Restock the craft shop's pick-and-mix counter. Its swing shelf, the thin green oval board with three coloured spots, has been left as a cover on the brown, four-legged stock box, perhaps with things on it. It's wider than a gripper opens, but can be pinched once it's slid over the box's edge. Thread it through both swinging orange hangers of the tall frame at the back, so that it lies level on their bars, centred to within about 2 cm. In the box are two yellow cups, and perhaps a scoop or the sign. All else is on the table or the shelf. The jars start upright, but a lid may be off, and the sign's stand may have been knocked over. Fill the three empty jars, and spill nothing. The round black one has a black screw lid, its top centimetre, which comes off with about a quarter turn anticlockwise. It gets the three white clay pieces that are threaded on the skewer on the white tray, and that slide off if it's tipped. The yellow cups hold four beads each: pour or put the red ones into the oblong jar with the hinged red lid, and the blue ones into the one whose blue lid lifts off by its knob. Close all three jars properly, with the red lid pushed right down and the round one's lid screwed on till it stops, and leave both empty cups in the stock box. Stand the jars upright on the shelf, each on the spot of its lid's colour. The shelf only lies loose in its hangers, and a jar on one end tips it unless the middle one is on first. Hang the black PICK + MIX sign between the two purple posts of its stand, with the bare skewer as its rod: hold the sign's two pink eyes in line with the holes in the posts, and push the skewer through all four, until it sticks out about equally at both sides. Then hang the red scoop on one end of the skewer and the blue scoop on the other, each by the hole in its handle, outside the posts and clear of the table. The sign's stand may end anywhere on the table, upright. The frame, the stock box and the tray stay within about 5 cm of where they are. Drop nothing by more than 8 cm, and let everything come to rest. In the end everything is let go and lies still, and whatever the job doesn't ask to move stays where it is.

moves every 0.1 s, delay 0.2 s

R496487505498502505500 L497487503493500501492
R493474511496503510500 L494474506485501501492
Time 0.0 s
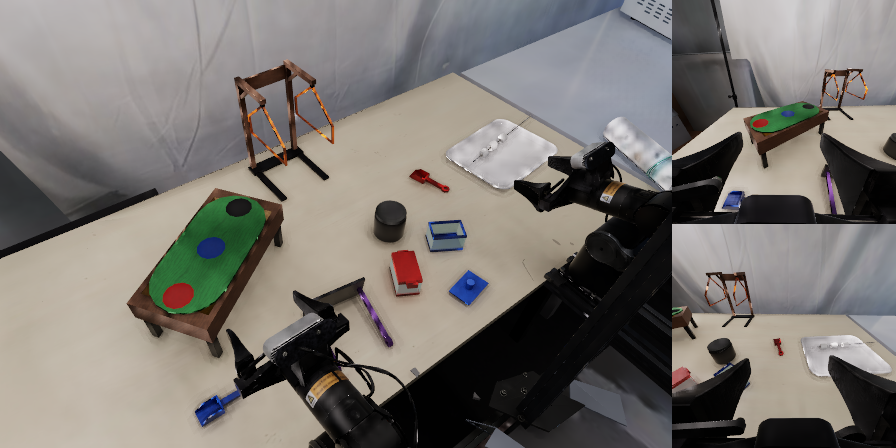C548 R595644414444529577580496560098 L474636330439511579579505561098

R488461517495504514492 L490463512480502502488
R486454521496505517492 L486460515480502502492
R485455524496505518492 L483466520480503501488
R484458526496505518495 L481471523480503501492
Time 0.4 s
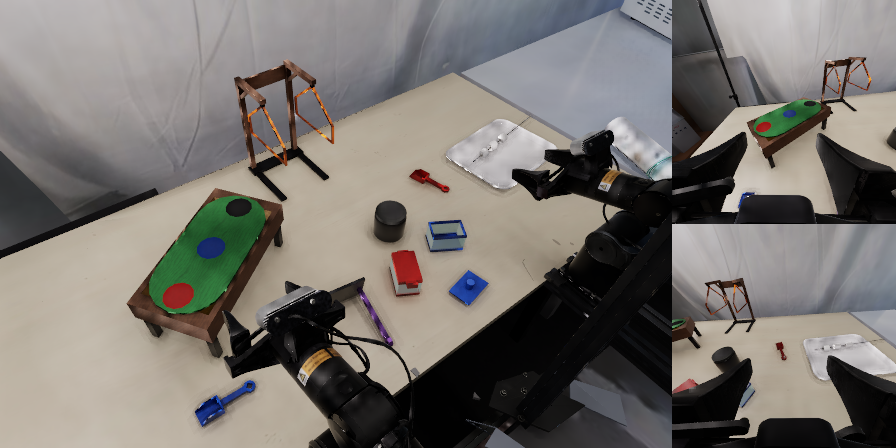C548 R593638417443530577581505558092 L472628333440523577580516558085

R482461528496505517494 L479478527480504501488
R481463530496505517500 L477483529480505501492
R476468528495503517494 L478497531482506500489
R472472526493501518500 L479508533484508499493
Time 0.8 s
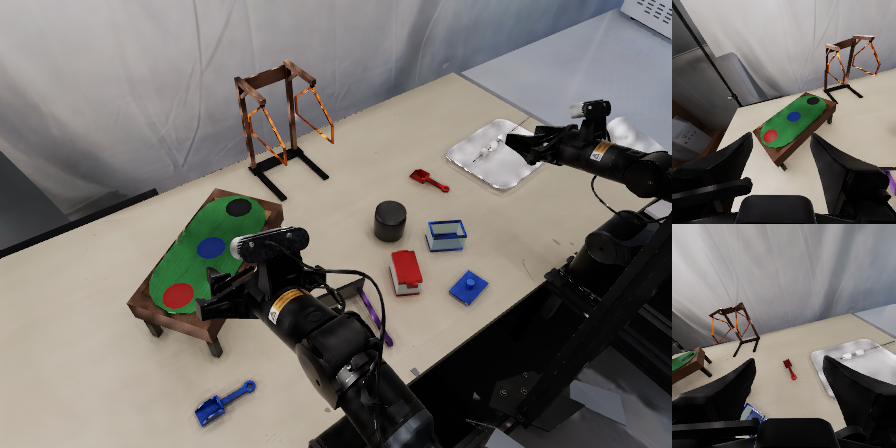C548 R587626425443525578582523553084 L466619340443539572582528550070

R464481516491496517500 L480516534486508498489
R459488508489493517500 L480516534488508498492
R456494502488491516500 L479514535489508498489
R455497498488491515500 L478513535490508499493
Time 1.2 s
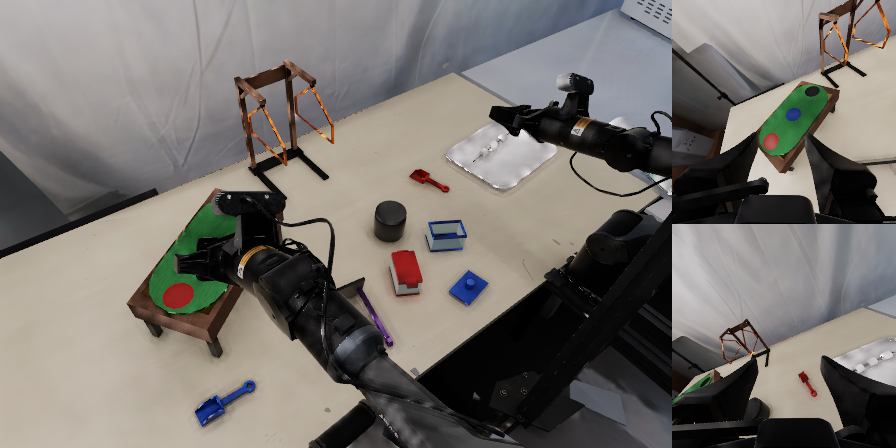C548 R578620432439523576577542549079 L459623350450554567586536535057

R454498495488491514494 L478513535490508499490
R454499494489491513494 L478516535489507498493
R455501492488492512495 L478514535489507498489
R456501491488493512500 L479516535488507498492
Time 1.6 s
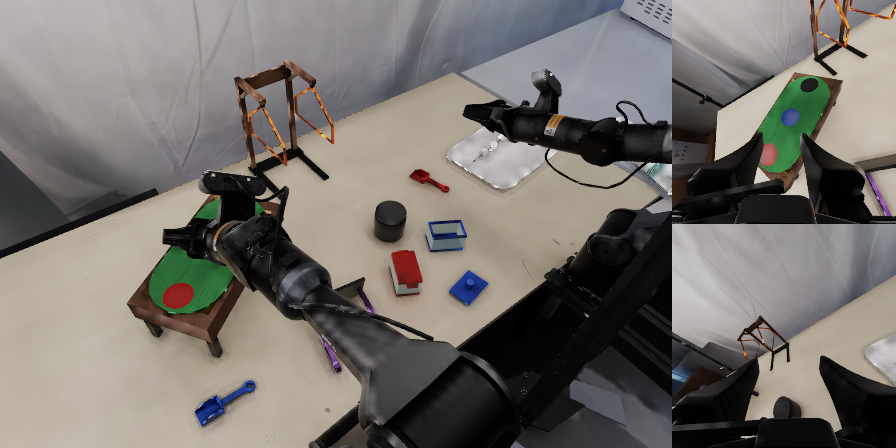C548 R564622431429525566565560547075 L453630361458565563590538521044

R456503488488493511500 L480518534487508498490
R457504487488494510500 L481519534487509498493
R458505485487495510500 L482519533487509498489
R459507484487495509500 L482519533487509498492
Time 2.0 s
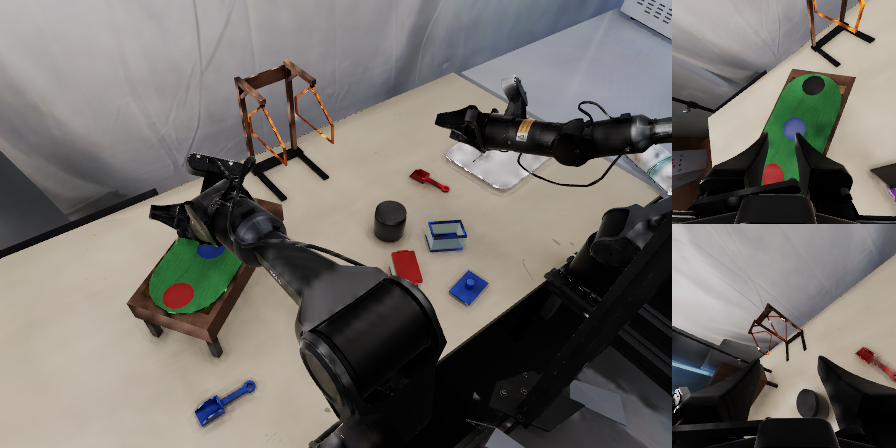C548 R550626427422528555555573541071 L445635372464574556592538509030

R461508483488495509494 L482519532487509498490
R462509482488495509494 L482519532487508498493
R463510480488496508495 L485517529488508498492
R464511478488496507500 L487515526489507498495
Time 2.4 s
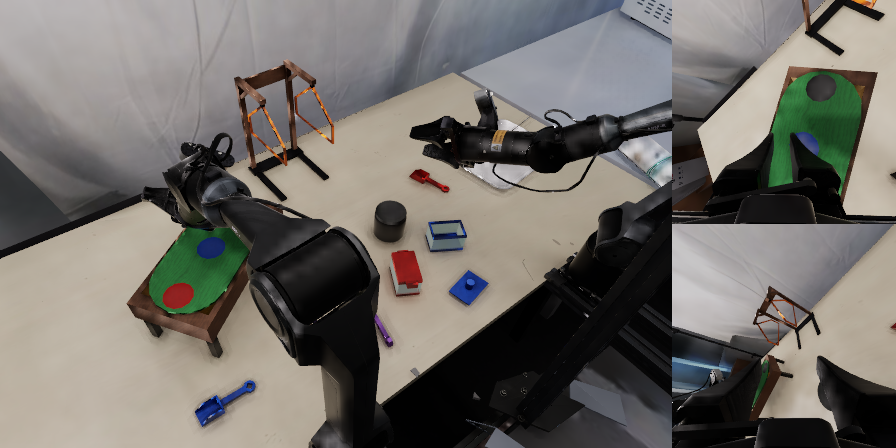C548 R538630422417530546547582532067 L438642383471583548593536495017

R466512477488496507500 L489513522490506498500
R467513476489497507500 L490511519491505499500
R469514475489497506500 L492509516493505499500
R470514474489497506500 L494508513494504499500
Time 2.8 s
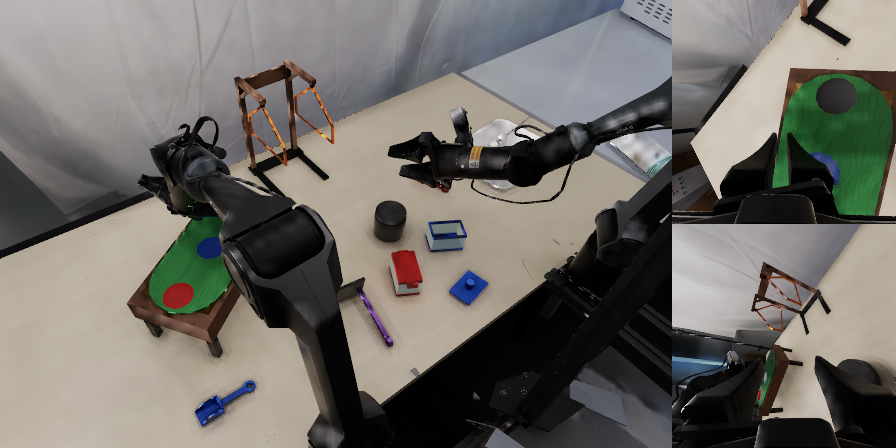C548 R527636414413531538541588522064 L433648392476589540593532485011

R470514474489498506494 L495506511495504499500
R469513473490498507494 L496505510495503499500
R466511475492499508494 L497504509496503499490
R464508477492499509500 L498504508496503500490
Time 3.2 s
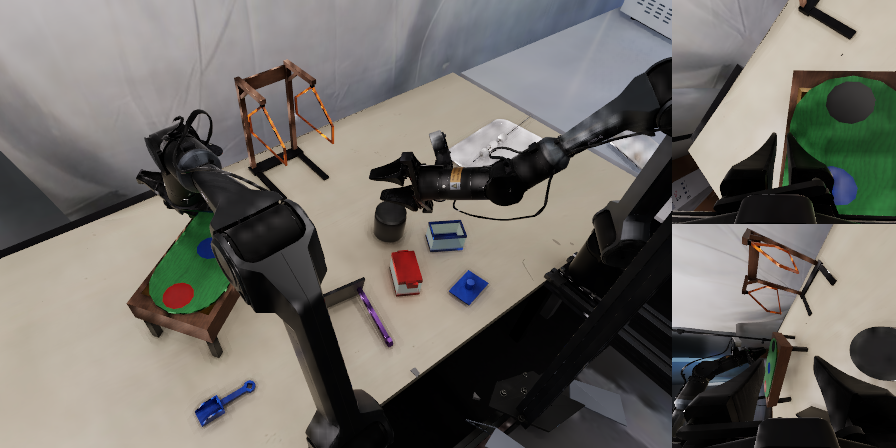C548 R518643405411533531538592512060 L430651396478591535593530479011

R461505481494500511494 L499502506497502500500
R460502483495501512500 L500500504
R459502484496502514493 L501499502
R459502484497503515495 L502499501
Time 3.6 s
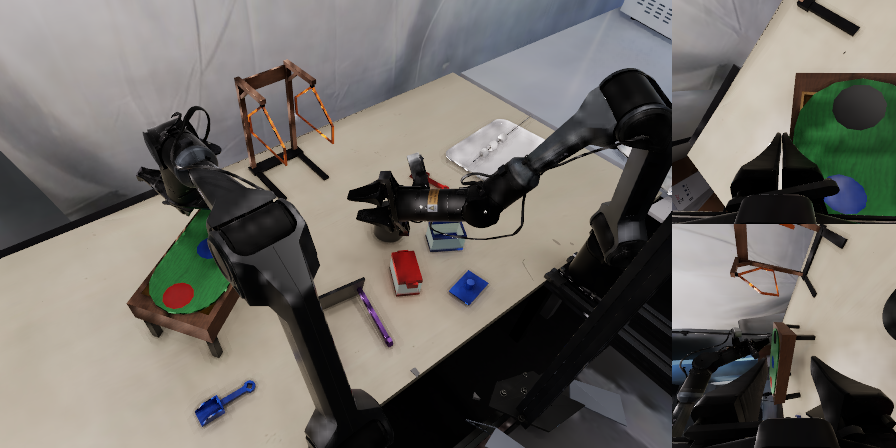C548 R507649397408528527531595505052 L429652398479592532593529476000

R464503485497503514494 L502499501
R469504486498503513500 L502499501
R480501491499502509500 L501499501
R484501492499502508500
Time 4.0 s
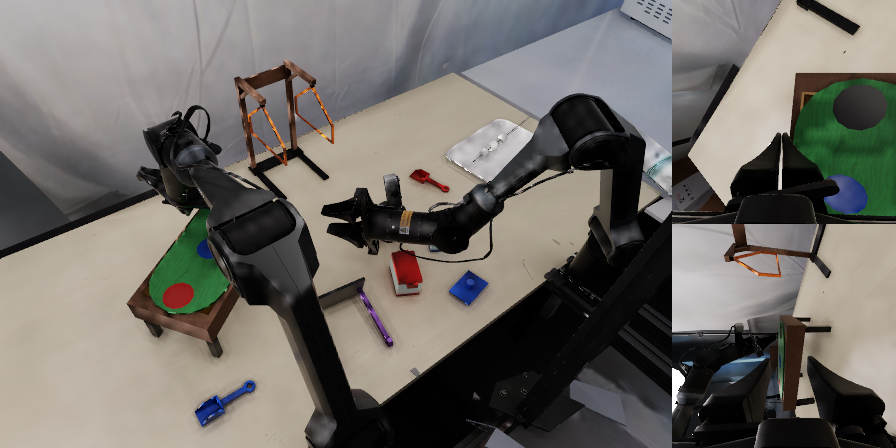C548 R494652392406517528518598501044 L429652398480593532593529476000

R486501492499501508500
R488499494499501507500
R490500493500501506495
R491500493500501506495
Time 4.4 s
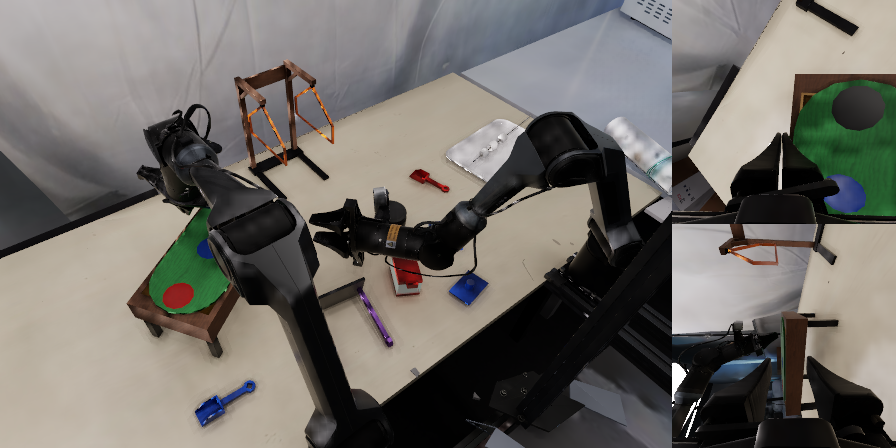C548 R489654389405511529512599499043 L429652398480593532593529475000

R492499494500501506500
R493499495500501505500
R493499496500501505500
R493499496500501505500
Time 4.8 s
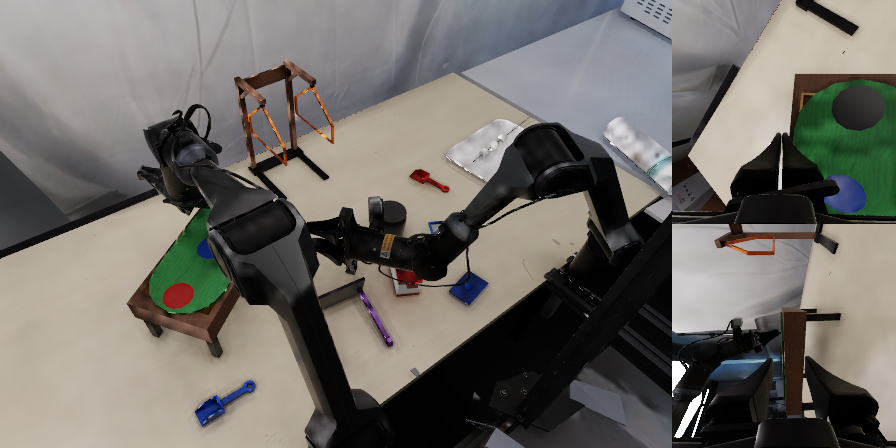C548 R487656386405508529508600499039 L429652398480593532593529475000

R494499495500501505500
R494499495499501505500
R496498496500501504500
R497497498500501504500
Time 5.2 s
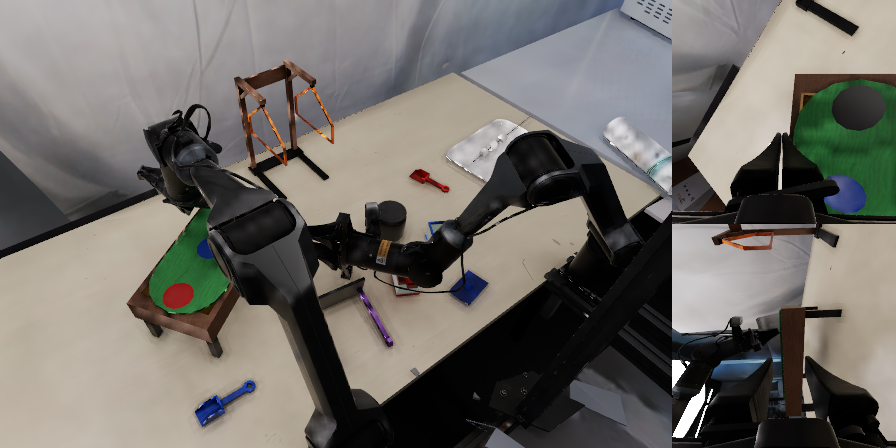C548 R485658385405505530505600498039 L429652398480593532593529475000

R498496500
R498495500
R499495500
R499495500
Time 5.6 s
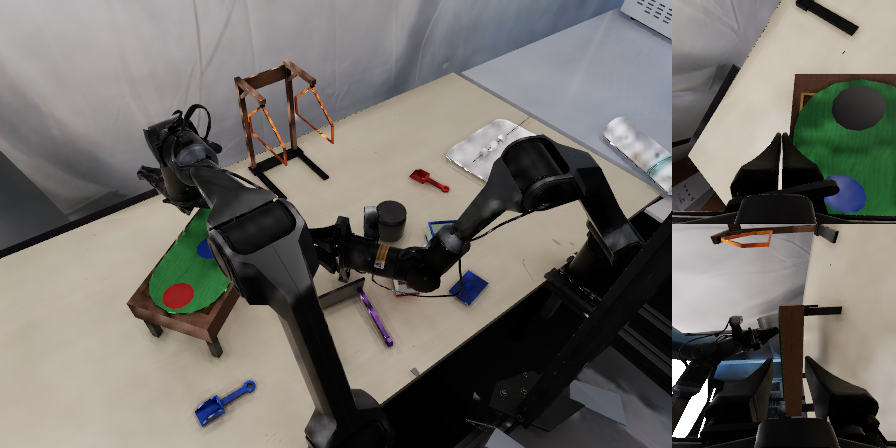C548 R484658384405504530503600498039 L429652398480593532593529475000

R499496500
R499497500
hold
hold
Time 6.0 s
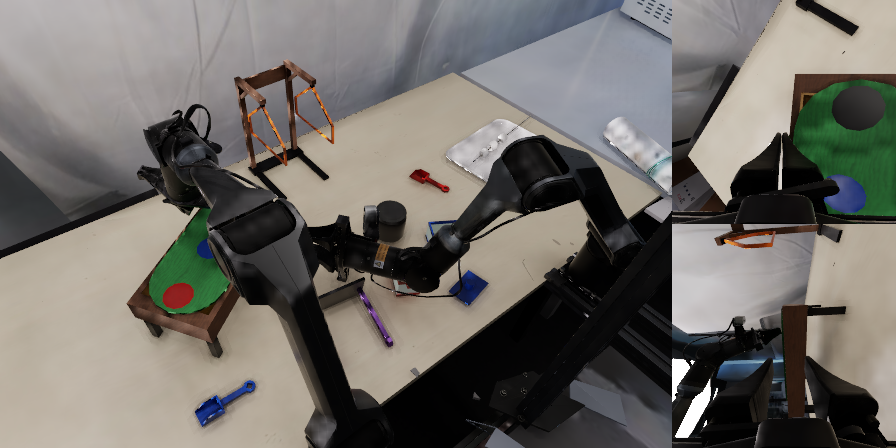C548 R484657384405502531501600498039 L429652398480593532593529475000

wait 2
L501503500
L501506499
L501509499
L501511498
L501510498
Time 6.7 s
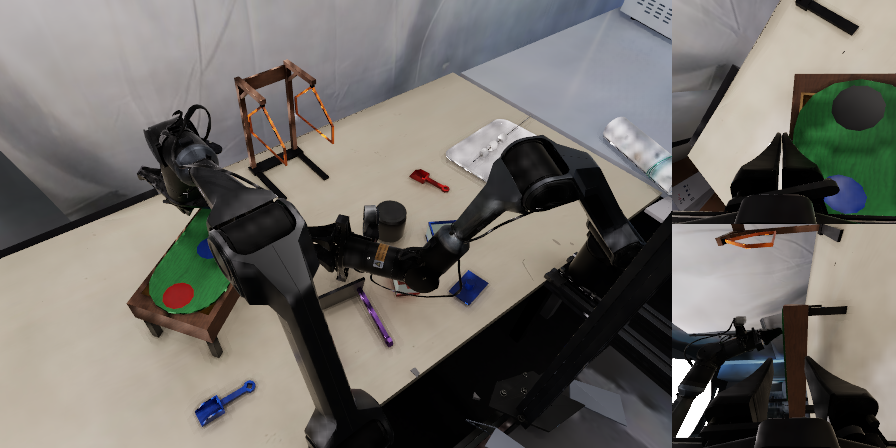C548 R484657384405501531501600498039 L429653398480593532593529475000

L501509498501500500500
L501505499
L500502499
L507503497
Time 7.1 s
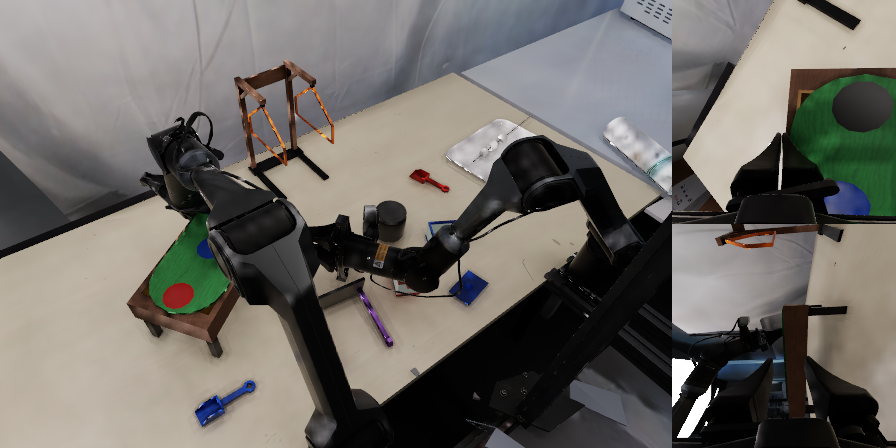C548 R484657384405501531501600498039 L430655398480593532593529475000

L514503494
L520503492
L522504492
L521503492
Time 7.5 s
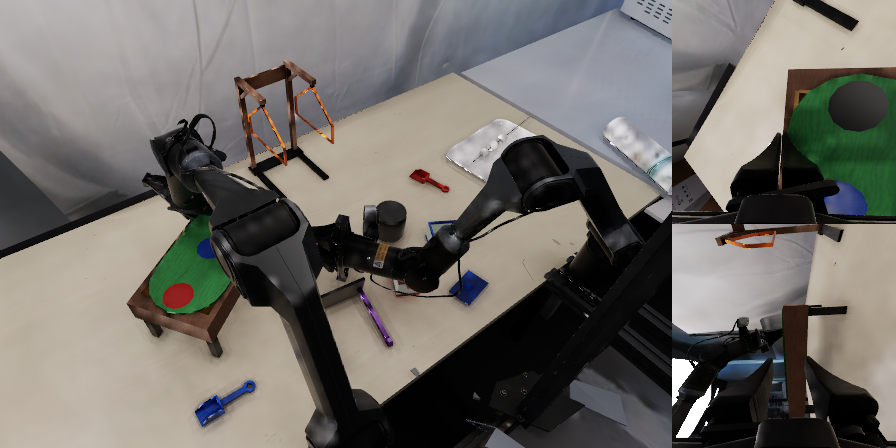C548 R484657384405501531501600498039 L431655397479592533592530475000

L518502493
L515501494
L513501495
L511501495
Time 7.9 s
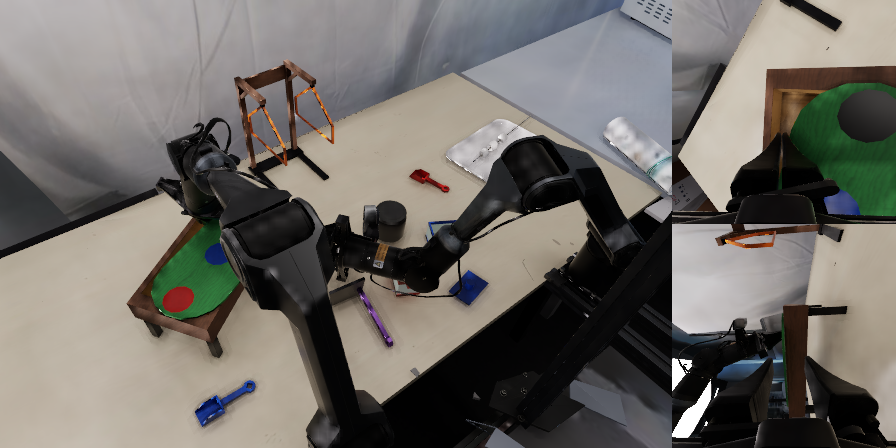C548 R484657384405501531501600498039 L437656395480593532592529475000

L510501495
L507501496
L505501497
L502491497501499499514
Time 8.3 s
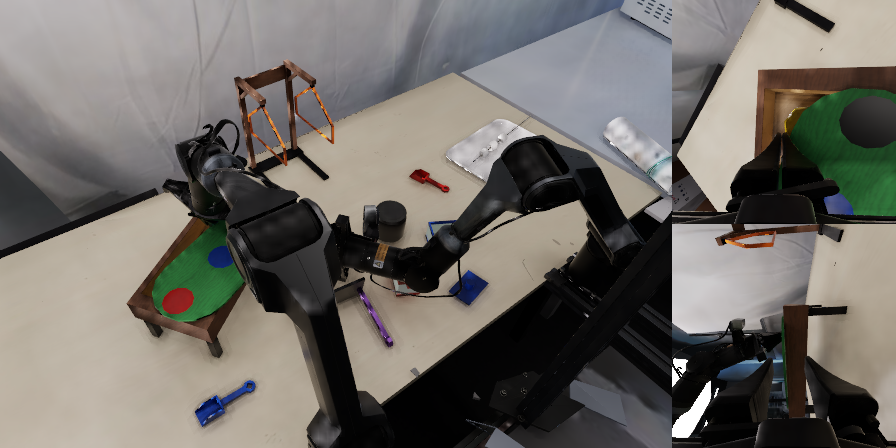C548 R484657384405501531501600498039 L440656394480592532592529475000

L501481497501499500505
L506474489506499503507
L511471481511499506500
L514472476515499508514
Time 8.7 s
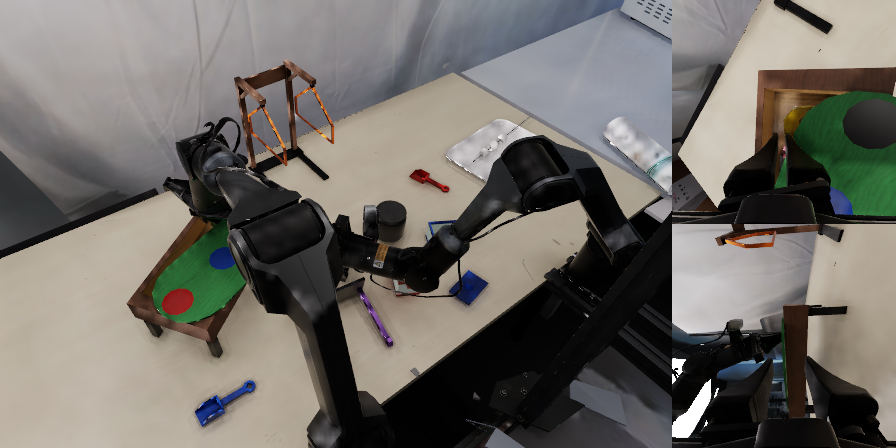C548 R484657384405501531501600498039 L441654393479592533592530475007

L514476475516499509510
L512479478515499509512
L511481480514499508508
L509484483513499507509
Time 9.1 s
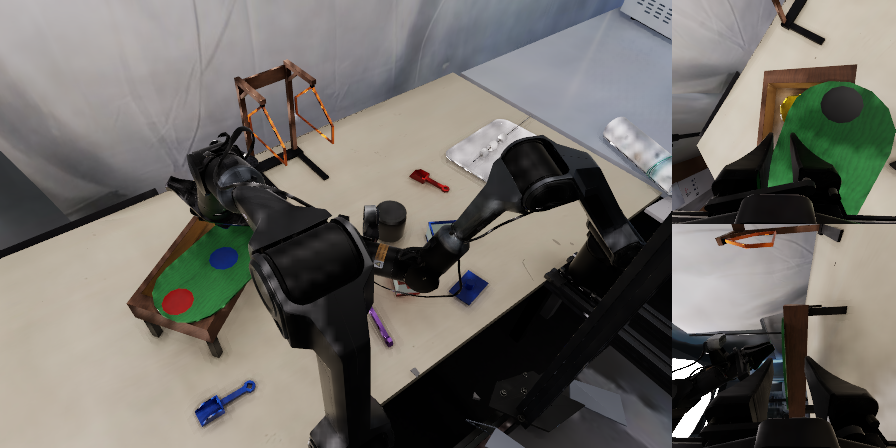C548 R484657384405501531501600498039 L446645385472585545589540480021

L508486485512499506506
L507488487510499505507
L506489488509499505500
L505490490507499504505
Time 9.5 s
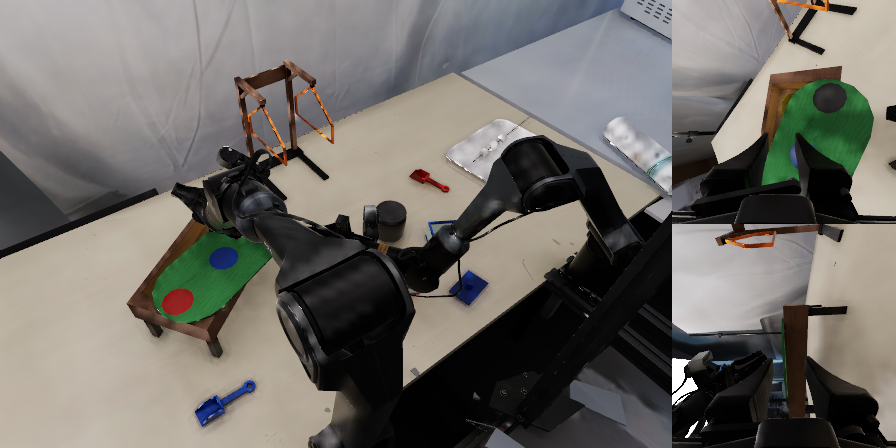C548 R484657384405501531501600498039 L449640380466576555586549485032

L504491491507499504500
L503492492506499503500
L503493493506499503500
L502495495504500502500
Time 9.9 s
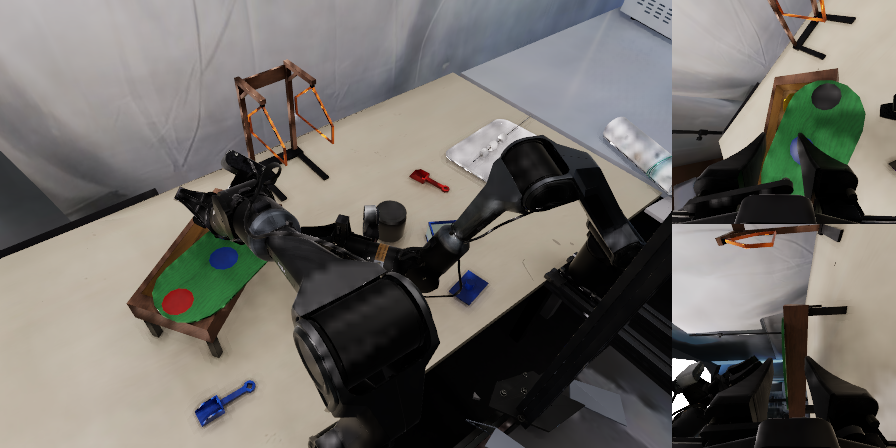C548 R484657384405501531501600498039 L451637377463571560584553489038

L501497497503500501500
L500498498
hold
hold
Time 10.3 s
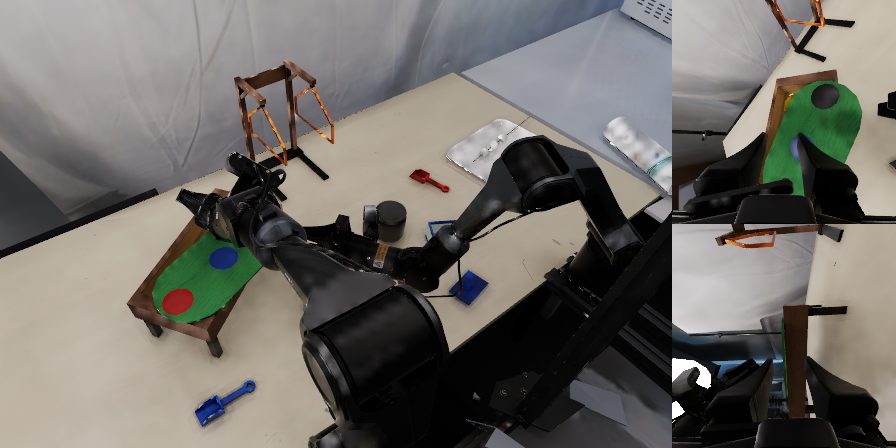C548 R484657384405501531501600498039 L452636375462569562583555489038

hold
hold
hold
hold
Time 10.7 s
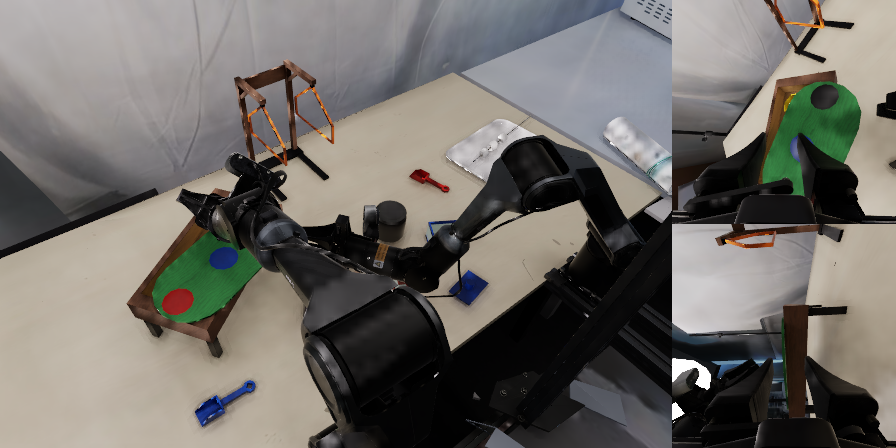C548 R484657384405501531501600498039 L452636375462568562583555490038

hold
hold
R491497501500496500500
R483493502501492500500
R484495503500493499500
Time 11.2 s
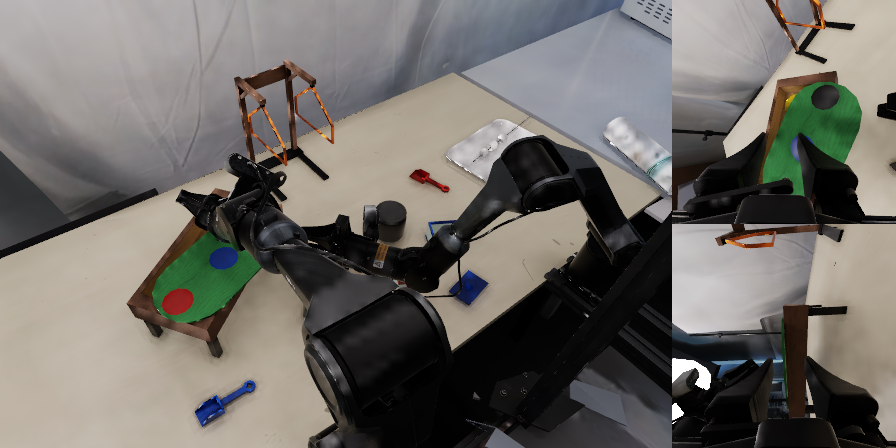C548 R484657384405501530501600498039 L452636375461568563583555491038

R485498504500494498500
R485501503500496498500
R489502502500497499500
R489503503
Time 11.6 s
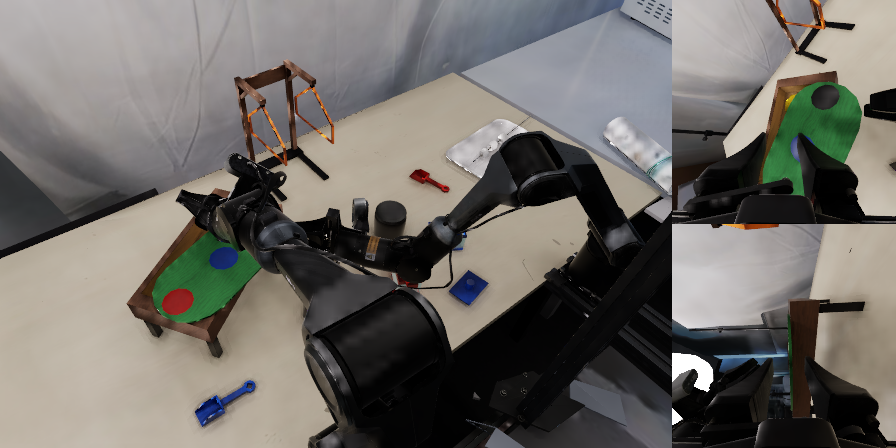C548 R479654385403500525500600499039 L452636375461568563583555491038

R490503504
R491503504
R491503504
R491503504
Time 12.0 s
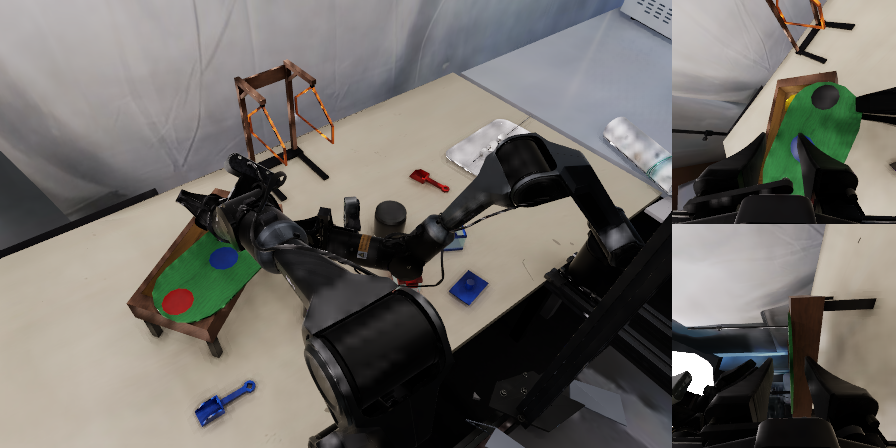C548 R475654385403500523500600499039 L452636375461568563583555491038

R493503504
R493503504
R492503504
R494503504500500498495
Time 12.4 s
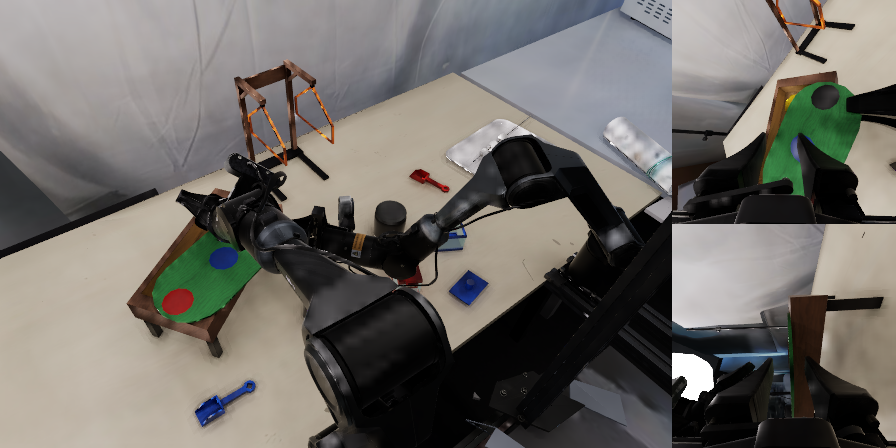C548 R473654386403500523500600498039 L452636375461568563583555491038

R497503503500500498495
R499503503501499498488
R499503503501500498490
R499503503500500499484
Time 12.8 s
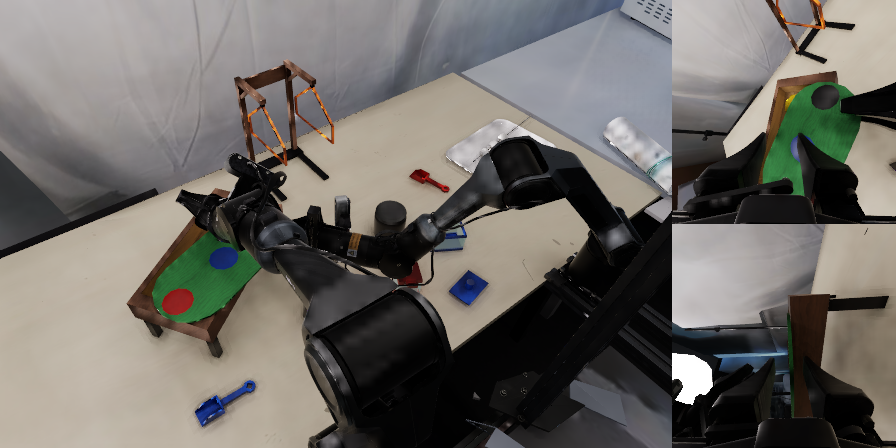C548 R471654386403501523500600498032 L452636375461568563583555491038

R499502503500500499489
R499502503500500499481
R499501502500500499486
hold
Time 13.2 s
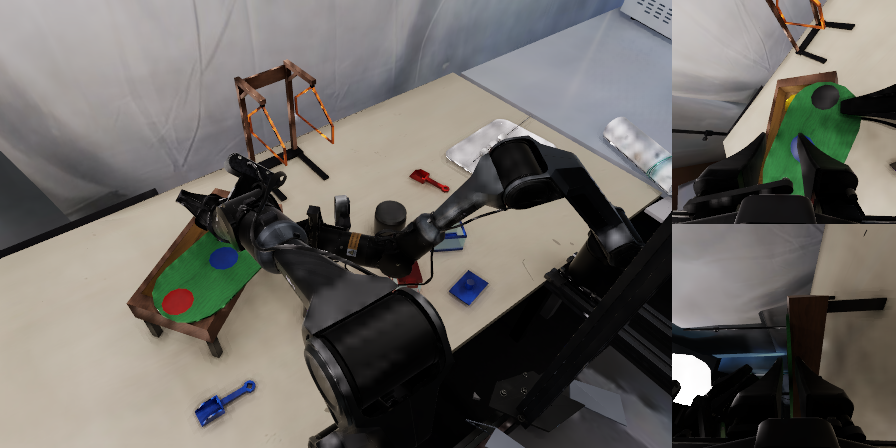C548 R471655387403501523501600498009 L452636375461568563583555491038

hold
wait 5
R501488501 L507496489
R502476501 L514491478
R506469511500501502497 L518488472
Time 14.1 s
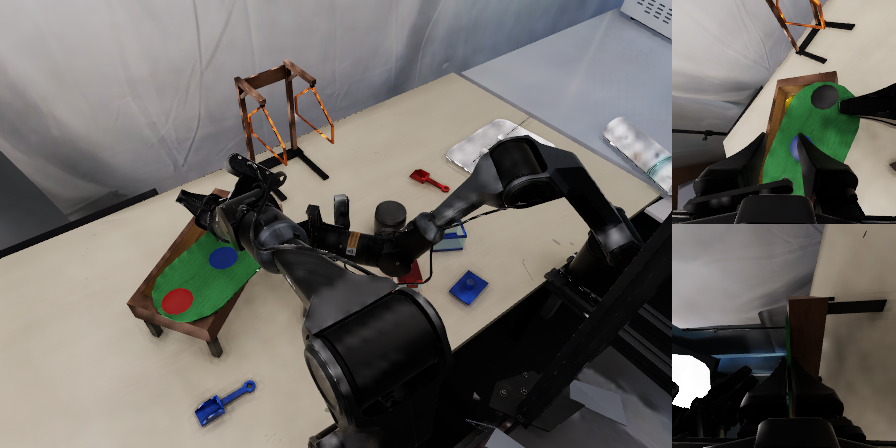C548 R471655387403502523501600498004 L452636375461568563583556491038

R510462520500502505497 L519489470
R514460529499504509497 L518492472
R517461534498505510497 L517493474
R519462534497505511497 L514494478
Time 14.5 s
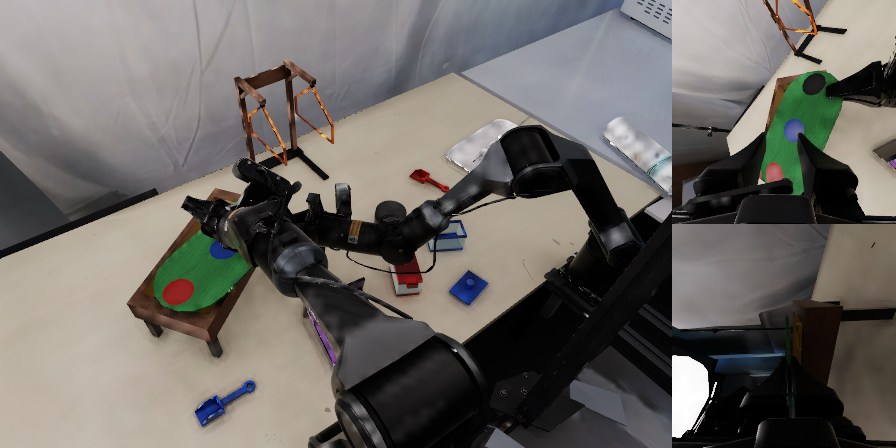C548 R472649390403503524503600499004 L457631367461566564582556492038

R521461533497504512497 L512495480
R522459532498504513497 L511497483
R523459531498504514497 L510498485
R525459530498503514497 L508499487
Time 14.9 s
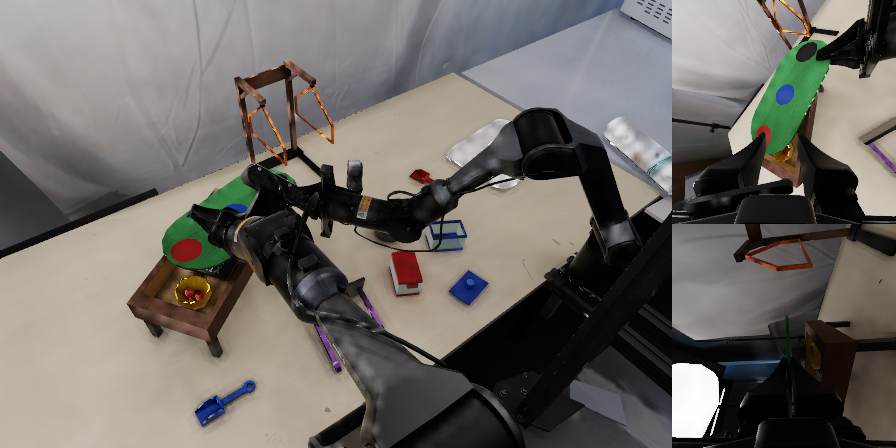C548 R477642402404499529497600496004 L462628360461566564582556492038

R526460530498503513497 L507499489
R526462531499503512497 L506500490
R526463532500503512497 L505500491
R524466534501503511497 L504501494
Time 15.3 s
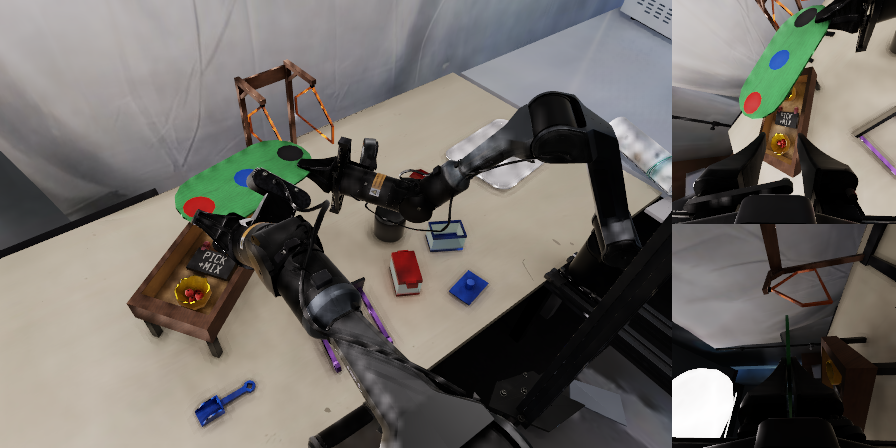C548 R484634413406491533489599495004 L464626356461566564582556492038

R522469535502503510497 L502502496
R520472536503502509497 L501502497
R520474537503502508497 L501503498
R521476537503502507497 L500503498
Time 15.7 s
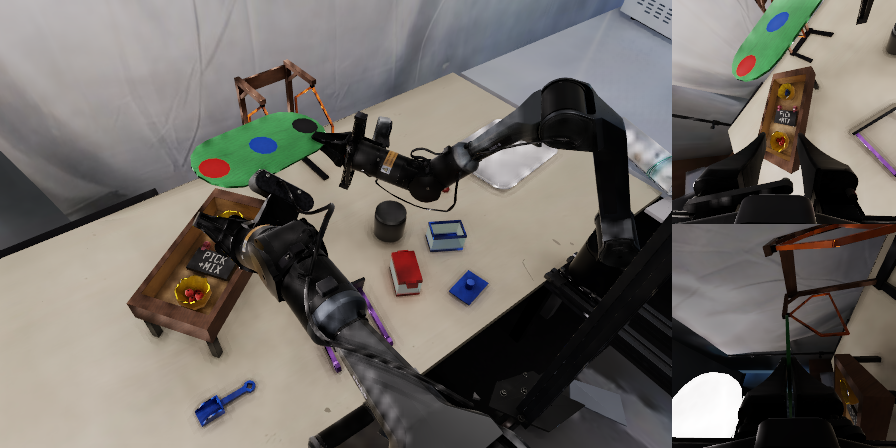C548 R490627425408485537483598496004 L465625354461566564583556492038

R521476536504502507497 L500503498
R522475535504502507497 L500502499
R523474535504502507497
R524474534504502506497
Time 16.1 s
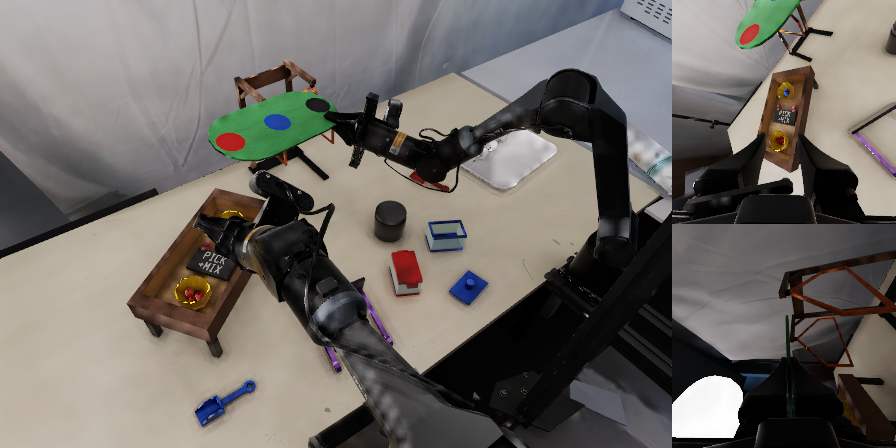C548 R496625439410483540482598500004 L465626354461567564583556492038

R524473534505502506497
R526473534505502506497
R529473536505503506497
R531474536504504506497
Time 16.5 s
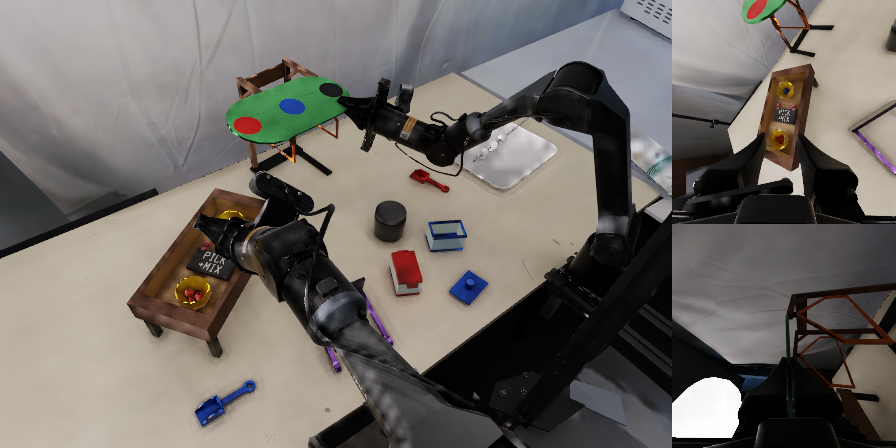C548 R503624450411483541483598503004 L465626354461567563583556492038

R530475532505503506497
R529476528505502505497
R530476527505501504497
R531477527505501504497
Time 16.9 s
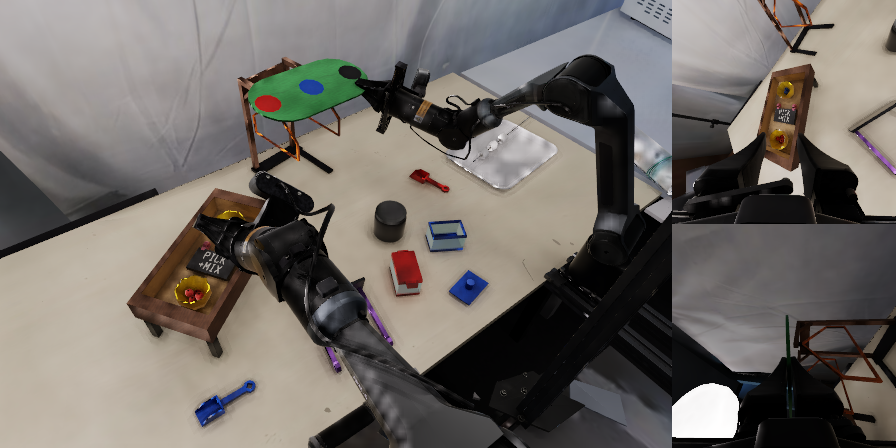C548 R513622464413482546483598507004 L465626354461567563583556492038

R532478526505501504497
R534479525505502503497
R534479523505502503497
R535480522504502502497
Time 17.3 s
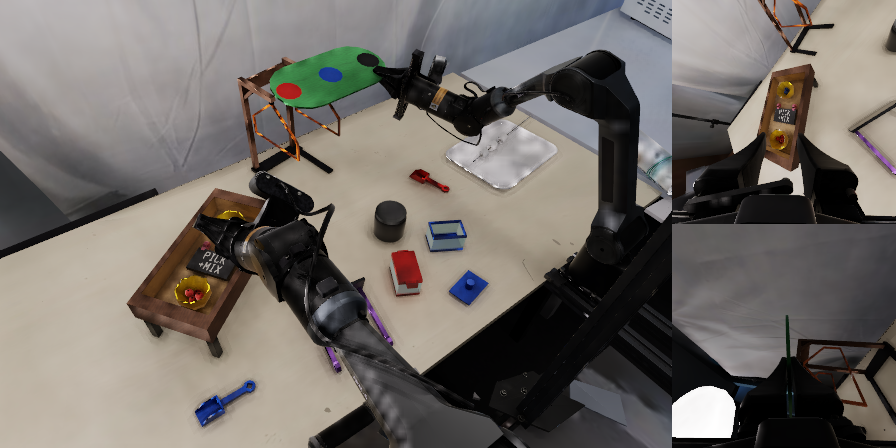C548 R523621475414483548486598511004 L465626354461567563583556492038

R535480521504502502497
R536481520504502502497
R536482519504502501497
R536487518503502501497
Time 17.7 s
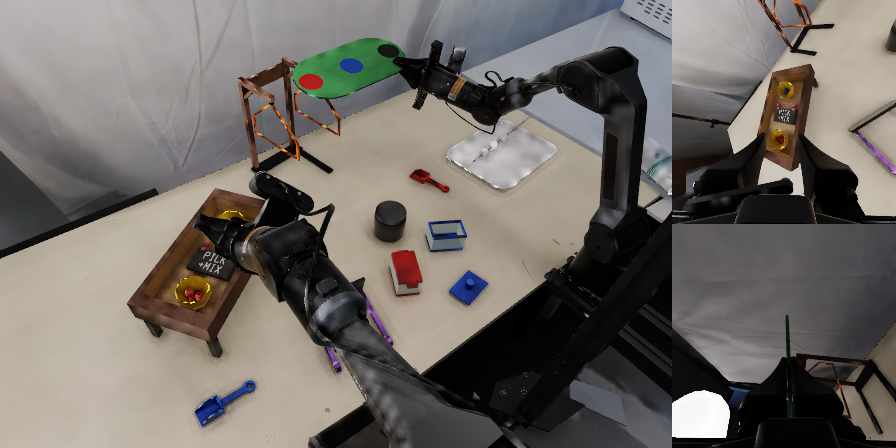C548 R535621484416485552490599513004 L465626354461567563583556492038

R535491517502501500497
R528503515500500500497
R521514513498500499497
R512527509496499499497
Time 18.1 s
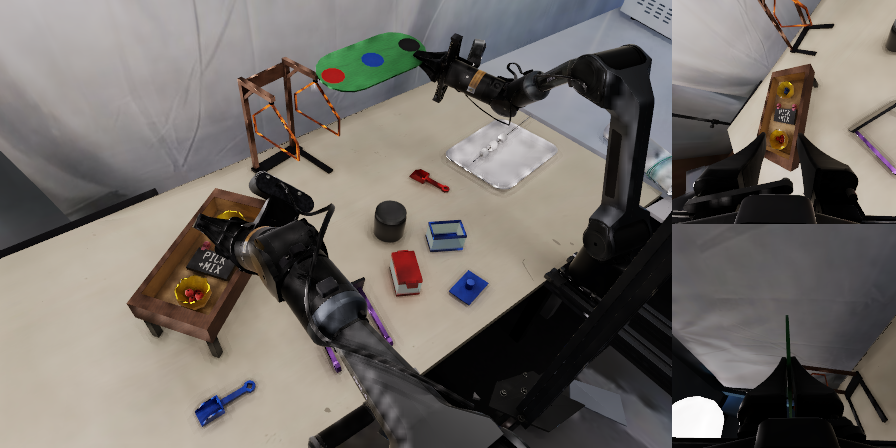C548 R547621492418487555494599514004 L465626354461567563583556492038

R504533506494498500497
R501534503494497501497
R500534502494497501497
R501529500494497501497
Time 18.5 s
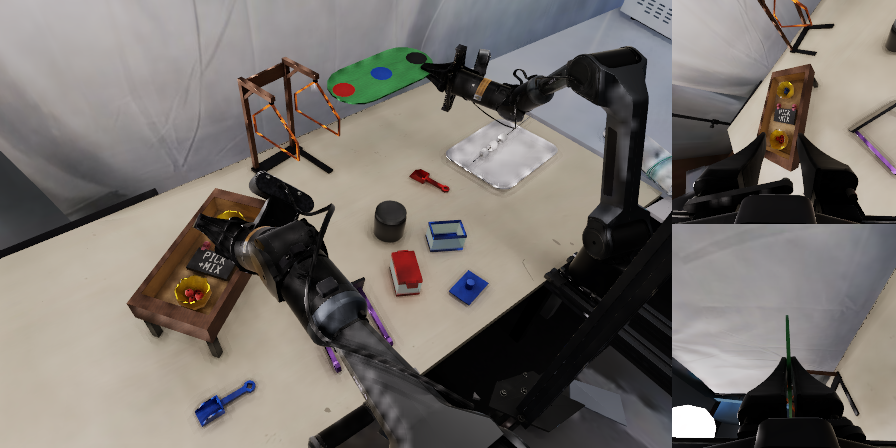C548 R551633496417495556500600508004 L465626354461567563583556492038

R501524500495497502497
R500510499498498503497
R494505499499498504497
R490501500499498504497
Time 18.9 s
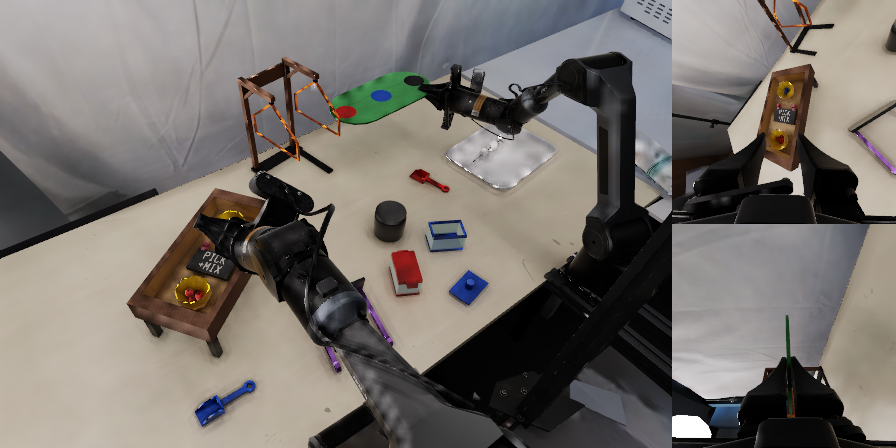C548 R552646496416503555503600499004 L465626354461567563583556492038

R490497500500498504497
R487493500500499505497
R484491499500499505497
R484490499500499505497
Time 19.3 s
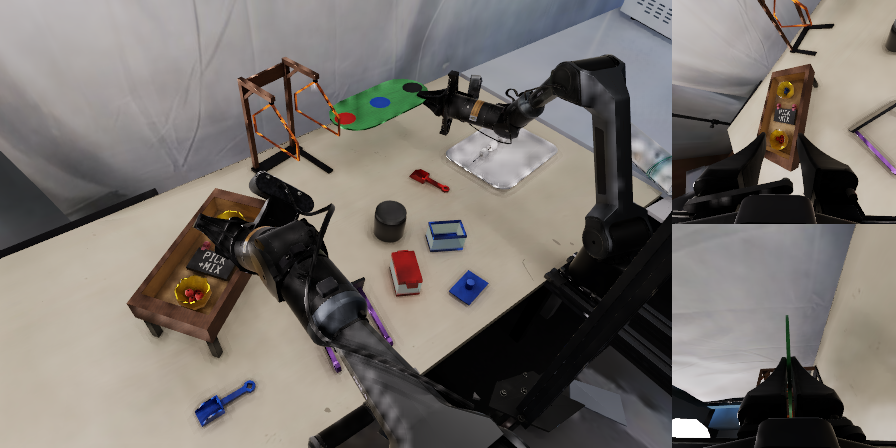C548 R552650497416505554504600497004 L465626354461567563583556492038

R486490500500500504497
R488490501500500504497
R489491502500501504497
R489491502500500505497
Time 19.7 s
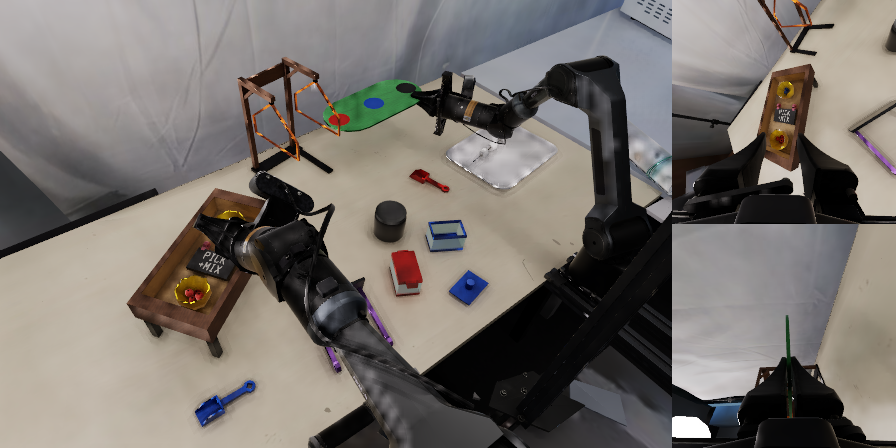C548 R548650497415504553504600498004 L465626354461567563583556492038

R489491501500500505497
R491490501500500504497
R493490500500500504497
R495490500500501504497
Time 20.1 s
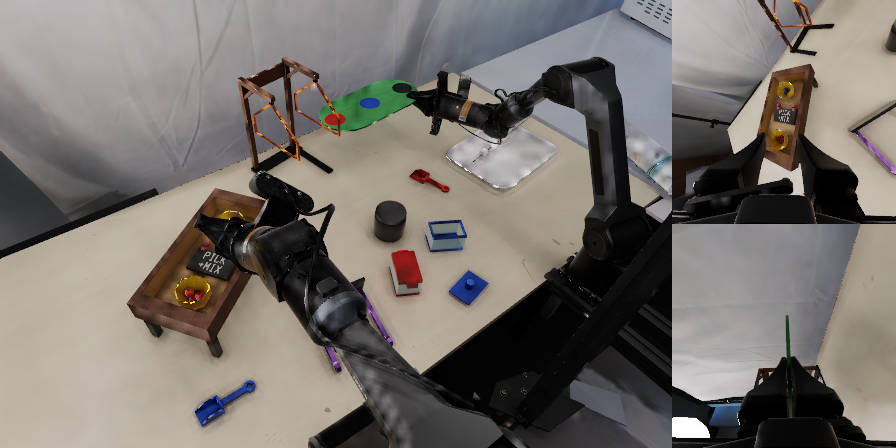C548 R545650497415504553504600498004 L465626354461567563583556492038

R496489500500500505497
R496489500500500505497
R497489499500500505497
R497491499501500504497
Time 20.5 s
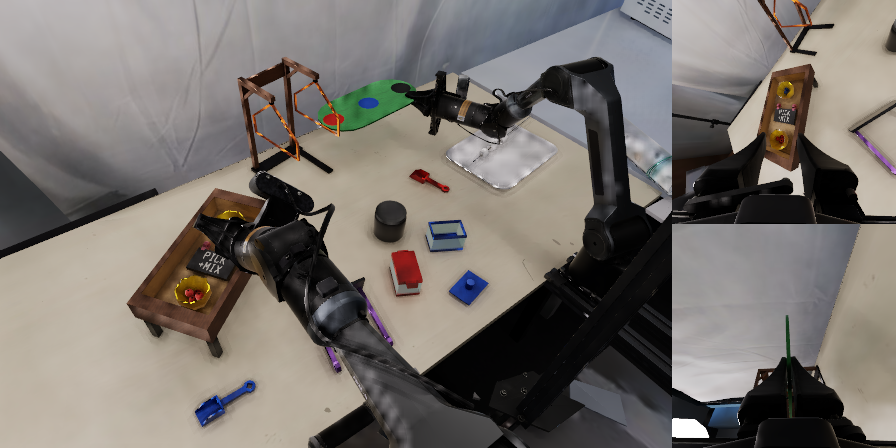C548 R545650498416505553504600497004 L465626354461567563583556492038

R498492499501500503497
R499493499
R499496499
R499497499
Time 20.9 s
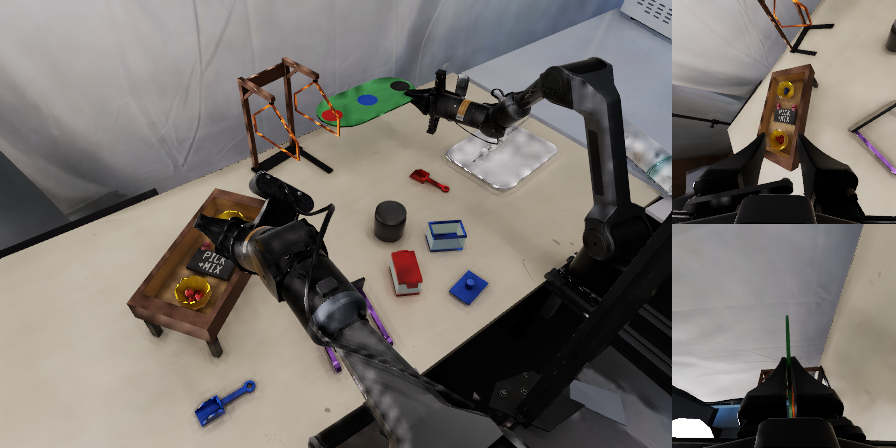C548 R544649498416503554501600497004 L465626354461567563583556492038

R500497499
hold
hold
hold
hold
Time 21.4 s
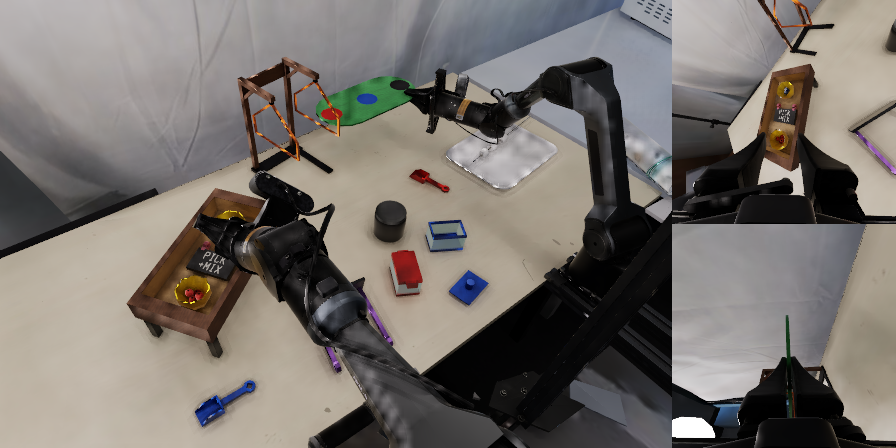C548 R544648497416502554500600497004 L465626354461567563583556492038

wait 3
R495501497
R490501493501501499497
R484501489
R480501485
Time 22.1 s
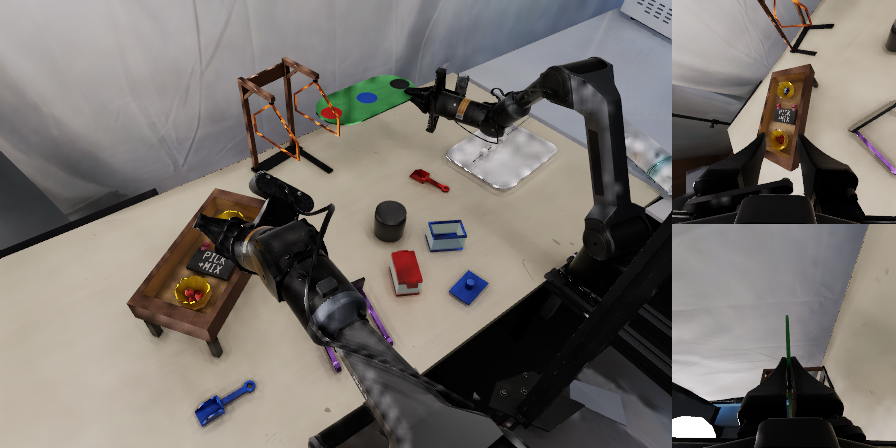C548 R543648497416501554500600498004 L465626354461567563583556492038

R478503483
R477504483
R476505482
R476506482
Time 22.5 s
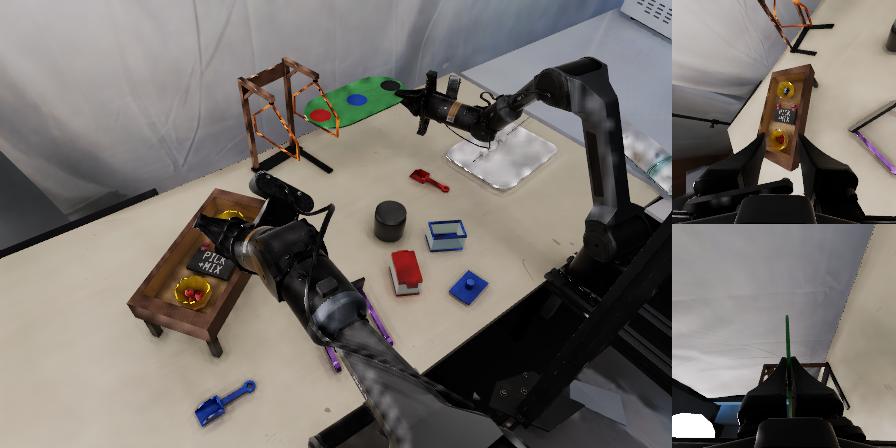C548 R536646492416500554499600499004 L465626354461567563583556492038

R476506482
R477505482
R477505482
R477505482
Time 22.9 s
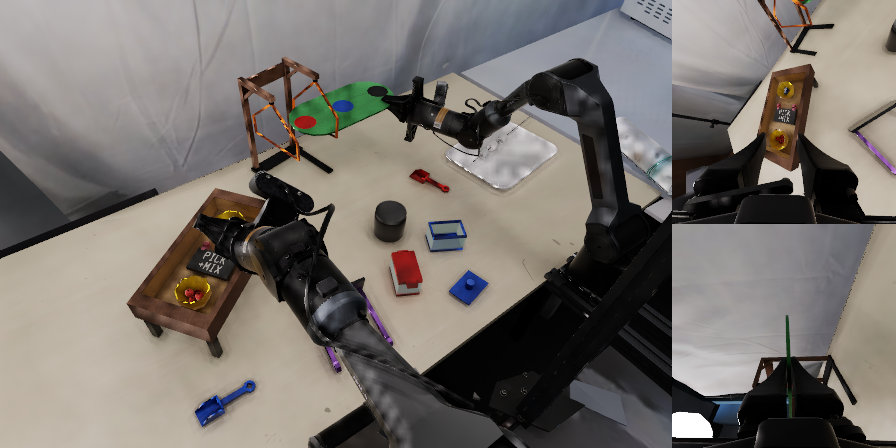C548 R528647486416500554499600500004 L465626354461567563583556492038

R476505482499501499497
R476505482
R477505482
R477506482
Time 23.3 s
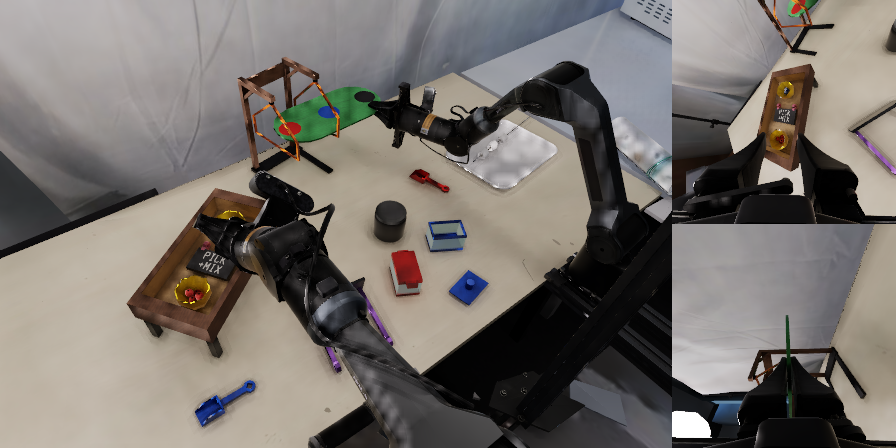C548 R520647479416499554499600500004 L465626354461567563583556492038

R476506482
R475505482
R475504483
R475504483
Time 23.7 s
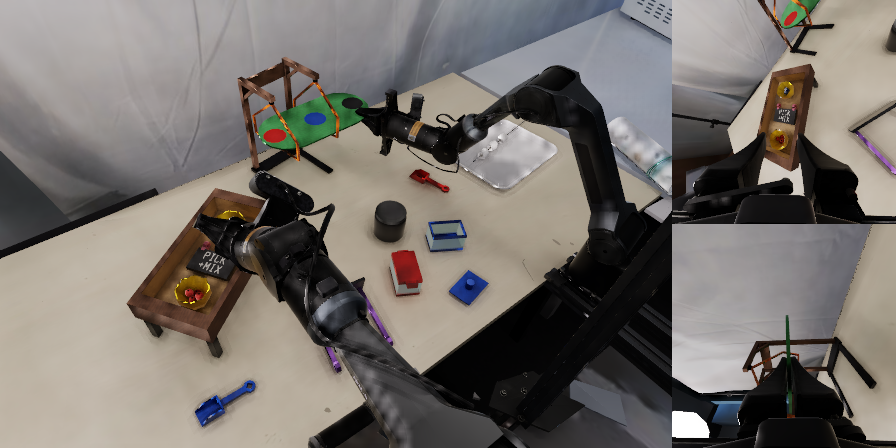C548 R512647473416500554499600499004 L465626354461567563583556492038

R483505490
R485507491
R485508492
R488509494
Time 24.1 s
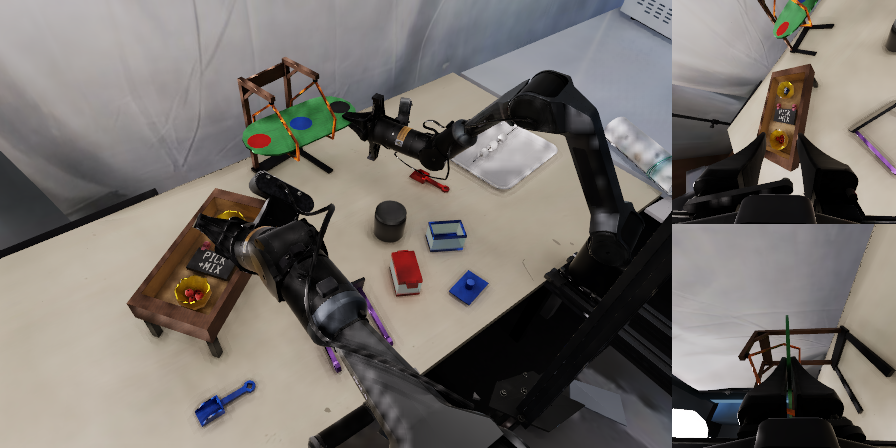C548 R505646467416499554499600500004 L465626354461567563583556492038

R489510494500499498497
R490510494
R491510495
R493511497
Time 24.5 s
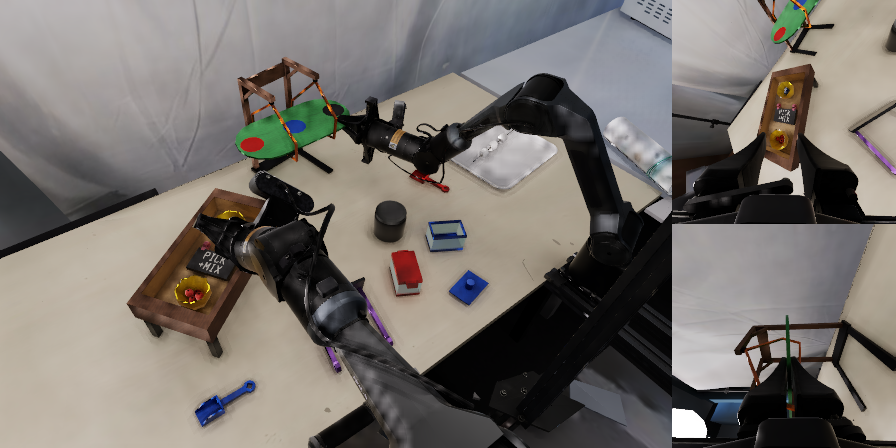C548 R501646465416499554499600500004 L465626354461567563583556492038

R495513499
R496512500
R497512500
R497514500
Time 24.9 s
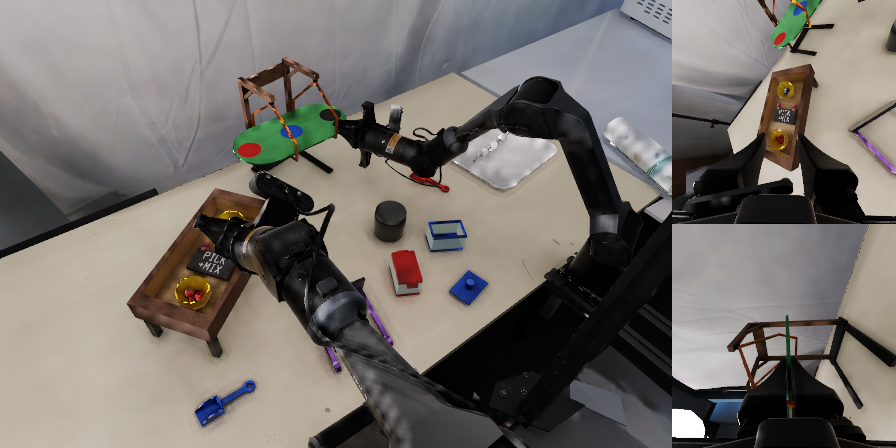C548 R500648464416500554500600499004 L465626354461567563583556492038

R497513500
R498512499
R498512499500499497497
R498512499500499497497
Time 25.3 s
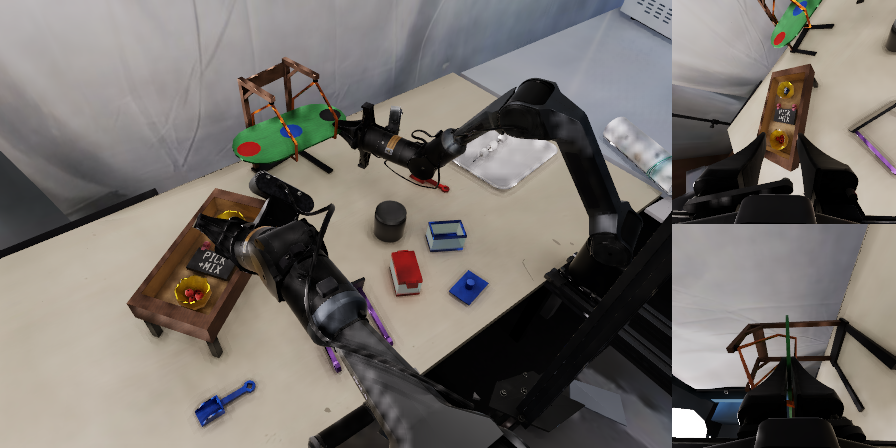C548 R500649464416499554498600500004 L465626354461567563583556492038

R498512499500499497497
R498512498500499497497
R499511499499500497497
R499510499499500497497
R500508499
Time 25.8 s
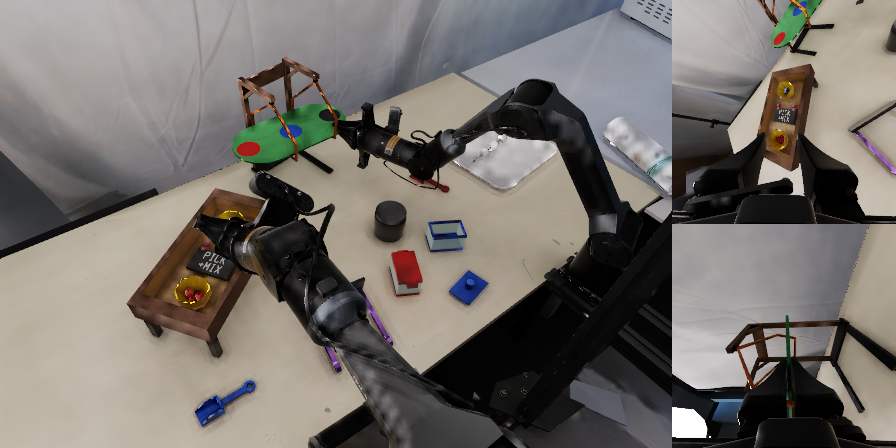C548 R500649464416498554498600500004 L465626354461567563583556492038

R500507500
R500506499
R500505499
R500504499
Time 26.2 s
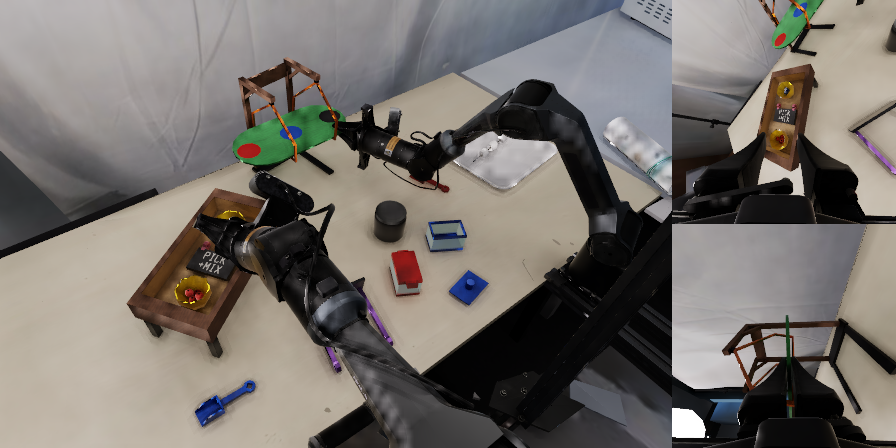C548 R500650464416499554499600500004 L465626354461567563583556492038

R500504499
R500504499
R500503499
R500503500
R500503500
R500503500
R500503500
R501502500
R501502500
R500502500
R500502500
hold
R502497503500499499497
R503493506501497499497
R504492508501496500497
R505492511501496500497
R505493511501497501497
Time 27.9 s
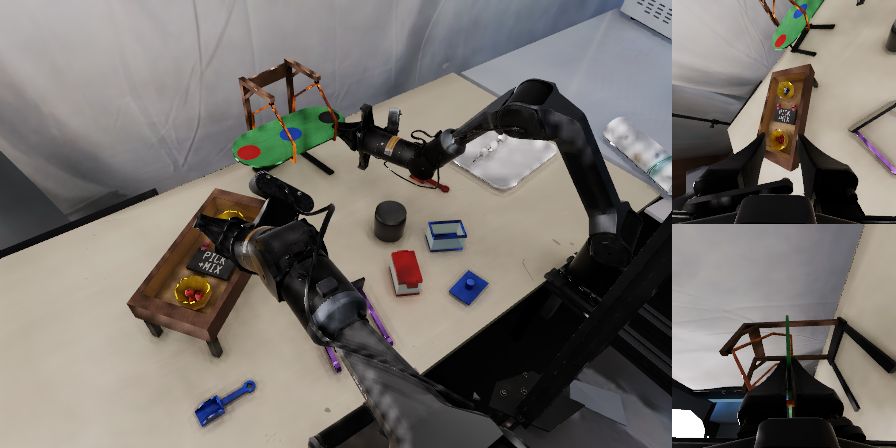C548 R499650464415501553500600499004 L465626354461567563583556492038

R505492511502497501497
R505491513502497501497
R504491512502498502497
R505491513502498502497
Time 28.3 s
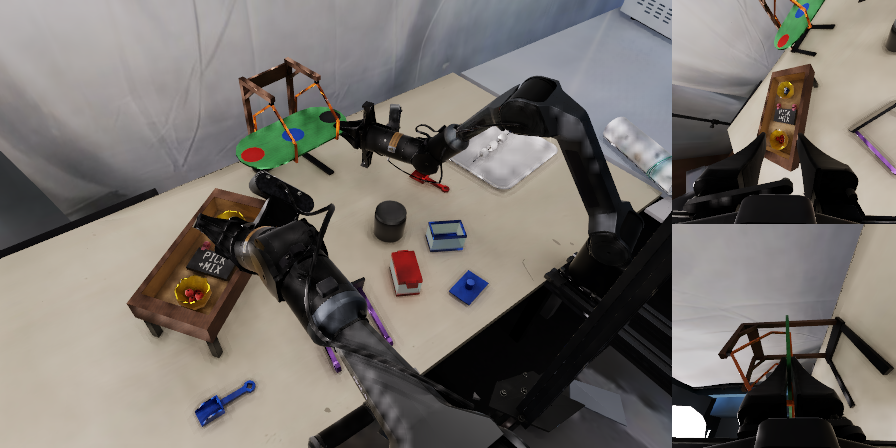C548 R500651466413502549502600498004 L465626354461567563583556492038

R505491513502498502497
R504491511502498502497
R503491509502499503497
R502491507502500503497
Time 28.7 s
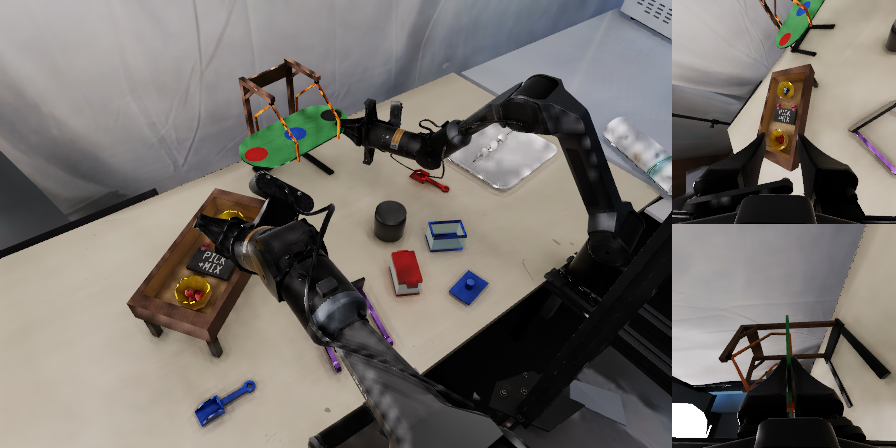C548 R501650468411503546502600498004 L465626354461567563583556492038

R502491506503500503497
R502490506503500503497
R502490507503500503497
R502491506503501503497
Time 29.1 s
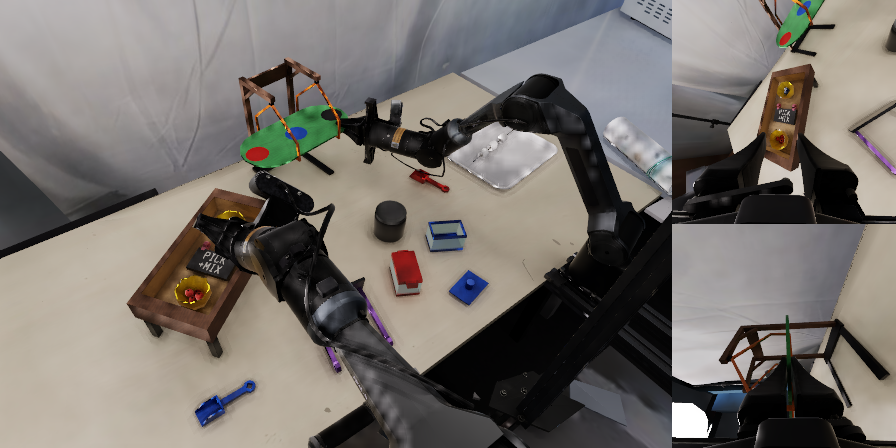C548 R501651468411503545502600497004 L465626354461567563583556492038

R501492504502501502497
R501493503
R500494502
R500494501
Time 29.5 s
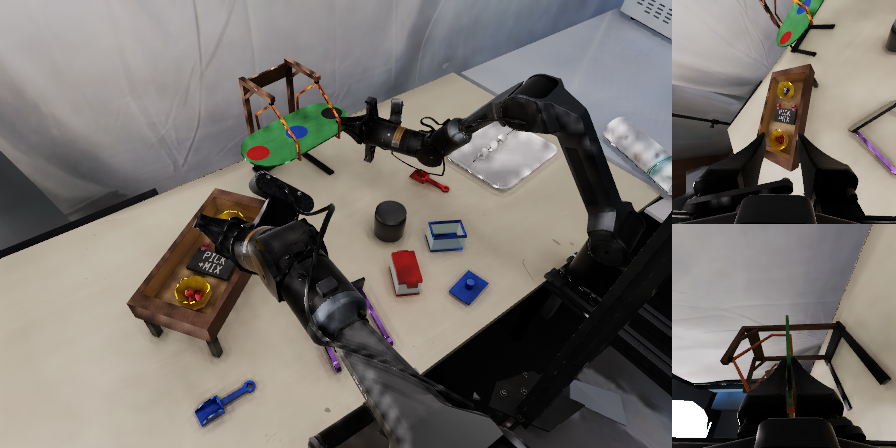C548 R502650469411502545502600499004 L465626354461567563583556492038

R500495500
R500496500
R500496500
R500496500
R500496500
R500496500
R500497500
R500497500
R500497500
R500497500
R500498500
R500498500
R500498500
R500498500
R500500500
R500502500
R500504500501501501497
R500505500
R500505500
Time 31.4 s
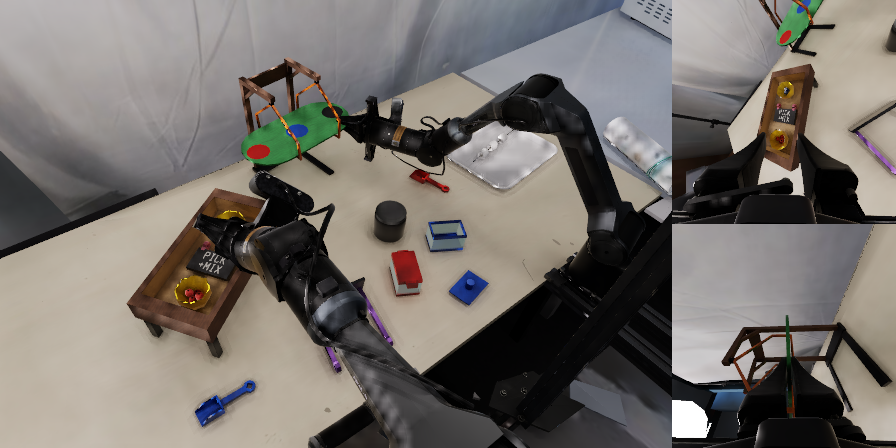C548 R502650470411502546502600500004 L465626354461567563583556492038

R499505498
R499505498
R499505498
R499505497
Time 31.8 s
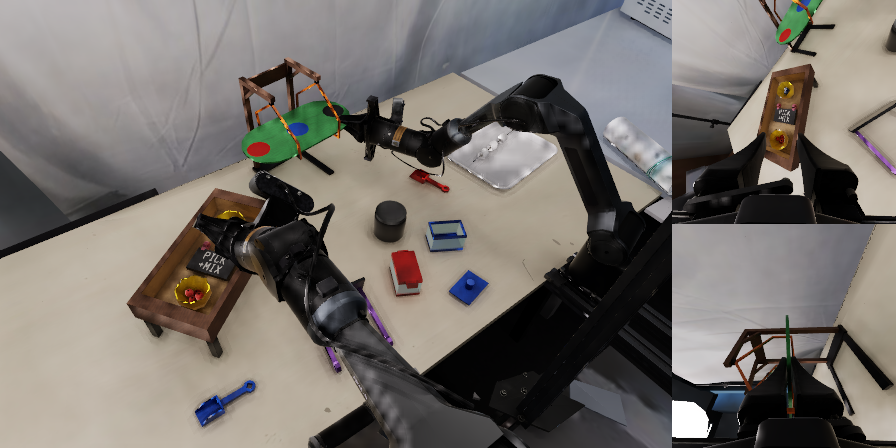C548 R502650470412500547501600500004 L465626354461567563583556492038

R499505498
R499504498
R499503498
R499503498
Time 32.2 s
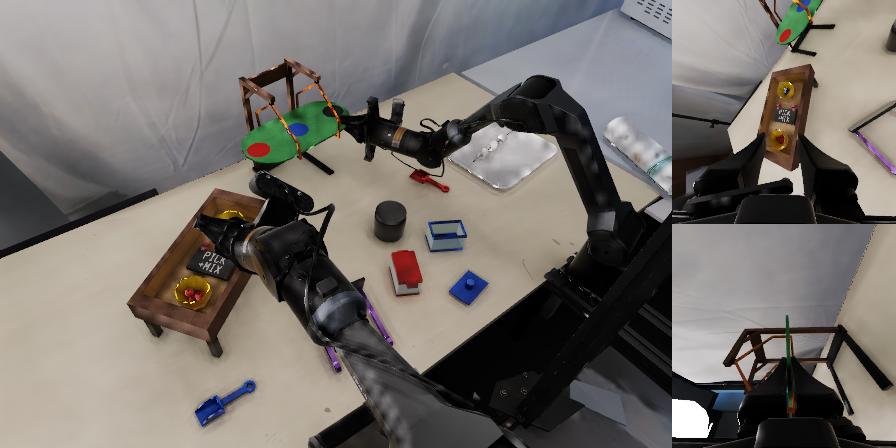C548 R502650470412500547500600501004 L465626354461567563583556492038

R499503499
R499503499
R500502500
hold
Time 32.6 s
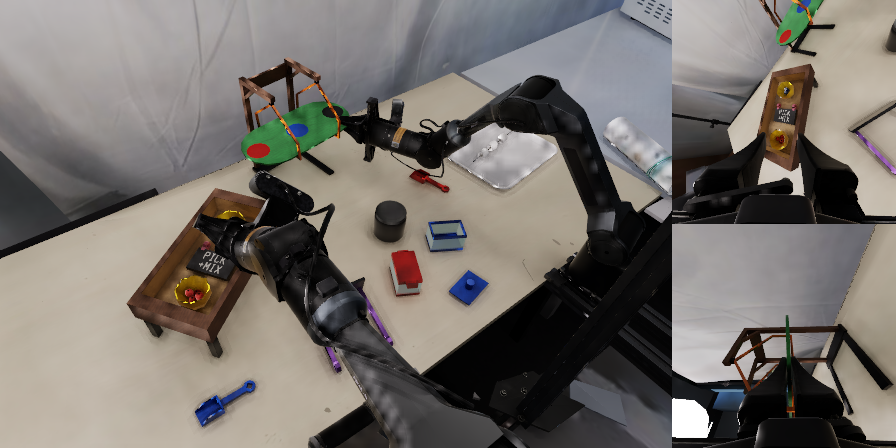C548 R502650470412500547500600501004 L465626354461567563583556492038

hold
R500501500500500499527
R501501500500500499527
R501501500500500499519
hold
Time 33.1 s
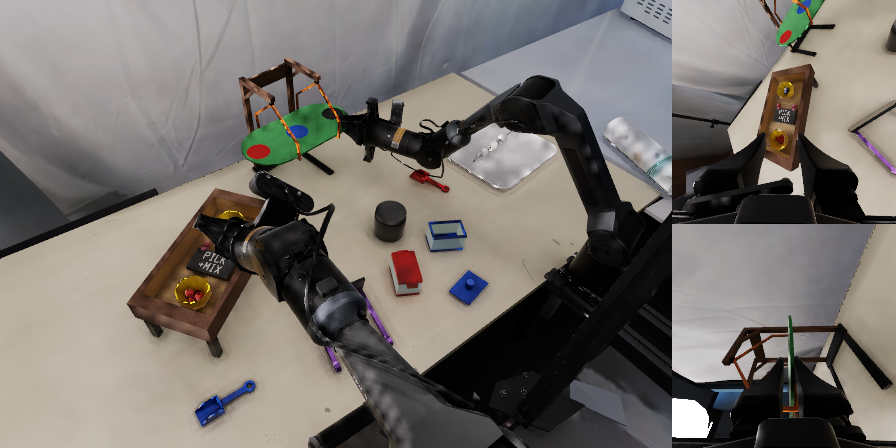C548 R502650470411500547500600501020 L465626354461567563583556492038

hold
hold
hold
R514502496499500497500
R528502493498500495500
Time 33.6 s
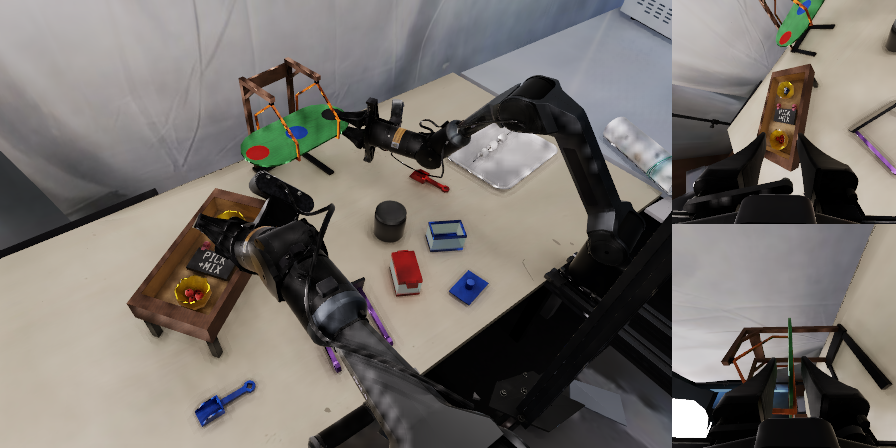C548 R502650470412500547501600501030 L465626354461567563583556492038

R536500486502497493500
R537495481507494492500
R533492473513490492500
R529490468517487492500
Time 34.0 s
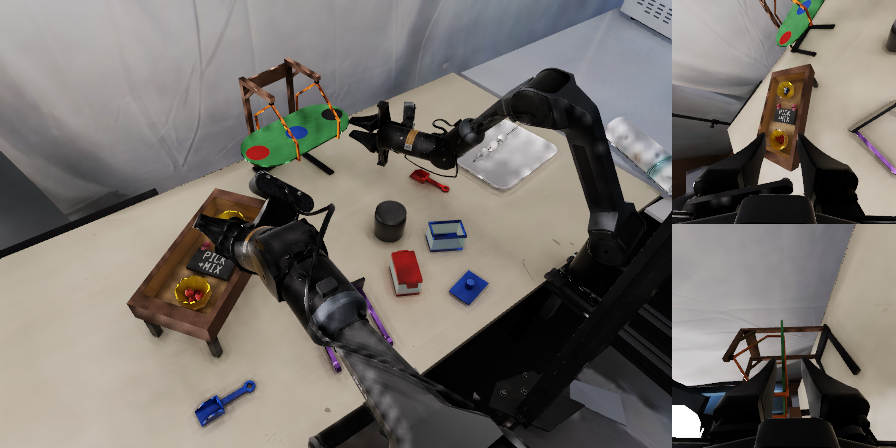C548 R511653467412508546508600499030 L465626354461567563583556492038

R527490465519486493506
R527491464520486493506
R528491464520486492505
R528491465520486492500
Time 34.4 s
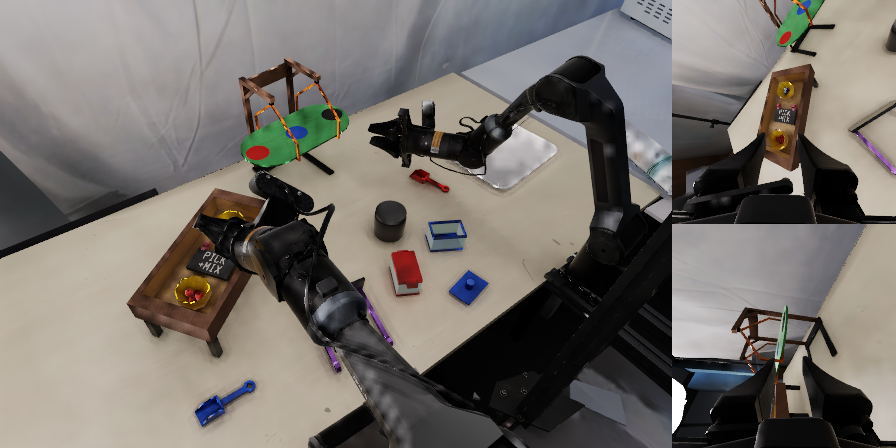C548 R521651457407511536517597516034 L465626354461567563583556492038

R528492465519485492500
R528493465519485492500
R528493464519486492505
R528494463519486492505
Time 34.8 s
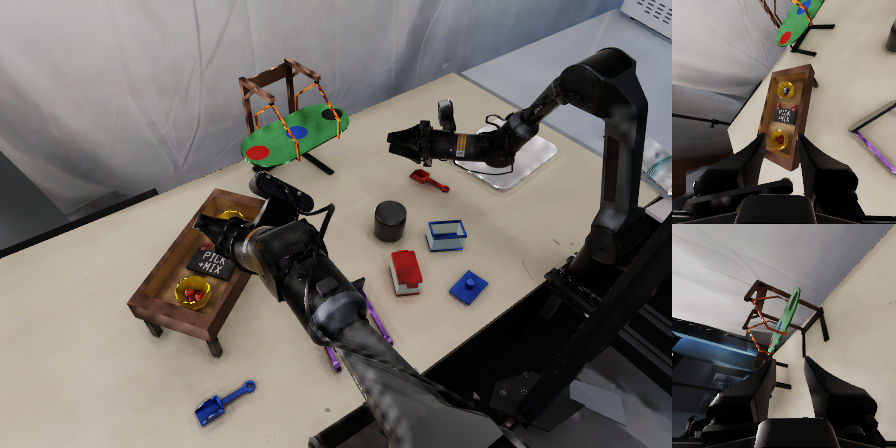C548 R530649446404514524523589539038 L465626354461567563583556492038

R529494463519486492500
R529494464519486492500
R529495464518486492500
R529496464518486491500
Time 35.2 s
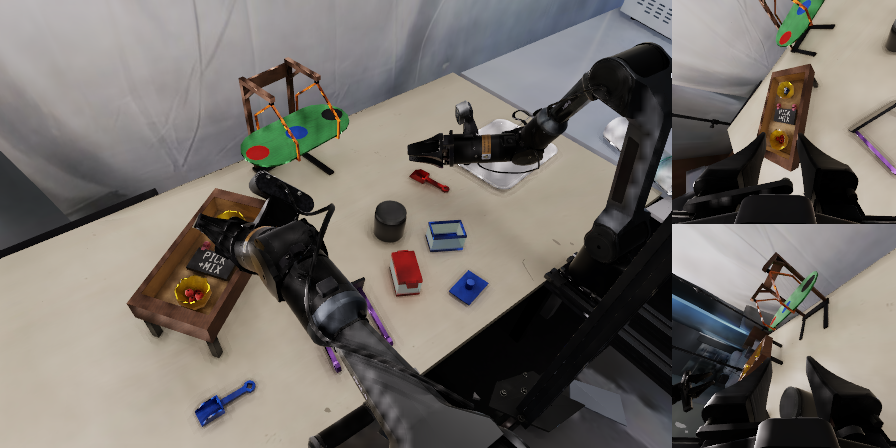C548 R540648435403520513524577559042 L465626354461567563583556492038

R529499465518486490506
R530501466518486490506
R529508468518486489507
R528513469519487489500
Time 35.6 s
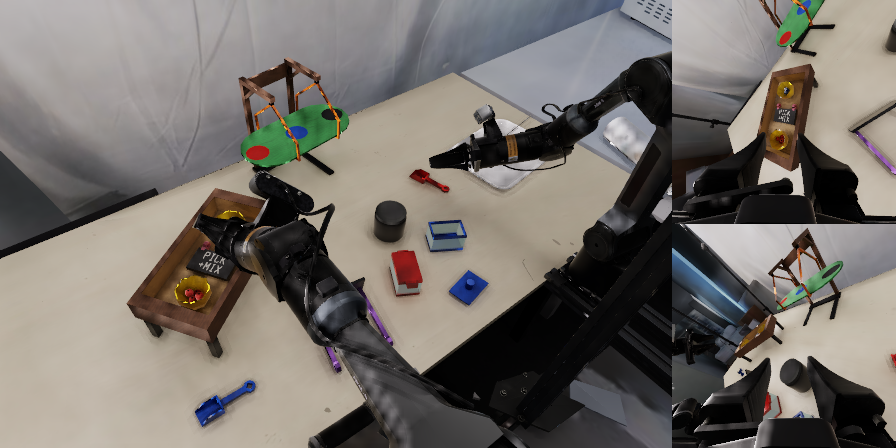C548 R549646424404528503519561577046 L465626354461567563583556492038

R526522473519487489507
R524528476519487489505
R522533481519488490507
R520536483518489490505
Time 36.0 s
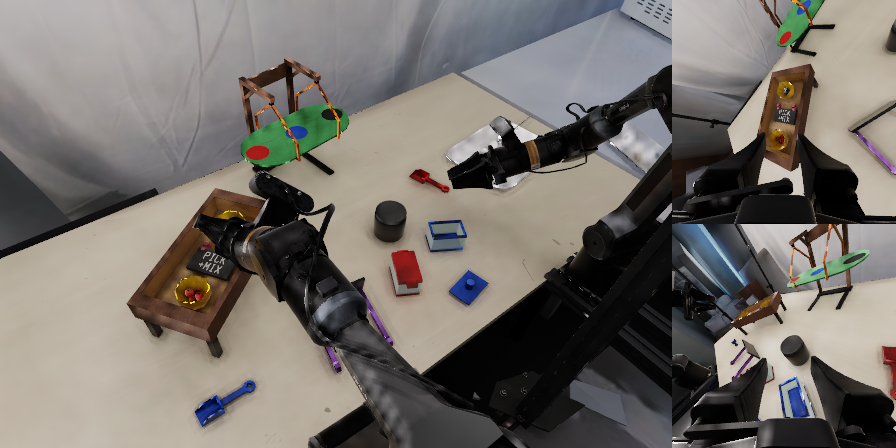C548 R558650414408538495512541590055 L465626354461567563583556492038

R517535486516490492506
R515534488514491492500
R510523492509494495500
R509519493507496495500
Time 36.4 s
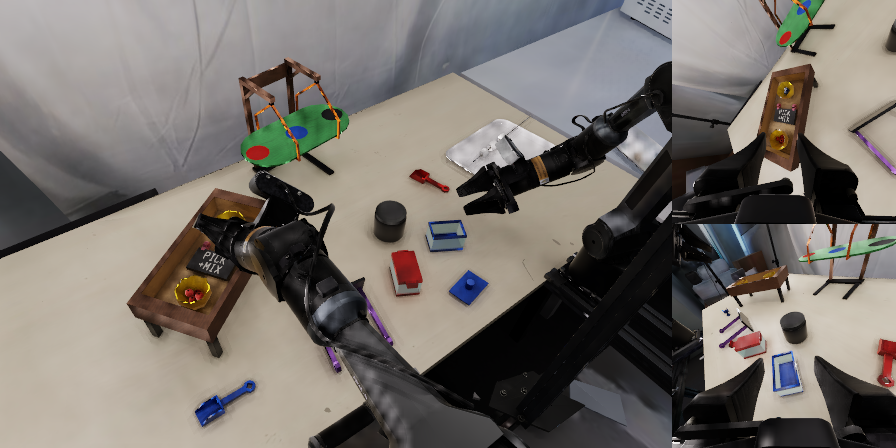C548 R564660409412548493503520598063 L465626354461567563583556492038

R508518494505496496500
R506515495503498497500
R506514496503498497500
R505513496503499497500
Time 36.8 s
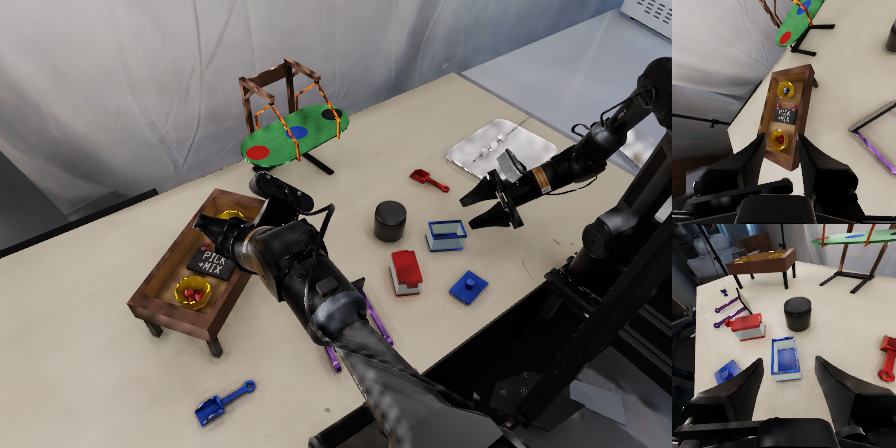C548 R567666406416553492497510599064 L465626354461567563583556492038

R505512497502499498500
R504511497502499498505
R504510497502499498505
R504509497
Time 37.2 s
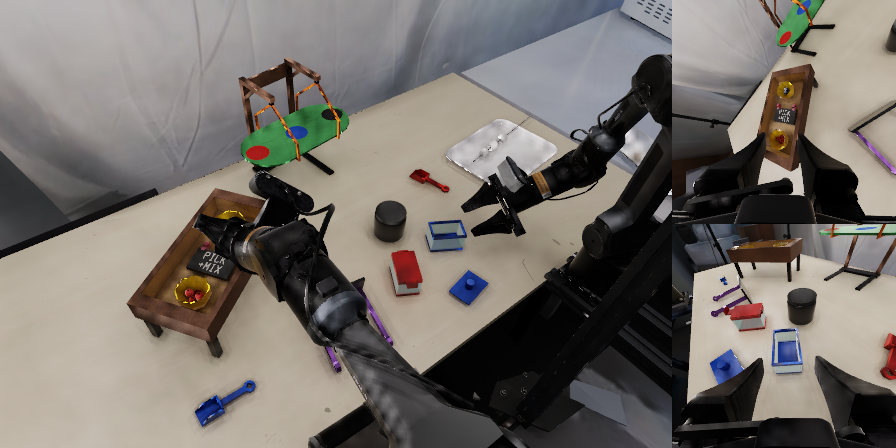C548 R568669405417555492494505600065 L465626354461567563583556492038

R504509497501500498500
R504509497501500498500
R503507498
R502505498
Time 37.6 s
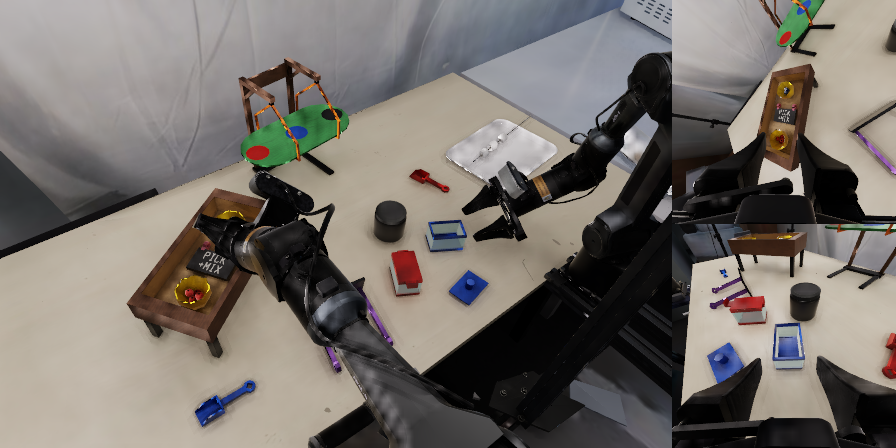C548 R569672404418557493491501600069 L465626354461567563583556492038

R501503499
R501503499497502499500
R501503499497501499500
R501503499497501500500
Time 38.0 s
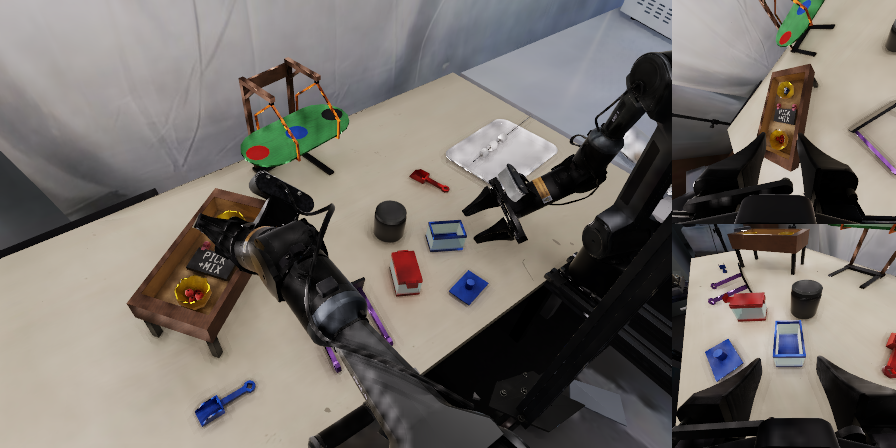C548 R570673404419558493491499600069 L465626354461567563583556492038

R501502499
hold
hold
hold
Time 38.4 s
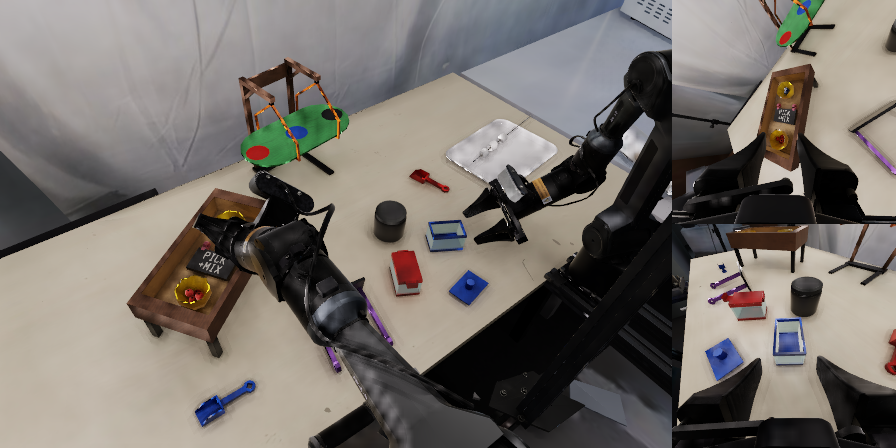C548 R570673404419558493492501600069 L465626354461567563583556492038

hold
hold
hold
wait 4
R494505499
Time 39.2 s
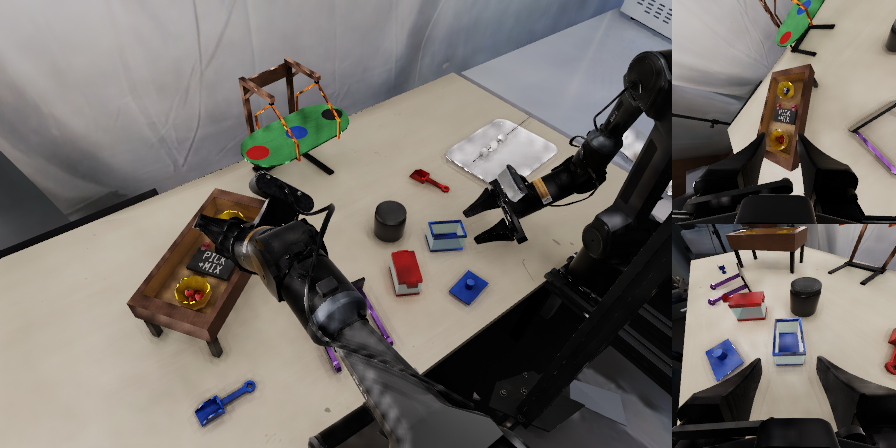C548 R570673404419558493492501600069 L465626354461567563583556492038

R488510499501501500500
R485512499
R486512501
R490508501
R491506500
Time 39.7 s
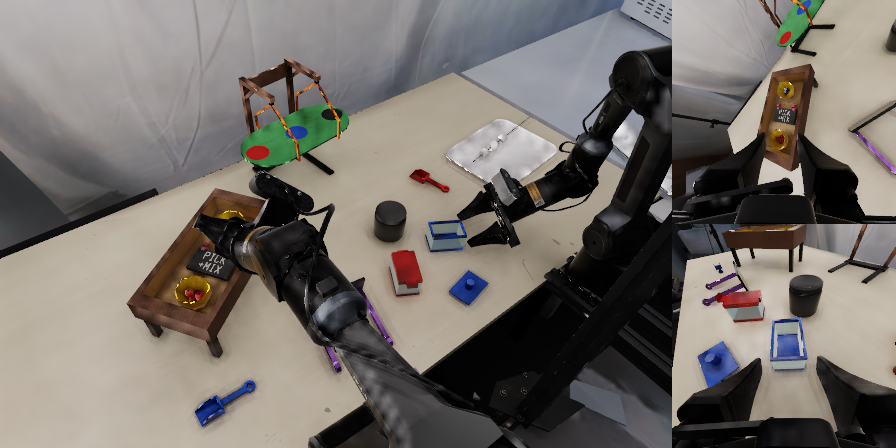C548 R567676404419558494493501600069 L465626354461567563583556492038

R491505499
R492504499
R492504500
R492504500
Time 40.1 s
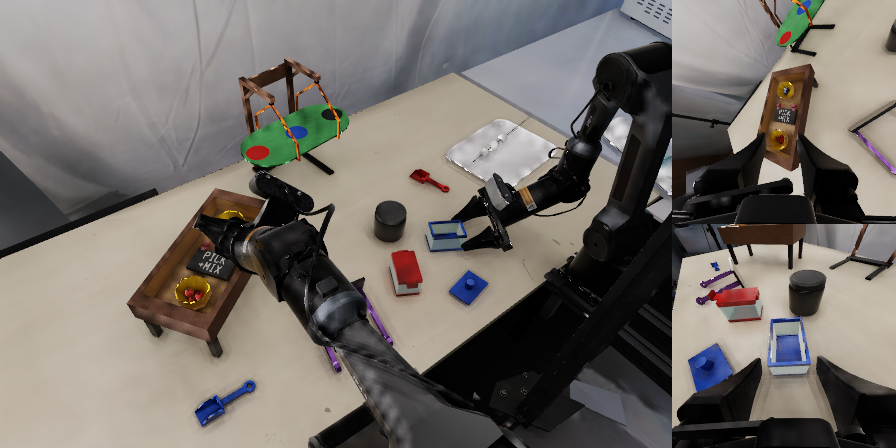C548 R565679404419558494494501600069 L465626354461567563583556492038

R493502500
R493502500
R493502500
R494502501
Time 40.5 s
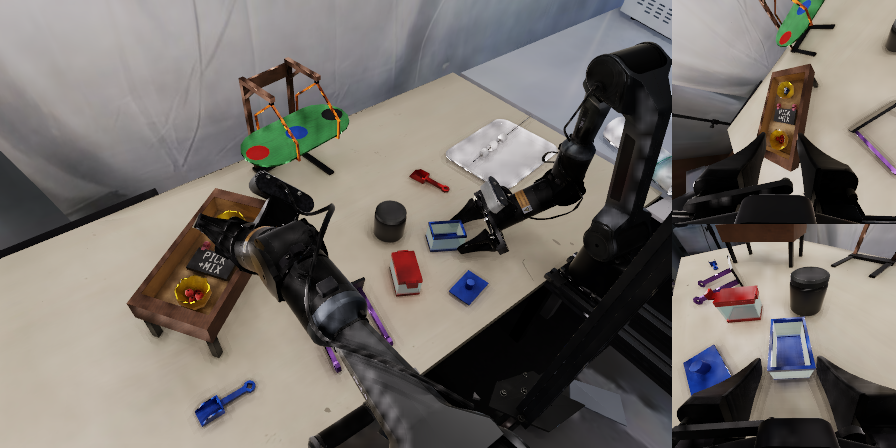C548 R563680403419558494494502600069 L465626354461567563583556492038

R495500502
R496499502
R496499502
R496499502502499501495
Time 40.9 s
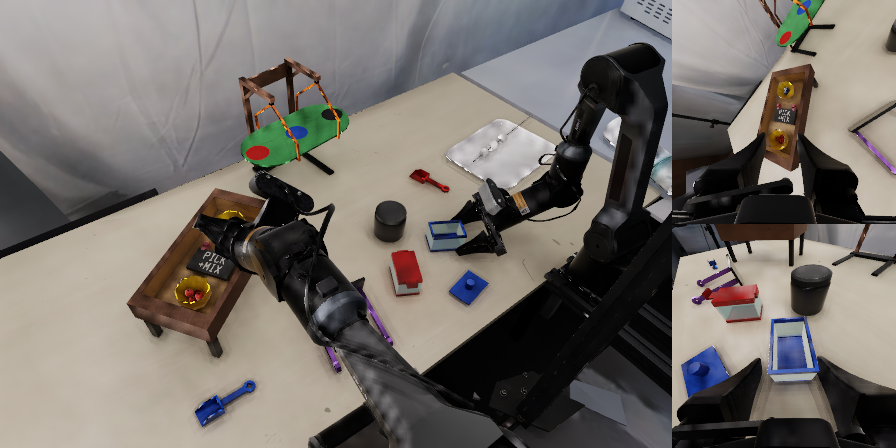C548 R562681403419559494494502600069 L465626354461567563583556492038

R496499502502499501495
R497499502502499501490
R498500502501499501492
R499500501501499500474
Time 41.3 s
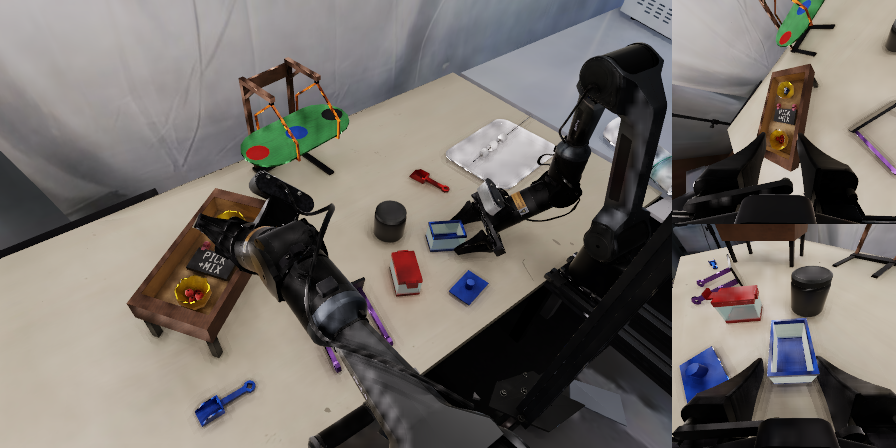C548 R562681403419558494493501600062 L465626354461567563583556492038

R500500500500500500478
R500500500500500500489
R501500500500500500490
R501500499500500500490
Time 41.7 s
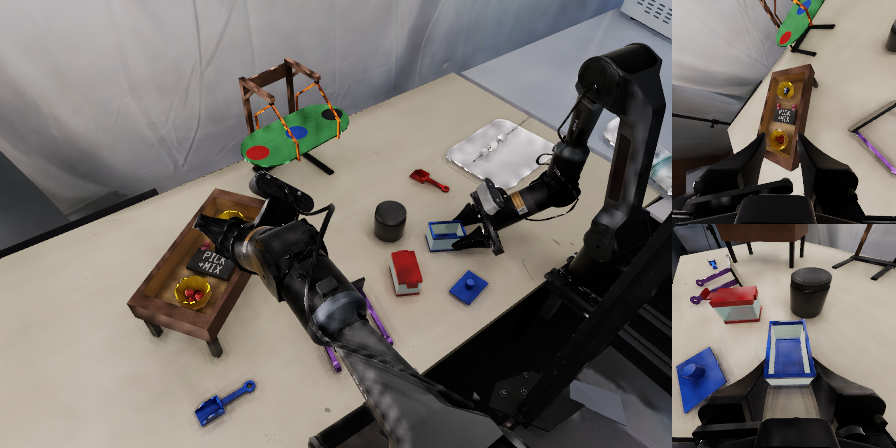C548 R561681403419558494493500600046 L465626354461567563583556492038

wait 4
R500492499 L495508510499501495507
R500485500 L490515521499502490507
R500479500 L485520528500503487508
R500477498 L484520531501503486505
R500484498 L483520532502503485507
R500491500 L483518533503502486505
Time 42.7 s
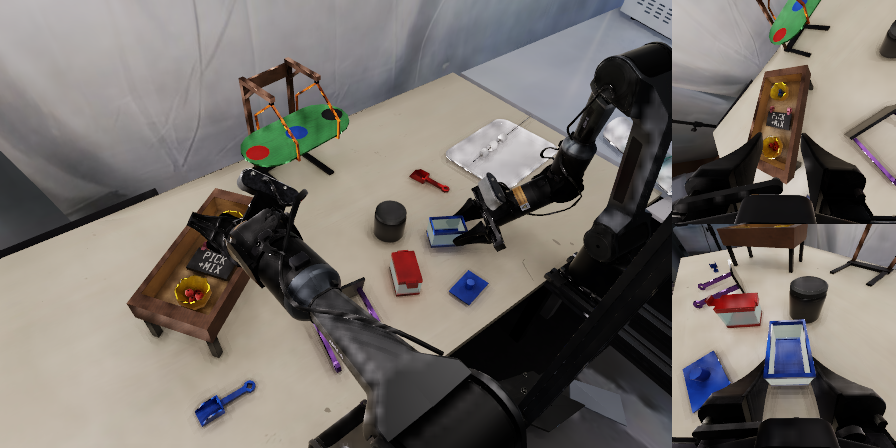C548 R561677403418558495493500600046 L462632360471573562588545488047

R499496501 L484519532502503485507
R499497502 L485520531501503485505
R499497503 L485520529501503485507
R499497503 L487520528501503485505
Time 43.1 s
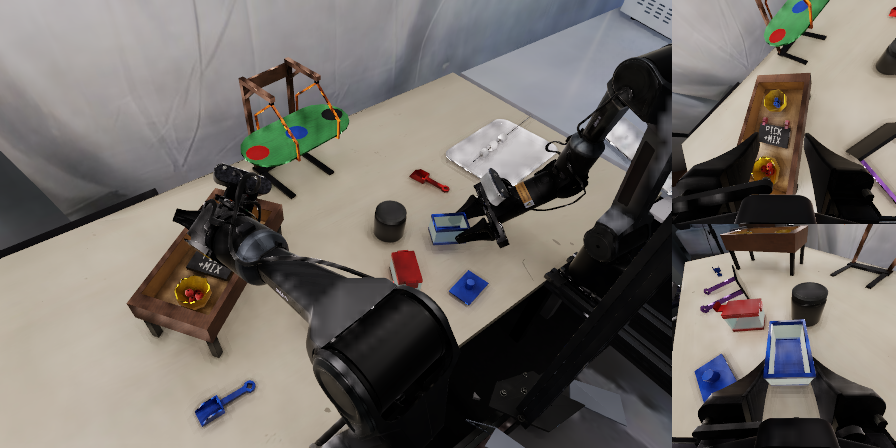C548 R561674403419558494493501600046 L457639371485576564594530486056

R499498502 L489518525501503487506
R499499501 L490515523501503488500
L495509514501502492500
L496507511501502493500
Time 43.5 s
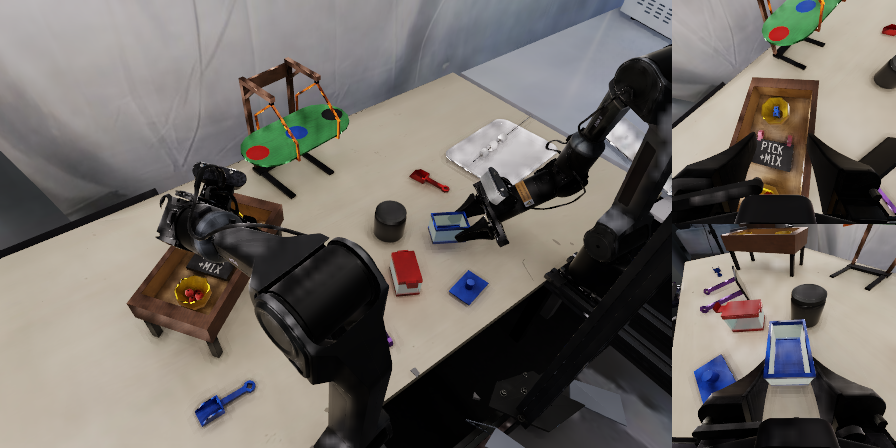C548 R561674403419558494493500600046 L451646380498577564597516484064

L496507510500502493500
L497505508500502494500
L497505507500501495500
L498504507501501495500
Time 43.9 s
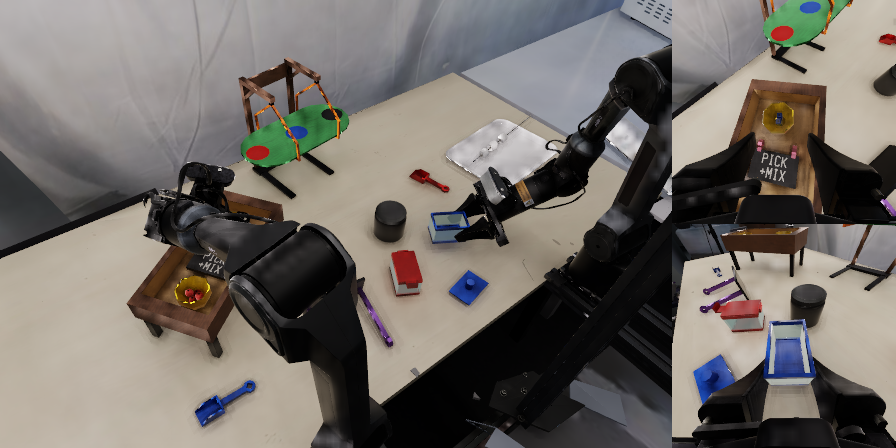C548 R561674403419558494493500600046 L449649385504577564598509483064

L498503506501501495500
L498503505501501495505
L498503505501501496505
L499502504501501497500
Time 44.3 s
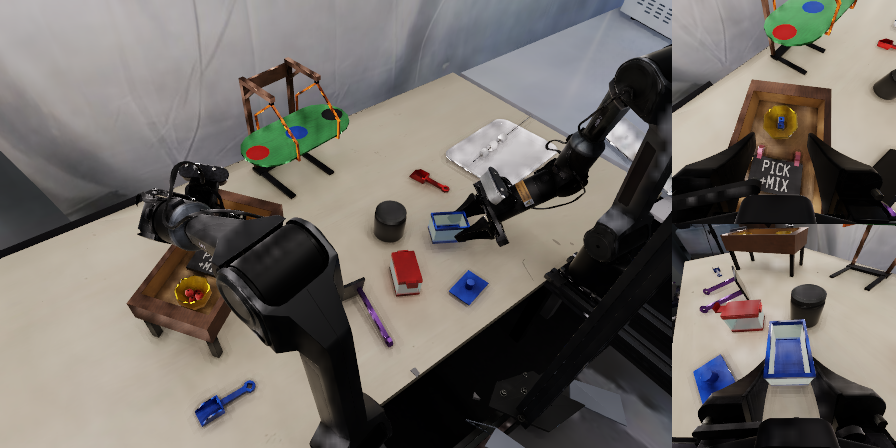C548 R561674403419558494493500600046 L448651388508576564598504483066

L499502504500501496500
L499502505500501496500
L500501503500501497500
hold
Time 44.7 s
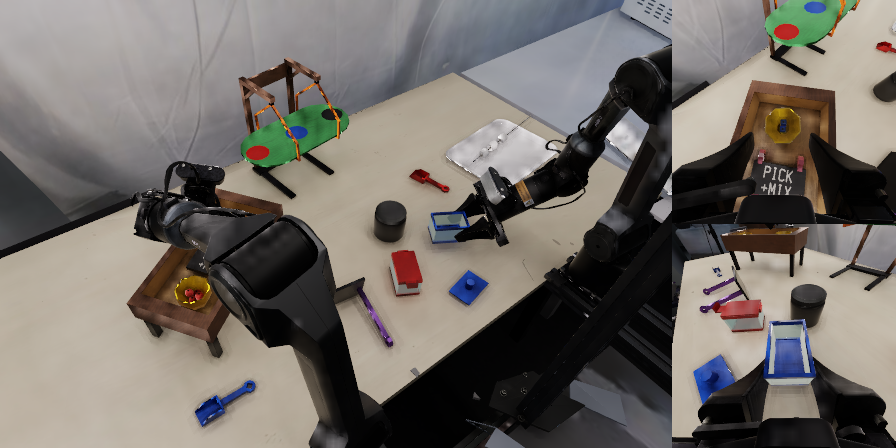C548 R561674403419558494493500600046 L447653389510576564598502482069

L502499499
L502498499
L502498499
L501499499
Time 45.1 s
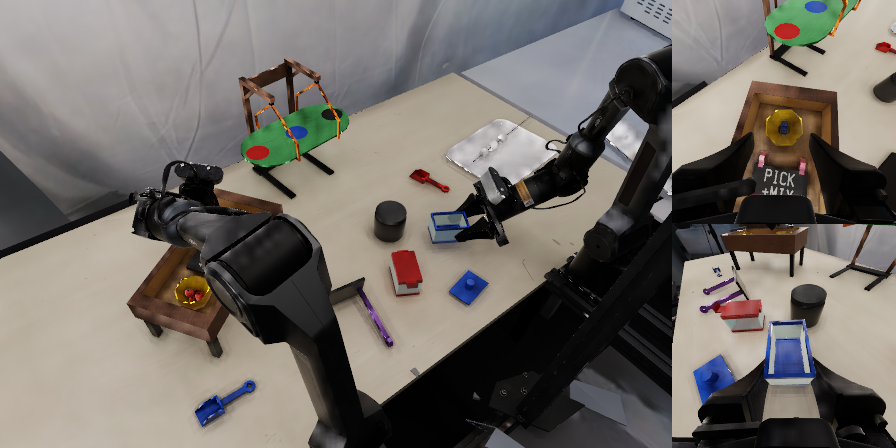C548 R561674403419558494493500600046 L446653390511576564598501482069

hold
hold
hold
hold
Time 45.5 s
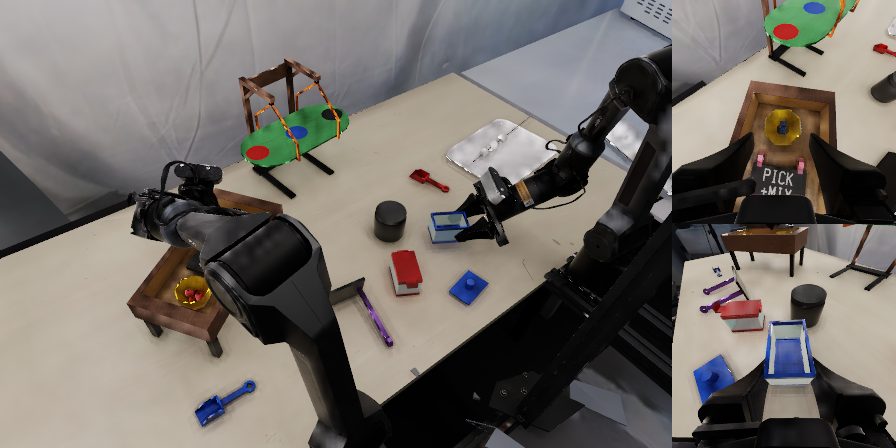C548 R561674403419558494493500600046 L447653390512576564598499481069

hold
L501506503500499499500
L502513507500498499500
L502513506
L502515507
L503516507499498500500
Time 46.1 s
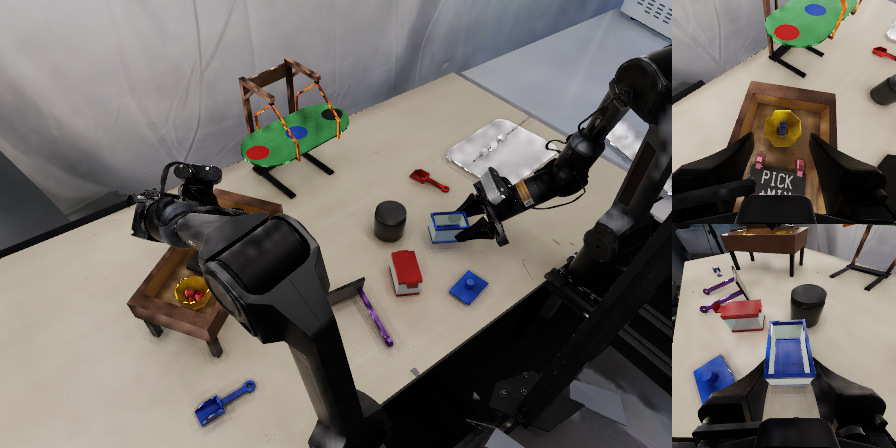C548 R561674403419558494493500600046 L447654391513575565598498483069

L503514506
L503513505
L503512505
L503511504
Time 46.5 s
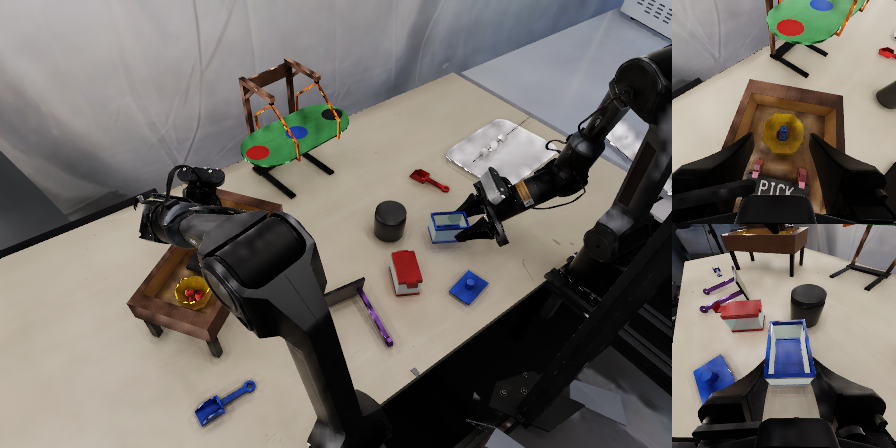C548 R561674403419558494493500600046 L447657393512575565599497485069

L503511504
L503511504
L503510504
L503510504
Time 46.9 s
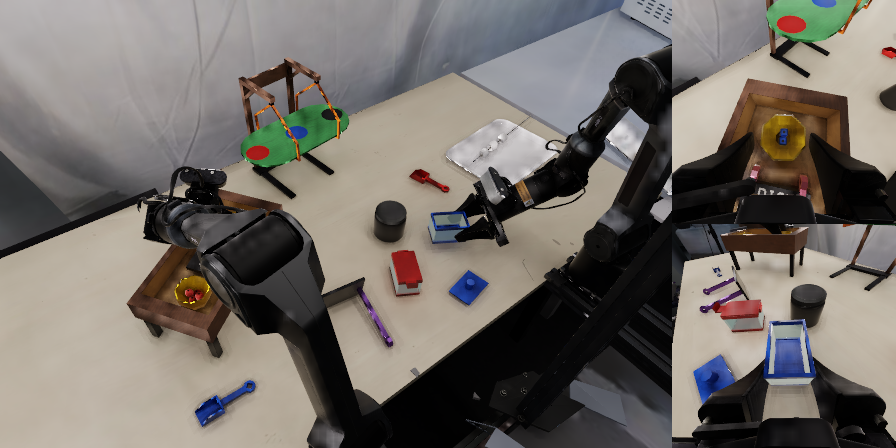C548 R561674403419558494493500600046 L447659394512575565599497485069

L502510504
L502508503
L502506502
L501504501
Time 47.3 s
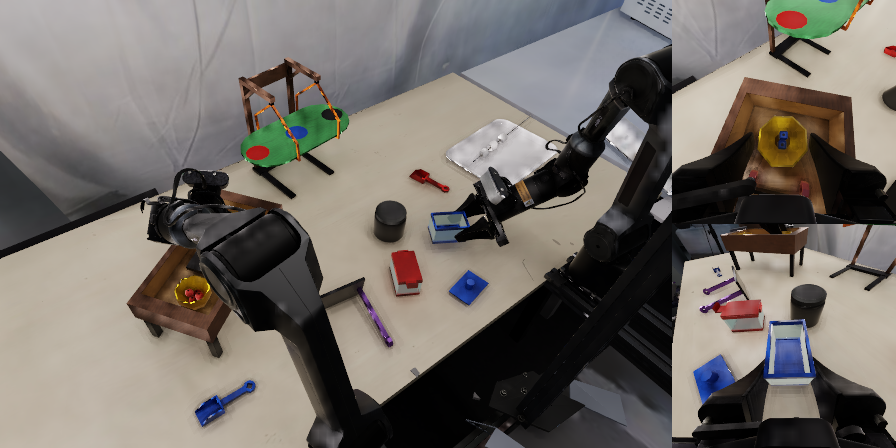C548 R561674403419558494493500600046 L448661395512575565599497485069

L501504501
L501504501
L501504501
L501503500500500500493
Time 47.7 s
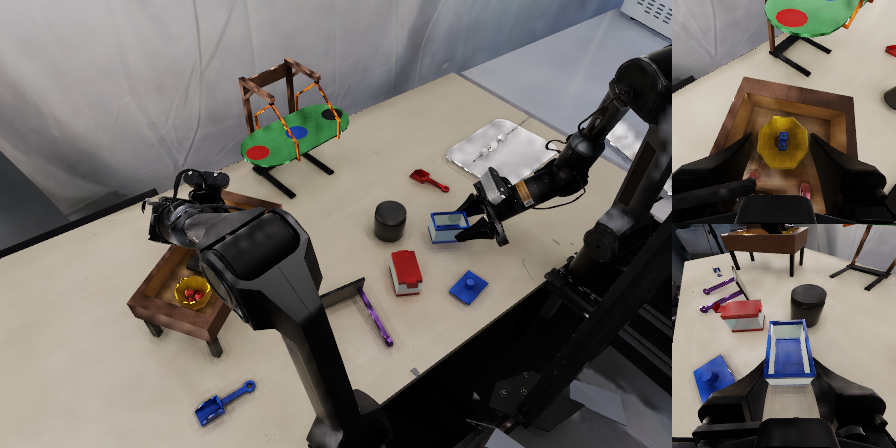C548 R561674403419558494493500600046 L448662396512576564599497485069

L501502500500500500493
L501501500500500500479
L501501499500500500482
L501501499500500500489
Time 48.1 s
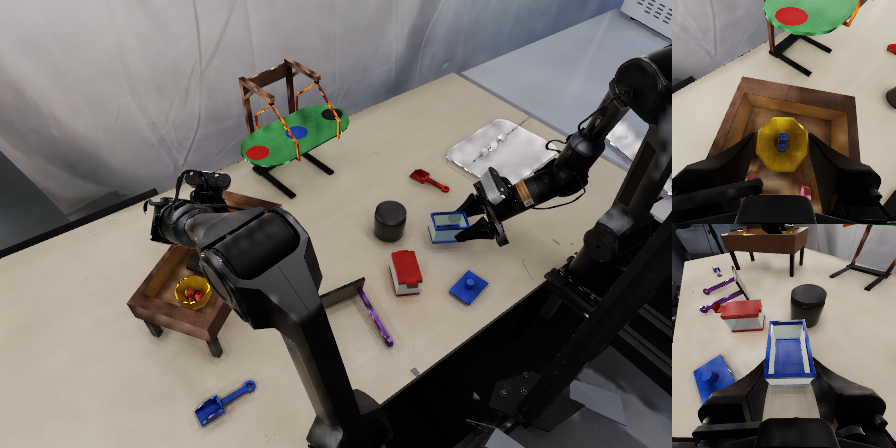C548 R561674403419558494493500600046 L448662396512576565599498485060

L501501499499500500490
L501501499499500500490
hold
hold
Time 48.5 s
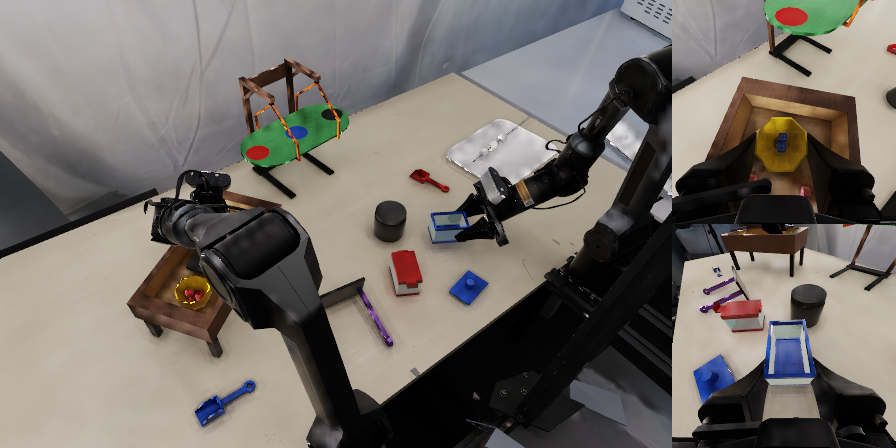C548 R561674403419558494493500600046 L448662396511575565599498485056

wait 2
R493492491499499500490 L501487499
R487484482499498500490 L500473499
R482479476499497500490 L505463498501504502490
R481477475498498500490 L510455498503507505490
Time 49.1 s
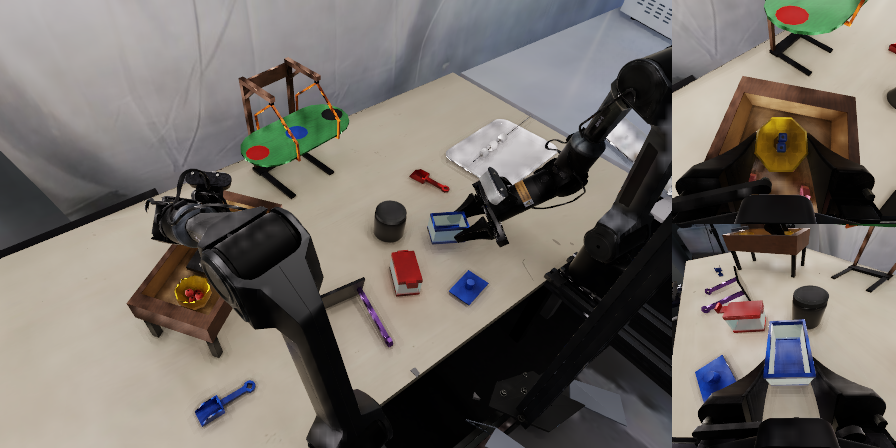C548 R560672401419558493491500600046 L448662396511576563599497486056

R480477475498499500490 L521458495504513509490
R480477476498499500490 L529465493504517511490
R480477476498499500490 L535471490504520513490
R480477476498499500490 L538477488503522513490
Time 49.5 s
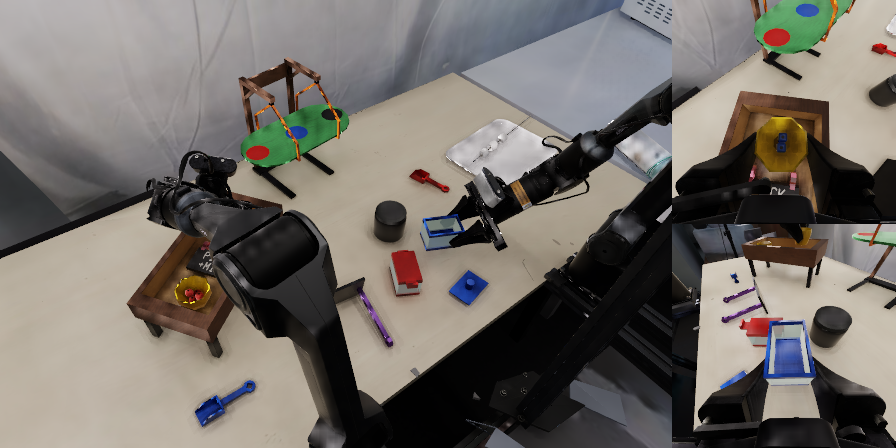C548 R554665392420558488485500599046 L452652394512577563597503477056

R479478475498498500490 L538478487503522514490
R479478475498497500490 L538477487503522514490
R479478474499497500490 L537477487503522514490
R480479473500496500490 L537477487503522513490
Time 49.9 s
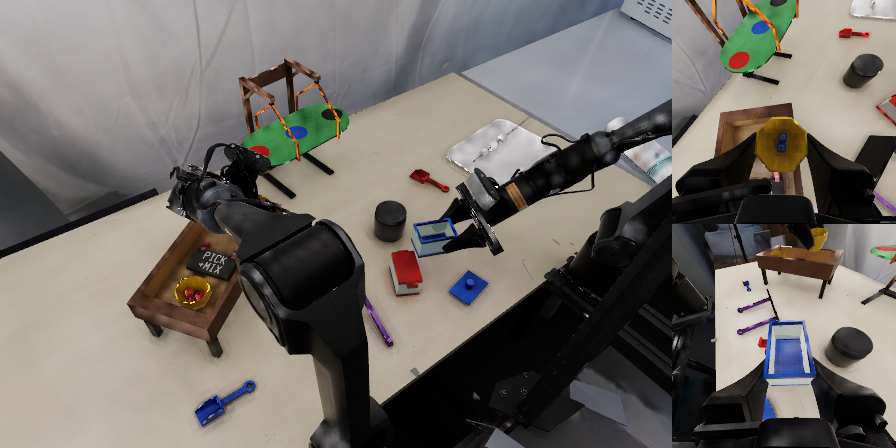C548 R548659383420558484480500598046 L464645390516577561588517456056

R481480474500496500490 L537478487503522513490
R482480475500496500490 L538478487503522513490
R483482478500497500490 L538478487503522513490
R485483481500497500490 L538479486503522513490
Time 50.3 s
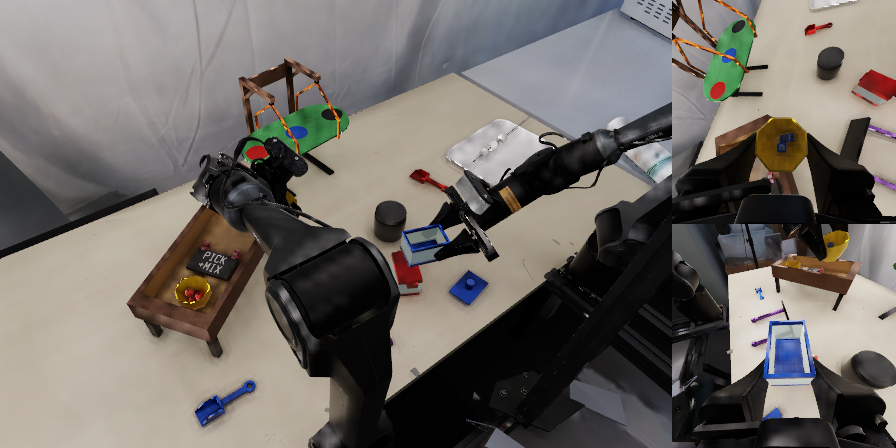C548 R541652373422558478474501596046 L477639386519579558571529436056

R487485485 L537479486503521513490
R488487487500499500490 L537479486503521514490
R489489489501499500490 L537479486503521514490
R490490491 L537480486503521513490
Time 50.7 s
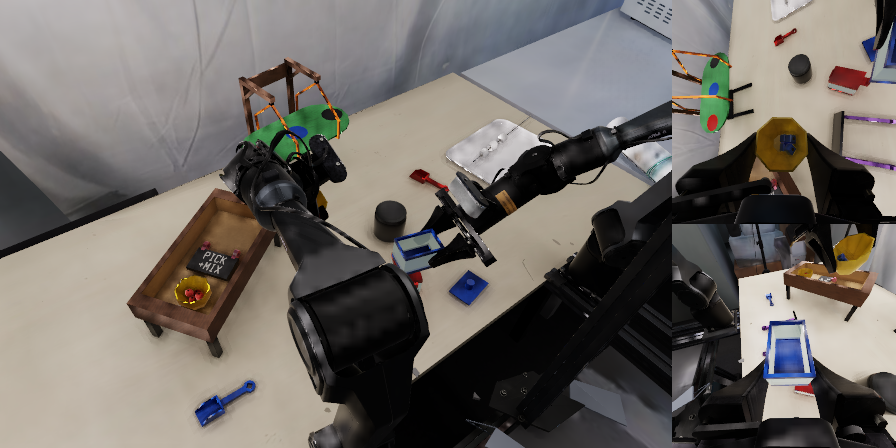C548 R537647366423558474469502595046 L490634382522581555548540422056

R491493493501500500490 L536482486503521513490
R491494495 L535482487503521513490
R492496497500500500490 L532484488503519512490
R492496498 L529485490503518511490
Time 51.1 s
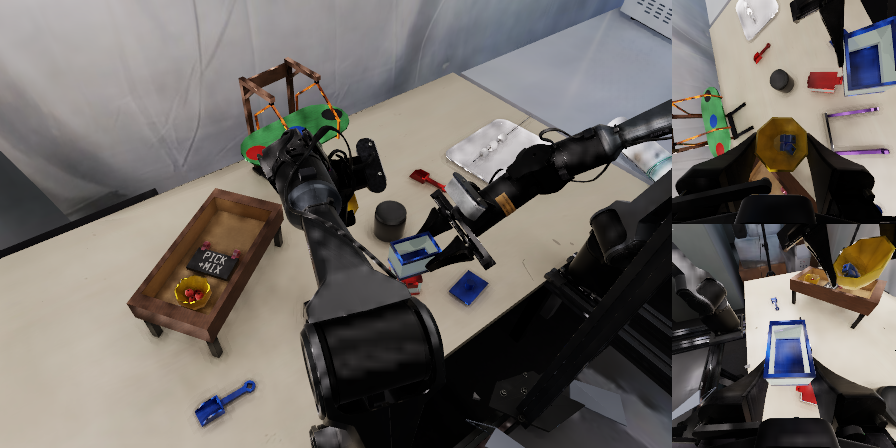C548 R535644361423558472466501594046 L502629377523583550522546414056

R494498500 L518487495504511507490
R495498501 L515488496504510506490
R496499502 L515489497504509506490
R496500502 L512490497503508505490
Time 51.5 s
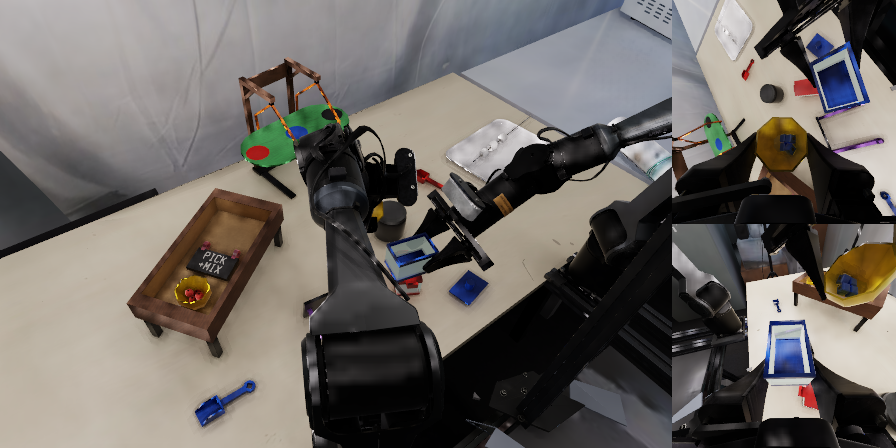C548 R534643360424557471465502594046 L511628374523585547501548412056

R497500502 L511491498503507504490
R497500503 L510491498503506504490
R497499503 L509490499503506503490
R498499503 L508490499503505503490
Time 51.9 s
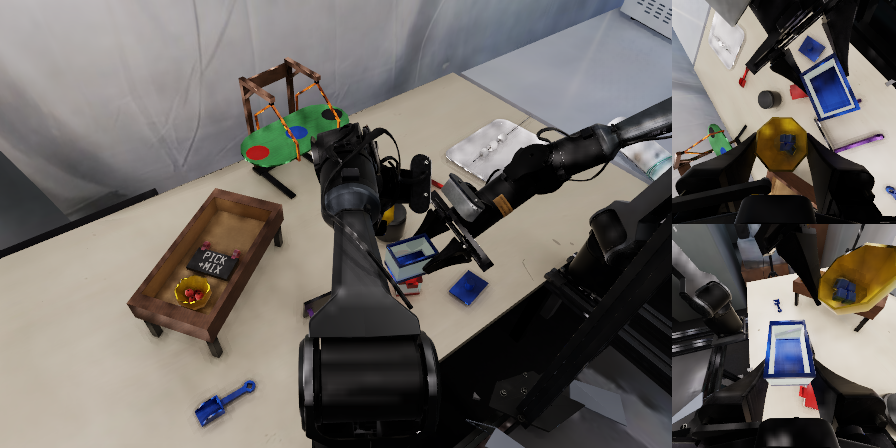C548 R533643360424558470465502594046 L516628372522586545491548413056

R499500502 L508490499503504502490
L507490499504504502490
L507490499503504502490
L507491499503504502490
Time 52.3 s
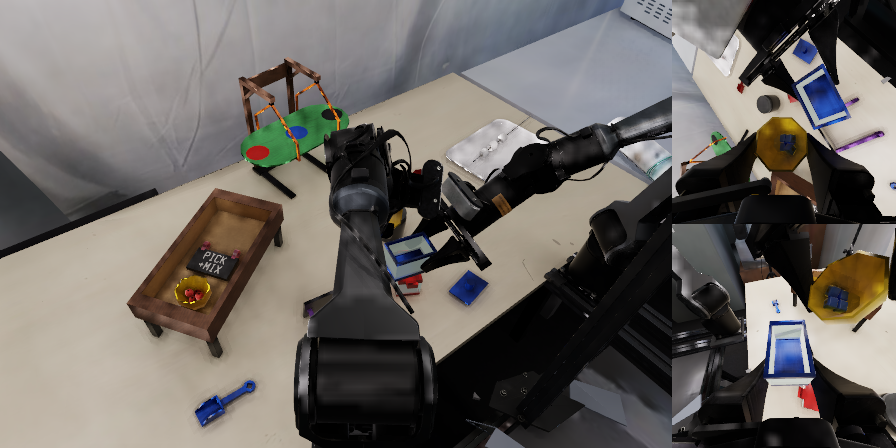C548 R533643360423558471466501594046 L519628371522587544484548414056

L505491500503503502490
L502491501
L500491502
L500491502
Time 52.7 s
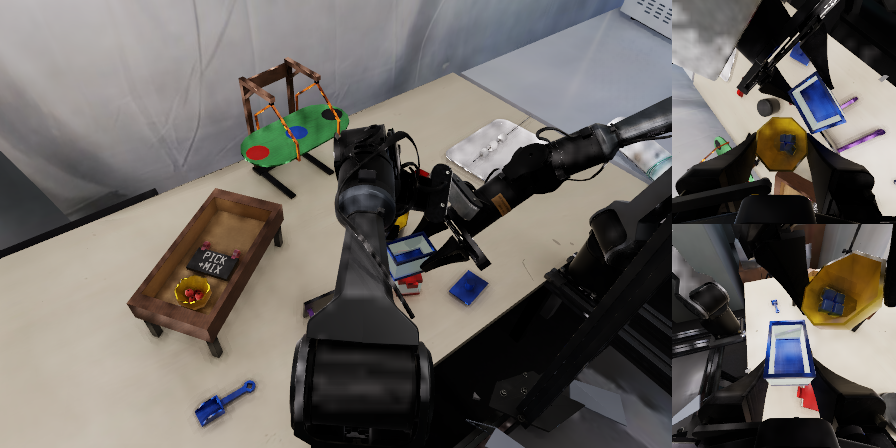C548 R533643360423558472466501594046 L521627371521587544478548415056

L500491502
L500491502
L500492502
L500494502
L500497501
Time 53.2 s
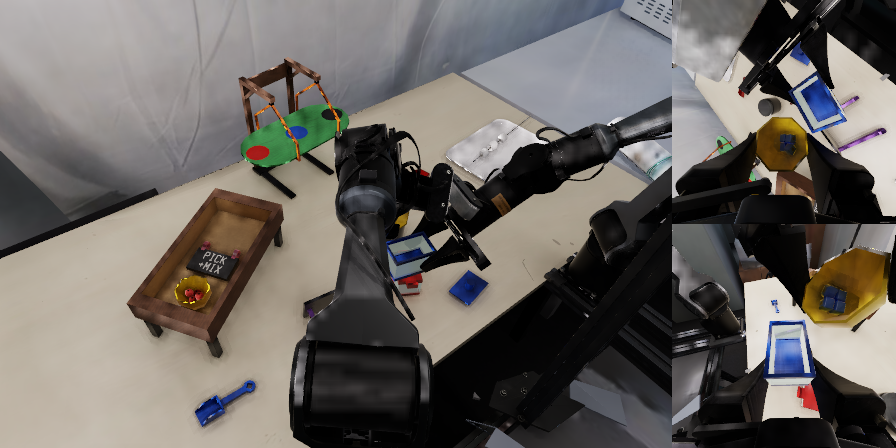C548 R533643360423558472466501594046 L521626371521587545478549416056

hold
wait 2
L503501498505500504490
L505503497511500509490
L506505496515501513490
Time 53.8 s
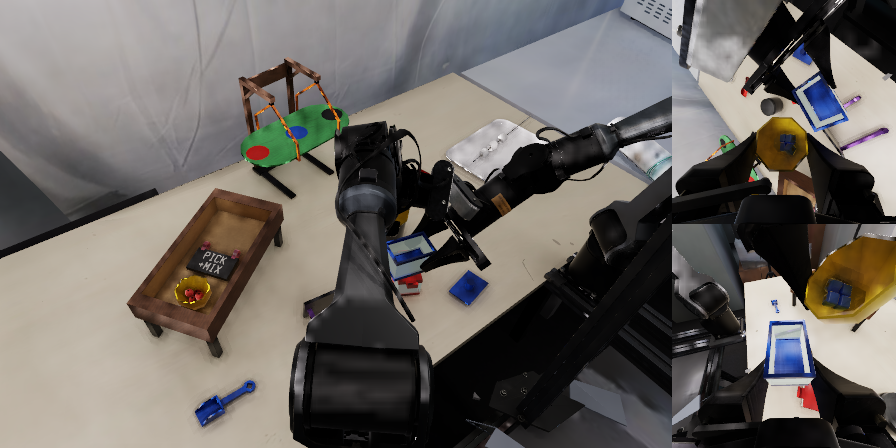C548 R533643360423558472466501594046 L521625371521586546478550416056

L505507498517501514490
L503505499516501513490
L502503501515502512490
L501501501514502511490
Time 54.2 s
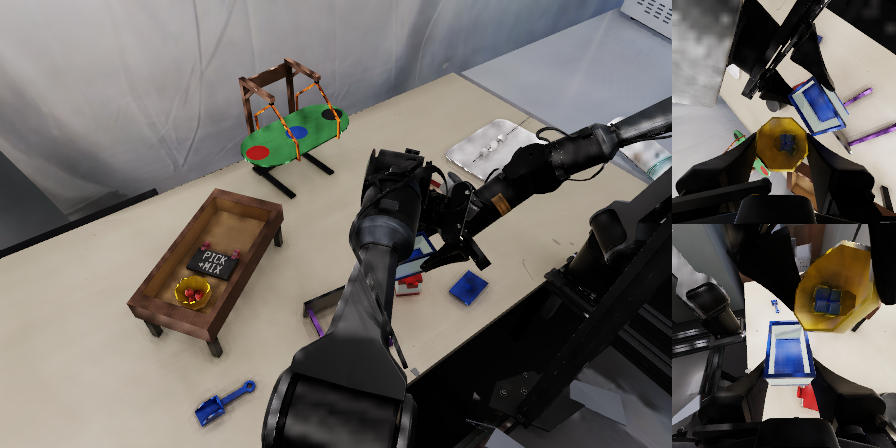C548 R533643360423558472466501594046 L523626369511581558470559425056

L502501501514503510490
L502501501513503510490
L502501501513503510490
L502501500512503509490
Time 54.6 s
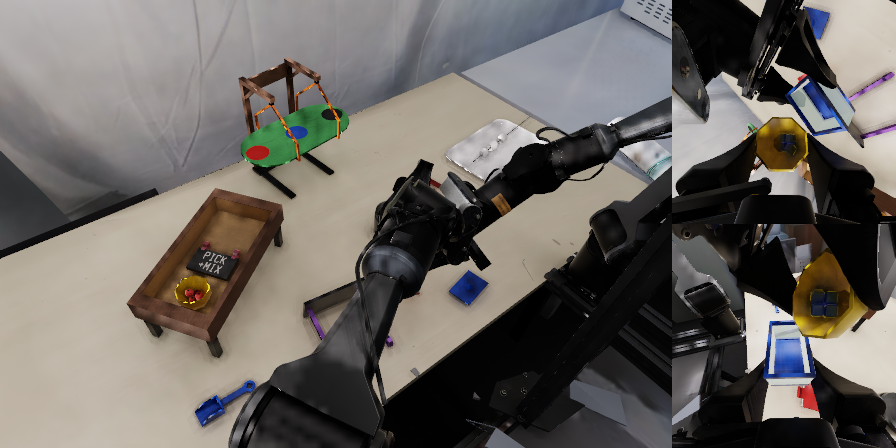C548 R533643360423558472466501594046 L524626368503572569461565435056

L502501500512502509490
L503501500512503509490
L503501499512503509490
L501502499511503509490
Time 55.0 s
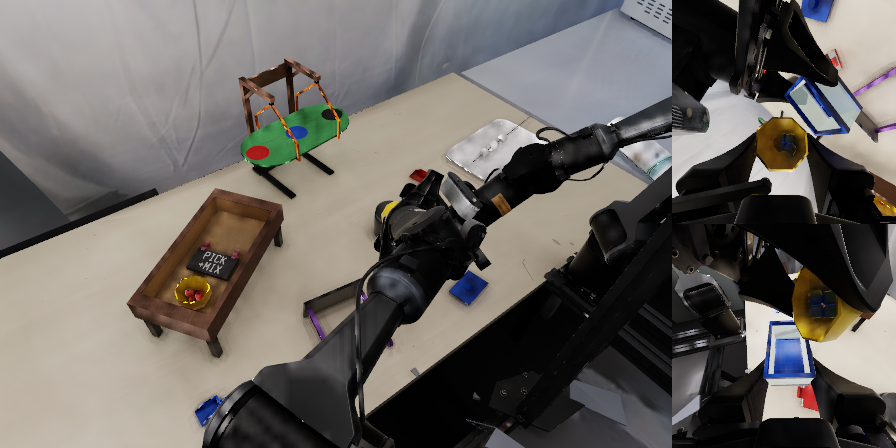C548 R533643360423558472466501594046 L525626368499562578454569444056

L500502498511502509490
L500501498511502510490
L500501498512502510490
L499500498513502511490
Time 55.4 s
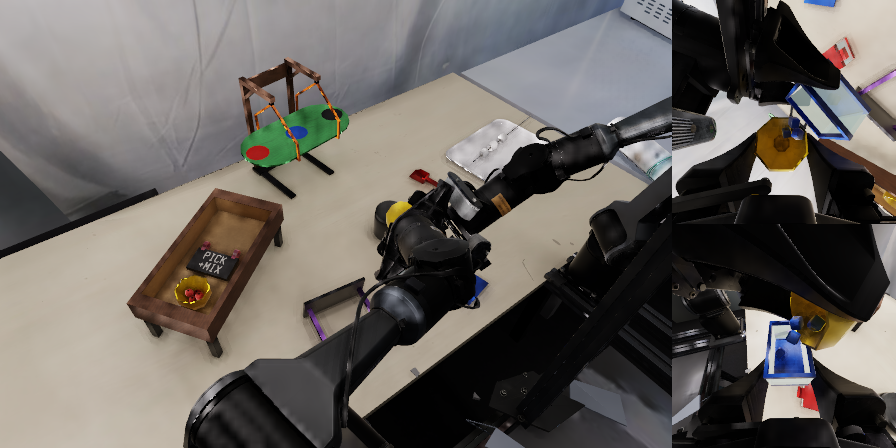C548 R533643360423558472466501594046 L526626367497552586447571455056

L499499498514502511490
L499499498510501508490
L498500499506501505490
L498501500502500504490
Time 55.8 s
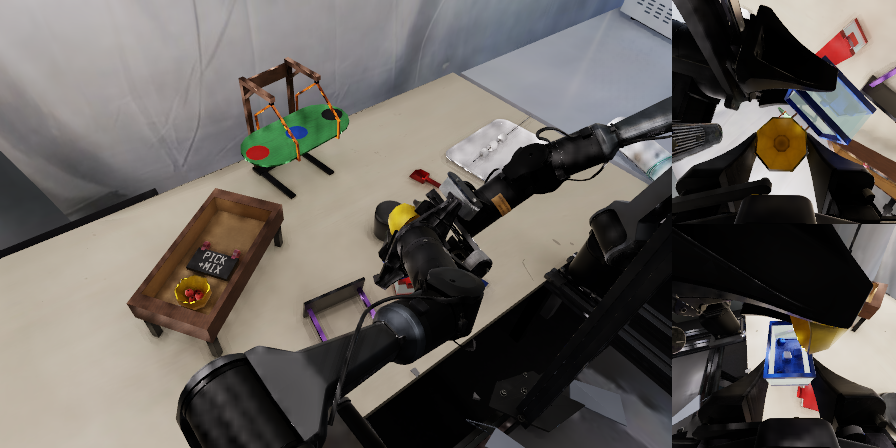C548 R533643360423558472466501594046 L527626366495540592439572466056

L498502500501500504490
L498502500500500503490
L498502500500500503490
L499503500500501503490
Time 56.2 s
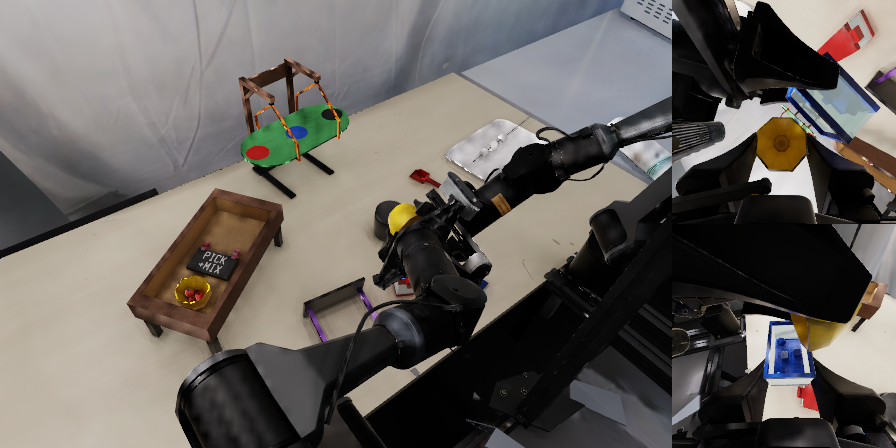C548 R533643360423558472466501594046 L527625366494537593438572468056

L499502500
hold
hold
hold
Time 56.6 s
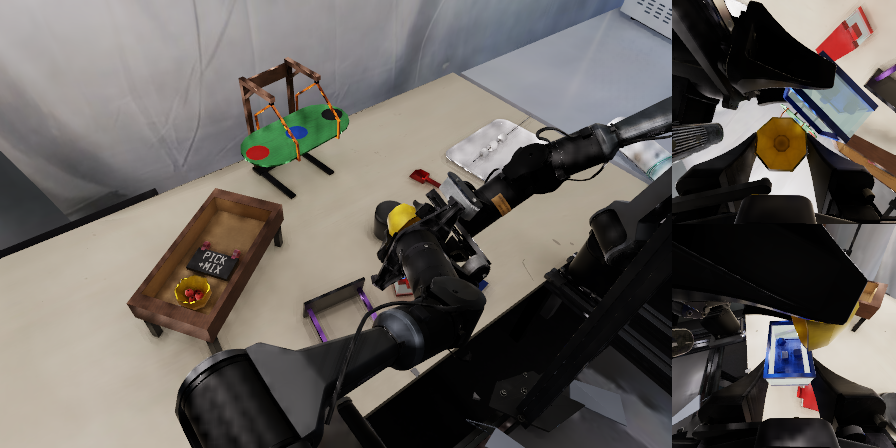C548 R533643360423558472466501594046 L526626366494536593437571468056

L499500502493499496490
L498500503486498491490
L499498504482497486490
L502497504480497483490
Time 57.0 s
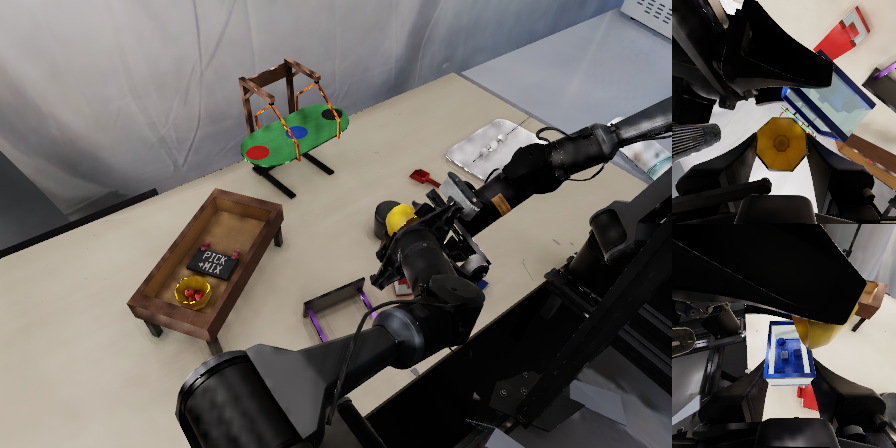C548 R533643360423558472466501594046 L525626366493540591437570465056

L502497504481497482490
L501498504481498482490
L495497507486495480490
L488493511490492479490
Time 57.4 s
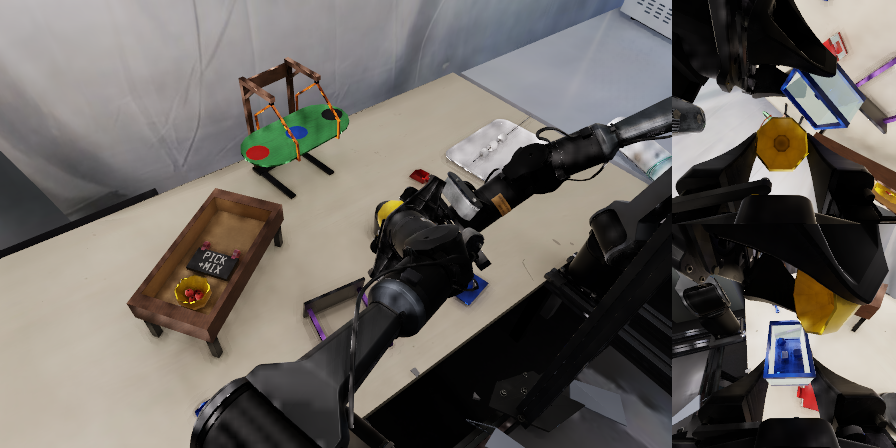C548 R533643360423558472466501594046 L522626368494560580451568446056

L481490514495488478490
L477488516498486478490
L475487517500485478490
L474486518501484479490
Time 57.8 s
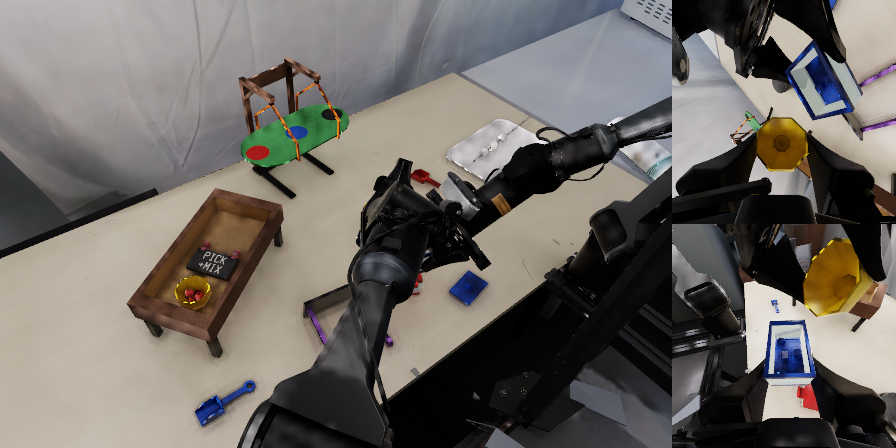C548 R533643360423558472466501594046 L515626370498571570472567432056

L474485519502484479490
L473484519502483479490
L471485519502483479490
L470486518501483479490
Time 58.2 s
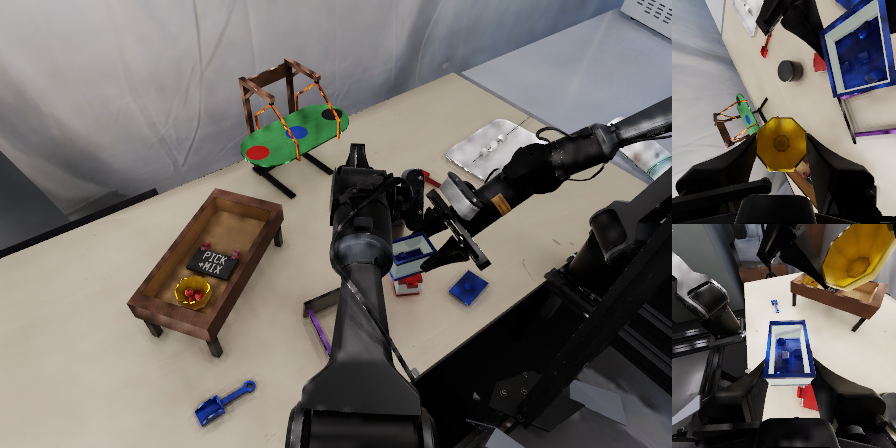C548 R533643360423558472466501594046 L505624374500573568500568427056

L470487518501483479490
L470488518500483479490
L470493518501483480490
L469497518501482480490
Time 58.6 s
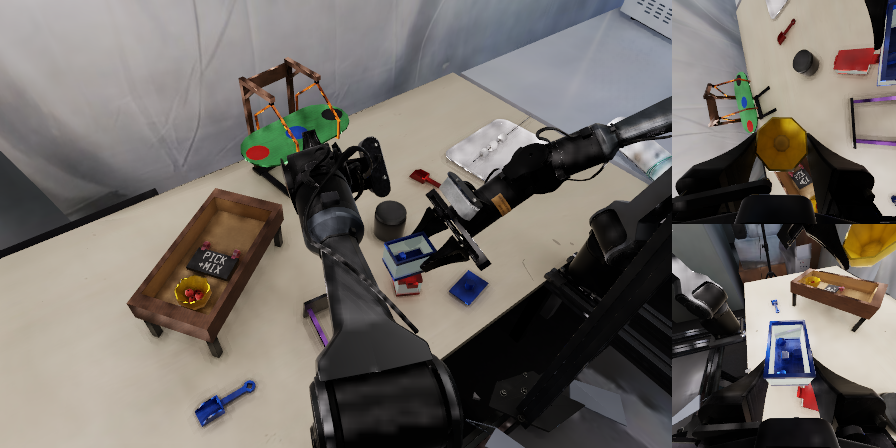C548 R533643360423558472466501594046 L494622379501574567528564428056

L468504518501482480490
L468509518501481479490
L469514518501482480490
L469517518501482480490
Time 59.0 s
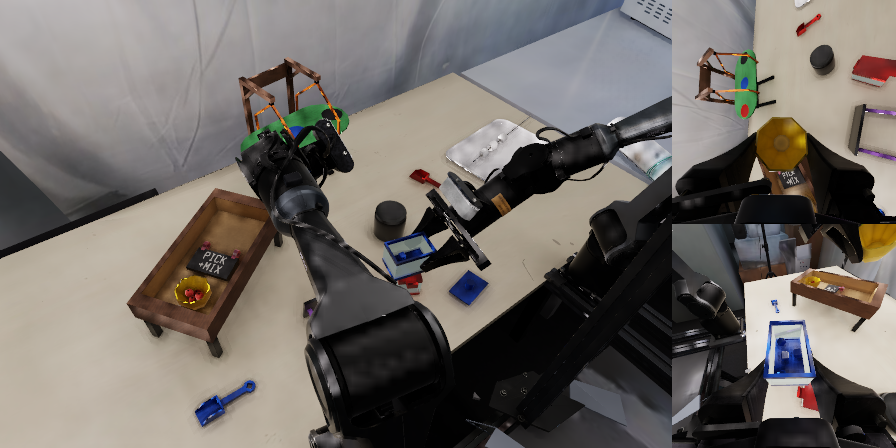C548 R533643360423558472466501594046 L483624383503576565553554435056

L468517519502482481490
L467517519502481482490
L466517520502481483490
L465517520502480483490
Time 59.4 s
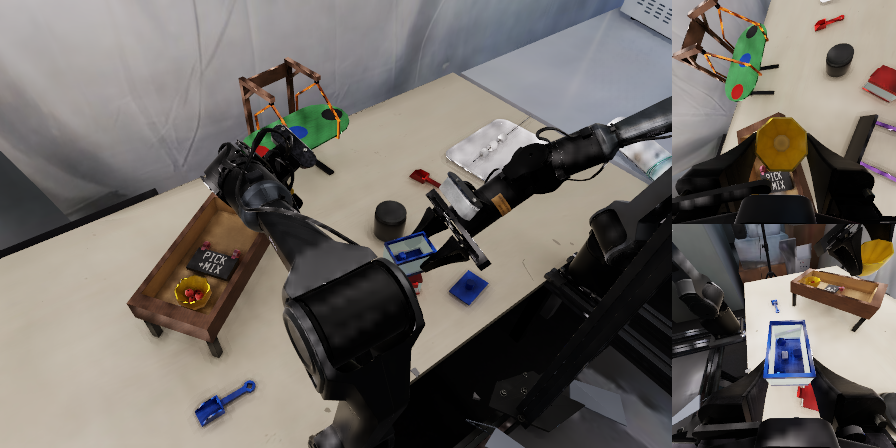C548 R533643360423558472466501594046 L473633386507578563574538444056

L464517520503480483490
L464517520503480482490
L464517520502480483490
L464517520502480483490
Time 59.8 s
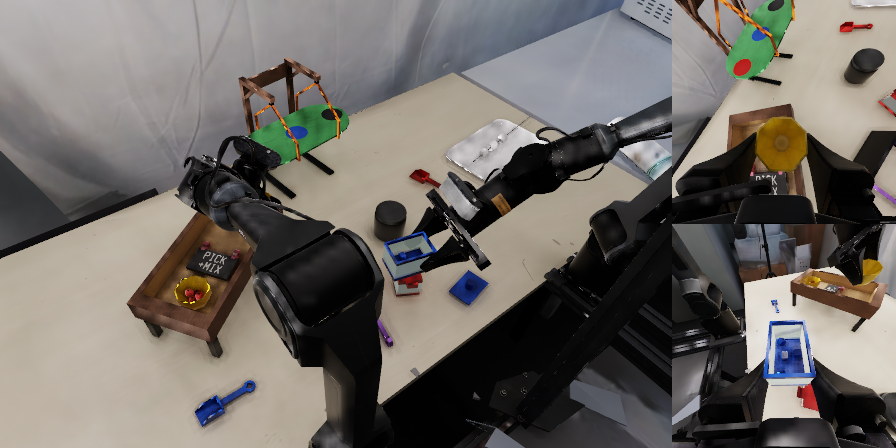C548 R533643360423558472466501594046 L463643390510578562589521459056

L467516518502482485490
L471515516502484487490
L480507512503489492490
L486506510503492495490
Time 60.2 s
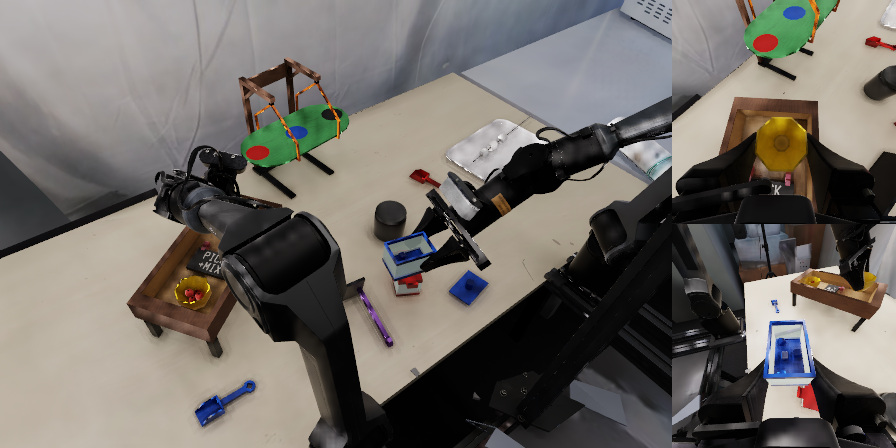C548 R533643360423558472466501594046 L453651394512578562597504476056

L489506509504494497490
L490504509504495498490
L491505507503496499490
L493506506503496500490
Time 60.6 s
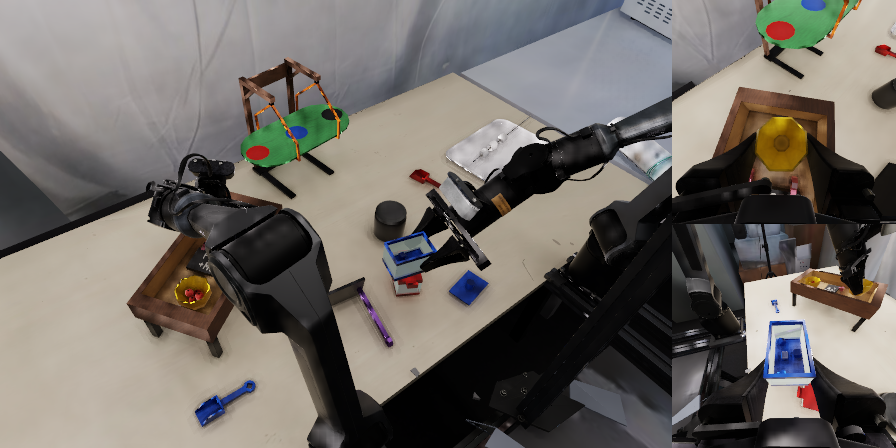C548 R533643360423558472466501594046 L450656396513577562598498482056

L494505505503497500490
L495505504503497500490
L496506504502497500490
L496505503502497500490
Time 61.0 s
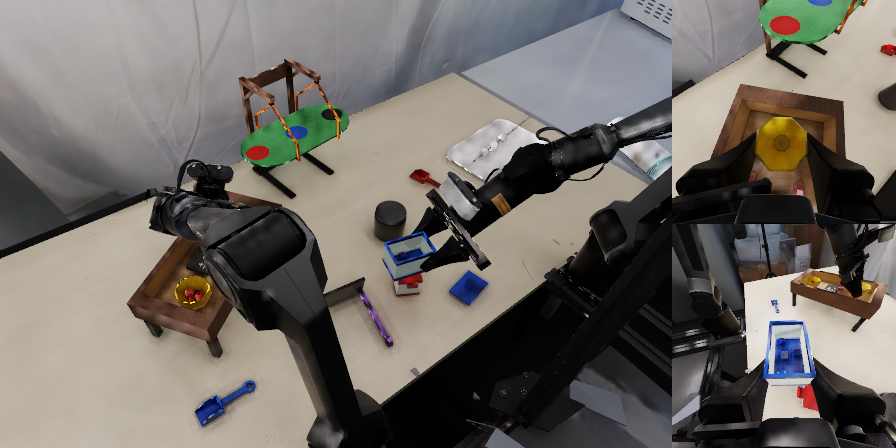C548 R533643360423558472466501594046 L449659396513577563599498483056

L496505503502497499490
L496506504502497499490
L496503504502497499490
L496501503502497500490
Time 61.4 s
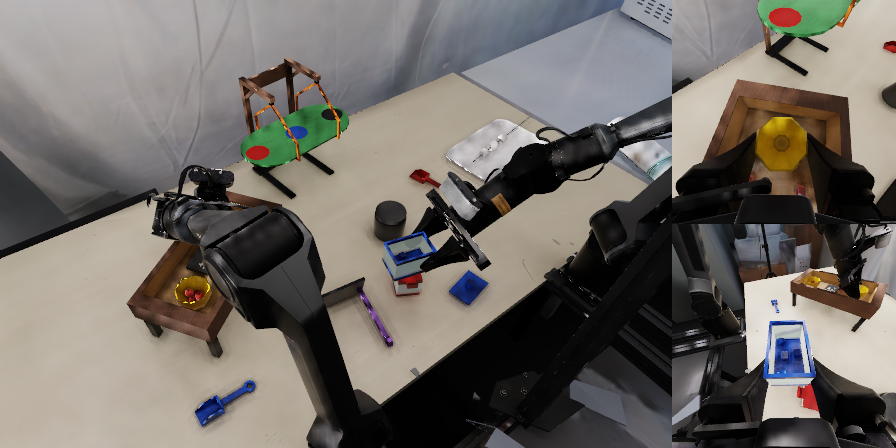C548 R533643360423558472466501594046 L449662396513577563599498483056

L496499503502497500490
L496499503502497500490
L496500502502497499490
L496500502502497499490
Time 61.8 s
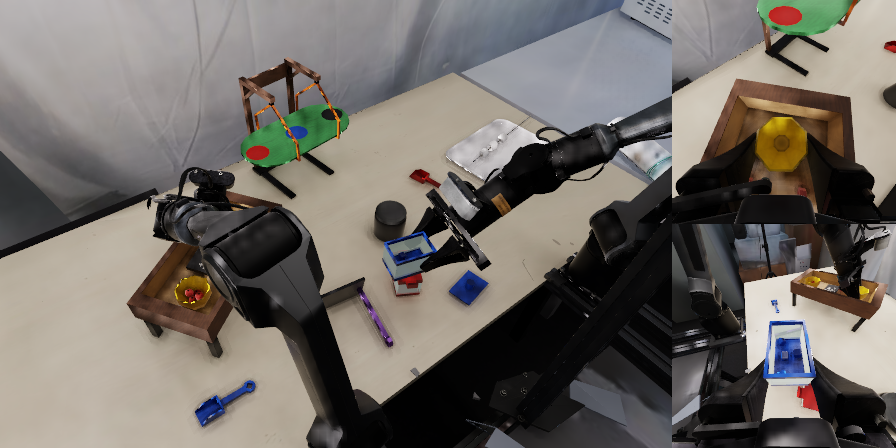C548 R533643360423558472466501594046 L449662397513576564599498483056

L497499502
L497499501
hold
hold
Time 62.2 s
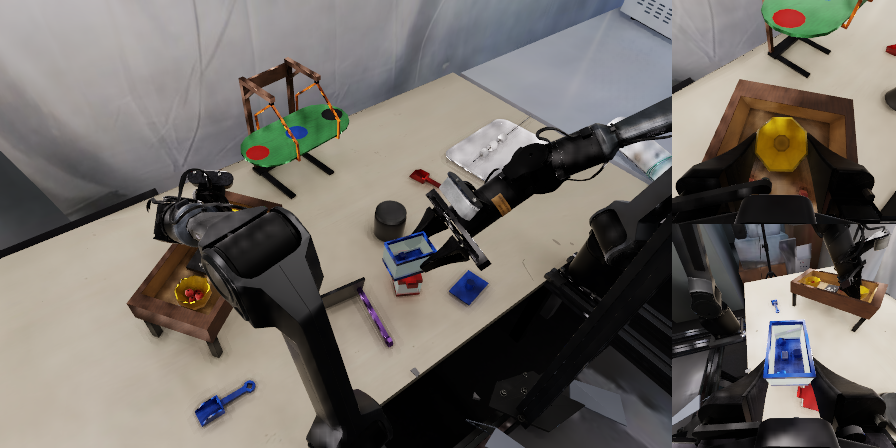C548 R533643360423558472466501594046 L449662397512575565599498485056

hold
hold
hold
R507507510501501500490 L501500500500500500516
R515514521501502500490 L501500500500500500516
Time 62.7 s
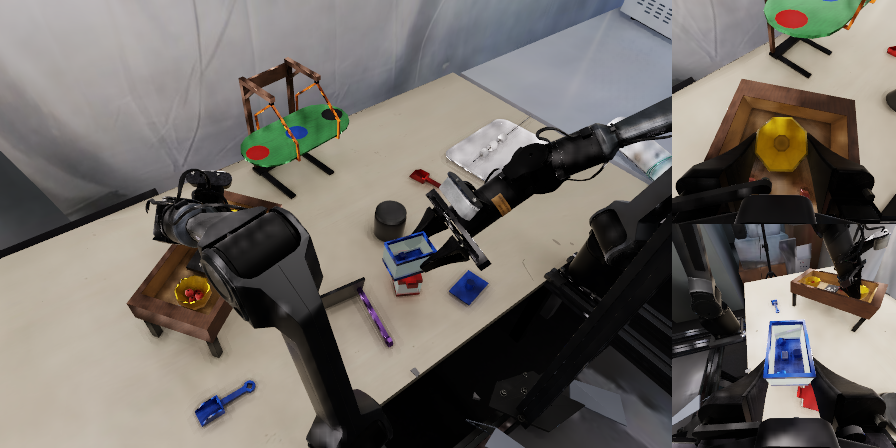C548 R533643360423558472466501594046 L448662397511575565599497486056

R521519528500503500490 L500489491500500500511
R522517531500503501490 L499477482
R522515530499503502490 L505468479499501501500
R522514529499503502490 L515464479
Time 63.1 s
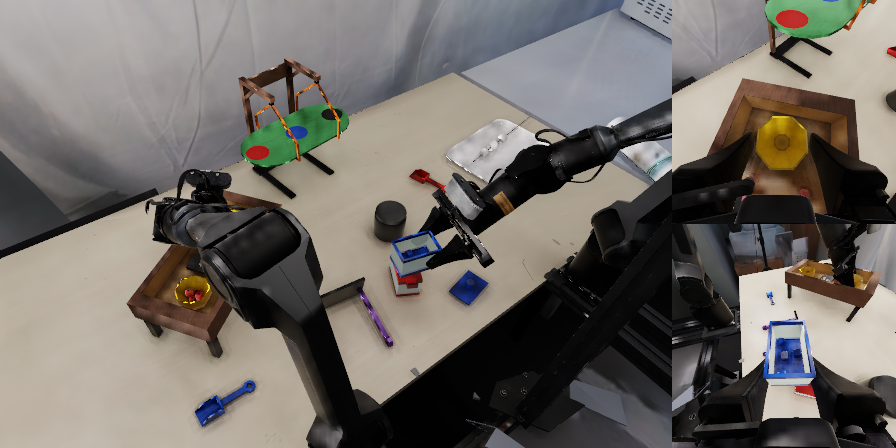C548 R537649367424560474469501595046 L448661396511575565599498486070

R522515529499503503490 L526468483497502500494
R522515528500502503490 L535472488497503500494
R521517528500502502490 L539474491496504500493
R520520528499503501490 L541474492496504500500
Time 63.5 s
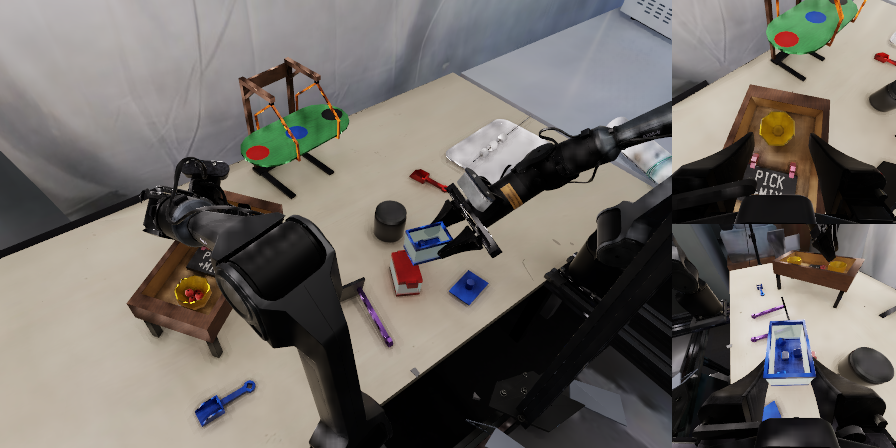C548 R545654377423559478472500596046 L451650390509575565599499487067

R518522528499503501490 L541477491496503500494
R517522527499503502490 L542479491497503500500
R514520524499503502490 L543487490496503500495
R511518522499503502490 L544493490496503501500
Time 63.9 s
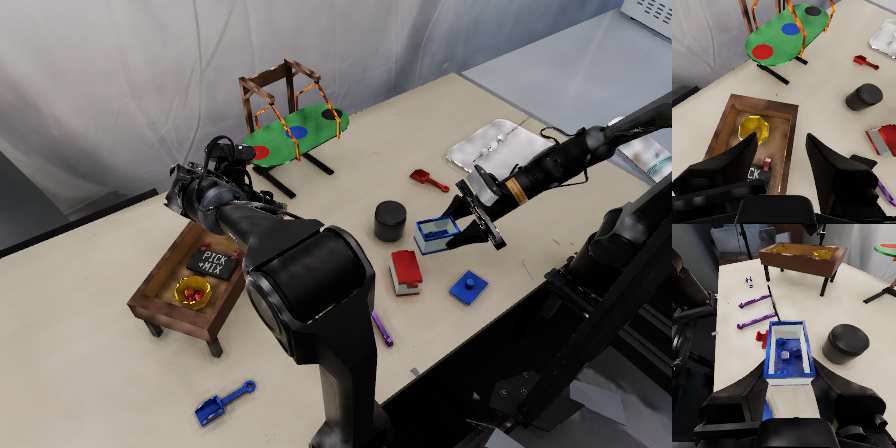C548 R551661388422559481477500597046 L463642389511577563599499483059

R508515518499503502490 L544502490496503501500
R507513516499503503490 L543508491497502501500
R506510513498503503490 L540511492497502502500
R505508511498503503490 L539512493498502502500
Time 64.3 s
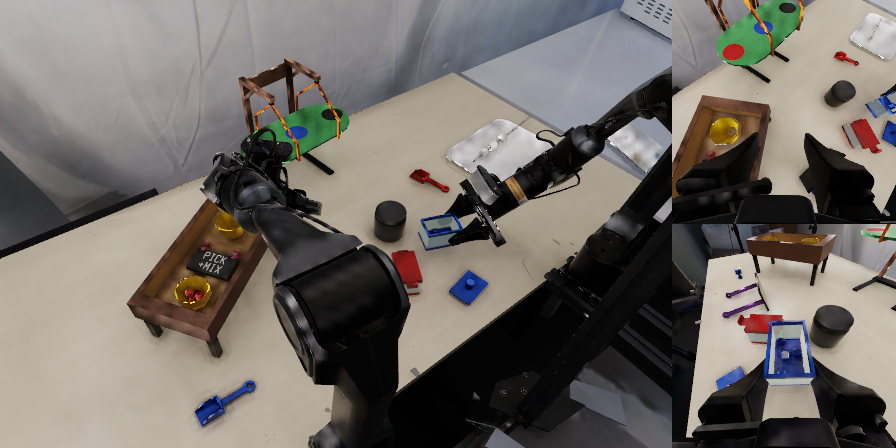C548 R555668396421559484480499598046 L478640386514580559598497479056

R504506508498503502490 L538512493498502502500
R504505507498502502490 L538512494498501502500
R503504506498502502490 L538512494499501503495
R502503505498502503490 L538511494499501503495
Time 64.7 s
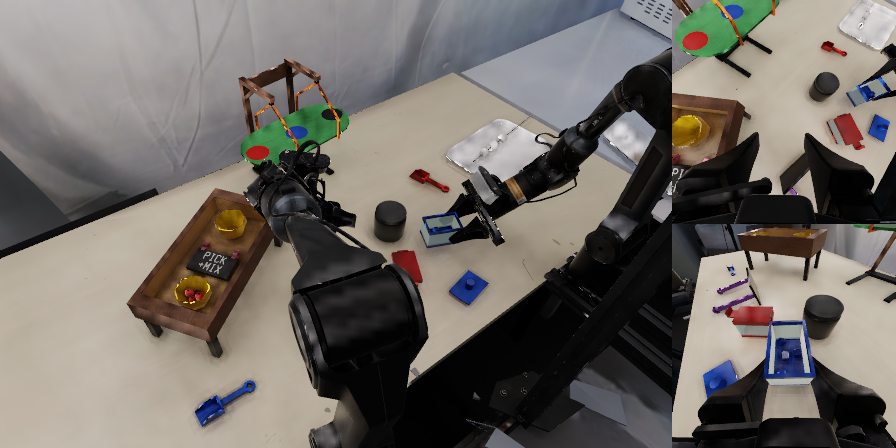C548 R557672400420559486482500598046 L492645383516582555597497477056

R501501502499501503490 L538511494499502502500
R499498501 L538511494499502502500
R499497500 L538512494499502502500
R499497499498501502490 L538512494499502502500
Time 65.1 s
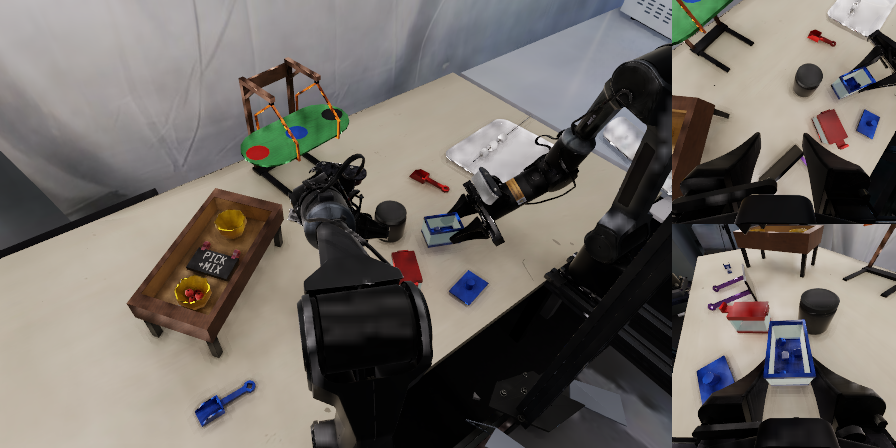C548 R558673402420559487484500599046 L505650381516584552597498474051

R499497499 L538511495
R499497499498501502490 L538511495499502502500
R499497499 L538513495499502502495
L539515495498502502495
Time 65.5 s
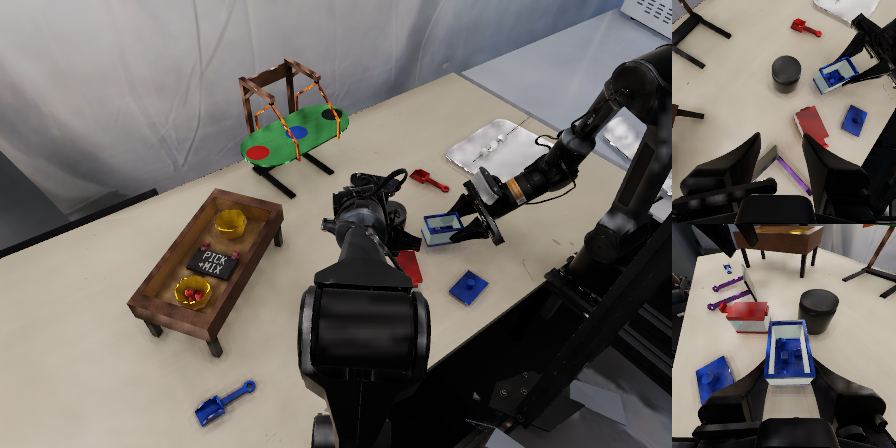C548 R558673402420558487484499599046 L518654378516585549596498472051

L539516495
L539515495499502501500
L539515496499502501500
L539515496498502501500
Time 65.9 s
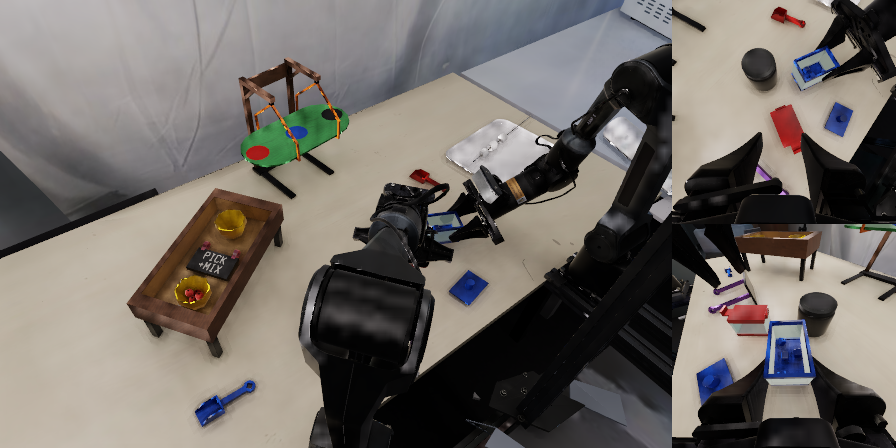C548 R557672402419557487484500599046 L531659376516587546595499470047

L540514497499502501500
L541510499500503501500
L539508500501503501495
L535507500501503500495
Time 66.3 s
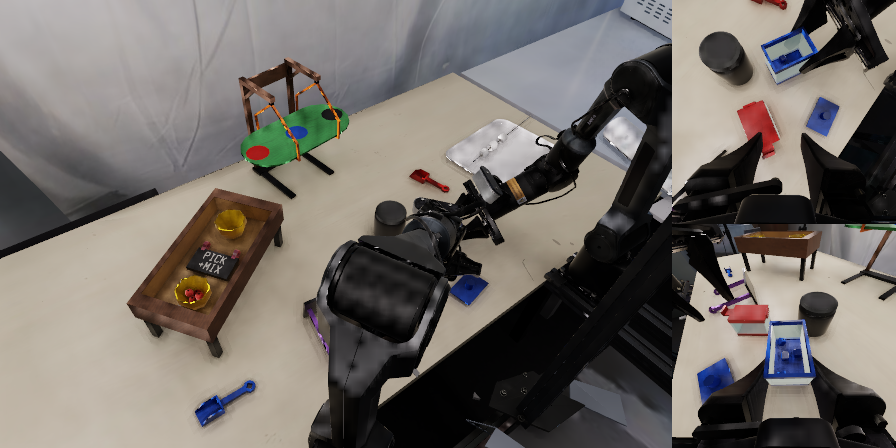C548 R557673402419557487484500599046 L543665372515589542595499468047

L523503502
L520502502
L520501502501502500500
L518500503
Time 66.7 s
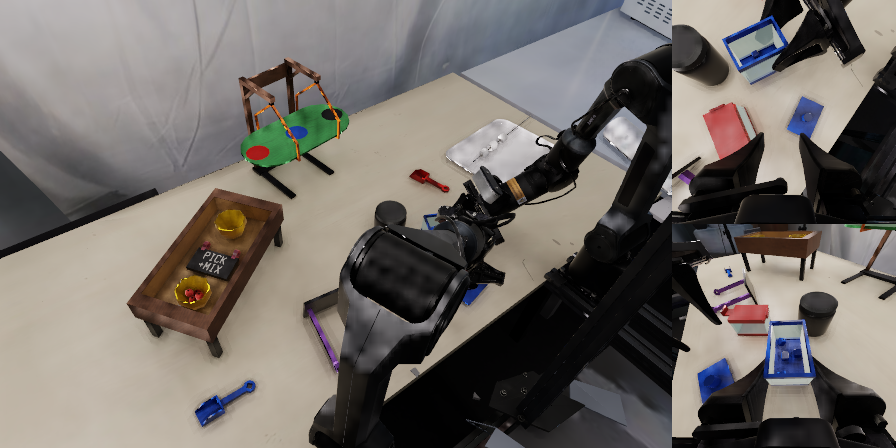C548 R557673401419557487484500599046 L552669371515590540594499467043

L516500502
L514500502
L512500501
L512500502
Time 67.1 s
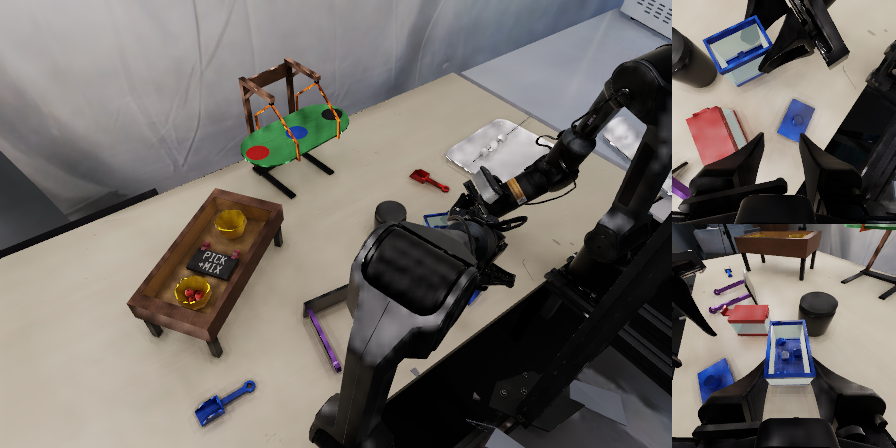C548 R557673401419557487484500599046 L557670371516590540594499466043

L511500502
L510500502501502501500
L510500502
L510500502
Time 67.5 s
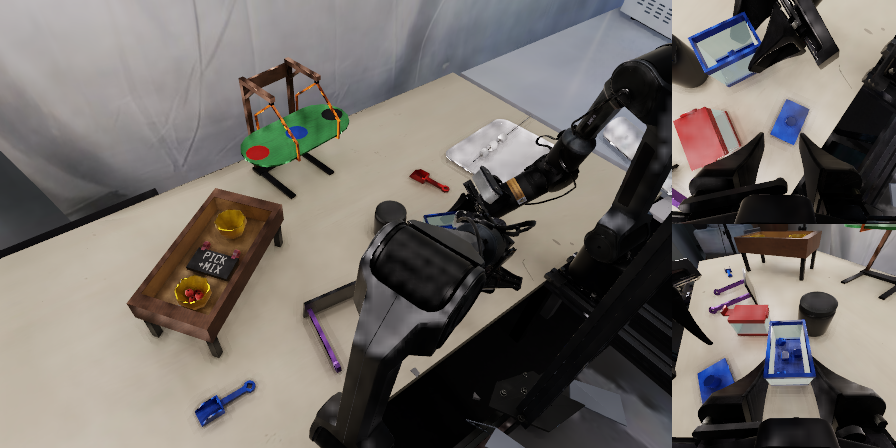C548 R557673401419557487484500599046 L560671370516590540594499466043

L508499501
L506498502
L504497502
L503497503
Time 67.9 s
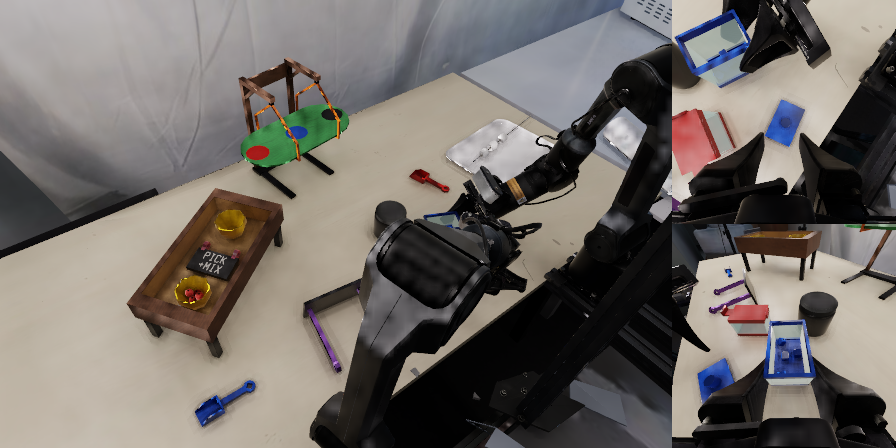C548 R557673401419557487484500599046 L562672370516590540594499465043

L503497503
L503497503
L502497502
L501499501
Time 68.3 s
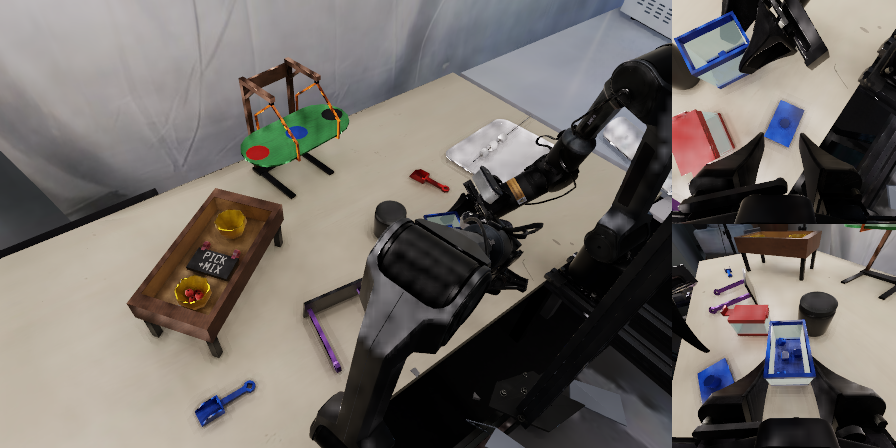C548 R557673401419557487484500599046 L562672370516590540594499465043

hold
hold
L502506503
L504513506
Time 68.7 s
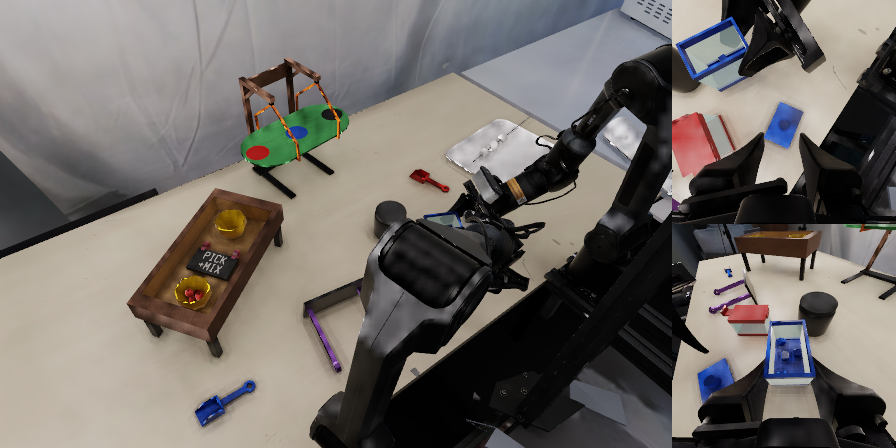C548 R557673401419557487484500599046 L563671371515590541593500464043

L505516507499500499500
L506515508
L505509507
L504508507
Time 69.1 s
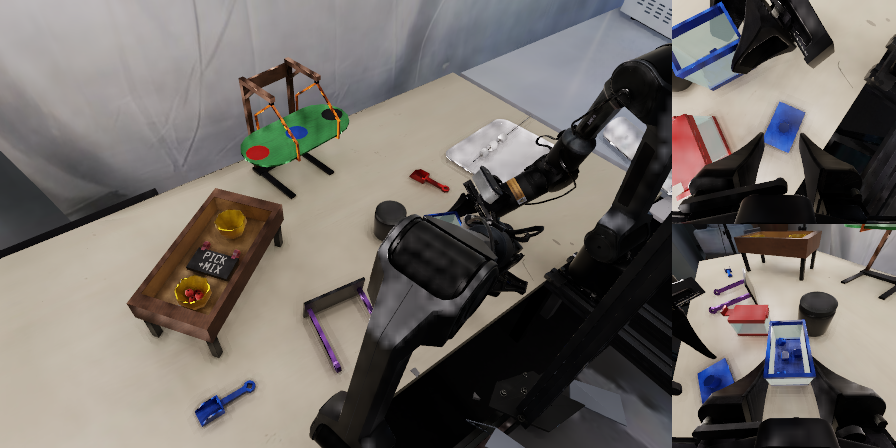C548 R557673401419557487484500599046 L564676372514591539593501464043

L503507507
L502505506
L502505506
L502505506
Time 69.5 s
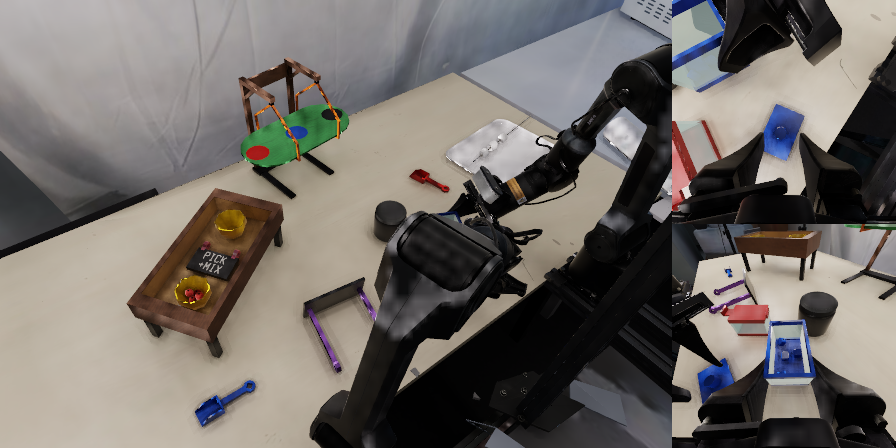C548 R557673401419557487484500599046 L565679373515591539593500463043

L501504506
L501504506
L501504506
L501502505
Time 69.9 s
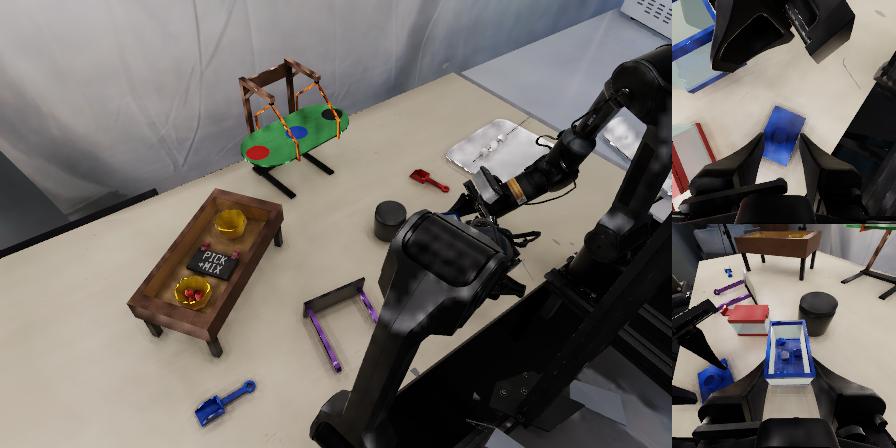C548 R557673401419557487484500599046 L565681374515591539593500463043

L501501504
L501499504
L501499504
L500499503501500498491
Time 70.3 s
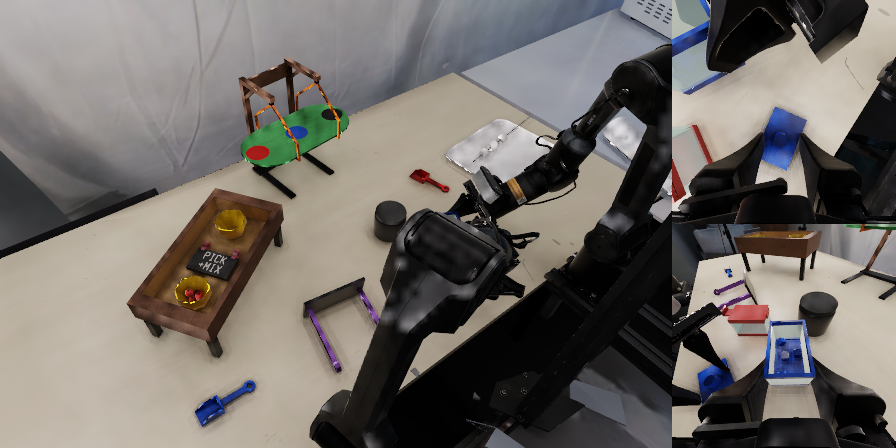C548 R557673401419557487484500599046 L565682374515591539593500464043

L500500503501500498491
L500500502501500499488
L499501500500500500491
L499501499500500500477
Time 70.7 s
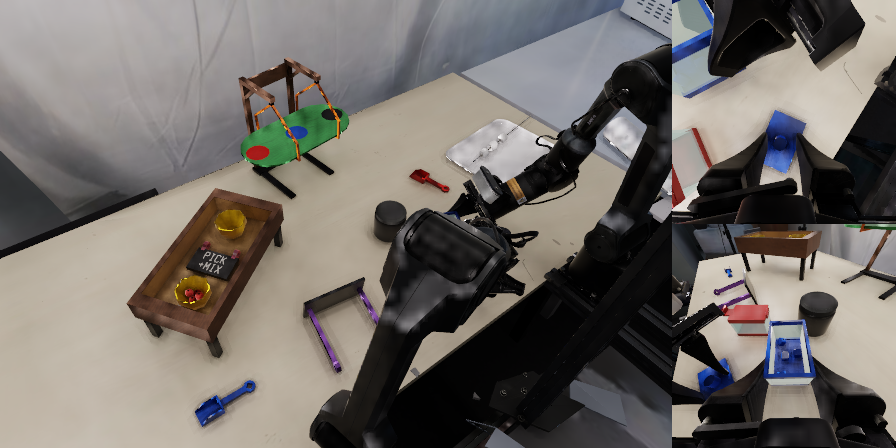C548 R557673401419557487484500599046 L566681375516590540593499464033

L499501499500500500481
L499502499500500500492
L499502499500500500493
L499502498499500500493
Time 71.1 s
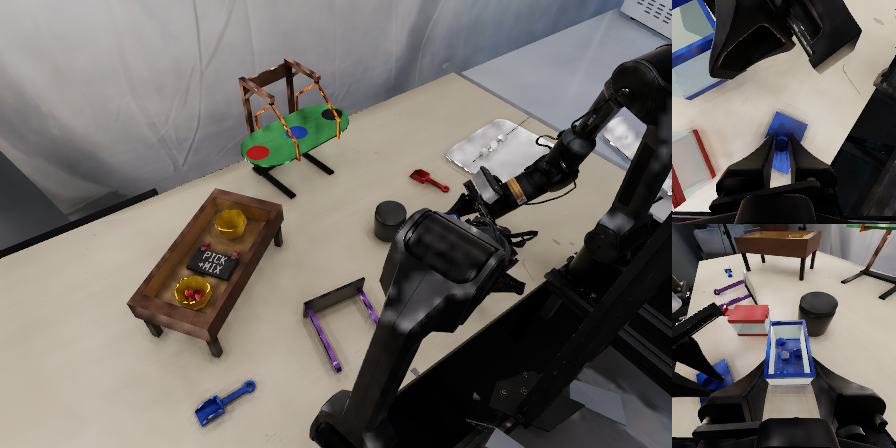C548 R557673401419557487484500599046 L566681376517590540593499463015

L499502498
L498502498
L498501499
L499501499
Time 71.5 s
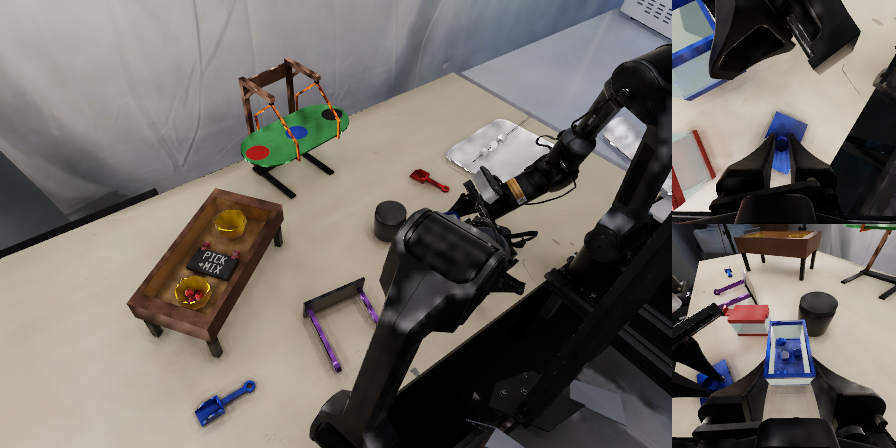C548 R557673401419557487484500599046 L566681376517590541593499463015

L499501499
L499501499
L499501499
hold
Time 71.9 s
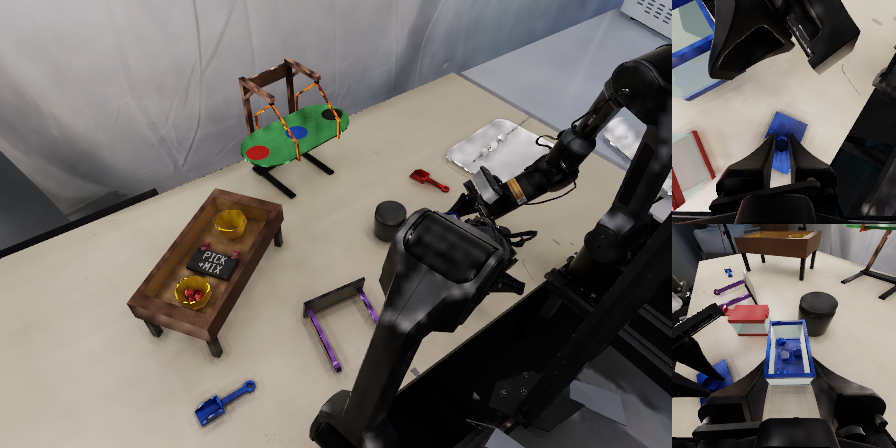C548 R557673401419557487484500599046 L566681376517590540593499463015

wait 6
L498488500
L498475500500501501490
L493466506501507501490
L491458515503513499490
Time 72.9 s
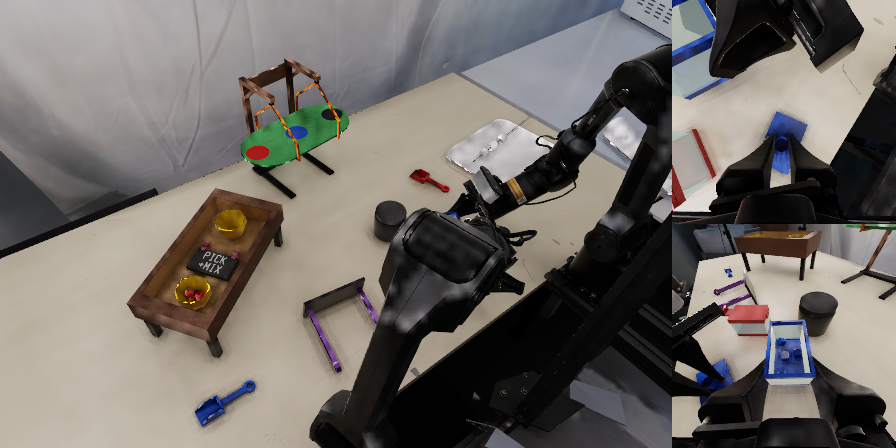C548 R557673401419557487484500599046 L565681375516591539593499464015

L489456524505519497490
L487457526506522497490
L486459527506524497490
L486459528506524497490
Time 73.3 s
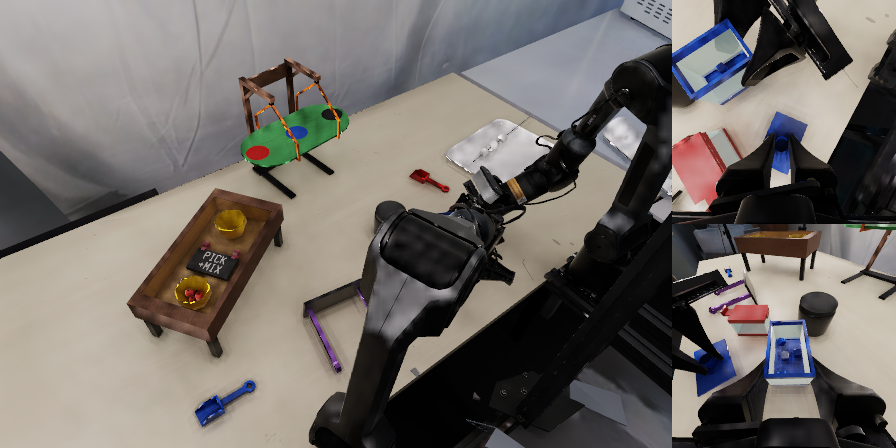C548 R557673401419557487484500599046 L559673377519592534588499453015

L489462531505524497490
L492465533505523498490
L498474533505519498490
L501483532504516499490
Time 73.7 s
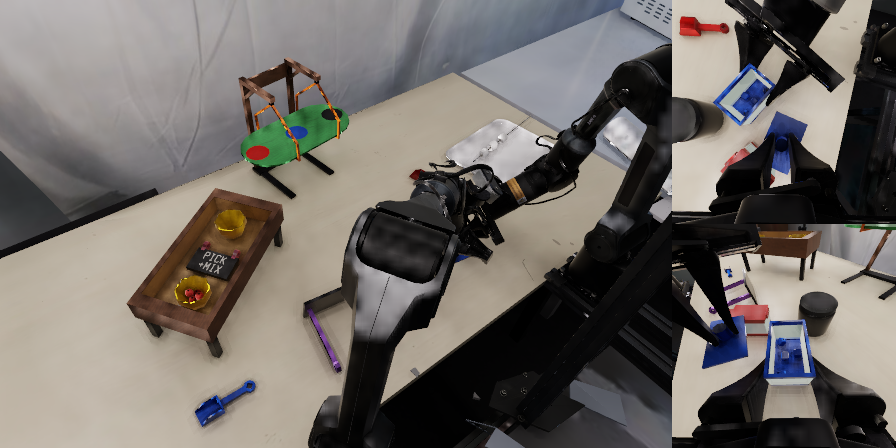C548 R557673401419557487484500599046 L553664385530591529574497432015

L504489529503512499490
L506490526503509499490
L505491519503506499490
L505491517503505499490
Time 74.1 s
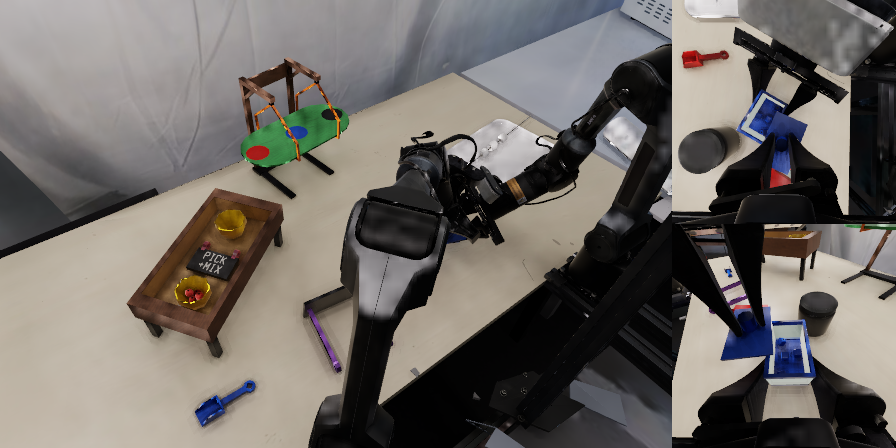C548 R557673401419557487484500599046 L553661393535591523562496421015

L504491517503504499490
L504490516504504499490
L504490515504503499490
L504491515504503499490
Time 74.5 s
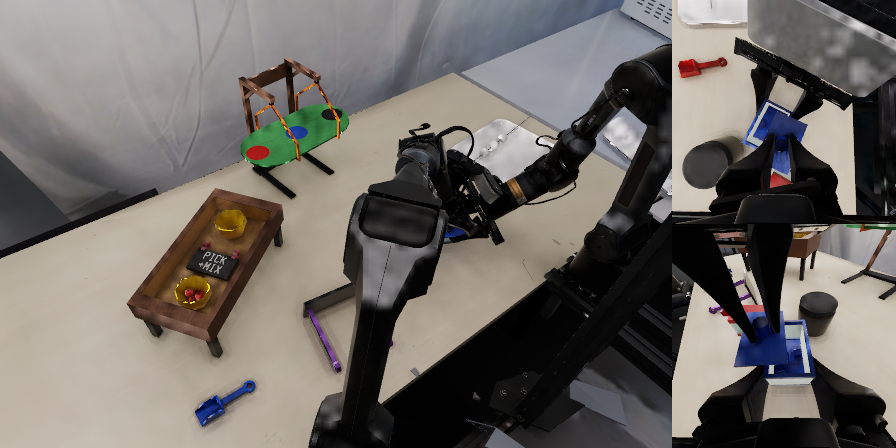C548 R557673401419557487484500599046 L554661397537591520558495418015

L503491514504503499490
L503491514503503499490
L503491514503503499490
L503491512503502499490
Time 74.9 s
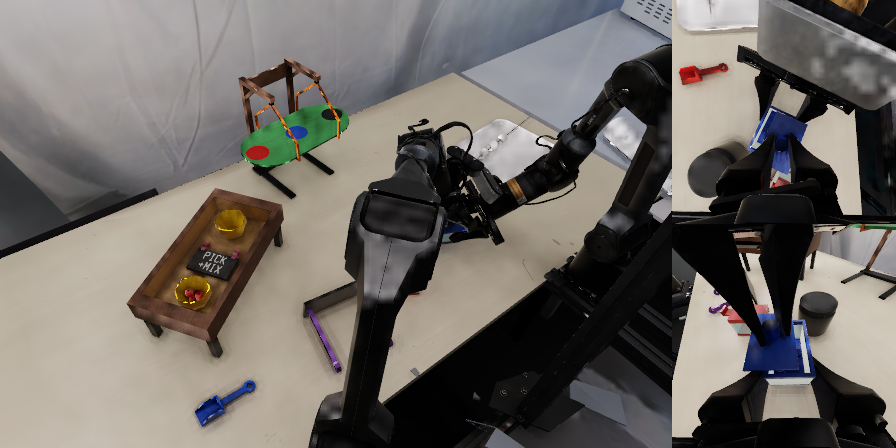C548 R558673402419557487484500599046 L555661399538591519555495417015

L502491510504501499490
L502491508504500499490
L501491508504500499490
L501490508504500499490
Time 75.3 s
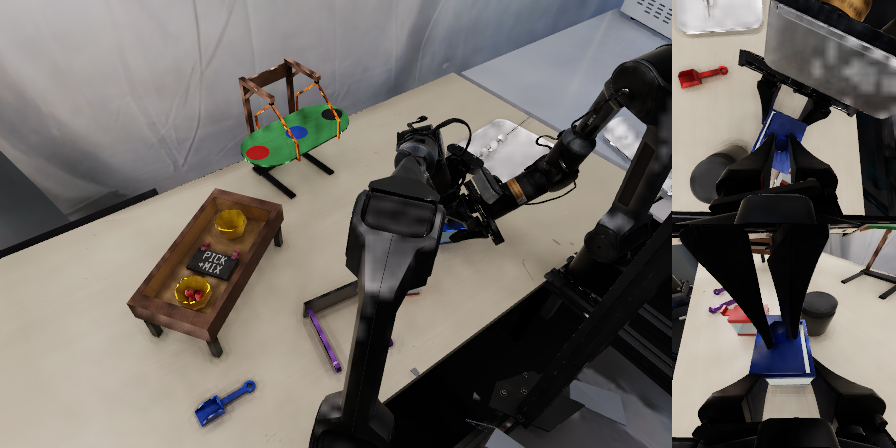C548 R558673402419557487484500599046 L555661401538591518554494416015

L501490508504500499490
L501492507504500499490
L501494505
L501495503
L500496502
L500497502
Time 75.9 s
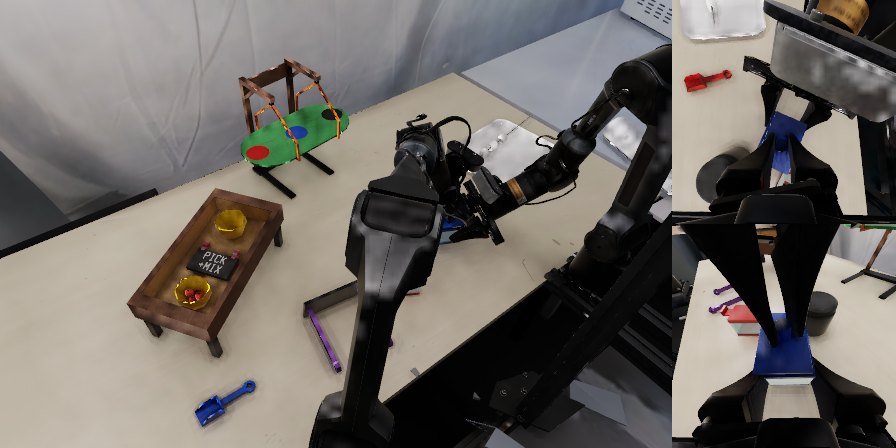C548 R558673402419557487484500599046 L555660402539590520553496416015

L500497501
L500497501
L500498500
hold
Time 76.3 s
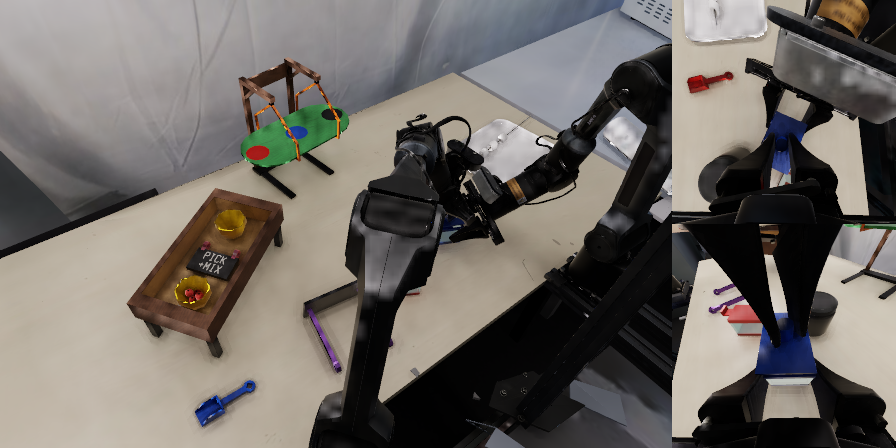C548 R558673402419557487484500599046 L555660403539590521554496416015

hold
hold
hold
L500504500
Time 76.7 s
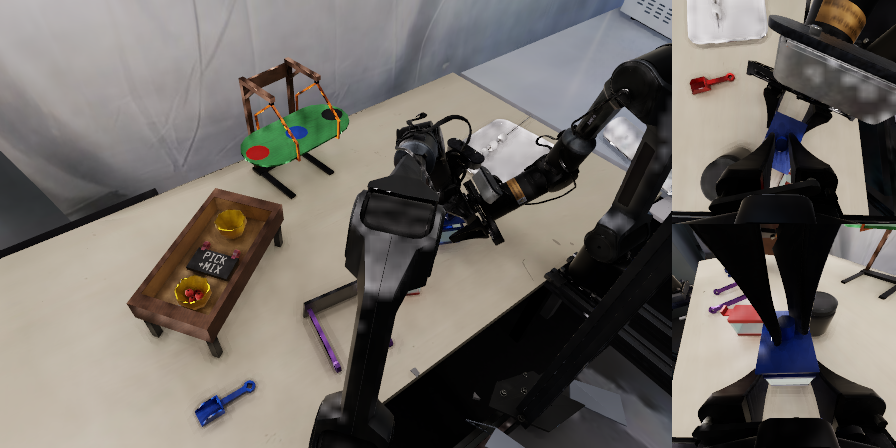C548 R558673402419557487484500599046 L555659403539589522554497416015

L500507501499500501490
L499507501
L499509501
L499511501
L500512500
L500513500
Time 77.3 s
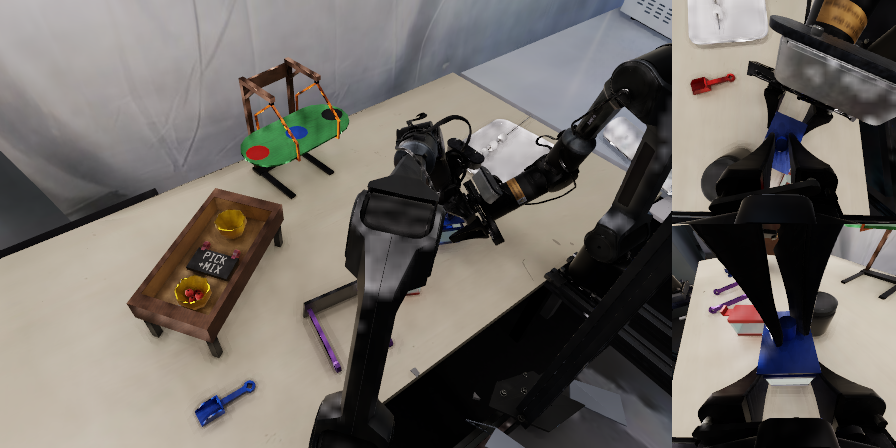C548 R558673402419557487484500599046 L555660403539589522554497416015

L500512499
L500512497
L499511496497500501490
L499510496497500501490
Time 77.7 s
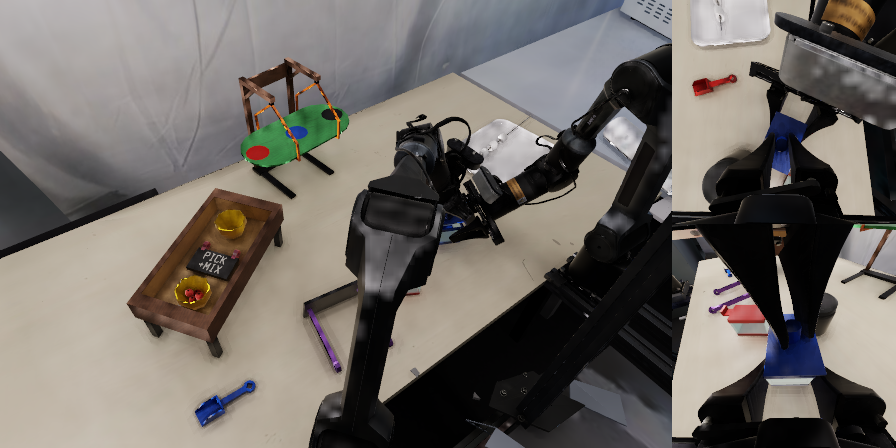C548 R558673402419557487484500599046 L555660404539589523554498416015

L500510496497500501490
L500510496497500501490
L500509497
L500508497
L499507497
L500505497
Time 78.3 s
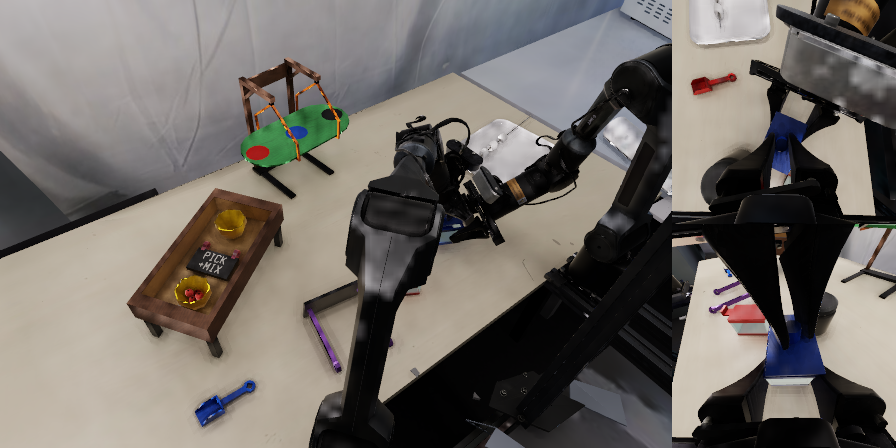C548 R558673401419558487484501599046 L555661404539589523554498416015

L500504497
L501503497
L500503497
L500503498
L501503498
L501502498
L500502498
L500502498
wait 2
L500498499
L500494499
L500491499
L500488499
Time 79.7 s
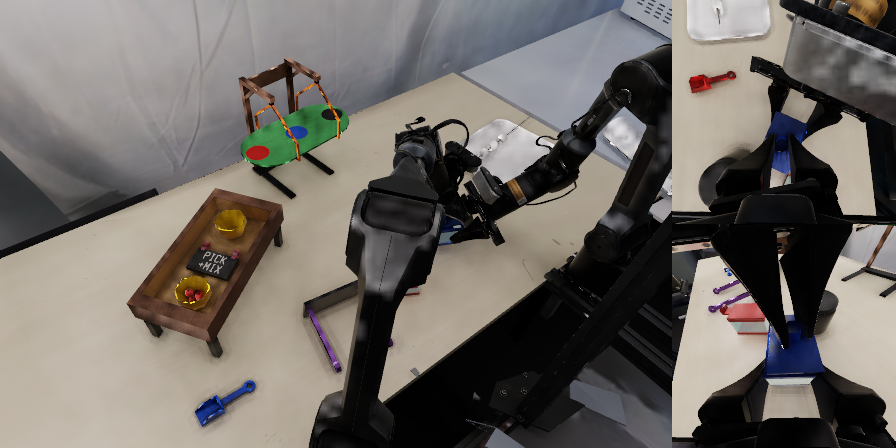C548 R558673401420558487485501599046 L555662404539590522554498416015

L500489500
L500489501
L500490502
L500490502
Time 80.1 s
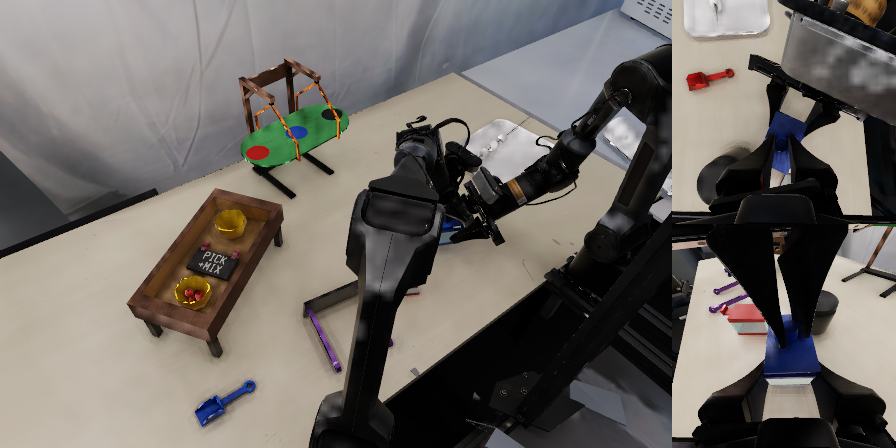C548 R558673401419558487485501599046 L555662403538590521555496416015

L500490502
L500490502
L500491503
R501502501 L500491505
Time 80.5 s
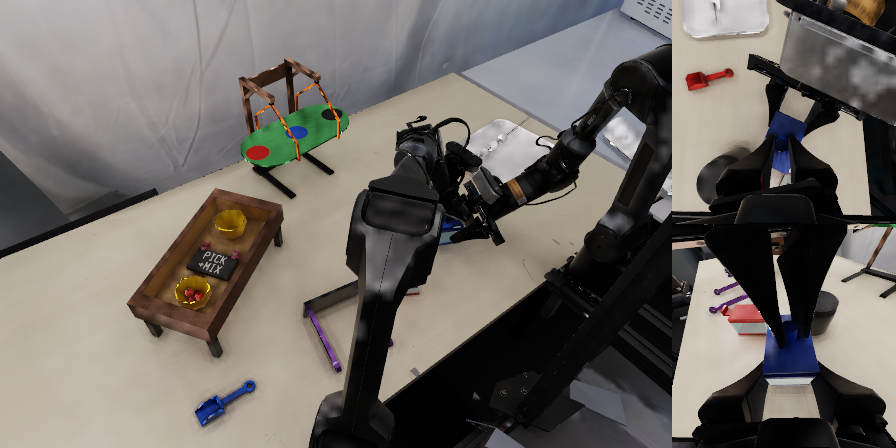C548 R558673401419557487484501599046 L555662403538590520554496416015

R501502501 L500491505
R501503501 L500493505
R502503501 L500494504
R502503501 L500495503
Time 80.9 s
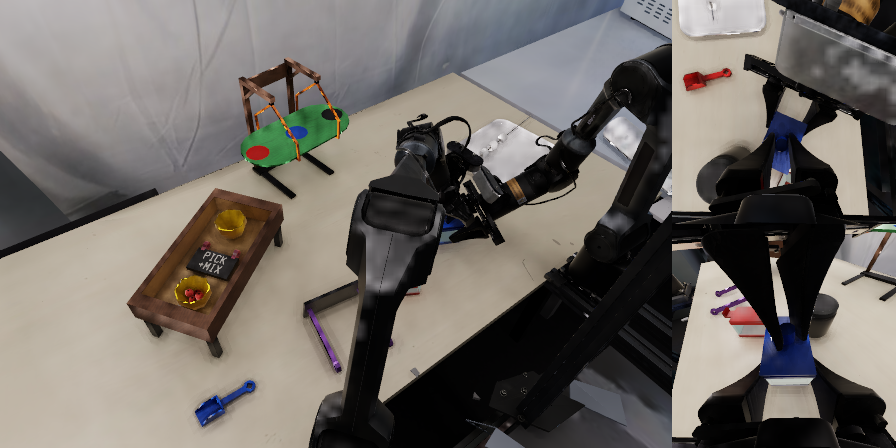C548 R557672401419556486484501599046 L555661403538591519553496416015

R502503501 L500495503
R501502501 L500496502
R501502500 L500497502
hold
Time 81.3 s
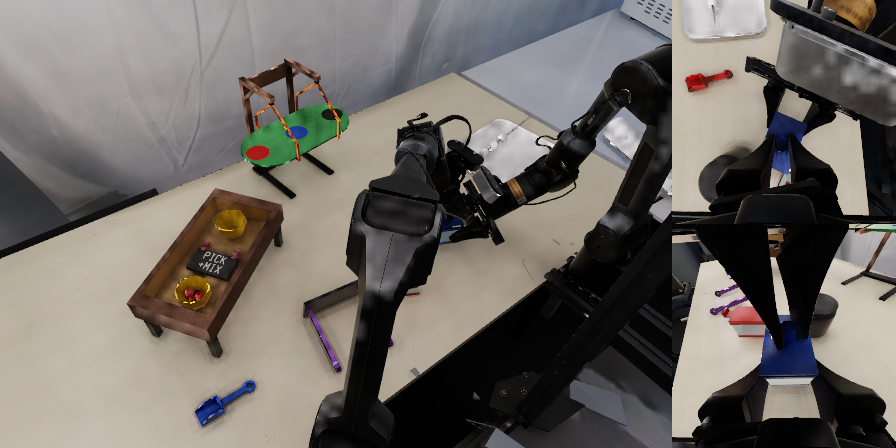C548 R557672401419557486484501599046 L555660403538590520553496416015

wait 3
L500503501
L500506501
L500507500
L500509499
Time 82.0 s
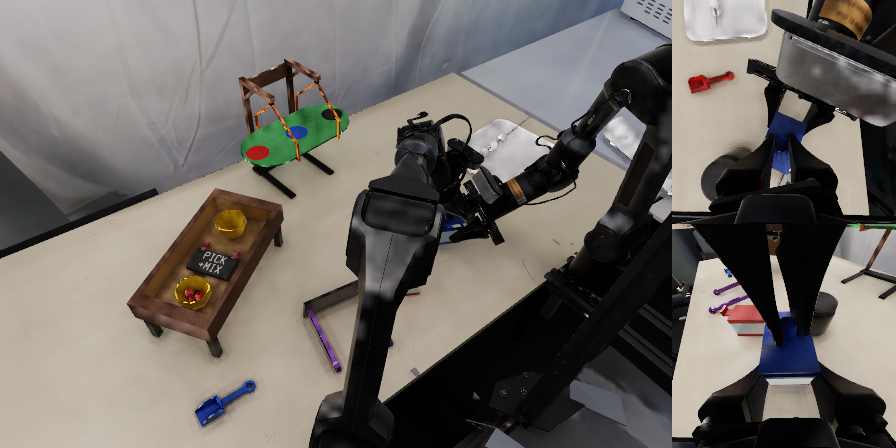C548 R558673401419557487484501599046 L555660403538590521554497416015

L500512497
L500513497
L500512496
L500510496
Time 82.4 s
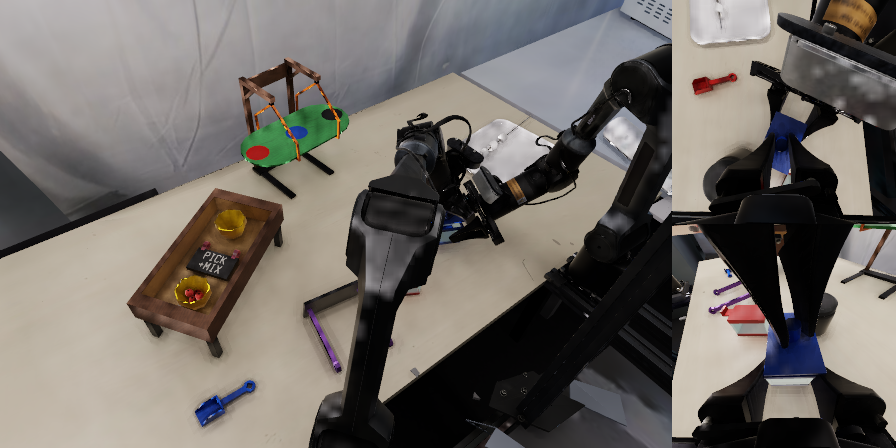C548 R557673402419557487484501599046 L555660404538590523554498416015

L500510496
L500510496
L500510496
L500508497
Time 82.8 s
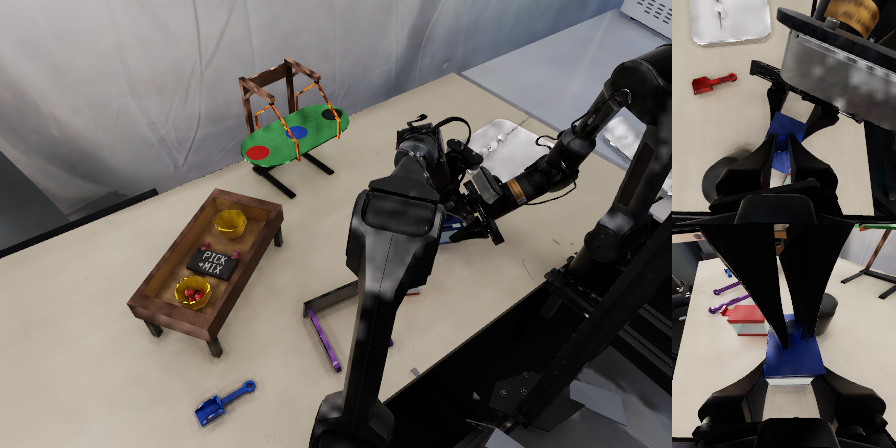C548 R558673402419557487484501599046 L555661404538589523554498416015

L500507497
L500506498
L500504498
L500503498
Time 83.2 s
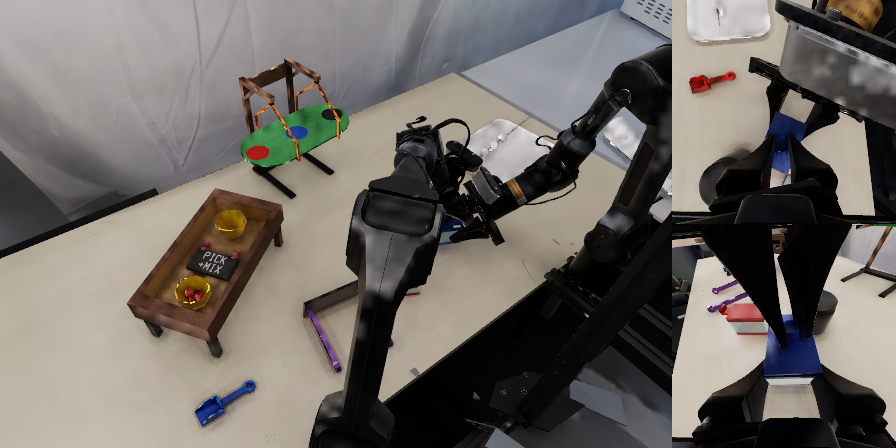C548 R558673402420558487485500599046 L555662404538590522554498416015

L500502498
L500502498
L500502499
L500502499
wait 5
L500498499
L500494499
L500491499
L500488500
L500489501
L500490501
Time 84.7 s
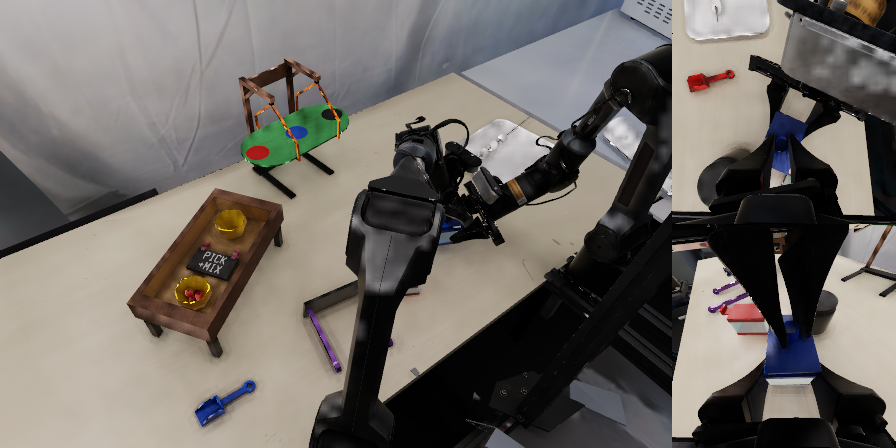C548 R558673401419558487485501599046 L555662404538590521554497416015

L501491501
R501501502 L501491502
R501501501 L501491502
L501491502
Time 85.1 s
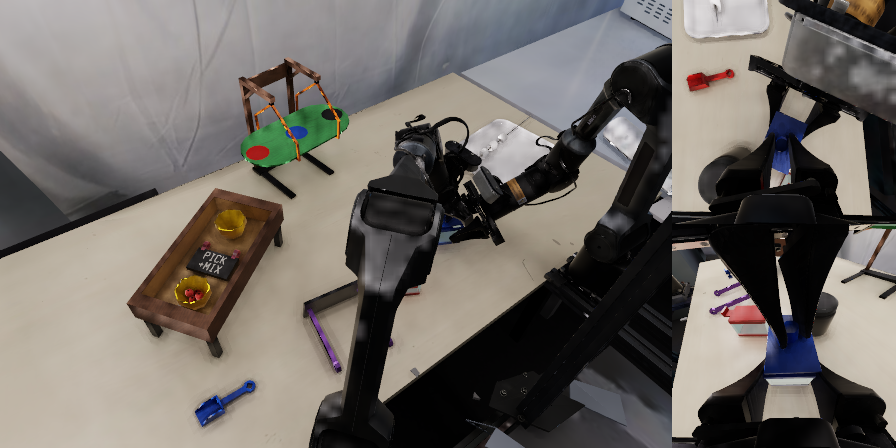C548 R558673401419557487485501599046 L554661404538590521554496416015

R501502501 L501492502
R501502501 L500493503
R501502501 L500493504
R501502501 L499494504
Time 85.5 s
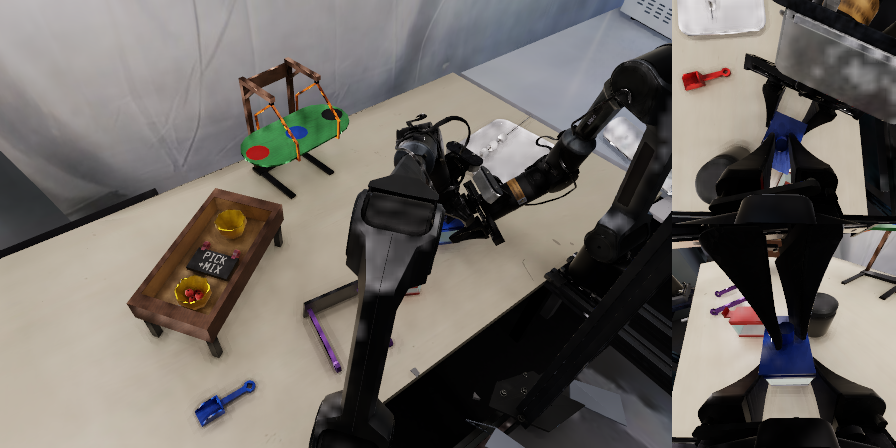C548 R557672401419556486484501599046 L555661402538591519553495416015

R501502501 L500495504
R501502501 L499495503
R501502501 L499496502
R501502501 L499497502
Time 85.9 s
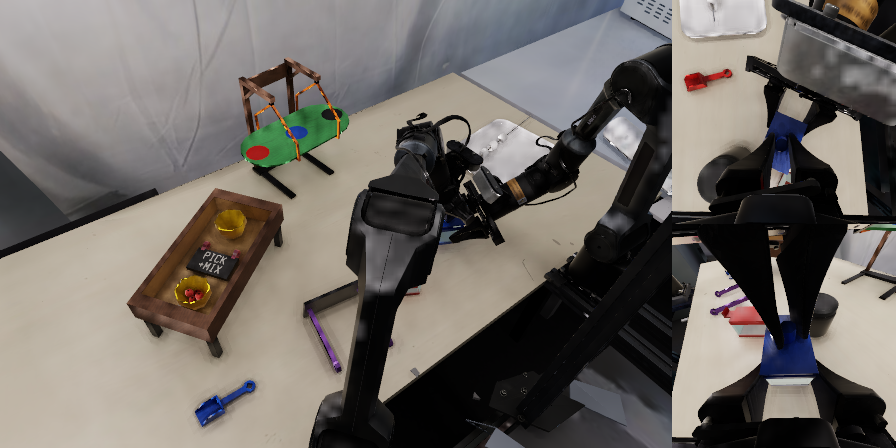C548 R557672401419556486484501599046 L555661403538590519554495416015

L499499502
hold
hold
hold
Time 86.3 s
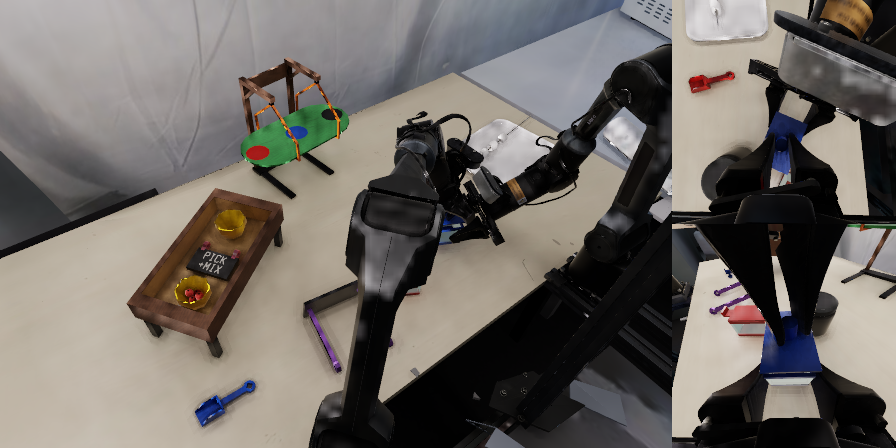C548 R558673401419557487485501599046 L555660403538590521554496416015

L501504499
L501506498
L501506498
L500508497
L500510496
L500511496
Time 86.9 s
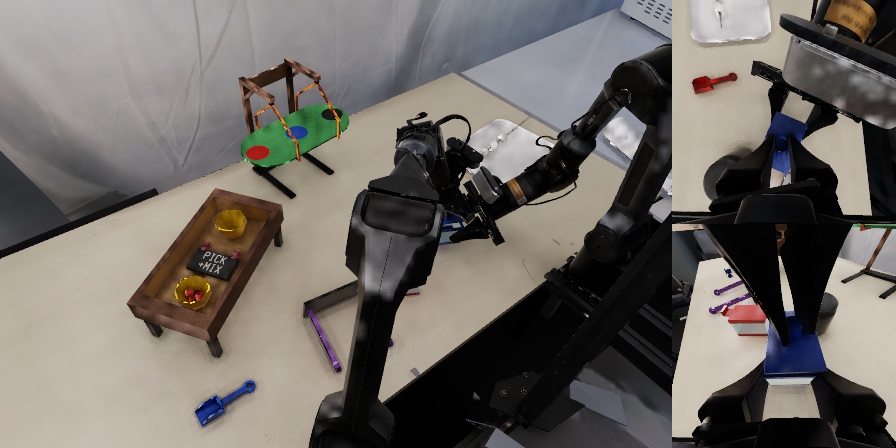C548 R558673401419557487484501599046 L555660404538590522554498416015

L501512496
L501510496
L501509496497501500490
L502508495497501500490
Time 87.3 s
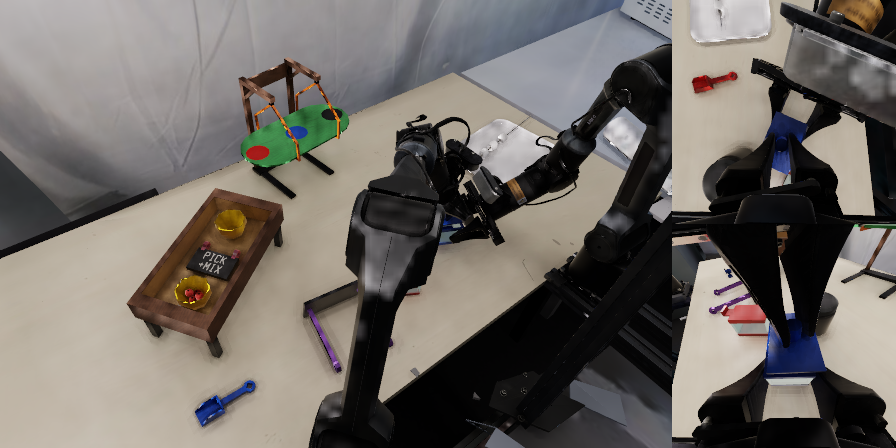C548 R558673401419557487484501599046 L555661404538590523554498416015

L502508495497501500490
L501508495497501500490
L502508495497501500490
L501507495497501499490
L501506496
L501505496
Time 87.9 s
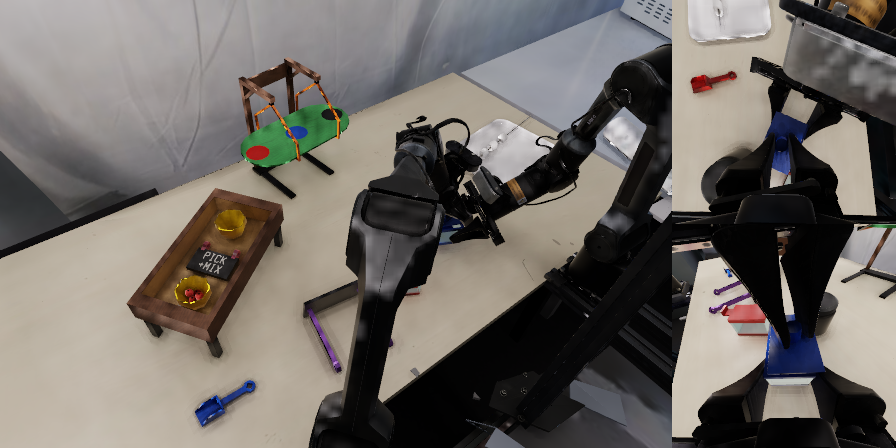C548 R558673401419557487485501599046 L555662404538590523554498416015

L501504496
L500504497
R499498500 L500503498
R499498500 L500503498
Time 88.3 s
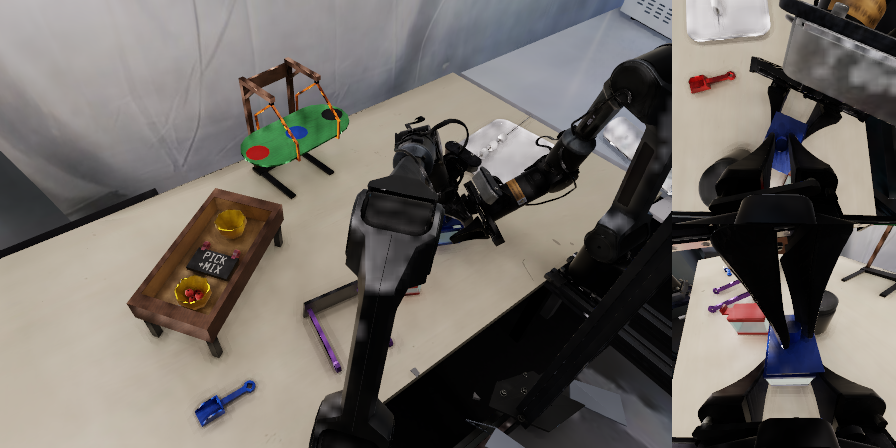C548 R558673401420558487485501599046 L555662404539589522554497416015

L500502498
L500502498
L500502498
L500502498
L500502498
L500502498
L500502499
L500502499
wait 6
L500498499
L500494499
L500491499
L500488499
L500488501
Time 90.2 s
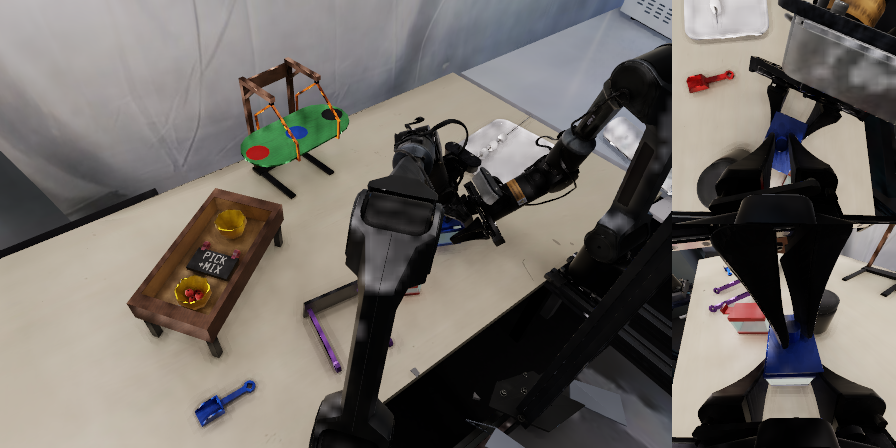C548 R558673401420558487484501599046 L555662404539590521554496416015

L499488504
R501502502 L500489505
R501502501 L500489505503499500490
R501502501 L500489505503499500490
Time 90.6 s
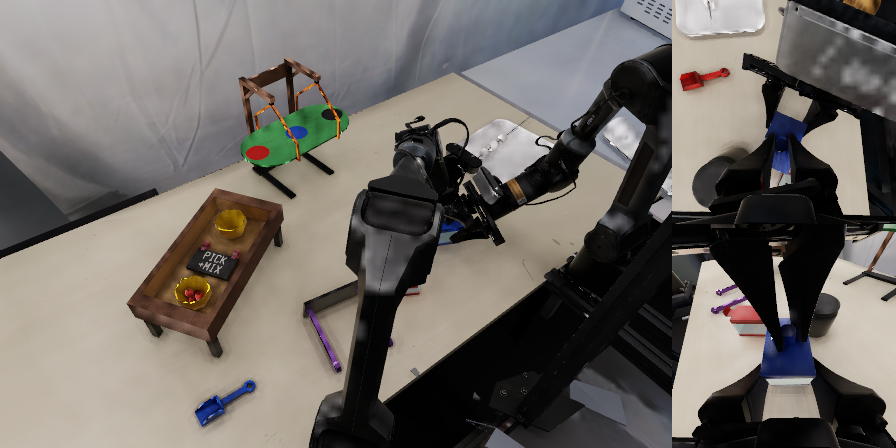C548 R557672401419557486483500599046 L555662402539590519553495415015

R501502501 L500489505
R501502501 L500490505
R501503501 L500491505
R502503501 L500492504
R502503500 L500493503
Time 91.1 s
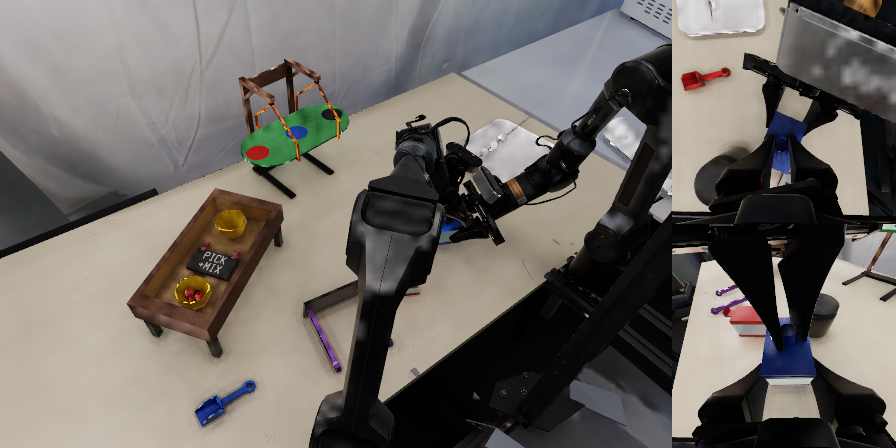C548 R557672401419556486484501599046 L555662403538590519553495416015

R502503500 L500494503
R502503499 L500495503
R501502500 L500495503
R501502499 L500496503
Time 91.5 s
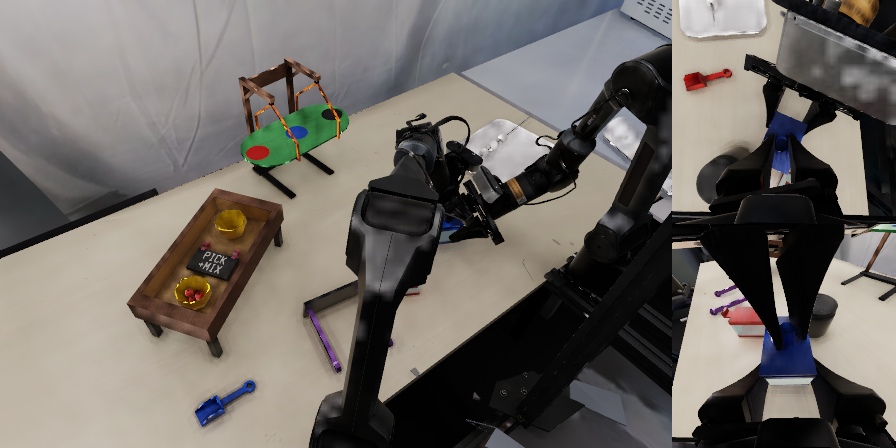C548 R557672401419556487484501599046 L555661403538590519554495416015

R501501498 L500498503
R501501498 L499499502
L499500502
L499500502
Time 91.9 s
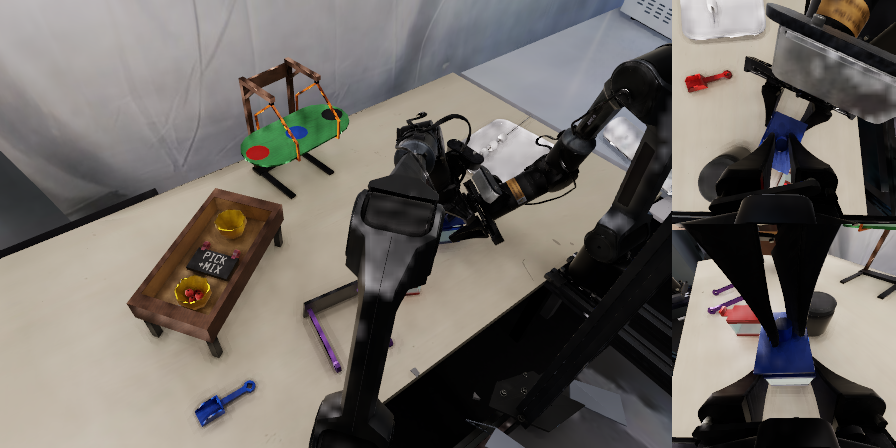C548 R557673402419557487485500599046 L555660403539590519553495415015

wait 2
L499502503
L498503503501501501490
L498503503
L498503502
L498503501
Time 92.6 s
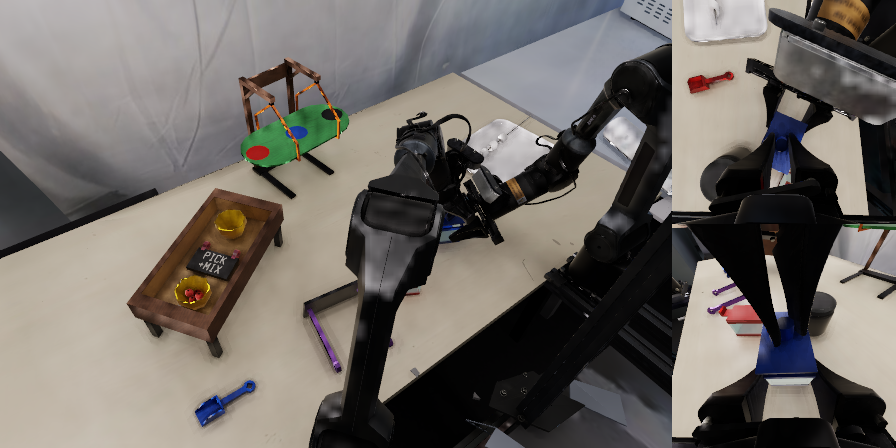C548 R557673402419557487485500599046 L555660403539590520553496415015

L498504501
L498504501
L498504501
L499504501
L499503501
L499502500
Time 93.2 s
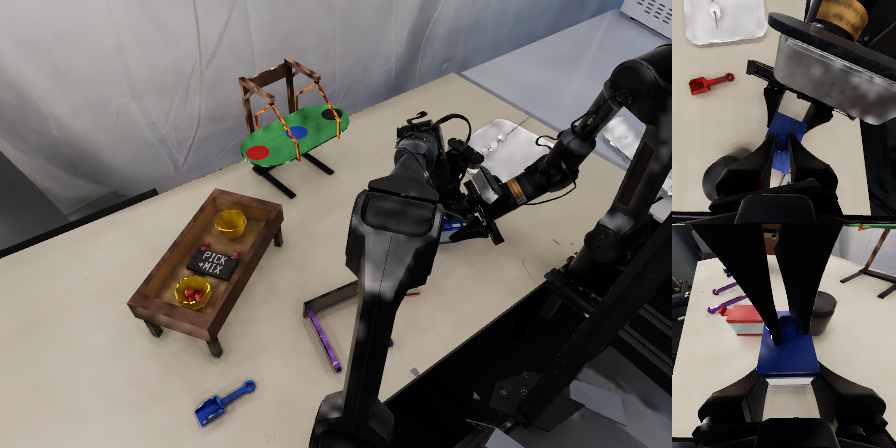C548 R558673402419557487485501599046 L555660403539590521552497415015

hold
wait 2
L499503500500500499490
L499505500
L500507499
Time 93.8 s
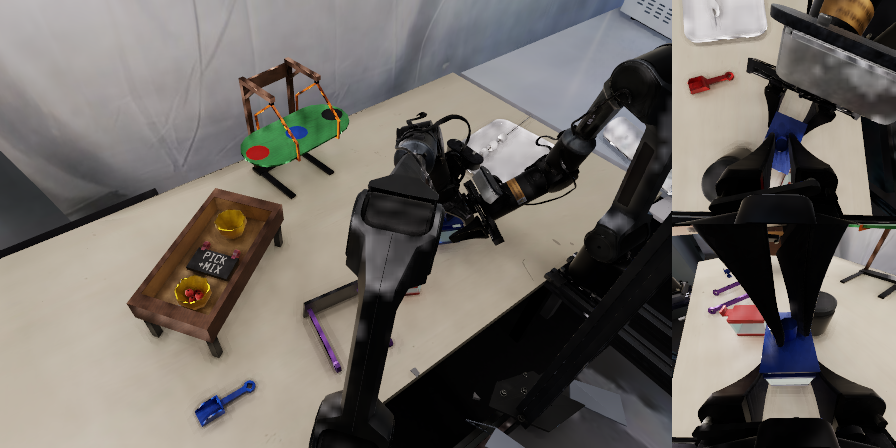C548 R558673402419557487485501599046 L555660404538590520552497415015

L501508497
L502509496
L502509496
L502507496
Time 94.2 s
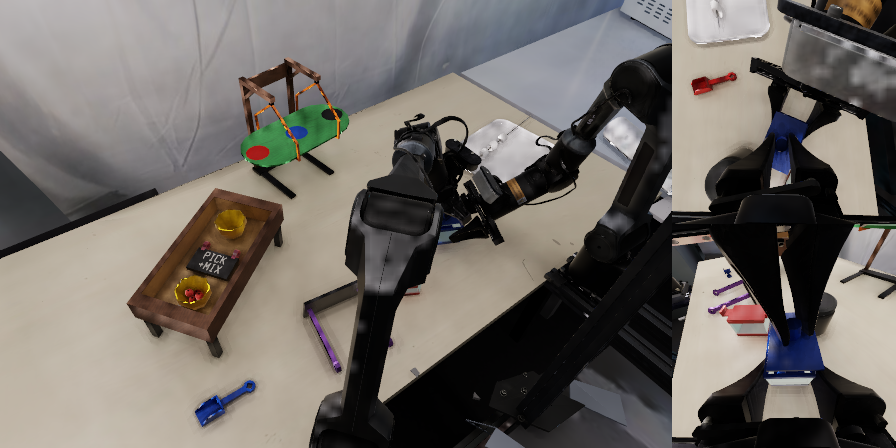C548 R558673402419557487485501599046 L554661404538590522552499415015

L502506496
L501506496
L501506496
L501505496
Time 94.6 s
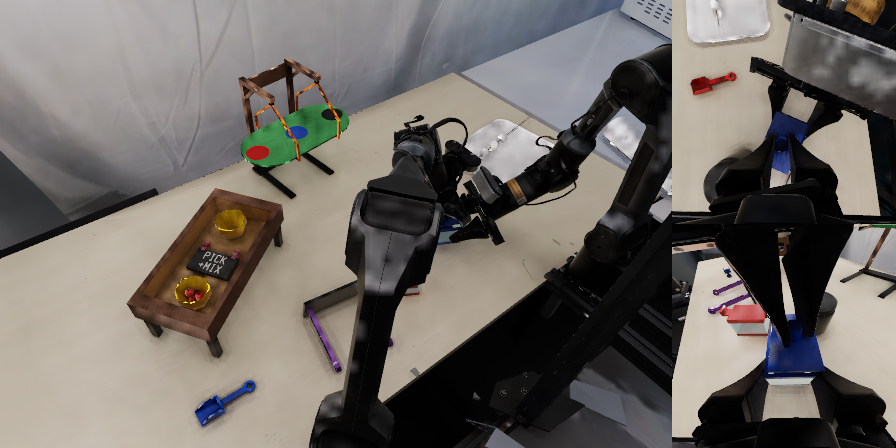C548 R558673402419557487485501599046 L554662405538590522552499415015

L501505496
R499498501 L501504497
R498498501 L500504497
R498498501 L500503497
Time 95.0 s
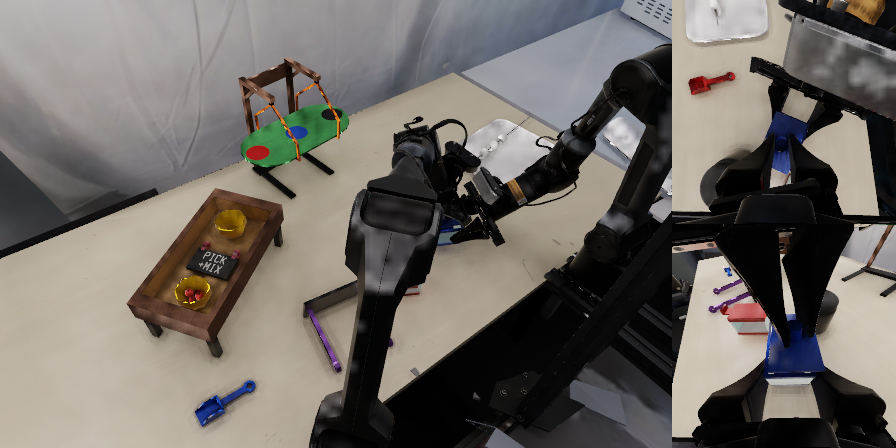C548 R558673401420558487485501599046 L555662404539589522552498415015

R498498501 L500503498
R498498501 L500503498
R498498501 L500502498
R499498501 L500502498
R499498501 L500502498
R499498501 L500502499
R499498500
R499498500
R499498501
L499498500
L499495500
L499491499
L500488499
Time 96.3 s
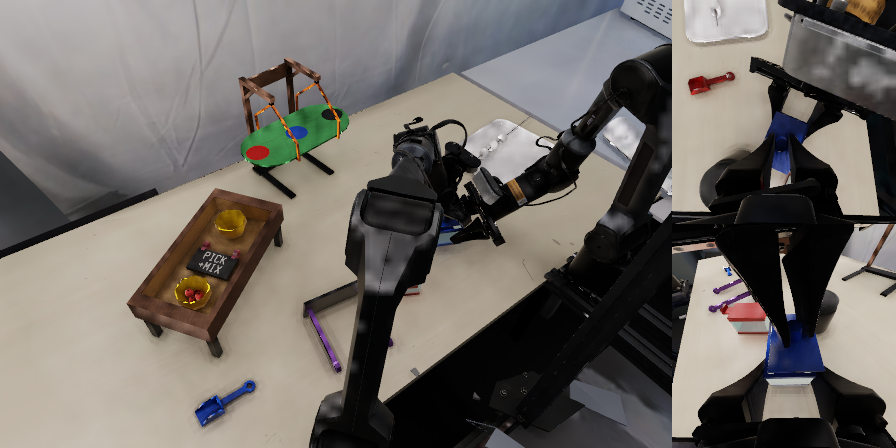C548 R558673401420558487485501599046 L555662404539589522552498415015

L500489500
L500490501
L500491502
L500491502
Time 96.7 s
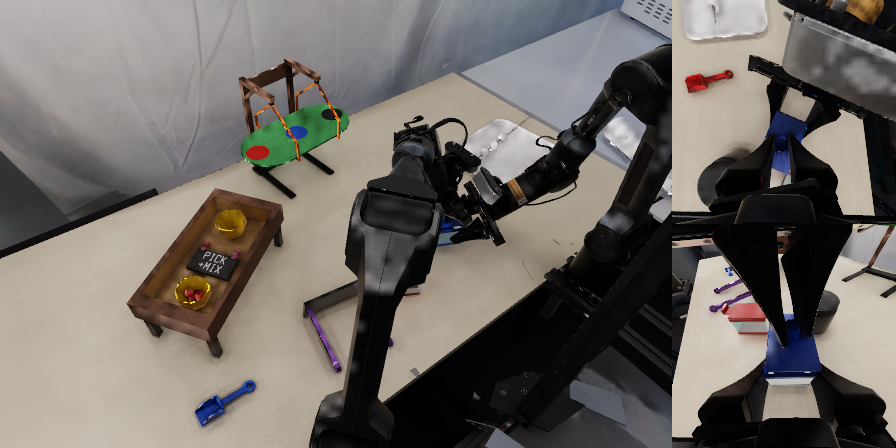C548 R558673401420558487484501599046 L554662404539590520553496415015

L500491502
L500491502
L500491502
L500492502
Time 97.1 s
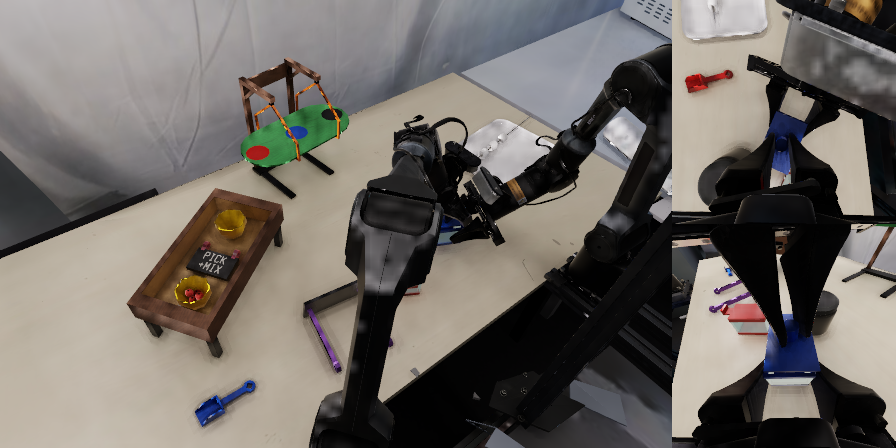C548 R558673401419558487484501599046 L554662403539590520553496415015

R502504499 L500493503
R503505499 L500494504
R503504499 L500494503
R502504499 L501494503
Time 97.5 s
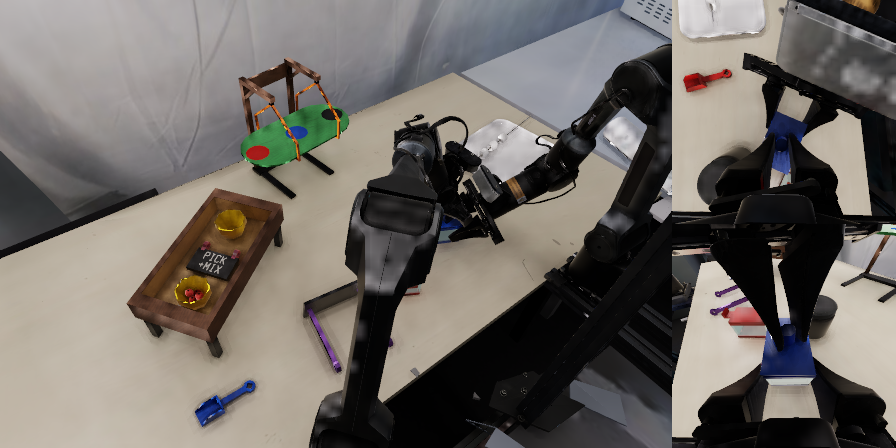C548 R557672402418556487484500599046 L554661403539590519552496415015

R502504499 L501495502
R502504499 L501496502
R502504499 L501497501
R502503499
R502503498
R501502498
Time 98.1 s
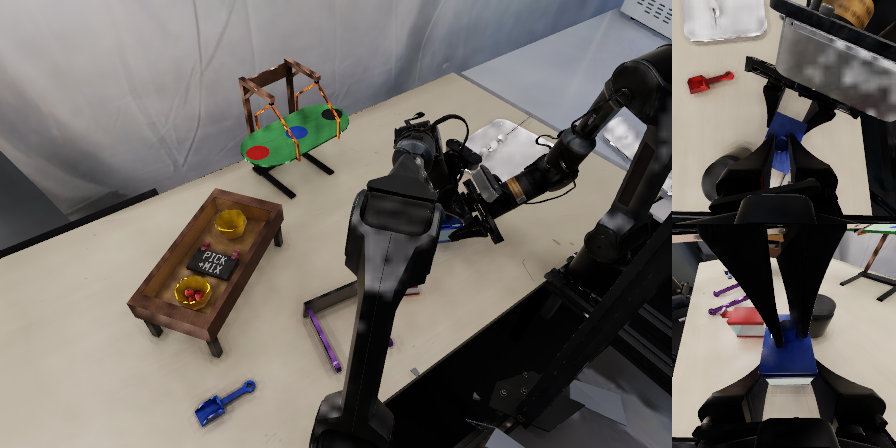C548 R557672402419557487485500599046 L554660403539590520552496415015

R501501498
hold
hold
L501502501
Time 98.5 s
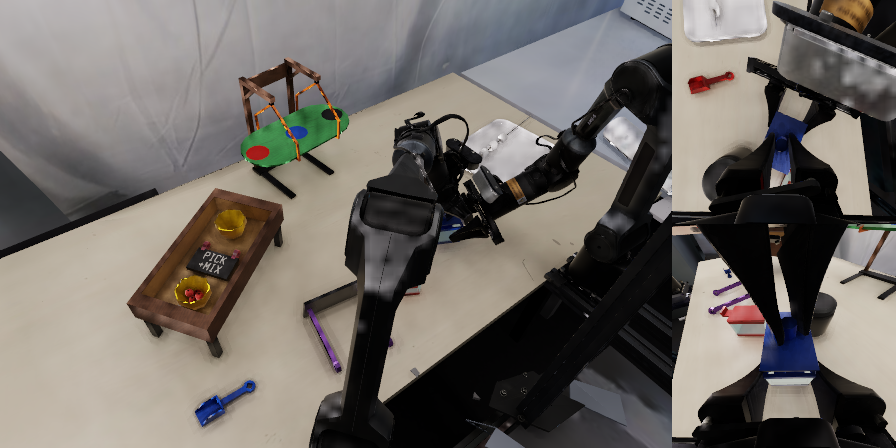C548 R557672402419557487485500599046 L554660403539590520552497415015

L503504501
L503506501
L502508501
L502509500
L502511499
L502512498
L502511497
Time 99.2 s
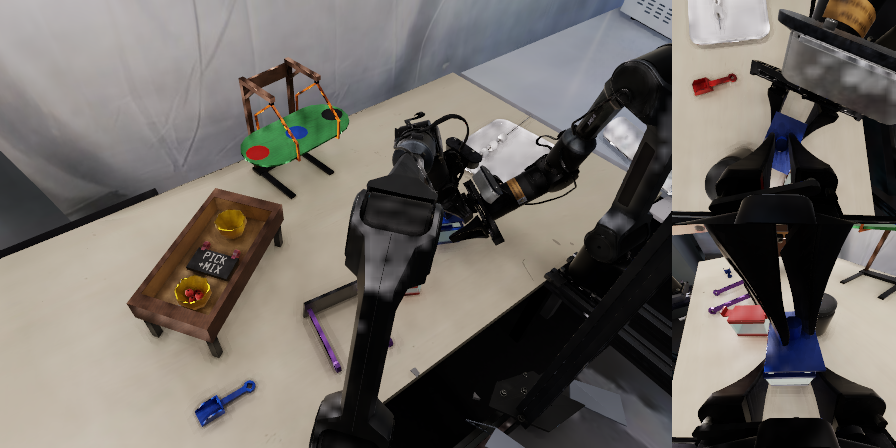C548 R557672402419557487485501599046 L555660404539589522553498415015

L502511497
L502510497
L502510497
L502510497
L501509497
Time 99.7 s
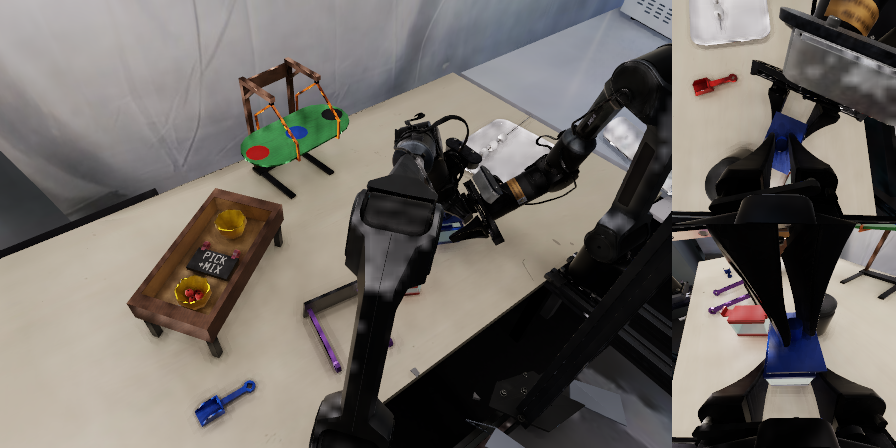C548 R557672402419557487485501599046 L555660405539589522553498415015

L501506498
L501504498
R499498500 L501503498
R499498500 L501503498
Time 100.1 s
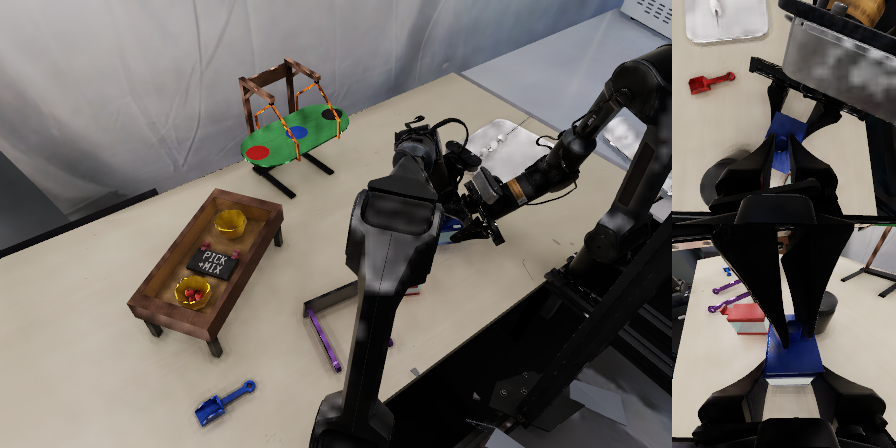C548 R558673402420558487485501599046 L555662404539590522553498415015

R498498500 L500503498
R498499500 L500503498
R499498500 L500502498
R499498501 L501502499
R499498501
R499498500
R499498500
R499498500
R499498500
R499498500 L500497499
L500494499
L500491499
L500488500
L500488500
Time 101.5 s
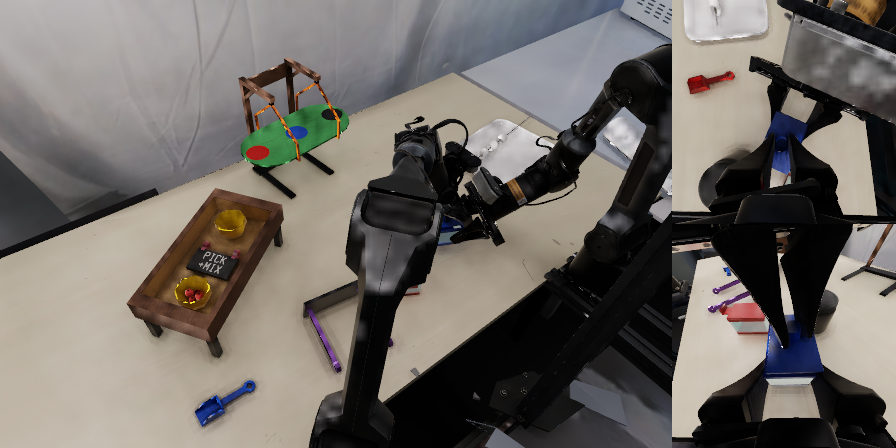C548 R558673401420558487485501599046 L555662404539590521553497415015

L500490501
L501491501
L501491502
L501491502
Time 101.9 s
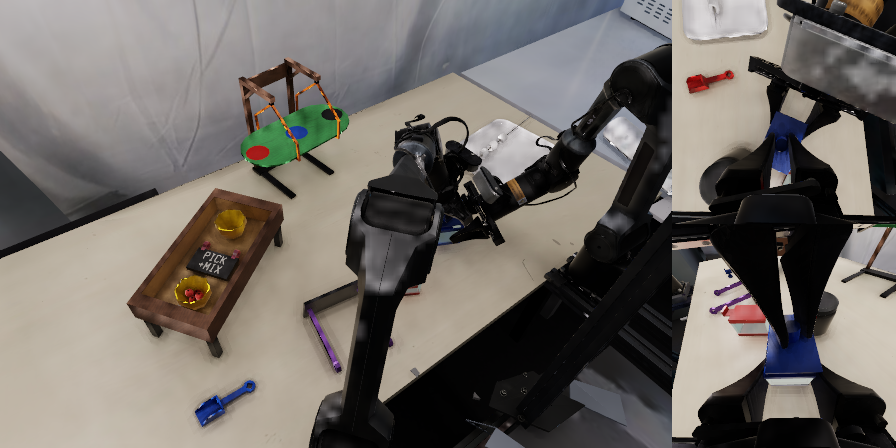C548 R558673401419557487485501599046 L555662404539590520553497415015

L501491502
L500492502
L500493502
L500494502
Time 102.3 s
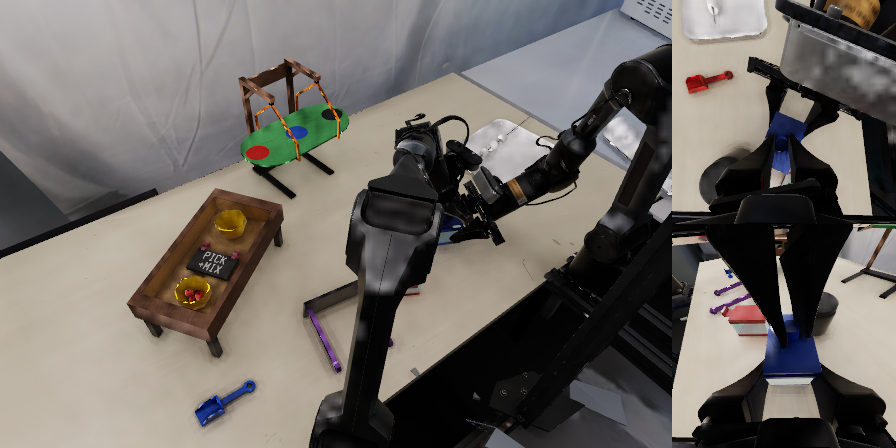C548 R558673401419557487485501599046 L555661404539590520553496415015

L500495502
L500495502
L499496501
L499496501
L497497502
L497499502
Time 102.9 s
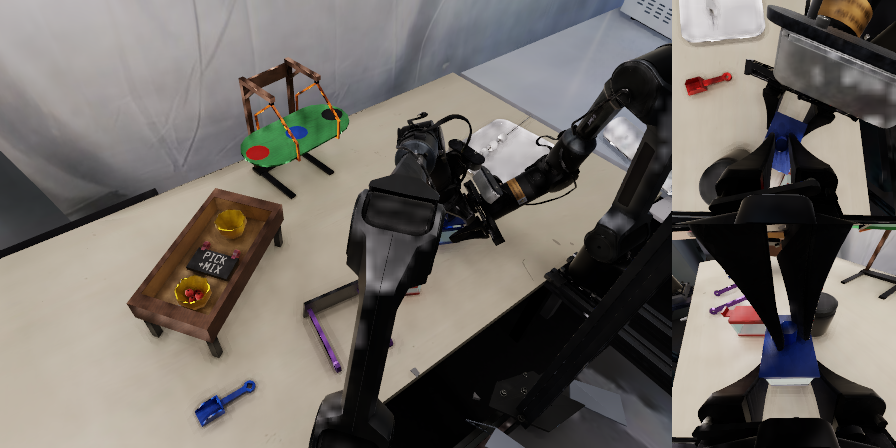C548 R557672401419557487485501599046 L556660403539590520552496415015

L497500502
L498500501
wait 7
L498503500499500500490
L496506499
L497506499
L498508498
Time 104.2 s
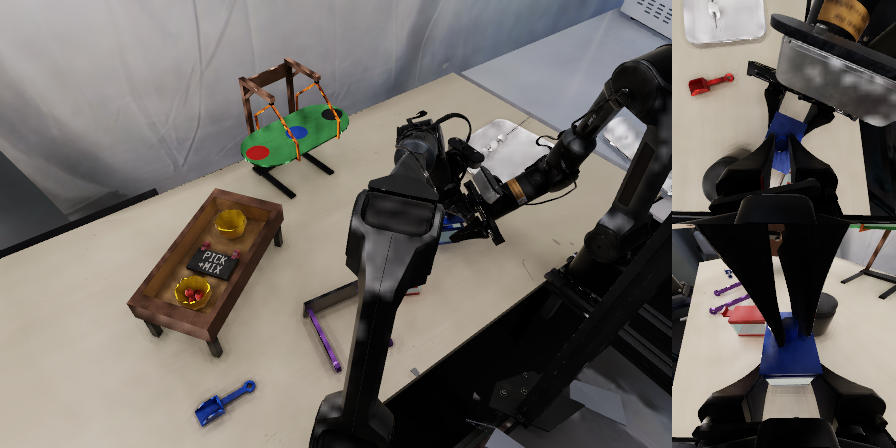C548 R558672401419557487485501599046 L555659404539590520552497415015

L500508498498500500490
L500510498
L500511498
L501510498
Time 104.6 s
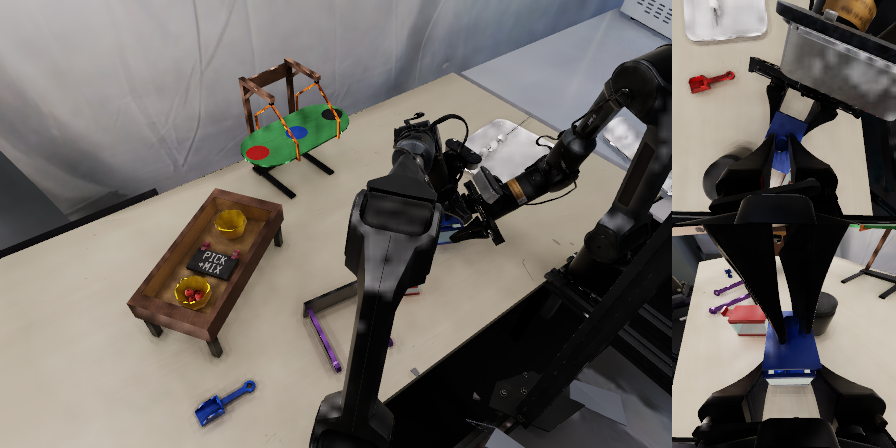C548 R558673401419557487485501599046 L554660404539590520552497415015

L501509498
L501509498
L501509498
L501509498
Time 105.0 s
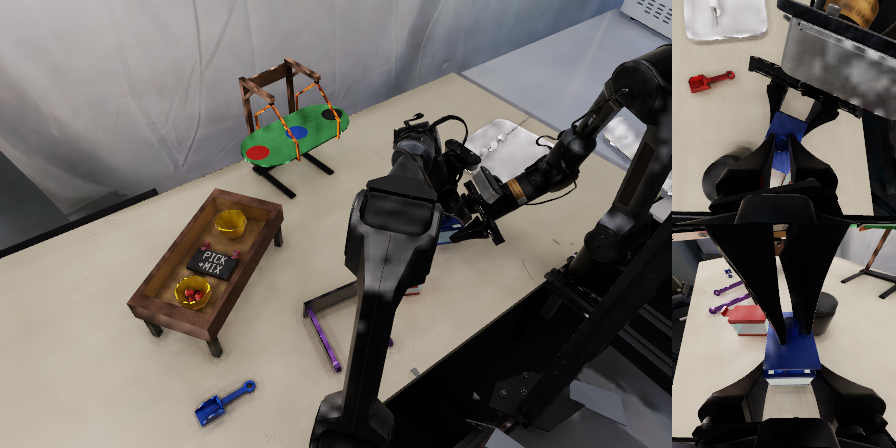C548 R558673401419557487485501599046 L554661404539590520553497415015

L500507498
L500505498
L500504498
L500504498
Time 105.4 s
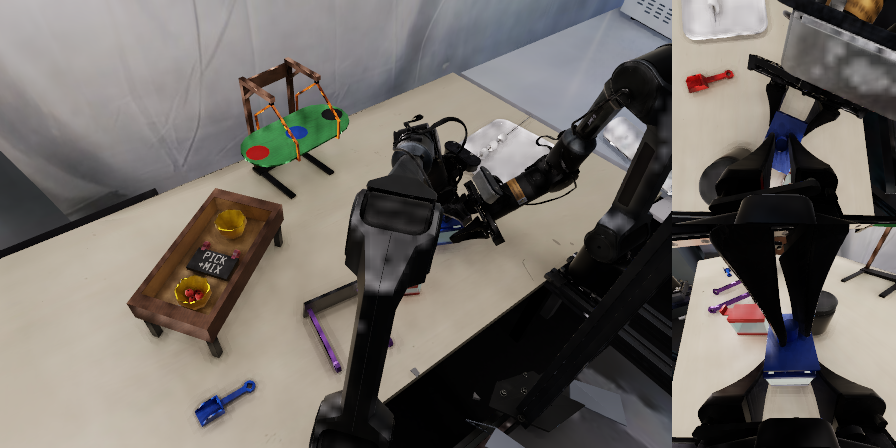C548 R558673402419558487485501599046 L554662404539590520553496415015

L500503498
L500503498
L500503498
L500503498
L500503498
L500502498
L500502498
L500502498
L500502498
L499502499
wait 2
L500498500
L500495499
L500491500
L500488500
L500489500
L500490501
L499490502
L499490503
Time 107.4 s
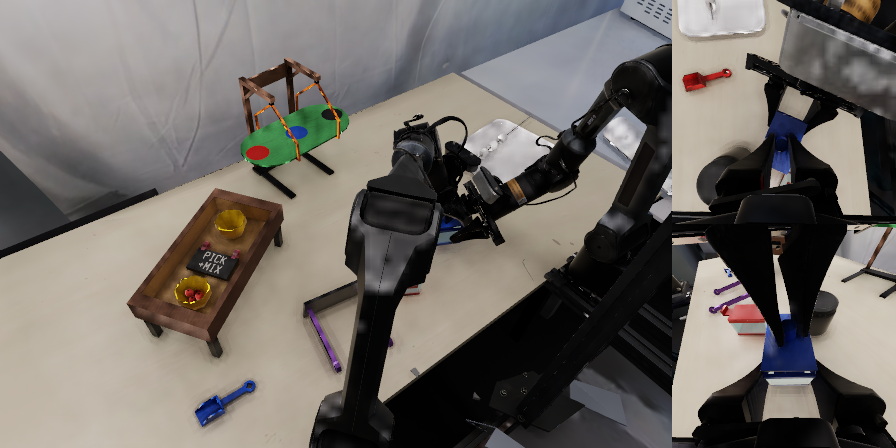C548 R558673401419558487485501599046 L554662403539590519552495415015

L500491503
L500491503
R501502501 L500493503
R501502501 L500493503
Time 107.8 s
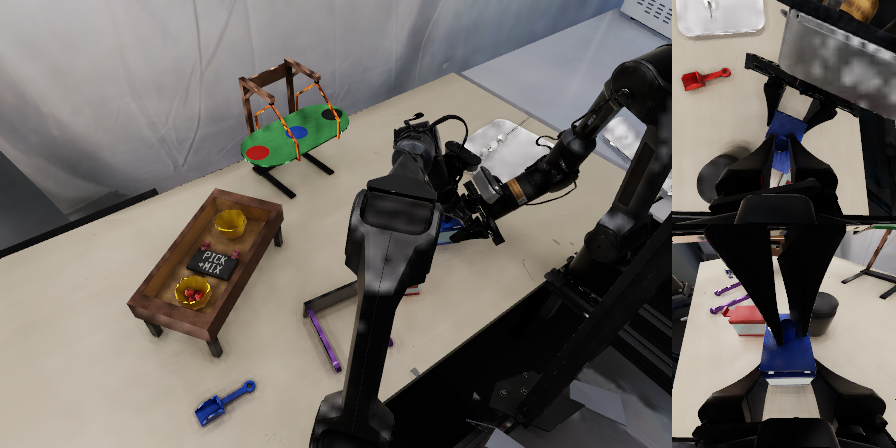C548 R557672401419557486484501599046 L554661403539591518552494415015

R501502501 L501494503
R501502502 L501494503
R501502501 L501495503
R501502501 L500495503
R501502501 L500496502
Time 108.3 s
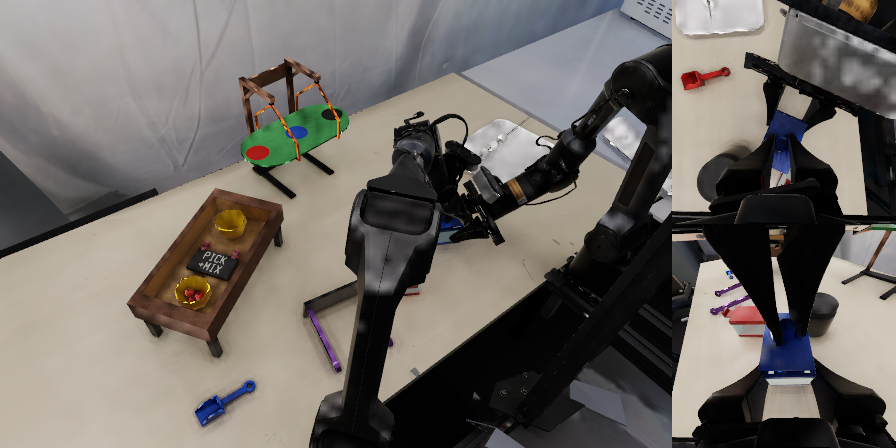C548 R557672401419557486484501599046 L554661402538591517552494415015

R501502501 L500497502
R501502501 L500498501
L500500501
hold
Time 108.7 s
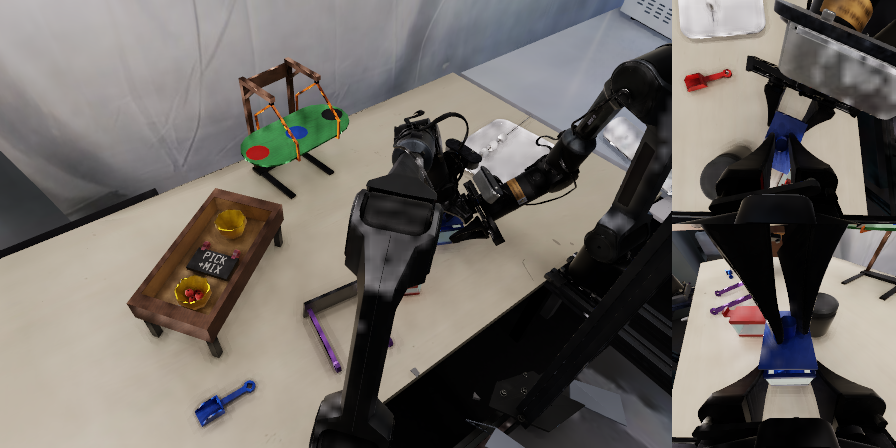C548 R557672401419557486484501599046 L554660403539590518552495415015

hold
hold
hold
hold
hold
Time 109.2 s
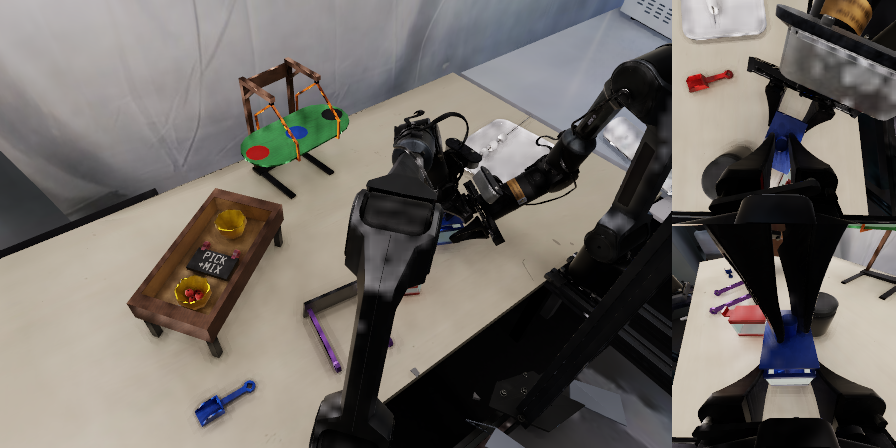C548 R558673401419557487484501599046 L554660403539590519553495415015

L502503500
L504505500500500501490
L504505500
L503508500
L503510499
L502512499
L502514498
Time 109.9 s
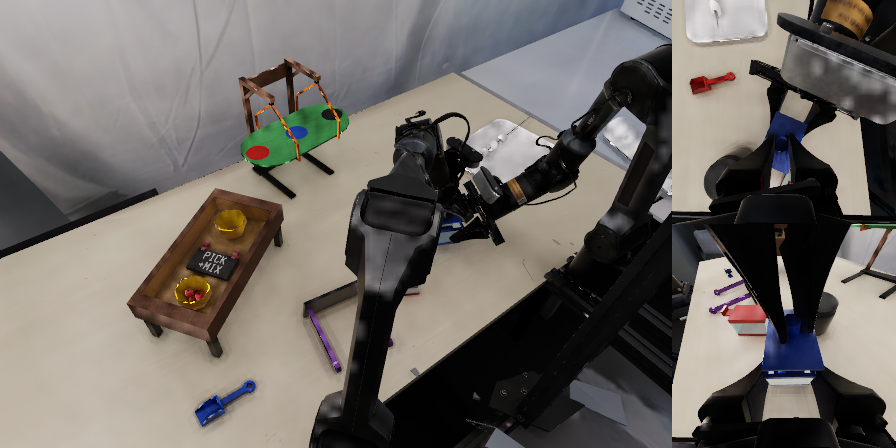C548 R558673401419557487484501599046 L555659404539590520553497415015

L502514496
L502512496
L502510496
L502509496
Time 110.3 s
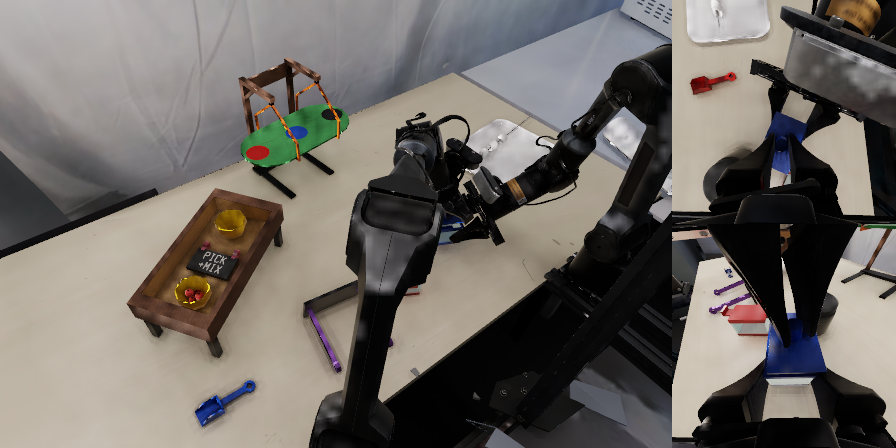C548 R558673401419557487484501599046 L555661404538590521553497415015

L502509496
L502509496
L501508497
L501506497
R499498499 L501505497
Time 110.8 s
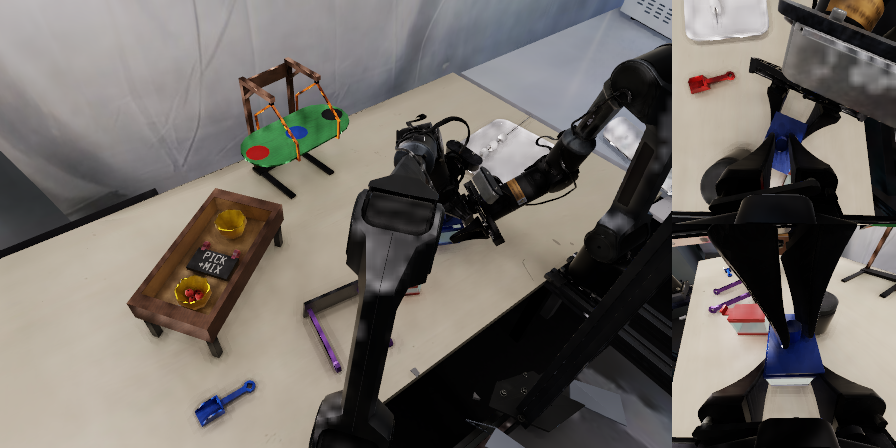C548 R558673401419558487485501599046 L555662404538590521553497415015

R498497499 L501504497
R499497500 L501503498
R499498499 L501503498
R499498499 L501502498
R498498499 L501502498
R499498499 L501502498
R499498499 L501502498
R499498499 L501502498
R499498500 L501502498
R499498500 L501501499
R499498500
R499498500 L501498499
L501494499
L501491499
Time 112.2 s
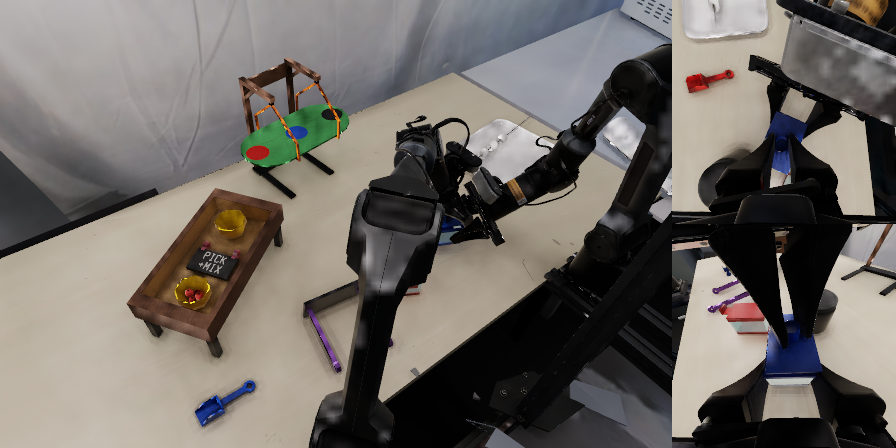C548 R558673402420558487485502599046 L555662404538590521553497415015

L500488499
L500489499
L501490500
L501491501
L501491501
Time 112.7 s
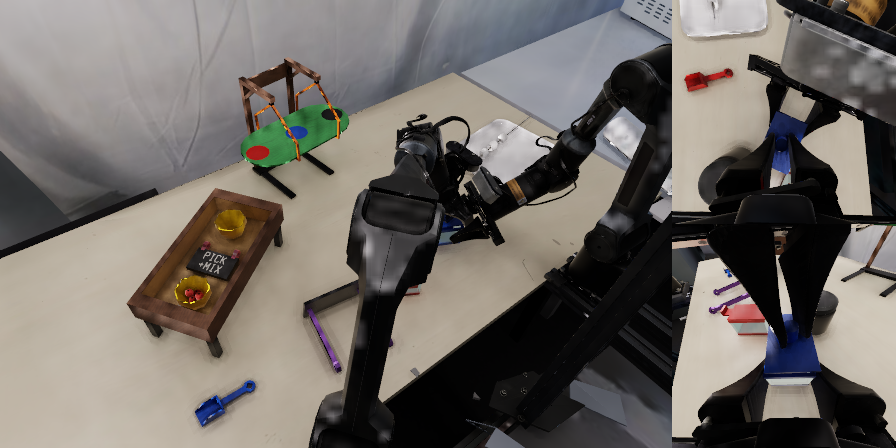C548 R558673401419558487485502599046 L555662404537591519553496416015

L501491502
L501491502
L501491502
L501493502
L501494502
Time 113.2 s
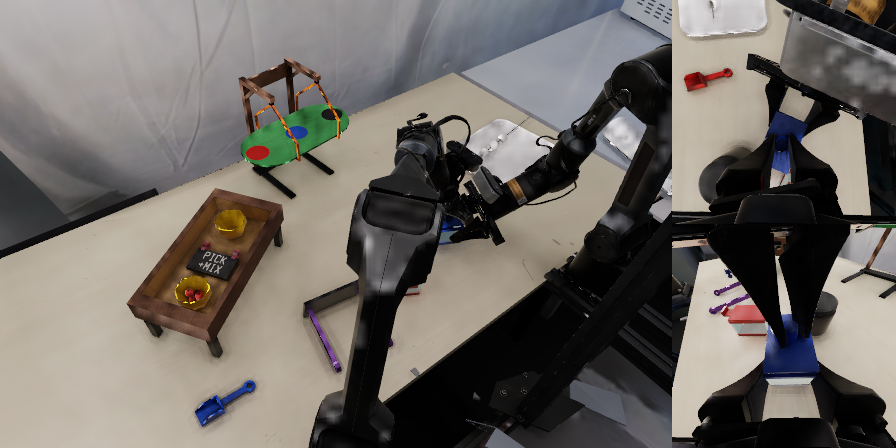C548 R558673401419557487485501599046 L555661403537591519553496415015

R501503500 L501494503
R502504500 L499495503502498499490
R502503500 L499495503
R501503500 L499496503
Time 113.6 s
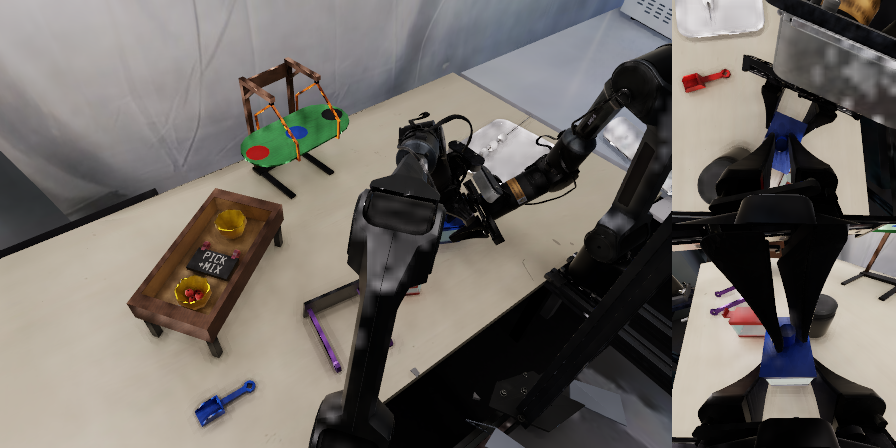C548 R557672401418556486484501599046 L555661403537591518552496415015

R501503500 L499496502
R501503500 L498498502
R502503501 L498499502
R501502501 L498500502
R501502500 L498501502
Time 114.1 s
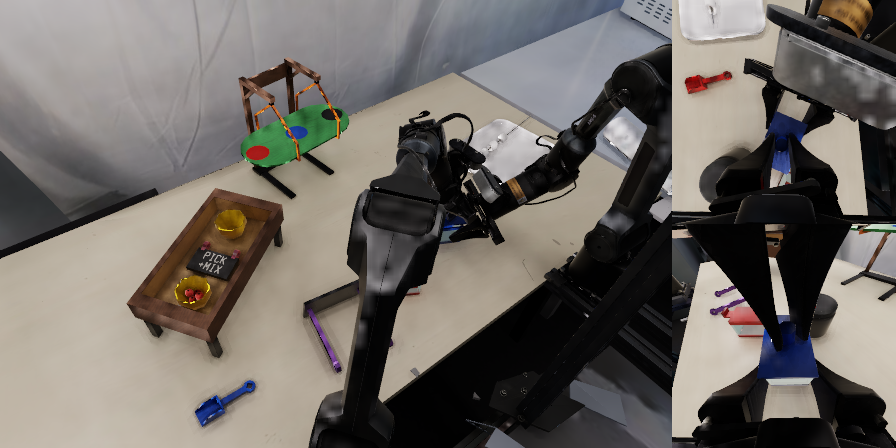C548 R557672401419557487484501599046 L556660403538591519553496415015

L498501501
L498501501
hold
hold
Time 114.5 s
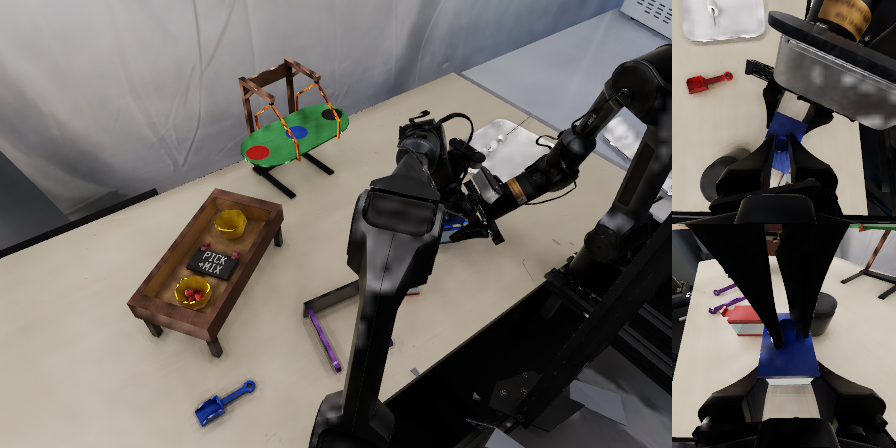C548 R558672402419557487485501599046 L556660403538590520553496415015

hold
L499504499
L498506500500501499490
L498506500
L498506500
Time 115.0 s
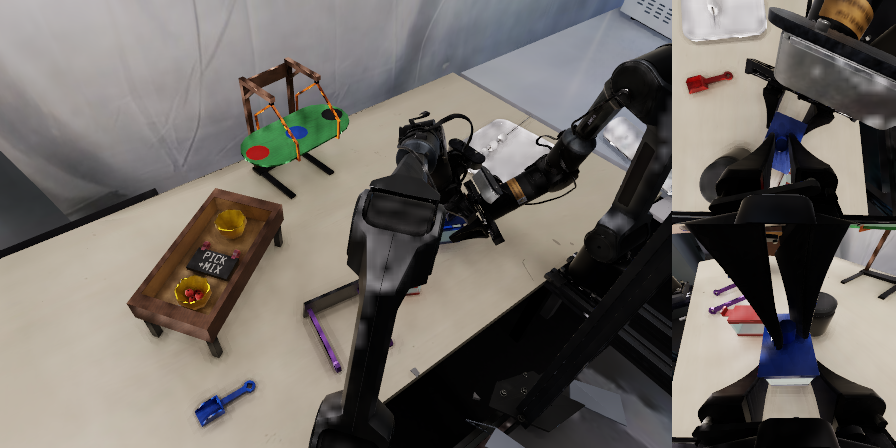C548 R558673402419557487485501599046 L555660403538590520553496415015

L498506501
L499505501
L499504501
L499503500
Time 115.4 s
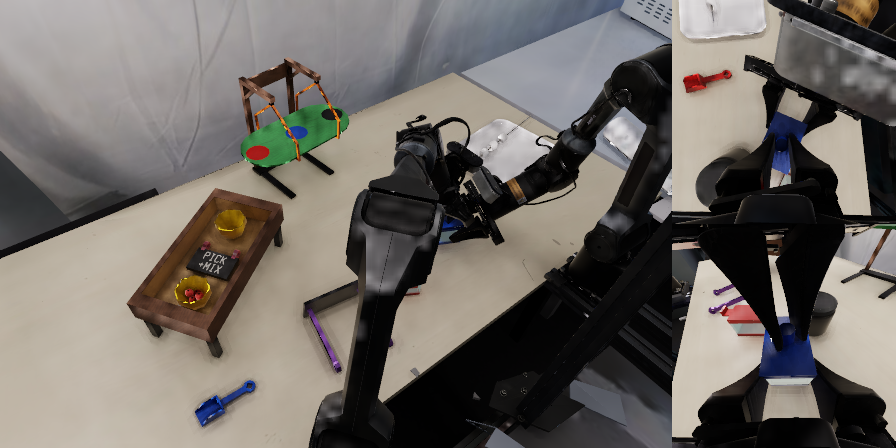C548 R558673402419557487485501599046 L555662403539590520553496415015

L499503500
L499503500
L499503500
L499503500
L499503500
L499502500
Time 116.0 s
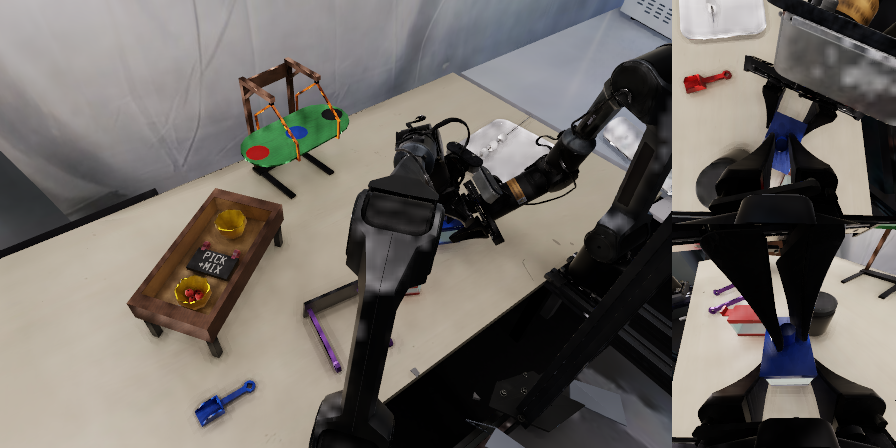C548 R558673402419557487485501599046 L555662403539590520553496415015

L500502500
hold
hold
hold
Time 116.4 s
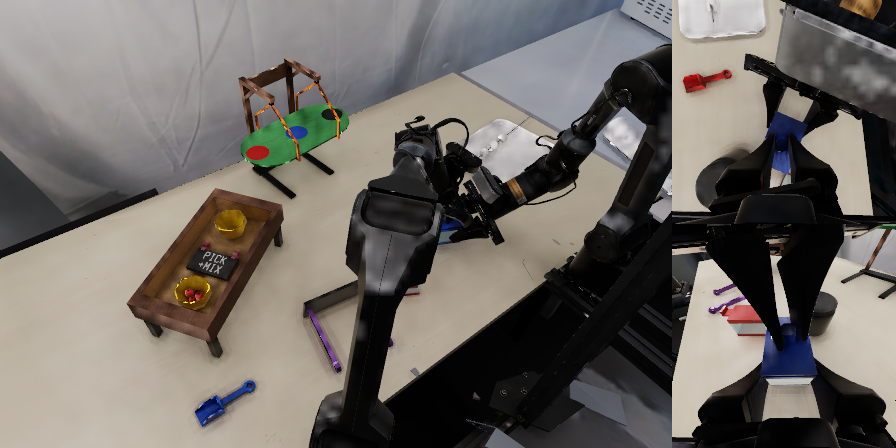C548 R558673402419557487485501599046 L555662403539590520553496415015

hold
L500501500
L500502500
L500503500
L500504500
L500504500
L500503500
L500503499
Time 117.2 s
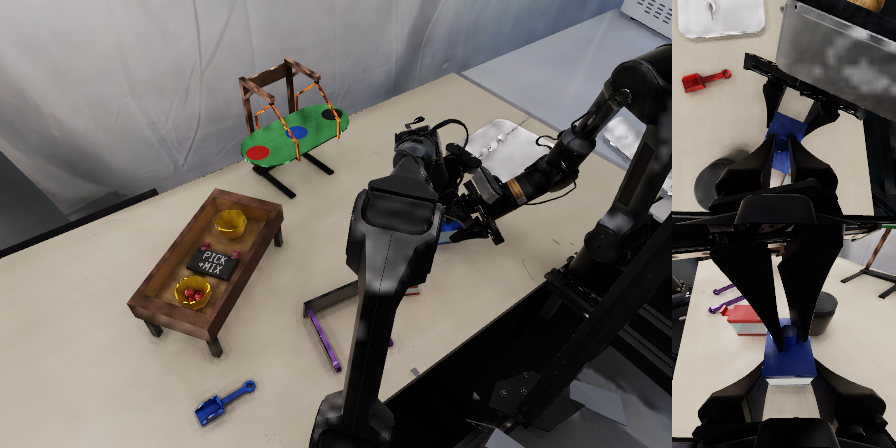C548 R558673402419557487485501599046 L555663403539590520553496415015

L500502499
L500502499
L500502499
L500502499
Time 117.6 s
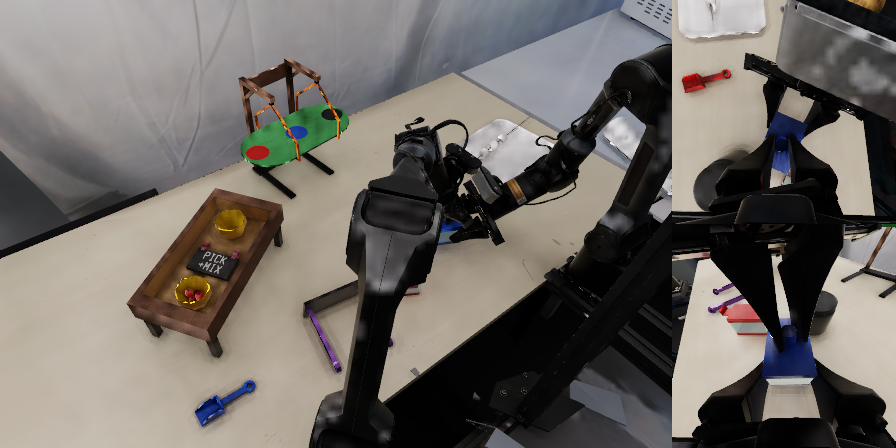C548 R558673402419558487485501599046 L555663403539590520553496415015

L500502499
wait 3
L500501499500500500522
L499501499500500500522
L500500500500500500516
L500498501
hold
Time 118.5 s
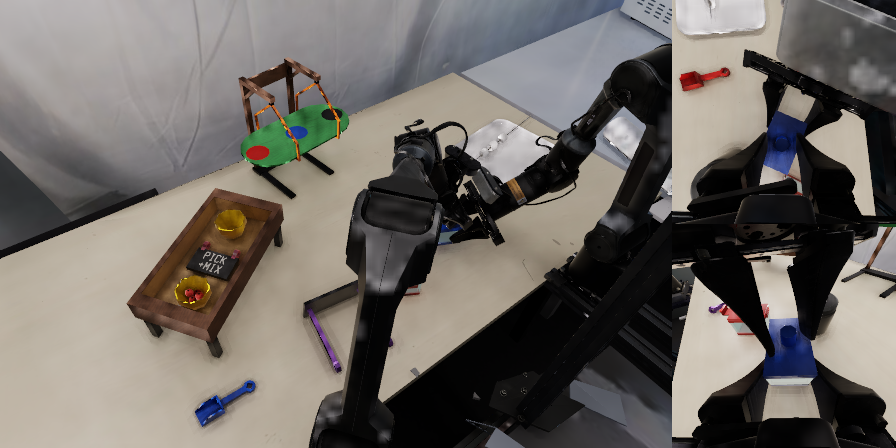C548 R558673401419558487485501599046 L555664403539590520553496415035

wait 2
L496489498
L493480496
L489472494
L487465494
L490472498
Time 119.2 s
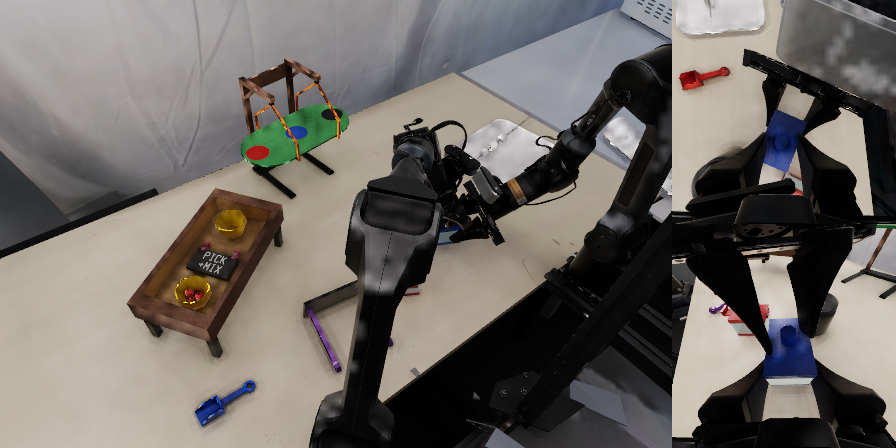C548 R558673401419557487484501599046 L554662402539590519553495415036

L494480501
L497488503
L497490503
L498490503
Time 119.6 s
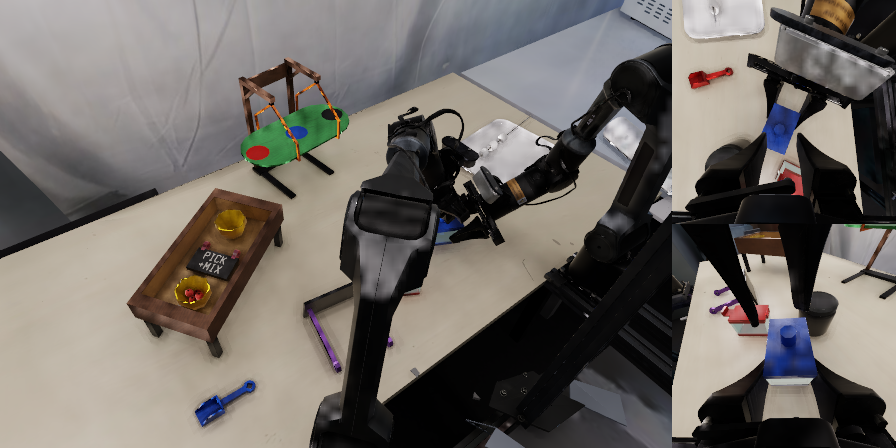C548 R558673401419557487484501599046 L552657400539590518552494415036

L498490503
L498492503
L498494502
L499497501
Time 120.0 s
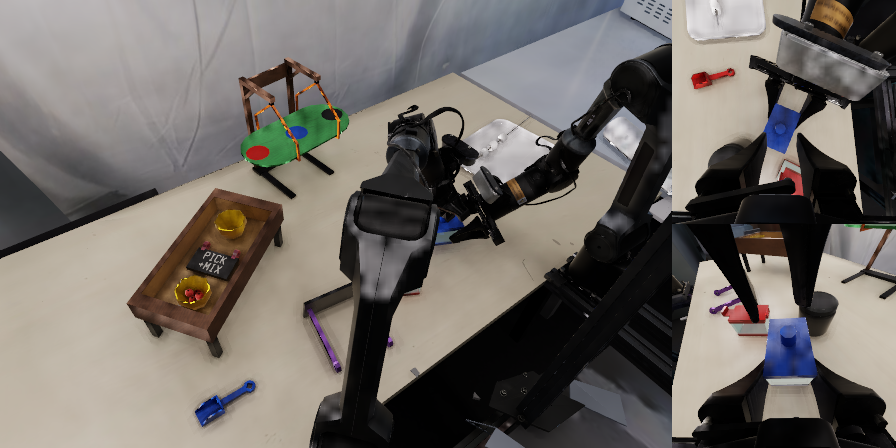C548 R558673401419557487484501599046 L552656401539590519552495415036

hold
hold
hold
L495501487
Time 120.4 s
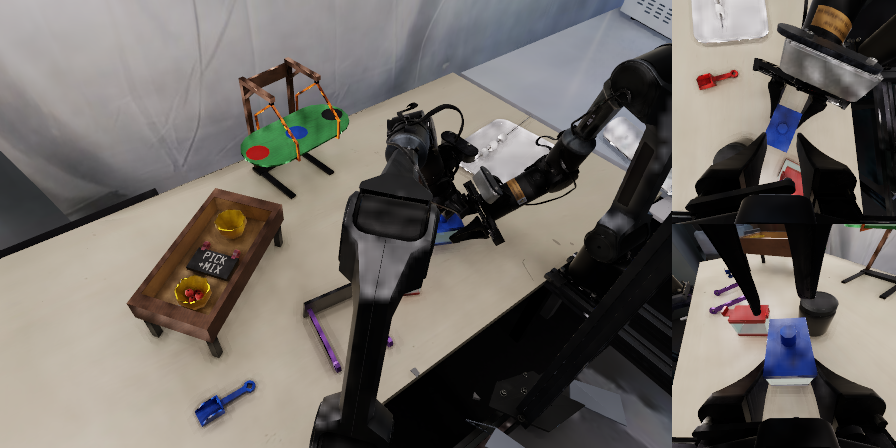C548 R558673401419557487484501599046 L551654401539590520553496415036

L490501475
R496490510500507498490 L485503466
R491479519500515496490 L485504464
R488470525499521497490 L485505464
R486466527498523500490 L485504464
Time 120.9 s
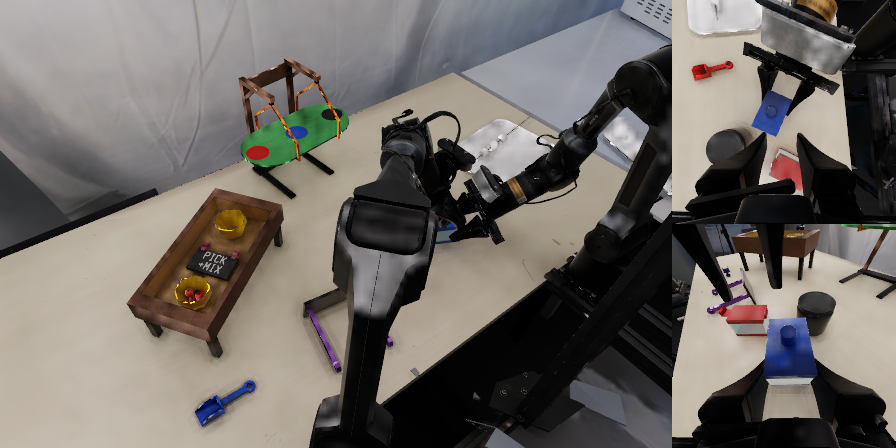C548 R557671403419558490487500599046 L547654393538590519553496415036

R484468528497522501490 L486504465
R482469530498520501490 L487504466
R478475532499518499490 L488505470
R475480534499517498490 L489505473499499499500
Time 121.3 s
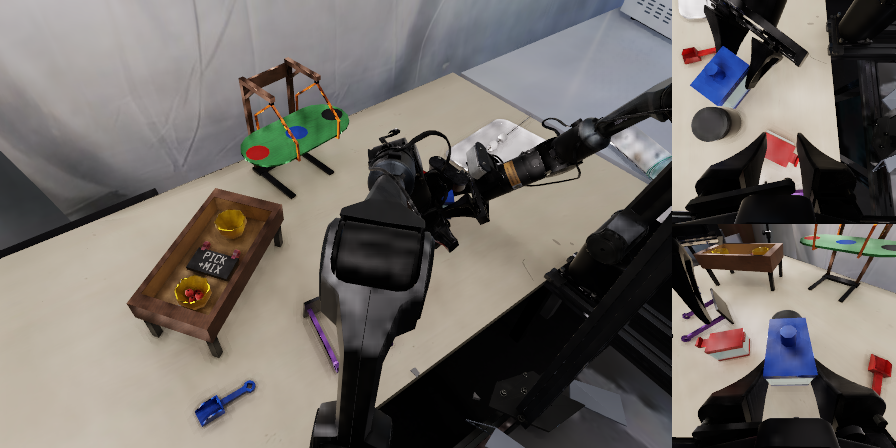C548 R552662411420560508510500599046 L542654381539590520553496415036

R471485534500515497490 L491505477
R469489533500514497490 L493504479
R468492531501513497490 L494504482
R467492529501514497490 L494504484
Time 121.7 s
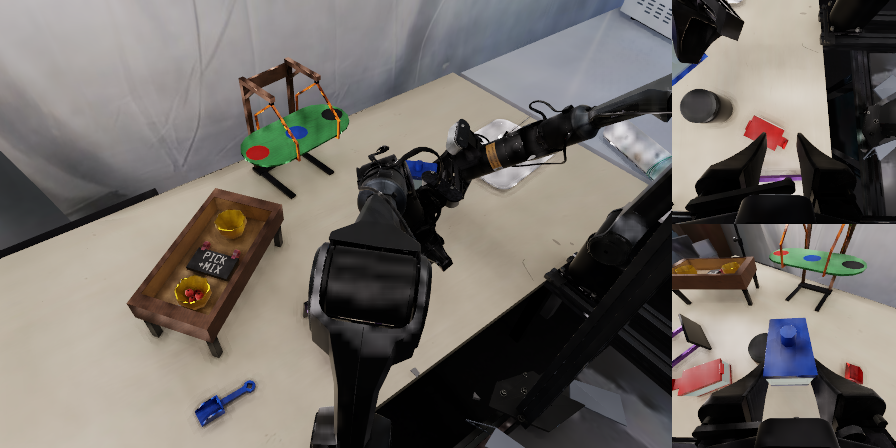C548 R543655421424561521526499596046 L538654372539590520553496415036

R465491527501514498490 L495505486
R464490525501515498490 L496505488
R463488521501515500490 L497505489
R462487518501515501490 L497504491
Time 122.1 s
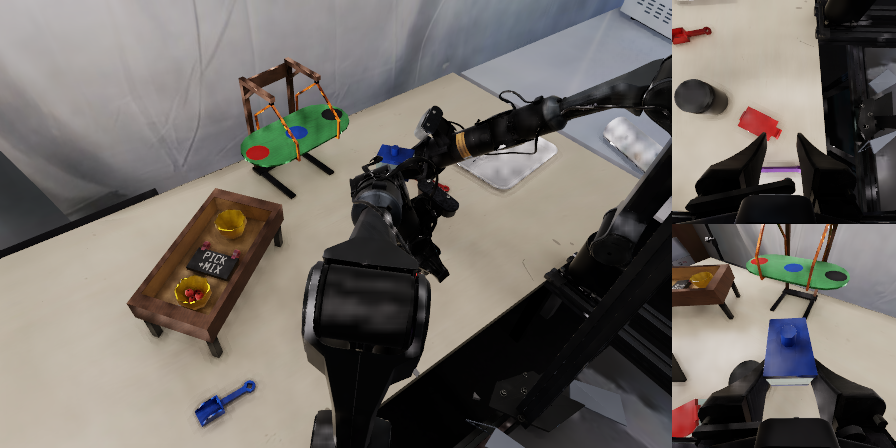C548 R532653430429563532539496592046 L536653367539590520553496415036

R461486514501516502490 L499504494
R461486511501516503490 L500504496
R465486507501515503490 L501505497
R469486505502513503490 L501505498
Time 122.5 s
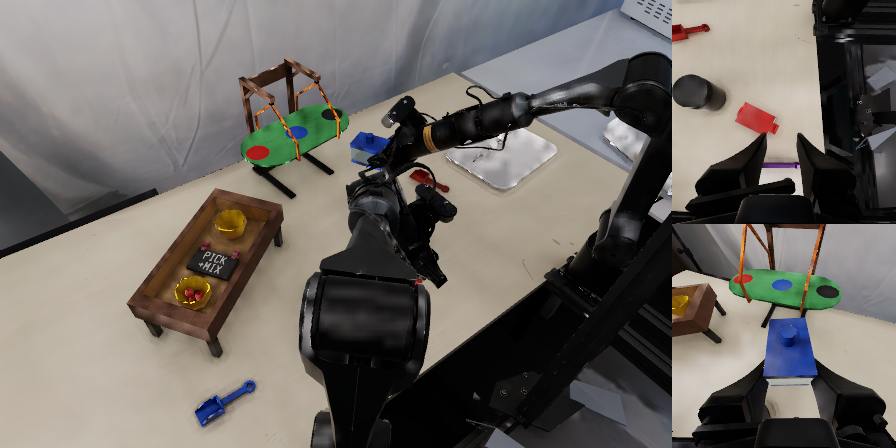C548 R518649435435562543553497585046 L535653365539590520553496415036

R481490504503509501490 L501504498
R485491503502509502490 L501504499
R486491503501509502490 L501503499
R489492503502507502490 L500503500
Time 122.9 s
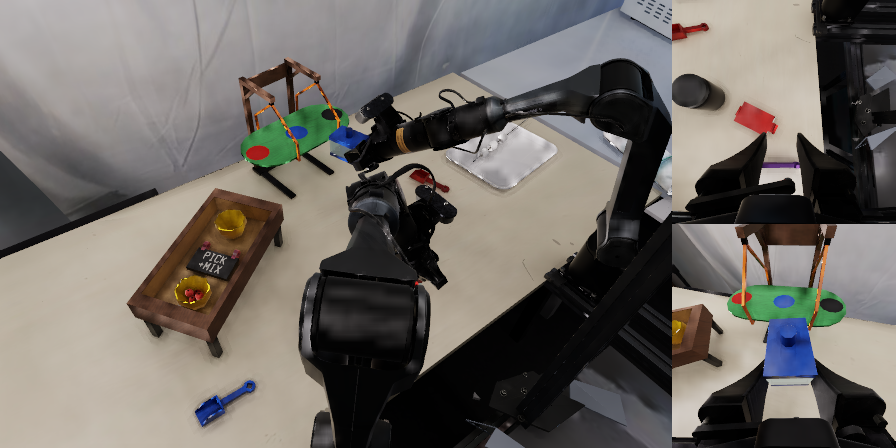C548 R508646434438560550562498578046 L535654365539590520553495415036

R490491502502507502490 L500502500
R490492501501506502490
R491492502502506501490
R493492502502505501490
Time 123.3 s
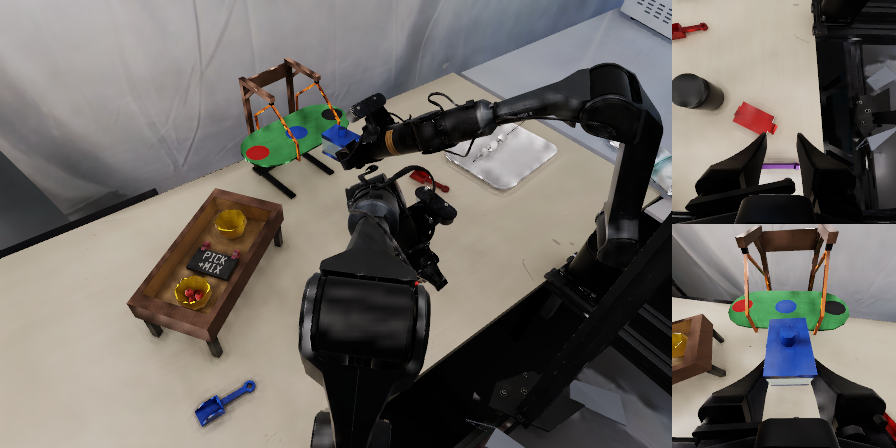C548 R504645434440559554567500574046 L535654364539590520553495415036

R494493501502505501490
R495493501502505501490
R494493501502505502490
R494493501502505502490
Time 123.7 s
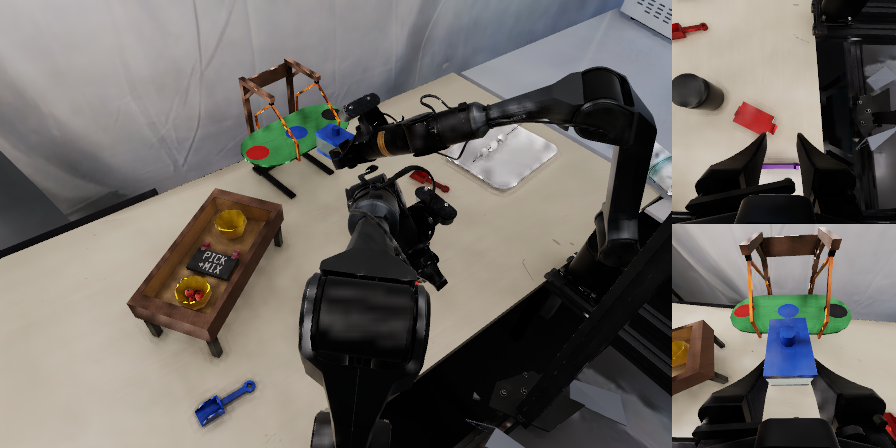C548 R501644433441558556570501572046 L535654364539590520553495415036

R496493502502504501490
R498494504503503500490
R500494505503502500490
R501495505
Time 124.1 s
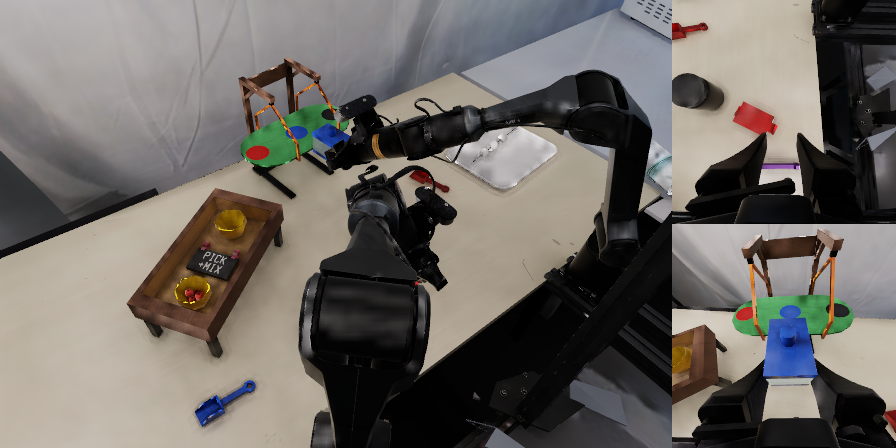C548 R499644432442557558572502569046 L535654364539590520553495415036

R501495504
R500495504
R500495504
R500496502
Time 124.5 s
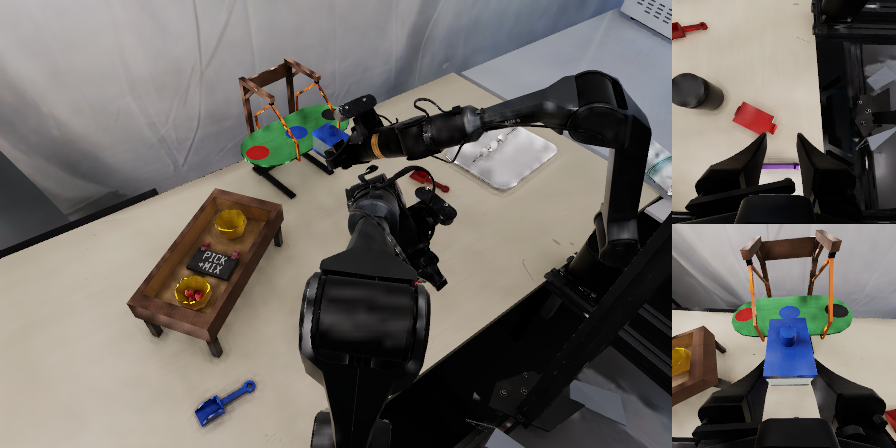C548 R499644432443557559573502569046 L535654364539590520553495415036

R500498501
hold
hold
hold
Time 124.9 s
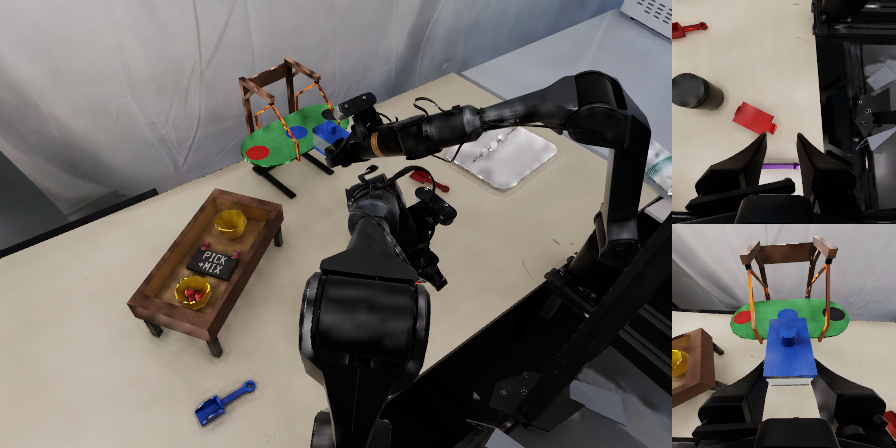C548 R499643433443556560573501568046 L535654364539590520553495415036

R491500510
R483500520
R478500528
R478503532500501500490
R479503531
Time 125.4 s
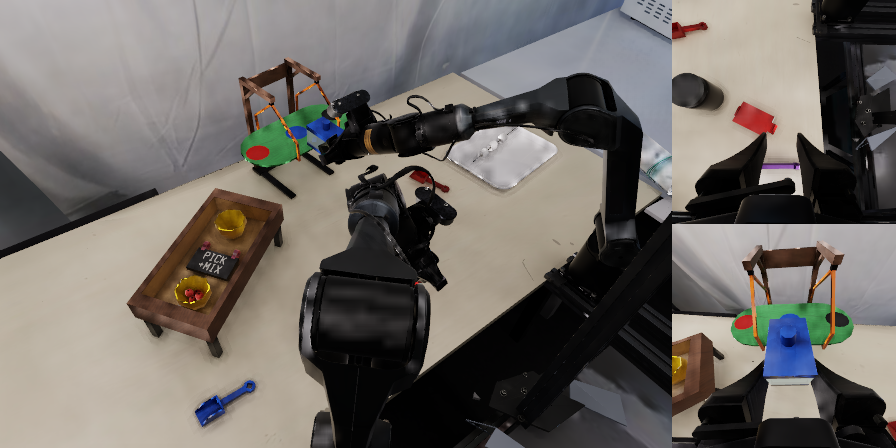C548 R495642436443555561573500568046 L535654364539590520553495415036

R480503529
R483502525
R485502523
R487501520
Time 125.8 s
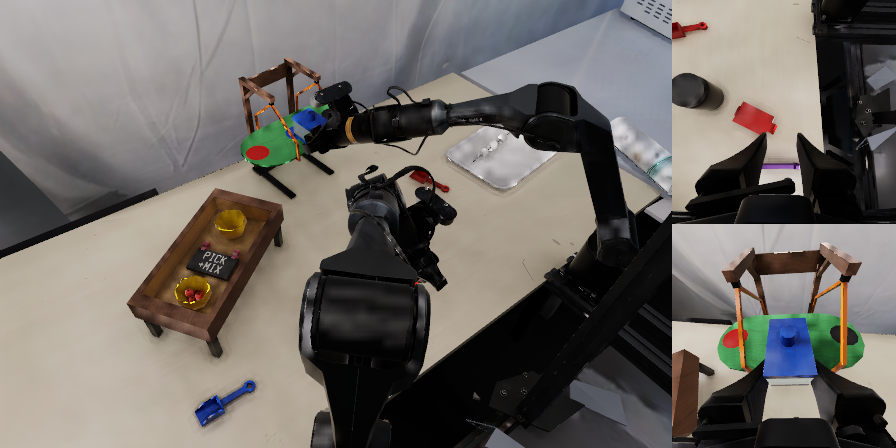C548 R487643445444555562574500568046 L535654364539590520553495415036

R488501517
R493500512
R494500510
R494500510
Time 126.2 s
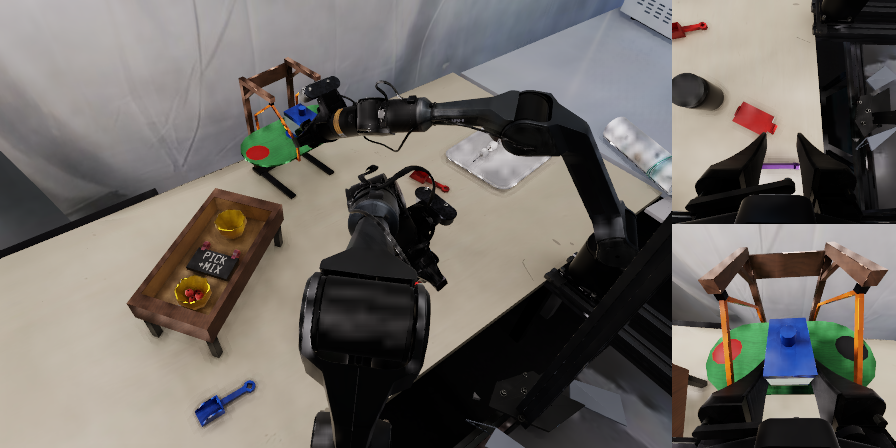C548 R482644451444556562574499567046 L535654364539590520553495415036

R494500510
R496502509
R497504508
R499505506
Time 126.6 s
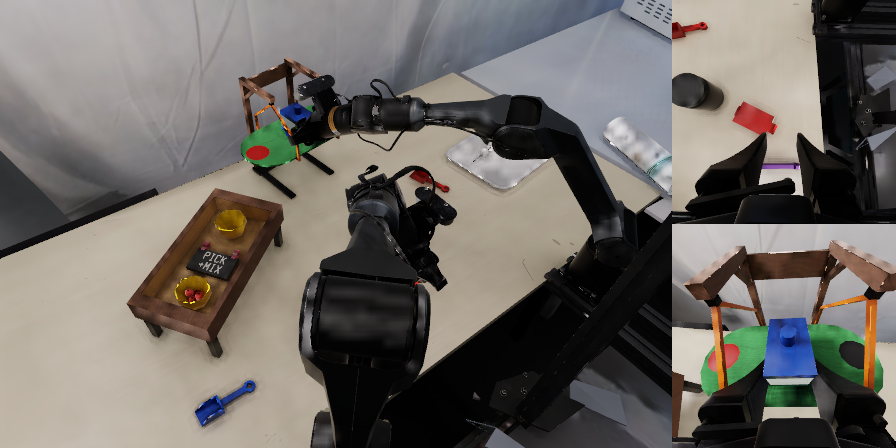C548 R480645453445556562574499567046 L535654364539590520553495415036

R499506504
R500503503
R500501503
R500501503
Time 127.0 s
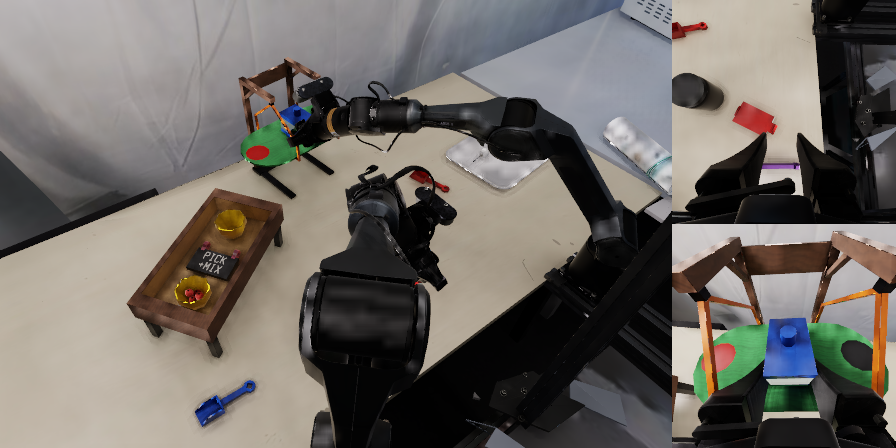C548 R480647454445557562574499567046 L535654364539590520553495415036

R499501503
R500501503
R500501502
R500501502
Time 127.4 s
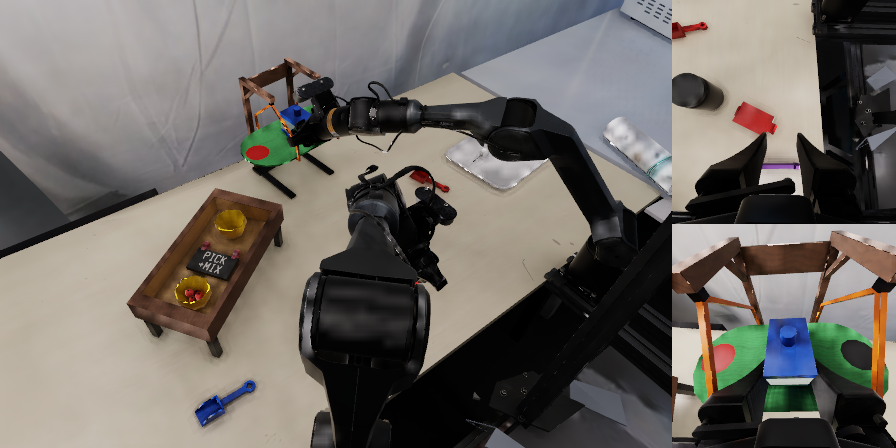C548 R480647454445556562574499567046 L535654364539590520553495415036

hold
hold
hold
hold
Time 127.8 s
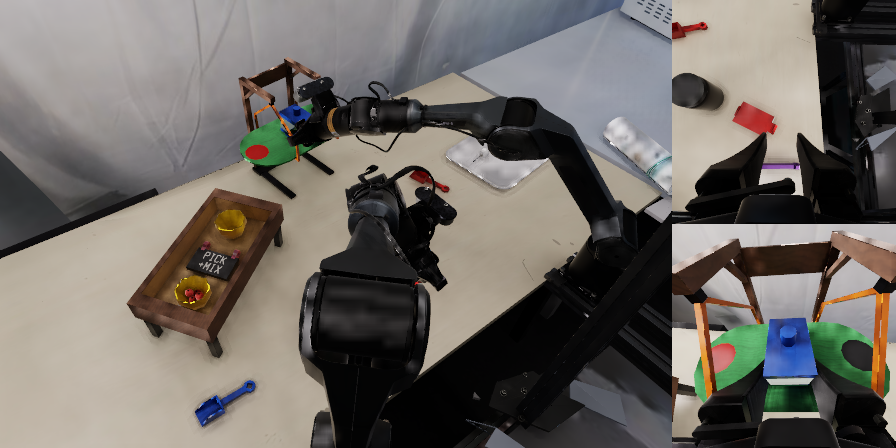C548 R479647455444556561574500568046 L535654364539590520553495415036

R501501500500501500514
R501500500500501500510
R501500500500500500506
hold
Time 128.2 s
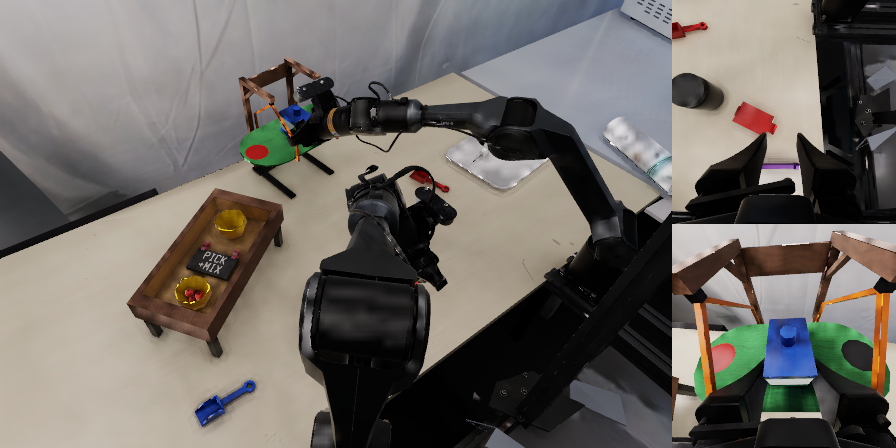C548 R479647455444556561574500568053 L535654364539590520553495415036

hold
hold
R509500489 L494503512500495501507
R519499479 L488506525500489502507
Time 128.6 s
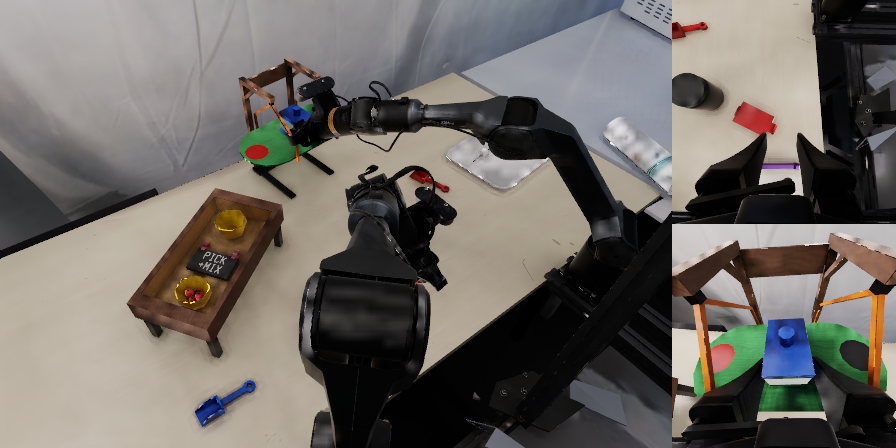C548 R480647455444555561574500567056 L535654364539590520553495415036

R524497471 L483507536500484502511
R524495467500500500500 L480505542501482502508
R524492467 L479505543501481502512
R526489469 L480505543501481503508
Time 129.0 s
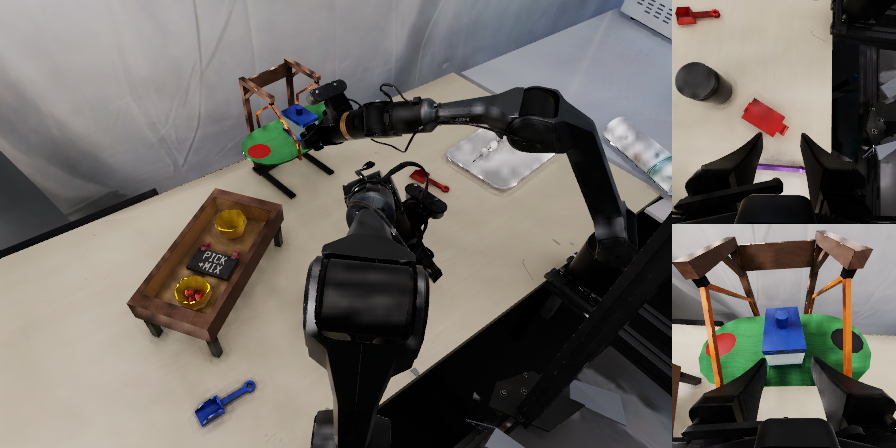C548 R487646450445556562575500566056 L532657371536591522562494422048

R523481486500502501500 L483505544501481503512
R519474503500504501500 L486506545501480503509
R516469516500506500500 L491506544501479503514
R518469523500507499500 L495506544501478503510
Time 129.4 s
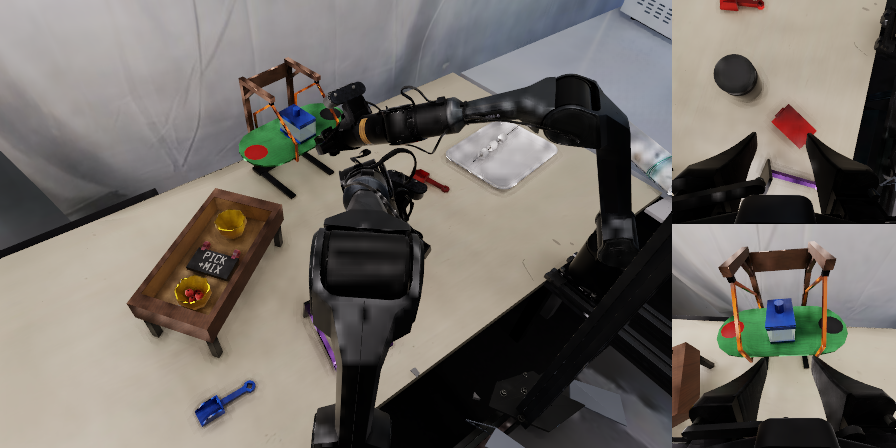C548 R495641442444555562575501567056 L527661383528592527577495437063

R518468526500508499500 L501505540501479502511
R517468525500507500500 L505504536501481502507
R512478517499505500500 L505500524502488502500
R510481514499504500500 L504498519502491502506
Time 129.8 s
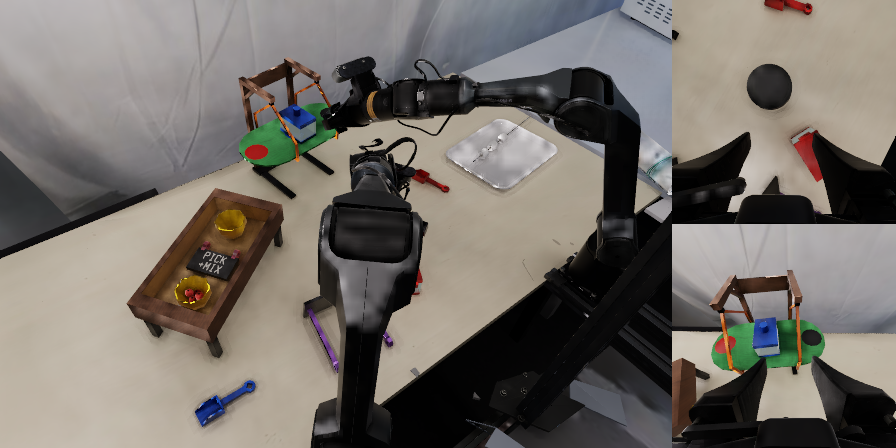C548 R500631449448555566579500562056 L525665396518593531591496458079

R509483513499504499500 L504497517502493501505
R509482513499504499500 L504497517502493501500
R508485510499503499500 L504497513502495501500
R505492506 L504497513502495501500
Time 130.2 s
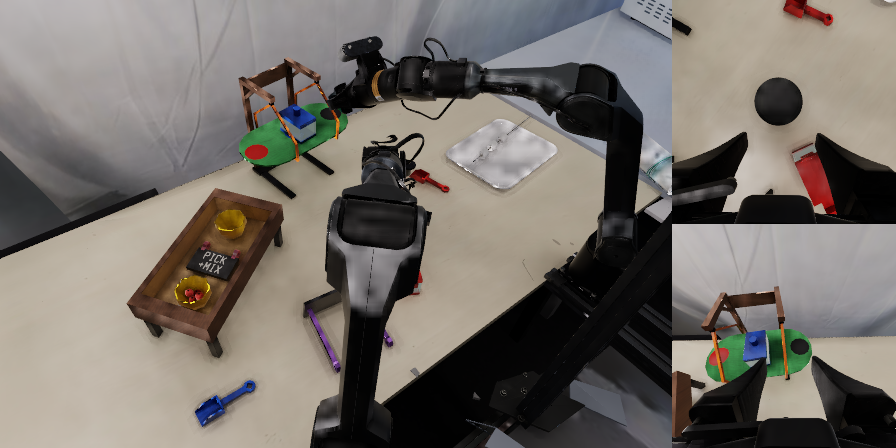C548 R503625454451555568581500558056 L526667401513594532595497469085

R502497502 L504498513502495502500
L504497513501495501500
L504497511501495501507
L503497511501496501507
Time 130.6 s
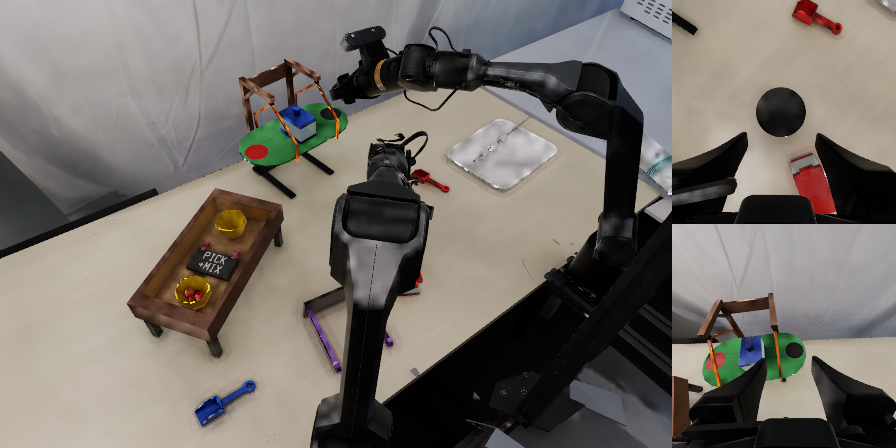C548 R504622457452556568582500557056 L527668404510594533597498475085

L503497510501496502500
L503497510501497502500
L503496509501496501500
L503496507
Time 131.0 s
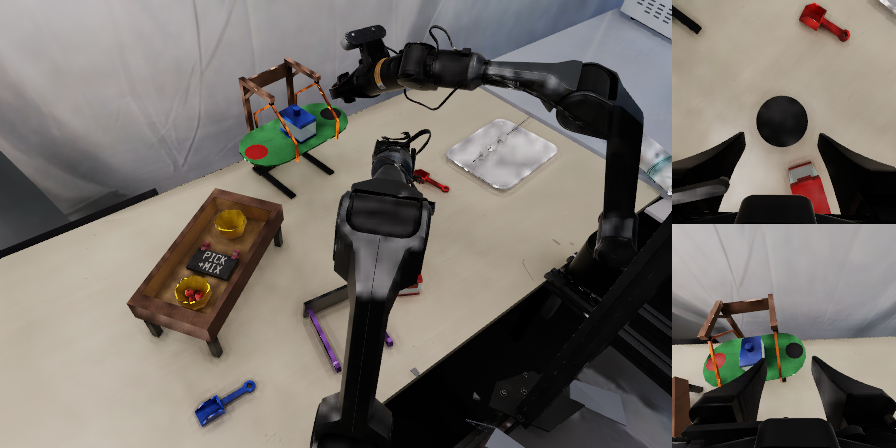C548 R504621457453556568582500557056 L527669407508594533598498481091

L502495505
L502494504
L502494503
L502494503
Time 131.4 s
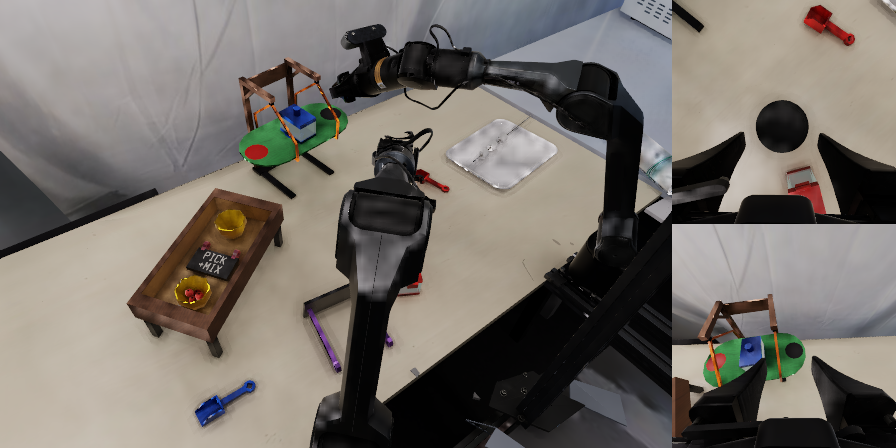C548 R504621457453556568582500557056 L528669408507594533599498484091

L502494503
L501495503
L501497502
L500498501
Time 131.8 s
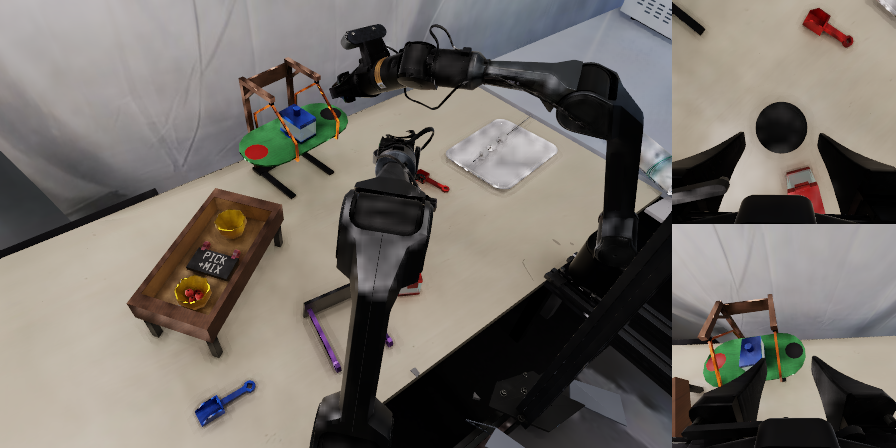C548 R504621457453556568582500557056 L528669409506594534599499484091

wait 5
L500506503
L500512505
L500517507
L500518508
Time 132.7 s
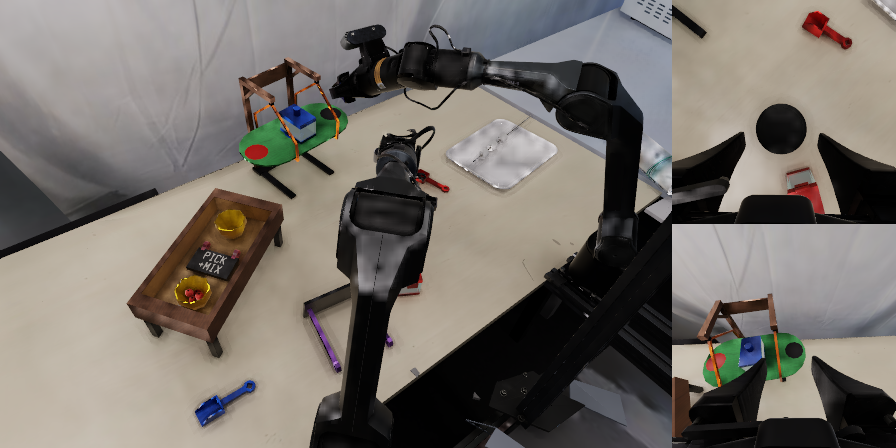C548 R504621457453556568582500557056 L528669409506594534599499484091

L500513507
L500510507
L500509507
L500507506
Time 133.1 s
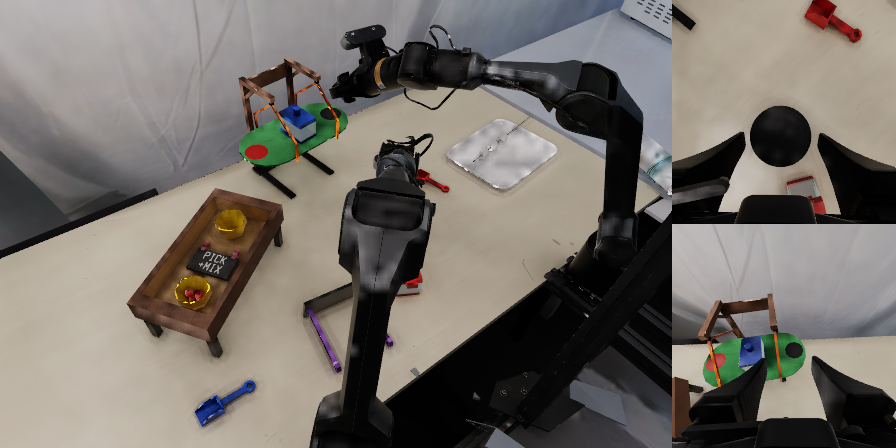C548 R504621457453556568582500557056 L528674410506594533599499484091

L500508506
L500508506
L500506505
L499507505
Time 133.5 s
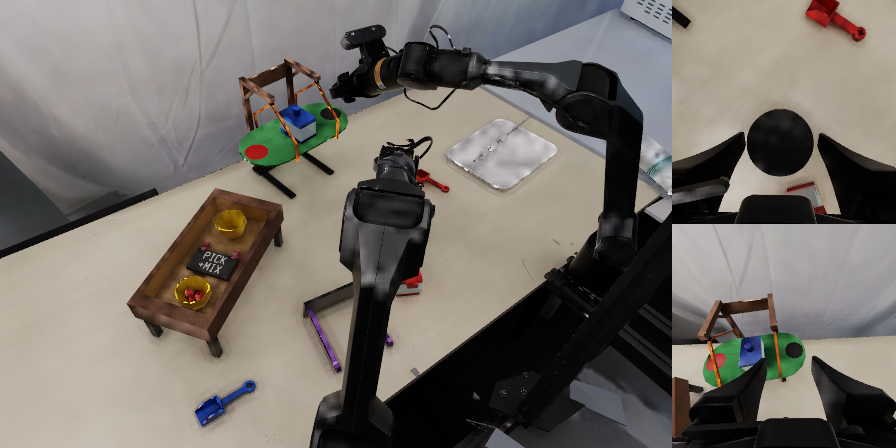C548 R504621457453556568582500557056 L529676411506594533599499484091

L499507505
L499506505
L500504504
L500502503
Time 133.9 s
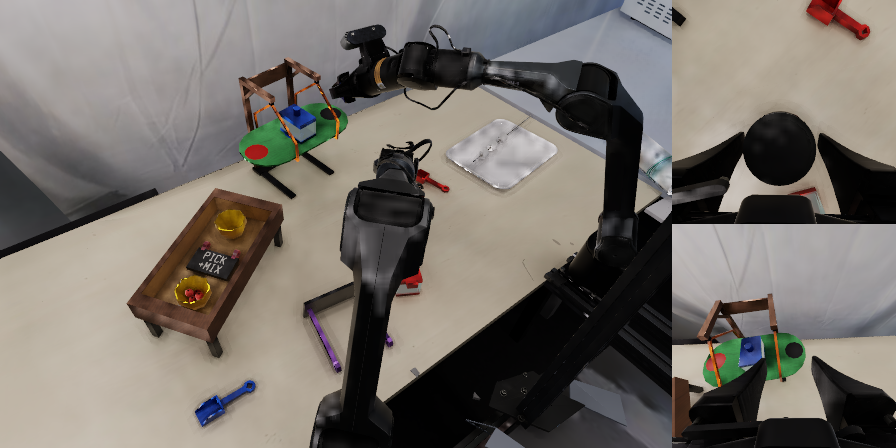C548 R504621457453556568582500557056 L529678412506594533599499484091

L499501503
L499501503501501500495
L499502503501501500495
L500502503501501500489
L500501502500500500491
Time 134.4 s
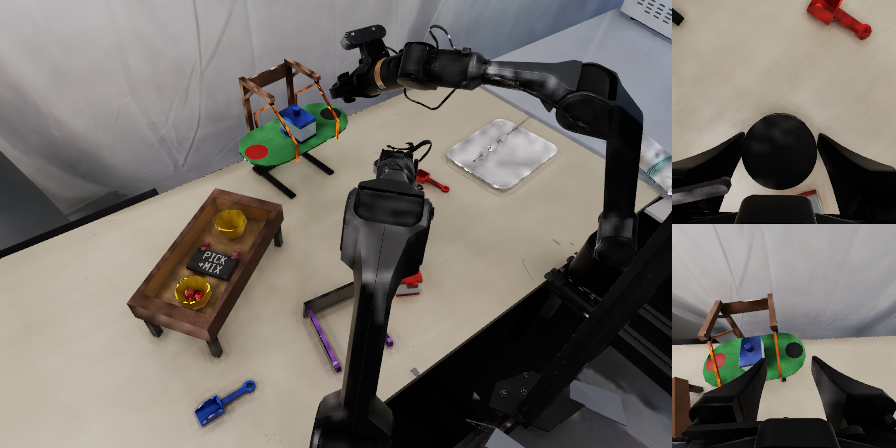C548 R504621457453556568582500557056 L529678412506594534599499483089

L500500501500500500488
L500500500500500500488
L500500499500500500488
L500500499500500500488
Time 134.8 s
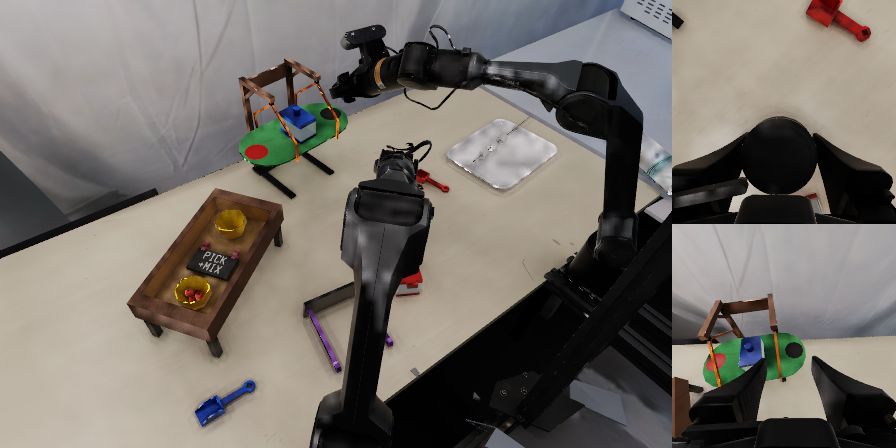C548 R504621457453556568582500557056 L529678413506594534599500483073

L500501499500500500488
L500500499500500500494
L500500499500500500494
L500500499500500500494
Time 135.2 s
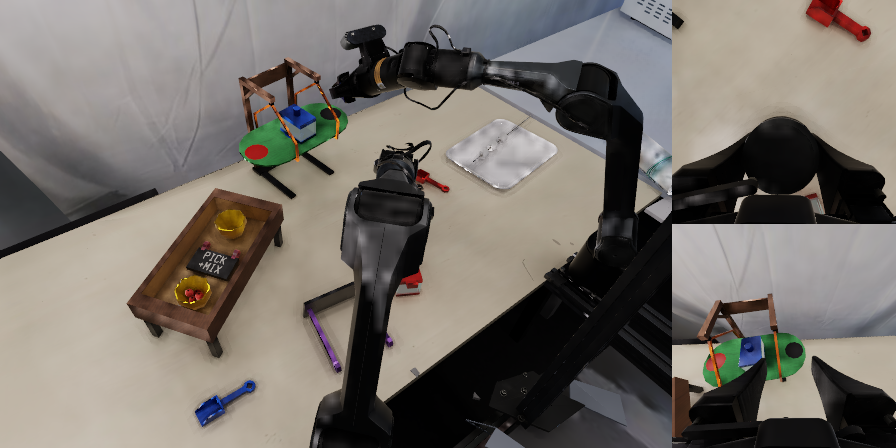C548 R504621457453556568582500557056 L529678413506594534599500483067

L500500499500500500504
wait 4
L498488498
L497475497499499500500
L486475489499494500500
L476476485501488500500
L468484482502484499500
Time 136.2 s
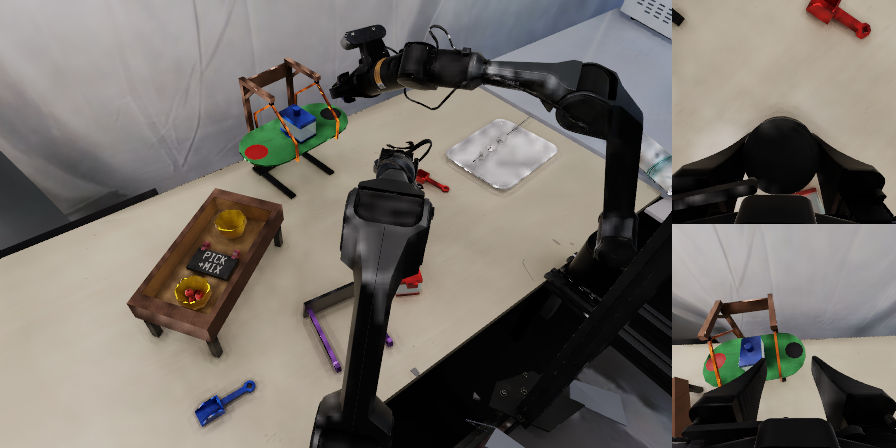C548 R504621457453556568582500557056 L529677412506594533599500483067

L464491479502482500500
L464495479502482500500
L465494480502482500500
L465493481503483499500
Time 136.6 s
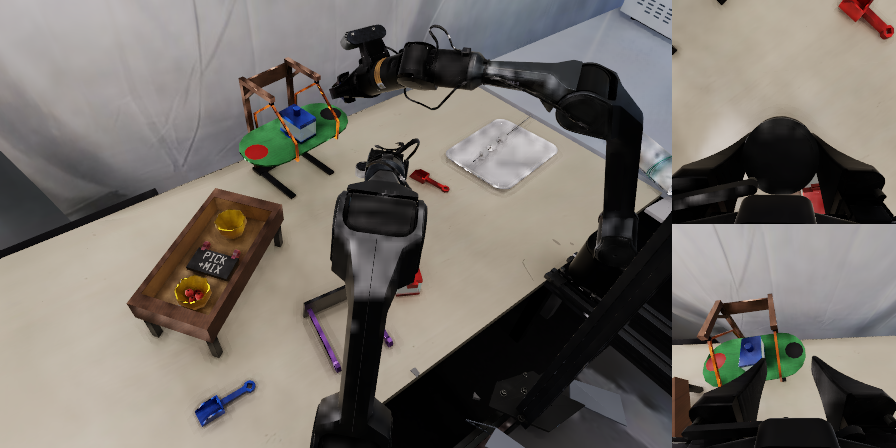C548 R504621457453556568582500557056 L519673404500595532600500499067

L465493481503483500500
L465494481503483500500
L465494481502482500500
L464494481502482500500
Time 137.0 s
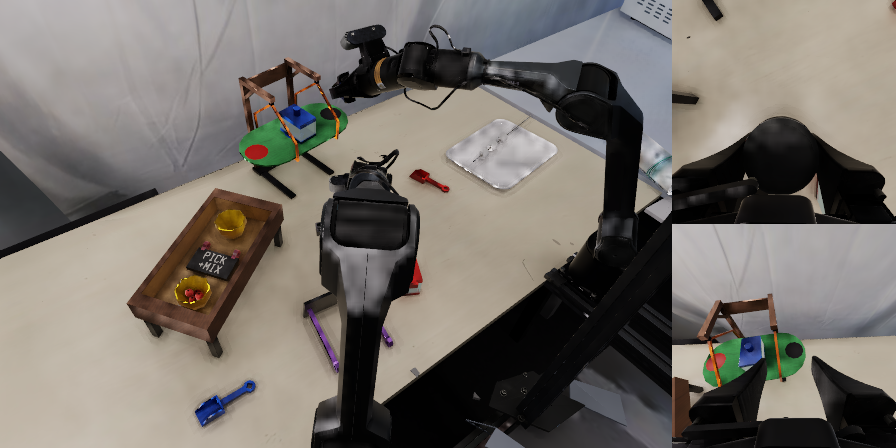C548 R504621457453556568582500557056 L508673395494595532598500518067

L464495480503483500500
L465495480503483500500
L467495481502484500500
L470495484502485500500
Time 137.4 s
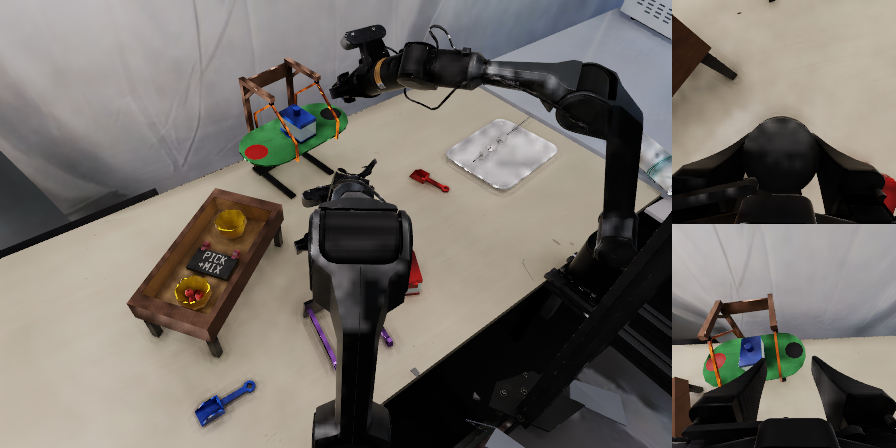C548 R504621457453556568582500557056 L497673387487595530593501537067

L473495486502487501500
L482496492502491501500
L484497494502493501500
L485498494502493500500
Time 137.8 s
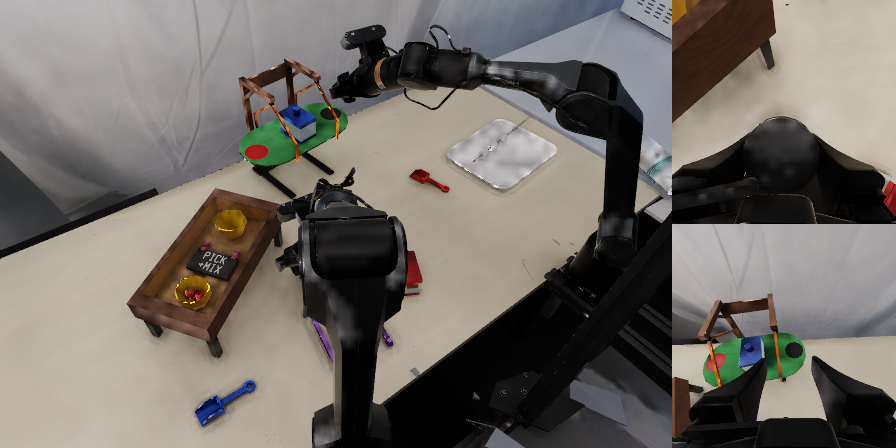C548 R504621457453556568582500557056 L488673381483595528586501551067

L488498496502494500500
L491501498502496500500
L494503501502498501500
L495503502
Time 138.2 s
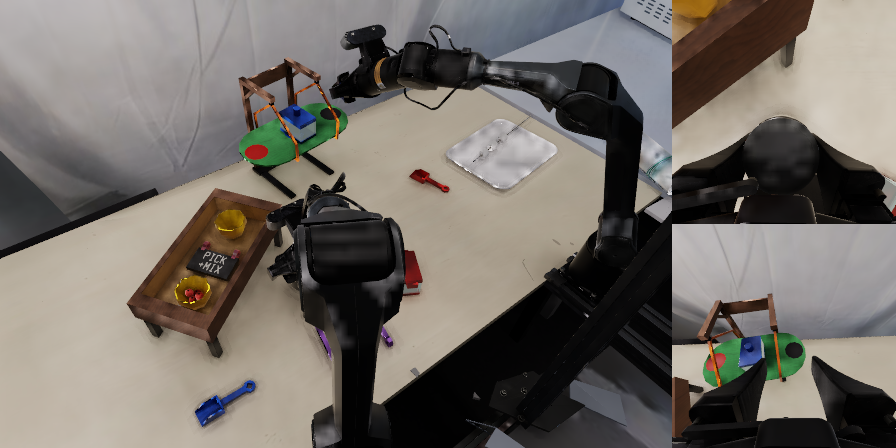C548 R504621457453556568582500557056 L484674378481595526583501556067

L496505502
L497507502
L498507502
L498507502
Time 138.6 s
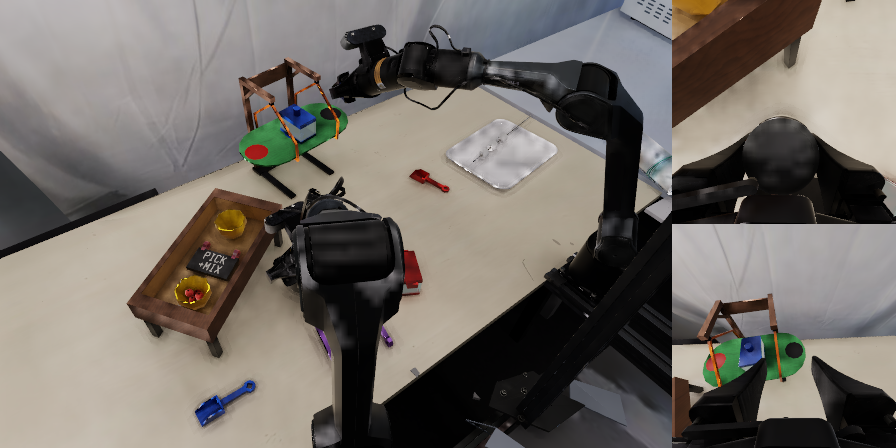C548 R504621457453556568582500557056 L483675378480594528582500557067

L498507502
L498505502
L498503502
L498501502
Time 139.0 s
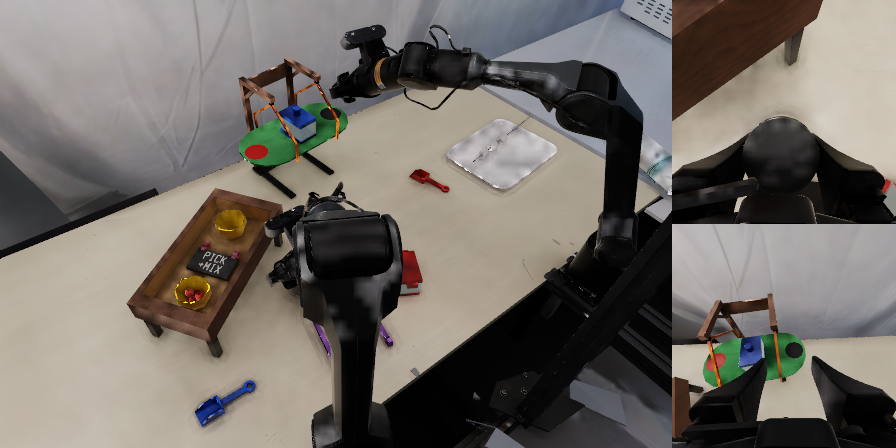C548 R504621457453556568582500557056 L483678378480594528582500557067

L498500502
L498500502
L499500502
L499499502
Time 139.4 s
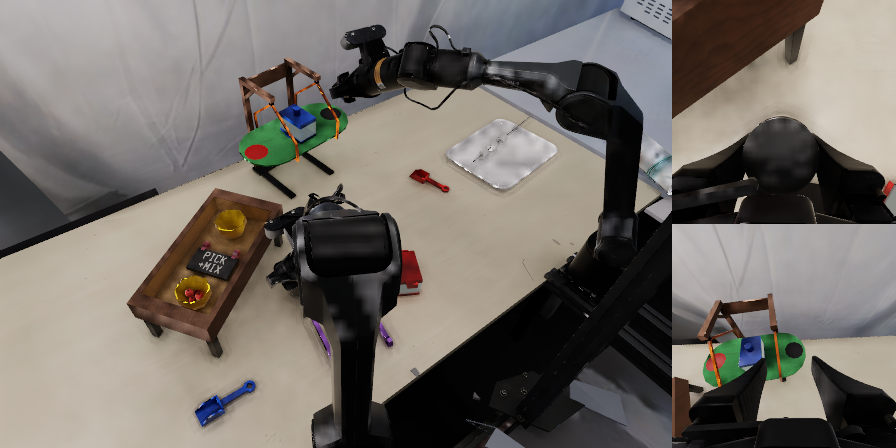C548 R504621457453556568582500557056 L483678378480594528582501557067

L499499502
R502494487500500500507 L499499502500499500518
R504487474500500501507 L500499502500499500518
R504489462500495502510 L503486497500500500511
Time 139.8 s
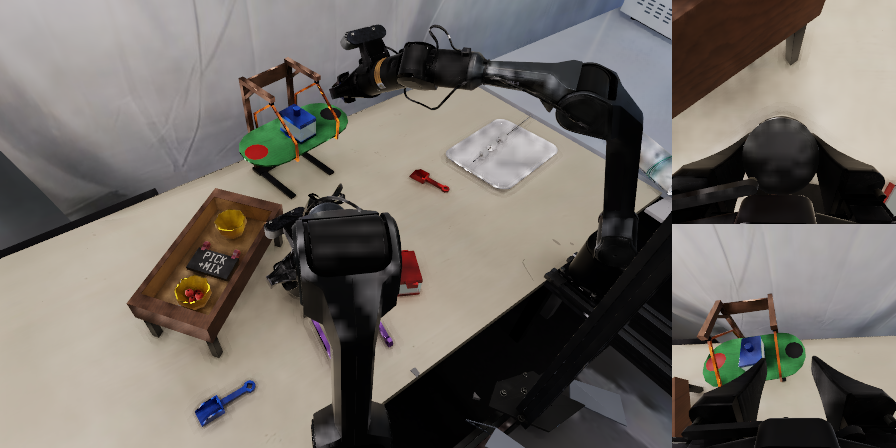C548 R504621457453556568583500557057 L483678378480594528582501558070

R503493456501490503506 L506475490
R499504458501484504506 L507464489498506500500
R494512460501480505500 L507458490497512501500
R491517461501477506500 L506461493495518502500
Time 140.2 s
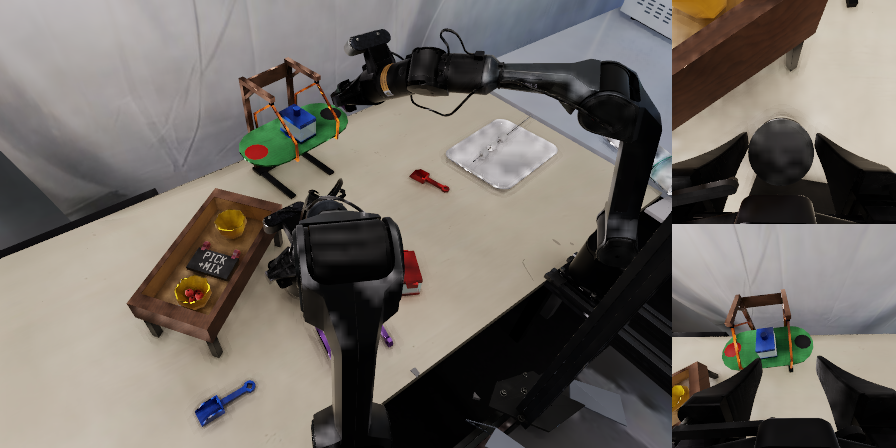C548 R505620445448556564579502562069 L483674378479593529582500558084

R490519460502475507500 L505464496495522502500
R490519460502474507505 L503469496494524502500
R490519459502474507505 L503472496494524502500
R490518460503474507505 L503478496495524502500
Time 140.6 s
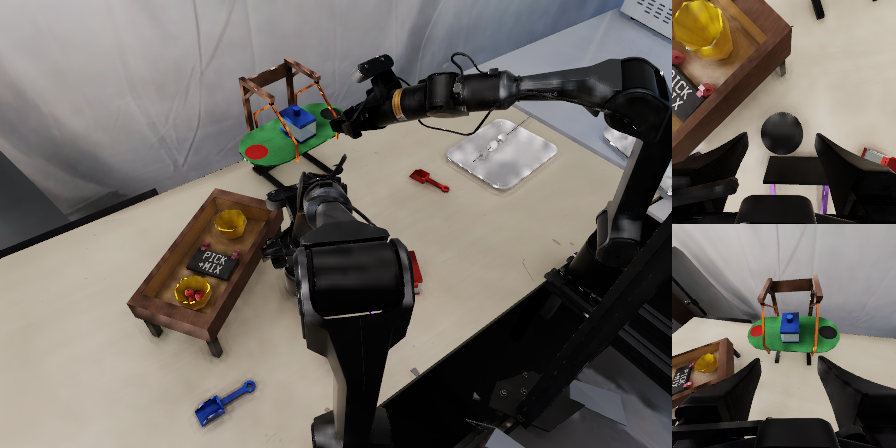C548 R503627432431553550562507578072 L484661377482594529591505541084

R491519461502475508500 L503482496495525502500
R492520463502475508500 L503488497495525502500
R493522465502475508500 L504492497495525502500
R492528467501475507500 L504497498495525502500
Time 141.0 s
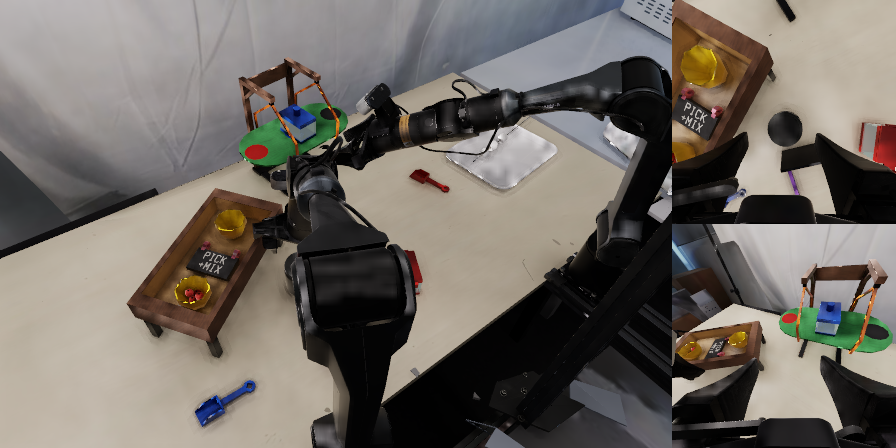C548 R500634419416547528537510593078 L483654377487595528599509514084

R493533468502474507500 L504501498495525501500
R493535469502474507506 L504503498494524501500
R494536470502475507506 L504505498494524501500
R494535471502475507506 L504505498494525502500
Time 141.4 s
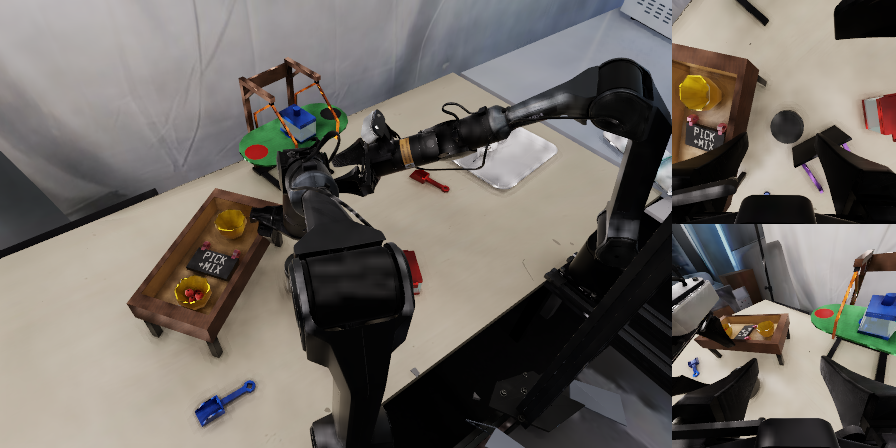C548 R497642408408539504509511599079 L483653378492596527598513487084

R494535472502475507500 L504505498494525502500
R494534472502475508500 L504505498494525501500
R493531472503475509500 L504505498494524501500
R494527475502477509500 L504506498494525501500
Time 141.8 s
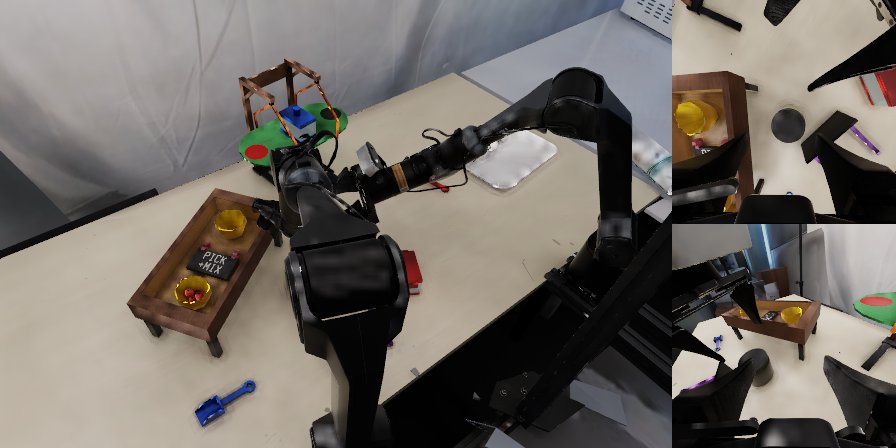C548 R495656398408534479481510598086 L483654378495597524591515460084

R495524477502479508500 L504505498494525501500
R496520481501482507505 L504505497494525501500
R497517484501485506505 L504505497494524501500
R499509490500490504500 L504504497495517500500
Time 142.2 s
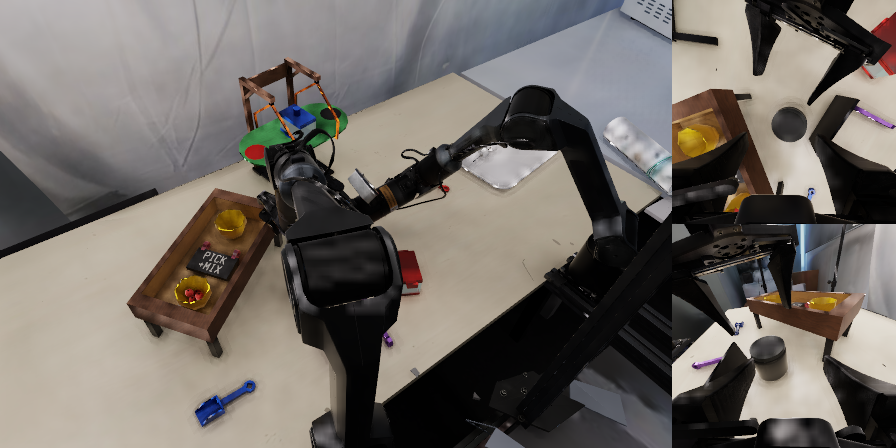C548 R492666390414527457457506590087 L483655378498598520576514437084

R500507492500491503500 L504504497495517500500
R500507492500492503500 L504504497495518500500
R500505493500493503500 L504504497496515500500
R501506494500494502500 L505504497495516500500
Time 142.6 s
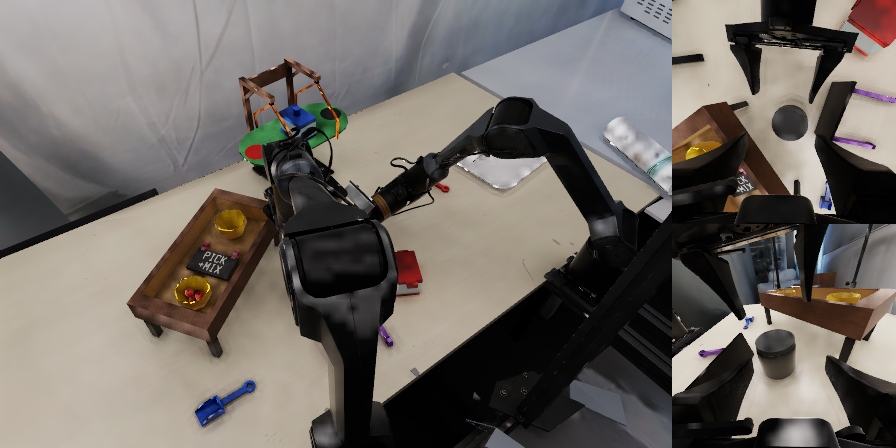C548 R491671386419524447446503584091 L482656379499599517560514421084

R501505494500494502500 L505504497495516500500
R501504494500495502500 L505503497495515500500
R501504493500495502500 L504504496495518500500
R501504493500494502500 L504505496494521501500
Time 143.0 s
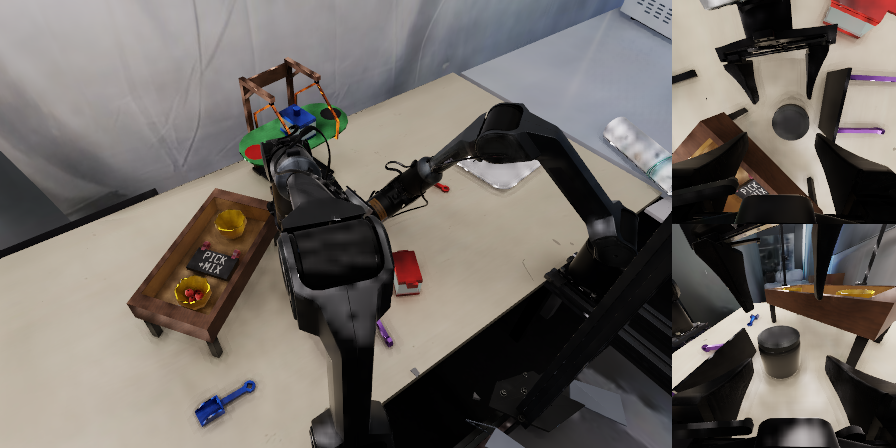C548 R491673385421523443442502581091 L482657379500599514546512412084

R501502494499495502500 L504505497494524501500
R502501495499497502500 L503505497493525502500
R502499496 L503505496493526502500
R502498497 L504505496493526502500
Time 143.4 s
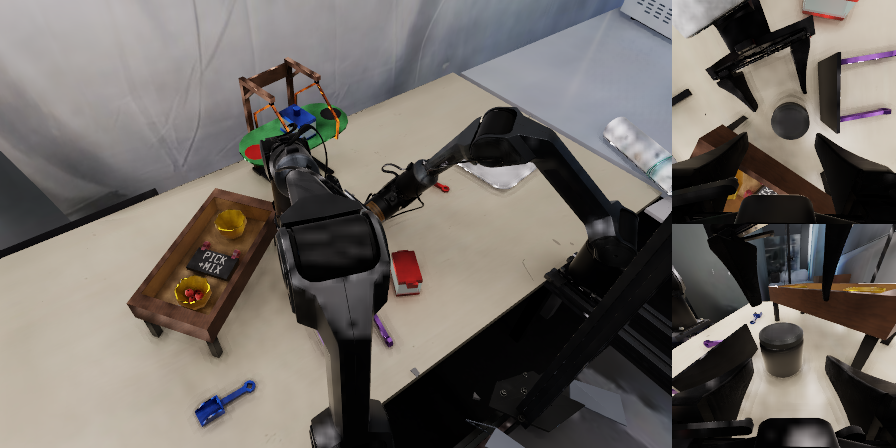C548 R491675384423522440438501579091 L482658380500600510526510404084

R502498497 L505504496495518501500
R502498497 L505502496496510500500
R501499497 L505502495497504499500
R501500498 L505501495497502499500
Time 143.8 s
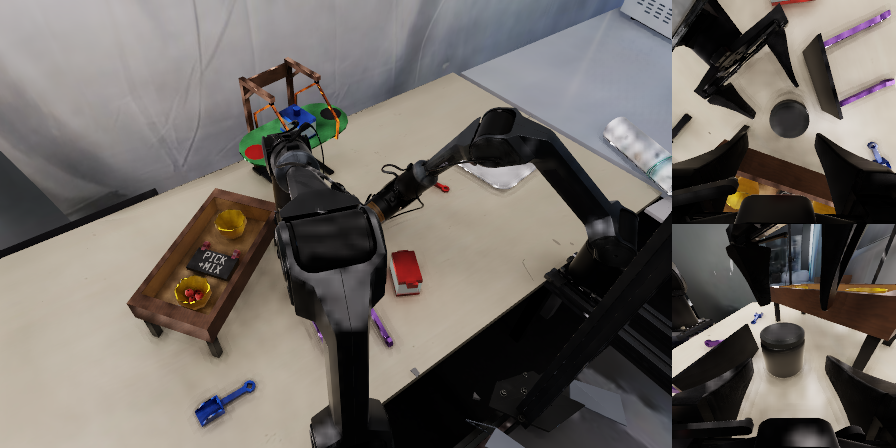C548 R491675384424522439438500578091 L482659380499600506503506400084

L505501495497502499500
L505502495497502499500
L504501497
L502501498
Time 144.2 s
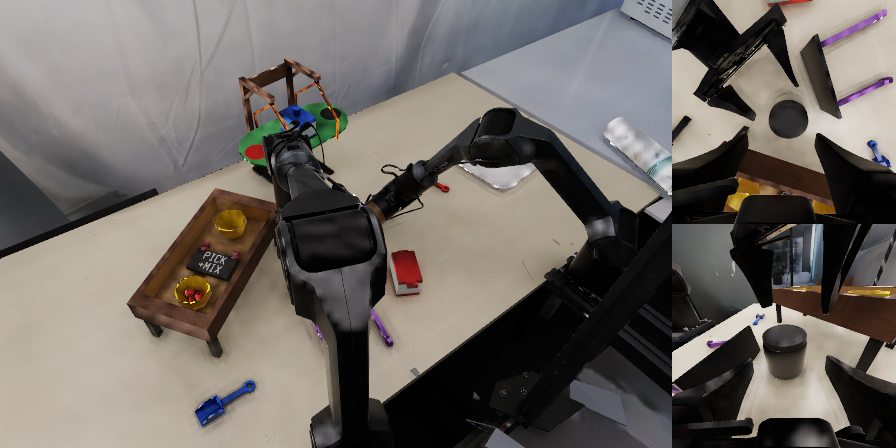C548 R491674383424521438437500578091 L482659380499600505501505400084

hold
hold
hold
hold
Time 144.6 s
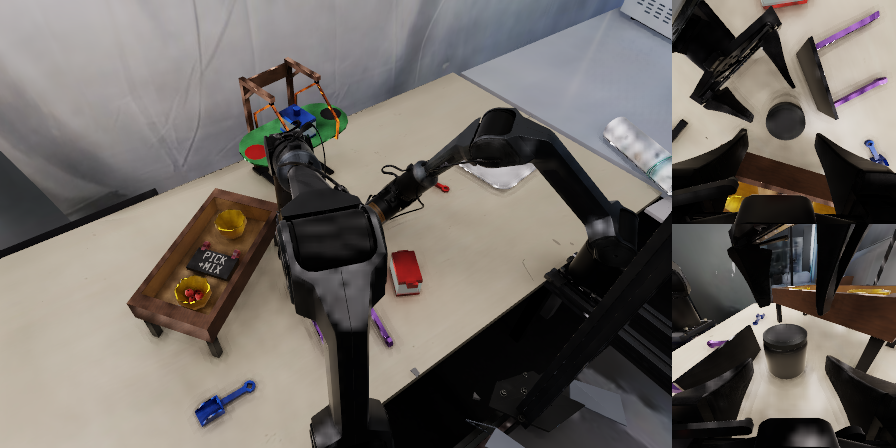C548 R491674383424521439437501578091 L483659379500600503500503400084

R497504495
R494509490
R490511487 L501508499499500500500
R487511487 L502514498497500499500
R488506493 L502514498
R488503496 L501516497
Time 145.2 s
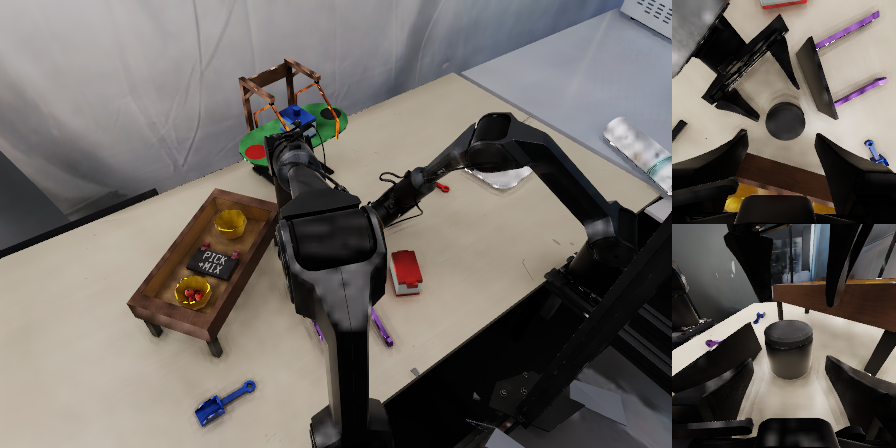C548 R490677380424521438437502578091 L483660379500600502500502400084

R489502499 L501515497498500500500
R490501499 L501513499
R491501498 L501512499
R491501498 L501512499
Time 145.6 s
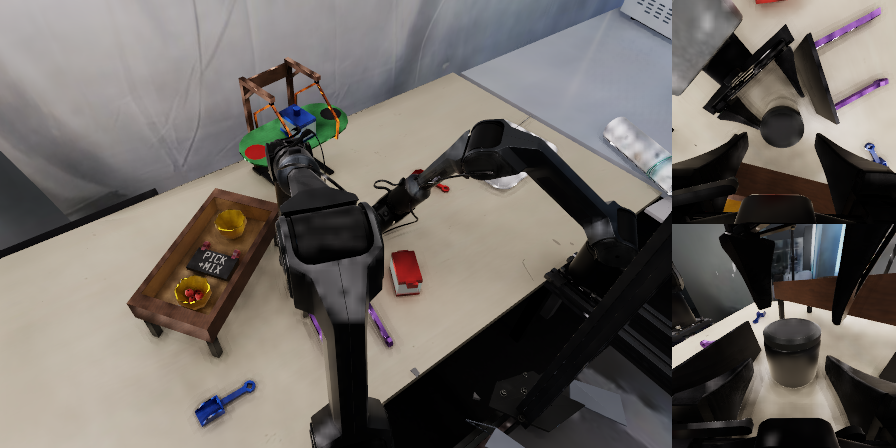C548 R488679377424520438437502577091 L483664378501600499500499400084

R491500499 L500511499
R490500498 L500511499
R490500498 L500512499
R492500499 L500509499
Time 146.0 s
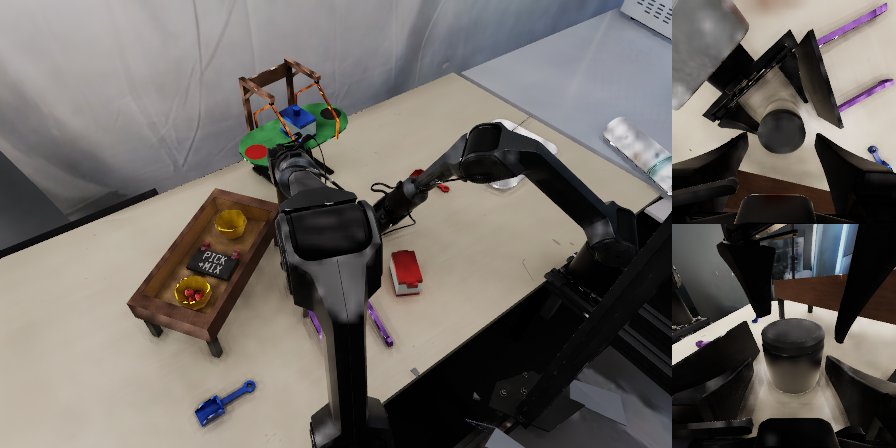C548 R486680376424521438437501577091 L483667378501600499499499400084

R494500500 L500507499
R495499502 L500504499
R495499502 L500504499
R495499502500501500494 L500504498
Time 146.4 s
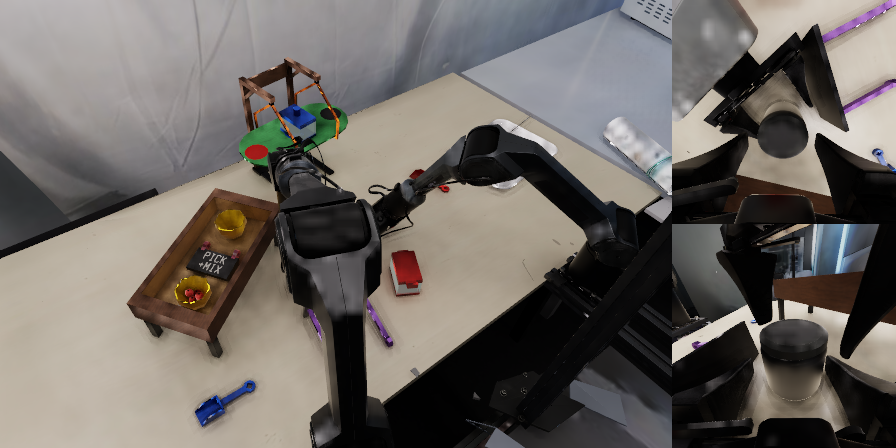C548 R485680375424521438437501577091 L483668378501600499500499400084

R496499501500501500494 L500504498
R498500501500500499490 L500503499500500500494
R499500500500500500493 L500501500500500500494
R500500500500500500488 L500501500500500500488
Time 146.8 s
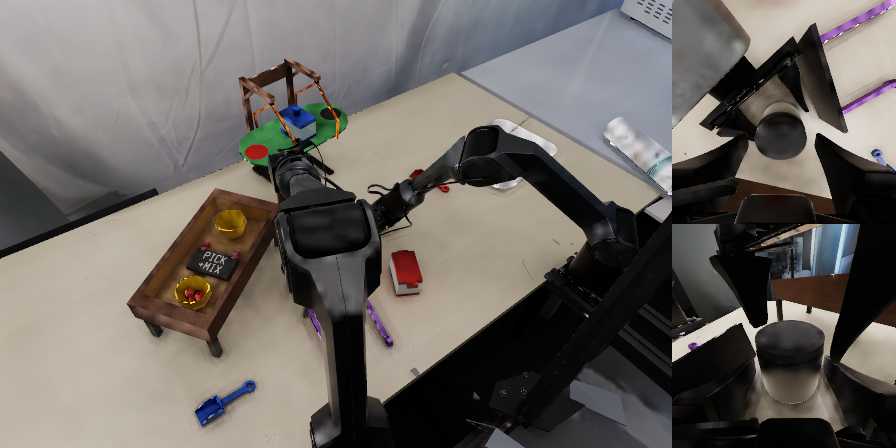C548 R484680375424521438437501578084 L483669378501600499500499400083

R501501500501500500488 L500501500500500500488
R501500500501500500488 L500500500500500500488
R501500500500500500488 L500500500500500500488
R501500500500500500488 L500500499500500500488
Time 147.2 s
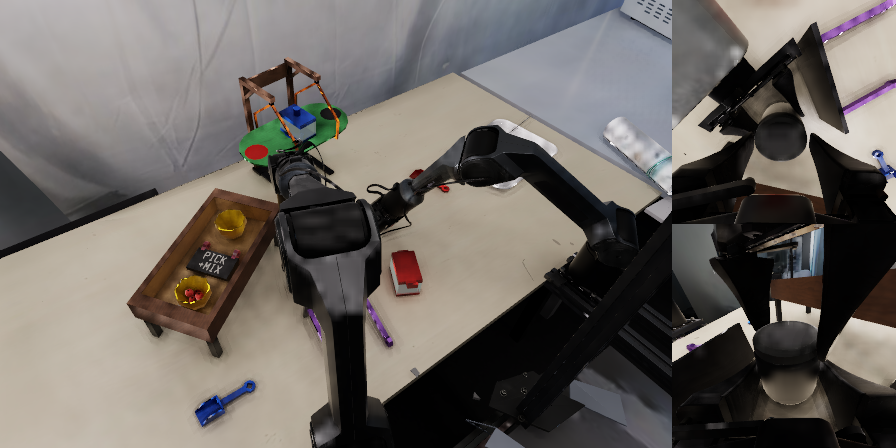C548 R483680375424521439437501578068 L483669378501600499499499400067

R501500500500500500494 L500500500500500500488
R500500500500500500494 L500500500500500500494
R500500500500500500494 L500500500500500500494
R500500500500500500504 L500500500500500500494
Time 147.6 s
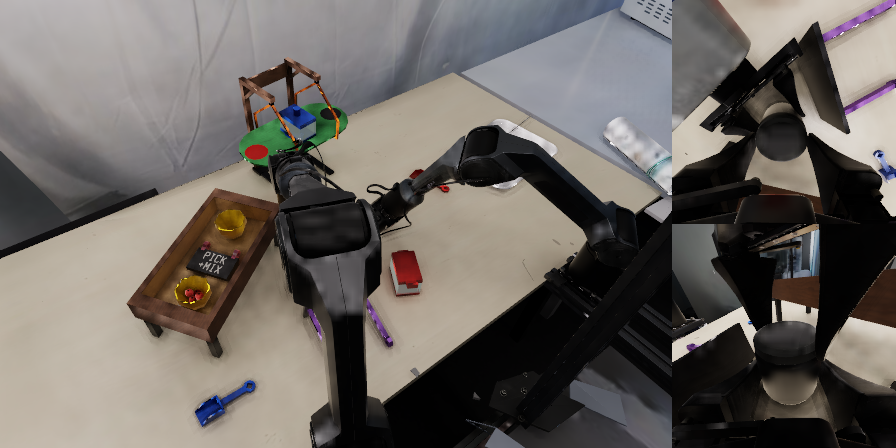C548 R483680375424521439437501578068 L483670378501600499499499400064

L500500500500500500504
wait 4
L500500500500483500500
L500500500500466500500
L500500500500452499500
L500500500500445499500
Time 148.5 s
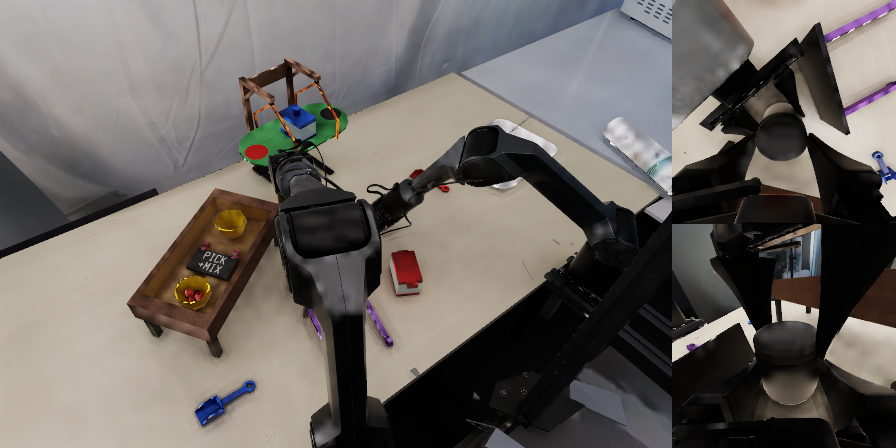C548 R483680375424521439437501578068 L483670378501600499506499400064

L500500500500443499500
L499500500500444499500
L499500499500446499500
L500500499500447499500
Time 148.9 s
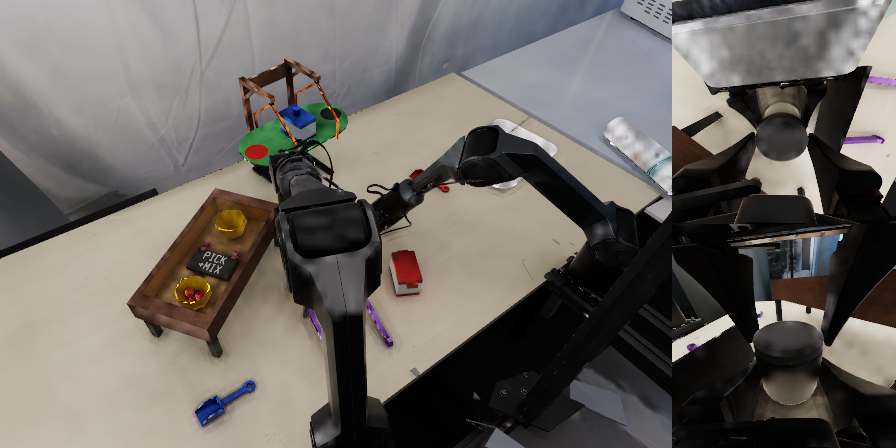C548 R483680375424521439437501578068 L483669378501600500559499419064

L500500499500447500500
L500500499500446500500
L500500499500463500500
L501500499500480500500
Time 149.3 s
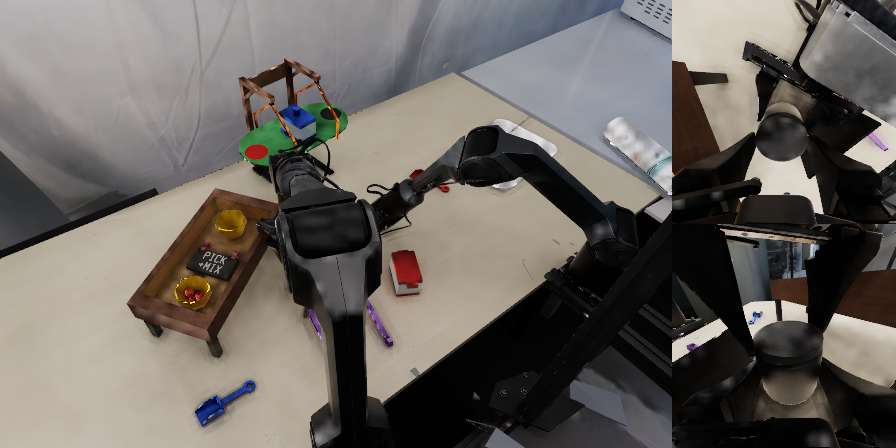C548 R483680375424521439437501578068 L483669378501600500594499465064

L501497499500494500500
L501494499
L501491499
L500488500
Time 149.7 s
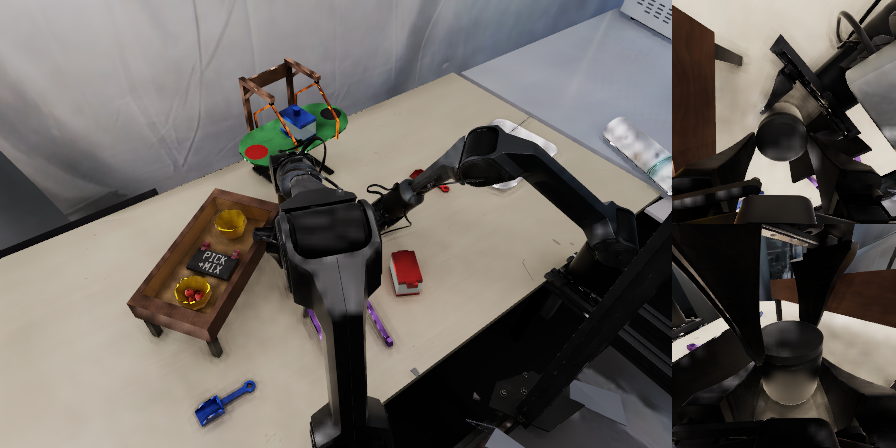C548 R483680375424521439437501578068 L483669378500600500599500489064

L500489500
L501490500
L500492500
L500492500
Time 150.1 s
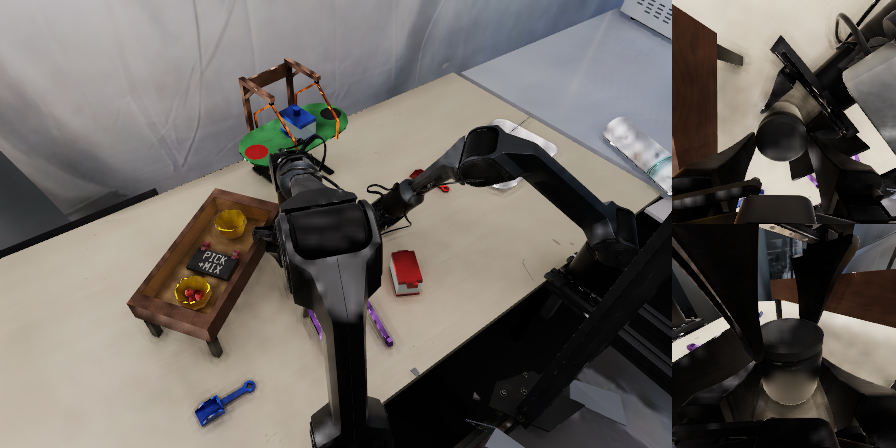C548 R483680375424521439437501578068 L483669378500600500599500489064

L500492500
L500492500
L500493500
L500496501
L500498503
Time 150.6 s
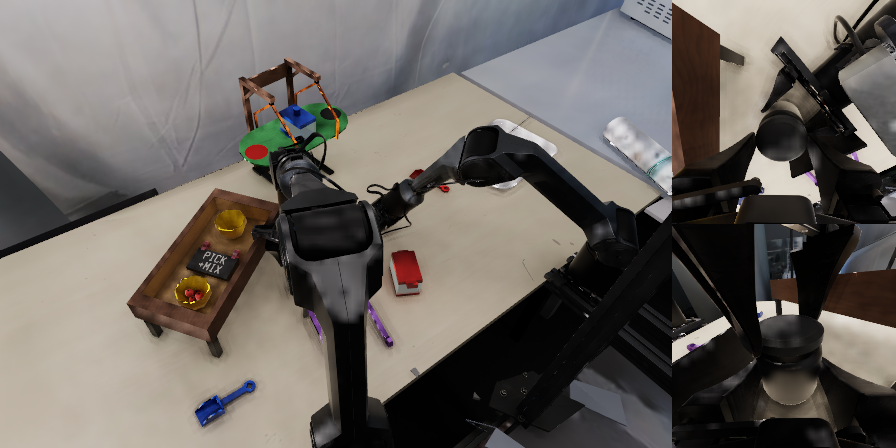C548 R483680375424521439437501578068 L483667377500600500599500489064

L500499503
L499499502
L499500502
L499500502
hold
R500500500500500500523 L500493500
R500500500500500500523 L500485500
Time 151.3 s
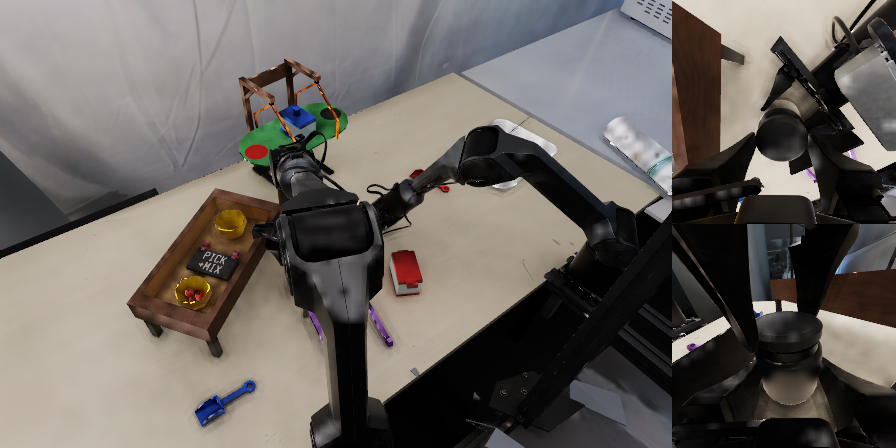C548 R483680375424521439437501578068 L483667377500600500599500489064

R511495509500500500514 L500487500
R521489516 L500492498
R527484526500501499500 L500498497
R528480531501501500500 L501500497
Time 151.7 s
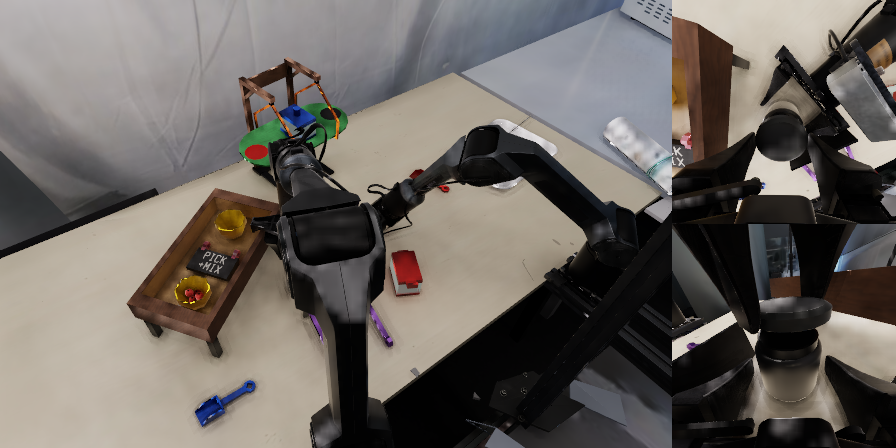C548 R485680376424522439438502578090 L483663378500600501599500489064

R517484535502506499500 L500500498
R506489538503511497500
R498495540504515495500
R494498543504518493500
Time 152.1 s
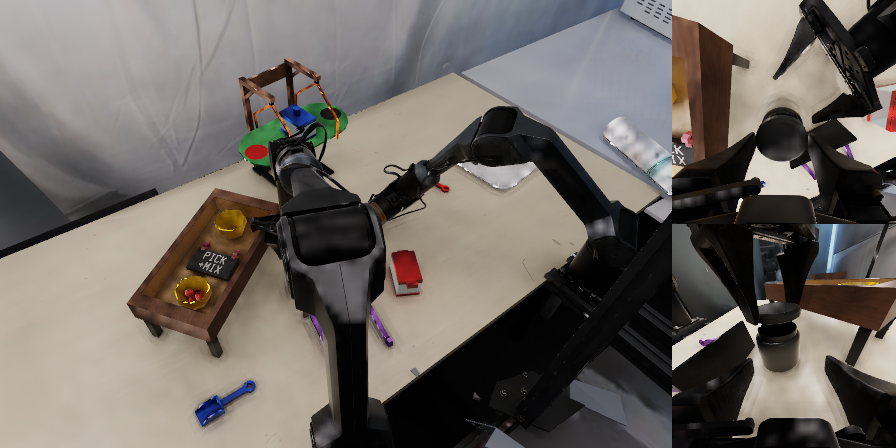C548 R491676387421524444442501582090 L483663378500600501599500489064

R494498547503519492494
R495498548502520492494
R498497549502520493495
R499496549501521493500
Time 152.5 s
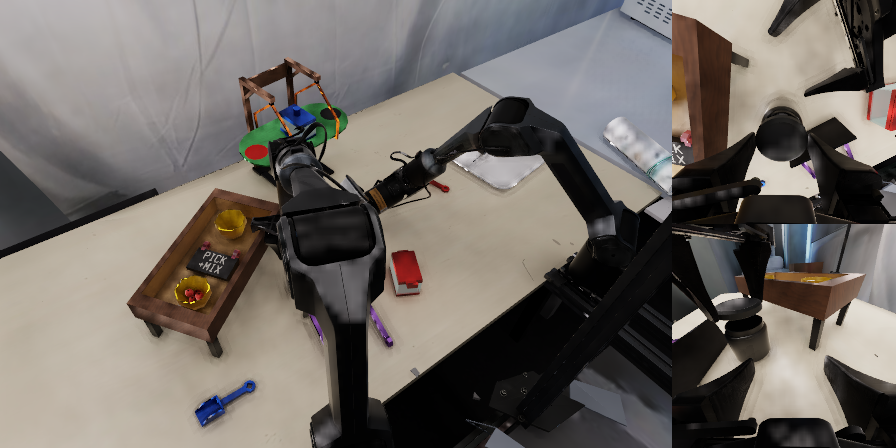C548 R489676400415534460458500591086 L483663378500600500599500489064

R502496548501521493500
R505496548500521493500
R508496548500521493500
R510495548499521494500
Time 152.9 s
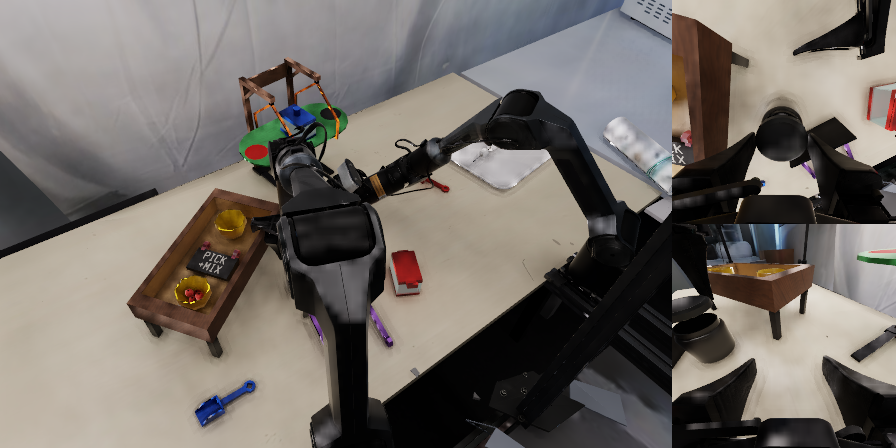C548 R488676415411542481478499598083 L483663378500600500599500489064

R513495547499521494494
R515494546499521494494
R518494545498521494495
R520494544498521494500
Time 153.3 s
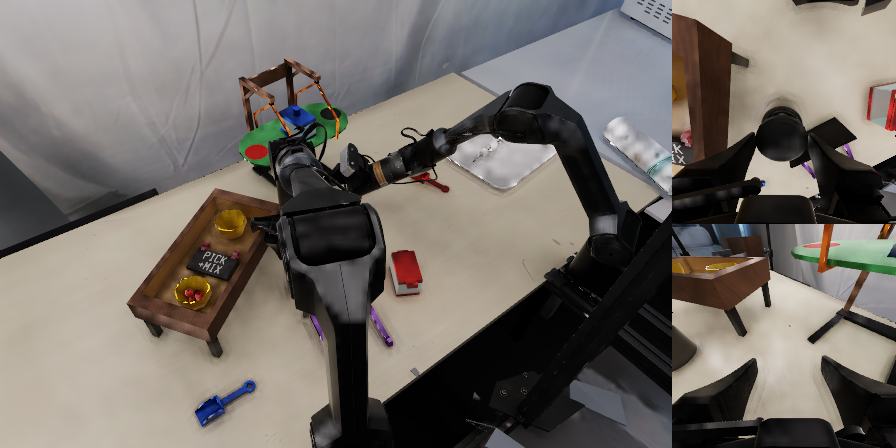C548 R491676429413549501500499600079 L483663378500600500599500489064

R523494543497521494500
R525494542497521494500
R528494540497521494495
R529494538497522494495
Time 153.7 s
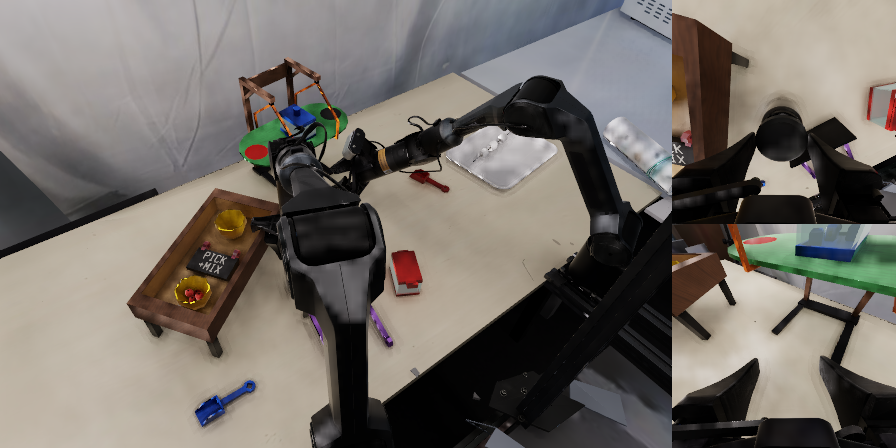C548 R496675443419556519522499597075 L483663378500600500599500489064

R532494536496522495495
R533494535495522495500
R536494533495522495500
R538494531495522495500
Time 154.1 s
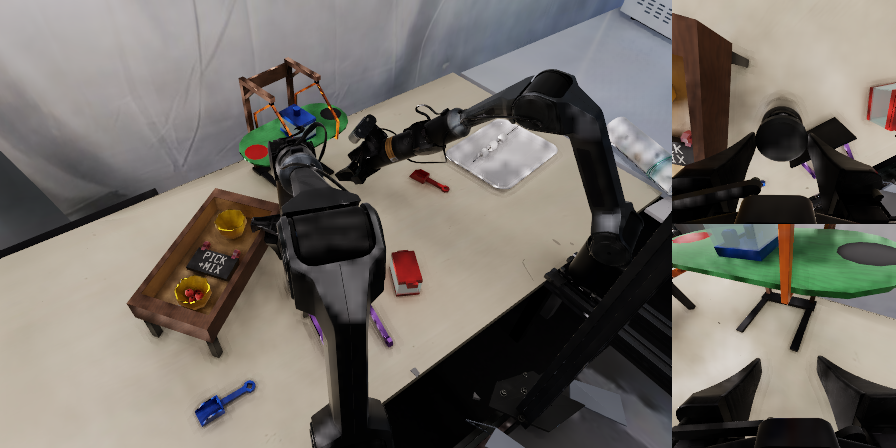C548 R505674455430562535544499590069 L483663378500600500599500489064

R539494528496521494500
R540494526495521494500
R542494523494522495494
R544494521493522495494
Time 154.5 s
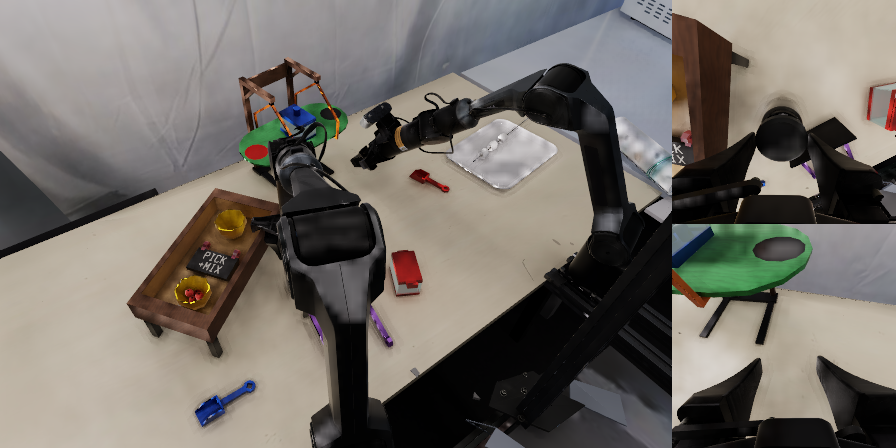C548 R516672465444568547564499577068 L483663378500600500599500489064

R546494517493522495494
R546494514493522495500
R547495513493522495500
R547495512493522496500
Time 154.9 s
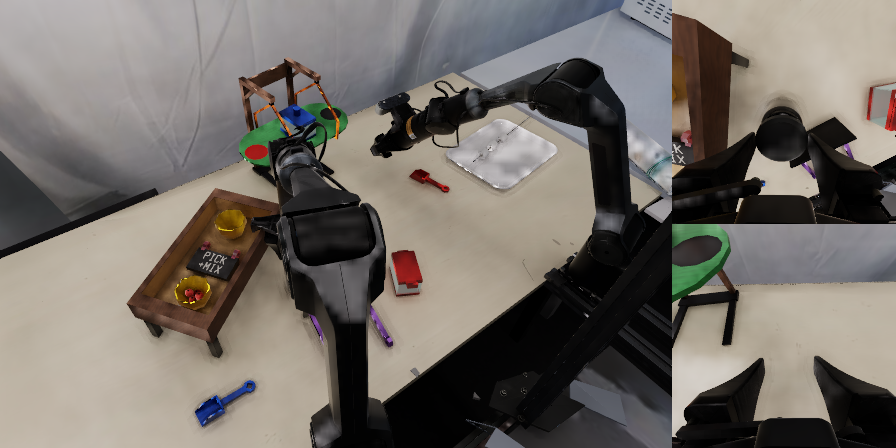C548 R529671471461575554581499559061 L483663378500600500599500489064

R546496515493521498495
R545497517493521499495
R542498521494520500495
R539497524494519501500
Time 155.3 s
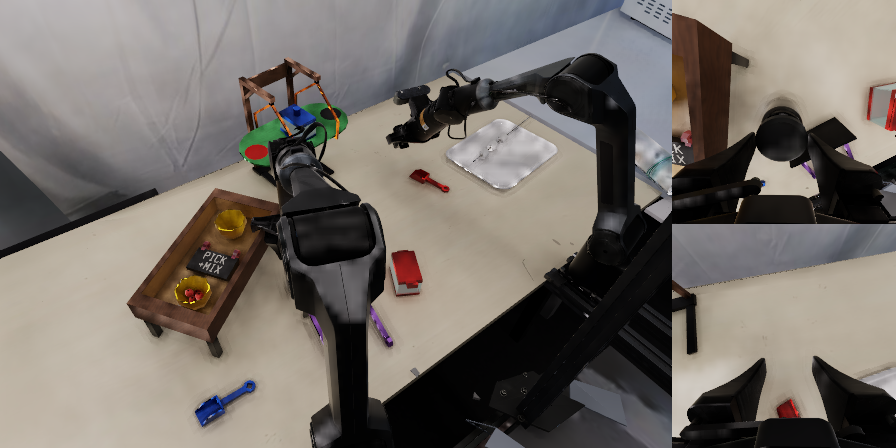C548 R543670475478580555592498539056 L483663378500600500599500489064

R536496528496517503500
R536498529496516503500
R536502528496515503495
R537503527495514503495
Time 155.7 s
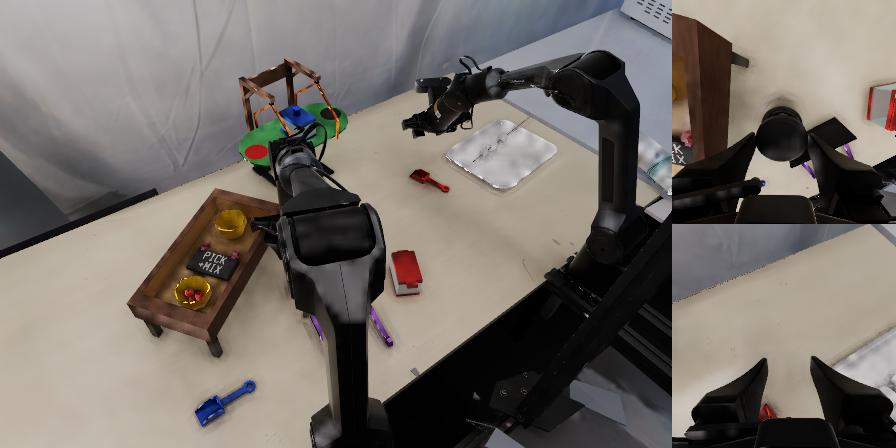C548 R556669483489584553598502518053 L483663378500600500599500489064

R538503525495514503495
R538502524496514503500
R538502523496514504500
R539502523496514504500
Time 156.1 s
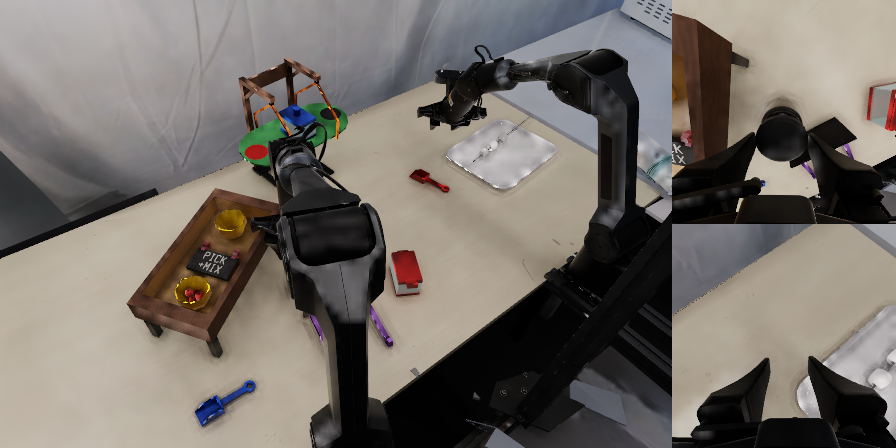C548 R568670491494586550600506502047 L483663378500600500599500489064

R540503522495514505495
R541503520495514505495
R541502519496514506495
R541502518496514506500
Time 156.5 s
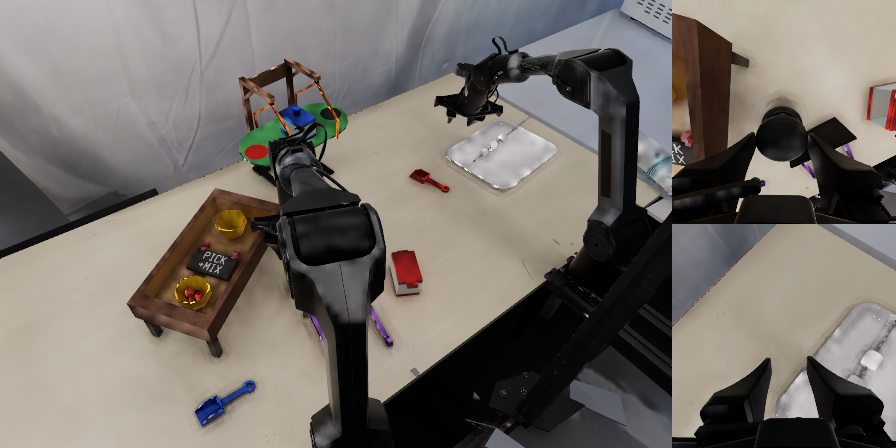C548 R581670498498589546598510485043 L483663378500600500599500489064

R541501517496513506500
R542501516496513506500
R542501515497513507494
R542501514497513507494
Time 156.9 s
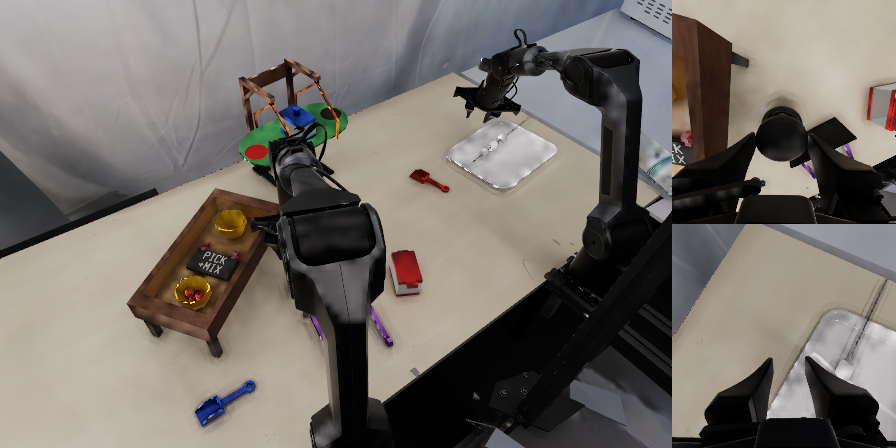C548 R594671504499591542594515469039 L483663378500600500599500489064

R543501513497513507494
R543500512497512507500
R543500511498512508500
R542499510498512508500
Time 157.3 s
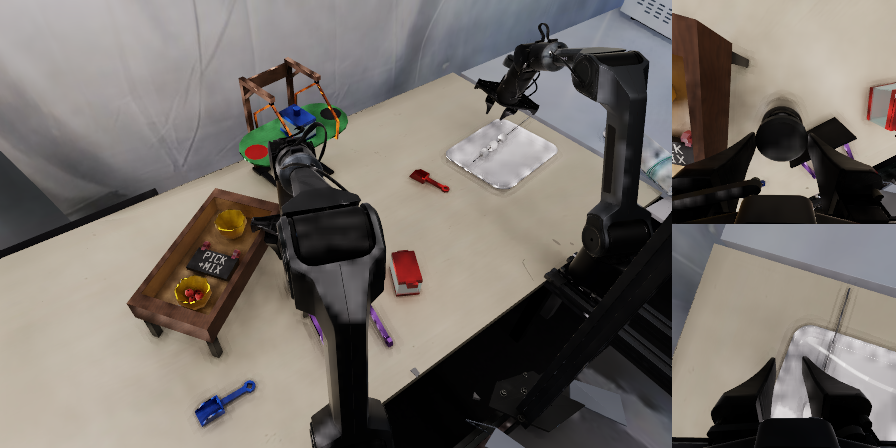C548 R608671508498592539586521454031 L483663378500600500599500489064

R539499509499511508495
R535499507499509507495
R522499505500505504500
R519499504500504503500
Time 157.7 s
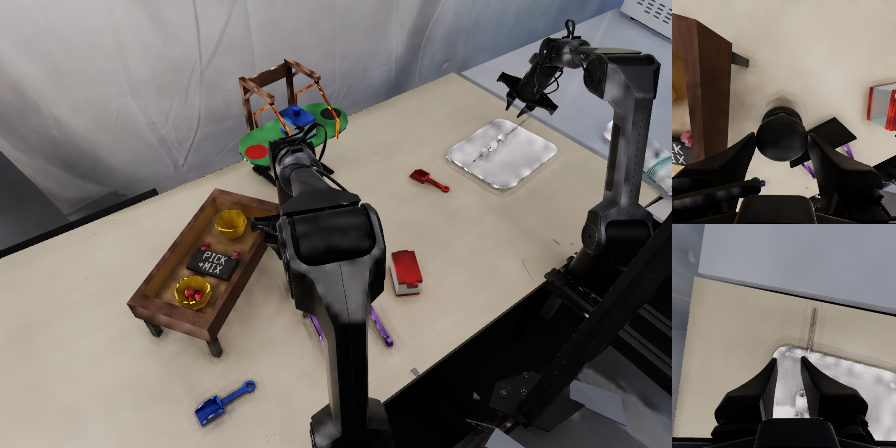C548 R621671511495593537577527442027 L483663378500600500599500489064

R517499504500504503500
R514499504500503503500
R515499503500504503500
R514499503501503502500
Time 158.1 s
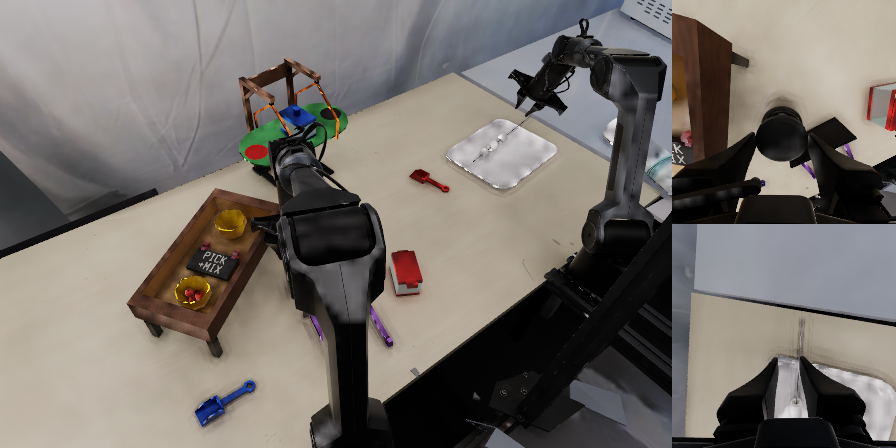C548 R627671512493593537572530438026 L483663378500600500599500489064

R512499503501503502500
R512499503
R512499503501502502500
R511499503
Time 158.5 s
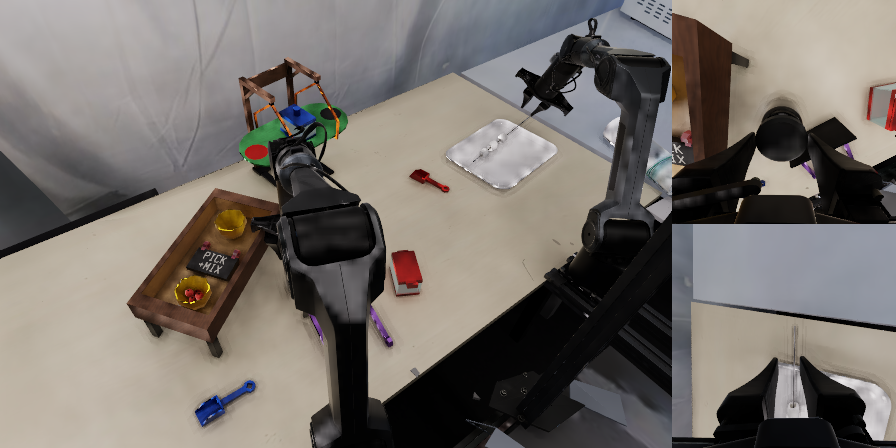C548 R630671512492592537569532435026 L483663378500600500599500489064

R511499502500502502500
R510499502
R508500502
R505500502
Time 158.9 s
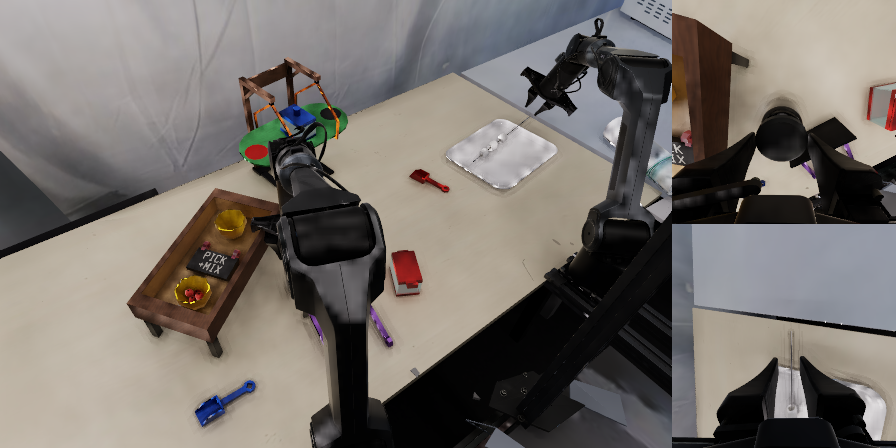C548 R633670513491592538567534434026 L483663378500600500599500489064

R504500502
R503500502
R503499502
R503499502
R503500501
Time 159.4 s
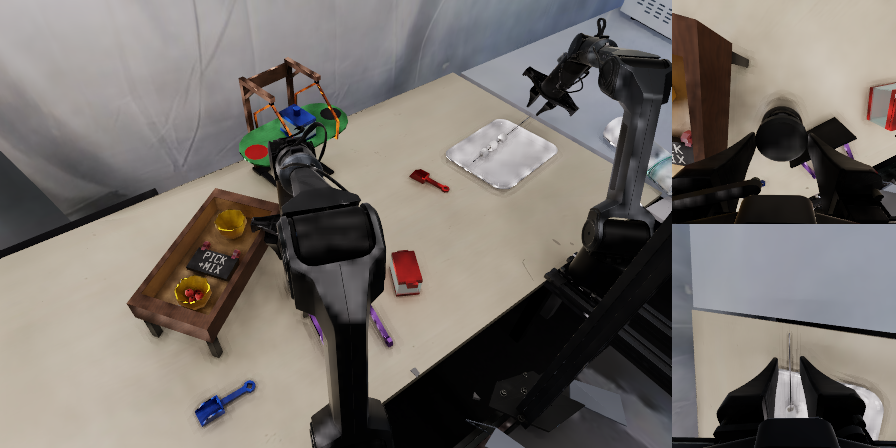C548 R634670513491592537567534434026 L483663378500600500599500489064

hold
hold
hold
hold
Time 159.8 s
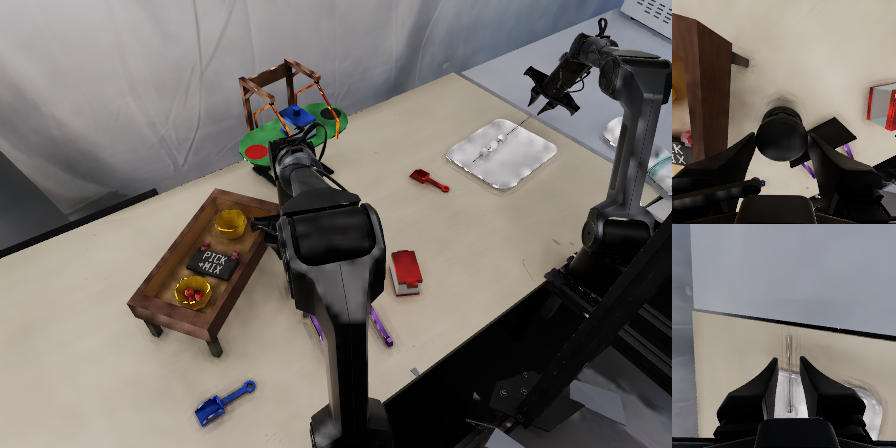C548 R635670513491592538567534434026 L483663378500600500599500489064

hold
R499507503500501500500
R499514506
R499519508501502500500
R499519509
R498512508
R498509507
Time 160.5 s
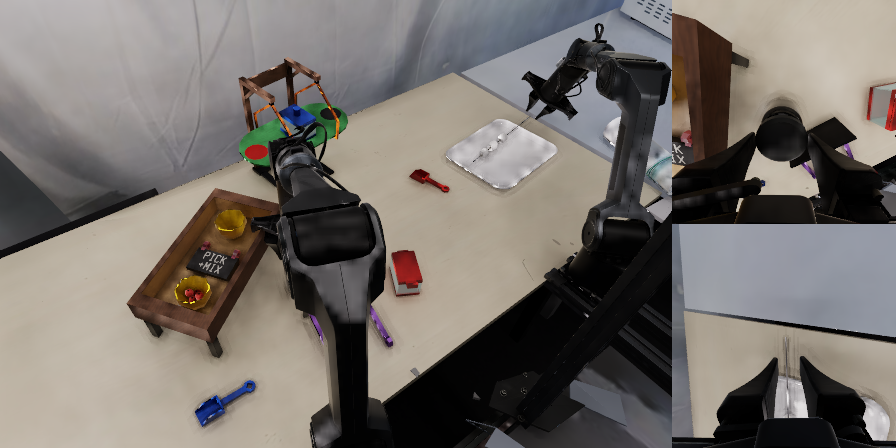C548 R635675514491593537566533433026 L483663378500600500599500489064

R498507506
R498505506
R498505506
R497505507
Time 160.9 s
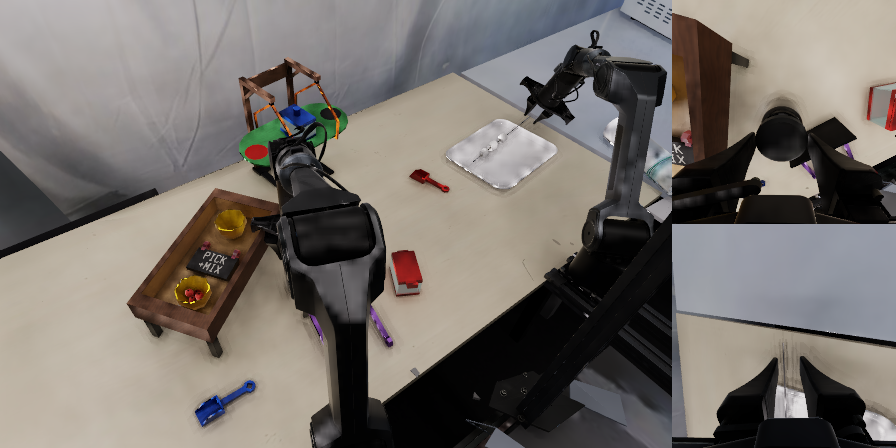C548 R635679515491593537566533433026 L483663378500600500599500489064

R497504507
R497504506
R496504506
R496502505
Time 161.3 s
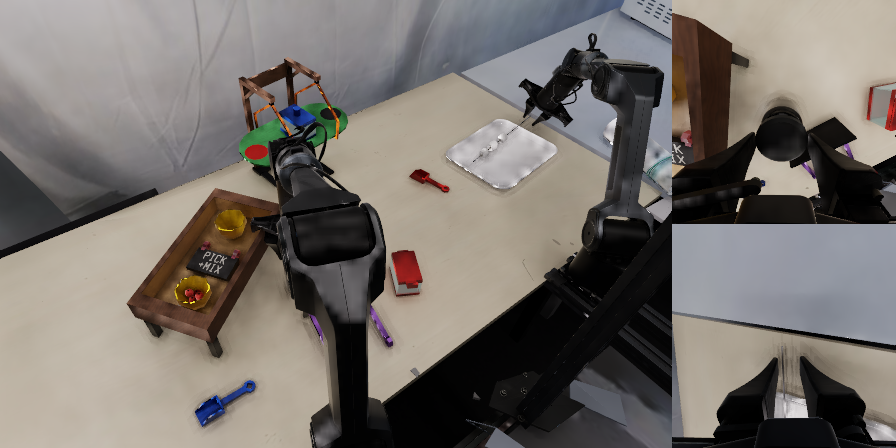C548 R636681516491593537566533432026 L483663378500600500599500489064

R496501505
R496499504501501500494
R496499504501501500494
R496499503501501500493
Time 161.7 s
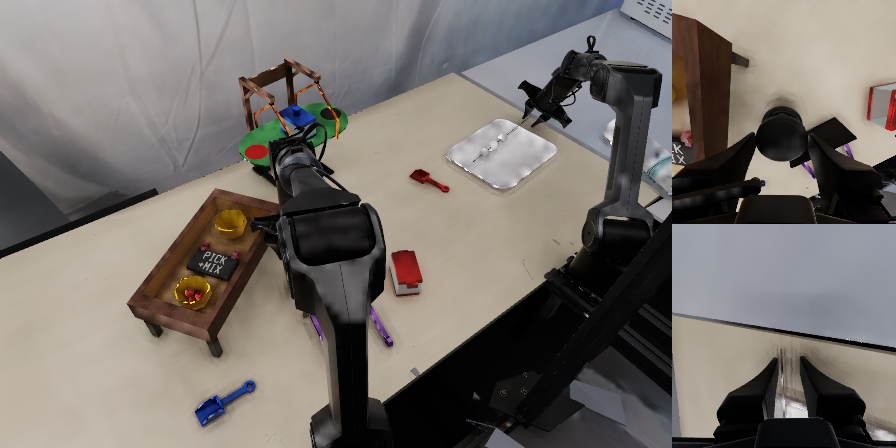C548 R636682517491593537566533432025 L483663378500600500599500489064

R496499502
R496500502501500500492
R498500502501500500494
R500500501501500500487
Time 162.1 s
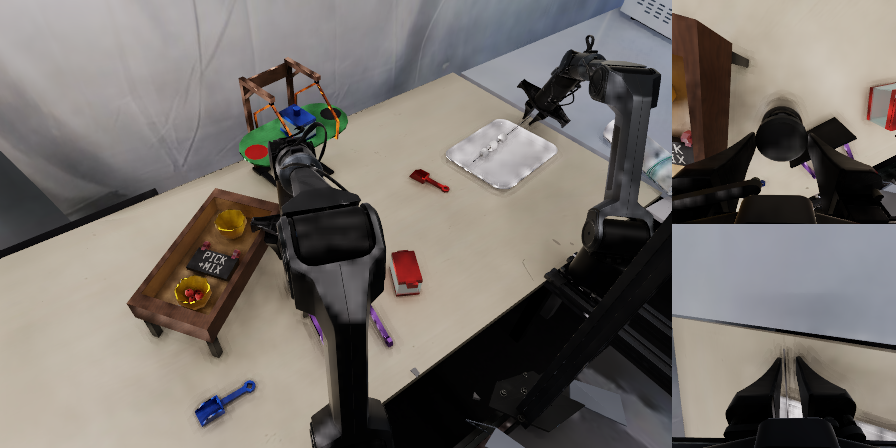C548 R635682517491592538565534432015 L483663378500600500599500489064

R501500500500500500489
hold
hold
hold
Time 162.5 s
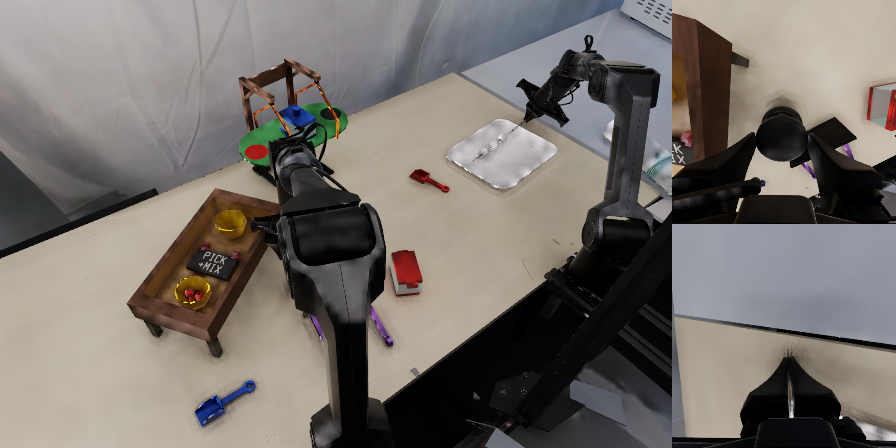C548 R635682518491592538565534432001 L483663378500600500599500489064

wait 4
R500491499 L504501487
R499481499 L507501473
R496471497 L509502463
R493462496502500500500 L510502461
R488456493503499501500 L510502461
R483455490504499501500 L510502461
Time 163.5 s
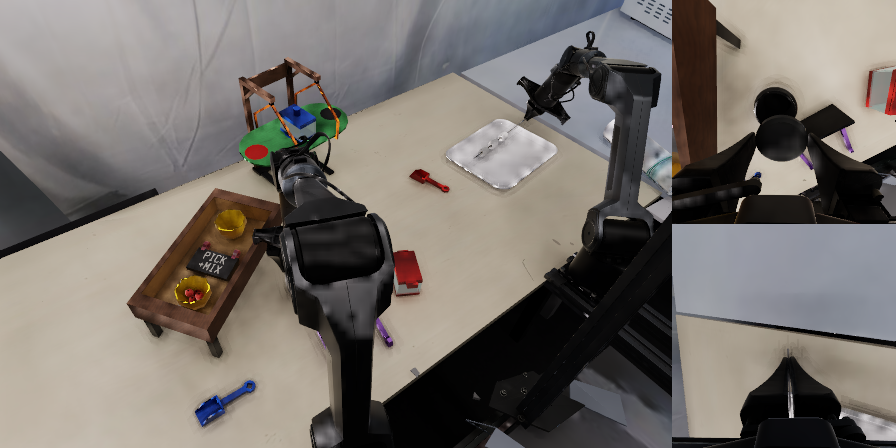C548 R634679517491592537565534432001 L485663369500600499599499489064

R479459486503498502500 L510502463
R477462483502498502500 L509503464
R473469481502498503500 L509503468
R468474478503498504500 L508503471
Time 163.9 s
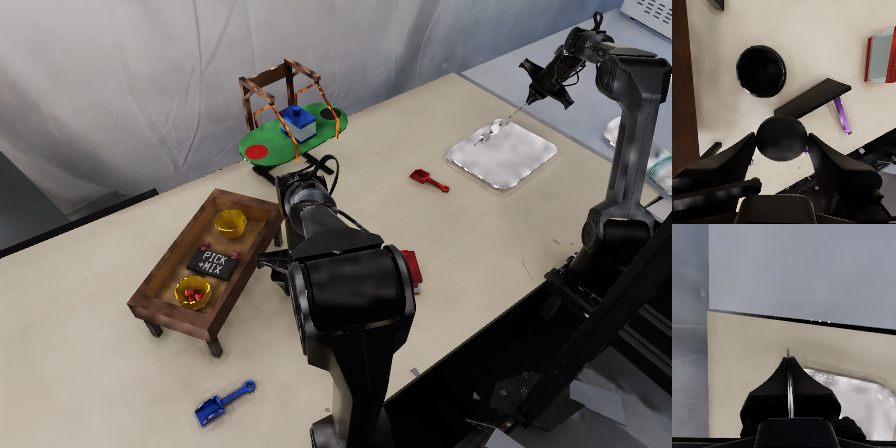C548 R630665515490590541566537435001 L488662356500600499599500490064

R463483477504498505500 L507502475
R461490478505498505500 L506502478
R461494479506498505500 L506503481
R461495479506498505500 L505503482
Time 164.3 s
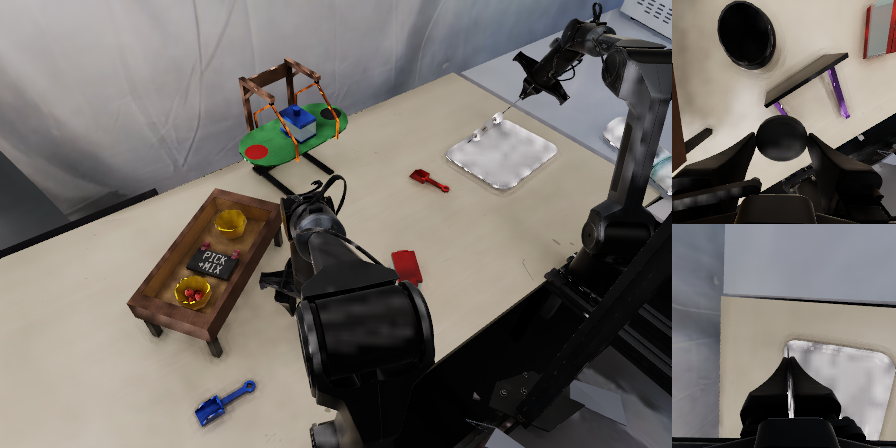C548 R620658508486589543567540438001 L491662347500600500599500490064

R462494479507498505500 L505503485
R462494480507498505500 L504503486
R462494480507498505500 L504503488
R462494480507497505500 L503503489
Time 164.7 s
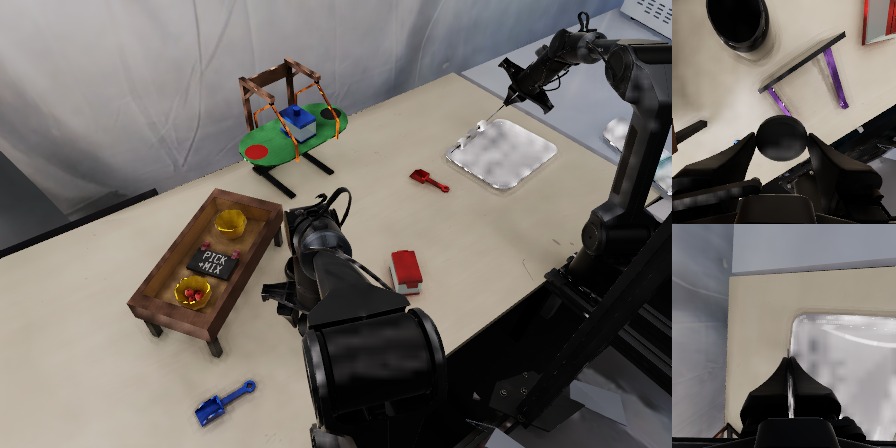C548 R608658500480587546566546441001 L492662342500600501599500489064

R462495479507497505500 L502503492
R462495479507497505500 L502503494
R462495479507497505500 L502502496
R462494479506497505500 L501502496
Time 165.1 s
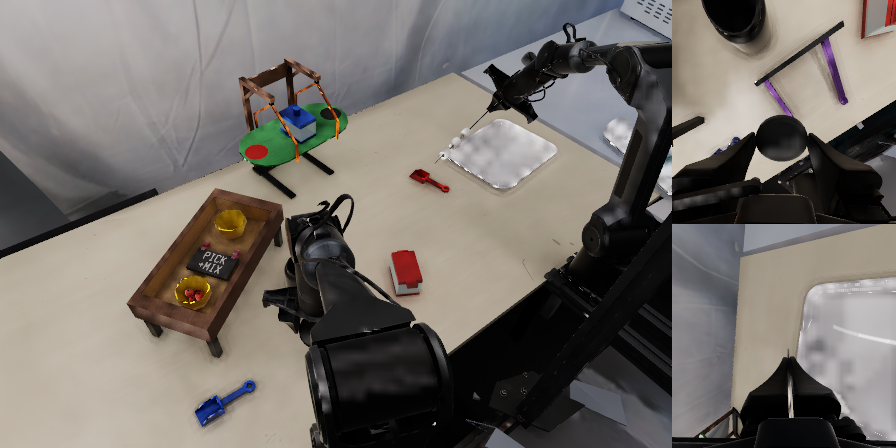C548 R595657493475583550566553447001 L493662340500600501599500489064

R463494478506498505500 L501503497
R463495478506498505500 L501503497
R463495478506498506500 L501502497
R463495479506498506500 L501501498
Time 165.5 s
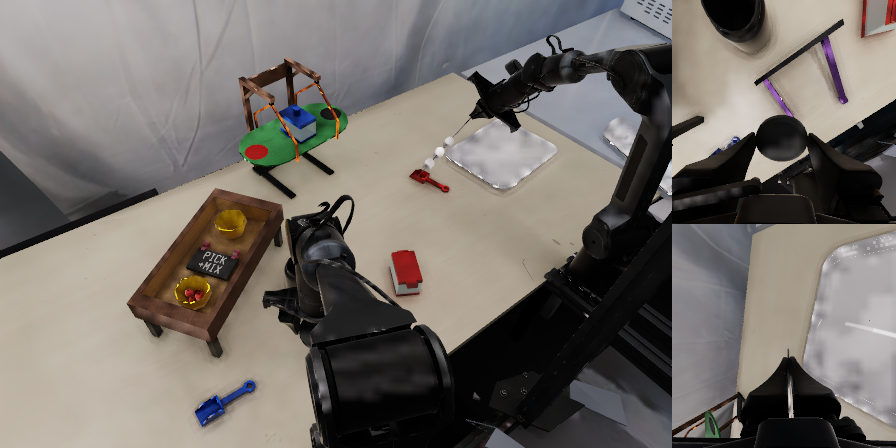C548 R583657485469579553566558452001 L493662339500600501599500489064

R464495479506498506500
R464495478506498505500
R464495478506498505500
R464494478506498506500
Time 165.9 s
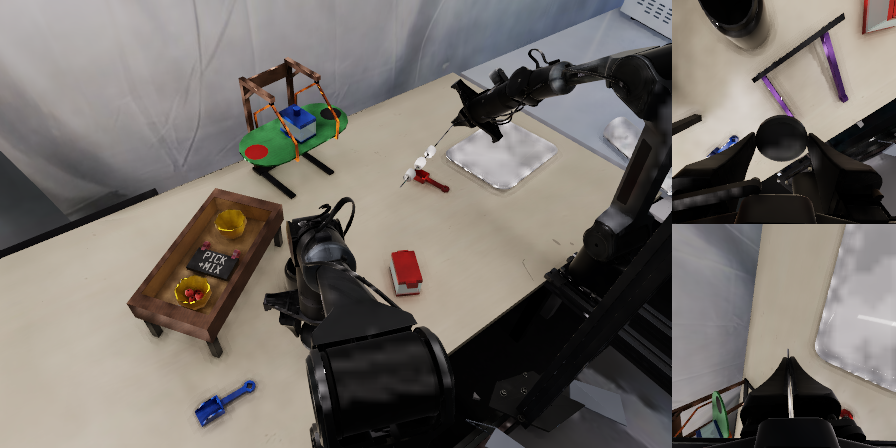C548 R570657478463574556564564458001 L493663338500600500599500489064

R465494478506498506500
R465495478505498506500
R465495478505498506500
R465495478505498507500
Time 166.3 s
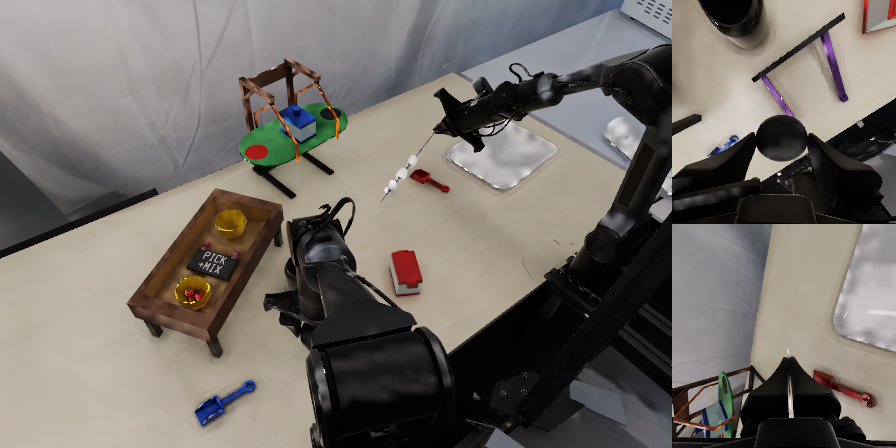C548 R558657470457569558563569464001 L493663338500600500599500489064

R466496478505498507500
R466497478505498507500
R465499478505497505500
R465500478505497504500
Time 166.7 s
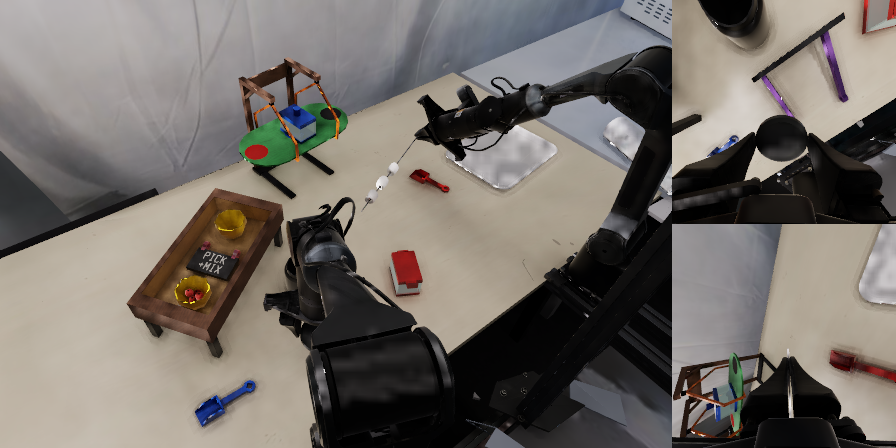C548 R546655463451563560559575469001 L493663338500600500599500489064

R465501478504498505500
R465499479504498505500
R465497480504498506500
R464495481505498506500
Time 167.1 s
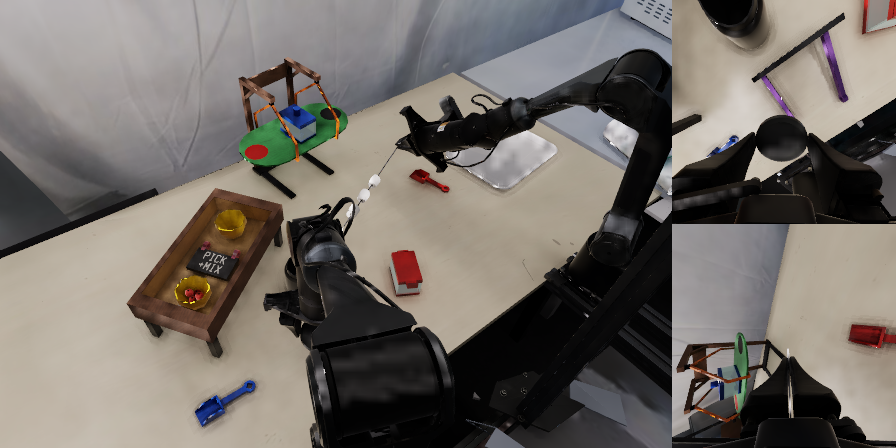C548 R534656455445559560557578475001 L493663338500600500599500489064

R467495483504498506500
R470496485504498506500
R481496491503499504500
R484496493502500504500
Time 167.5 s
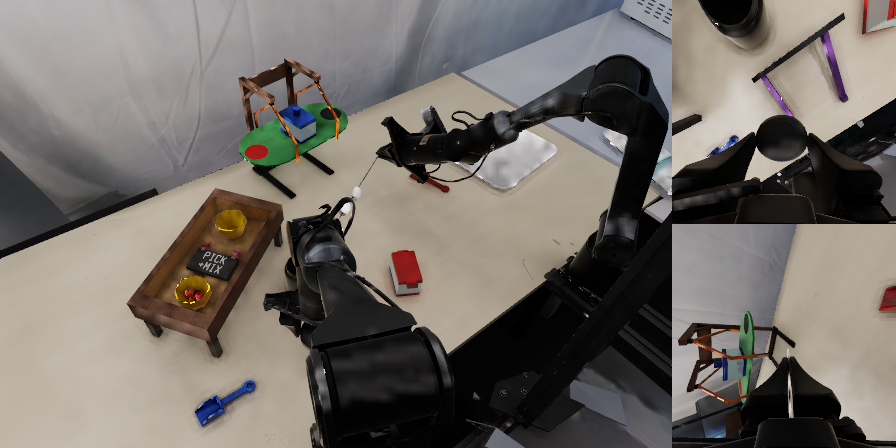C548 R523656447440554560554582480001 L493663338500600500599500489064

R485496493503500504500
R488496495502500503500
R488497495502500503500
R488497495502500503500
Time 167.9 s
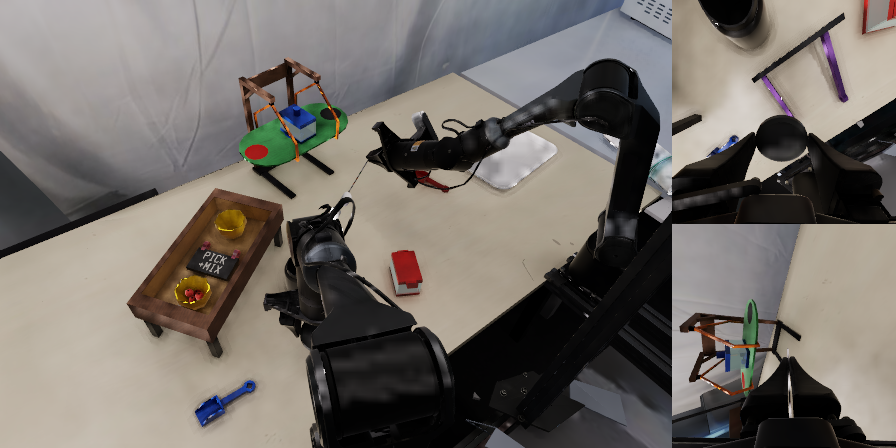C548 R518656444438551560552584483001 L493663338500600500599500489064

R490497497502500503500
R491497497501501503500
R491496497501500503500
R492496497501500503500
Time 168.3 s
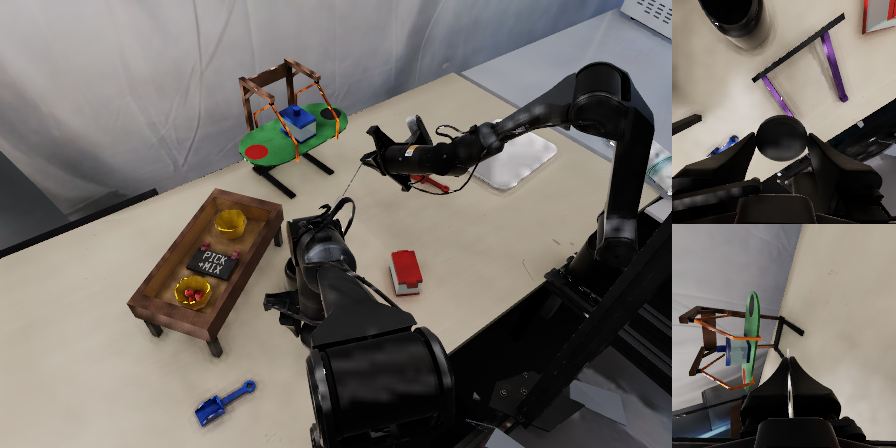C548 R515657442437549560551585484001 L493663338500600500599500489064

R492496497502500503500
R491497497502500502500
R493496498
R495496499
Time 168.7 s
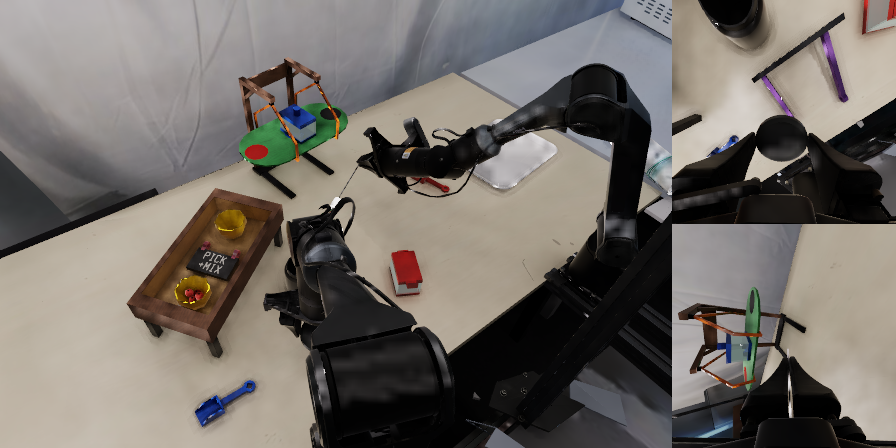C548 R513657441436548560550585484001 L493663338500600501599500489064

R498496501
R498496501
R499496502
R499496502
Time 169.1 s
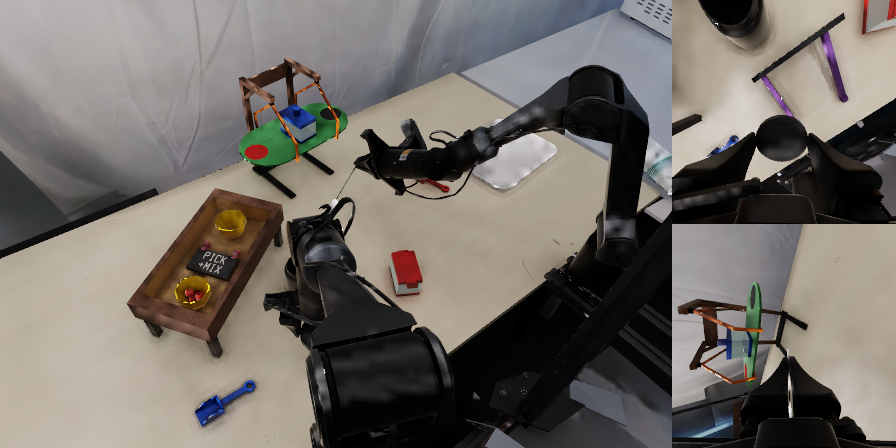C548 R512657440435548559550586485001 L493663338500600501599500489064

R499497501
R499498500
hold
hold
hold
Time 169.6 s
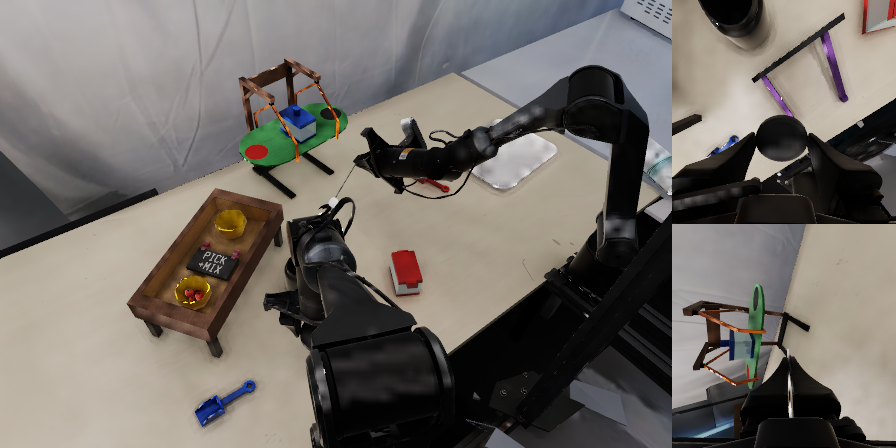C548 R511656441435547560549586486001 L493663338500600500599500489064

hold
R500488497506500498500
R499477494511500495500
R499468491515500493500
R499462491516501493500
R499466493513501495500
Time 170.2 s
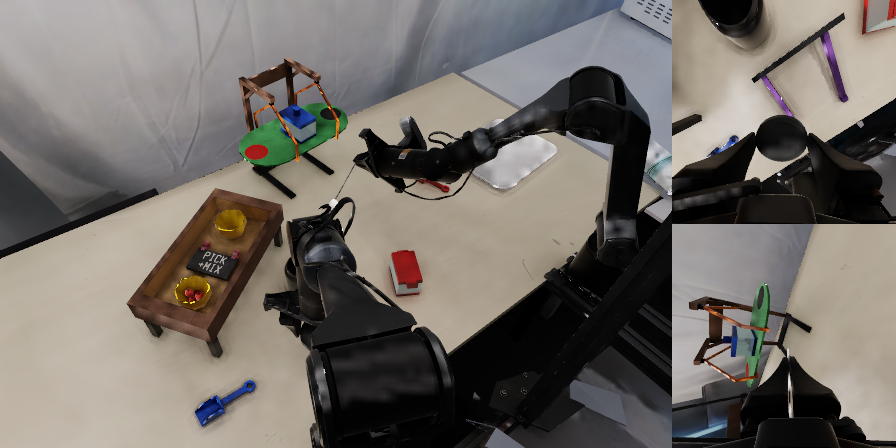C548 R511654440437545563553585492001 L493663338500600501599500489064

R499473494511501496500
R499478494508500497500
R499480494507500497500
R499480494507500498500
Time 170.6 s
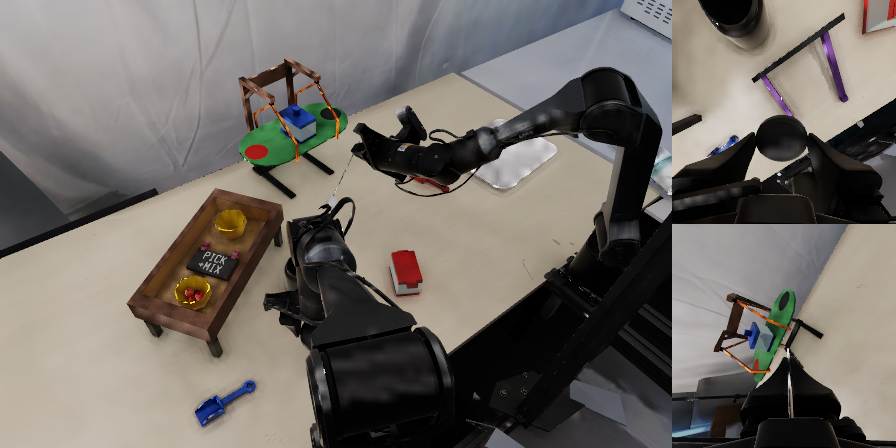C548 R510645437440540569558581504001 L493663338500600501599500489064

R499481494507500498500
R499481494507500498500
R498480493507500498500
R498480493507500498500
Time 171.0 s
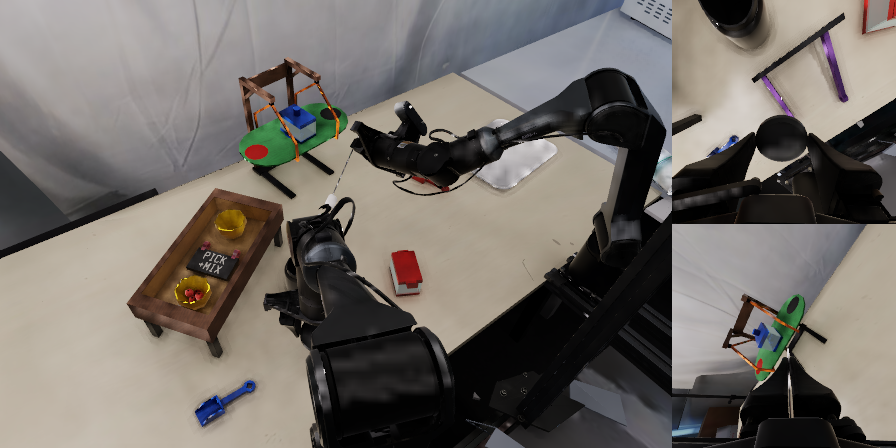C548 R509640435441537572561578510001 L493663338500600501599500489064

R498480493506500499500
R498481493506500499500
R498481492506500498500
R498481492507500498500
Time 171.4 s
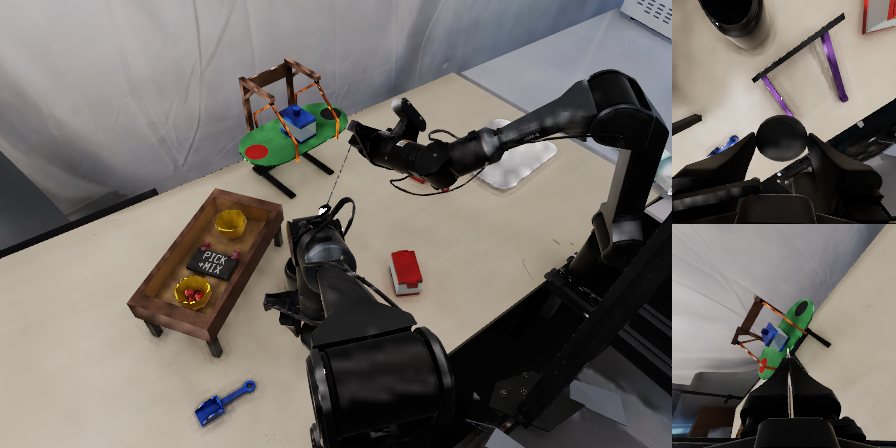C548 R508636433442533575564575516001 L493663338500600501599500489064

R498481492507500498500
R498480491507500498500
R497479491507500498500
R496477489508500497500
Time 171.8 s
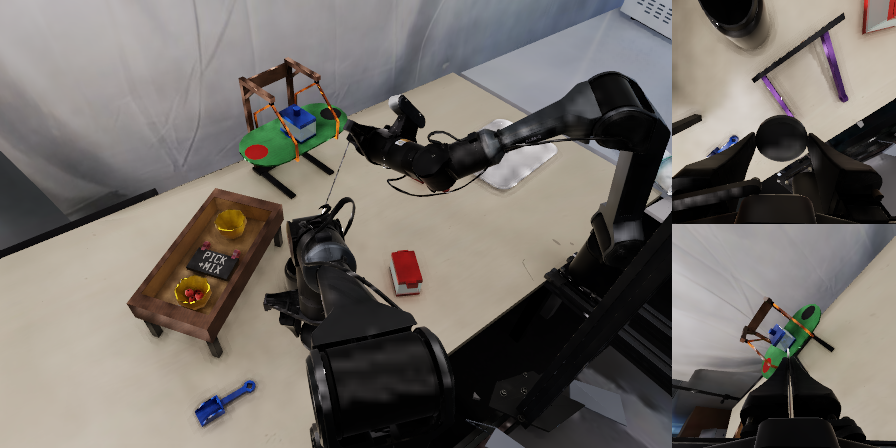C548 R507632430444529577567572521001 L493663338500600501599500489064

R495475486510500497500
R495474484511500496500
R494475483512500496500
R494476483512500495500
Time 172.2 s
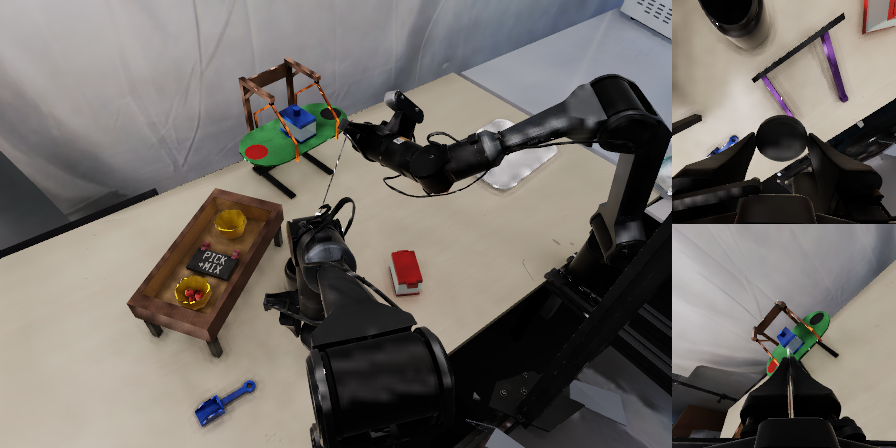C548 R505625426445524580569567528001 L493663338500600501599500489064

R493477483512500495500
R495486488508500496500
R497493494504500497500
R499499498
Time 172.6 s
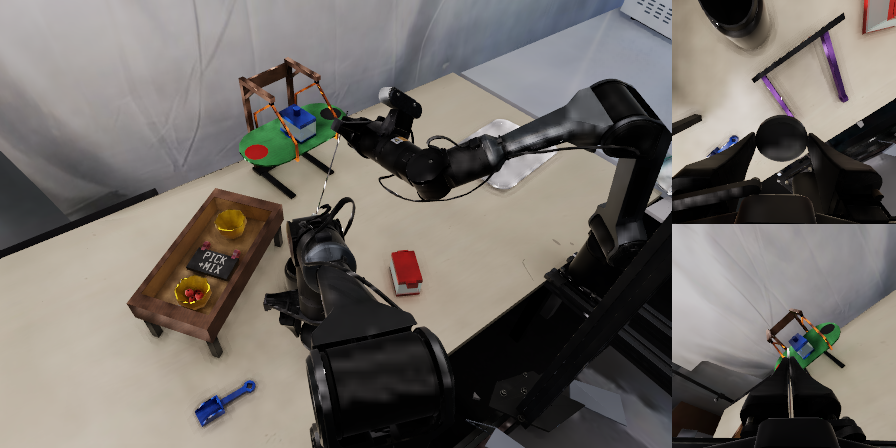C548 R503617421445516582572559536001 L493663338500600501599500489064

hold
hold
hold
hold
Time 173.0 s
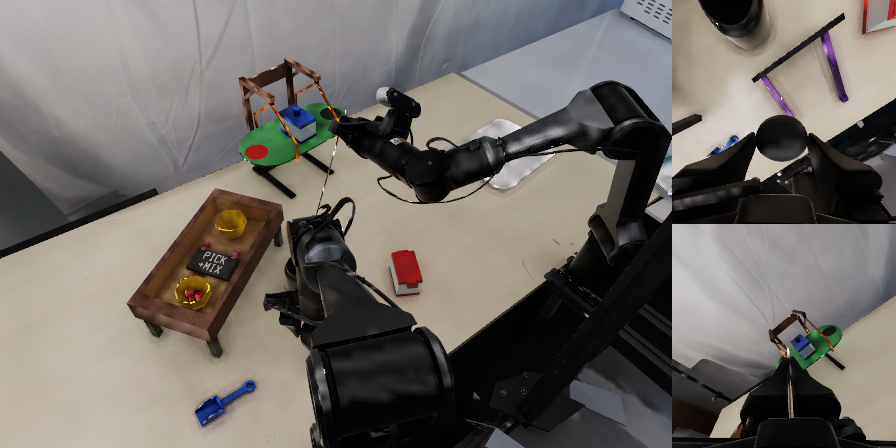C548 R502616419446515583573557538001 L493663338500600501599500489064

hold
hold
hold
hold
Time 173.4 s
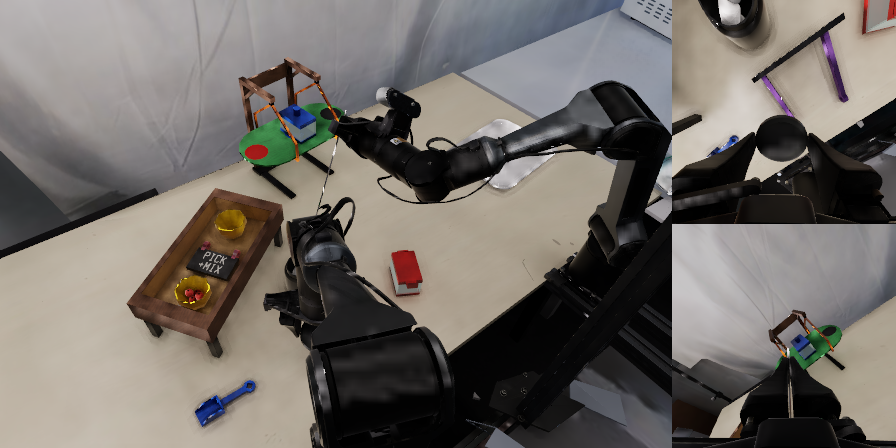C548 R502616419446515583573557538001 L493663338500600501599500489064

hold
R497497496503498500500
R495493493505497499500
R493490490507496499500
R492489488509495499500
R492487487509495499500
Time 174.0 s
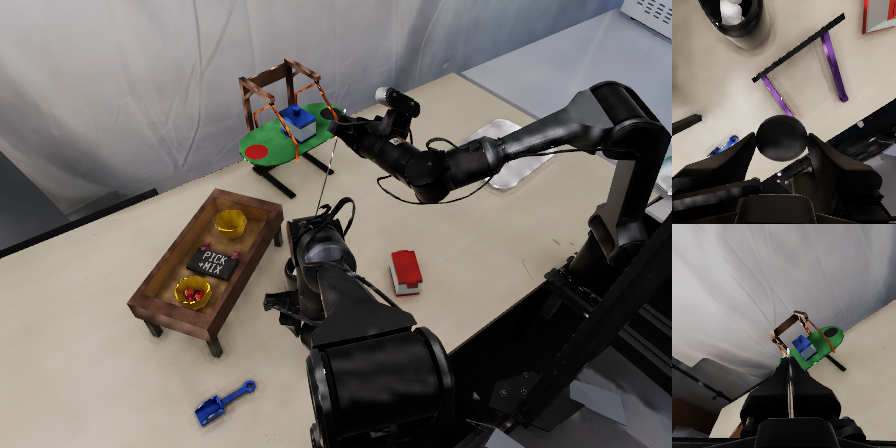C548 R502616419445514582573556540001 L493663338500600501599500489064

R493487487509495499500
R493487487509495499500
R493487487510495499500
R496490491507497500500
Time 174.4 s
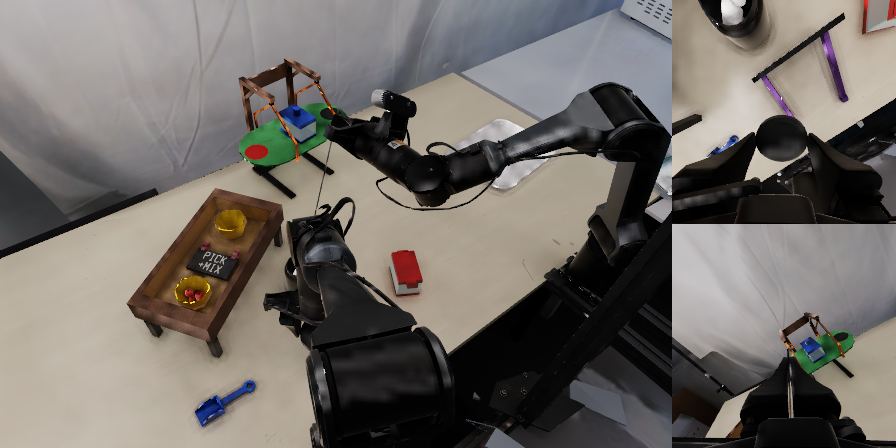C548 R499613415440508580571551549001 L493663338500600501599500489064

R498494495504499500500
R500497498
R500498498
R501498499
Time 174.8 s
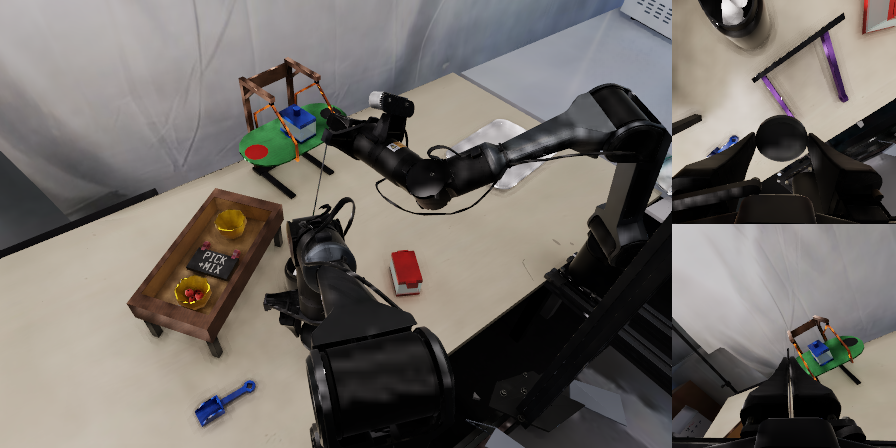C548 R497611412437503578569547554001 L493663338500600501599500489064

R501498499
R500497499
R500498499
hold
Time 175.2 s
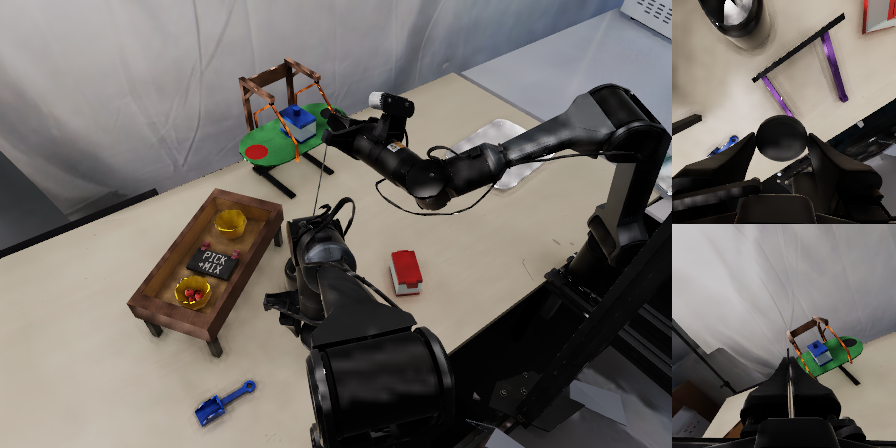C548 R497610413437503578570547554001 L493663338500600501599500489064

hold
R504492508497499502500
R507485517494500503500
R509483526490497503500
R510484534488496504500
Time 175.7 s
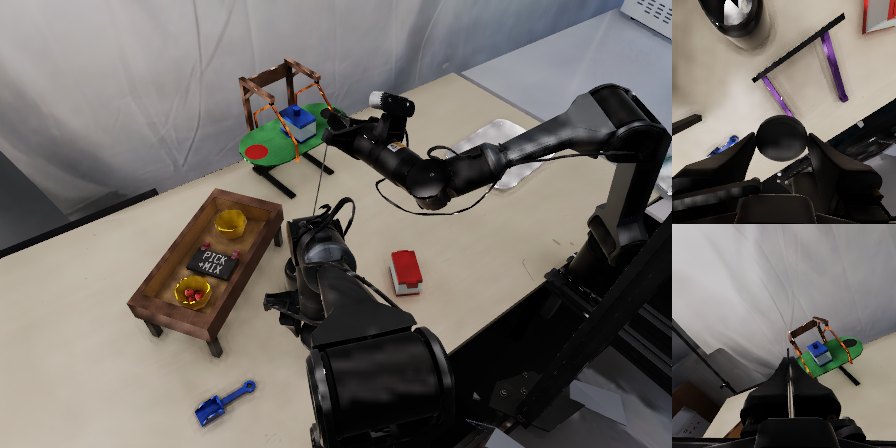C548 R498610413437503578569547554001 L493663338500600501599500489064

R509498538485491503500
R509511538483487501500
R513523535481485499500
R516528530481485498500
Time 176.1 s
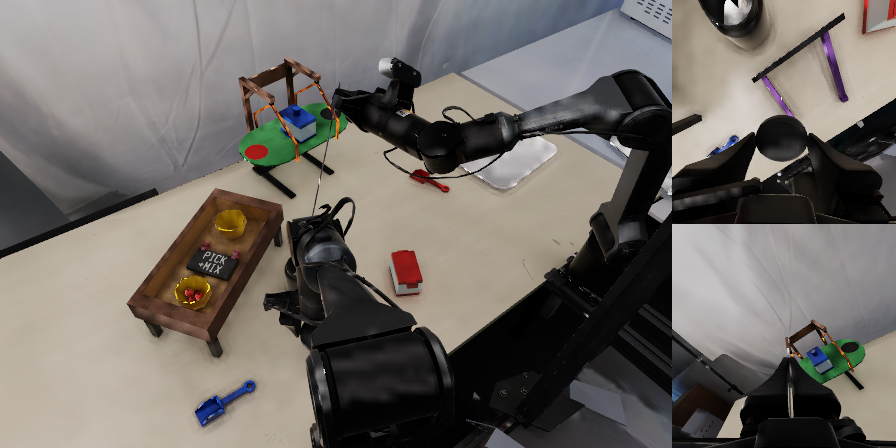C548 R500605424433509574565556551001 L493663338500600501599500489064

R518527527481487497500
R519526527482489496500
R519522530484493496500
R519520533486495496500
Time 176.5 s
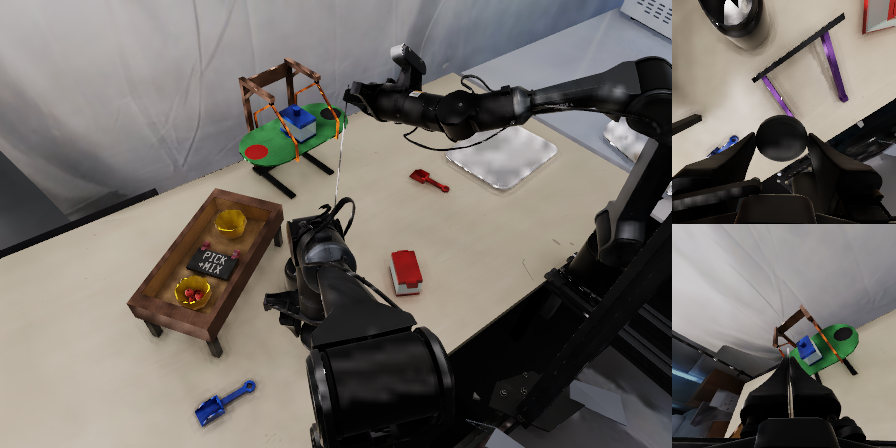C548 R505613435424525561559565547001 L493663338500600501599500489064

R520519533487497496500
R520518534488499496500
R521519533488500496500
R523520532488501495500
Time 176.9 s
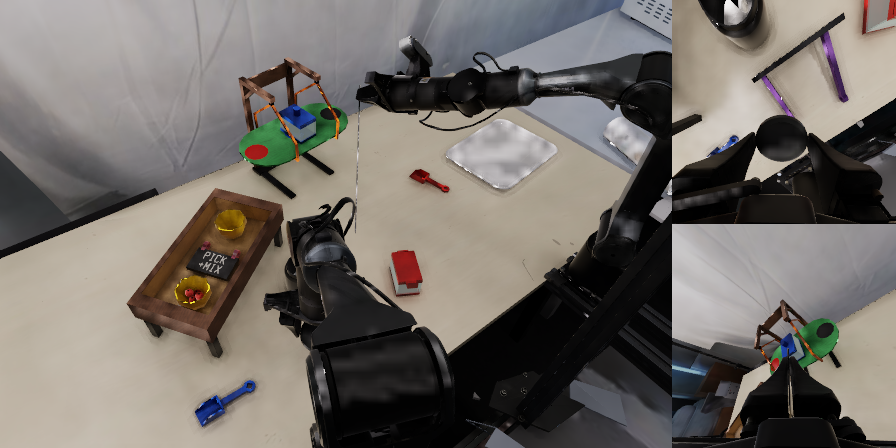C548 R512619447423537553561568540001 L493663338500600501599500489064

R526520530487501495500
R527520528487502496500
R530520526487503495500
R531521525487503494500
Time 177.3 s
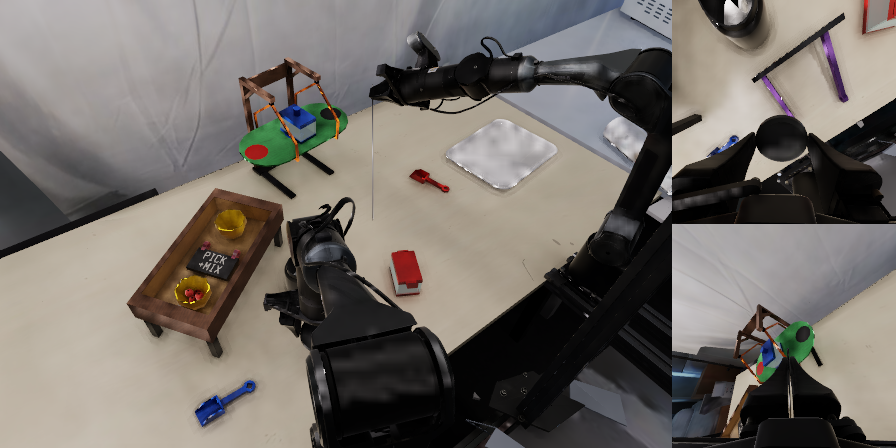C548 R519625458427547549565569531001 L493663338500600501599500489064

R533520523487504494500
R535520522487505494500
R536520519487505494500
R537520518487506494500
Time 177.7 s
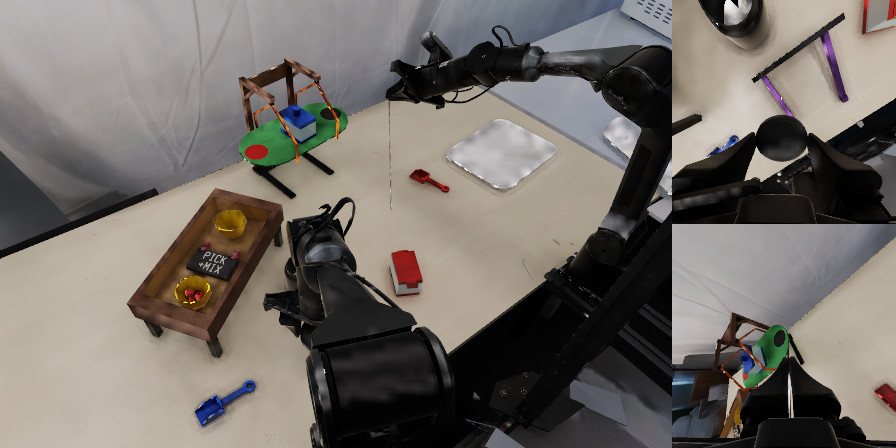C548 R529631466432558546571567520001 L493663338500600501599500489064

R539519516486506495500
R540519515486507495500
R541518513487507495500
R541517511487507495500
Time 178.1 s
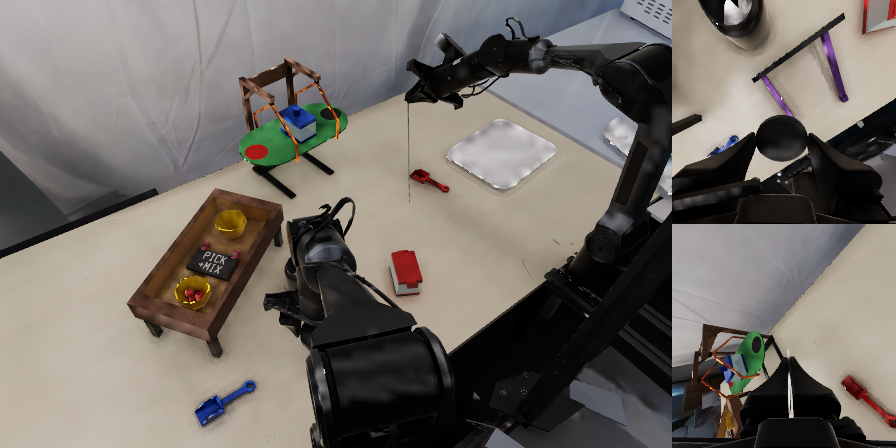C548 R541637473440568542577564508001 L493663338500600501599500489064

R542517510487508494500
R542516509487508494500
R542516510487509495500
R542516511488510495500
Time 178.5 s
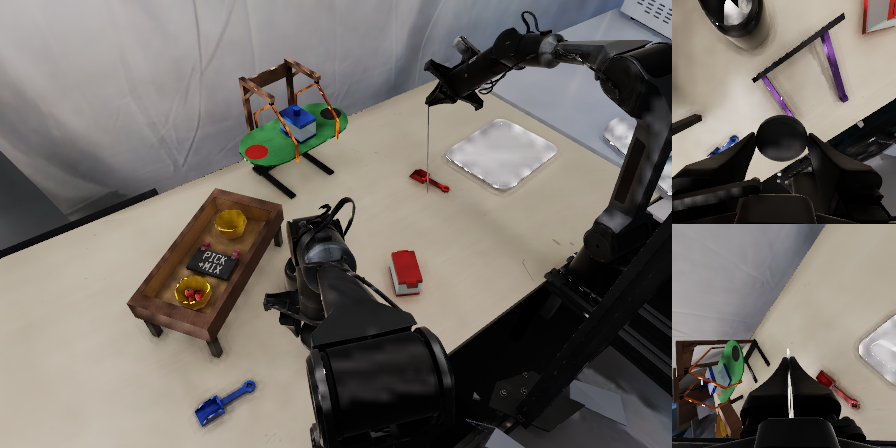C548 R554643477448576538581558495001 L493663338500600501599500489064

R541516514489510496500
R539515517491510496500
R537514521493510497500
R535513524495510497500
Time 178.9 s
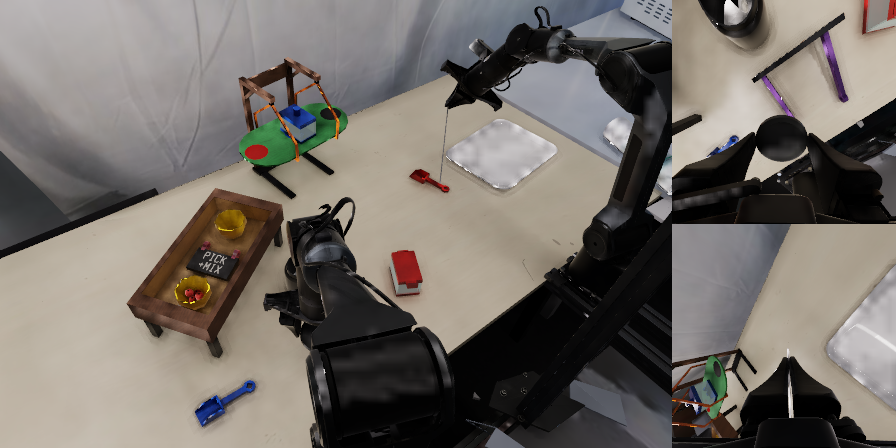C548 R567647482456583535583552480001 L493663338500600501599500489064

R534513526496510498500
R534513526497510498500
R535513525497511498500
R536513524497511498500
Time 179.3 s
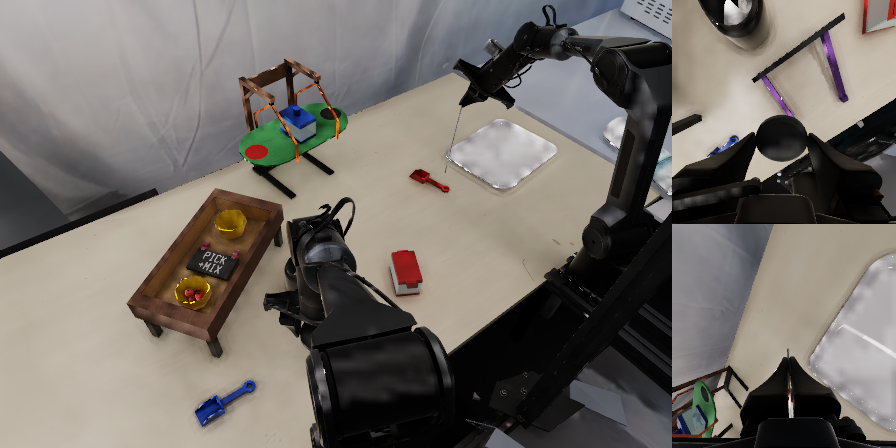C548 R578652491463586536583548471001 L493663338500600501599500489064

R537514523497511499500
R538514522497510499500
R539514521497510499500
R539514520497510498500
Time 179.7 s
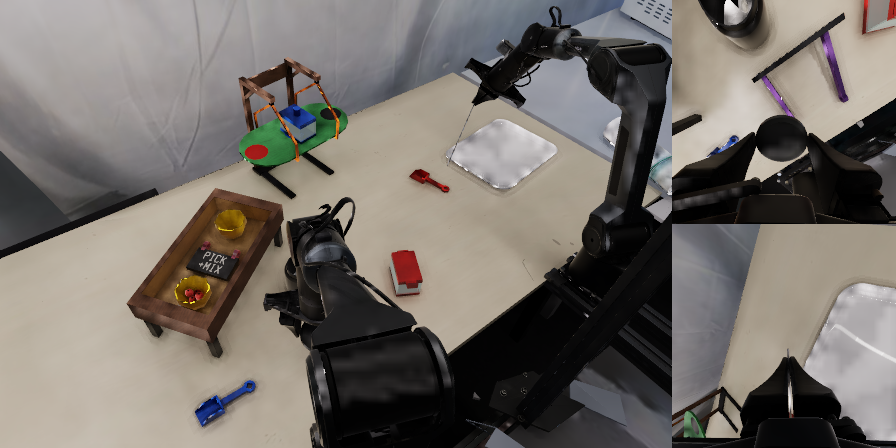C548 R589656500470587539581545462001 L493663338500600501599500489064

R539514518497510498500
R540514516497510498500
R540515515497510499500
R541515514497511499500
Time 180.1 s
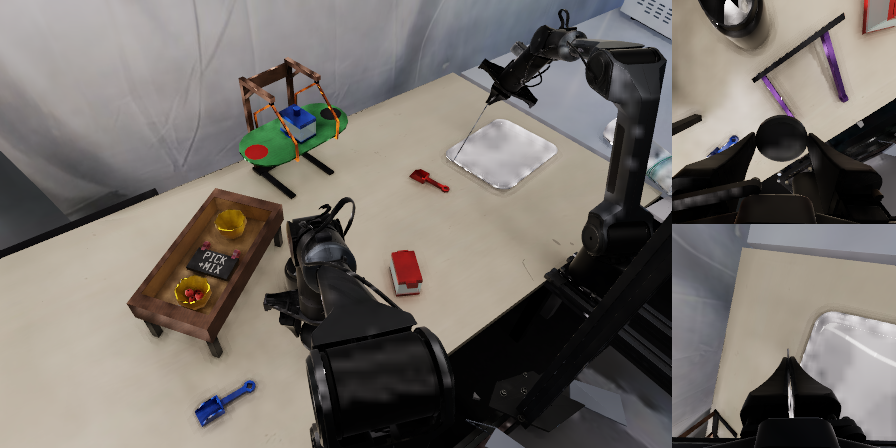C548 R601661507477588541578542454001 L493663338500600501599500489064

R542515513497511499500
R542515512497511499500
R543515510497510499500
R543515508497510499500
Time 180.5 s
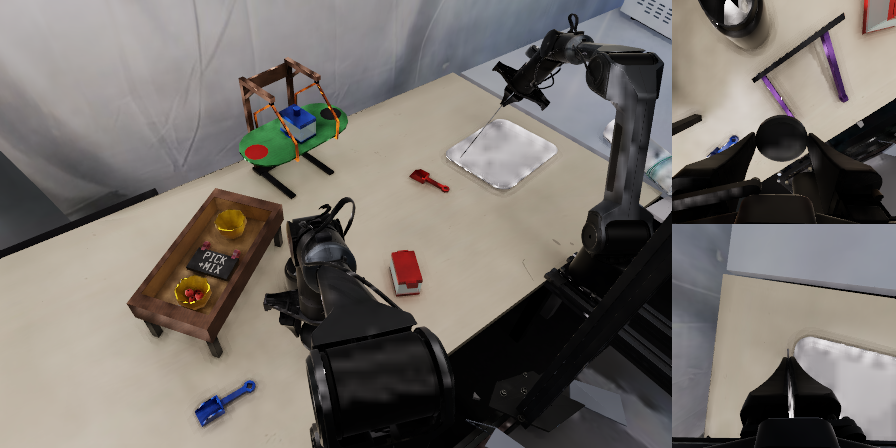C548 R614666513484589542575539446001 L493663338500600501599500489064

R539514506497509499500
R535513504497509499500
R523508501498506500500
R518509500498505501500
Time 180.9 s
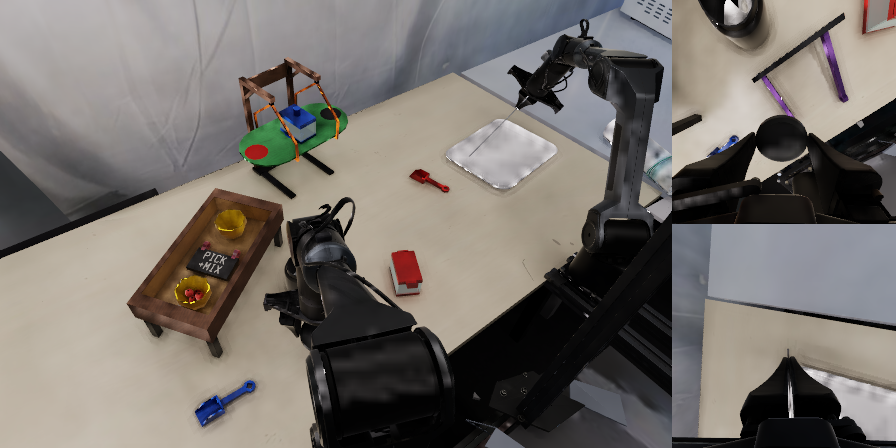C548 R626671517490590542570536439001 L493663338500600501599500489064

R516510500498505501500
R513509500499504501500
R510510500499503501500
R508510500
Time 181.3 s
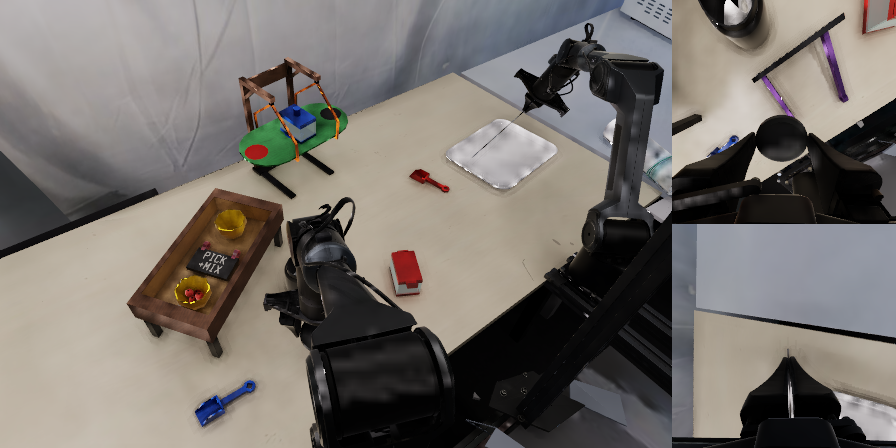C548 R632674518493591541568534435001 L493663338500600501599500489064

R506510500
R505509499
R504510499
R503510498
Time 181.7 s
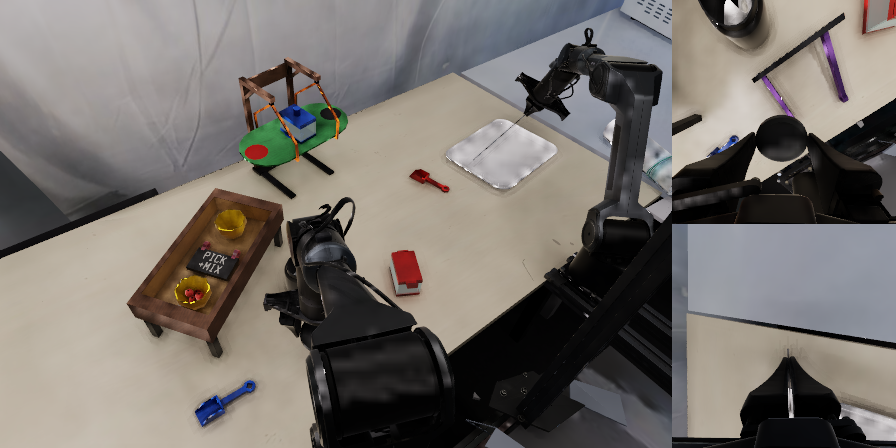C548 R633677518493591541568534435001 L493663338500600501599500489064

R503511497
R503512496499502502500
R503509496499502502500
R503506497499502502500
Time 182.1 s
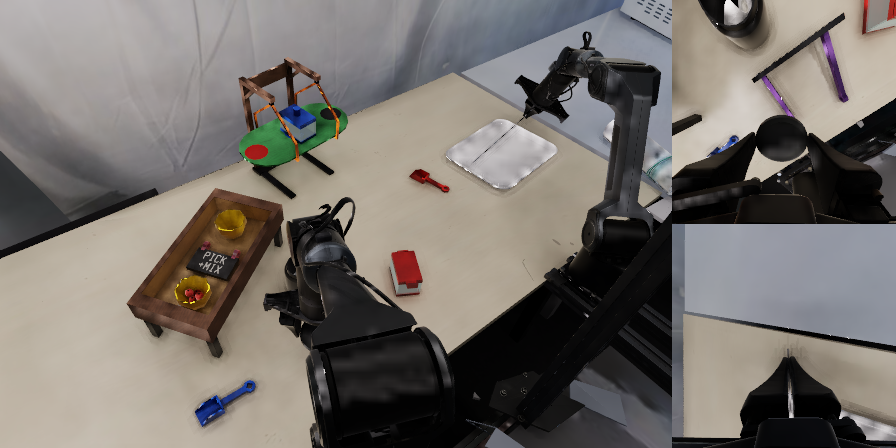C548 R633679519494591541568534435001 L493663338500600501599500489064

R503504497499502502500
R503503497499502502500
R502503497499502502500
R502503497499502502500
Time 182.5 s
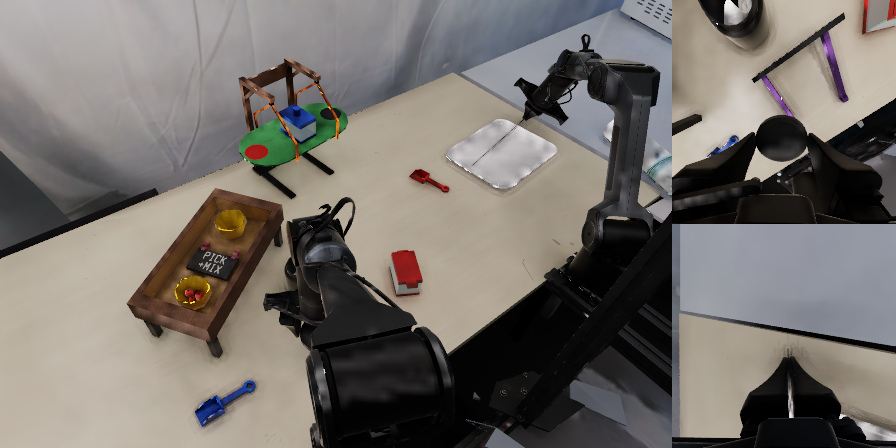C548 R634681518494591541568534435001 L493663338500600501599500489064

R502502497
R501501498
hold
hold
hold
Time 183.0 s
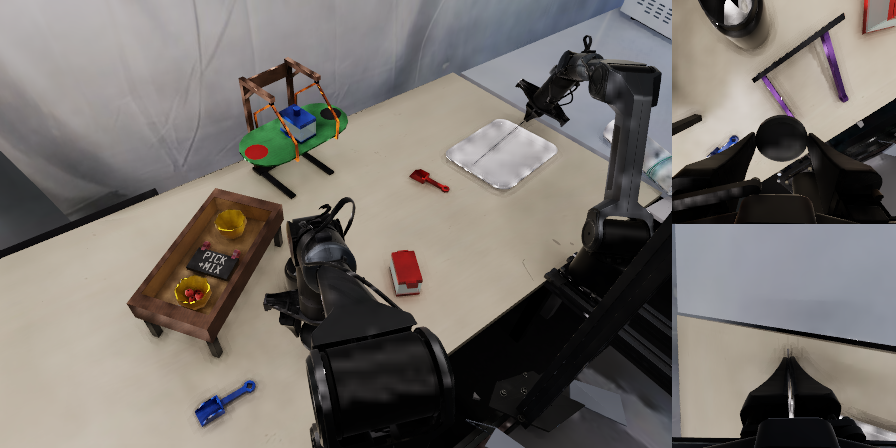C548 R634681518493591541566534434001 L493663338500600501599500489064

R499500500500500500520 L497500514
R500500500500500500520 L493499527
R500487494500500500513 L490498539
R501473487 L489498543
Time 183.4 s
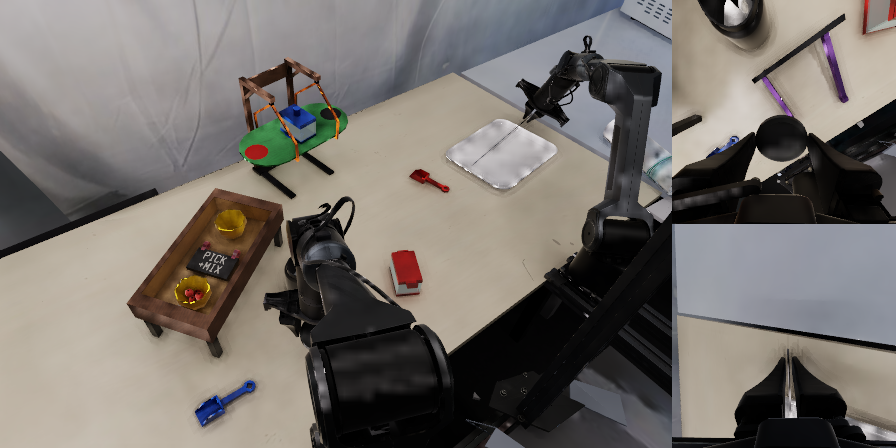C548 R634681518493591541566535434013 L493663340500600500599500489064

R493471491503496494500 L489498543500500499500
R485474498506491489500 L489499543
R475486506509487485506 L490499541
R466494511511483483506 L490499539
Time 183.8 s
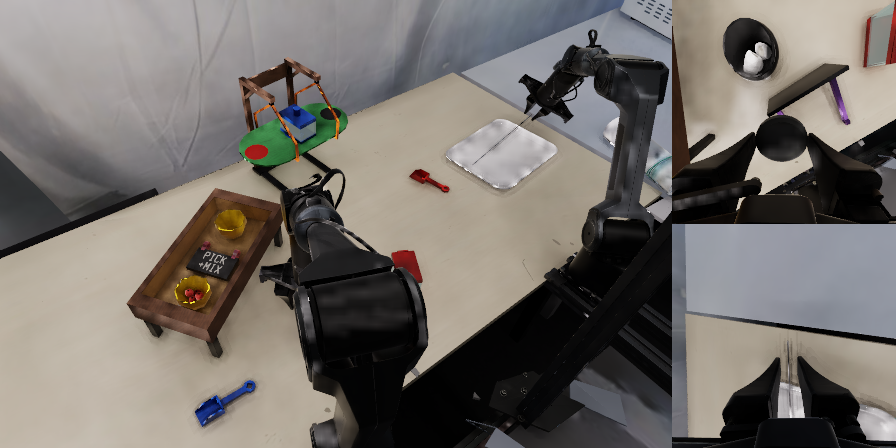C548 R634676515494591541568534435020 L490663353500600500599500489064

R461495513512482484505 L492499533
R460493513513481485500 L492500529
R458490512514481486500 L493501524
R456489511514480487500 L494501522
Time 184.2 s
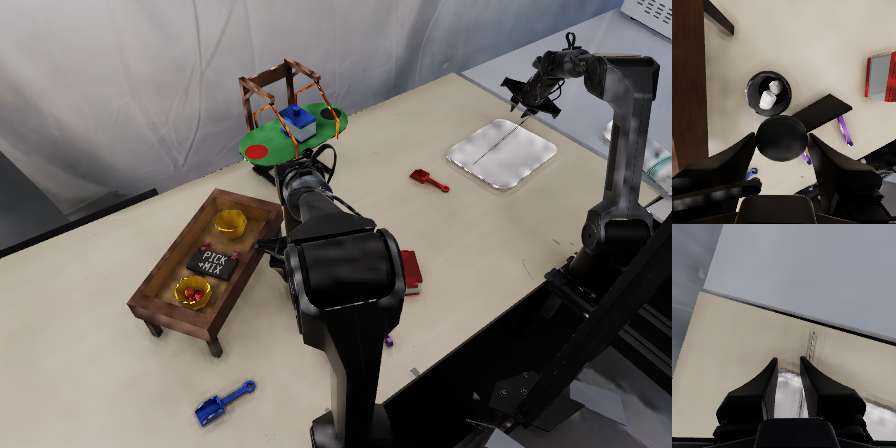C548 R624675517500587549583528451027 L487662366500600501599500489064

R454488508514480489505 L495501518
R453488506513480490505 L496501516
R453488504512481492505 L496501513
R453488502512481493500 L497502512
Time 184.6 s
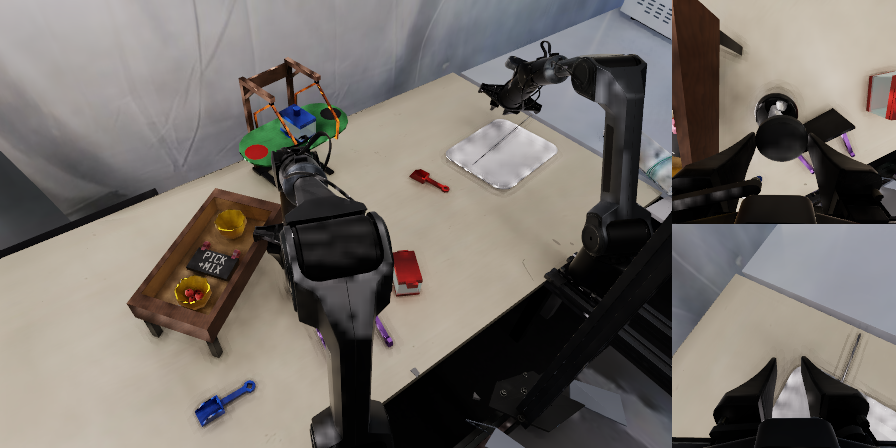C548 R610675519499580560594521473031 L485663373500600501599500489064

R452488499512481494500 L497501510
R452488497511481495500 L497501509
R451488495511481496500 L498501506
R451488493510481496500 L499501503
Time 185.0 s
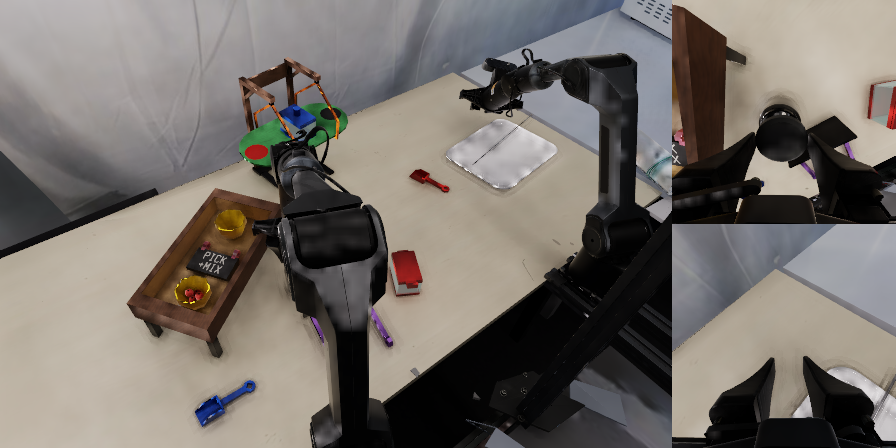C548 R596674519492573568598517494034 L484664377500600501599500489064

R452489491510481496506
R452489489510481496506
R453490487509481497500
R453490485509481497500
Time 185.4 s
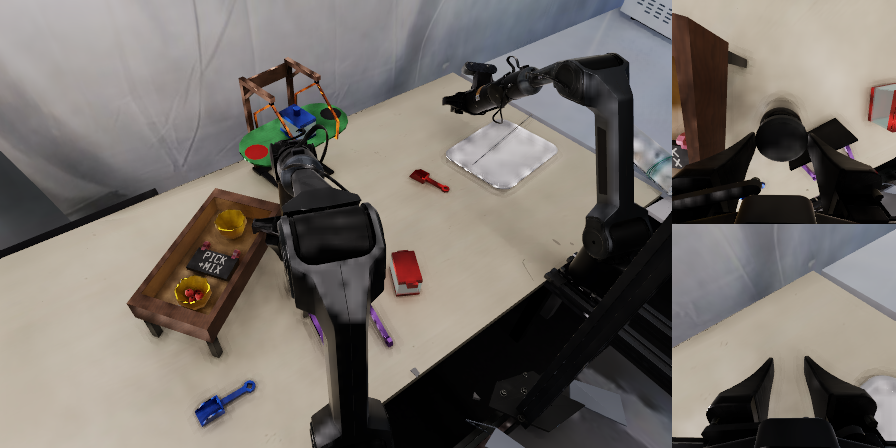C548 R582673516481568571598514514039 L484664378500600501599500489064

R453490483509481498500
R453490480508481499500
R454490478507481500505
R455491477507482500505
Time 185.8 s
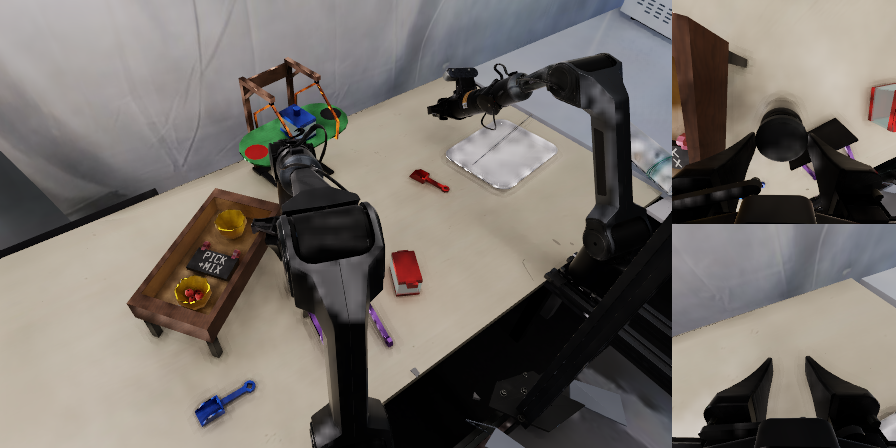C548 R568672511468563571594509534040 L483664378500600500599500489064

R456491475506482501500
R457492474506482501500
R458492472506482501500
R459492470506482501500
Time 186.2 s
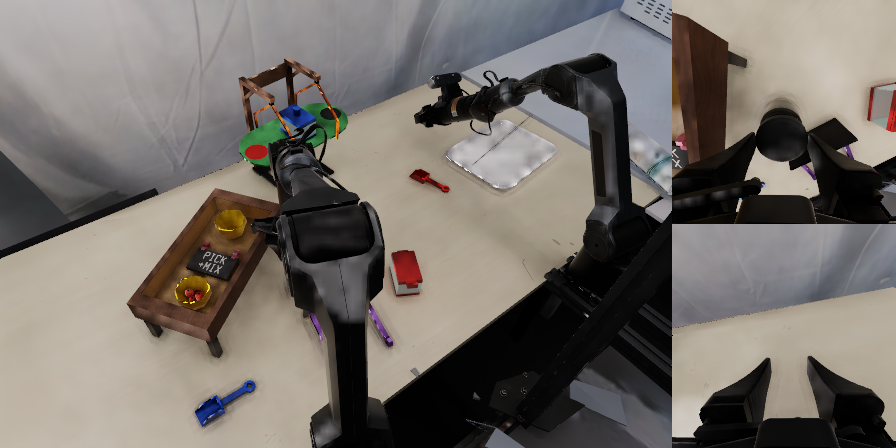C548 R556671503455559567586508550045 L484664378501600500599499489064

R460492468505482501500
R461492467505482501500
R462493465505481501505
R463494464504482502505
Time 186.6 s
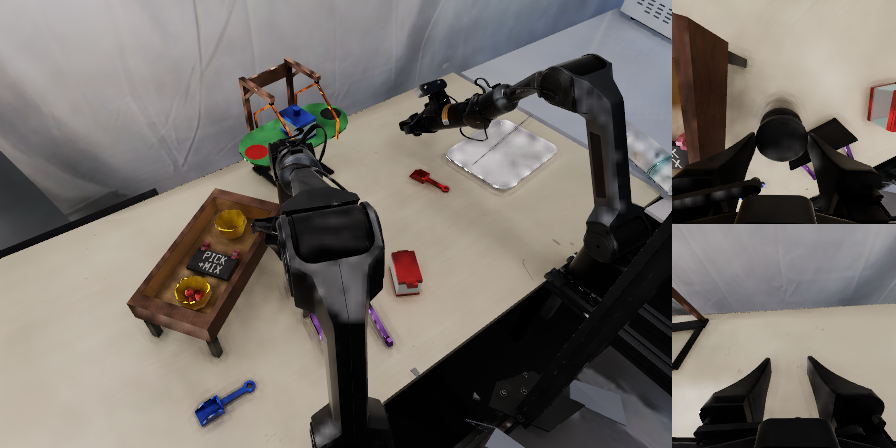C548 R546671495445556561577507563045 L484664378501600500599499489064

R465494462504482502500
R467494461503482502500
R469494460503482502500
R469494459503482503500
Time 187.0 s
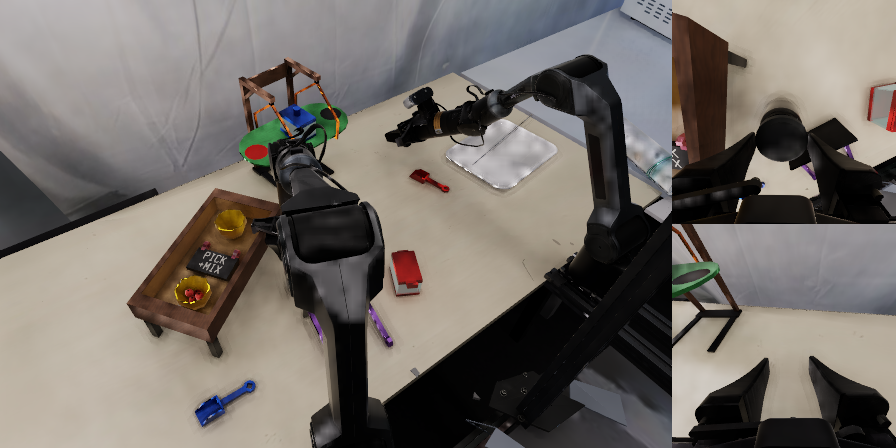C548 R534671483432553551563506578049 L484664378501600500599499489064

R471495458502482503500
R472495457502482503500
R474495456502482502506
R475495454501483502506
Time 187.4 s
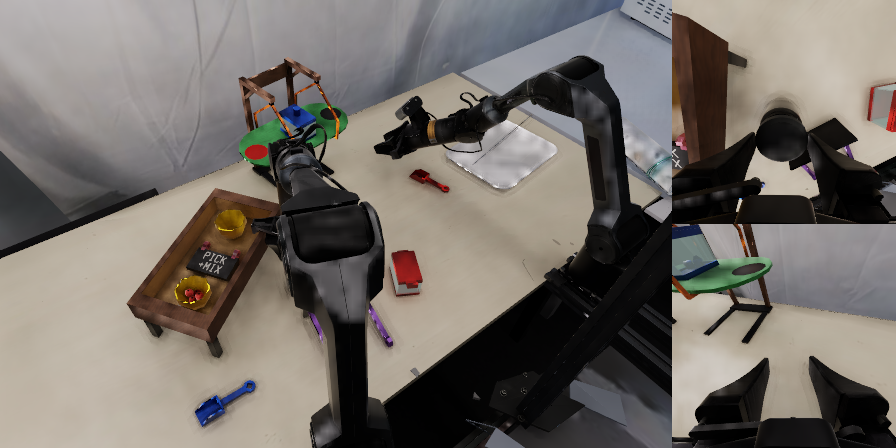C548 R526671471423551538548506588049 L484664378501600500599499489064

R476495454501483503505
R476495454501482504500
R476496455501482504500
R475497455502482504500
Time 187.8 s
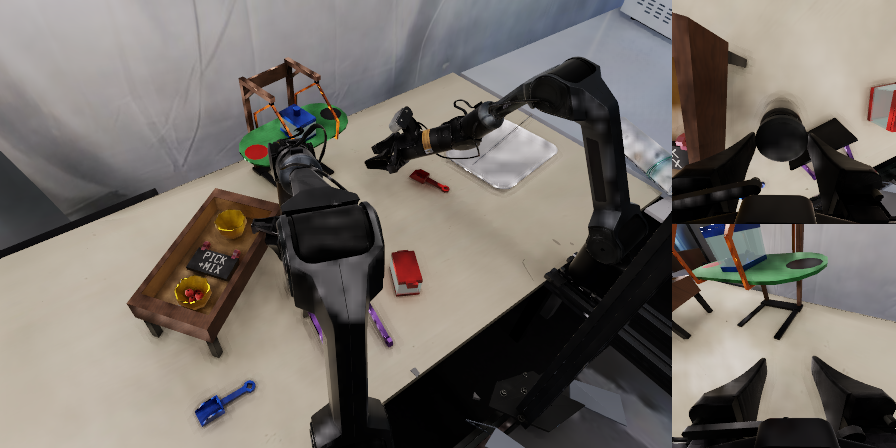C548 R519671458416549524532507595056 L484664378501600500599499489064

R473499456502482504506
R473502456502482504506
R472504456502481504507
R472502458502481505500
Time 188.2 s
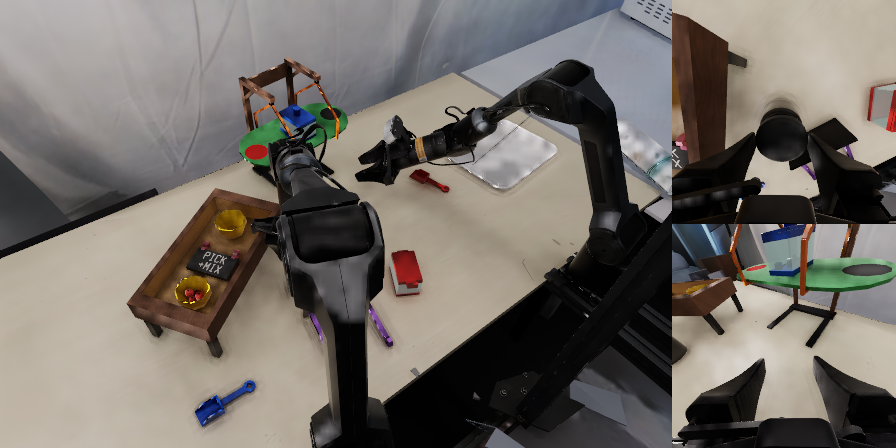C548 R512670445411545510514508599061 L484664378501600500599499489064

R472500458503482505506
R474500457503482506500
R476500455502482506506
R477500454502482506500
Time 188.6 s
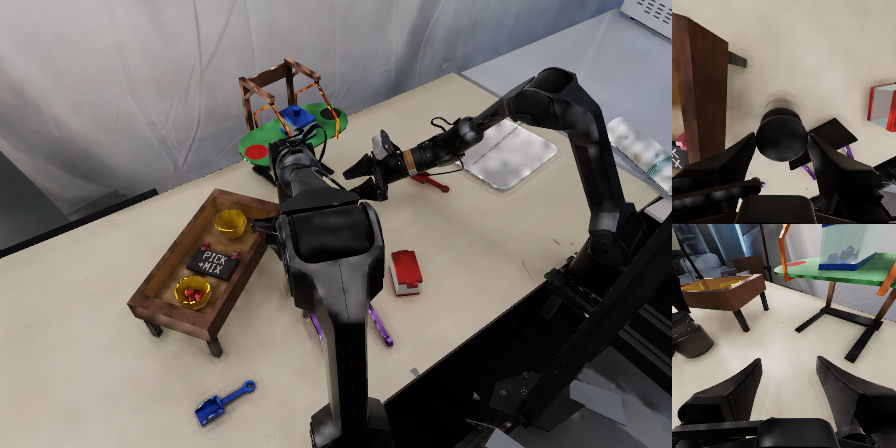C548 R504671432409541494496507600069 L484664378501600500599499489064

R479501454502482506506
R481501453502482506500
R483501452501482506505
R485501452501482506500
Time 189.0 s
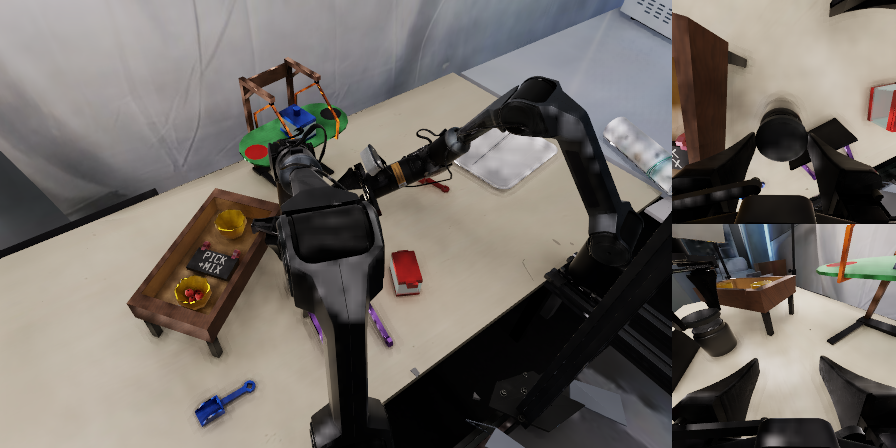C548 R498672419409535478479506598076 L484664378501600500599499489064

R487501452501482507506
R489501451501482507505
R492501455501483506505
R494501459501484505500
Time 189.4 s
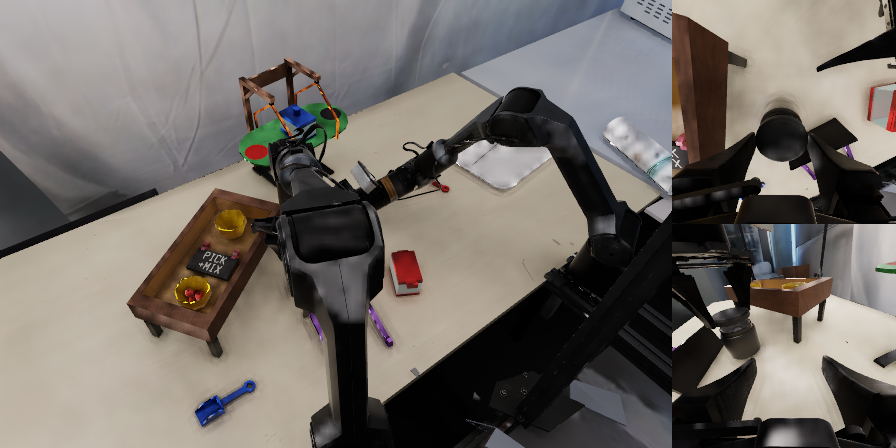C548 R494673405412530462462505592083 L484664378501600500599499489064

R496500472501489504500
R497500476500491504500
R497500477500491504500
R498500481500492503500
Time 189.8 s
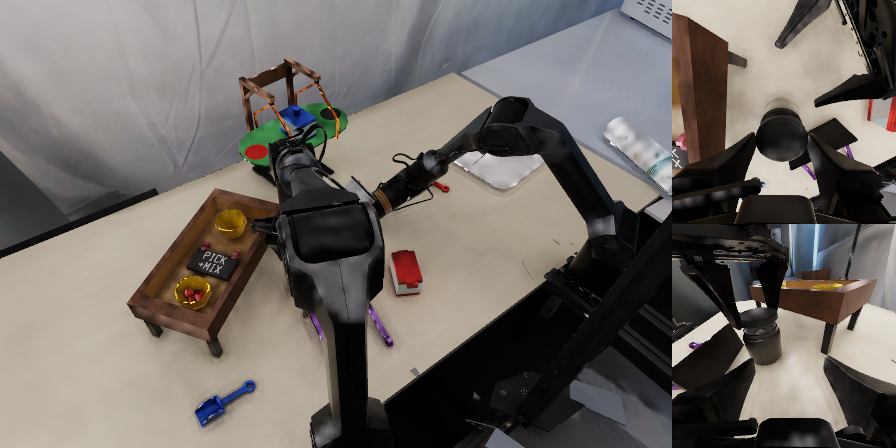C548 R492674394417526450449504586087 L484664378501600500599499489064

R498500481501493503500
R499500482501493503500
R499500484501494503500
R499499485501494502505
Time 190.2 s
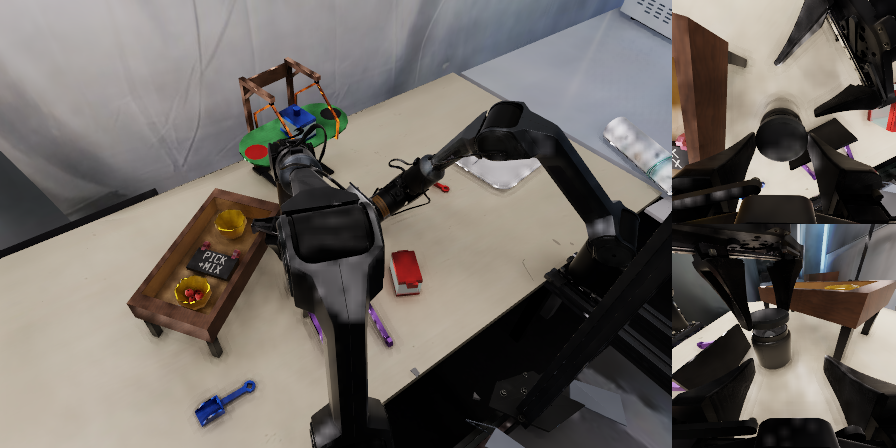C548 R492674389420524445444503583087 L484664378501600500599499489064

R499499486501494502505
R499499486500494502500
R499500486500494502500
R499500485500495502500
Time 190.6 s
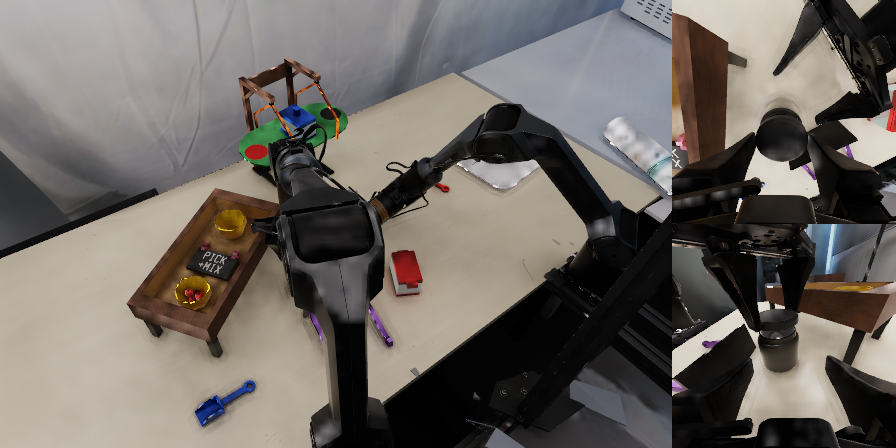C548 R492674386422523442441502581091 L484664378501600500599499489064

R499500488501496502500
R499499491501496502500
R499499493500497501500
R499499495
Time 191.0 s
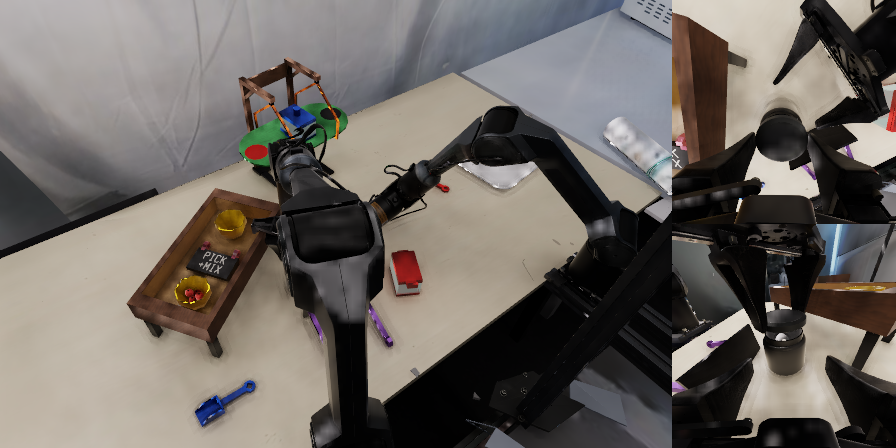C548 R492675383423522440439502579091 L484664378501600500599499489064

R500499495
R500499495
R500500495
R500500497
hold
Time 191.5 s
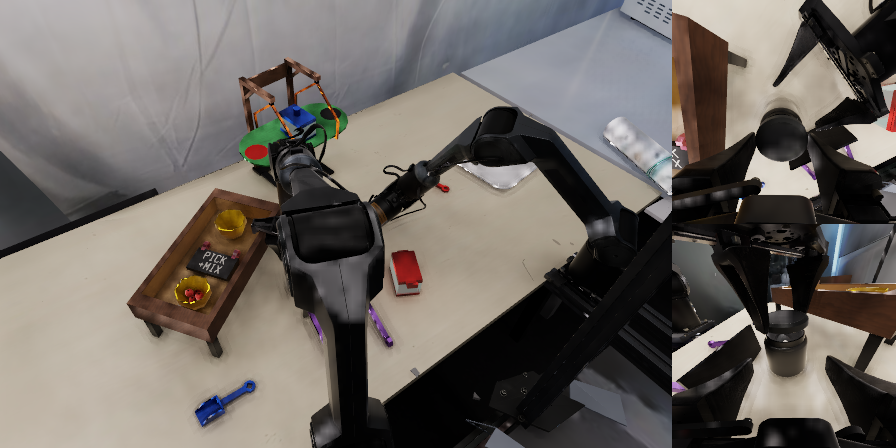C548 R492675383424521439438502578091 L484664378501600500599499489064

hold
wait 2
R494504496
R489508492
R486510490
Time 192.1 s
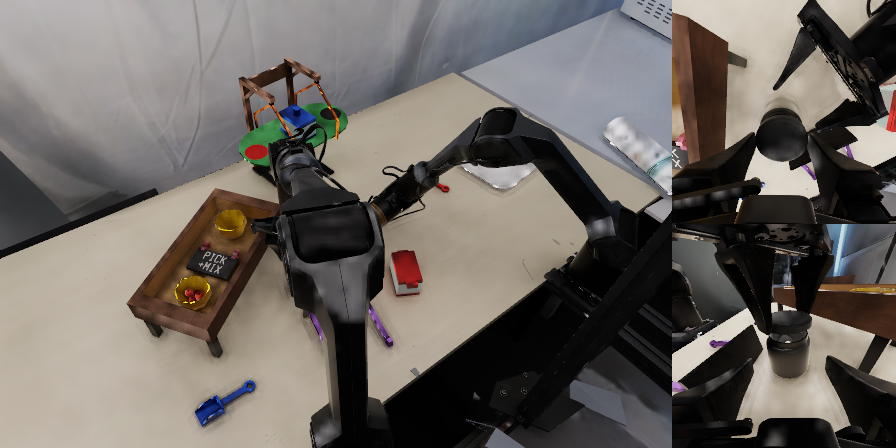C548 R492675382424521438437501578091 L484664378501600500599499489064

R485510490
R488508496500503500500
R489506498500503500500
R490505500500503500500
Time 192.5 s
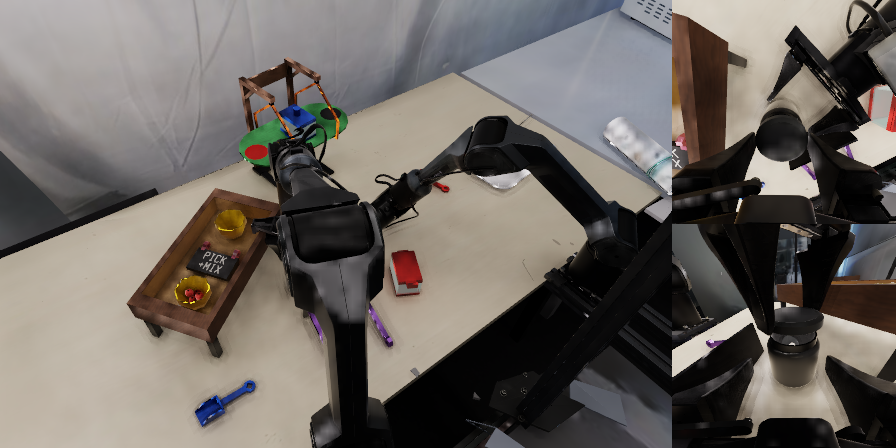C548 R489677377426521436435501576091 L484664378501600500599499489064

R491503501501503500500
R491503500501503499500
R491503499500503499500
R492502500
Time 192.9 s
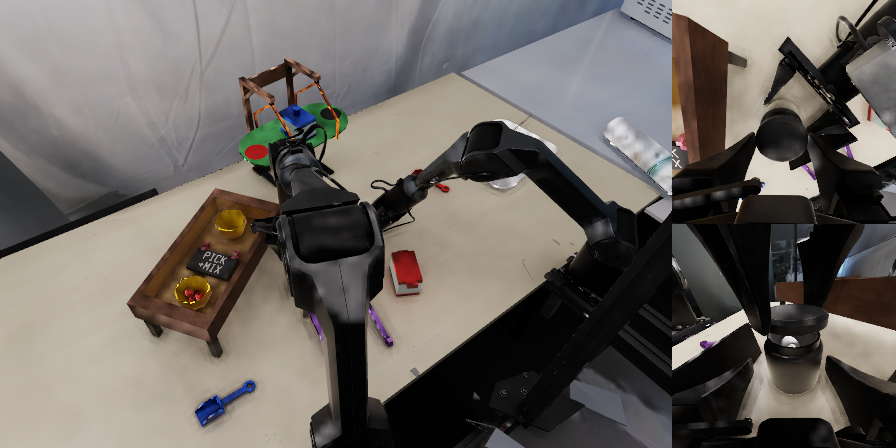C548 R486679376426520436435500576091 L484664378501600500599499489064

R492502500
R492503500
R493502502
R495502503500503499500
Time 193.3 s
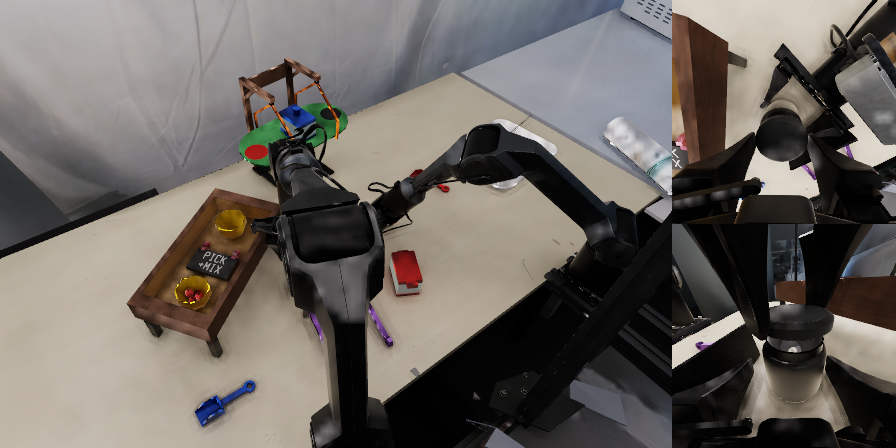C548 R485679375426520436435500576091 L484664378501600500599499489064

R496502504500503499500
R496501504500503499500
R496501504500503499494
R497501503500503499494
R497501503500502499489
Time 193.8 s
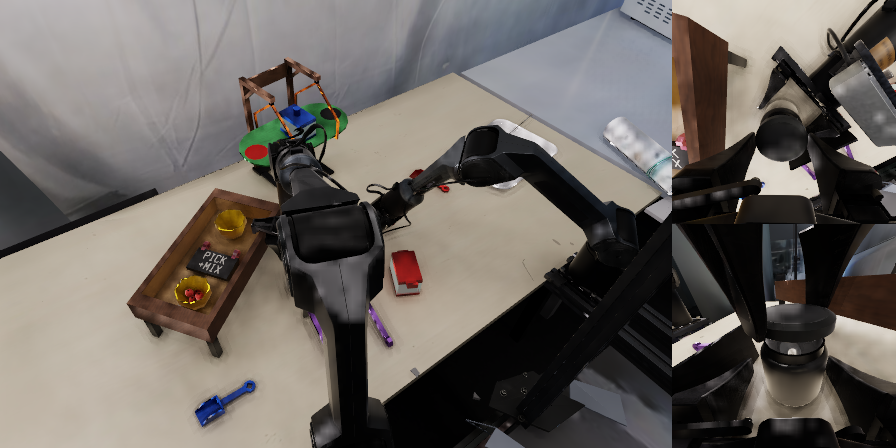C548 R484679374425520437435500576090 L484664378501600500599499489064

R498500502500501499492
R499500501500500500488
R500500500500500500488
R500500500500500500488
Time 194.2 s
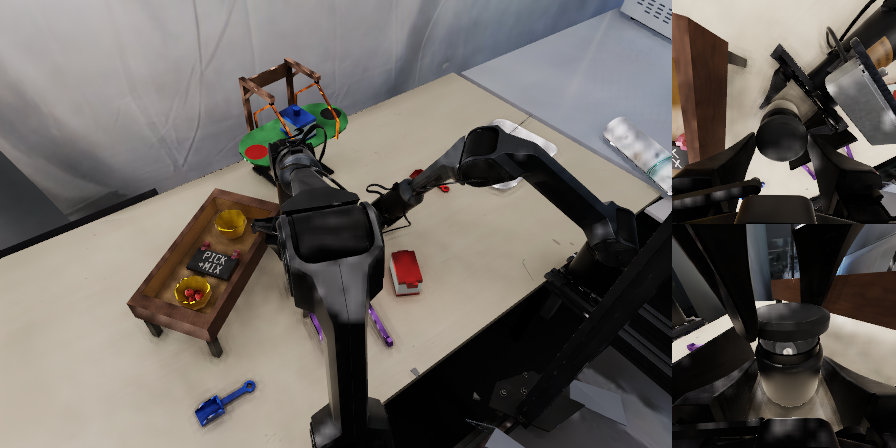C548 R483680375424521438437500578076 L484664378501600500599499489064

R501500500500500500488
R501500500500500500488
R501500500500500500494
R501500500500500500494
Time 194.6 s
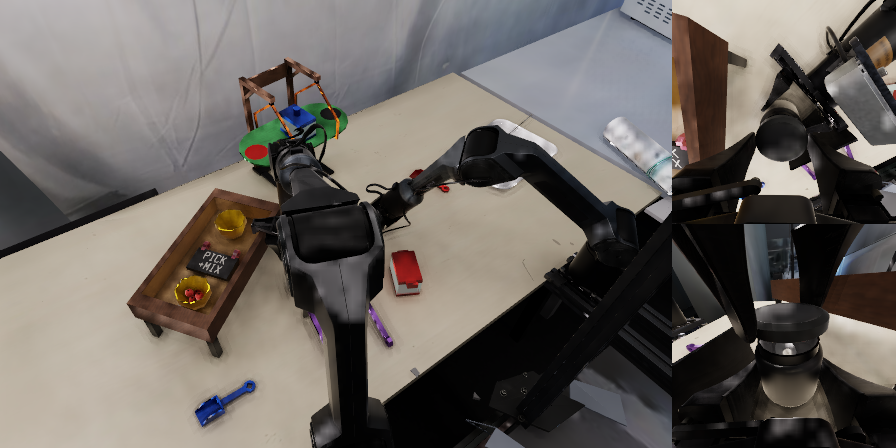C548 R483680375424521438437500578068 L484664378501600500599499489064

R501500500500500500494
R500500500500500500504
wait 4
L499504500
L499508500
L498509500
L499511499
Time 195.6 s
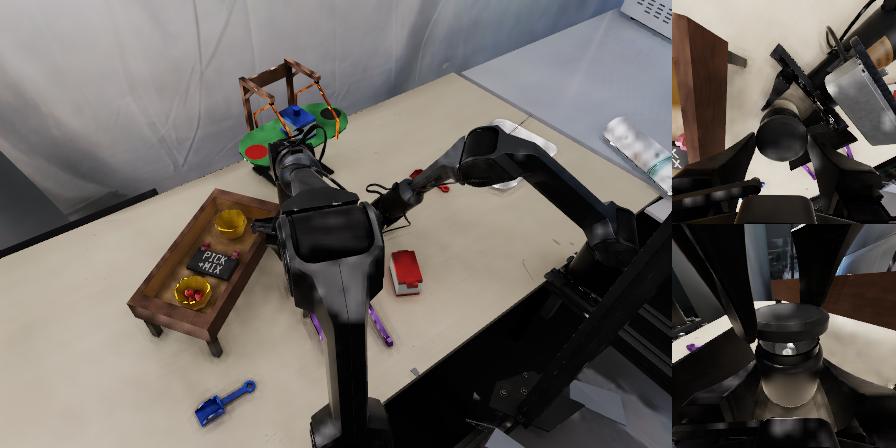C548 R483680375424521438437500578068 L483664378501600500599499489064

L499512499
L500510499
L500510499
L500510498
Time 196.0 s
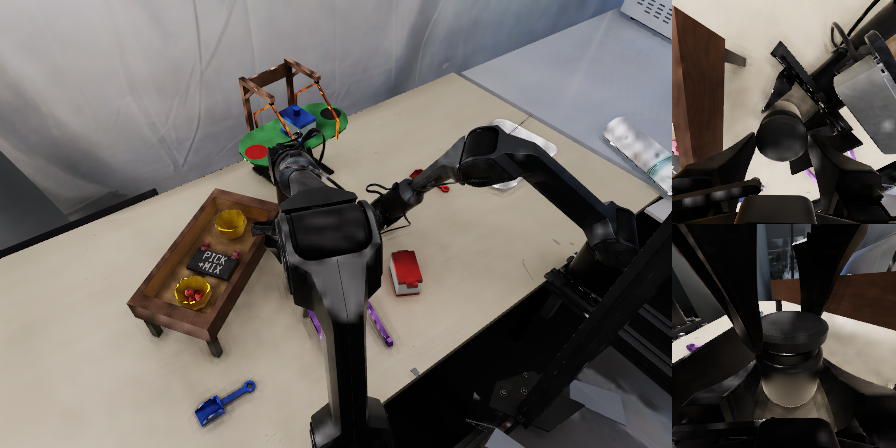C548 R483680375424521438437500578068 L483666378501600499599499490064

L500508498
L500506498
L500505500
L500504500
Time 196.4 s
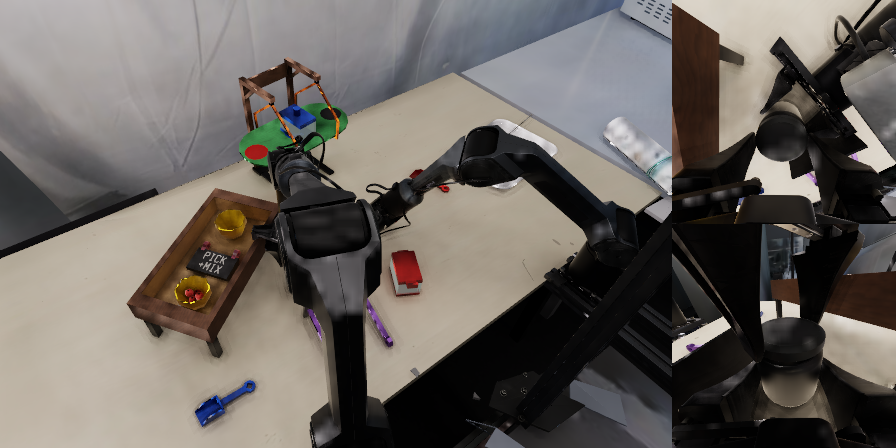C548 R483680375424521438437500578068 L483668378501600499599499490064

L500503500
L500502499
hold
hold
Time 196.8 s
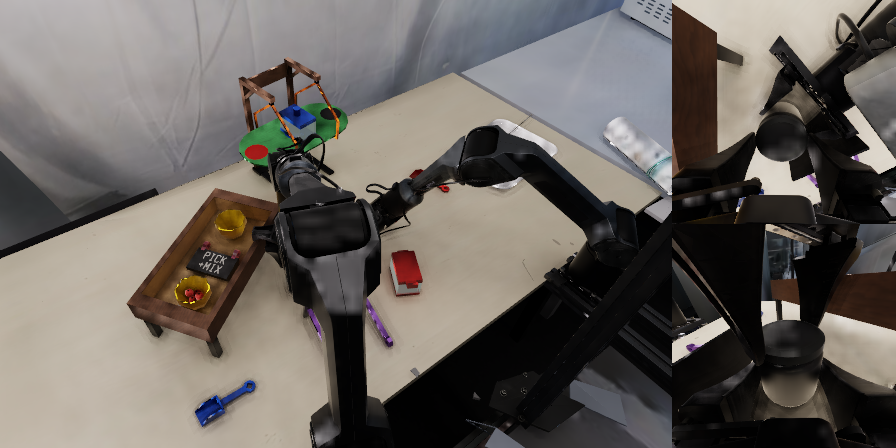C548 R483680375424521438437500578068 L483669378501600499599499489064

hold
hold
L500500500
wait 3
L500501500
hold
L500502500499513500500
L500502500499526500500
L500502500500536500500
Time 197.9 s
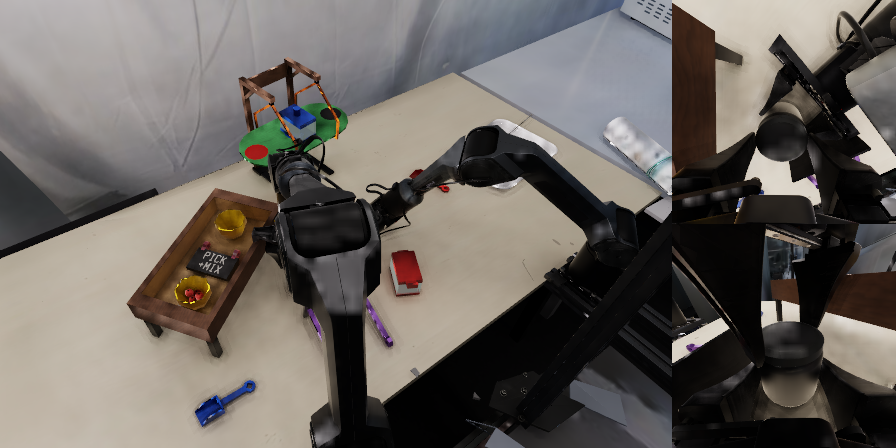C548 R483680375424521438437500578068 L483669378501600499599499488064

L500502500500539500500
L500503500500540500500
L500502500500540500500
L500502500500540500500
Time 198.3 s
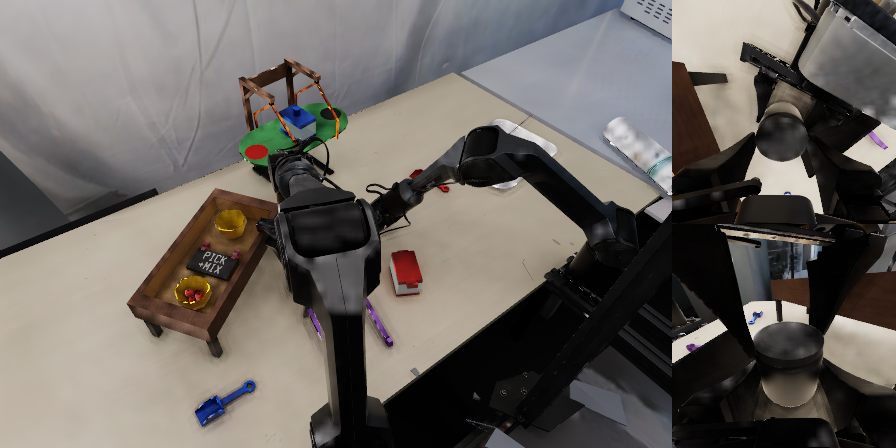C548 R483680375424521438437500578068 L483669378501600499588499453064

L500502500500540500500
L500502500500541500500
L500502500500541500500
L500502500499535500500
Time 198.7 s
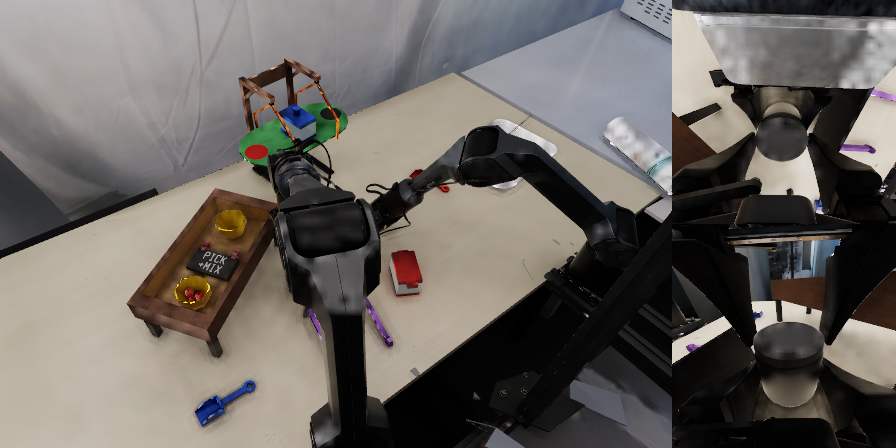C548 R483680375424521438437500578068 L483669378501600499559498419064

L500502500499529500500
L500502500499524500500
L500501500500523500500
L500503501500522500500
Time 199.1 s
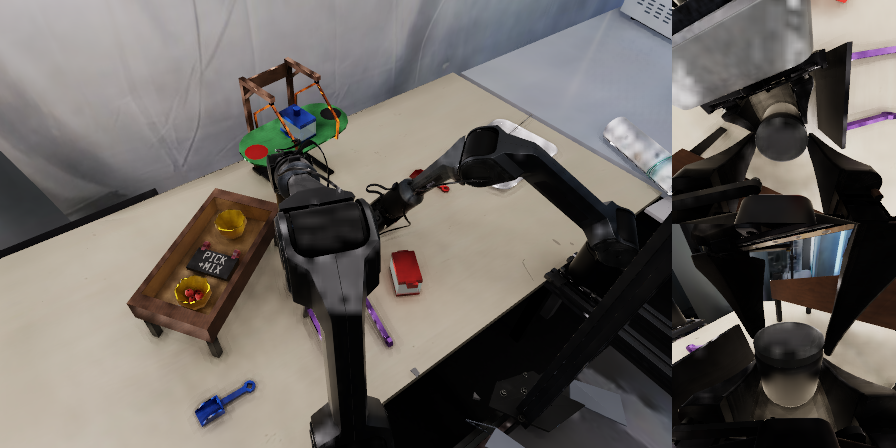C548 R483680375424521439437501578068 L483669378502600499526499403064

L500503500500523500500
L500502500499523500500
L500502500499524500500
L500501500499525500500
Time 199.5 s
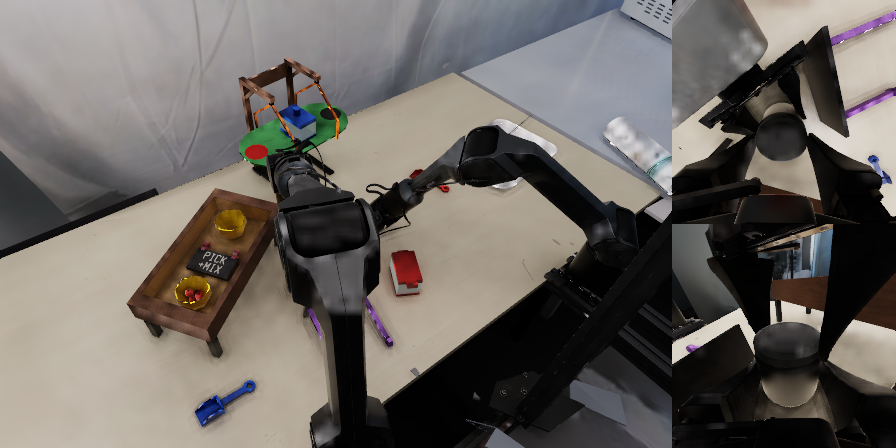C548 R483680375424521439437501578068 L483669378502600499504499400064

L500500500500500500500
R502500499 L500500500500500500500
R502501498
R502501498
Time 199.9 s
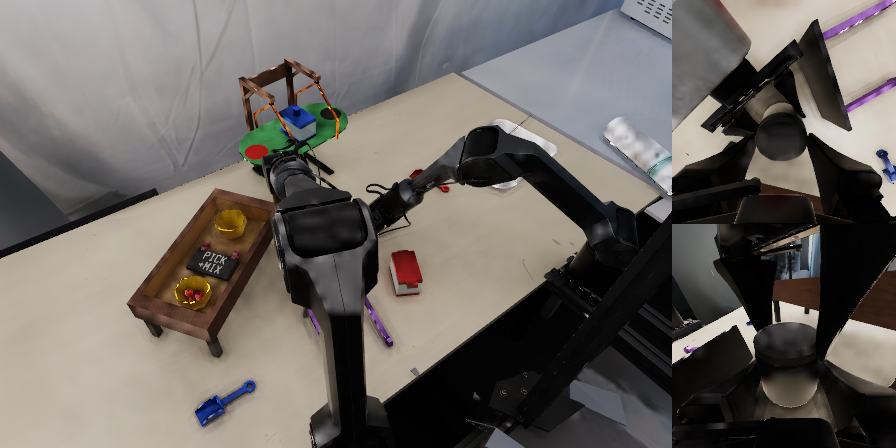C548 R482680376423521439438501579068 L483669378503600500498500400064

R501500499 L500500500500501501517
L500500499500501501517
L500500499499501500511
hold
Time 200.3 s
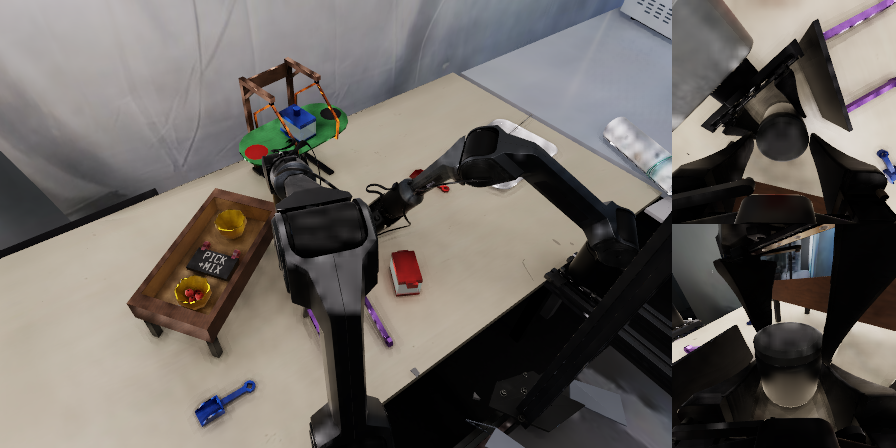C548 R483680375424521439438501578068 L483669379503600500498500400075

hold
hold
L501487498501500500500
L502474496502500501500
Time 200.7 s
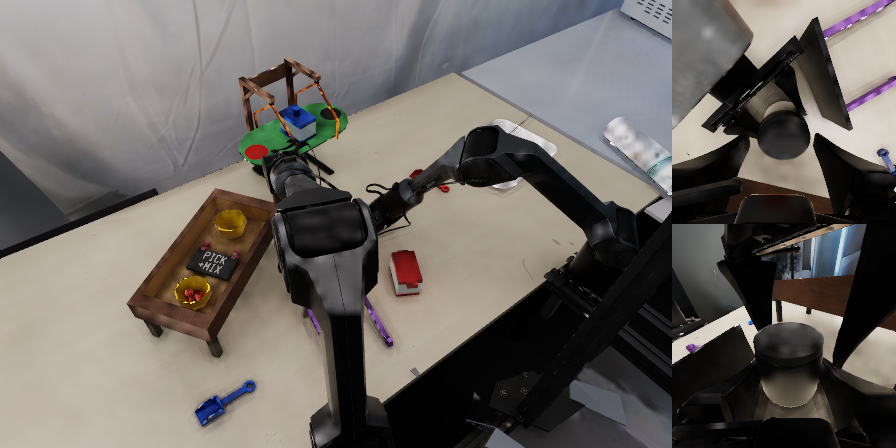C548 R483680375424521438437500578068 L482669378503600500498500400080

L503466489508500502500
L505462484514500504500
L505465478518500504500
L506469477519500505500
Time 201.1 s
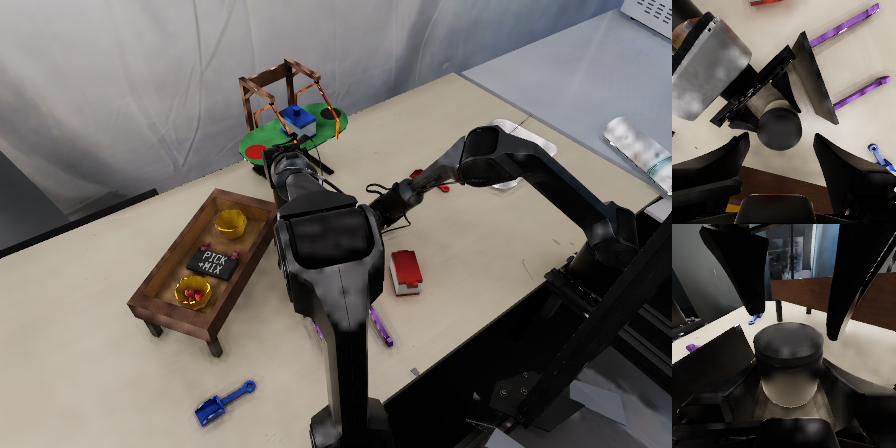C548 R483680375424521438437500578068 L483663376502600503497503400080

L505470478521500505500
L505470478521499504500
R501491502 L503479486515499503500
R503481504500501500500 L502488495509499501500
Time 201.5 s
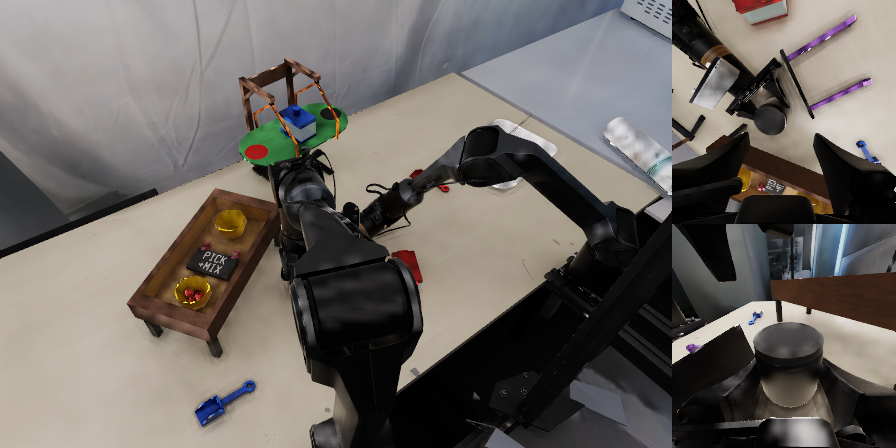C548 R483680375424521438437500578068 L486652367497597522496522403080

R507476515500505500500 L500496501504499500500
R510472527500509501500 L500498502503499499500
R511469537500512502500 L500498502
R512469542500514503500 L500498502
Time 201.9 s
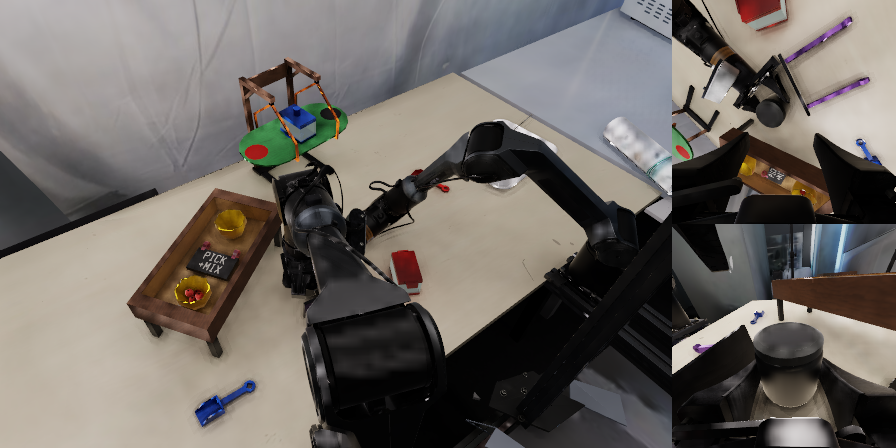C548 R485678376424523439438502578068 L486649364495595530494530405080

R511469543500514504500 L500498502
R512469543500514504500 L499498501
R512470542500514504500
R512470542500514504500
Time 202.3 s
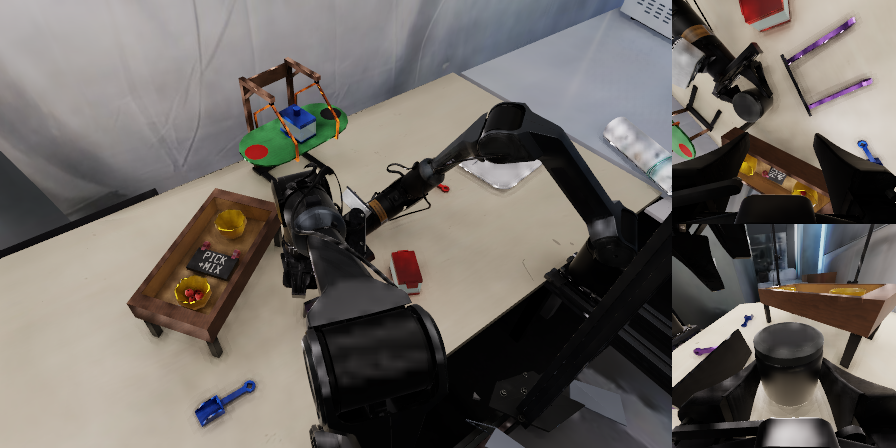C548 R490672387417524449448503586068 L486648364495595532495532405080

R512470542500514504500
R513470542500514504500
R514470542500514504500
R514471543501514504500
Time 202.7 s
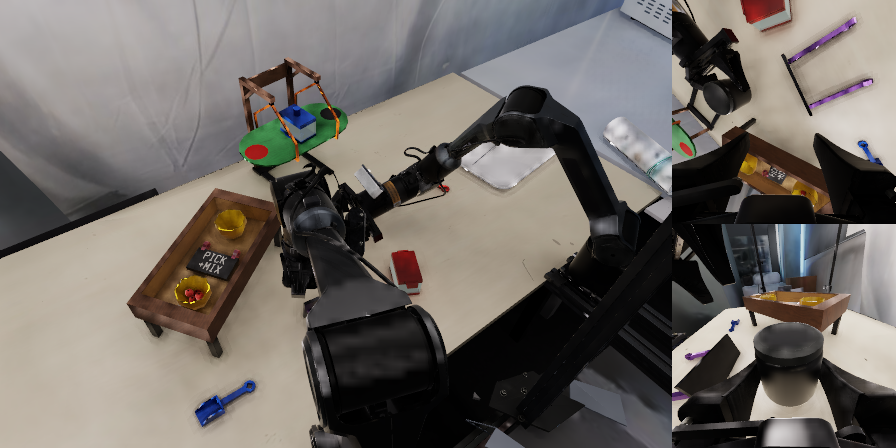C548 R495667399411524461460503592068 L486648364495594532495532405080

R514471543501514504500
R514471542501514503500
R515471542501514503500
R515471542500515503500
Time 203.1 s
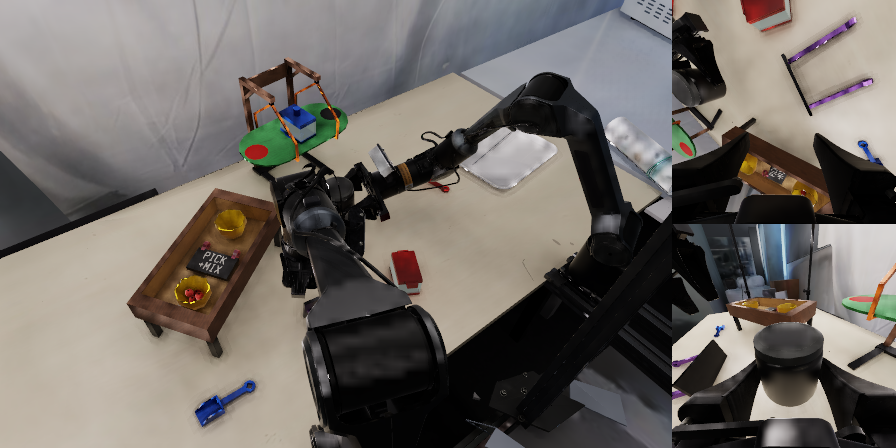C548 R500661411407524473473502596068 L486648364495594532495532405080

R516471542500515503500
R516471542500515503500
R516472542500514503500
R516472542500514504500
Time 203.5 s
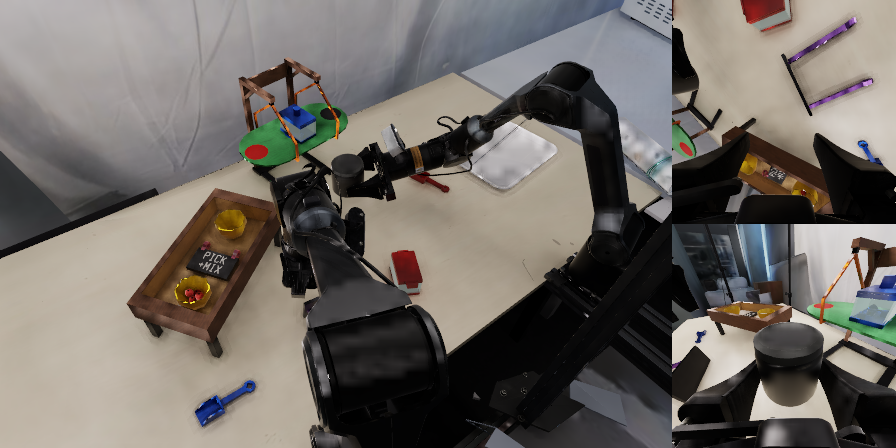C548 R505656423404524487487501599068 L486648364495594532495532405080

R517472542499514504500
R517471542499514503500
R517471542500514503500
R517470542500514503500
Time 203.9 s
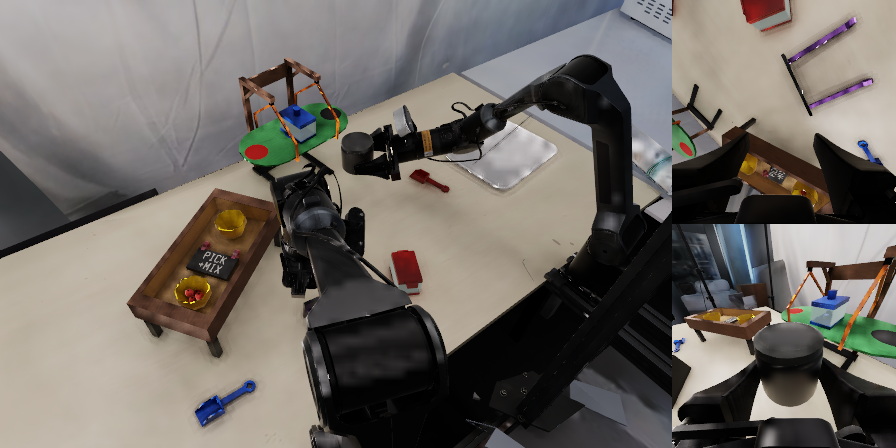C548 R510651436403524500500501600068 L486648364495594532495532405080

R517469542501514504500
R516467543501514504500
R512467544501514504500
R509467544501513504500
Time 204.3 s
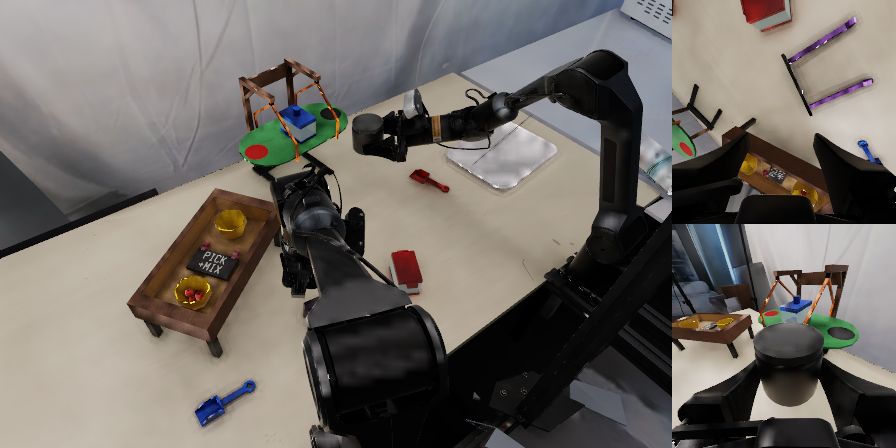C548 R516647447404525513514502599068 L486648364495594532495532405080

R502471540502511504500
R496474537502508505500
R495479525502505504500
R491485520500504504500
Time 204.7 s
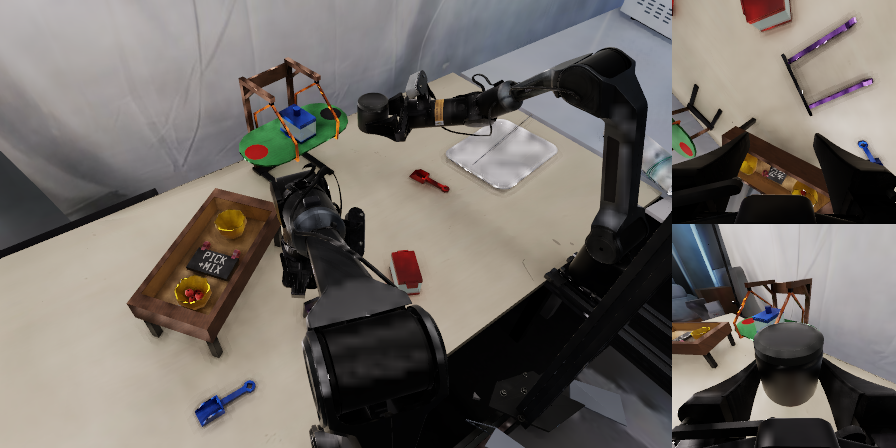C548 R518642460406525524525501597068 L486648364495594532495532405080

R489488518500503503500
R490488515501502503500
R490488512501501503500
R490488509
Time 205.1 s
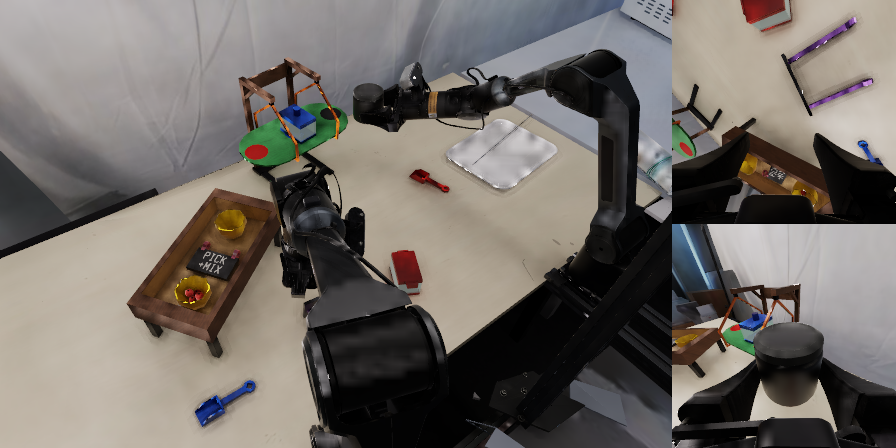C548 R516641466407524528529501596068 L486648364495594532495532405080

R490488508
R490488507
R490488507
R491487506
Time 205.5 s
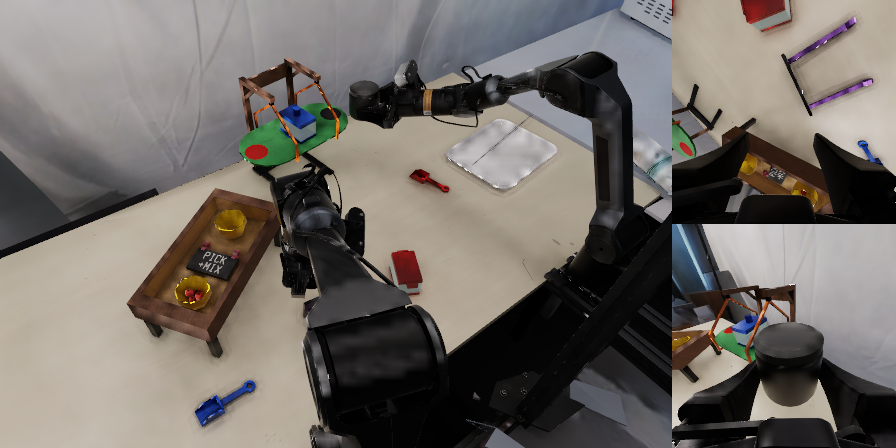C548 R513641469407523529530502595068 L486648364495594532495532405080

R491487505
R491487505
R493487504
R495487503
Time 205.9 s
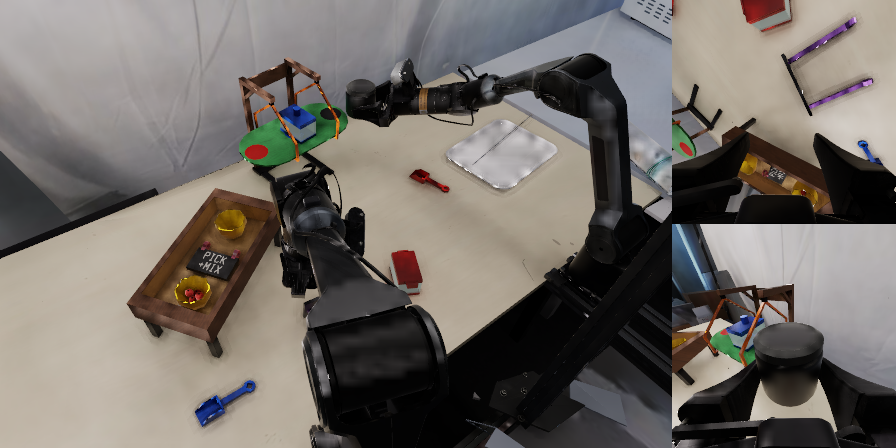C548 R512641471407523529530502595068 L486648364495594532495532405080

R496487502
R496487501
R496487501
R497487501
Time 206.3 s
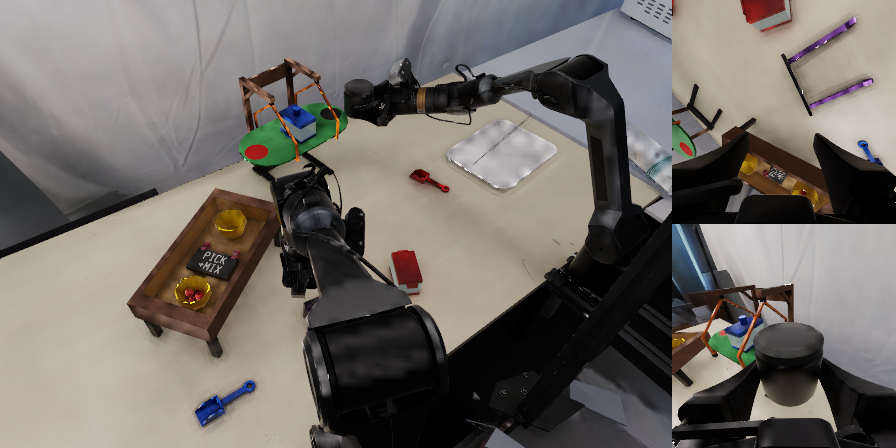C548 R511642471407524529530502595068 L486648364495594532495532405080

R497488501
R498491501
R499493501
R500496500
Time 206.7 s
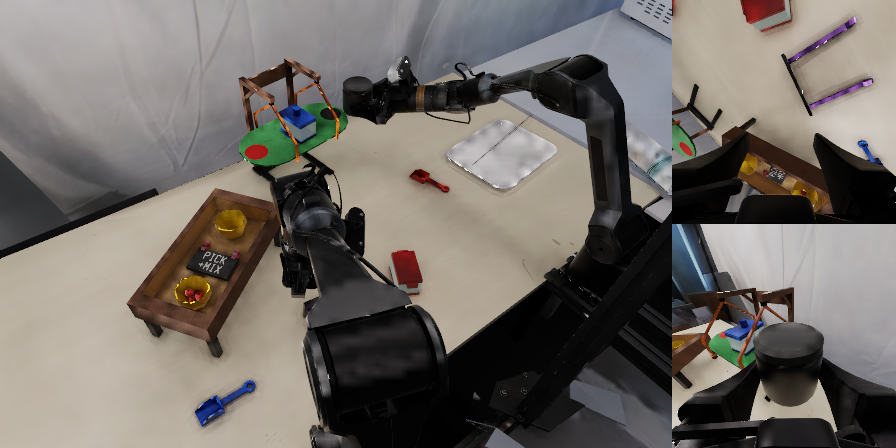C548 R510640471407522529529501596068 L486648364495594532495532405080

R501497500
R501498500
R501498500
hold
hold
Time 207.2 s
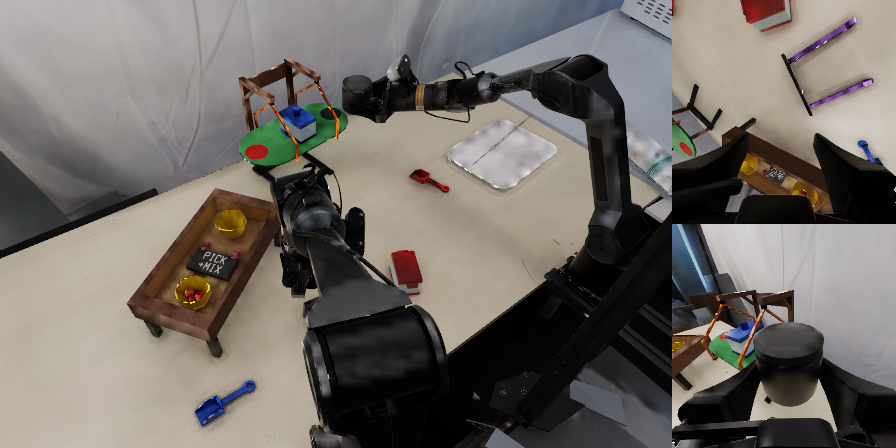C548 R510639472407522529529501596068 L486648364495594532495532405080

hold
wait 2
R489505504
R479509508
R473510511500500501500
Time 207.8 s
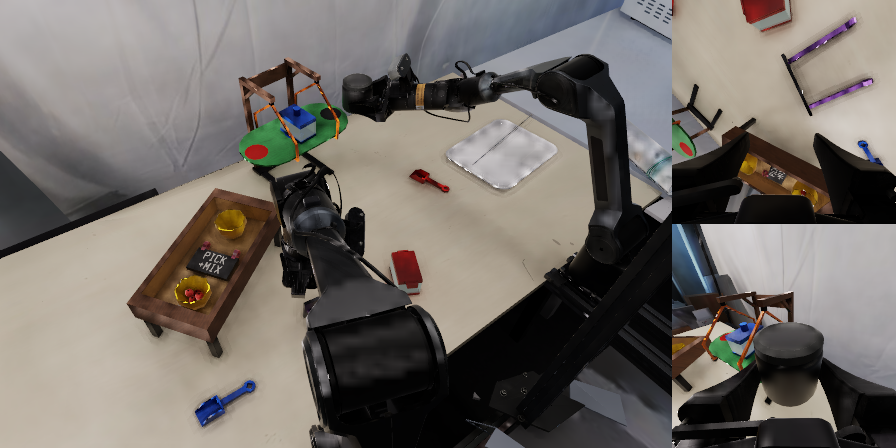C548 R510638472407521529530501595068 L486648364495594532495532405080

R473513511
R483511508
R485508507
R486506508
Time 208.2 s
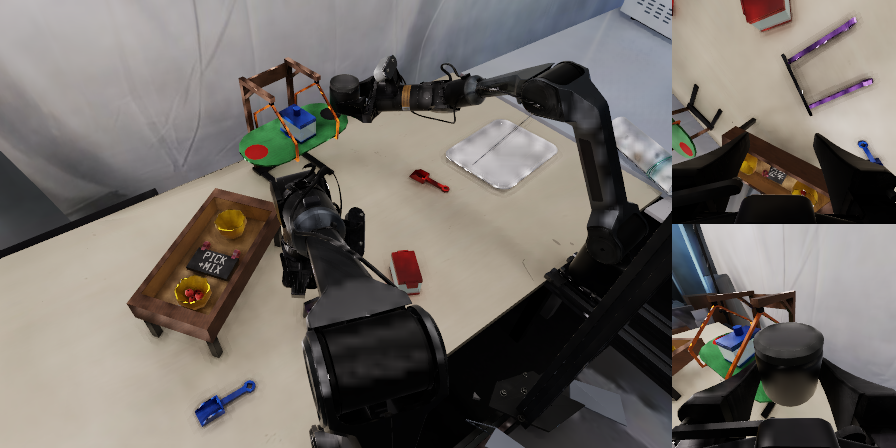C548 R502641474406520528529500596068 L486648364495594532495532405080

R488505507
R489506505
R489507504
R490507504
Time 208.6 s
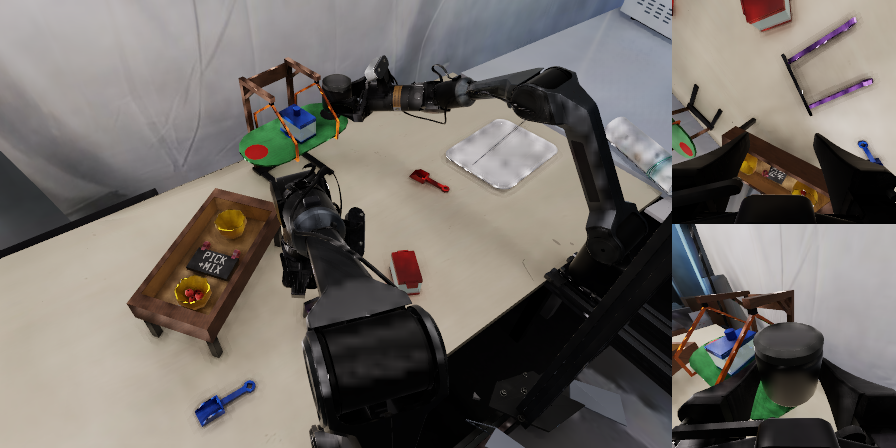C548 R498641476406519529530501595068 L486648364495594532495532405080

R492509503
R493512502
R495511502
R497511502
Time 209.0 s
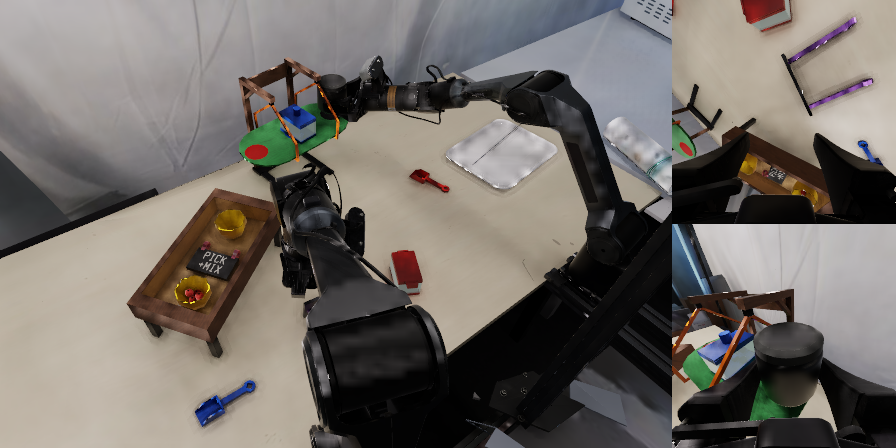C548 R495642477406519529530502595068 L486648364495594532495532405080

R499511502
R499509502
R499507502
R499506502
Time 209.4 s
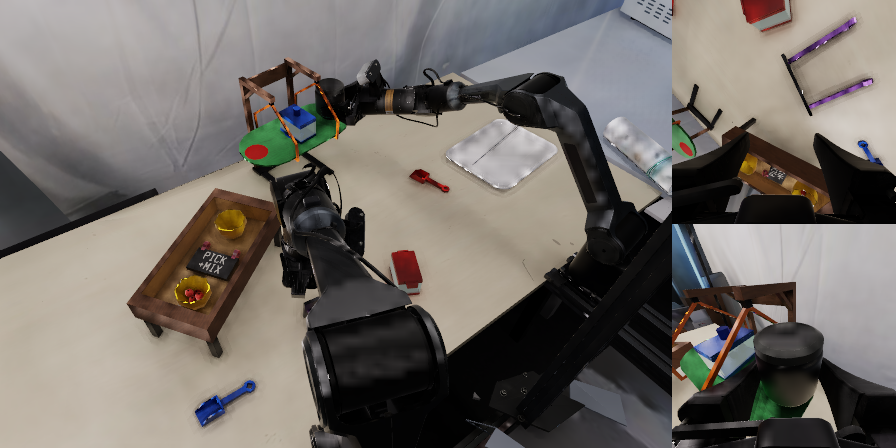C548 R494644476406520529530502595068 L486648364495594532495532405080

R499504501
R499504501
R499503501
hold
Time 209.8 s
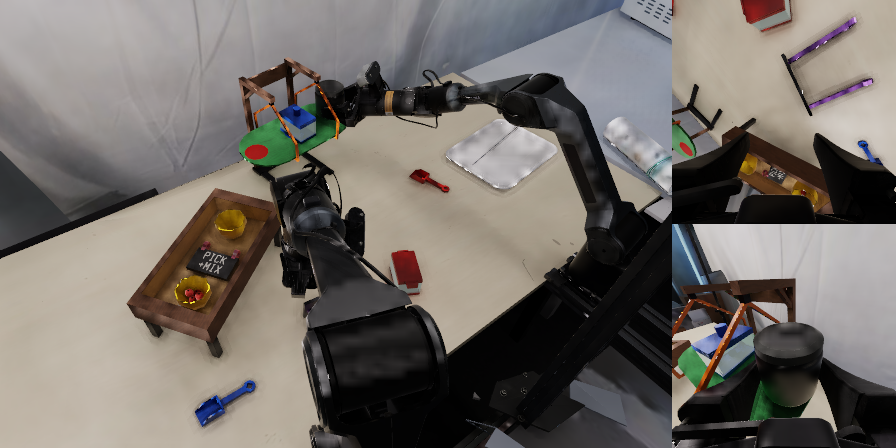C548 R494645477406521529530502595068 L486648364495594532495532405080

hold
hold
hold
R500501500500500500514 L512503507503496494500
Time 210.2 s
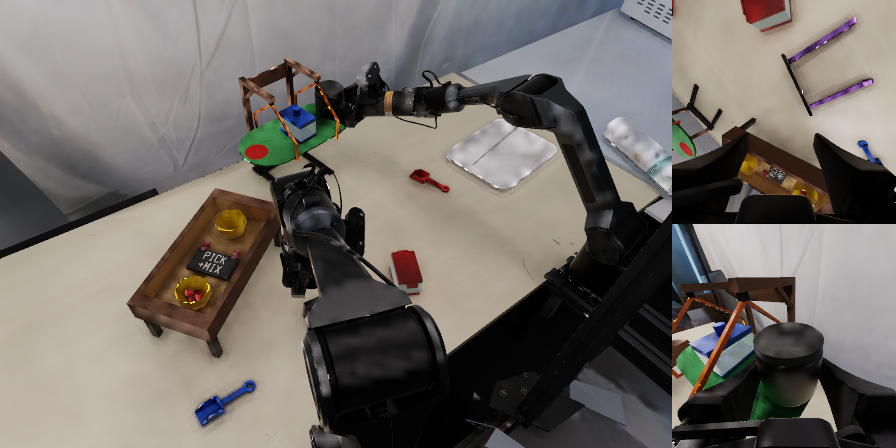C548 R494646477406520529530501595068 L486648364495594532495532405080

R500501500500500500510 L523507513507492488500
R507499498500500500505 L530509517509487484500
R515500495 L532511518509486482500
R519499494 L530509518509485481500
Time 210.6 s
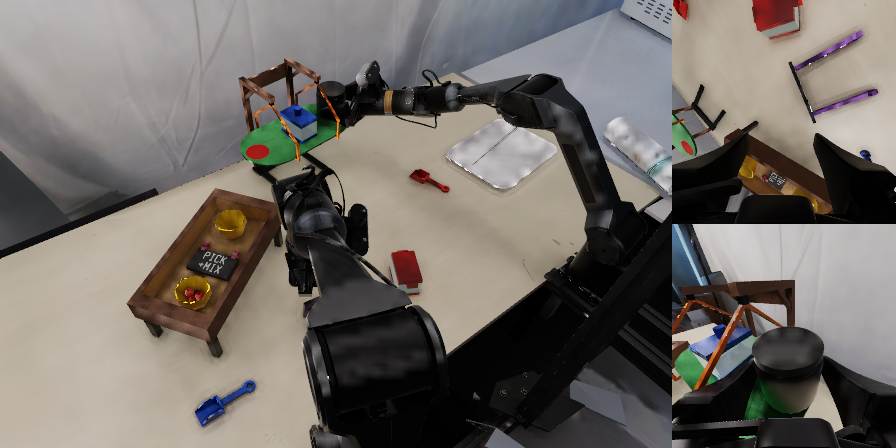C548 R494645477406520529530501595078 L490649366500593536502536407080

R521498496 L528509517508484481500
R520499498 L526509515507483482500
R519500498 L524510514506482482500
R516500498 L521510513505482482500
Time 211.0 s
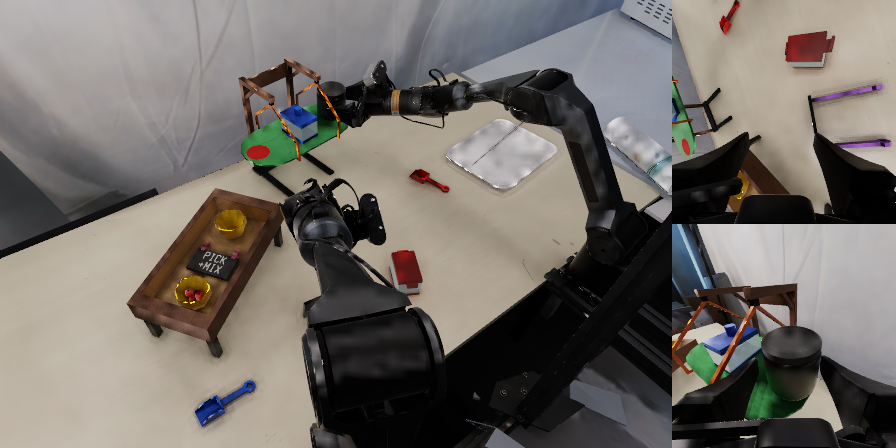C548 R498643475406519528529501596078 L499650372511587547524544413080

R515501498 L519510512504481482500
R514501499 L519510511503481482496
R513502499 L520510510503481482500
R510502500 L524511509503481483500
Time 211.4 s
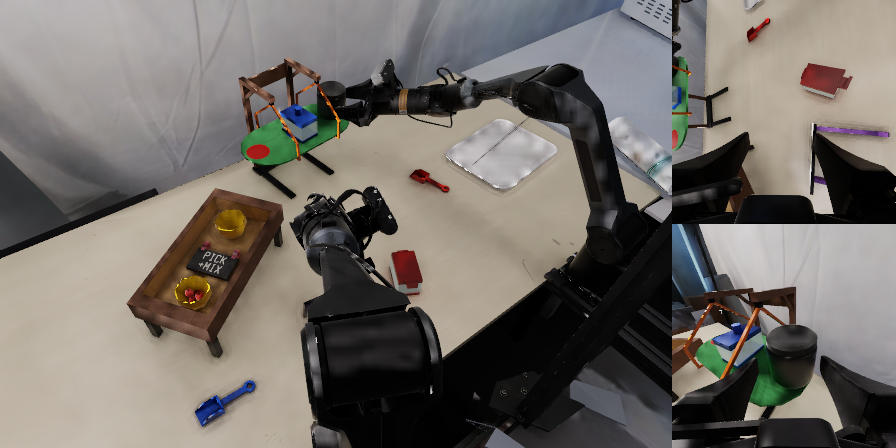C548 R502642474406519528529501596078 L506652376517581556549542423080

R508503500 L527511509503480483500
R506503501 L531513508503480483500
R506504501 L533513507502480483500
R506504501 L532515503502479483500
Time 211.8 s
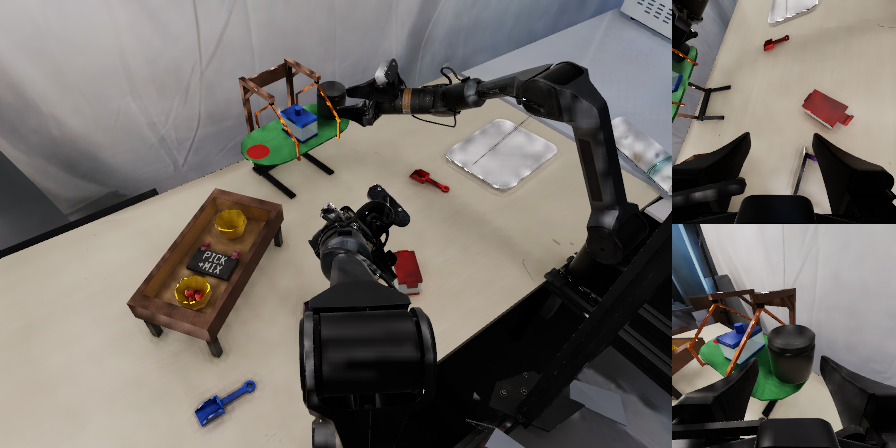C548 R503642473406519528529501596078 L514654379520575563570535437077

R505504501 L531516499501478484500
R504503501 L526519492501478485500
R503502501 L522520488501477486500
L517521485501477488494
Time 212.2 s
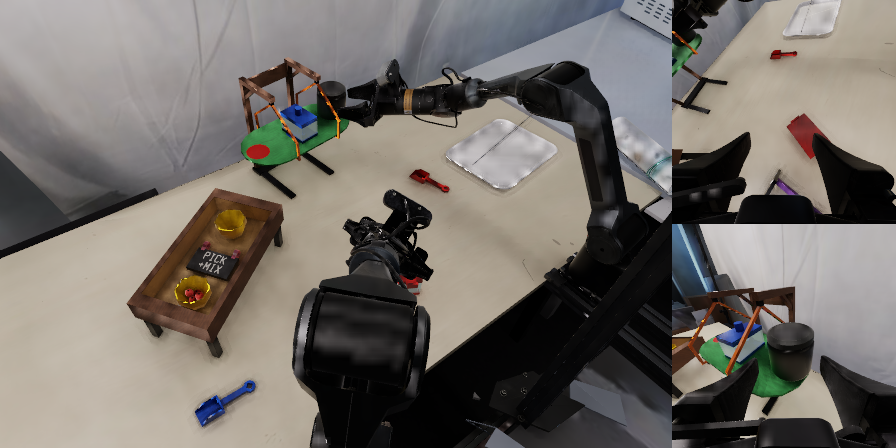C548 R504642473406520529529501596078 L526658379518570569587522455077

L513520483501477490494
L507520483499477491500
L503519485499478493500
L500514490499484496500
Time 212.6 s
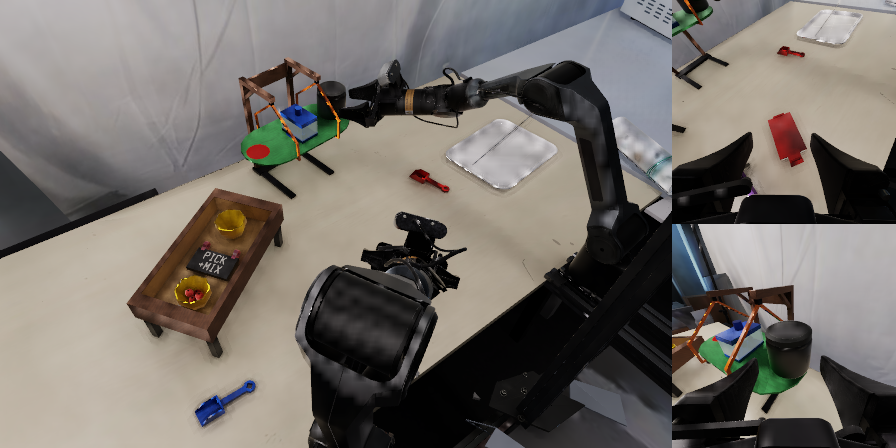C548 R505643473406520529530501595078 L533663374510567574597510477072

L499513492498486497500
L499513493498488498500
L500512494498490498500
L500510495499491499500
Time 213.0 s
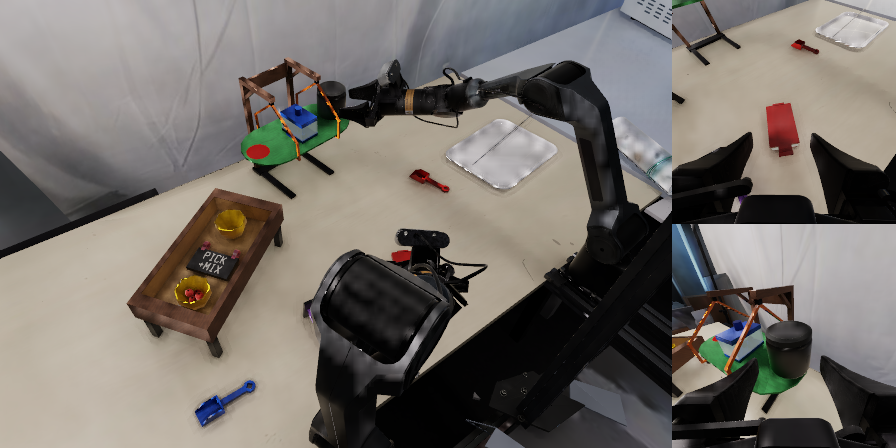C548 R505643473406520529530501596078 L534667371501568574600504495072

L500508497499492499500
L500507498499493499500
L501507498499493499495
L501507497500493500495
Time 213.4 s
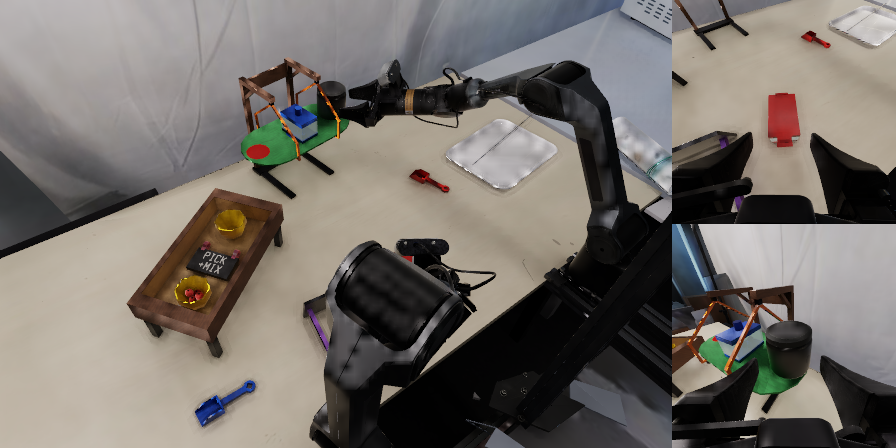C548 R505643473406520529530501596078 L534670369496570572600501505072

L501505498500495500500
L500502500501496501500
hold
hold
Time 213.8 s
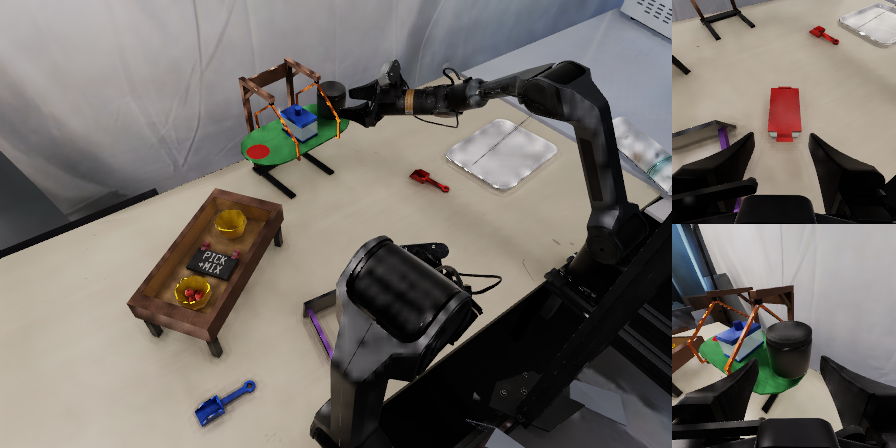C548 R505643473406520529530501596078 L534672368492571570599500511068

hold
hold
hold
hold
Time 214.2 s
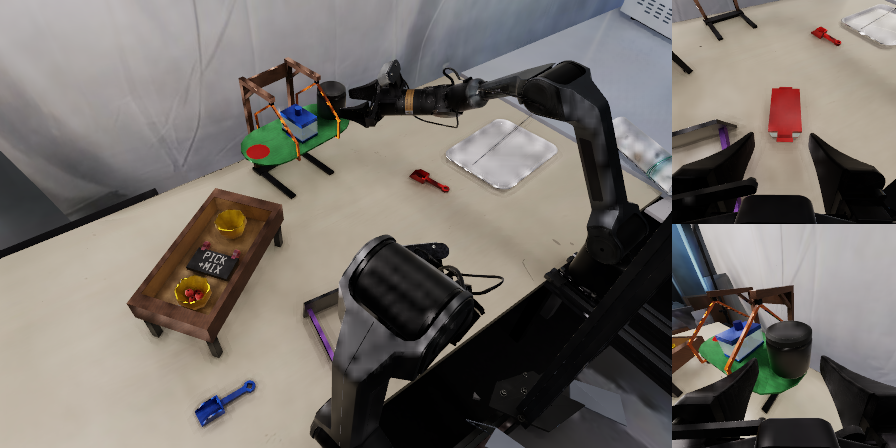C548 R505643473406520529530501596078 L534672368491570571599501512068

hold
hold
hold
L501506506500501499500
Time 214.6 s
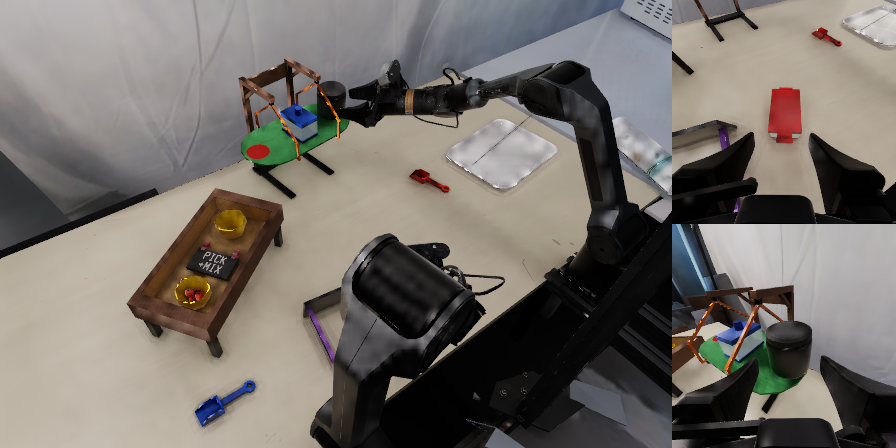C548 R505643473406520529530501596078 L534672368490570571599501513068

L501511511
L501514514
L502514513
L502510509
L502508508500502499500
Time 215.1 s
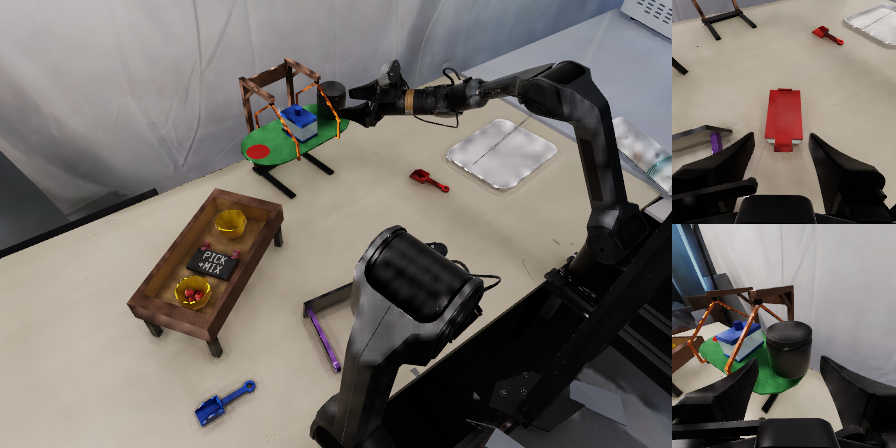C548 R505643473406520529530501596078 L534676371490569571599501513068

L501508507
L500506505
L500506505
L500506505
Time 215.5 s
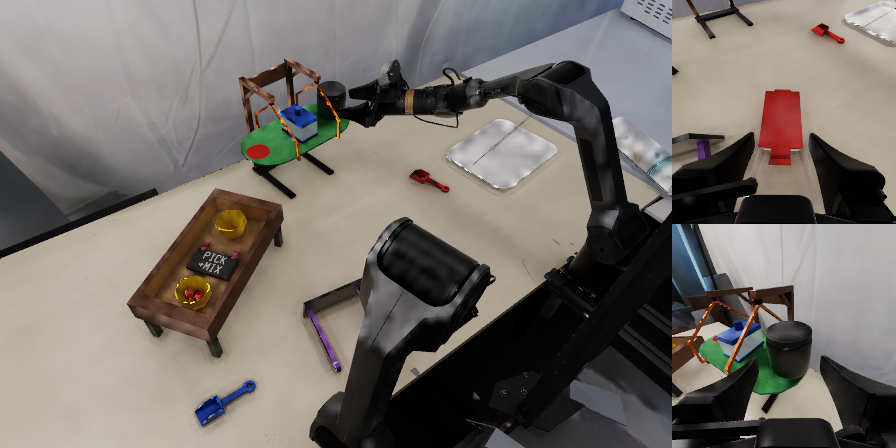C548 R505643473406520529530501596078 L535678374491569572599501512068

L500506504
L500505504
L499505505
L499504503
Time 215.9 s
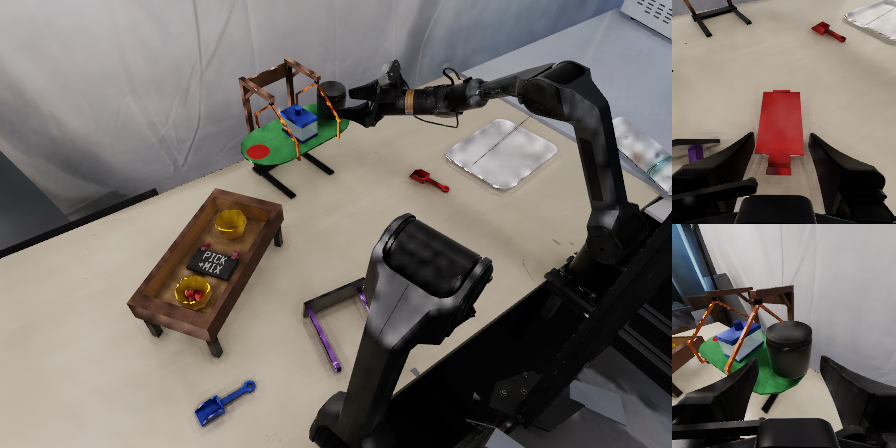C548 R505643473406520529530501596078 L535680375491569572599501511068

L499503501
L500502500
hold
L500502500499500499493
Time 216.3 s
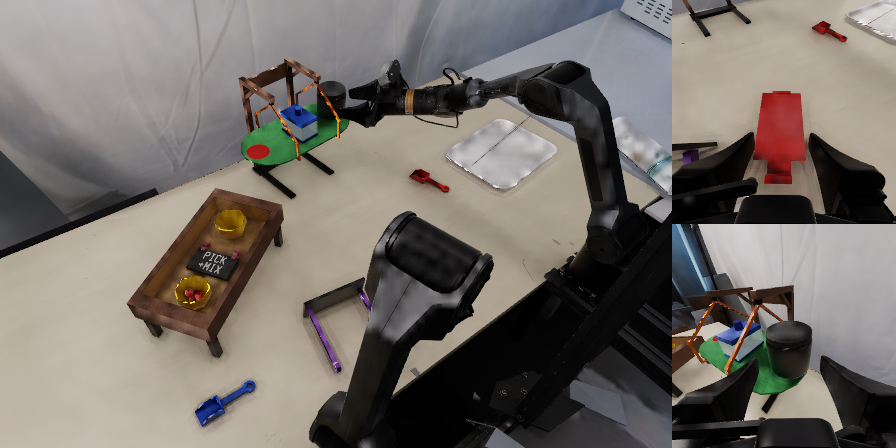C548 R505643473406520529530501596078 L534681376491569572599501511068

L500502500499500499493
L500502500499500499491
L500501500499500500494
L500501500500500500477
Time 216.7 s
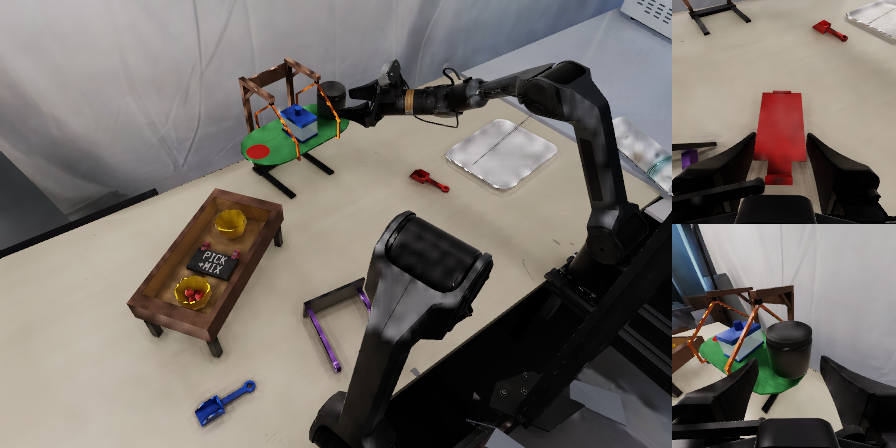C548 R505643473406520529530501596078 L534681376492569572599500511060

L500500500500500500479
L499500500500500500489
L499500500500500501490
L499500500500500500490
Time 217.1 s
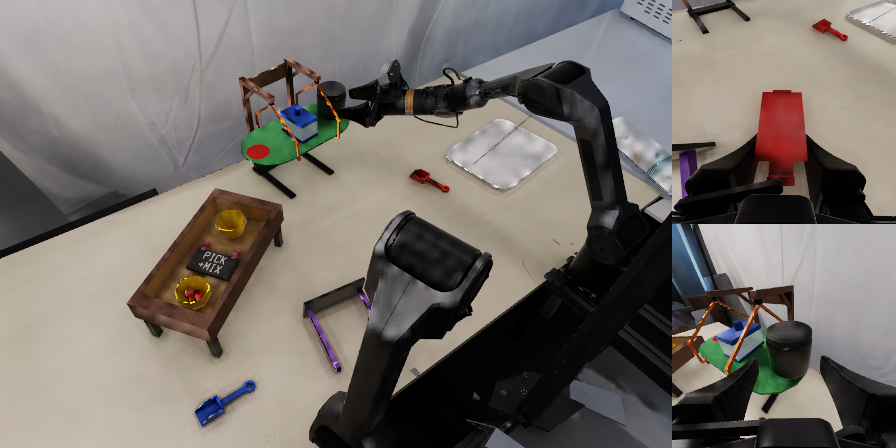C548 R505643473406520529530501596078 L534681377492570571599500511046

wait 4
R509493491 L499487499500501501490
R518487483500499499500 L499473499500502501490
R521487472500496499500 L496463500500510501490
R519490467501493499500 L492458501501516500490
R516497461501489498500 L490460502502522500490
R513503458501487497500 L490464499502525501490
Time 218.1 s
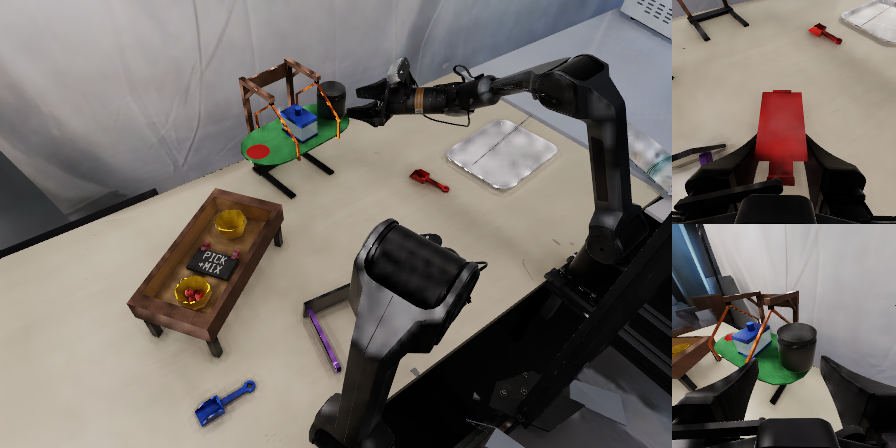C548 R510639467406520527528502596078 L533674376496571570600500506046

R512506457501486497500 L491467498501526501490
R511506457501486497500 L492467497501527501490
R511506457501486497495 L492472496499523502490
R508505471501490498495 L496473500503520500490
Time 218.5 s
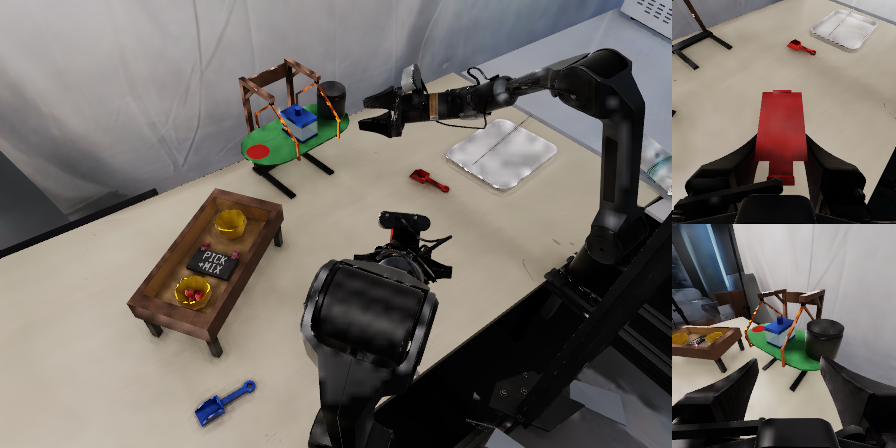C548 R514638454403522514515501599078 L529664376514571569598499481046

R508505470501490498500 L497469502505521499490
R509506466501489497500 L496464504505523498490
R510507459501487497500 L494460503504525498490
R510507456502486497500 L494466501503527499490
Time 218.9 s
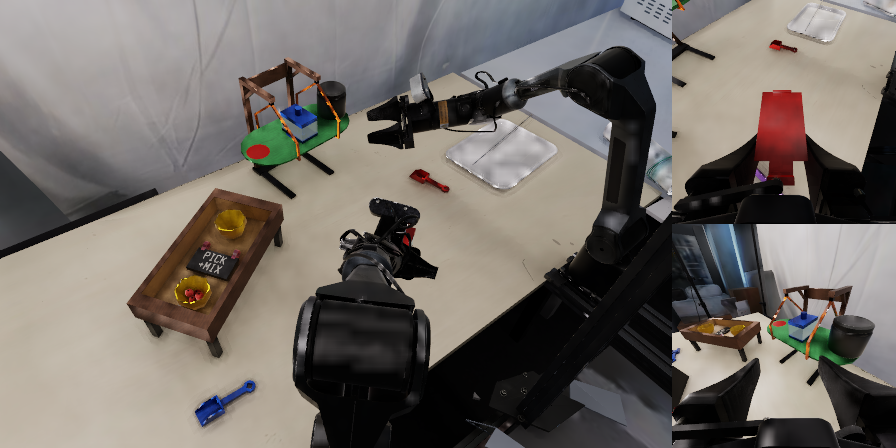C548 R517639443403523503503501600073 L525658376528572563591499460046

R510507454502485497500 L495472498502528500490
R510507453501485497500 L495484498502527500490
R510508452501485497500 L495495497501525499490
R510508452501485497500 L497502498501520499490
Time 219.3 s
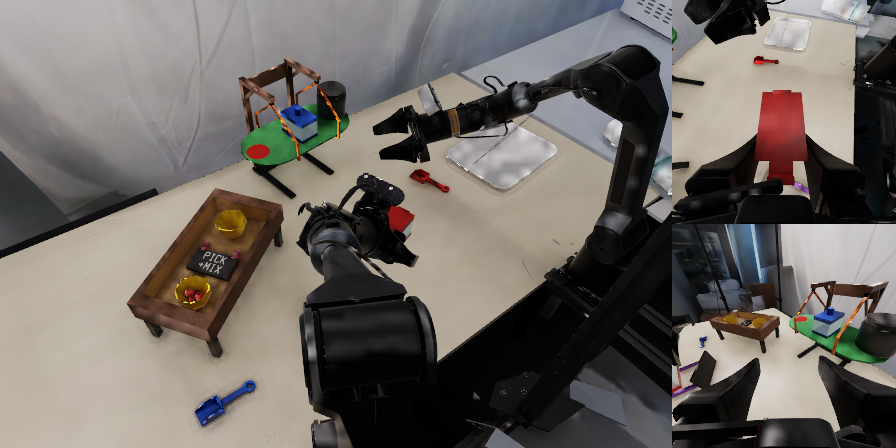C548 R521640430404526490490500599073 L521649377545571554577499437046

R511508453501485496500 L499504499502516499490
R511507453501485496500 L501503500502512499490
R511507453501485497500 L501502500502510498490
R511508454501485497500 L502498501502506498490
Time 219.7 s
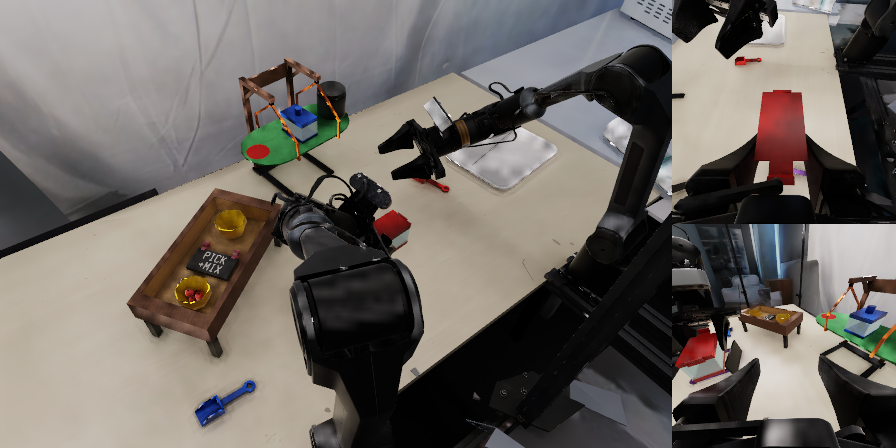C548 R525641416407528476475499597073 L519651376555572543563499422046

R511508454501485497500 L503496501502504498490
R511507459501487497500 L505493502502502498490
R510507462500488497500 L505493502501502498490
R507506475500492498500 L505493502501501498490
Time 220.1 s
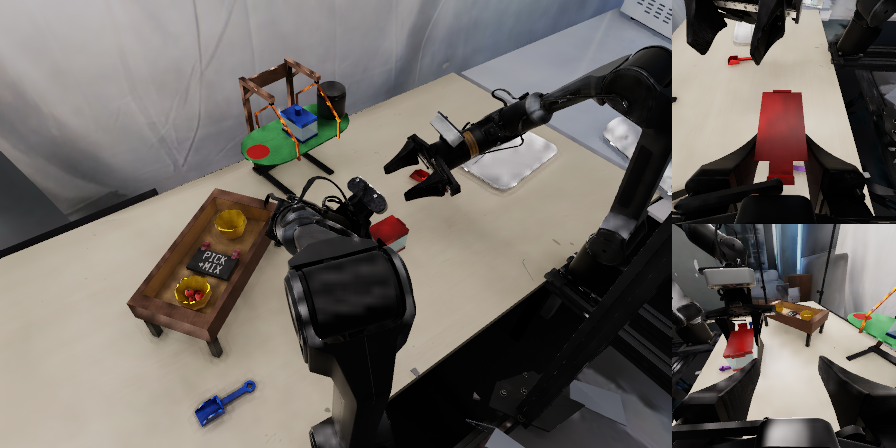C548 R529642402412531463461499592073 L518653376557572540558499419046

R506505478500493498500 L505493502501501498490
R505505479501493498500 L504495501
R504505483500494498500 L503495501
R504505484500494498500 L502496501
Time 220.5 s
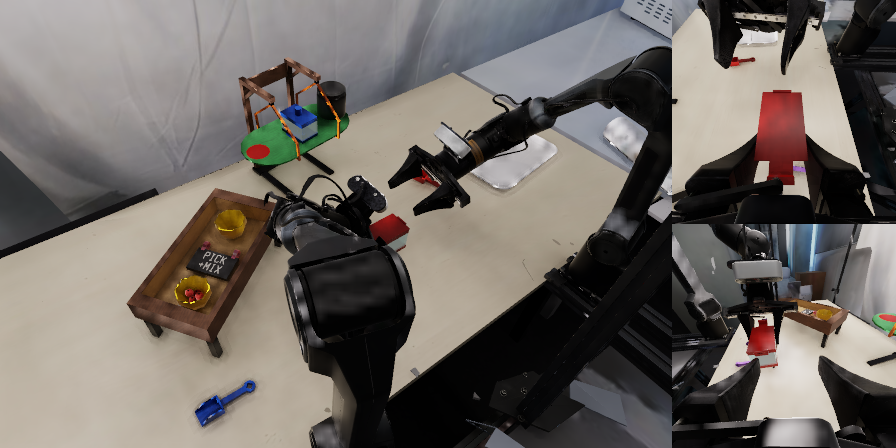C548 R531643394416532456453500588073 L518652376558571540557500418046

R505505485500495498500 L502498501
R504504486500495498500
R504504486500495498500
R504504487500495498500
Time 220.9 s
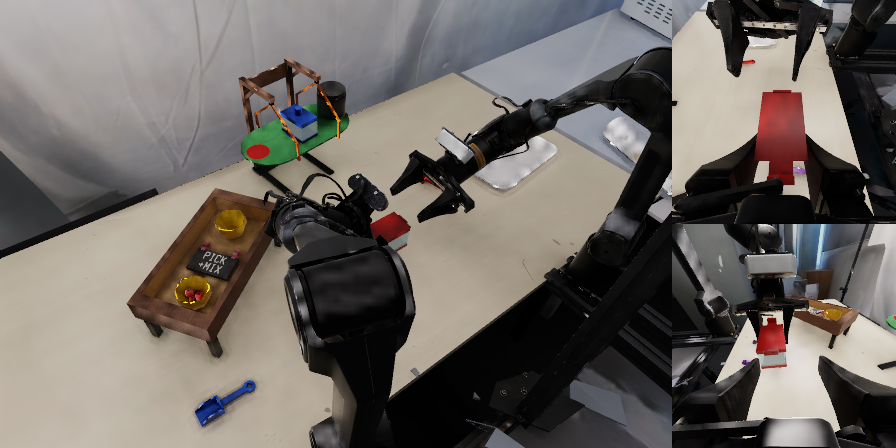C548 R532643390419533452449500586073 L519652376558570540557499418046

R504504488500496499500
R504504488500496499500
R504505488500496498500
R502504491500497499500
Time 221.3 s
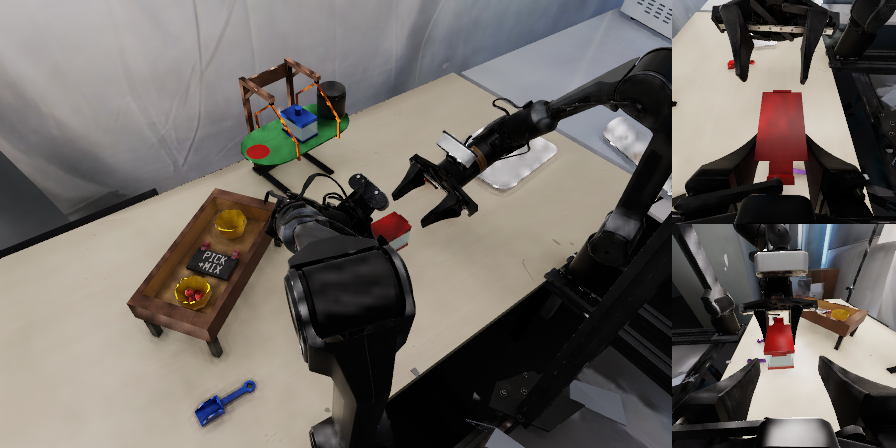C548 R533643387420533449446500584073 L519651376559570540557499418046

R502503493
R502503495
R501503496
R501503496
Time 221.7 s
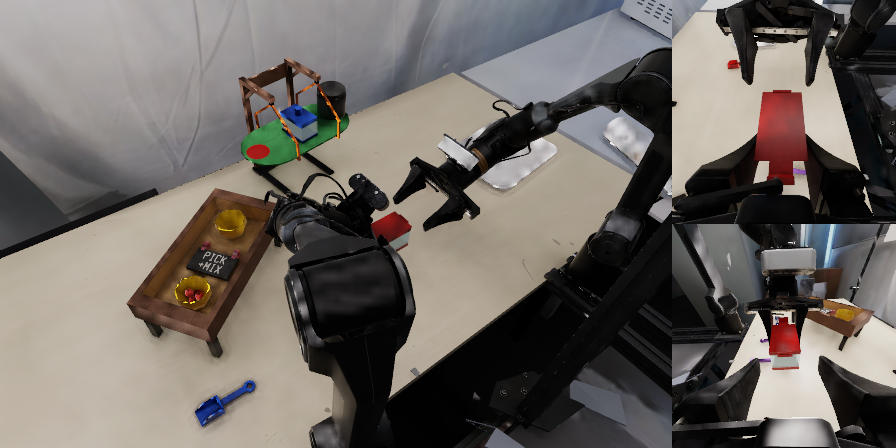C548 R533644386421534448445500583073 L519651376559570540557499418046

R501503496
R501503497
R501502498
hold
hold
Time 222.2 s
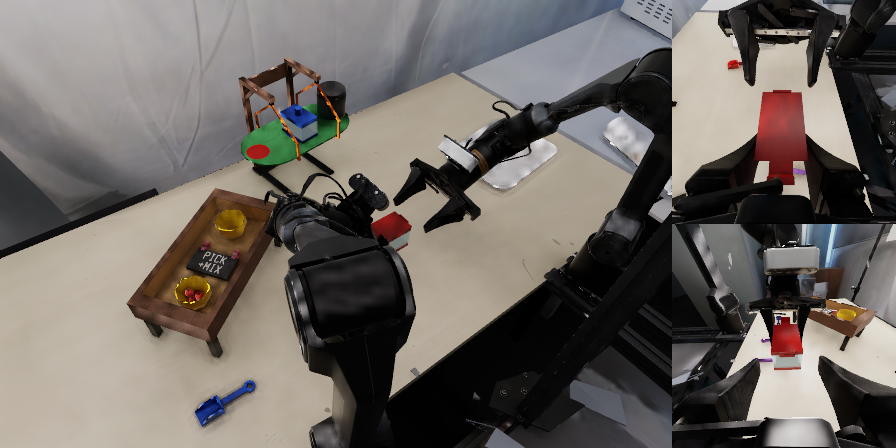C548 R534644385422534447444500583073 L519651376559570540557499418046

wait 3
R495506497
R490511493499499499500
R487514492
R486513495
R488509500
R488506501501503500500
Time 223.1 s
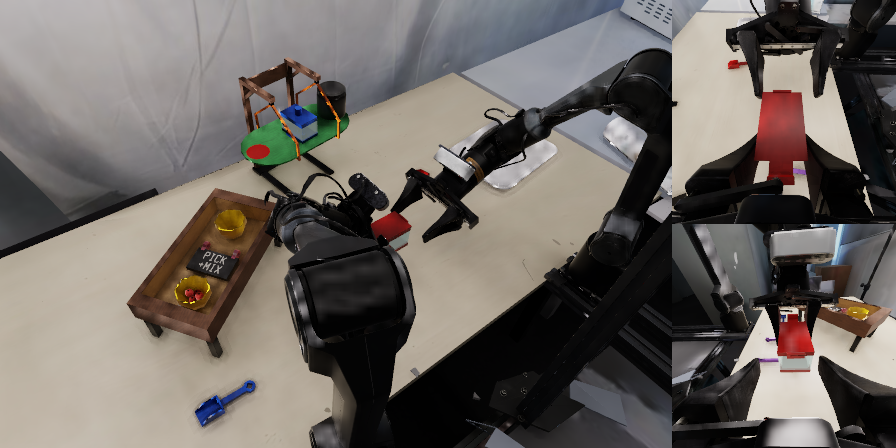C548 R532647381425534444441502581073 L519651376558570540557499418046

R489505501
R490504502
R490503503
R489503503
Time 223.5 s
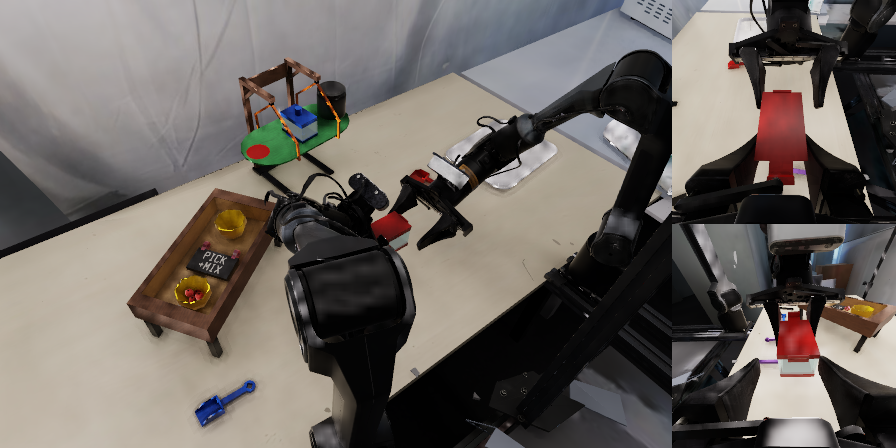C548 R530649379425534444441502581073 L519651376558570540557499418046

R489502503
R489502503
R489501503
R490501504
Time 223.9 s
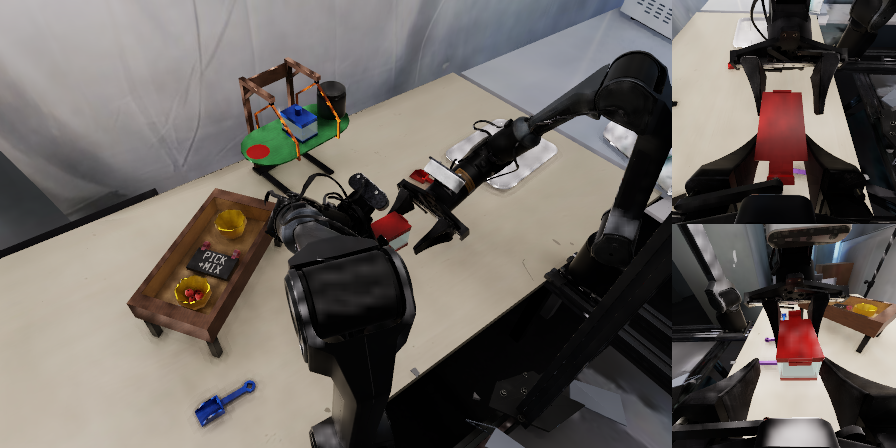C548 R529651378425535444441502581073 L519651376558570540557499418046

R492500505
R493500506501503501495
R494500507501502501495
R494500507501502501493
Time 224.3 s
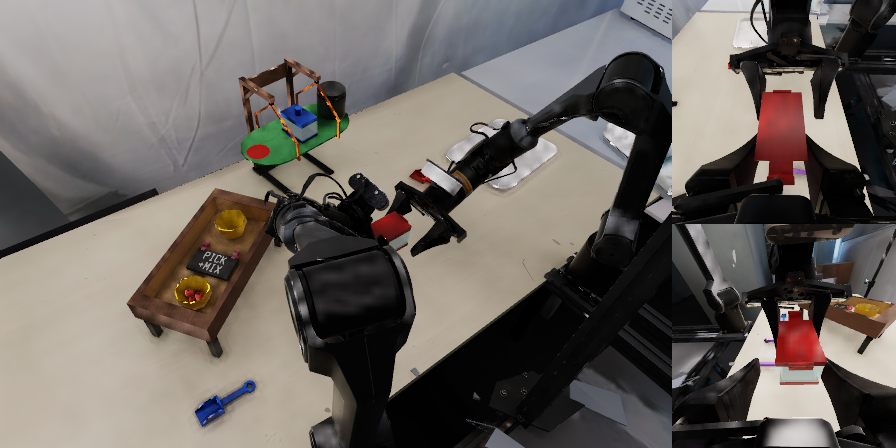C548 R528651377425535444441502581072 L519651376558570540557499418046

R494499506501502501495
R495499504501502501490
R497500503500502500492
R498500502500501500475
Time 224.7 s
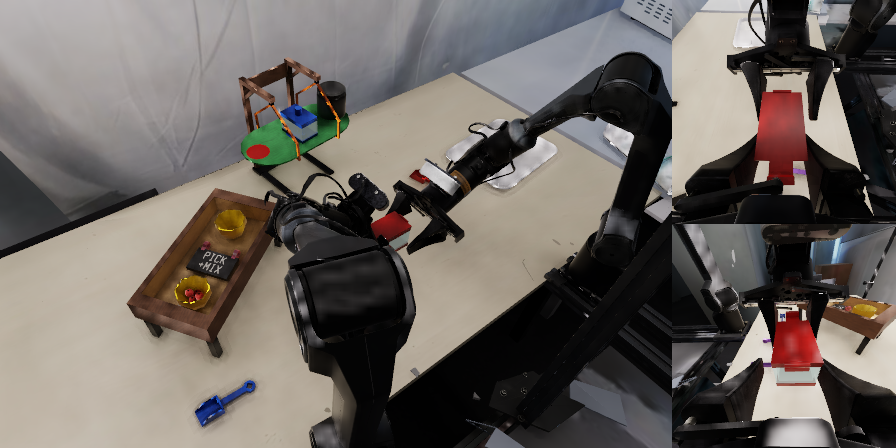C548 R527651378424534445442501581062 L519651376558570540557499418046

R499500501500500500478
R500500500500500500489
R500500499500500500490
R501500499500500500490
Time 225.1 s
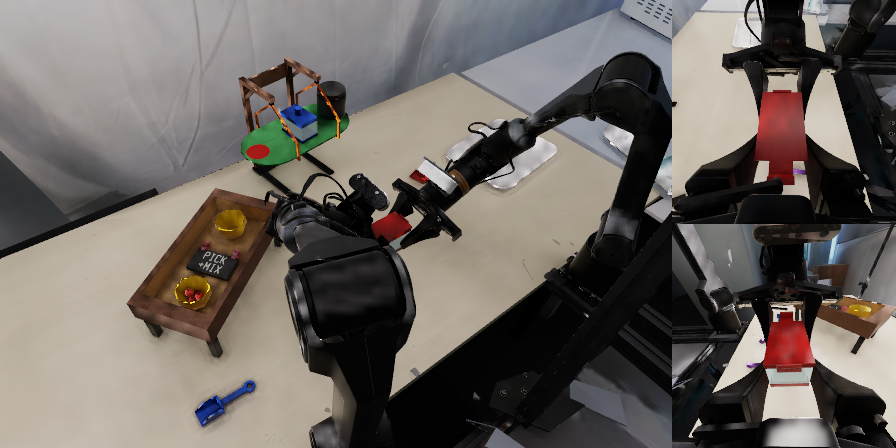C548 R526651379423534446443501582046 L519651376559570540557499418046

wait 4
L499500500500500500518
L499500500500500500518
L500500500500500500512
hold
R500498499
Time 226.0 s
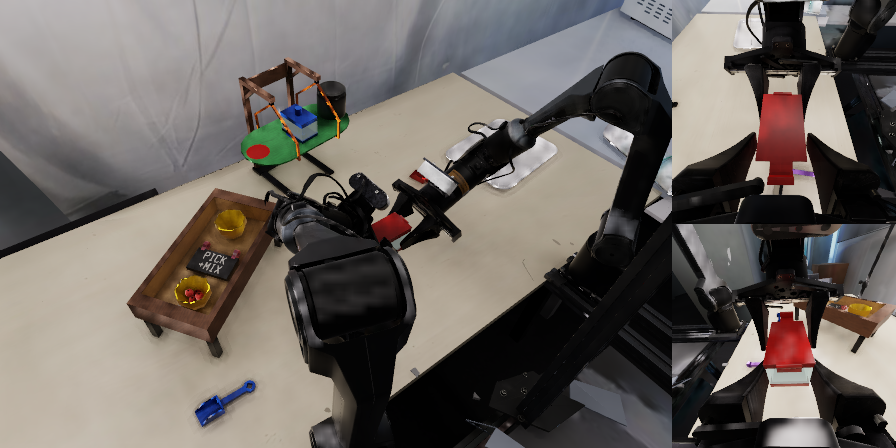C548 R526652379423535447443501582046 L519651376559570541557499418062

R500498499
R500498500 L492491494
R500498500 L485481489
R500498500 L479475483500499500500
R500498499 L476476479500497500500
R500498499 L476487478499490500487
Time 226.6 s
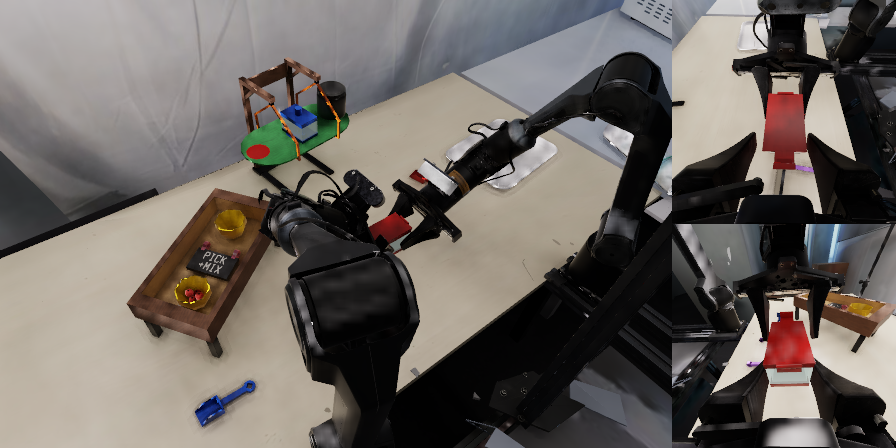C548 R526652379423535447443501582046 L516647375558570542559500419063

L475498479498484500487
L476508479498480499482
L476513480498479499488
L476514482498478499484
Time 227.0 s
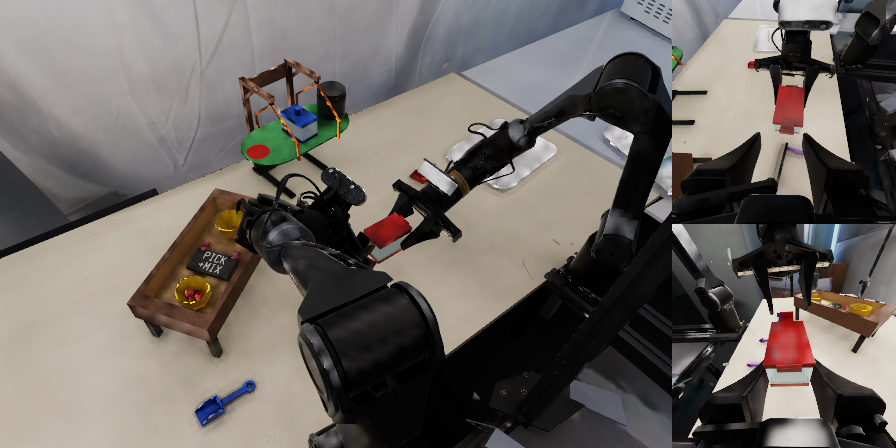C548 R526652378423535446443501582046 L508642369552569550568501427048

L476513484499477499489
R488499495500502500490 L477512484499477499485
R476500489499505500490 L478512485499478499490
R468500487500507500490 L480511486499480499488
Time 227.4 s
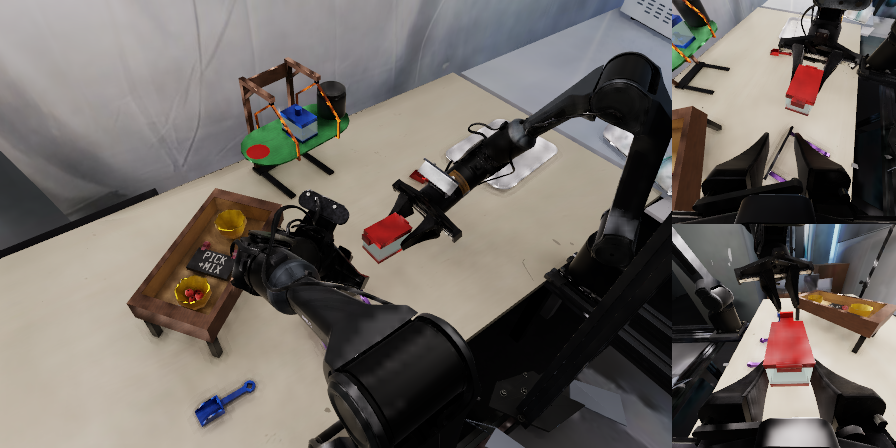C548 R526651378423535446443501582046 L500645363539570561584500446027

R465501490500509500490 L482510488499482499492
R468502494501509500490 L485509489499485499492
R471502496501508500490 L487508490499487499500
R475502497501507500490 L489508491499489499500
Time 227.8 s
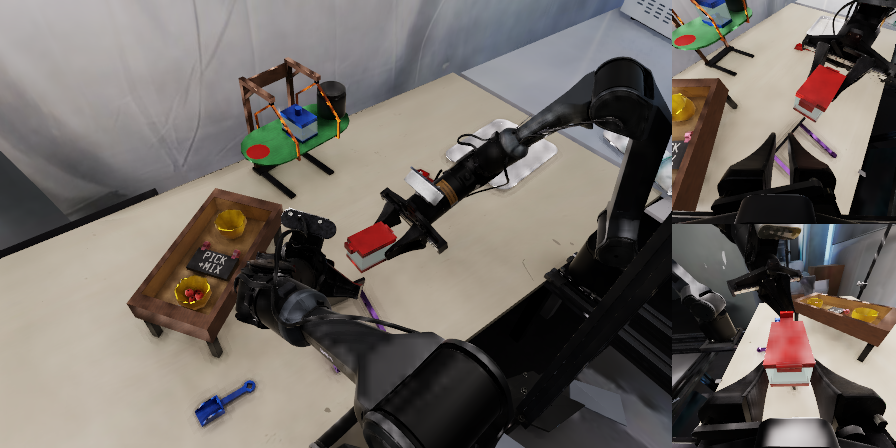C548 R518651372420534450447502585046 L493648359525570567594500465012

R478502497501506500490 L491507492499490499500
R484502500501504500490 L494506494499493499500
R486501500502504500490 L495505495499494499493
R487501500502503500490 L496505495499495499493
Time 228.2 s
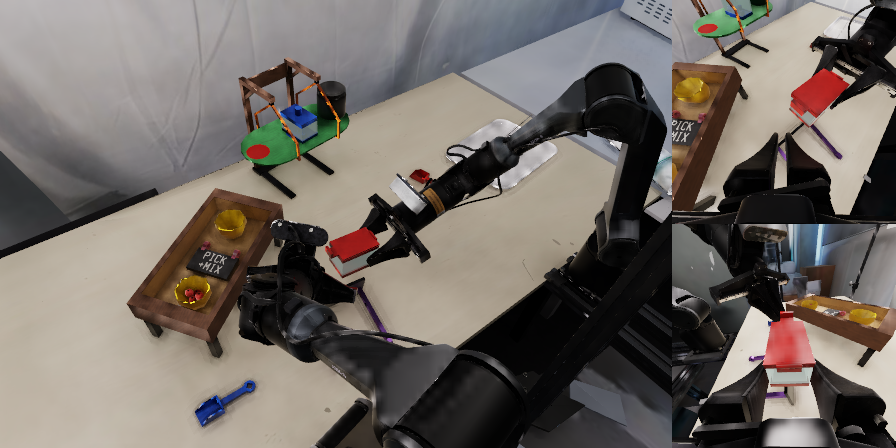C548 R511652370417534455453502588046 L490649357517570570597500477007

R488501501502503500490 L497505496500495499500
R489501500 L498505496499497499500
R489500500501503500490 L499505497
R490500501 L500504498
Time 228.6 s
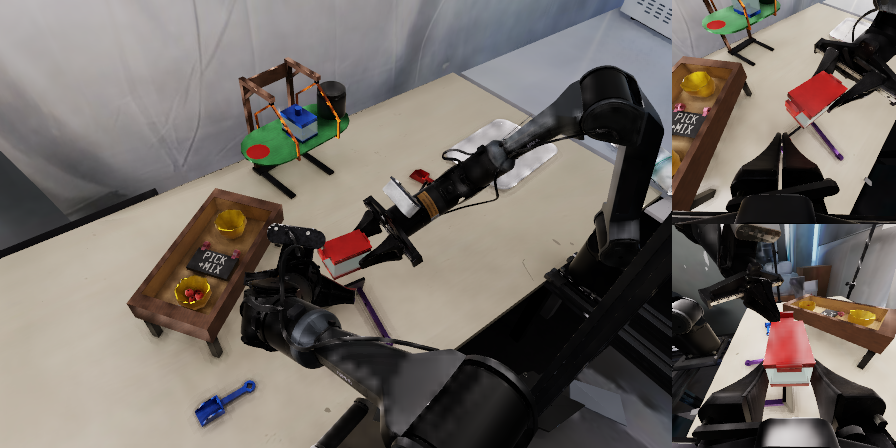C548 R508652369416534457455502589046 L489649356514570571598499481000

R490500501501503500490 L500504498
R490501501 L500504498
R491500501 L501504498
R493500502 L501503499
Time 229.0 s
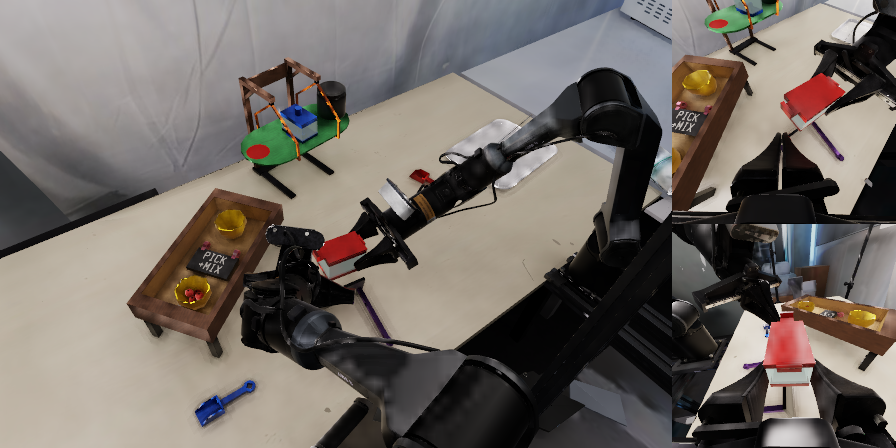C548 R506652368416534458457503590046 L488649356513570571598499482000

R495500503
R496500503
R496500503
R497500502
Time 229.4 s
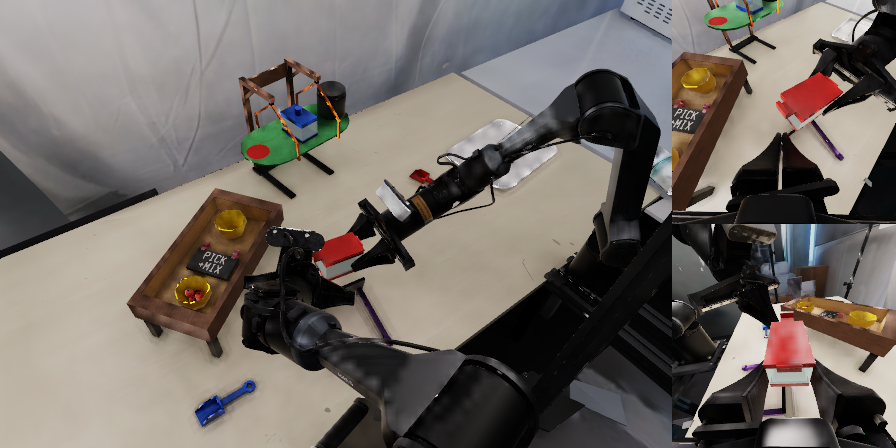C548 R505652368415534459457502590046 L489650355513570570598499483000

R498500501
hold
hold
hold
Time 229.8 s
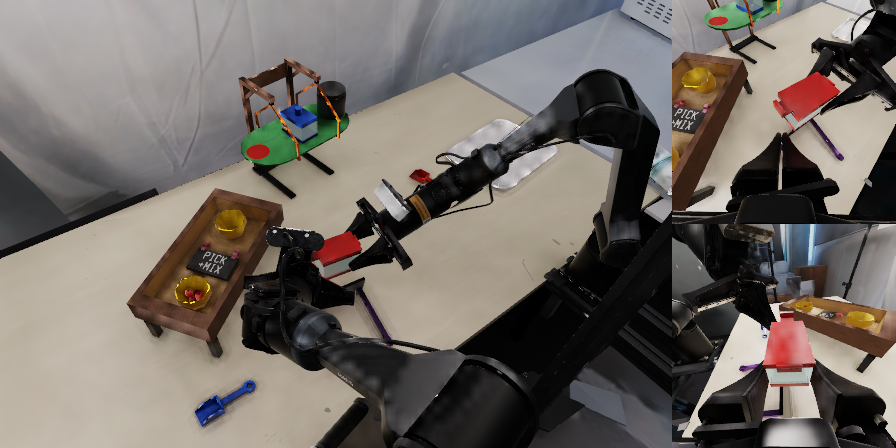C548 R504652368415534460458501591046 L488650355513570570599499483000

hold
L502504510
L504509520
L503497522
L500483518
L500469514
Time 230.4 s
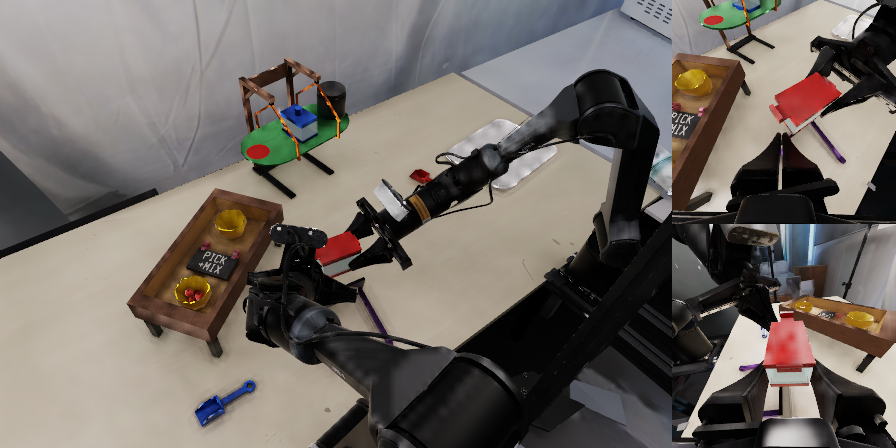C548 R504652368415534460458501591046 L489652358513571569598499482000

L502464510
L508463508
L511461508
L515462509
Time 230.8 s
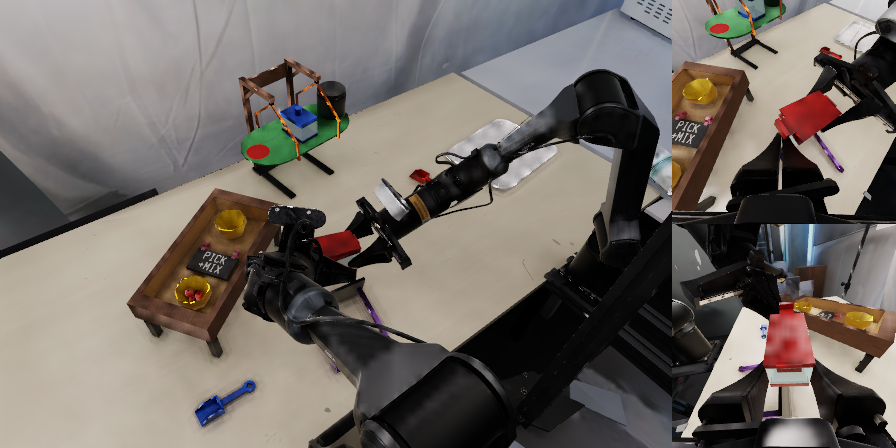C548 R504652369415534460458501591046 L489646362512571569599498484000

L517464509
L520467510
L522470511
L523474512
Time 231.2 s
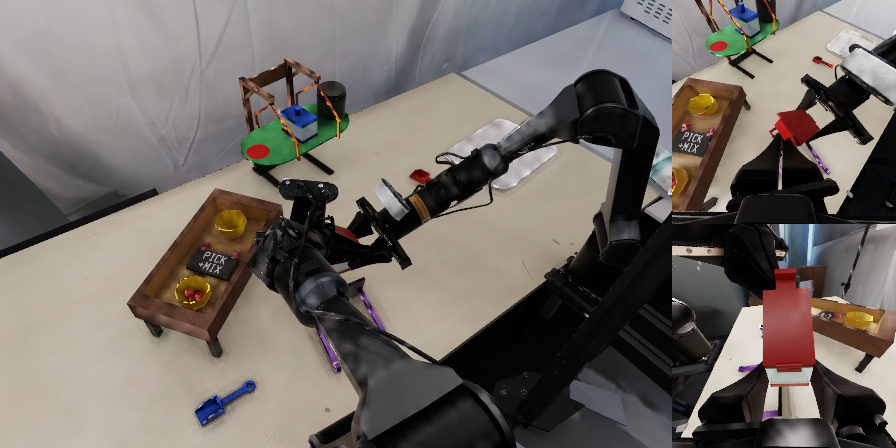C548 R503652369415534460458501591046 L493637365514571569599498483000

L523477512503499501500
L514482510504499502500
L511484508504499501500
L511484507504500501500
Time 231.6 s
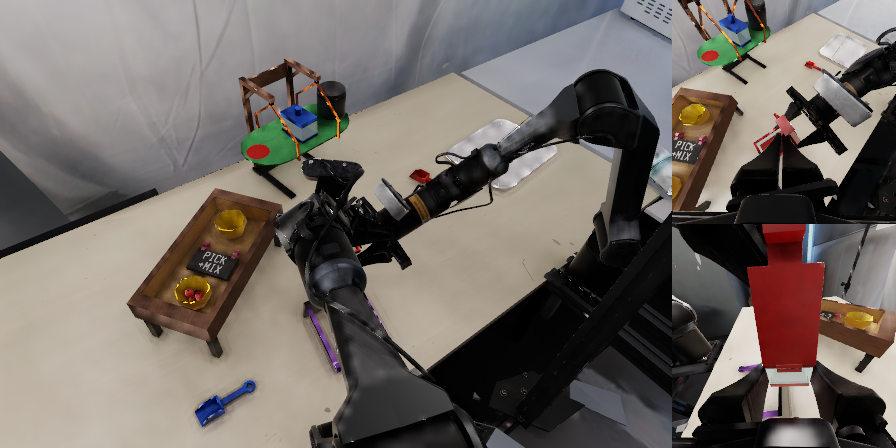C548 R503652369415534460458501591046 L502631368514572567598497482000

L509484506504500501500
L502484502504499501500
L496483497503499501500
L494483495503500501500
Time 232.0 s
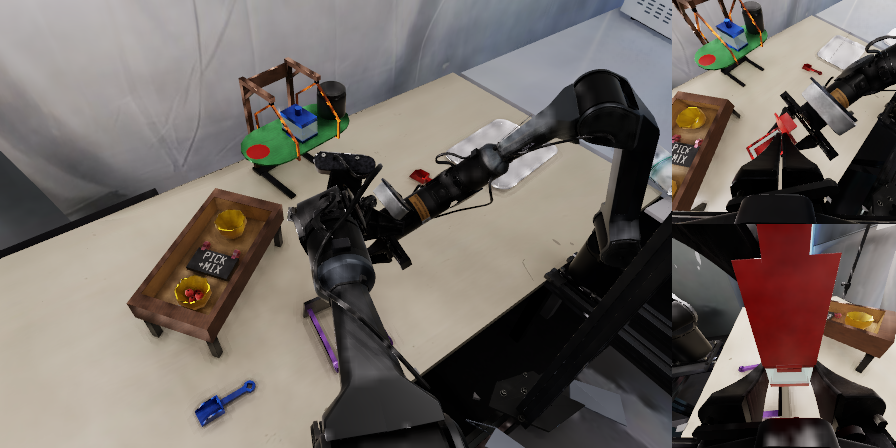C548 R504652368415534460458501591046 L505629369513572568598498483000

L494484494503500501500
L496486495503501501500
L497487495503501501500
L497487495503501501500
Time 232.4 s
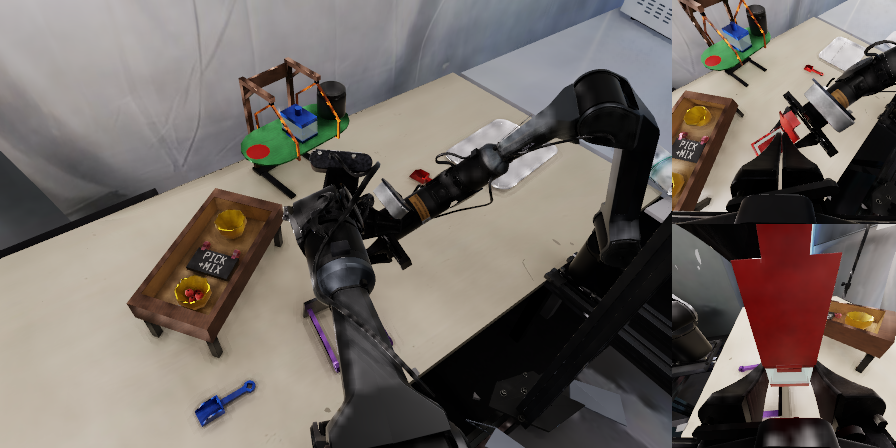C548 R504652368415534460458501591046 L504627367512572568599498484000

L498487497503501500500
L499488499503501500500
L500489500503501500500
L501490501503501501500
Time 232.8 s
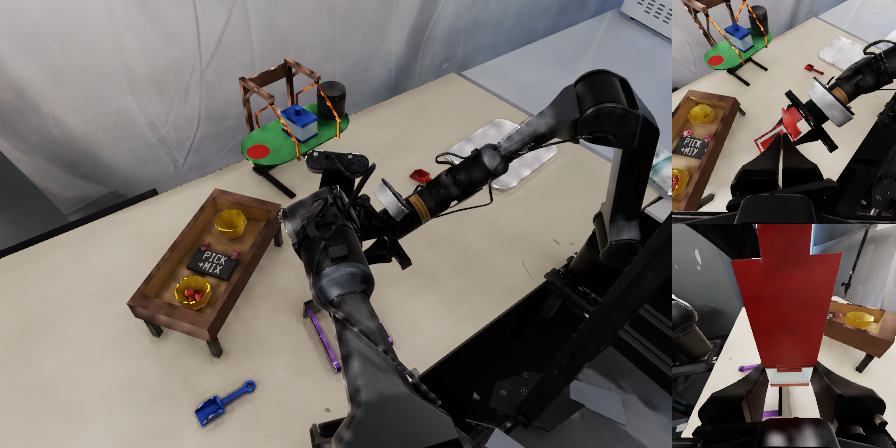C548 R504652368415534460458501591046 L503626366512572568599498484000

L501490501503501501500
L501492501
L500495500
L501498500
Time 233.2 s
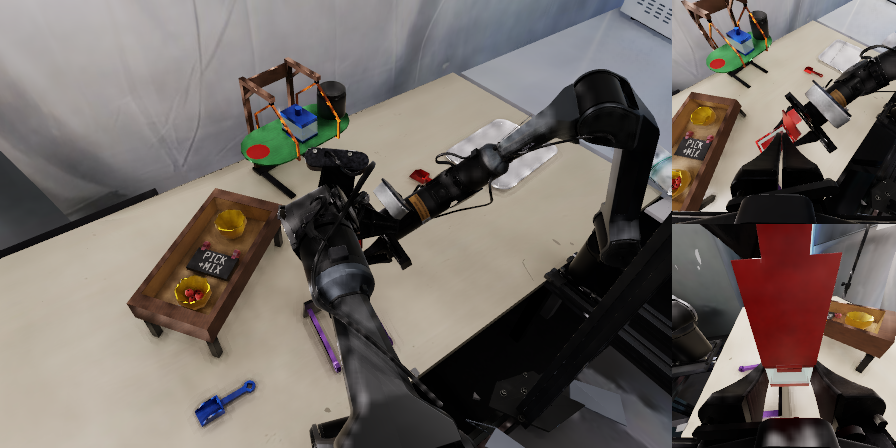C548 R504652368415534460458501591046 L502624366512571569599499483000

hold
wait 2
L486506497498500500514
L473512495496500501508
L465517493494501501510
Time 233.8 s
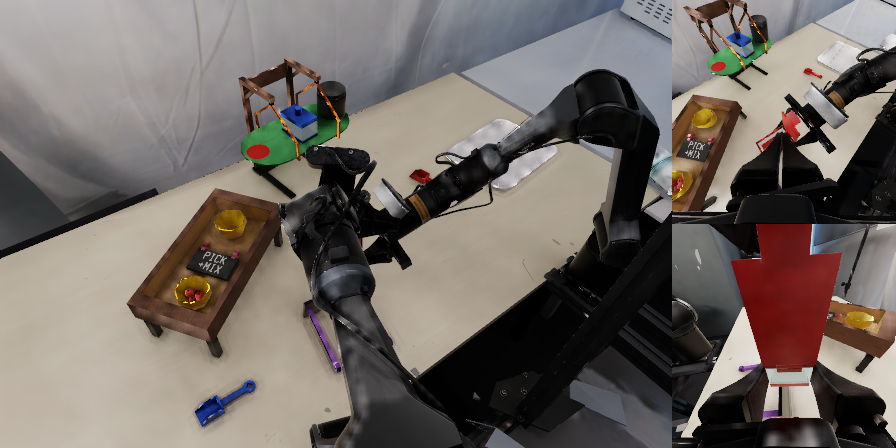C548 R504652368415534460458501591046 L502623366513570570599499483002

L464521492493502501505
L464523492493502500511
L463523492493502500508
L463522492493502500511
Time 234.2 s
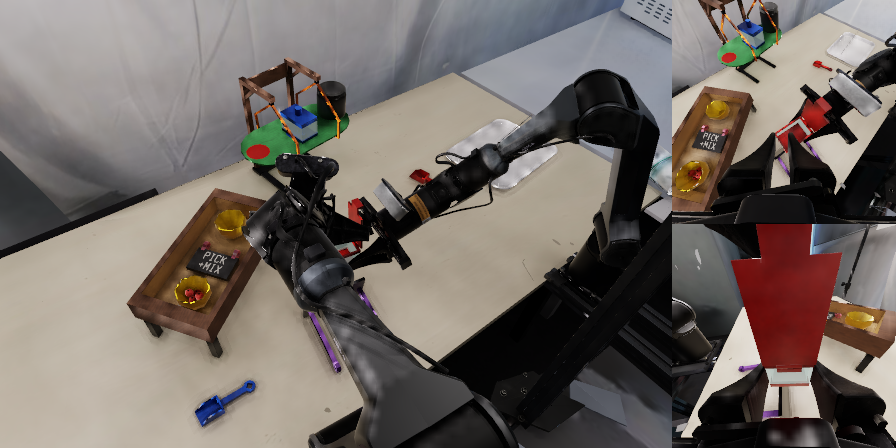C548 R504652368415534460458501591046 L491627364511574567599500484016

L463521492493502501508
L463520492493502501511
L463520492493502500508
L463521491493502500511
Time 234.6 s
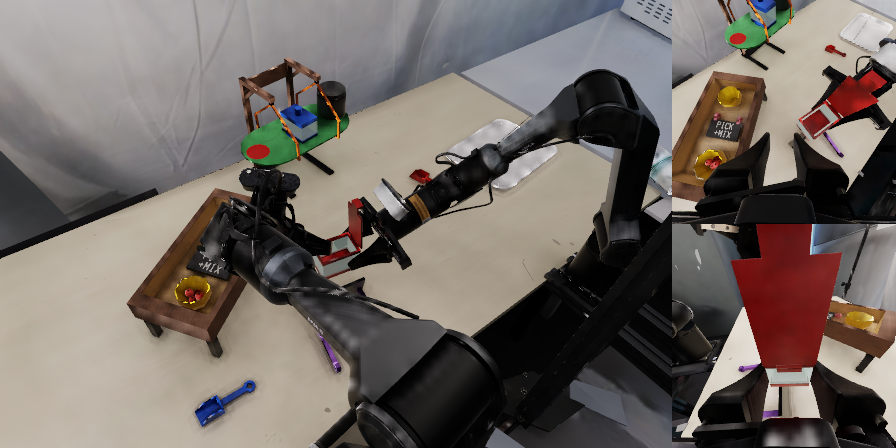C548 R504652368415534460458501591046 L478633361510578561598501483030

L463522491493502500507
L463522491493502500511
L462522490492502500508
L463522489492502500511
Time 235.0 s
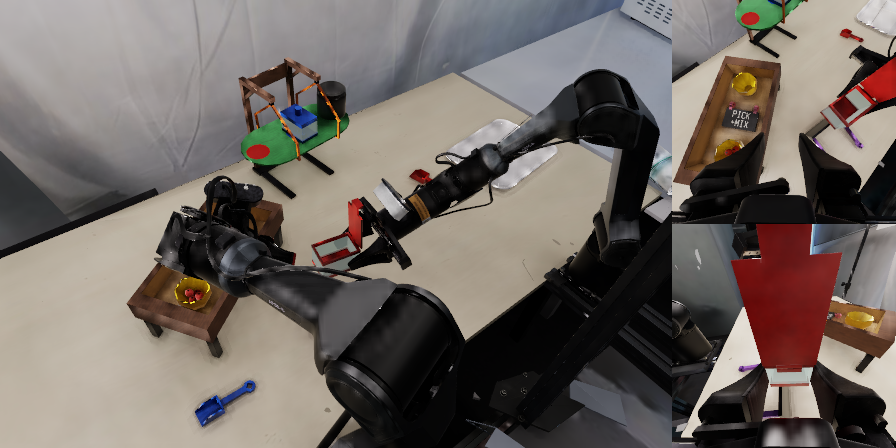C548 R504652368415534460458501591046 L465639359509582557598501482043

L464523489492502500507
L467521489493502500509
L471520490493502500506
L483514493495502499500
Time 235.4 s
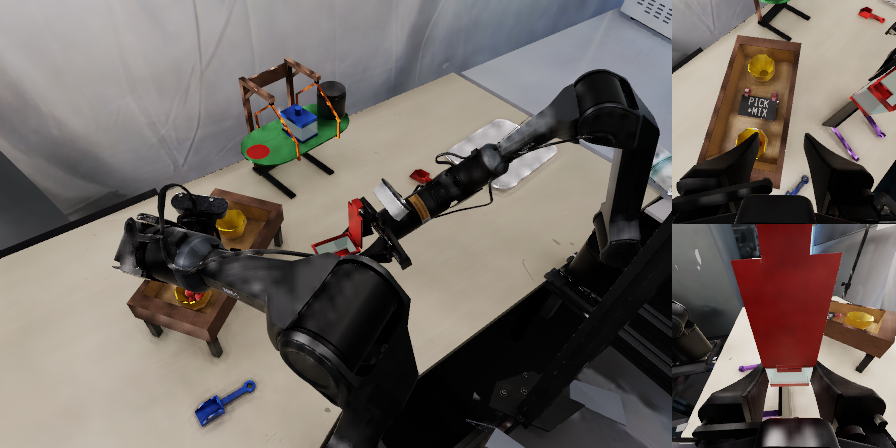C548 R504652368415534460458501591046 L452644356509585551598501482056

L486513494495502499500
L487512494496502499500
L489511494496502499500
L491511494496501499507
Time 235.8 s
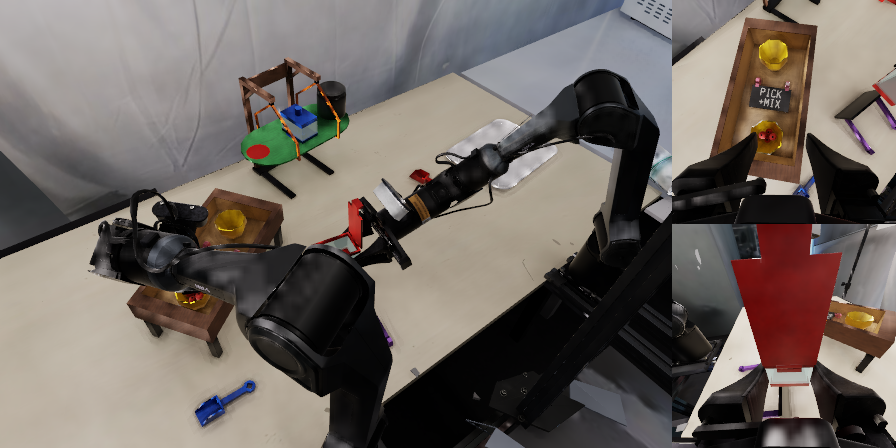C548 R504652368415534460458501591046 L445648355508587548598501481060

L492510494496501498507
L493510494497501498500
L493509495497501498500
L494509495497501499500
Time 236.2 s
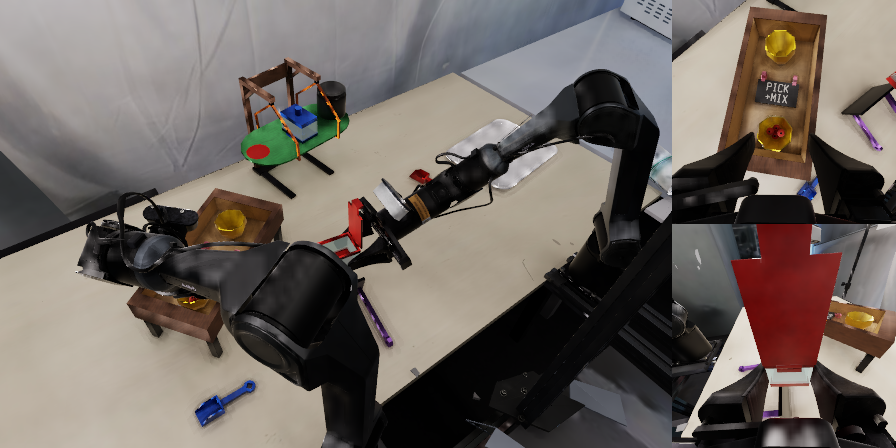C548 R504652368415534460458501591046 L441649354508589546598501480067

L495509495497501499500
L495509495497501499500
L494509495497501499500
L496508496497501498500
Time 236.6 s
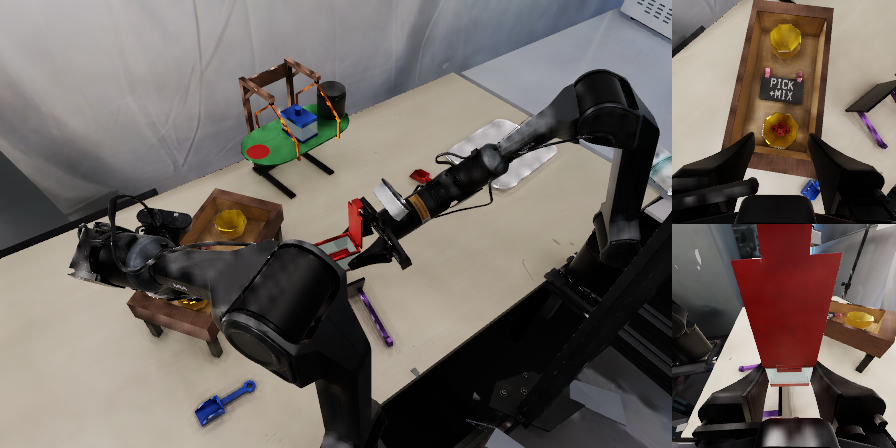C548 R504652368415534460458501591046 L439650354508589545598501480067

L498507496498501498500
L501506496
L501506497
L502506497
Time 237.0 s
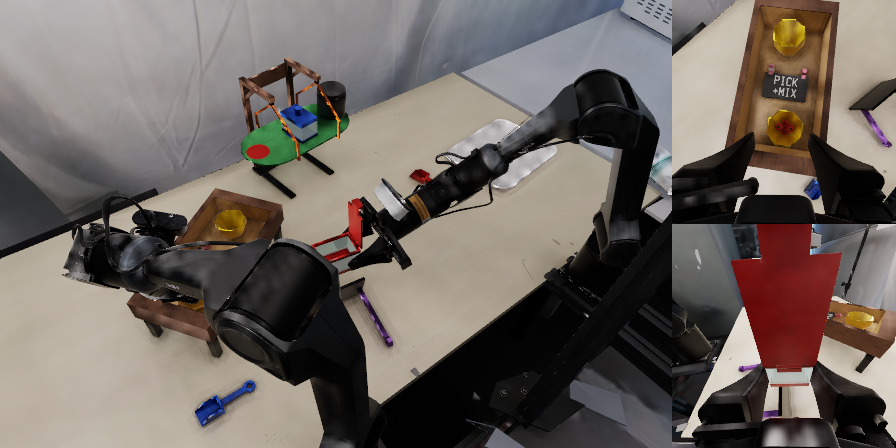C548 R504652368415534460458501591046 L437651353508589544598501480067

L502506497
L502504498
L502503498
L501502499
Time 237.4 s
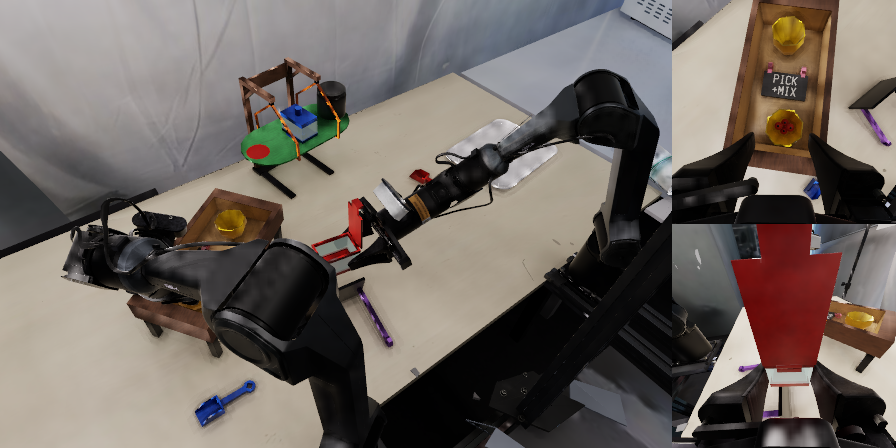C548 R504652368415534460458501591046 L437652353509590543598500479067

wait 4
L501508502499504500500
L502515505499508500500
L502514504499508500500
L501513506500507501500
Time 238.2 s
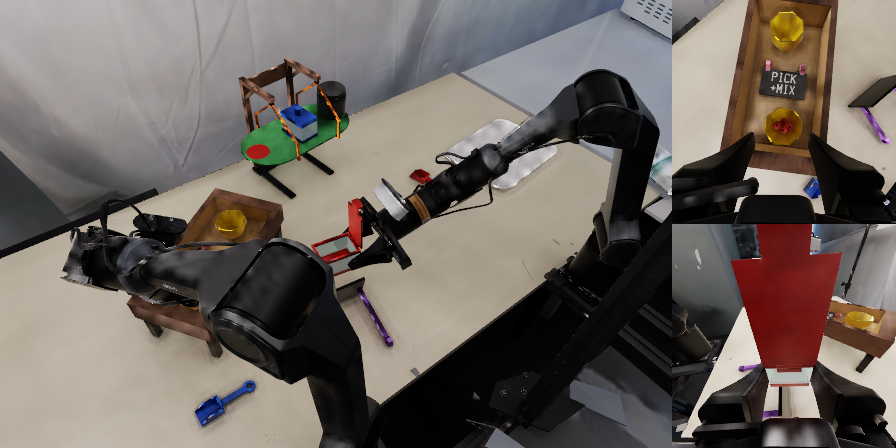C548 R504652368415534460458501591046 L437654353511590542597499477067

L501512507500505501500
L500509507500504501500
L501508507
L501508507
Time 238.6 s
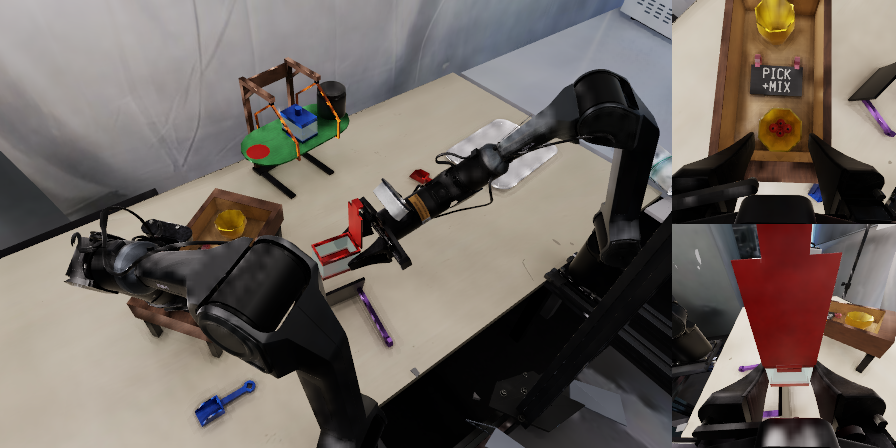C548 R504652368415534460458501591046 L438658353515590540595498470067

L500506506
L501507506
L501508506
L502506506
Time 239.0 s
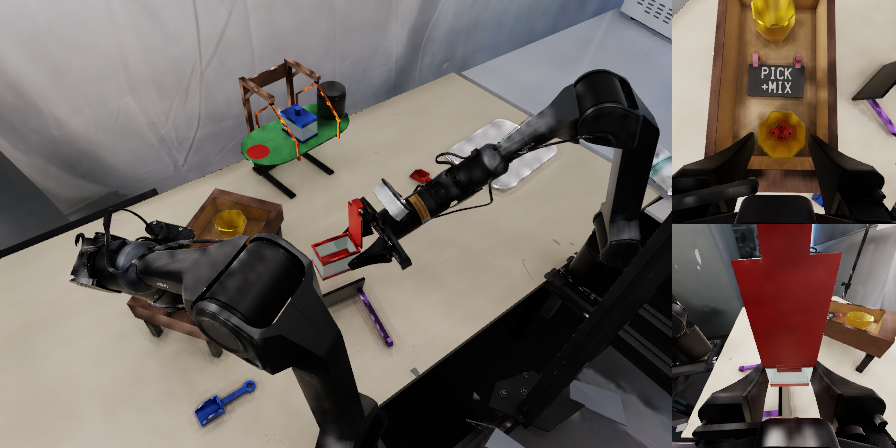C548 R504652368415534460458501591046 L438660354515591539595498468067

L502506506
L502506506
L502505506
L501504505
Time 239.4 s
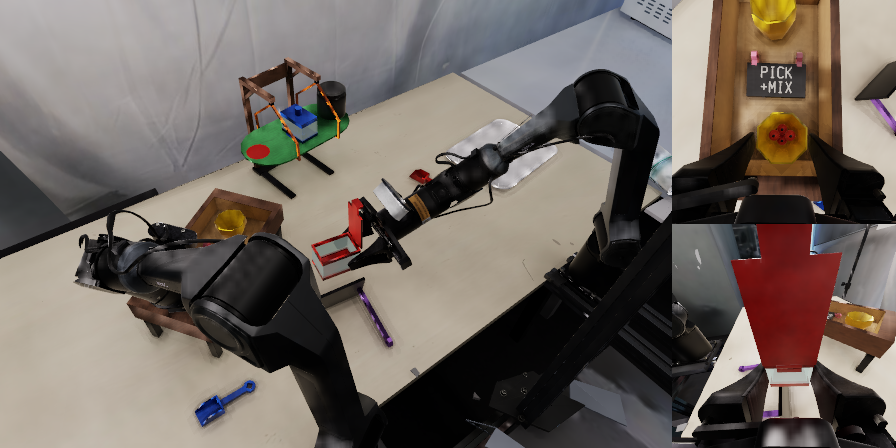C548 R504652368415534460458501591046 L438662355515591539595498468067

L501502504
L501501504
L501501504
L501501504
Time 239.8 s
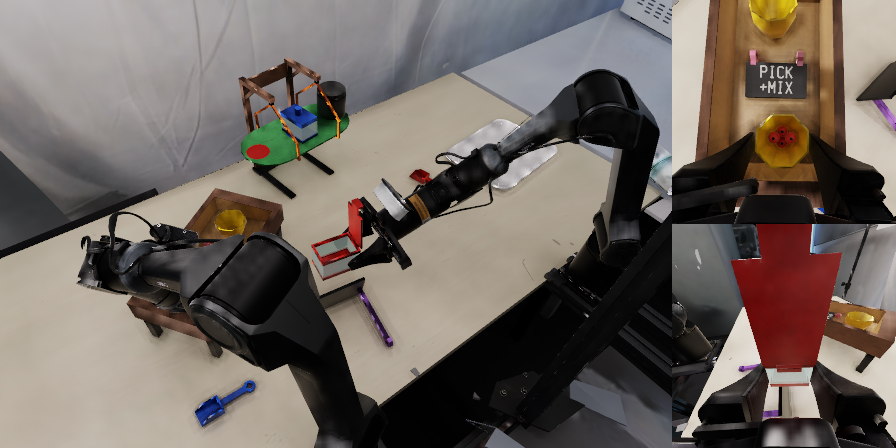C548 R504652368415534460458501591046 L438663356515591539595498468067

L501501503501499500495
L501501502501499500495
L501500501501500500480
L500500500500500501482
L500499500500500501490
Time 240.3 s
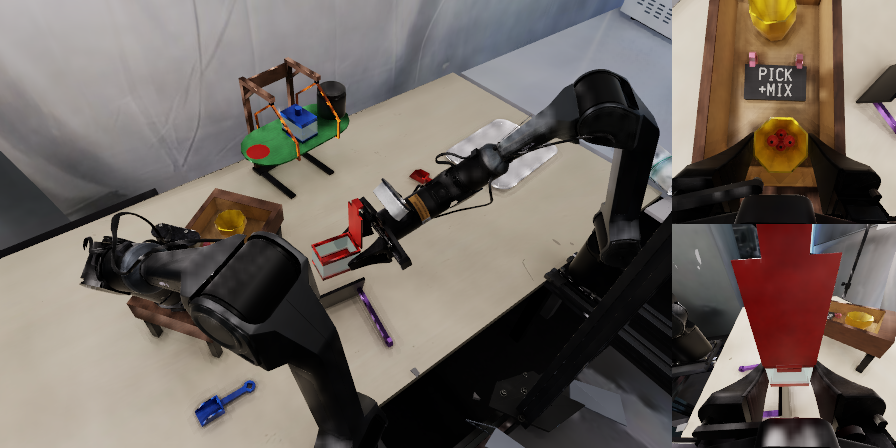C548 R504652368415534460458501591046 L439664356515590540595498469059

L500499500500500500490
L500499500500500500490
L500499500
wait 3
R498494491501495500490 L500486500
R495487482501491500490 L500472500
R492481476500487500490 L503460499500503503490
R492479473500485500490 L507455499501505505490
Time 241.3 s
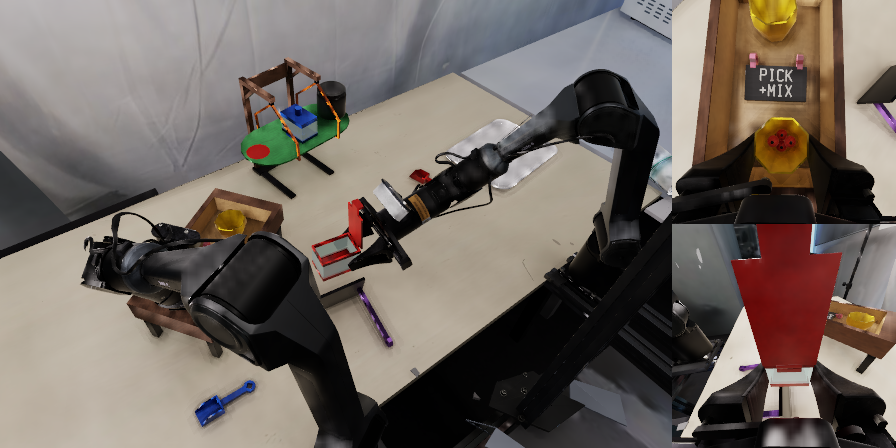C548 R503652367416534458456501590046 L439663357515590540595499469056

R492479473500486500490 L515462498501511509490
R492480473500486499490 L521470498501515512490
R492480473500486499490 L525476497500519515490
R492480473500485499490 L528480496500520516490
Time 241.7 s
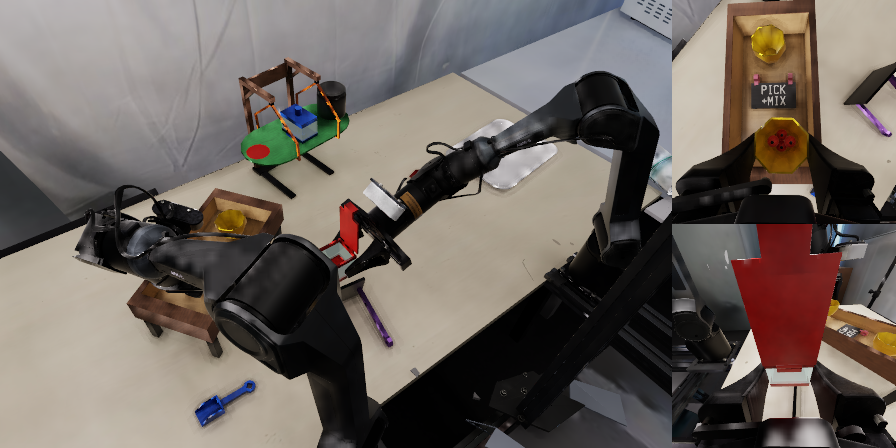C548 R501645359424534445442500581046 L441650357511591541593505463056

R495486482500490499490 L527482496500520517490
R497493491500495499490 L525482497500520517490
R498498498 L524482497501520517490
R497499502 L523481497501520517490
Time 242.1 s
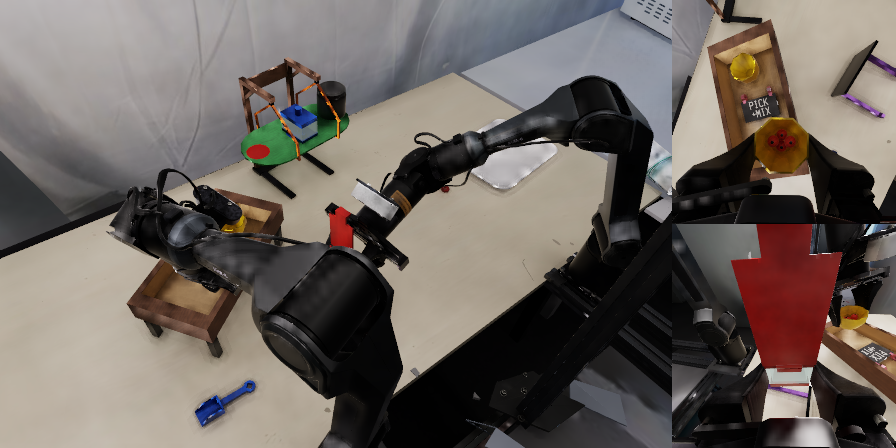C548 R499640350433534434430500571046 L451643357505592540580520443056

R497498502 L524481497501519517490
R497497502 L524481498501519518490
R497498502 L523481498501519518490
R498499502 L523481498501519518490
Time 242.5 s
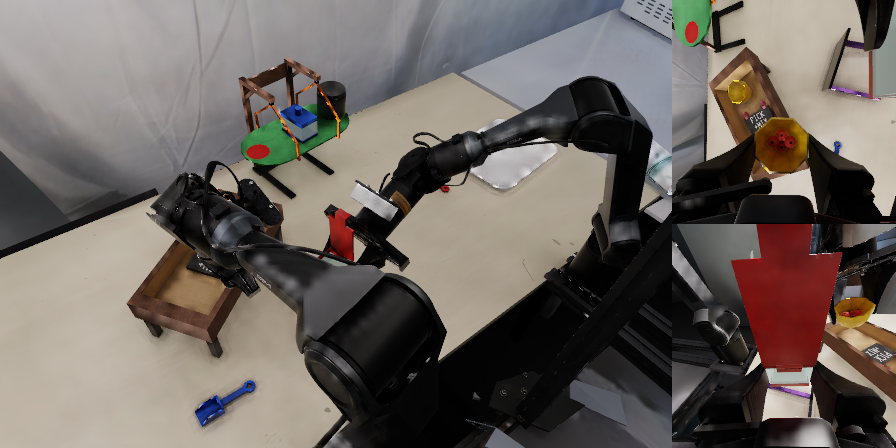C548 R499640350434535433429501570046 L460637356498591541560534427056

R498500502 L523481498501519518490
R499500502 L522482498501519517490
R499500502 L513487498501512512490
L511488499501511511490
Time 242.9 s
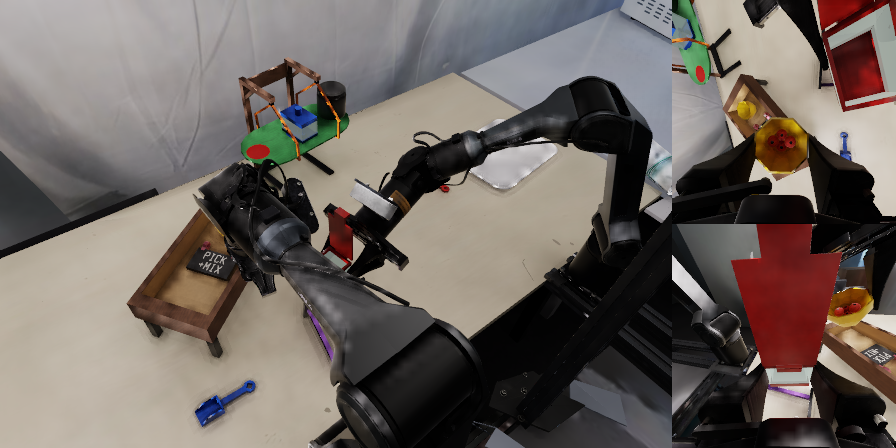C548 R499640350434535433429501570046 L470631356491590543534544417056

L511489499501510510490
L508491499501508509490
L507491499501507508490
L506492499501507508490
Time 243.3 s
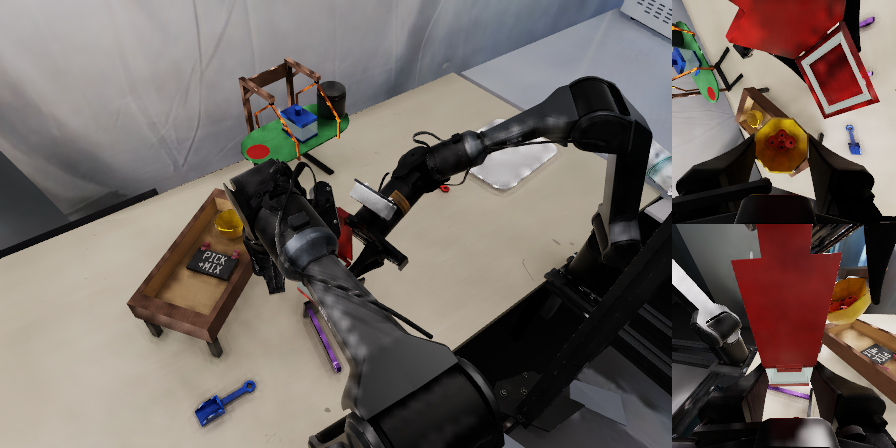C548 R499640350434535434429501571046 L475628356487588545517547414056

L505492500501506507490
L504493500501505506490
L503493500501504506490
L503493500501504506490
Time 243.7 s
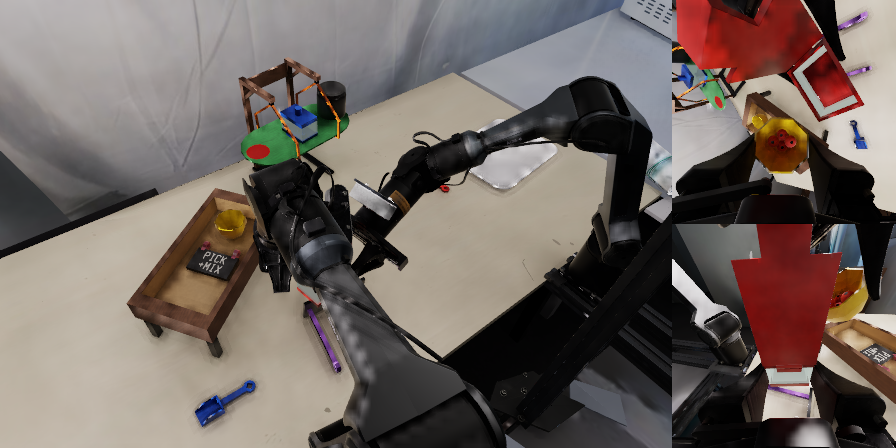C548 R499640350434535434429501571046 L478626355485587547507548413056

L503493499501504505490
L504493499501504505490
L502495499501502504490
L499496499501501503490
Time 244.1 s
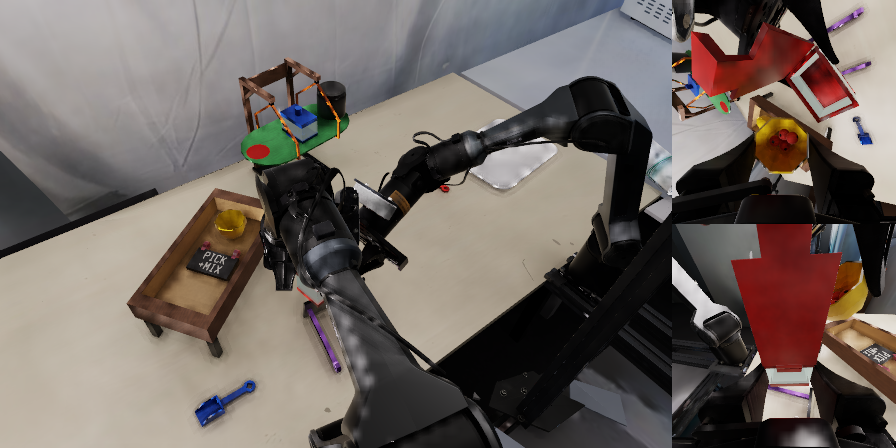C548 R499640350434535434429501571046 L480624356484586548500549413056

L497498499
L497498500
L497498500
L497497500
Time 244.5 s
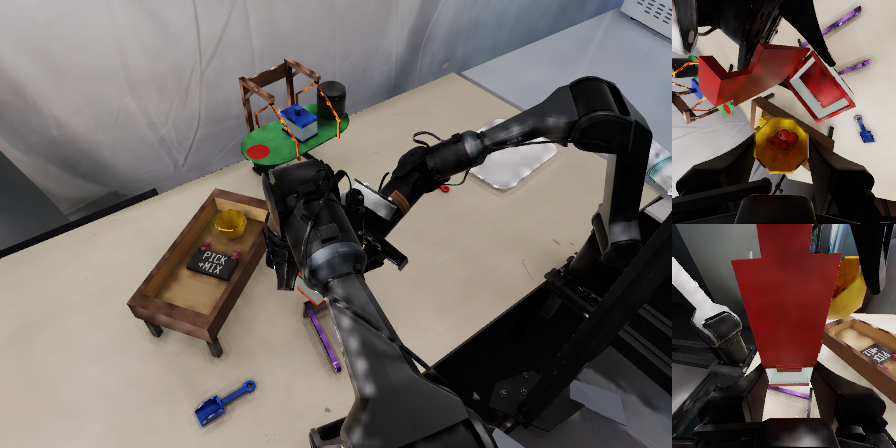C548 R499640350434535434429501571046 L481624355483585549497549413056

L497497500
L498498500
L498498501
L499498501
hold
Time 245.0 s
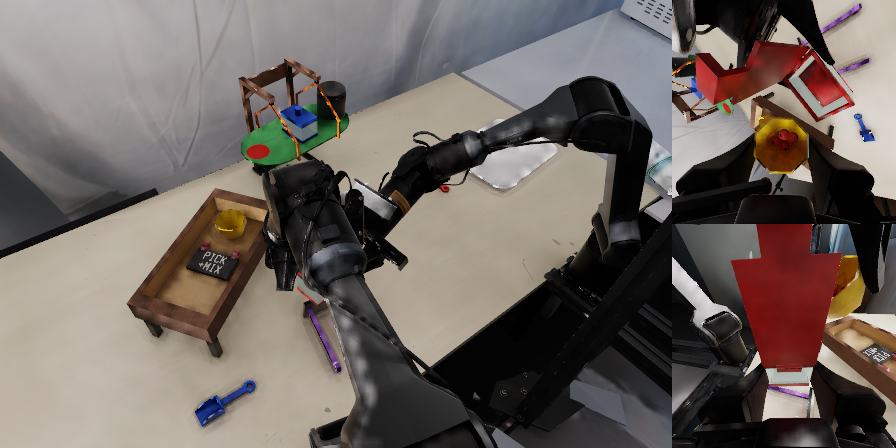C548 R499640350434535434429501571046 L481623355482585549496549413056

hold
L503500498505502506490
L506502497509503511490
L508504495512505515490
L507505496513505516490
L505503497512504515490
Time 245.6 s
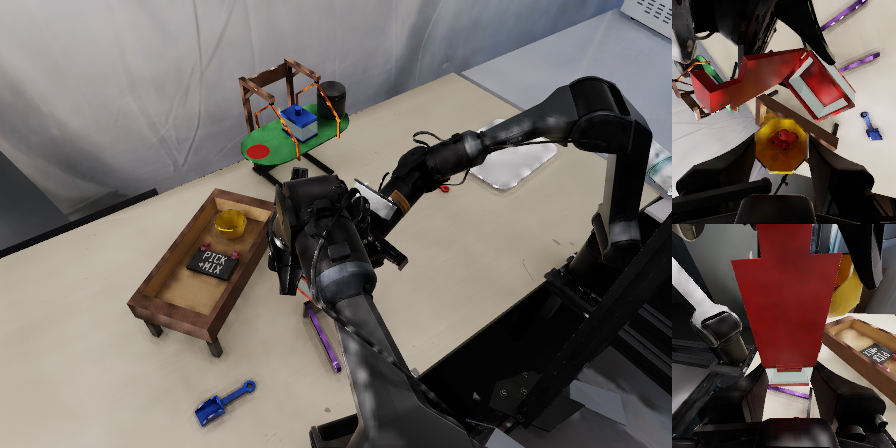C548 R499640350434535434429501571046 L482623354477580555491555417056

L504501499511504514490
L502499500511504513490
L502499501510504512490
L502500501510504511490
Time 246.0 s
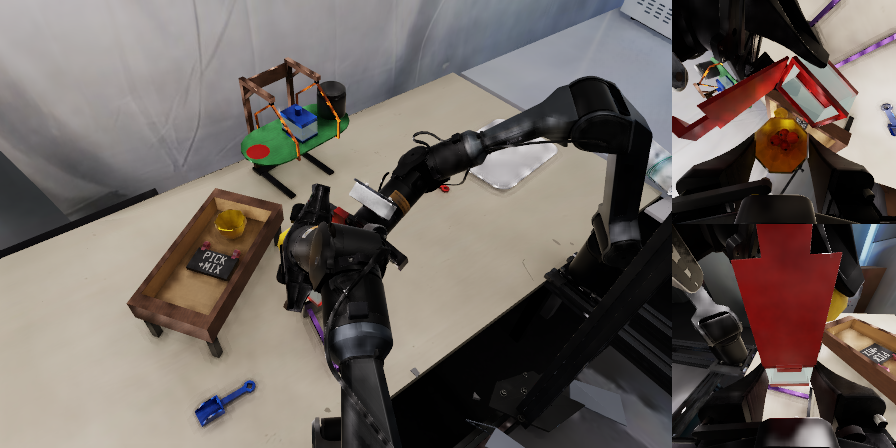C548 R499640350434535434429501571046 L484624353468567567477563426056

L502500501509503511490
L502500500509503511490
L501500500509503510490
L499501498509503510490
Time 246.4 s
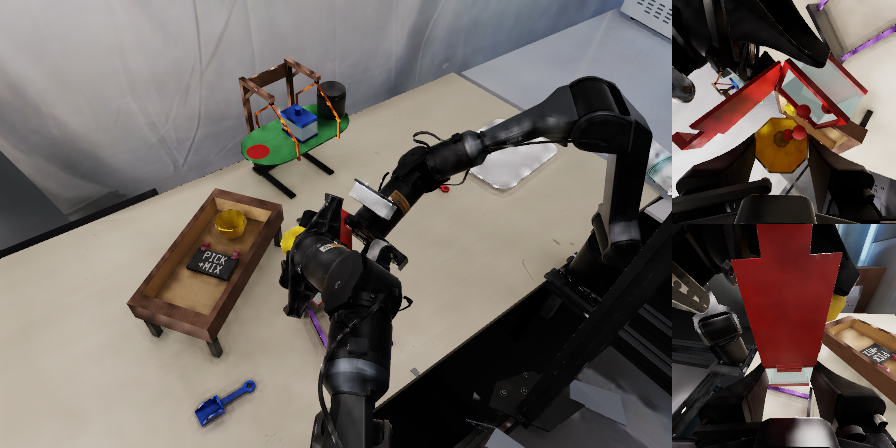C548 R499640350434535434429501571046 L486624353464554576465567435056

L499501498508502510490
L499500497508502511490
L499500497509501511490
L498499497510501511490
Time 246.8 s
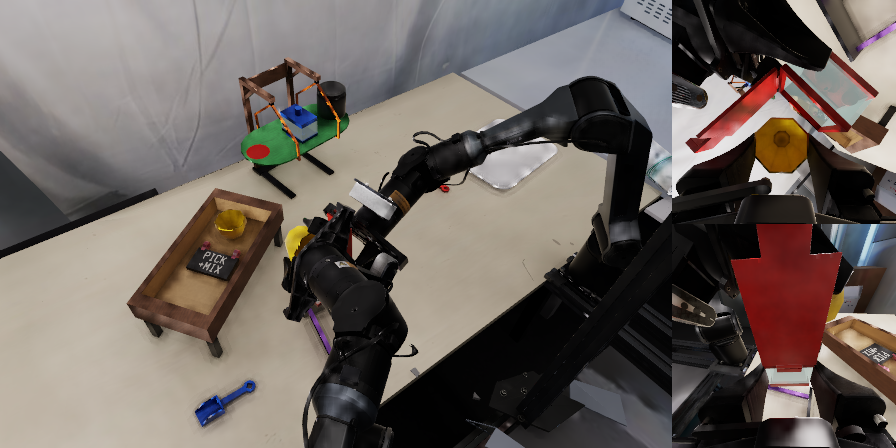C548 R499640350434535434429501571046 L487623353463542583455570445056

L498498497511502511490
L497496496511502511490
L497496496511502511490
L496497497508501508490
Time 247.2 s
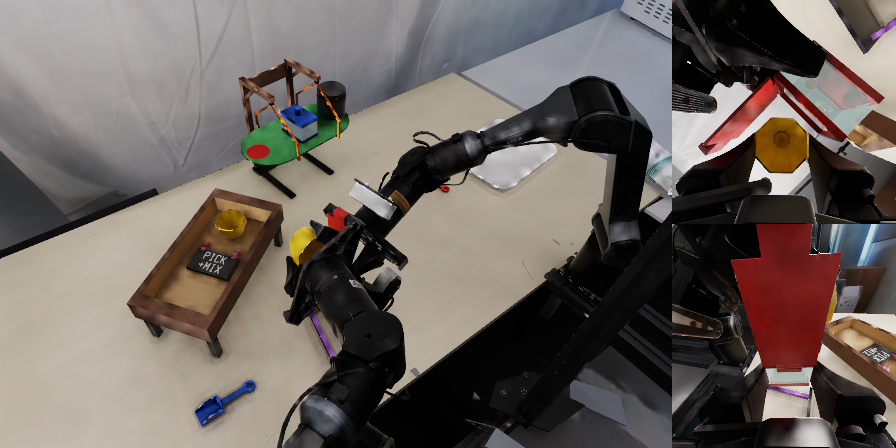C548 R499640350434535434429501571046 L489623353464529589445571455056

L495498498505499505490
L496498499502498503490
L496499499501498503490
L495499499500498503490
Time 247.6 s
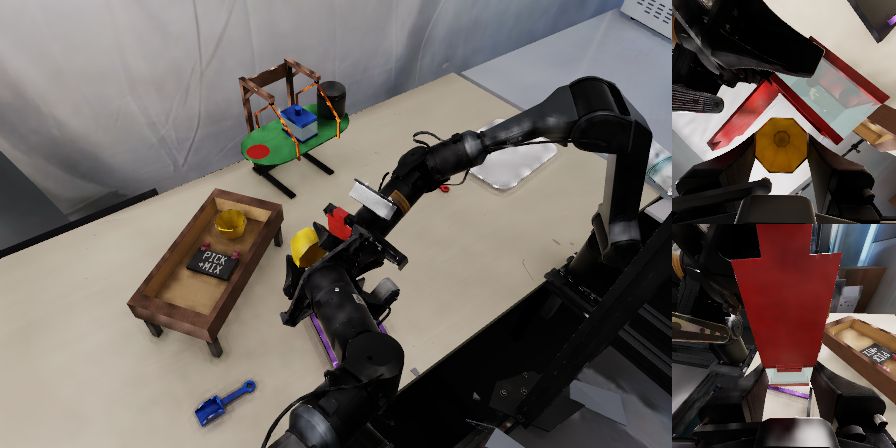C548 R499640350434535434429501571046 L489623352466519592439570463056

L496500499500498503490
L497500499
L497501499
hold
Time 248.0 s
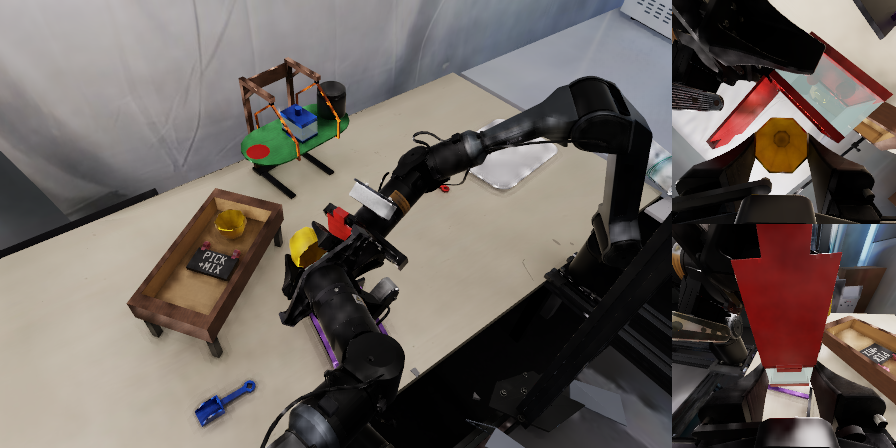C548 R499640350434535434429501571046 L488622352465518592439570463056

hold
hold
hold
hold
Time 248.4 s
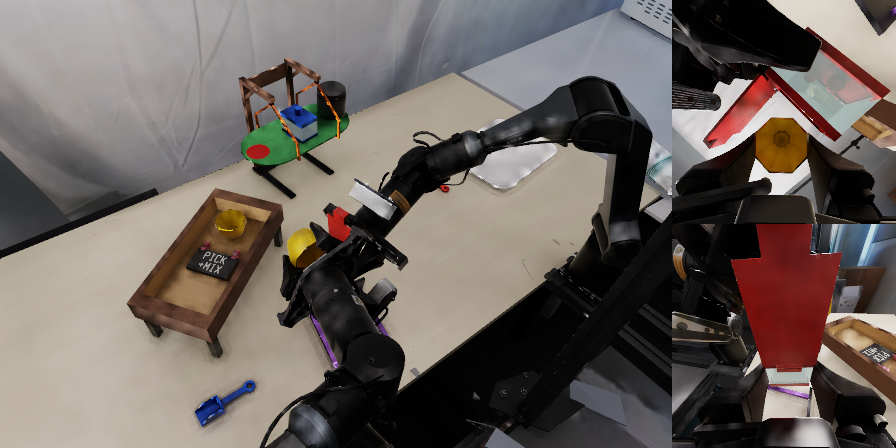C548 R499640350434535434429501571046 L488623352464518591439569462056

hold
hold
hold
hold
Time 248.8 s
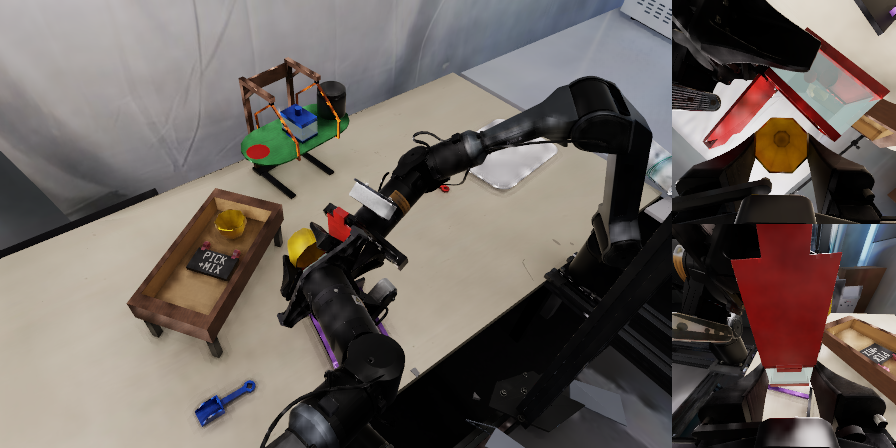C548 R499640350434535434429501571046 L488623352464518591439569462056

hold
hold
hold
hold
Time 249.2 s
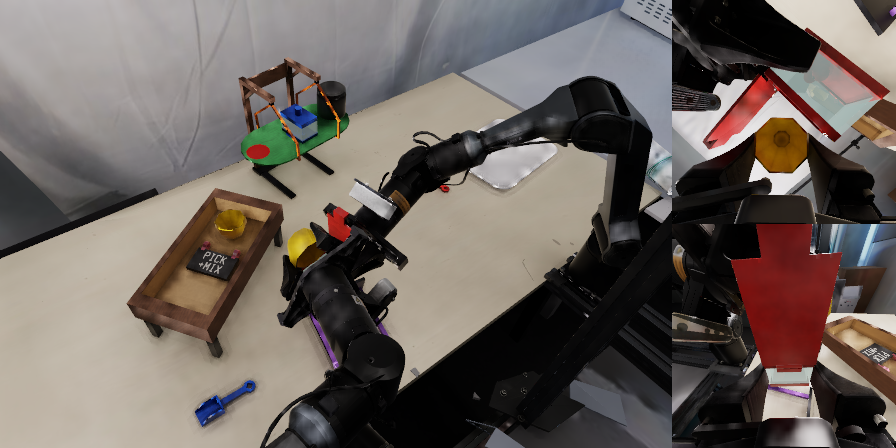C548 R499640350434535434429501571046 L488623352464518591438569462056

hold
hold
hold
hold
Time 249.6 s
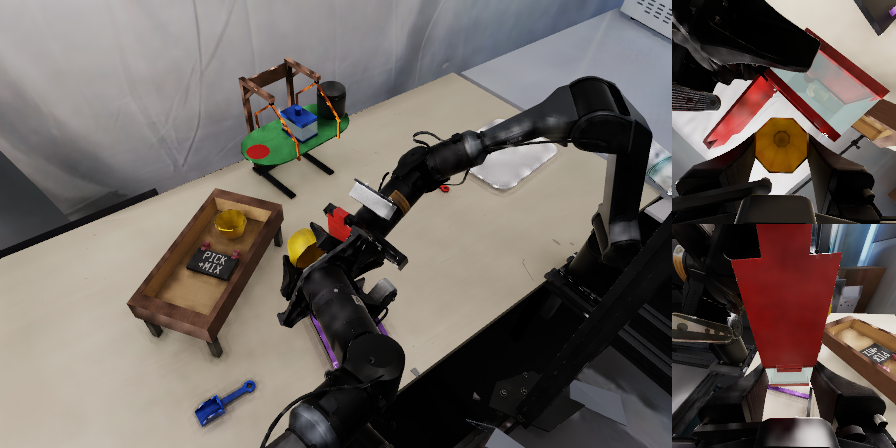C548 R499640350434535434429501571046 L488623352464518591438569462056

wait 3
L498499501494497494490
L497499502488495489490
L497499503485494485490
L500500504484495482490
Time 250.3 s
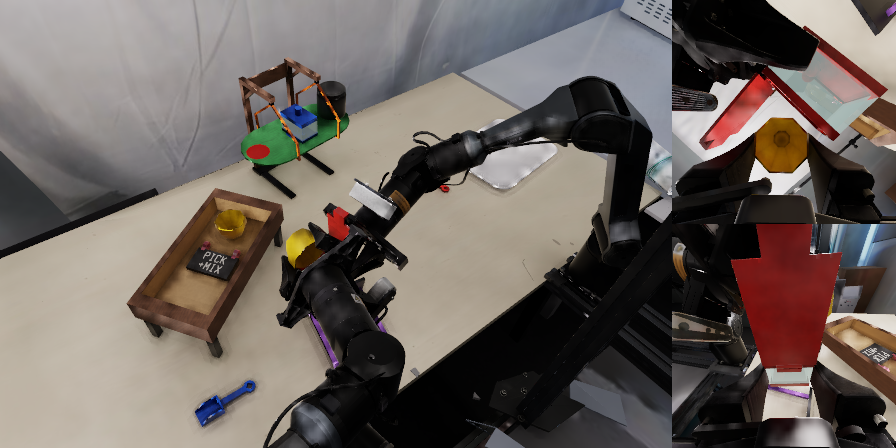C548 R499640350434535434429501571046 L487623352461522590441569458056

L500500504484495481490
L501499504485495480490
L497498504489494479490
L494497504493492478490
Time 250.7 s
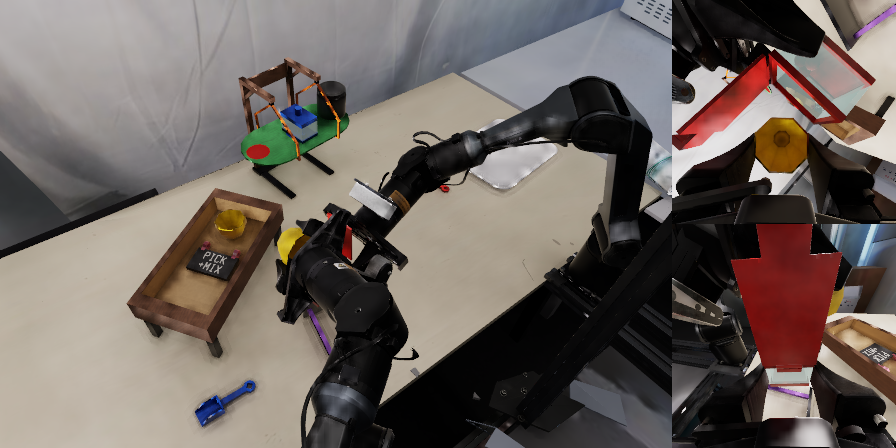C548 R499640350434535434430501571046 L484623352458545579457567439056

L489496505497490477490
L486495506500489478490
L484497507502488479490
L483498508503487479490
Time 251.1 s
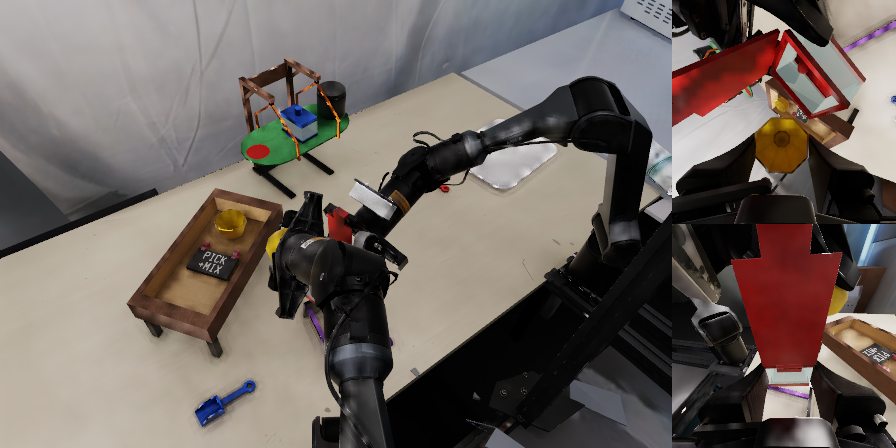C548 R499640350434535434430501571046 L479625352461564567481566427056

L482501508503486479490
L481503509503486479490
L481507508502485479490
L481510507502485480490
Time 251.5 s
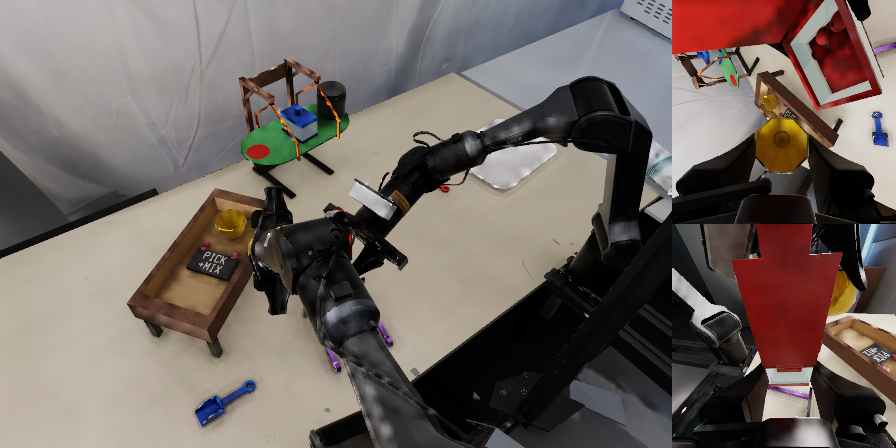C548 R499640350434535434430501571046 L472627353466573559508565424056

L480510507502485480490
L479511507502485480490
L479510507502484480490
L479510507502484480490
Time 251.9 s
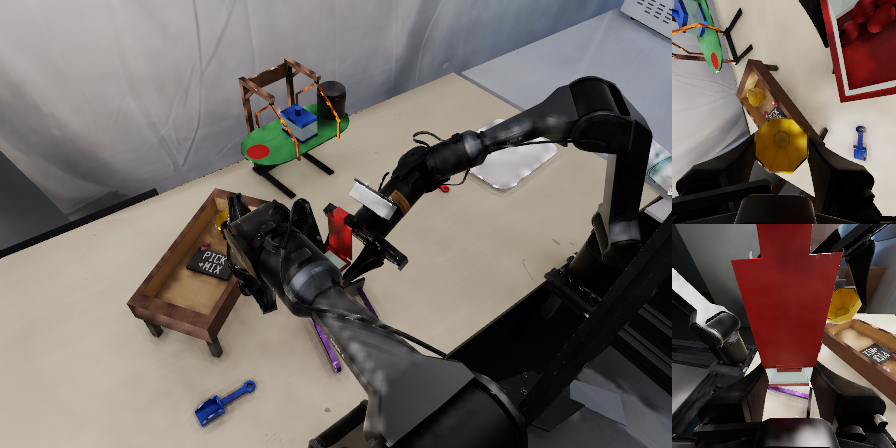C548 R499640350434535434430501571046 L465634353474582551536557426056

L479510507502484480490
L479510508502483480490
L478510508502483480490
L478510508502483480490
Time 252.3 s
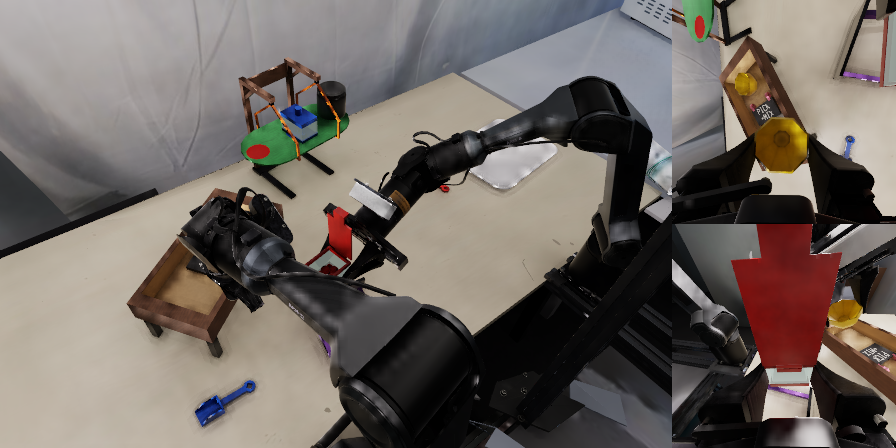C548 R499640350434535434430501571046 L457640354484588545559545433056

L478510508501483480490
L478510508501482480490
L478510508501482480490
L478510508501482480490
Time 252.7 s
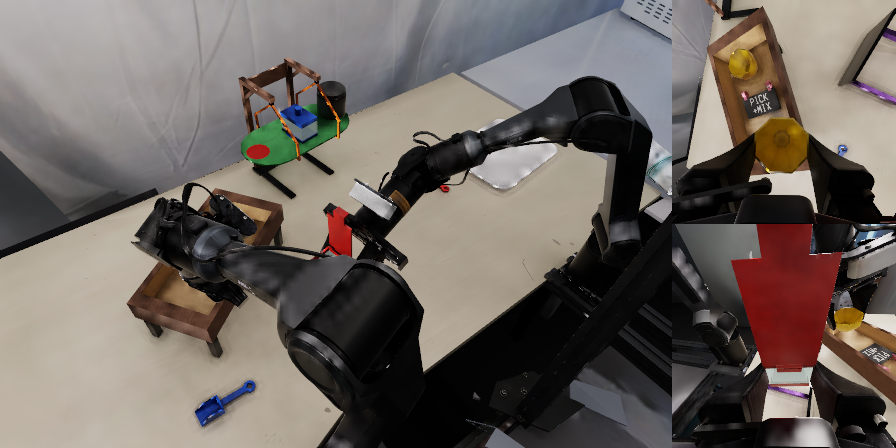C548 R499640350434535434430501571046 L450646354496592540578528444056

L478512508501483481490
L480512508501483481490
L487506507502488487490
L492506507503492492490
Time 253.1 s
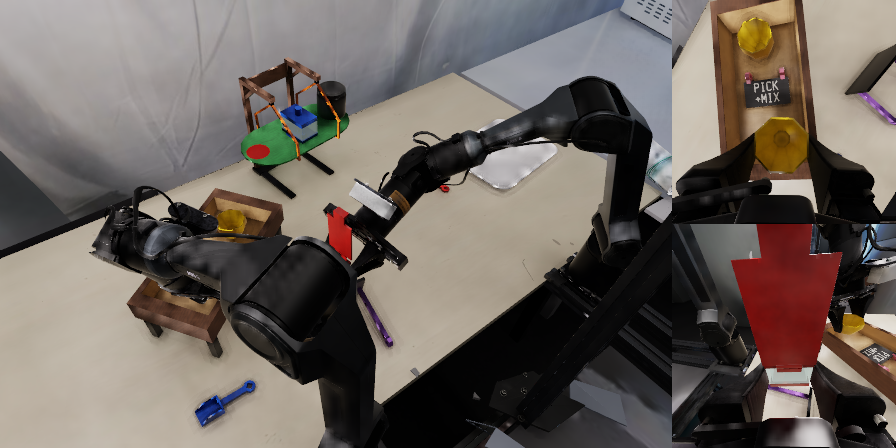C548 R499640350434535434430501571046 L442653355508592537591508459056

L495507506503495496490
L496504507504496498490
L496505506504497499490
L497505506503497500490
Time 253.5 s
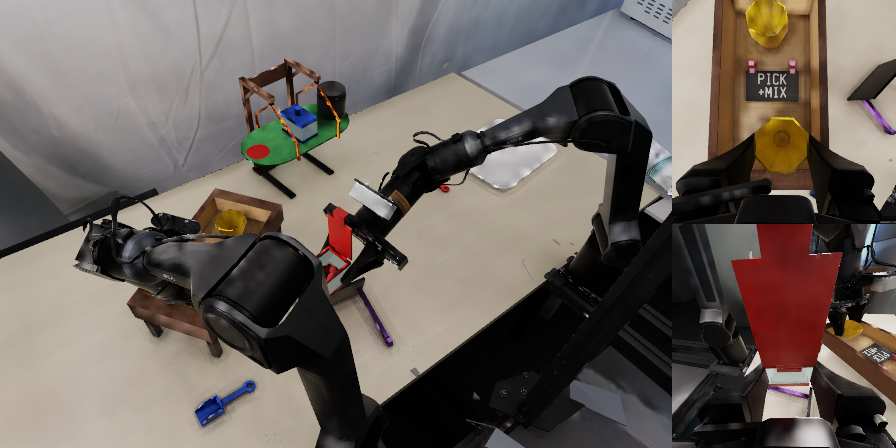C548 R499640350434535434430501571046 L439658355515592537594498466056

L498506506503498500490
L499505505503498500490
L499505505503498500490
L499503506503498500490
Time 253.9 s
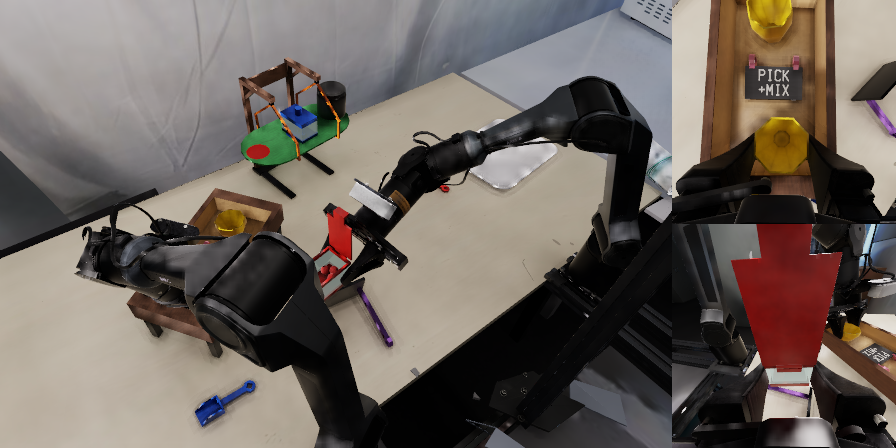C548 R499640350434535434430501571046 L439661355515591537595498468056

L499503506503498500490
L499504505503498501490
L499502505503498501490
L499500505503498500490
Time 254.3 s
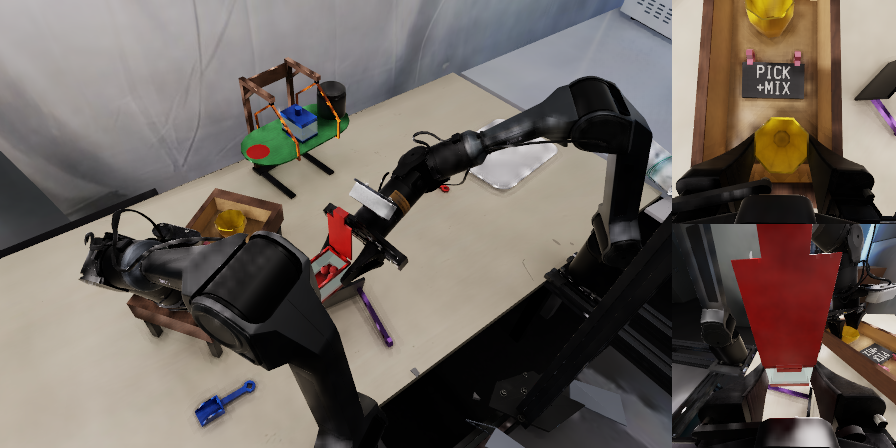C548 R499640350434535434430501571046 L439663356515591538595498468056

L499500505503498500490
L499500504
L499500504
L500500504
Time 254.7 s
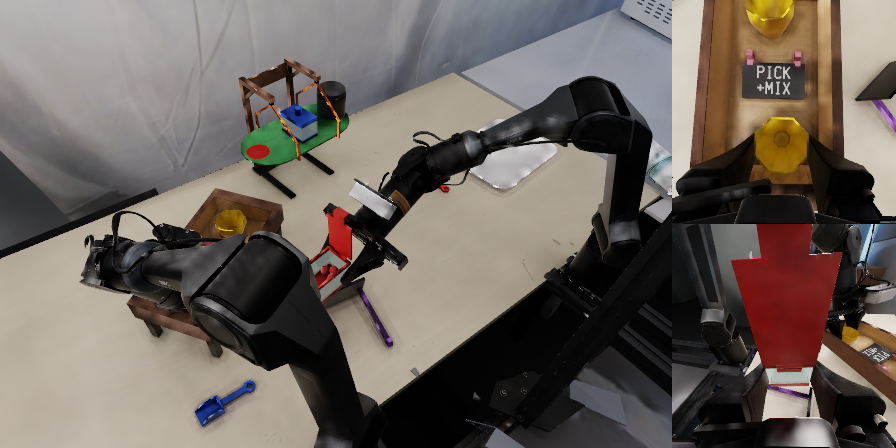C548 R499640350434535434430501571046 L439664356515591539595498468056

L500500503
L499500502
hold
hold
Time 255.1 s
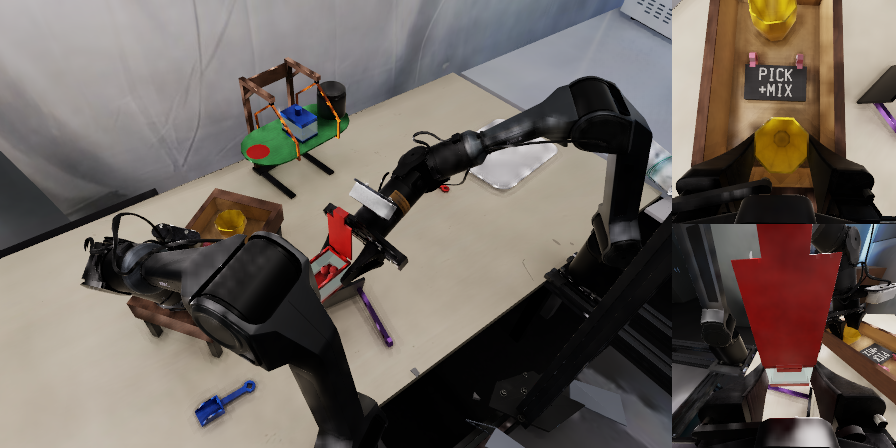C548 R499640350434535434430501571046 L439664356514590540595499469056

hold
R492506510500505500490 L500500500500500500516
R485512520500510500490 L500500500500500500516
R480517528500514500490 L499487495500500500511
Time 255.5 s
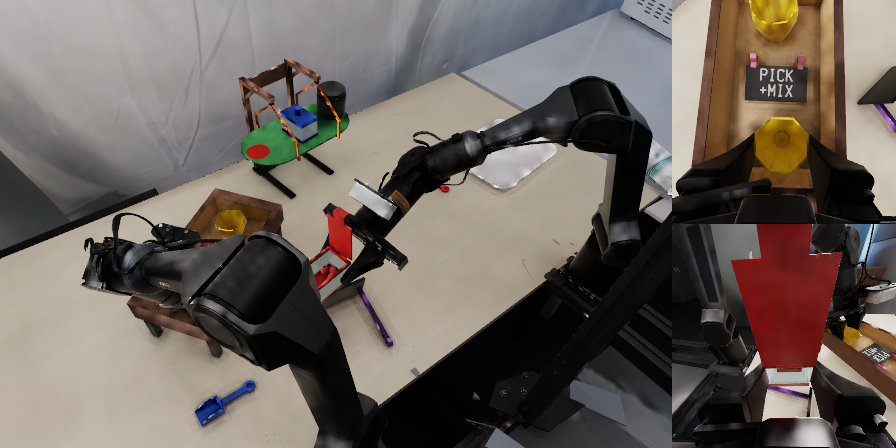C548 R499640350433535434430501571046 L439664357514590541595499470058

R478520531500515500490 L498472490
R481519528500514500490 L503461493502498504500
R484518524500512500490 L508455497504495507500
R487515520500510500490 L517458504507490510500
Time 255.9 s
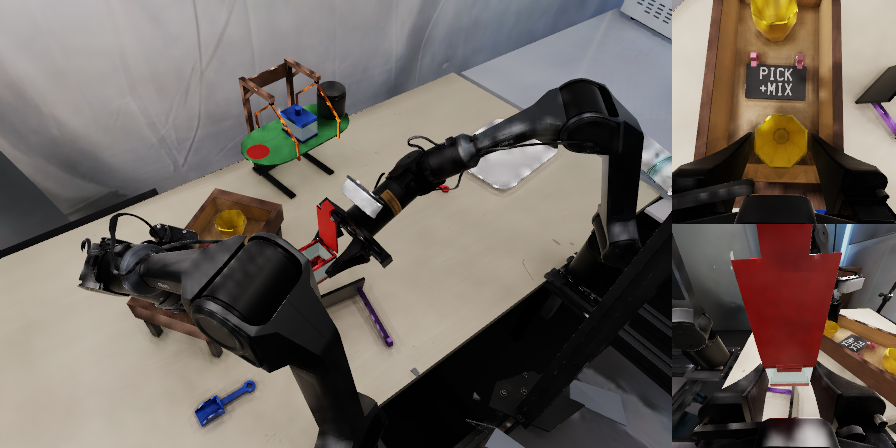C548 R492644358425535444440500580046 L438661355514590541595499470070

R488514517500509499490 L526464509509488511500
R490512515500508499490 L529469511512486512500
R491510513500507500490 L529469511514485512500
R492507511500505500490 L530470508517485510495
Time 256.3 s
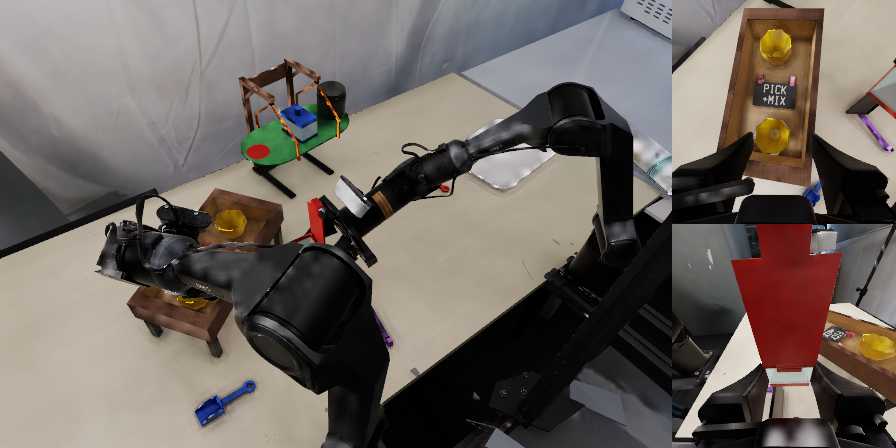C548 R488649365419535453450501587046 L444649356501588548597510479070

R492506510500504501490 L531472506519485509495
R493505509500504500490 L532474507521486507495
R494504507500503501490 L534475508522488506500
R496502505 L535477509524489504500
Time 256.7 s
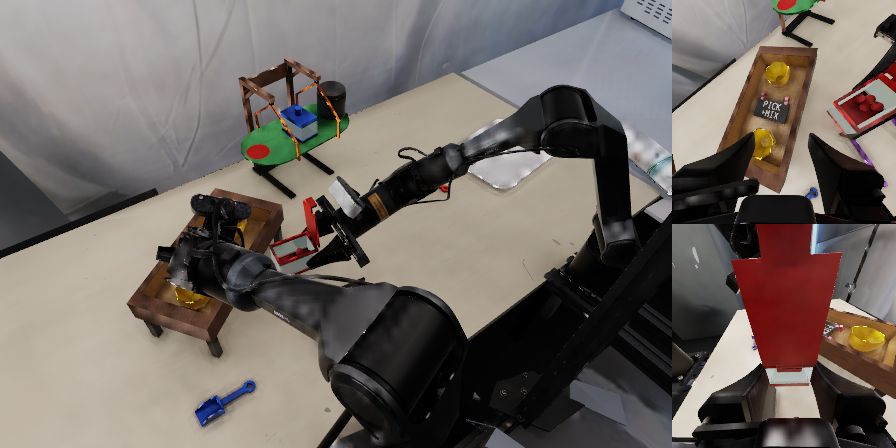C548 R486651368416536458456501590046 L455642358483578560597523497066

R497501502 L535478509524491502500
L534480507525492500500
L533481504525492498500
L530483499525493496494
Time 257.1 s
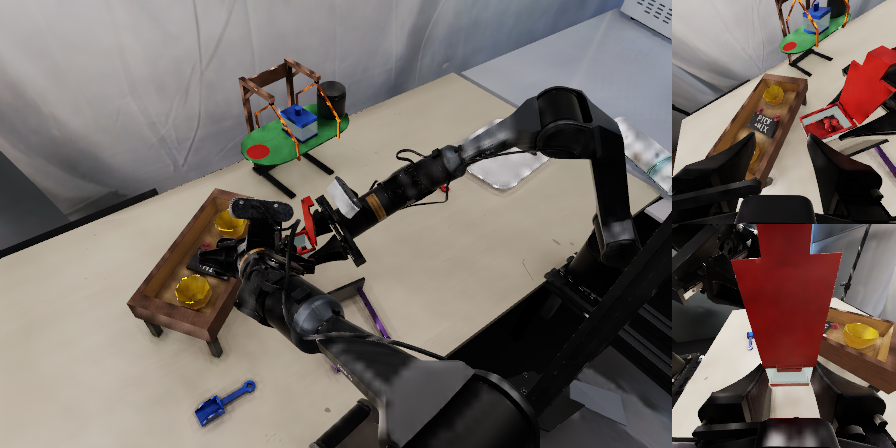C548 R485652370415535460458502591046 L468637360473561575596526513064

L526484495525493494494
L515487496518495496500
L512488498516496495500
L513488500516497494500
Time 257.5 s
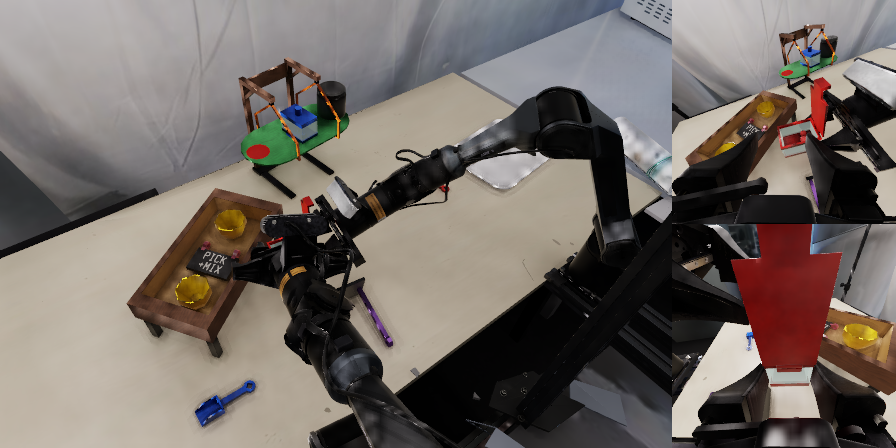C548 R484653370415535460458501591046 L479635360469543585595518525059

L511489500513499495500
L509489503511500496494
L508488506509501497494
L507488507508501498500
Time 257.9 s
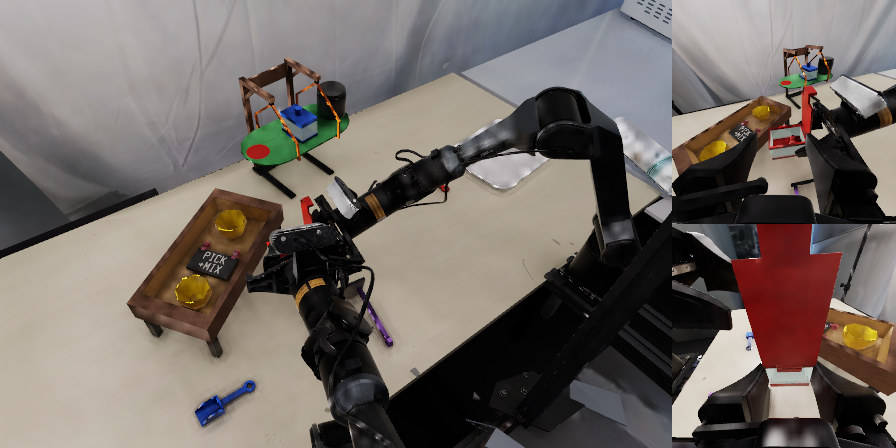C548 R484653370415535461458501591046 L482634360469534589595508530058

L506489507507501498500
L506491507505501499500
L506493507504501499500
L506493507503501499500
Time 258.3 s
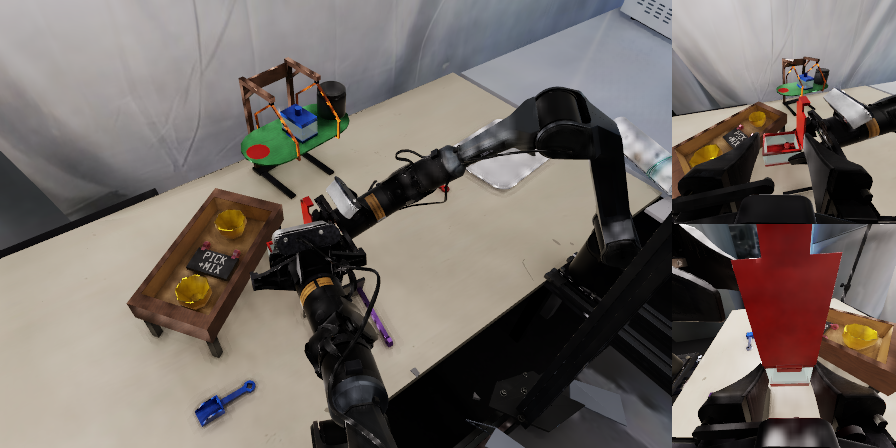C548 R484652370415535460458501591046 L484632361470528591595502531054

L505493507504500499500
L504493505503500499500
L502493504
L500494502
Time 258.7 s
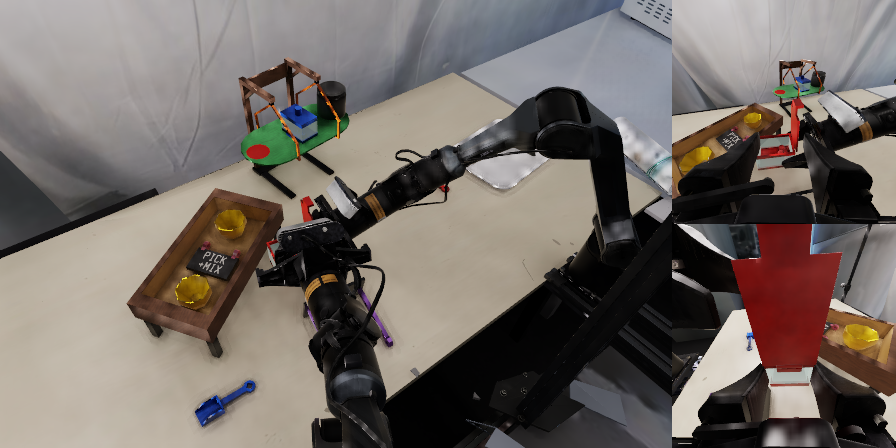C548 R484652370415535460458501591046 L486631363471527592595500530054

L500494502
L500493502
L501494502
L501494502
L500494502
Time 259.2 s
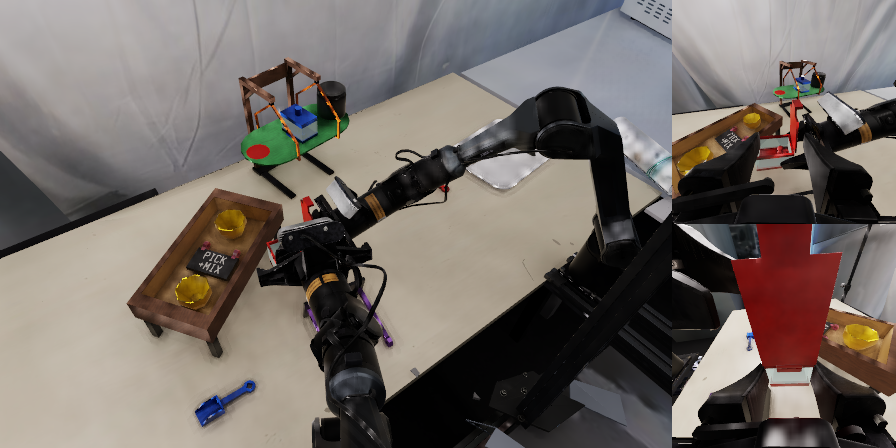C548 R484652370415535460458501591046 L486631363471526592595499530054

L500495502
L500496501
hold
hold
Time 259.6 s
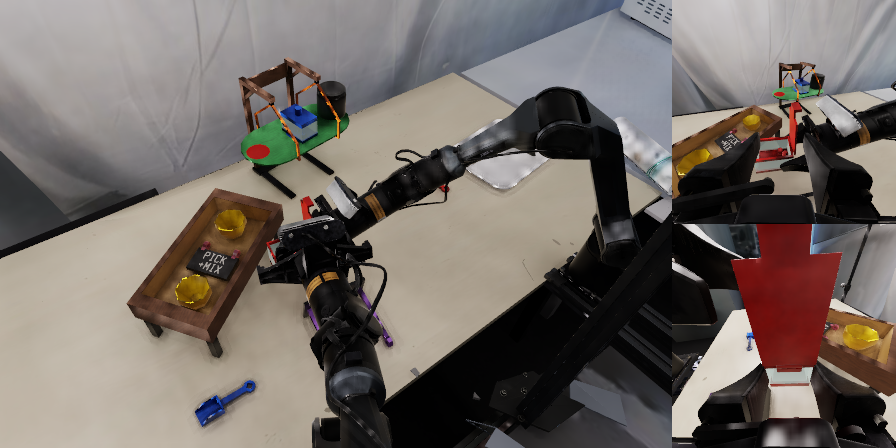C548 R484652370415535460458501591046 L487630363471525592595499530054

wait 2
L496503511
L493506522
L488507526501501500500
L484505525
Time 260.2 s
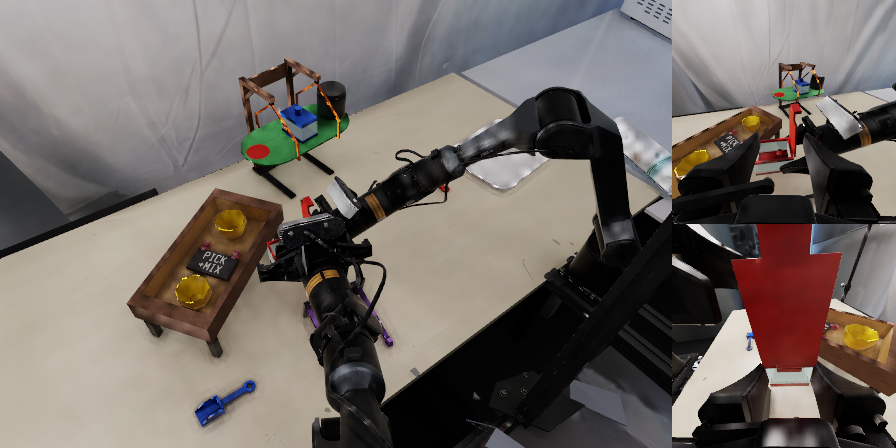C548 R484652370415535460458501591046 L486631365471526592595500530054

L478504511
L473503500
L472507491
L475511489
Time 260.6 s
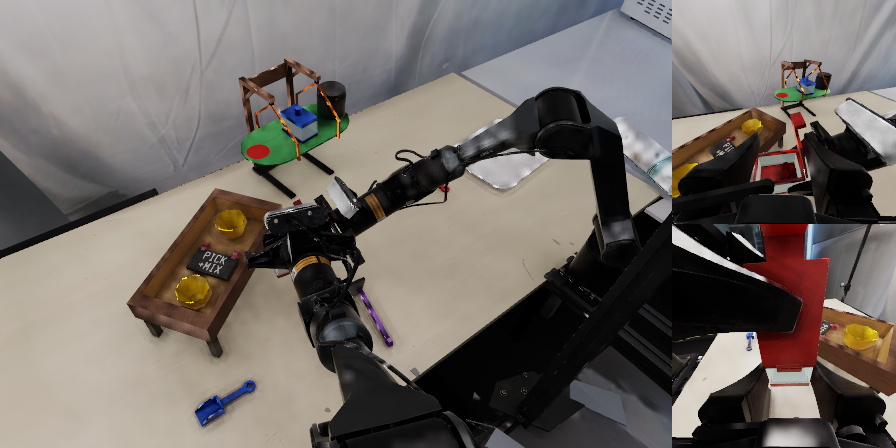C548 R484652370415535460458501591046 L479633372471526592595500530054

L486510492
L490515492
L491518492
L493517493
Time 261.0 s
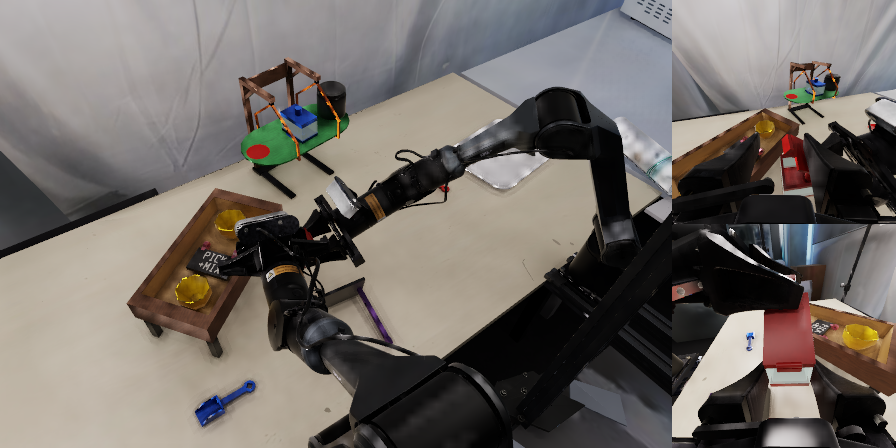C548 R484652370415535460458501591046 L471634369471524593595501530054

L495516494
L496516494
L497516494
L498515494
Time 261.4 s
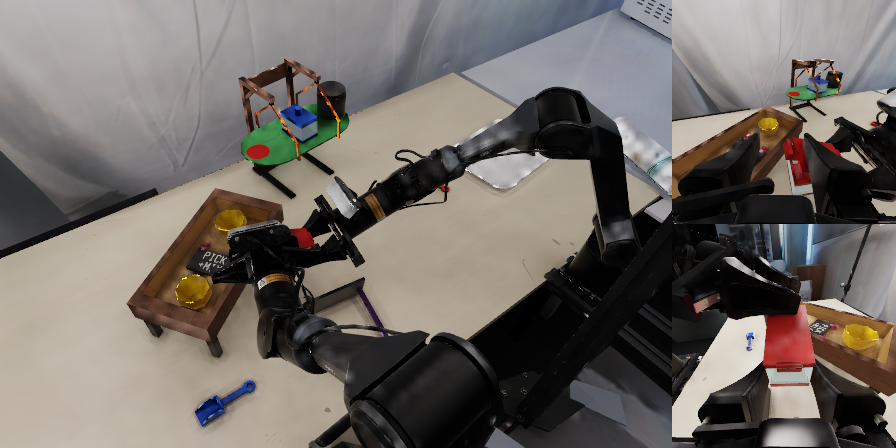C548 R484652370415535460458501591046 L468637368472524593596500529054

L499515495
L499514495
L500515496
L501515496
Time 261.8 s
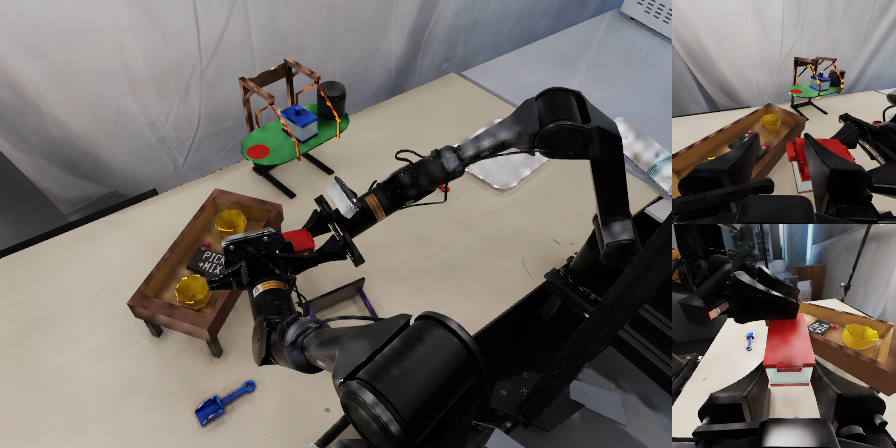C548 R484652370415535460458501591046 L466640367472524593596499529054

L502513496
L502510496
L501507496
L501507496
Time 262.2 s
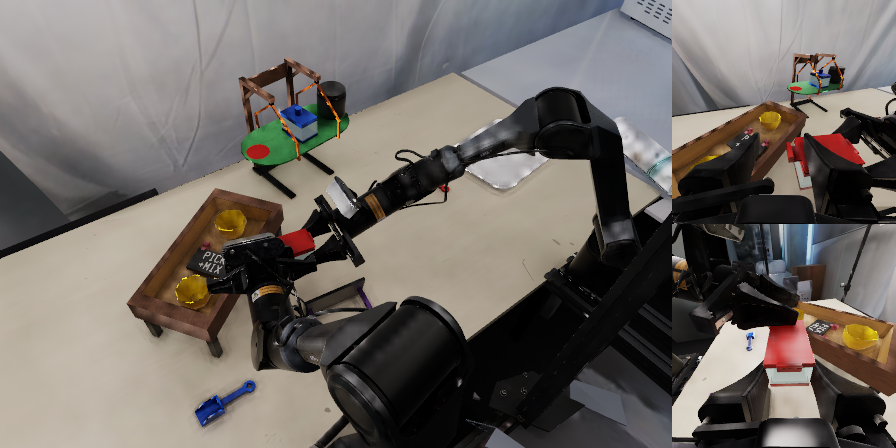C548 R484652370415535460458501591046 L466642367473524593596500528054

L501507496
L501507496
L501506497
L501505498
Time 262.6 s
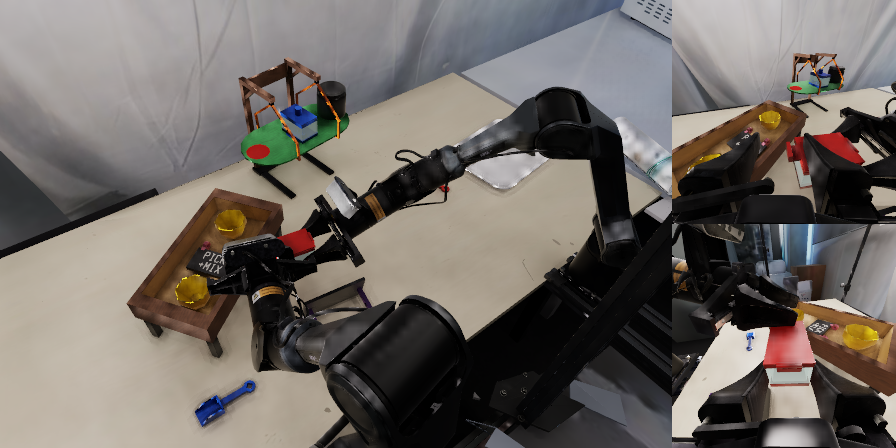C548 R484652370415535460458501591046 L466643367473524593596500528054

L501505498
L501504499
L500503499
L500502500
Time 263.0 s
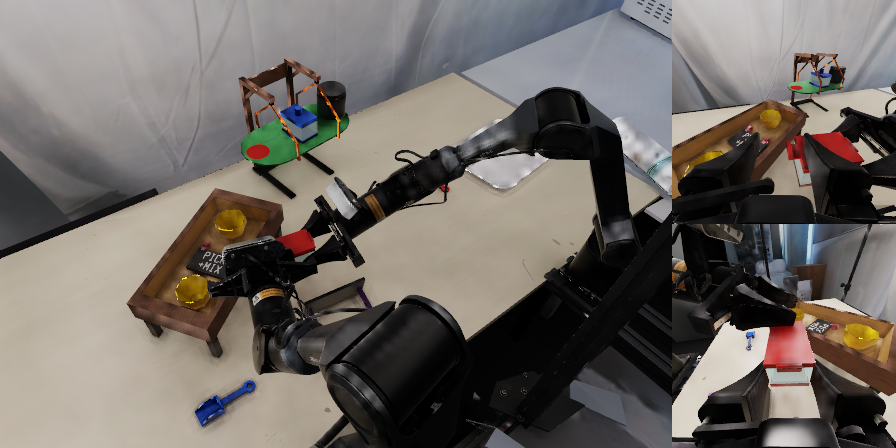C548 R484653370415535460458501591046 L466643366472524593596499529054

R500498500 L500502500
L500502500
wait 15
L501493496
L502486493
L503479490
L503473491
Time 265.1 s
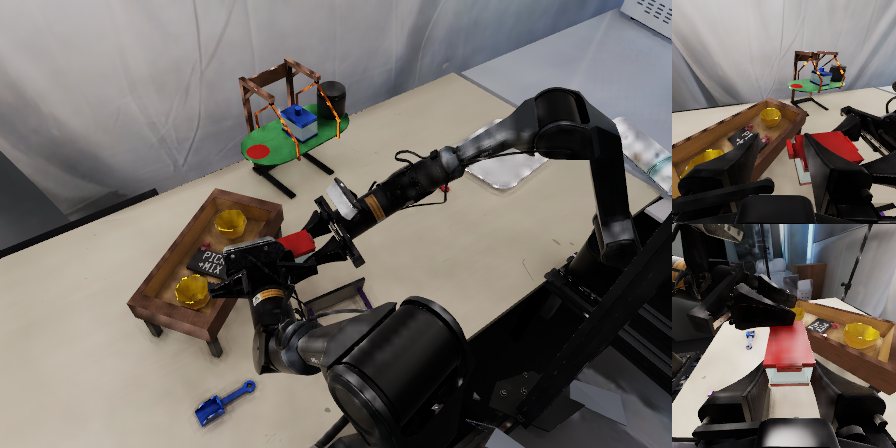C548 R484653370415536460458501591046 L467644366472526592596499529054

R504510510500504500490 L502475495503501501500
R508522519501507499490 L501479500505501501500
R512532527501510499490 L501482503506501501500
R514537531501512498490 L501482504506501501500
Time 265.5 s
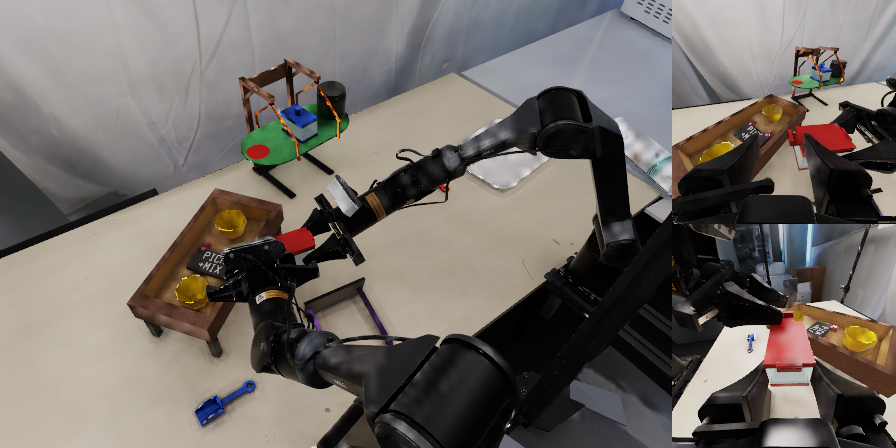C548 R485652370414533461459501591046 L467641362472531591596500530054

R515540532501512498490 L501482504506501502500
R515542531501511498490 L501482504506501502500
R515541529501510498490 L501485503505501501500
R514540527501510497490 L501489503504501500500
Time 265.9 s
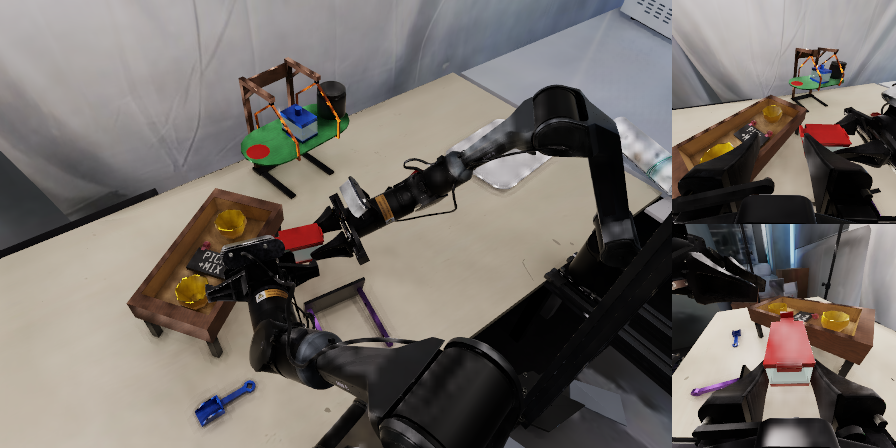C548 R488659379410532472471501596046 L467640362472530591596500530054

R513536524501509497490 L502493502503501500500
R513534521501508497490 L501498501
R510526513501505498490
R509525510501503498490
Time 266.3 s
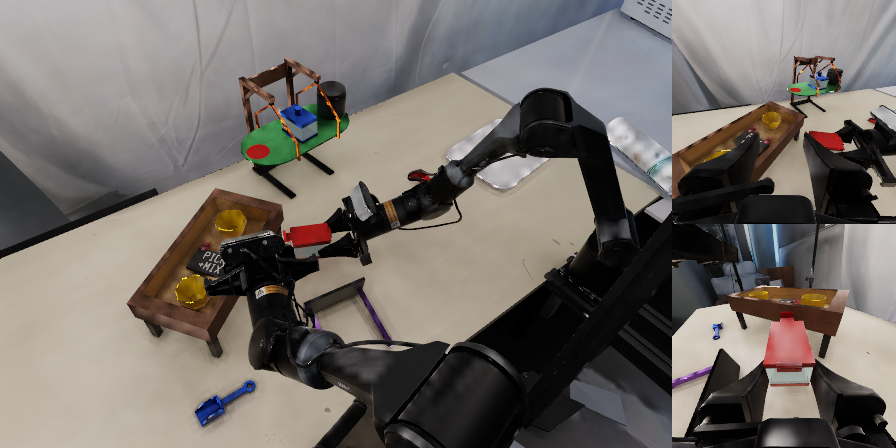C548 R491667388407533482482501598046 L467637363473526593596499529054

R509526508501503497490
R508524506500502497490
R508526504500501496490
R507525503500500497490
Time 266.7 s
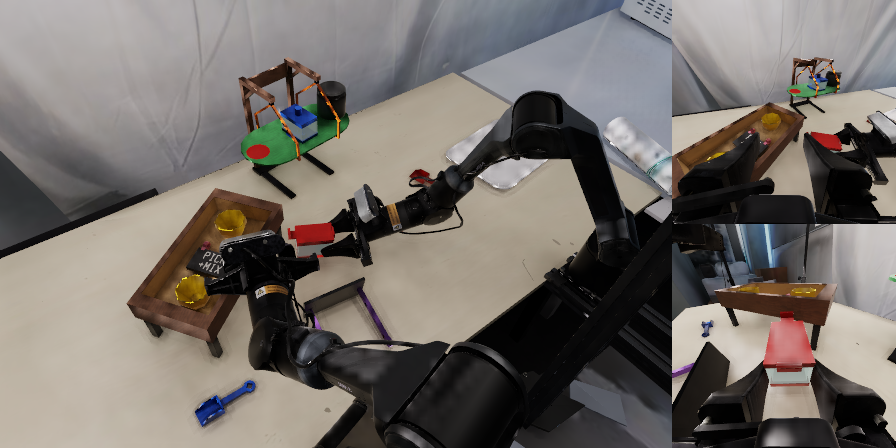C548 R493671391406532487486501599046 L468637363473525593596499528054

R506524501501500497490
R506524501501500497490
R506523500501500497490
R505521499501499497490
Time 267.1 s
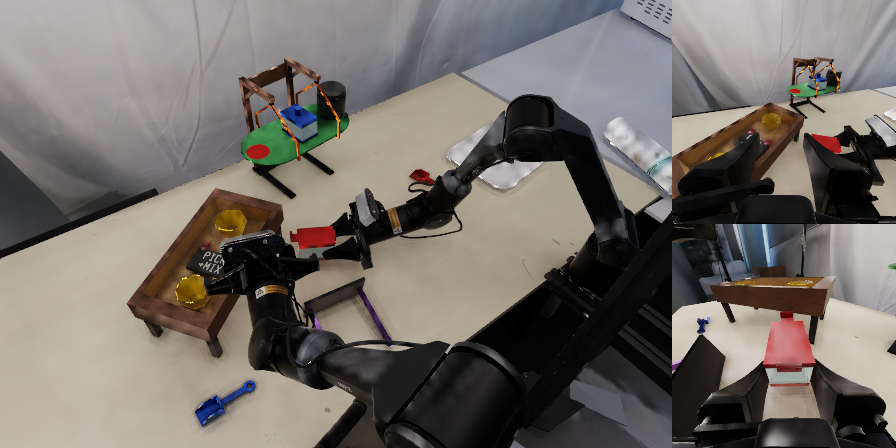C548 R493674392406532488487501599046 L468637363473525593596499528054

R505520499501499497490
R505520499501499497490
R505517499501499497490
R504515499
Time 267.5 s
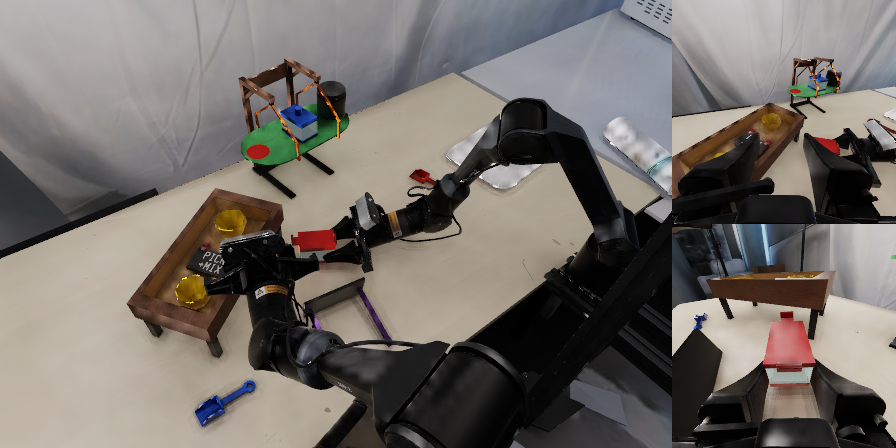C548 R494677392406532488487501599046 L467637363473525593596499529054

R504513500
R504513499
R504513499
R504513499
R503510500
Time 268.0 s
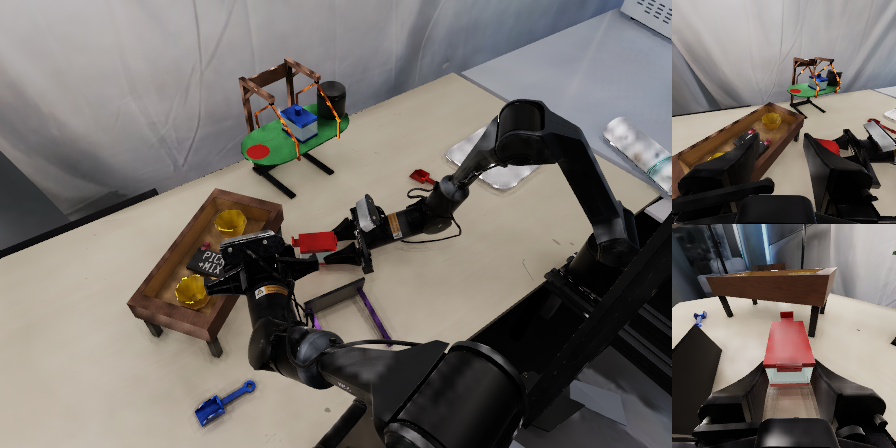C548 R494678392406533488487501599046 L467637363473525593596499529054

R502507500
R502503500
R501502499
hold
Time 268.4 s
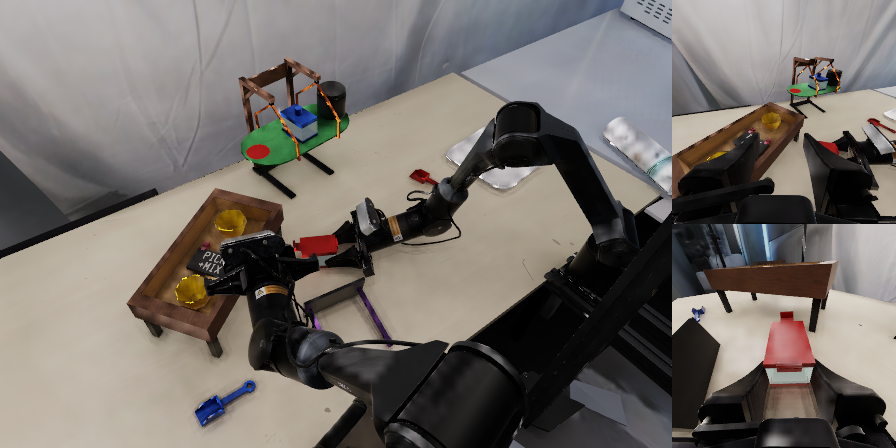C548 R494681392407534488487501599046 L467637363473526593596499529054

hold
R501501500500500500518 L507510506496501499500
R501501499500500500518 L514521513492502498500
R513495502500500499512 L519530518488503498510
R526491504 L519534518486503498510
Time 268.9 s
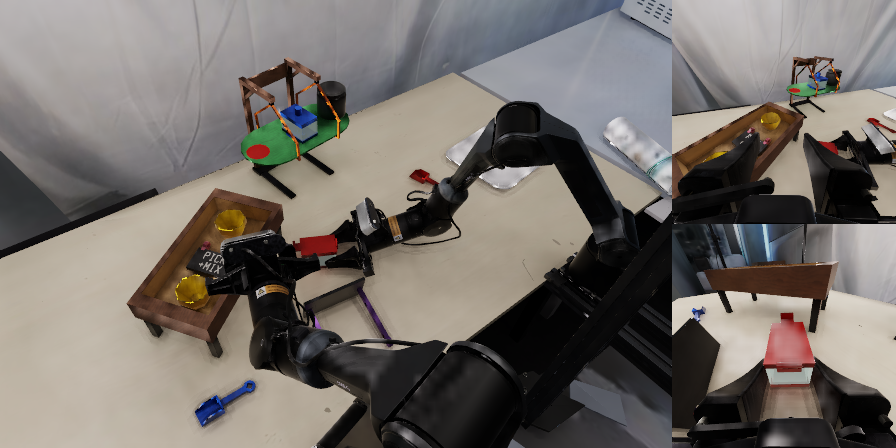C548 R494680392407533487487501599056 L469638364474527593596499528054

R532486510500502498500 L519533518486503498512
R530482514 L519531519486503498507
R523483519500503499500 L519528521487503498510
R517485522500504499500 L519527522488503498507
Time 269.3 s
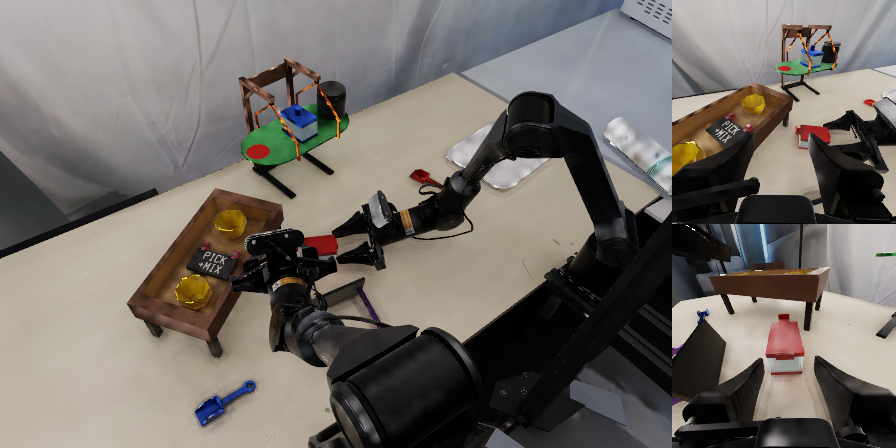C548 R501676395406534489489501599063 L476650369479542588597499524067

R512487521500505499500 L519527522488503498510
R510489521500505498500 L519526521488504499507
R508489524499506497500 L518523520490504499508
R507488526499507496500 L515519517492503499505
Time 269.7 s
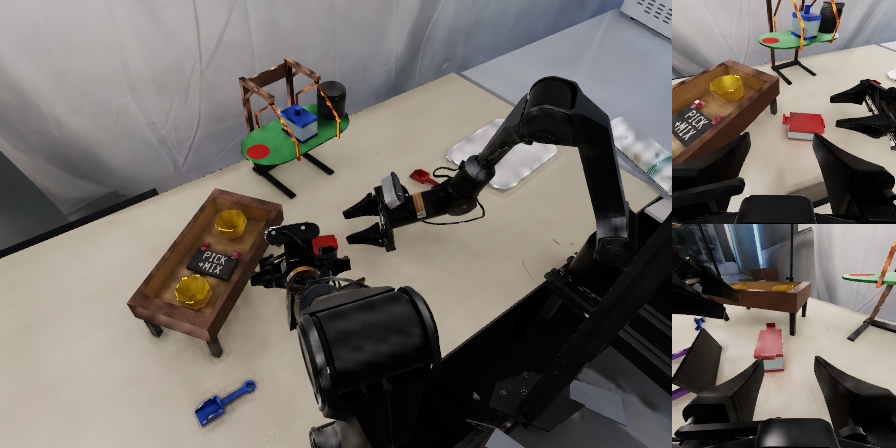C548 R505669402405531494494500600063 L482660376483555582598500520080

R506492521499506496500 L511512513494502499500
R503496512500504497500 L510510511495502499500
R501500504 L510510511495502499500
L509507509496502500500
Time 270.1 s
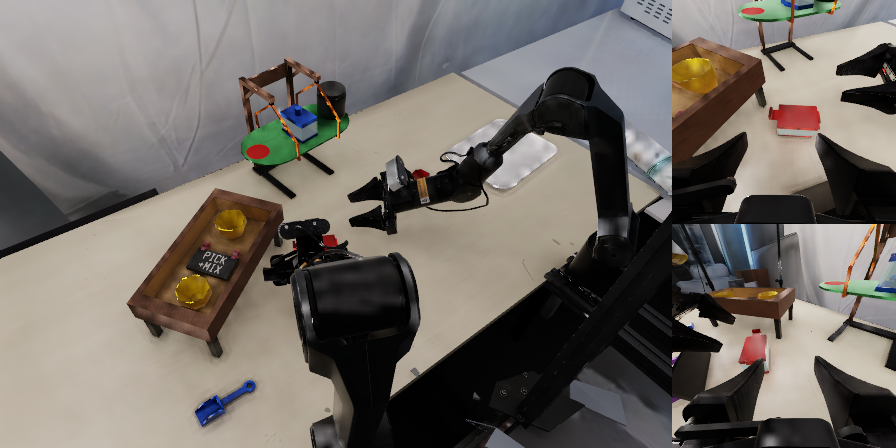C548 R507665409405532500500501600063 L486667380486563577598500518086

L508505509497502500506
L508505509497502500506
L507504509497502499500
L507503508498502499500
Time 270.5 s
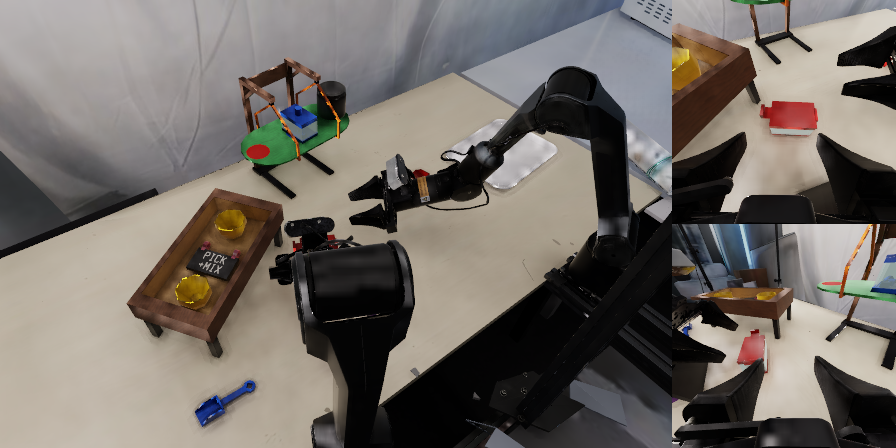C548 R507665410405533501501501600063 L489670382487567574599500517089

L507503507498502499500
L507503507498502500500
L507502507498502500500
L507503507498502500500
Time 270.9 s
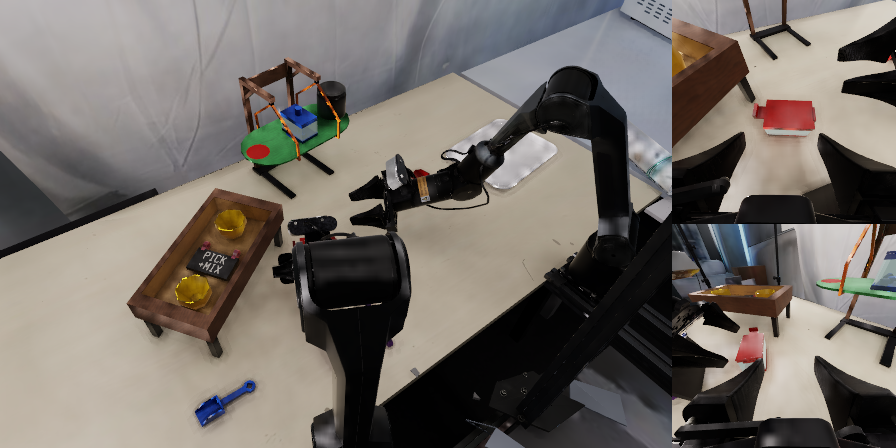C548 R508666410406534501501500600063 L490673383489569572599500516091

L505501506
L504499505
L503497504
L503497504
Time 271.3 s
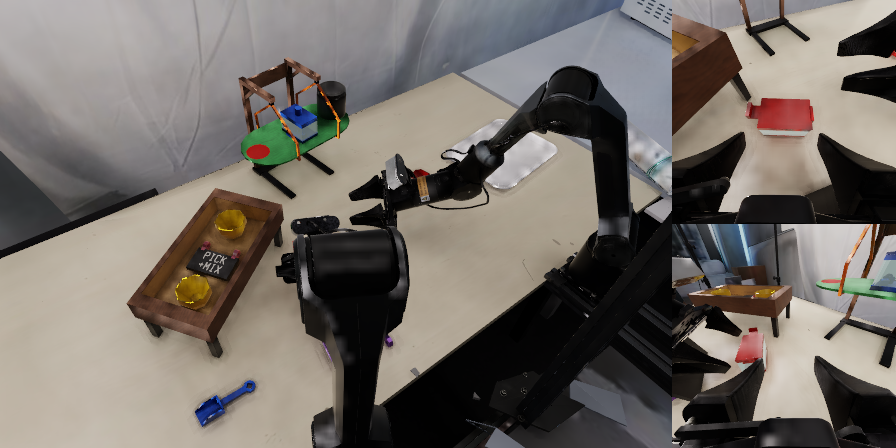C548 R508666410406534501501500600063 L491674384489570570599500515091

L503497504
L503497504
L502497503
L502498502
hold
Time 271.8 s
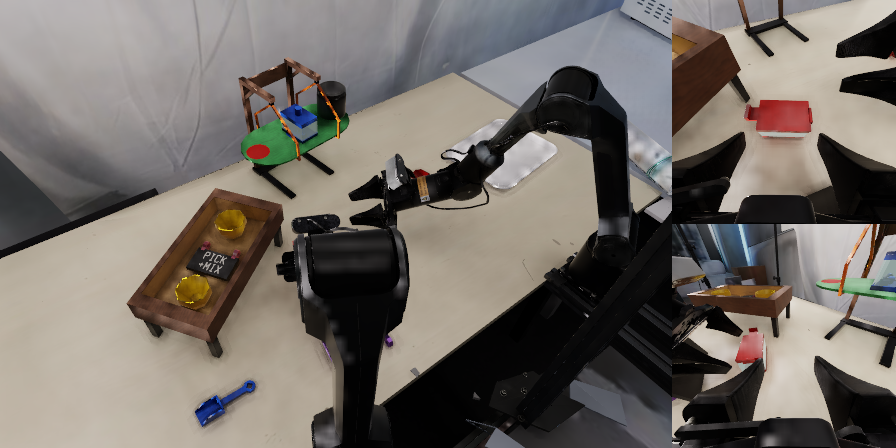C548 R508666410406534501501500600063 L491674385490570570599500515091

hold
hold
hold
L499505505
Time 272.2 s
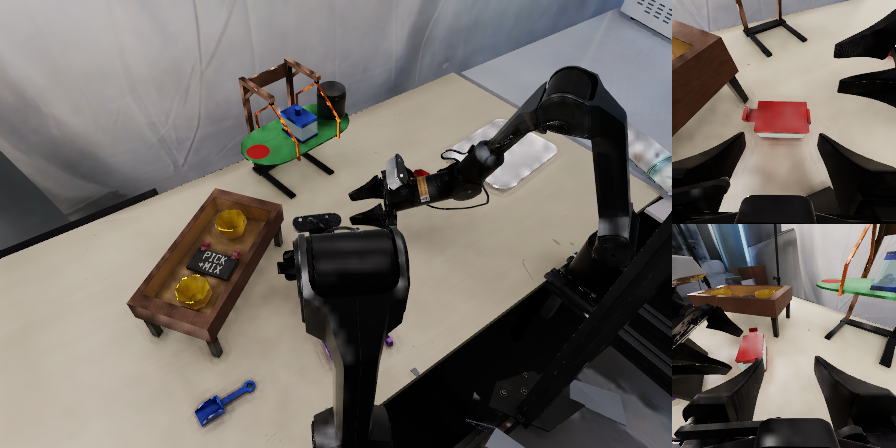C548 R508666410406534501501500600063 L492674385490571570599500514091

L498510511
L498513514501501499500
L498512515
L498508511
L497506509
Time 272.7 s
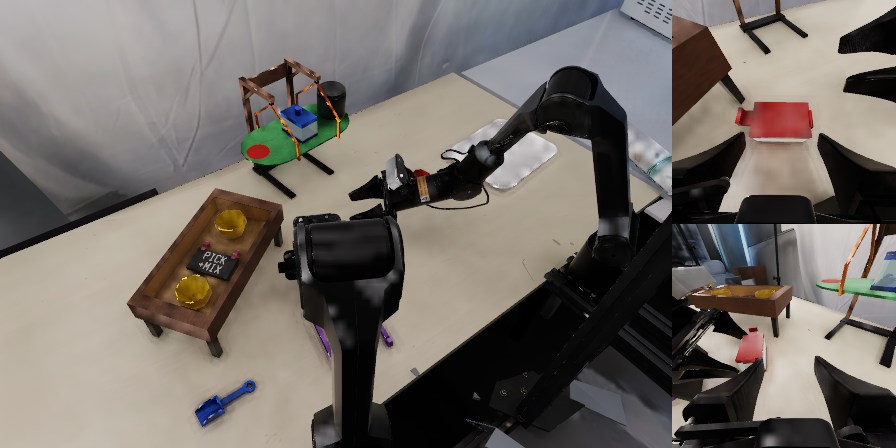C548 R508666410406534501501500600063 L492677388491571569599500513091

L496505509
L496504507
L497504507
L497504507
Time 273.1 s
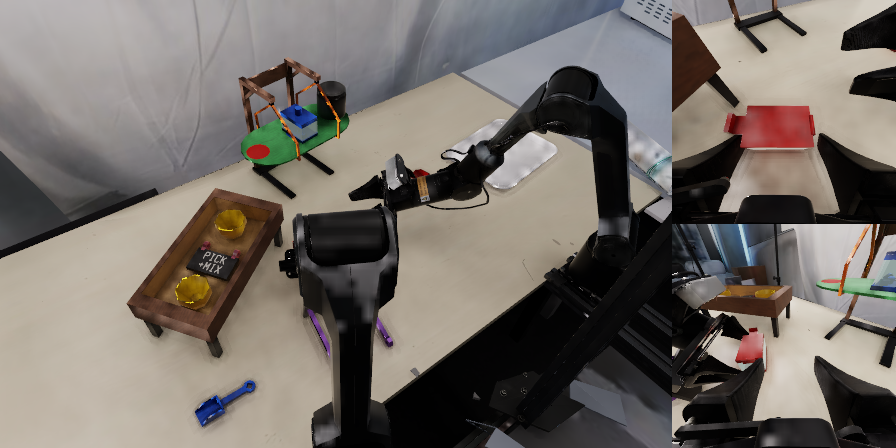C548 R508666410406534501501500600063 L492680390492571570599499512091

L497503506
L497503506
L497503506
L497502505
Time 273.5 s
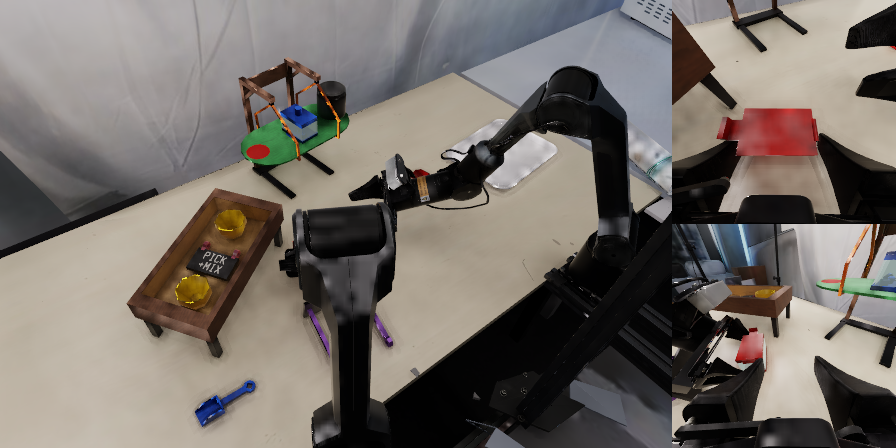C548 R508666410406534501501500600063 L492681392492571570599499512091

L497501503
L497500502
L497500502
L497500502
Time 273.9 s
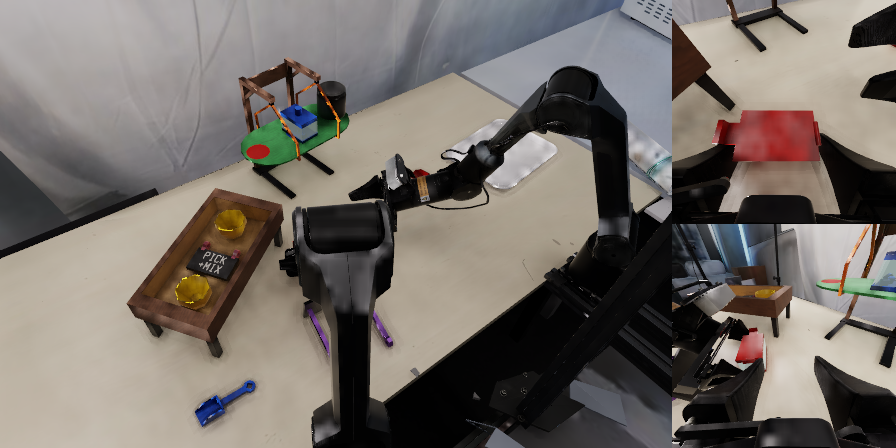C548 R508666410406534501501500600063 L492682393492571570599499512091

L497499502
L498499501501499500490
L499500501501500500490
L499500501500500500473
L500500500500500500477
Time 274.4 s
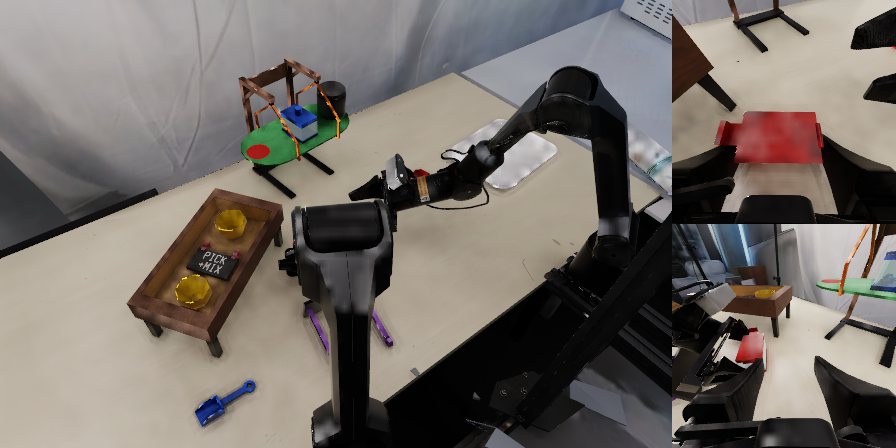C548 R508666410406534501501500600063 L491682393491571570599499513085

L500500500500500500486
L500500500500500500486
L500500500500500500486
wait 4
R508501498 L500487500
R516501496 L500474500
R521502494 L500462502
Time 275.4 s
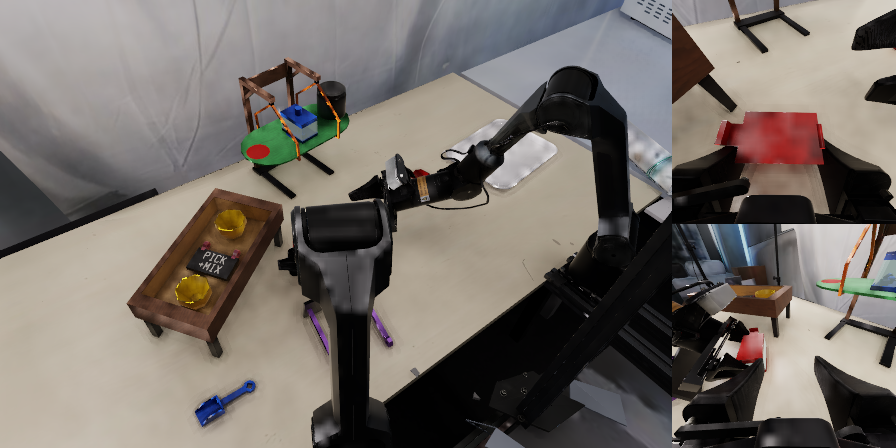C548 R508665410406534501501500600063 L491682394491570570599499513074

R522503494 L500454507
R520502496 L500451510
R518502498 L500452510
R516501498 L499453510
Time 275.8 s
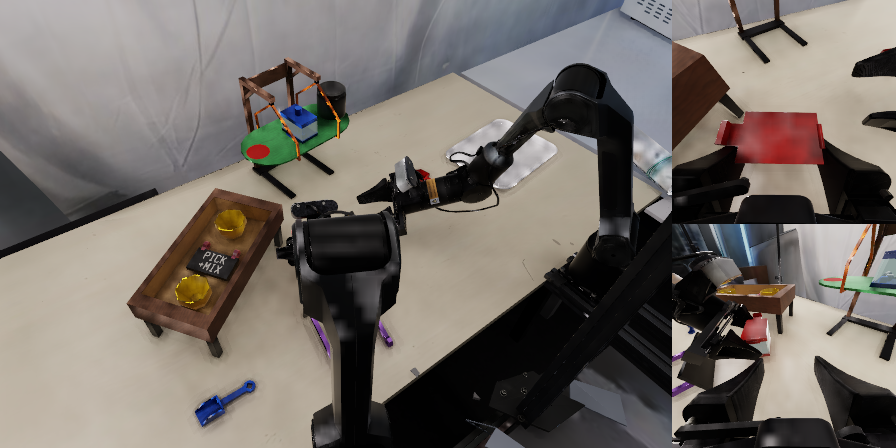C548 R513665408406534500501501600063 L491673394491572569599499513074

R515502499 L499453510
R513502499 L495454513502501501490
R513502500 L491456515
R509501501 L484461520
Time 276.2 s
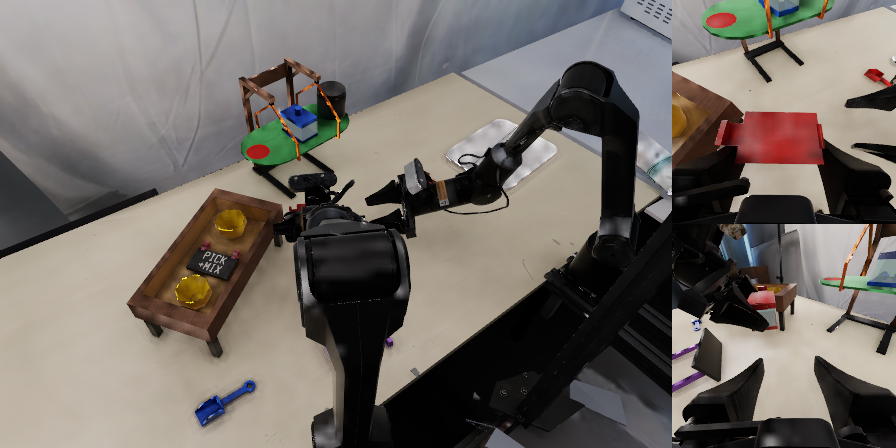C548 R517665406406534500500501600063 L490660397491572569599499513074

R507501502 L480465522502501501490
R505501502 L477471525
R505502501 L475478526
R504502501 L474481526501502501490
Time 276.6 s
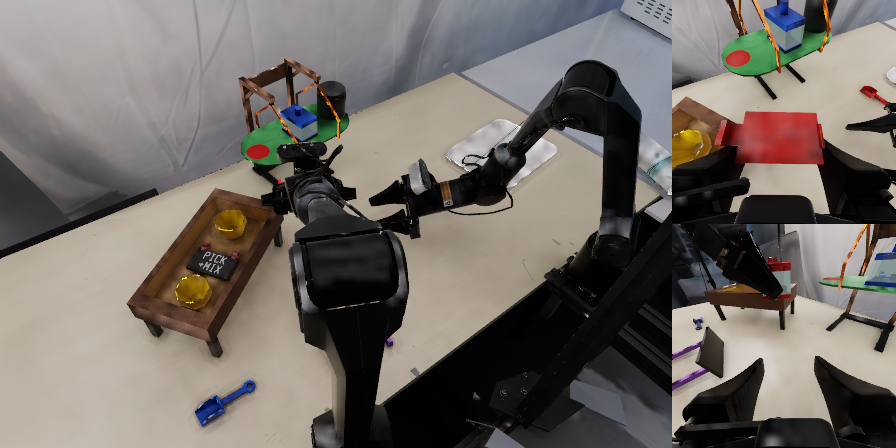C548 R518665406406534500501501600063 L485649404491571570599500512074

R504502501 L474481526
R503501501 L474481526
R502501501 L475481526
L477485523
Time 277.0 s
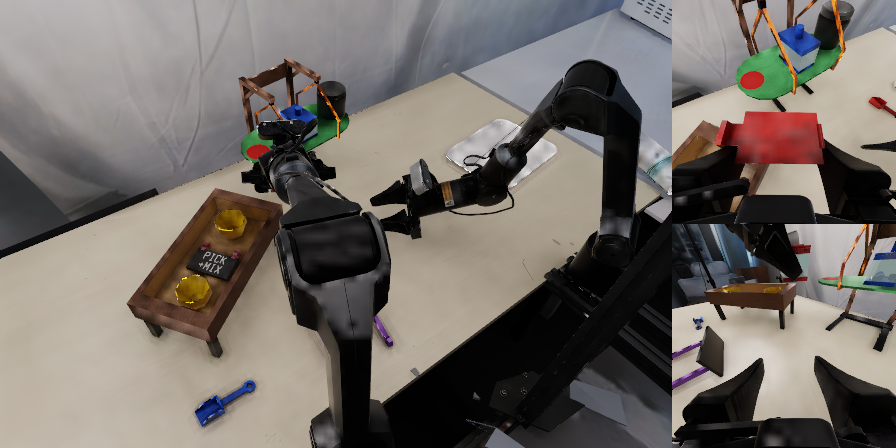C548 R519665406406534501501501600063 L476644413491571570599501511074

L479487520
L487490512
L489491510
L490492510
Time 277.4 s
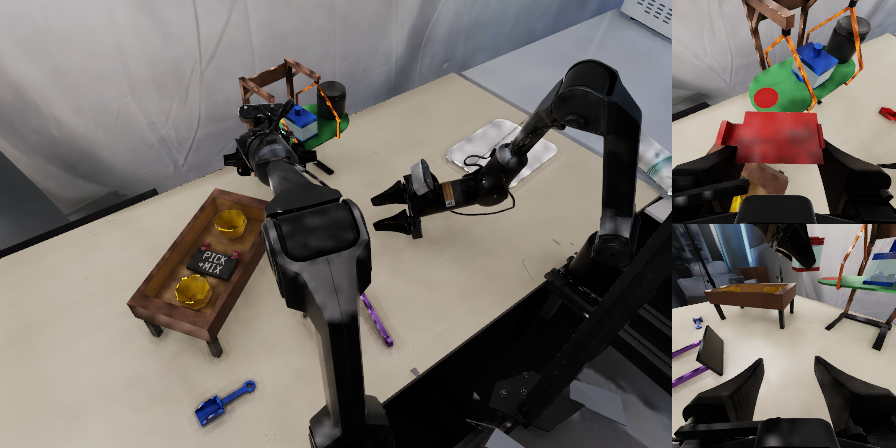C548 R519665406406534501501500600063 L468642420492571570599501511074

L492492509
L492492508
L492492507
L493492507502499500490
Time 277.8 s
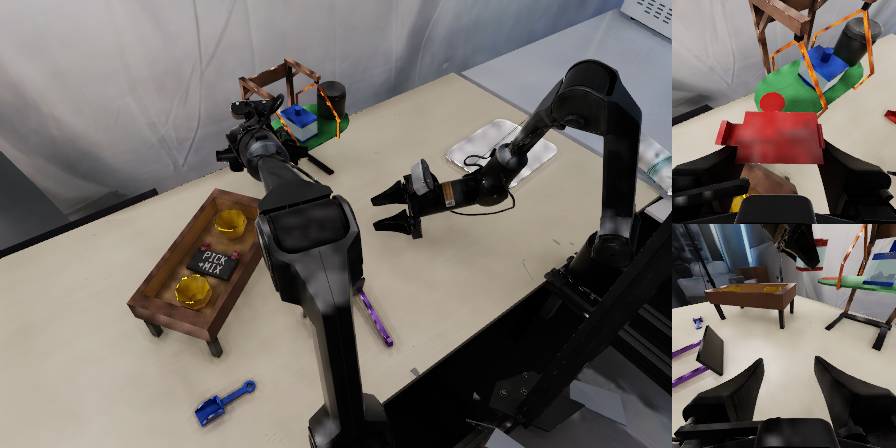C548 R519665406406534501501500600063 L464642423492571570599501511074

L494492506
L494492506
L494492505
L493492505
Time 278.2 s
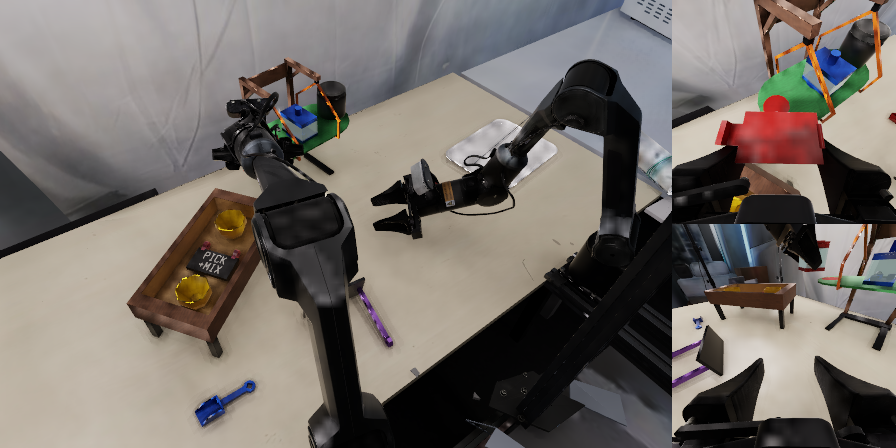C548 R519665406406534501501500600063 L462643425492571570599501511074

L494492505502499499490
L496491504
L498491503
L500490502
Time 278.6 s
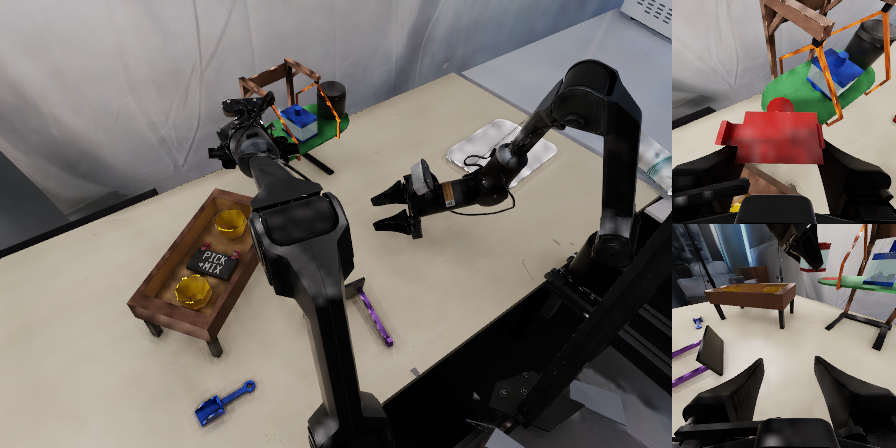C548 R519665406406534501501500600063 L460643426491571569599501512074

L501490501
L501490501
L501490501
L501491501
L500492501
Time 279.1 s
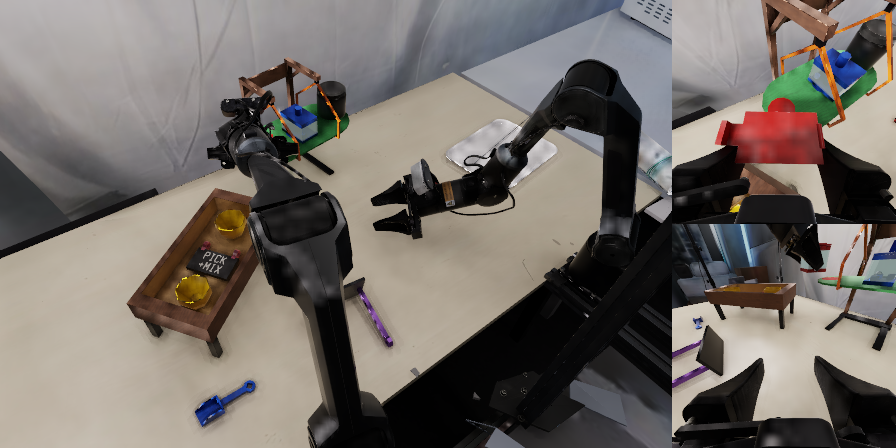C548 R519665406406534501501500600063 L460643426491571569599500512074

L500493500
L500494500
L500496500
hold
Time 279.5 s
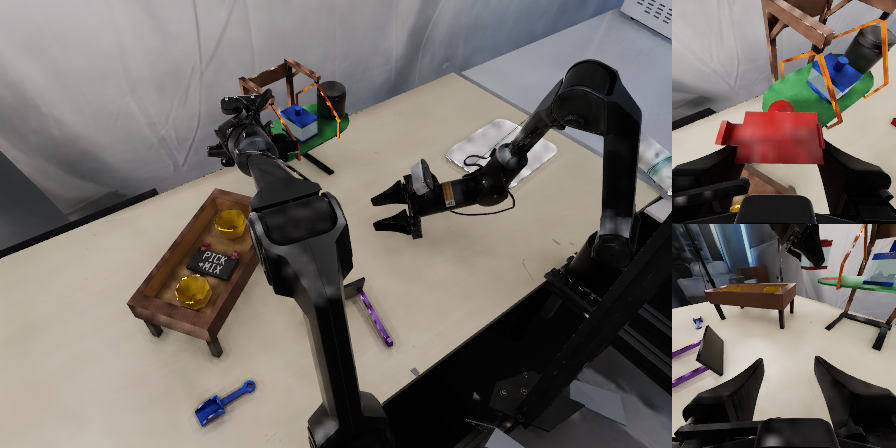C548 R519665406406534501501500600063 L460642427492571570599500512074

hold
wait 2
L498505510
L496510520499501501490
L495513525
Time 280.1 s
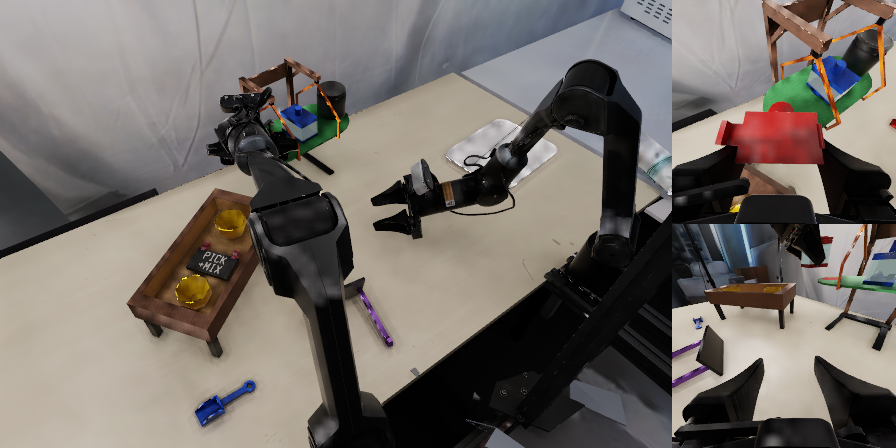C548 R519665406406534501501500600063 L460641427492570571599500512074

L496517524
L499516521
L500513519
L501509513
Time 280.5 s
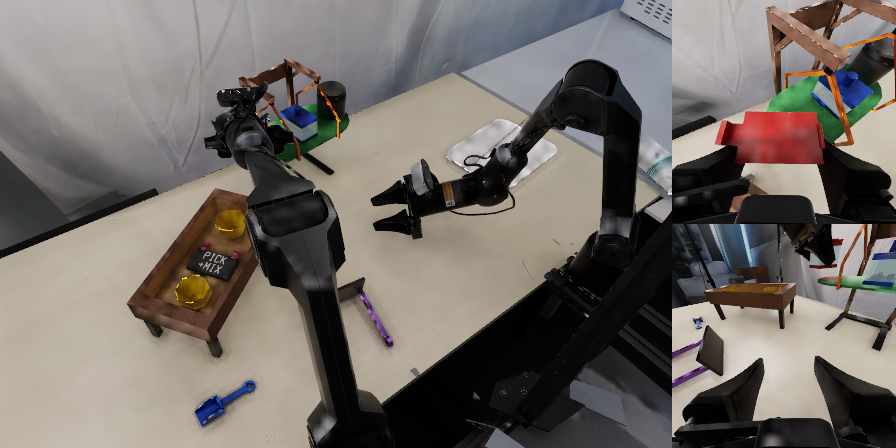C548 R519665406406534501501500600063 L457642434491569571599500513074

L501509511
L502509510
L502509510
L502511508
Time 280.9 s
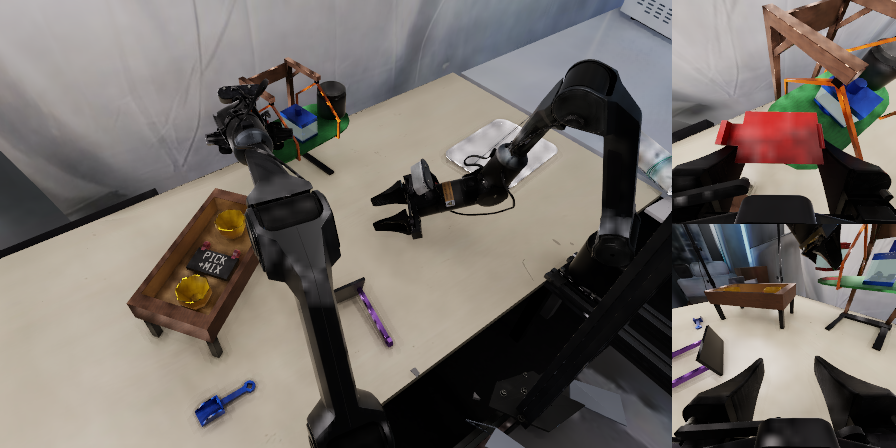C548 R519665406406534501501500600063 L456643439491570571599500513074

L502513507
L502515504
L502515503
L502512502
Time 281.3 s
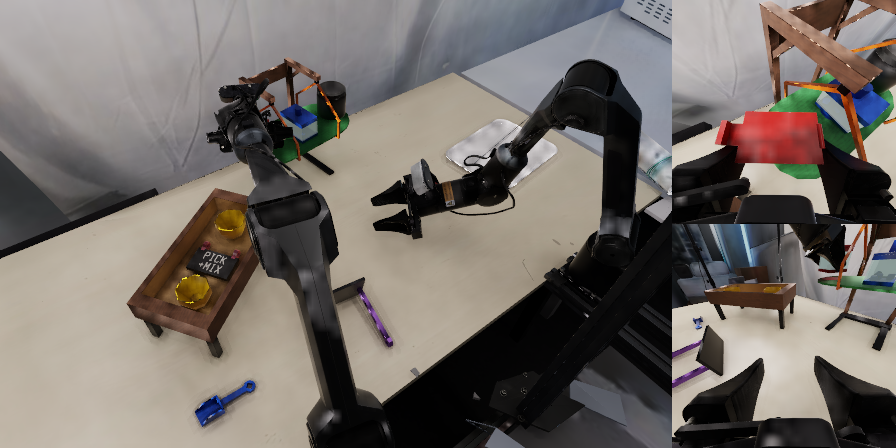C548 R519665406406534501501500600063 L456645441491570571599500513074

L502510502
L502510502
L502510502
L502510502
L502510502
L502508501
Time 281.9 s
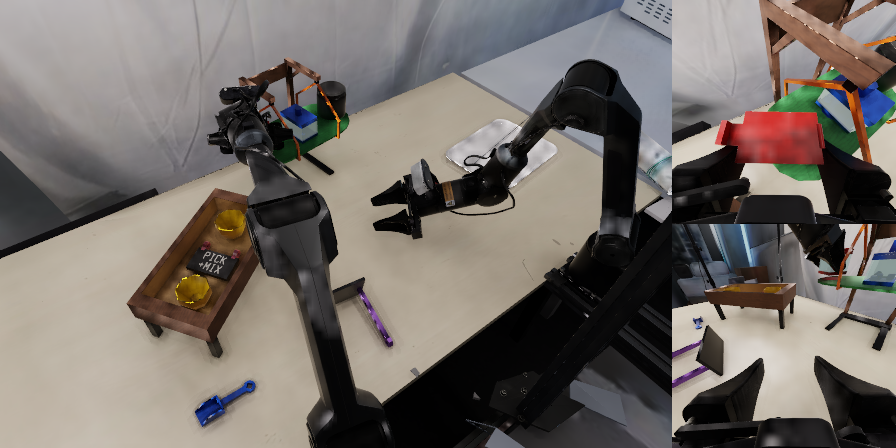C548 R519665406406534501501500600063 L456646441491570571599500513074

L502506500
L500503499
hold
hold
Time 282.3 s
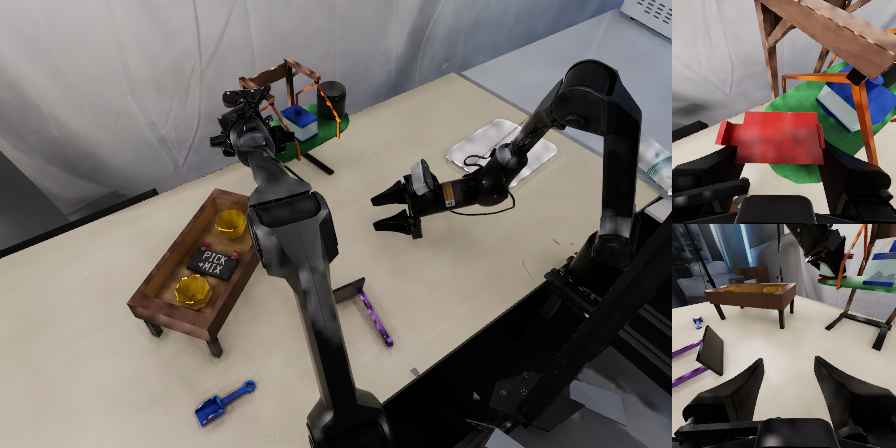C548 R519665406406534501501500600063 L457648442492571570599500512074

hold
hold
hold
hold
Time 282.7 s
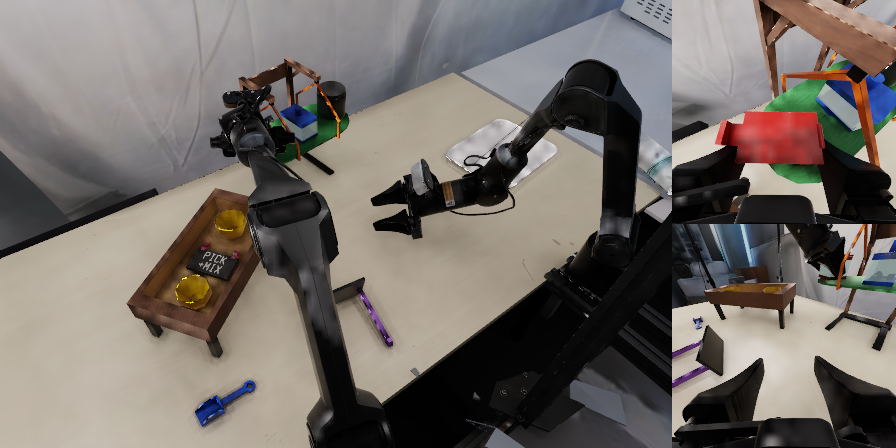C548 R519665406406534501501500600063 L457648442491571570599500512074

hold
hold
hold
hold
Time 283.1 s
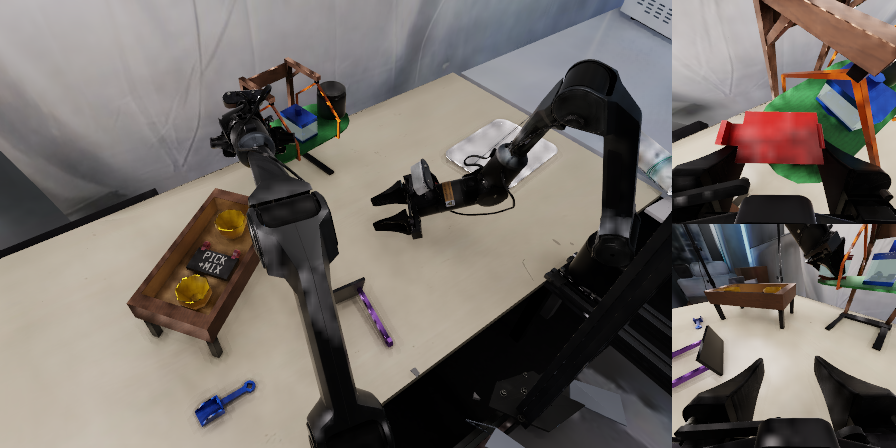C548 R519665406406534501501500600063 L457648441491571570599500512074

hold
hold
R506500514500505497500 L500500500501500500514
R512501528500510495500 L500500500501500500510
R519502538500515493500 L503497486500500500507
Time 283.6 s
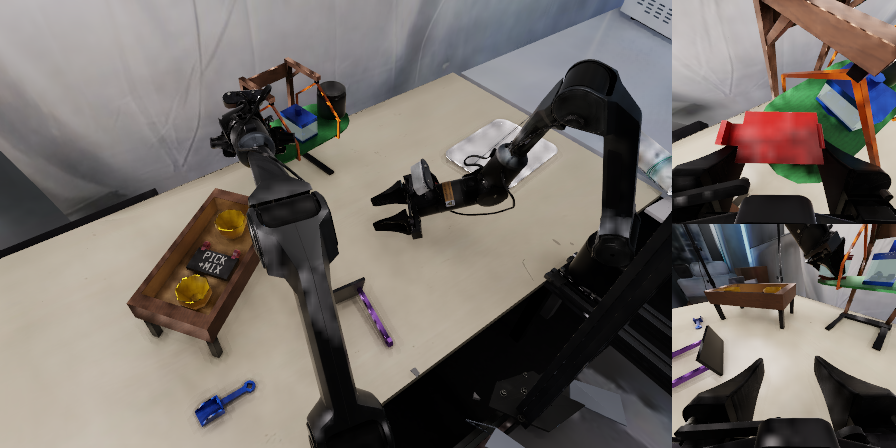C548 R519665407406534501501500600063 L457648442491571570599500512075

R522503542500517492500 L506496472
R525503540499518492494 L510496463497504502500
R526503539499518492494 L511497461497507504500
R529503538498518492495 L515501466496512509495
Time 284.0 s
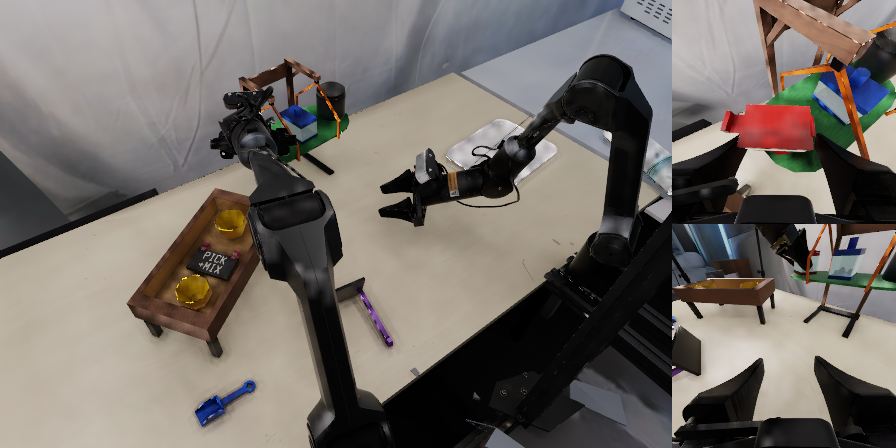C548 R524666418409540515516499599061 L458646437491570571599502511084

R530503537498517492500 L518504471495515512495
R533503534498517492500 L519506474494518514495
R534503532497517493500 L520507476493518514500
R536503530496518493495 L522507477493519514500
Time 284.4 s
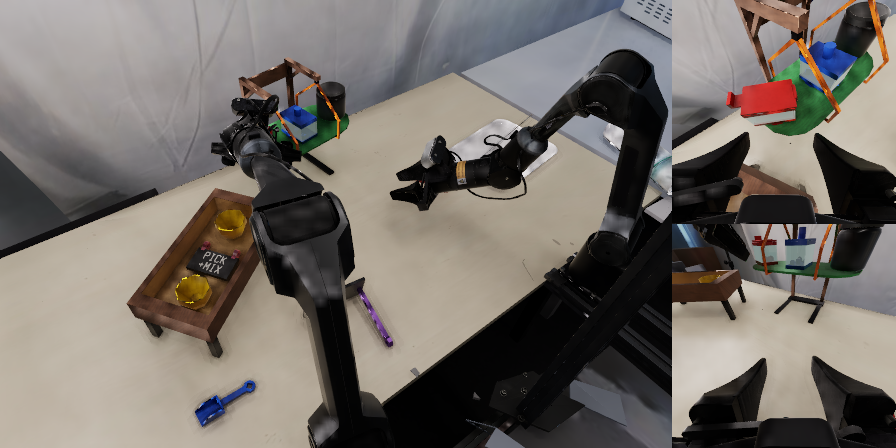C548 R533666430417547531535498594056 L462644426492571570599513498079

R537503529496518493495 L523507477493519514500
R539504526495518493495 L522508475493520515494
R541504524494518493500 L521508475493520515494
R542504521494518493500 L521509475493520515494
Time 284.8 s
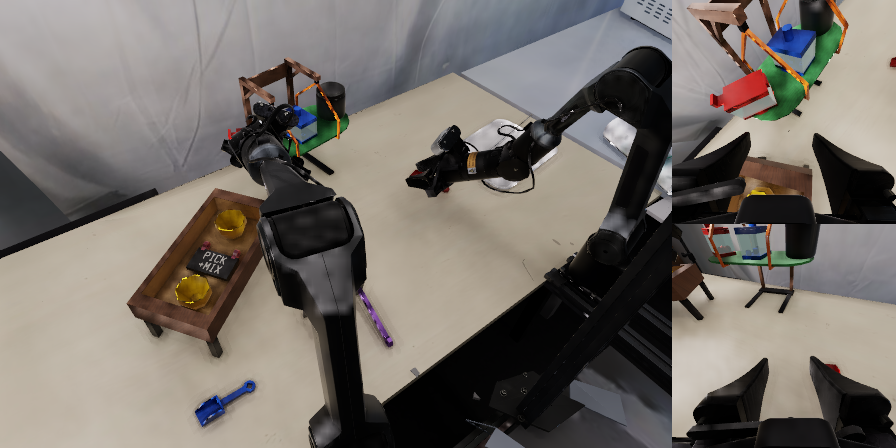C548 R544667440429554545553499585050 L468644418494574567593528477076

R543504518493518494500 L521509476493519515500
R544504517492519495495 L521509475493519515495
R544504518491519495495 L521508475493519515500
R540504522491519496500 L521508475493519516500
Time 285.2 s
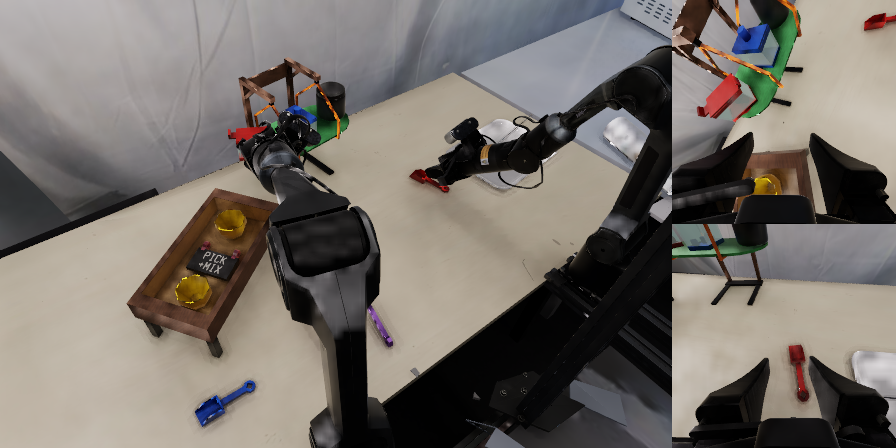C548 R557668447442561554569500573048 L474644411495576565580542456069

R536504526491520497500 L520508475492519516500
R530501533491520499500 L520509474492519516495
R526499538492519500500 L520509474492519515495
R524501539491519501495 L521511473491519515494
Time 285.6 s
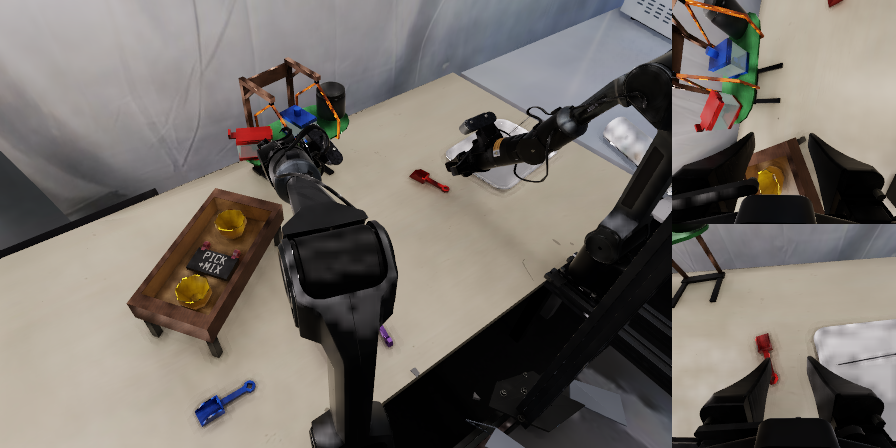C548 R570669455458569559583502556044 L480643404495578562560552439065

R524503538491518501495 L521512472491519515500
R525504537490518501500 L520515471491519515495
R526504537490518502500 L519517471491519515500
R527504536490518503500 L519520471490519516500
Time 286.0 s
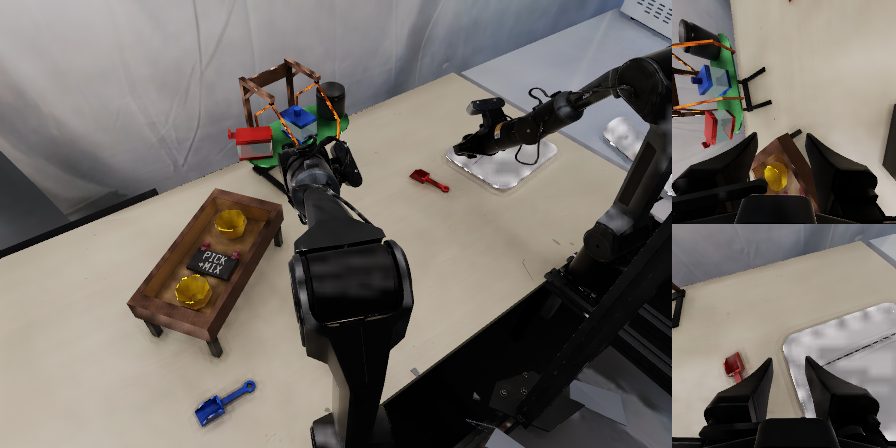C548 R578669468470573561593507537040 L486644397493580560536558427058

R528504534490518503500 L519520472491519516500
R530504533489517504495 L518522473491519516494
R530504532489517505495 L518522473492519516494
R530504530489517506500 L518522474492519516495
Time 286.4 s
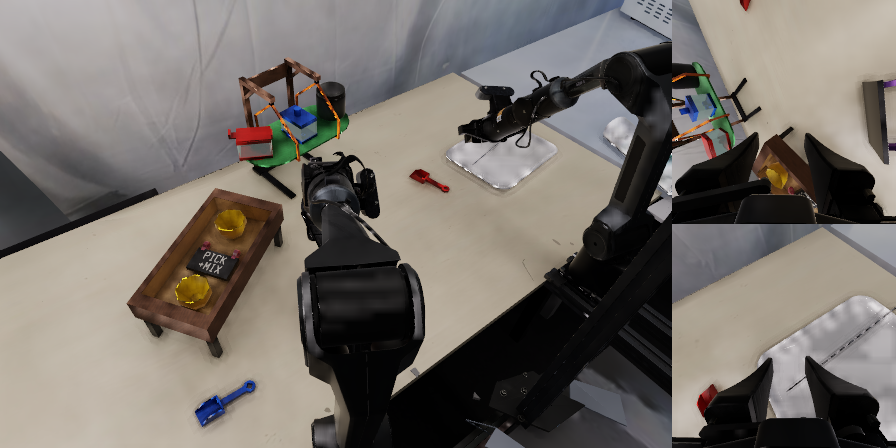C548 R587670480480578559598513515038 L493647388491583555509556418055

R531503529489517507500 L517522474493519516500
R532503528489517508500 L516523474493518516500
R533502527489517509500 L516523473493518516500
R534502525490517510495 L516522473493517516494
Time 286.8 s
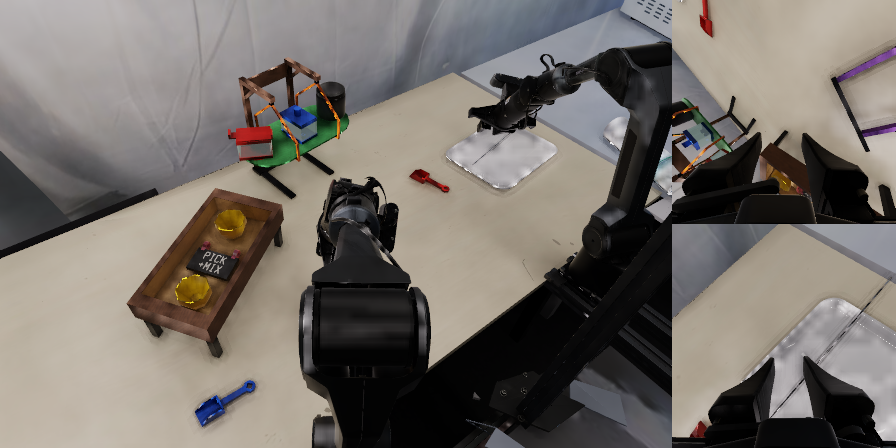C548 R597671490486584553598520495035 L499652381489584553481550416049

R534502524490517511495 L516522474493517516494
R535501522490516512500 L515522474493517516494
R535500521490516512500 L514522473492517517500
R536499519490515513500 L513522472492517517495
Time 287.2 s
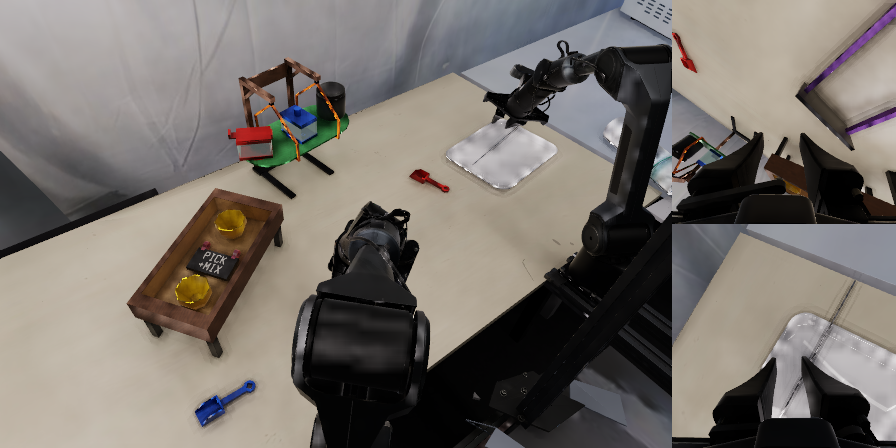C548 R609672500487587547592528473030 L505658373486584552455541421043

R536498518491515514500 L511521472492516518500
R533497515492513513495 L509521472493515518500
R530497512493511512495 L508520473493514517500
R518498506495506508500 L502515480495509513500
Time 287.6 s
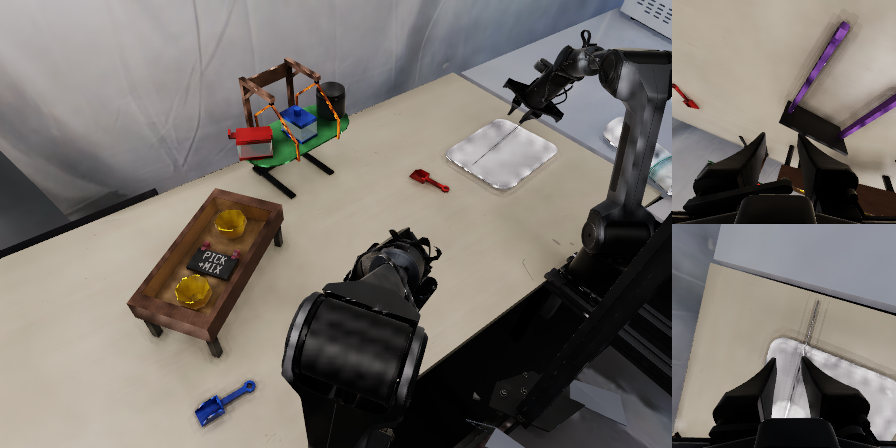C548 R621672507483589542581537454029 L513663366484584551433529432038

R514498504496505508500 L500513483495507512500
R513498504496504507500 L500513483495507512500
R509497504497503506500 L498512485496505511500
R511497503497503505500 L496513486496505511494
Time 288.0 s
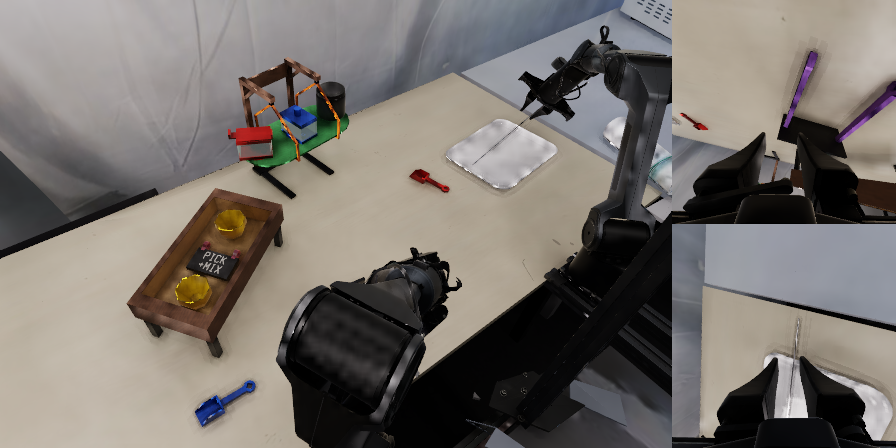C548 R629671510479589540572542445026 L517666361482584552421519441038

R510497502497503505500 L495512487496504511494
R508497501498502505500 L495512488496504510500
R507498501498502504500 L494511489496503510500
R506498501498502504500 L494510490496502509500
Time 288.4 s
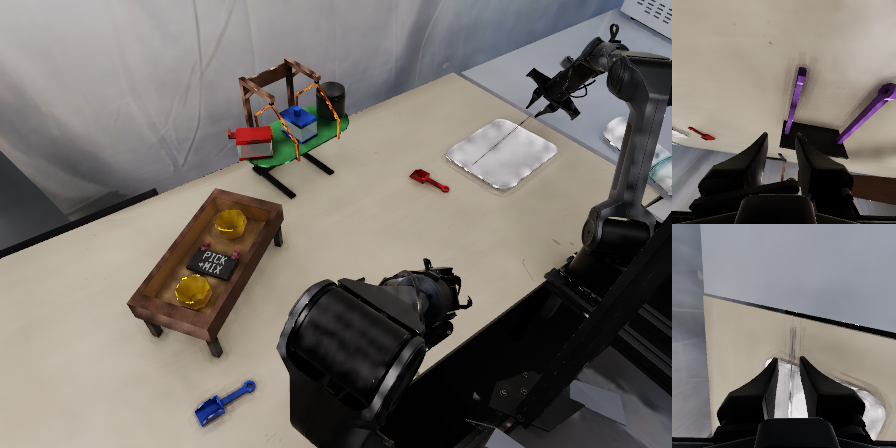C548 R633671512476589539568544441026 L520668358481583552416513448033

R506497501498501504500 L493510490496502509500
R506497501498501504500 L493510490496502509500
R506497501498502504500 L493510490496503510500
R504498501499501503500 L492508492497501509500
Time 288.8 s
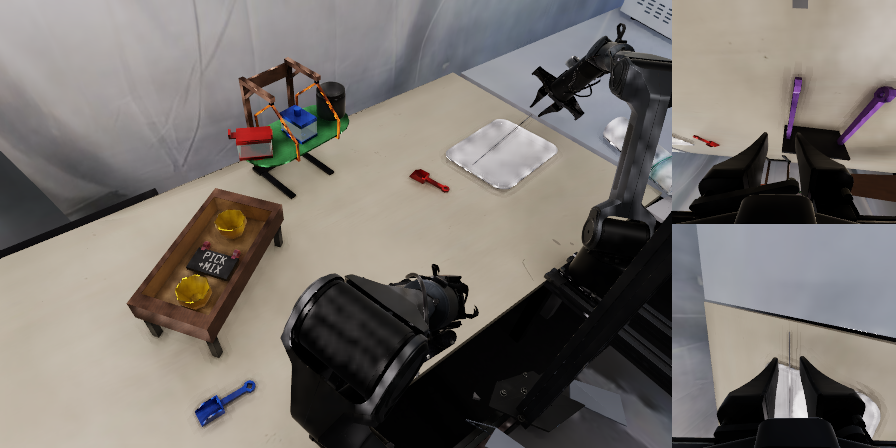C548 R636670512473589538565546439026 L521670356480583552413509452033

L490507493498500508500
L489506495498498506500
R498498499 L488505495498498506500
R498498499 L489505496498498506500
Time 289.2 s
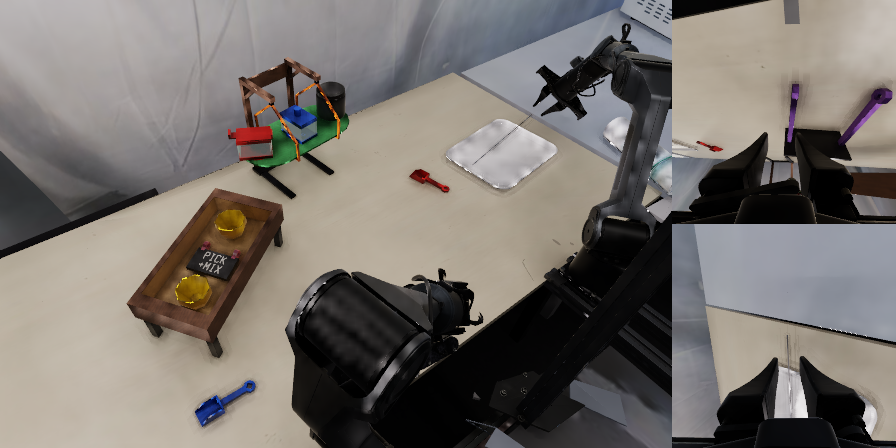C548 R638670513472588538562547437026 L522671355479583551411506455033

R499498500 L489505496498498506500
L491504496498499505500
L494502498499499503500
L497501499
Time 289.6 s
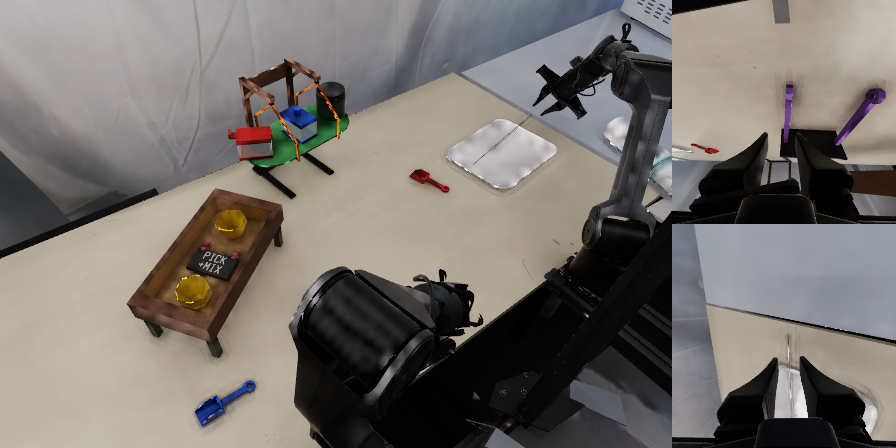C548 R637670512471588538562547438026 L520672354476583550411503454033

hold
hold
hold
hold
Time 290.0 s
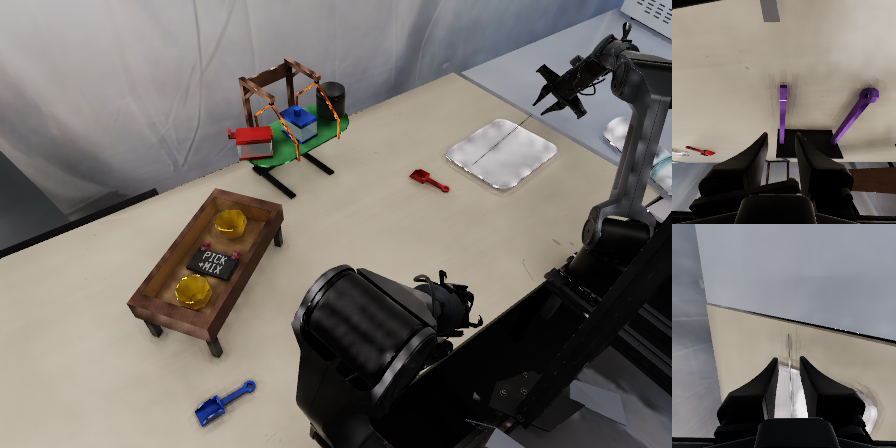C548 R637670512471588538562547438026 L519672354474583550412500453033

L498506504
L496512507
L496516510500501500500
L497516510
L499511508
L499509506
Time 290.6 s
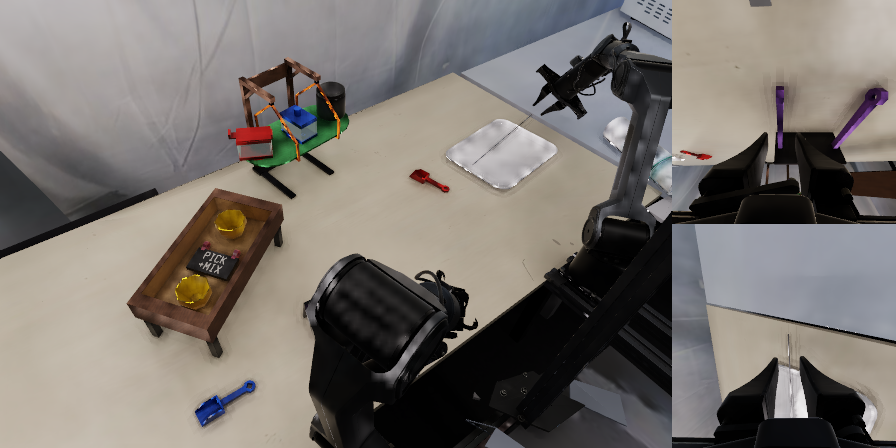C548 R637670512471588538562547438026 L518676356473582549412498453033

L499508506
L500507504
L500506504
L500507504
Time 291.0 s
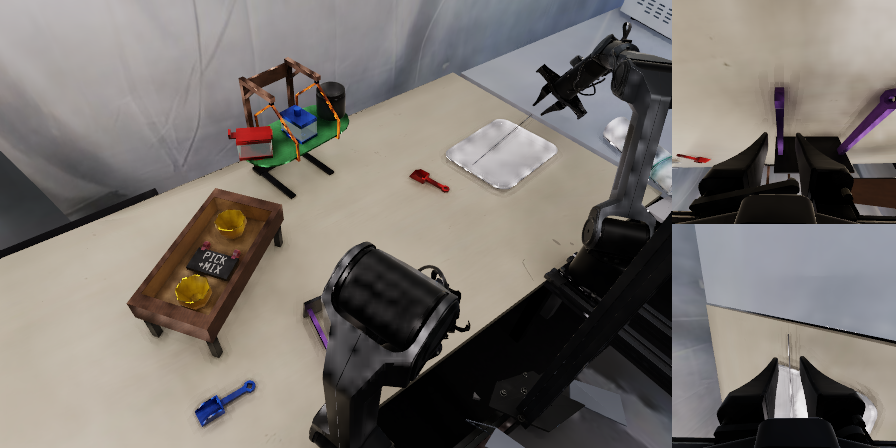C548 R637670512471588538562547438026 L517679358473582550411499454033

L500506503
L500506503
L499506503
L499505503
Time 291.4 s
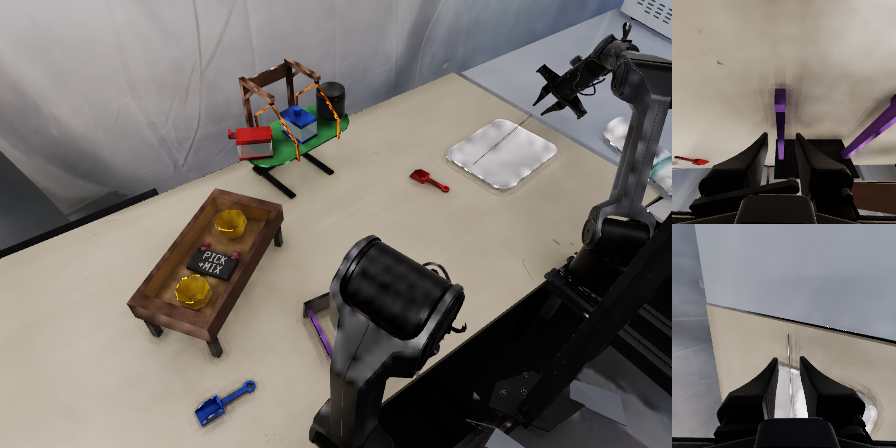C548 R637670512471588538562547438026 L516680359473582550411499454033

L500503501
L501502500
hold
L501501500500500498491
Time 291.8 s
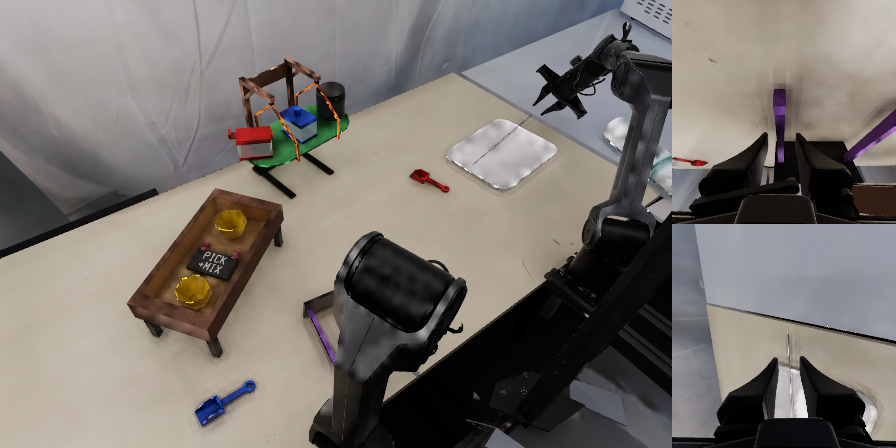C548 R637670512471588538562547438026 L516681360473582550411499454033

L501501500500500498491
L501501500500500499488
L501501500500500499492
L500500500500500500480
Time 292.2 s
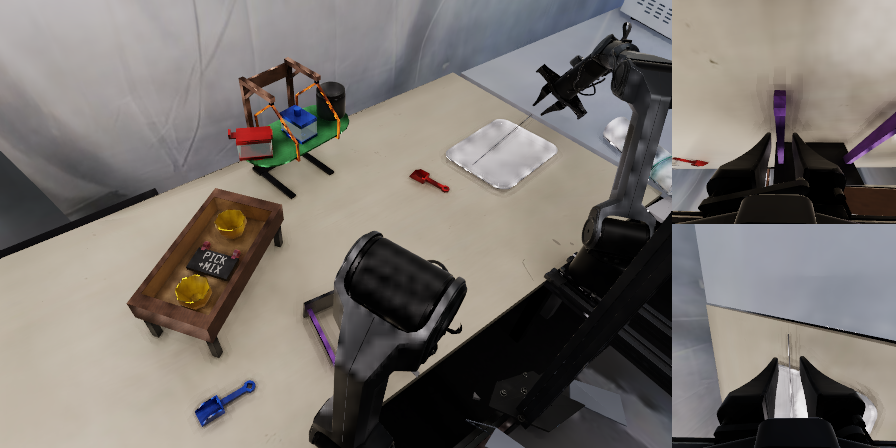C548 R637670512471588538562547438026 L516682359474583550411500454023

L500500500500500500483
L500500500500500500494
L500500500500500500494
L500500500500500500494
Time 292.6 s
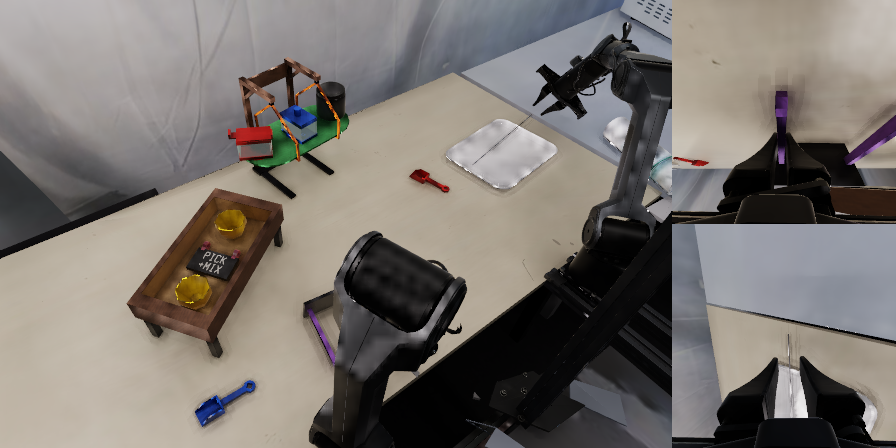C548 R637670512471588538562547438026 L516682359474583550411500454008

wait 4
L500486501500499499494
L500472501500499498494
L499465503502495492494
L497461508506492487494
L495462511509489484494
L497464512510489482494
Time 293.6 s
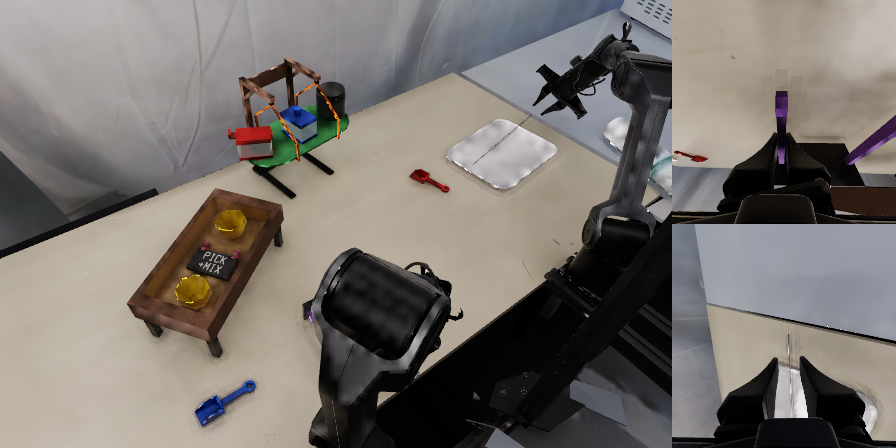C548 R637670512471588538562547438026 L516677358478585548413505450008

L499463514512490481494
L500460516514491481494
L502459517515491481494
L504459518515492481494
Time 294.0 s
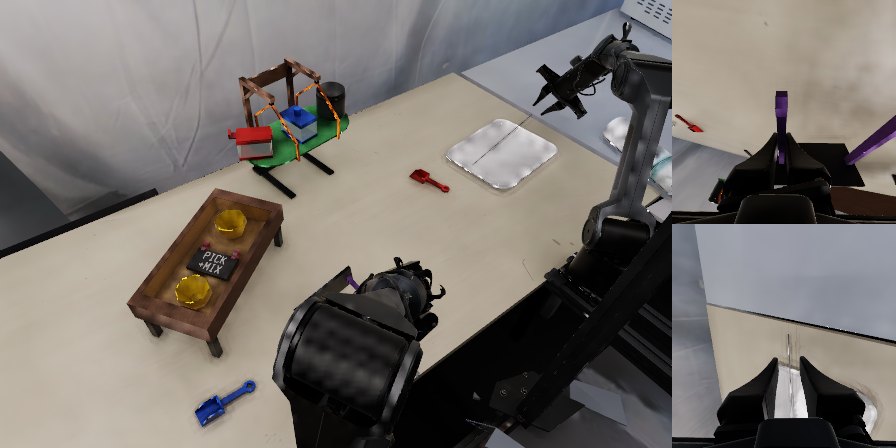C548 R637670512471588538562547438026 L513668359487585551425525439008

L510460521515493480494
L514460524515493479494
L521462527515493478494
L525464529514494477494
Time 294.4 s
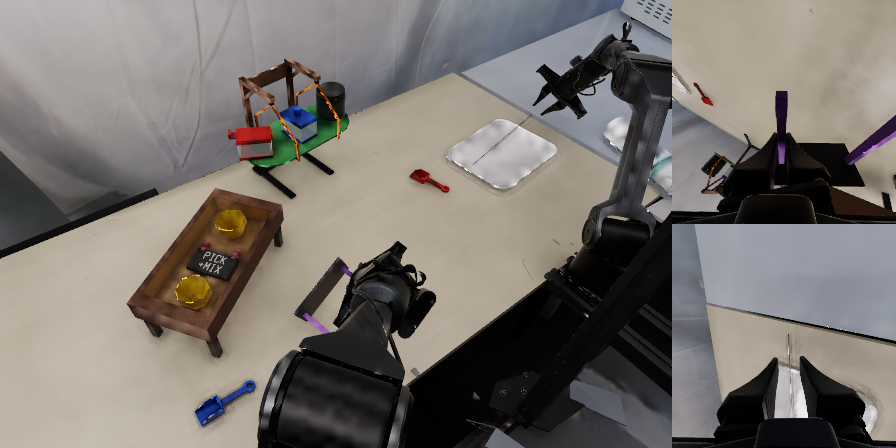C548 R637670512471588538562547438026 L512661362496581558441545433008

L529465531513494476494
L531467533512493476494
L531468535511493476494
L531468536511492476494
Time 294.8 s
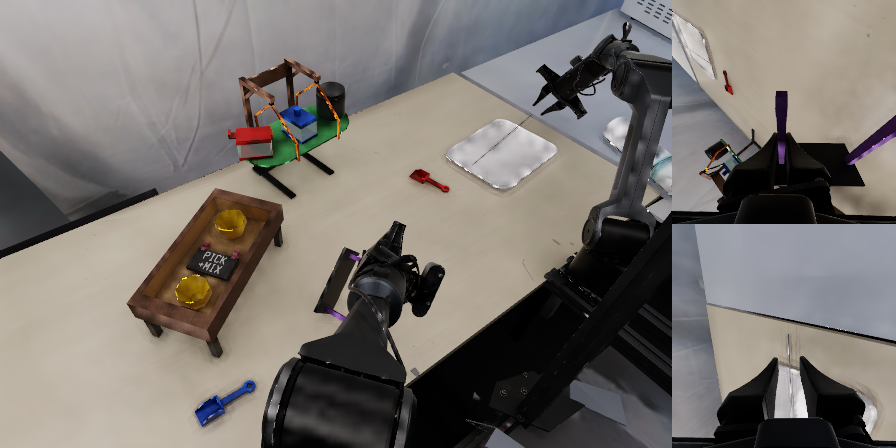C548 R637670512471588538562547438026 L518656367507576564460562432008

L531468536511492475494
L530467536511492475494
L527469535510491476494
L525471534508490476494
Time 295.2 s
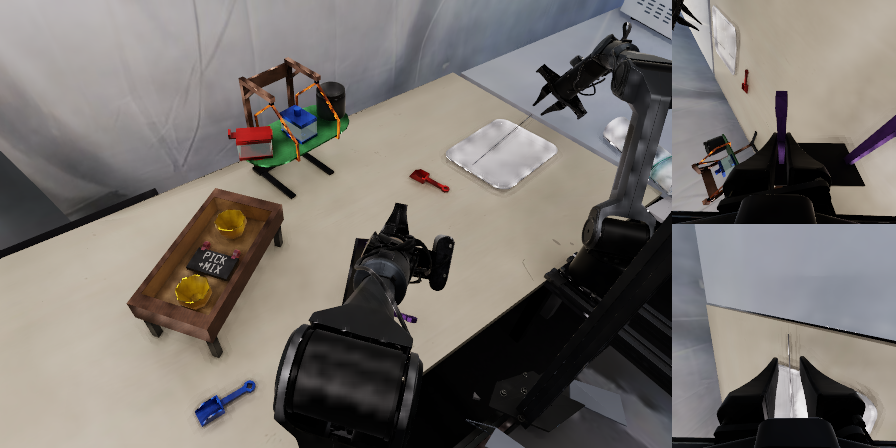C548 R637670512471588538562547438026 L525653375516571568483570431008

L523469535509489476494
L521467536510489476494
L519463538513489476494
L518461539514488476494
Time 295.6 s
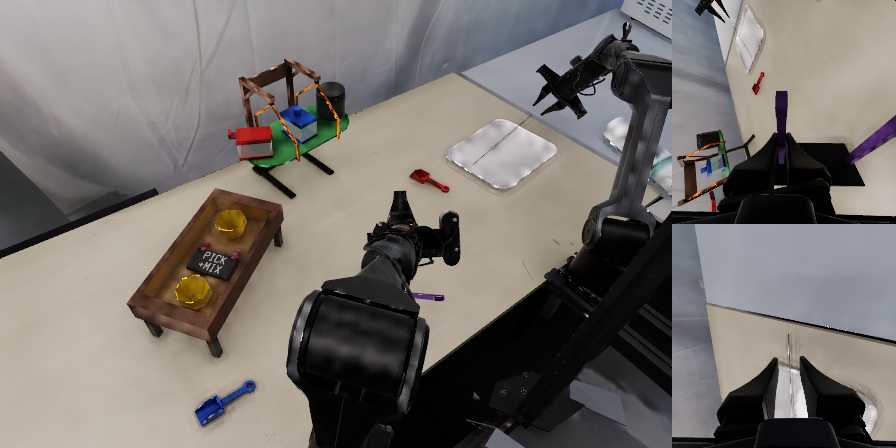C548 R637670512471588538562547438026 L531652382522567571508571430008

L516462538514488476494
L515464537513487477494
L511466536512485477494
L508468536511484477494
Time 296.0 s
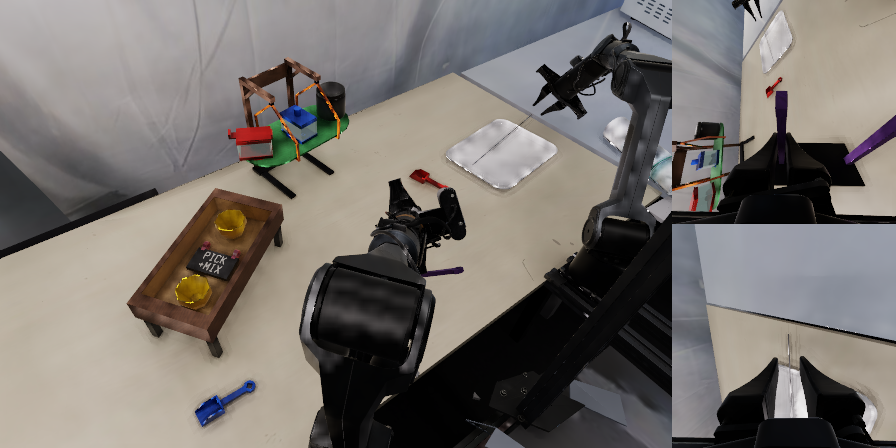C548 R637670512471588538562547438026 L535650390524559577533570436008

L504469535511483478494
L501469534511483478494
L499470533512482479494
L497471533512481479494
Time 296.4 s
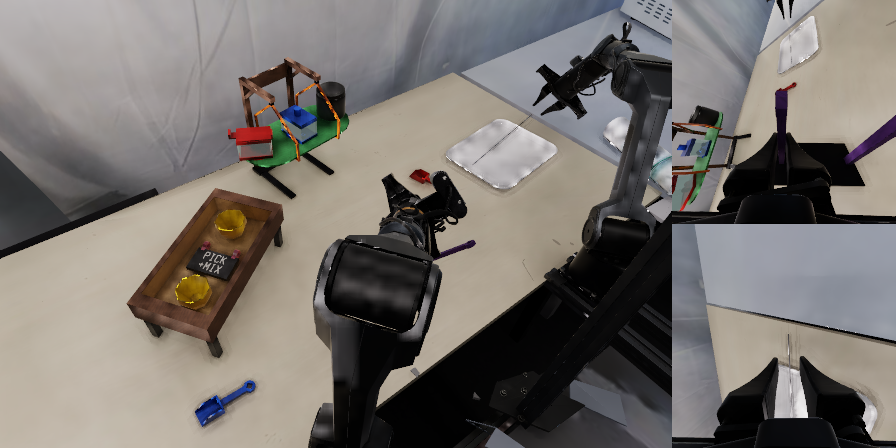C548 R637670512471588538562547438026 L536650398521553582557561445008

L494473532512480480494
L492474531512480480494
L490475529512479481494
L488476528512478481494
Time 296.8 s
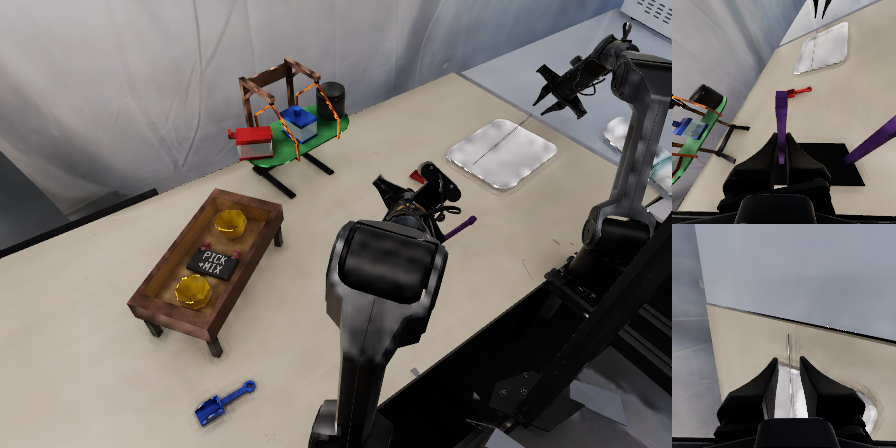C548 R637670512471588538562547438026 L535651404513549586576551459008

L486476527512478482494
L485476526512477482494
L484477524513477483494
L483479523513476484494
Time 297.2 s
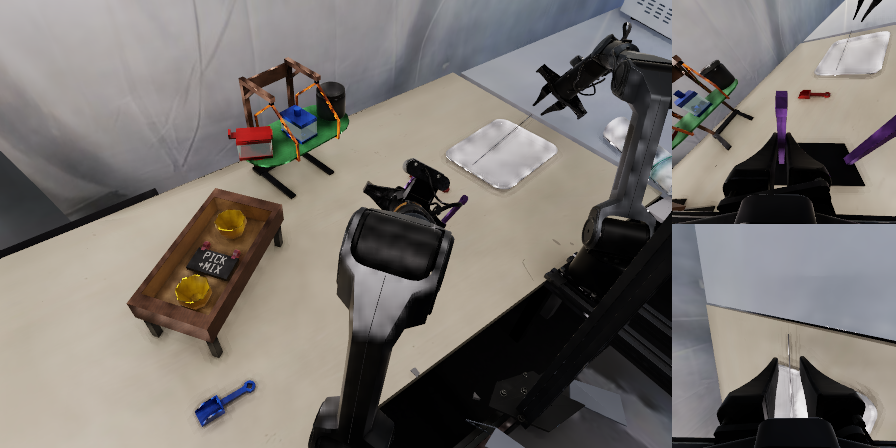C548 R637670512471588538562547438026 L531654410501546589590538479008

L481481520513476485494
L480483518512476485494
L479485514512475486494
L480486512512475486494
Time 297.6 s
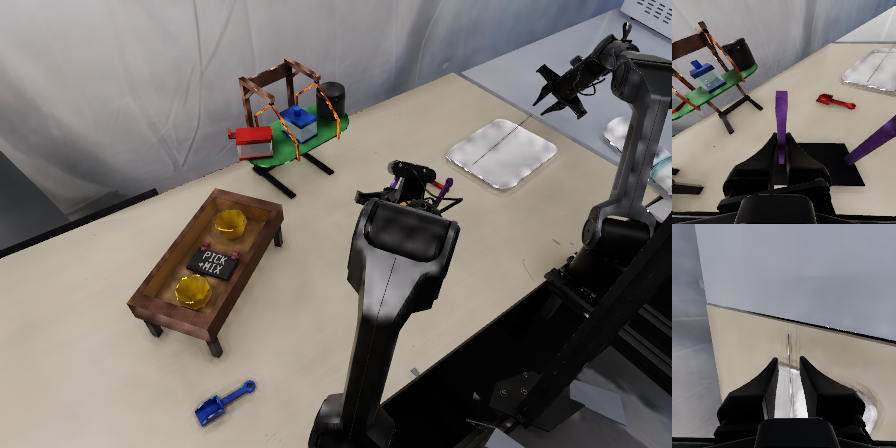C548 R637670512471588538562547438026 L526657414487544589596528500008

L480488509512475487494
L480489507512475488494
L482489505511477490494
L484488504511479492494
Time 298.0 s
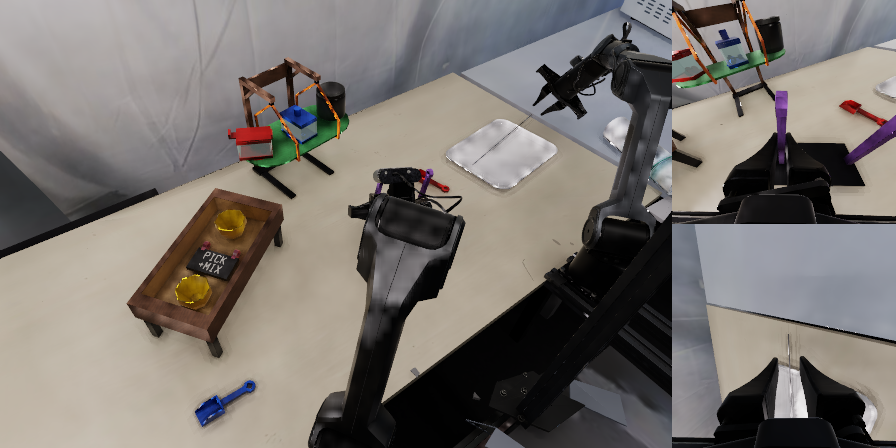C548 R637670512471588538562547438026 L519663415468543584595515528008

L490483504510485494494
L492482504510488495494
L494482504510489496494
L495481504510490496494
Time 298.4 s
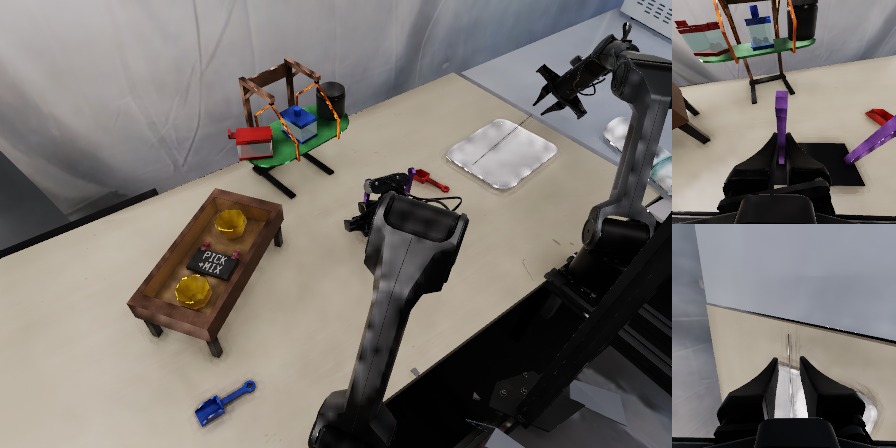C548 R637670512471588538562547438026 L514667414455544578588509546008

L496481504509490497494
L496481504509491497494
L497480505509492497494
L497481504509492497494
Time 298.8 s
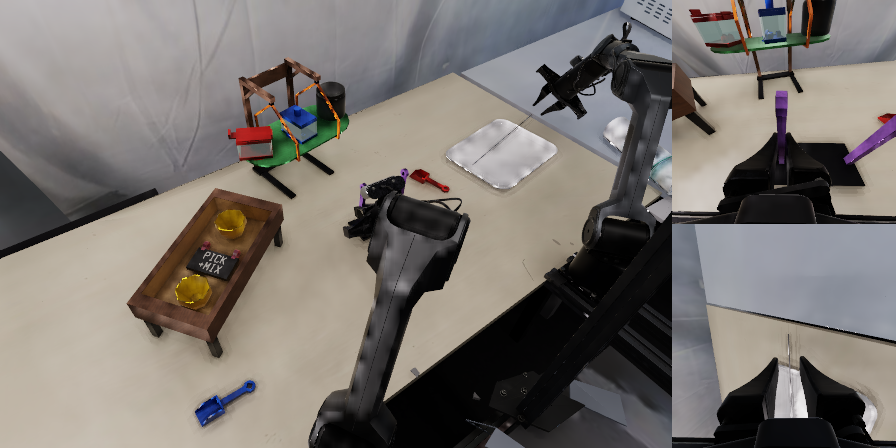C548 R637670512471588538562547438026 L512669413450544574584507553008

L496482504509492497494
L497481505509493498494
L499480506508495499494
L500479506507497499494
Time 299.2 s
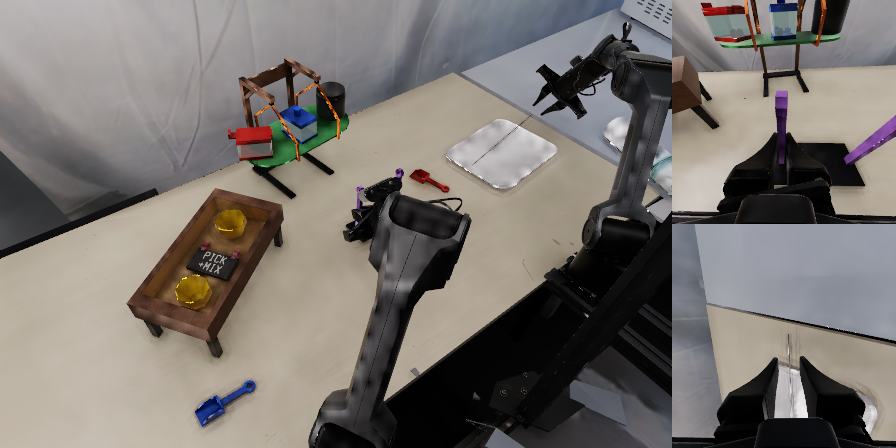C548 R637670512471588538562547438026 L511670412446545571581504558008

L501479506507497499494
L501479506507498500494
L501478506507498500494
L501481506507498500494
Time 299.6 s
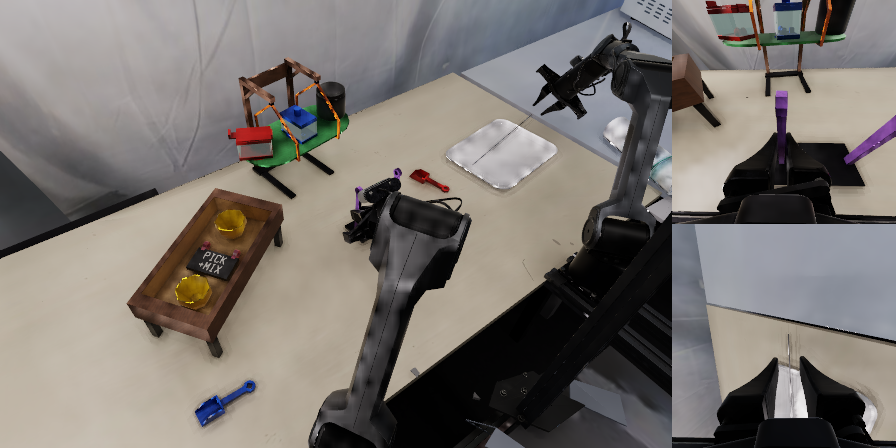C548 R637670512471588538562547438026 L510670412445544571580504560008

L501484505505499499494
L501488503504499499494
L501493501
L500497500
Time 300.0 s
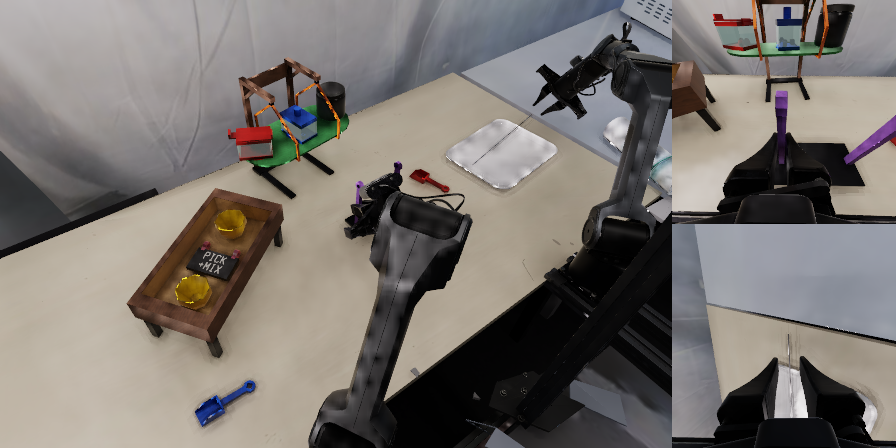C548 R637670512471588538562547438026 L510666414444541572579501561008

hold
hold
hold
L500506500
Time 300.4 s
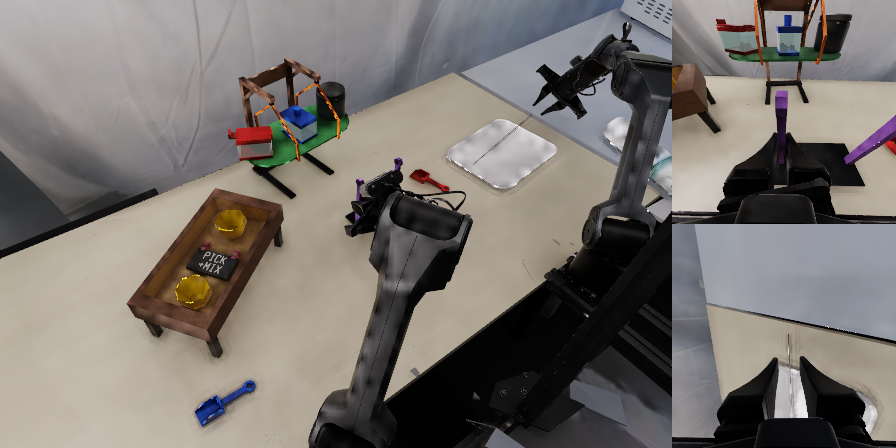C548 R637670512471588538562547438026 L510665414443540572579500562008

L500510500
L500510500
L500513500
L500514500499501501494
L499514500
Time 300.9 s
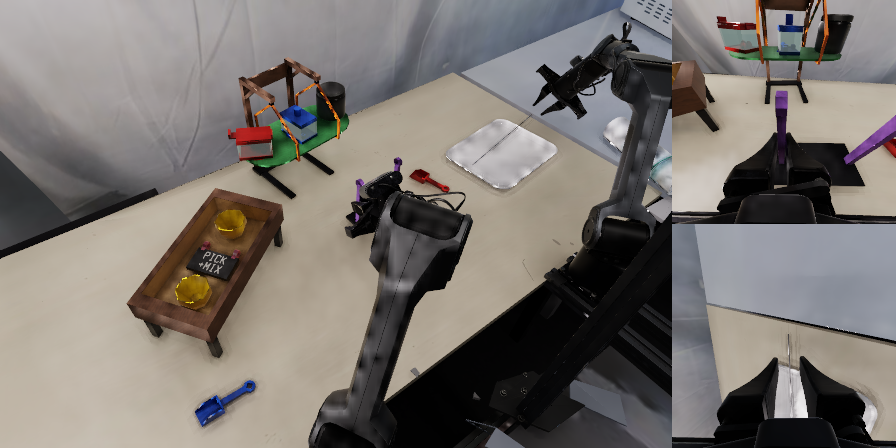C548 R637670512471588538562547438026 L511666414444540572578498562008

L499514499
L499515498
L498515498
L498515498
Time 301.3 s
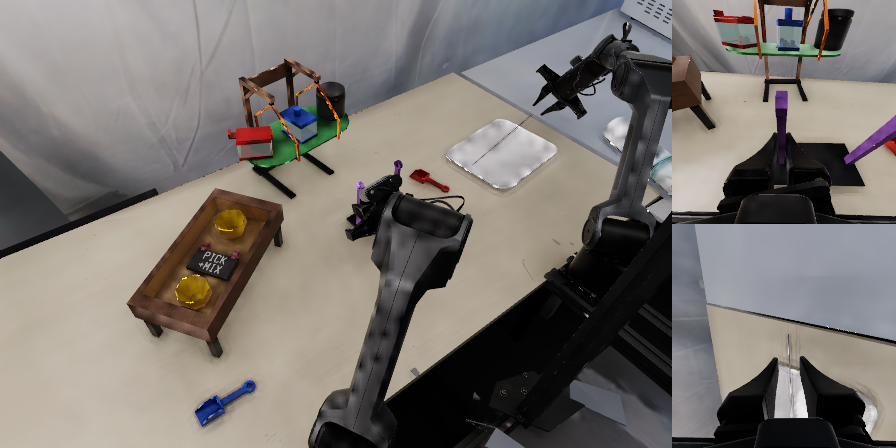C548 R637670512471588538562547438026 L511668415444540573579497562008

L498512497
L497510497
L497508497
L497507497
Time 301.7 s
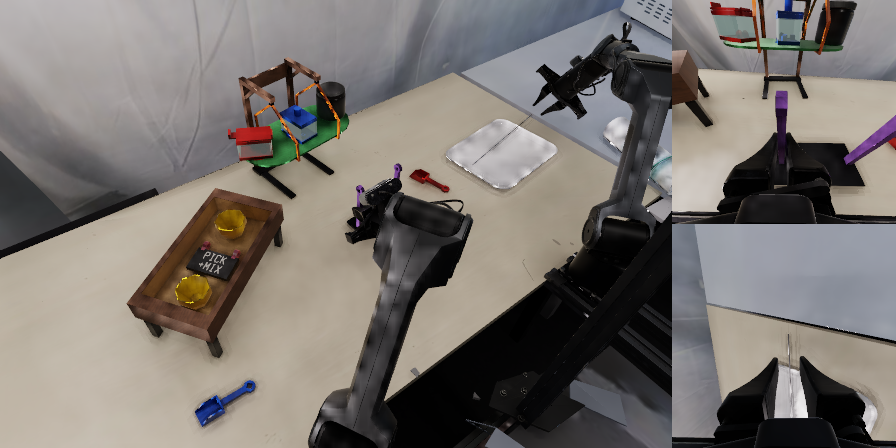C548 R637670512471588538562547438026 L511670415444540573579497562008

L497508497
L497508497
L497507497
L498504498
hold
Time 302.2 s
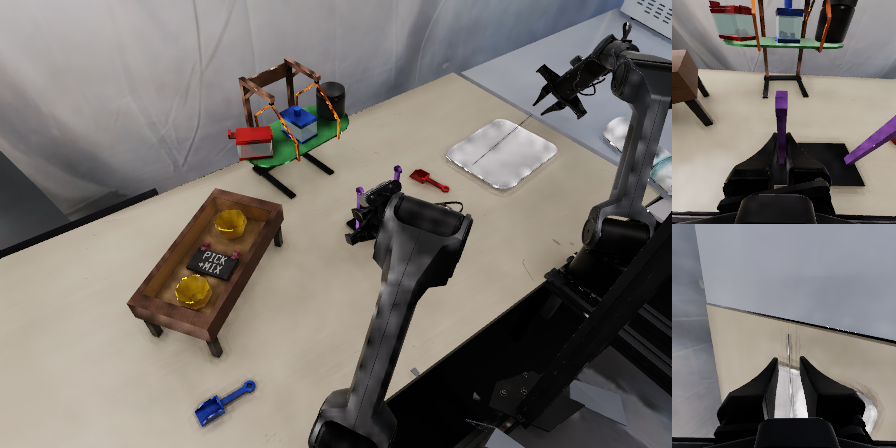C548 R637670512471588538562547438026 L511671414444540573579498561008

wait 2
L500501500500501500524
L500501500500501500524
L501502499499501500517
L501506498
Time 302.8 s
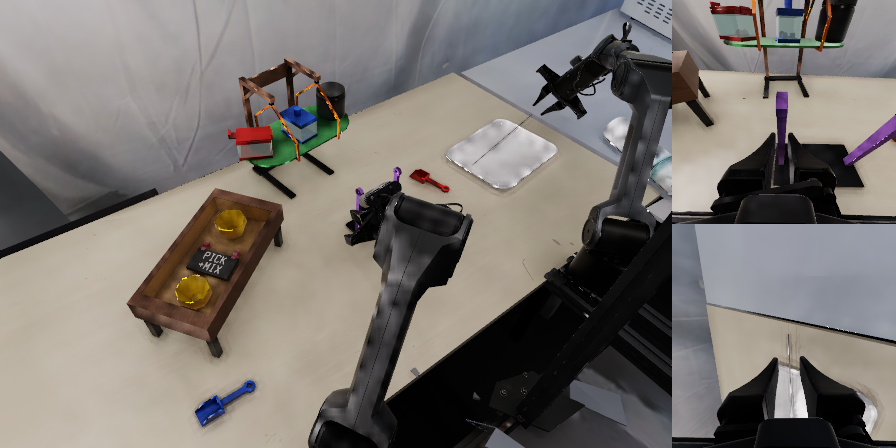C548 R637670512471588538562547438026 L511671414444538573579498561021

L501507498497501499500
L501507498
L501506498
L509496489
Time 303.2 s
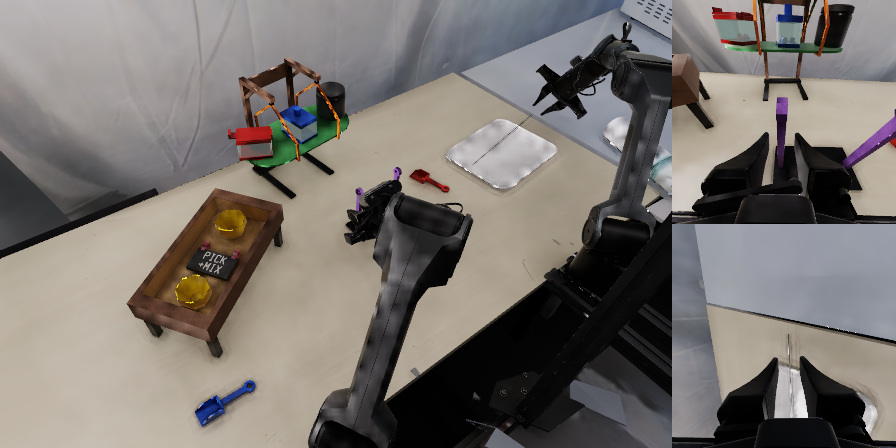C548 R637670512471588538562547438026 L511670415444538574579498561030

L516487479
L526480482498505498506
L532476488497511496506
L534475499496517495511
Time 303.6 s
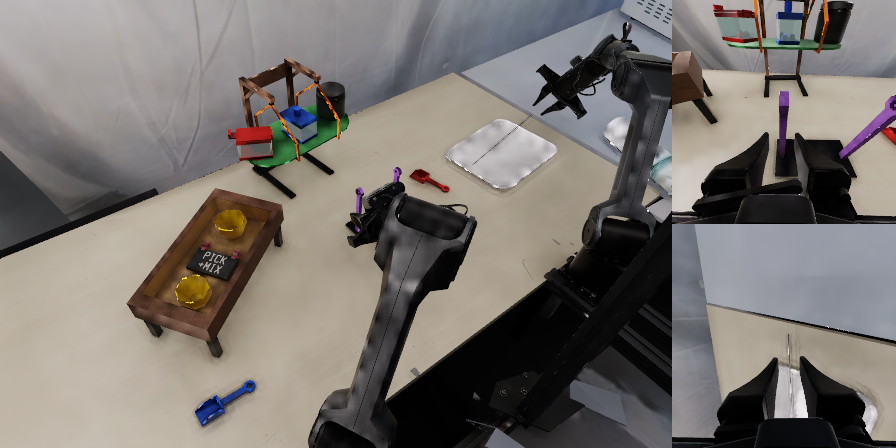C548 R637670512471588538562547438026 L513669411445540573580498560032

L536477506496521494508
L532477513496524494511
L528476517497526495507
L514474523498525496508
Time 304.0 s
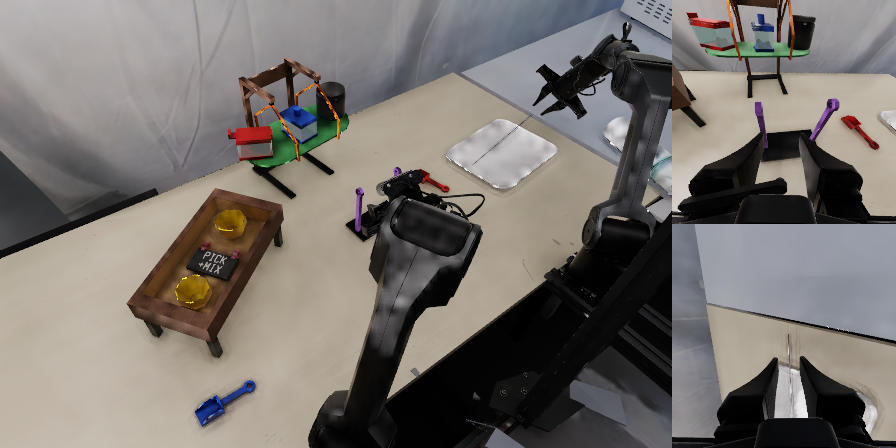C548 R637670512471588538562547438026 L524660410462546580589494546045

L502473528499524497505
L489473529499522499505
L481473528500521500500
L474475521499519503500
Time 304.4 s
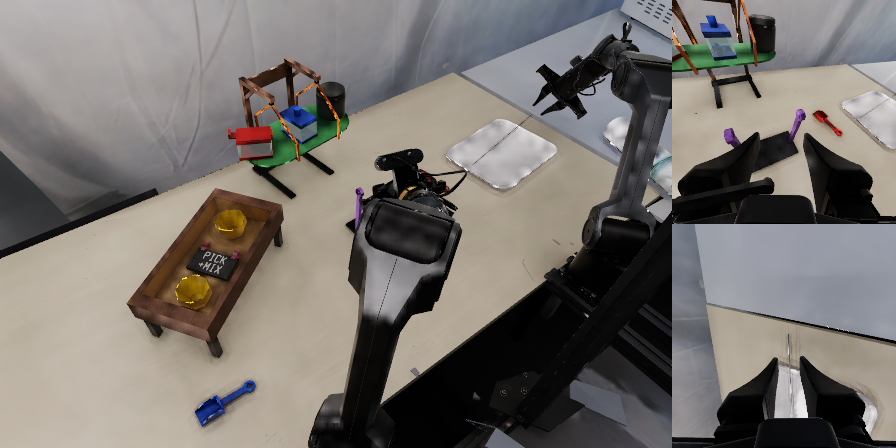C548 R637670512471588538562547438026 L527653417487551585597490521054

L469476515498518504500
L466479507497517505505
L463482502496516506505
L462486495495514506500
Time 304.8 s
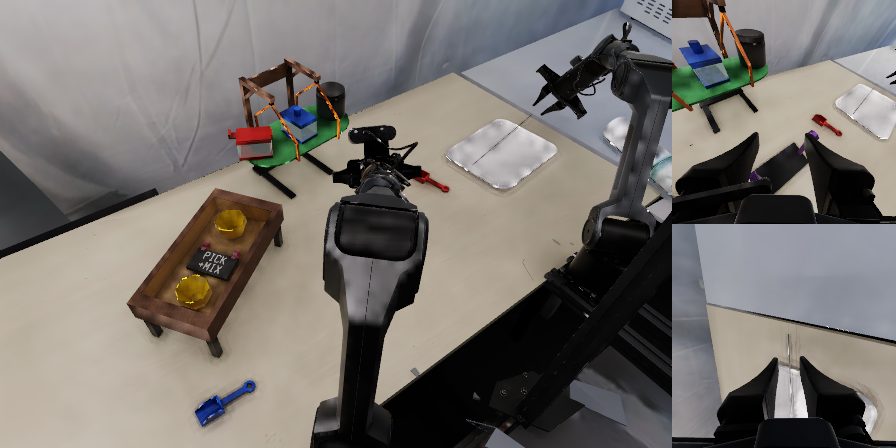C548 R637670512471588538562547438026 L517647423503554584600492501057

L463488492495513506500
L464489488494511505500
L463490484493510507500
L464493481492509507505
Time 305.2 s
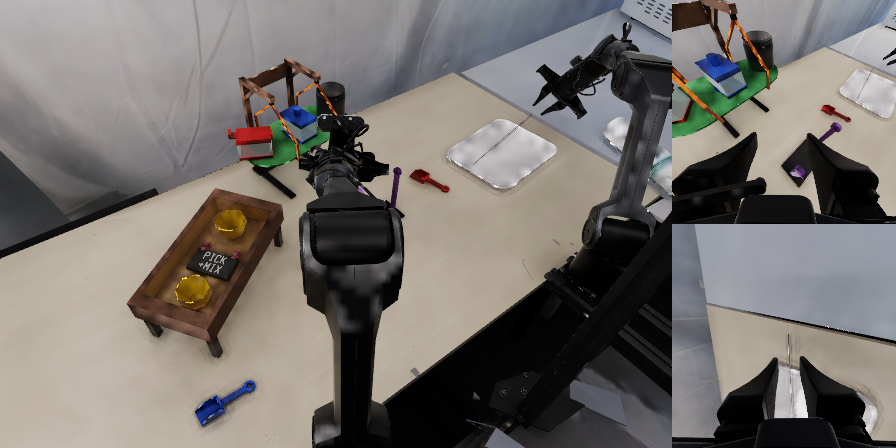C548 R637670512471588538562547438026 L504644421512560579599498487060

L464494479492507506505
L465495477491506506500
L465495476491505506500
L466496474491504505500
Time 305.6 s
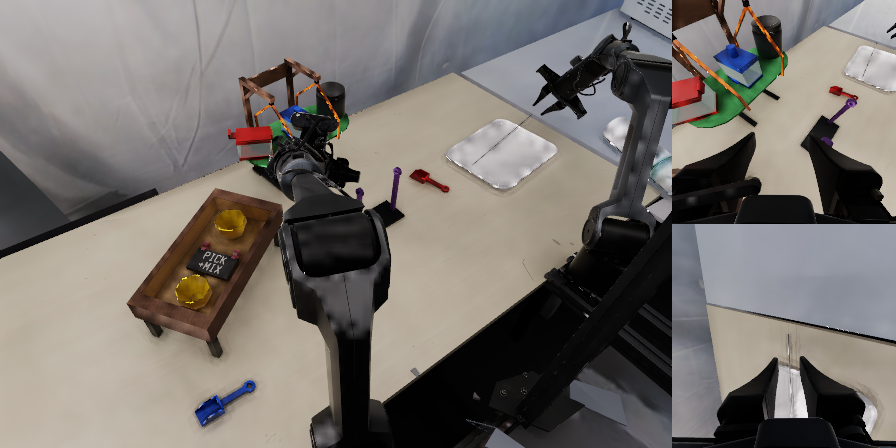C548 R637670512471588538562547438026 L491643415514568572597503477065

L466496473491503505500
L468497471490503504505
L468496470490503505505
L469496469490502504500
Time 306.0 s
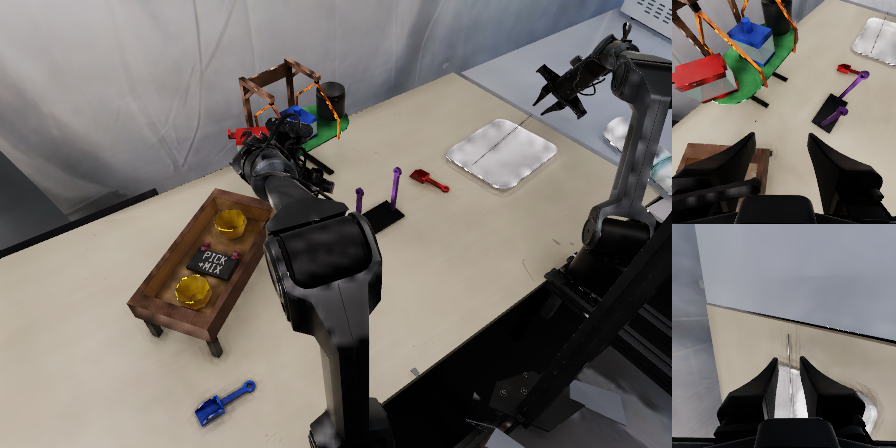C548 R637670512471588538562547438026 L480643405514577563596505473066

L470497468490502504500
L470498468490501504500
L470500468489501504500
L469502470489501503507
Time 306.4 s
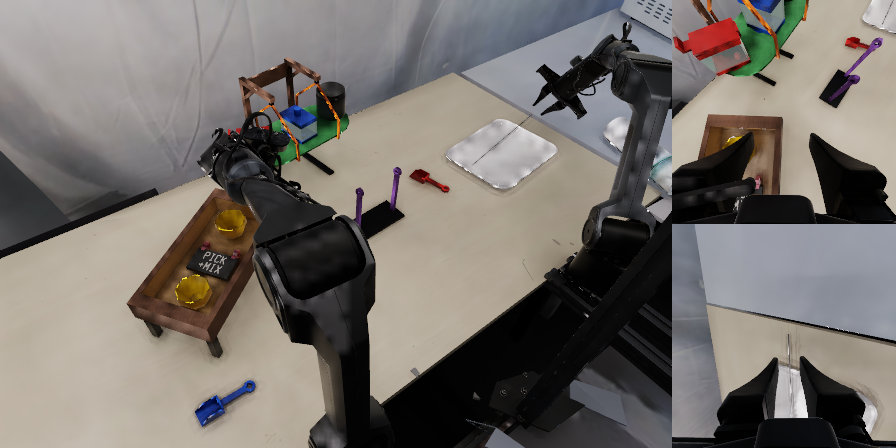C548 R637670512471588538562547438026 L470643395512584553595505470069

L468504470489501503507
L467509473488500502509
L466515476488500502506
L468518480488500501507
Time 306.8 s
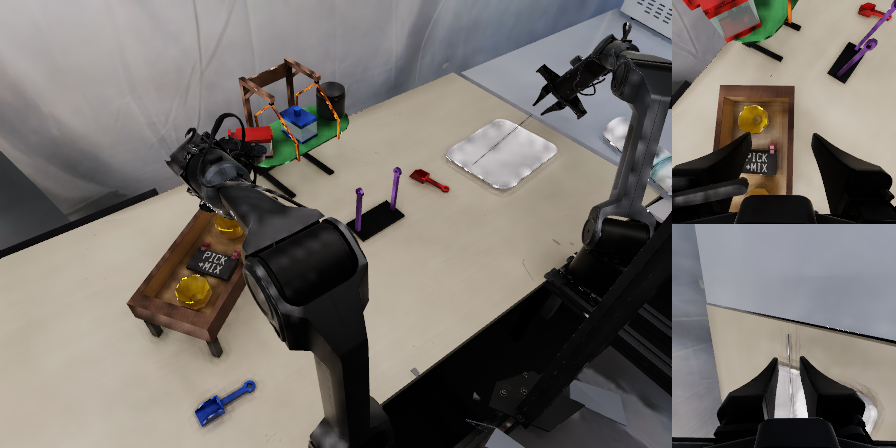C548 R637670512471588538562547438026 L460644384509590542595505469077

L472518483490500501505
L482512490493500500500
L485510492495500500500
L485509492495500500500
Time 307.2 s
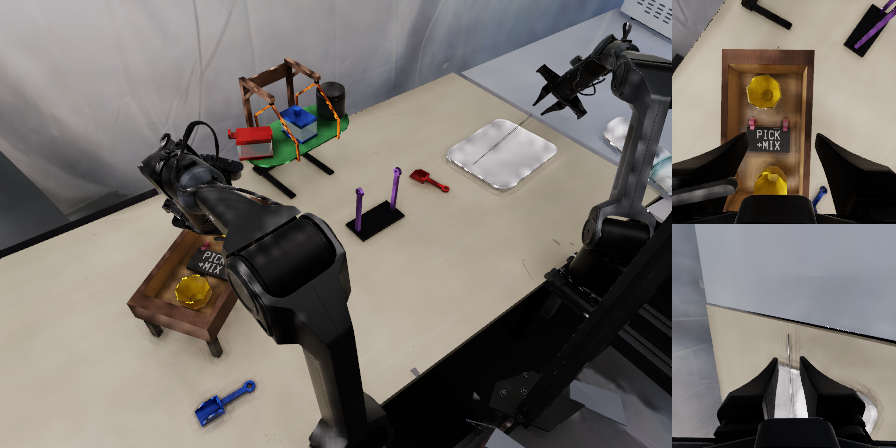C548 R637670512471588538562547438026 L450649377507595531595503469085

L487507494496500500500
L488507494496500500505
L490506495496500500505
L491506495497500500500
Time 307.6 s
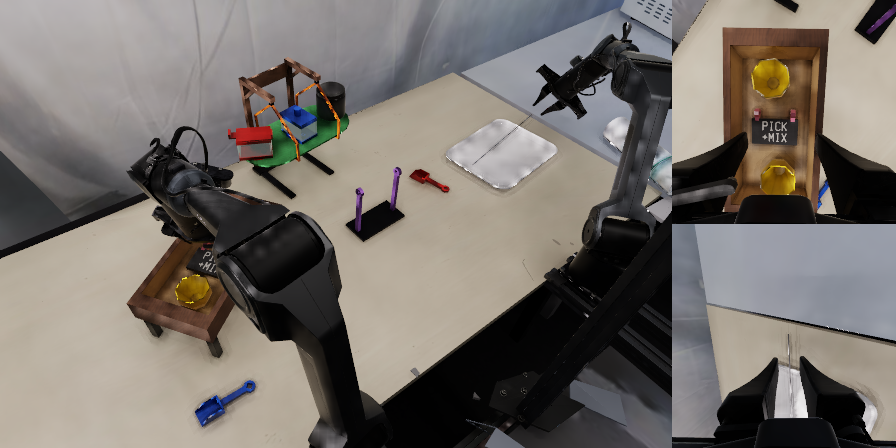C548 R637670512471588538562547438026 L446651375506596527595502469086

L491506495497500499500
L491505496497500499500
L492505496
L492505496497500500500
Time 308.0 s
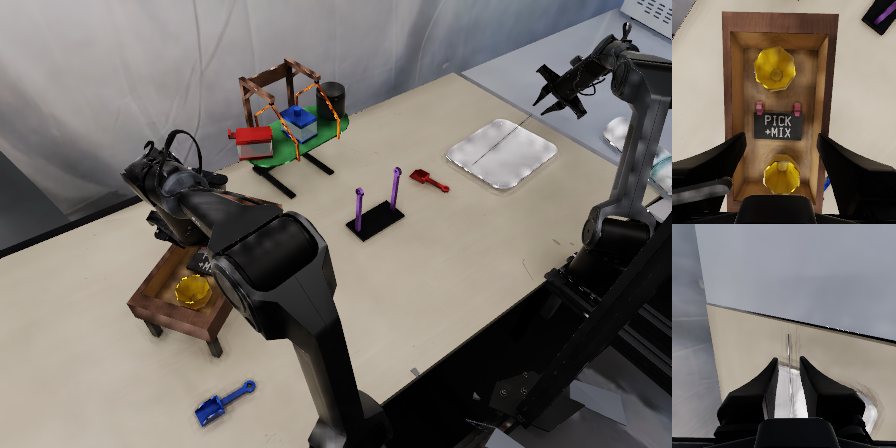C548 R637670512471588538562547438026 L444653373506597524595502470089

L492505496
L494504498
L496502499
L497501501
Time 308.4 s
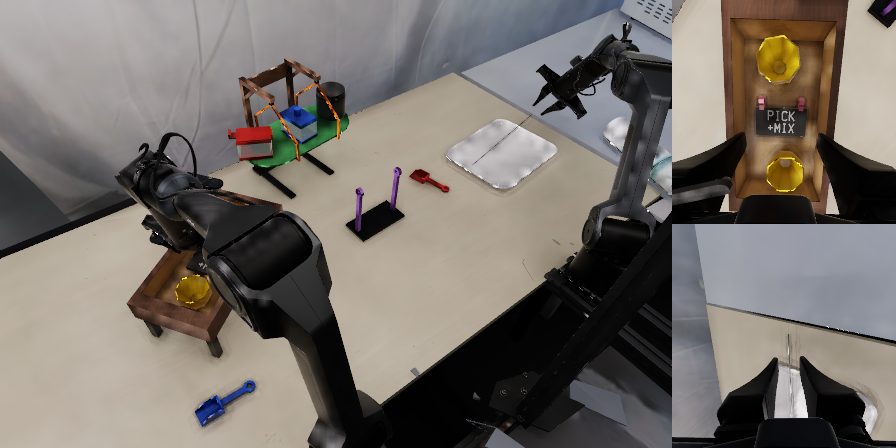C548 R637670512471588538562547438026 L442654372506597522595501470089

L498501501
L498501501
L498501501
L498501500
hold
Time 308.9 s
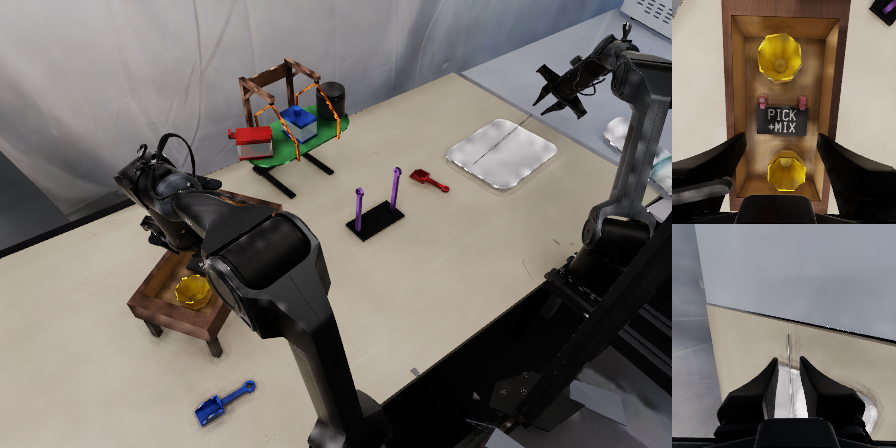C548 R637670512471588538562547438026 L441654372506597522595501470089

hold
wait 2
L500506501499501500505
L501512502499501499505
L501511502
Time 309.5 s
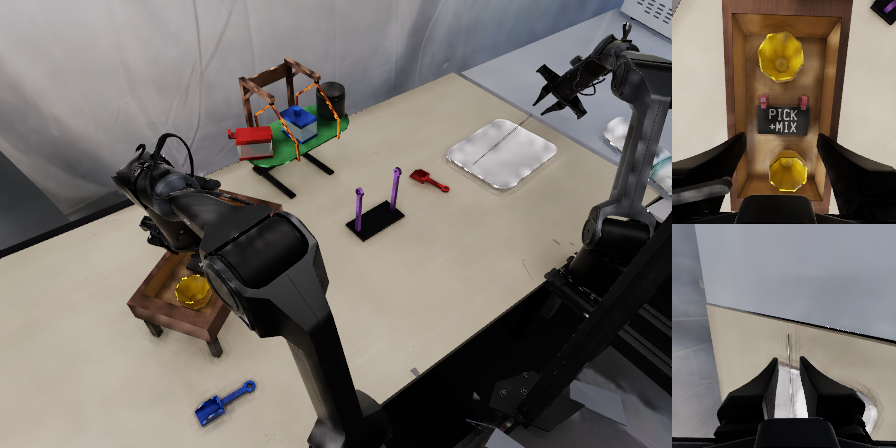C548 R637670512471588538562547438026 L441655371506598521595500469090

L501511502
L501511503
L501510503500501500500
L502511502
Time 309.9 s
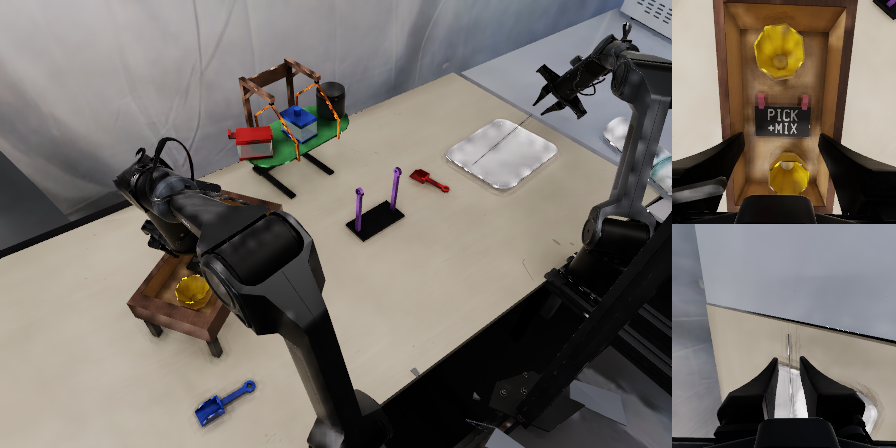C548 R637670512471588538562547438026 L441657371508598520595499469093

L503511503
L503510503
L503510503
L504510503
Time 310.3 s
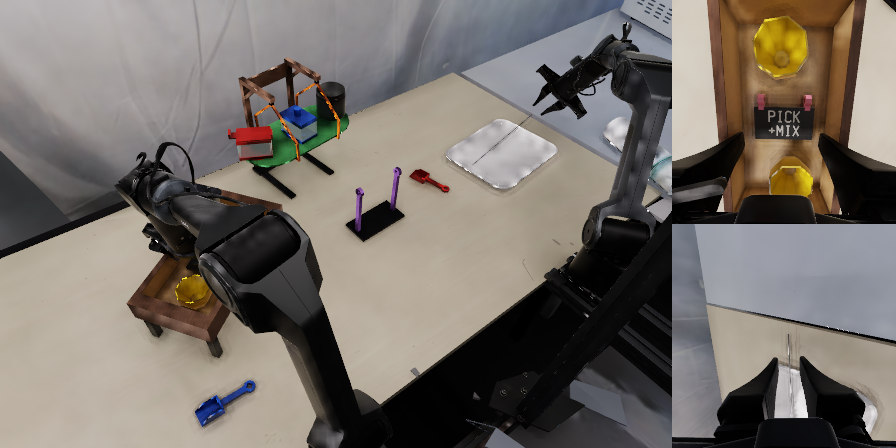C548 R637670512471588538562547438026 L440660372508598519595499468093

L504508503
L504506502
L504504502
L504504502
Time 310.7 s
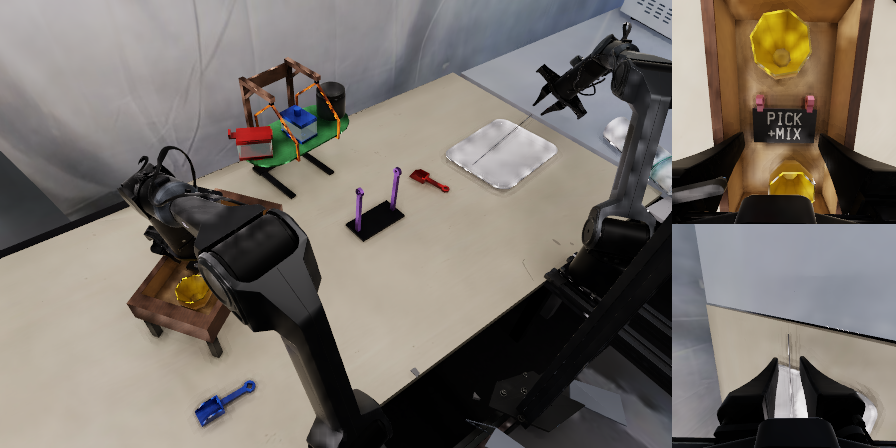C548 R637670512471588538562547438026 L440662372508598519595499468093

L503503502
L503503502
L503503502
L502502501
L502501501
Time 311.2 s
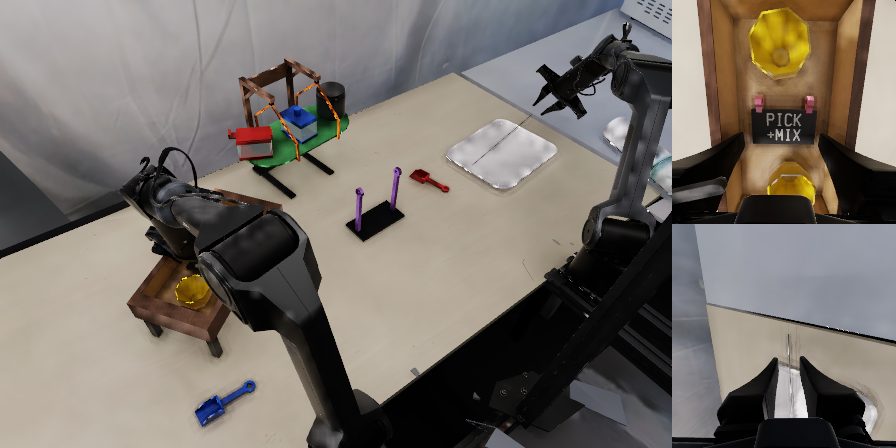C548 R637670512471588538562547438026 L441662372507598519595499468093

hold
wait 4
R497509503499499501500 L500502501
R494516506498498502500 L501504503
R492521507497498502500 L501506504
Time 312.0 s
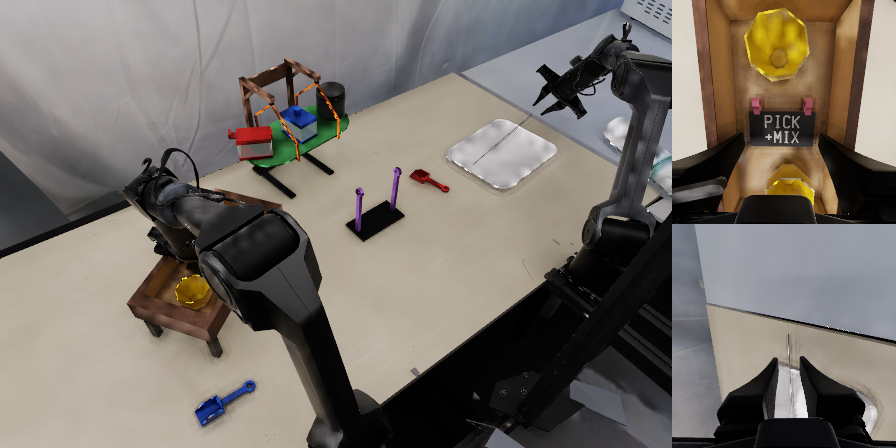C548 R637670513471588538562547438026 L441663373508598519595499468093

R490520506497498502500 L502507503
R492513504 L501505502
R491510504 L501505502
R491508504 L500505501
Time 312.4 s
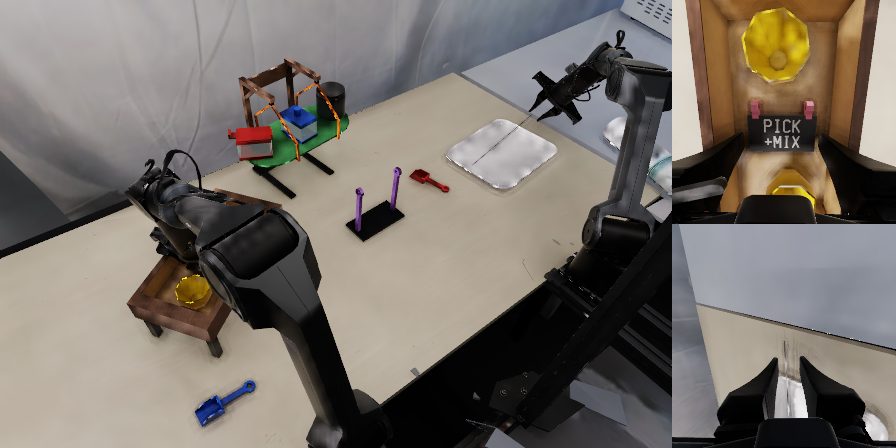C548 R637676514470589535562546437026 L442664373508598519594499467093

R492506504500499501500 L500505501
R492506504 L500504500
R493506505 L500503500
R493505504 L500502500
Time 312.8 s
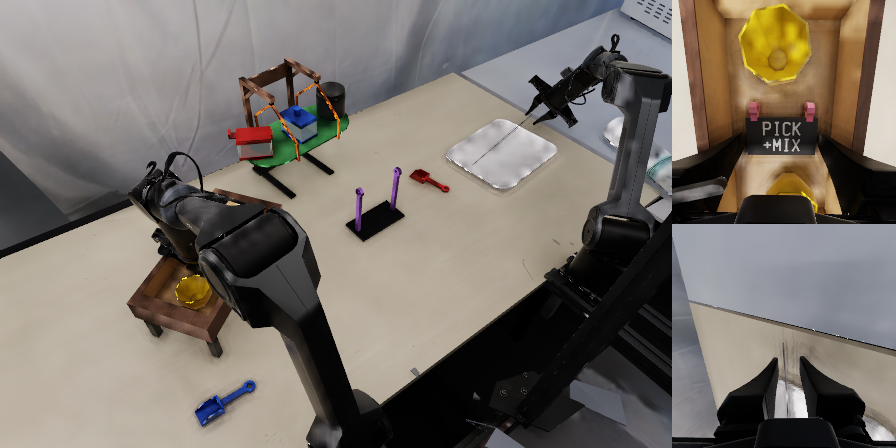C548 R635679515469589534562546437026 L442665374508598520594499467093

R494505505 L500502500500500500479
R494505506 L500502500500500500479
R495504505 L499502500500500500489
R495502505 L499502500500500500490
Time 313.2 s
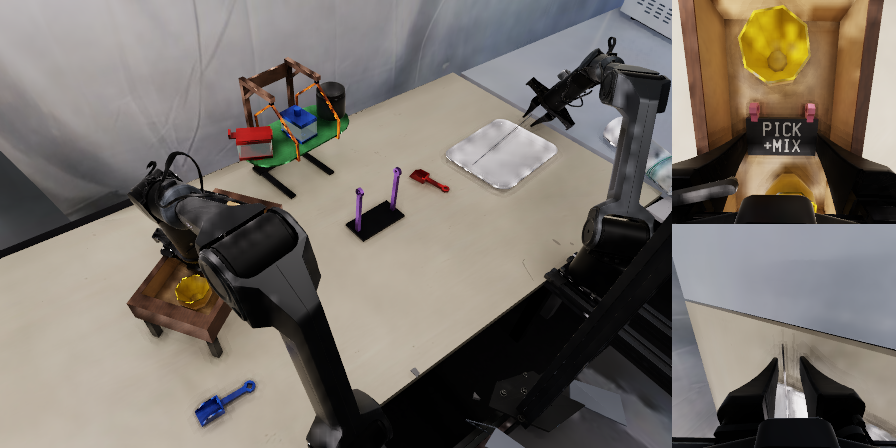C548 R634681515468589533562546437026 L442665374508598520595499467084

R496500504501499500495 L499502500500500500490
R496499504501499500495 L499502500500500500490
R496499503501500500493 L499502500
R496500501501500500495 L499502500
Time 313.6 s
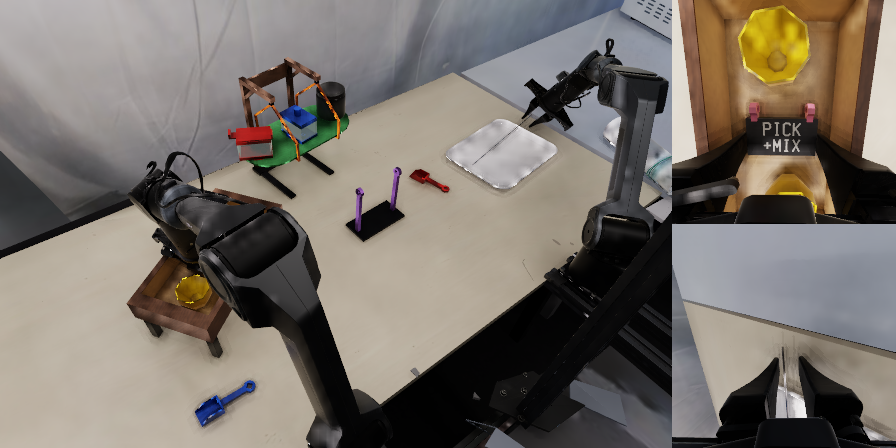C548 R634682516468589533562546437022 L442665374508598520595499467083

R496500501500500500492
R497500501500500500494
R499500500500500500487
R500500500500500500489
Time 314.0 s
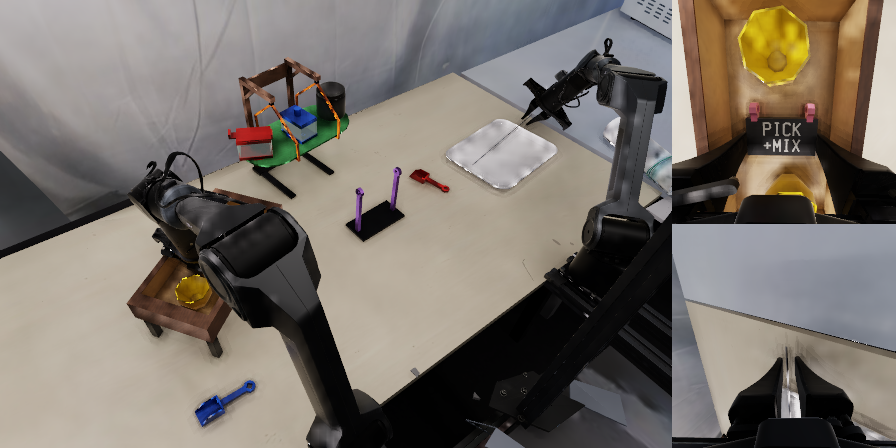C548 R633682517468588534563547438013 L442665374508598520594499467083

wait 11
R500489499 L500488500
R500477498 L500474500
R492470491499501500500 L503463499502497501490
R486465485499501499500 L507453498504495501490
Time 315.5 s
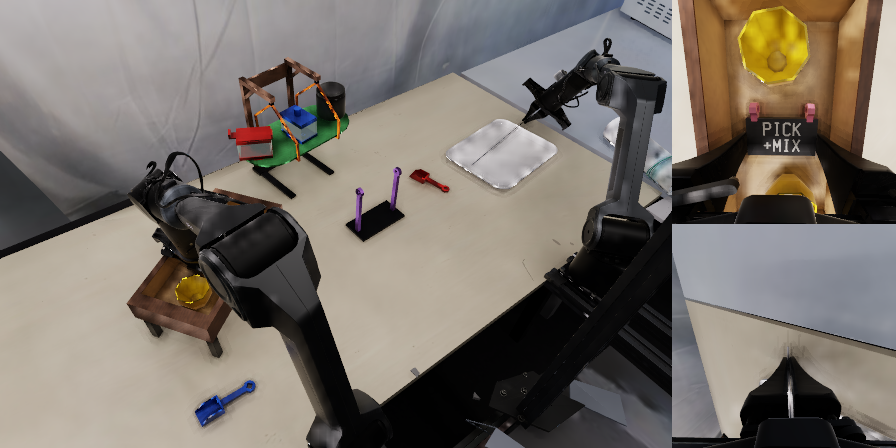C548 R633682517468588534563547437002 L442665374508598520594499467083

R477471477497501497500 L516450498508491502490
R471480472496501496500 L524449499512487503490
R469486469495502496500 L534459503514484502490
R470488470496503496500 L539469508514483502490
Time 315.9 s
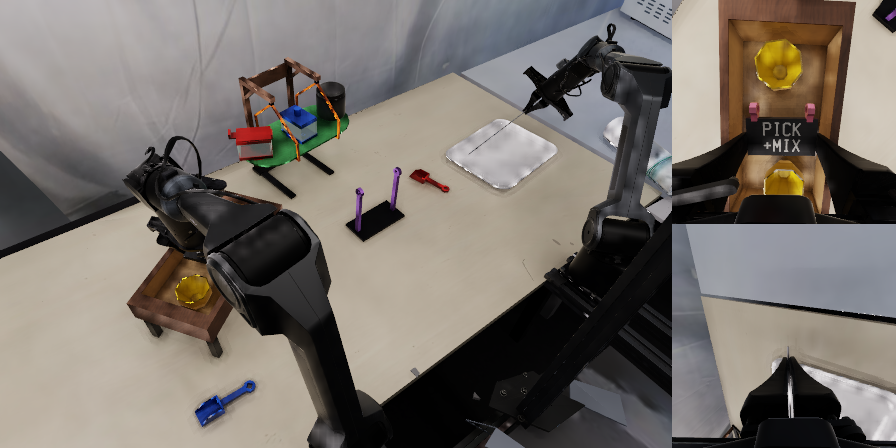C548 R628672512469589533561546435002 L444655374505597525596502473083

R471487471497503496500 L541479512513482502490
R472486471497503496500 L542484514513482502490
R472486471497503496500 L541487515512483502490
R472486471497503495500 L539488515512483503490
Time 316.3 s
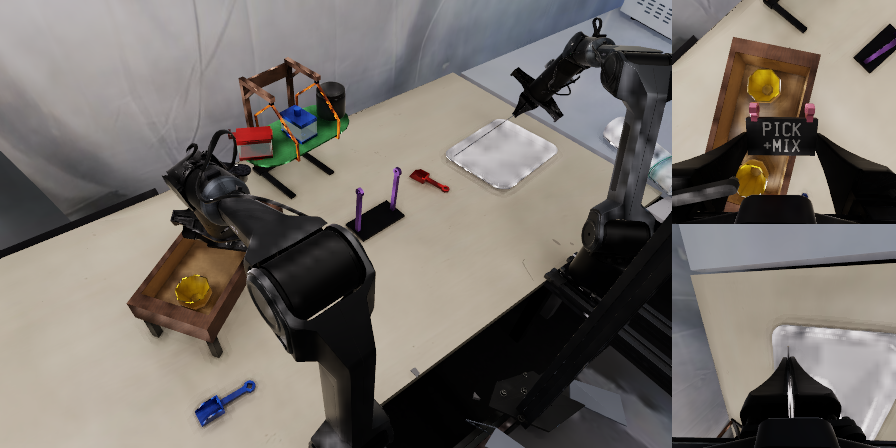C548 R617668502472592529561540431002 L457649376498593537600506492083

R472486471497503495500 L538489515512483503490
R472487471497503495500 L537488514512483503490
R475488473497503496500 L537488514512483503490
R478489475497503496500 L536488514513483503490
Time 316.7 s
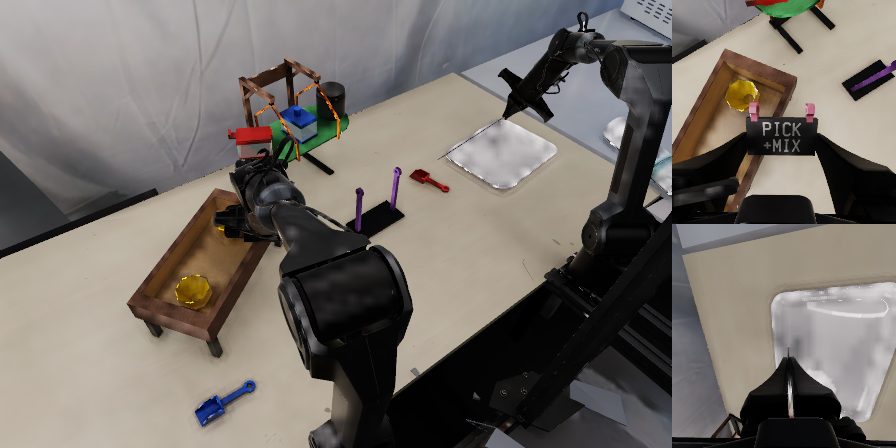C548 R607663493477594526561534428002 L471649381488588545599508511083

R482491478497503497500 L536487515513482503490
R485493479497502497500 L536487515514482503490
R488494481497501497500 L535487516514482503490
R489495482497501497500 L534489515513482503490
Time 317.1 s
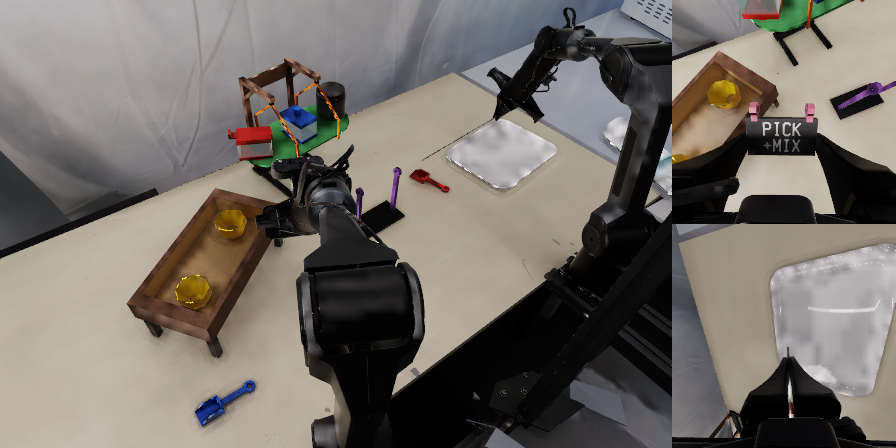C548 R599659487481595525559531425001 L485649385477583551595509529083

R491496484497501497500 L533493514511483502490
R493497486497501497500 L532494514510484502490
R495497488498501498500 L532493517510487502490
R496497489498500498500 L532494519510488502490
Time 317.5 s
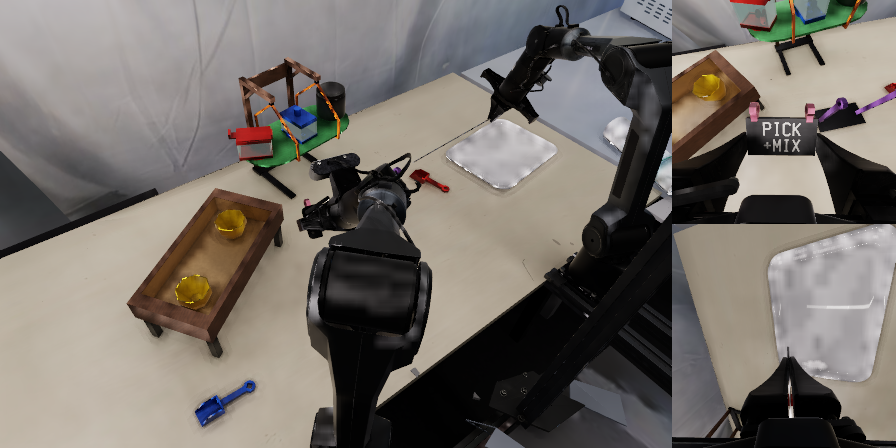C548 R595658483482596523558529424001 L498650390467577555589507545083

R499498491 L531496519509490502490
R501499493 L530497519508492502490
R502500494 L530497519508493502490
R503500495 L530497519508494502490
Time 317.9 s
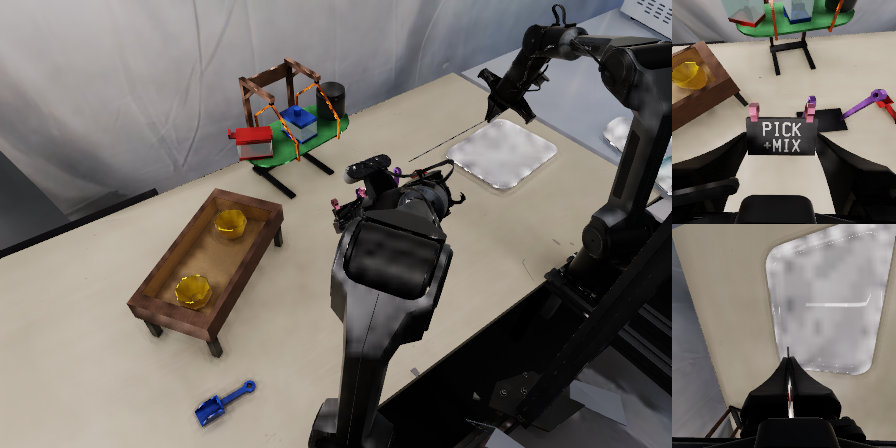C548 R593657481483596522557528423001 L511654395461573556584504553083

R503500495 L527496518507494502490
R502500496 L524495517507495502490
R501500497 L513490512506496502490
L510489511506496502490
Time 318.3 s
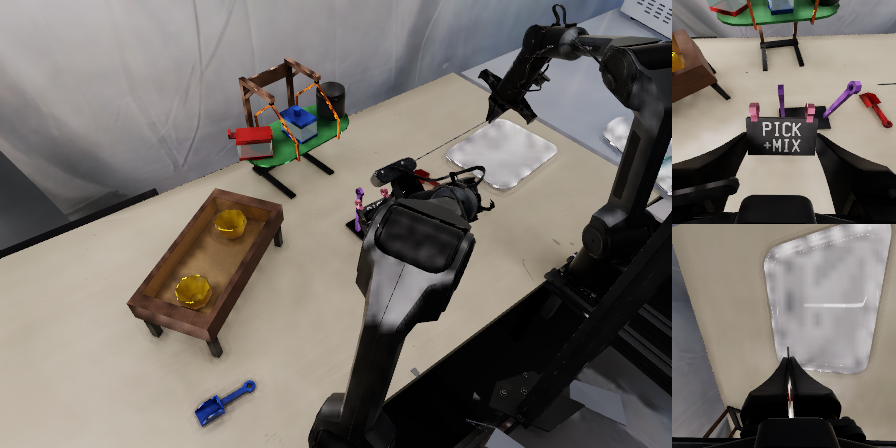C548 R593657480484596522558527423001 L522659400459571557582502557083

L509488511506496502490
L507487509506496502490
L507486508505496502490
L506486508505496502490
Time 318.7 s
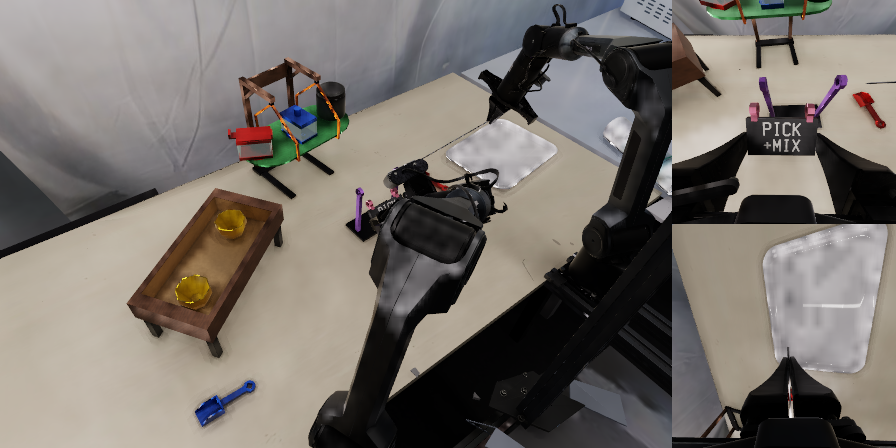C548 R594657479484596521559526423001 L527662403457570557581502558083

L505486508505497502490
L505486506505497501490
L504486506505497501490
L503485506505497501490
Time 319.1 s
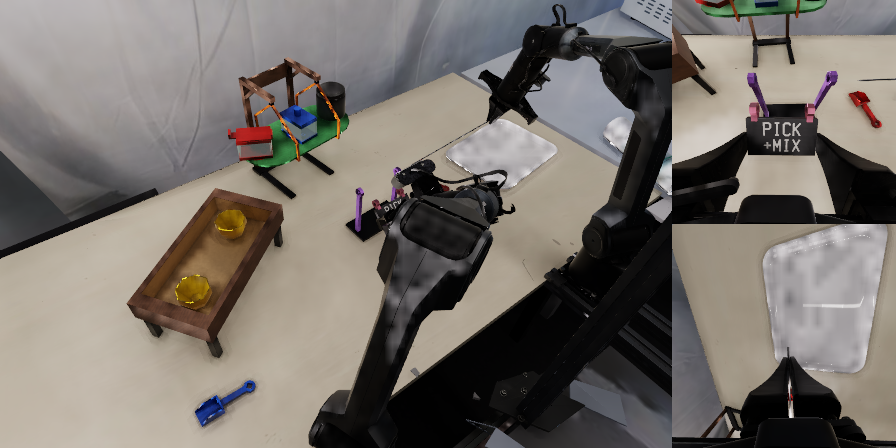C548 R594657479484596521559526423001 L531663404457569558581502559083

L503486507505497501490
L504486507505496502490
L502485506505497502490
L500483504505497502490
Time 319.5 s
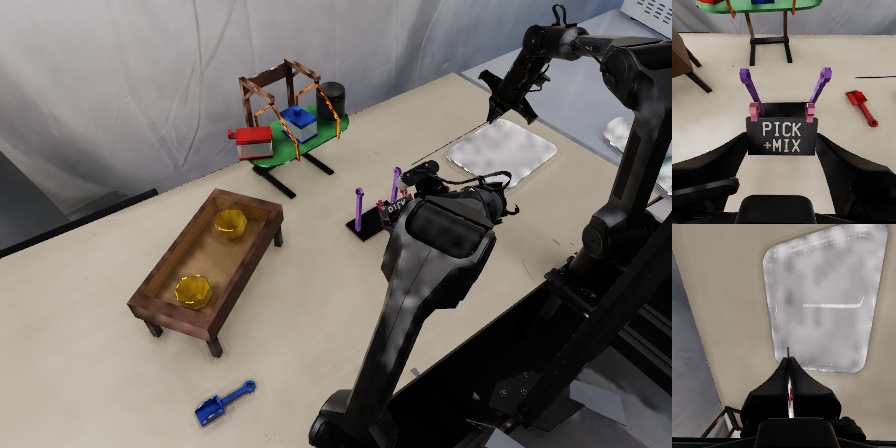C548 R594657479484596521559526423001 L533664405456569558580501559083

L498482504505497501490
L497482504504497501490
L497482504504498501490
L496483503504498502490
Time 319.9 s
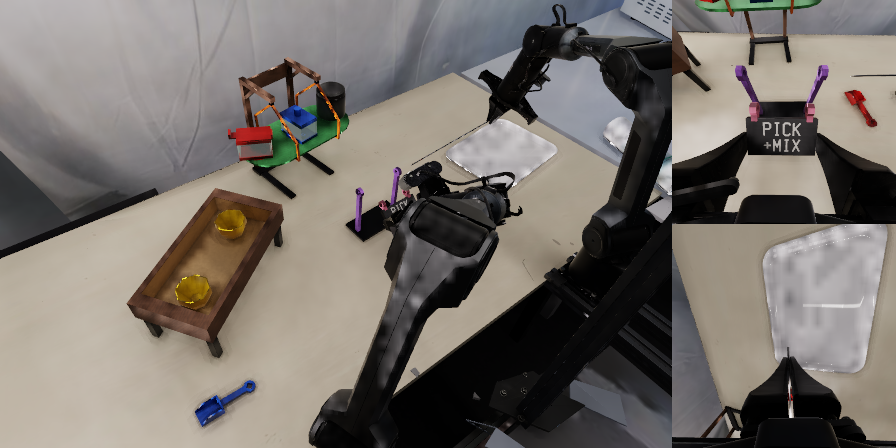C548 R594657479484596521559526423001 L534664405456569558580501560083

L497485502504498501490
L498488502503499501490
L500491502
L501495501
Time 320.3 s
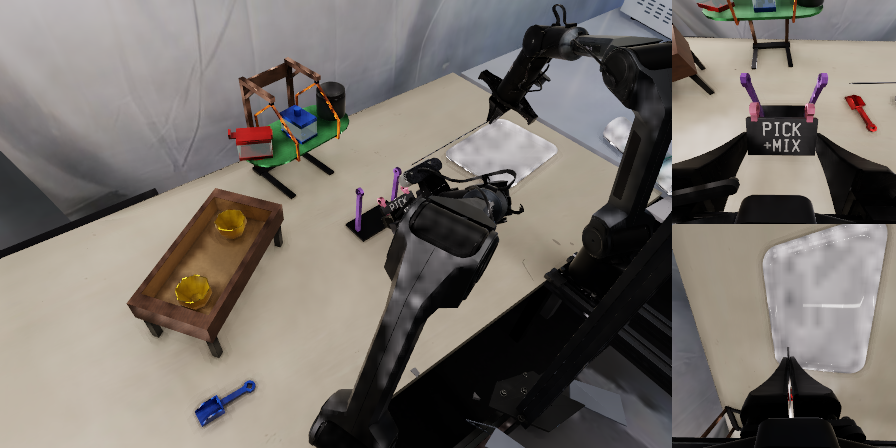C548 R594657479484596521559526423001 L533662406454567558579501561083

L500498500
hold
hold
hold
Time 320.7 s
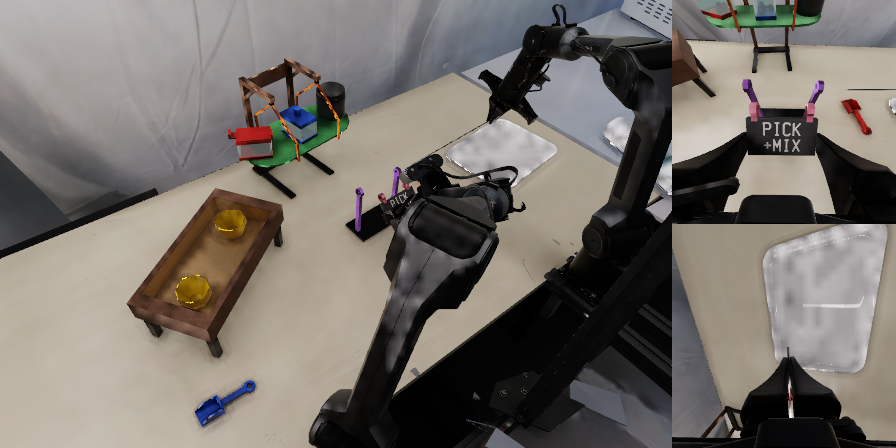C548 R594657479484596521559526423001 L533660406454566559579500562083

hold
R497500497 L496502505
R493500494 L492503511
R491500493500501500500 L491504514
R490500493 L489505516
R494500496 L493507511
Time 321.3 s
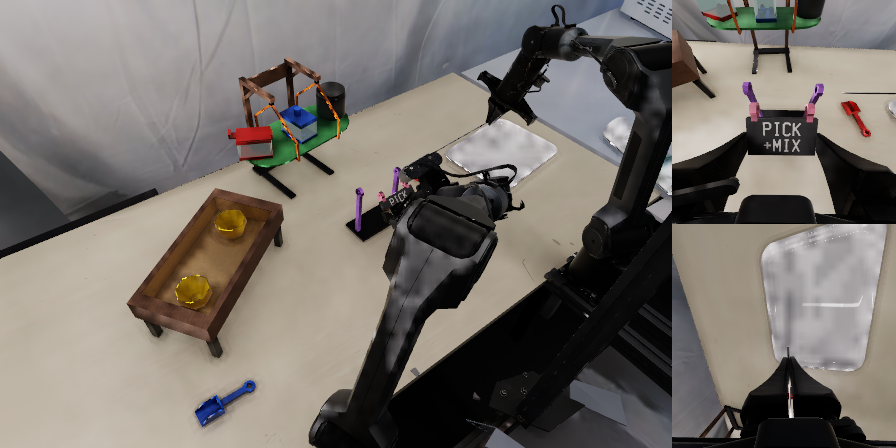C548 R592657478484597521559526423001 L532659408454565560579499562083

R495500498 L494507510
R495500499 L495507510499501499490
R496499500 L496506509
R495499500501501501500 L495506509
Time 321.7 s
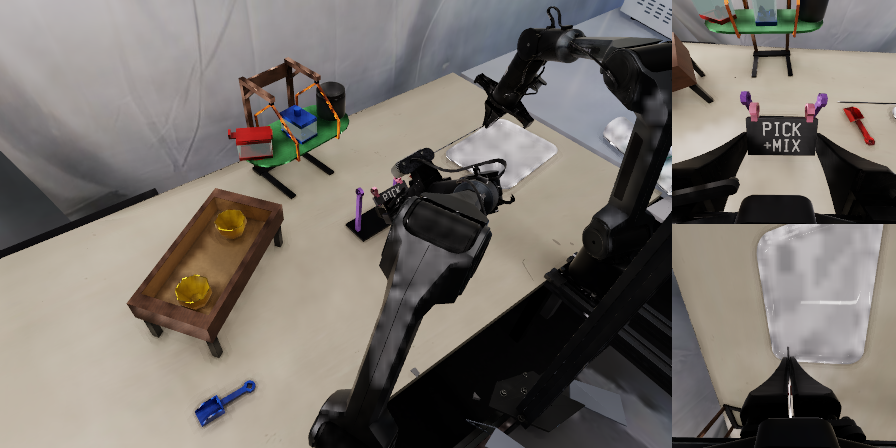C548 R590657475485597520558525422001 L529660411453565560578499562083

R495499500 L495507509
R496499500 L497507507
R497500501 L497507507
R498499502 L497507507
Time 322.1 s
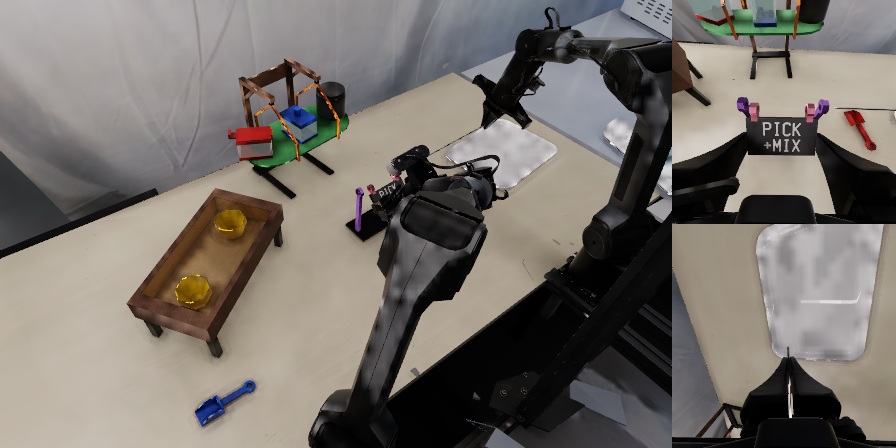C548 R589657474485597520558525422001 L528660413454566560578499562083

R499499503 L497506506
R499499503 L498506505
R499499503 L499505503
R499499502 L500505503
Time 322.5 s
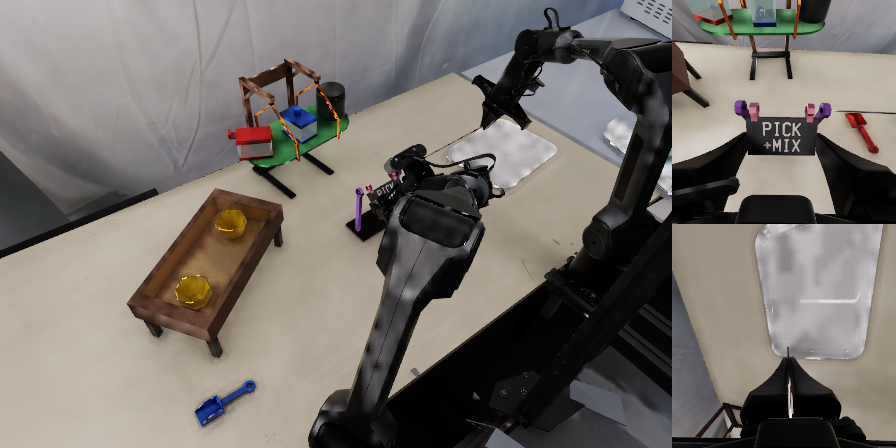C548 R589657474485597519557525422001 L527660414454566560578499562083

L500505503
L500505503
L500505502
L500503501
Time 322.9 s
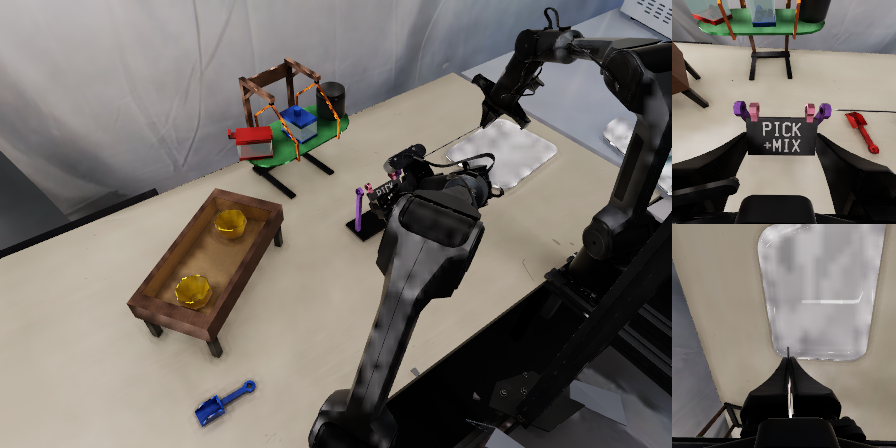C548 R589657475484597521557526422001 L527661414454566560579499562083

hold
hold
hold
R499501499
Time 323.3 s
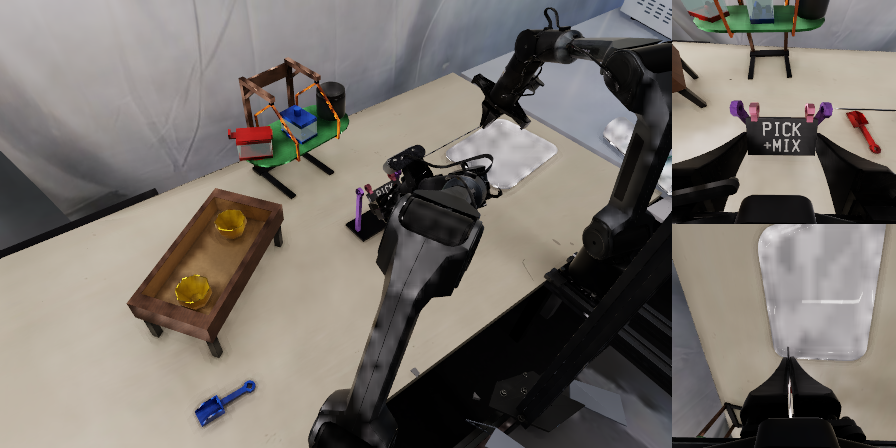C548 R589657475484597521557526422001 L527662415454566560579499561083

R497501498
R495501496
R494501495
R495501495
R495500496
R494500496
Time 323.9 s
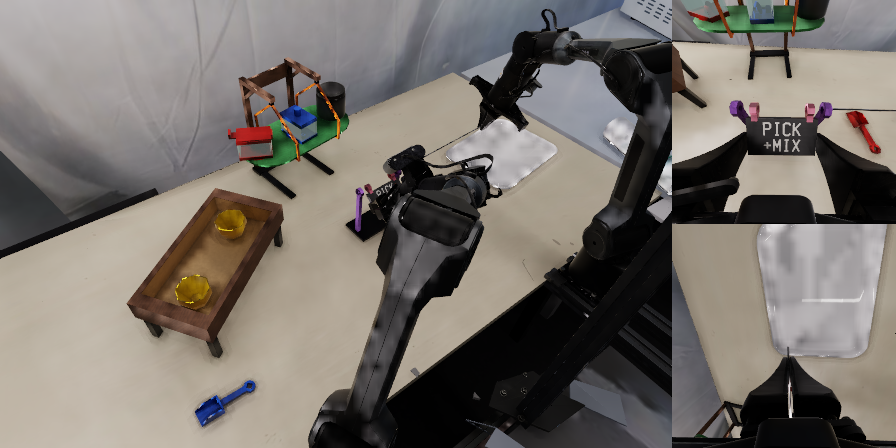C548 R587657473484597521557526422001 L527662415454566560579499561083

R495500496
R495500495
R495500495
R495500496
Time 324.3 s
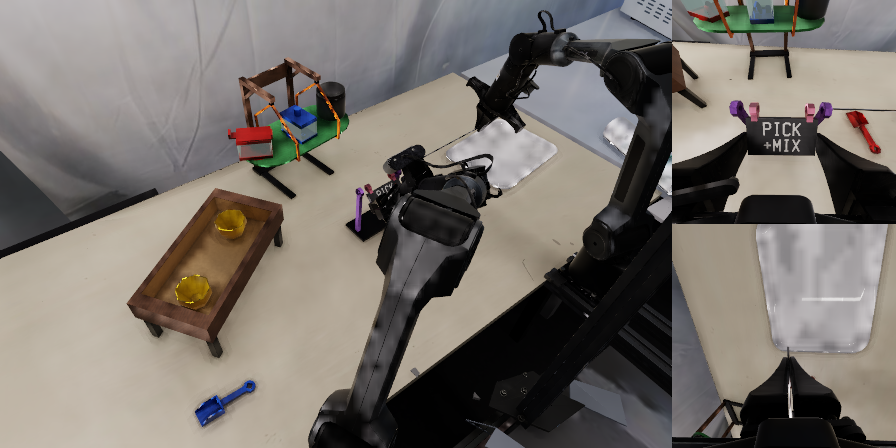C548 R585657472484597521557526422001 L527662415454566560579499561083

R494500496
R494501495
R495501496
R495500495
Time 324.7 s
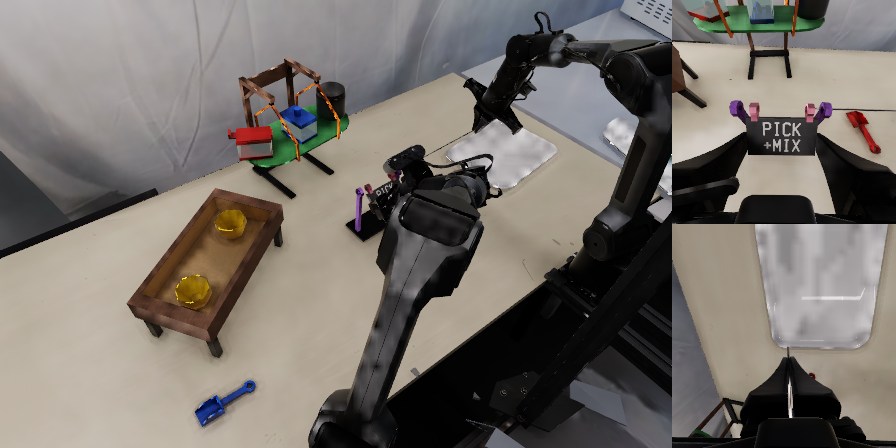C548 R583657470484597521557526422001 L527662415454566560579499561083

R495500495
R495500496
R494500496
R494501496
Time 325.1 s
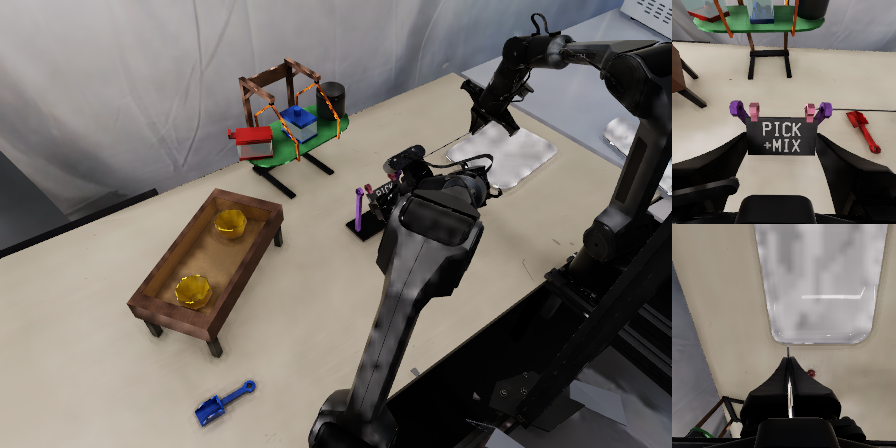C548 R581657468484597521557526422001 L527662415454566560579499561083

R495501496
R495501495
R495500495
R495500496
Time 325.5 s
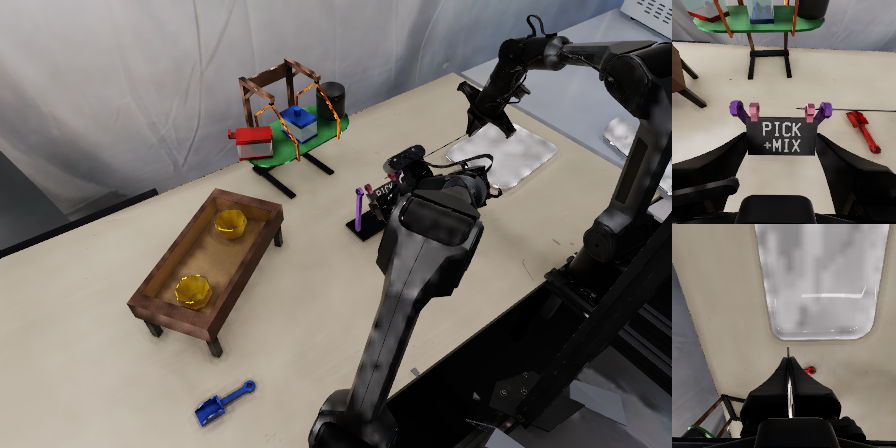C548 R579657467484597521557526422001 L527662415454566560579499561083

R495500495
R494500495
R495500496
R495501496
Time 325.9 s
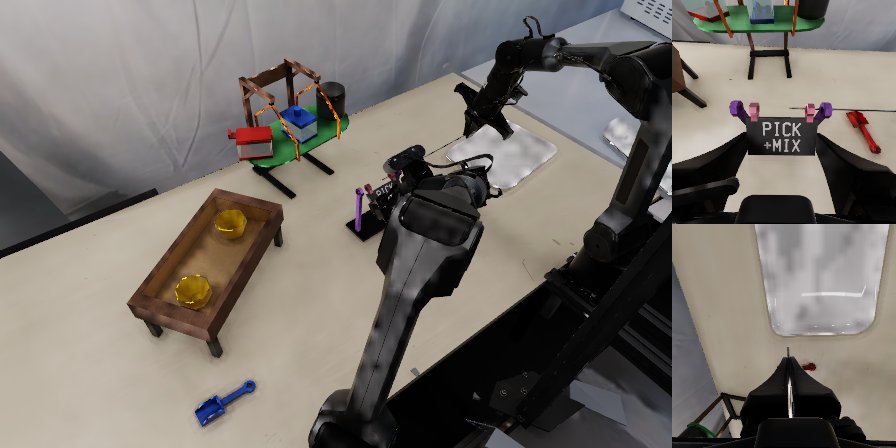C548 R577657465484597521557526422001 L527662415454566560579499561083

R495501495
R495501495
R495500495
R495500495
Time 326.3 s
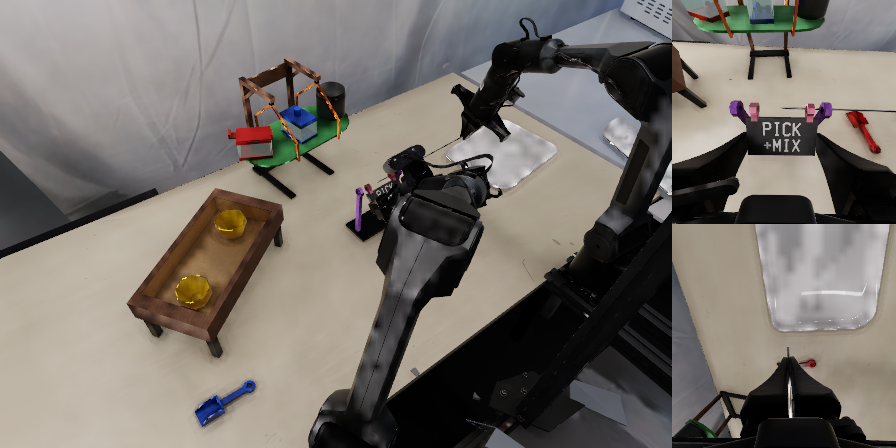C548 R575657464485597521557526422001 L527662415454566560579499561083

R495500496
R495501496
R494501495
R495500496
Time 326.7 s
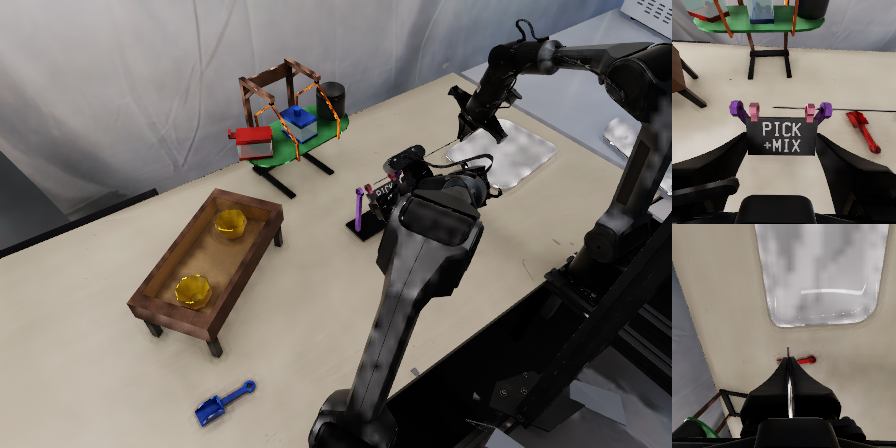C548 R573657462485597521557526422001 L527662415454566560579499561083

R495501495
R495500495
R495500496
R495500496
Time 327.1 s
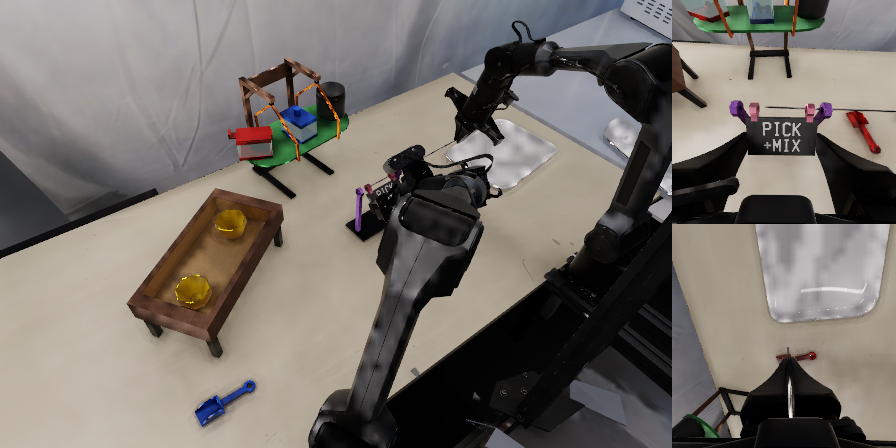C548 R571657460485597521557526422001 L527662415454566560579499561083

R495501495
R495501495
R495501495500500500500
R495500495
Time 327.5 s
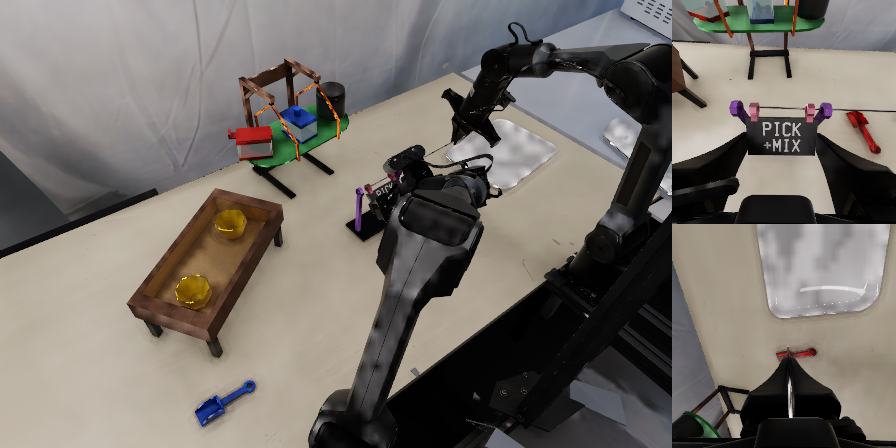C548 R569657459485597521557526422001 L527662415454566560579499561083

R495500496
R494500496
R494500495
R495500495
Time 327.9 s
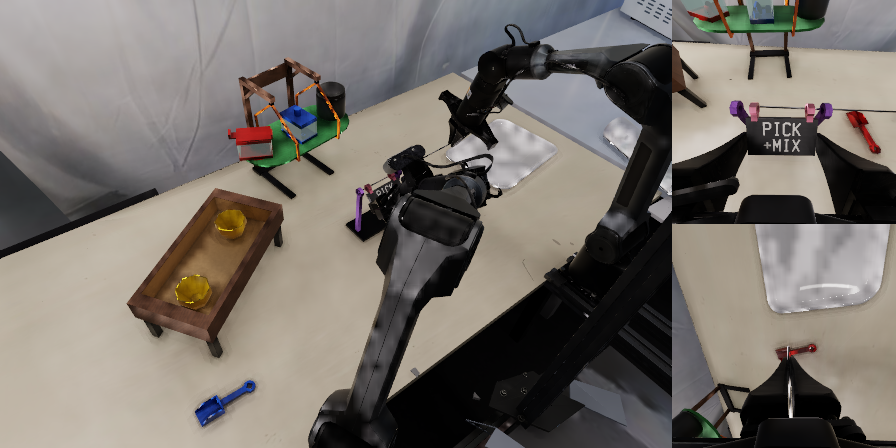C548 R567657457485596521556526422001 L527662415454566560579499561083

R495500495
R494500495
R494501496
R494501495
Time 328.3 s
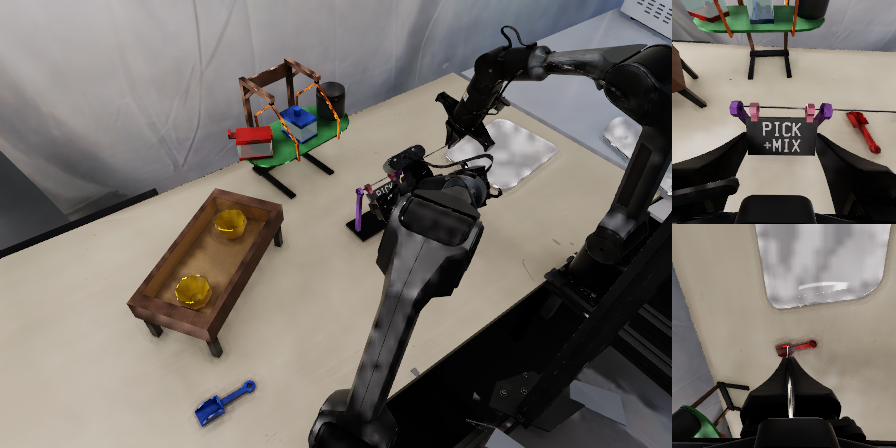C548 R565657456485596521556526422001 L527662415454566560579499561083

R494500495
R495500496
R495501496
R495501496499499500500
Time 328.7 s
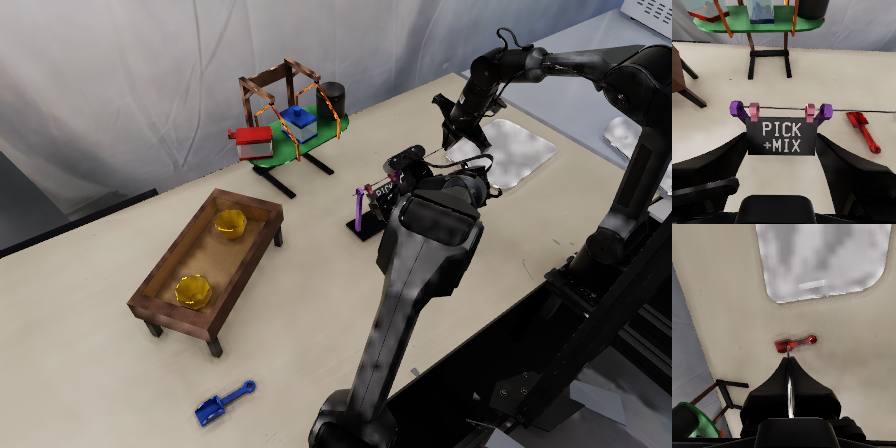C548 R562657454485596521556526422001 L527662415454566560579499561083

R496500497
R498500499
hold
hold
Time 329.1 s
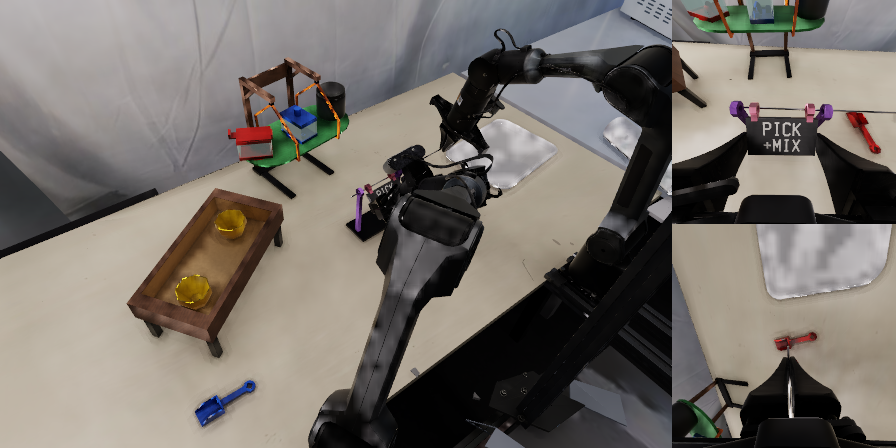C548 R561657453485596521556526422001 L527662415454566560579499561083

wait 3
R504500504
R510500509
R519501516
R529501522
R534502525500501499500
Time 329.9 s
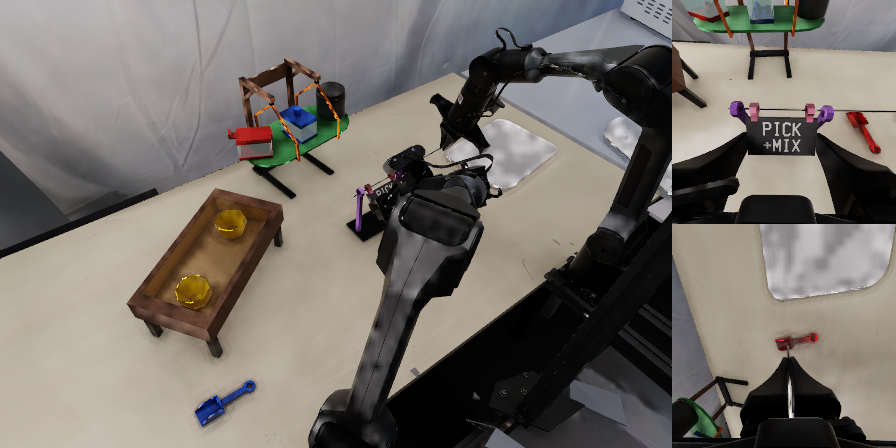C548 R562657454484596522558527423001 L527662415454566560579499561083

R535502525
R534502524
R533502524
R530502521
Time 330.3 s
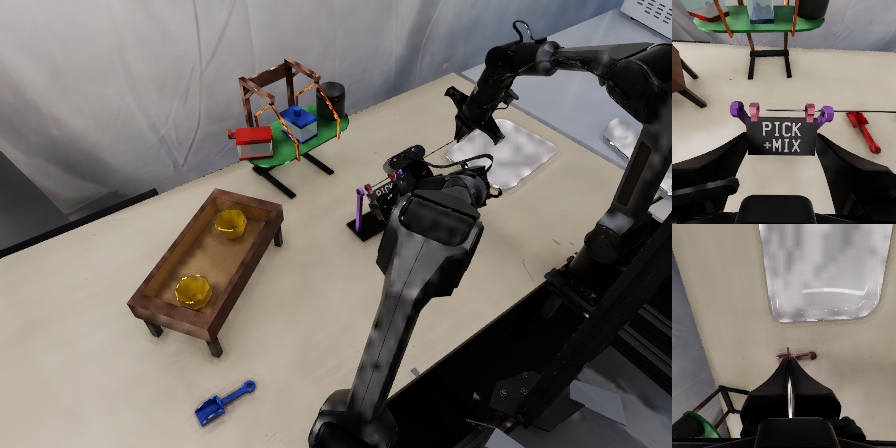C548 R572657462484596522558527423001 L527662415454566560579499561083

R527502519
R518503512
R516502511 L500501499500501500490
R515503510499502500500 L500501499500502500490
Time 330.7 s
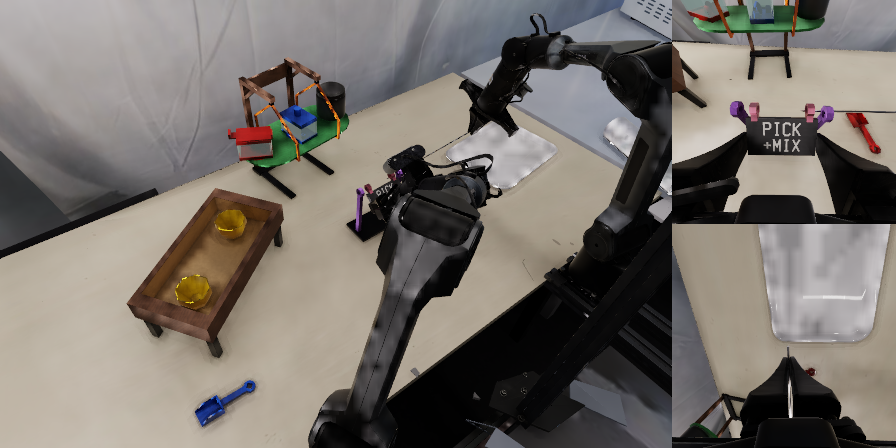C548 R581656468484596522558527423001 L527662415454566560579499561083

R513502508
R513502508 L499501498
R512502507 L498500499
R511503507 L498498499
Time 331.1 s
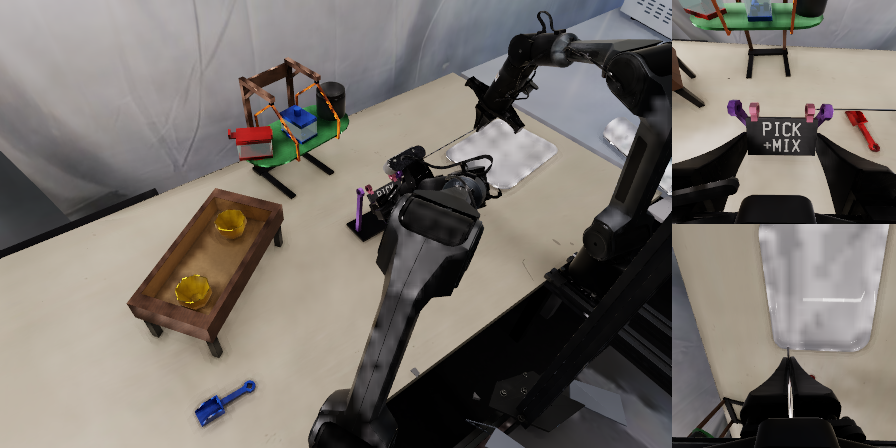C548 R584656471484596522558527423001 L527662415455567560580499561083

R511503506 L499498500
R511503506
R510502505
R508502501497500501500
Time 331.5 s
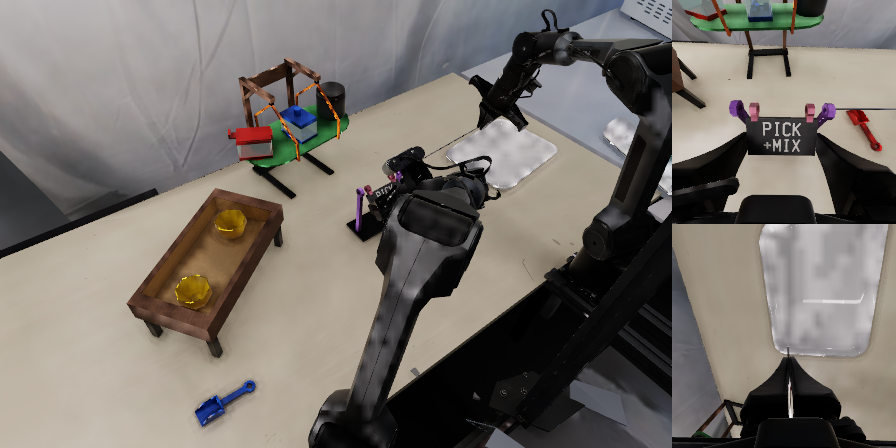C548 R587657473484596522558527423001 L527662415455566560580499560083

R507502497495500502500
R506502496496500502500
R505502498497501501500
R504502500
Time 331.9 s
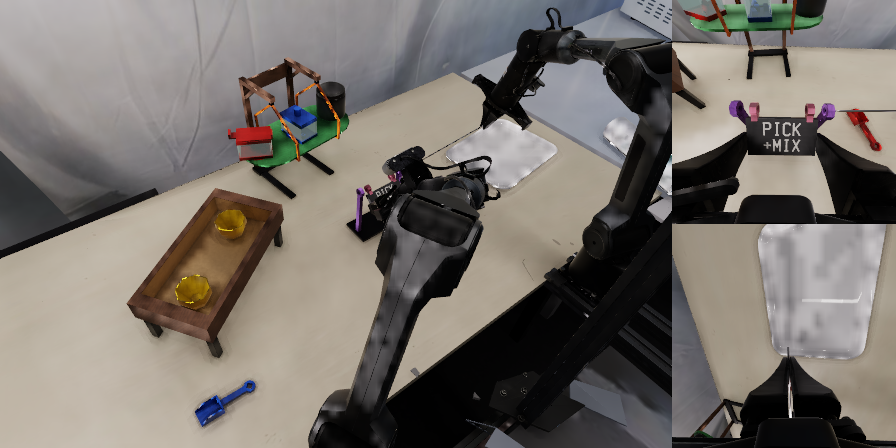C548 R588656473483596520558526423001 L527662415456566560580499560083

R504502500
R503502501
R503502501
R503502501
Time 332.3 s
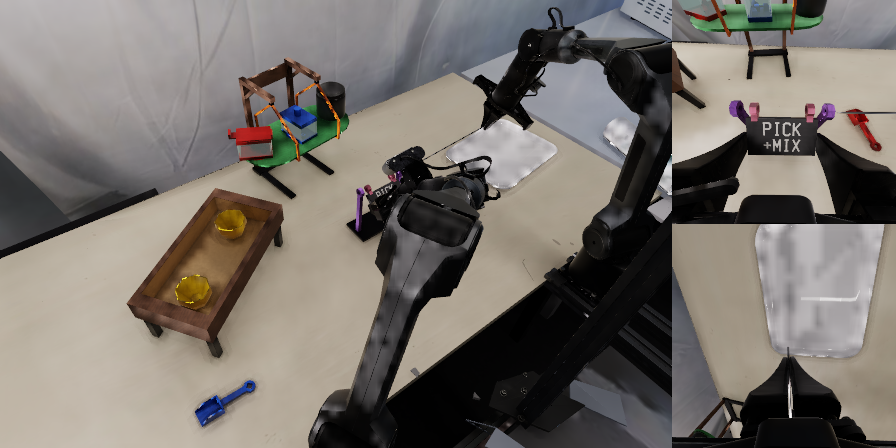C548 R589656473482597519559526423001 L527662415456566560580499560083

R502501500
hold
hold
hold
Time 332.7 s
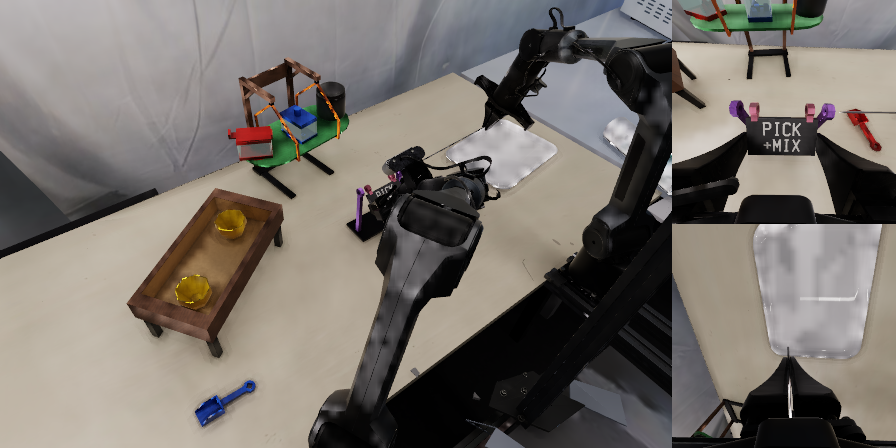C548 R590657473483597518558525422001 L527662415456566560580499560083

R500500499 L501499499500501499490
R500500497500501501500
R500501495
R501501494500502501500
R501500495
R501498498
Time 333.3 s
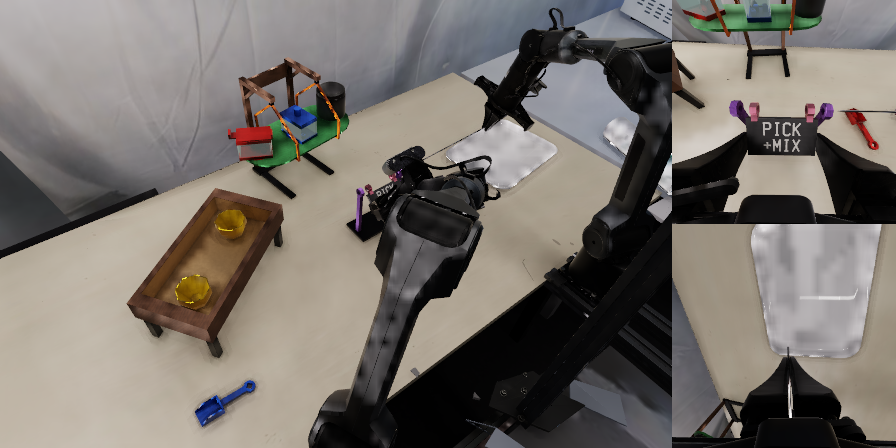C548 R589657472482597517557524422001 L527662414457567561581498559083

R498498498
R496498496
R494498495
R492498495
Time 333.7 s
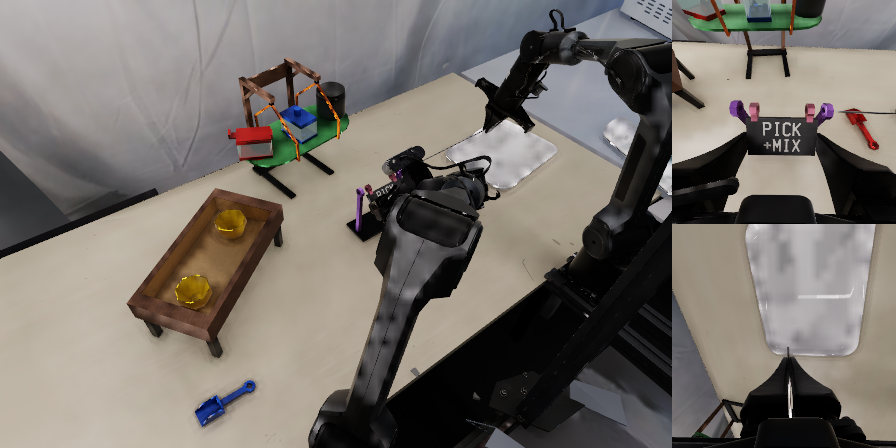C548 R590658471482597517556524421001 L527662414457567561581498559083

R490498494
R491498494
R491498494
R491498495
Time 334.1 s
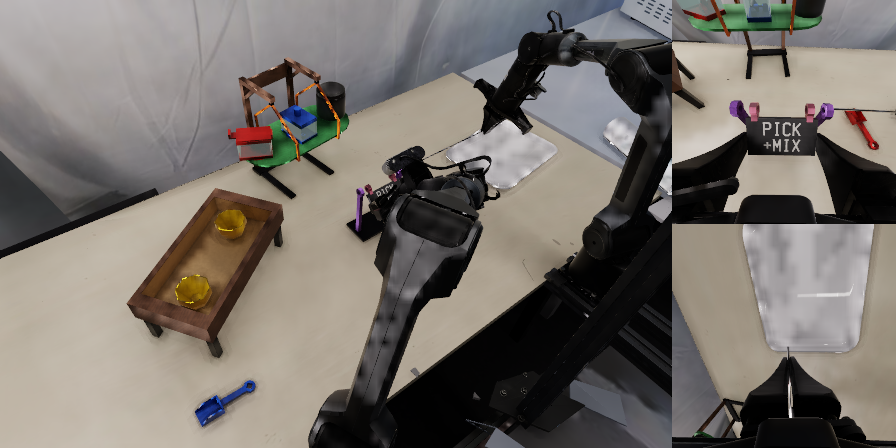C548 R588658470482597517555524420001 L527662414457567561581498559083

R493498496
R496497498
R498497499
R499497500
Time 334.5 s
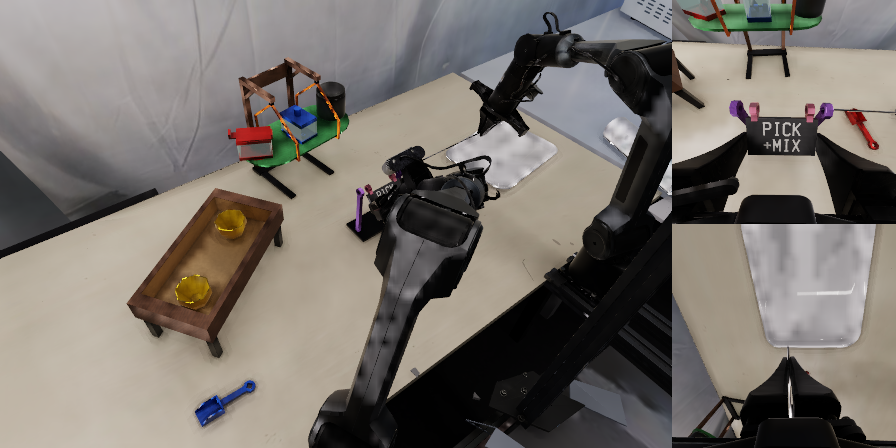C548 R586658468482597516555524420001 L527662414457567561581498559083

R499497500
R499497500
R499498500
hold
hold
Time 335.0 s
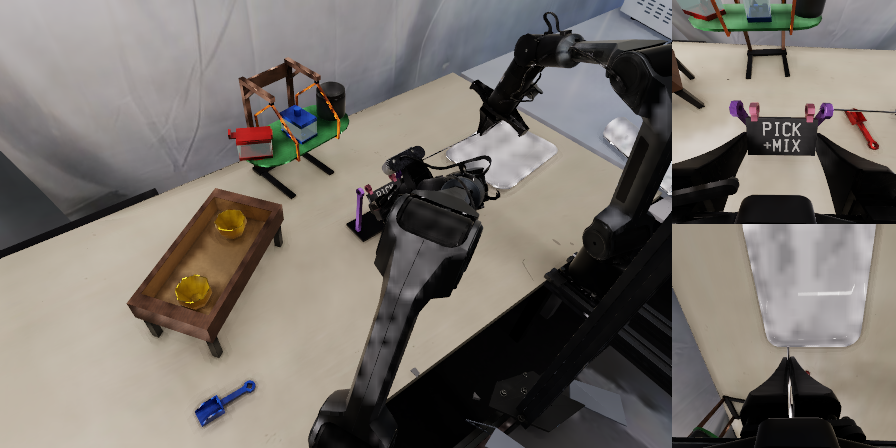C548 R586657468482597517555525421001 L527662414457567561581498559083

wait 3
R499501498
R497501496
R495501495
R494501495
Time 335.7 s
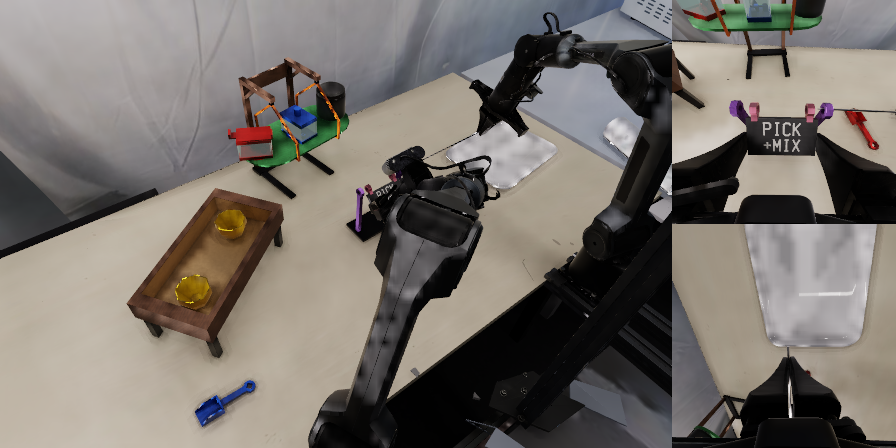C548 R585657468482597518555526421001 L527662414457567561581498559083

R494500495
R494500495
R494500495
R494501495
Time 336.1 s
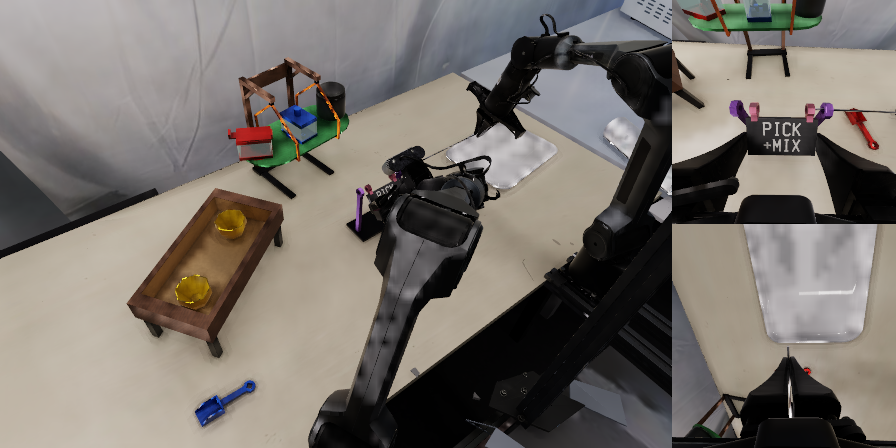C548 R583657466482597518555526421001 L527662414457567561581498559083

R494501495
R494501495
R494500495
R494500495
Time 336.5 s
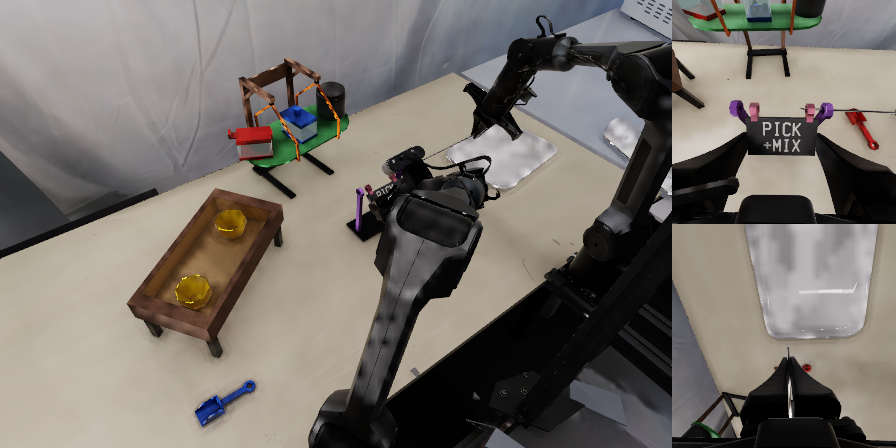C548 R581657465482597518555526421001 L527662414457567561581498559083

R494501495
R495501495499499500500
R495501495
R494500494
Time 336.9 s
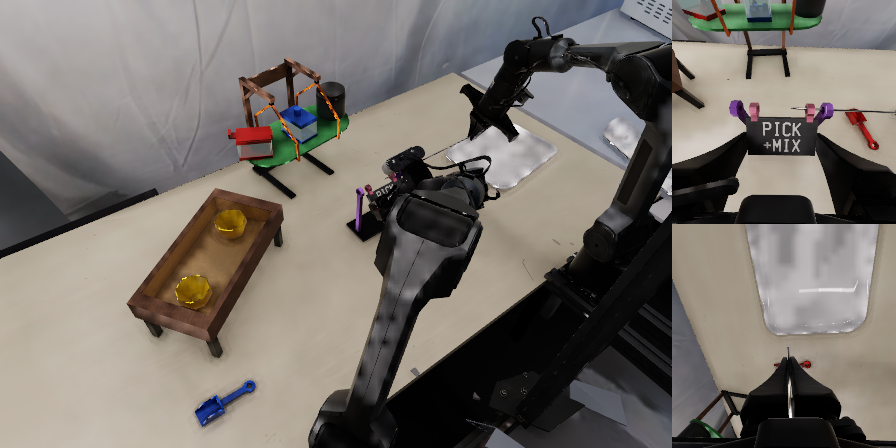C548 R579657463482597519555526421001 L527662414457567561581498559083

R494500494
R493501494
R494501494
R495501494
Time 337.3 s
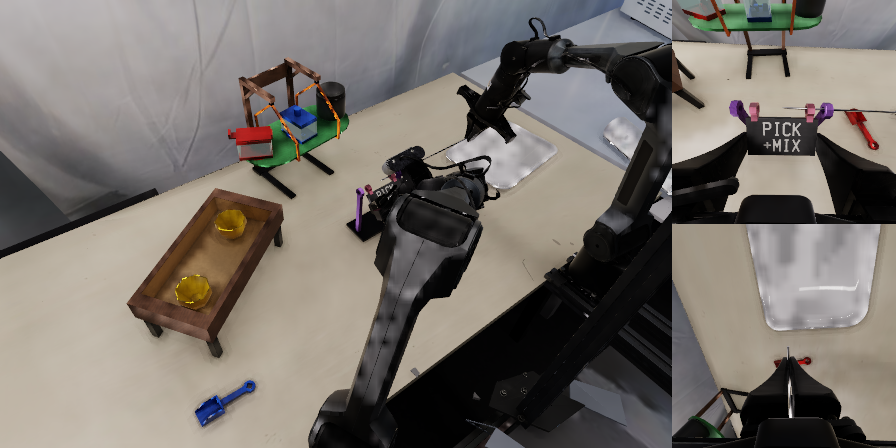C548 R577657462481597518555526421001 L527662414457567561581498559083

R495501495
R494501495
R494501495
R494501495
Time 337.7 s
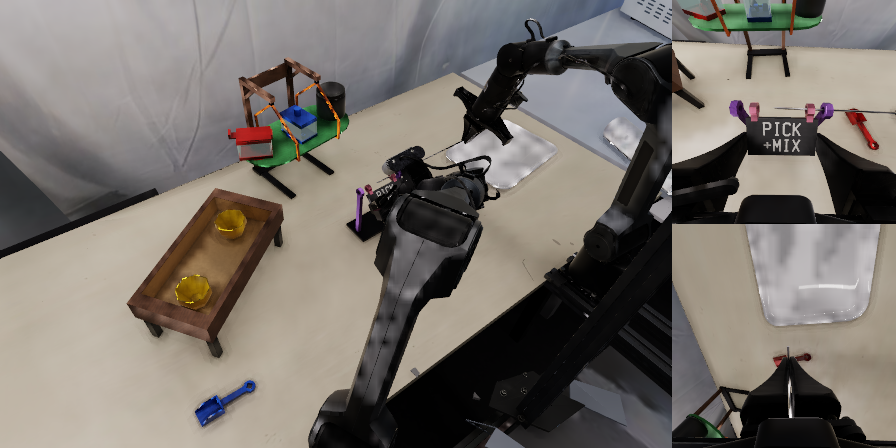C548 R575657460481597518555525421001 L527662414457567561581498559083

R494501494
R495500495
R495500495
R494501495500500500500
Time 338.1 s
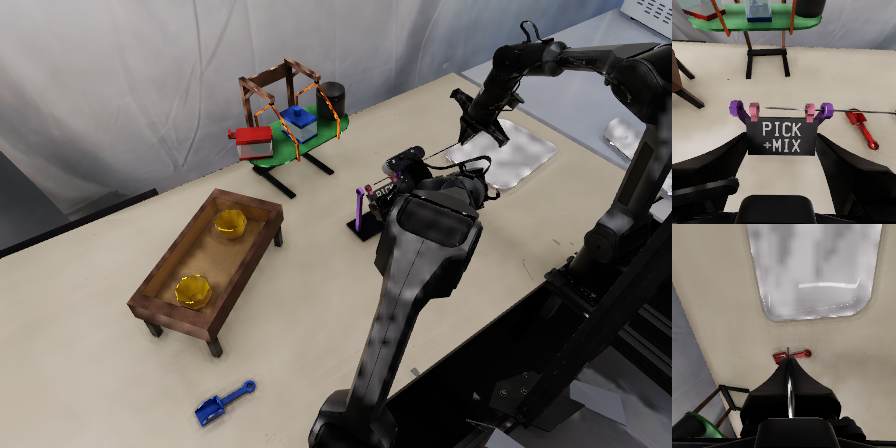C548 R572657458481597518555525421001 L527662414457567561581498559083

R495501495
R494501494
R494501495
R494500495
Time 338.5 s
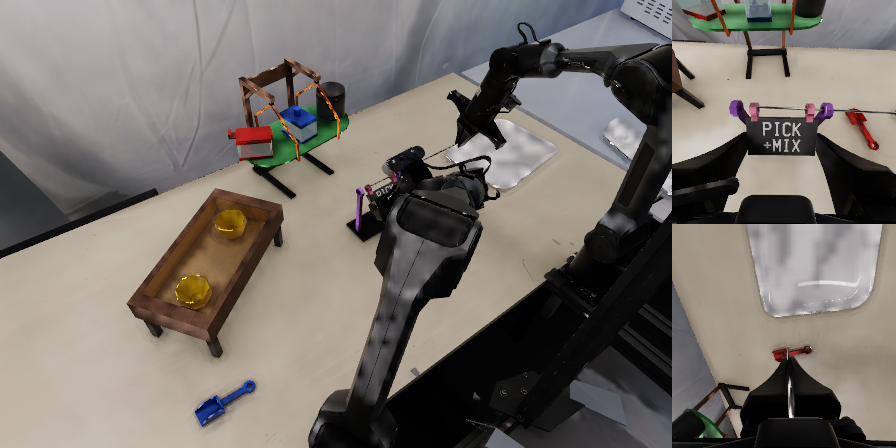C548 R570657457481597518555526421001 L527662414457567561581498559083

R495500495
R494500495
R495501495
R494501495
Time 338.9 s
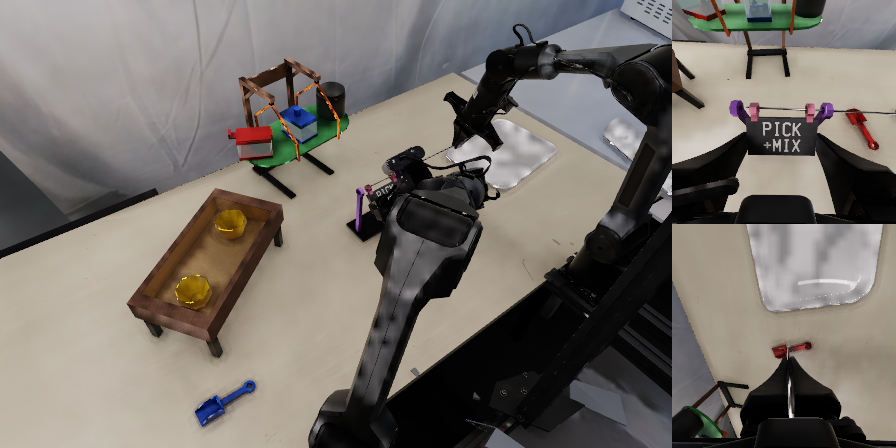C548 R568657455481597518555526421001 L527662414457567561581498559083

R494501495
R495500495
R494500495
R494501495
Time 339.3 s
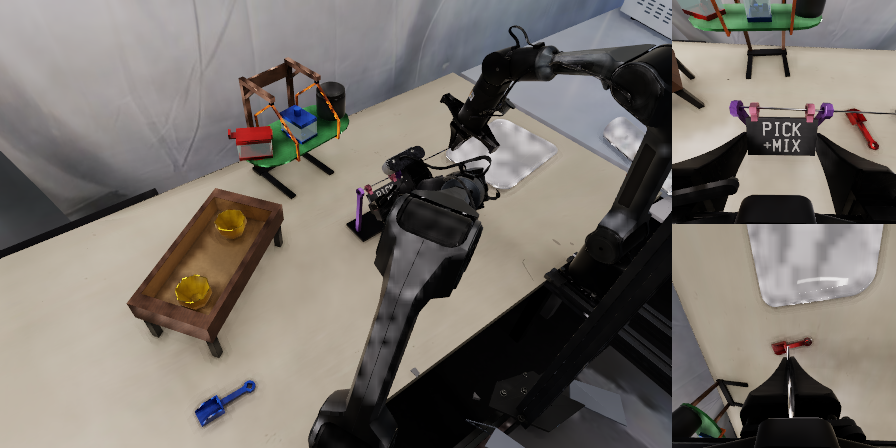C548 R566657454481597518555526421001 L527662414457567561581498559083

R495501495
R494501495500499500500
R494501495
R495500495
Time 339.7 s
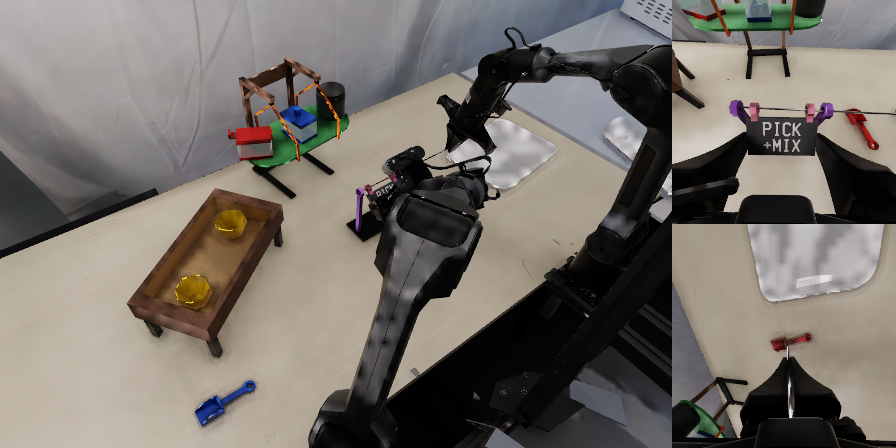C548 R564657452481597518555526421001 L527662414457567561581498559083

R495500495
R495501495
R496501497
R498501498
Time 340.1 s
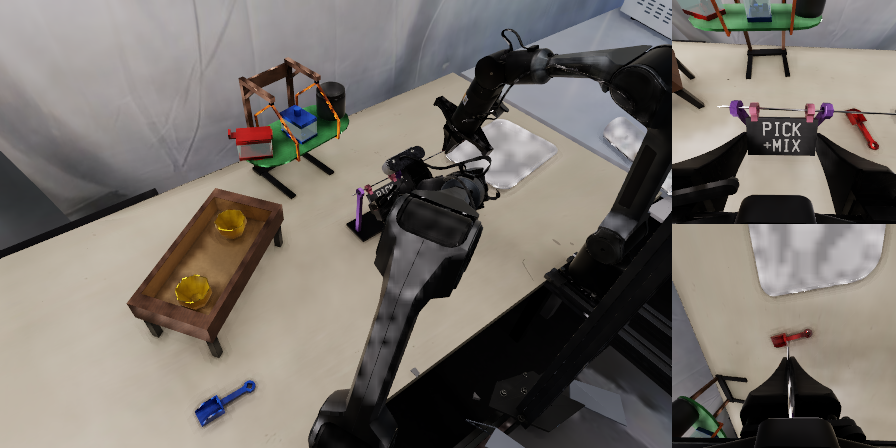C548 R562657451481596518555526421001 L527662414457567561581498559083

hold
hold
hold
R494501496
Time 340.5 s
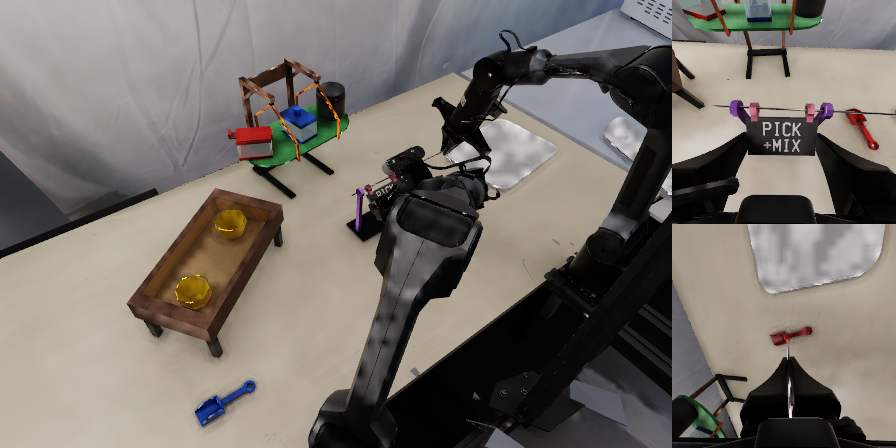C548 R561657450481596518555526421001 L527662414457567561581498559083

R488500492
R483500488
R480500487499498500500
R480500488
R482501489
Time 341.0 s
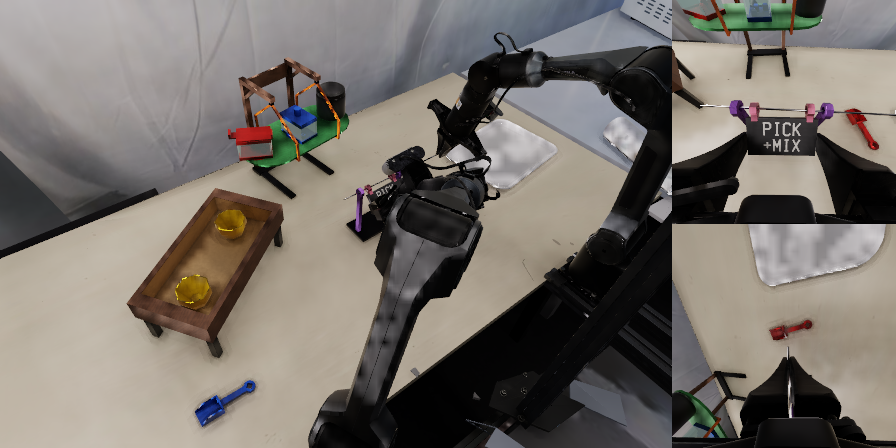C548 R558657447481596519555526421001 L527662414457567561580498559083

R487501492
R489501493
R490501494
R492502494
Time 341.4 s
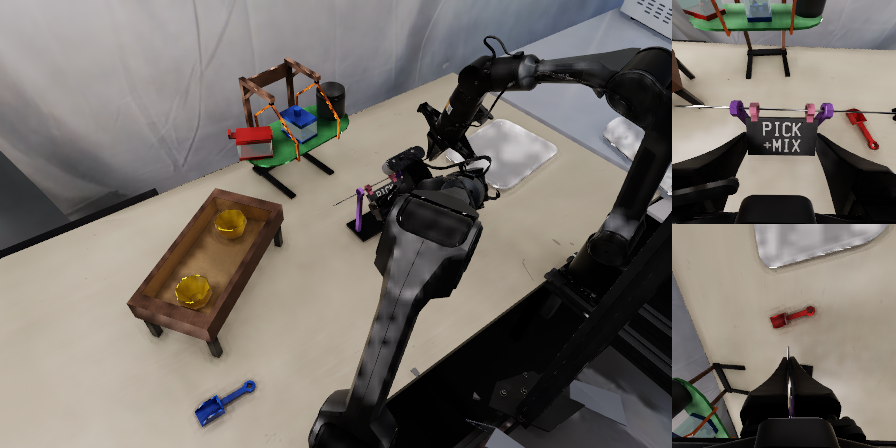C548 R552657444480596519556527422001 L527662414457567561580498559083

R493502494
R494502495
R494502496
R494502496
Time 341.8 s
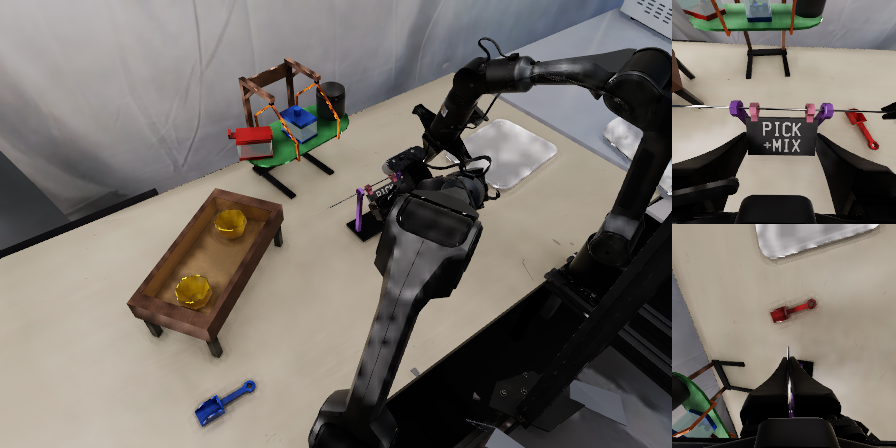C548 R549657442480596519556527422001 L527662414457567561580498559083

R494502495
R496502497
R498502498
R500502500
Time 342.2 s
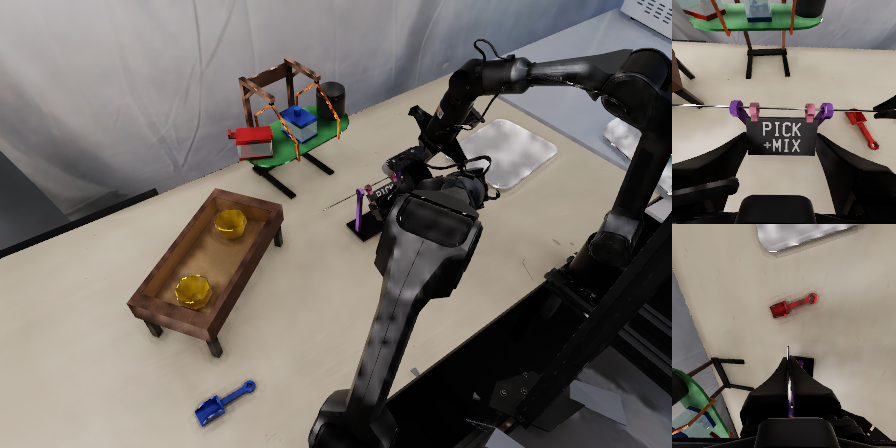C548 R547657441480596519556527422001 L527662414457567561580498559083

R500502500
R501502500
R501502500
hold
hold
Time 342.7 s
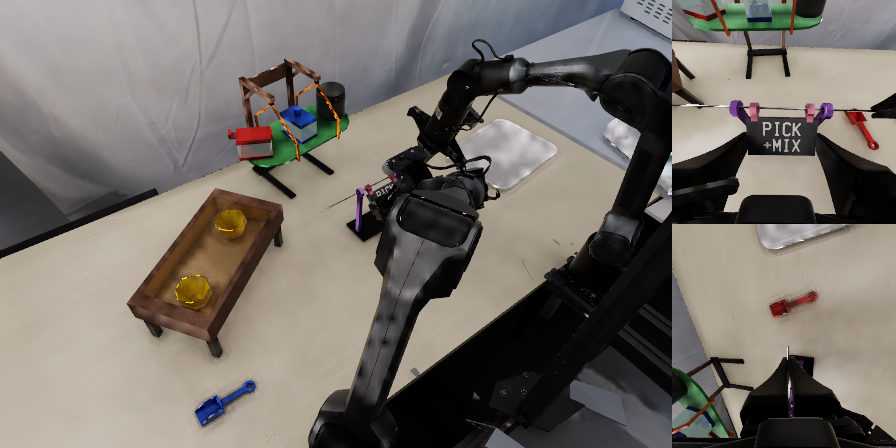C548 R547657440480596519556527422001 L527662414457567561580498559083

hold
hold
hold
R500501500500499499518 L500500500500501500516
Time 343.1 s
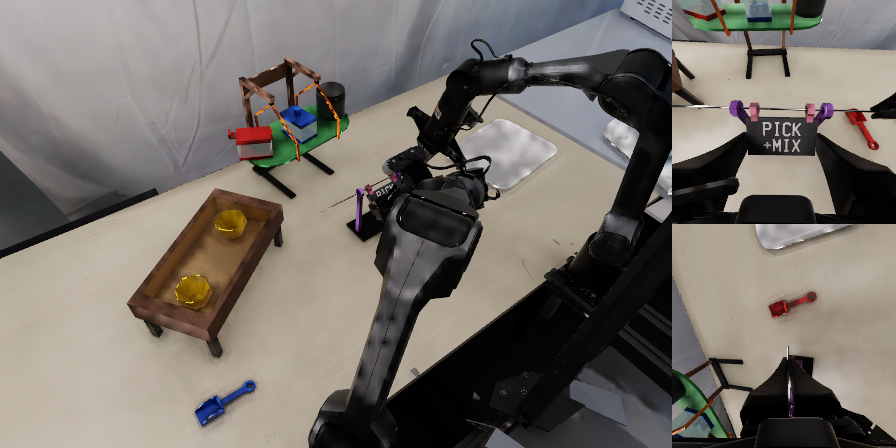C548 R547657440481596518556526422001 L527662414457567561580498559083

R500501500500499499518 L500500500500501500516
R500501500500500499512 L500500500500501500511
hold
hold
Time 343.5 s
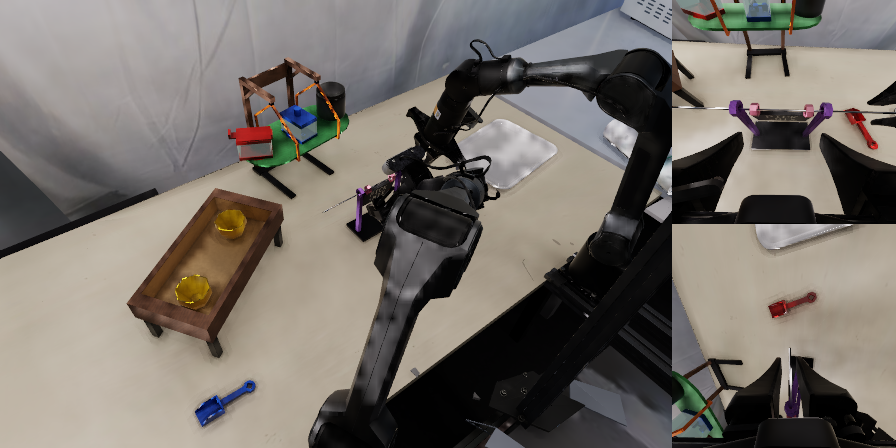C548 R547657441481597518557526422018 L527662414457567561581498559097

hold
R502491498 L505495492
R504482496 L510490485
R505476495 L512487482
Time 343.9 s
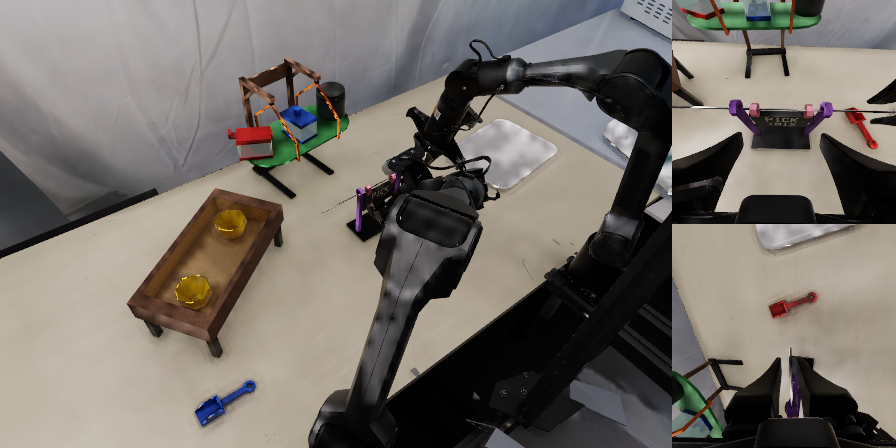C548 R547657441482597518557526422018 L527662414457567561581498559097

R505473495 L513488482
R504478496 L509493486
R502486497 L507496487
R501492498 L506497487499497500500
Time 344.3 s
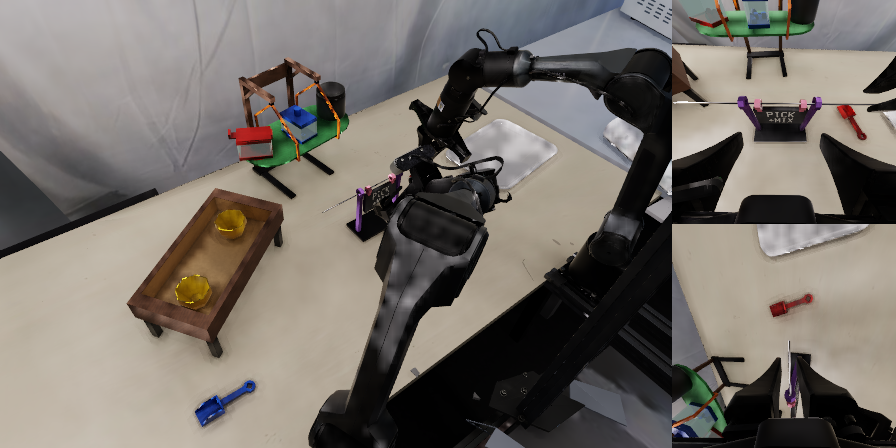C548 R548651439482597518557525422018 L531657410458566562582498557097

R501495499 L505497488
R500495500 L505497489
R500495500 L505497490
R500496500 L504498491
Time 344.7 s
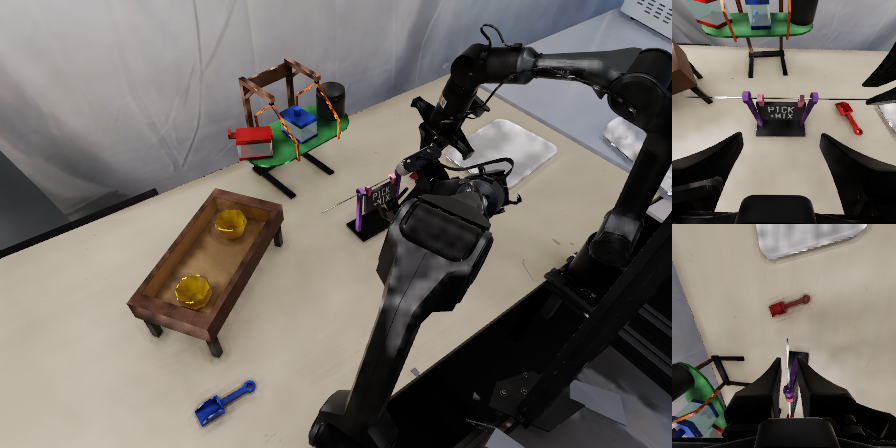C548 R549650439483597517557524421018 L532656407458566562582498558097

R500498500 L504498491
L504498490
L503499492
L502500494
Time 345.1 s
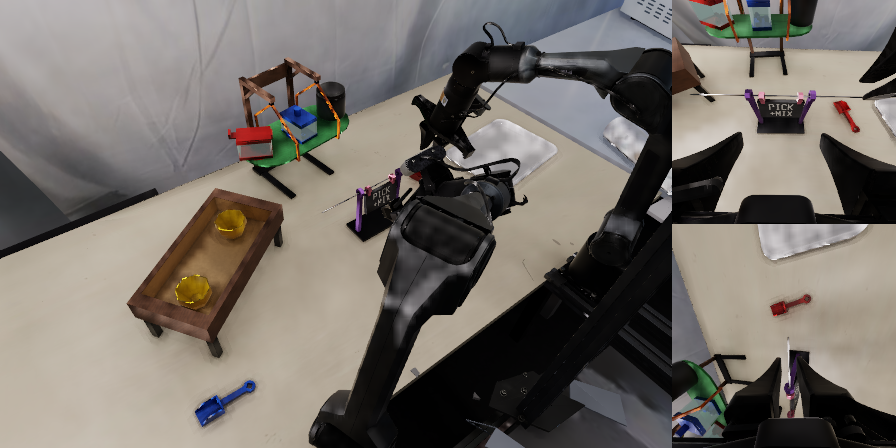C548 R548649439482597518557525422018 L534655406457566562581498558097

L501501496
L500501496
L500501496
L500501497
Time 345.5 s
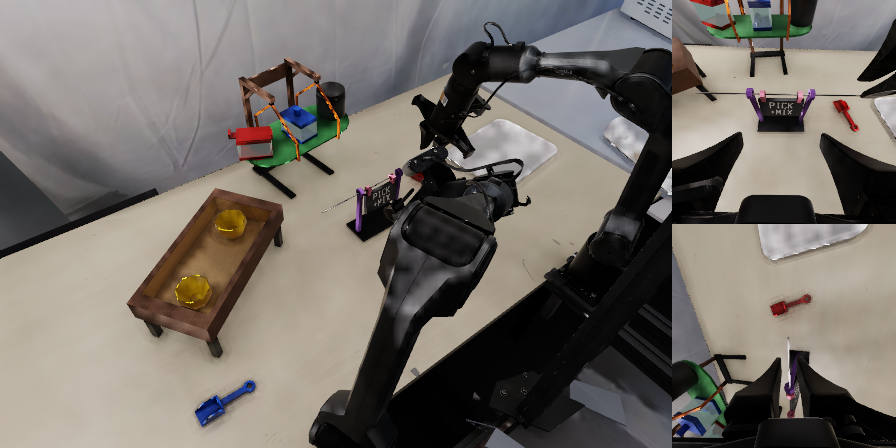C548 R548649439482597518557525422018 L534654405457566562581498558097

L500500498
hold
hold
hold
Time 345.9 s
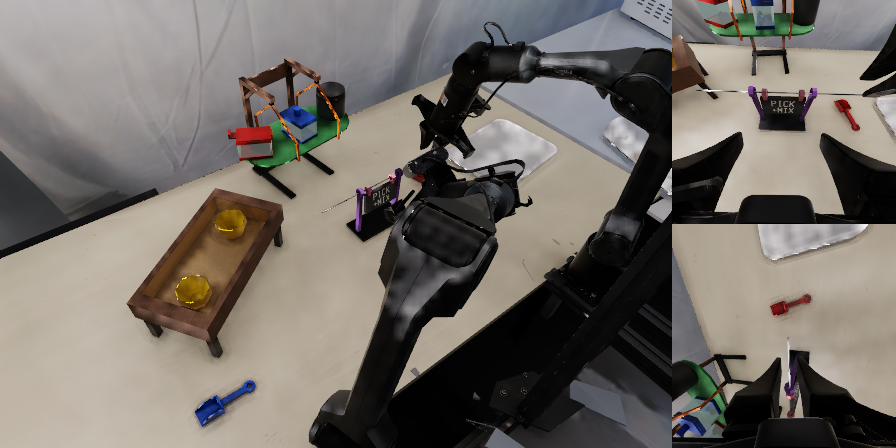C548 R548649439482597518557525422018 L534654404457566561580498559097

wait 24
R508501504504493499500
R516503508509487498500
R521504511513481497500
R523504515515480497500
R520505516515479496500
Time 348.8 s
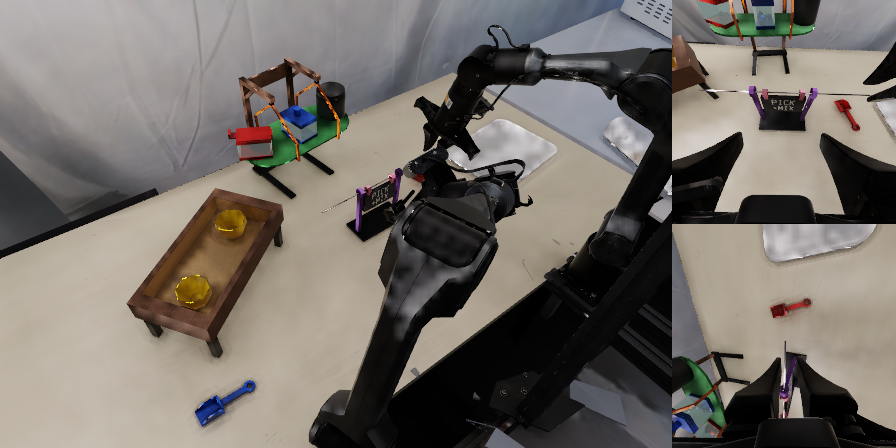C548 R551649439482596520563527428018 L534654404456566561580498559097

R518505515515479496500
R514507513516479496500
R512508512516479497500
R509510511516479497500
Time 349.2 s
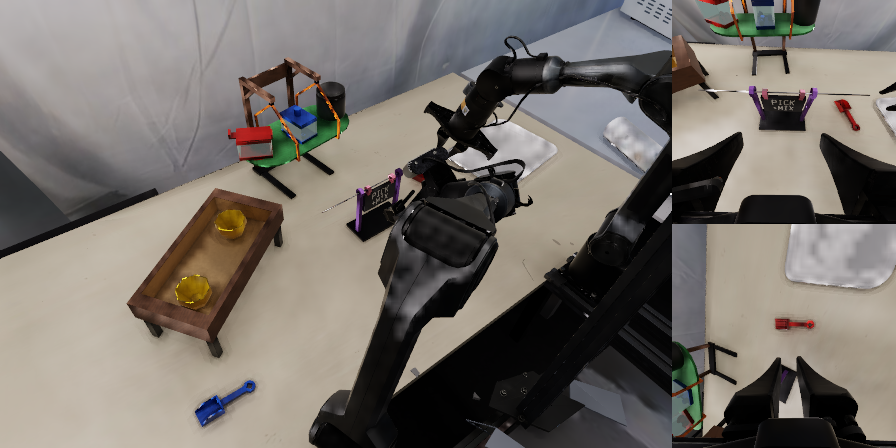C548 R558652442480593530579534449018 L534654404456566561580498559097

R506510510515479496500
R505511509515479496500
R504511509515479496500
R504511509516479497500
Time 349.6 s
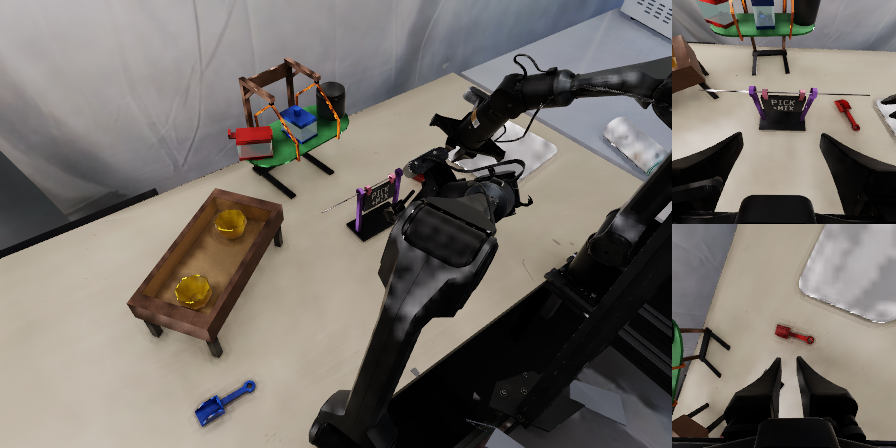C548 R561656443475589538589536474018 L534654404456566561580498559097

R503510509516479497500
R503510508516479497500
R503509508516479497500
R502510508516479497500
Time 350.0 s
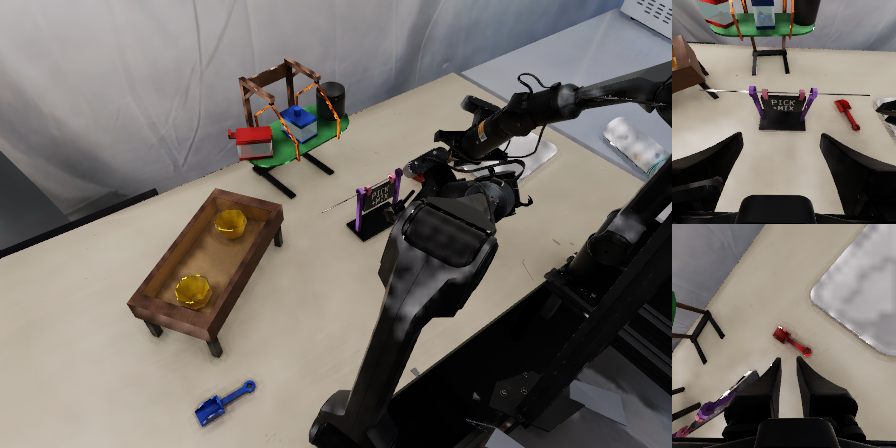C548 R563661445469584545594535500018 L534654404456566561580498559097

R501510508516479497500
R500511507515479496500
R500513506515479496505
R499513505515479496505
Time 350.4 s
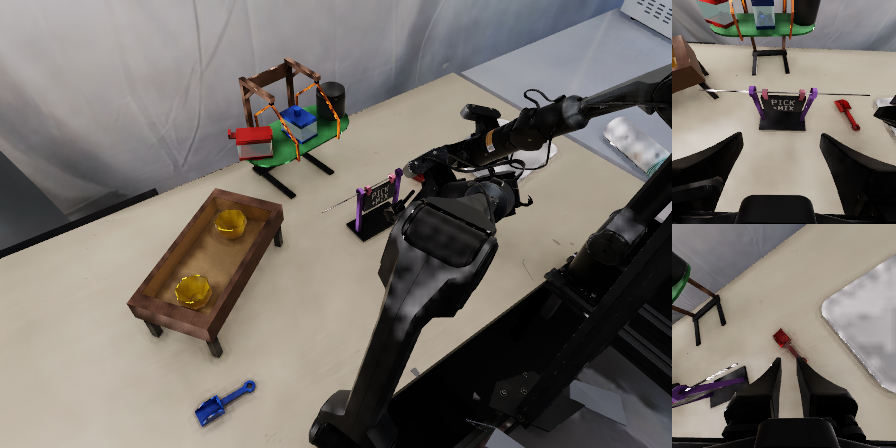C548 R564664446460577550592530527018 L534654404456566561580498559097

R498513505515479496500
R498512505515480496500
R498512504514481496500
R498509503511486497500
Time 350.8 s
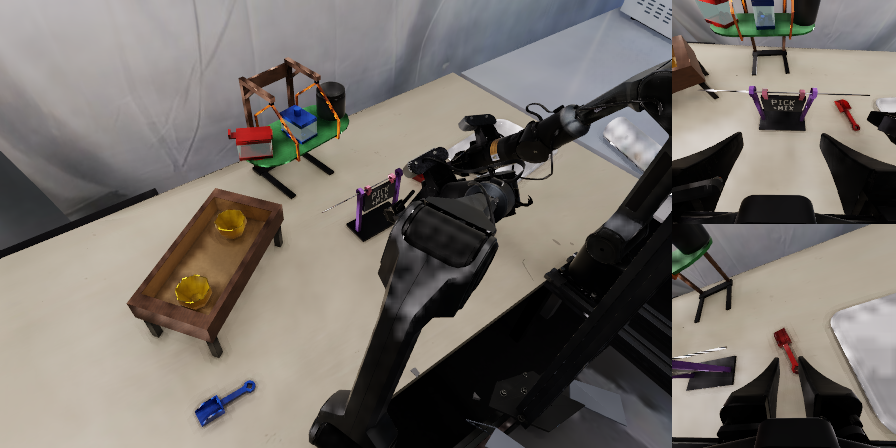C548 R564668446452571551583520552023 L534654404456566561580498559097

R498508503509488498500
R499508503509488498500
R499508503509488498500
R499508502509487498500
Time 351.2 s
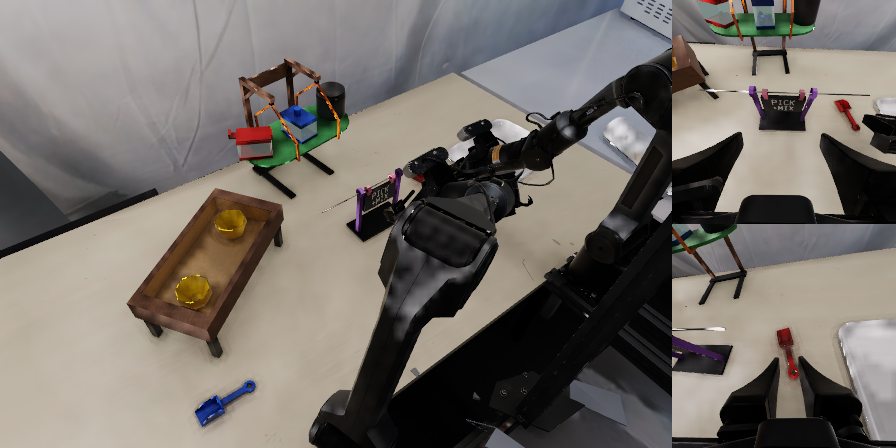C548 R564671446445567550574510567023 L534654404456566561580498559097

R499508503509487498500
R500506502507491498500
R500504502504495499500
R500503501
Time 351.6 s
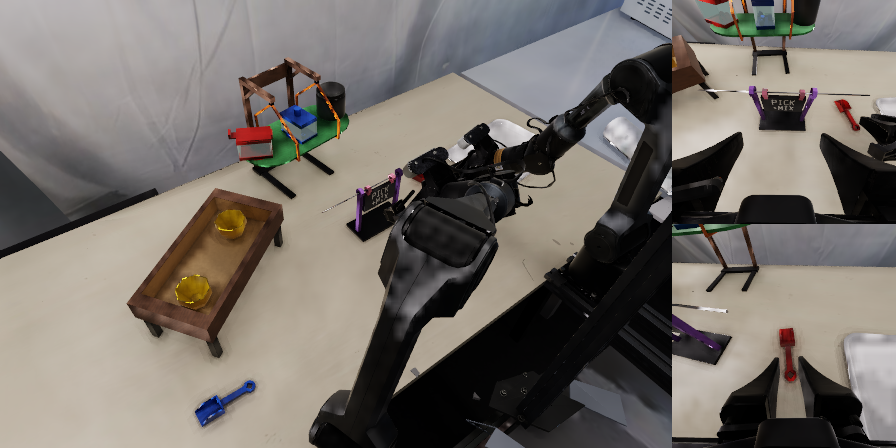C548 R563673447440564548564502577023 L534654404456566561580498559097

R501502502
R501502502
R501502502
R501502502
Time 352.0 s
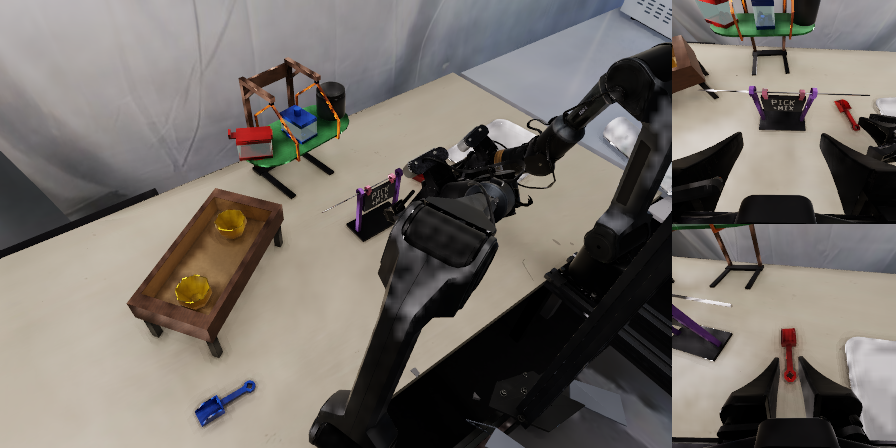C548 R563674446439563547561500579023 L534654404456566561580498559097

hold
hold
hold
hold
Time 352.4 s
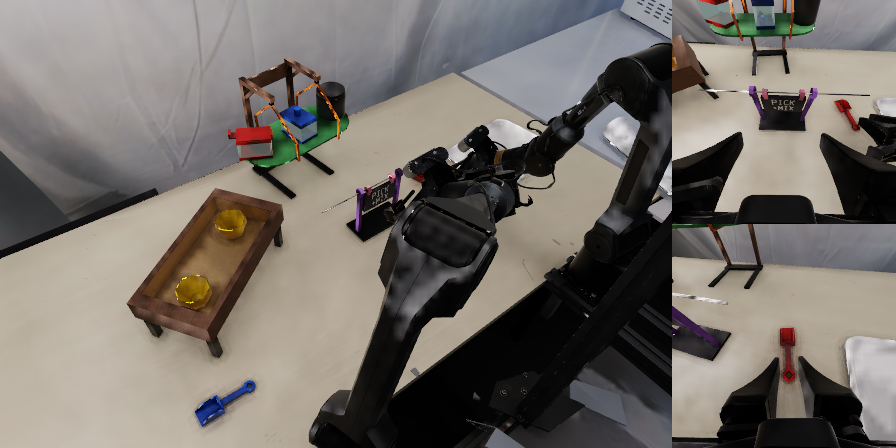C548 R563674447439563548561500579023 L534654404456566561580498559097

R495505503
R490511507
R491508506
R489505509
R488504509
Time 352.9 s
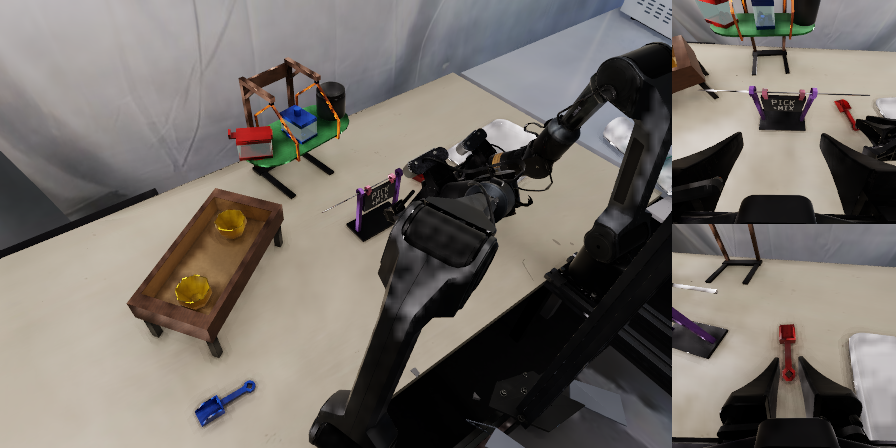C548 R563677447439564547561500579023 L534654404456566561580498559097

R489503508
R489502507
R490501507
R491500506
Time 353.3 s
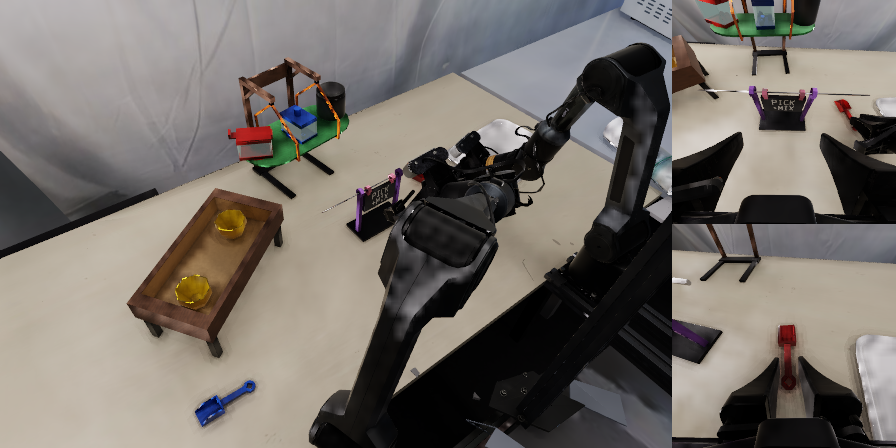C548 R561680449439564547561500579023 L534654404456566561580498559097

R491500506
R491500507
R492500506
R492500506
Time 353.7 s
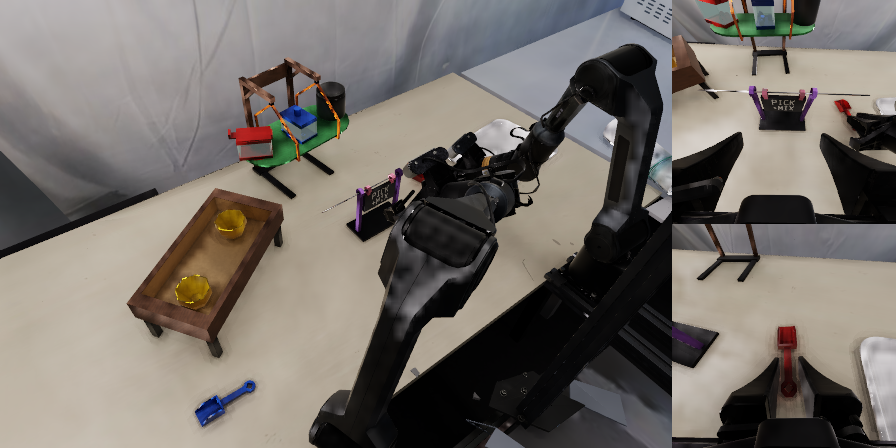C548 R559682450439564547561500579023 L534654404456566561580498559097

R491500506
R492499505
R493497504
R494497503
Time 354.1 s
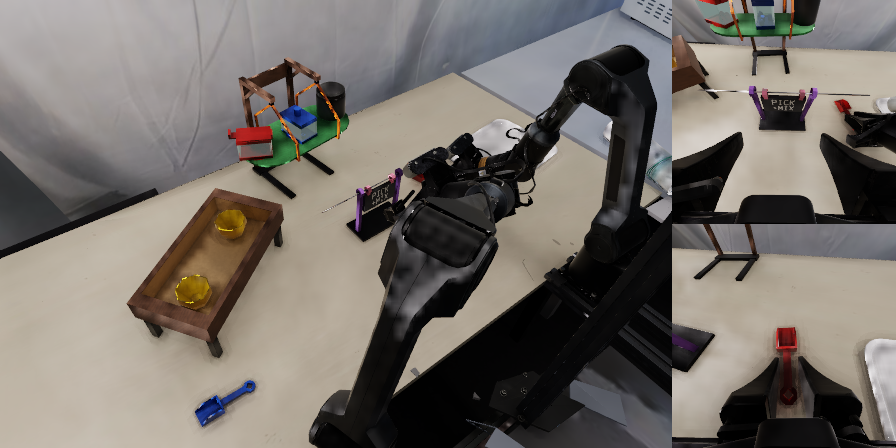C548 R558683451439564547561500579023 L534654404456566561580498559097

R495497503
R495496503
R495496503
R496497502501500500493
R498498501500500500493
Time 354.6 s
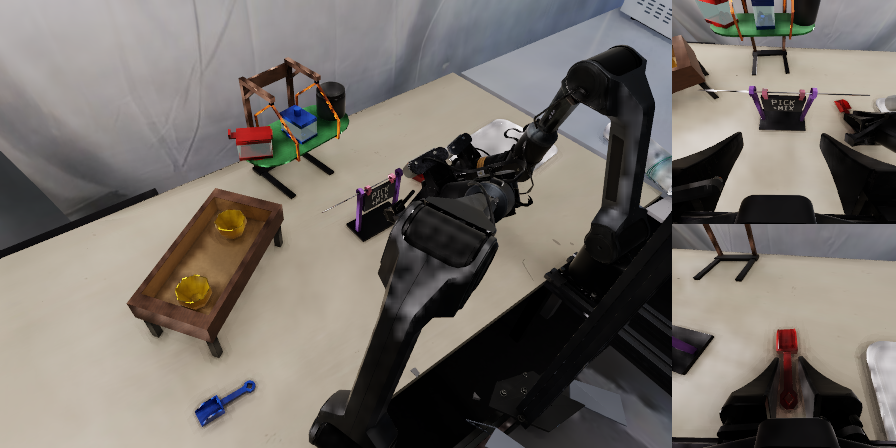C548 R557683452439564547561500579023 L534654404456566561580498559097

R499499501500500500481
R500500500500500499484
R501501500500500499492
R501501500500500499492
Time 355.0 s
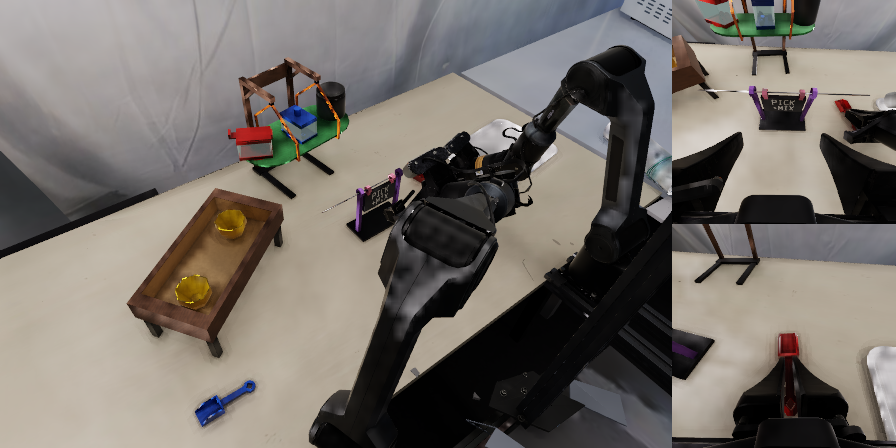C548 R556682452439563547561500579009 L534654404456566561580498559097

R501501500500500499492
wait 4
R502487499499502500493
R503473499499503500493
R507470498495510500493
R511474497492516500493
R513483492489519501492
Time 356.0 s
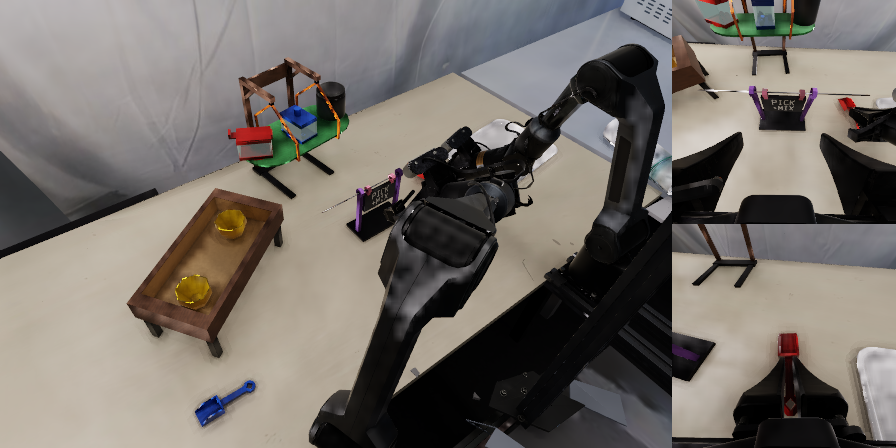C548 R558678453442565549564499577009 L534654404456566561580498559097

R515488490487521502492
R515492489485521504493
R515495489484521504492
R516496492483521504492
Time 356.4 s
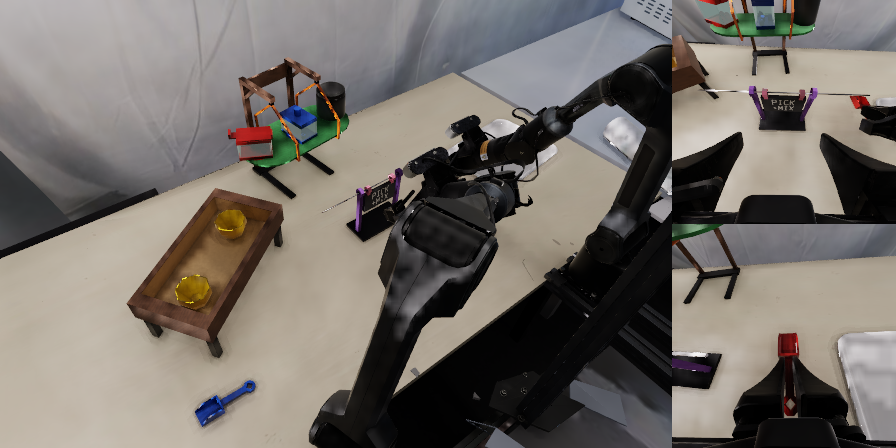C548 R561671451452570553577506563009 L534654404456566561580498559097

R515496496483521505492
R513493501484521506492
R511492504485519507492
R508490504484517508492
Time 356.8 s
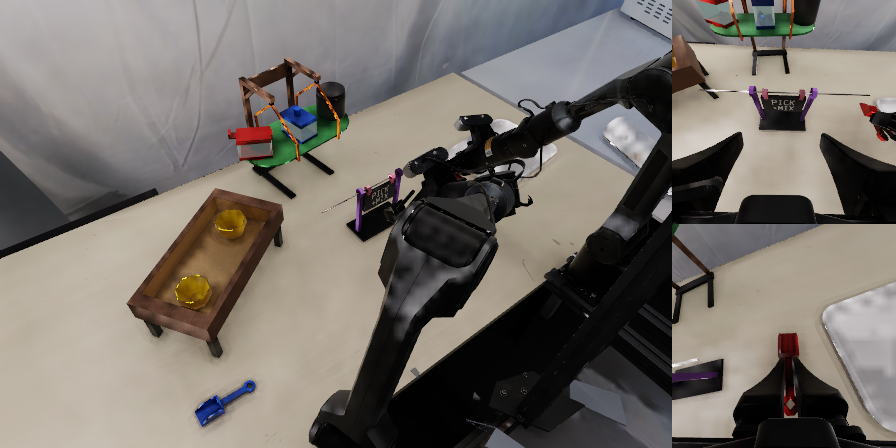C548 R566671449462578549590518540009 L534654404456566561580498559097

R505489502483516510492
R501486500483515512492
R499484499483515513492
R496482498483513513492
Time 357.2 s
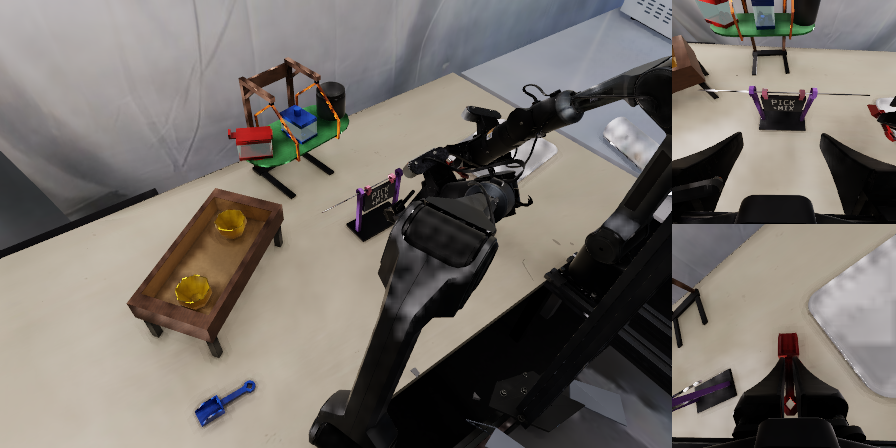C548 R568668449465584541594530517009 L534654404456566561580498559097

R494481497483513514492
R491483496482512515492
R490485496481512514492
R491491498480511513492
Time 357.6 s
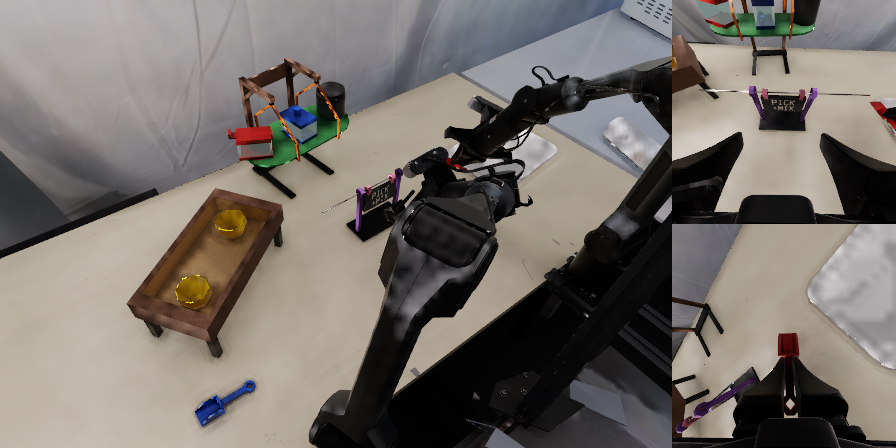C548 R566663448459586530590544497009 L534654404456566561580498559097

R491497499479511512492
R493506500478510511492
R493510501478510510492
R493511504478509511492
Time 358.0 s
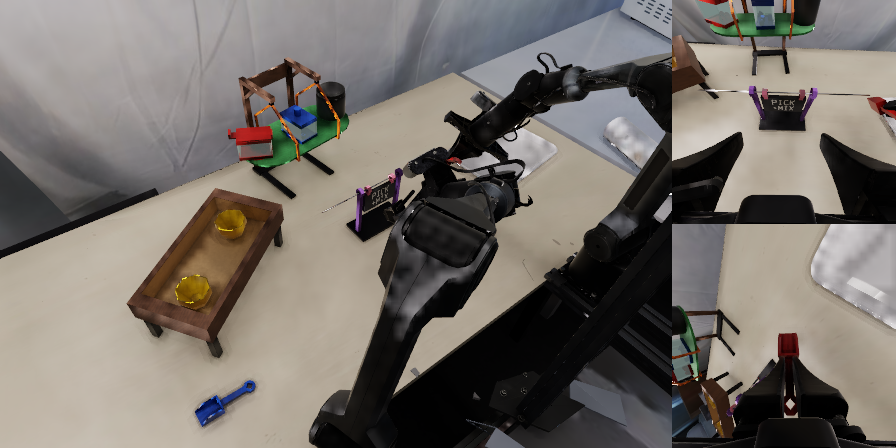C548 R563660447449585516581553476009 L534654404456566561580498559097

R493511506478509511492
R493509507478509512492
R492507508479509513492
R492504511480509514492
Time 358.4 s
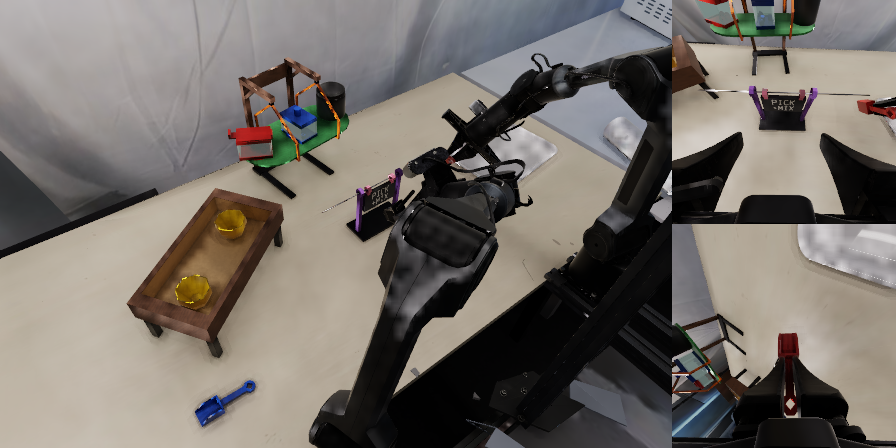C548 R560663448440580502571554455009 L534654404456566561580498559097

R493502512480509515492
R491501509484507513492
R490500505488506511492
R492500502492504507492
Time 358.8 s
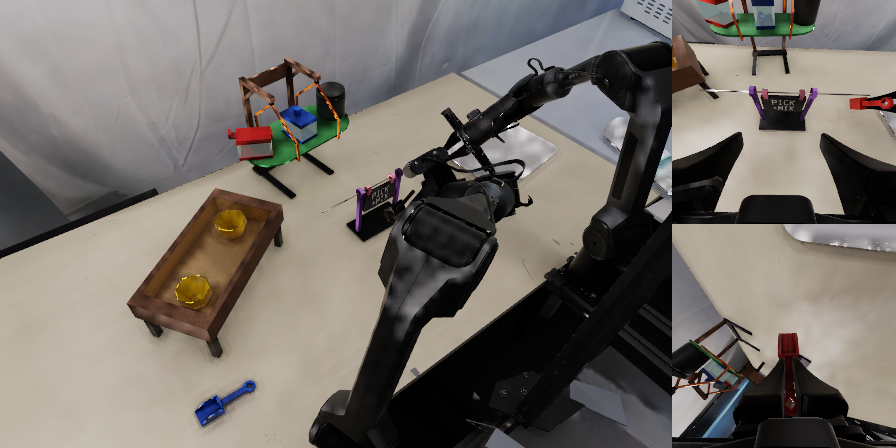C548 R558665451429570492558552437009 L534654404456566561580498559097

R493500500496502504492
R494500498
R494501497
R494502496
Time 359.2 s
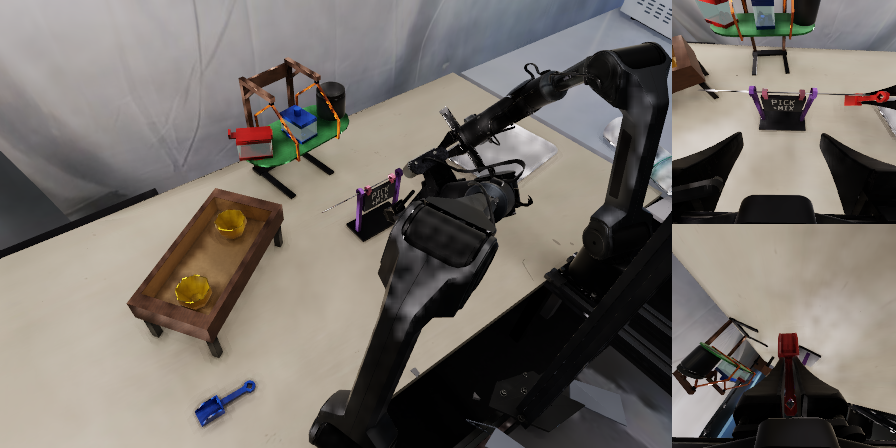C548 R555665452424564490551551431009 L534654404456566561580498559097

R494502495
R496503496
R499503498
R501503499
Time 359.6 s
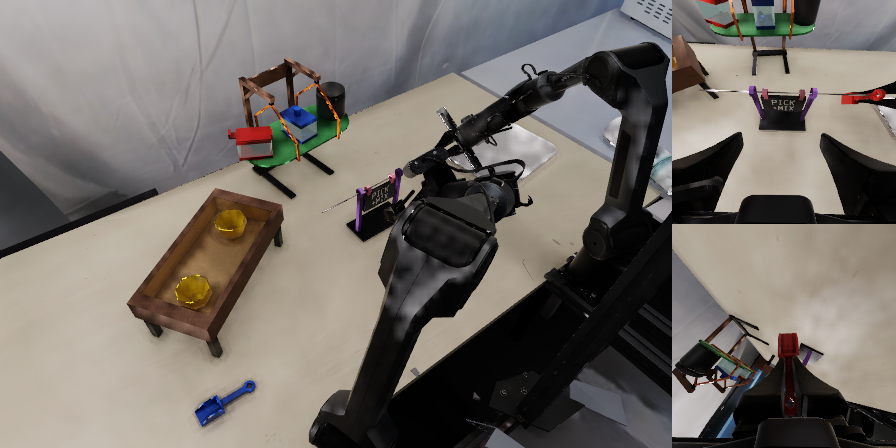C548 R553664451423563489551551431009 L534654404456566561580498559097

R502503499
R501503499
R501503499
R501503499
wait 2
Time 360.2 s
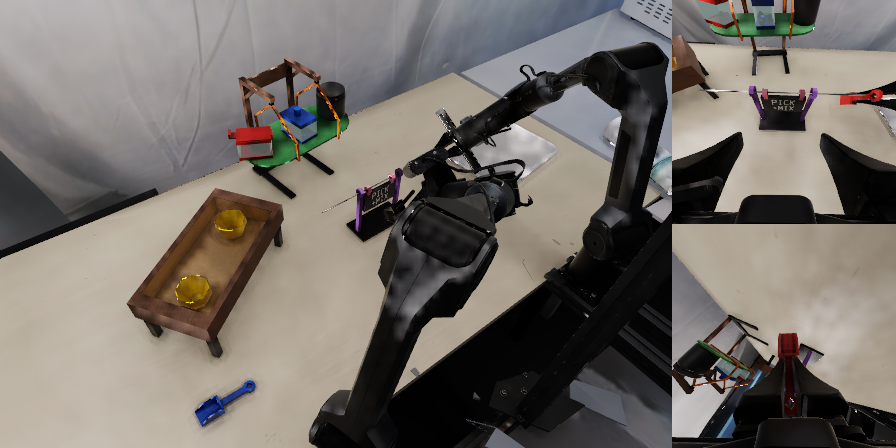C548 R552665451423563489551551430009 L534654404456566561580498559097

hold
hold
R498499499498500500492
R497499499497500501492
R497499499
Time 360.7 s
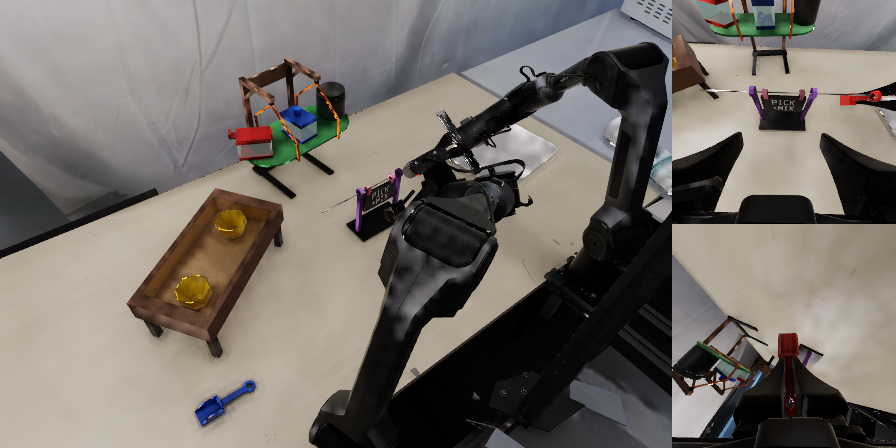C548 R553665450423563489551550430009 L534654404456566561580498559097

R498499499
R497499498
R496499498
R495499497
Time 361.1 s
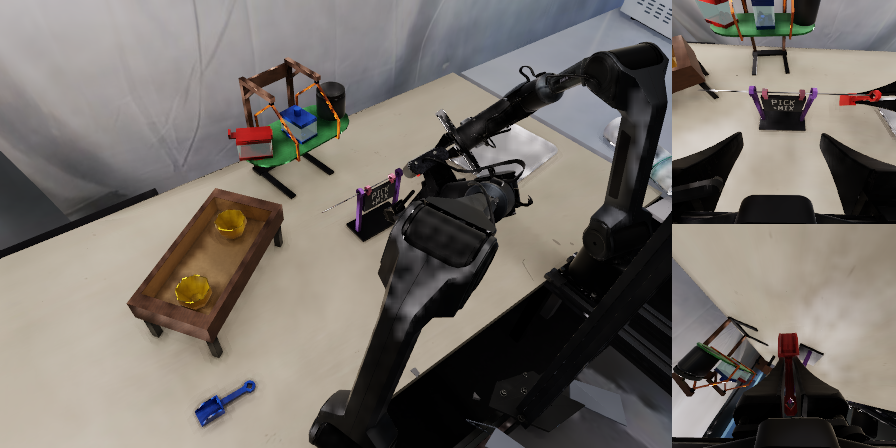C548 R552665450423563489550549429009 L534654404456566561580498559097

R495499497
R495499497
R495499497
R492500495
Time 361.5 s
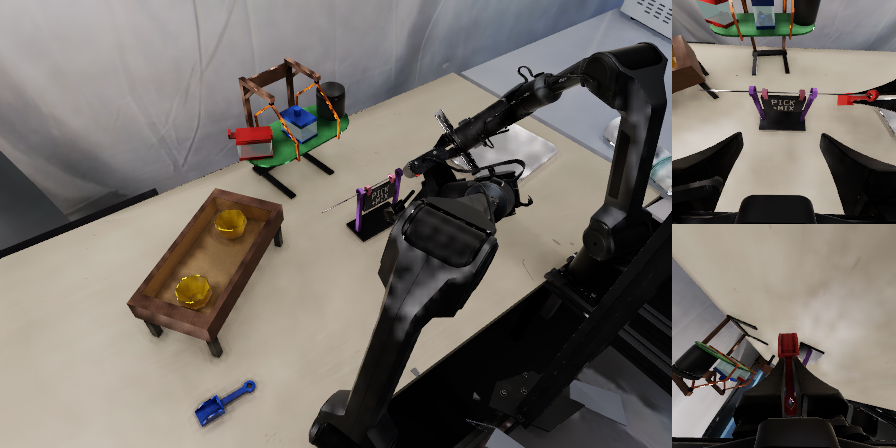C548 R551665449423563489551549429009 L534654404456566561580498559097

R490500494
R489500493
R491500493
R493500495
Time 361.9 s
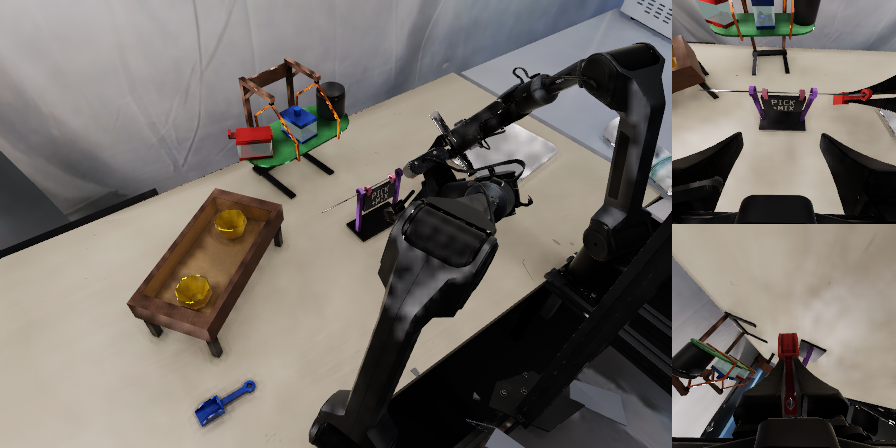C548 R548665448423562487551549429009 L534654404456566561580498559097

R494500496
R494500496
R495499496
R496499497
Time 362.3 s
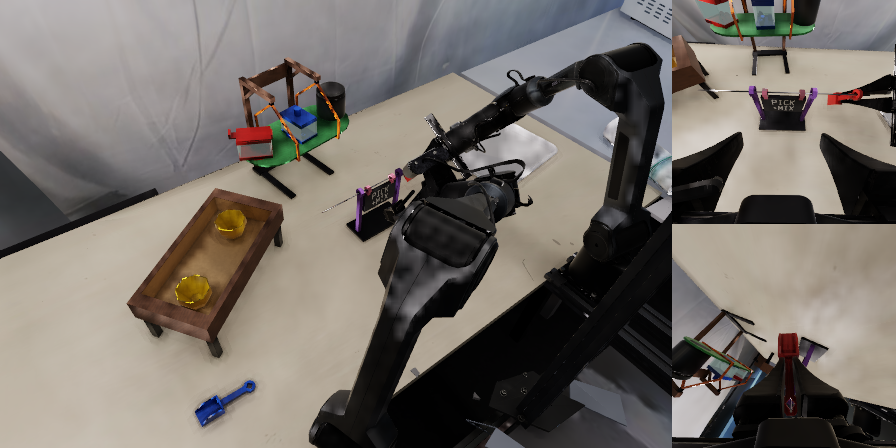C548 R546665446423562487551549429009 L534654404456566561580498559097

R495499497
R497500498
hold
hold
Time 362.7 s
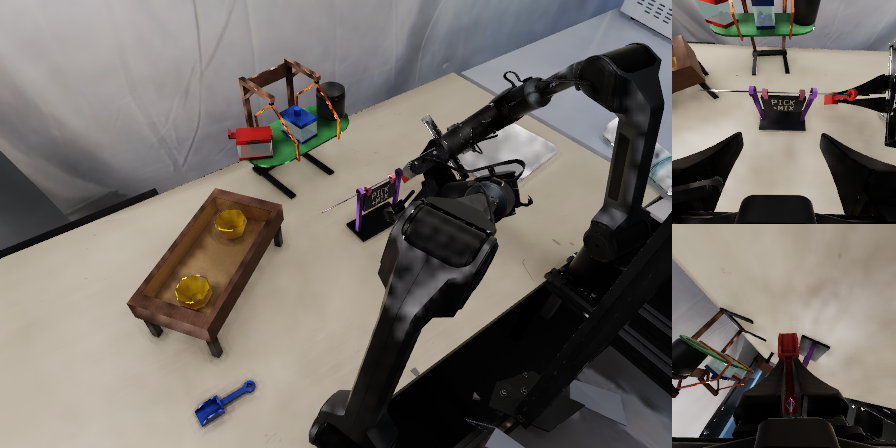C548 R544665444423562487551549429009 L534654404456566561580498559097

hold
hold
R501499500500500500540 L491504489493504501496
R500499500500500500540 L481507479487509503500
R509493501500500500540 L475509471482513503492
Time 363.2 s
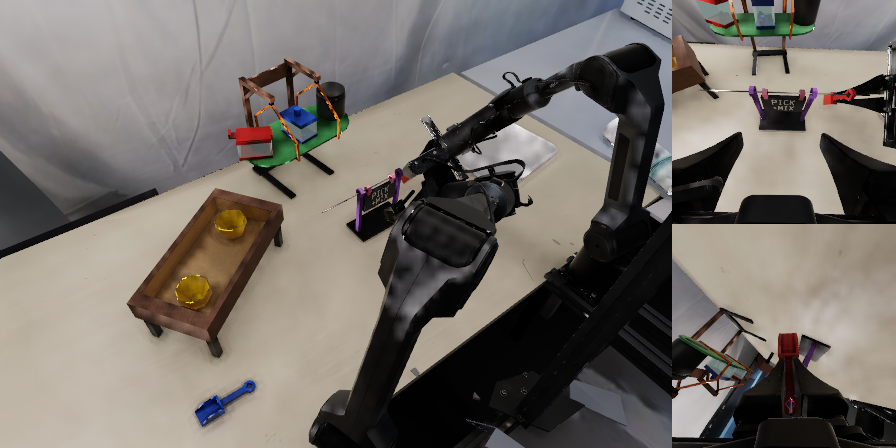C548 R543665444423562488551549429013 L534654403457567560581499559097

R518486502500500500522 L471510470480514503494
R525481502500500500508 L472510470479514503492
R529481501 L472511470479515503495
R521488499 L473511469480515502492
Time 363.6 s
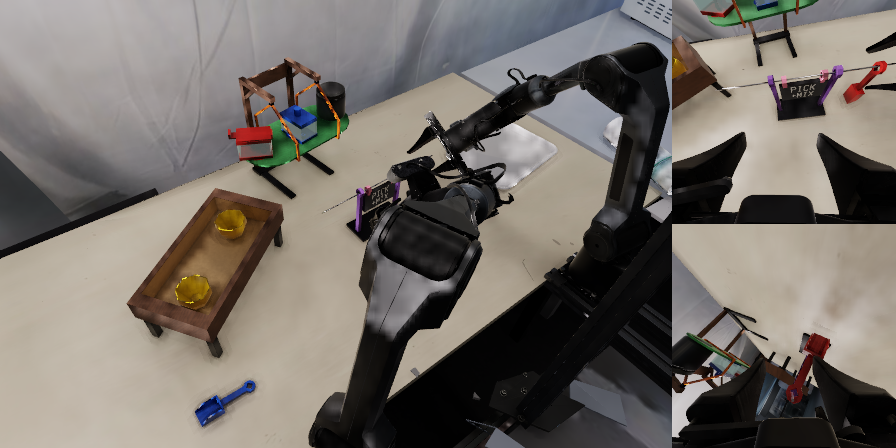C548 R546662445422562489549550429059 L526656394461576552587512548088

R512495498 L473511469480515502494
R505500497 L473510469480515502492
R503501497 L473510469480515502495
R503501498 L473510469480515502492
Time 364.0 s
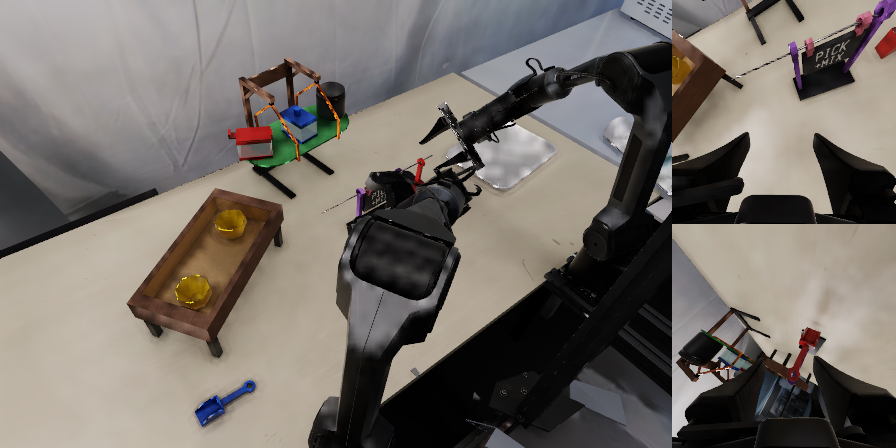C548 R551658446422562490549550428060 L516659383465585538592525529078

R503501498 L472510468480514503494
R503501498 L471510467479514503492
R502501499 L471510466479514503495
L471510466479514503492
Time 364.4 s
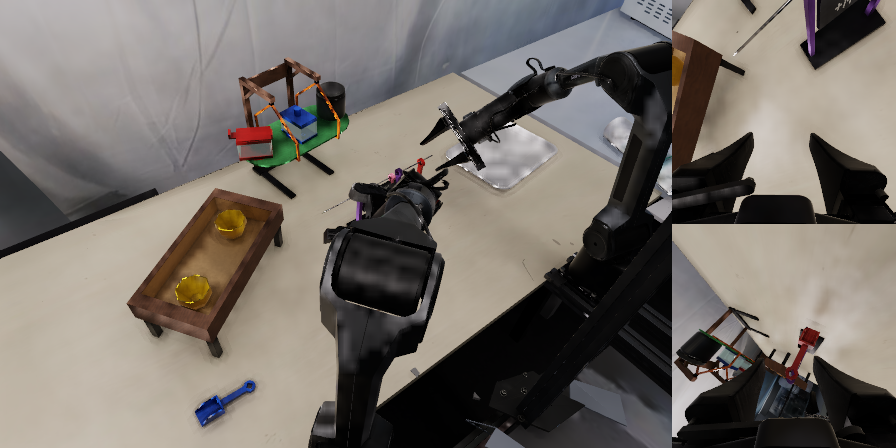C548 R552658445422562489550549429060 L507661374468591525595532507068

L471510466479514503494
L471510466479514503492
L470509466479514503495
L470509466479514503492
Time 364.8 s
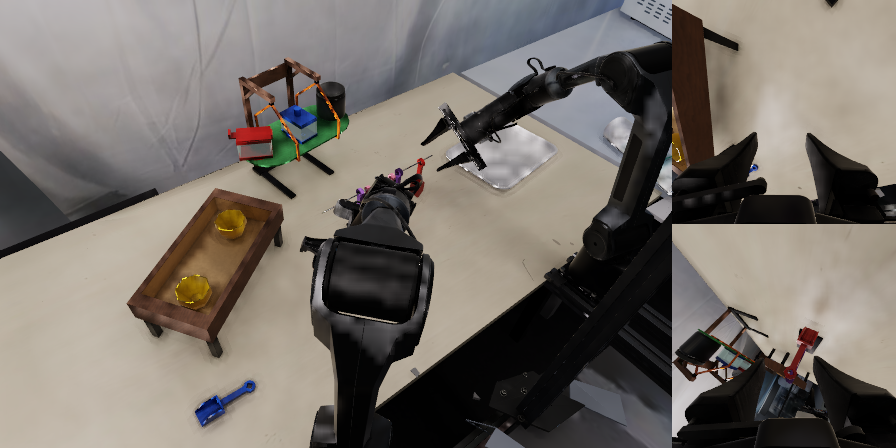C548 R552658445423562488550549429060 L497664363467594508593534484059

L470509466479513503494
L470509466479513503492
L469508466479514504495
L469509466478515504492
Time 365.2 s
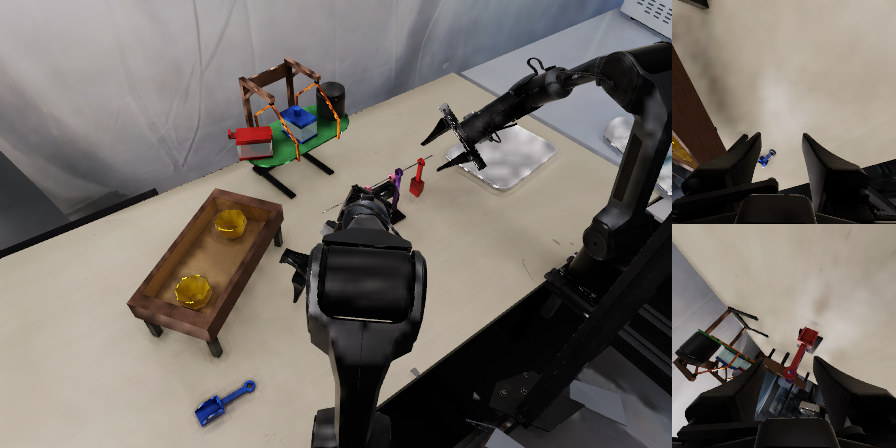C548 R552658445423562488550549429060 L488667352464593492587531462049

L468509466478515504494
L468510466478514504492
L468510466478514504495
L471509468479513504494
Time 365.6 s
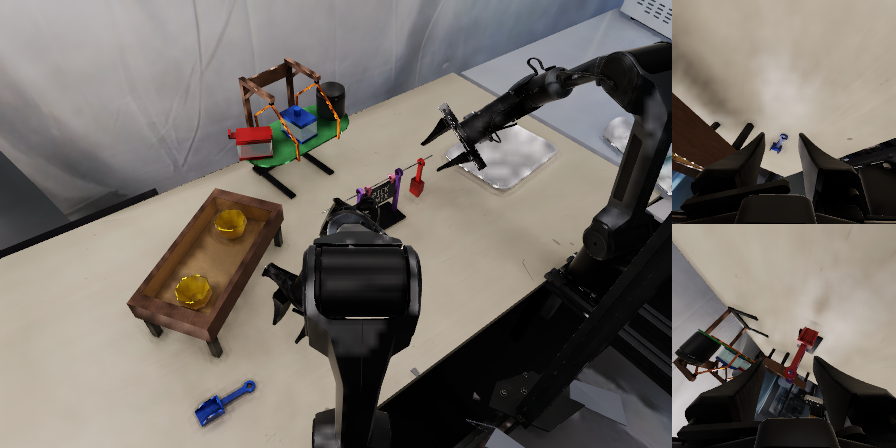C548 R552658445423562488550549429060 L478669342458588479579524443039

L474508471481512503500
L482506481487508502500
L485505484489506502500
L486505485490506502500
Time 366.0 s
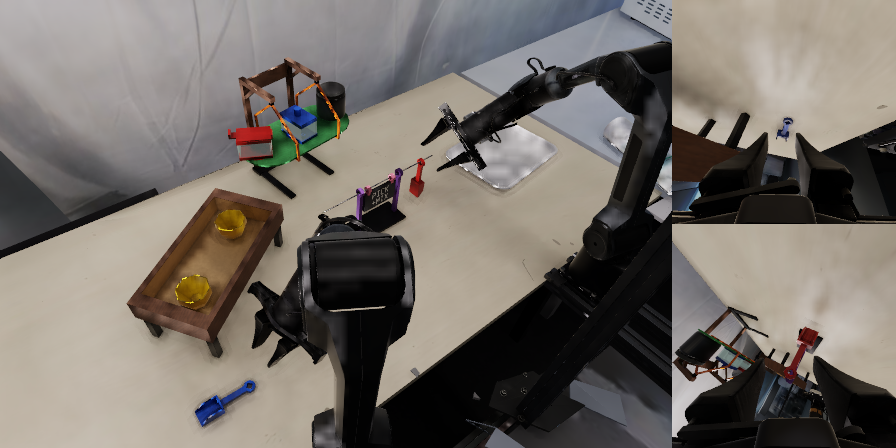C548 R552658445423562488550549429060 L470671333451581468569514429033

L489505488491505501500
L489505489492505501495
L490505490493504501495
L491505491493504500500
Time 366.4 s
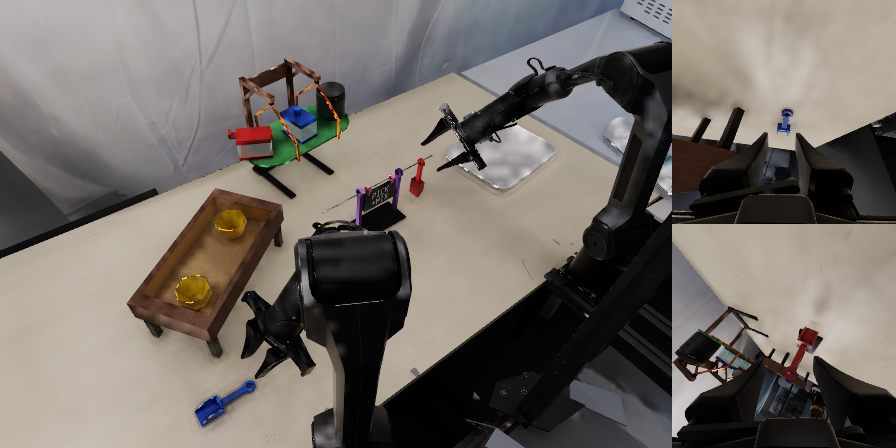C548 R552658445423562488550549429060 L466672329448577464565509424031

L492505491494504500500
L493505492494504500500
L494505492494503500500
L493505492494503500500
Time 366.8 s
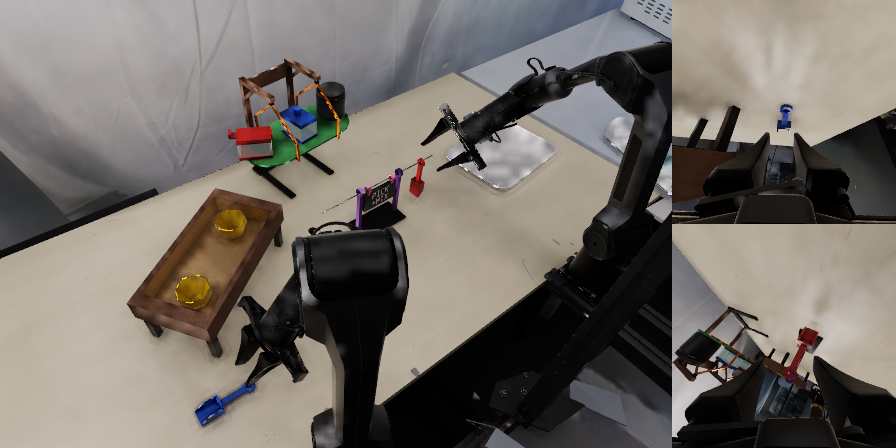C548 R552658445423562488550549429060 L463673327445575462562505421028

L493505492494503500500
L495504494495502500500
L497503496497501500500
L498503497
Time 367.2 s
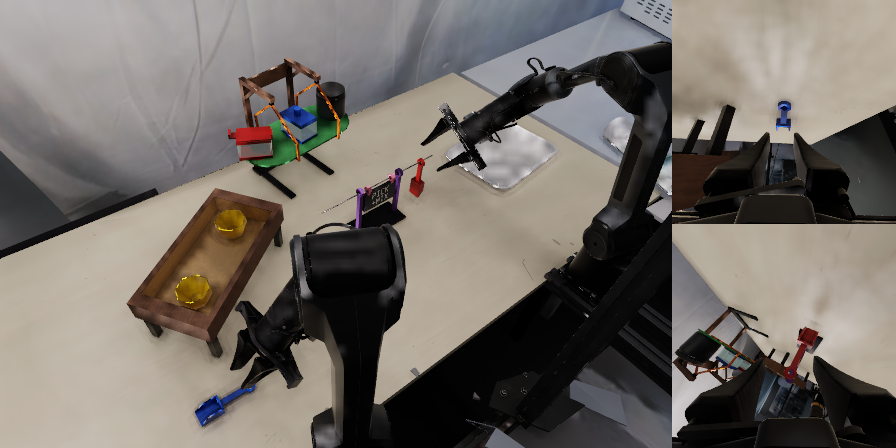C548 R552658445423562488550549429060 L462673325444573461559503420028

L499503497
L499503497
L499503497
L499503498
L499502499
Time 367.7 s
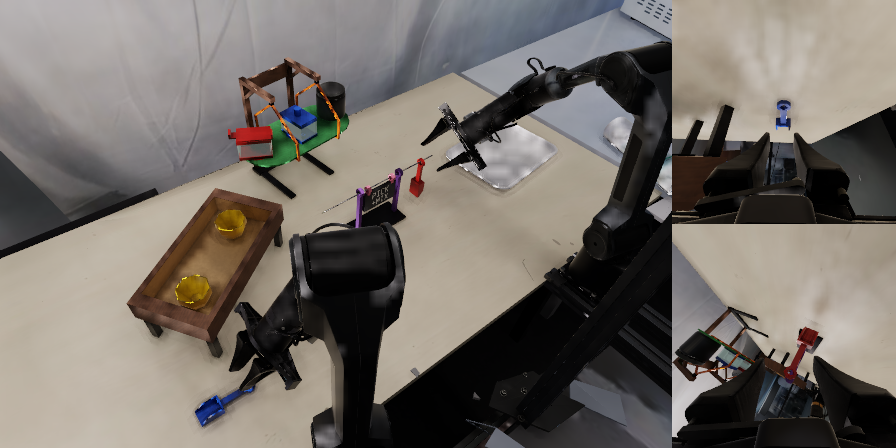C548 R552658445423562488550549429060 L461673324443572460559502419028

hold
hold
hold
L496506497
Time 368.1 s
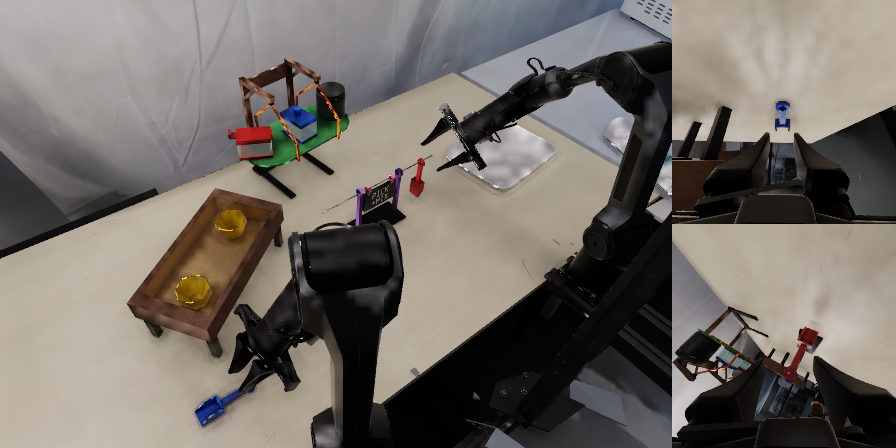C548 R552658445423562488550549429060 L461674324444572460559501419028

L491512493
L492511494
L492510495
L492510496
L494508497
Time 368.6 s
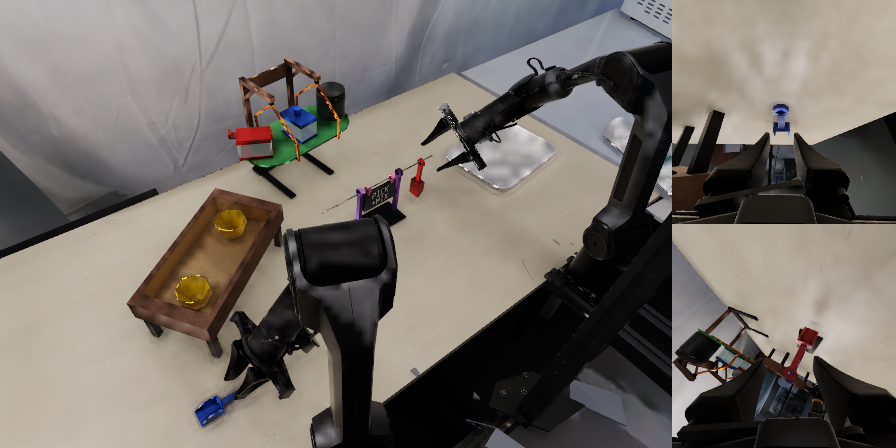C548 R552658445423562488550549429060 L459677322444572459558500419028

L495507497
L495506497
L496505498
L496505498
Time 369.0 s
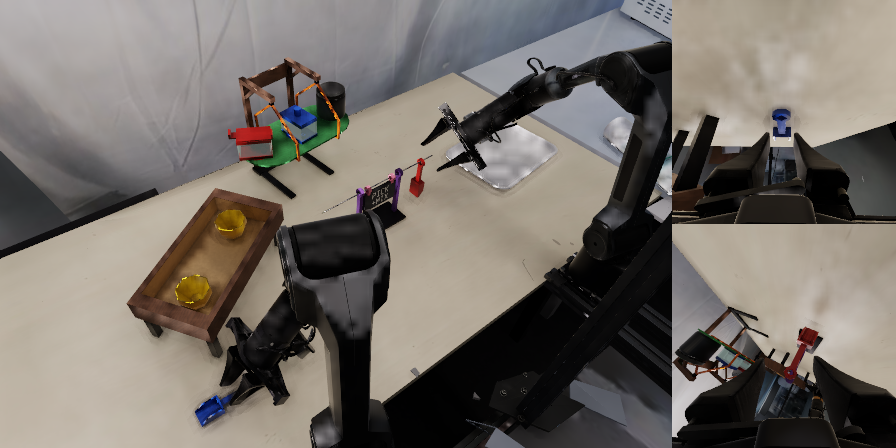C548 R552658445423562488550549429060 L457680321444572459558500419028

L496505497
L496504497
L496504497
L496505498
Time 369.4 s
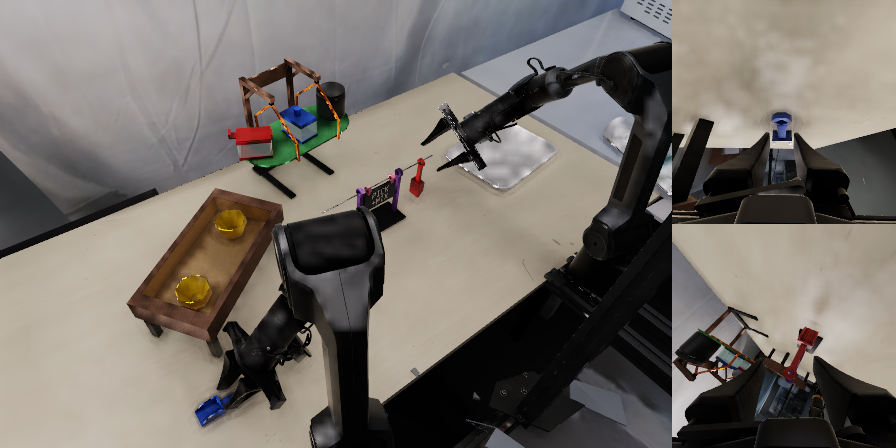C548 R552658445423562488550549429060 L455681320444572459558500419028

L497504499
L499502499
L500500499500500500495
L500500499500500500495
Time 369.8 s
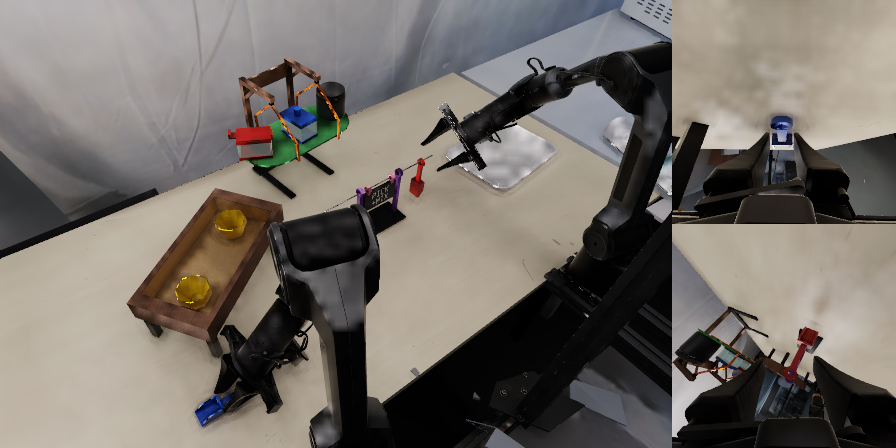C548 R552658445423562488550549429060 L454683319444572460558500419028

L500500500500500500495
hold
L500500500500500500494
L500500500500500500495
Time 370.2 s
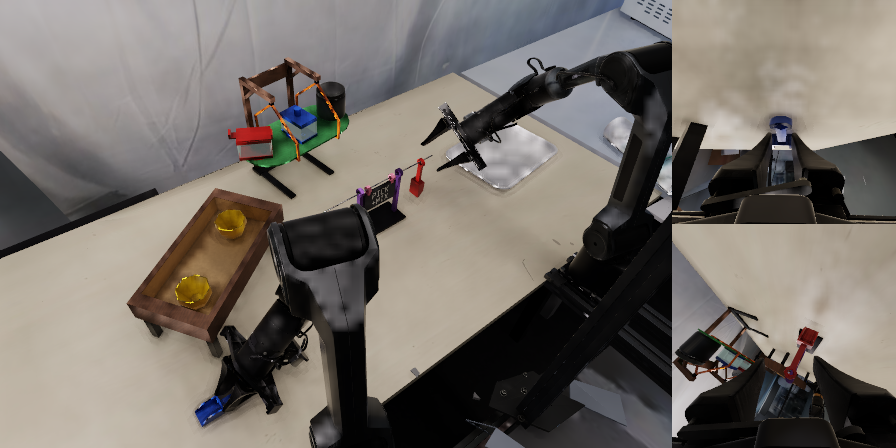C548 R552658445423562488550549429060 L454683319444572459558500419022

hold
hold
hold
hold
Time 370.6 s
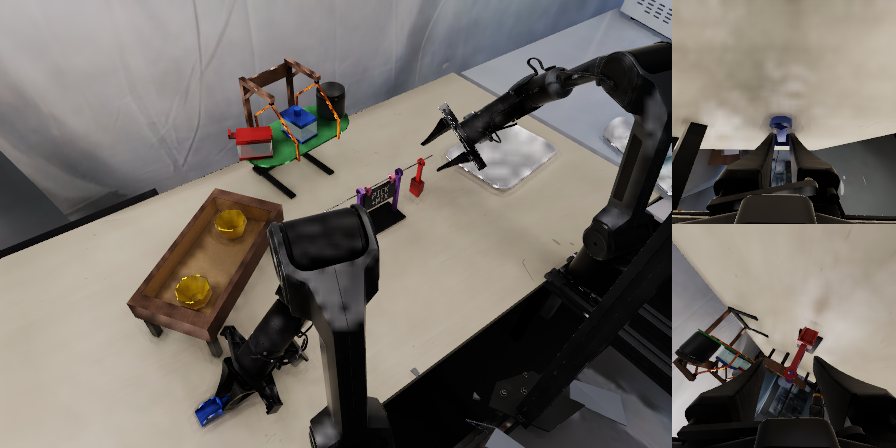C548 R552658445423562488550549429060 L454683319444572459558500419017

L500500500500500500483
L500500500500500500483
L500500500500500500492
L500500500500500500492
L500500500500500500492
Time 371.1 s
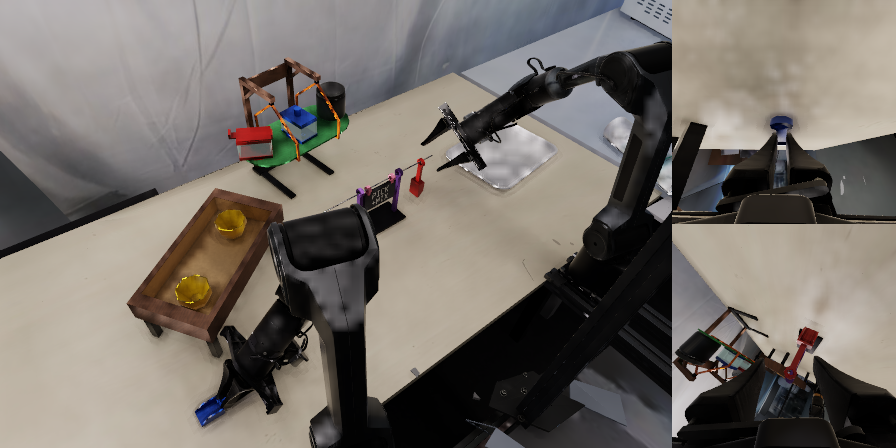C548 R552658445423562488550549429060 L454683319444572459558500419009

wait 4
L501486500501498501492
L502473500502497501492
L505472501506491504492
L507477502510485507492
L506483506514482509492
L504485509516481511492
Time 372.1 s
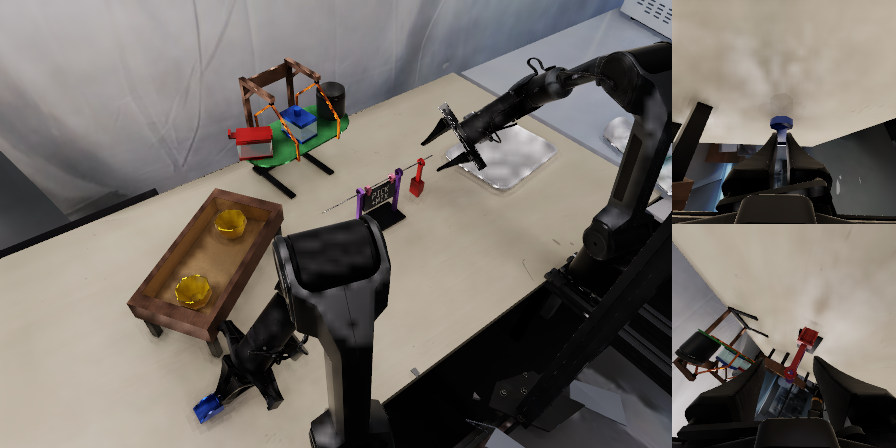C548 R552658445423562488550549429060 L455677319444572459562503422009

L501485512518482512492
L500484513518482513492
L499484514519482513492
L499483515519482512492
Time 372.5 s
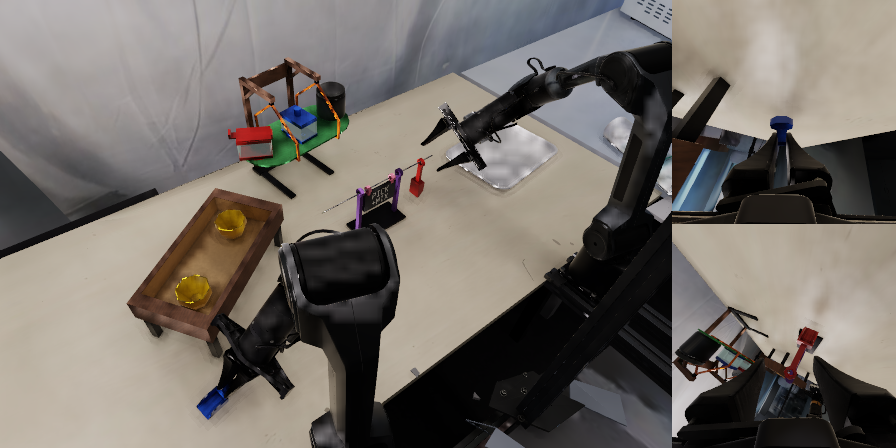C548 R552658445423562488550549429060 L456674320444573460574522436009

L499483516520483511492
L499482516520483511492
L500482516520484511492
L500482516521483510492
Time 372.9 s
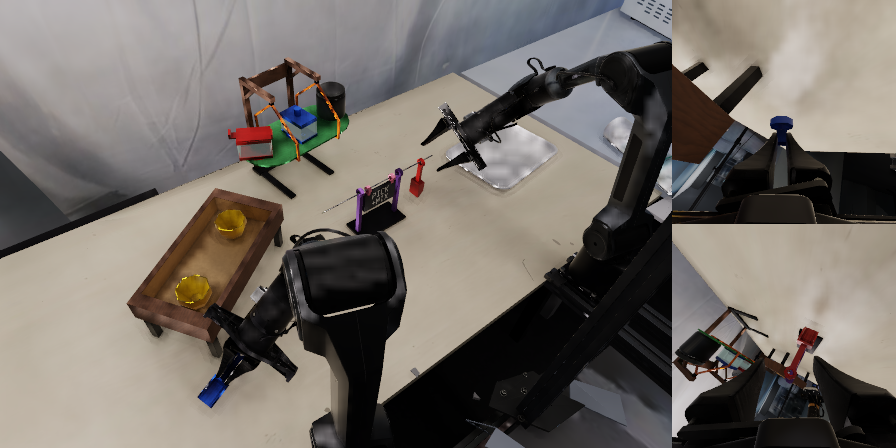C548 R552658445423562488550549429060 L456670324442573464580542457009

L504491525521491503492
L508501535521498497492
L512508543520506492492
L515510548520510490492
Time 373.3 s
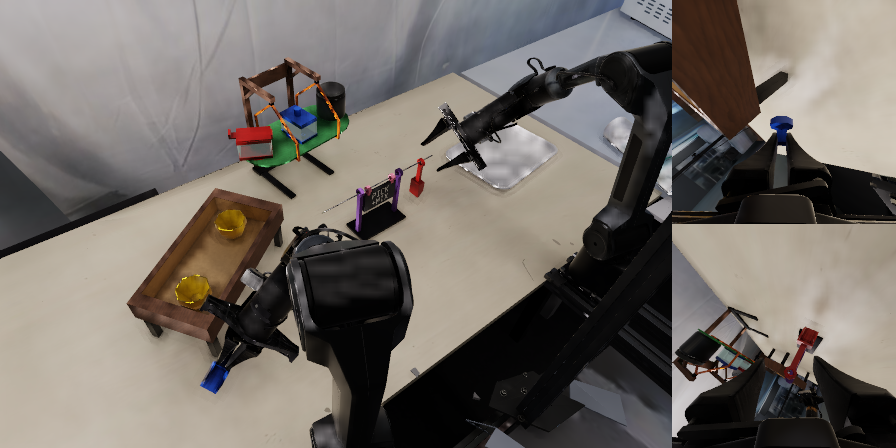C548 R552658445423562488550549429060 L456667329441575471581555477009

L516508550520512490492
L517505552520513490492
L518501552520513491492
L519498553520514491492
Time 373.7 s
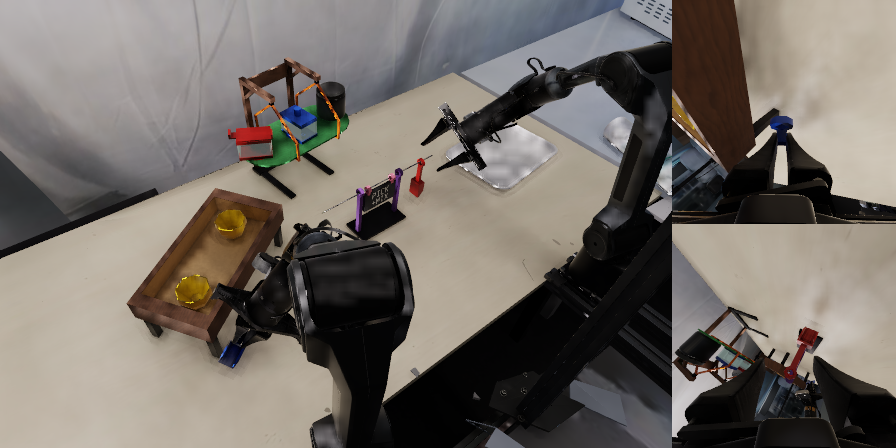C548 R552658445423562488550549429060 L460671342447585491584550479009

L520494553521514492492
L520491553521514492492
L520487552521513492492
L521484552522513493492
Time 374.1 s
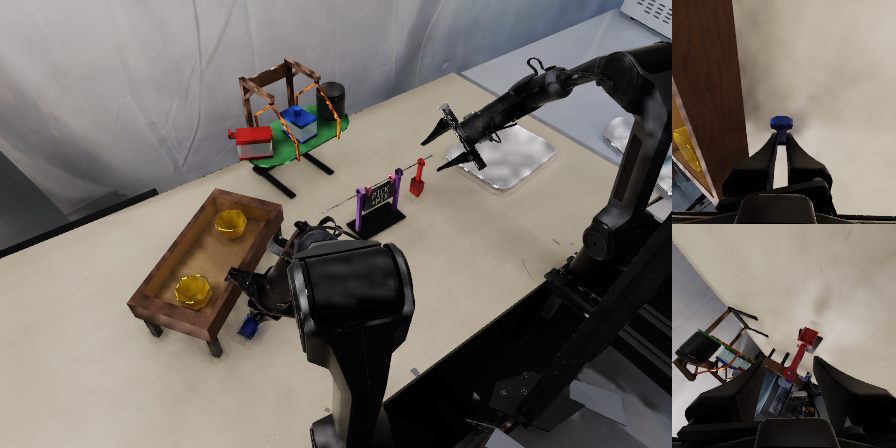C548 R552658445423562488550549429060 L465673355456589513585546475009

L521481551522513494492
L521478550523512494492
L527481546522516495492
L532485543521518495492
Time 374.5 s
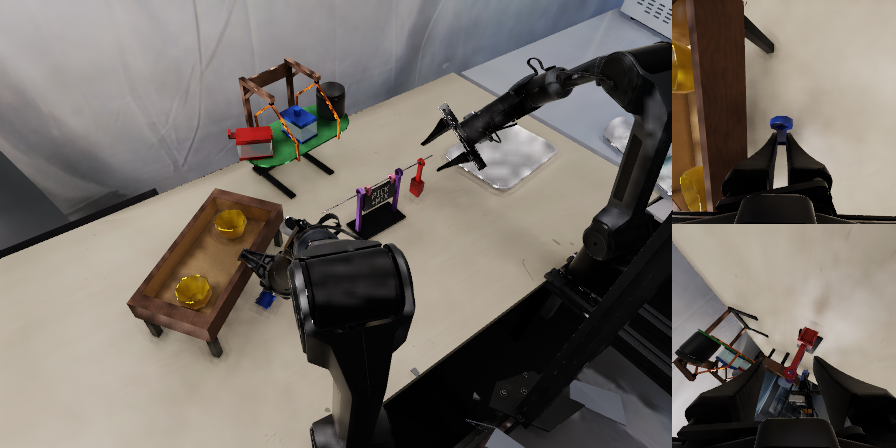C548 R552658445423562488550549429060 L471672368467587536586544472009

L537490536519521495492
L540494529516522494492
L528492531515522497492
L515487536515522500492
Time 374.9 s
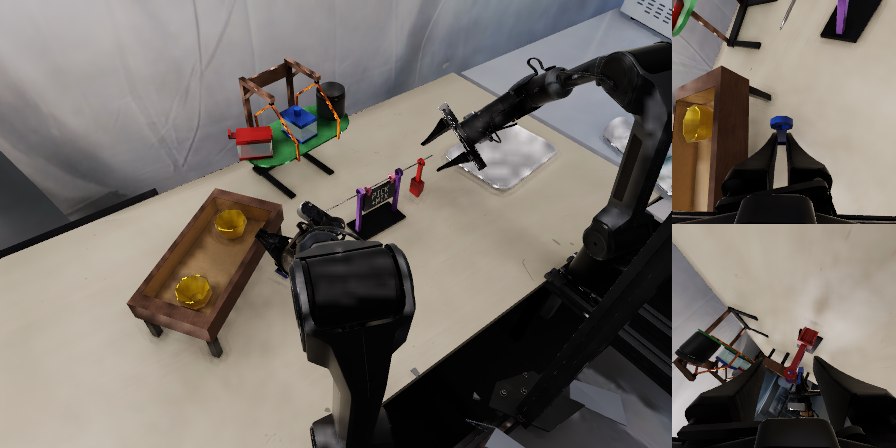C548 R552658445423562488550549429060 L480668380481579558582546465009

L503482537515521503492
L497479537515519504492
L498481527511514503492
L499483524511515503492
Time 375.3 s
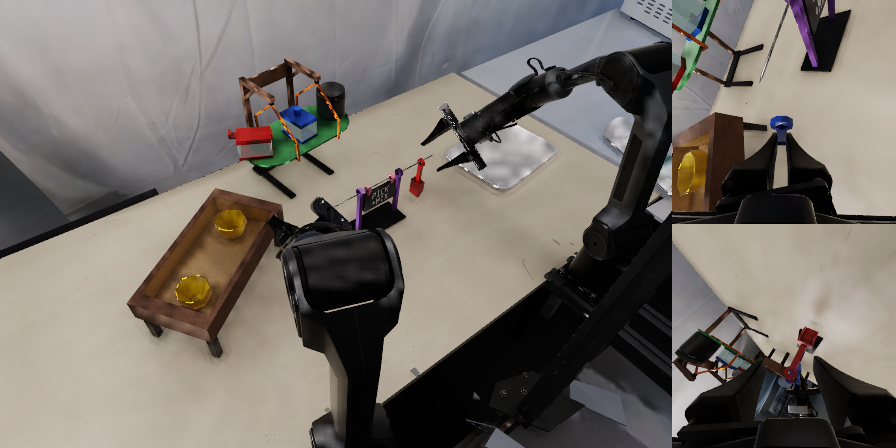C548 R552658445423562488550549429060 L484667389497571570572551452009

L499484522510516503492
L499485519509513502492
L499485518509516502492
L499486516510517502492
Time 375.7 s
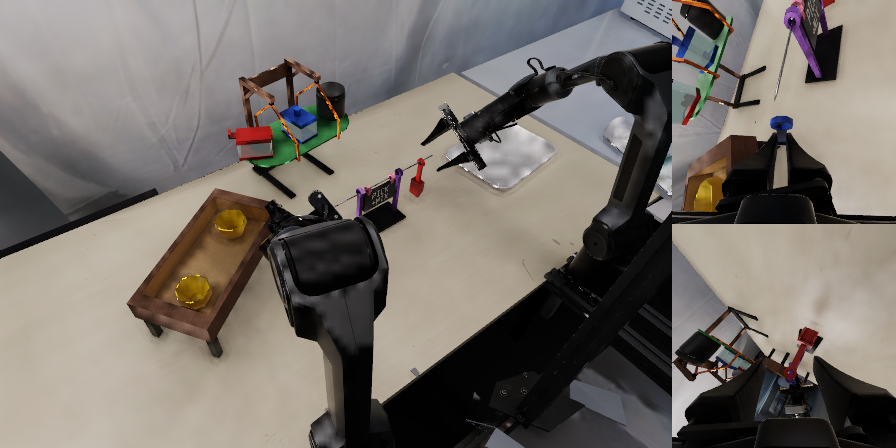C548 R552658445423562488550549429060 L483665395507564576562557446009

L499487514509515502492
L501491511508514502492
L502495510507513502492
L502495509506511501492
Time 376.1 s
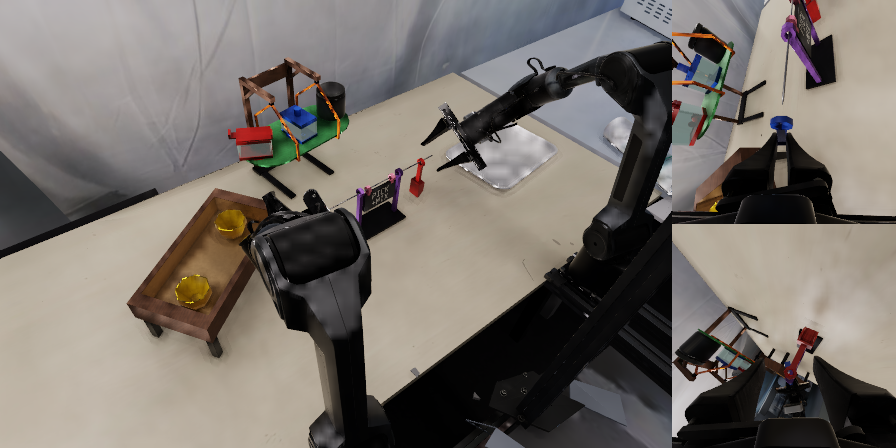C548 R552658445423562488550549429060 L483664399518559578551562441009

L503496508505507501492
L503497508504503500492
L502496508503501500492
L501494507503500499492
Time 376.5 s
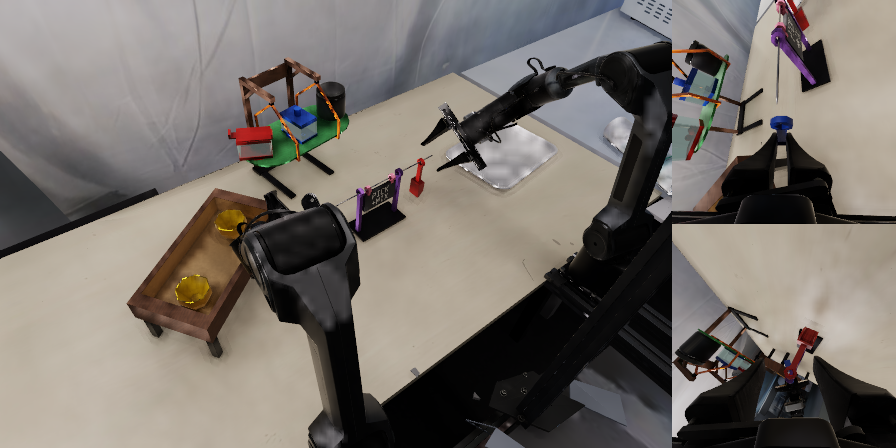C548 R552658445423562488550549429060 L483665400526557578544565438009

L500492507503500499492
L500491507503500499492
L500491507503500499492
L500491507504500499492
L501492505503500499492
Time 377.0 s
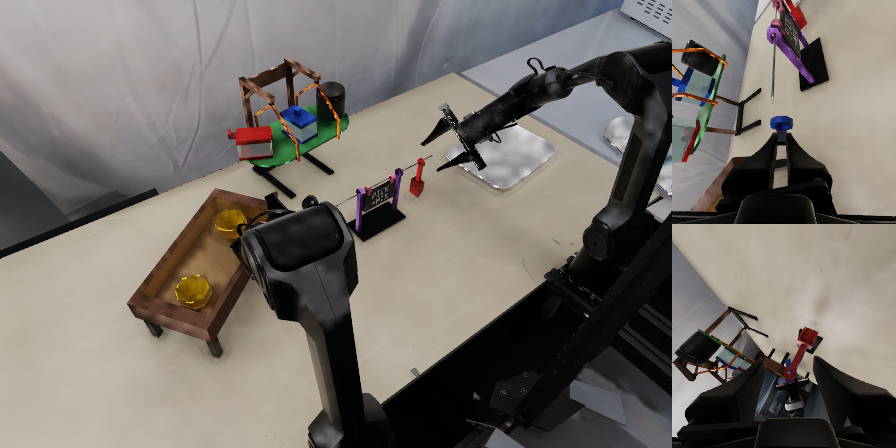C548 R552658445423562488550549429060 L483666400526557578544565437009

L501495503
L500497502
L500498501
hold
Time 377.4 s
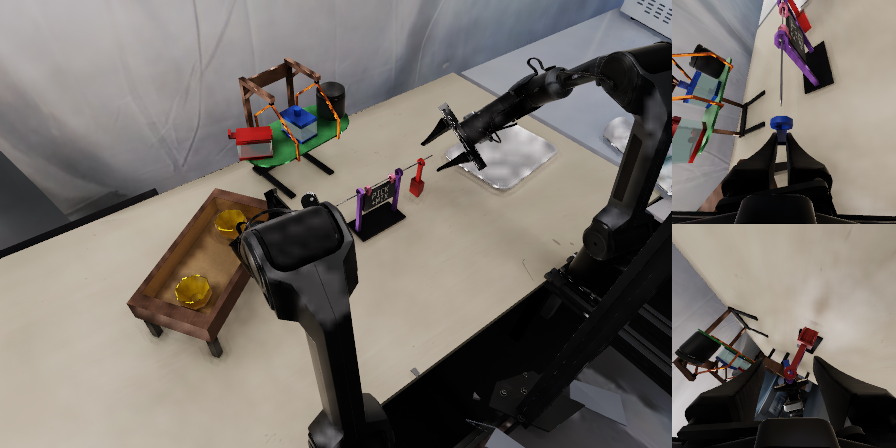C548 R552658445423562488550549429060 L483664401527555579544566439009

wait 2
L502500501
L503500502
L504500502501499500492
L504501502
L502502501
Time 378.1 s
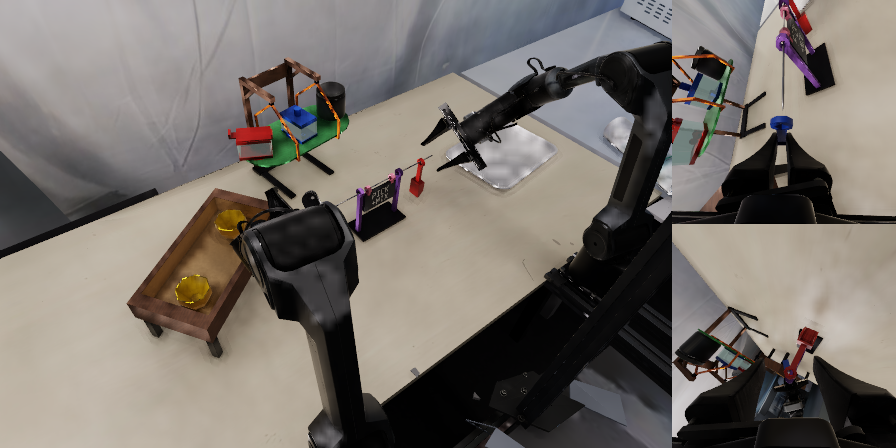C548 R552658445423562488550549429060 L484664402527555579544566440009

L501504499
L501504498
L503505499
L504505500
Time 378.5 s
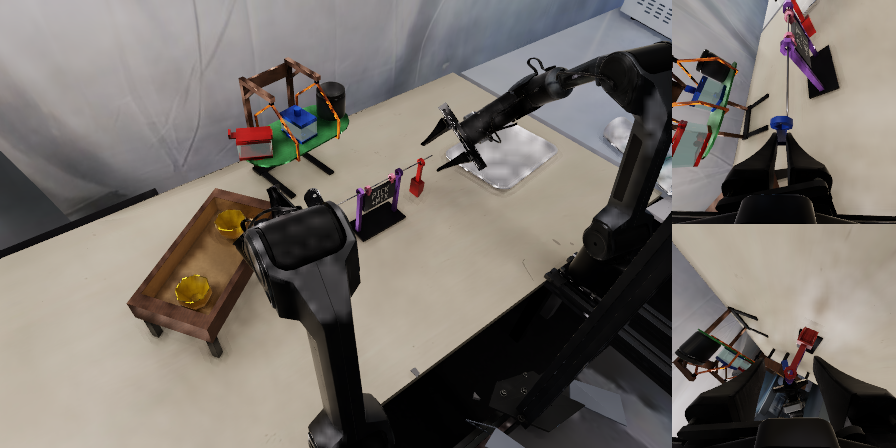C548 R552658445423562488550549429060 L485663403526553581545567441009

L504505500
L503505500
L502505500
L505504502
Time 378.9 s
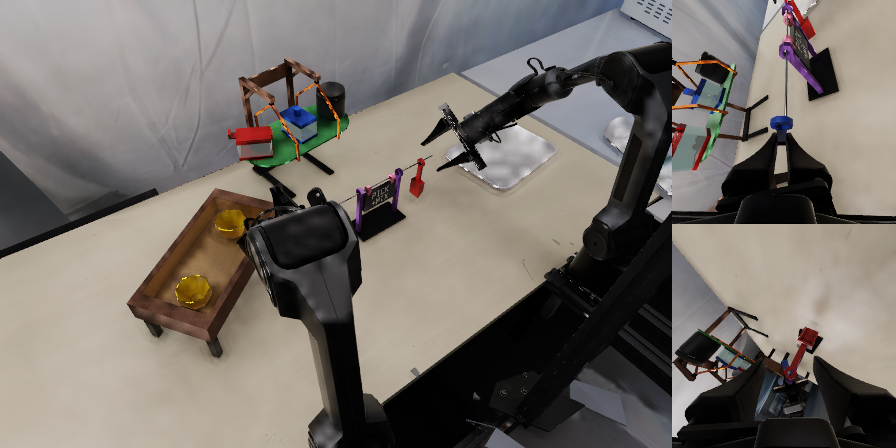C548 R552658445423562488550549429060 L486663404527553581545567441009

L508504505
L510504506
L508503507
L505502506
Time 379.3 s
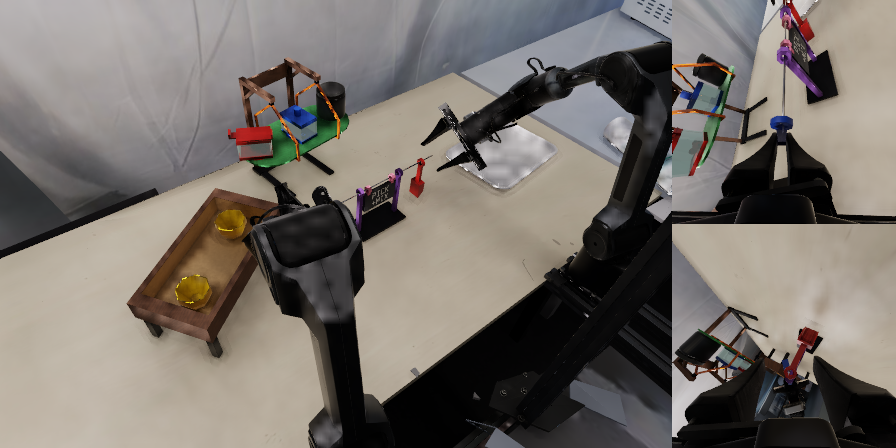C548 R552658445423562488550549429060 L489663405527553580545567441009

L503501506
L504502506
L503502505
L503502505
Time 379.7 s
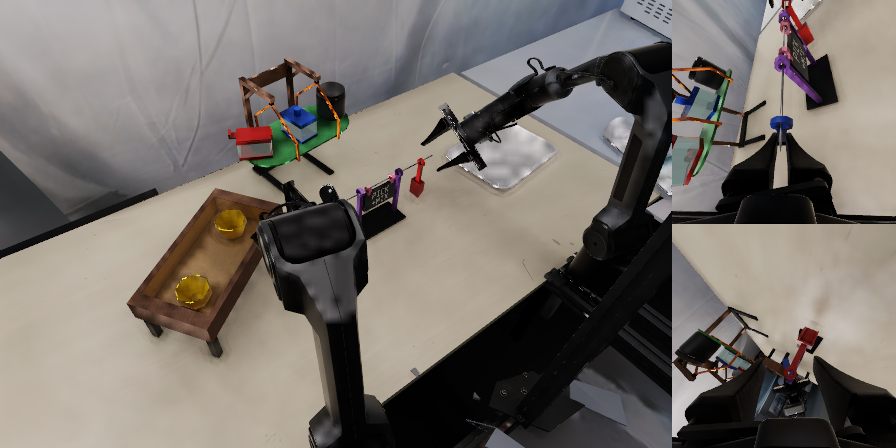C548 R552658445423562488550549429060 L491663406527554580545567440009

L503502505
L501501504
L500501502
L498502501
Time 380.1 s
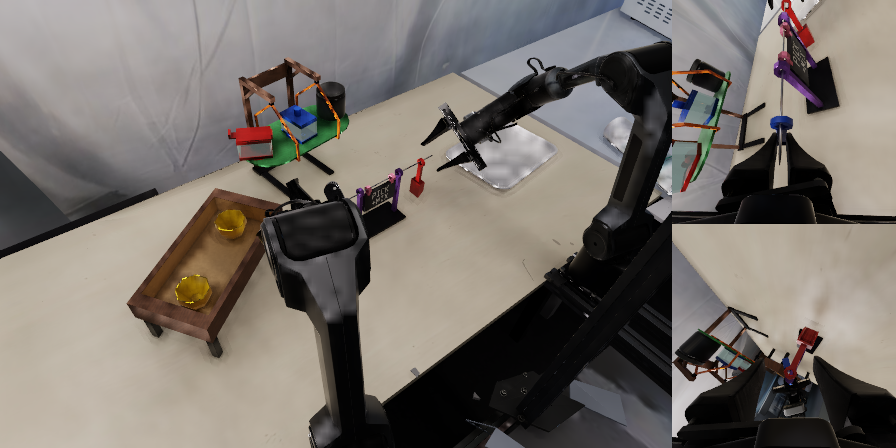C548 R552658445423562488550549429060 L493664408527554580545567440009

L498502501
L498501501
L498502501
L498502500
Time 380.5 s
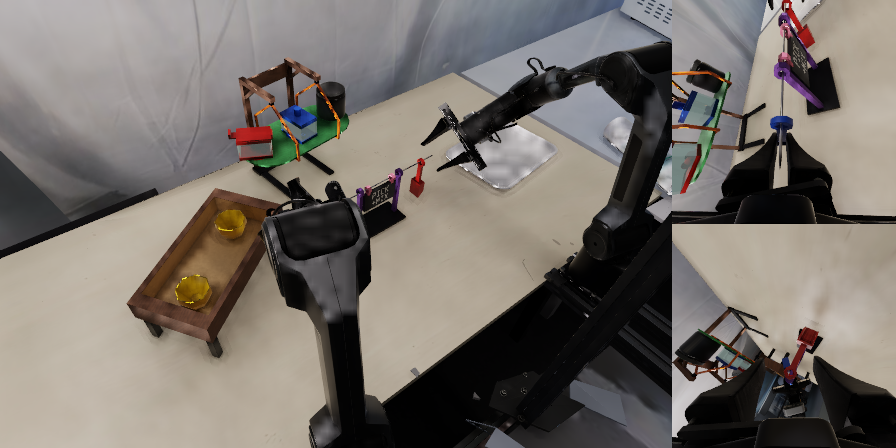C548 R552658445423562488550549429060 L494664408527554580545567440009

hold
hold
hold
hold
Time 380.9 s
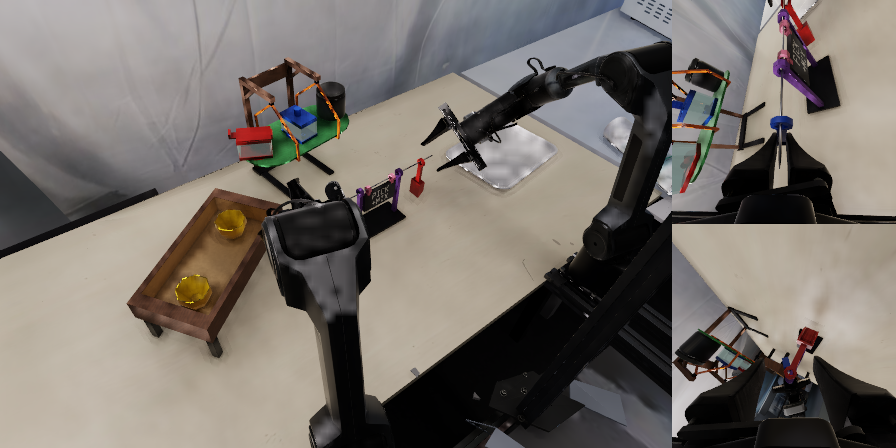C548 R552658445423562488550549429060 L493664408526554580544567440009

L500500500501500500540
L500500500501500500540
L500500500500500499540
L500500499500500499540
L500501499500500499533
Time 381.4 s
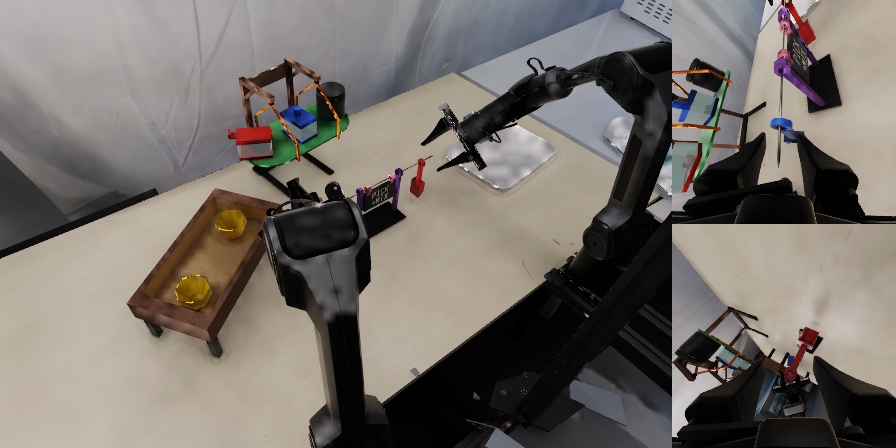C548 R552658445423562488550549429060 L493664408526554580544567441045

L499504497499500501517
L498507496497500501505
L499508496497500501500
L499508496497500501500
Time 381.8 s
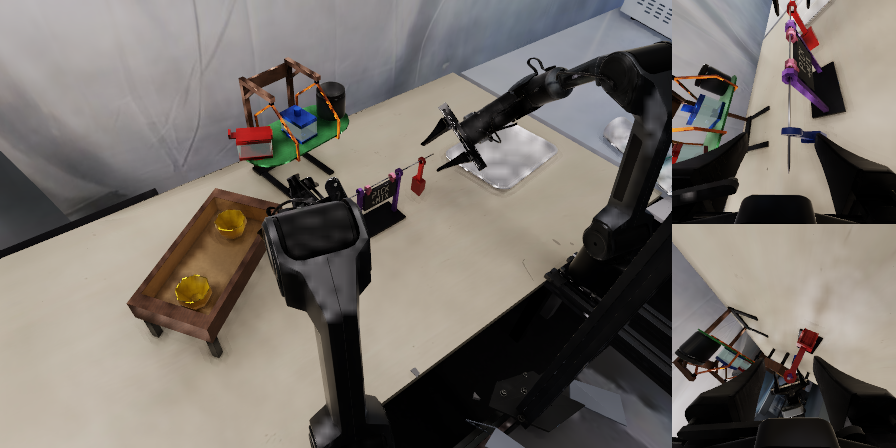C548 R552658445423562488550549429060 L494661409527551582546568442084

L499507497
L497502491
L495499485
L494497482
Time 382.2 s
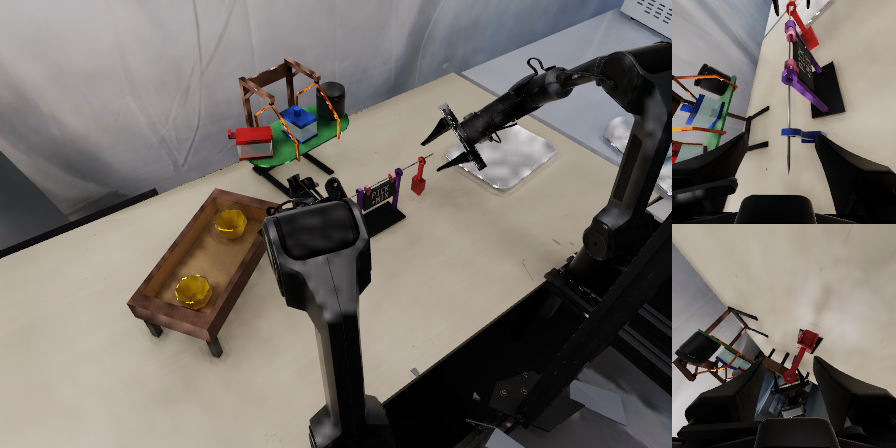C548 R552658445423562488550549429060 L494661409527551581546568442084

L494495482
L495494484
L496494486
L497493488
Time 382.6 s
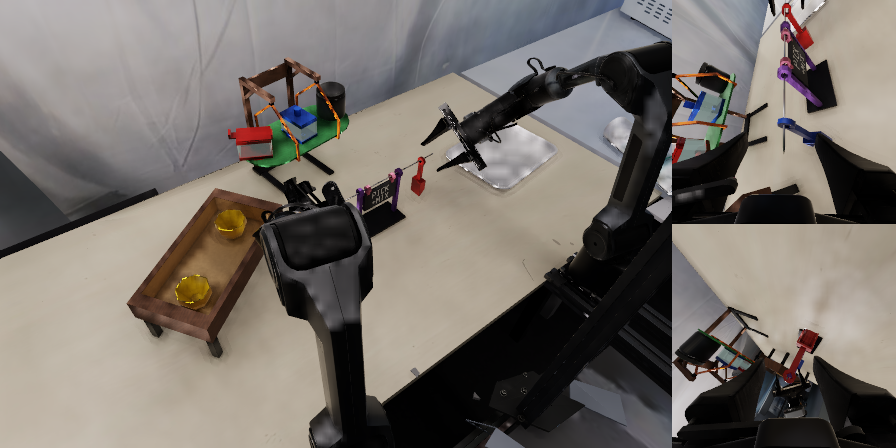C548 R552658445423562488550549429060 L492661405527553580544567441085

L497491490
L498491491
L499490493
L500490496
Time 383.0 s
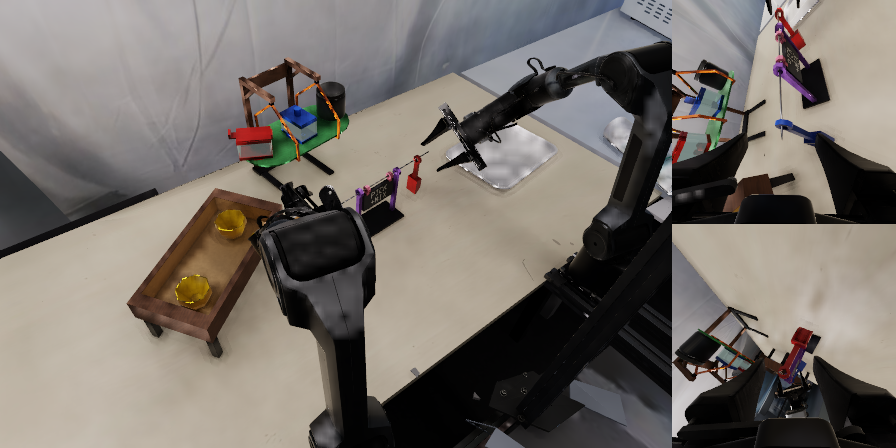C548 R552658445423562488550549429060 L491660401526555579544566440085

L501491498
L501491500
L502491501
L502491501
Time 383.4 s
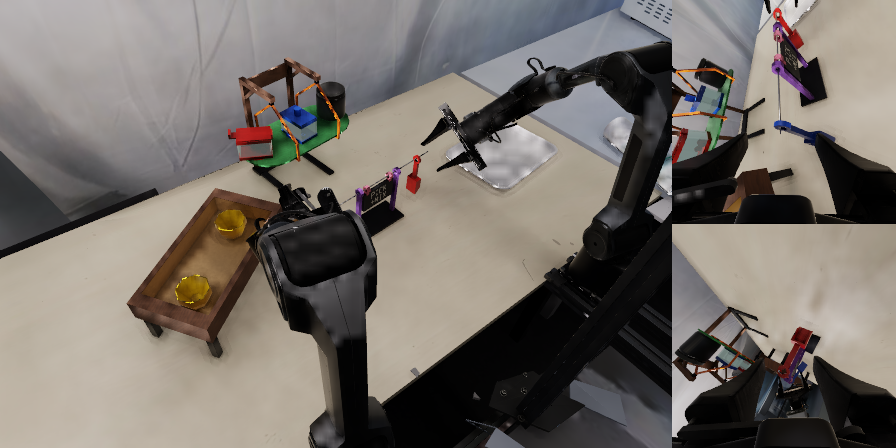C548 R552658445423562488550549429060 L490660399526556579544566439085

L502491501
L502492501
L502493501
L502494501
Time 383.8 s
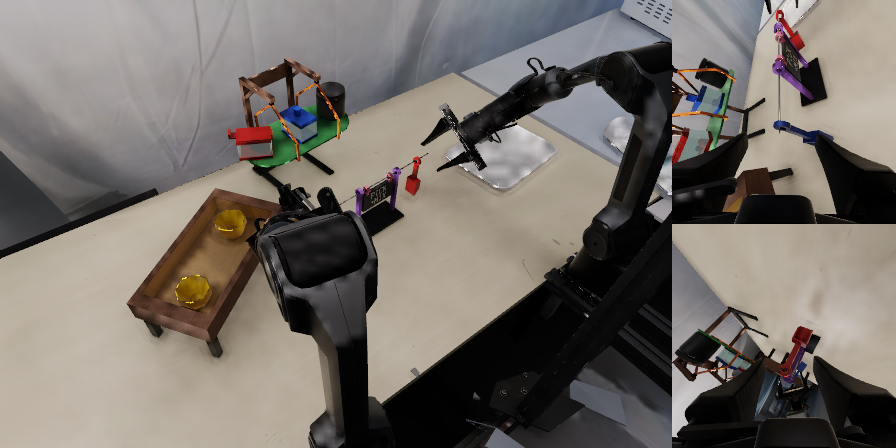C548 R552658445423562488550549429060 L490659399526555579544566439085

L502496501
L501497501
hold
hold
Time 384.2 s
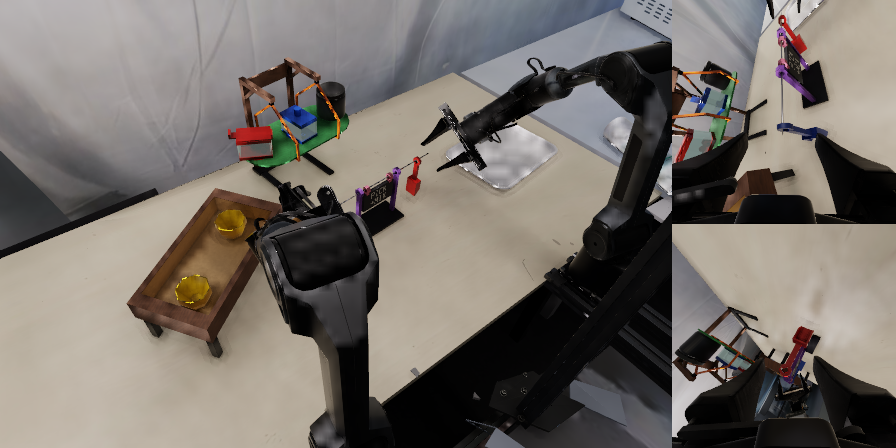C548 R552658445423562488550549429060 L490658399526554580545566440085

hold
hold
hold
hold
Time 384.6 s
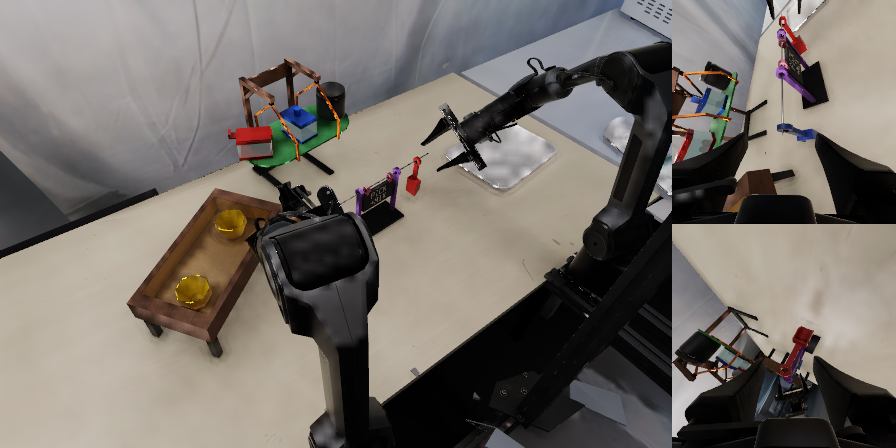C548 R552658445423562488550549429060 L490658399527554580545566440085

hold
hold
hold
hold
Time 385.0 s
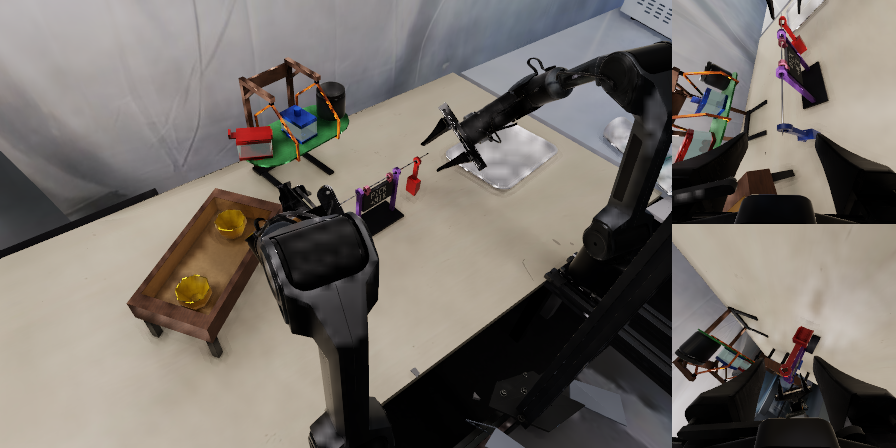C548 R552658445423562488550549429060 L490658399527554580545566440085

hold
hold
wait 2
L500500500500500501481
L500500499500500500481
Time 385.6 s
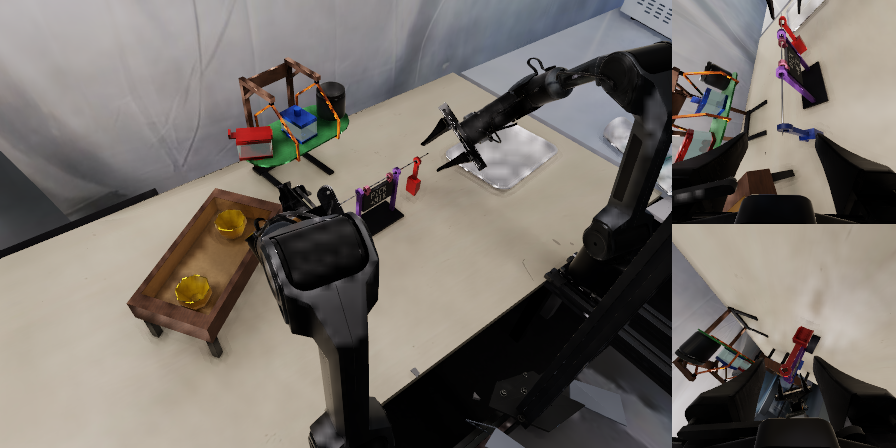C548 R552658445423562488550549429060 L490658399527554580545566440085

L500500498500500500471
L500500497500500500480
L500500497500500500471
L500501496499500500480
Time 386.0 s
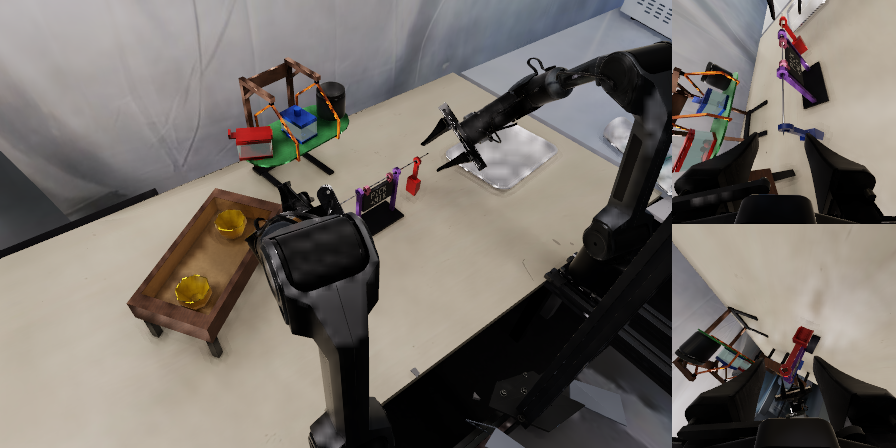C548 R552658445423562488550549429060 L490658399526554580545567441053

L501502495499500500472
L501502495499500500481
L501503495499500500491
L501504496
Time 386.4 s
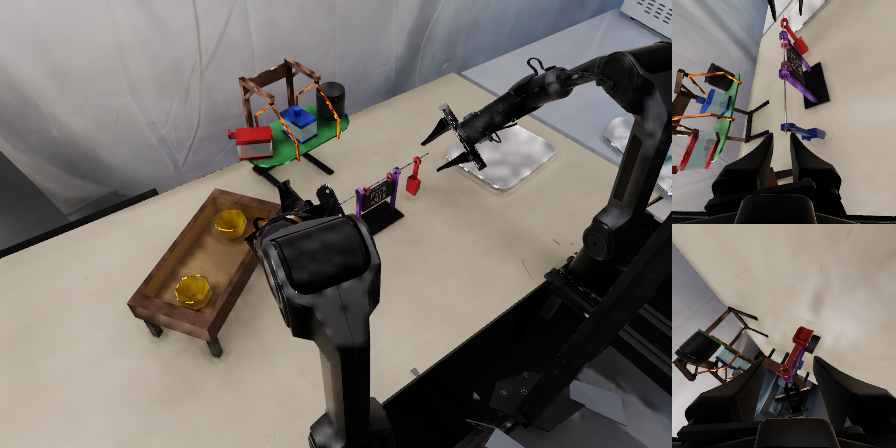C548 R552658445423562488550549429060 L490657399526553581544567441015

L501505496
L501505496
L501504496
L501503497
L500502499
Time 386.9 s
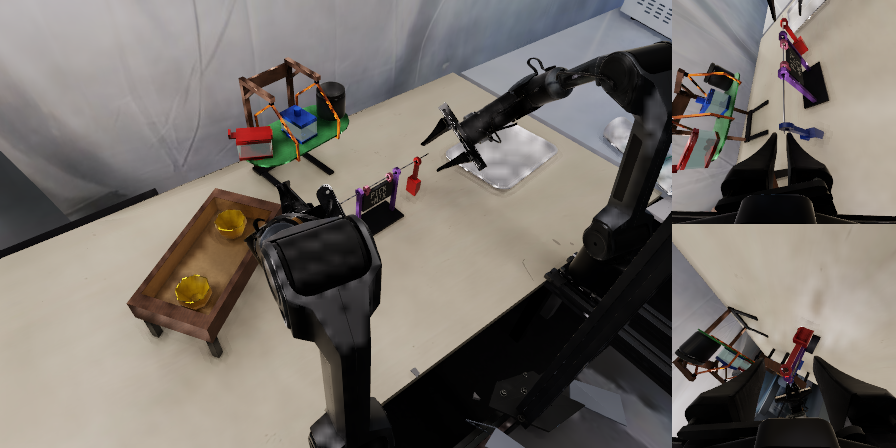C548 R552658445423562488550549429060 L490657398526553580545567441010

hold
hold
hold
L502501502
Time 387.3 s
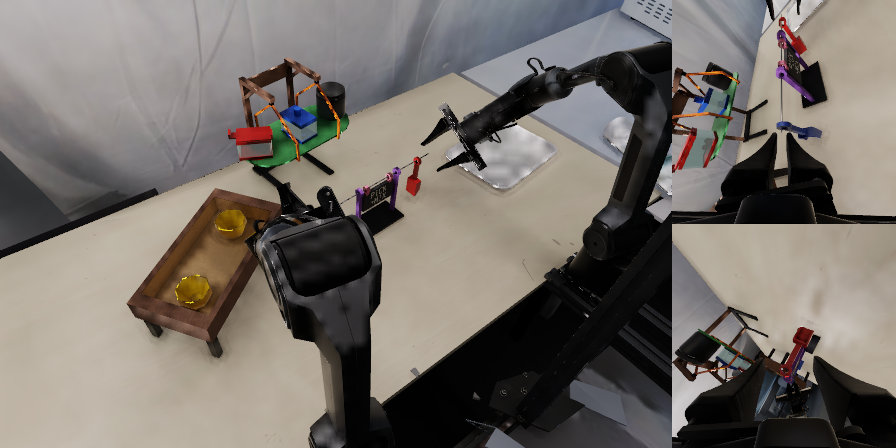C548 R552658445423562488550549429060 L490657398526554580544567440010

L504501503
L506500505
L507500506
L507501507
L506500508
L506500509
L505500509
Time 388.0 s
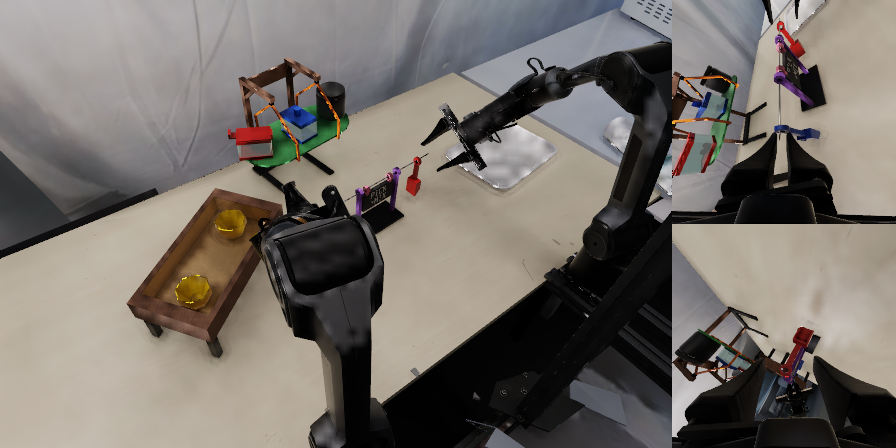C548 R552658445423562488550549429060 L493657399527554580544567440010

L505500510
L504500509
L502500508
L501500506
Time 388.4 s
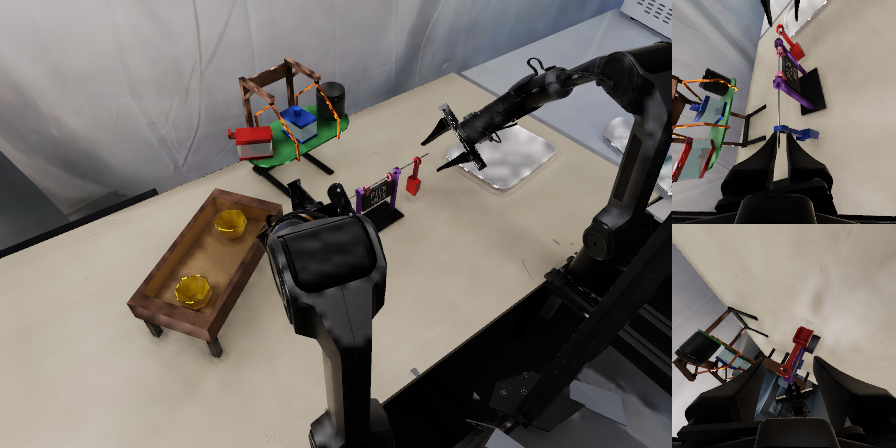C548 R552658445423562488550549429060 L495657400527554580544567440010

L499500506
L499501505
L499501505
L499500505
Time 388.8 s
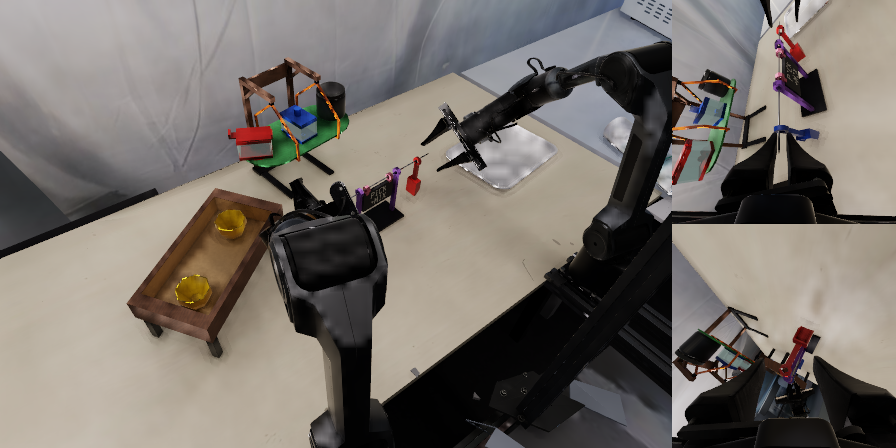C548 R552658445423562488550549429060 L496657401527554580544567440010

L499500504
L499500502
hold
hold
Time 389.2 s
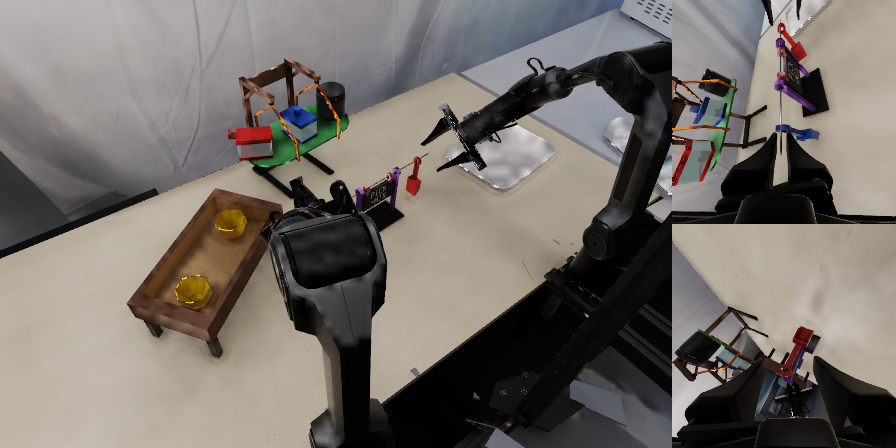C548 R552658445423562488550549429060 L495657402526554580544567440010

hold
hold
hold
hold
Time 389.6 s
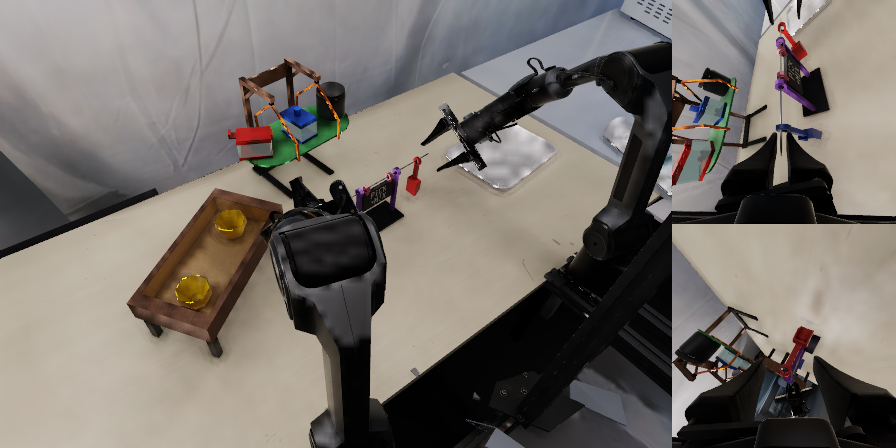C548 R552658445423562488550549429060 L495657402526554580544567440010

hold
L496499495
L491498490
L489496485500500499507
L489493480500501499507
L492492479500501499516
L495492480500501499513
L499495485500501499507
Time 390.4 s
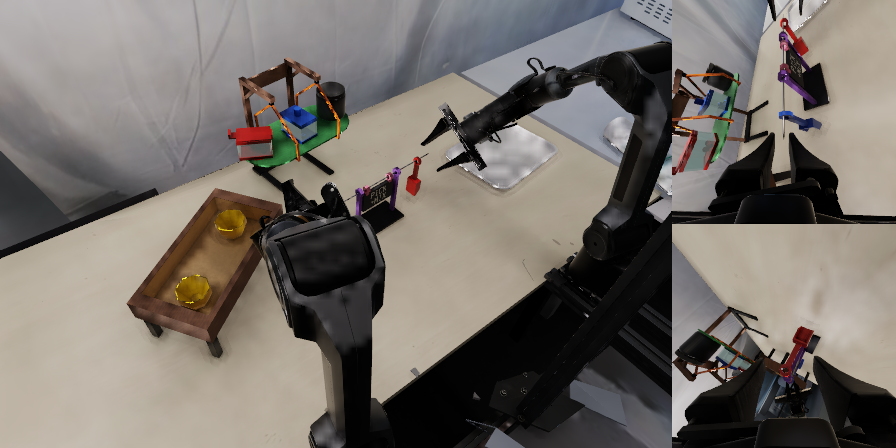C548 R552658445423562488550549429060 L491656399525554580545567441019

L500495486500502499510
L500496487500502500510
L500496488500501500505
L500496488500501499508
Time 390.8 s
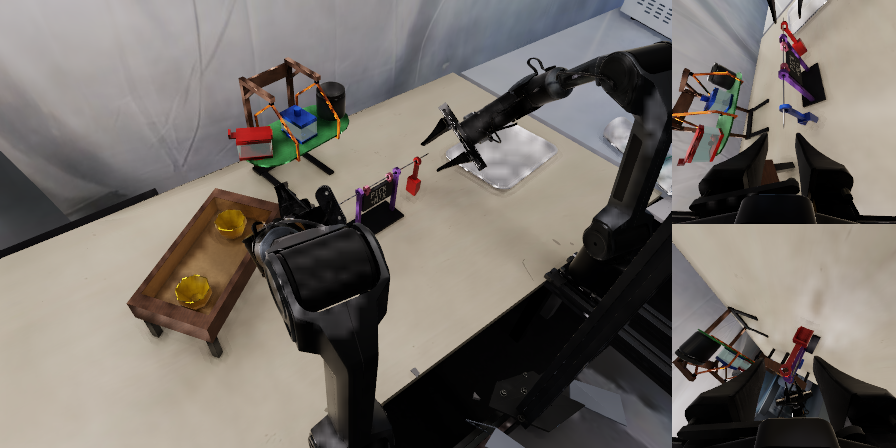C548 R552658445423562488550549429060 L489654395525554580545567441035

L500496488499501499508
L501497490
L501497490500501499506
L501498489500501499506
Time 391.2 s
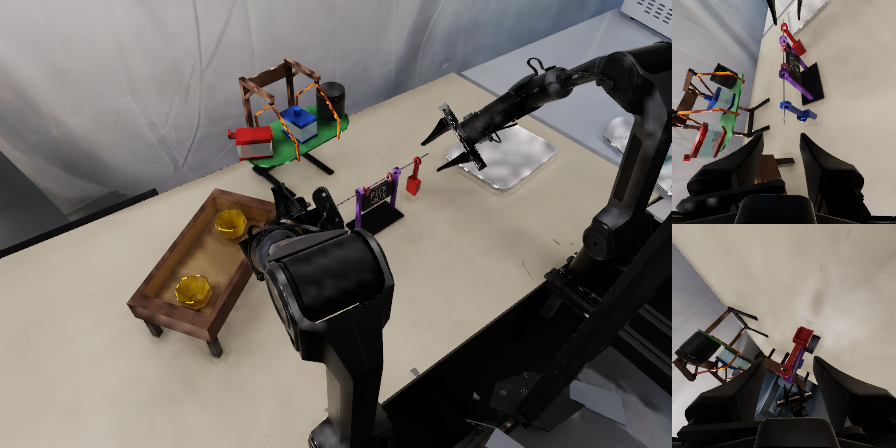C548 R552658445423562488550549429060 L488653393525554580545567441045

L501498491
L502499493
L503500494
L503500494
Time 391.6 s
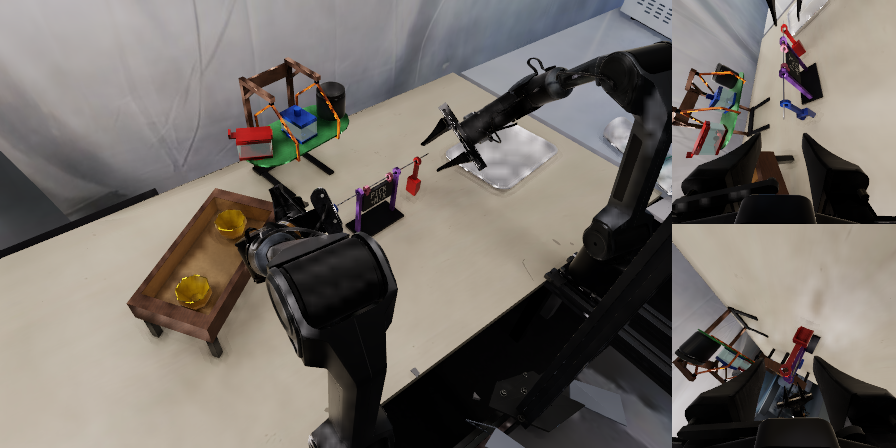C548 R552658445423562488550549429060 L488652391525554580545567441050

L503500495
L502500495
L502500496
L501500497
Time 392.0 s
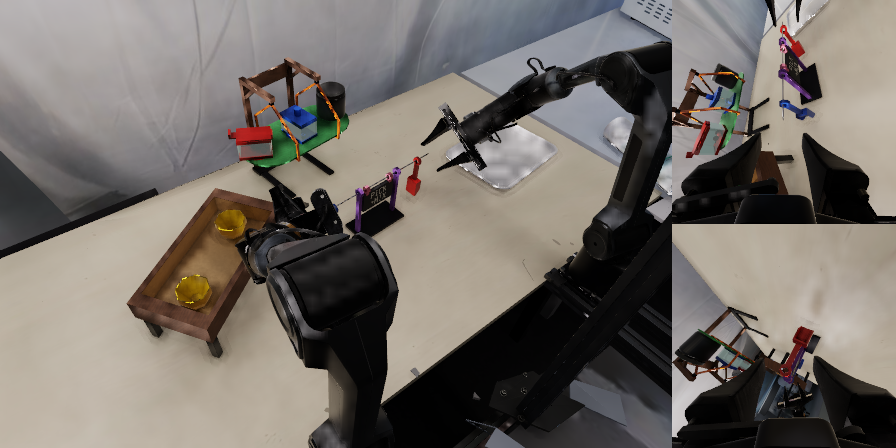C548 R552658445423562488550549429060 L488652391526554580545567441050

hold
hold
hold
hold
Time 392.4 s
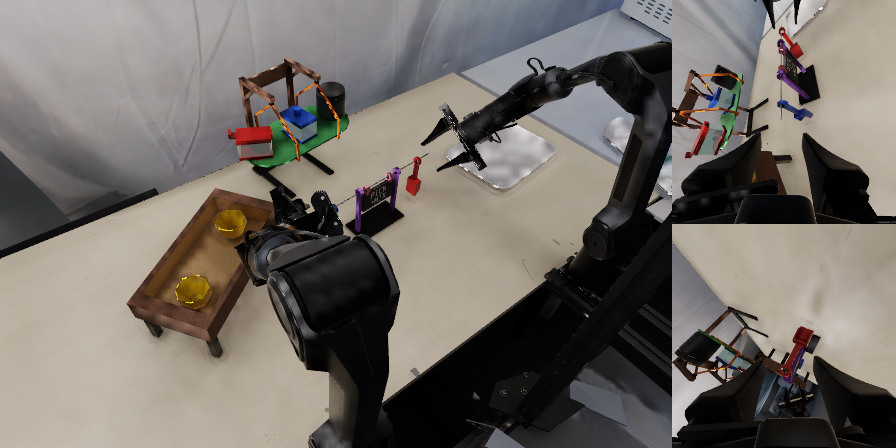C548 R552658445423562488550549429060 L488652390527554580545567440050

hold
hold
hold
hold
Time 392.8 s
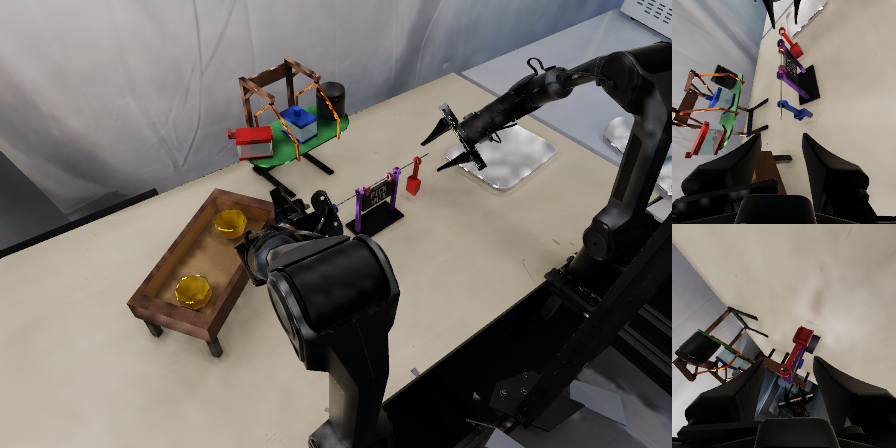C548 R552658445423562488550549429060 L488652390526554580545567440050

hold
hold
hold
hold
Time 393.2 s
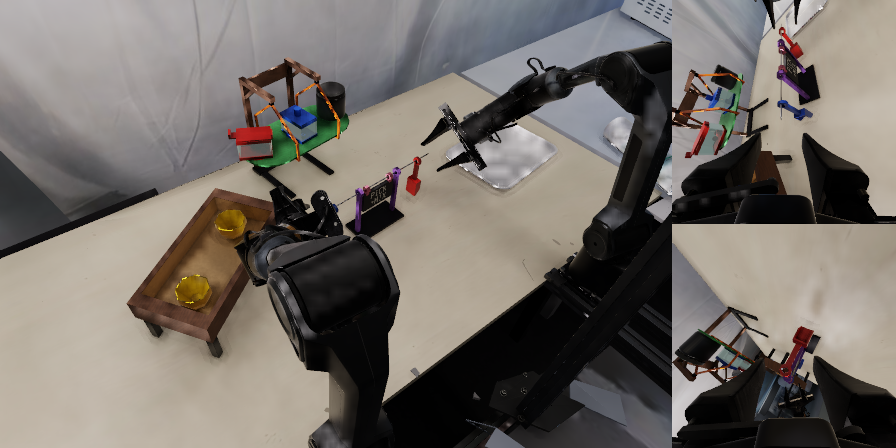C548 R552658445423562488550549429060 L488652390526554580545567440050

hold
hold
hold
hold
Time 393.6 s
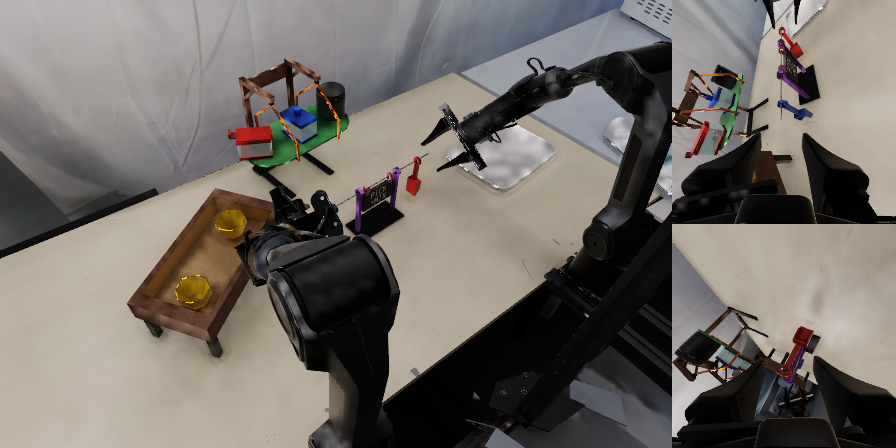C548 R552658445423562488550549429060 L488652390526554580545567440050

done
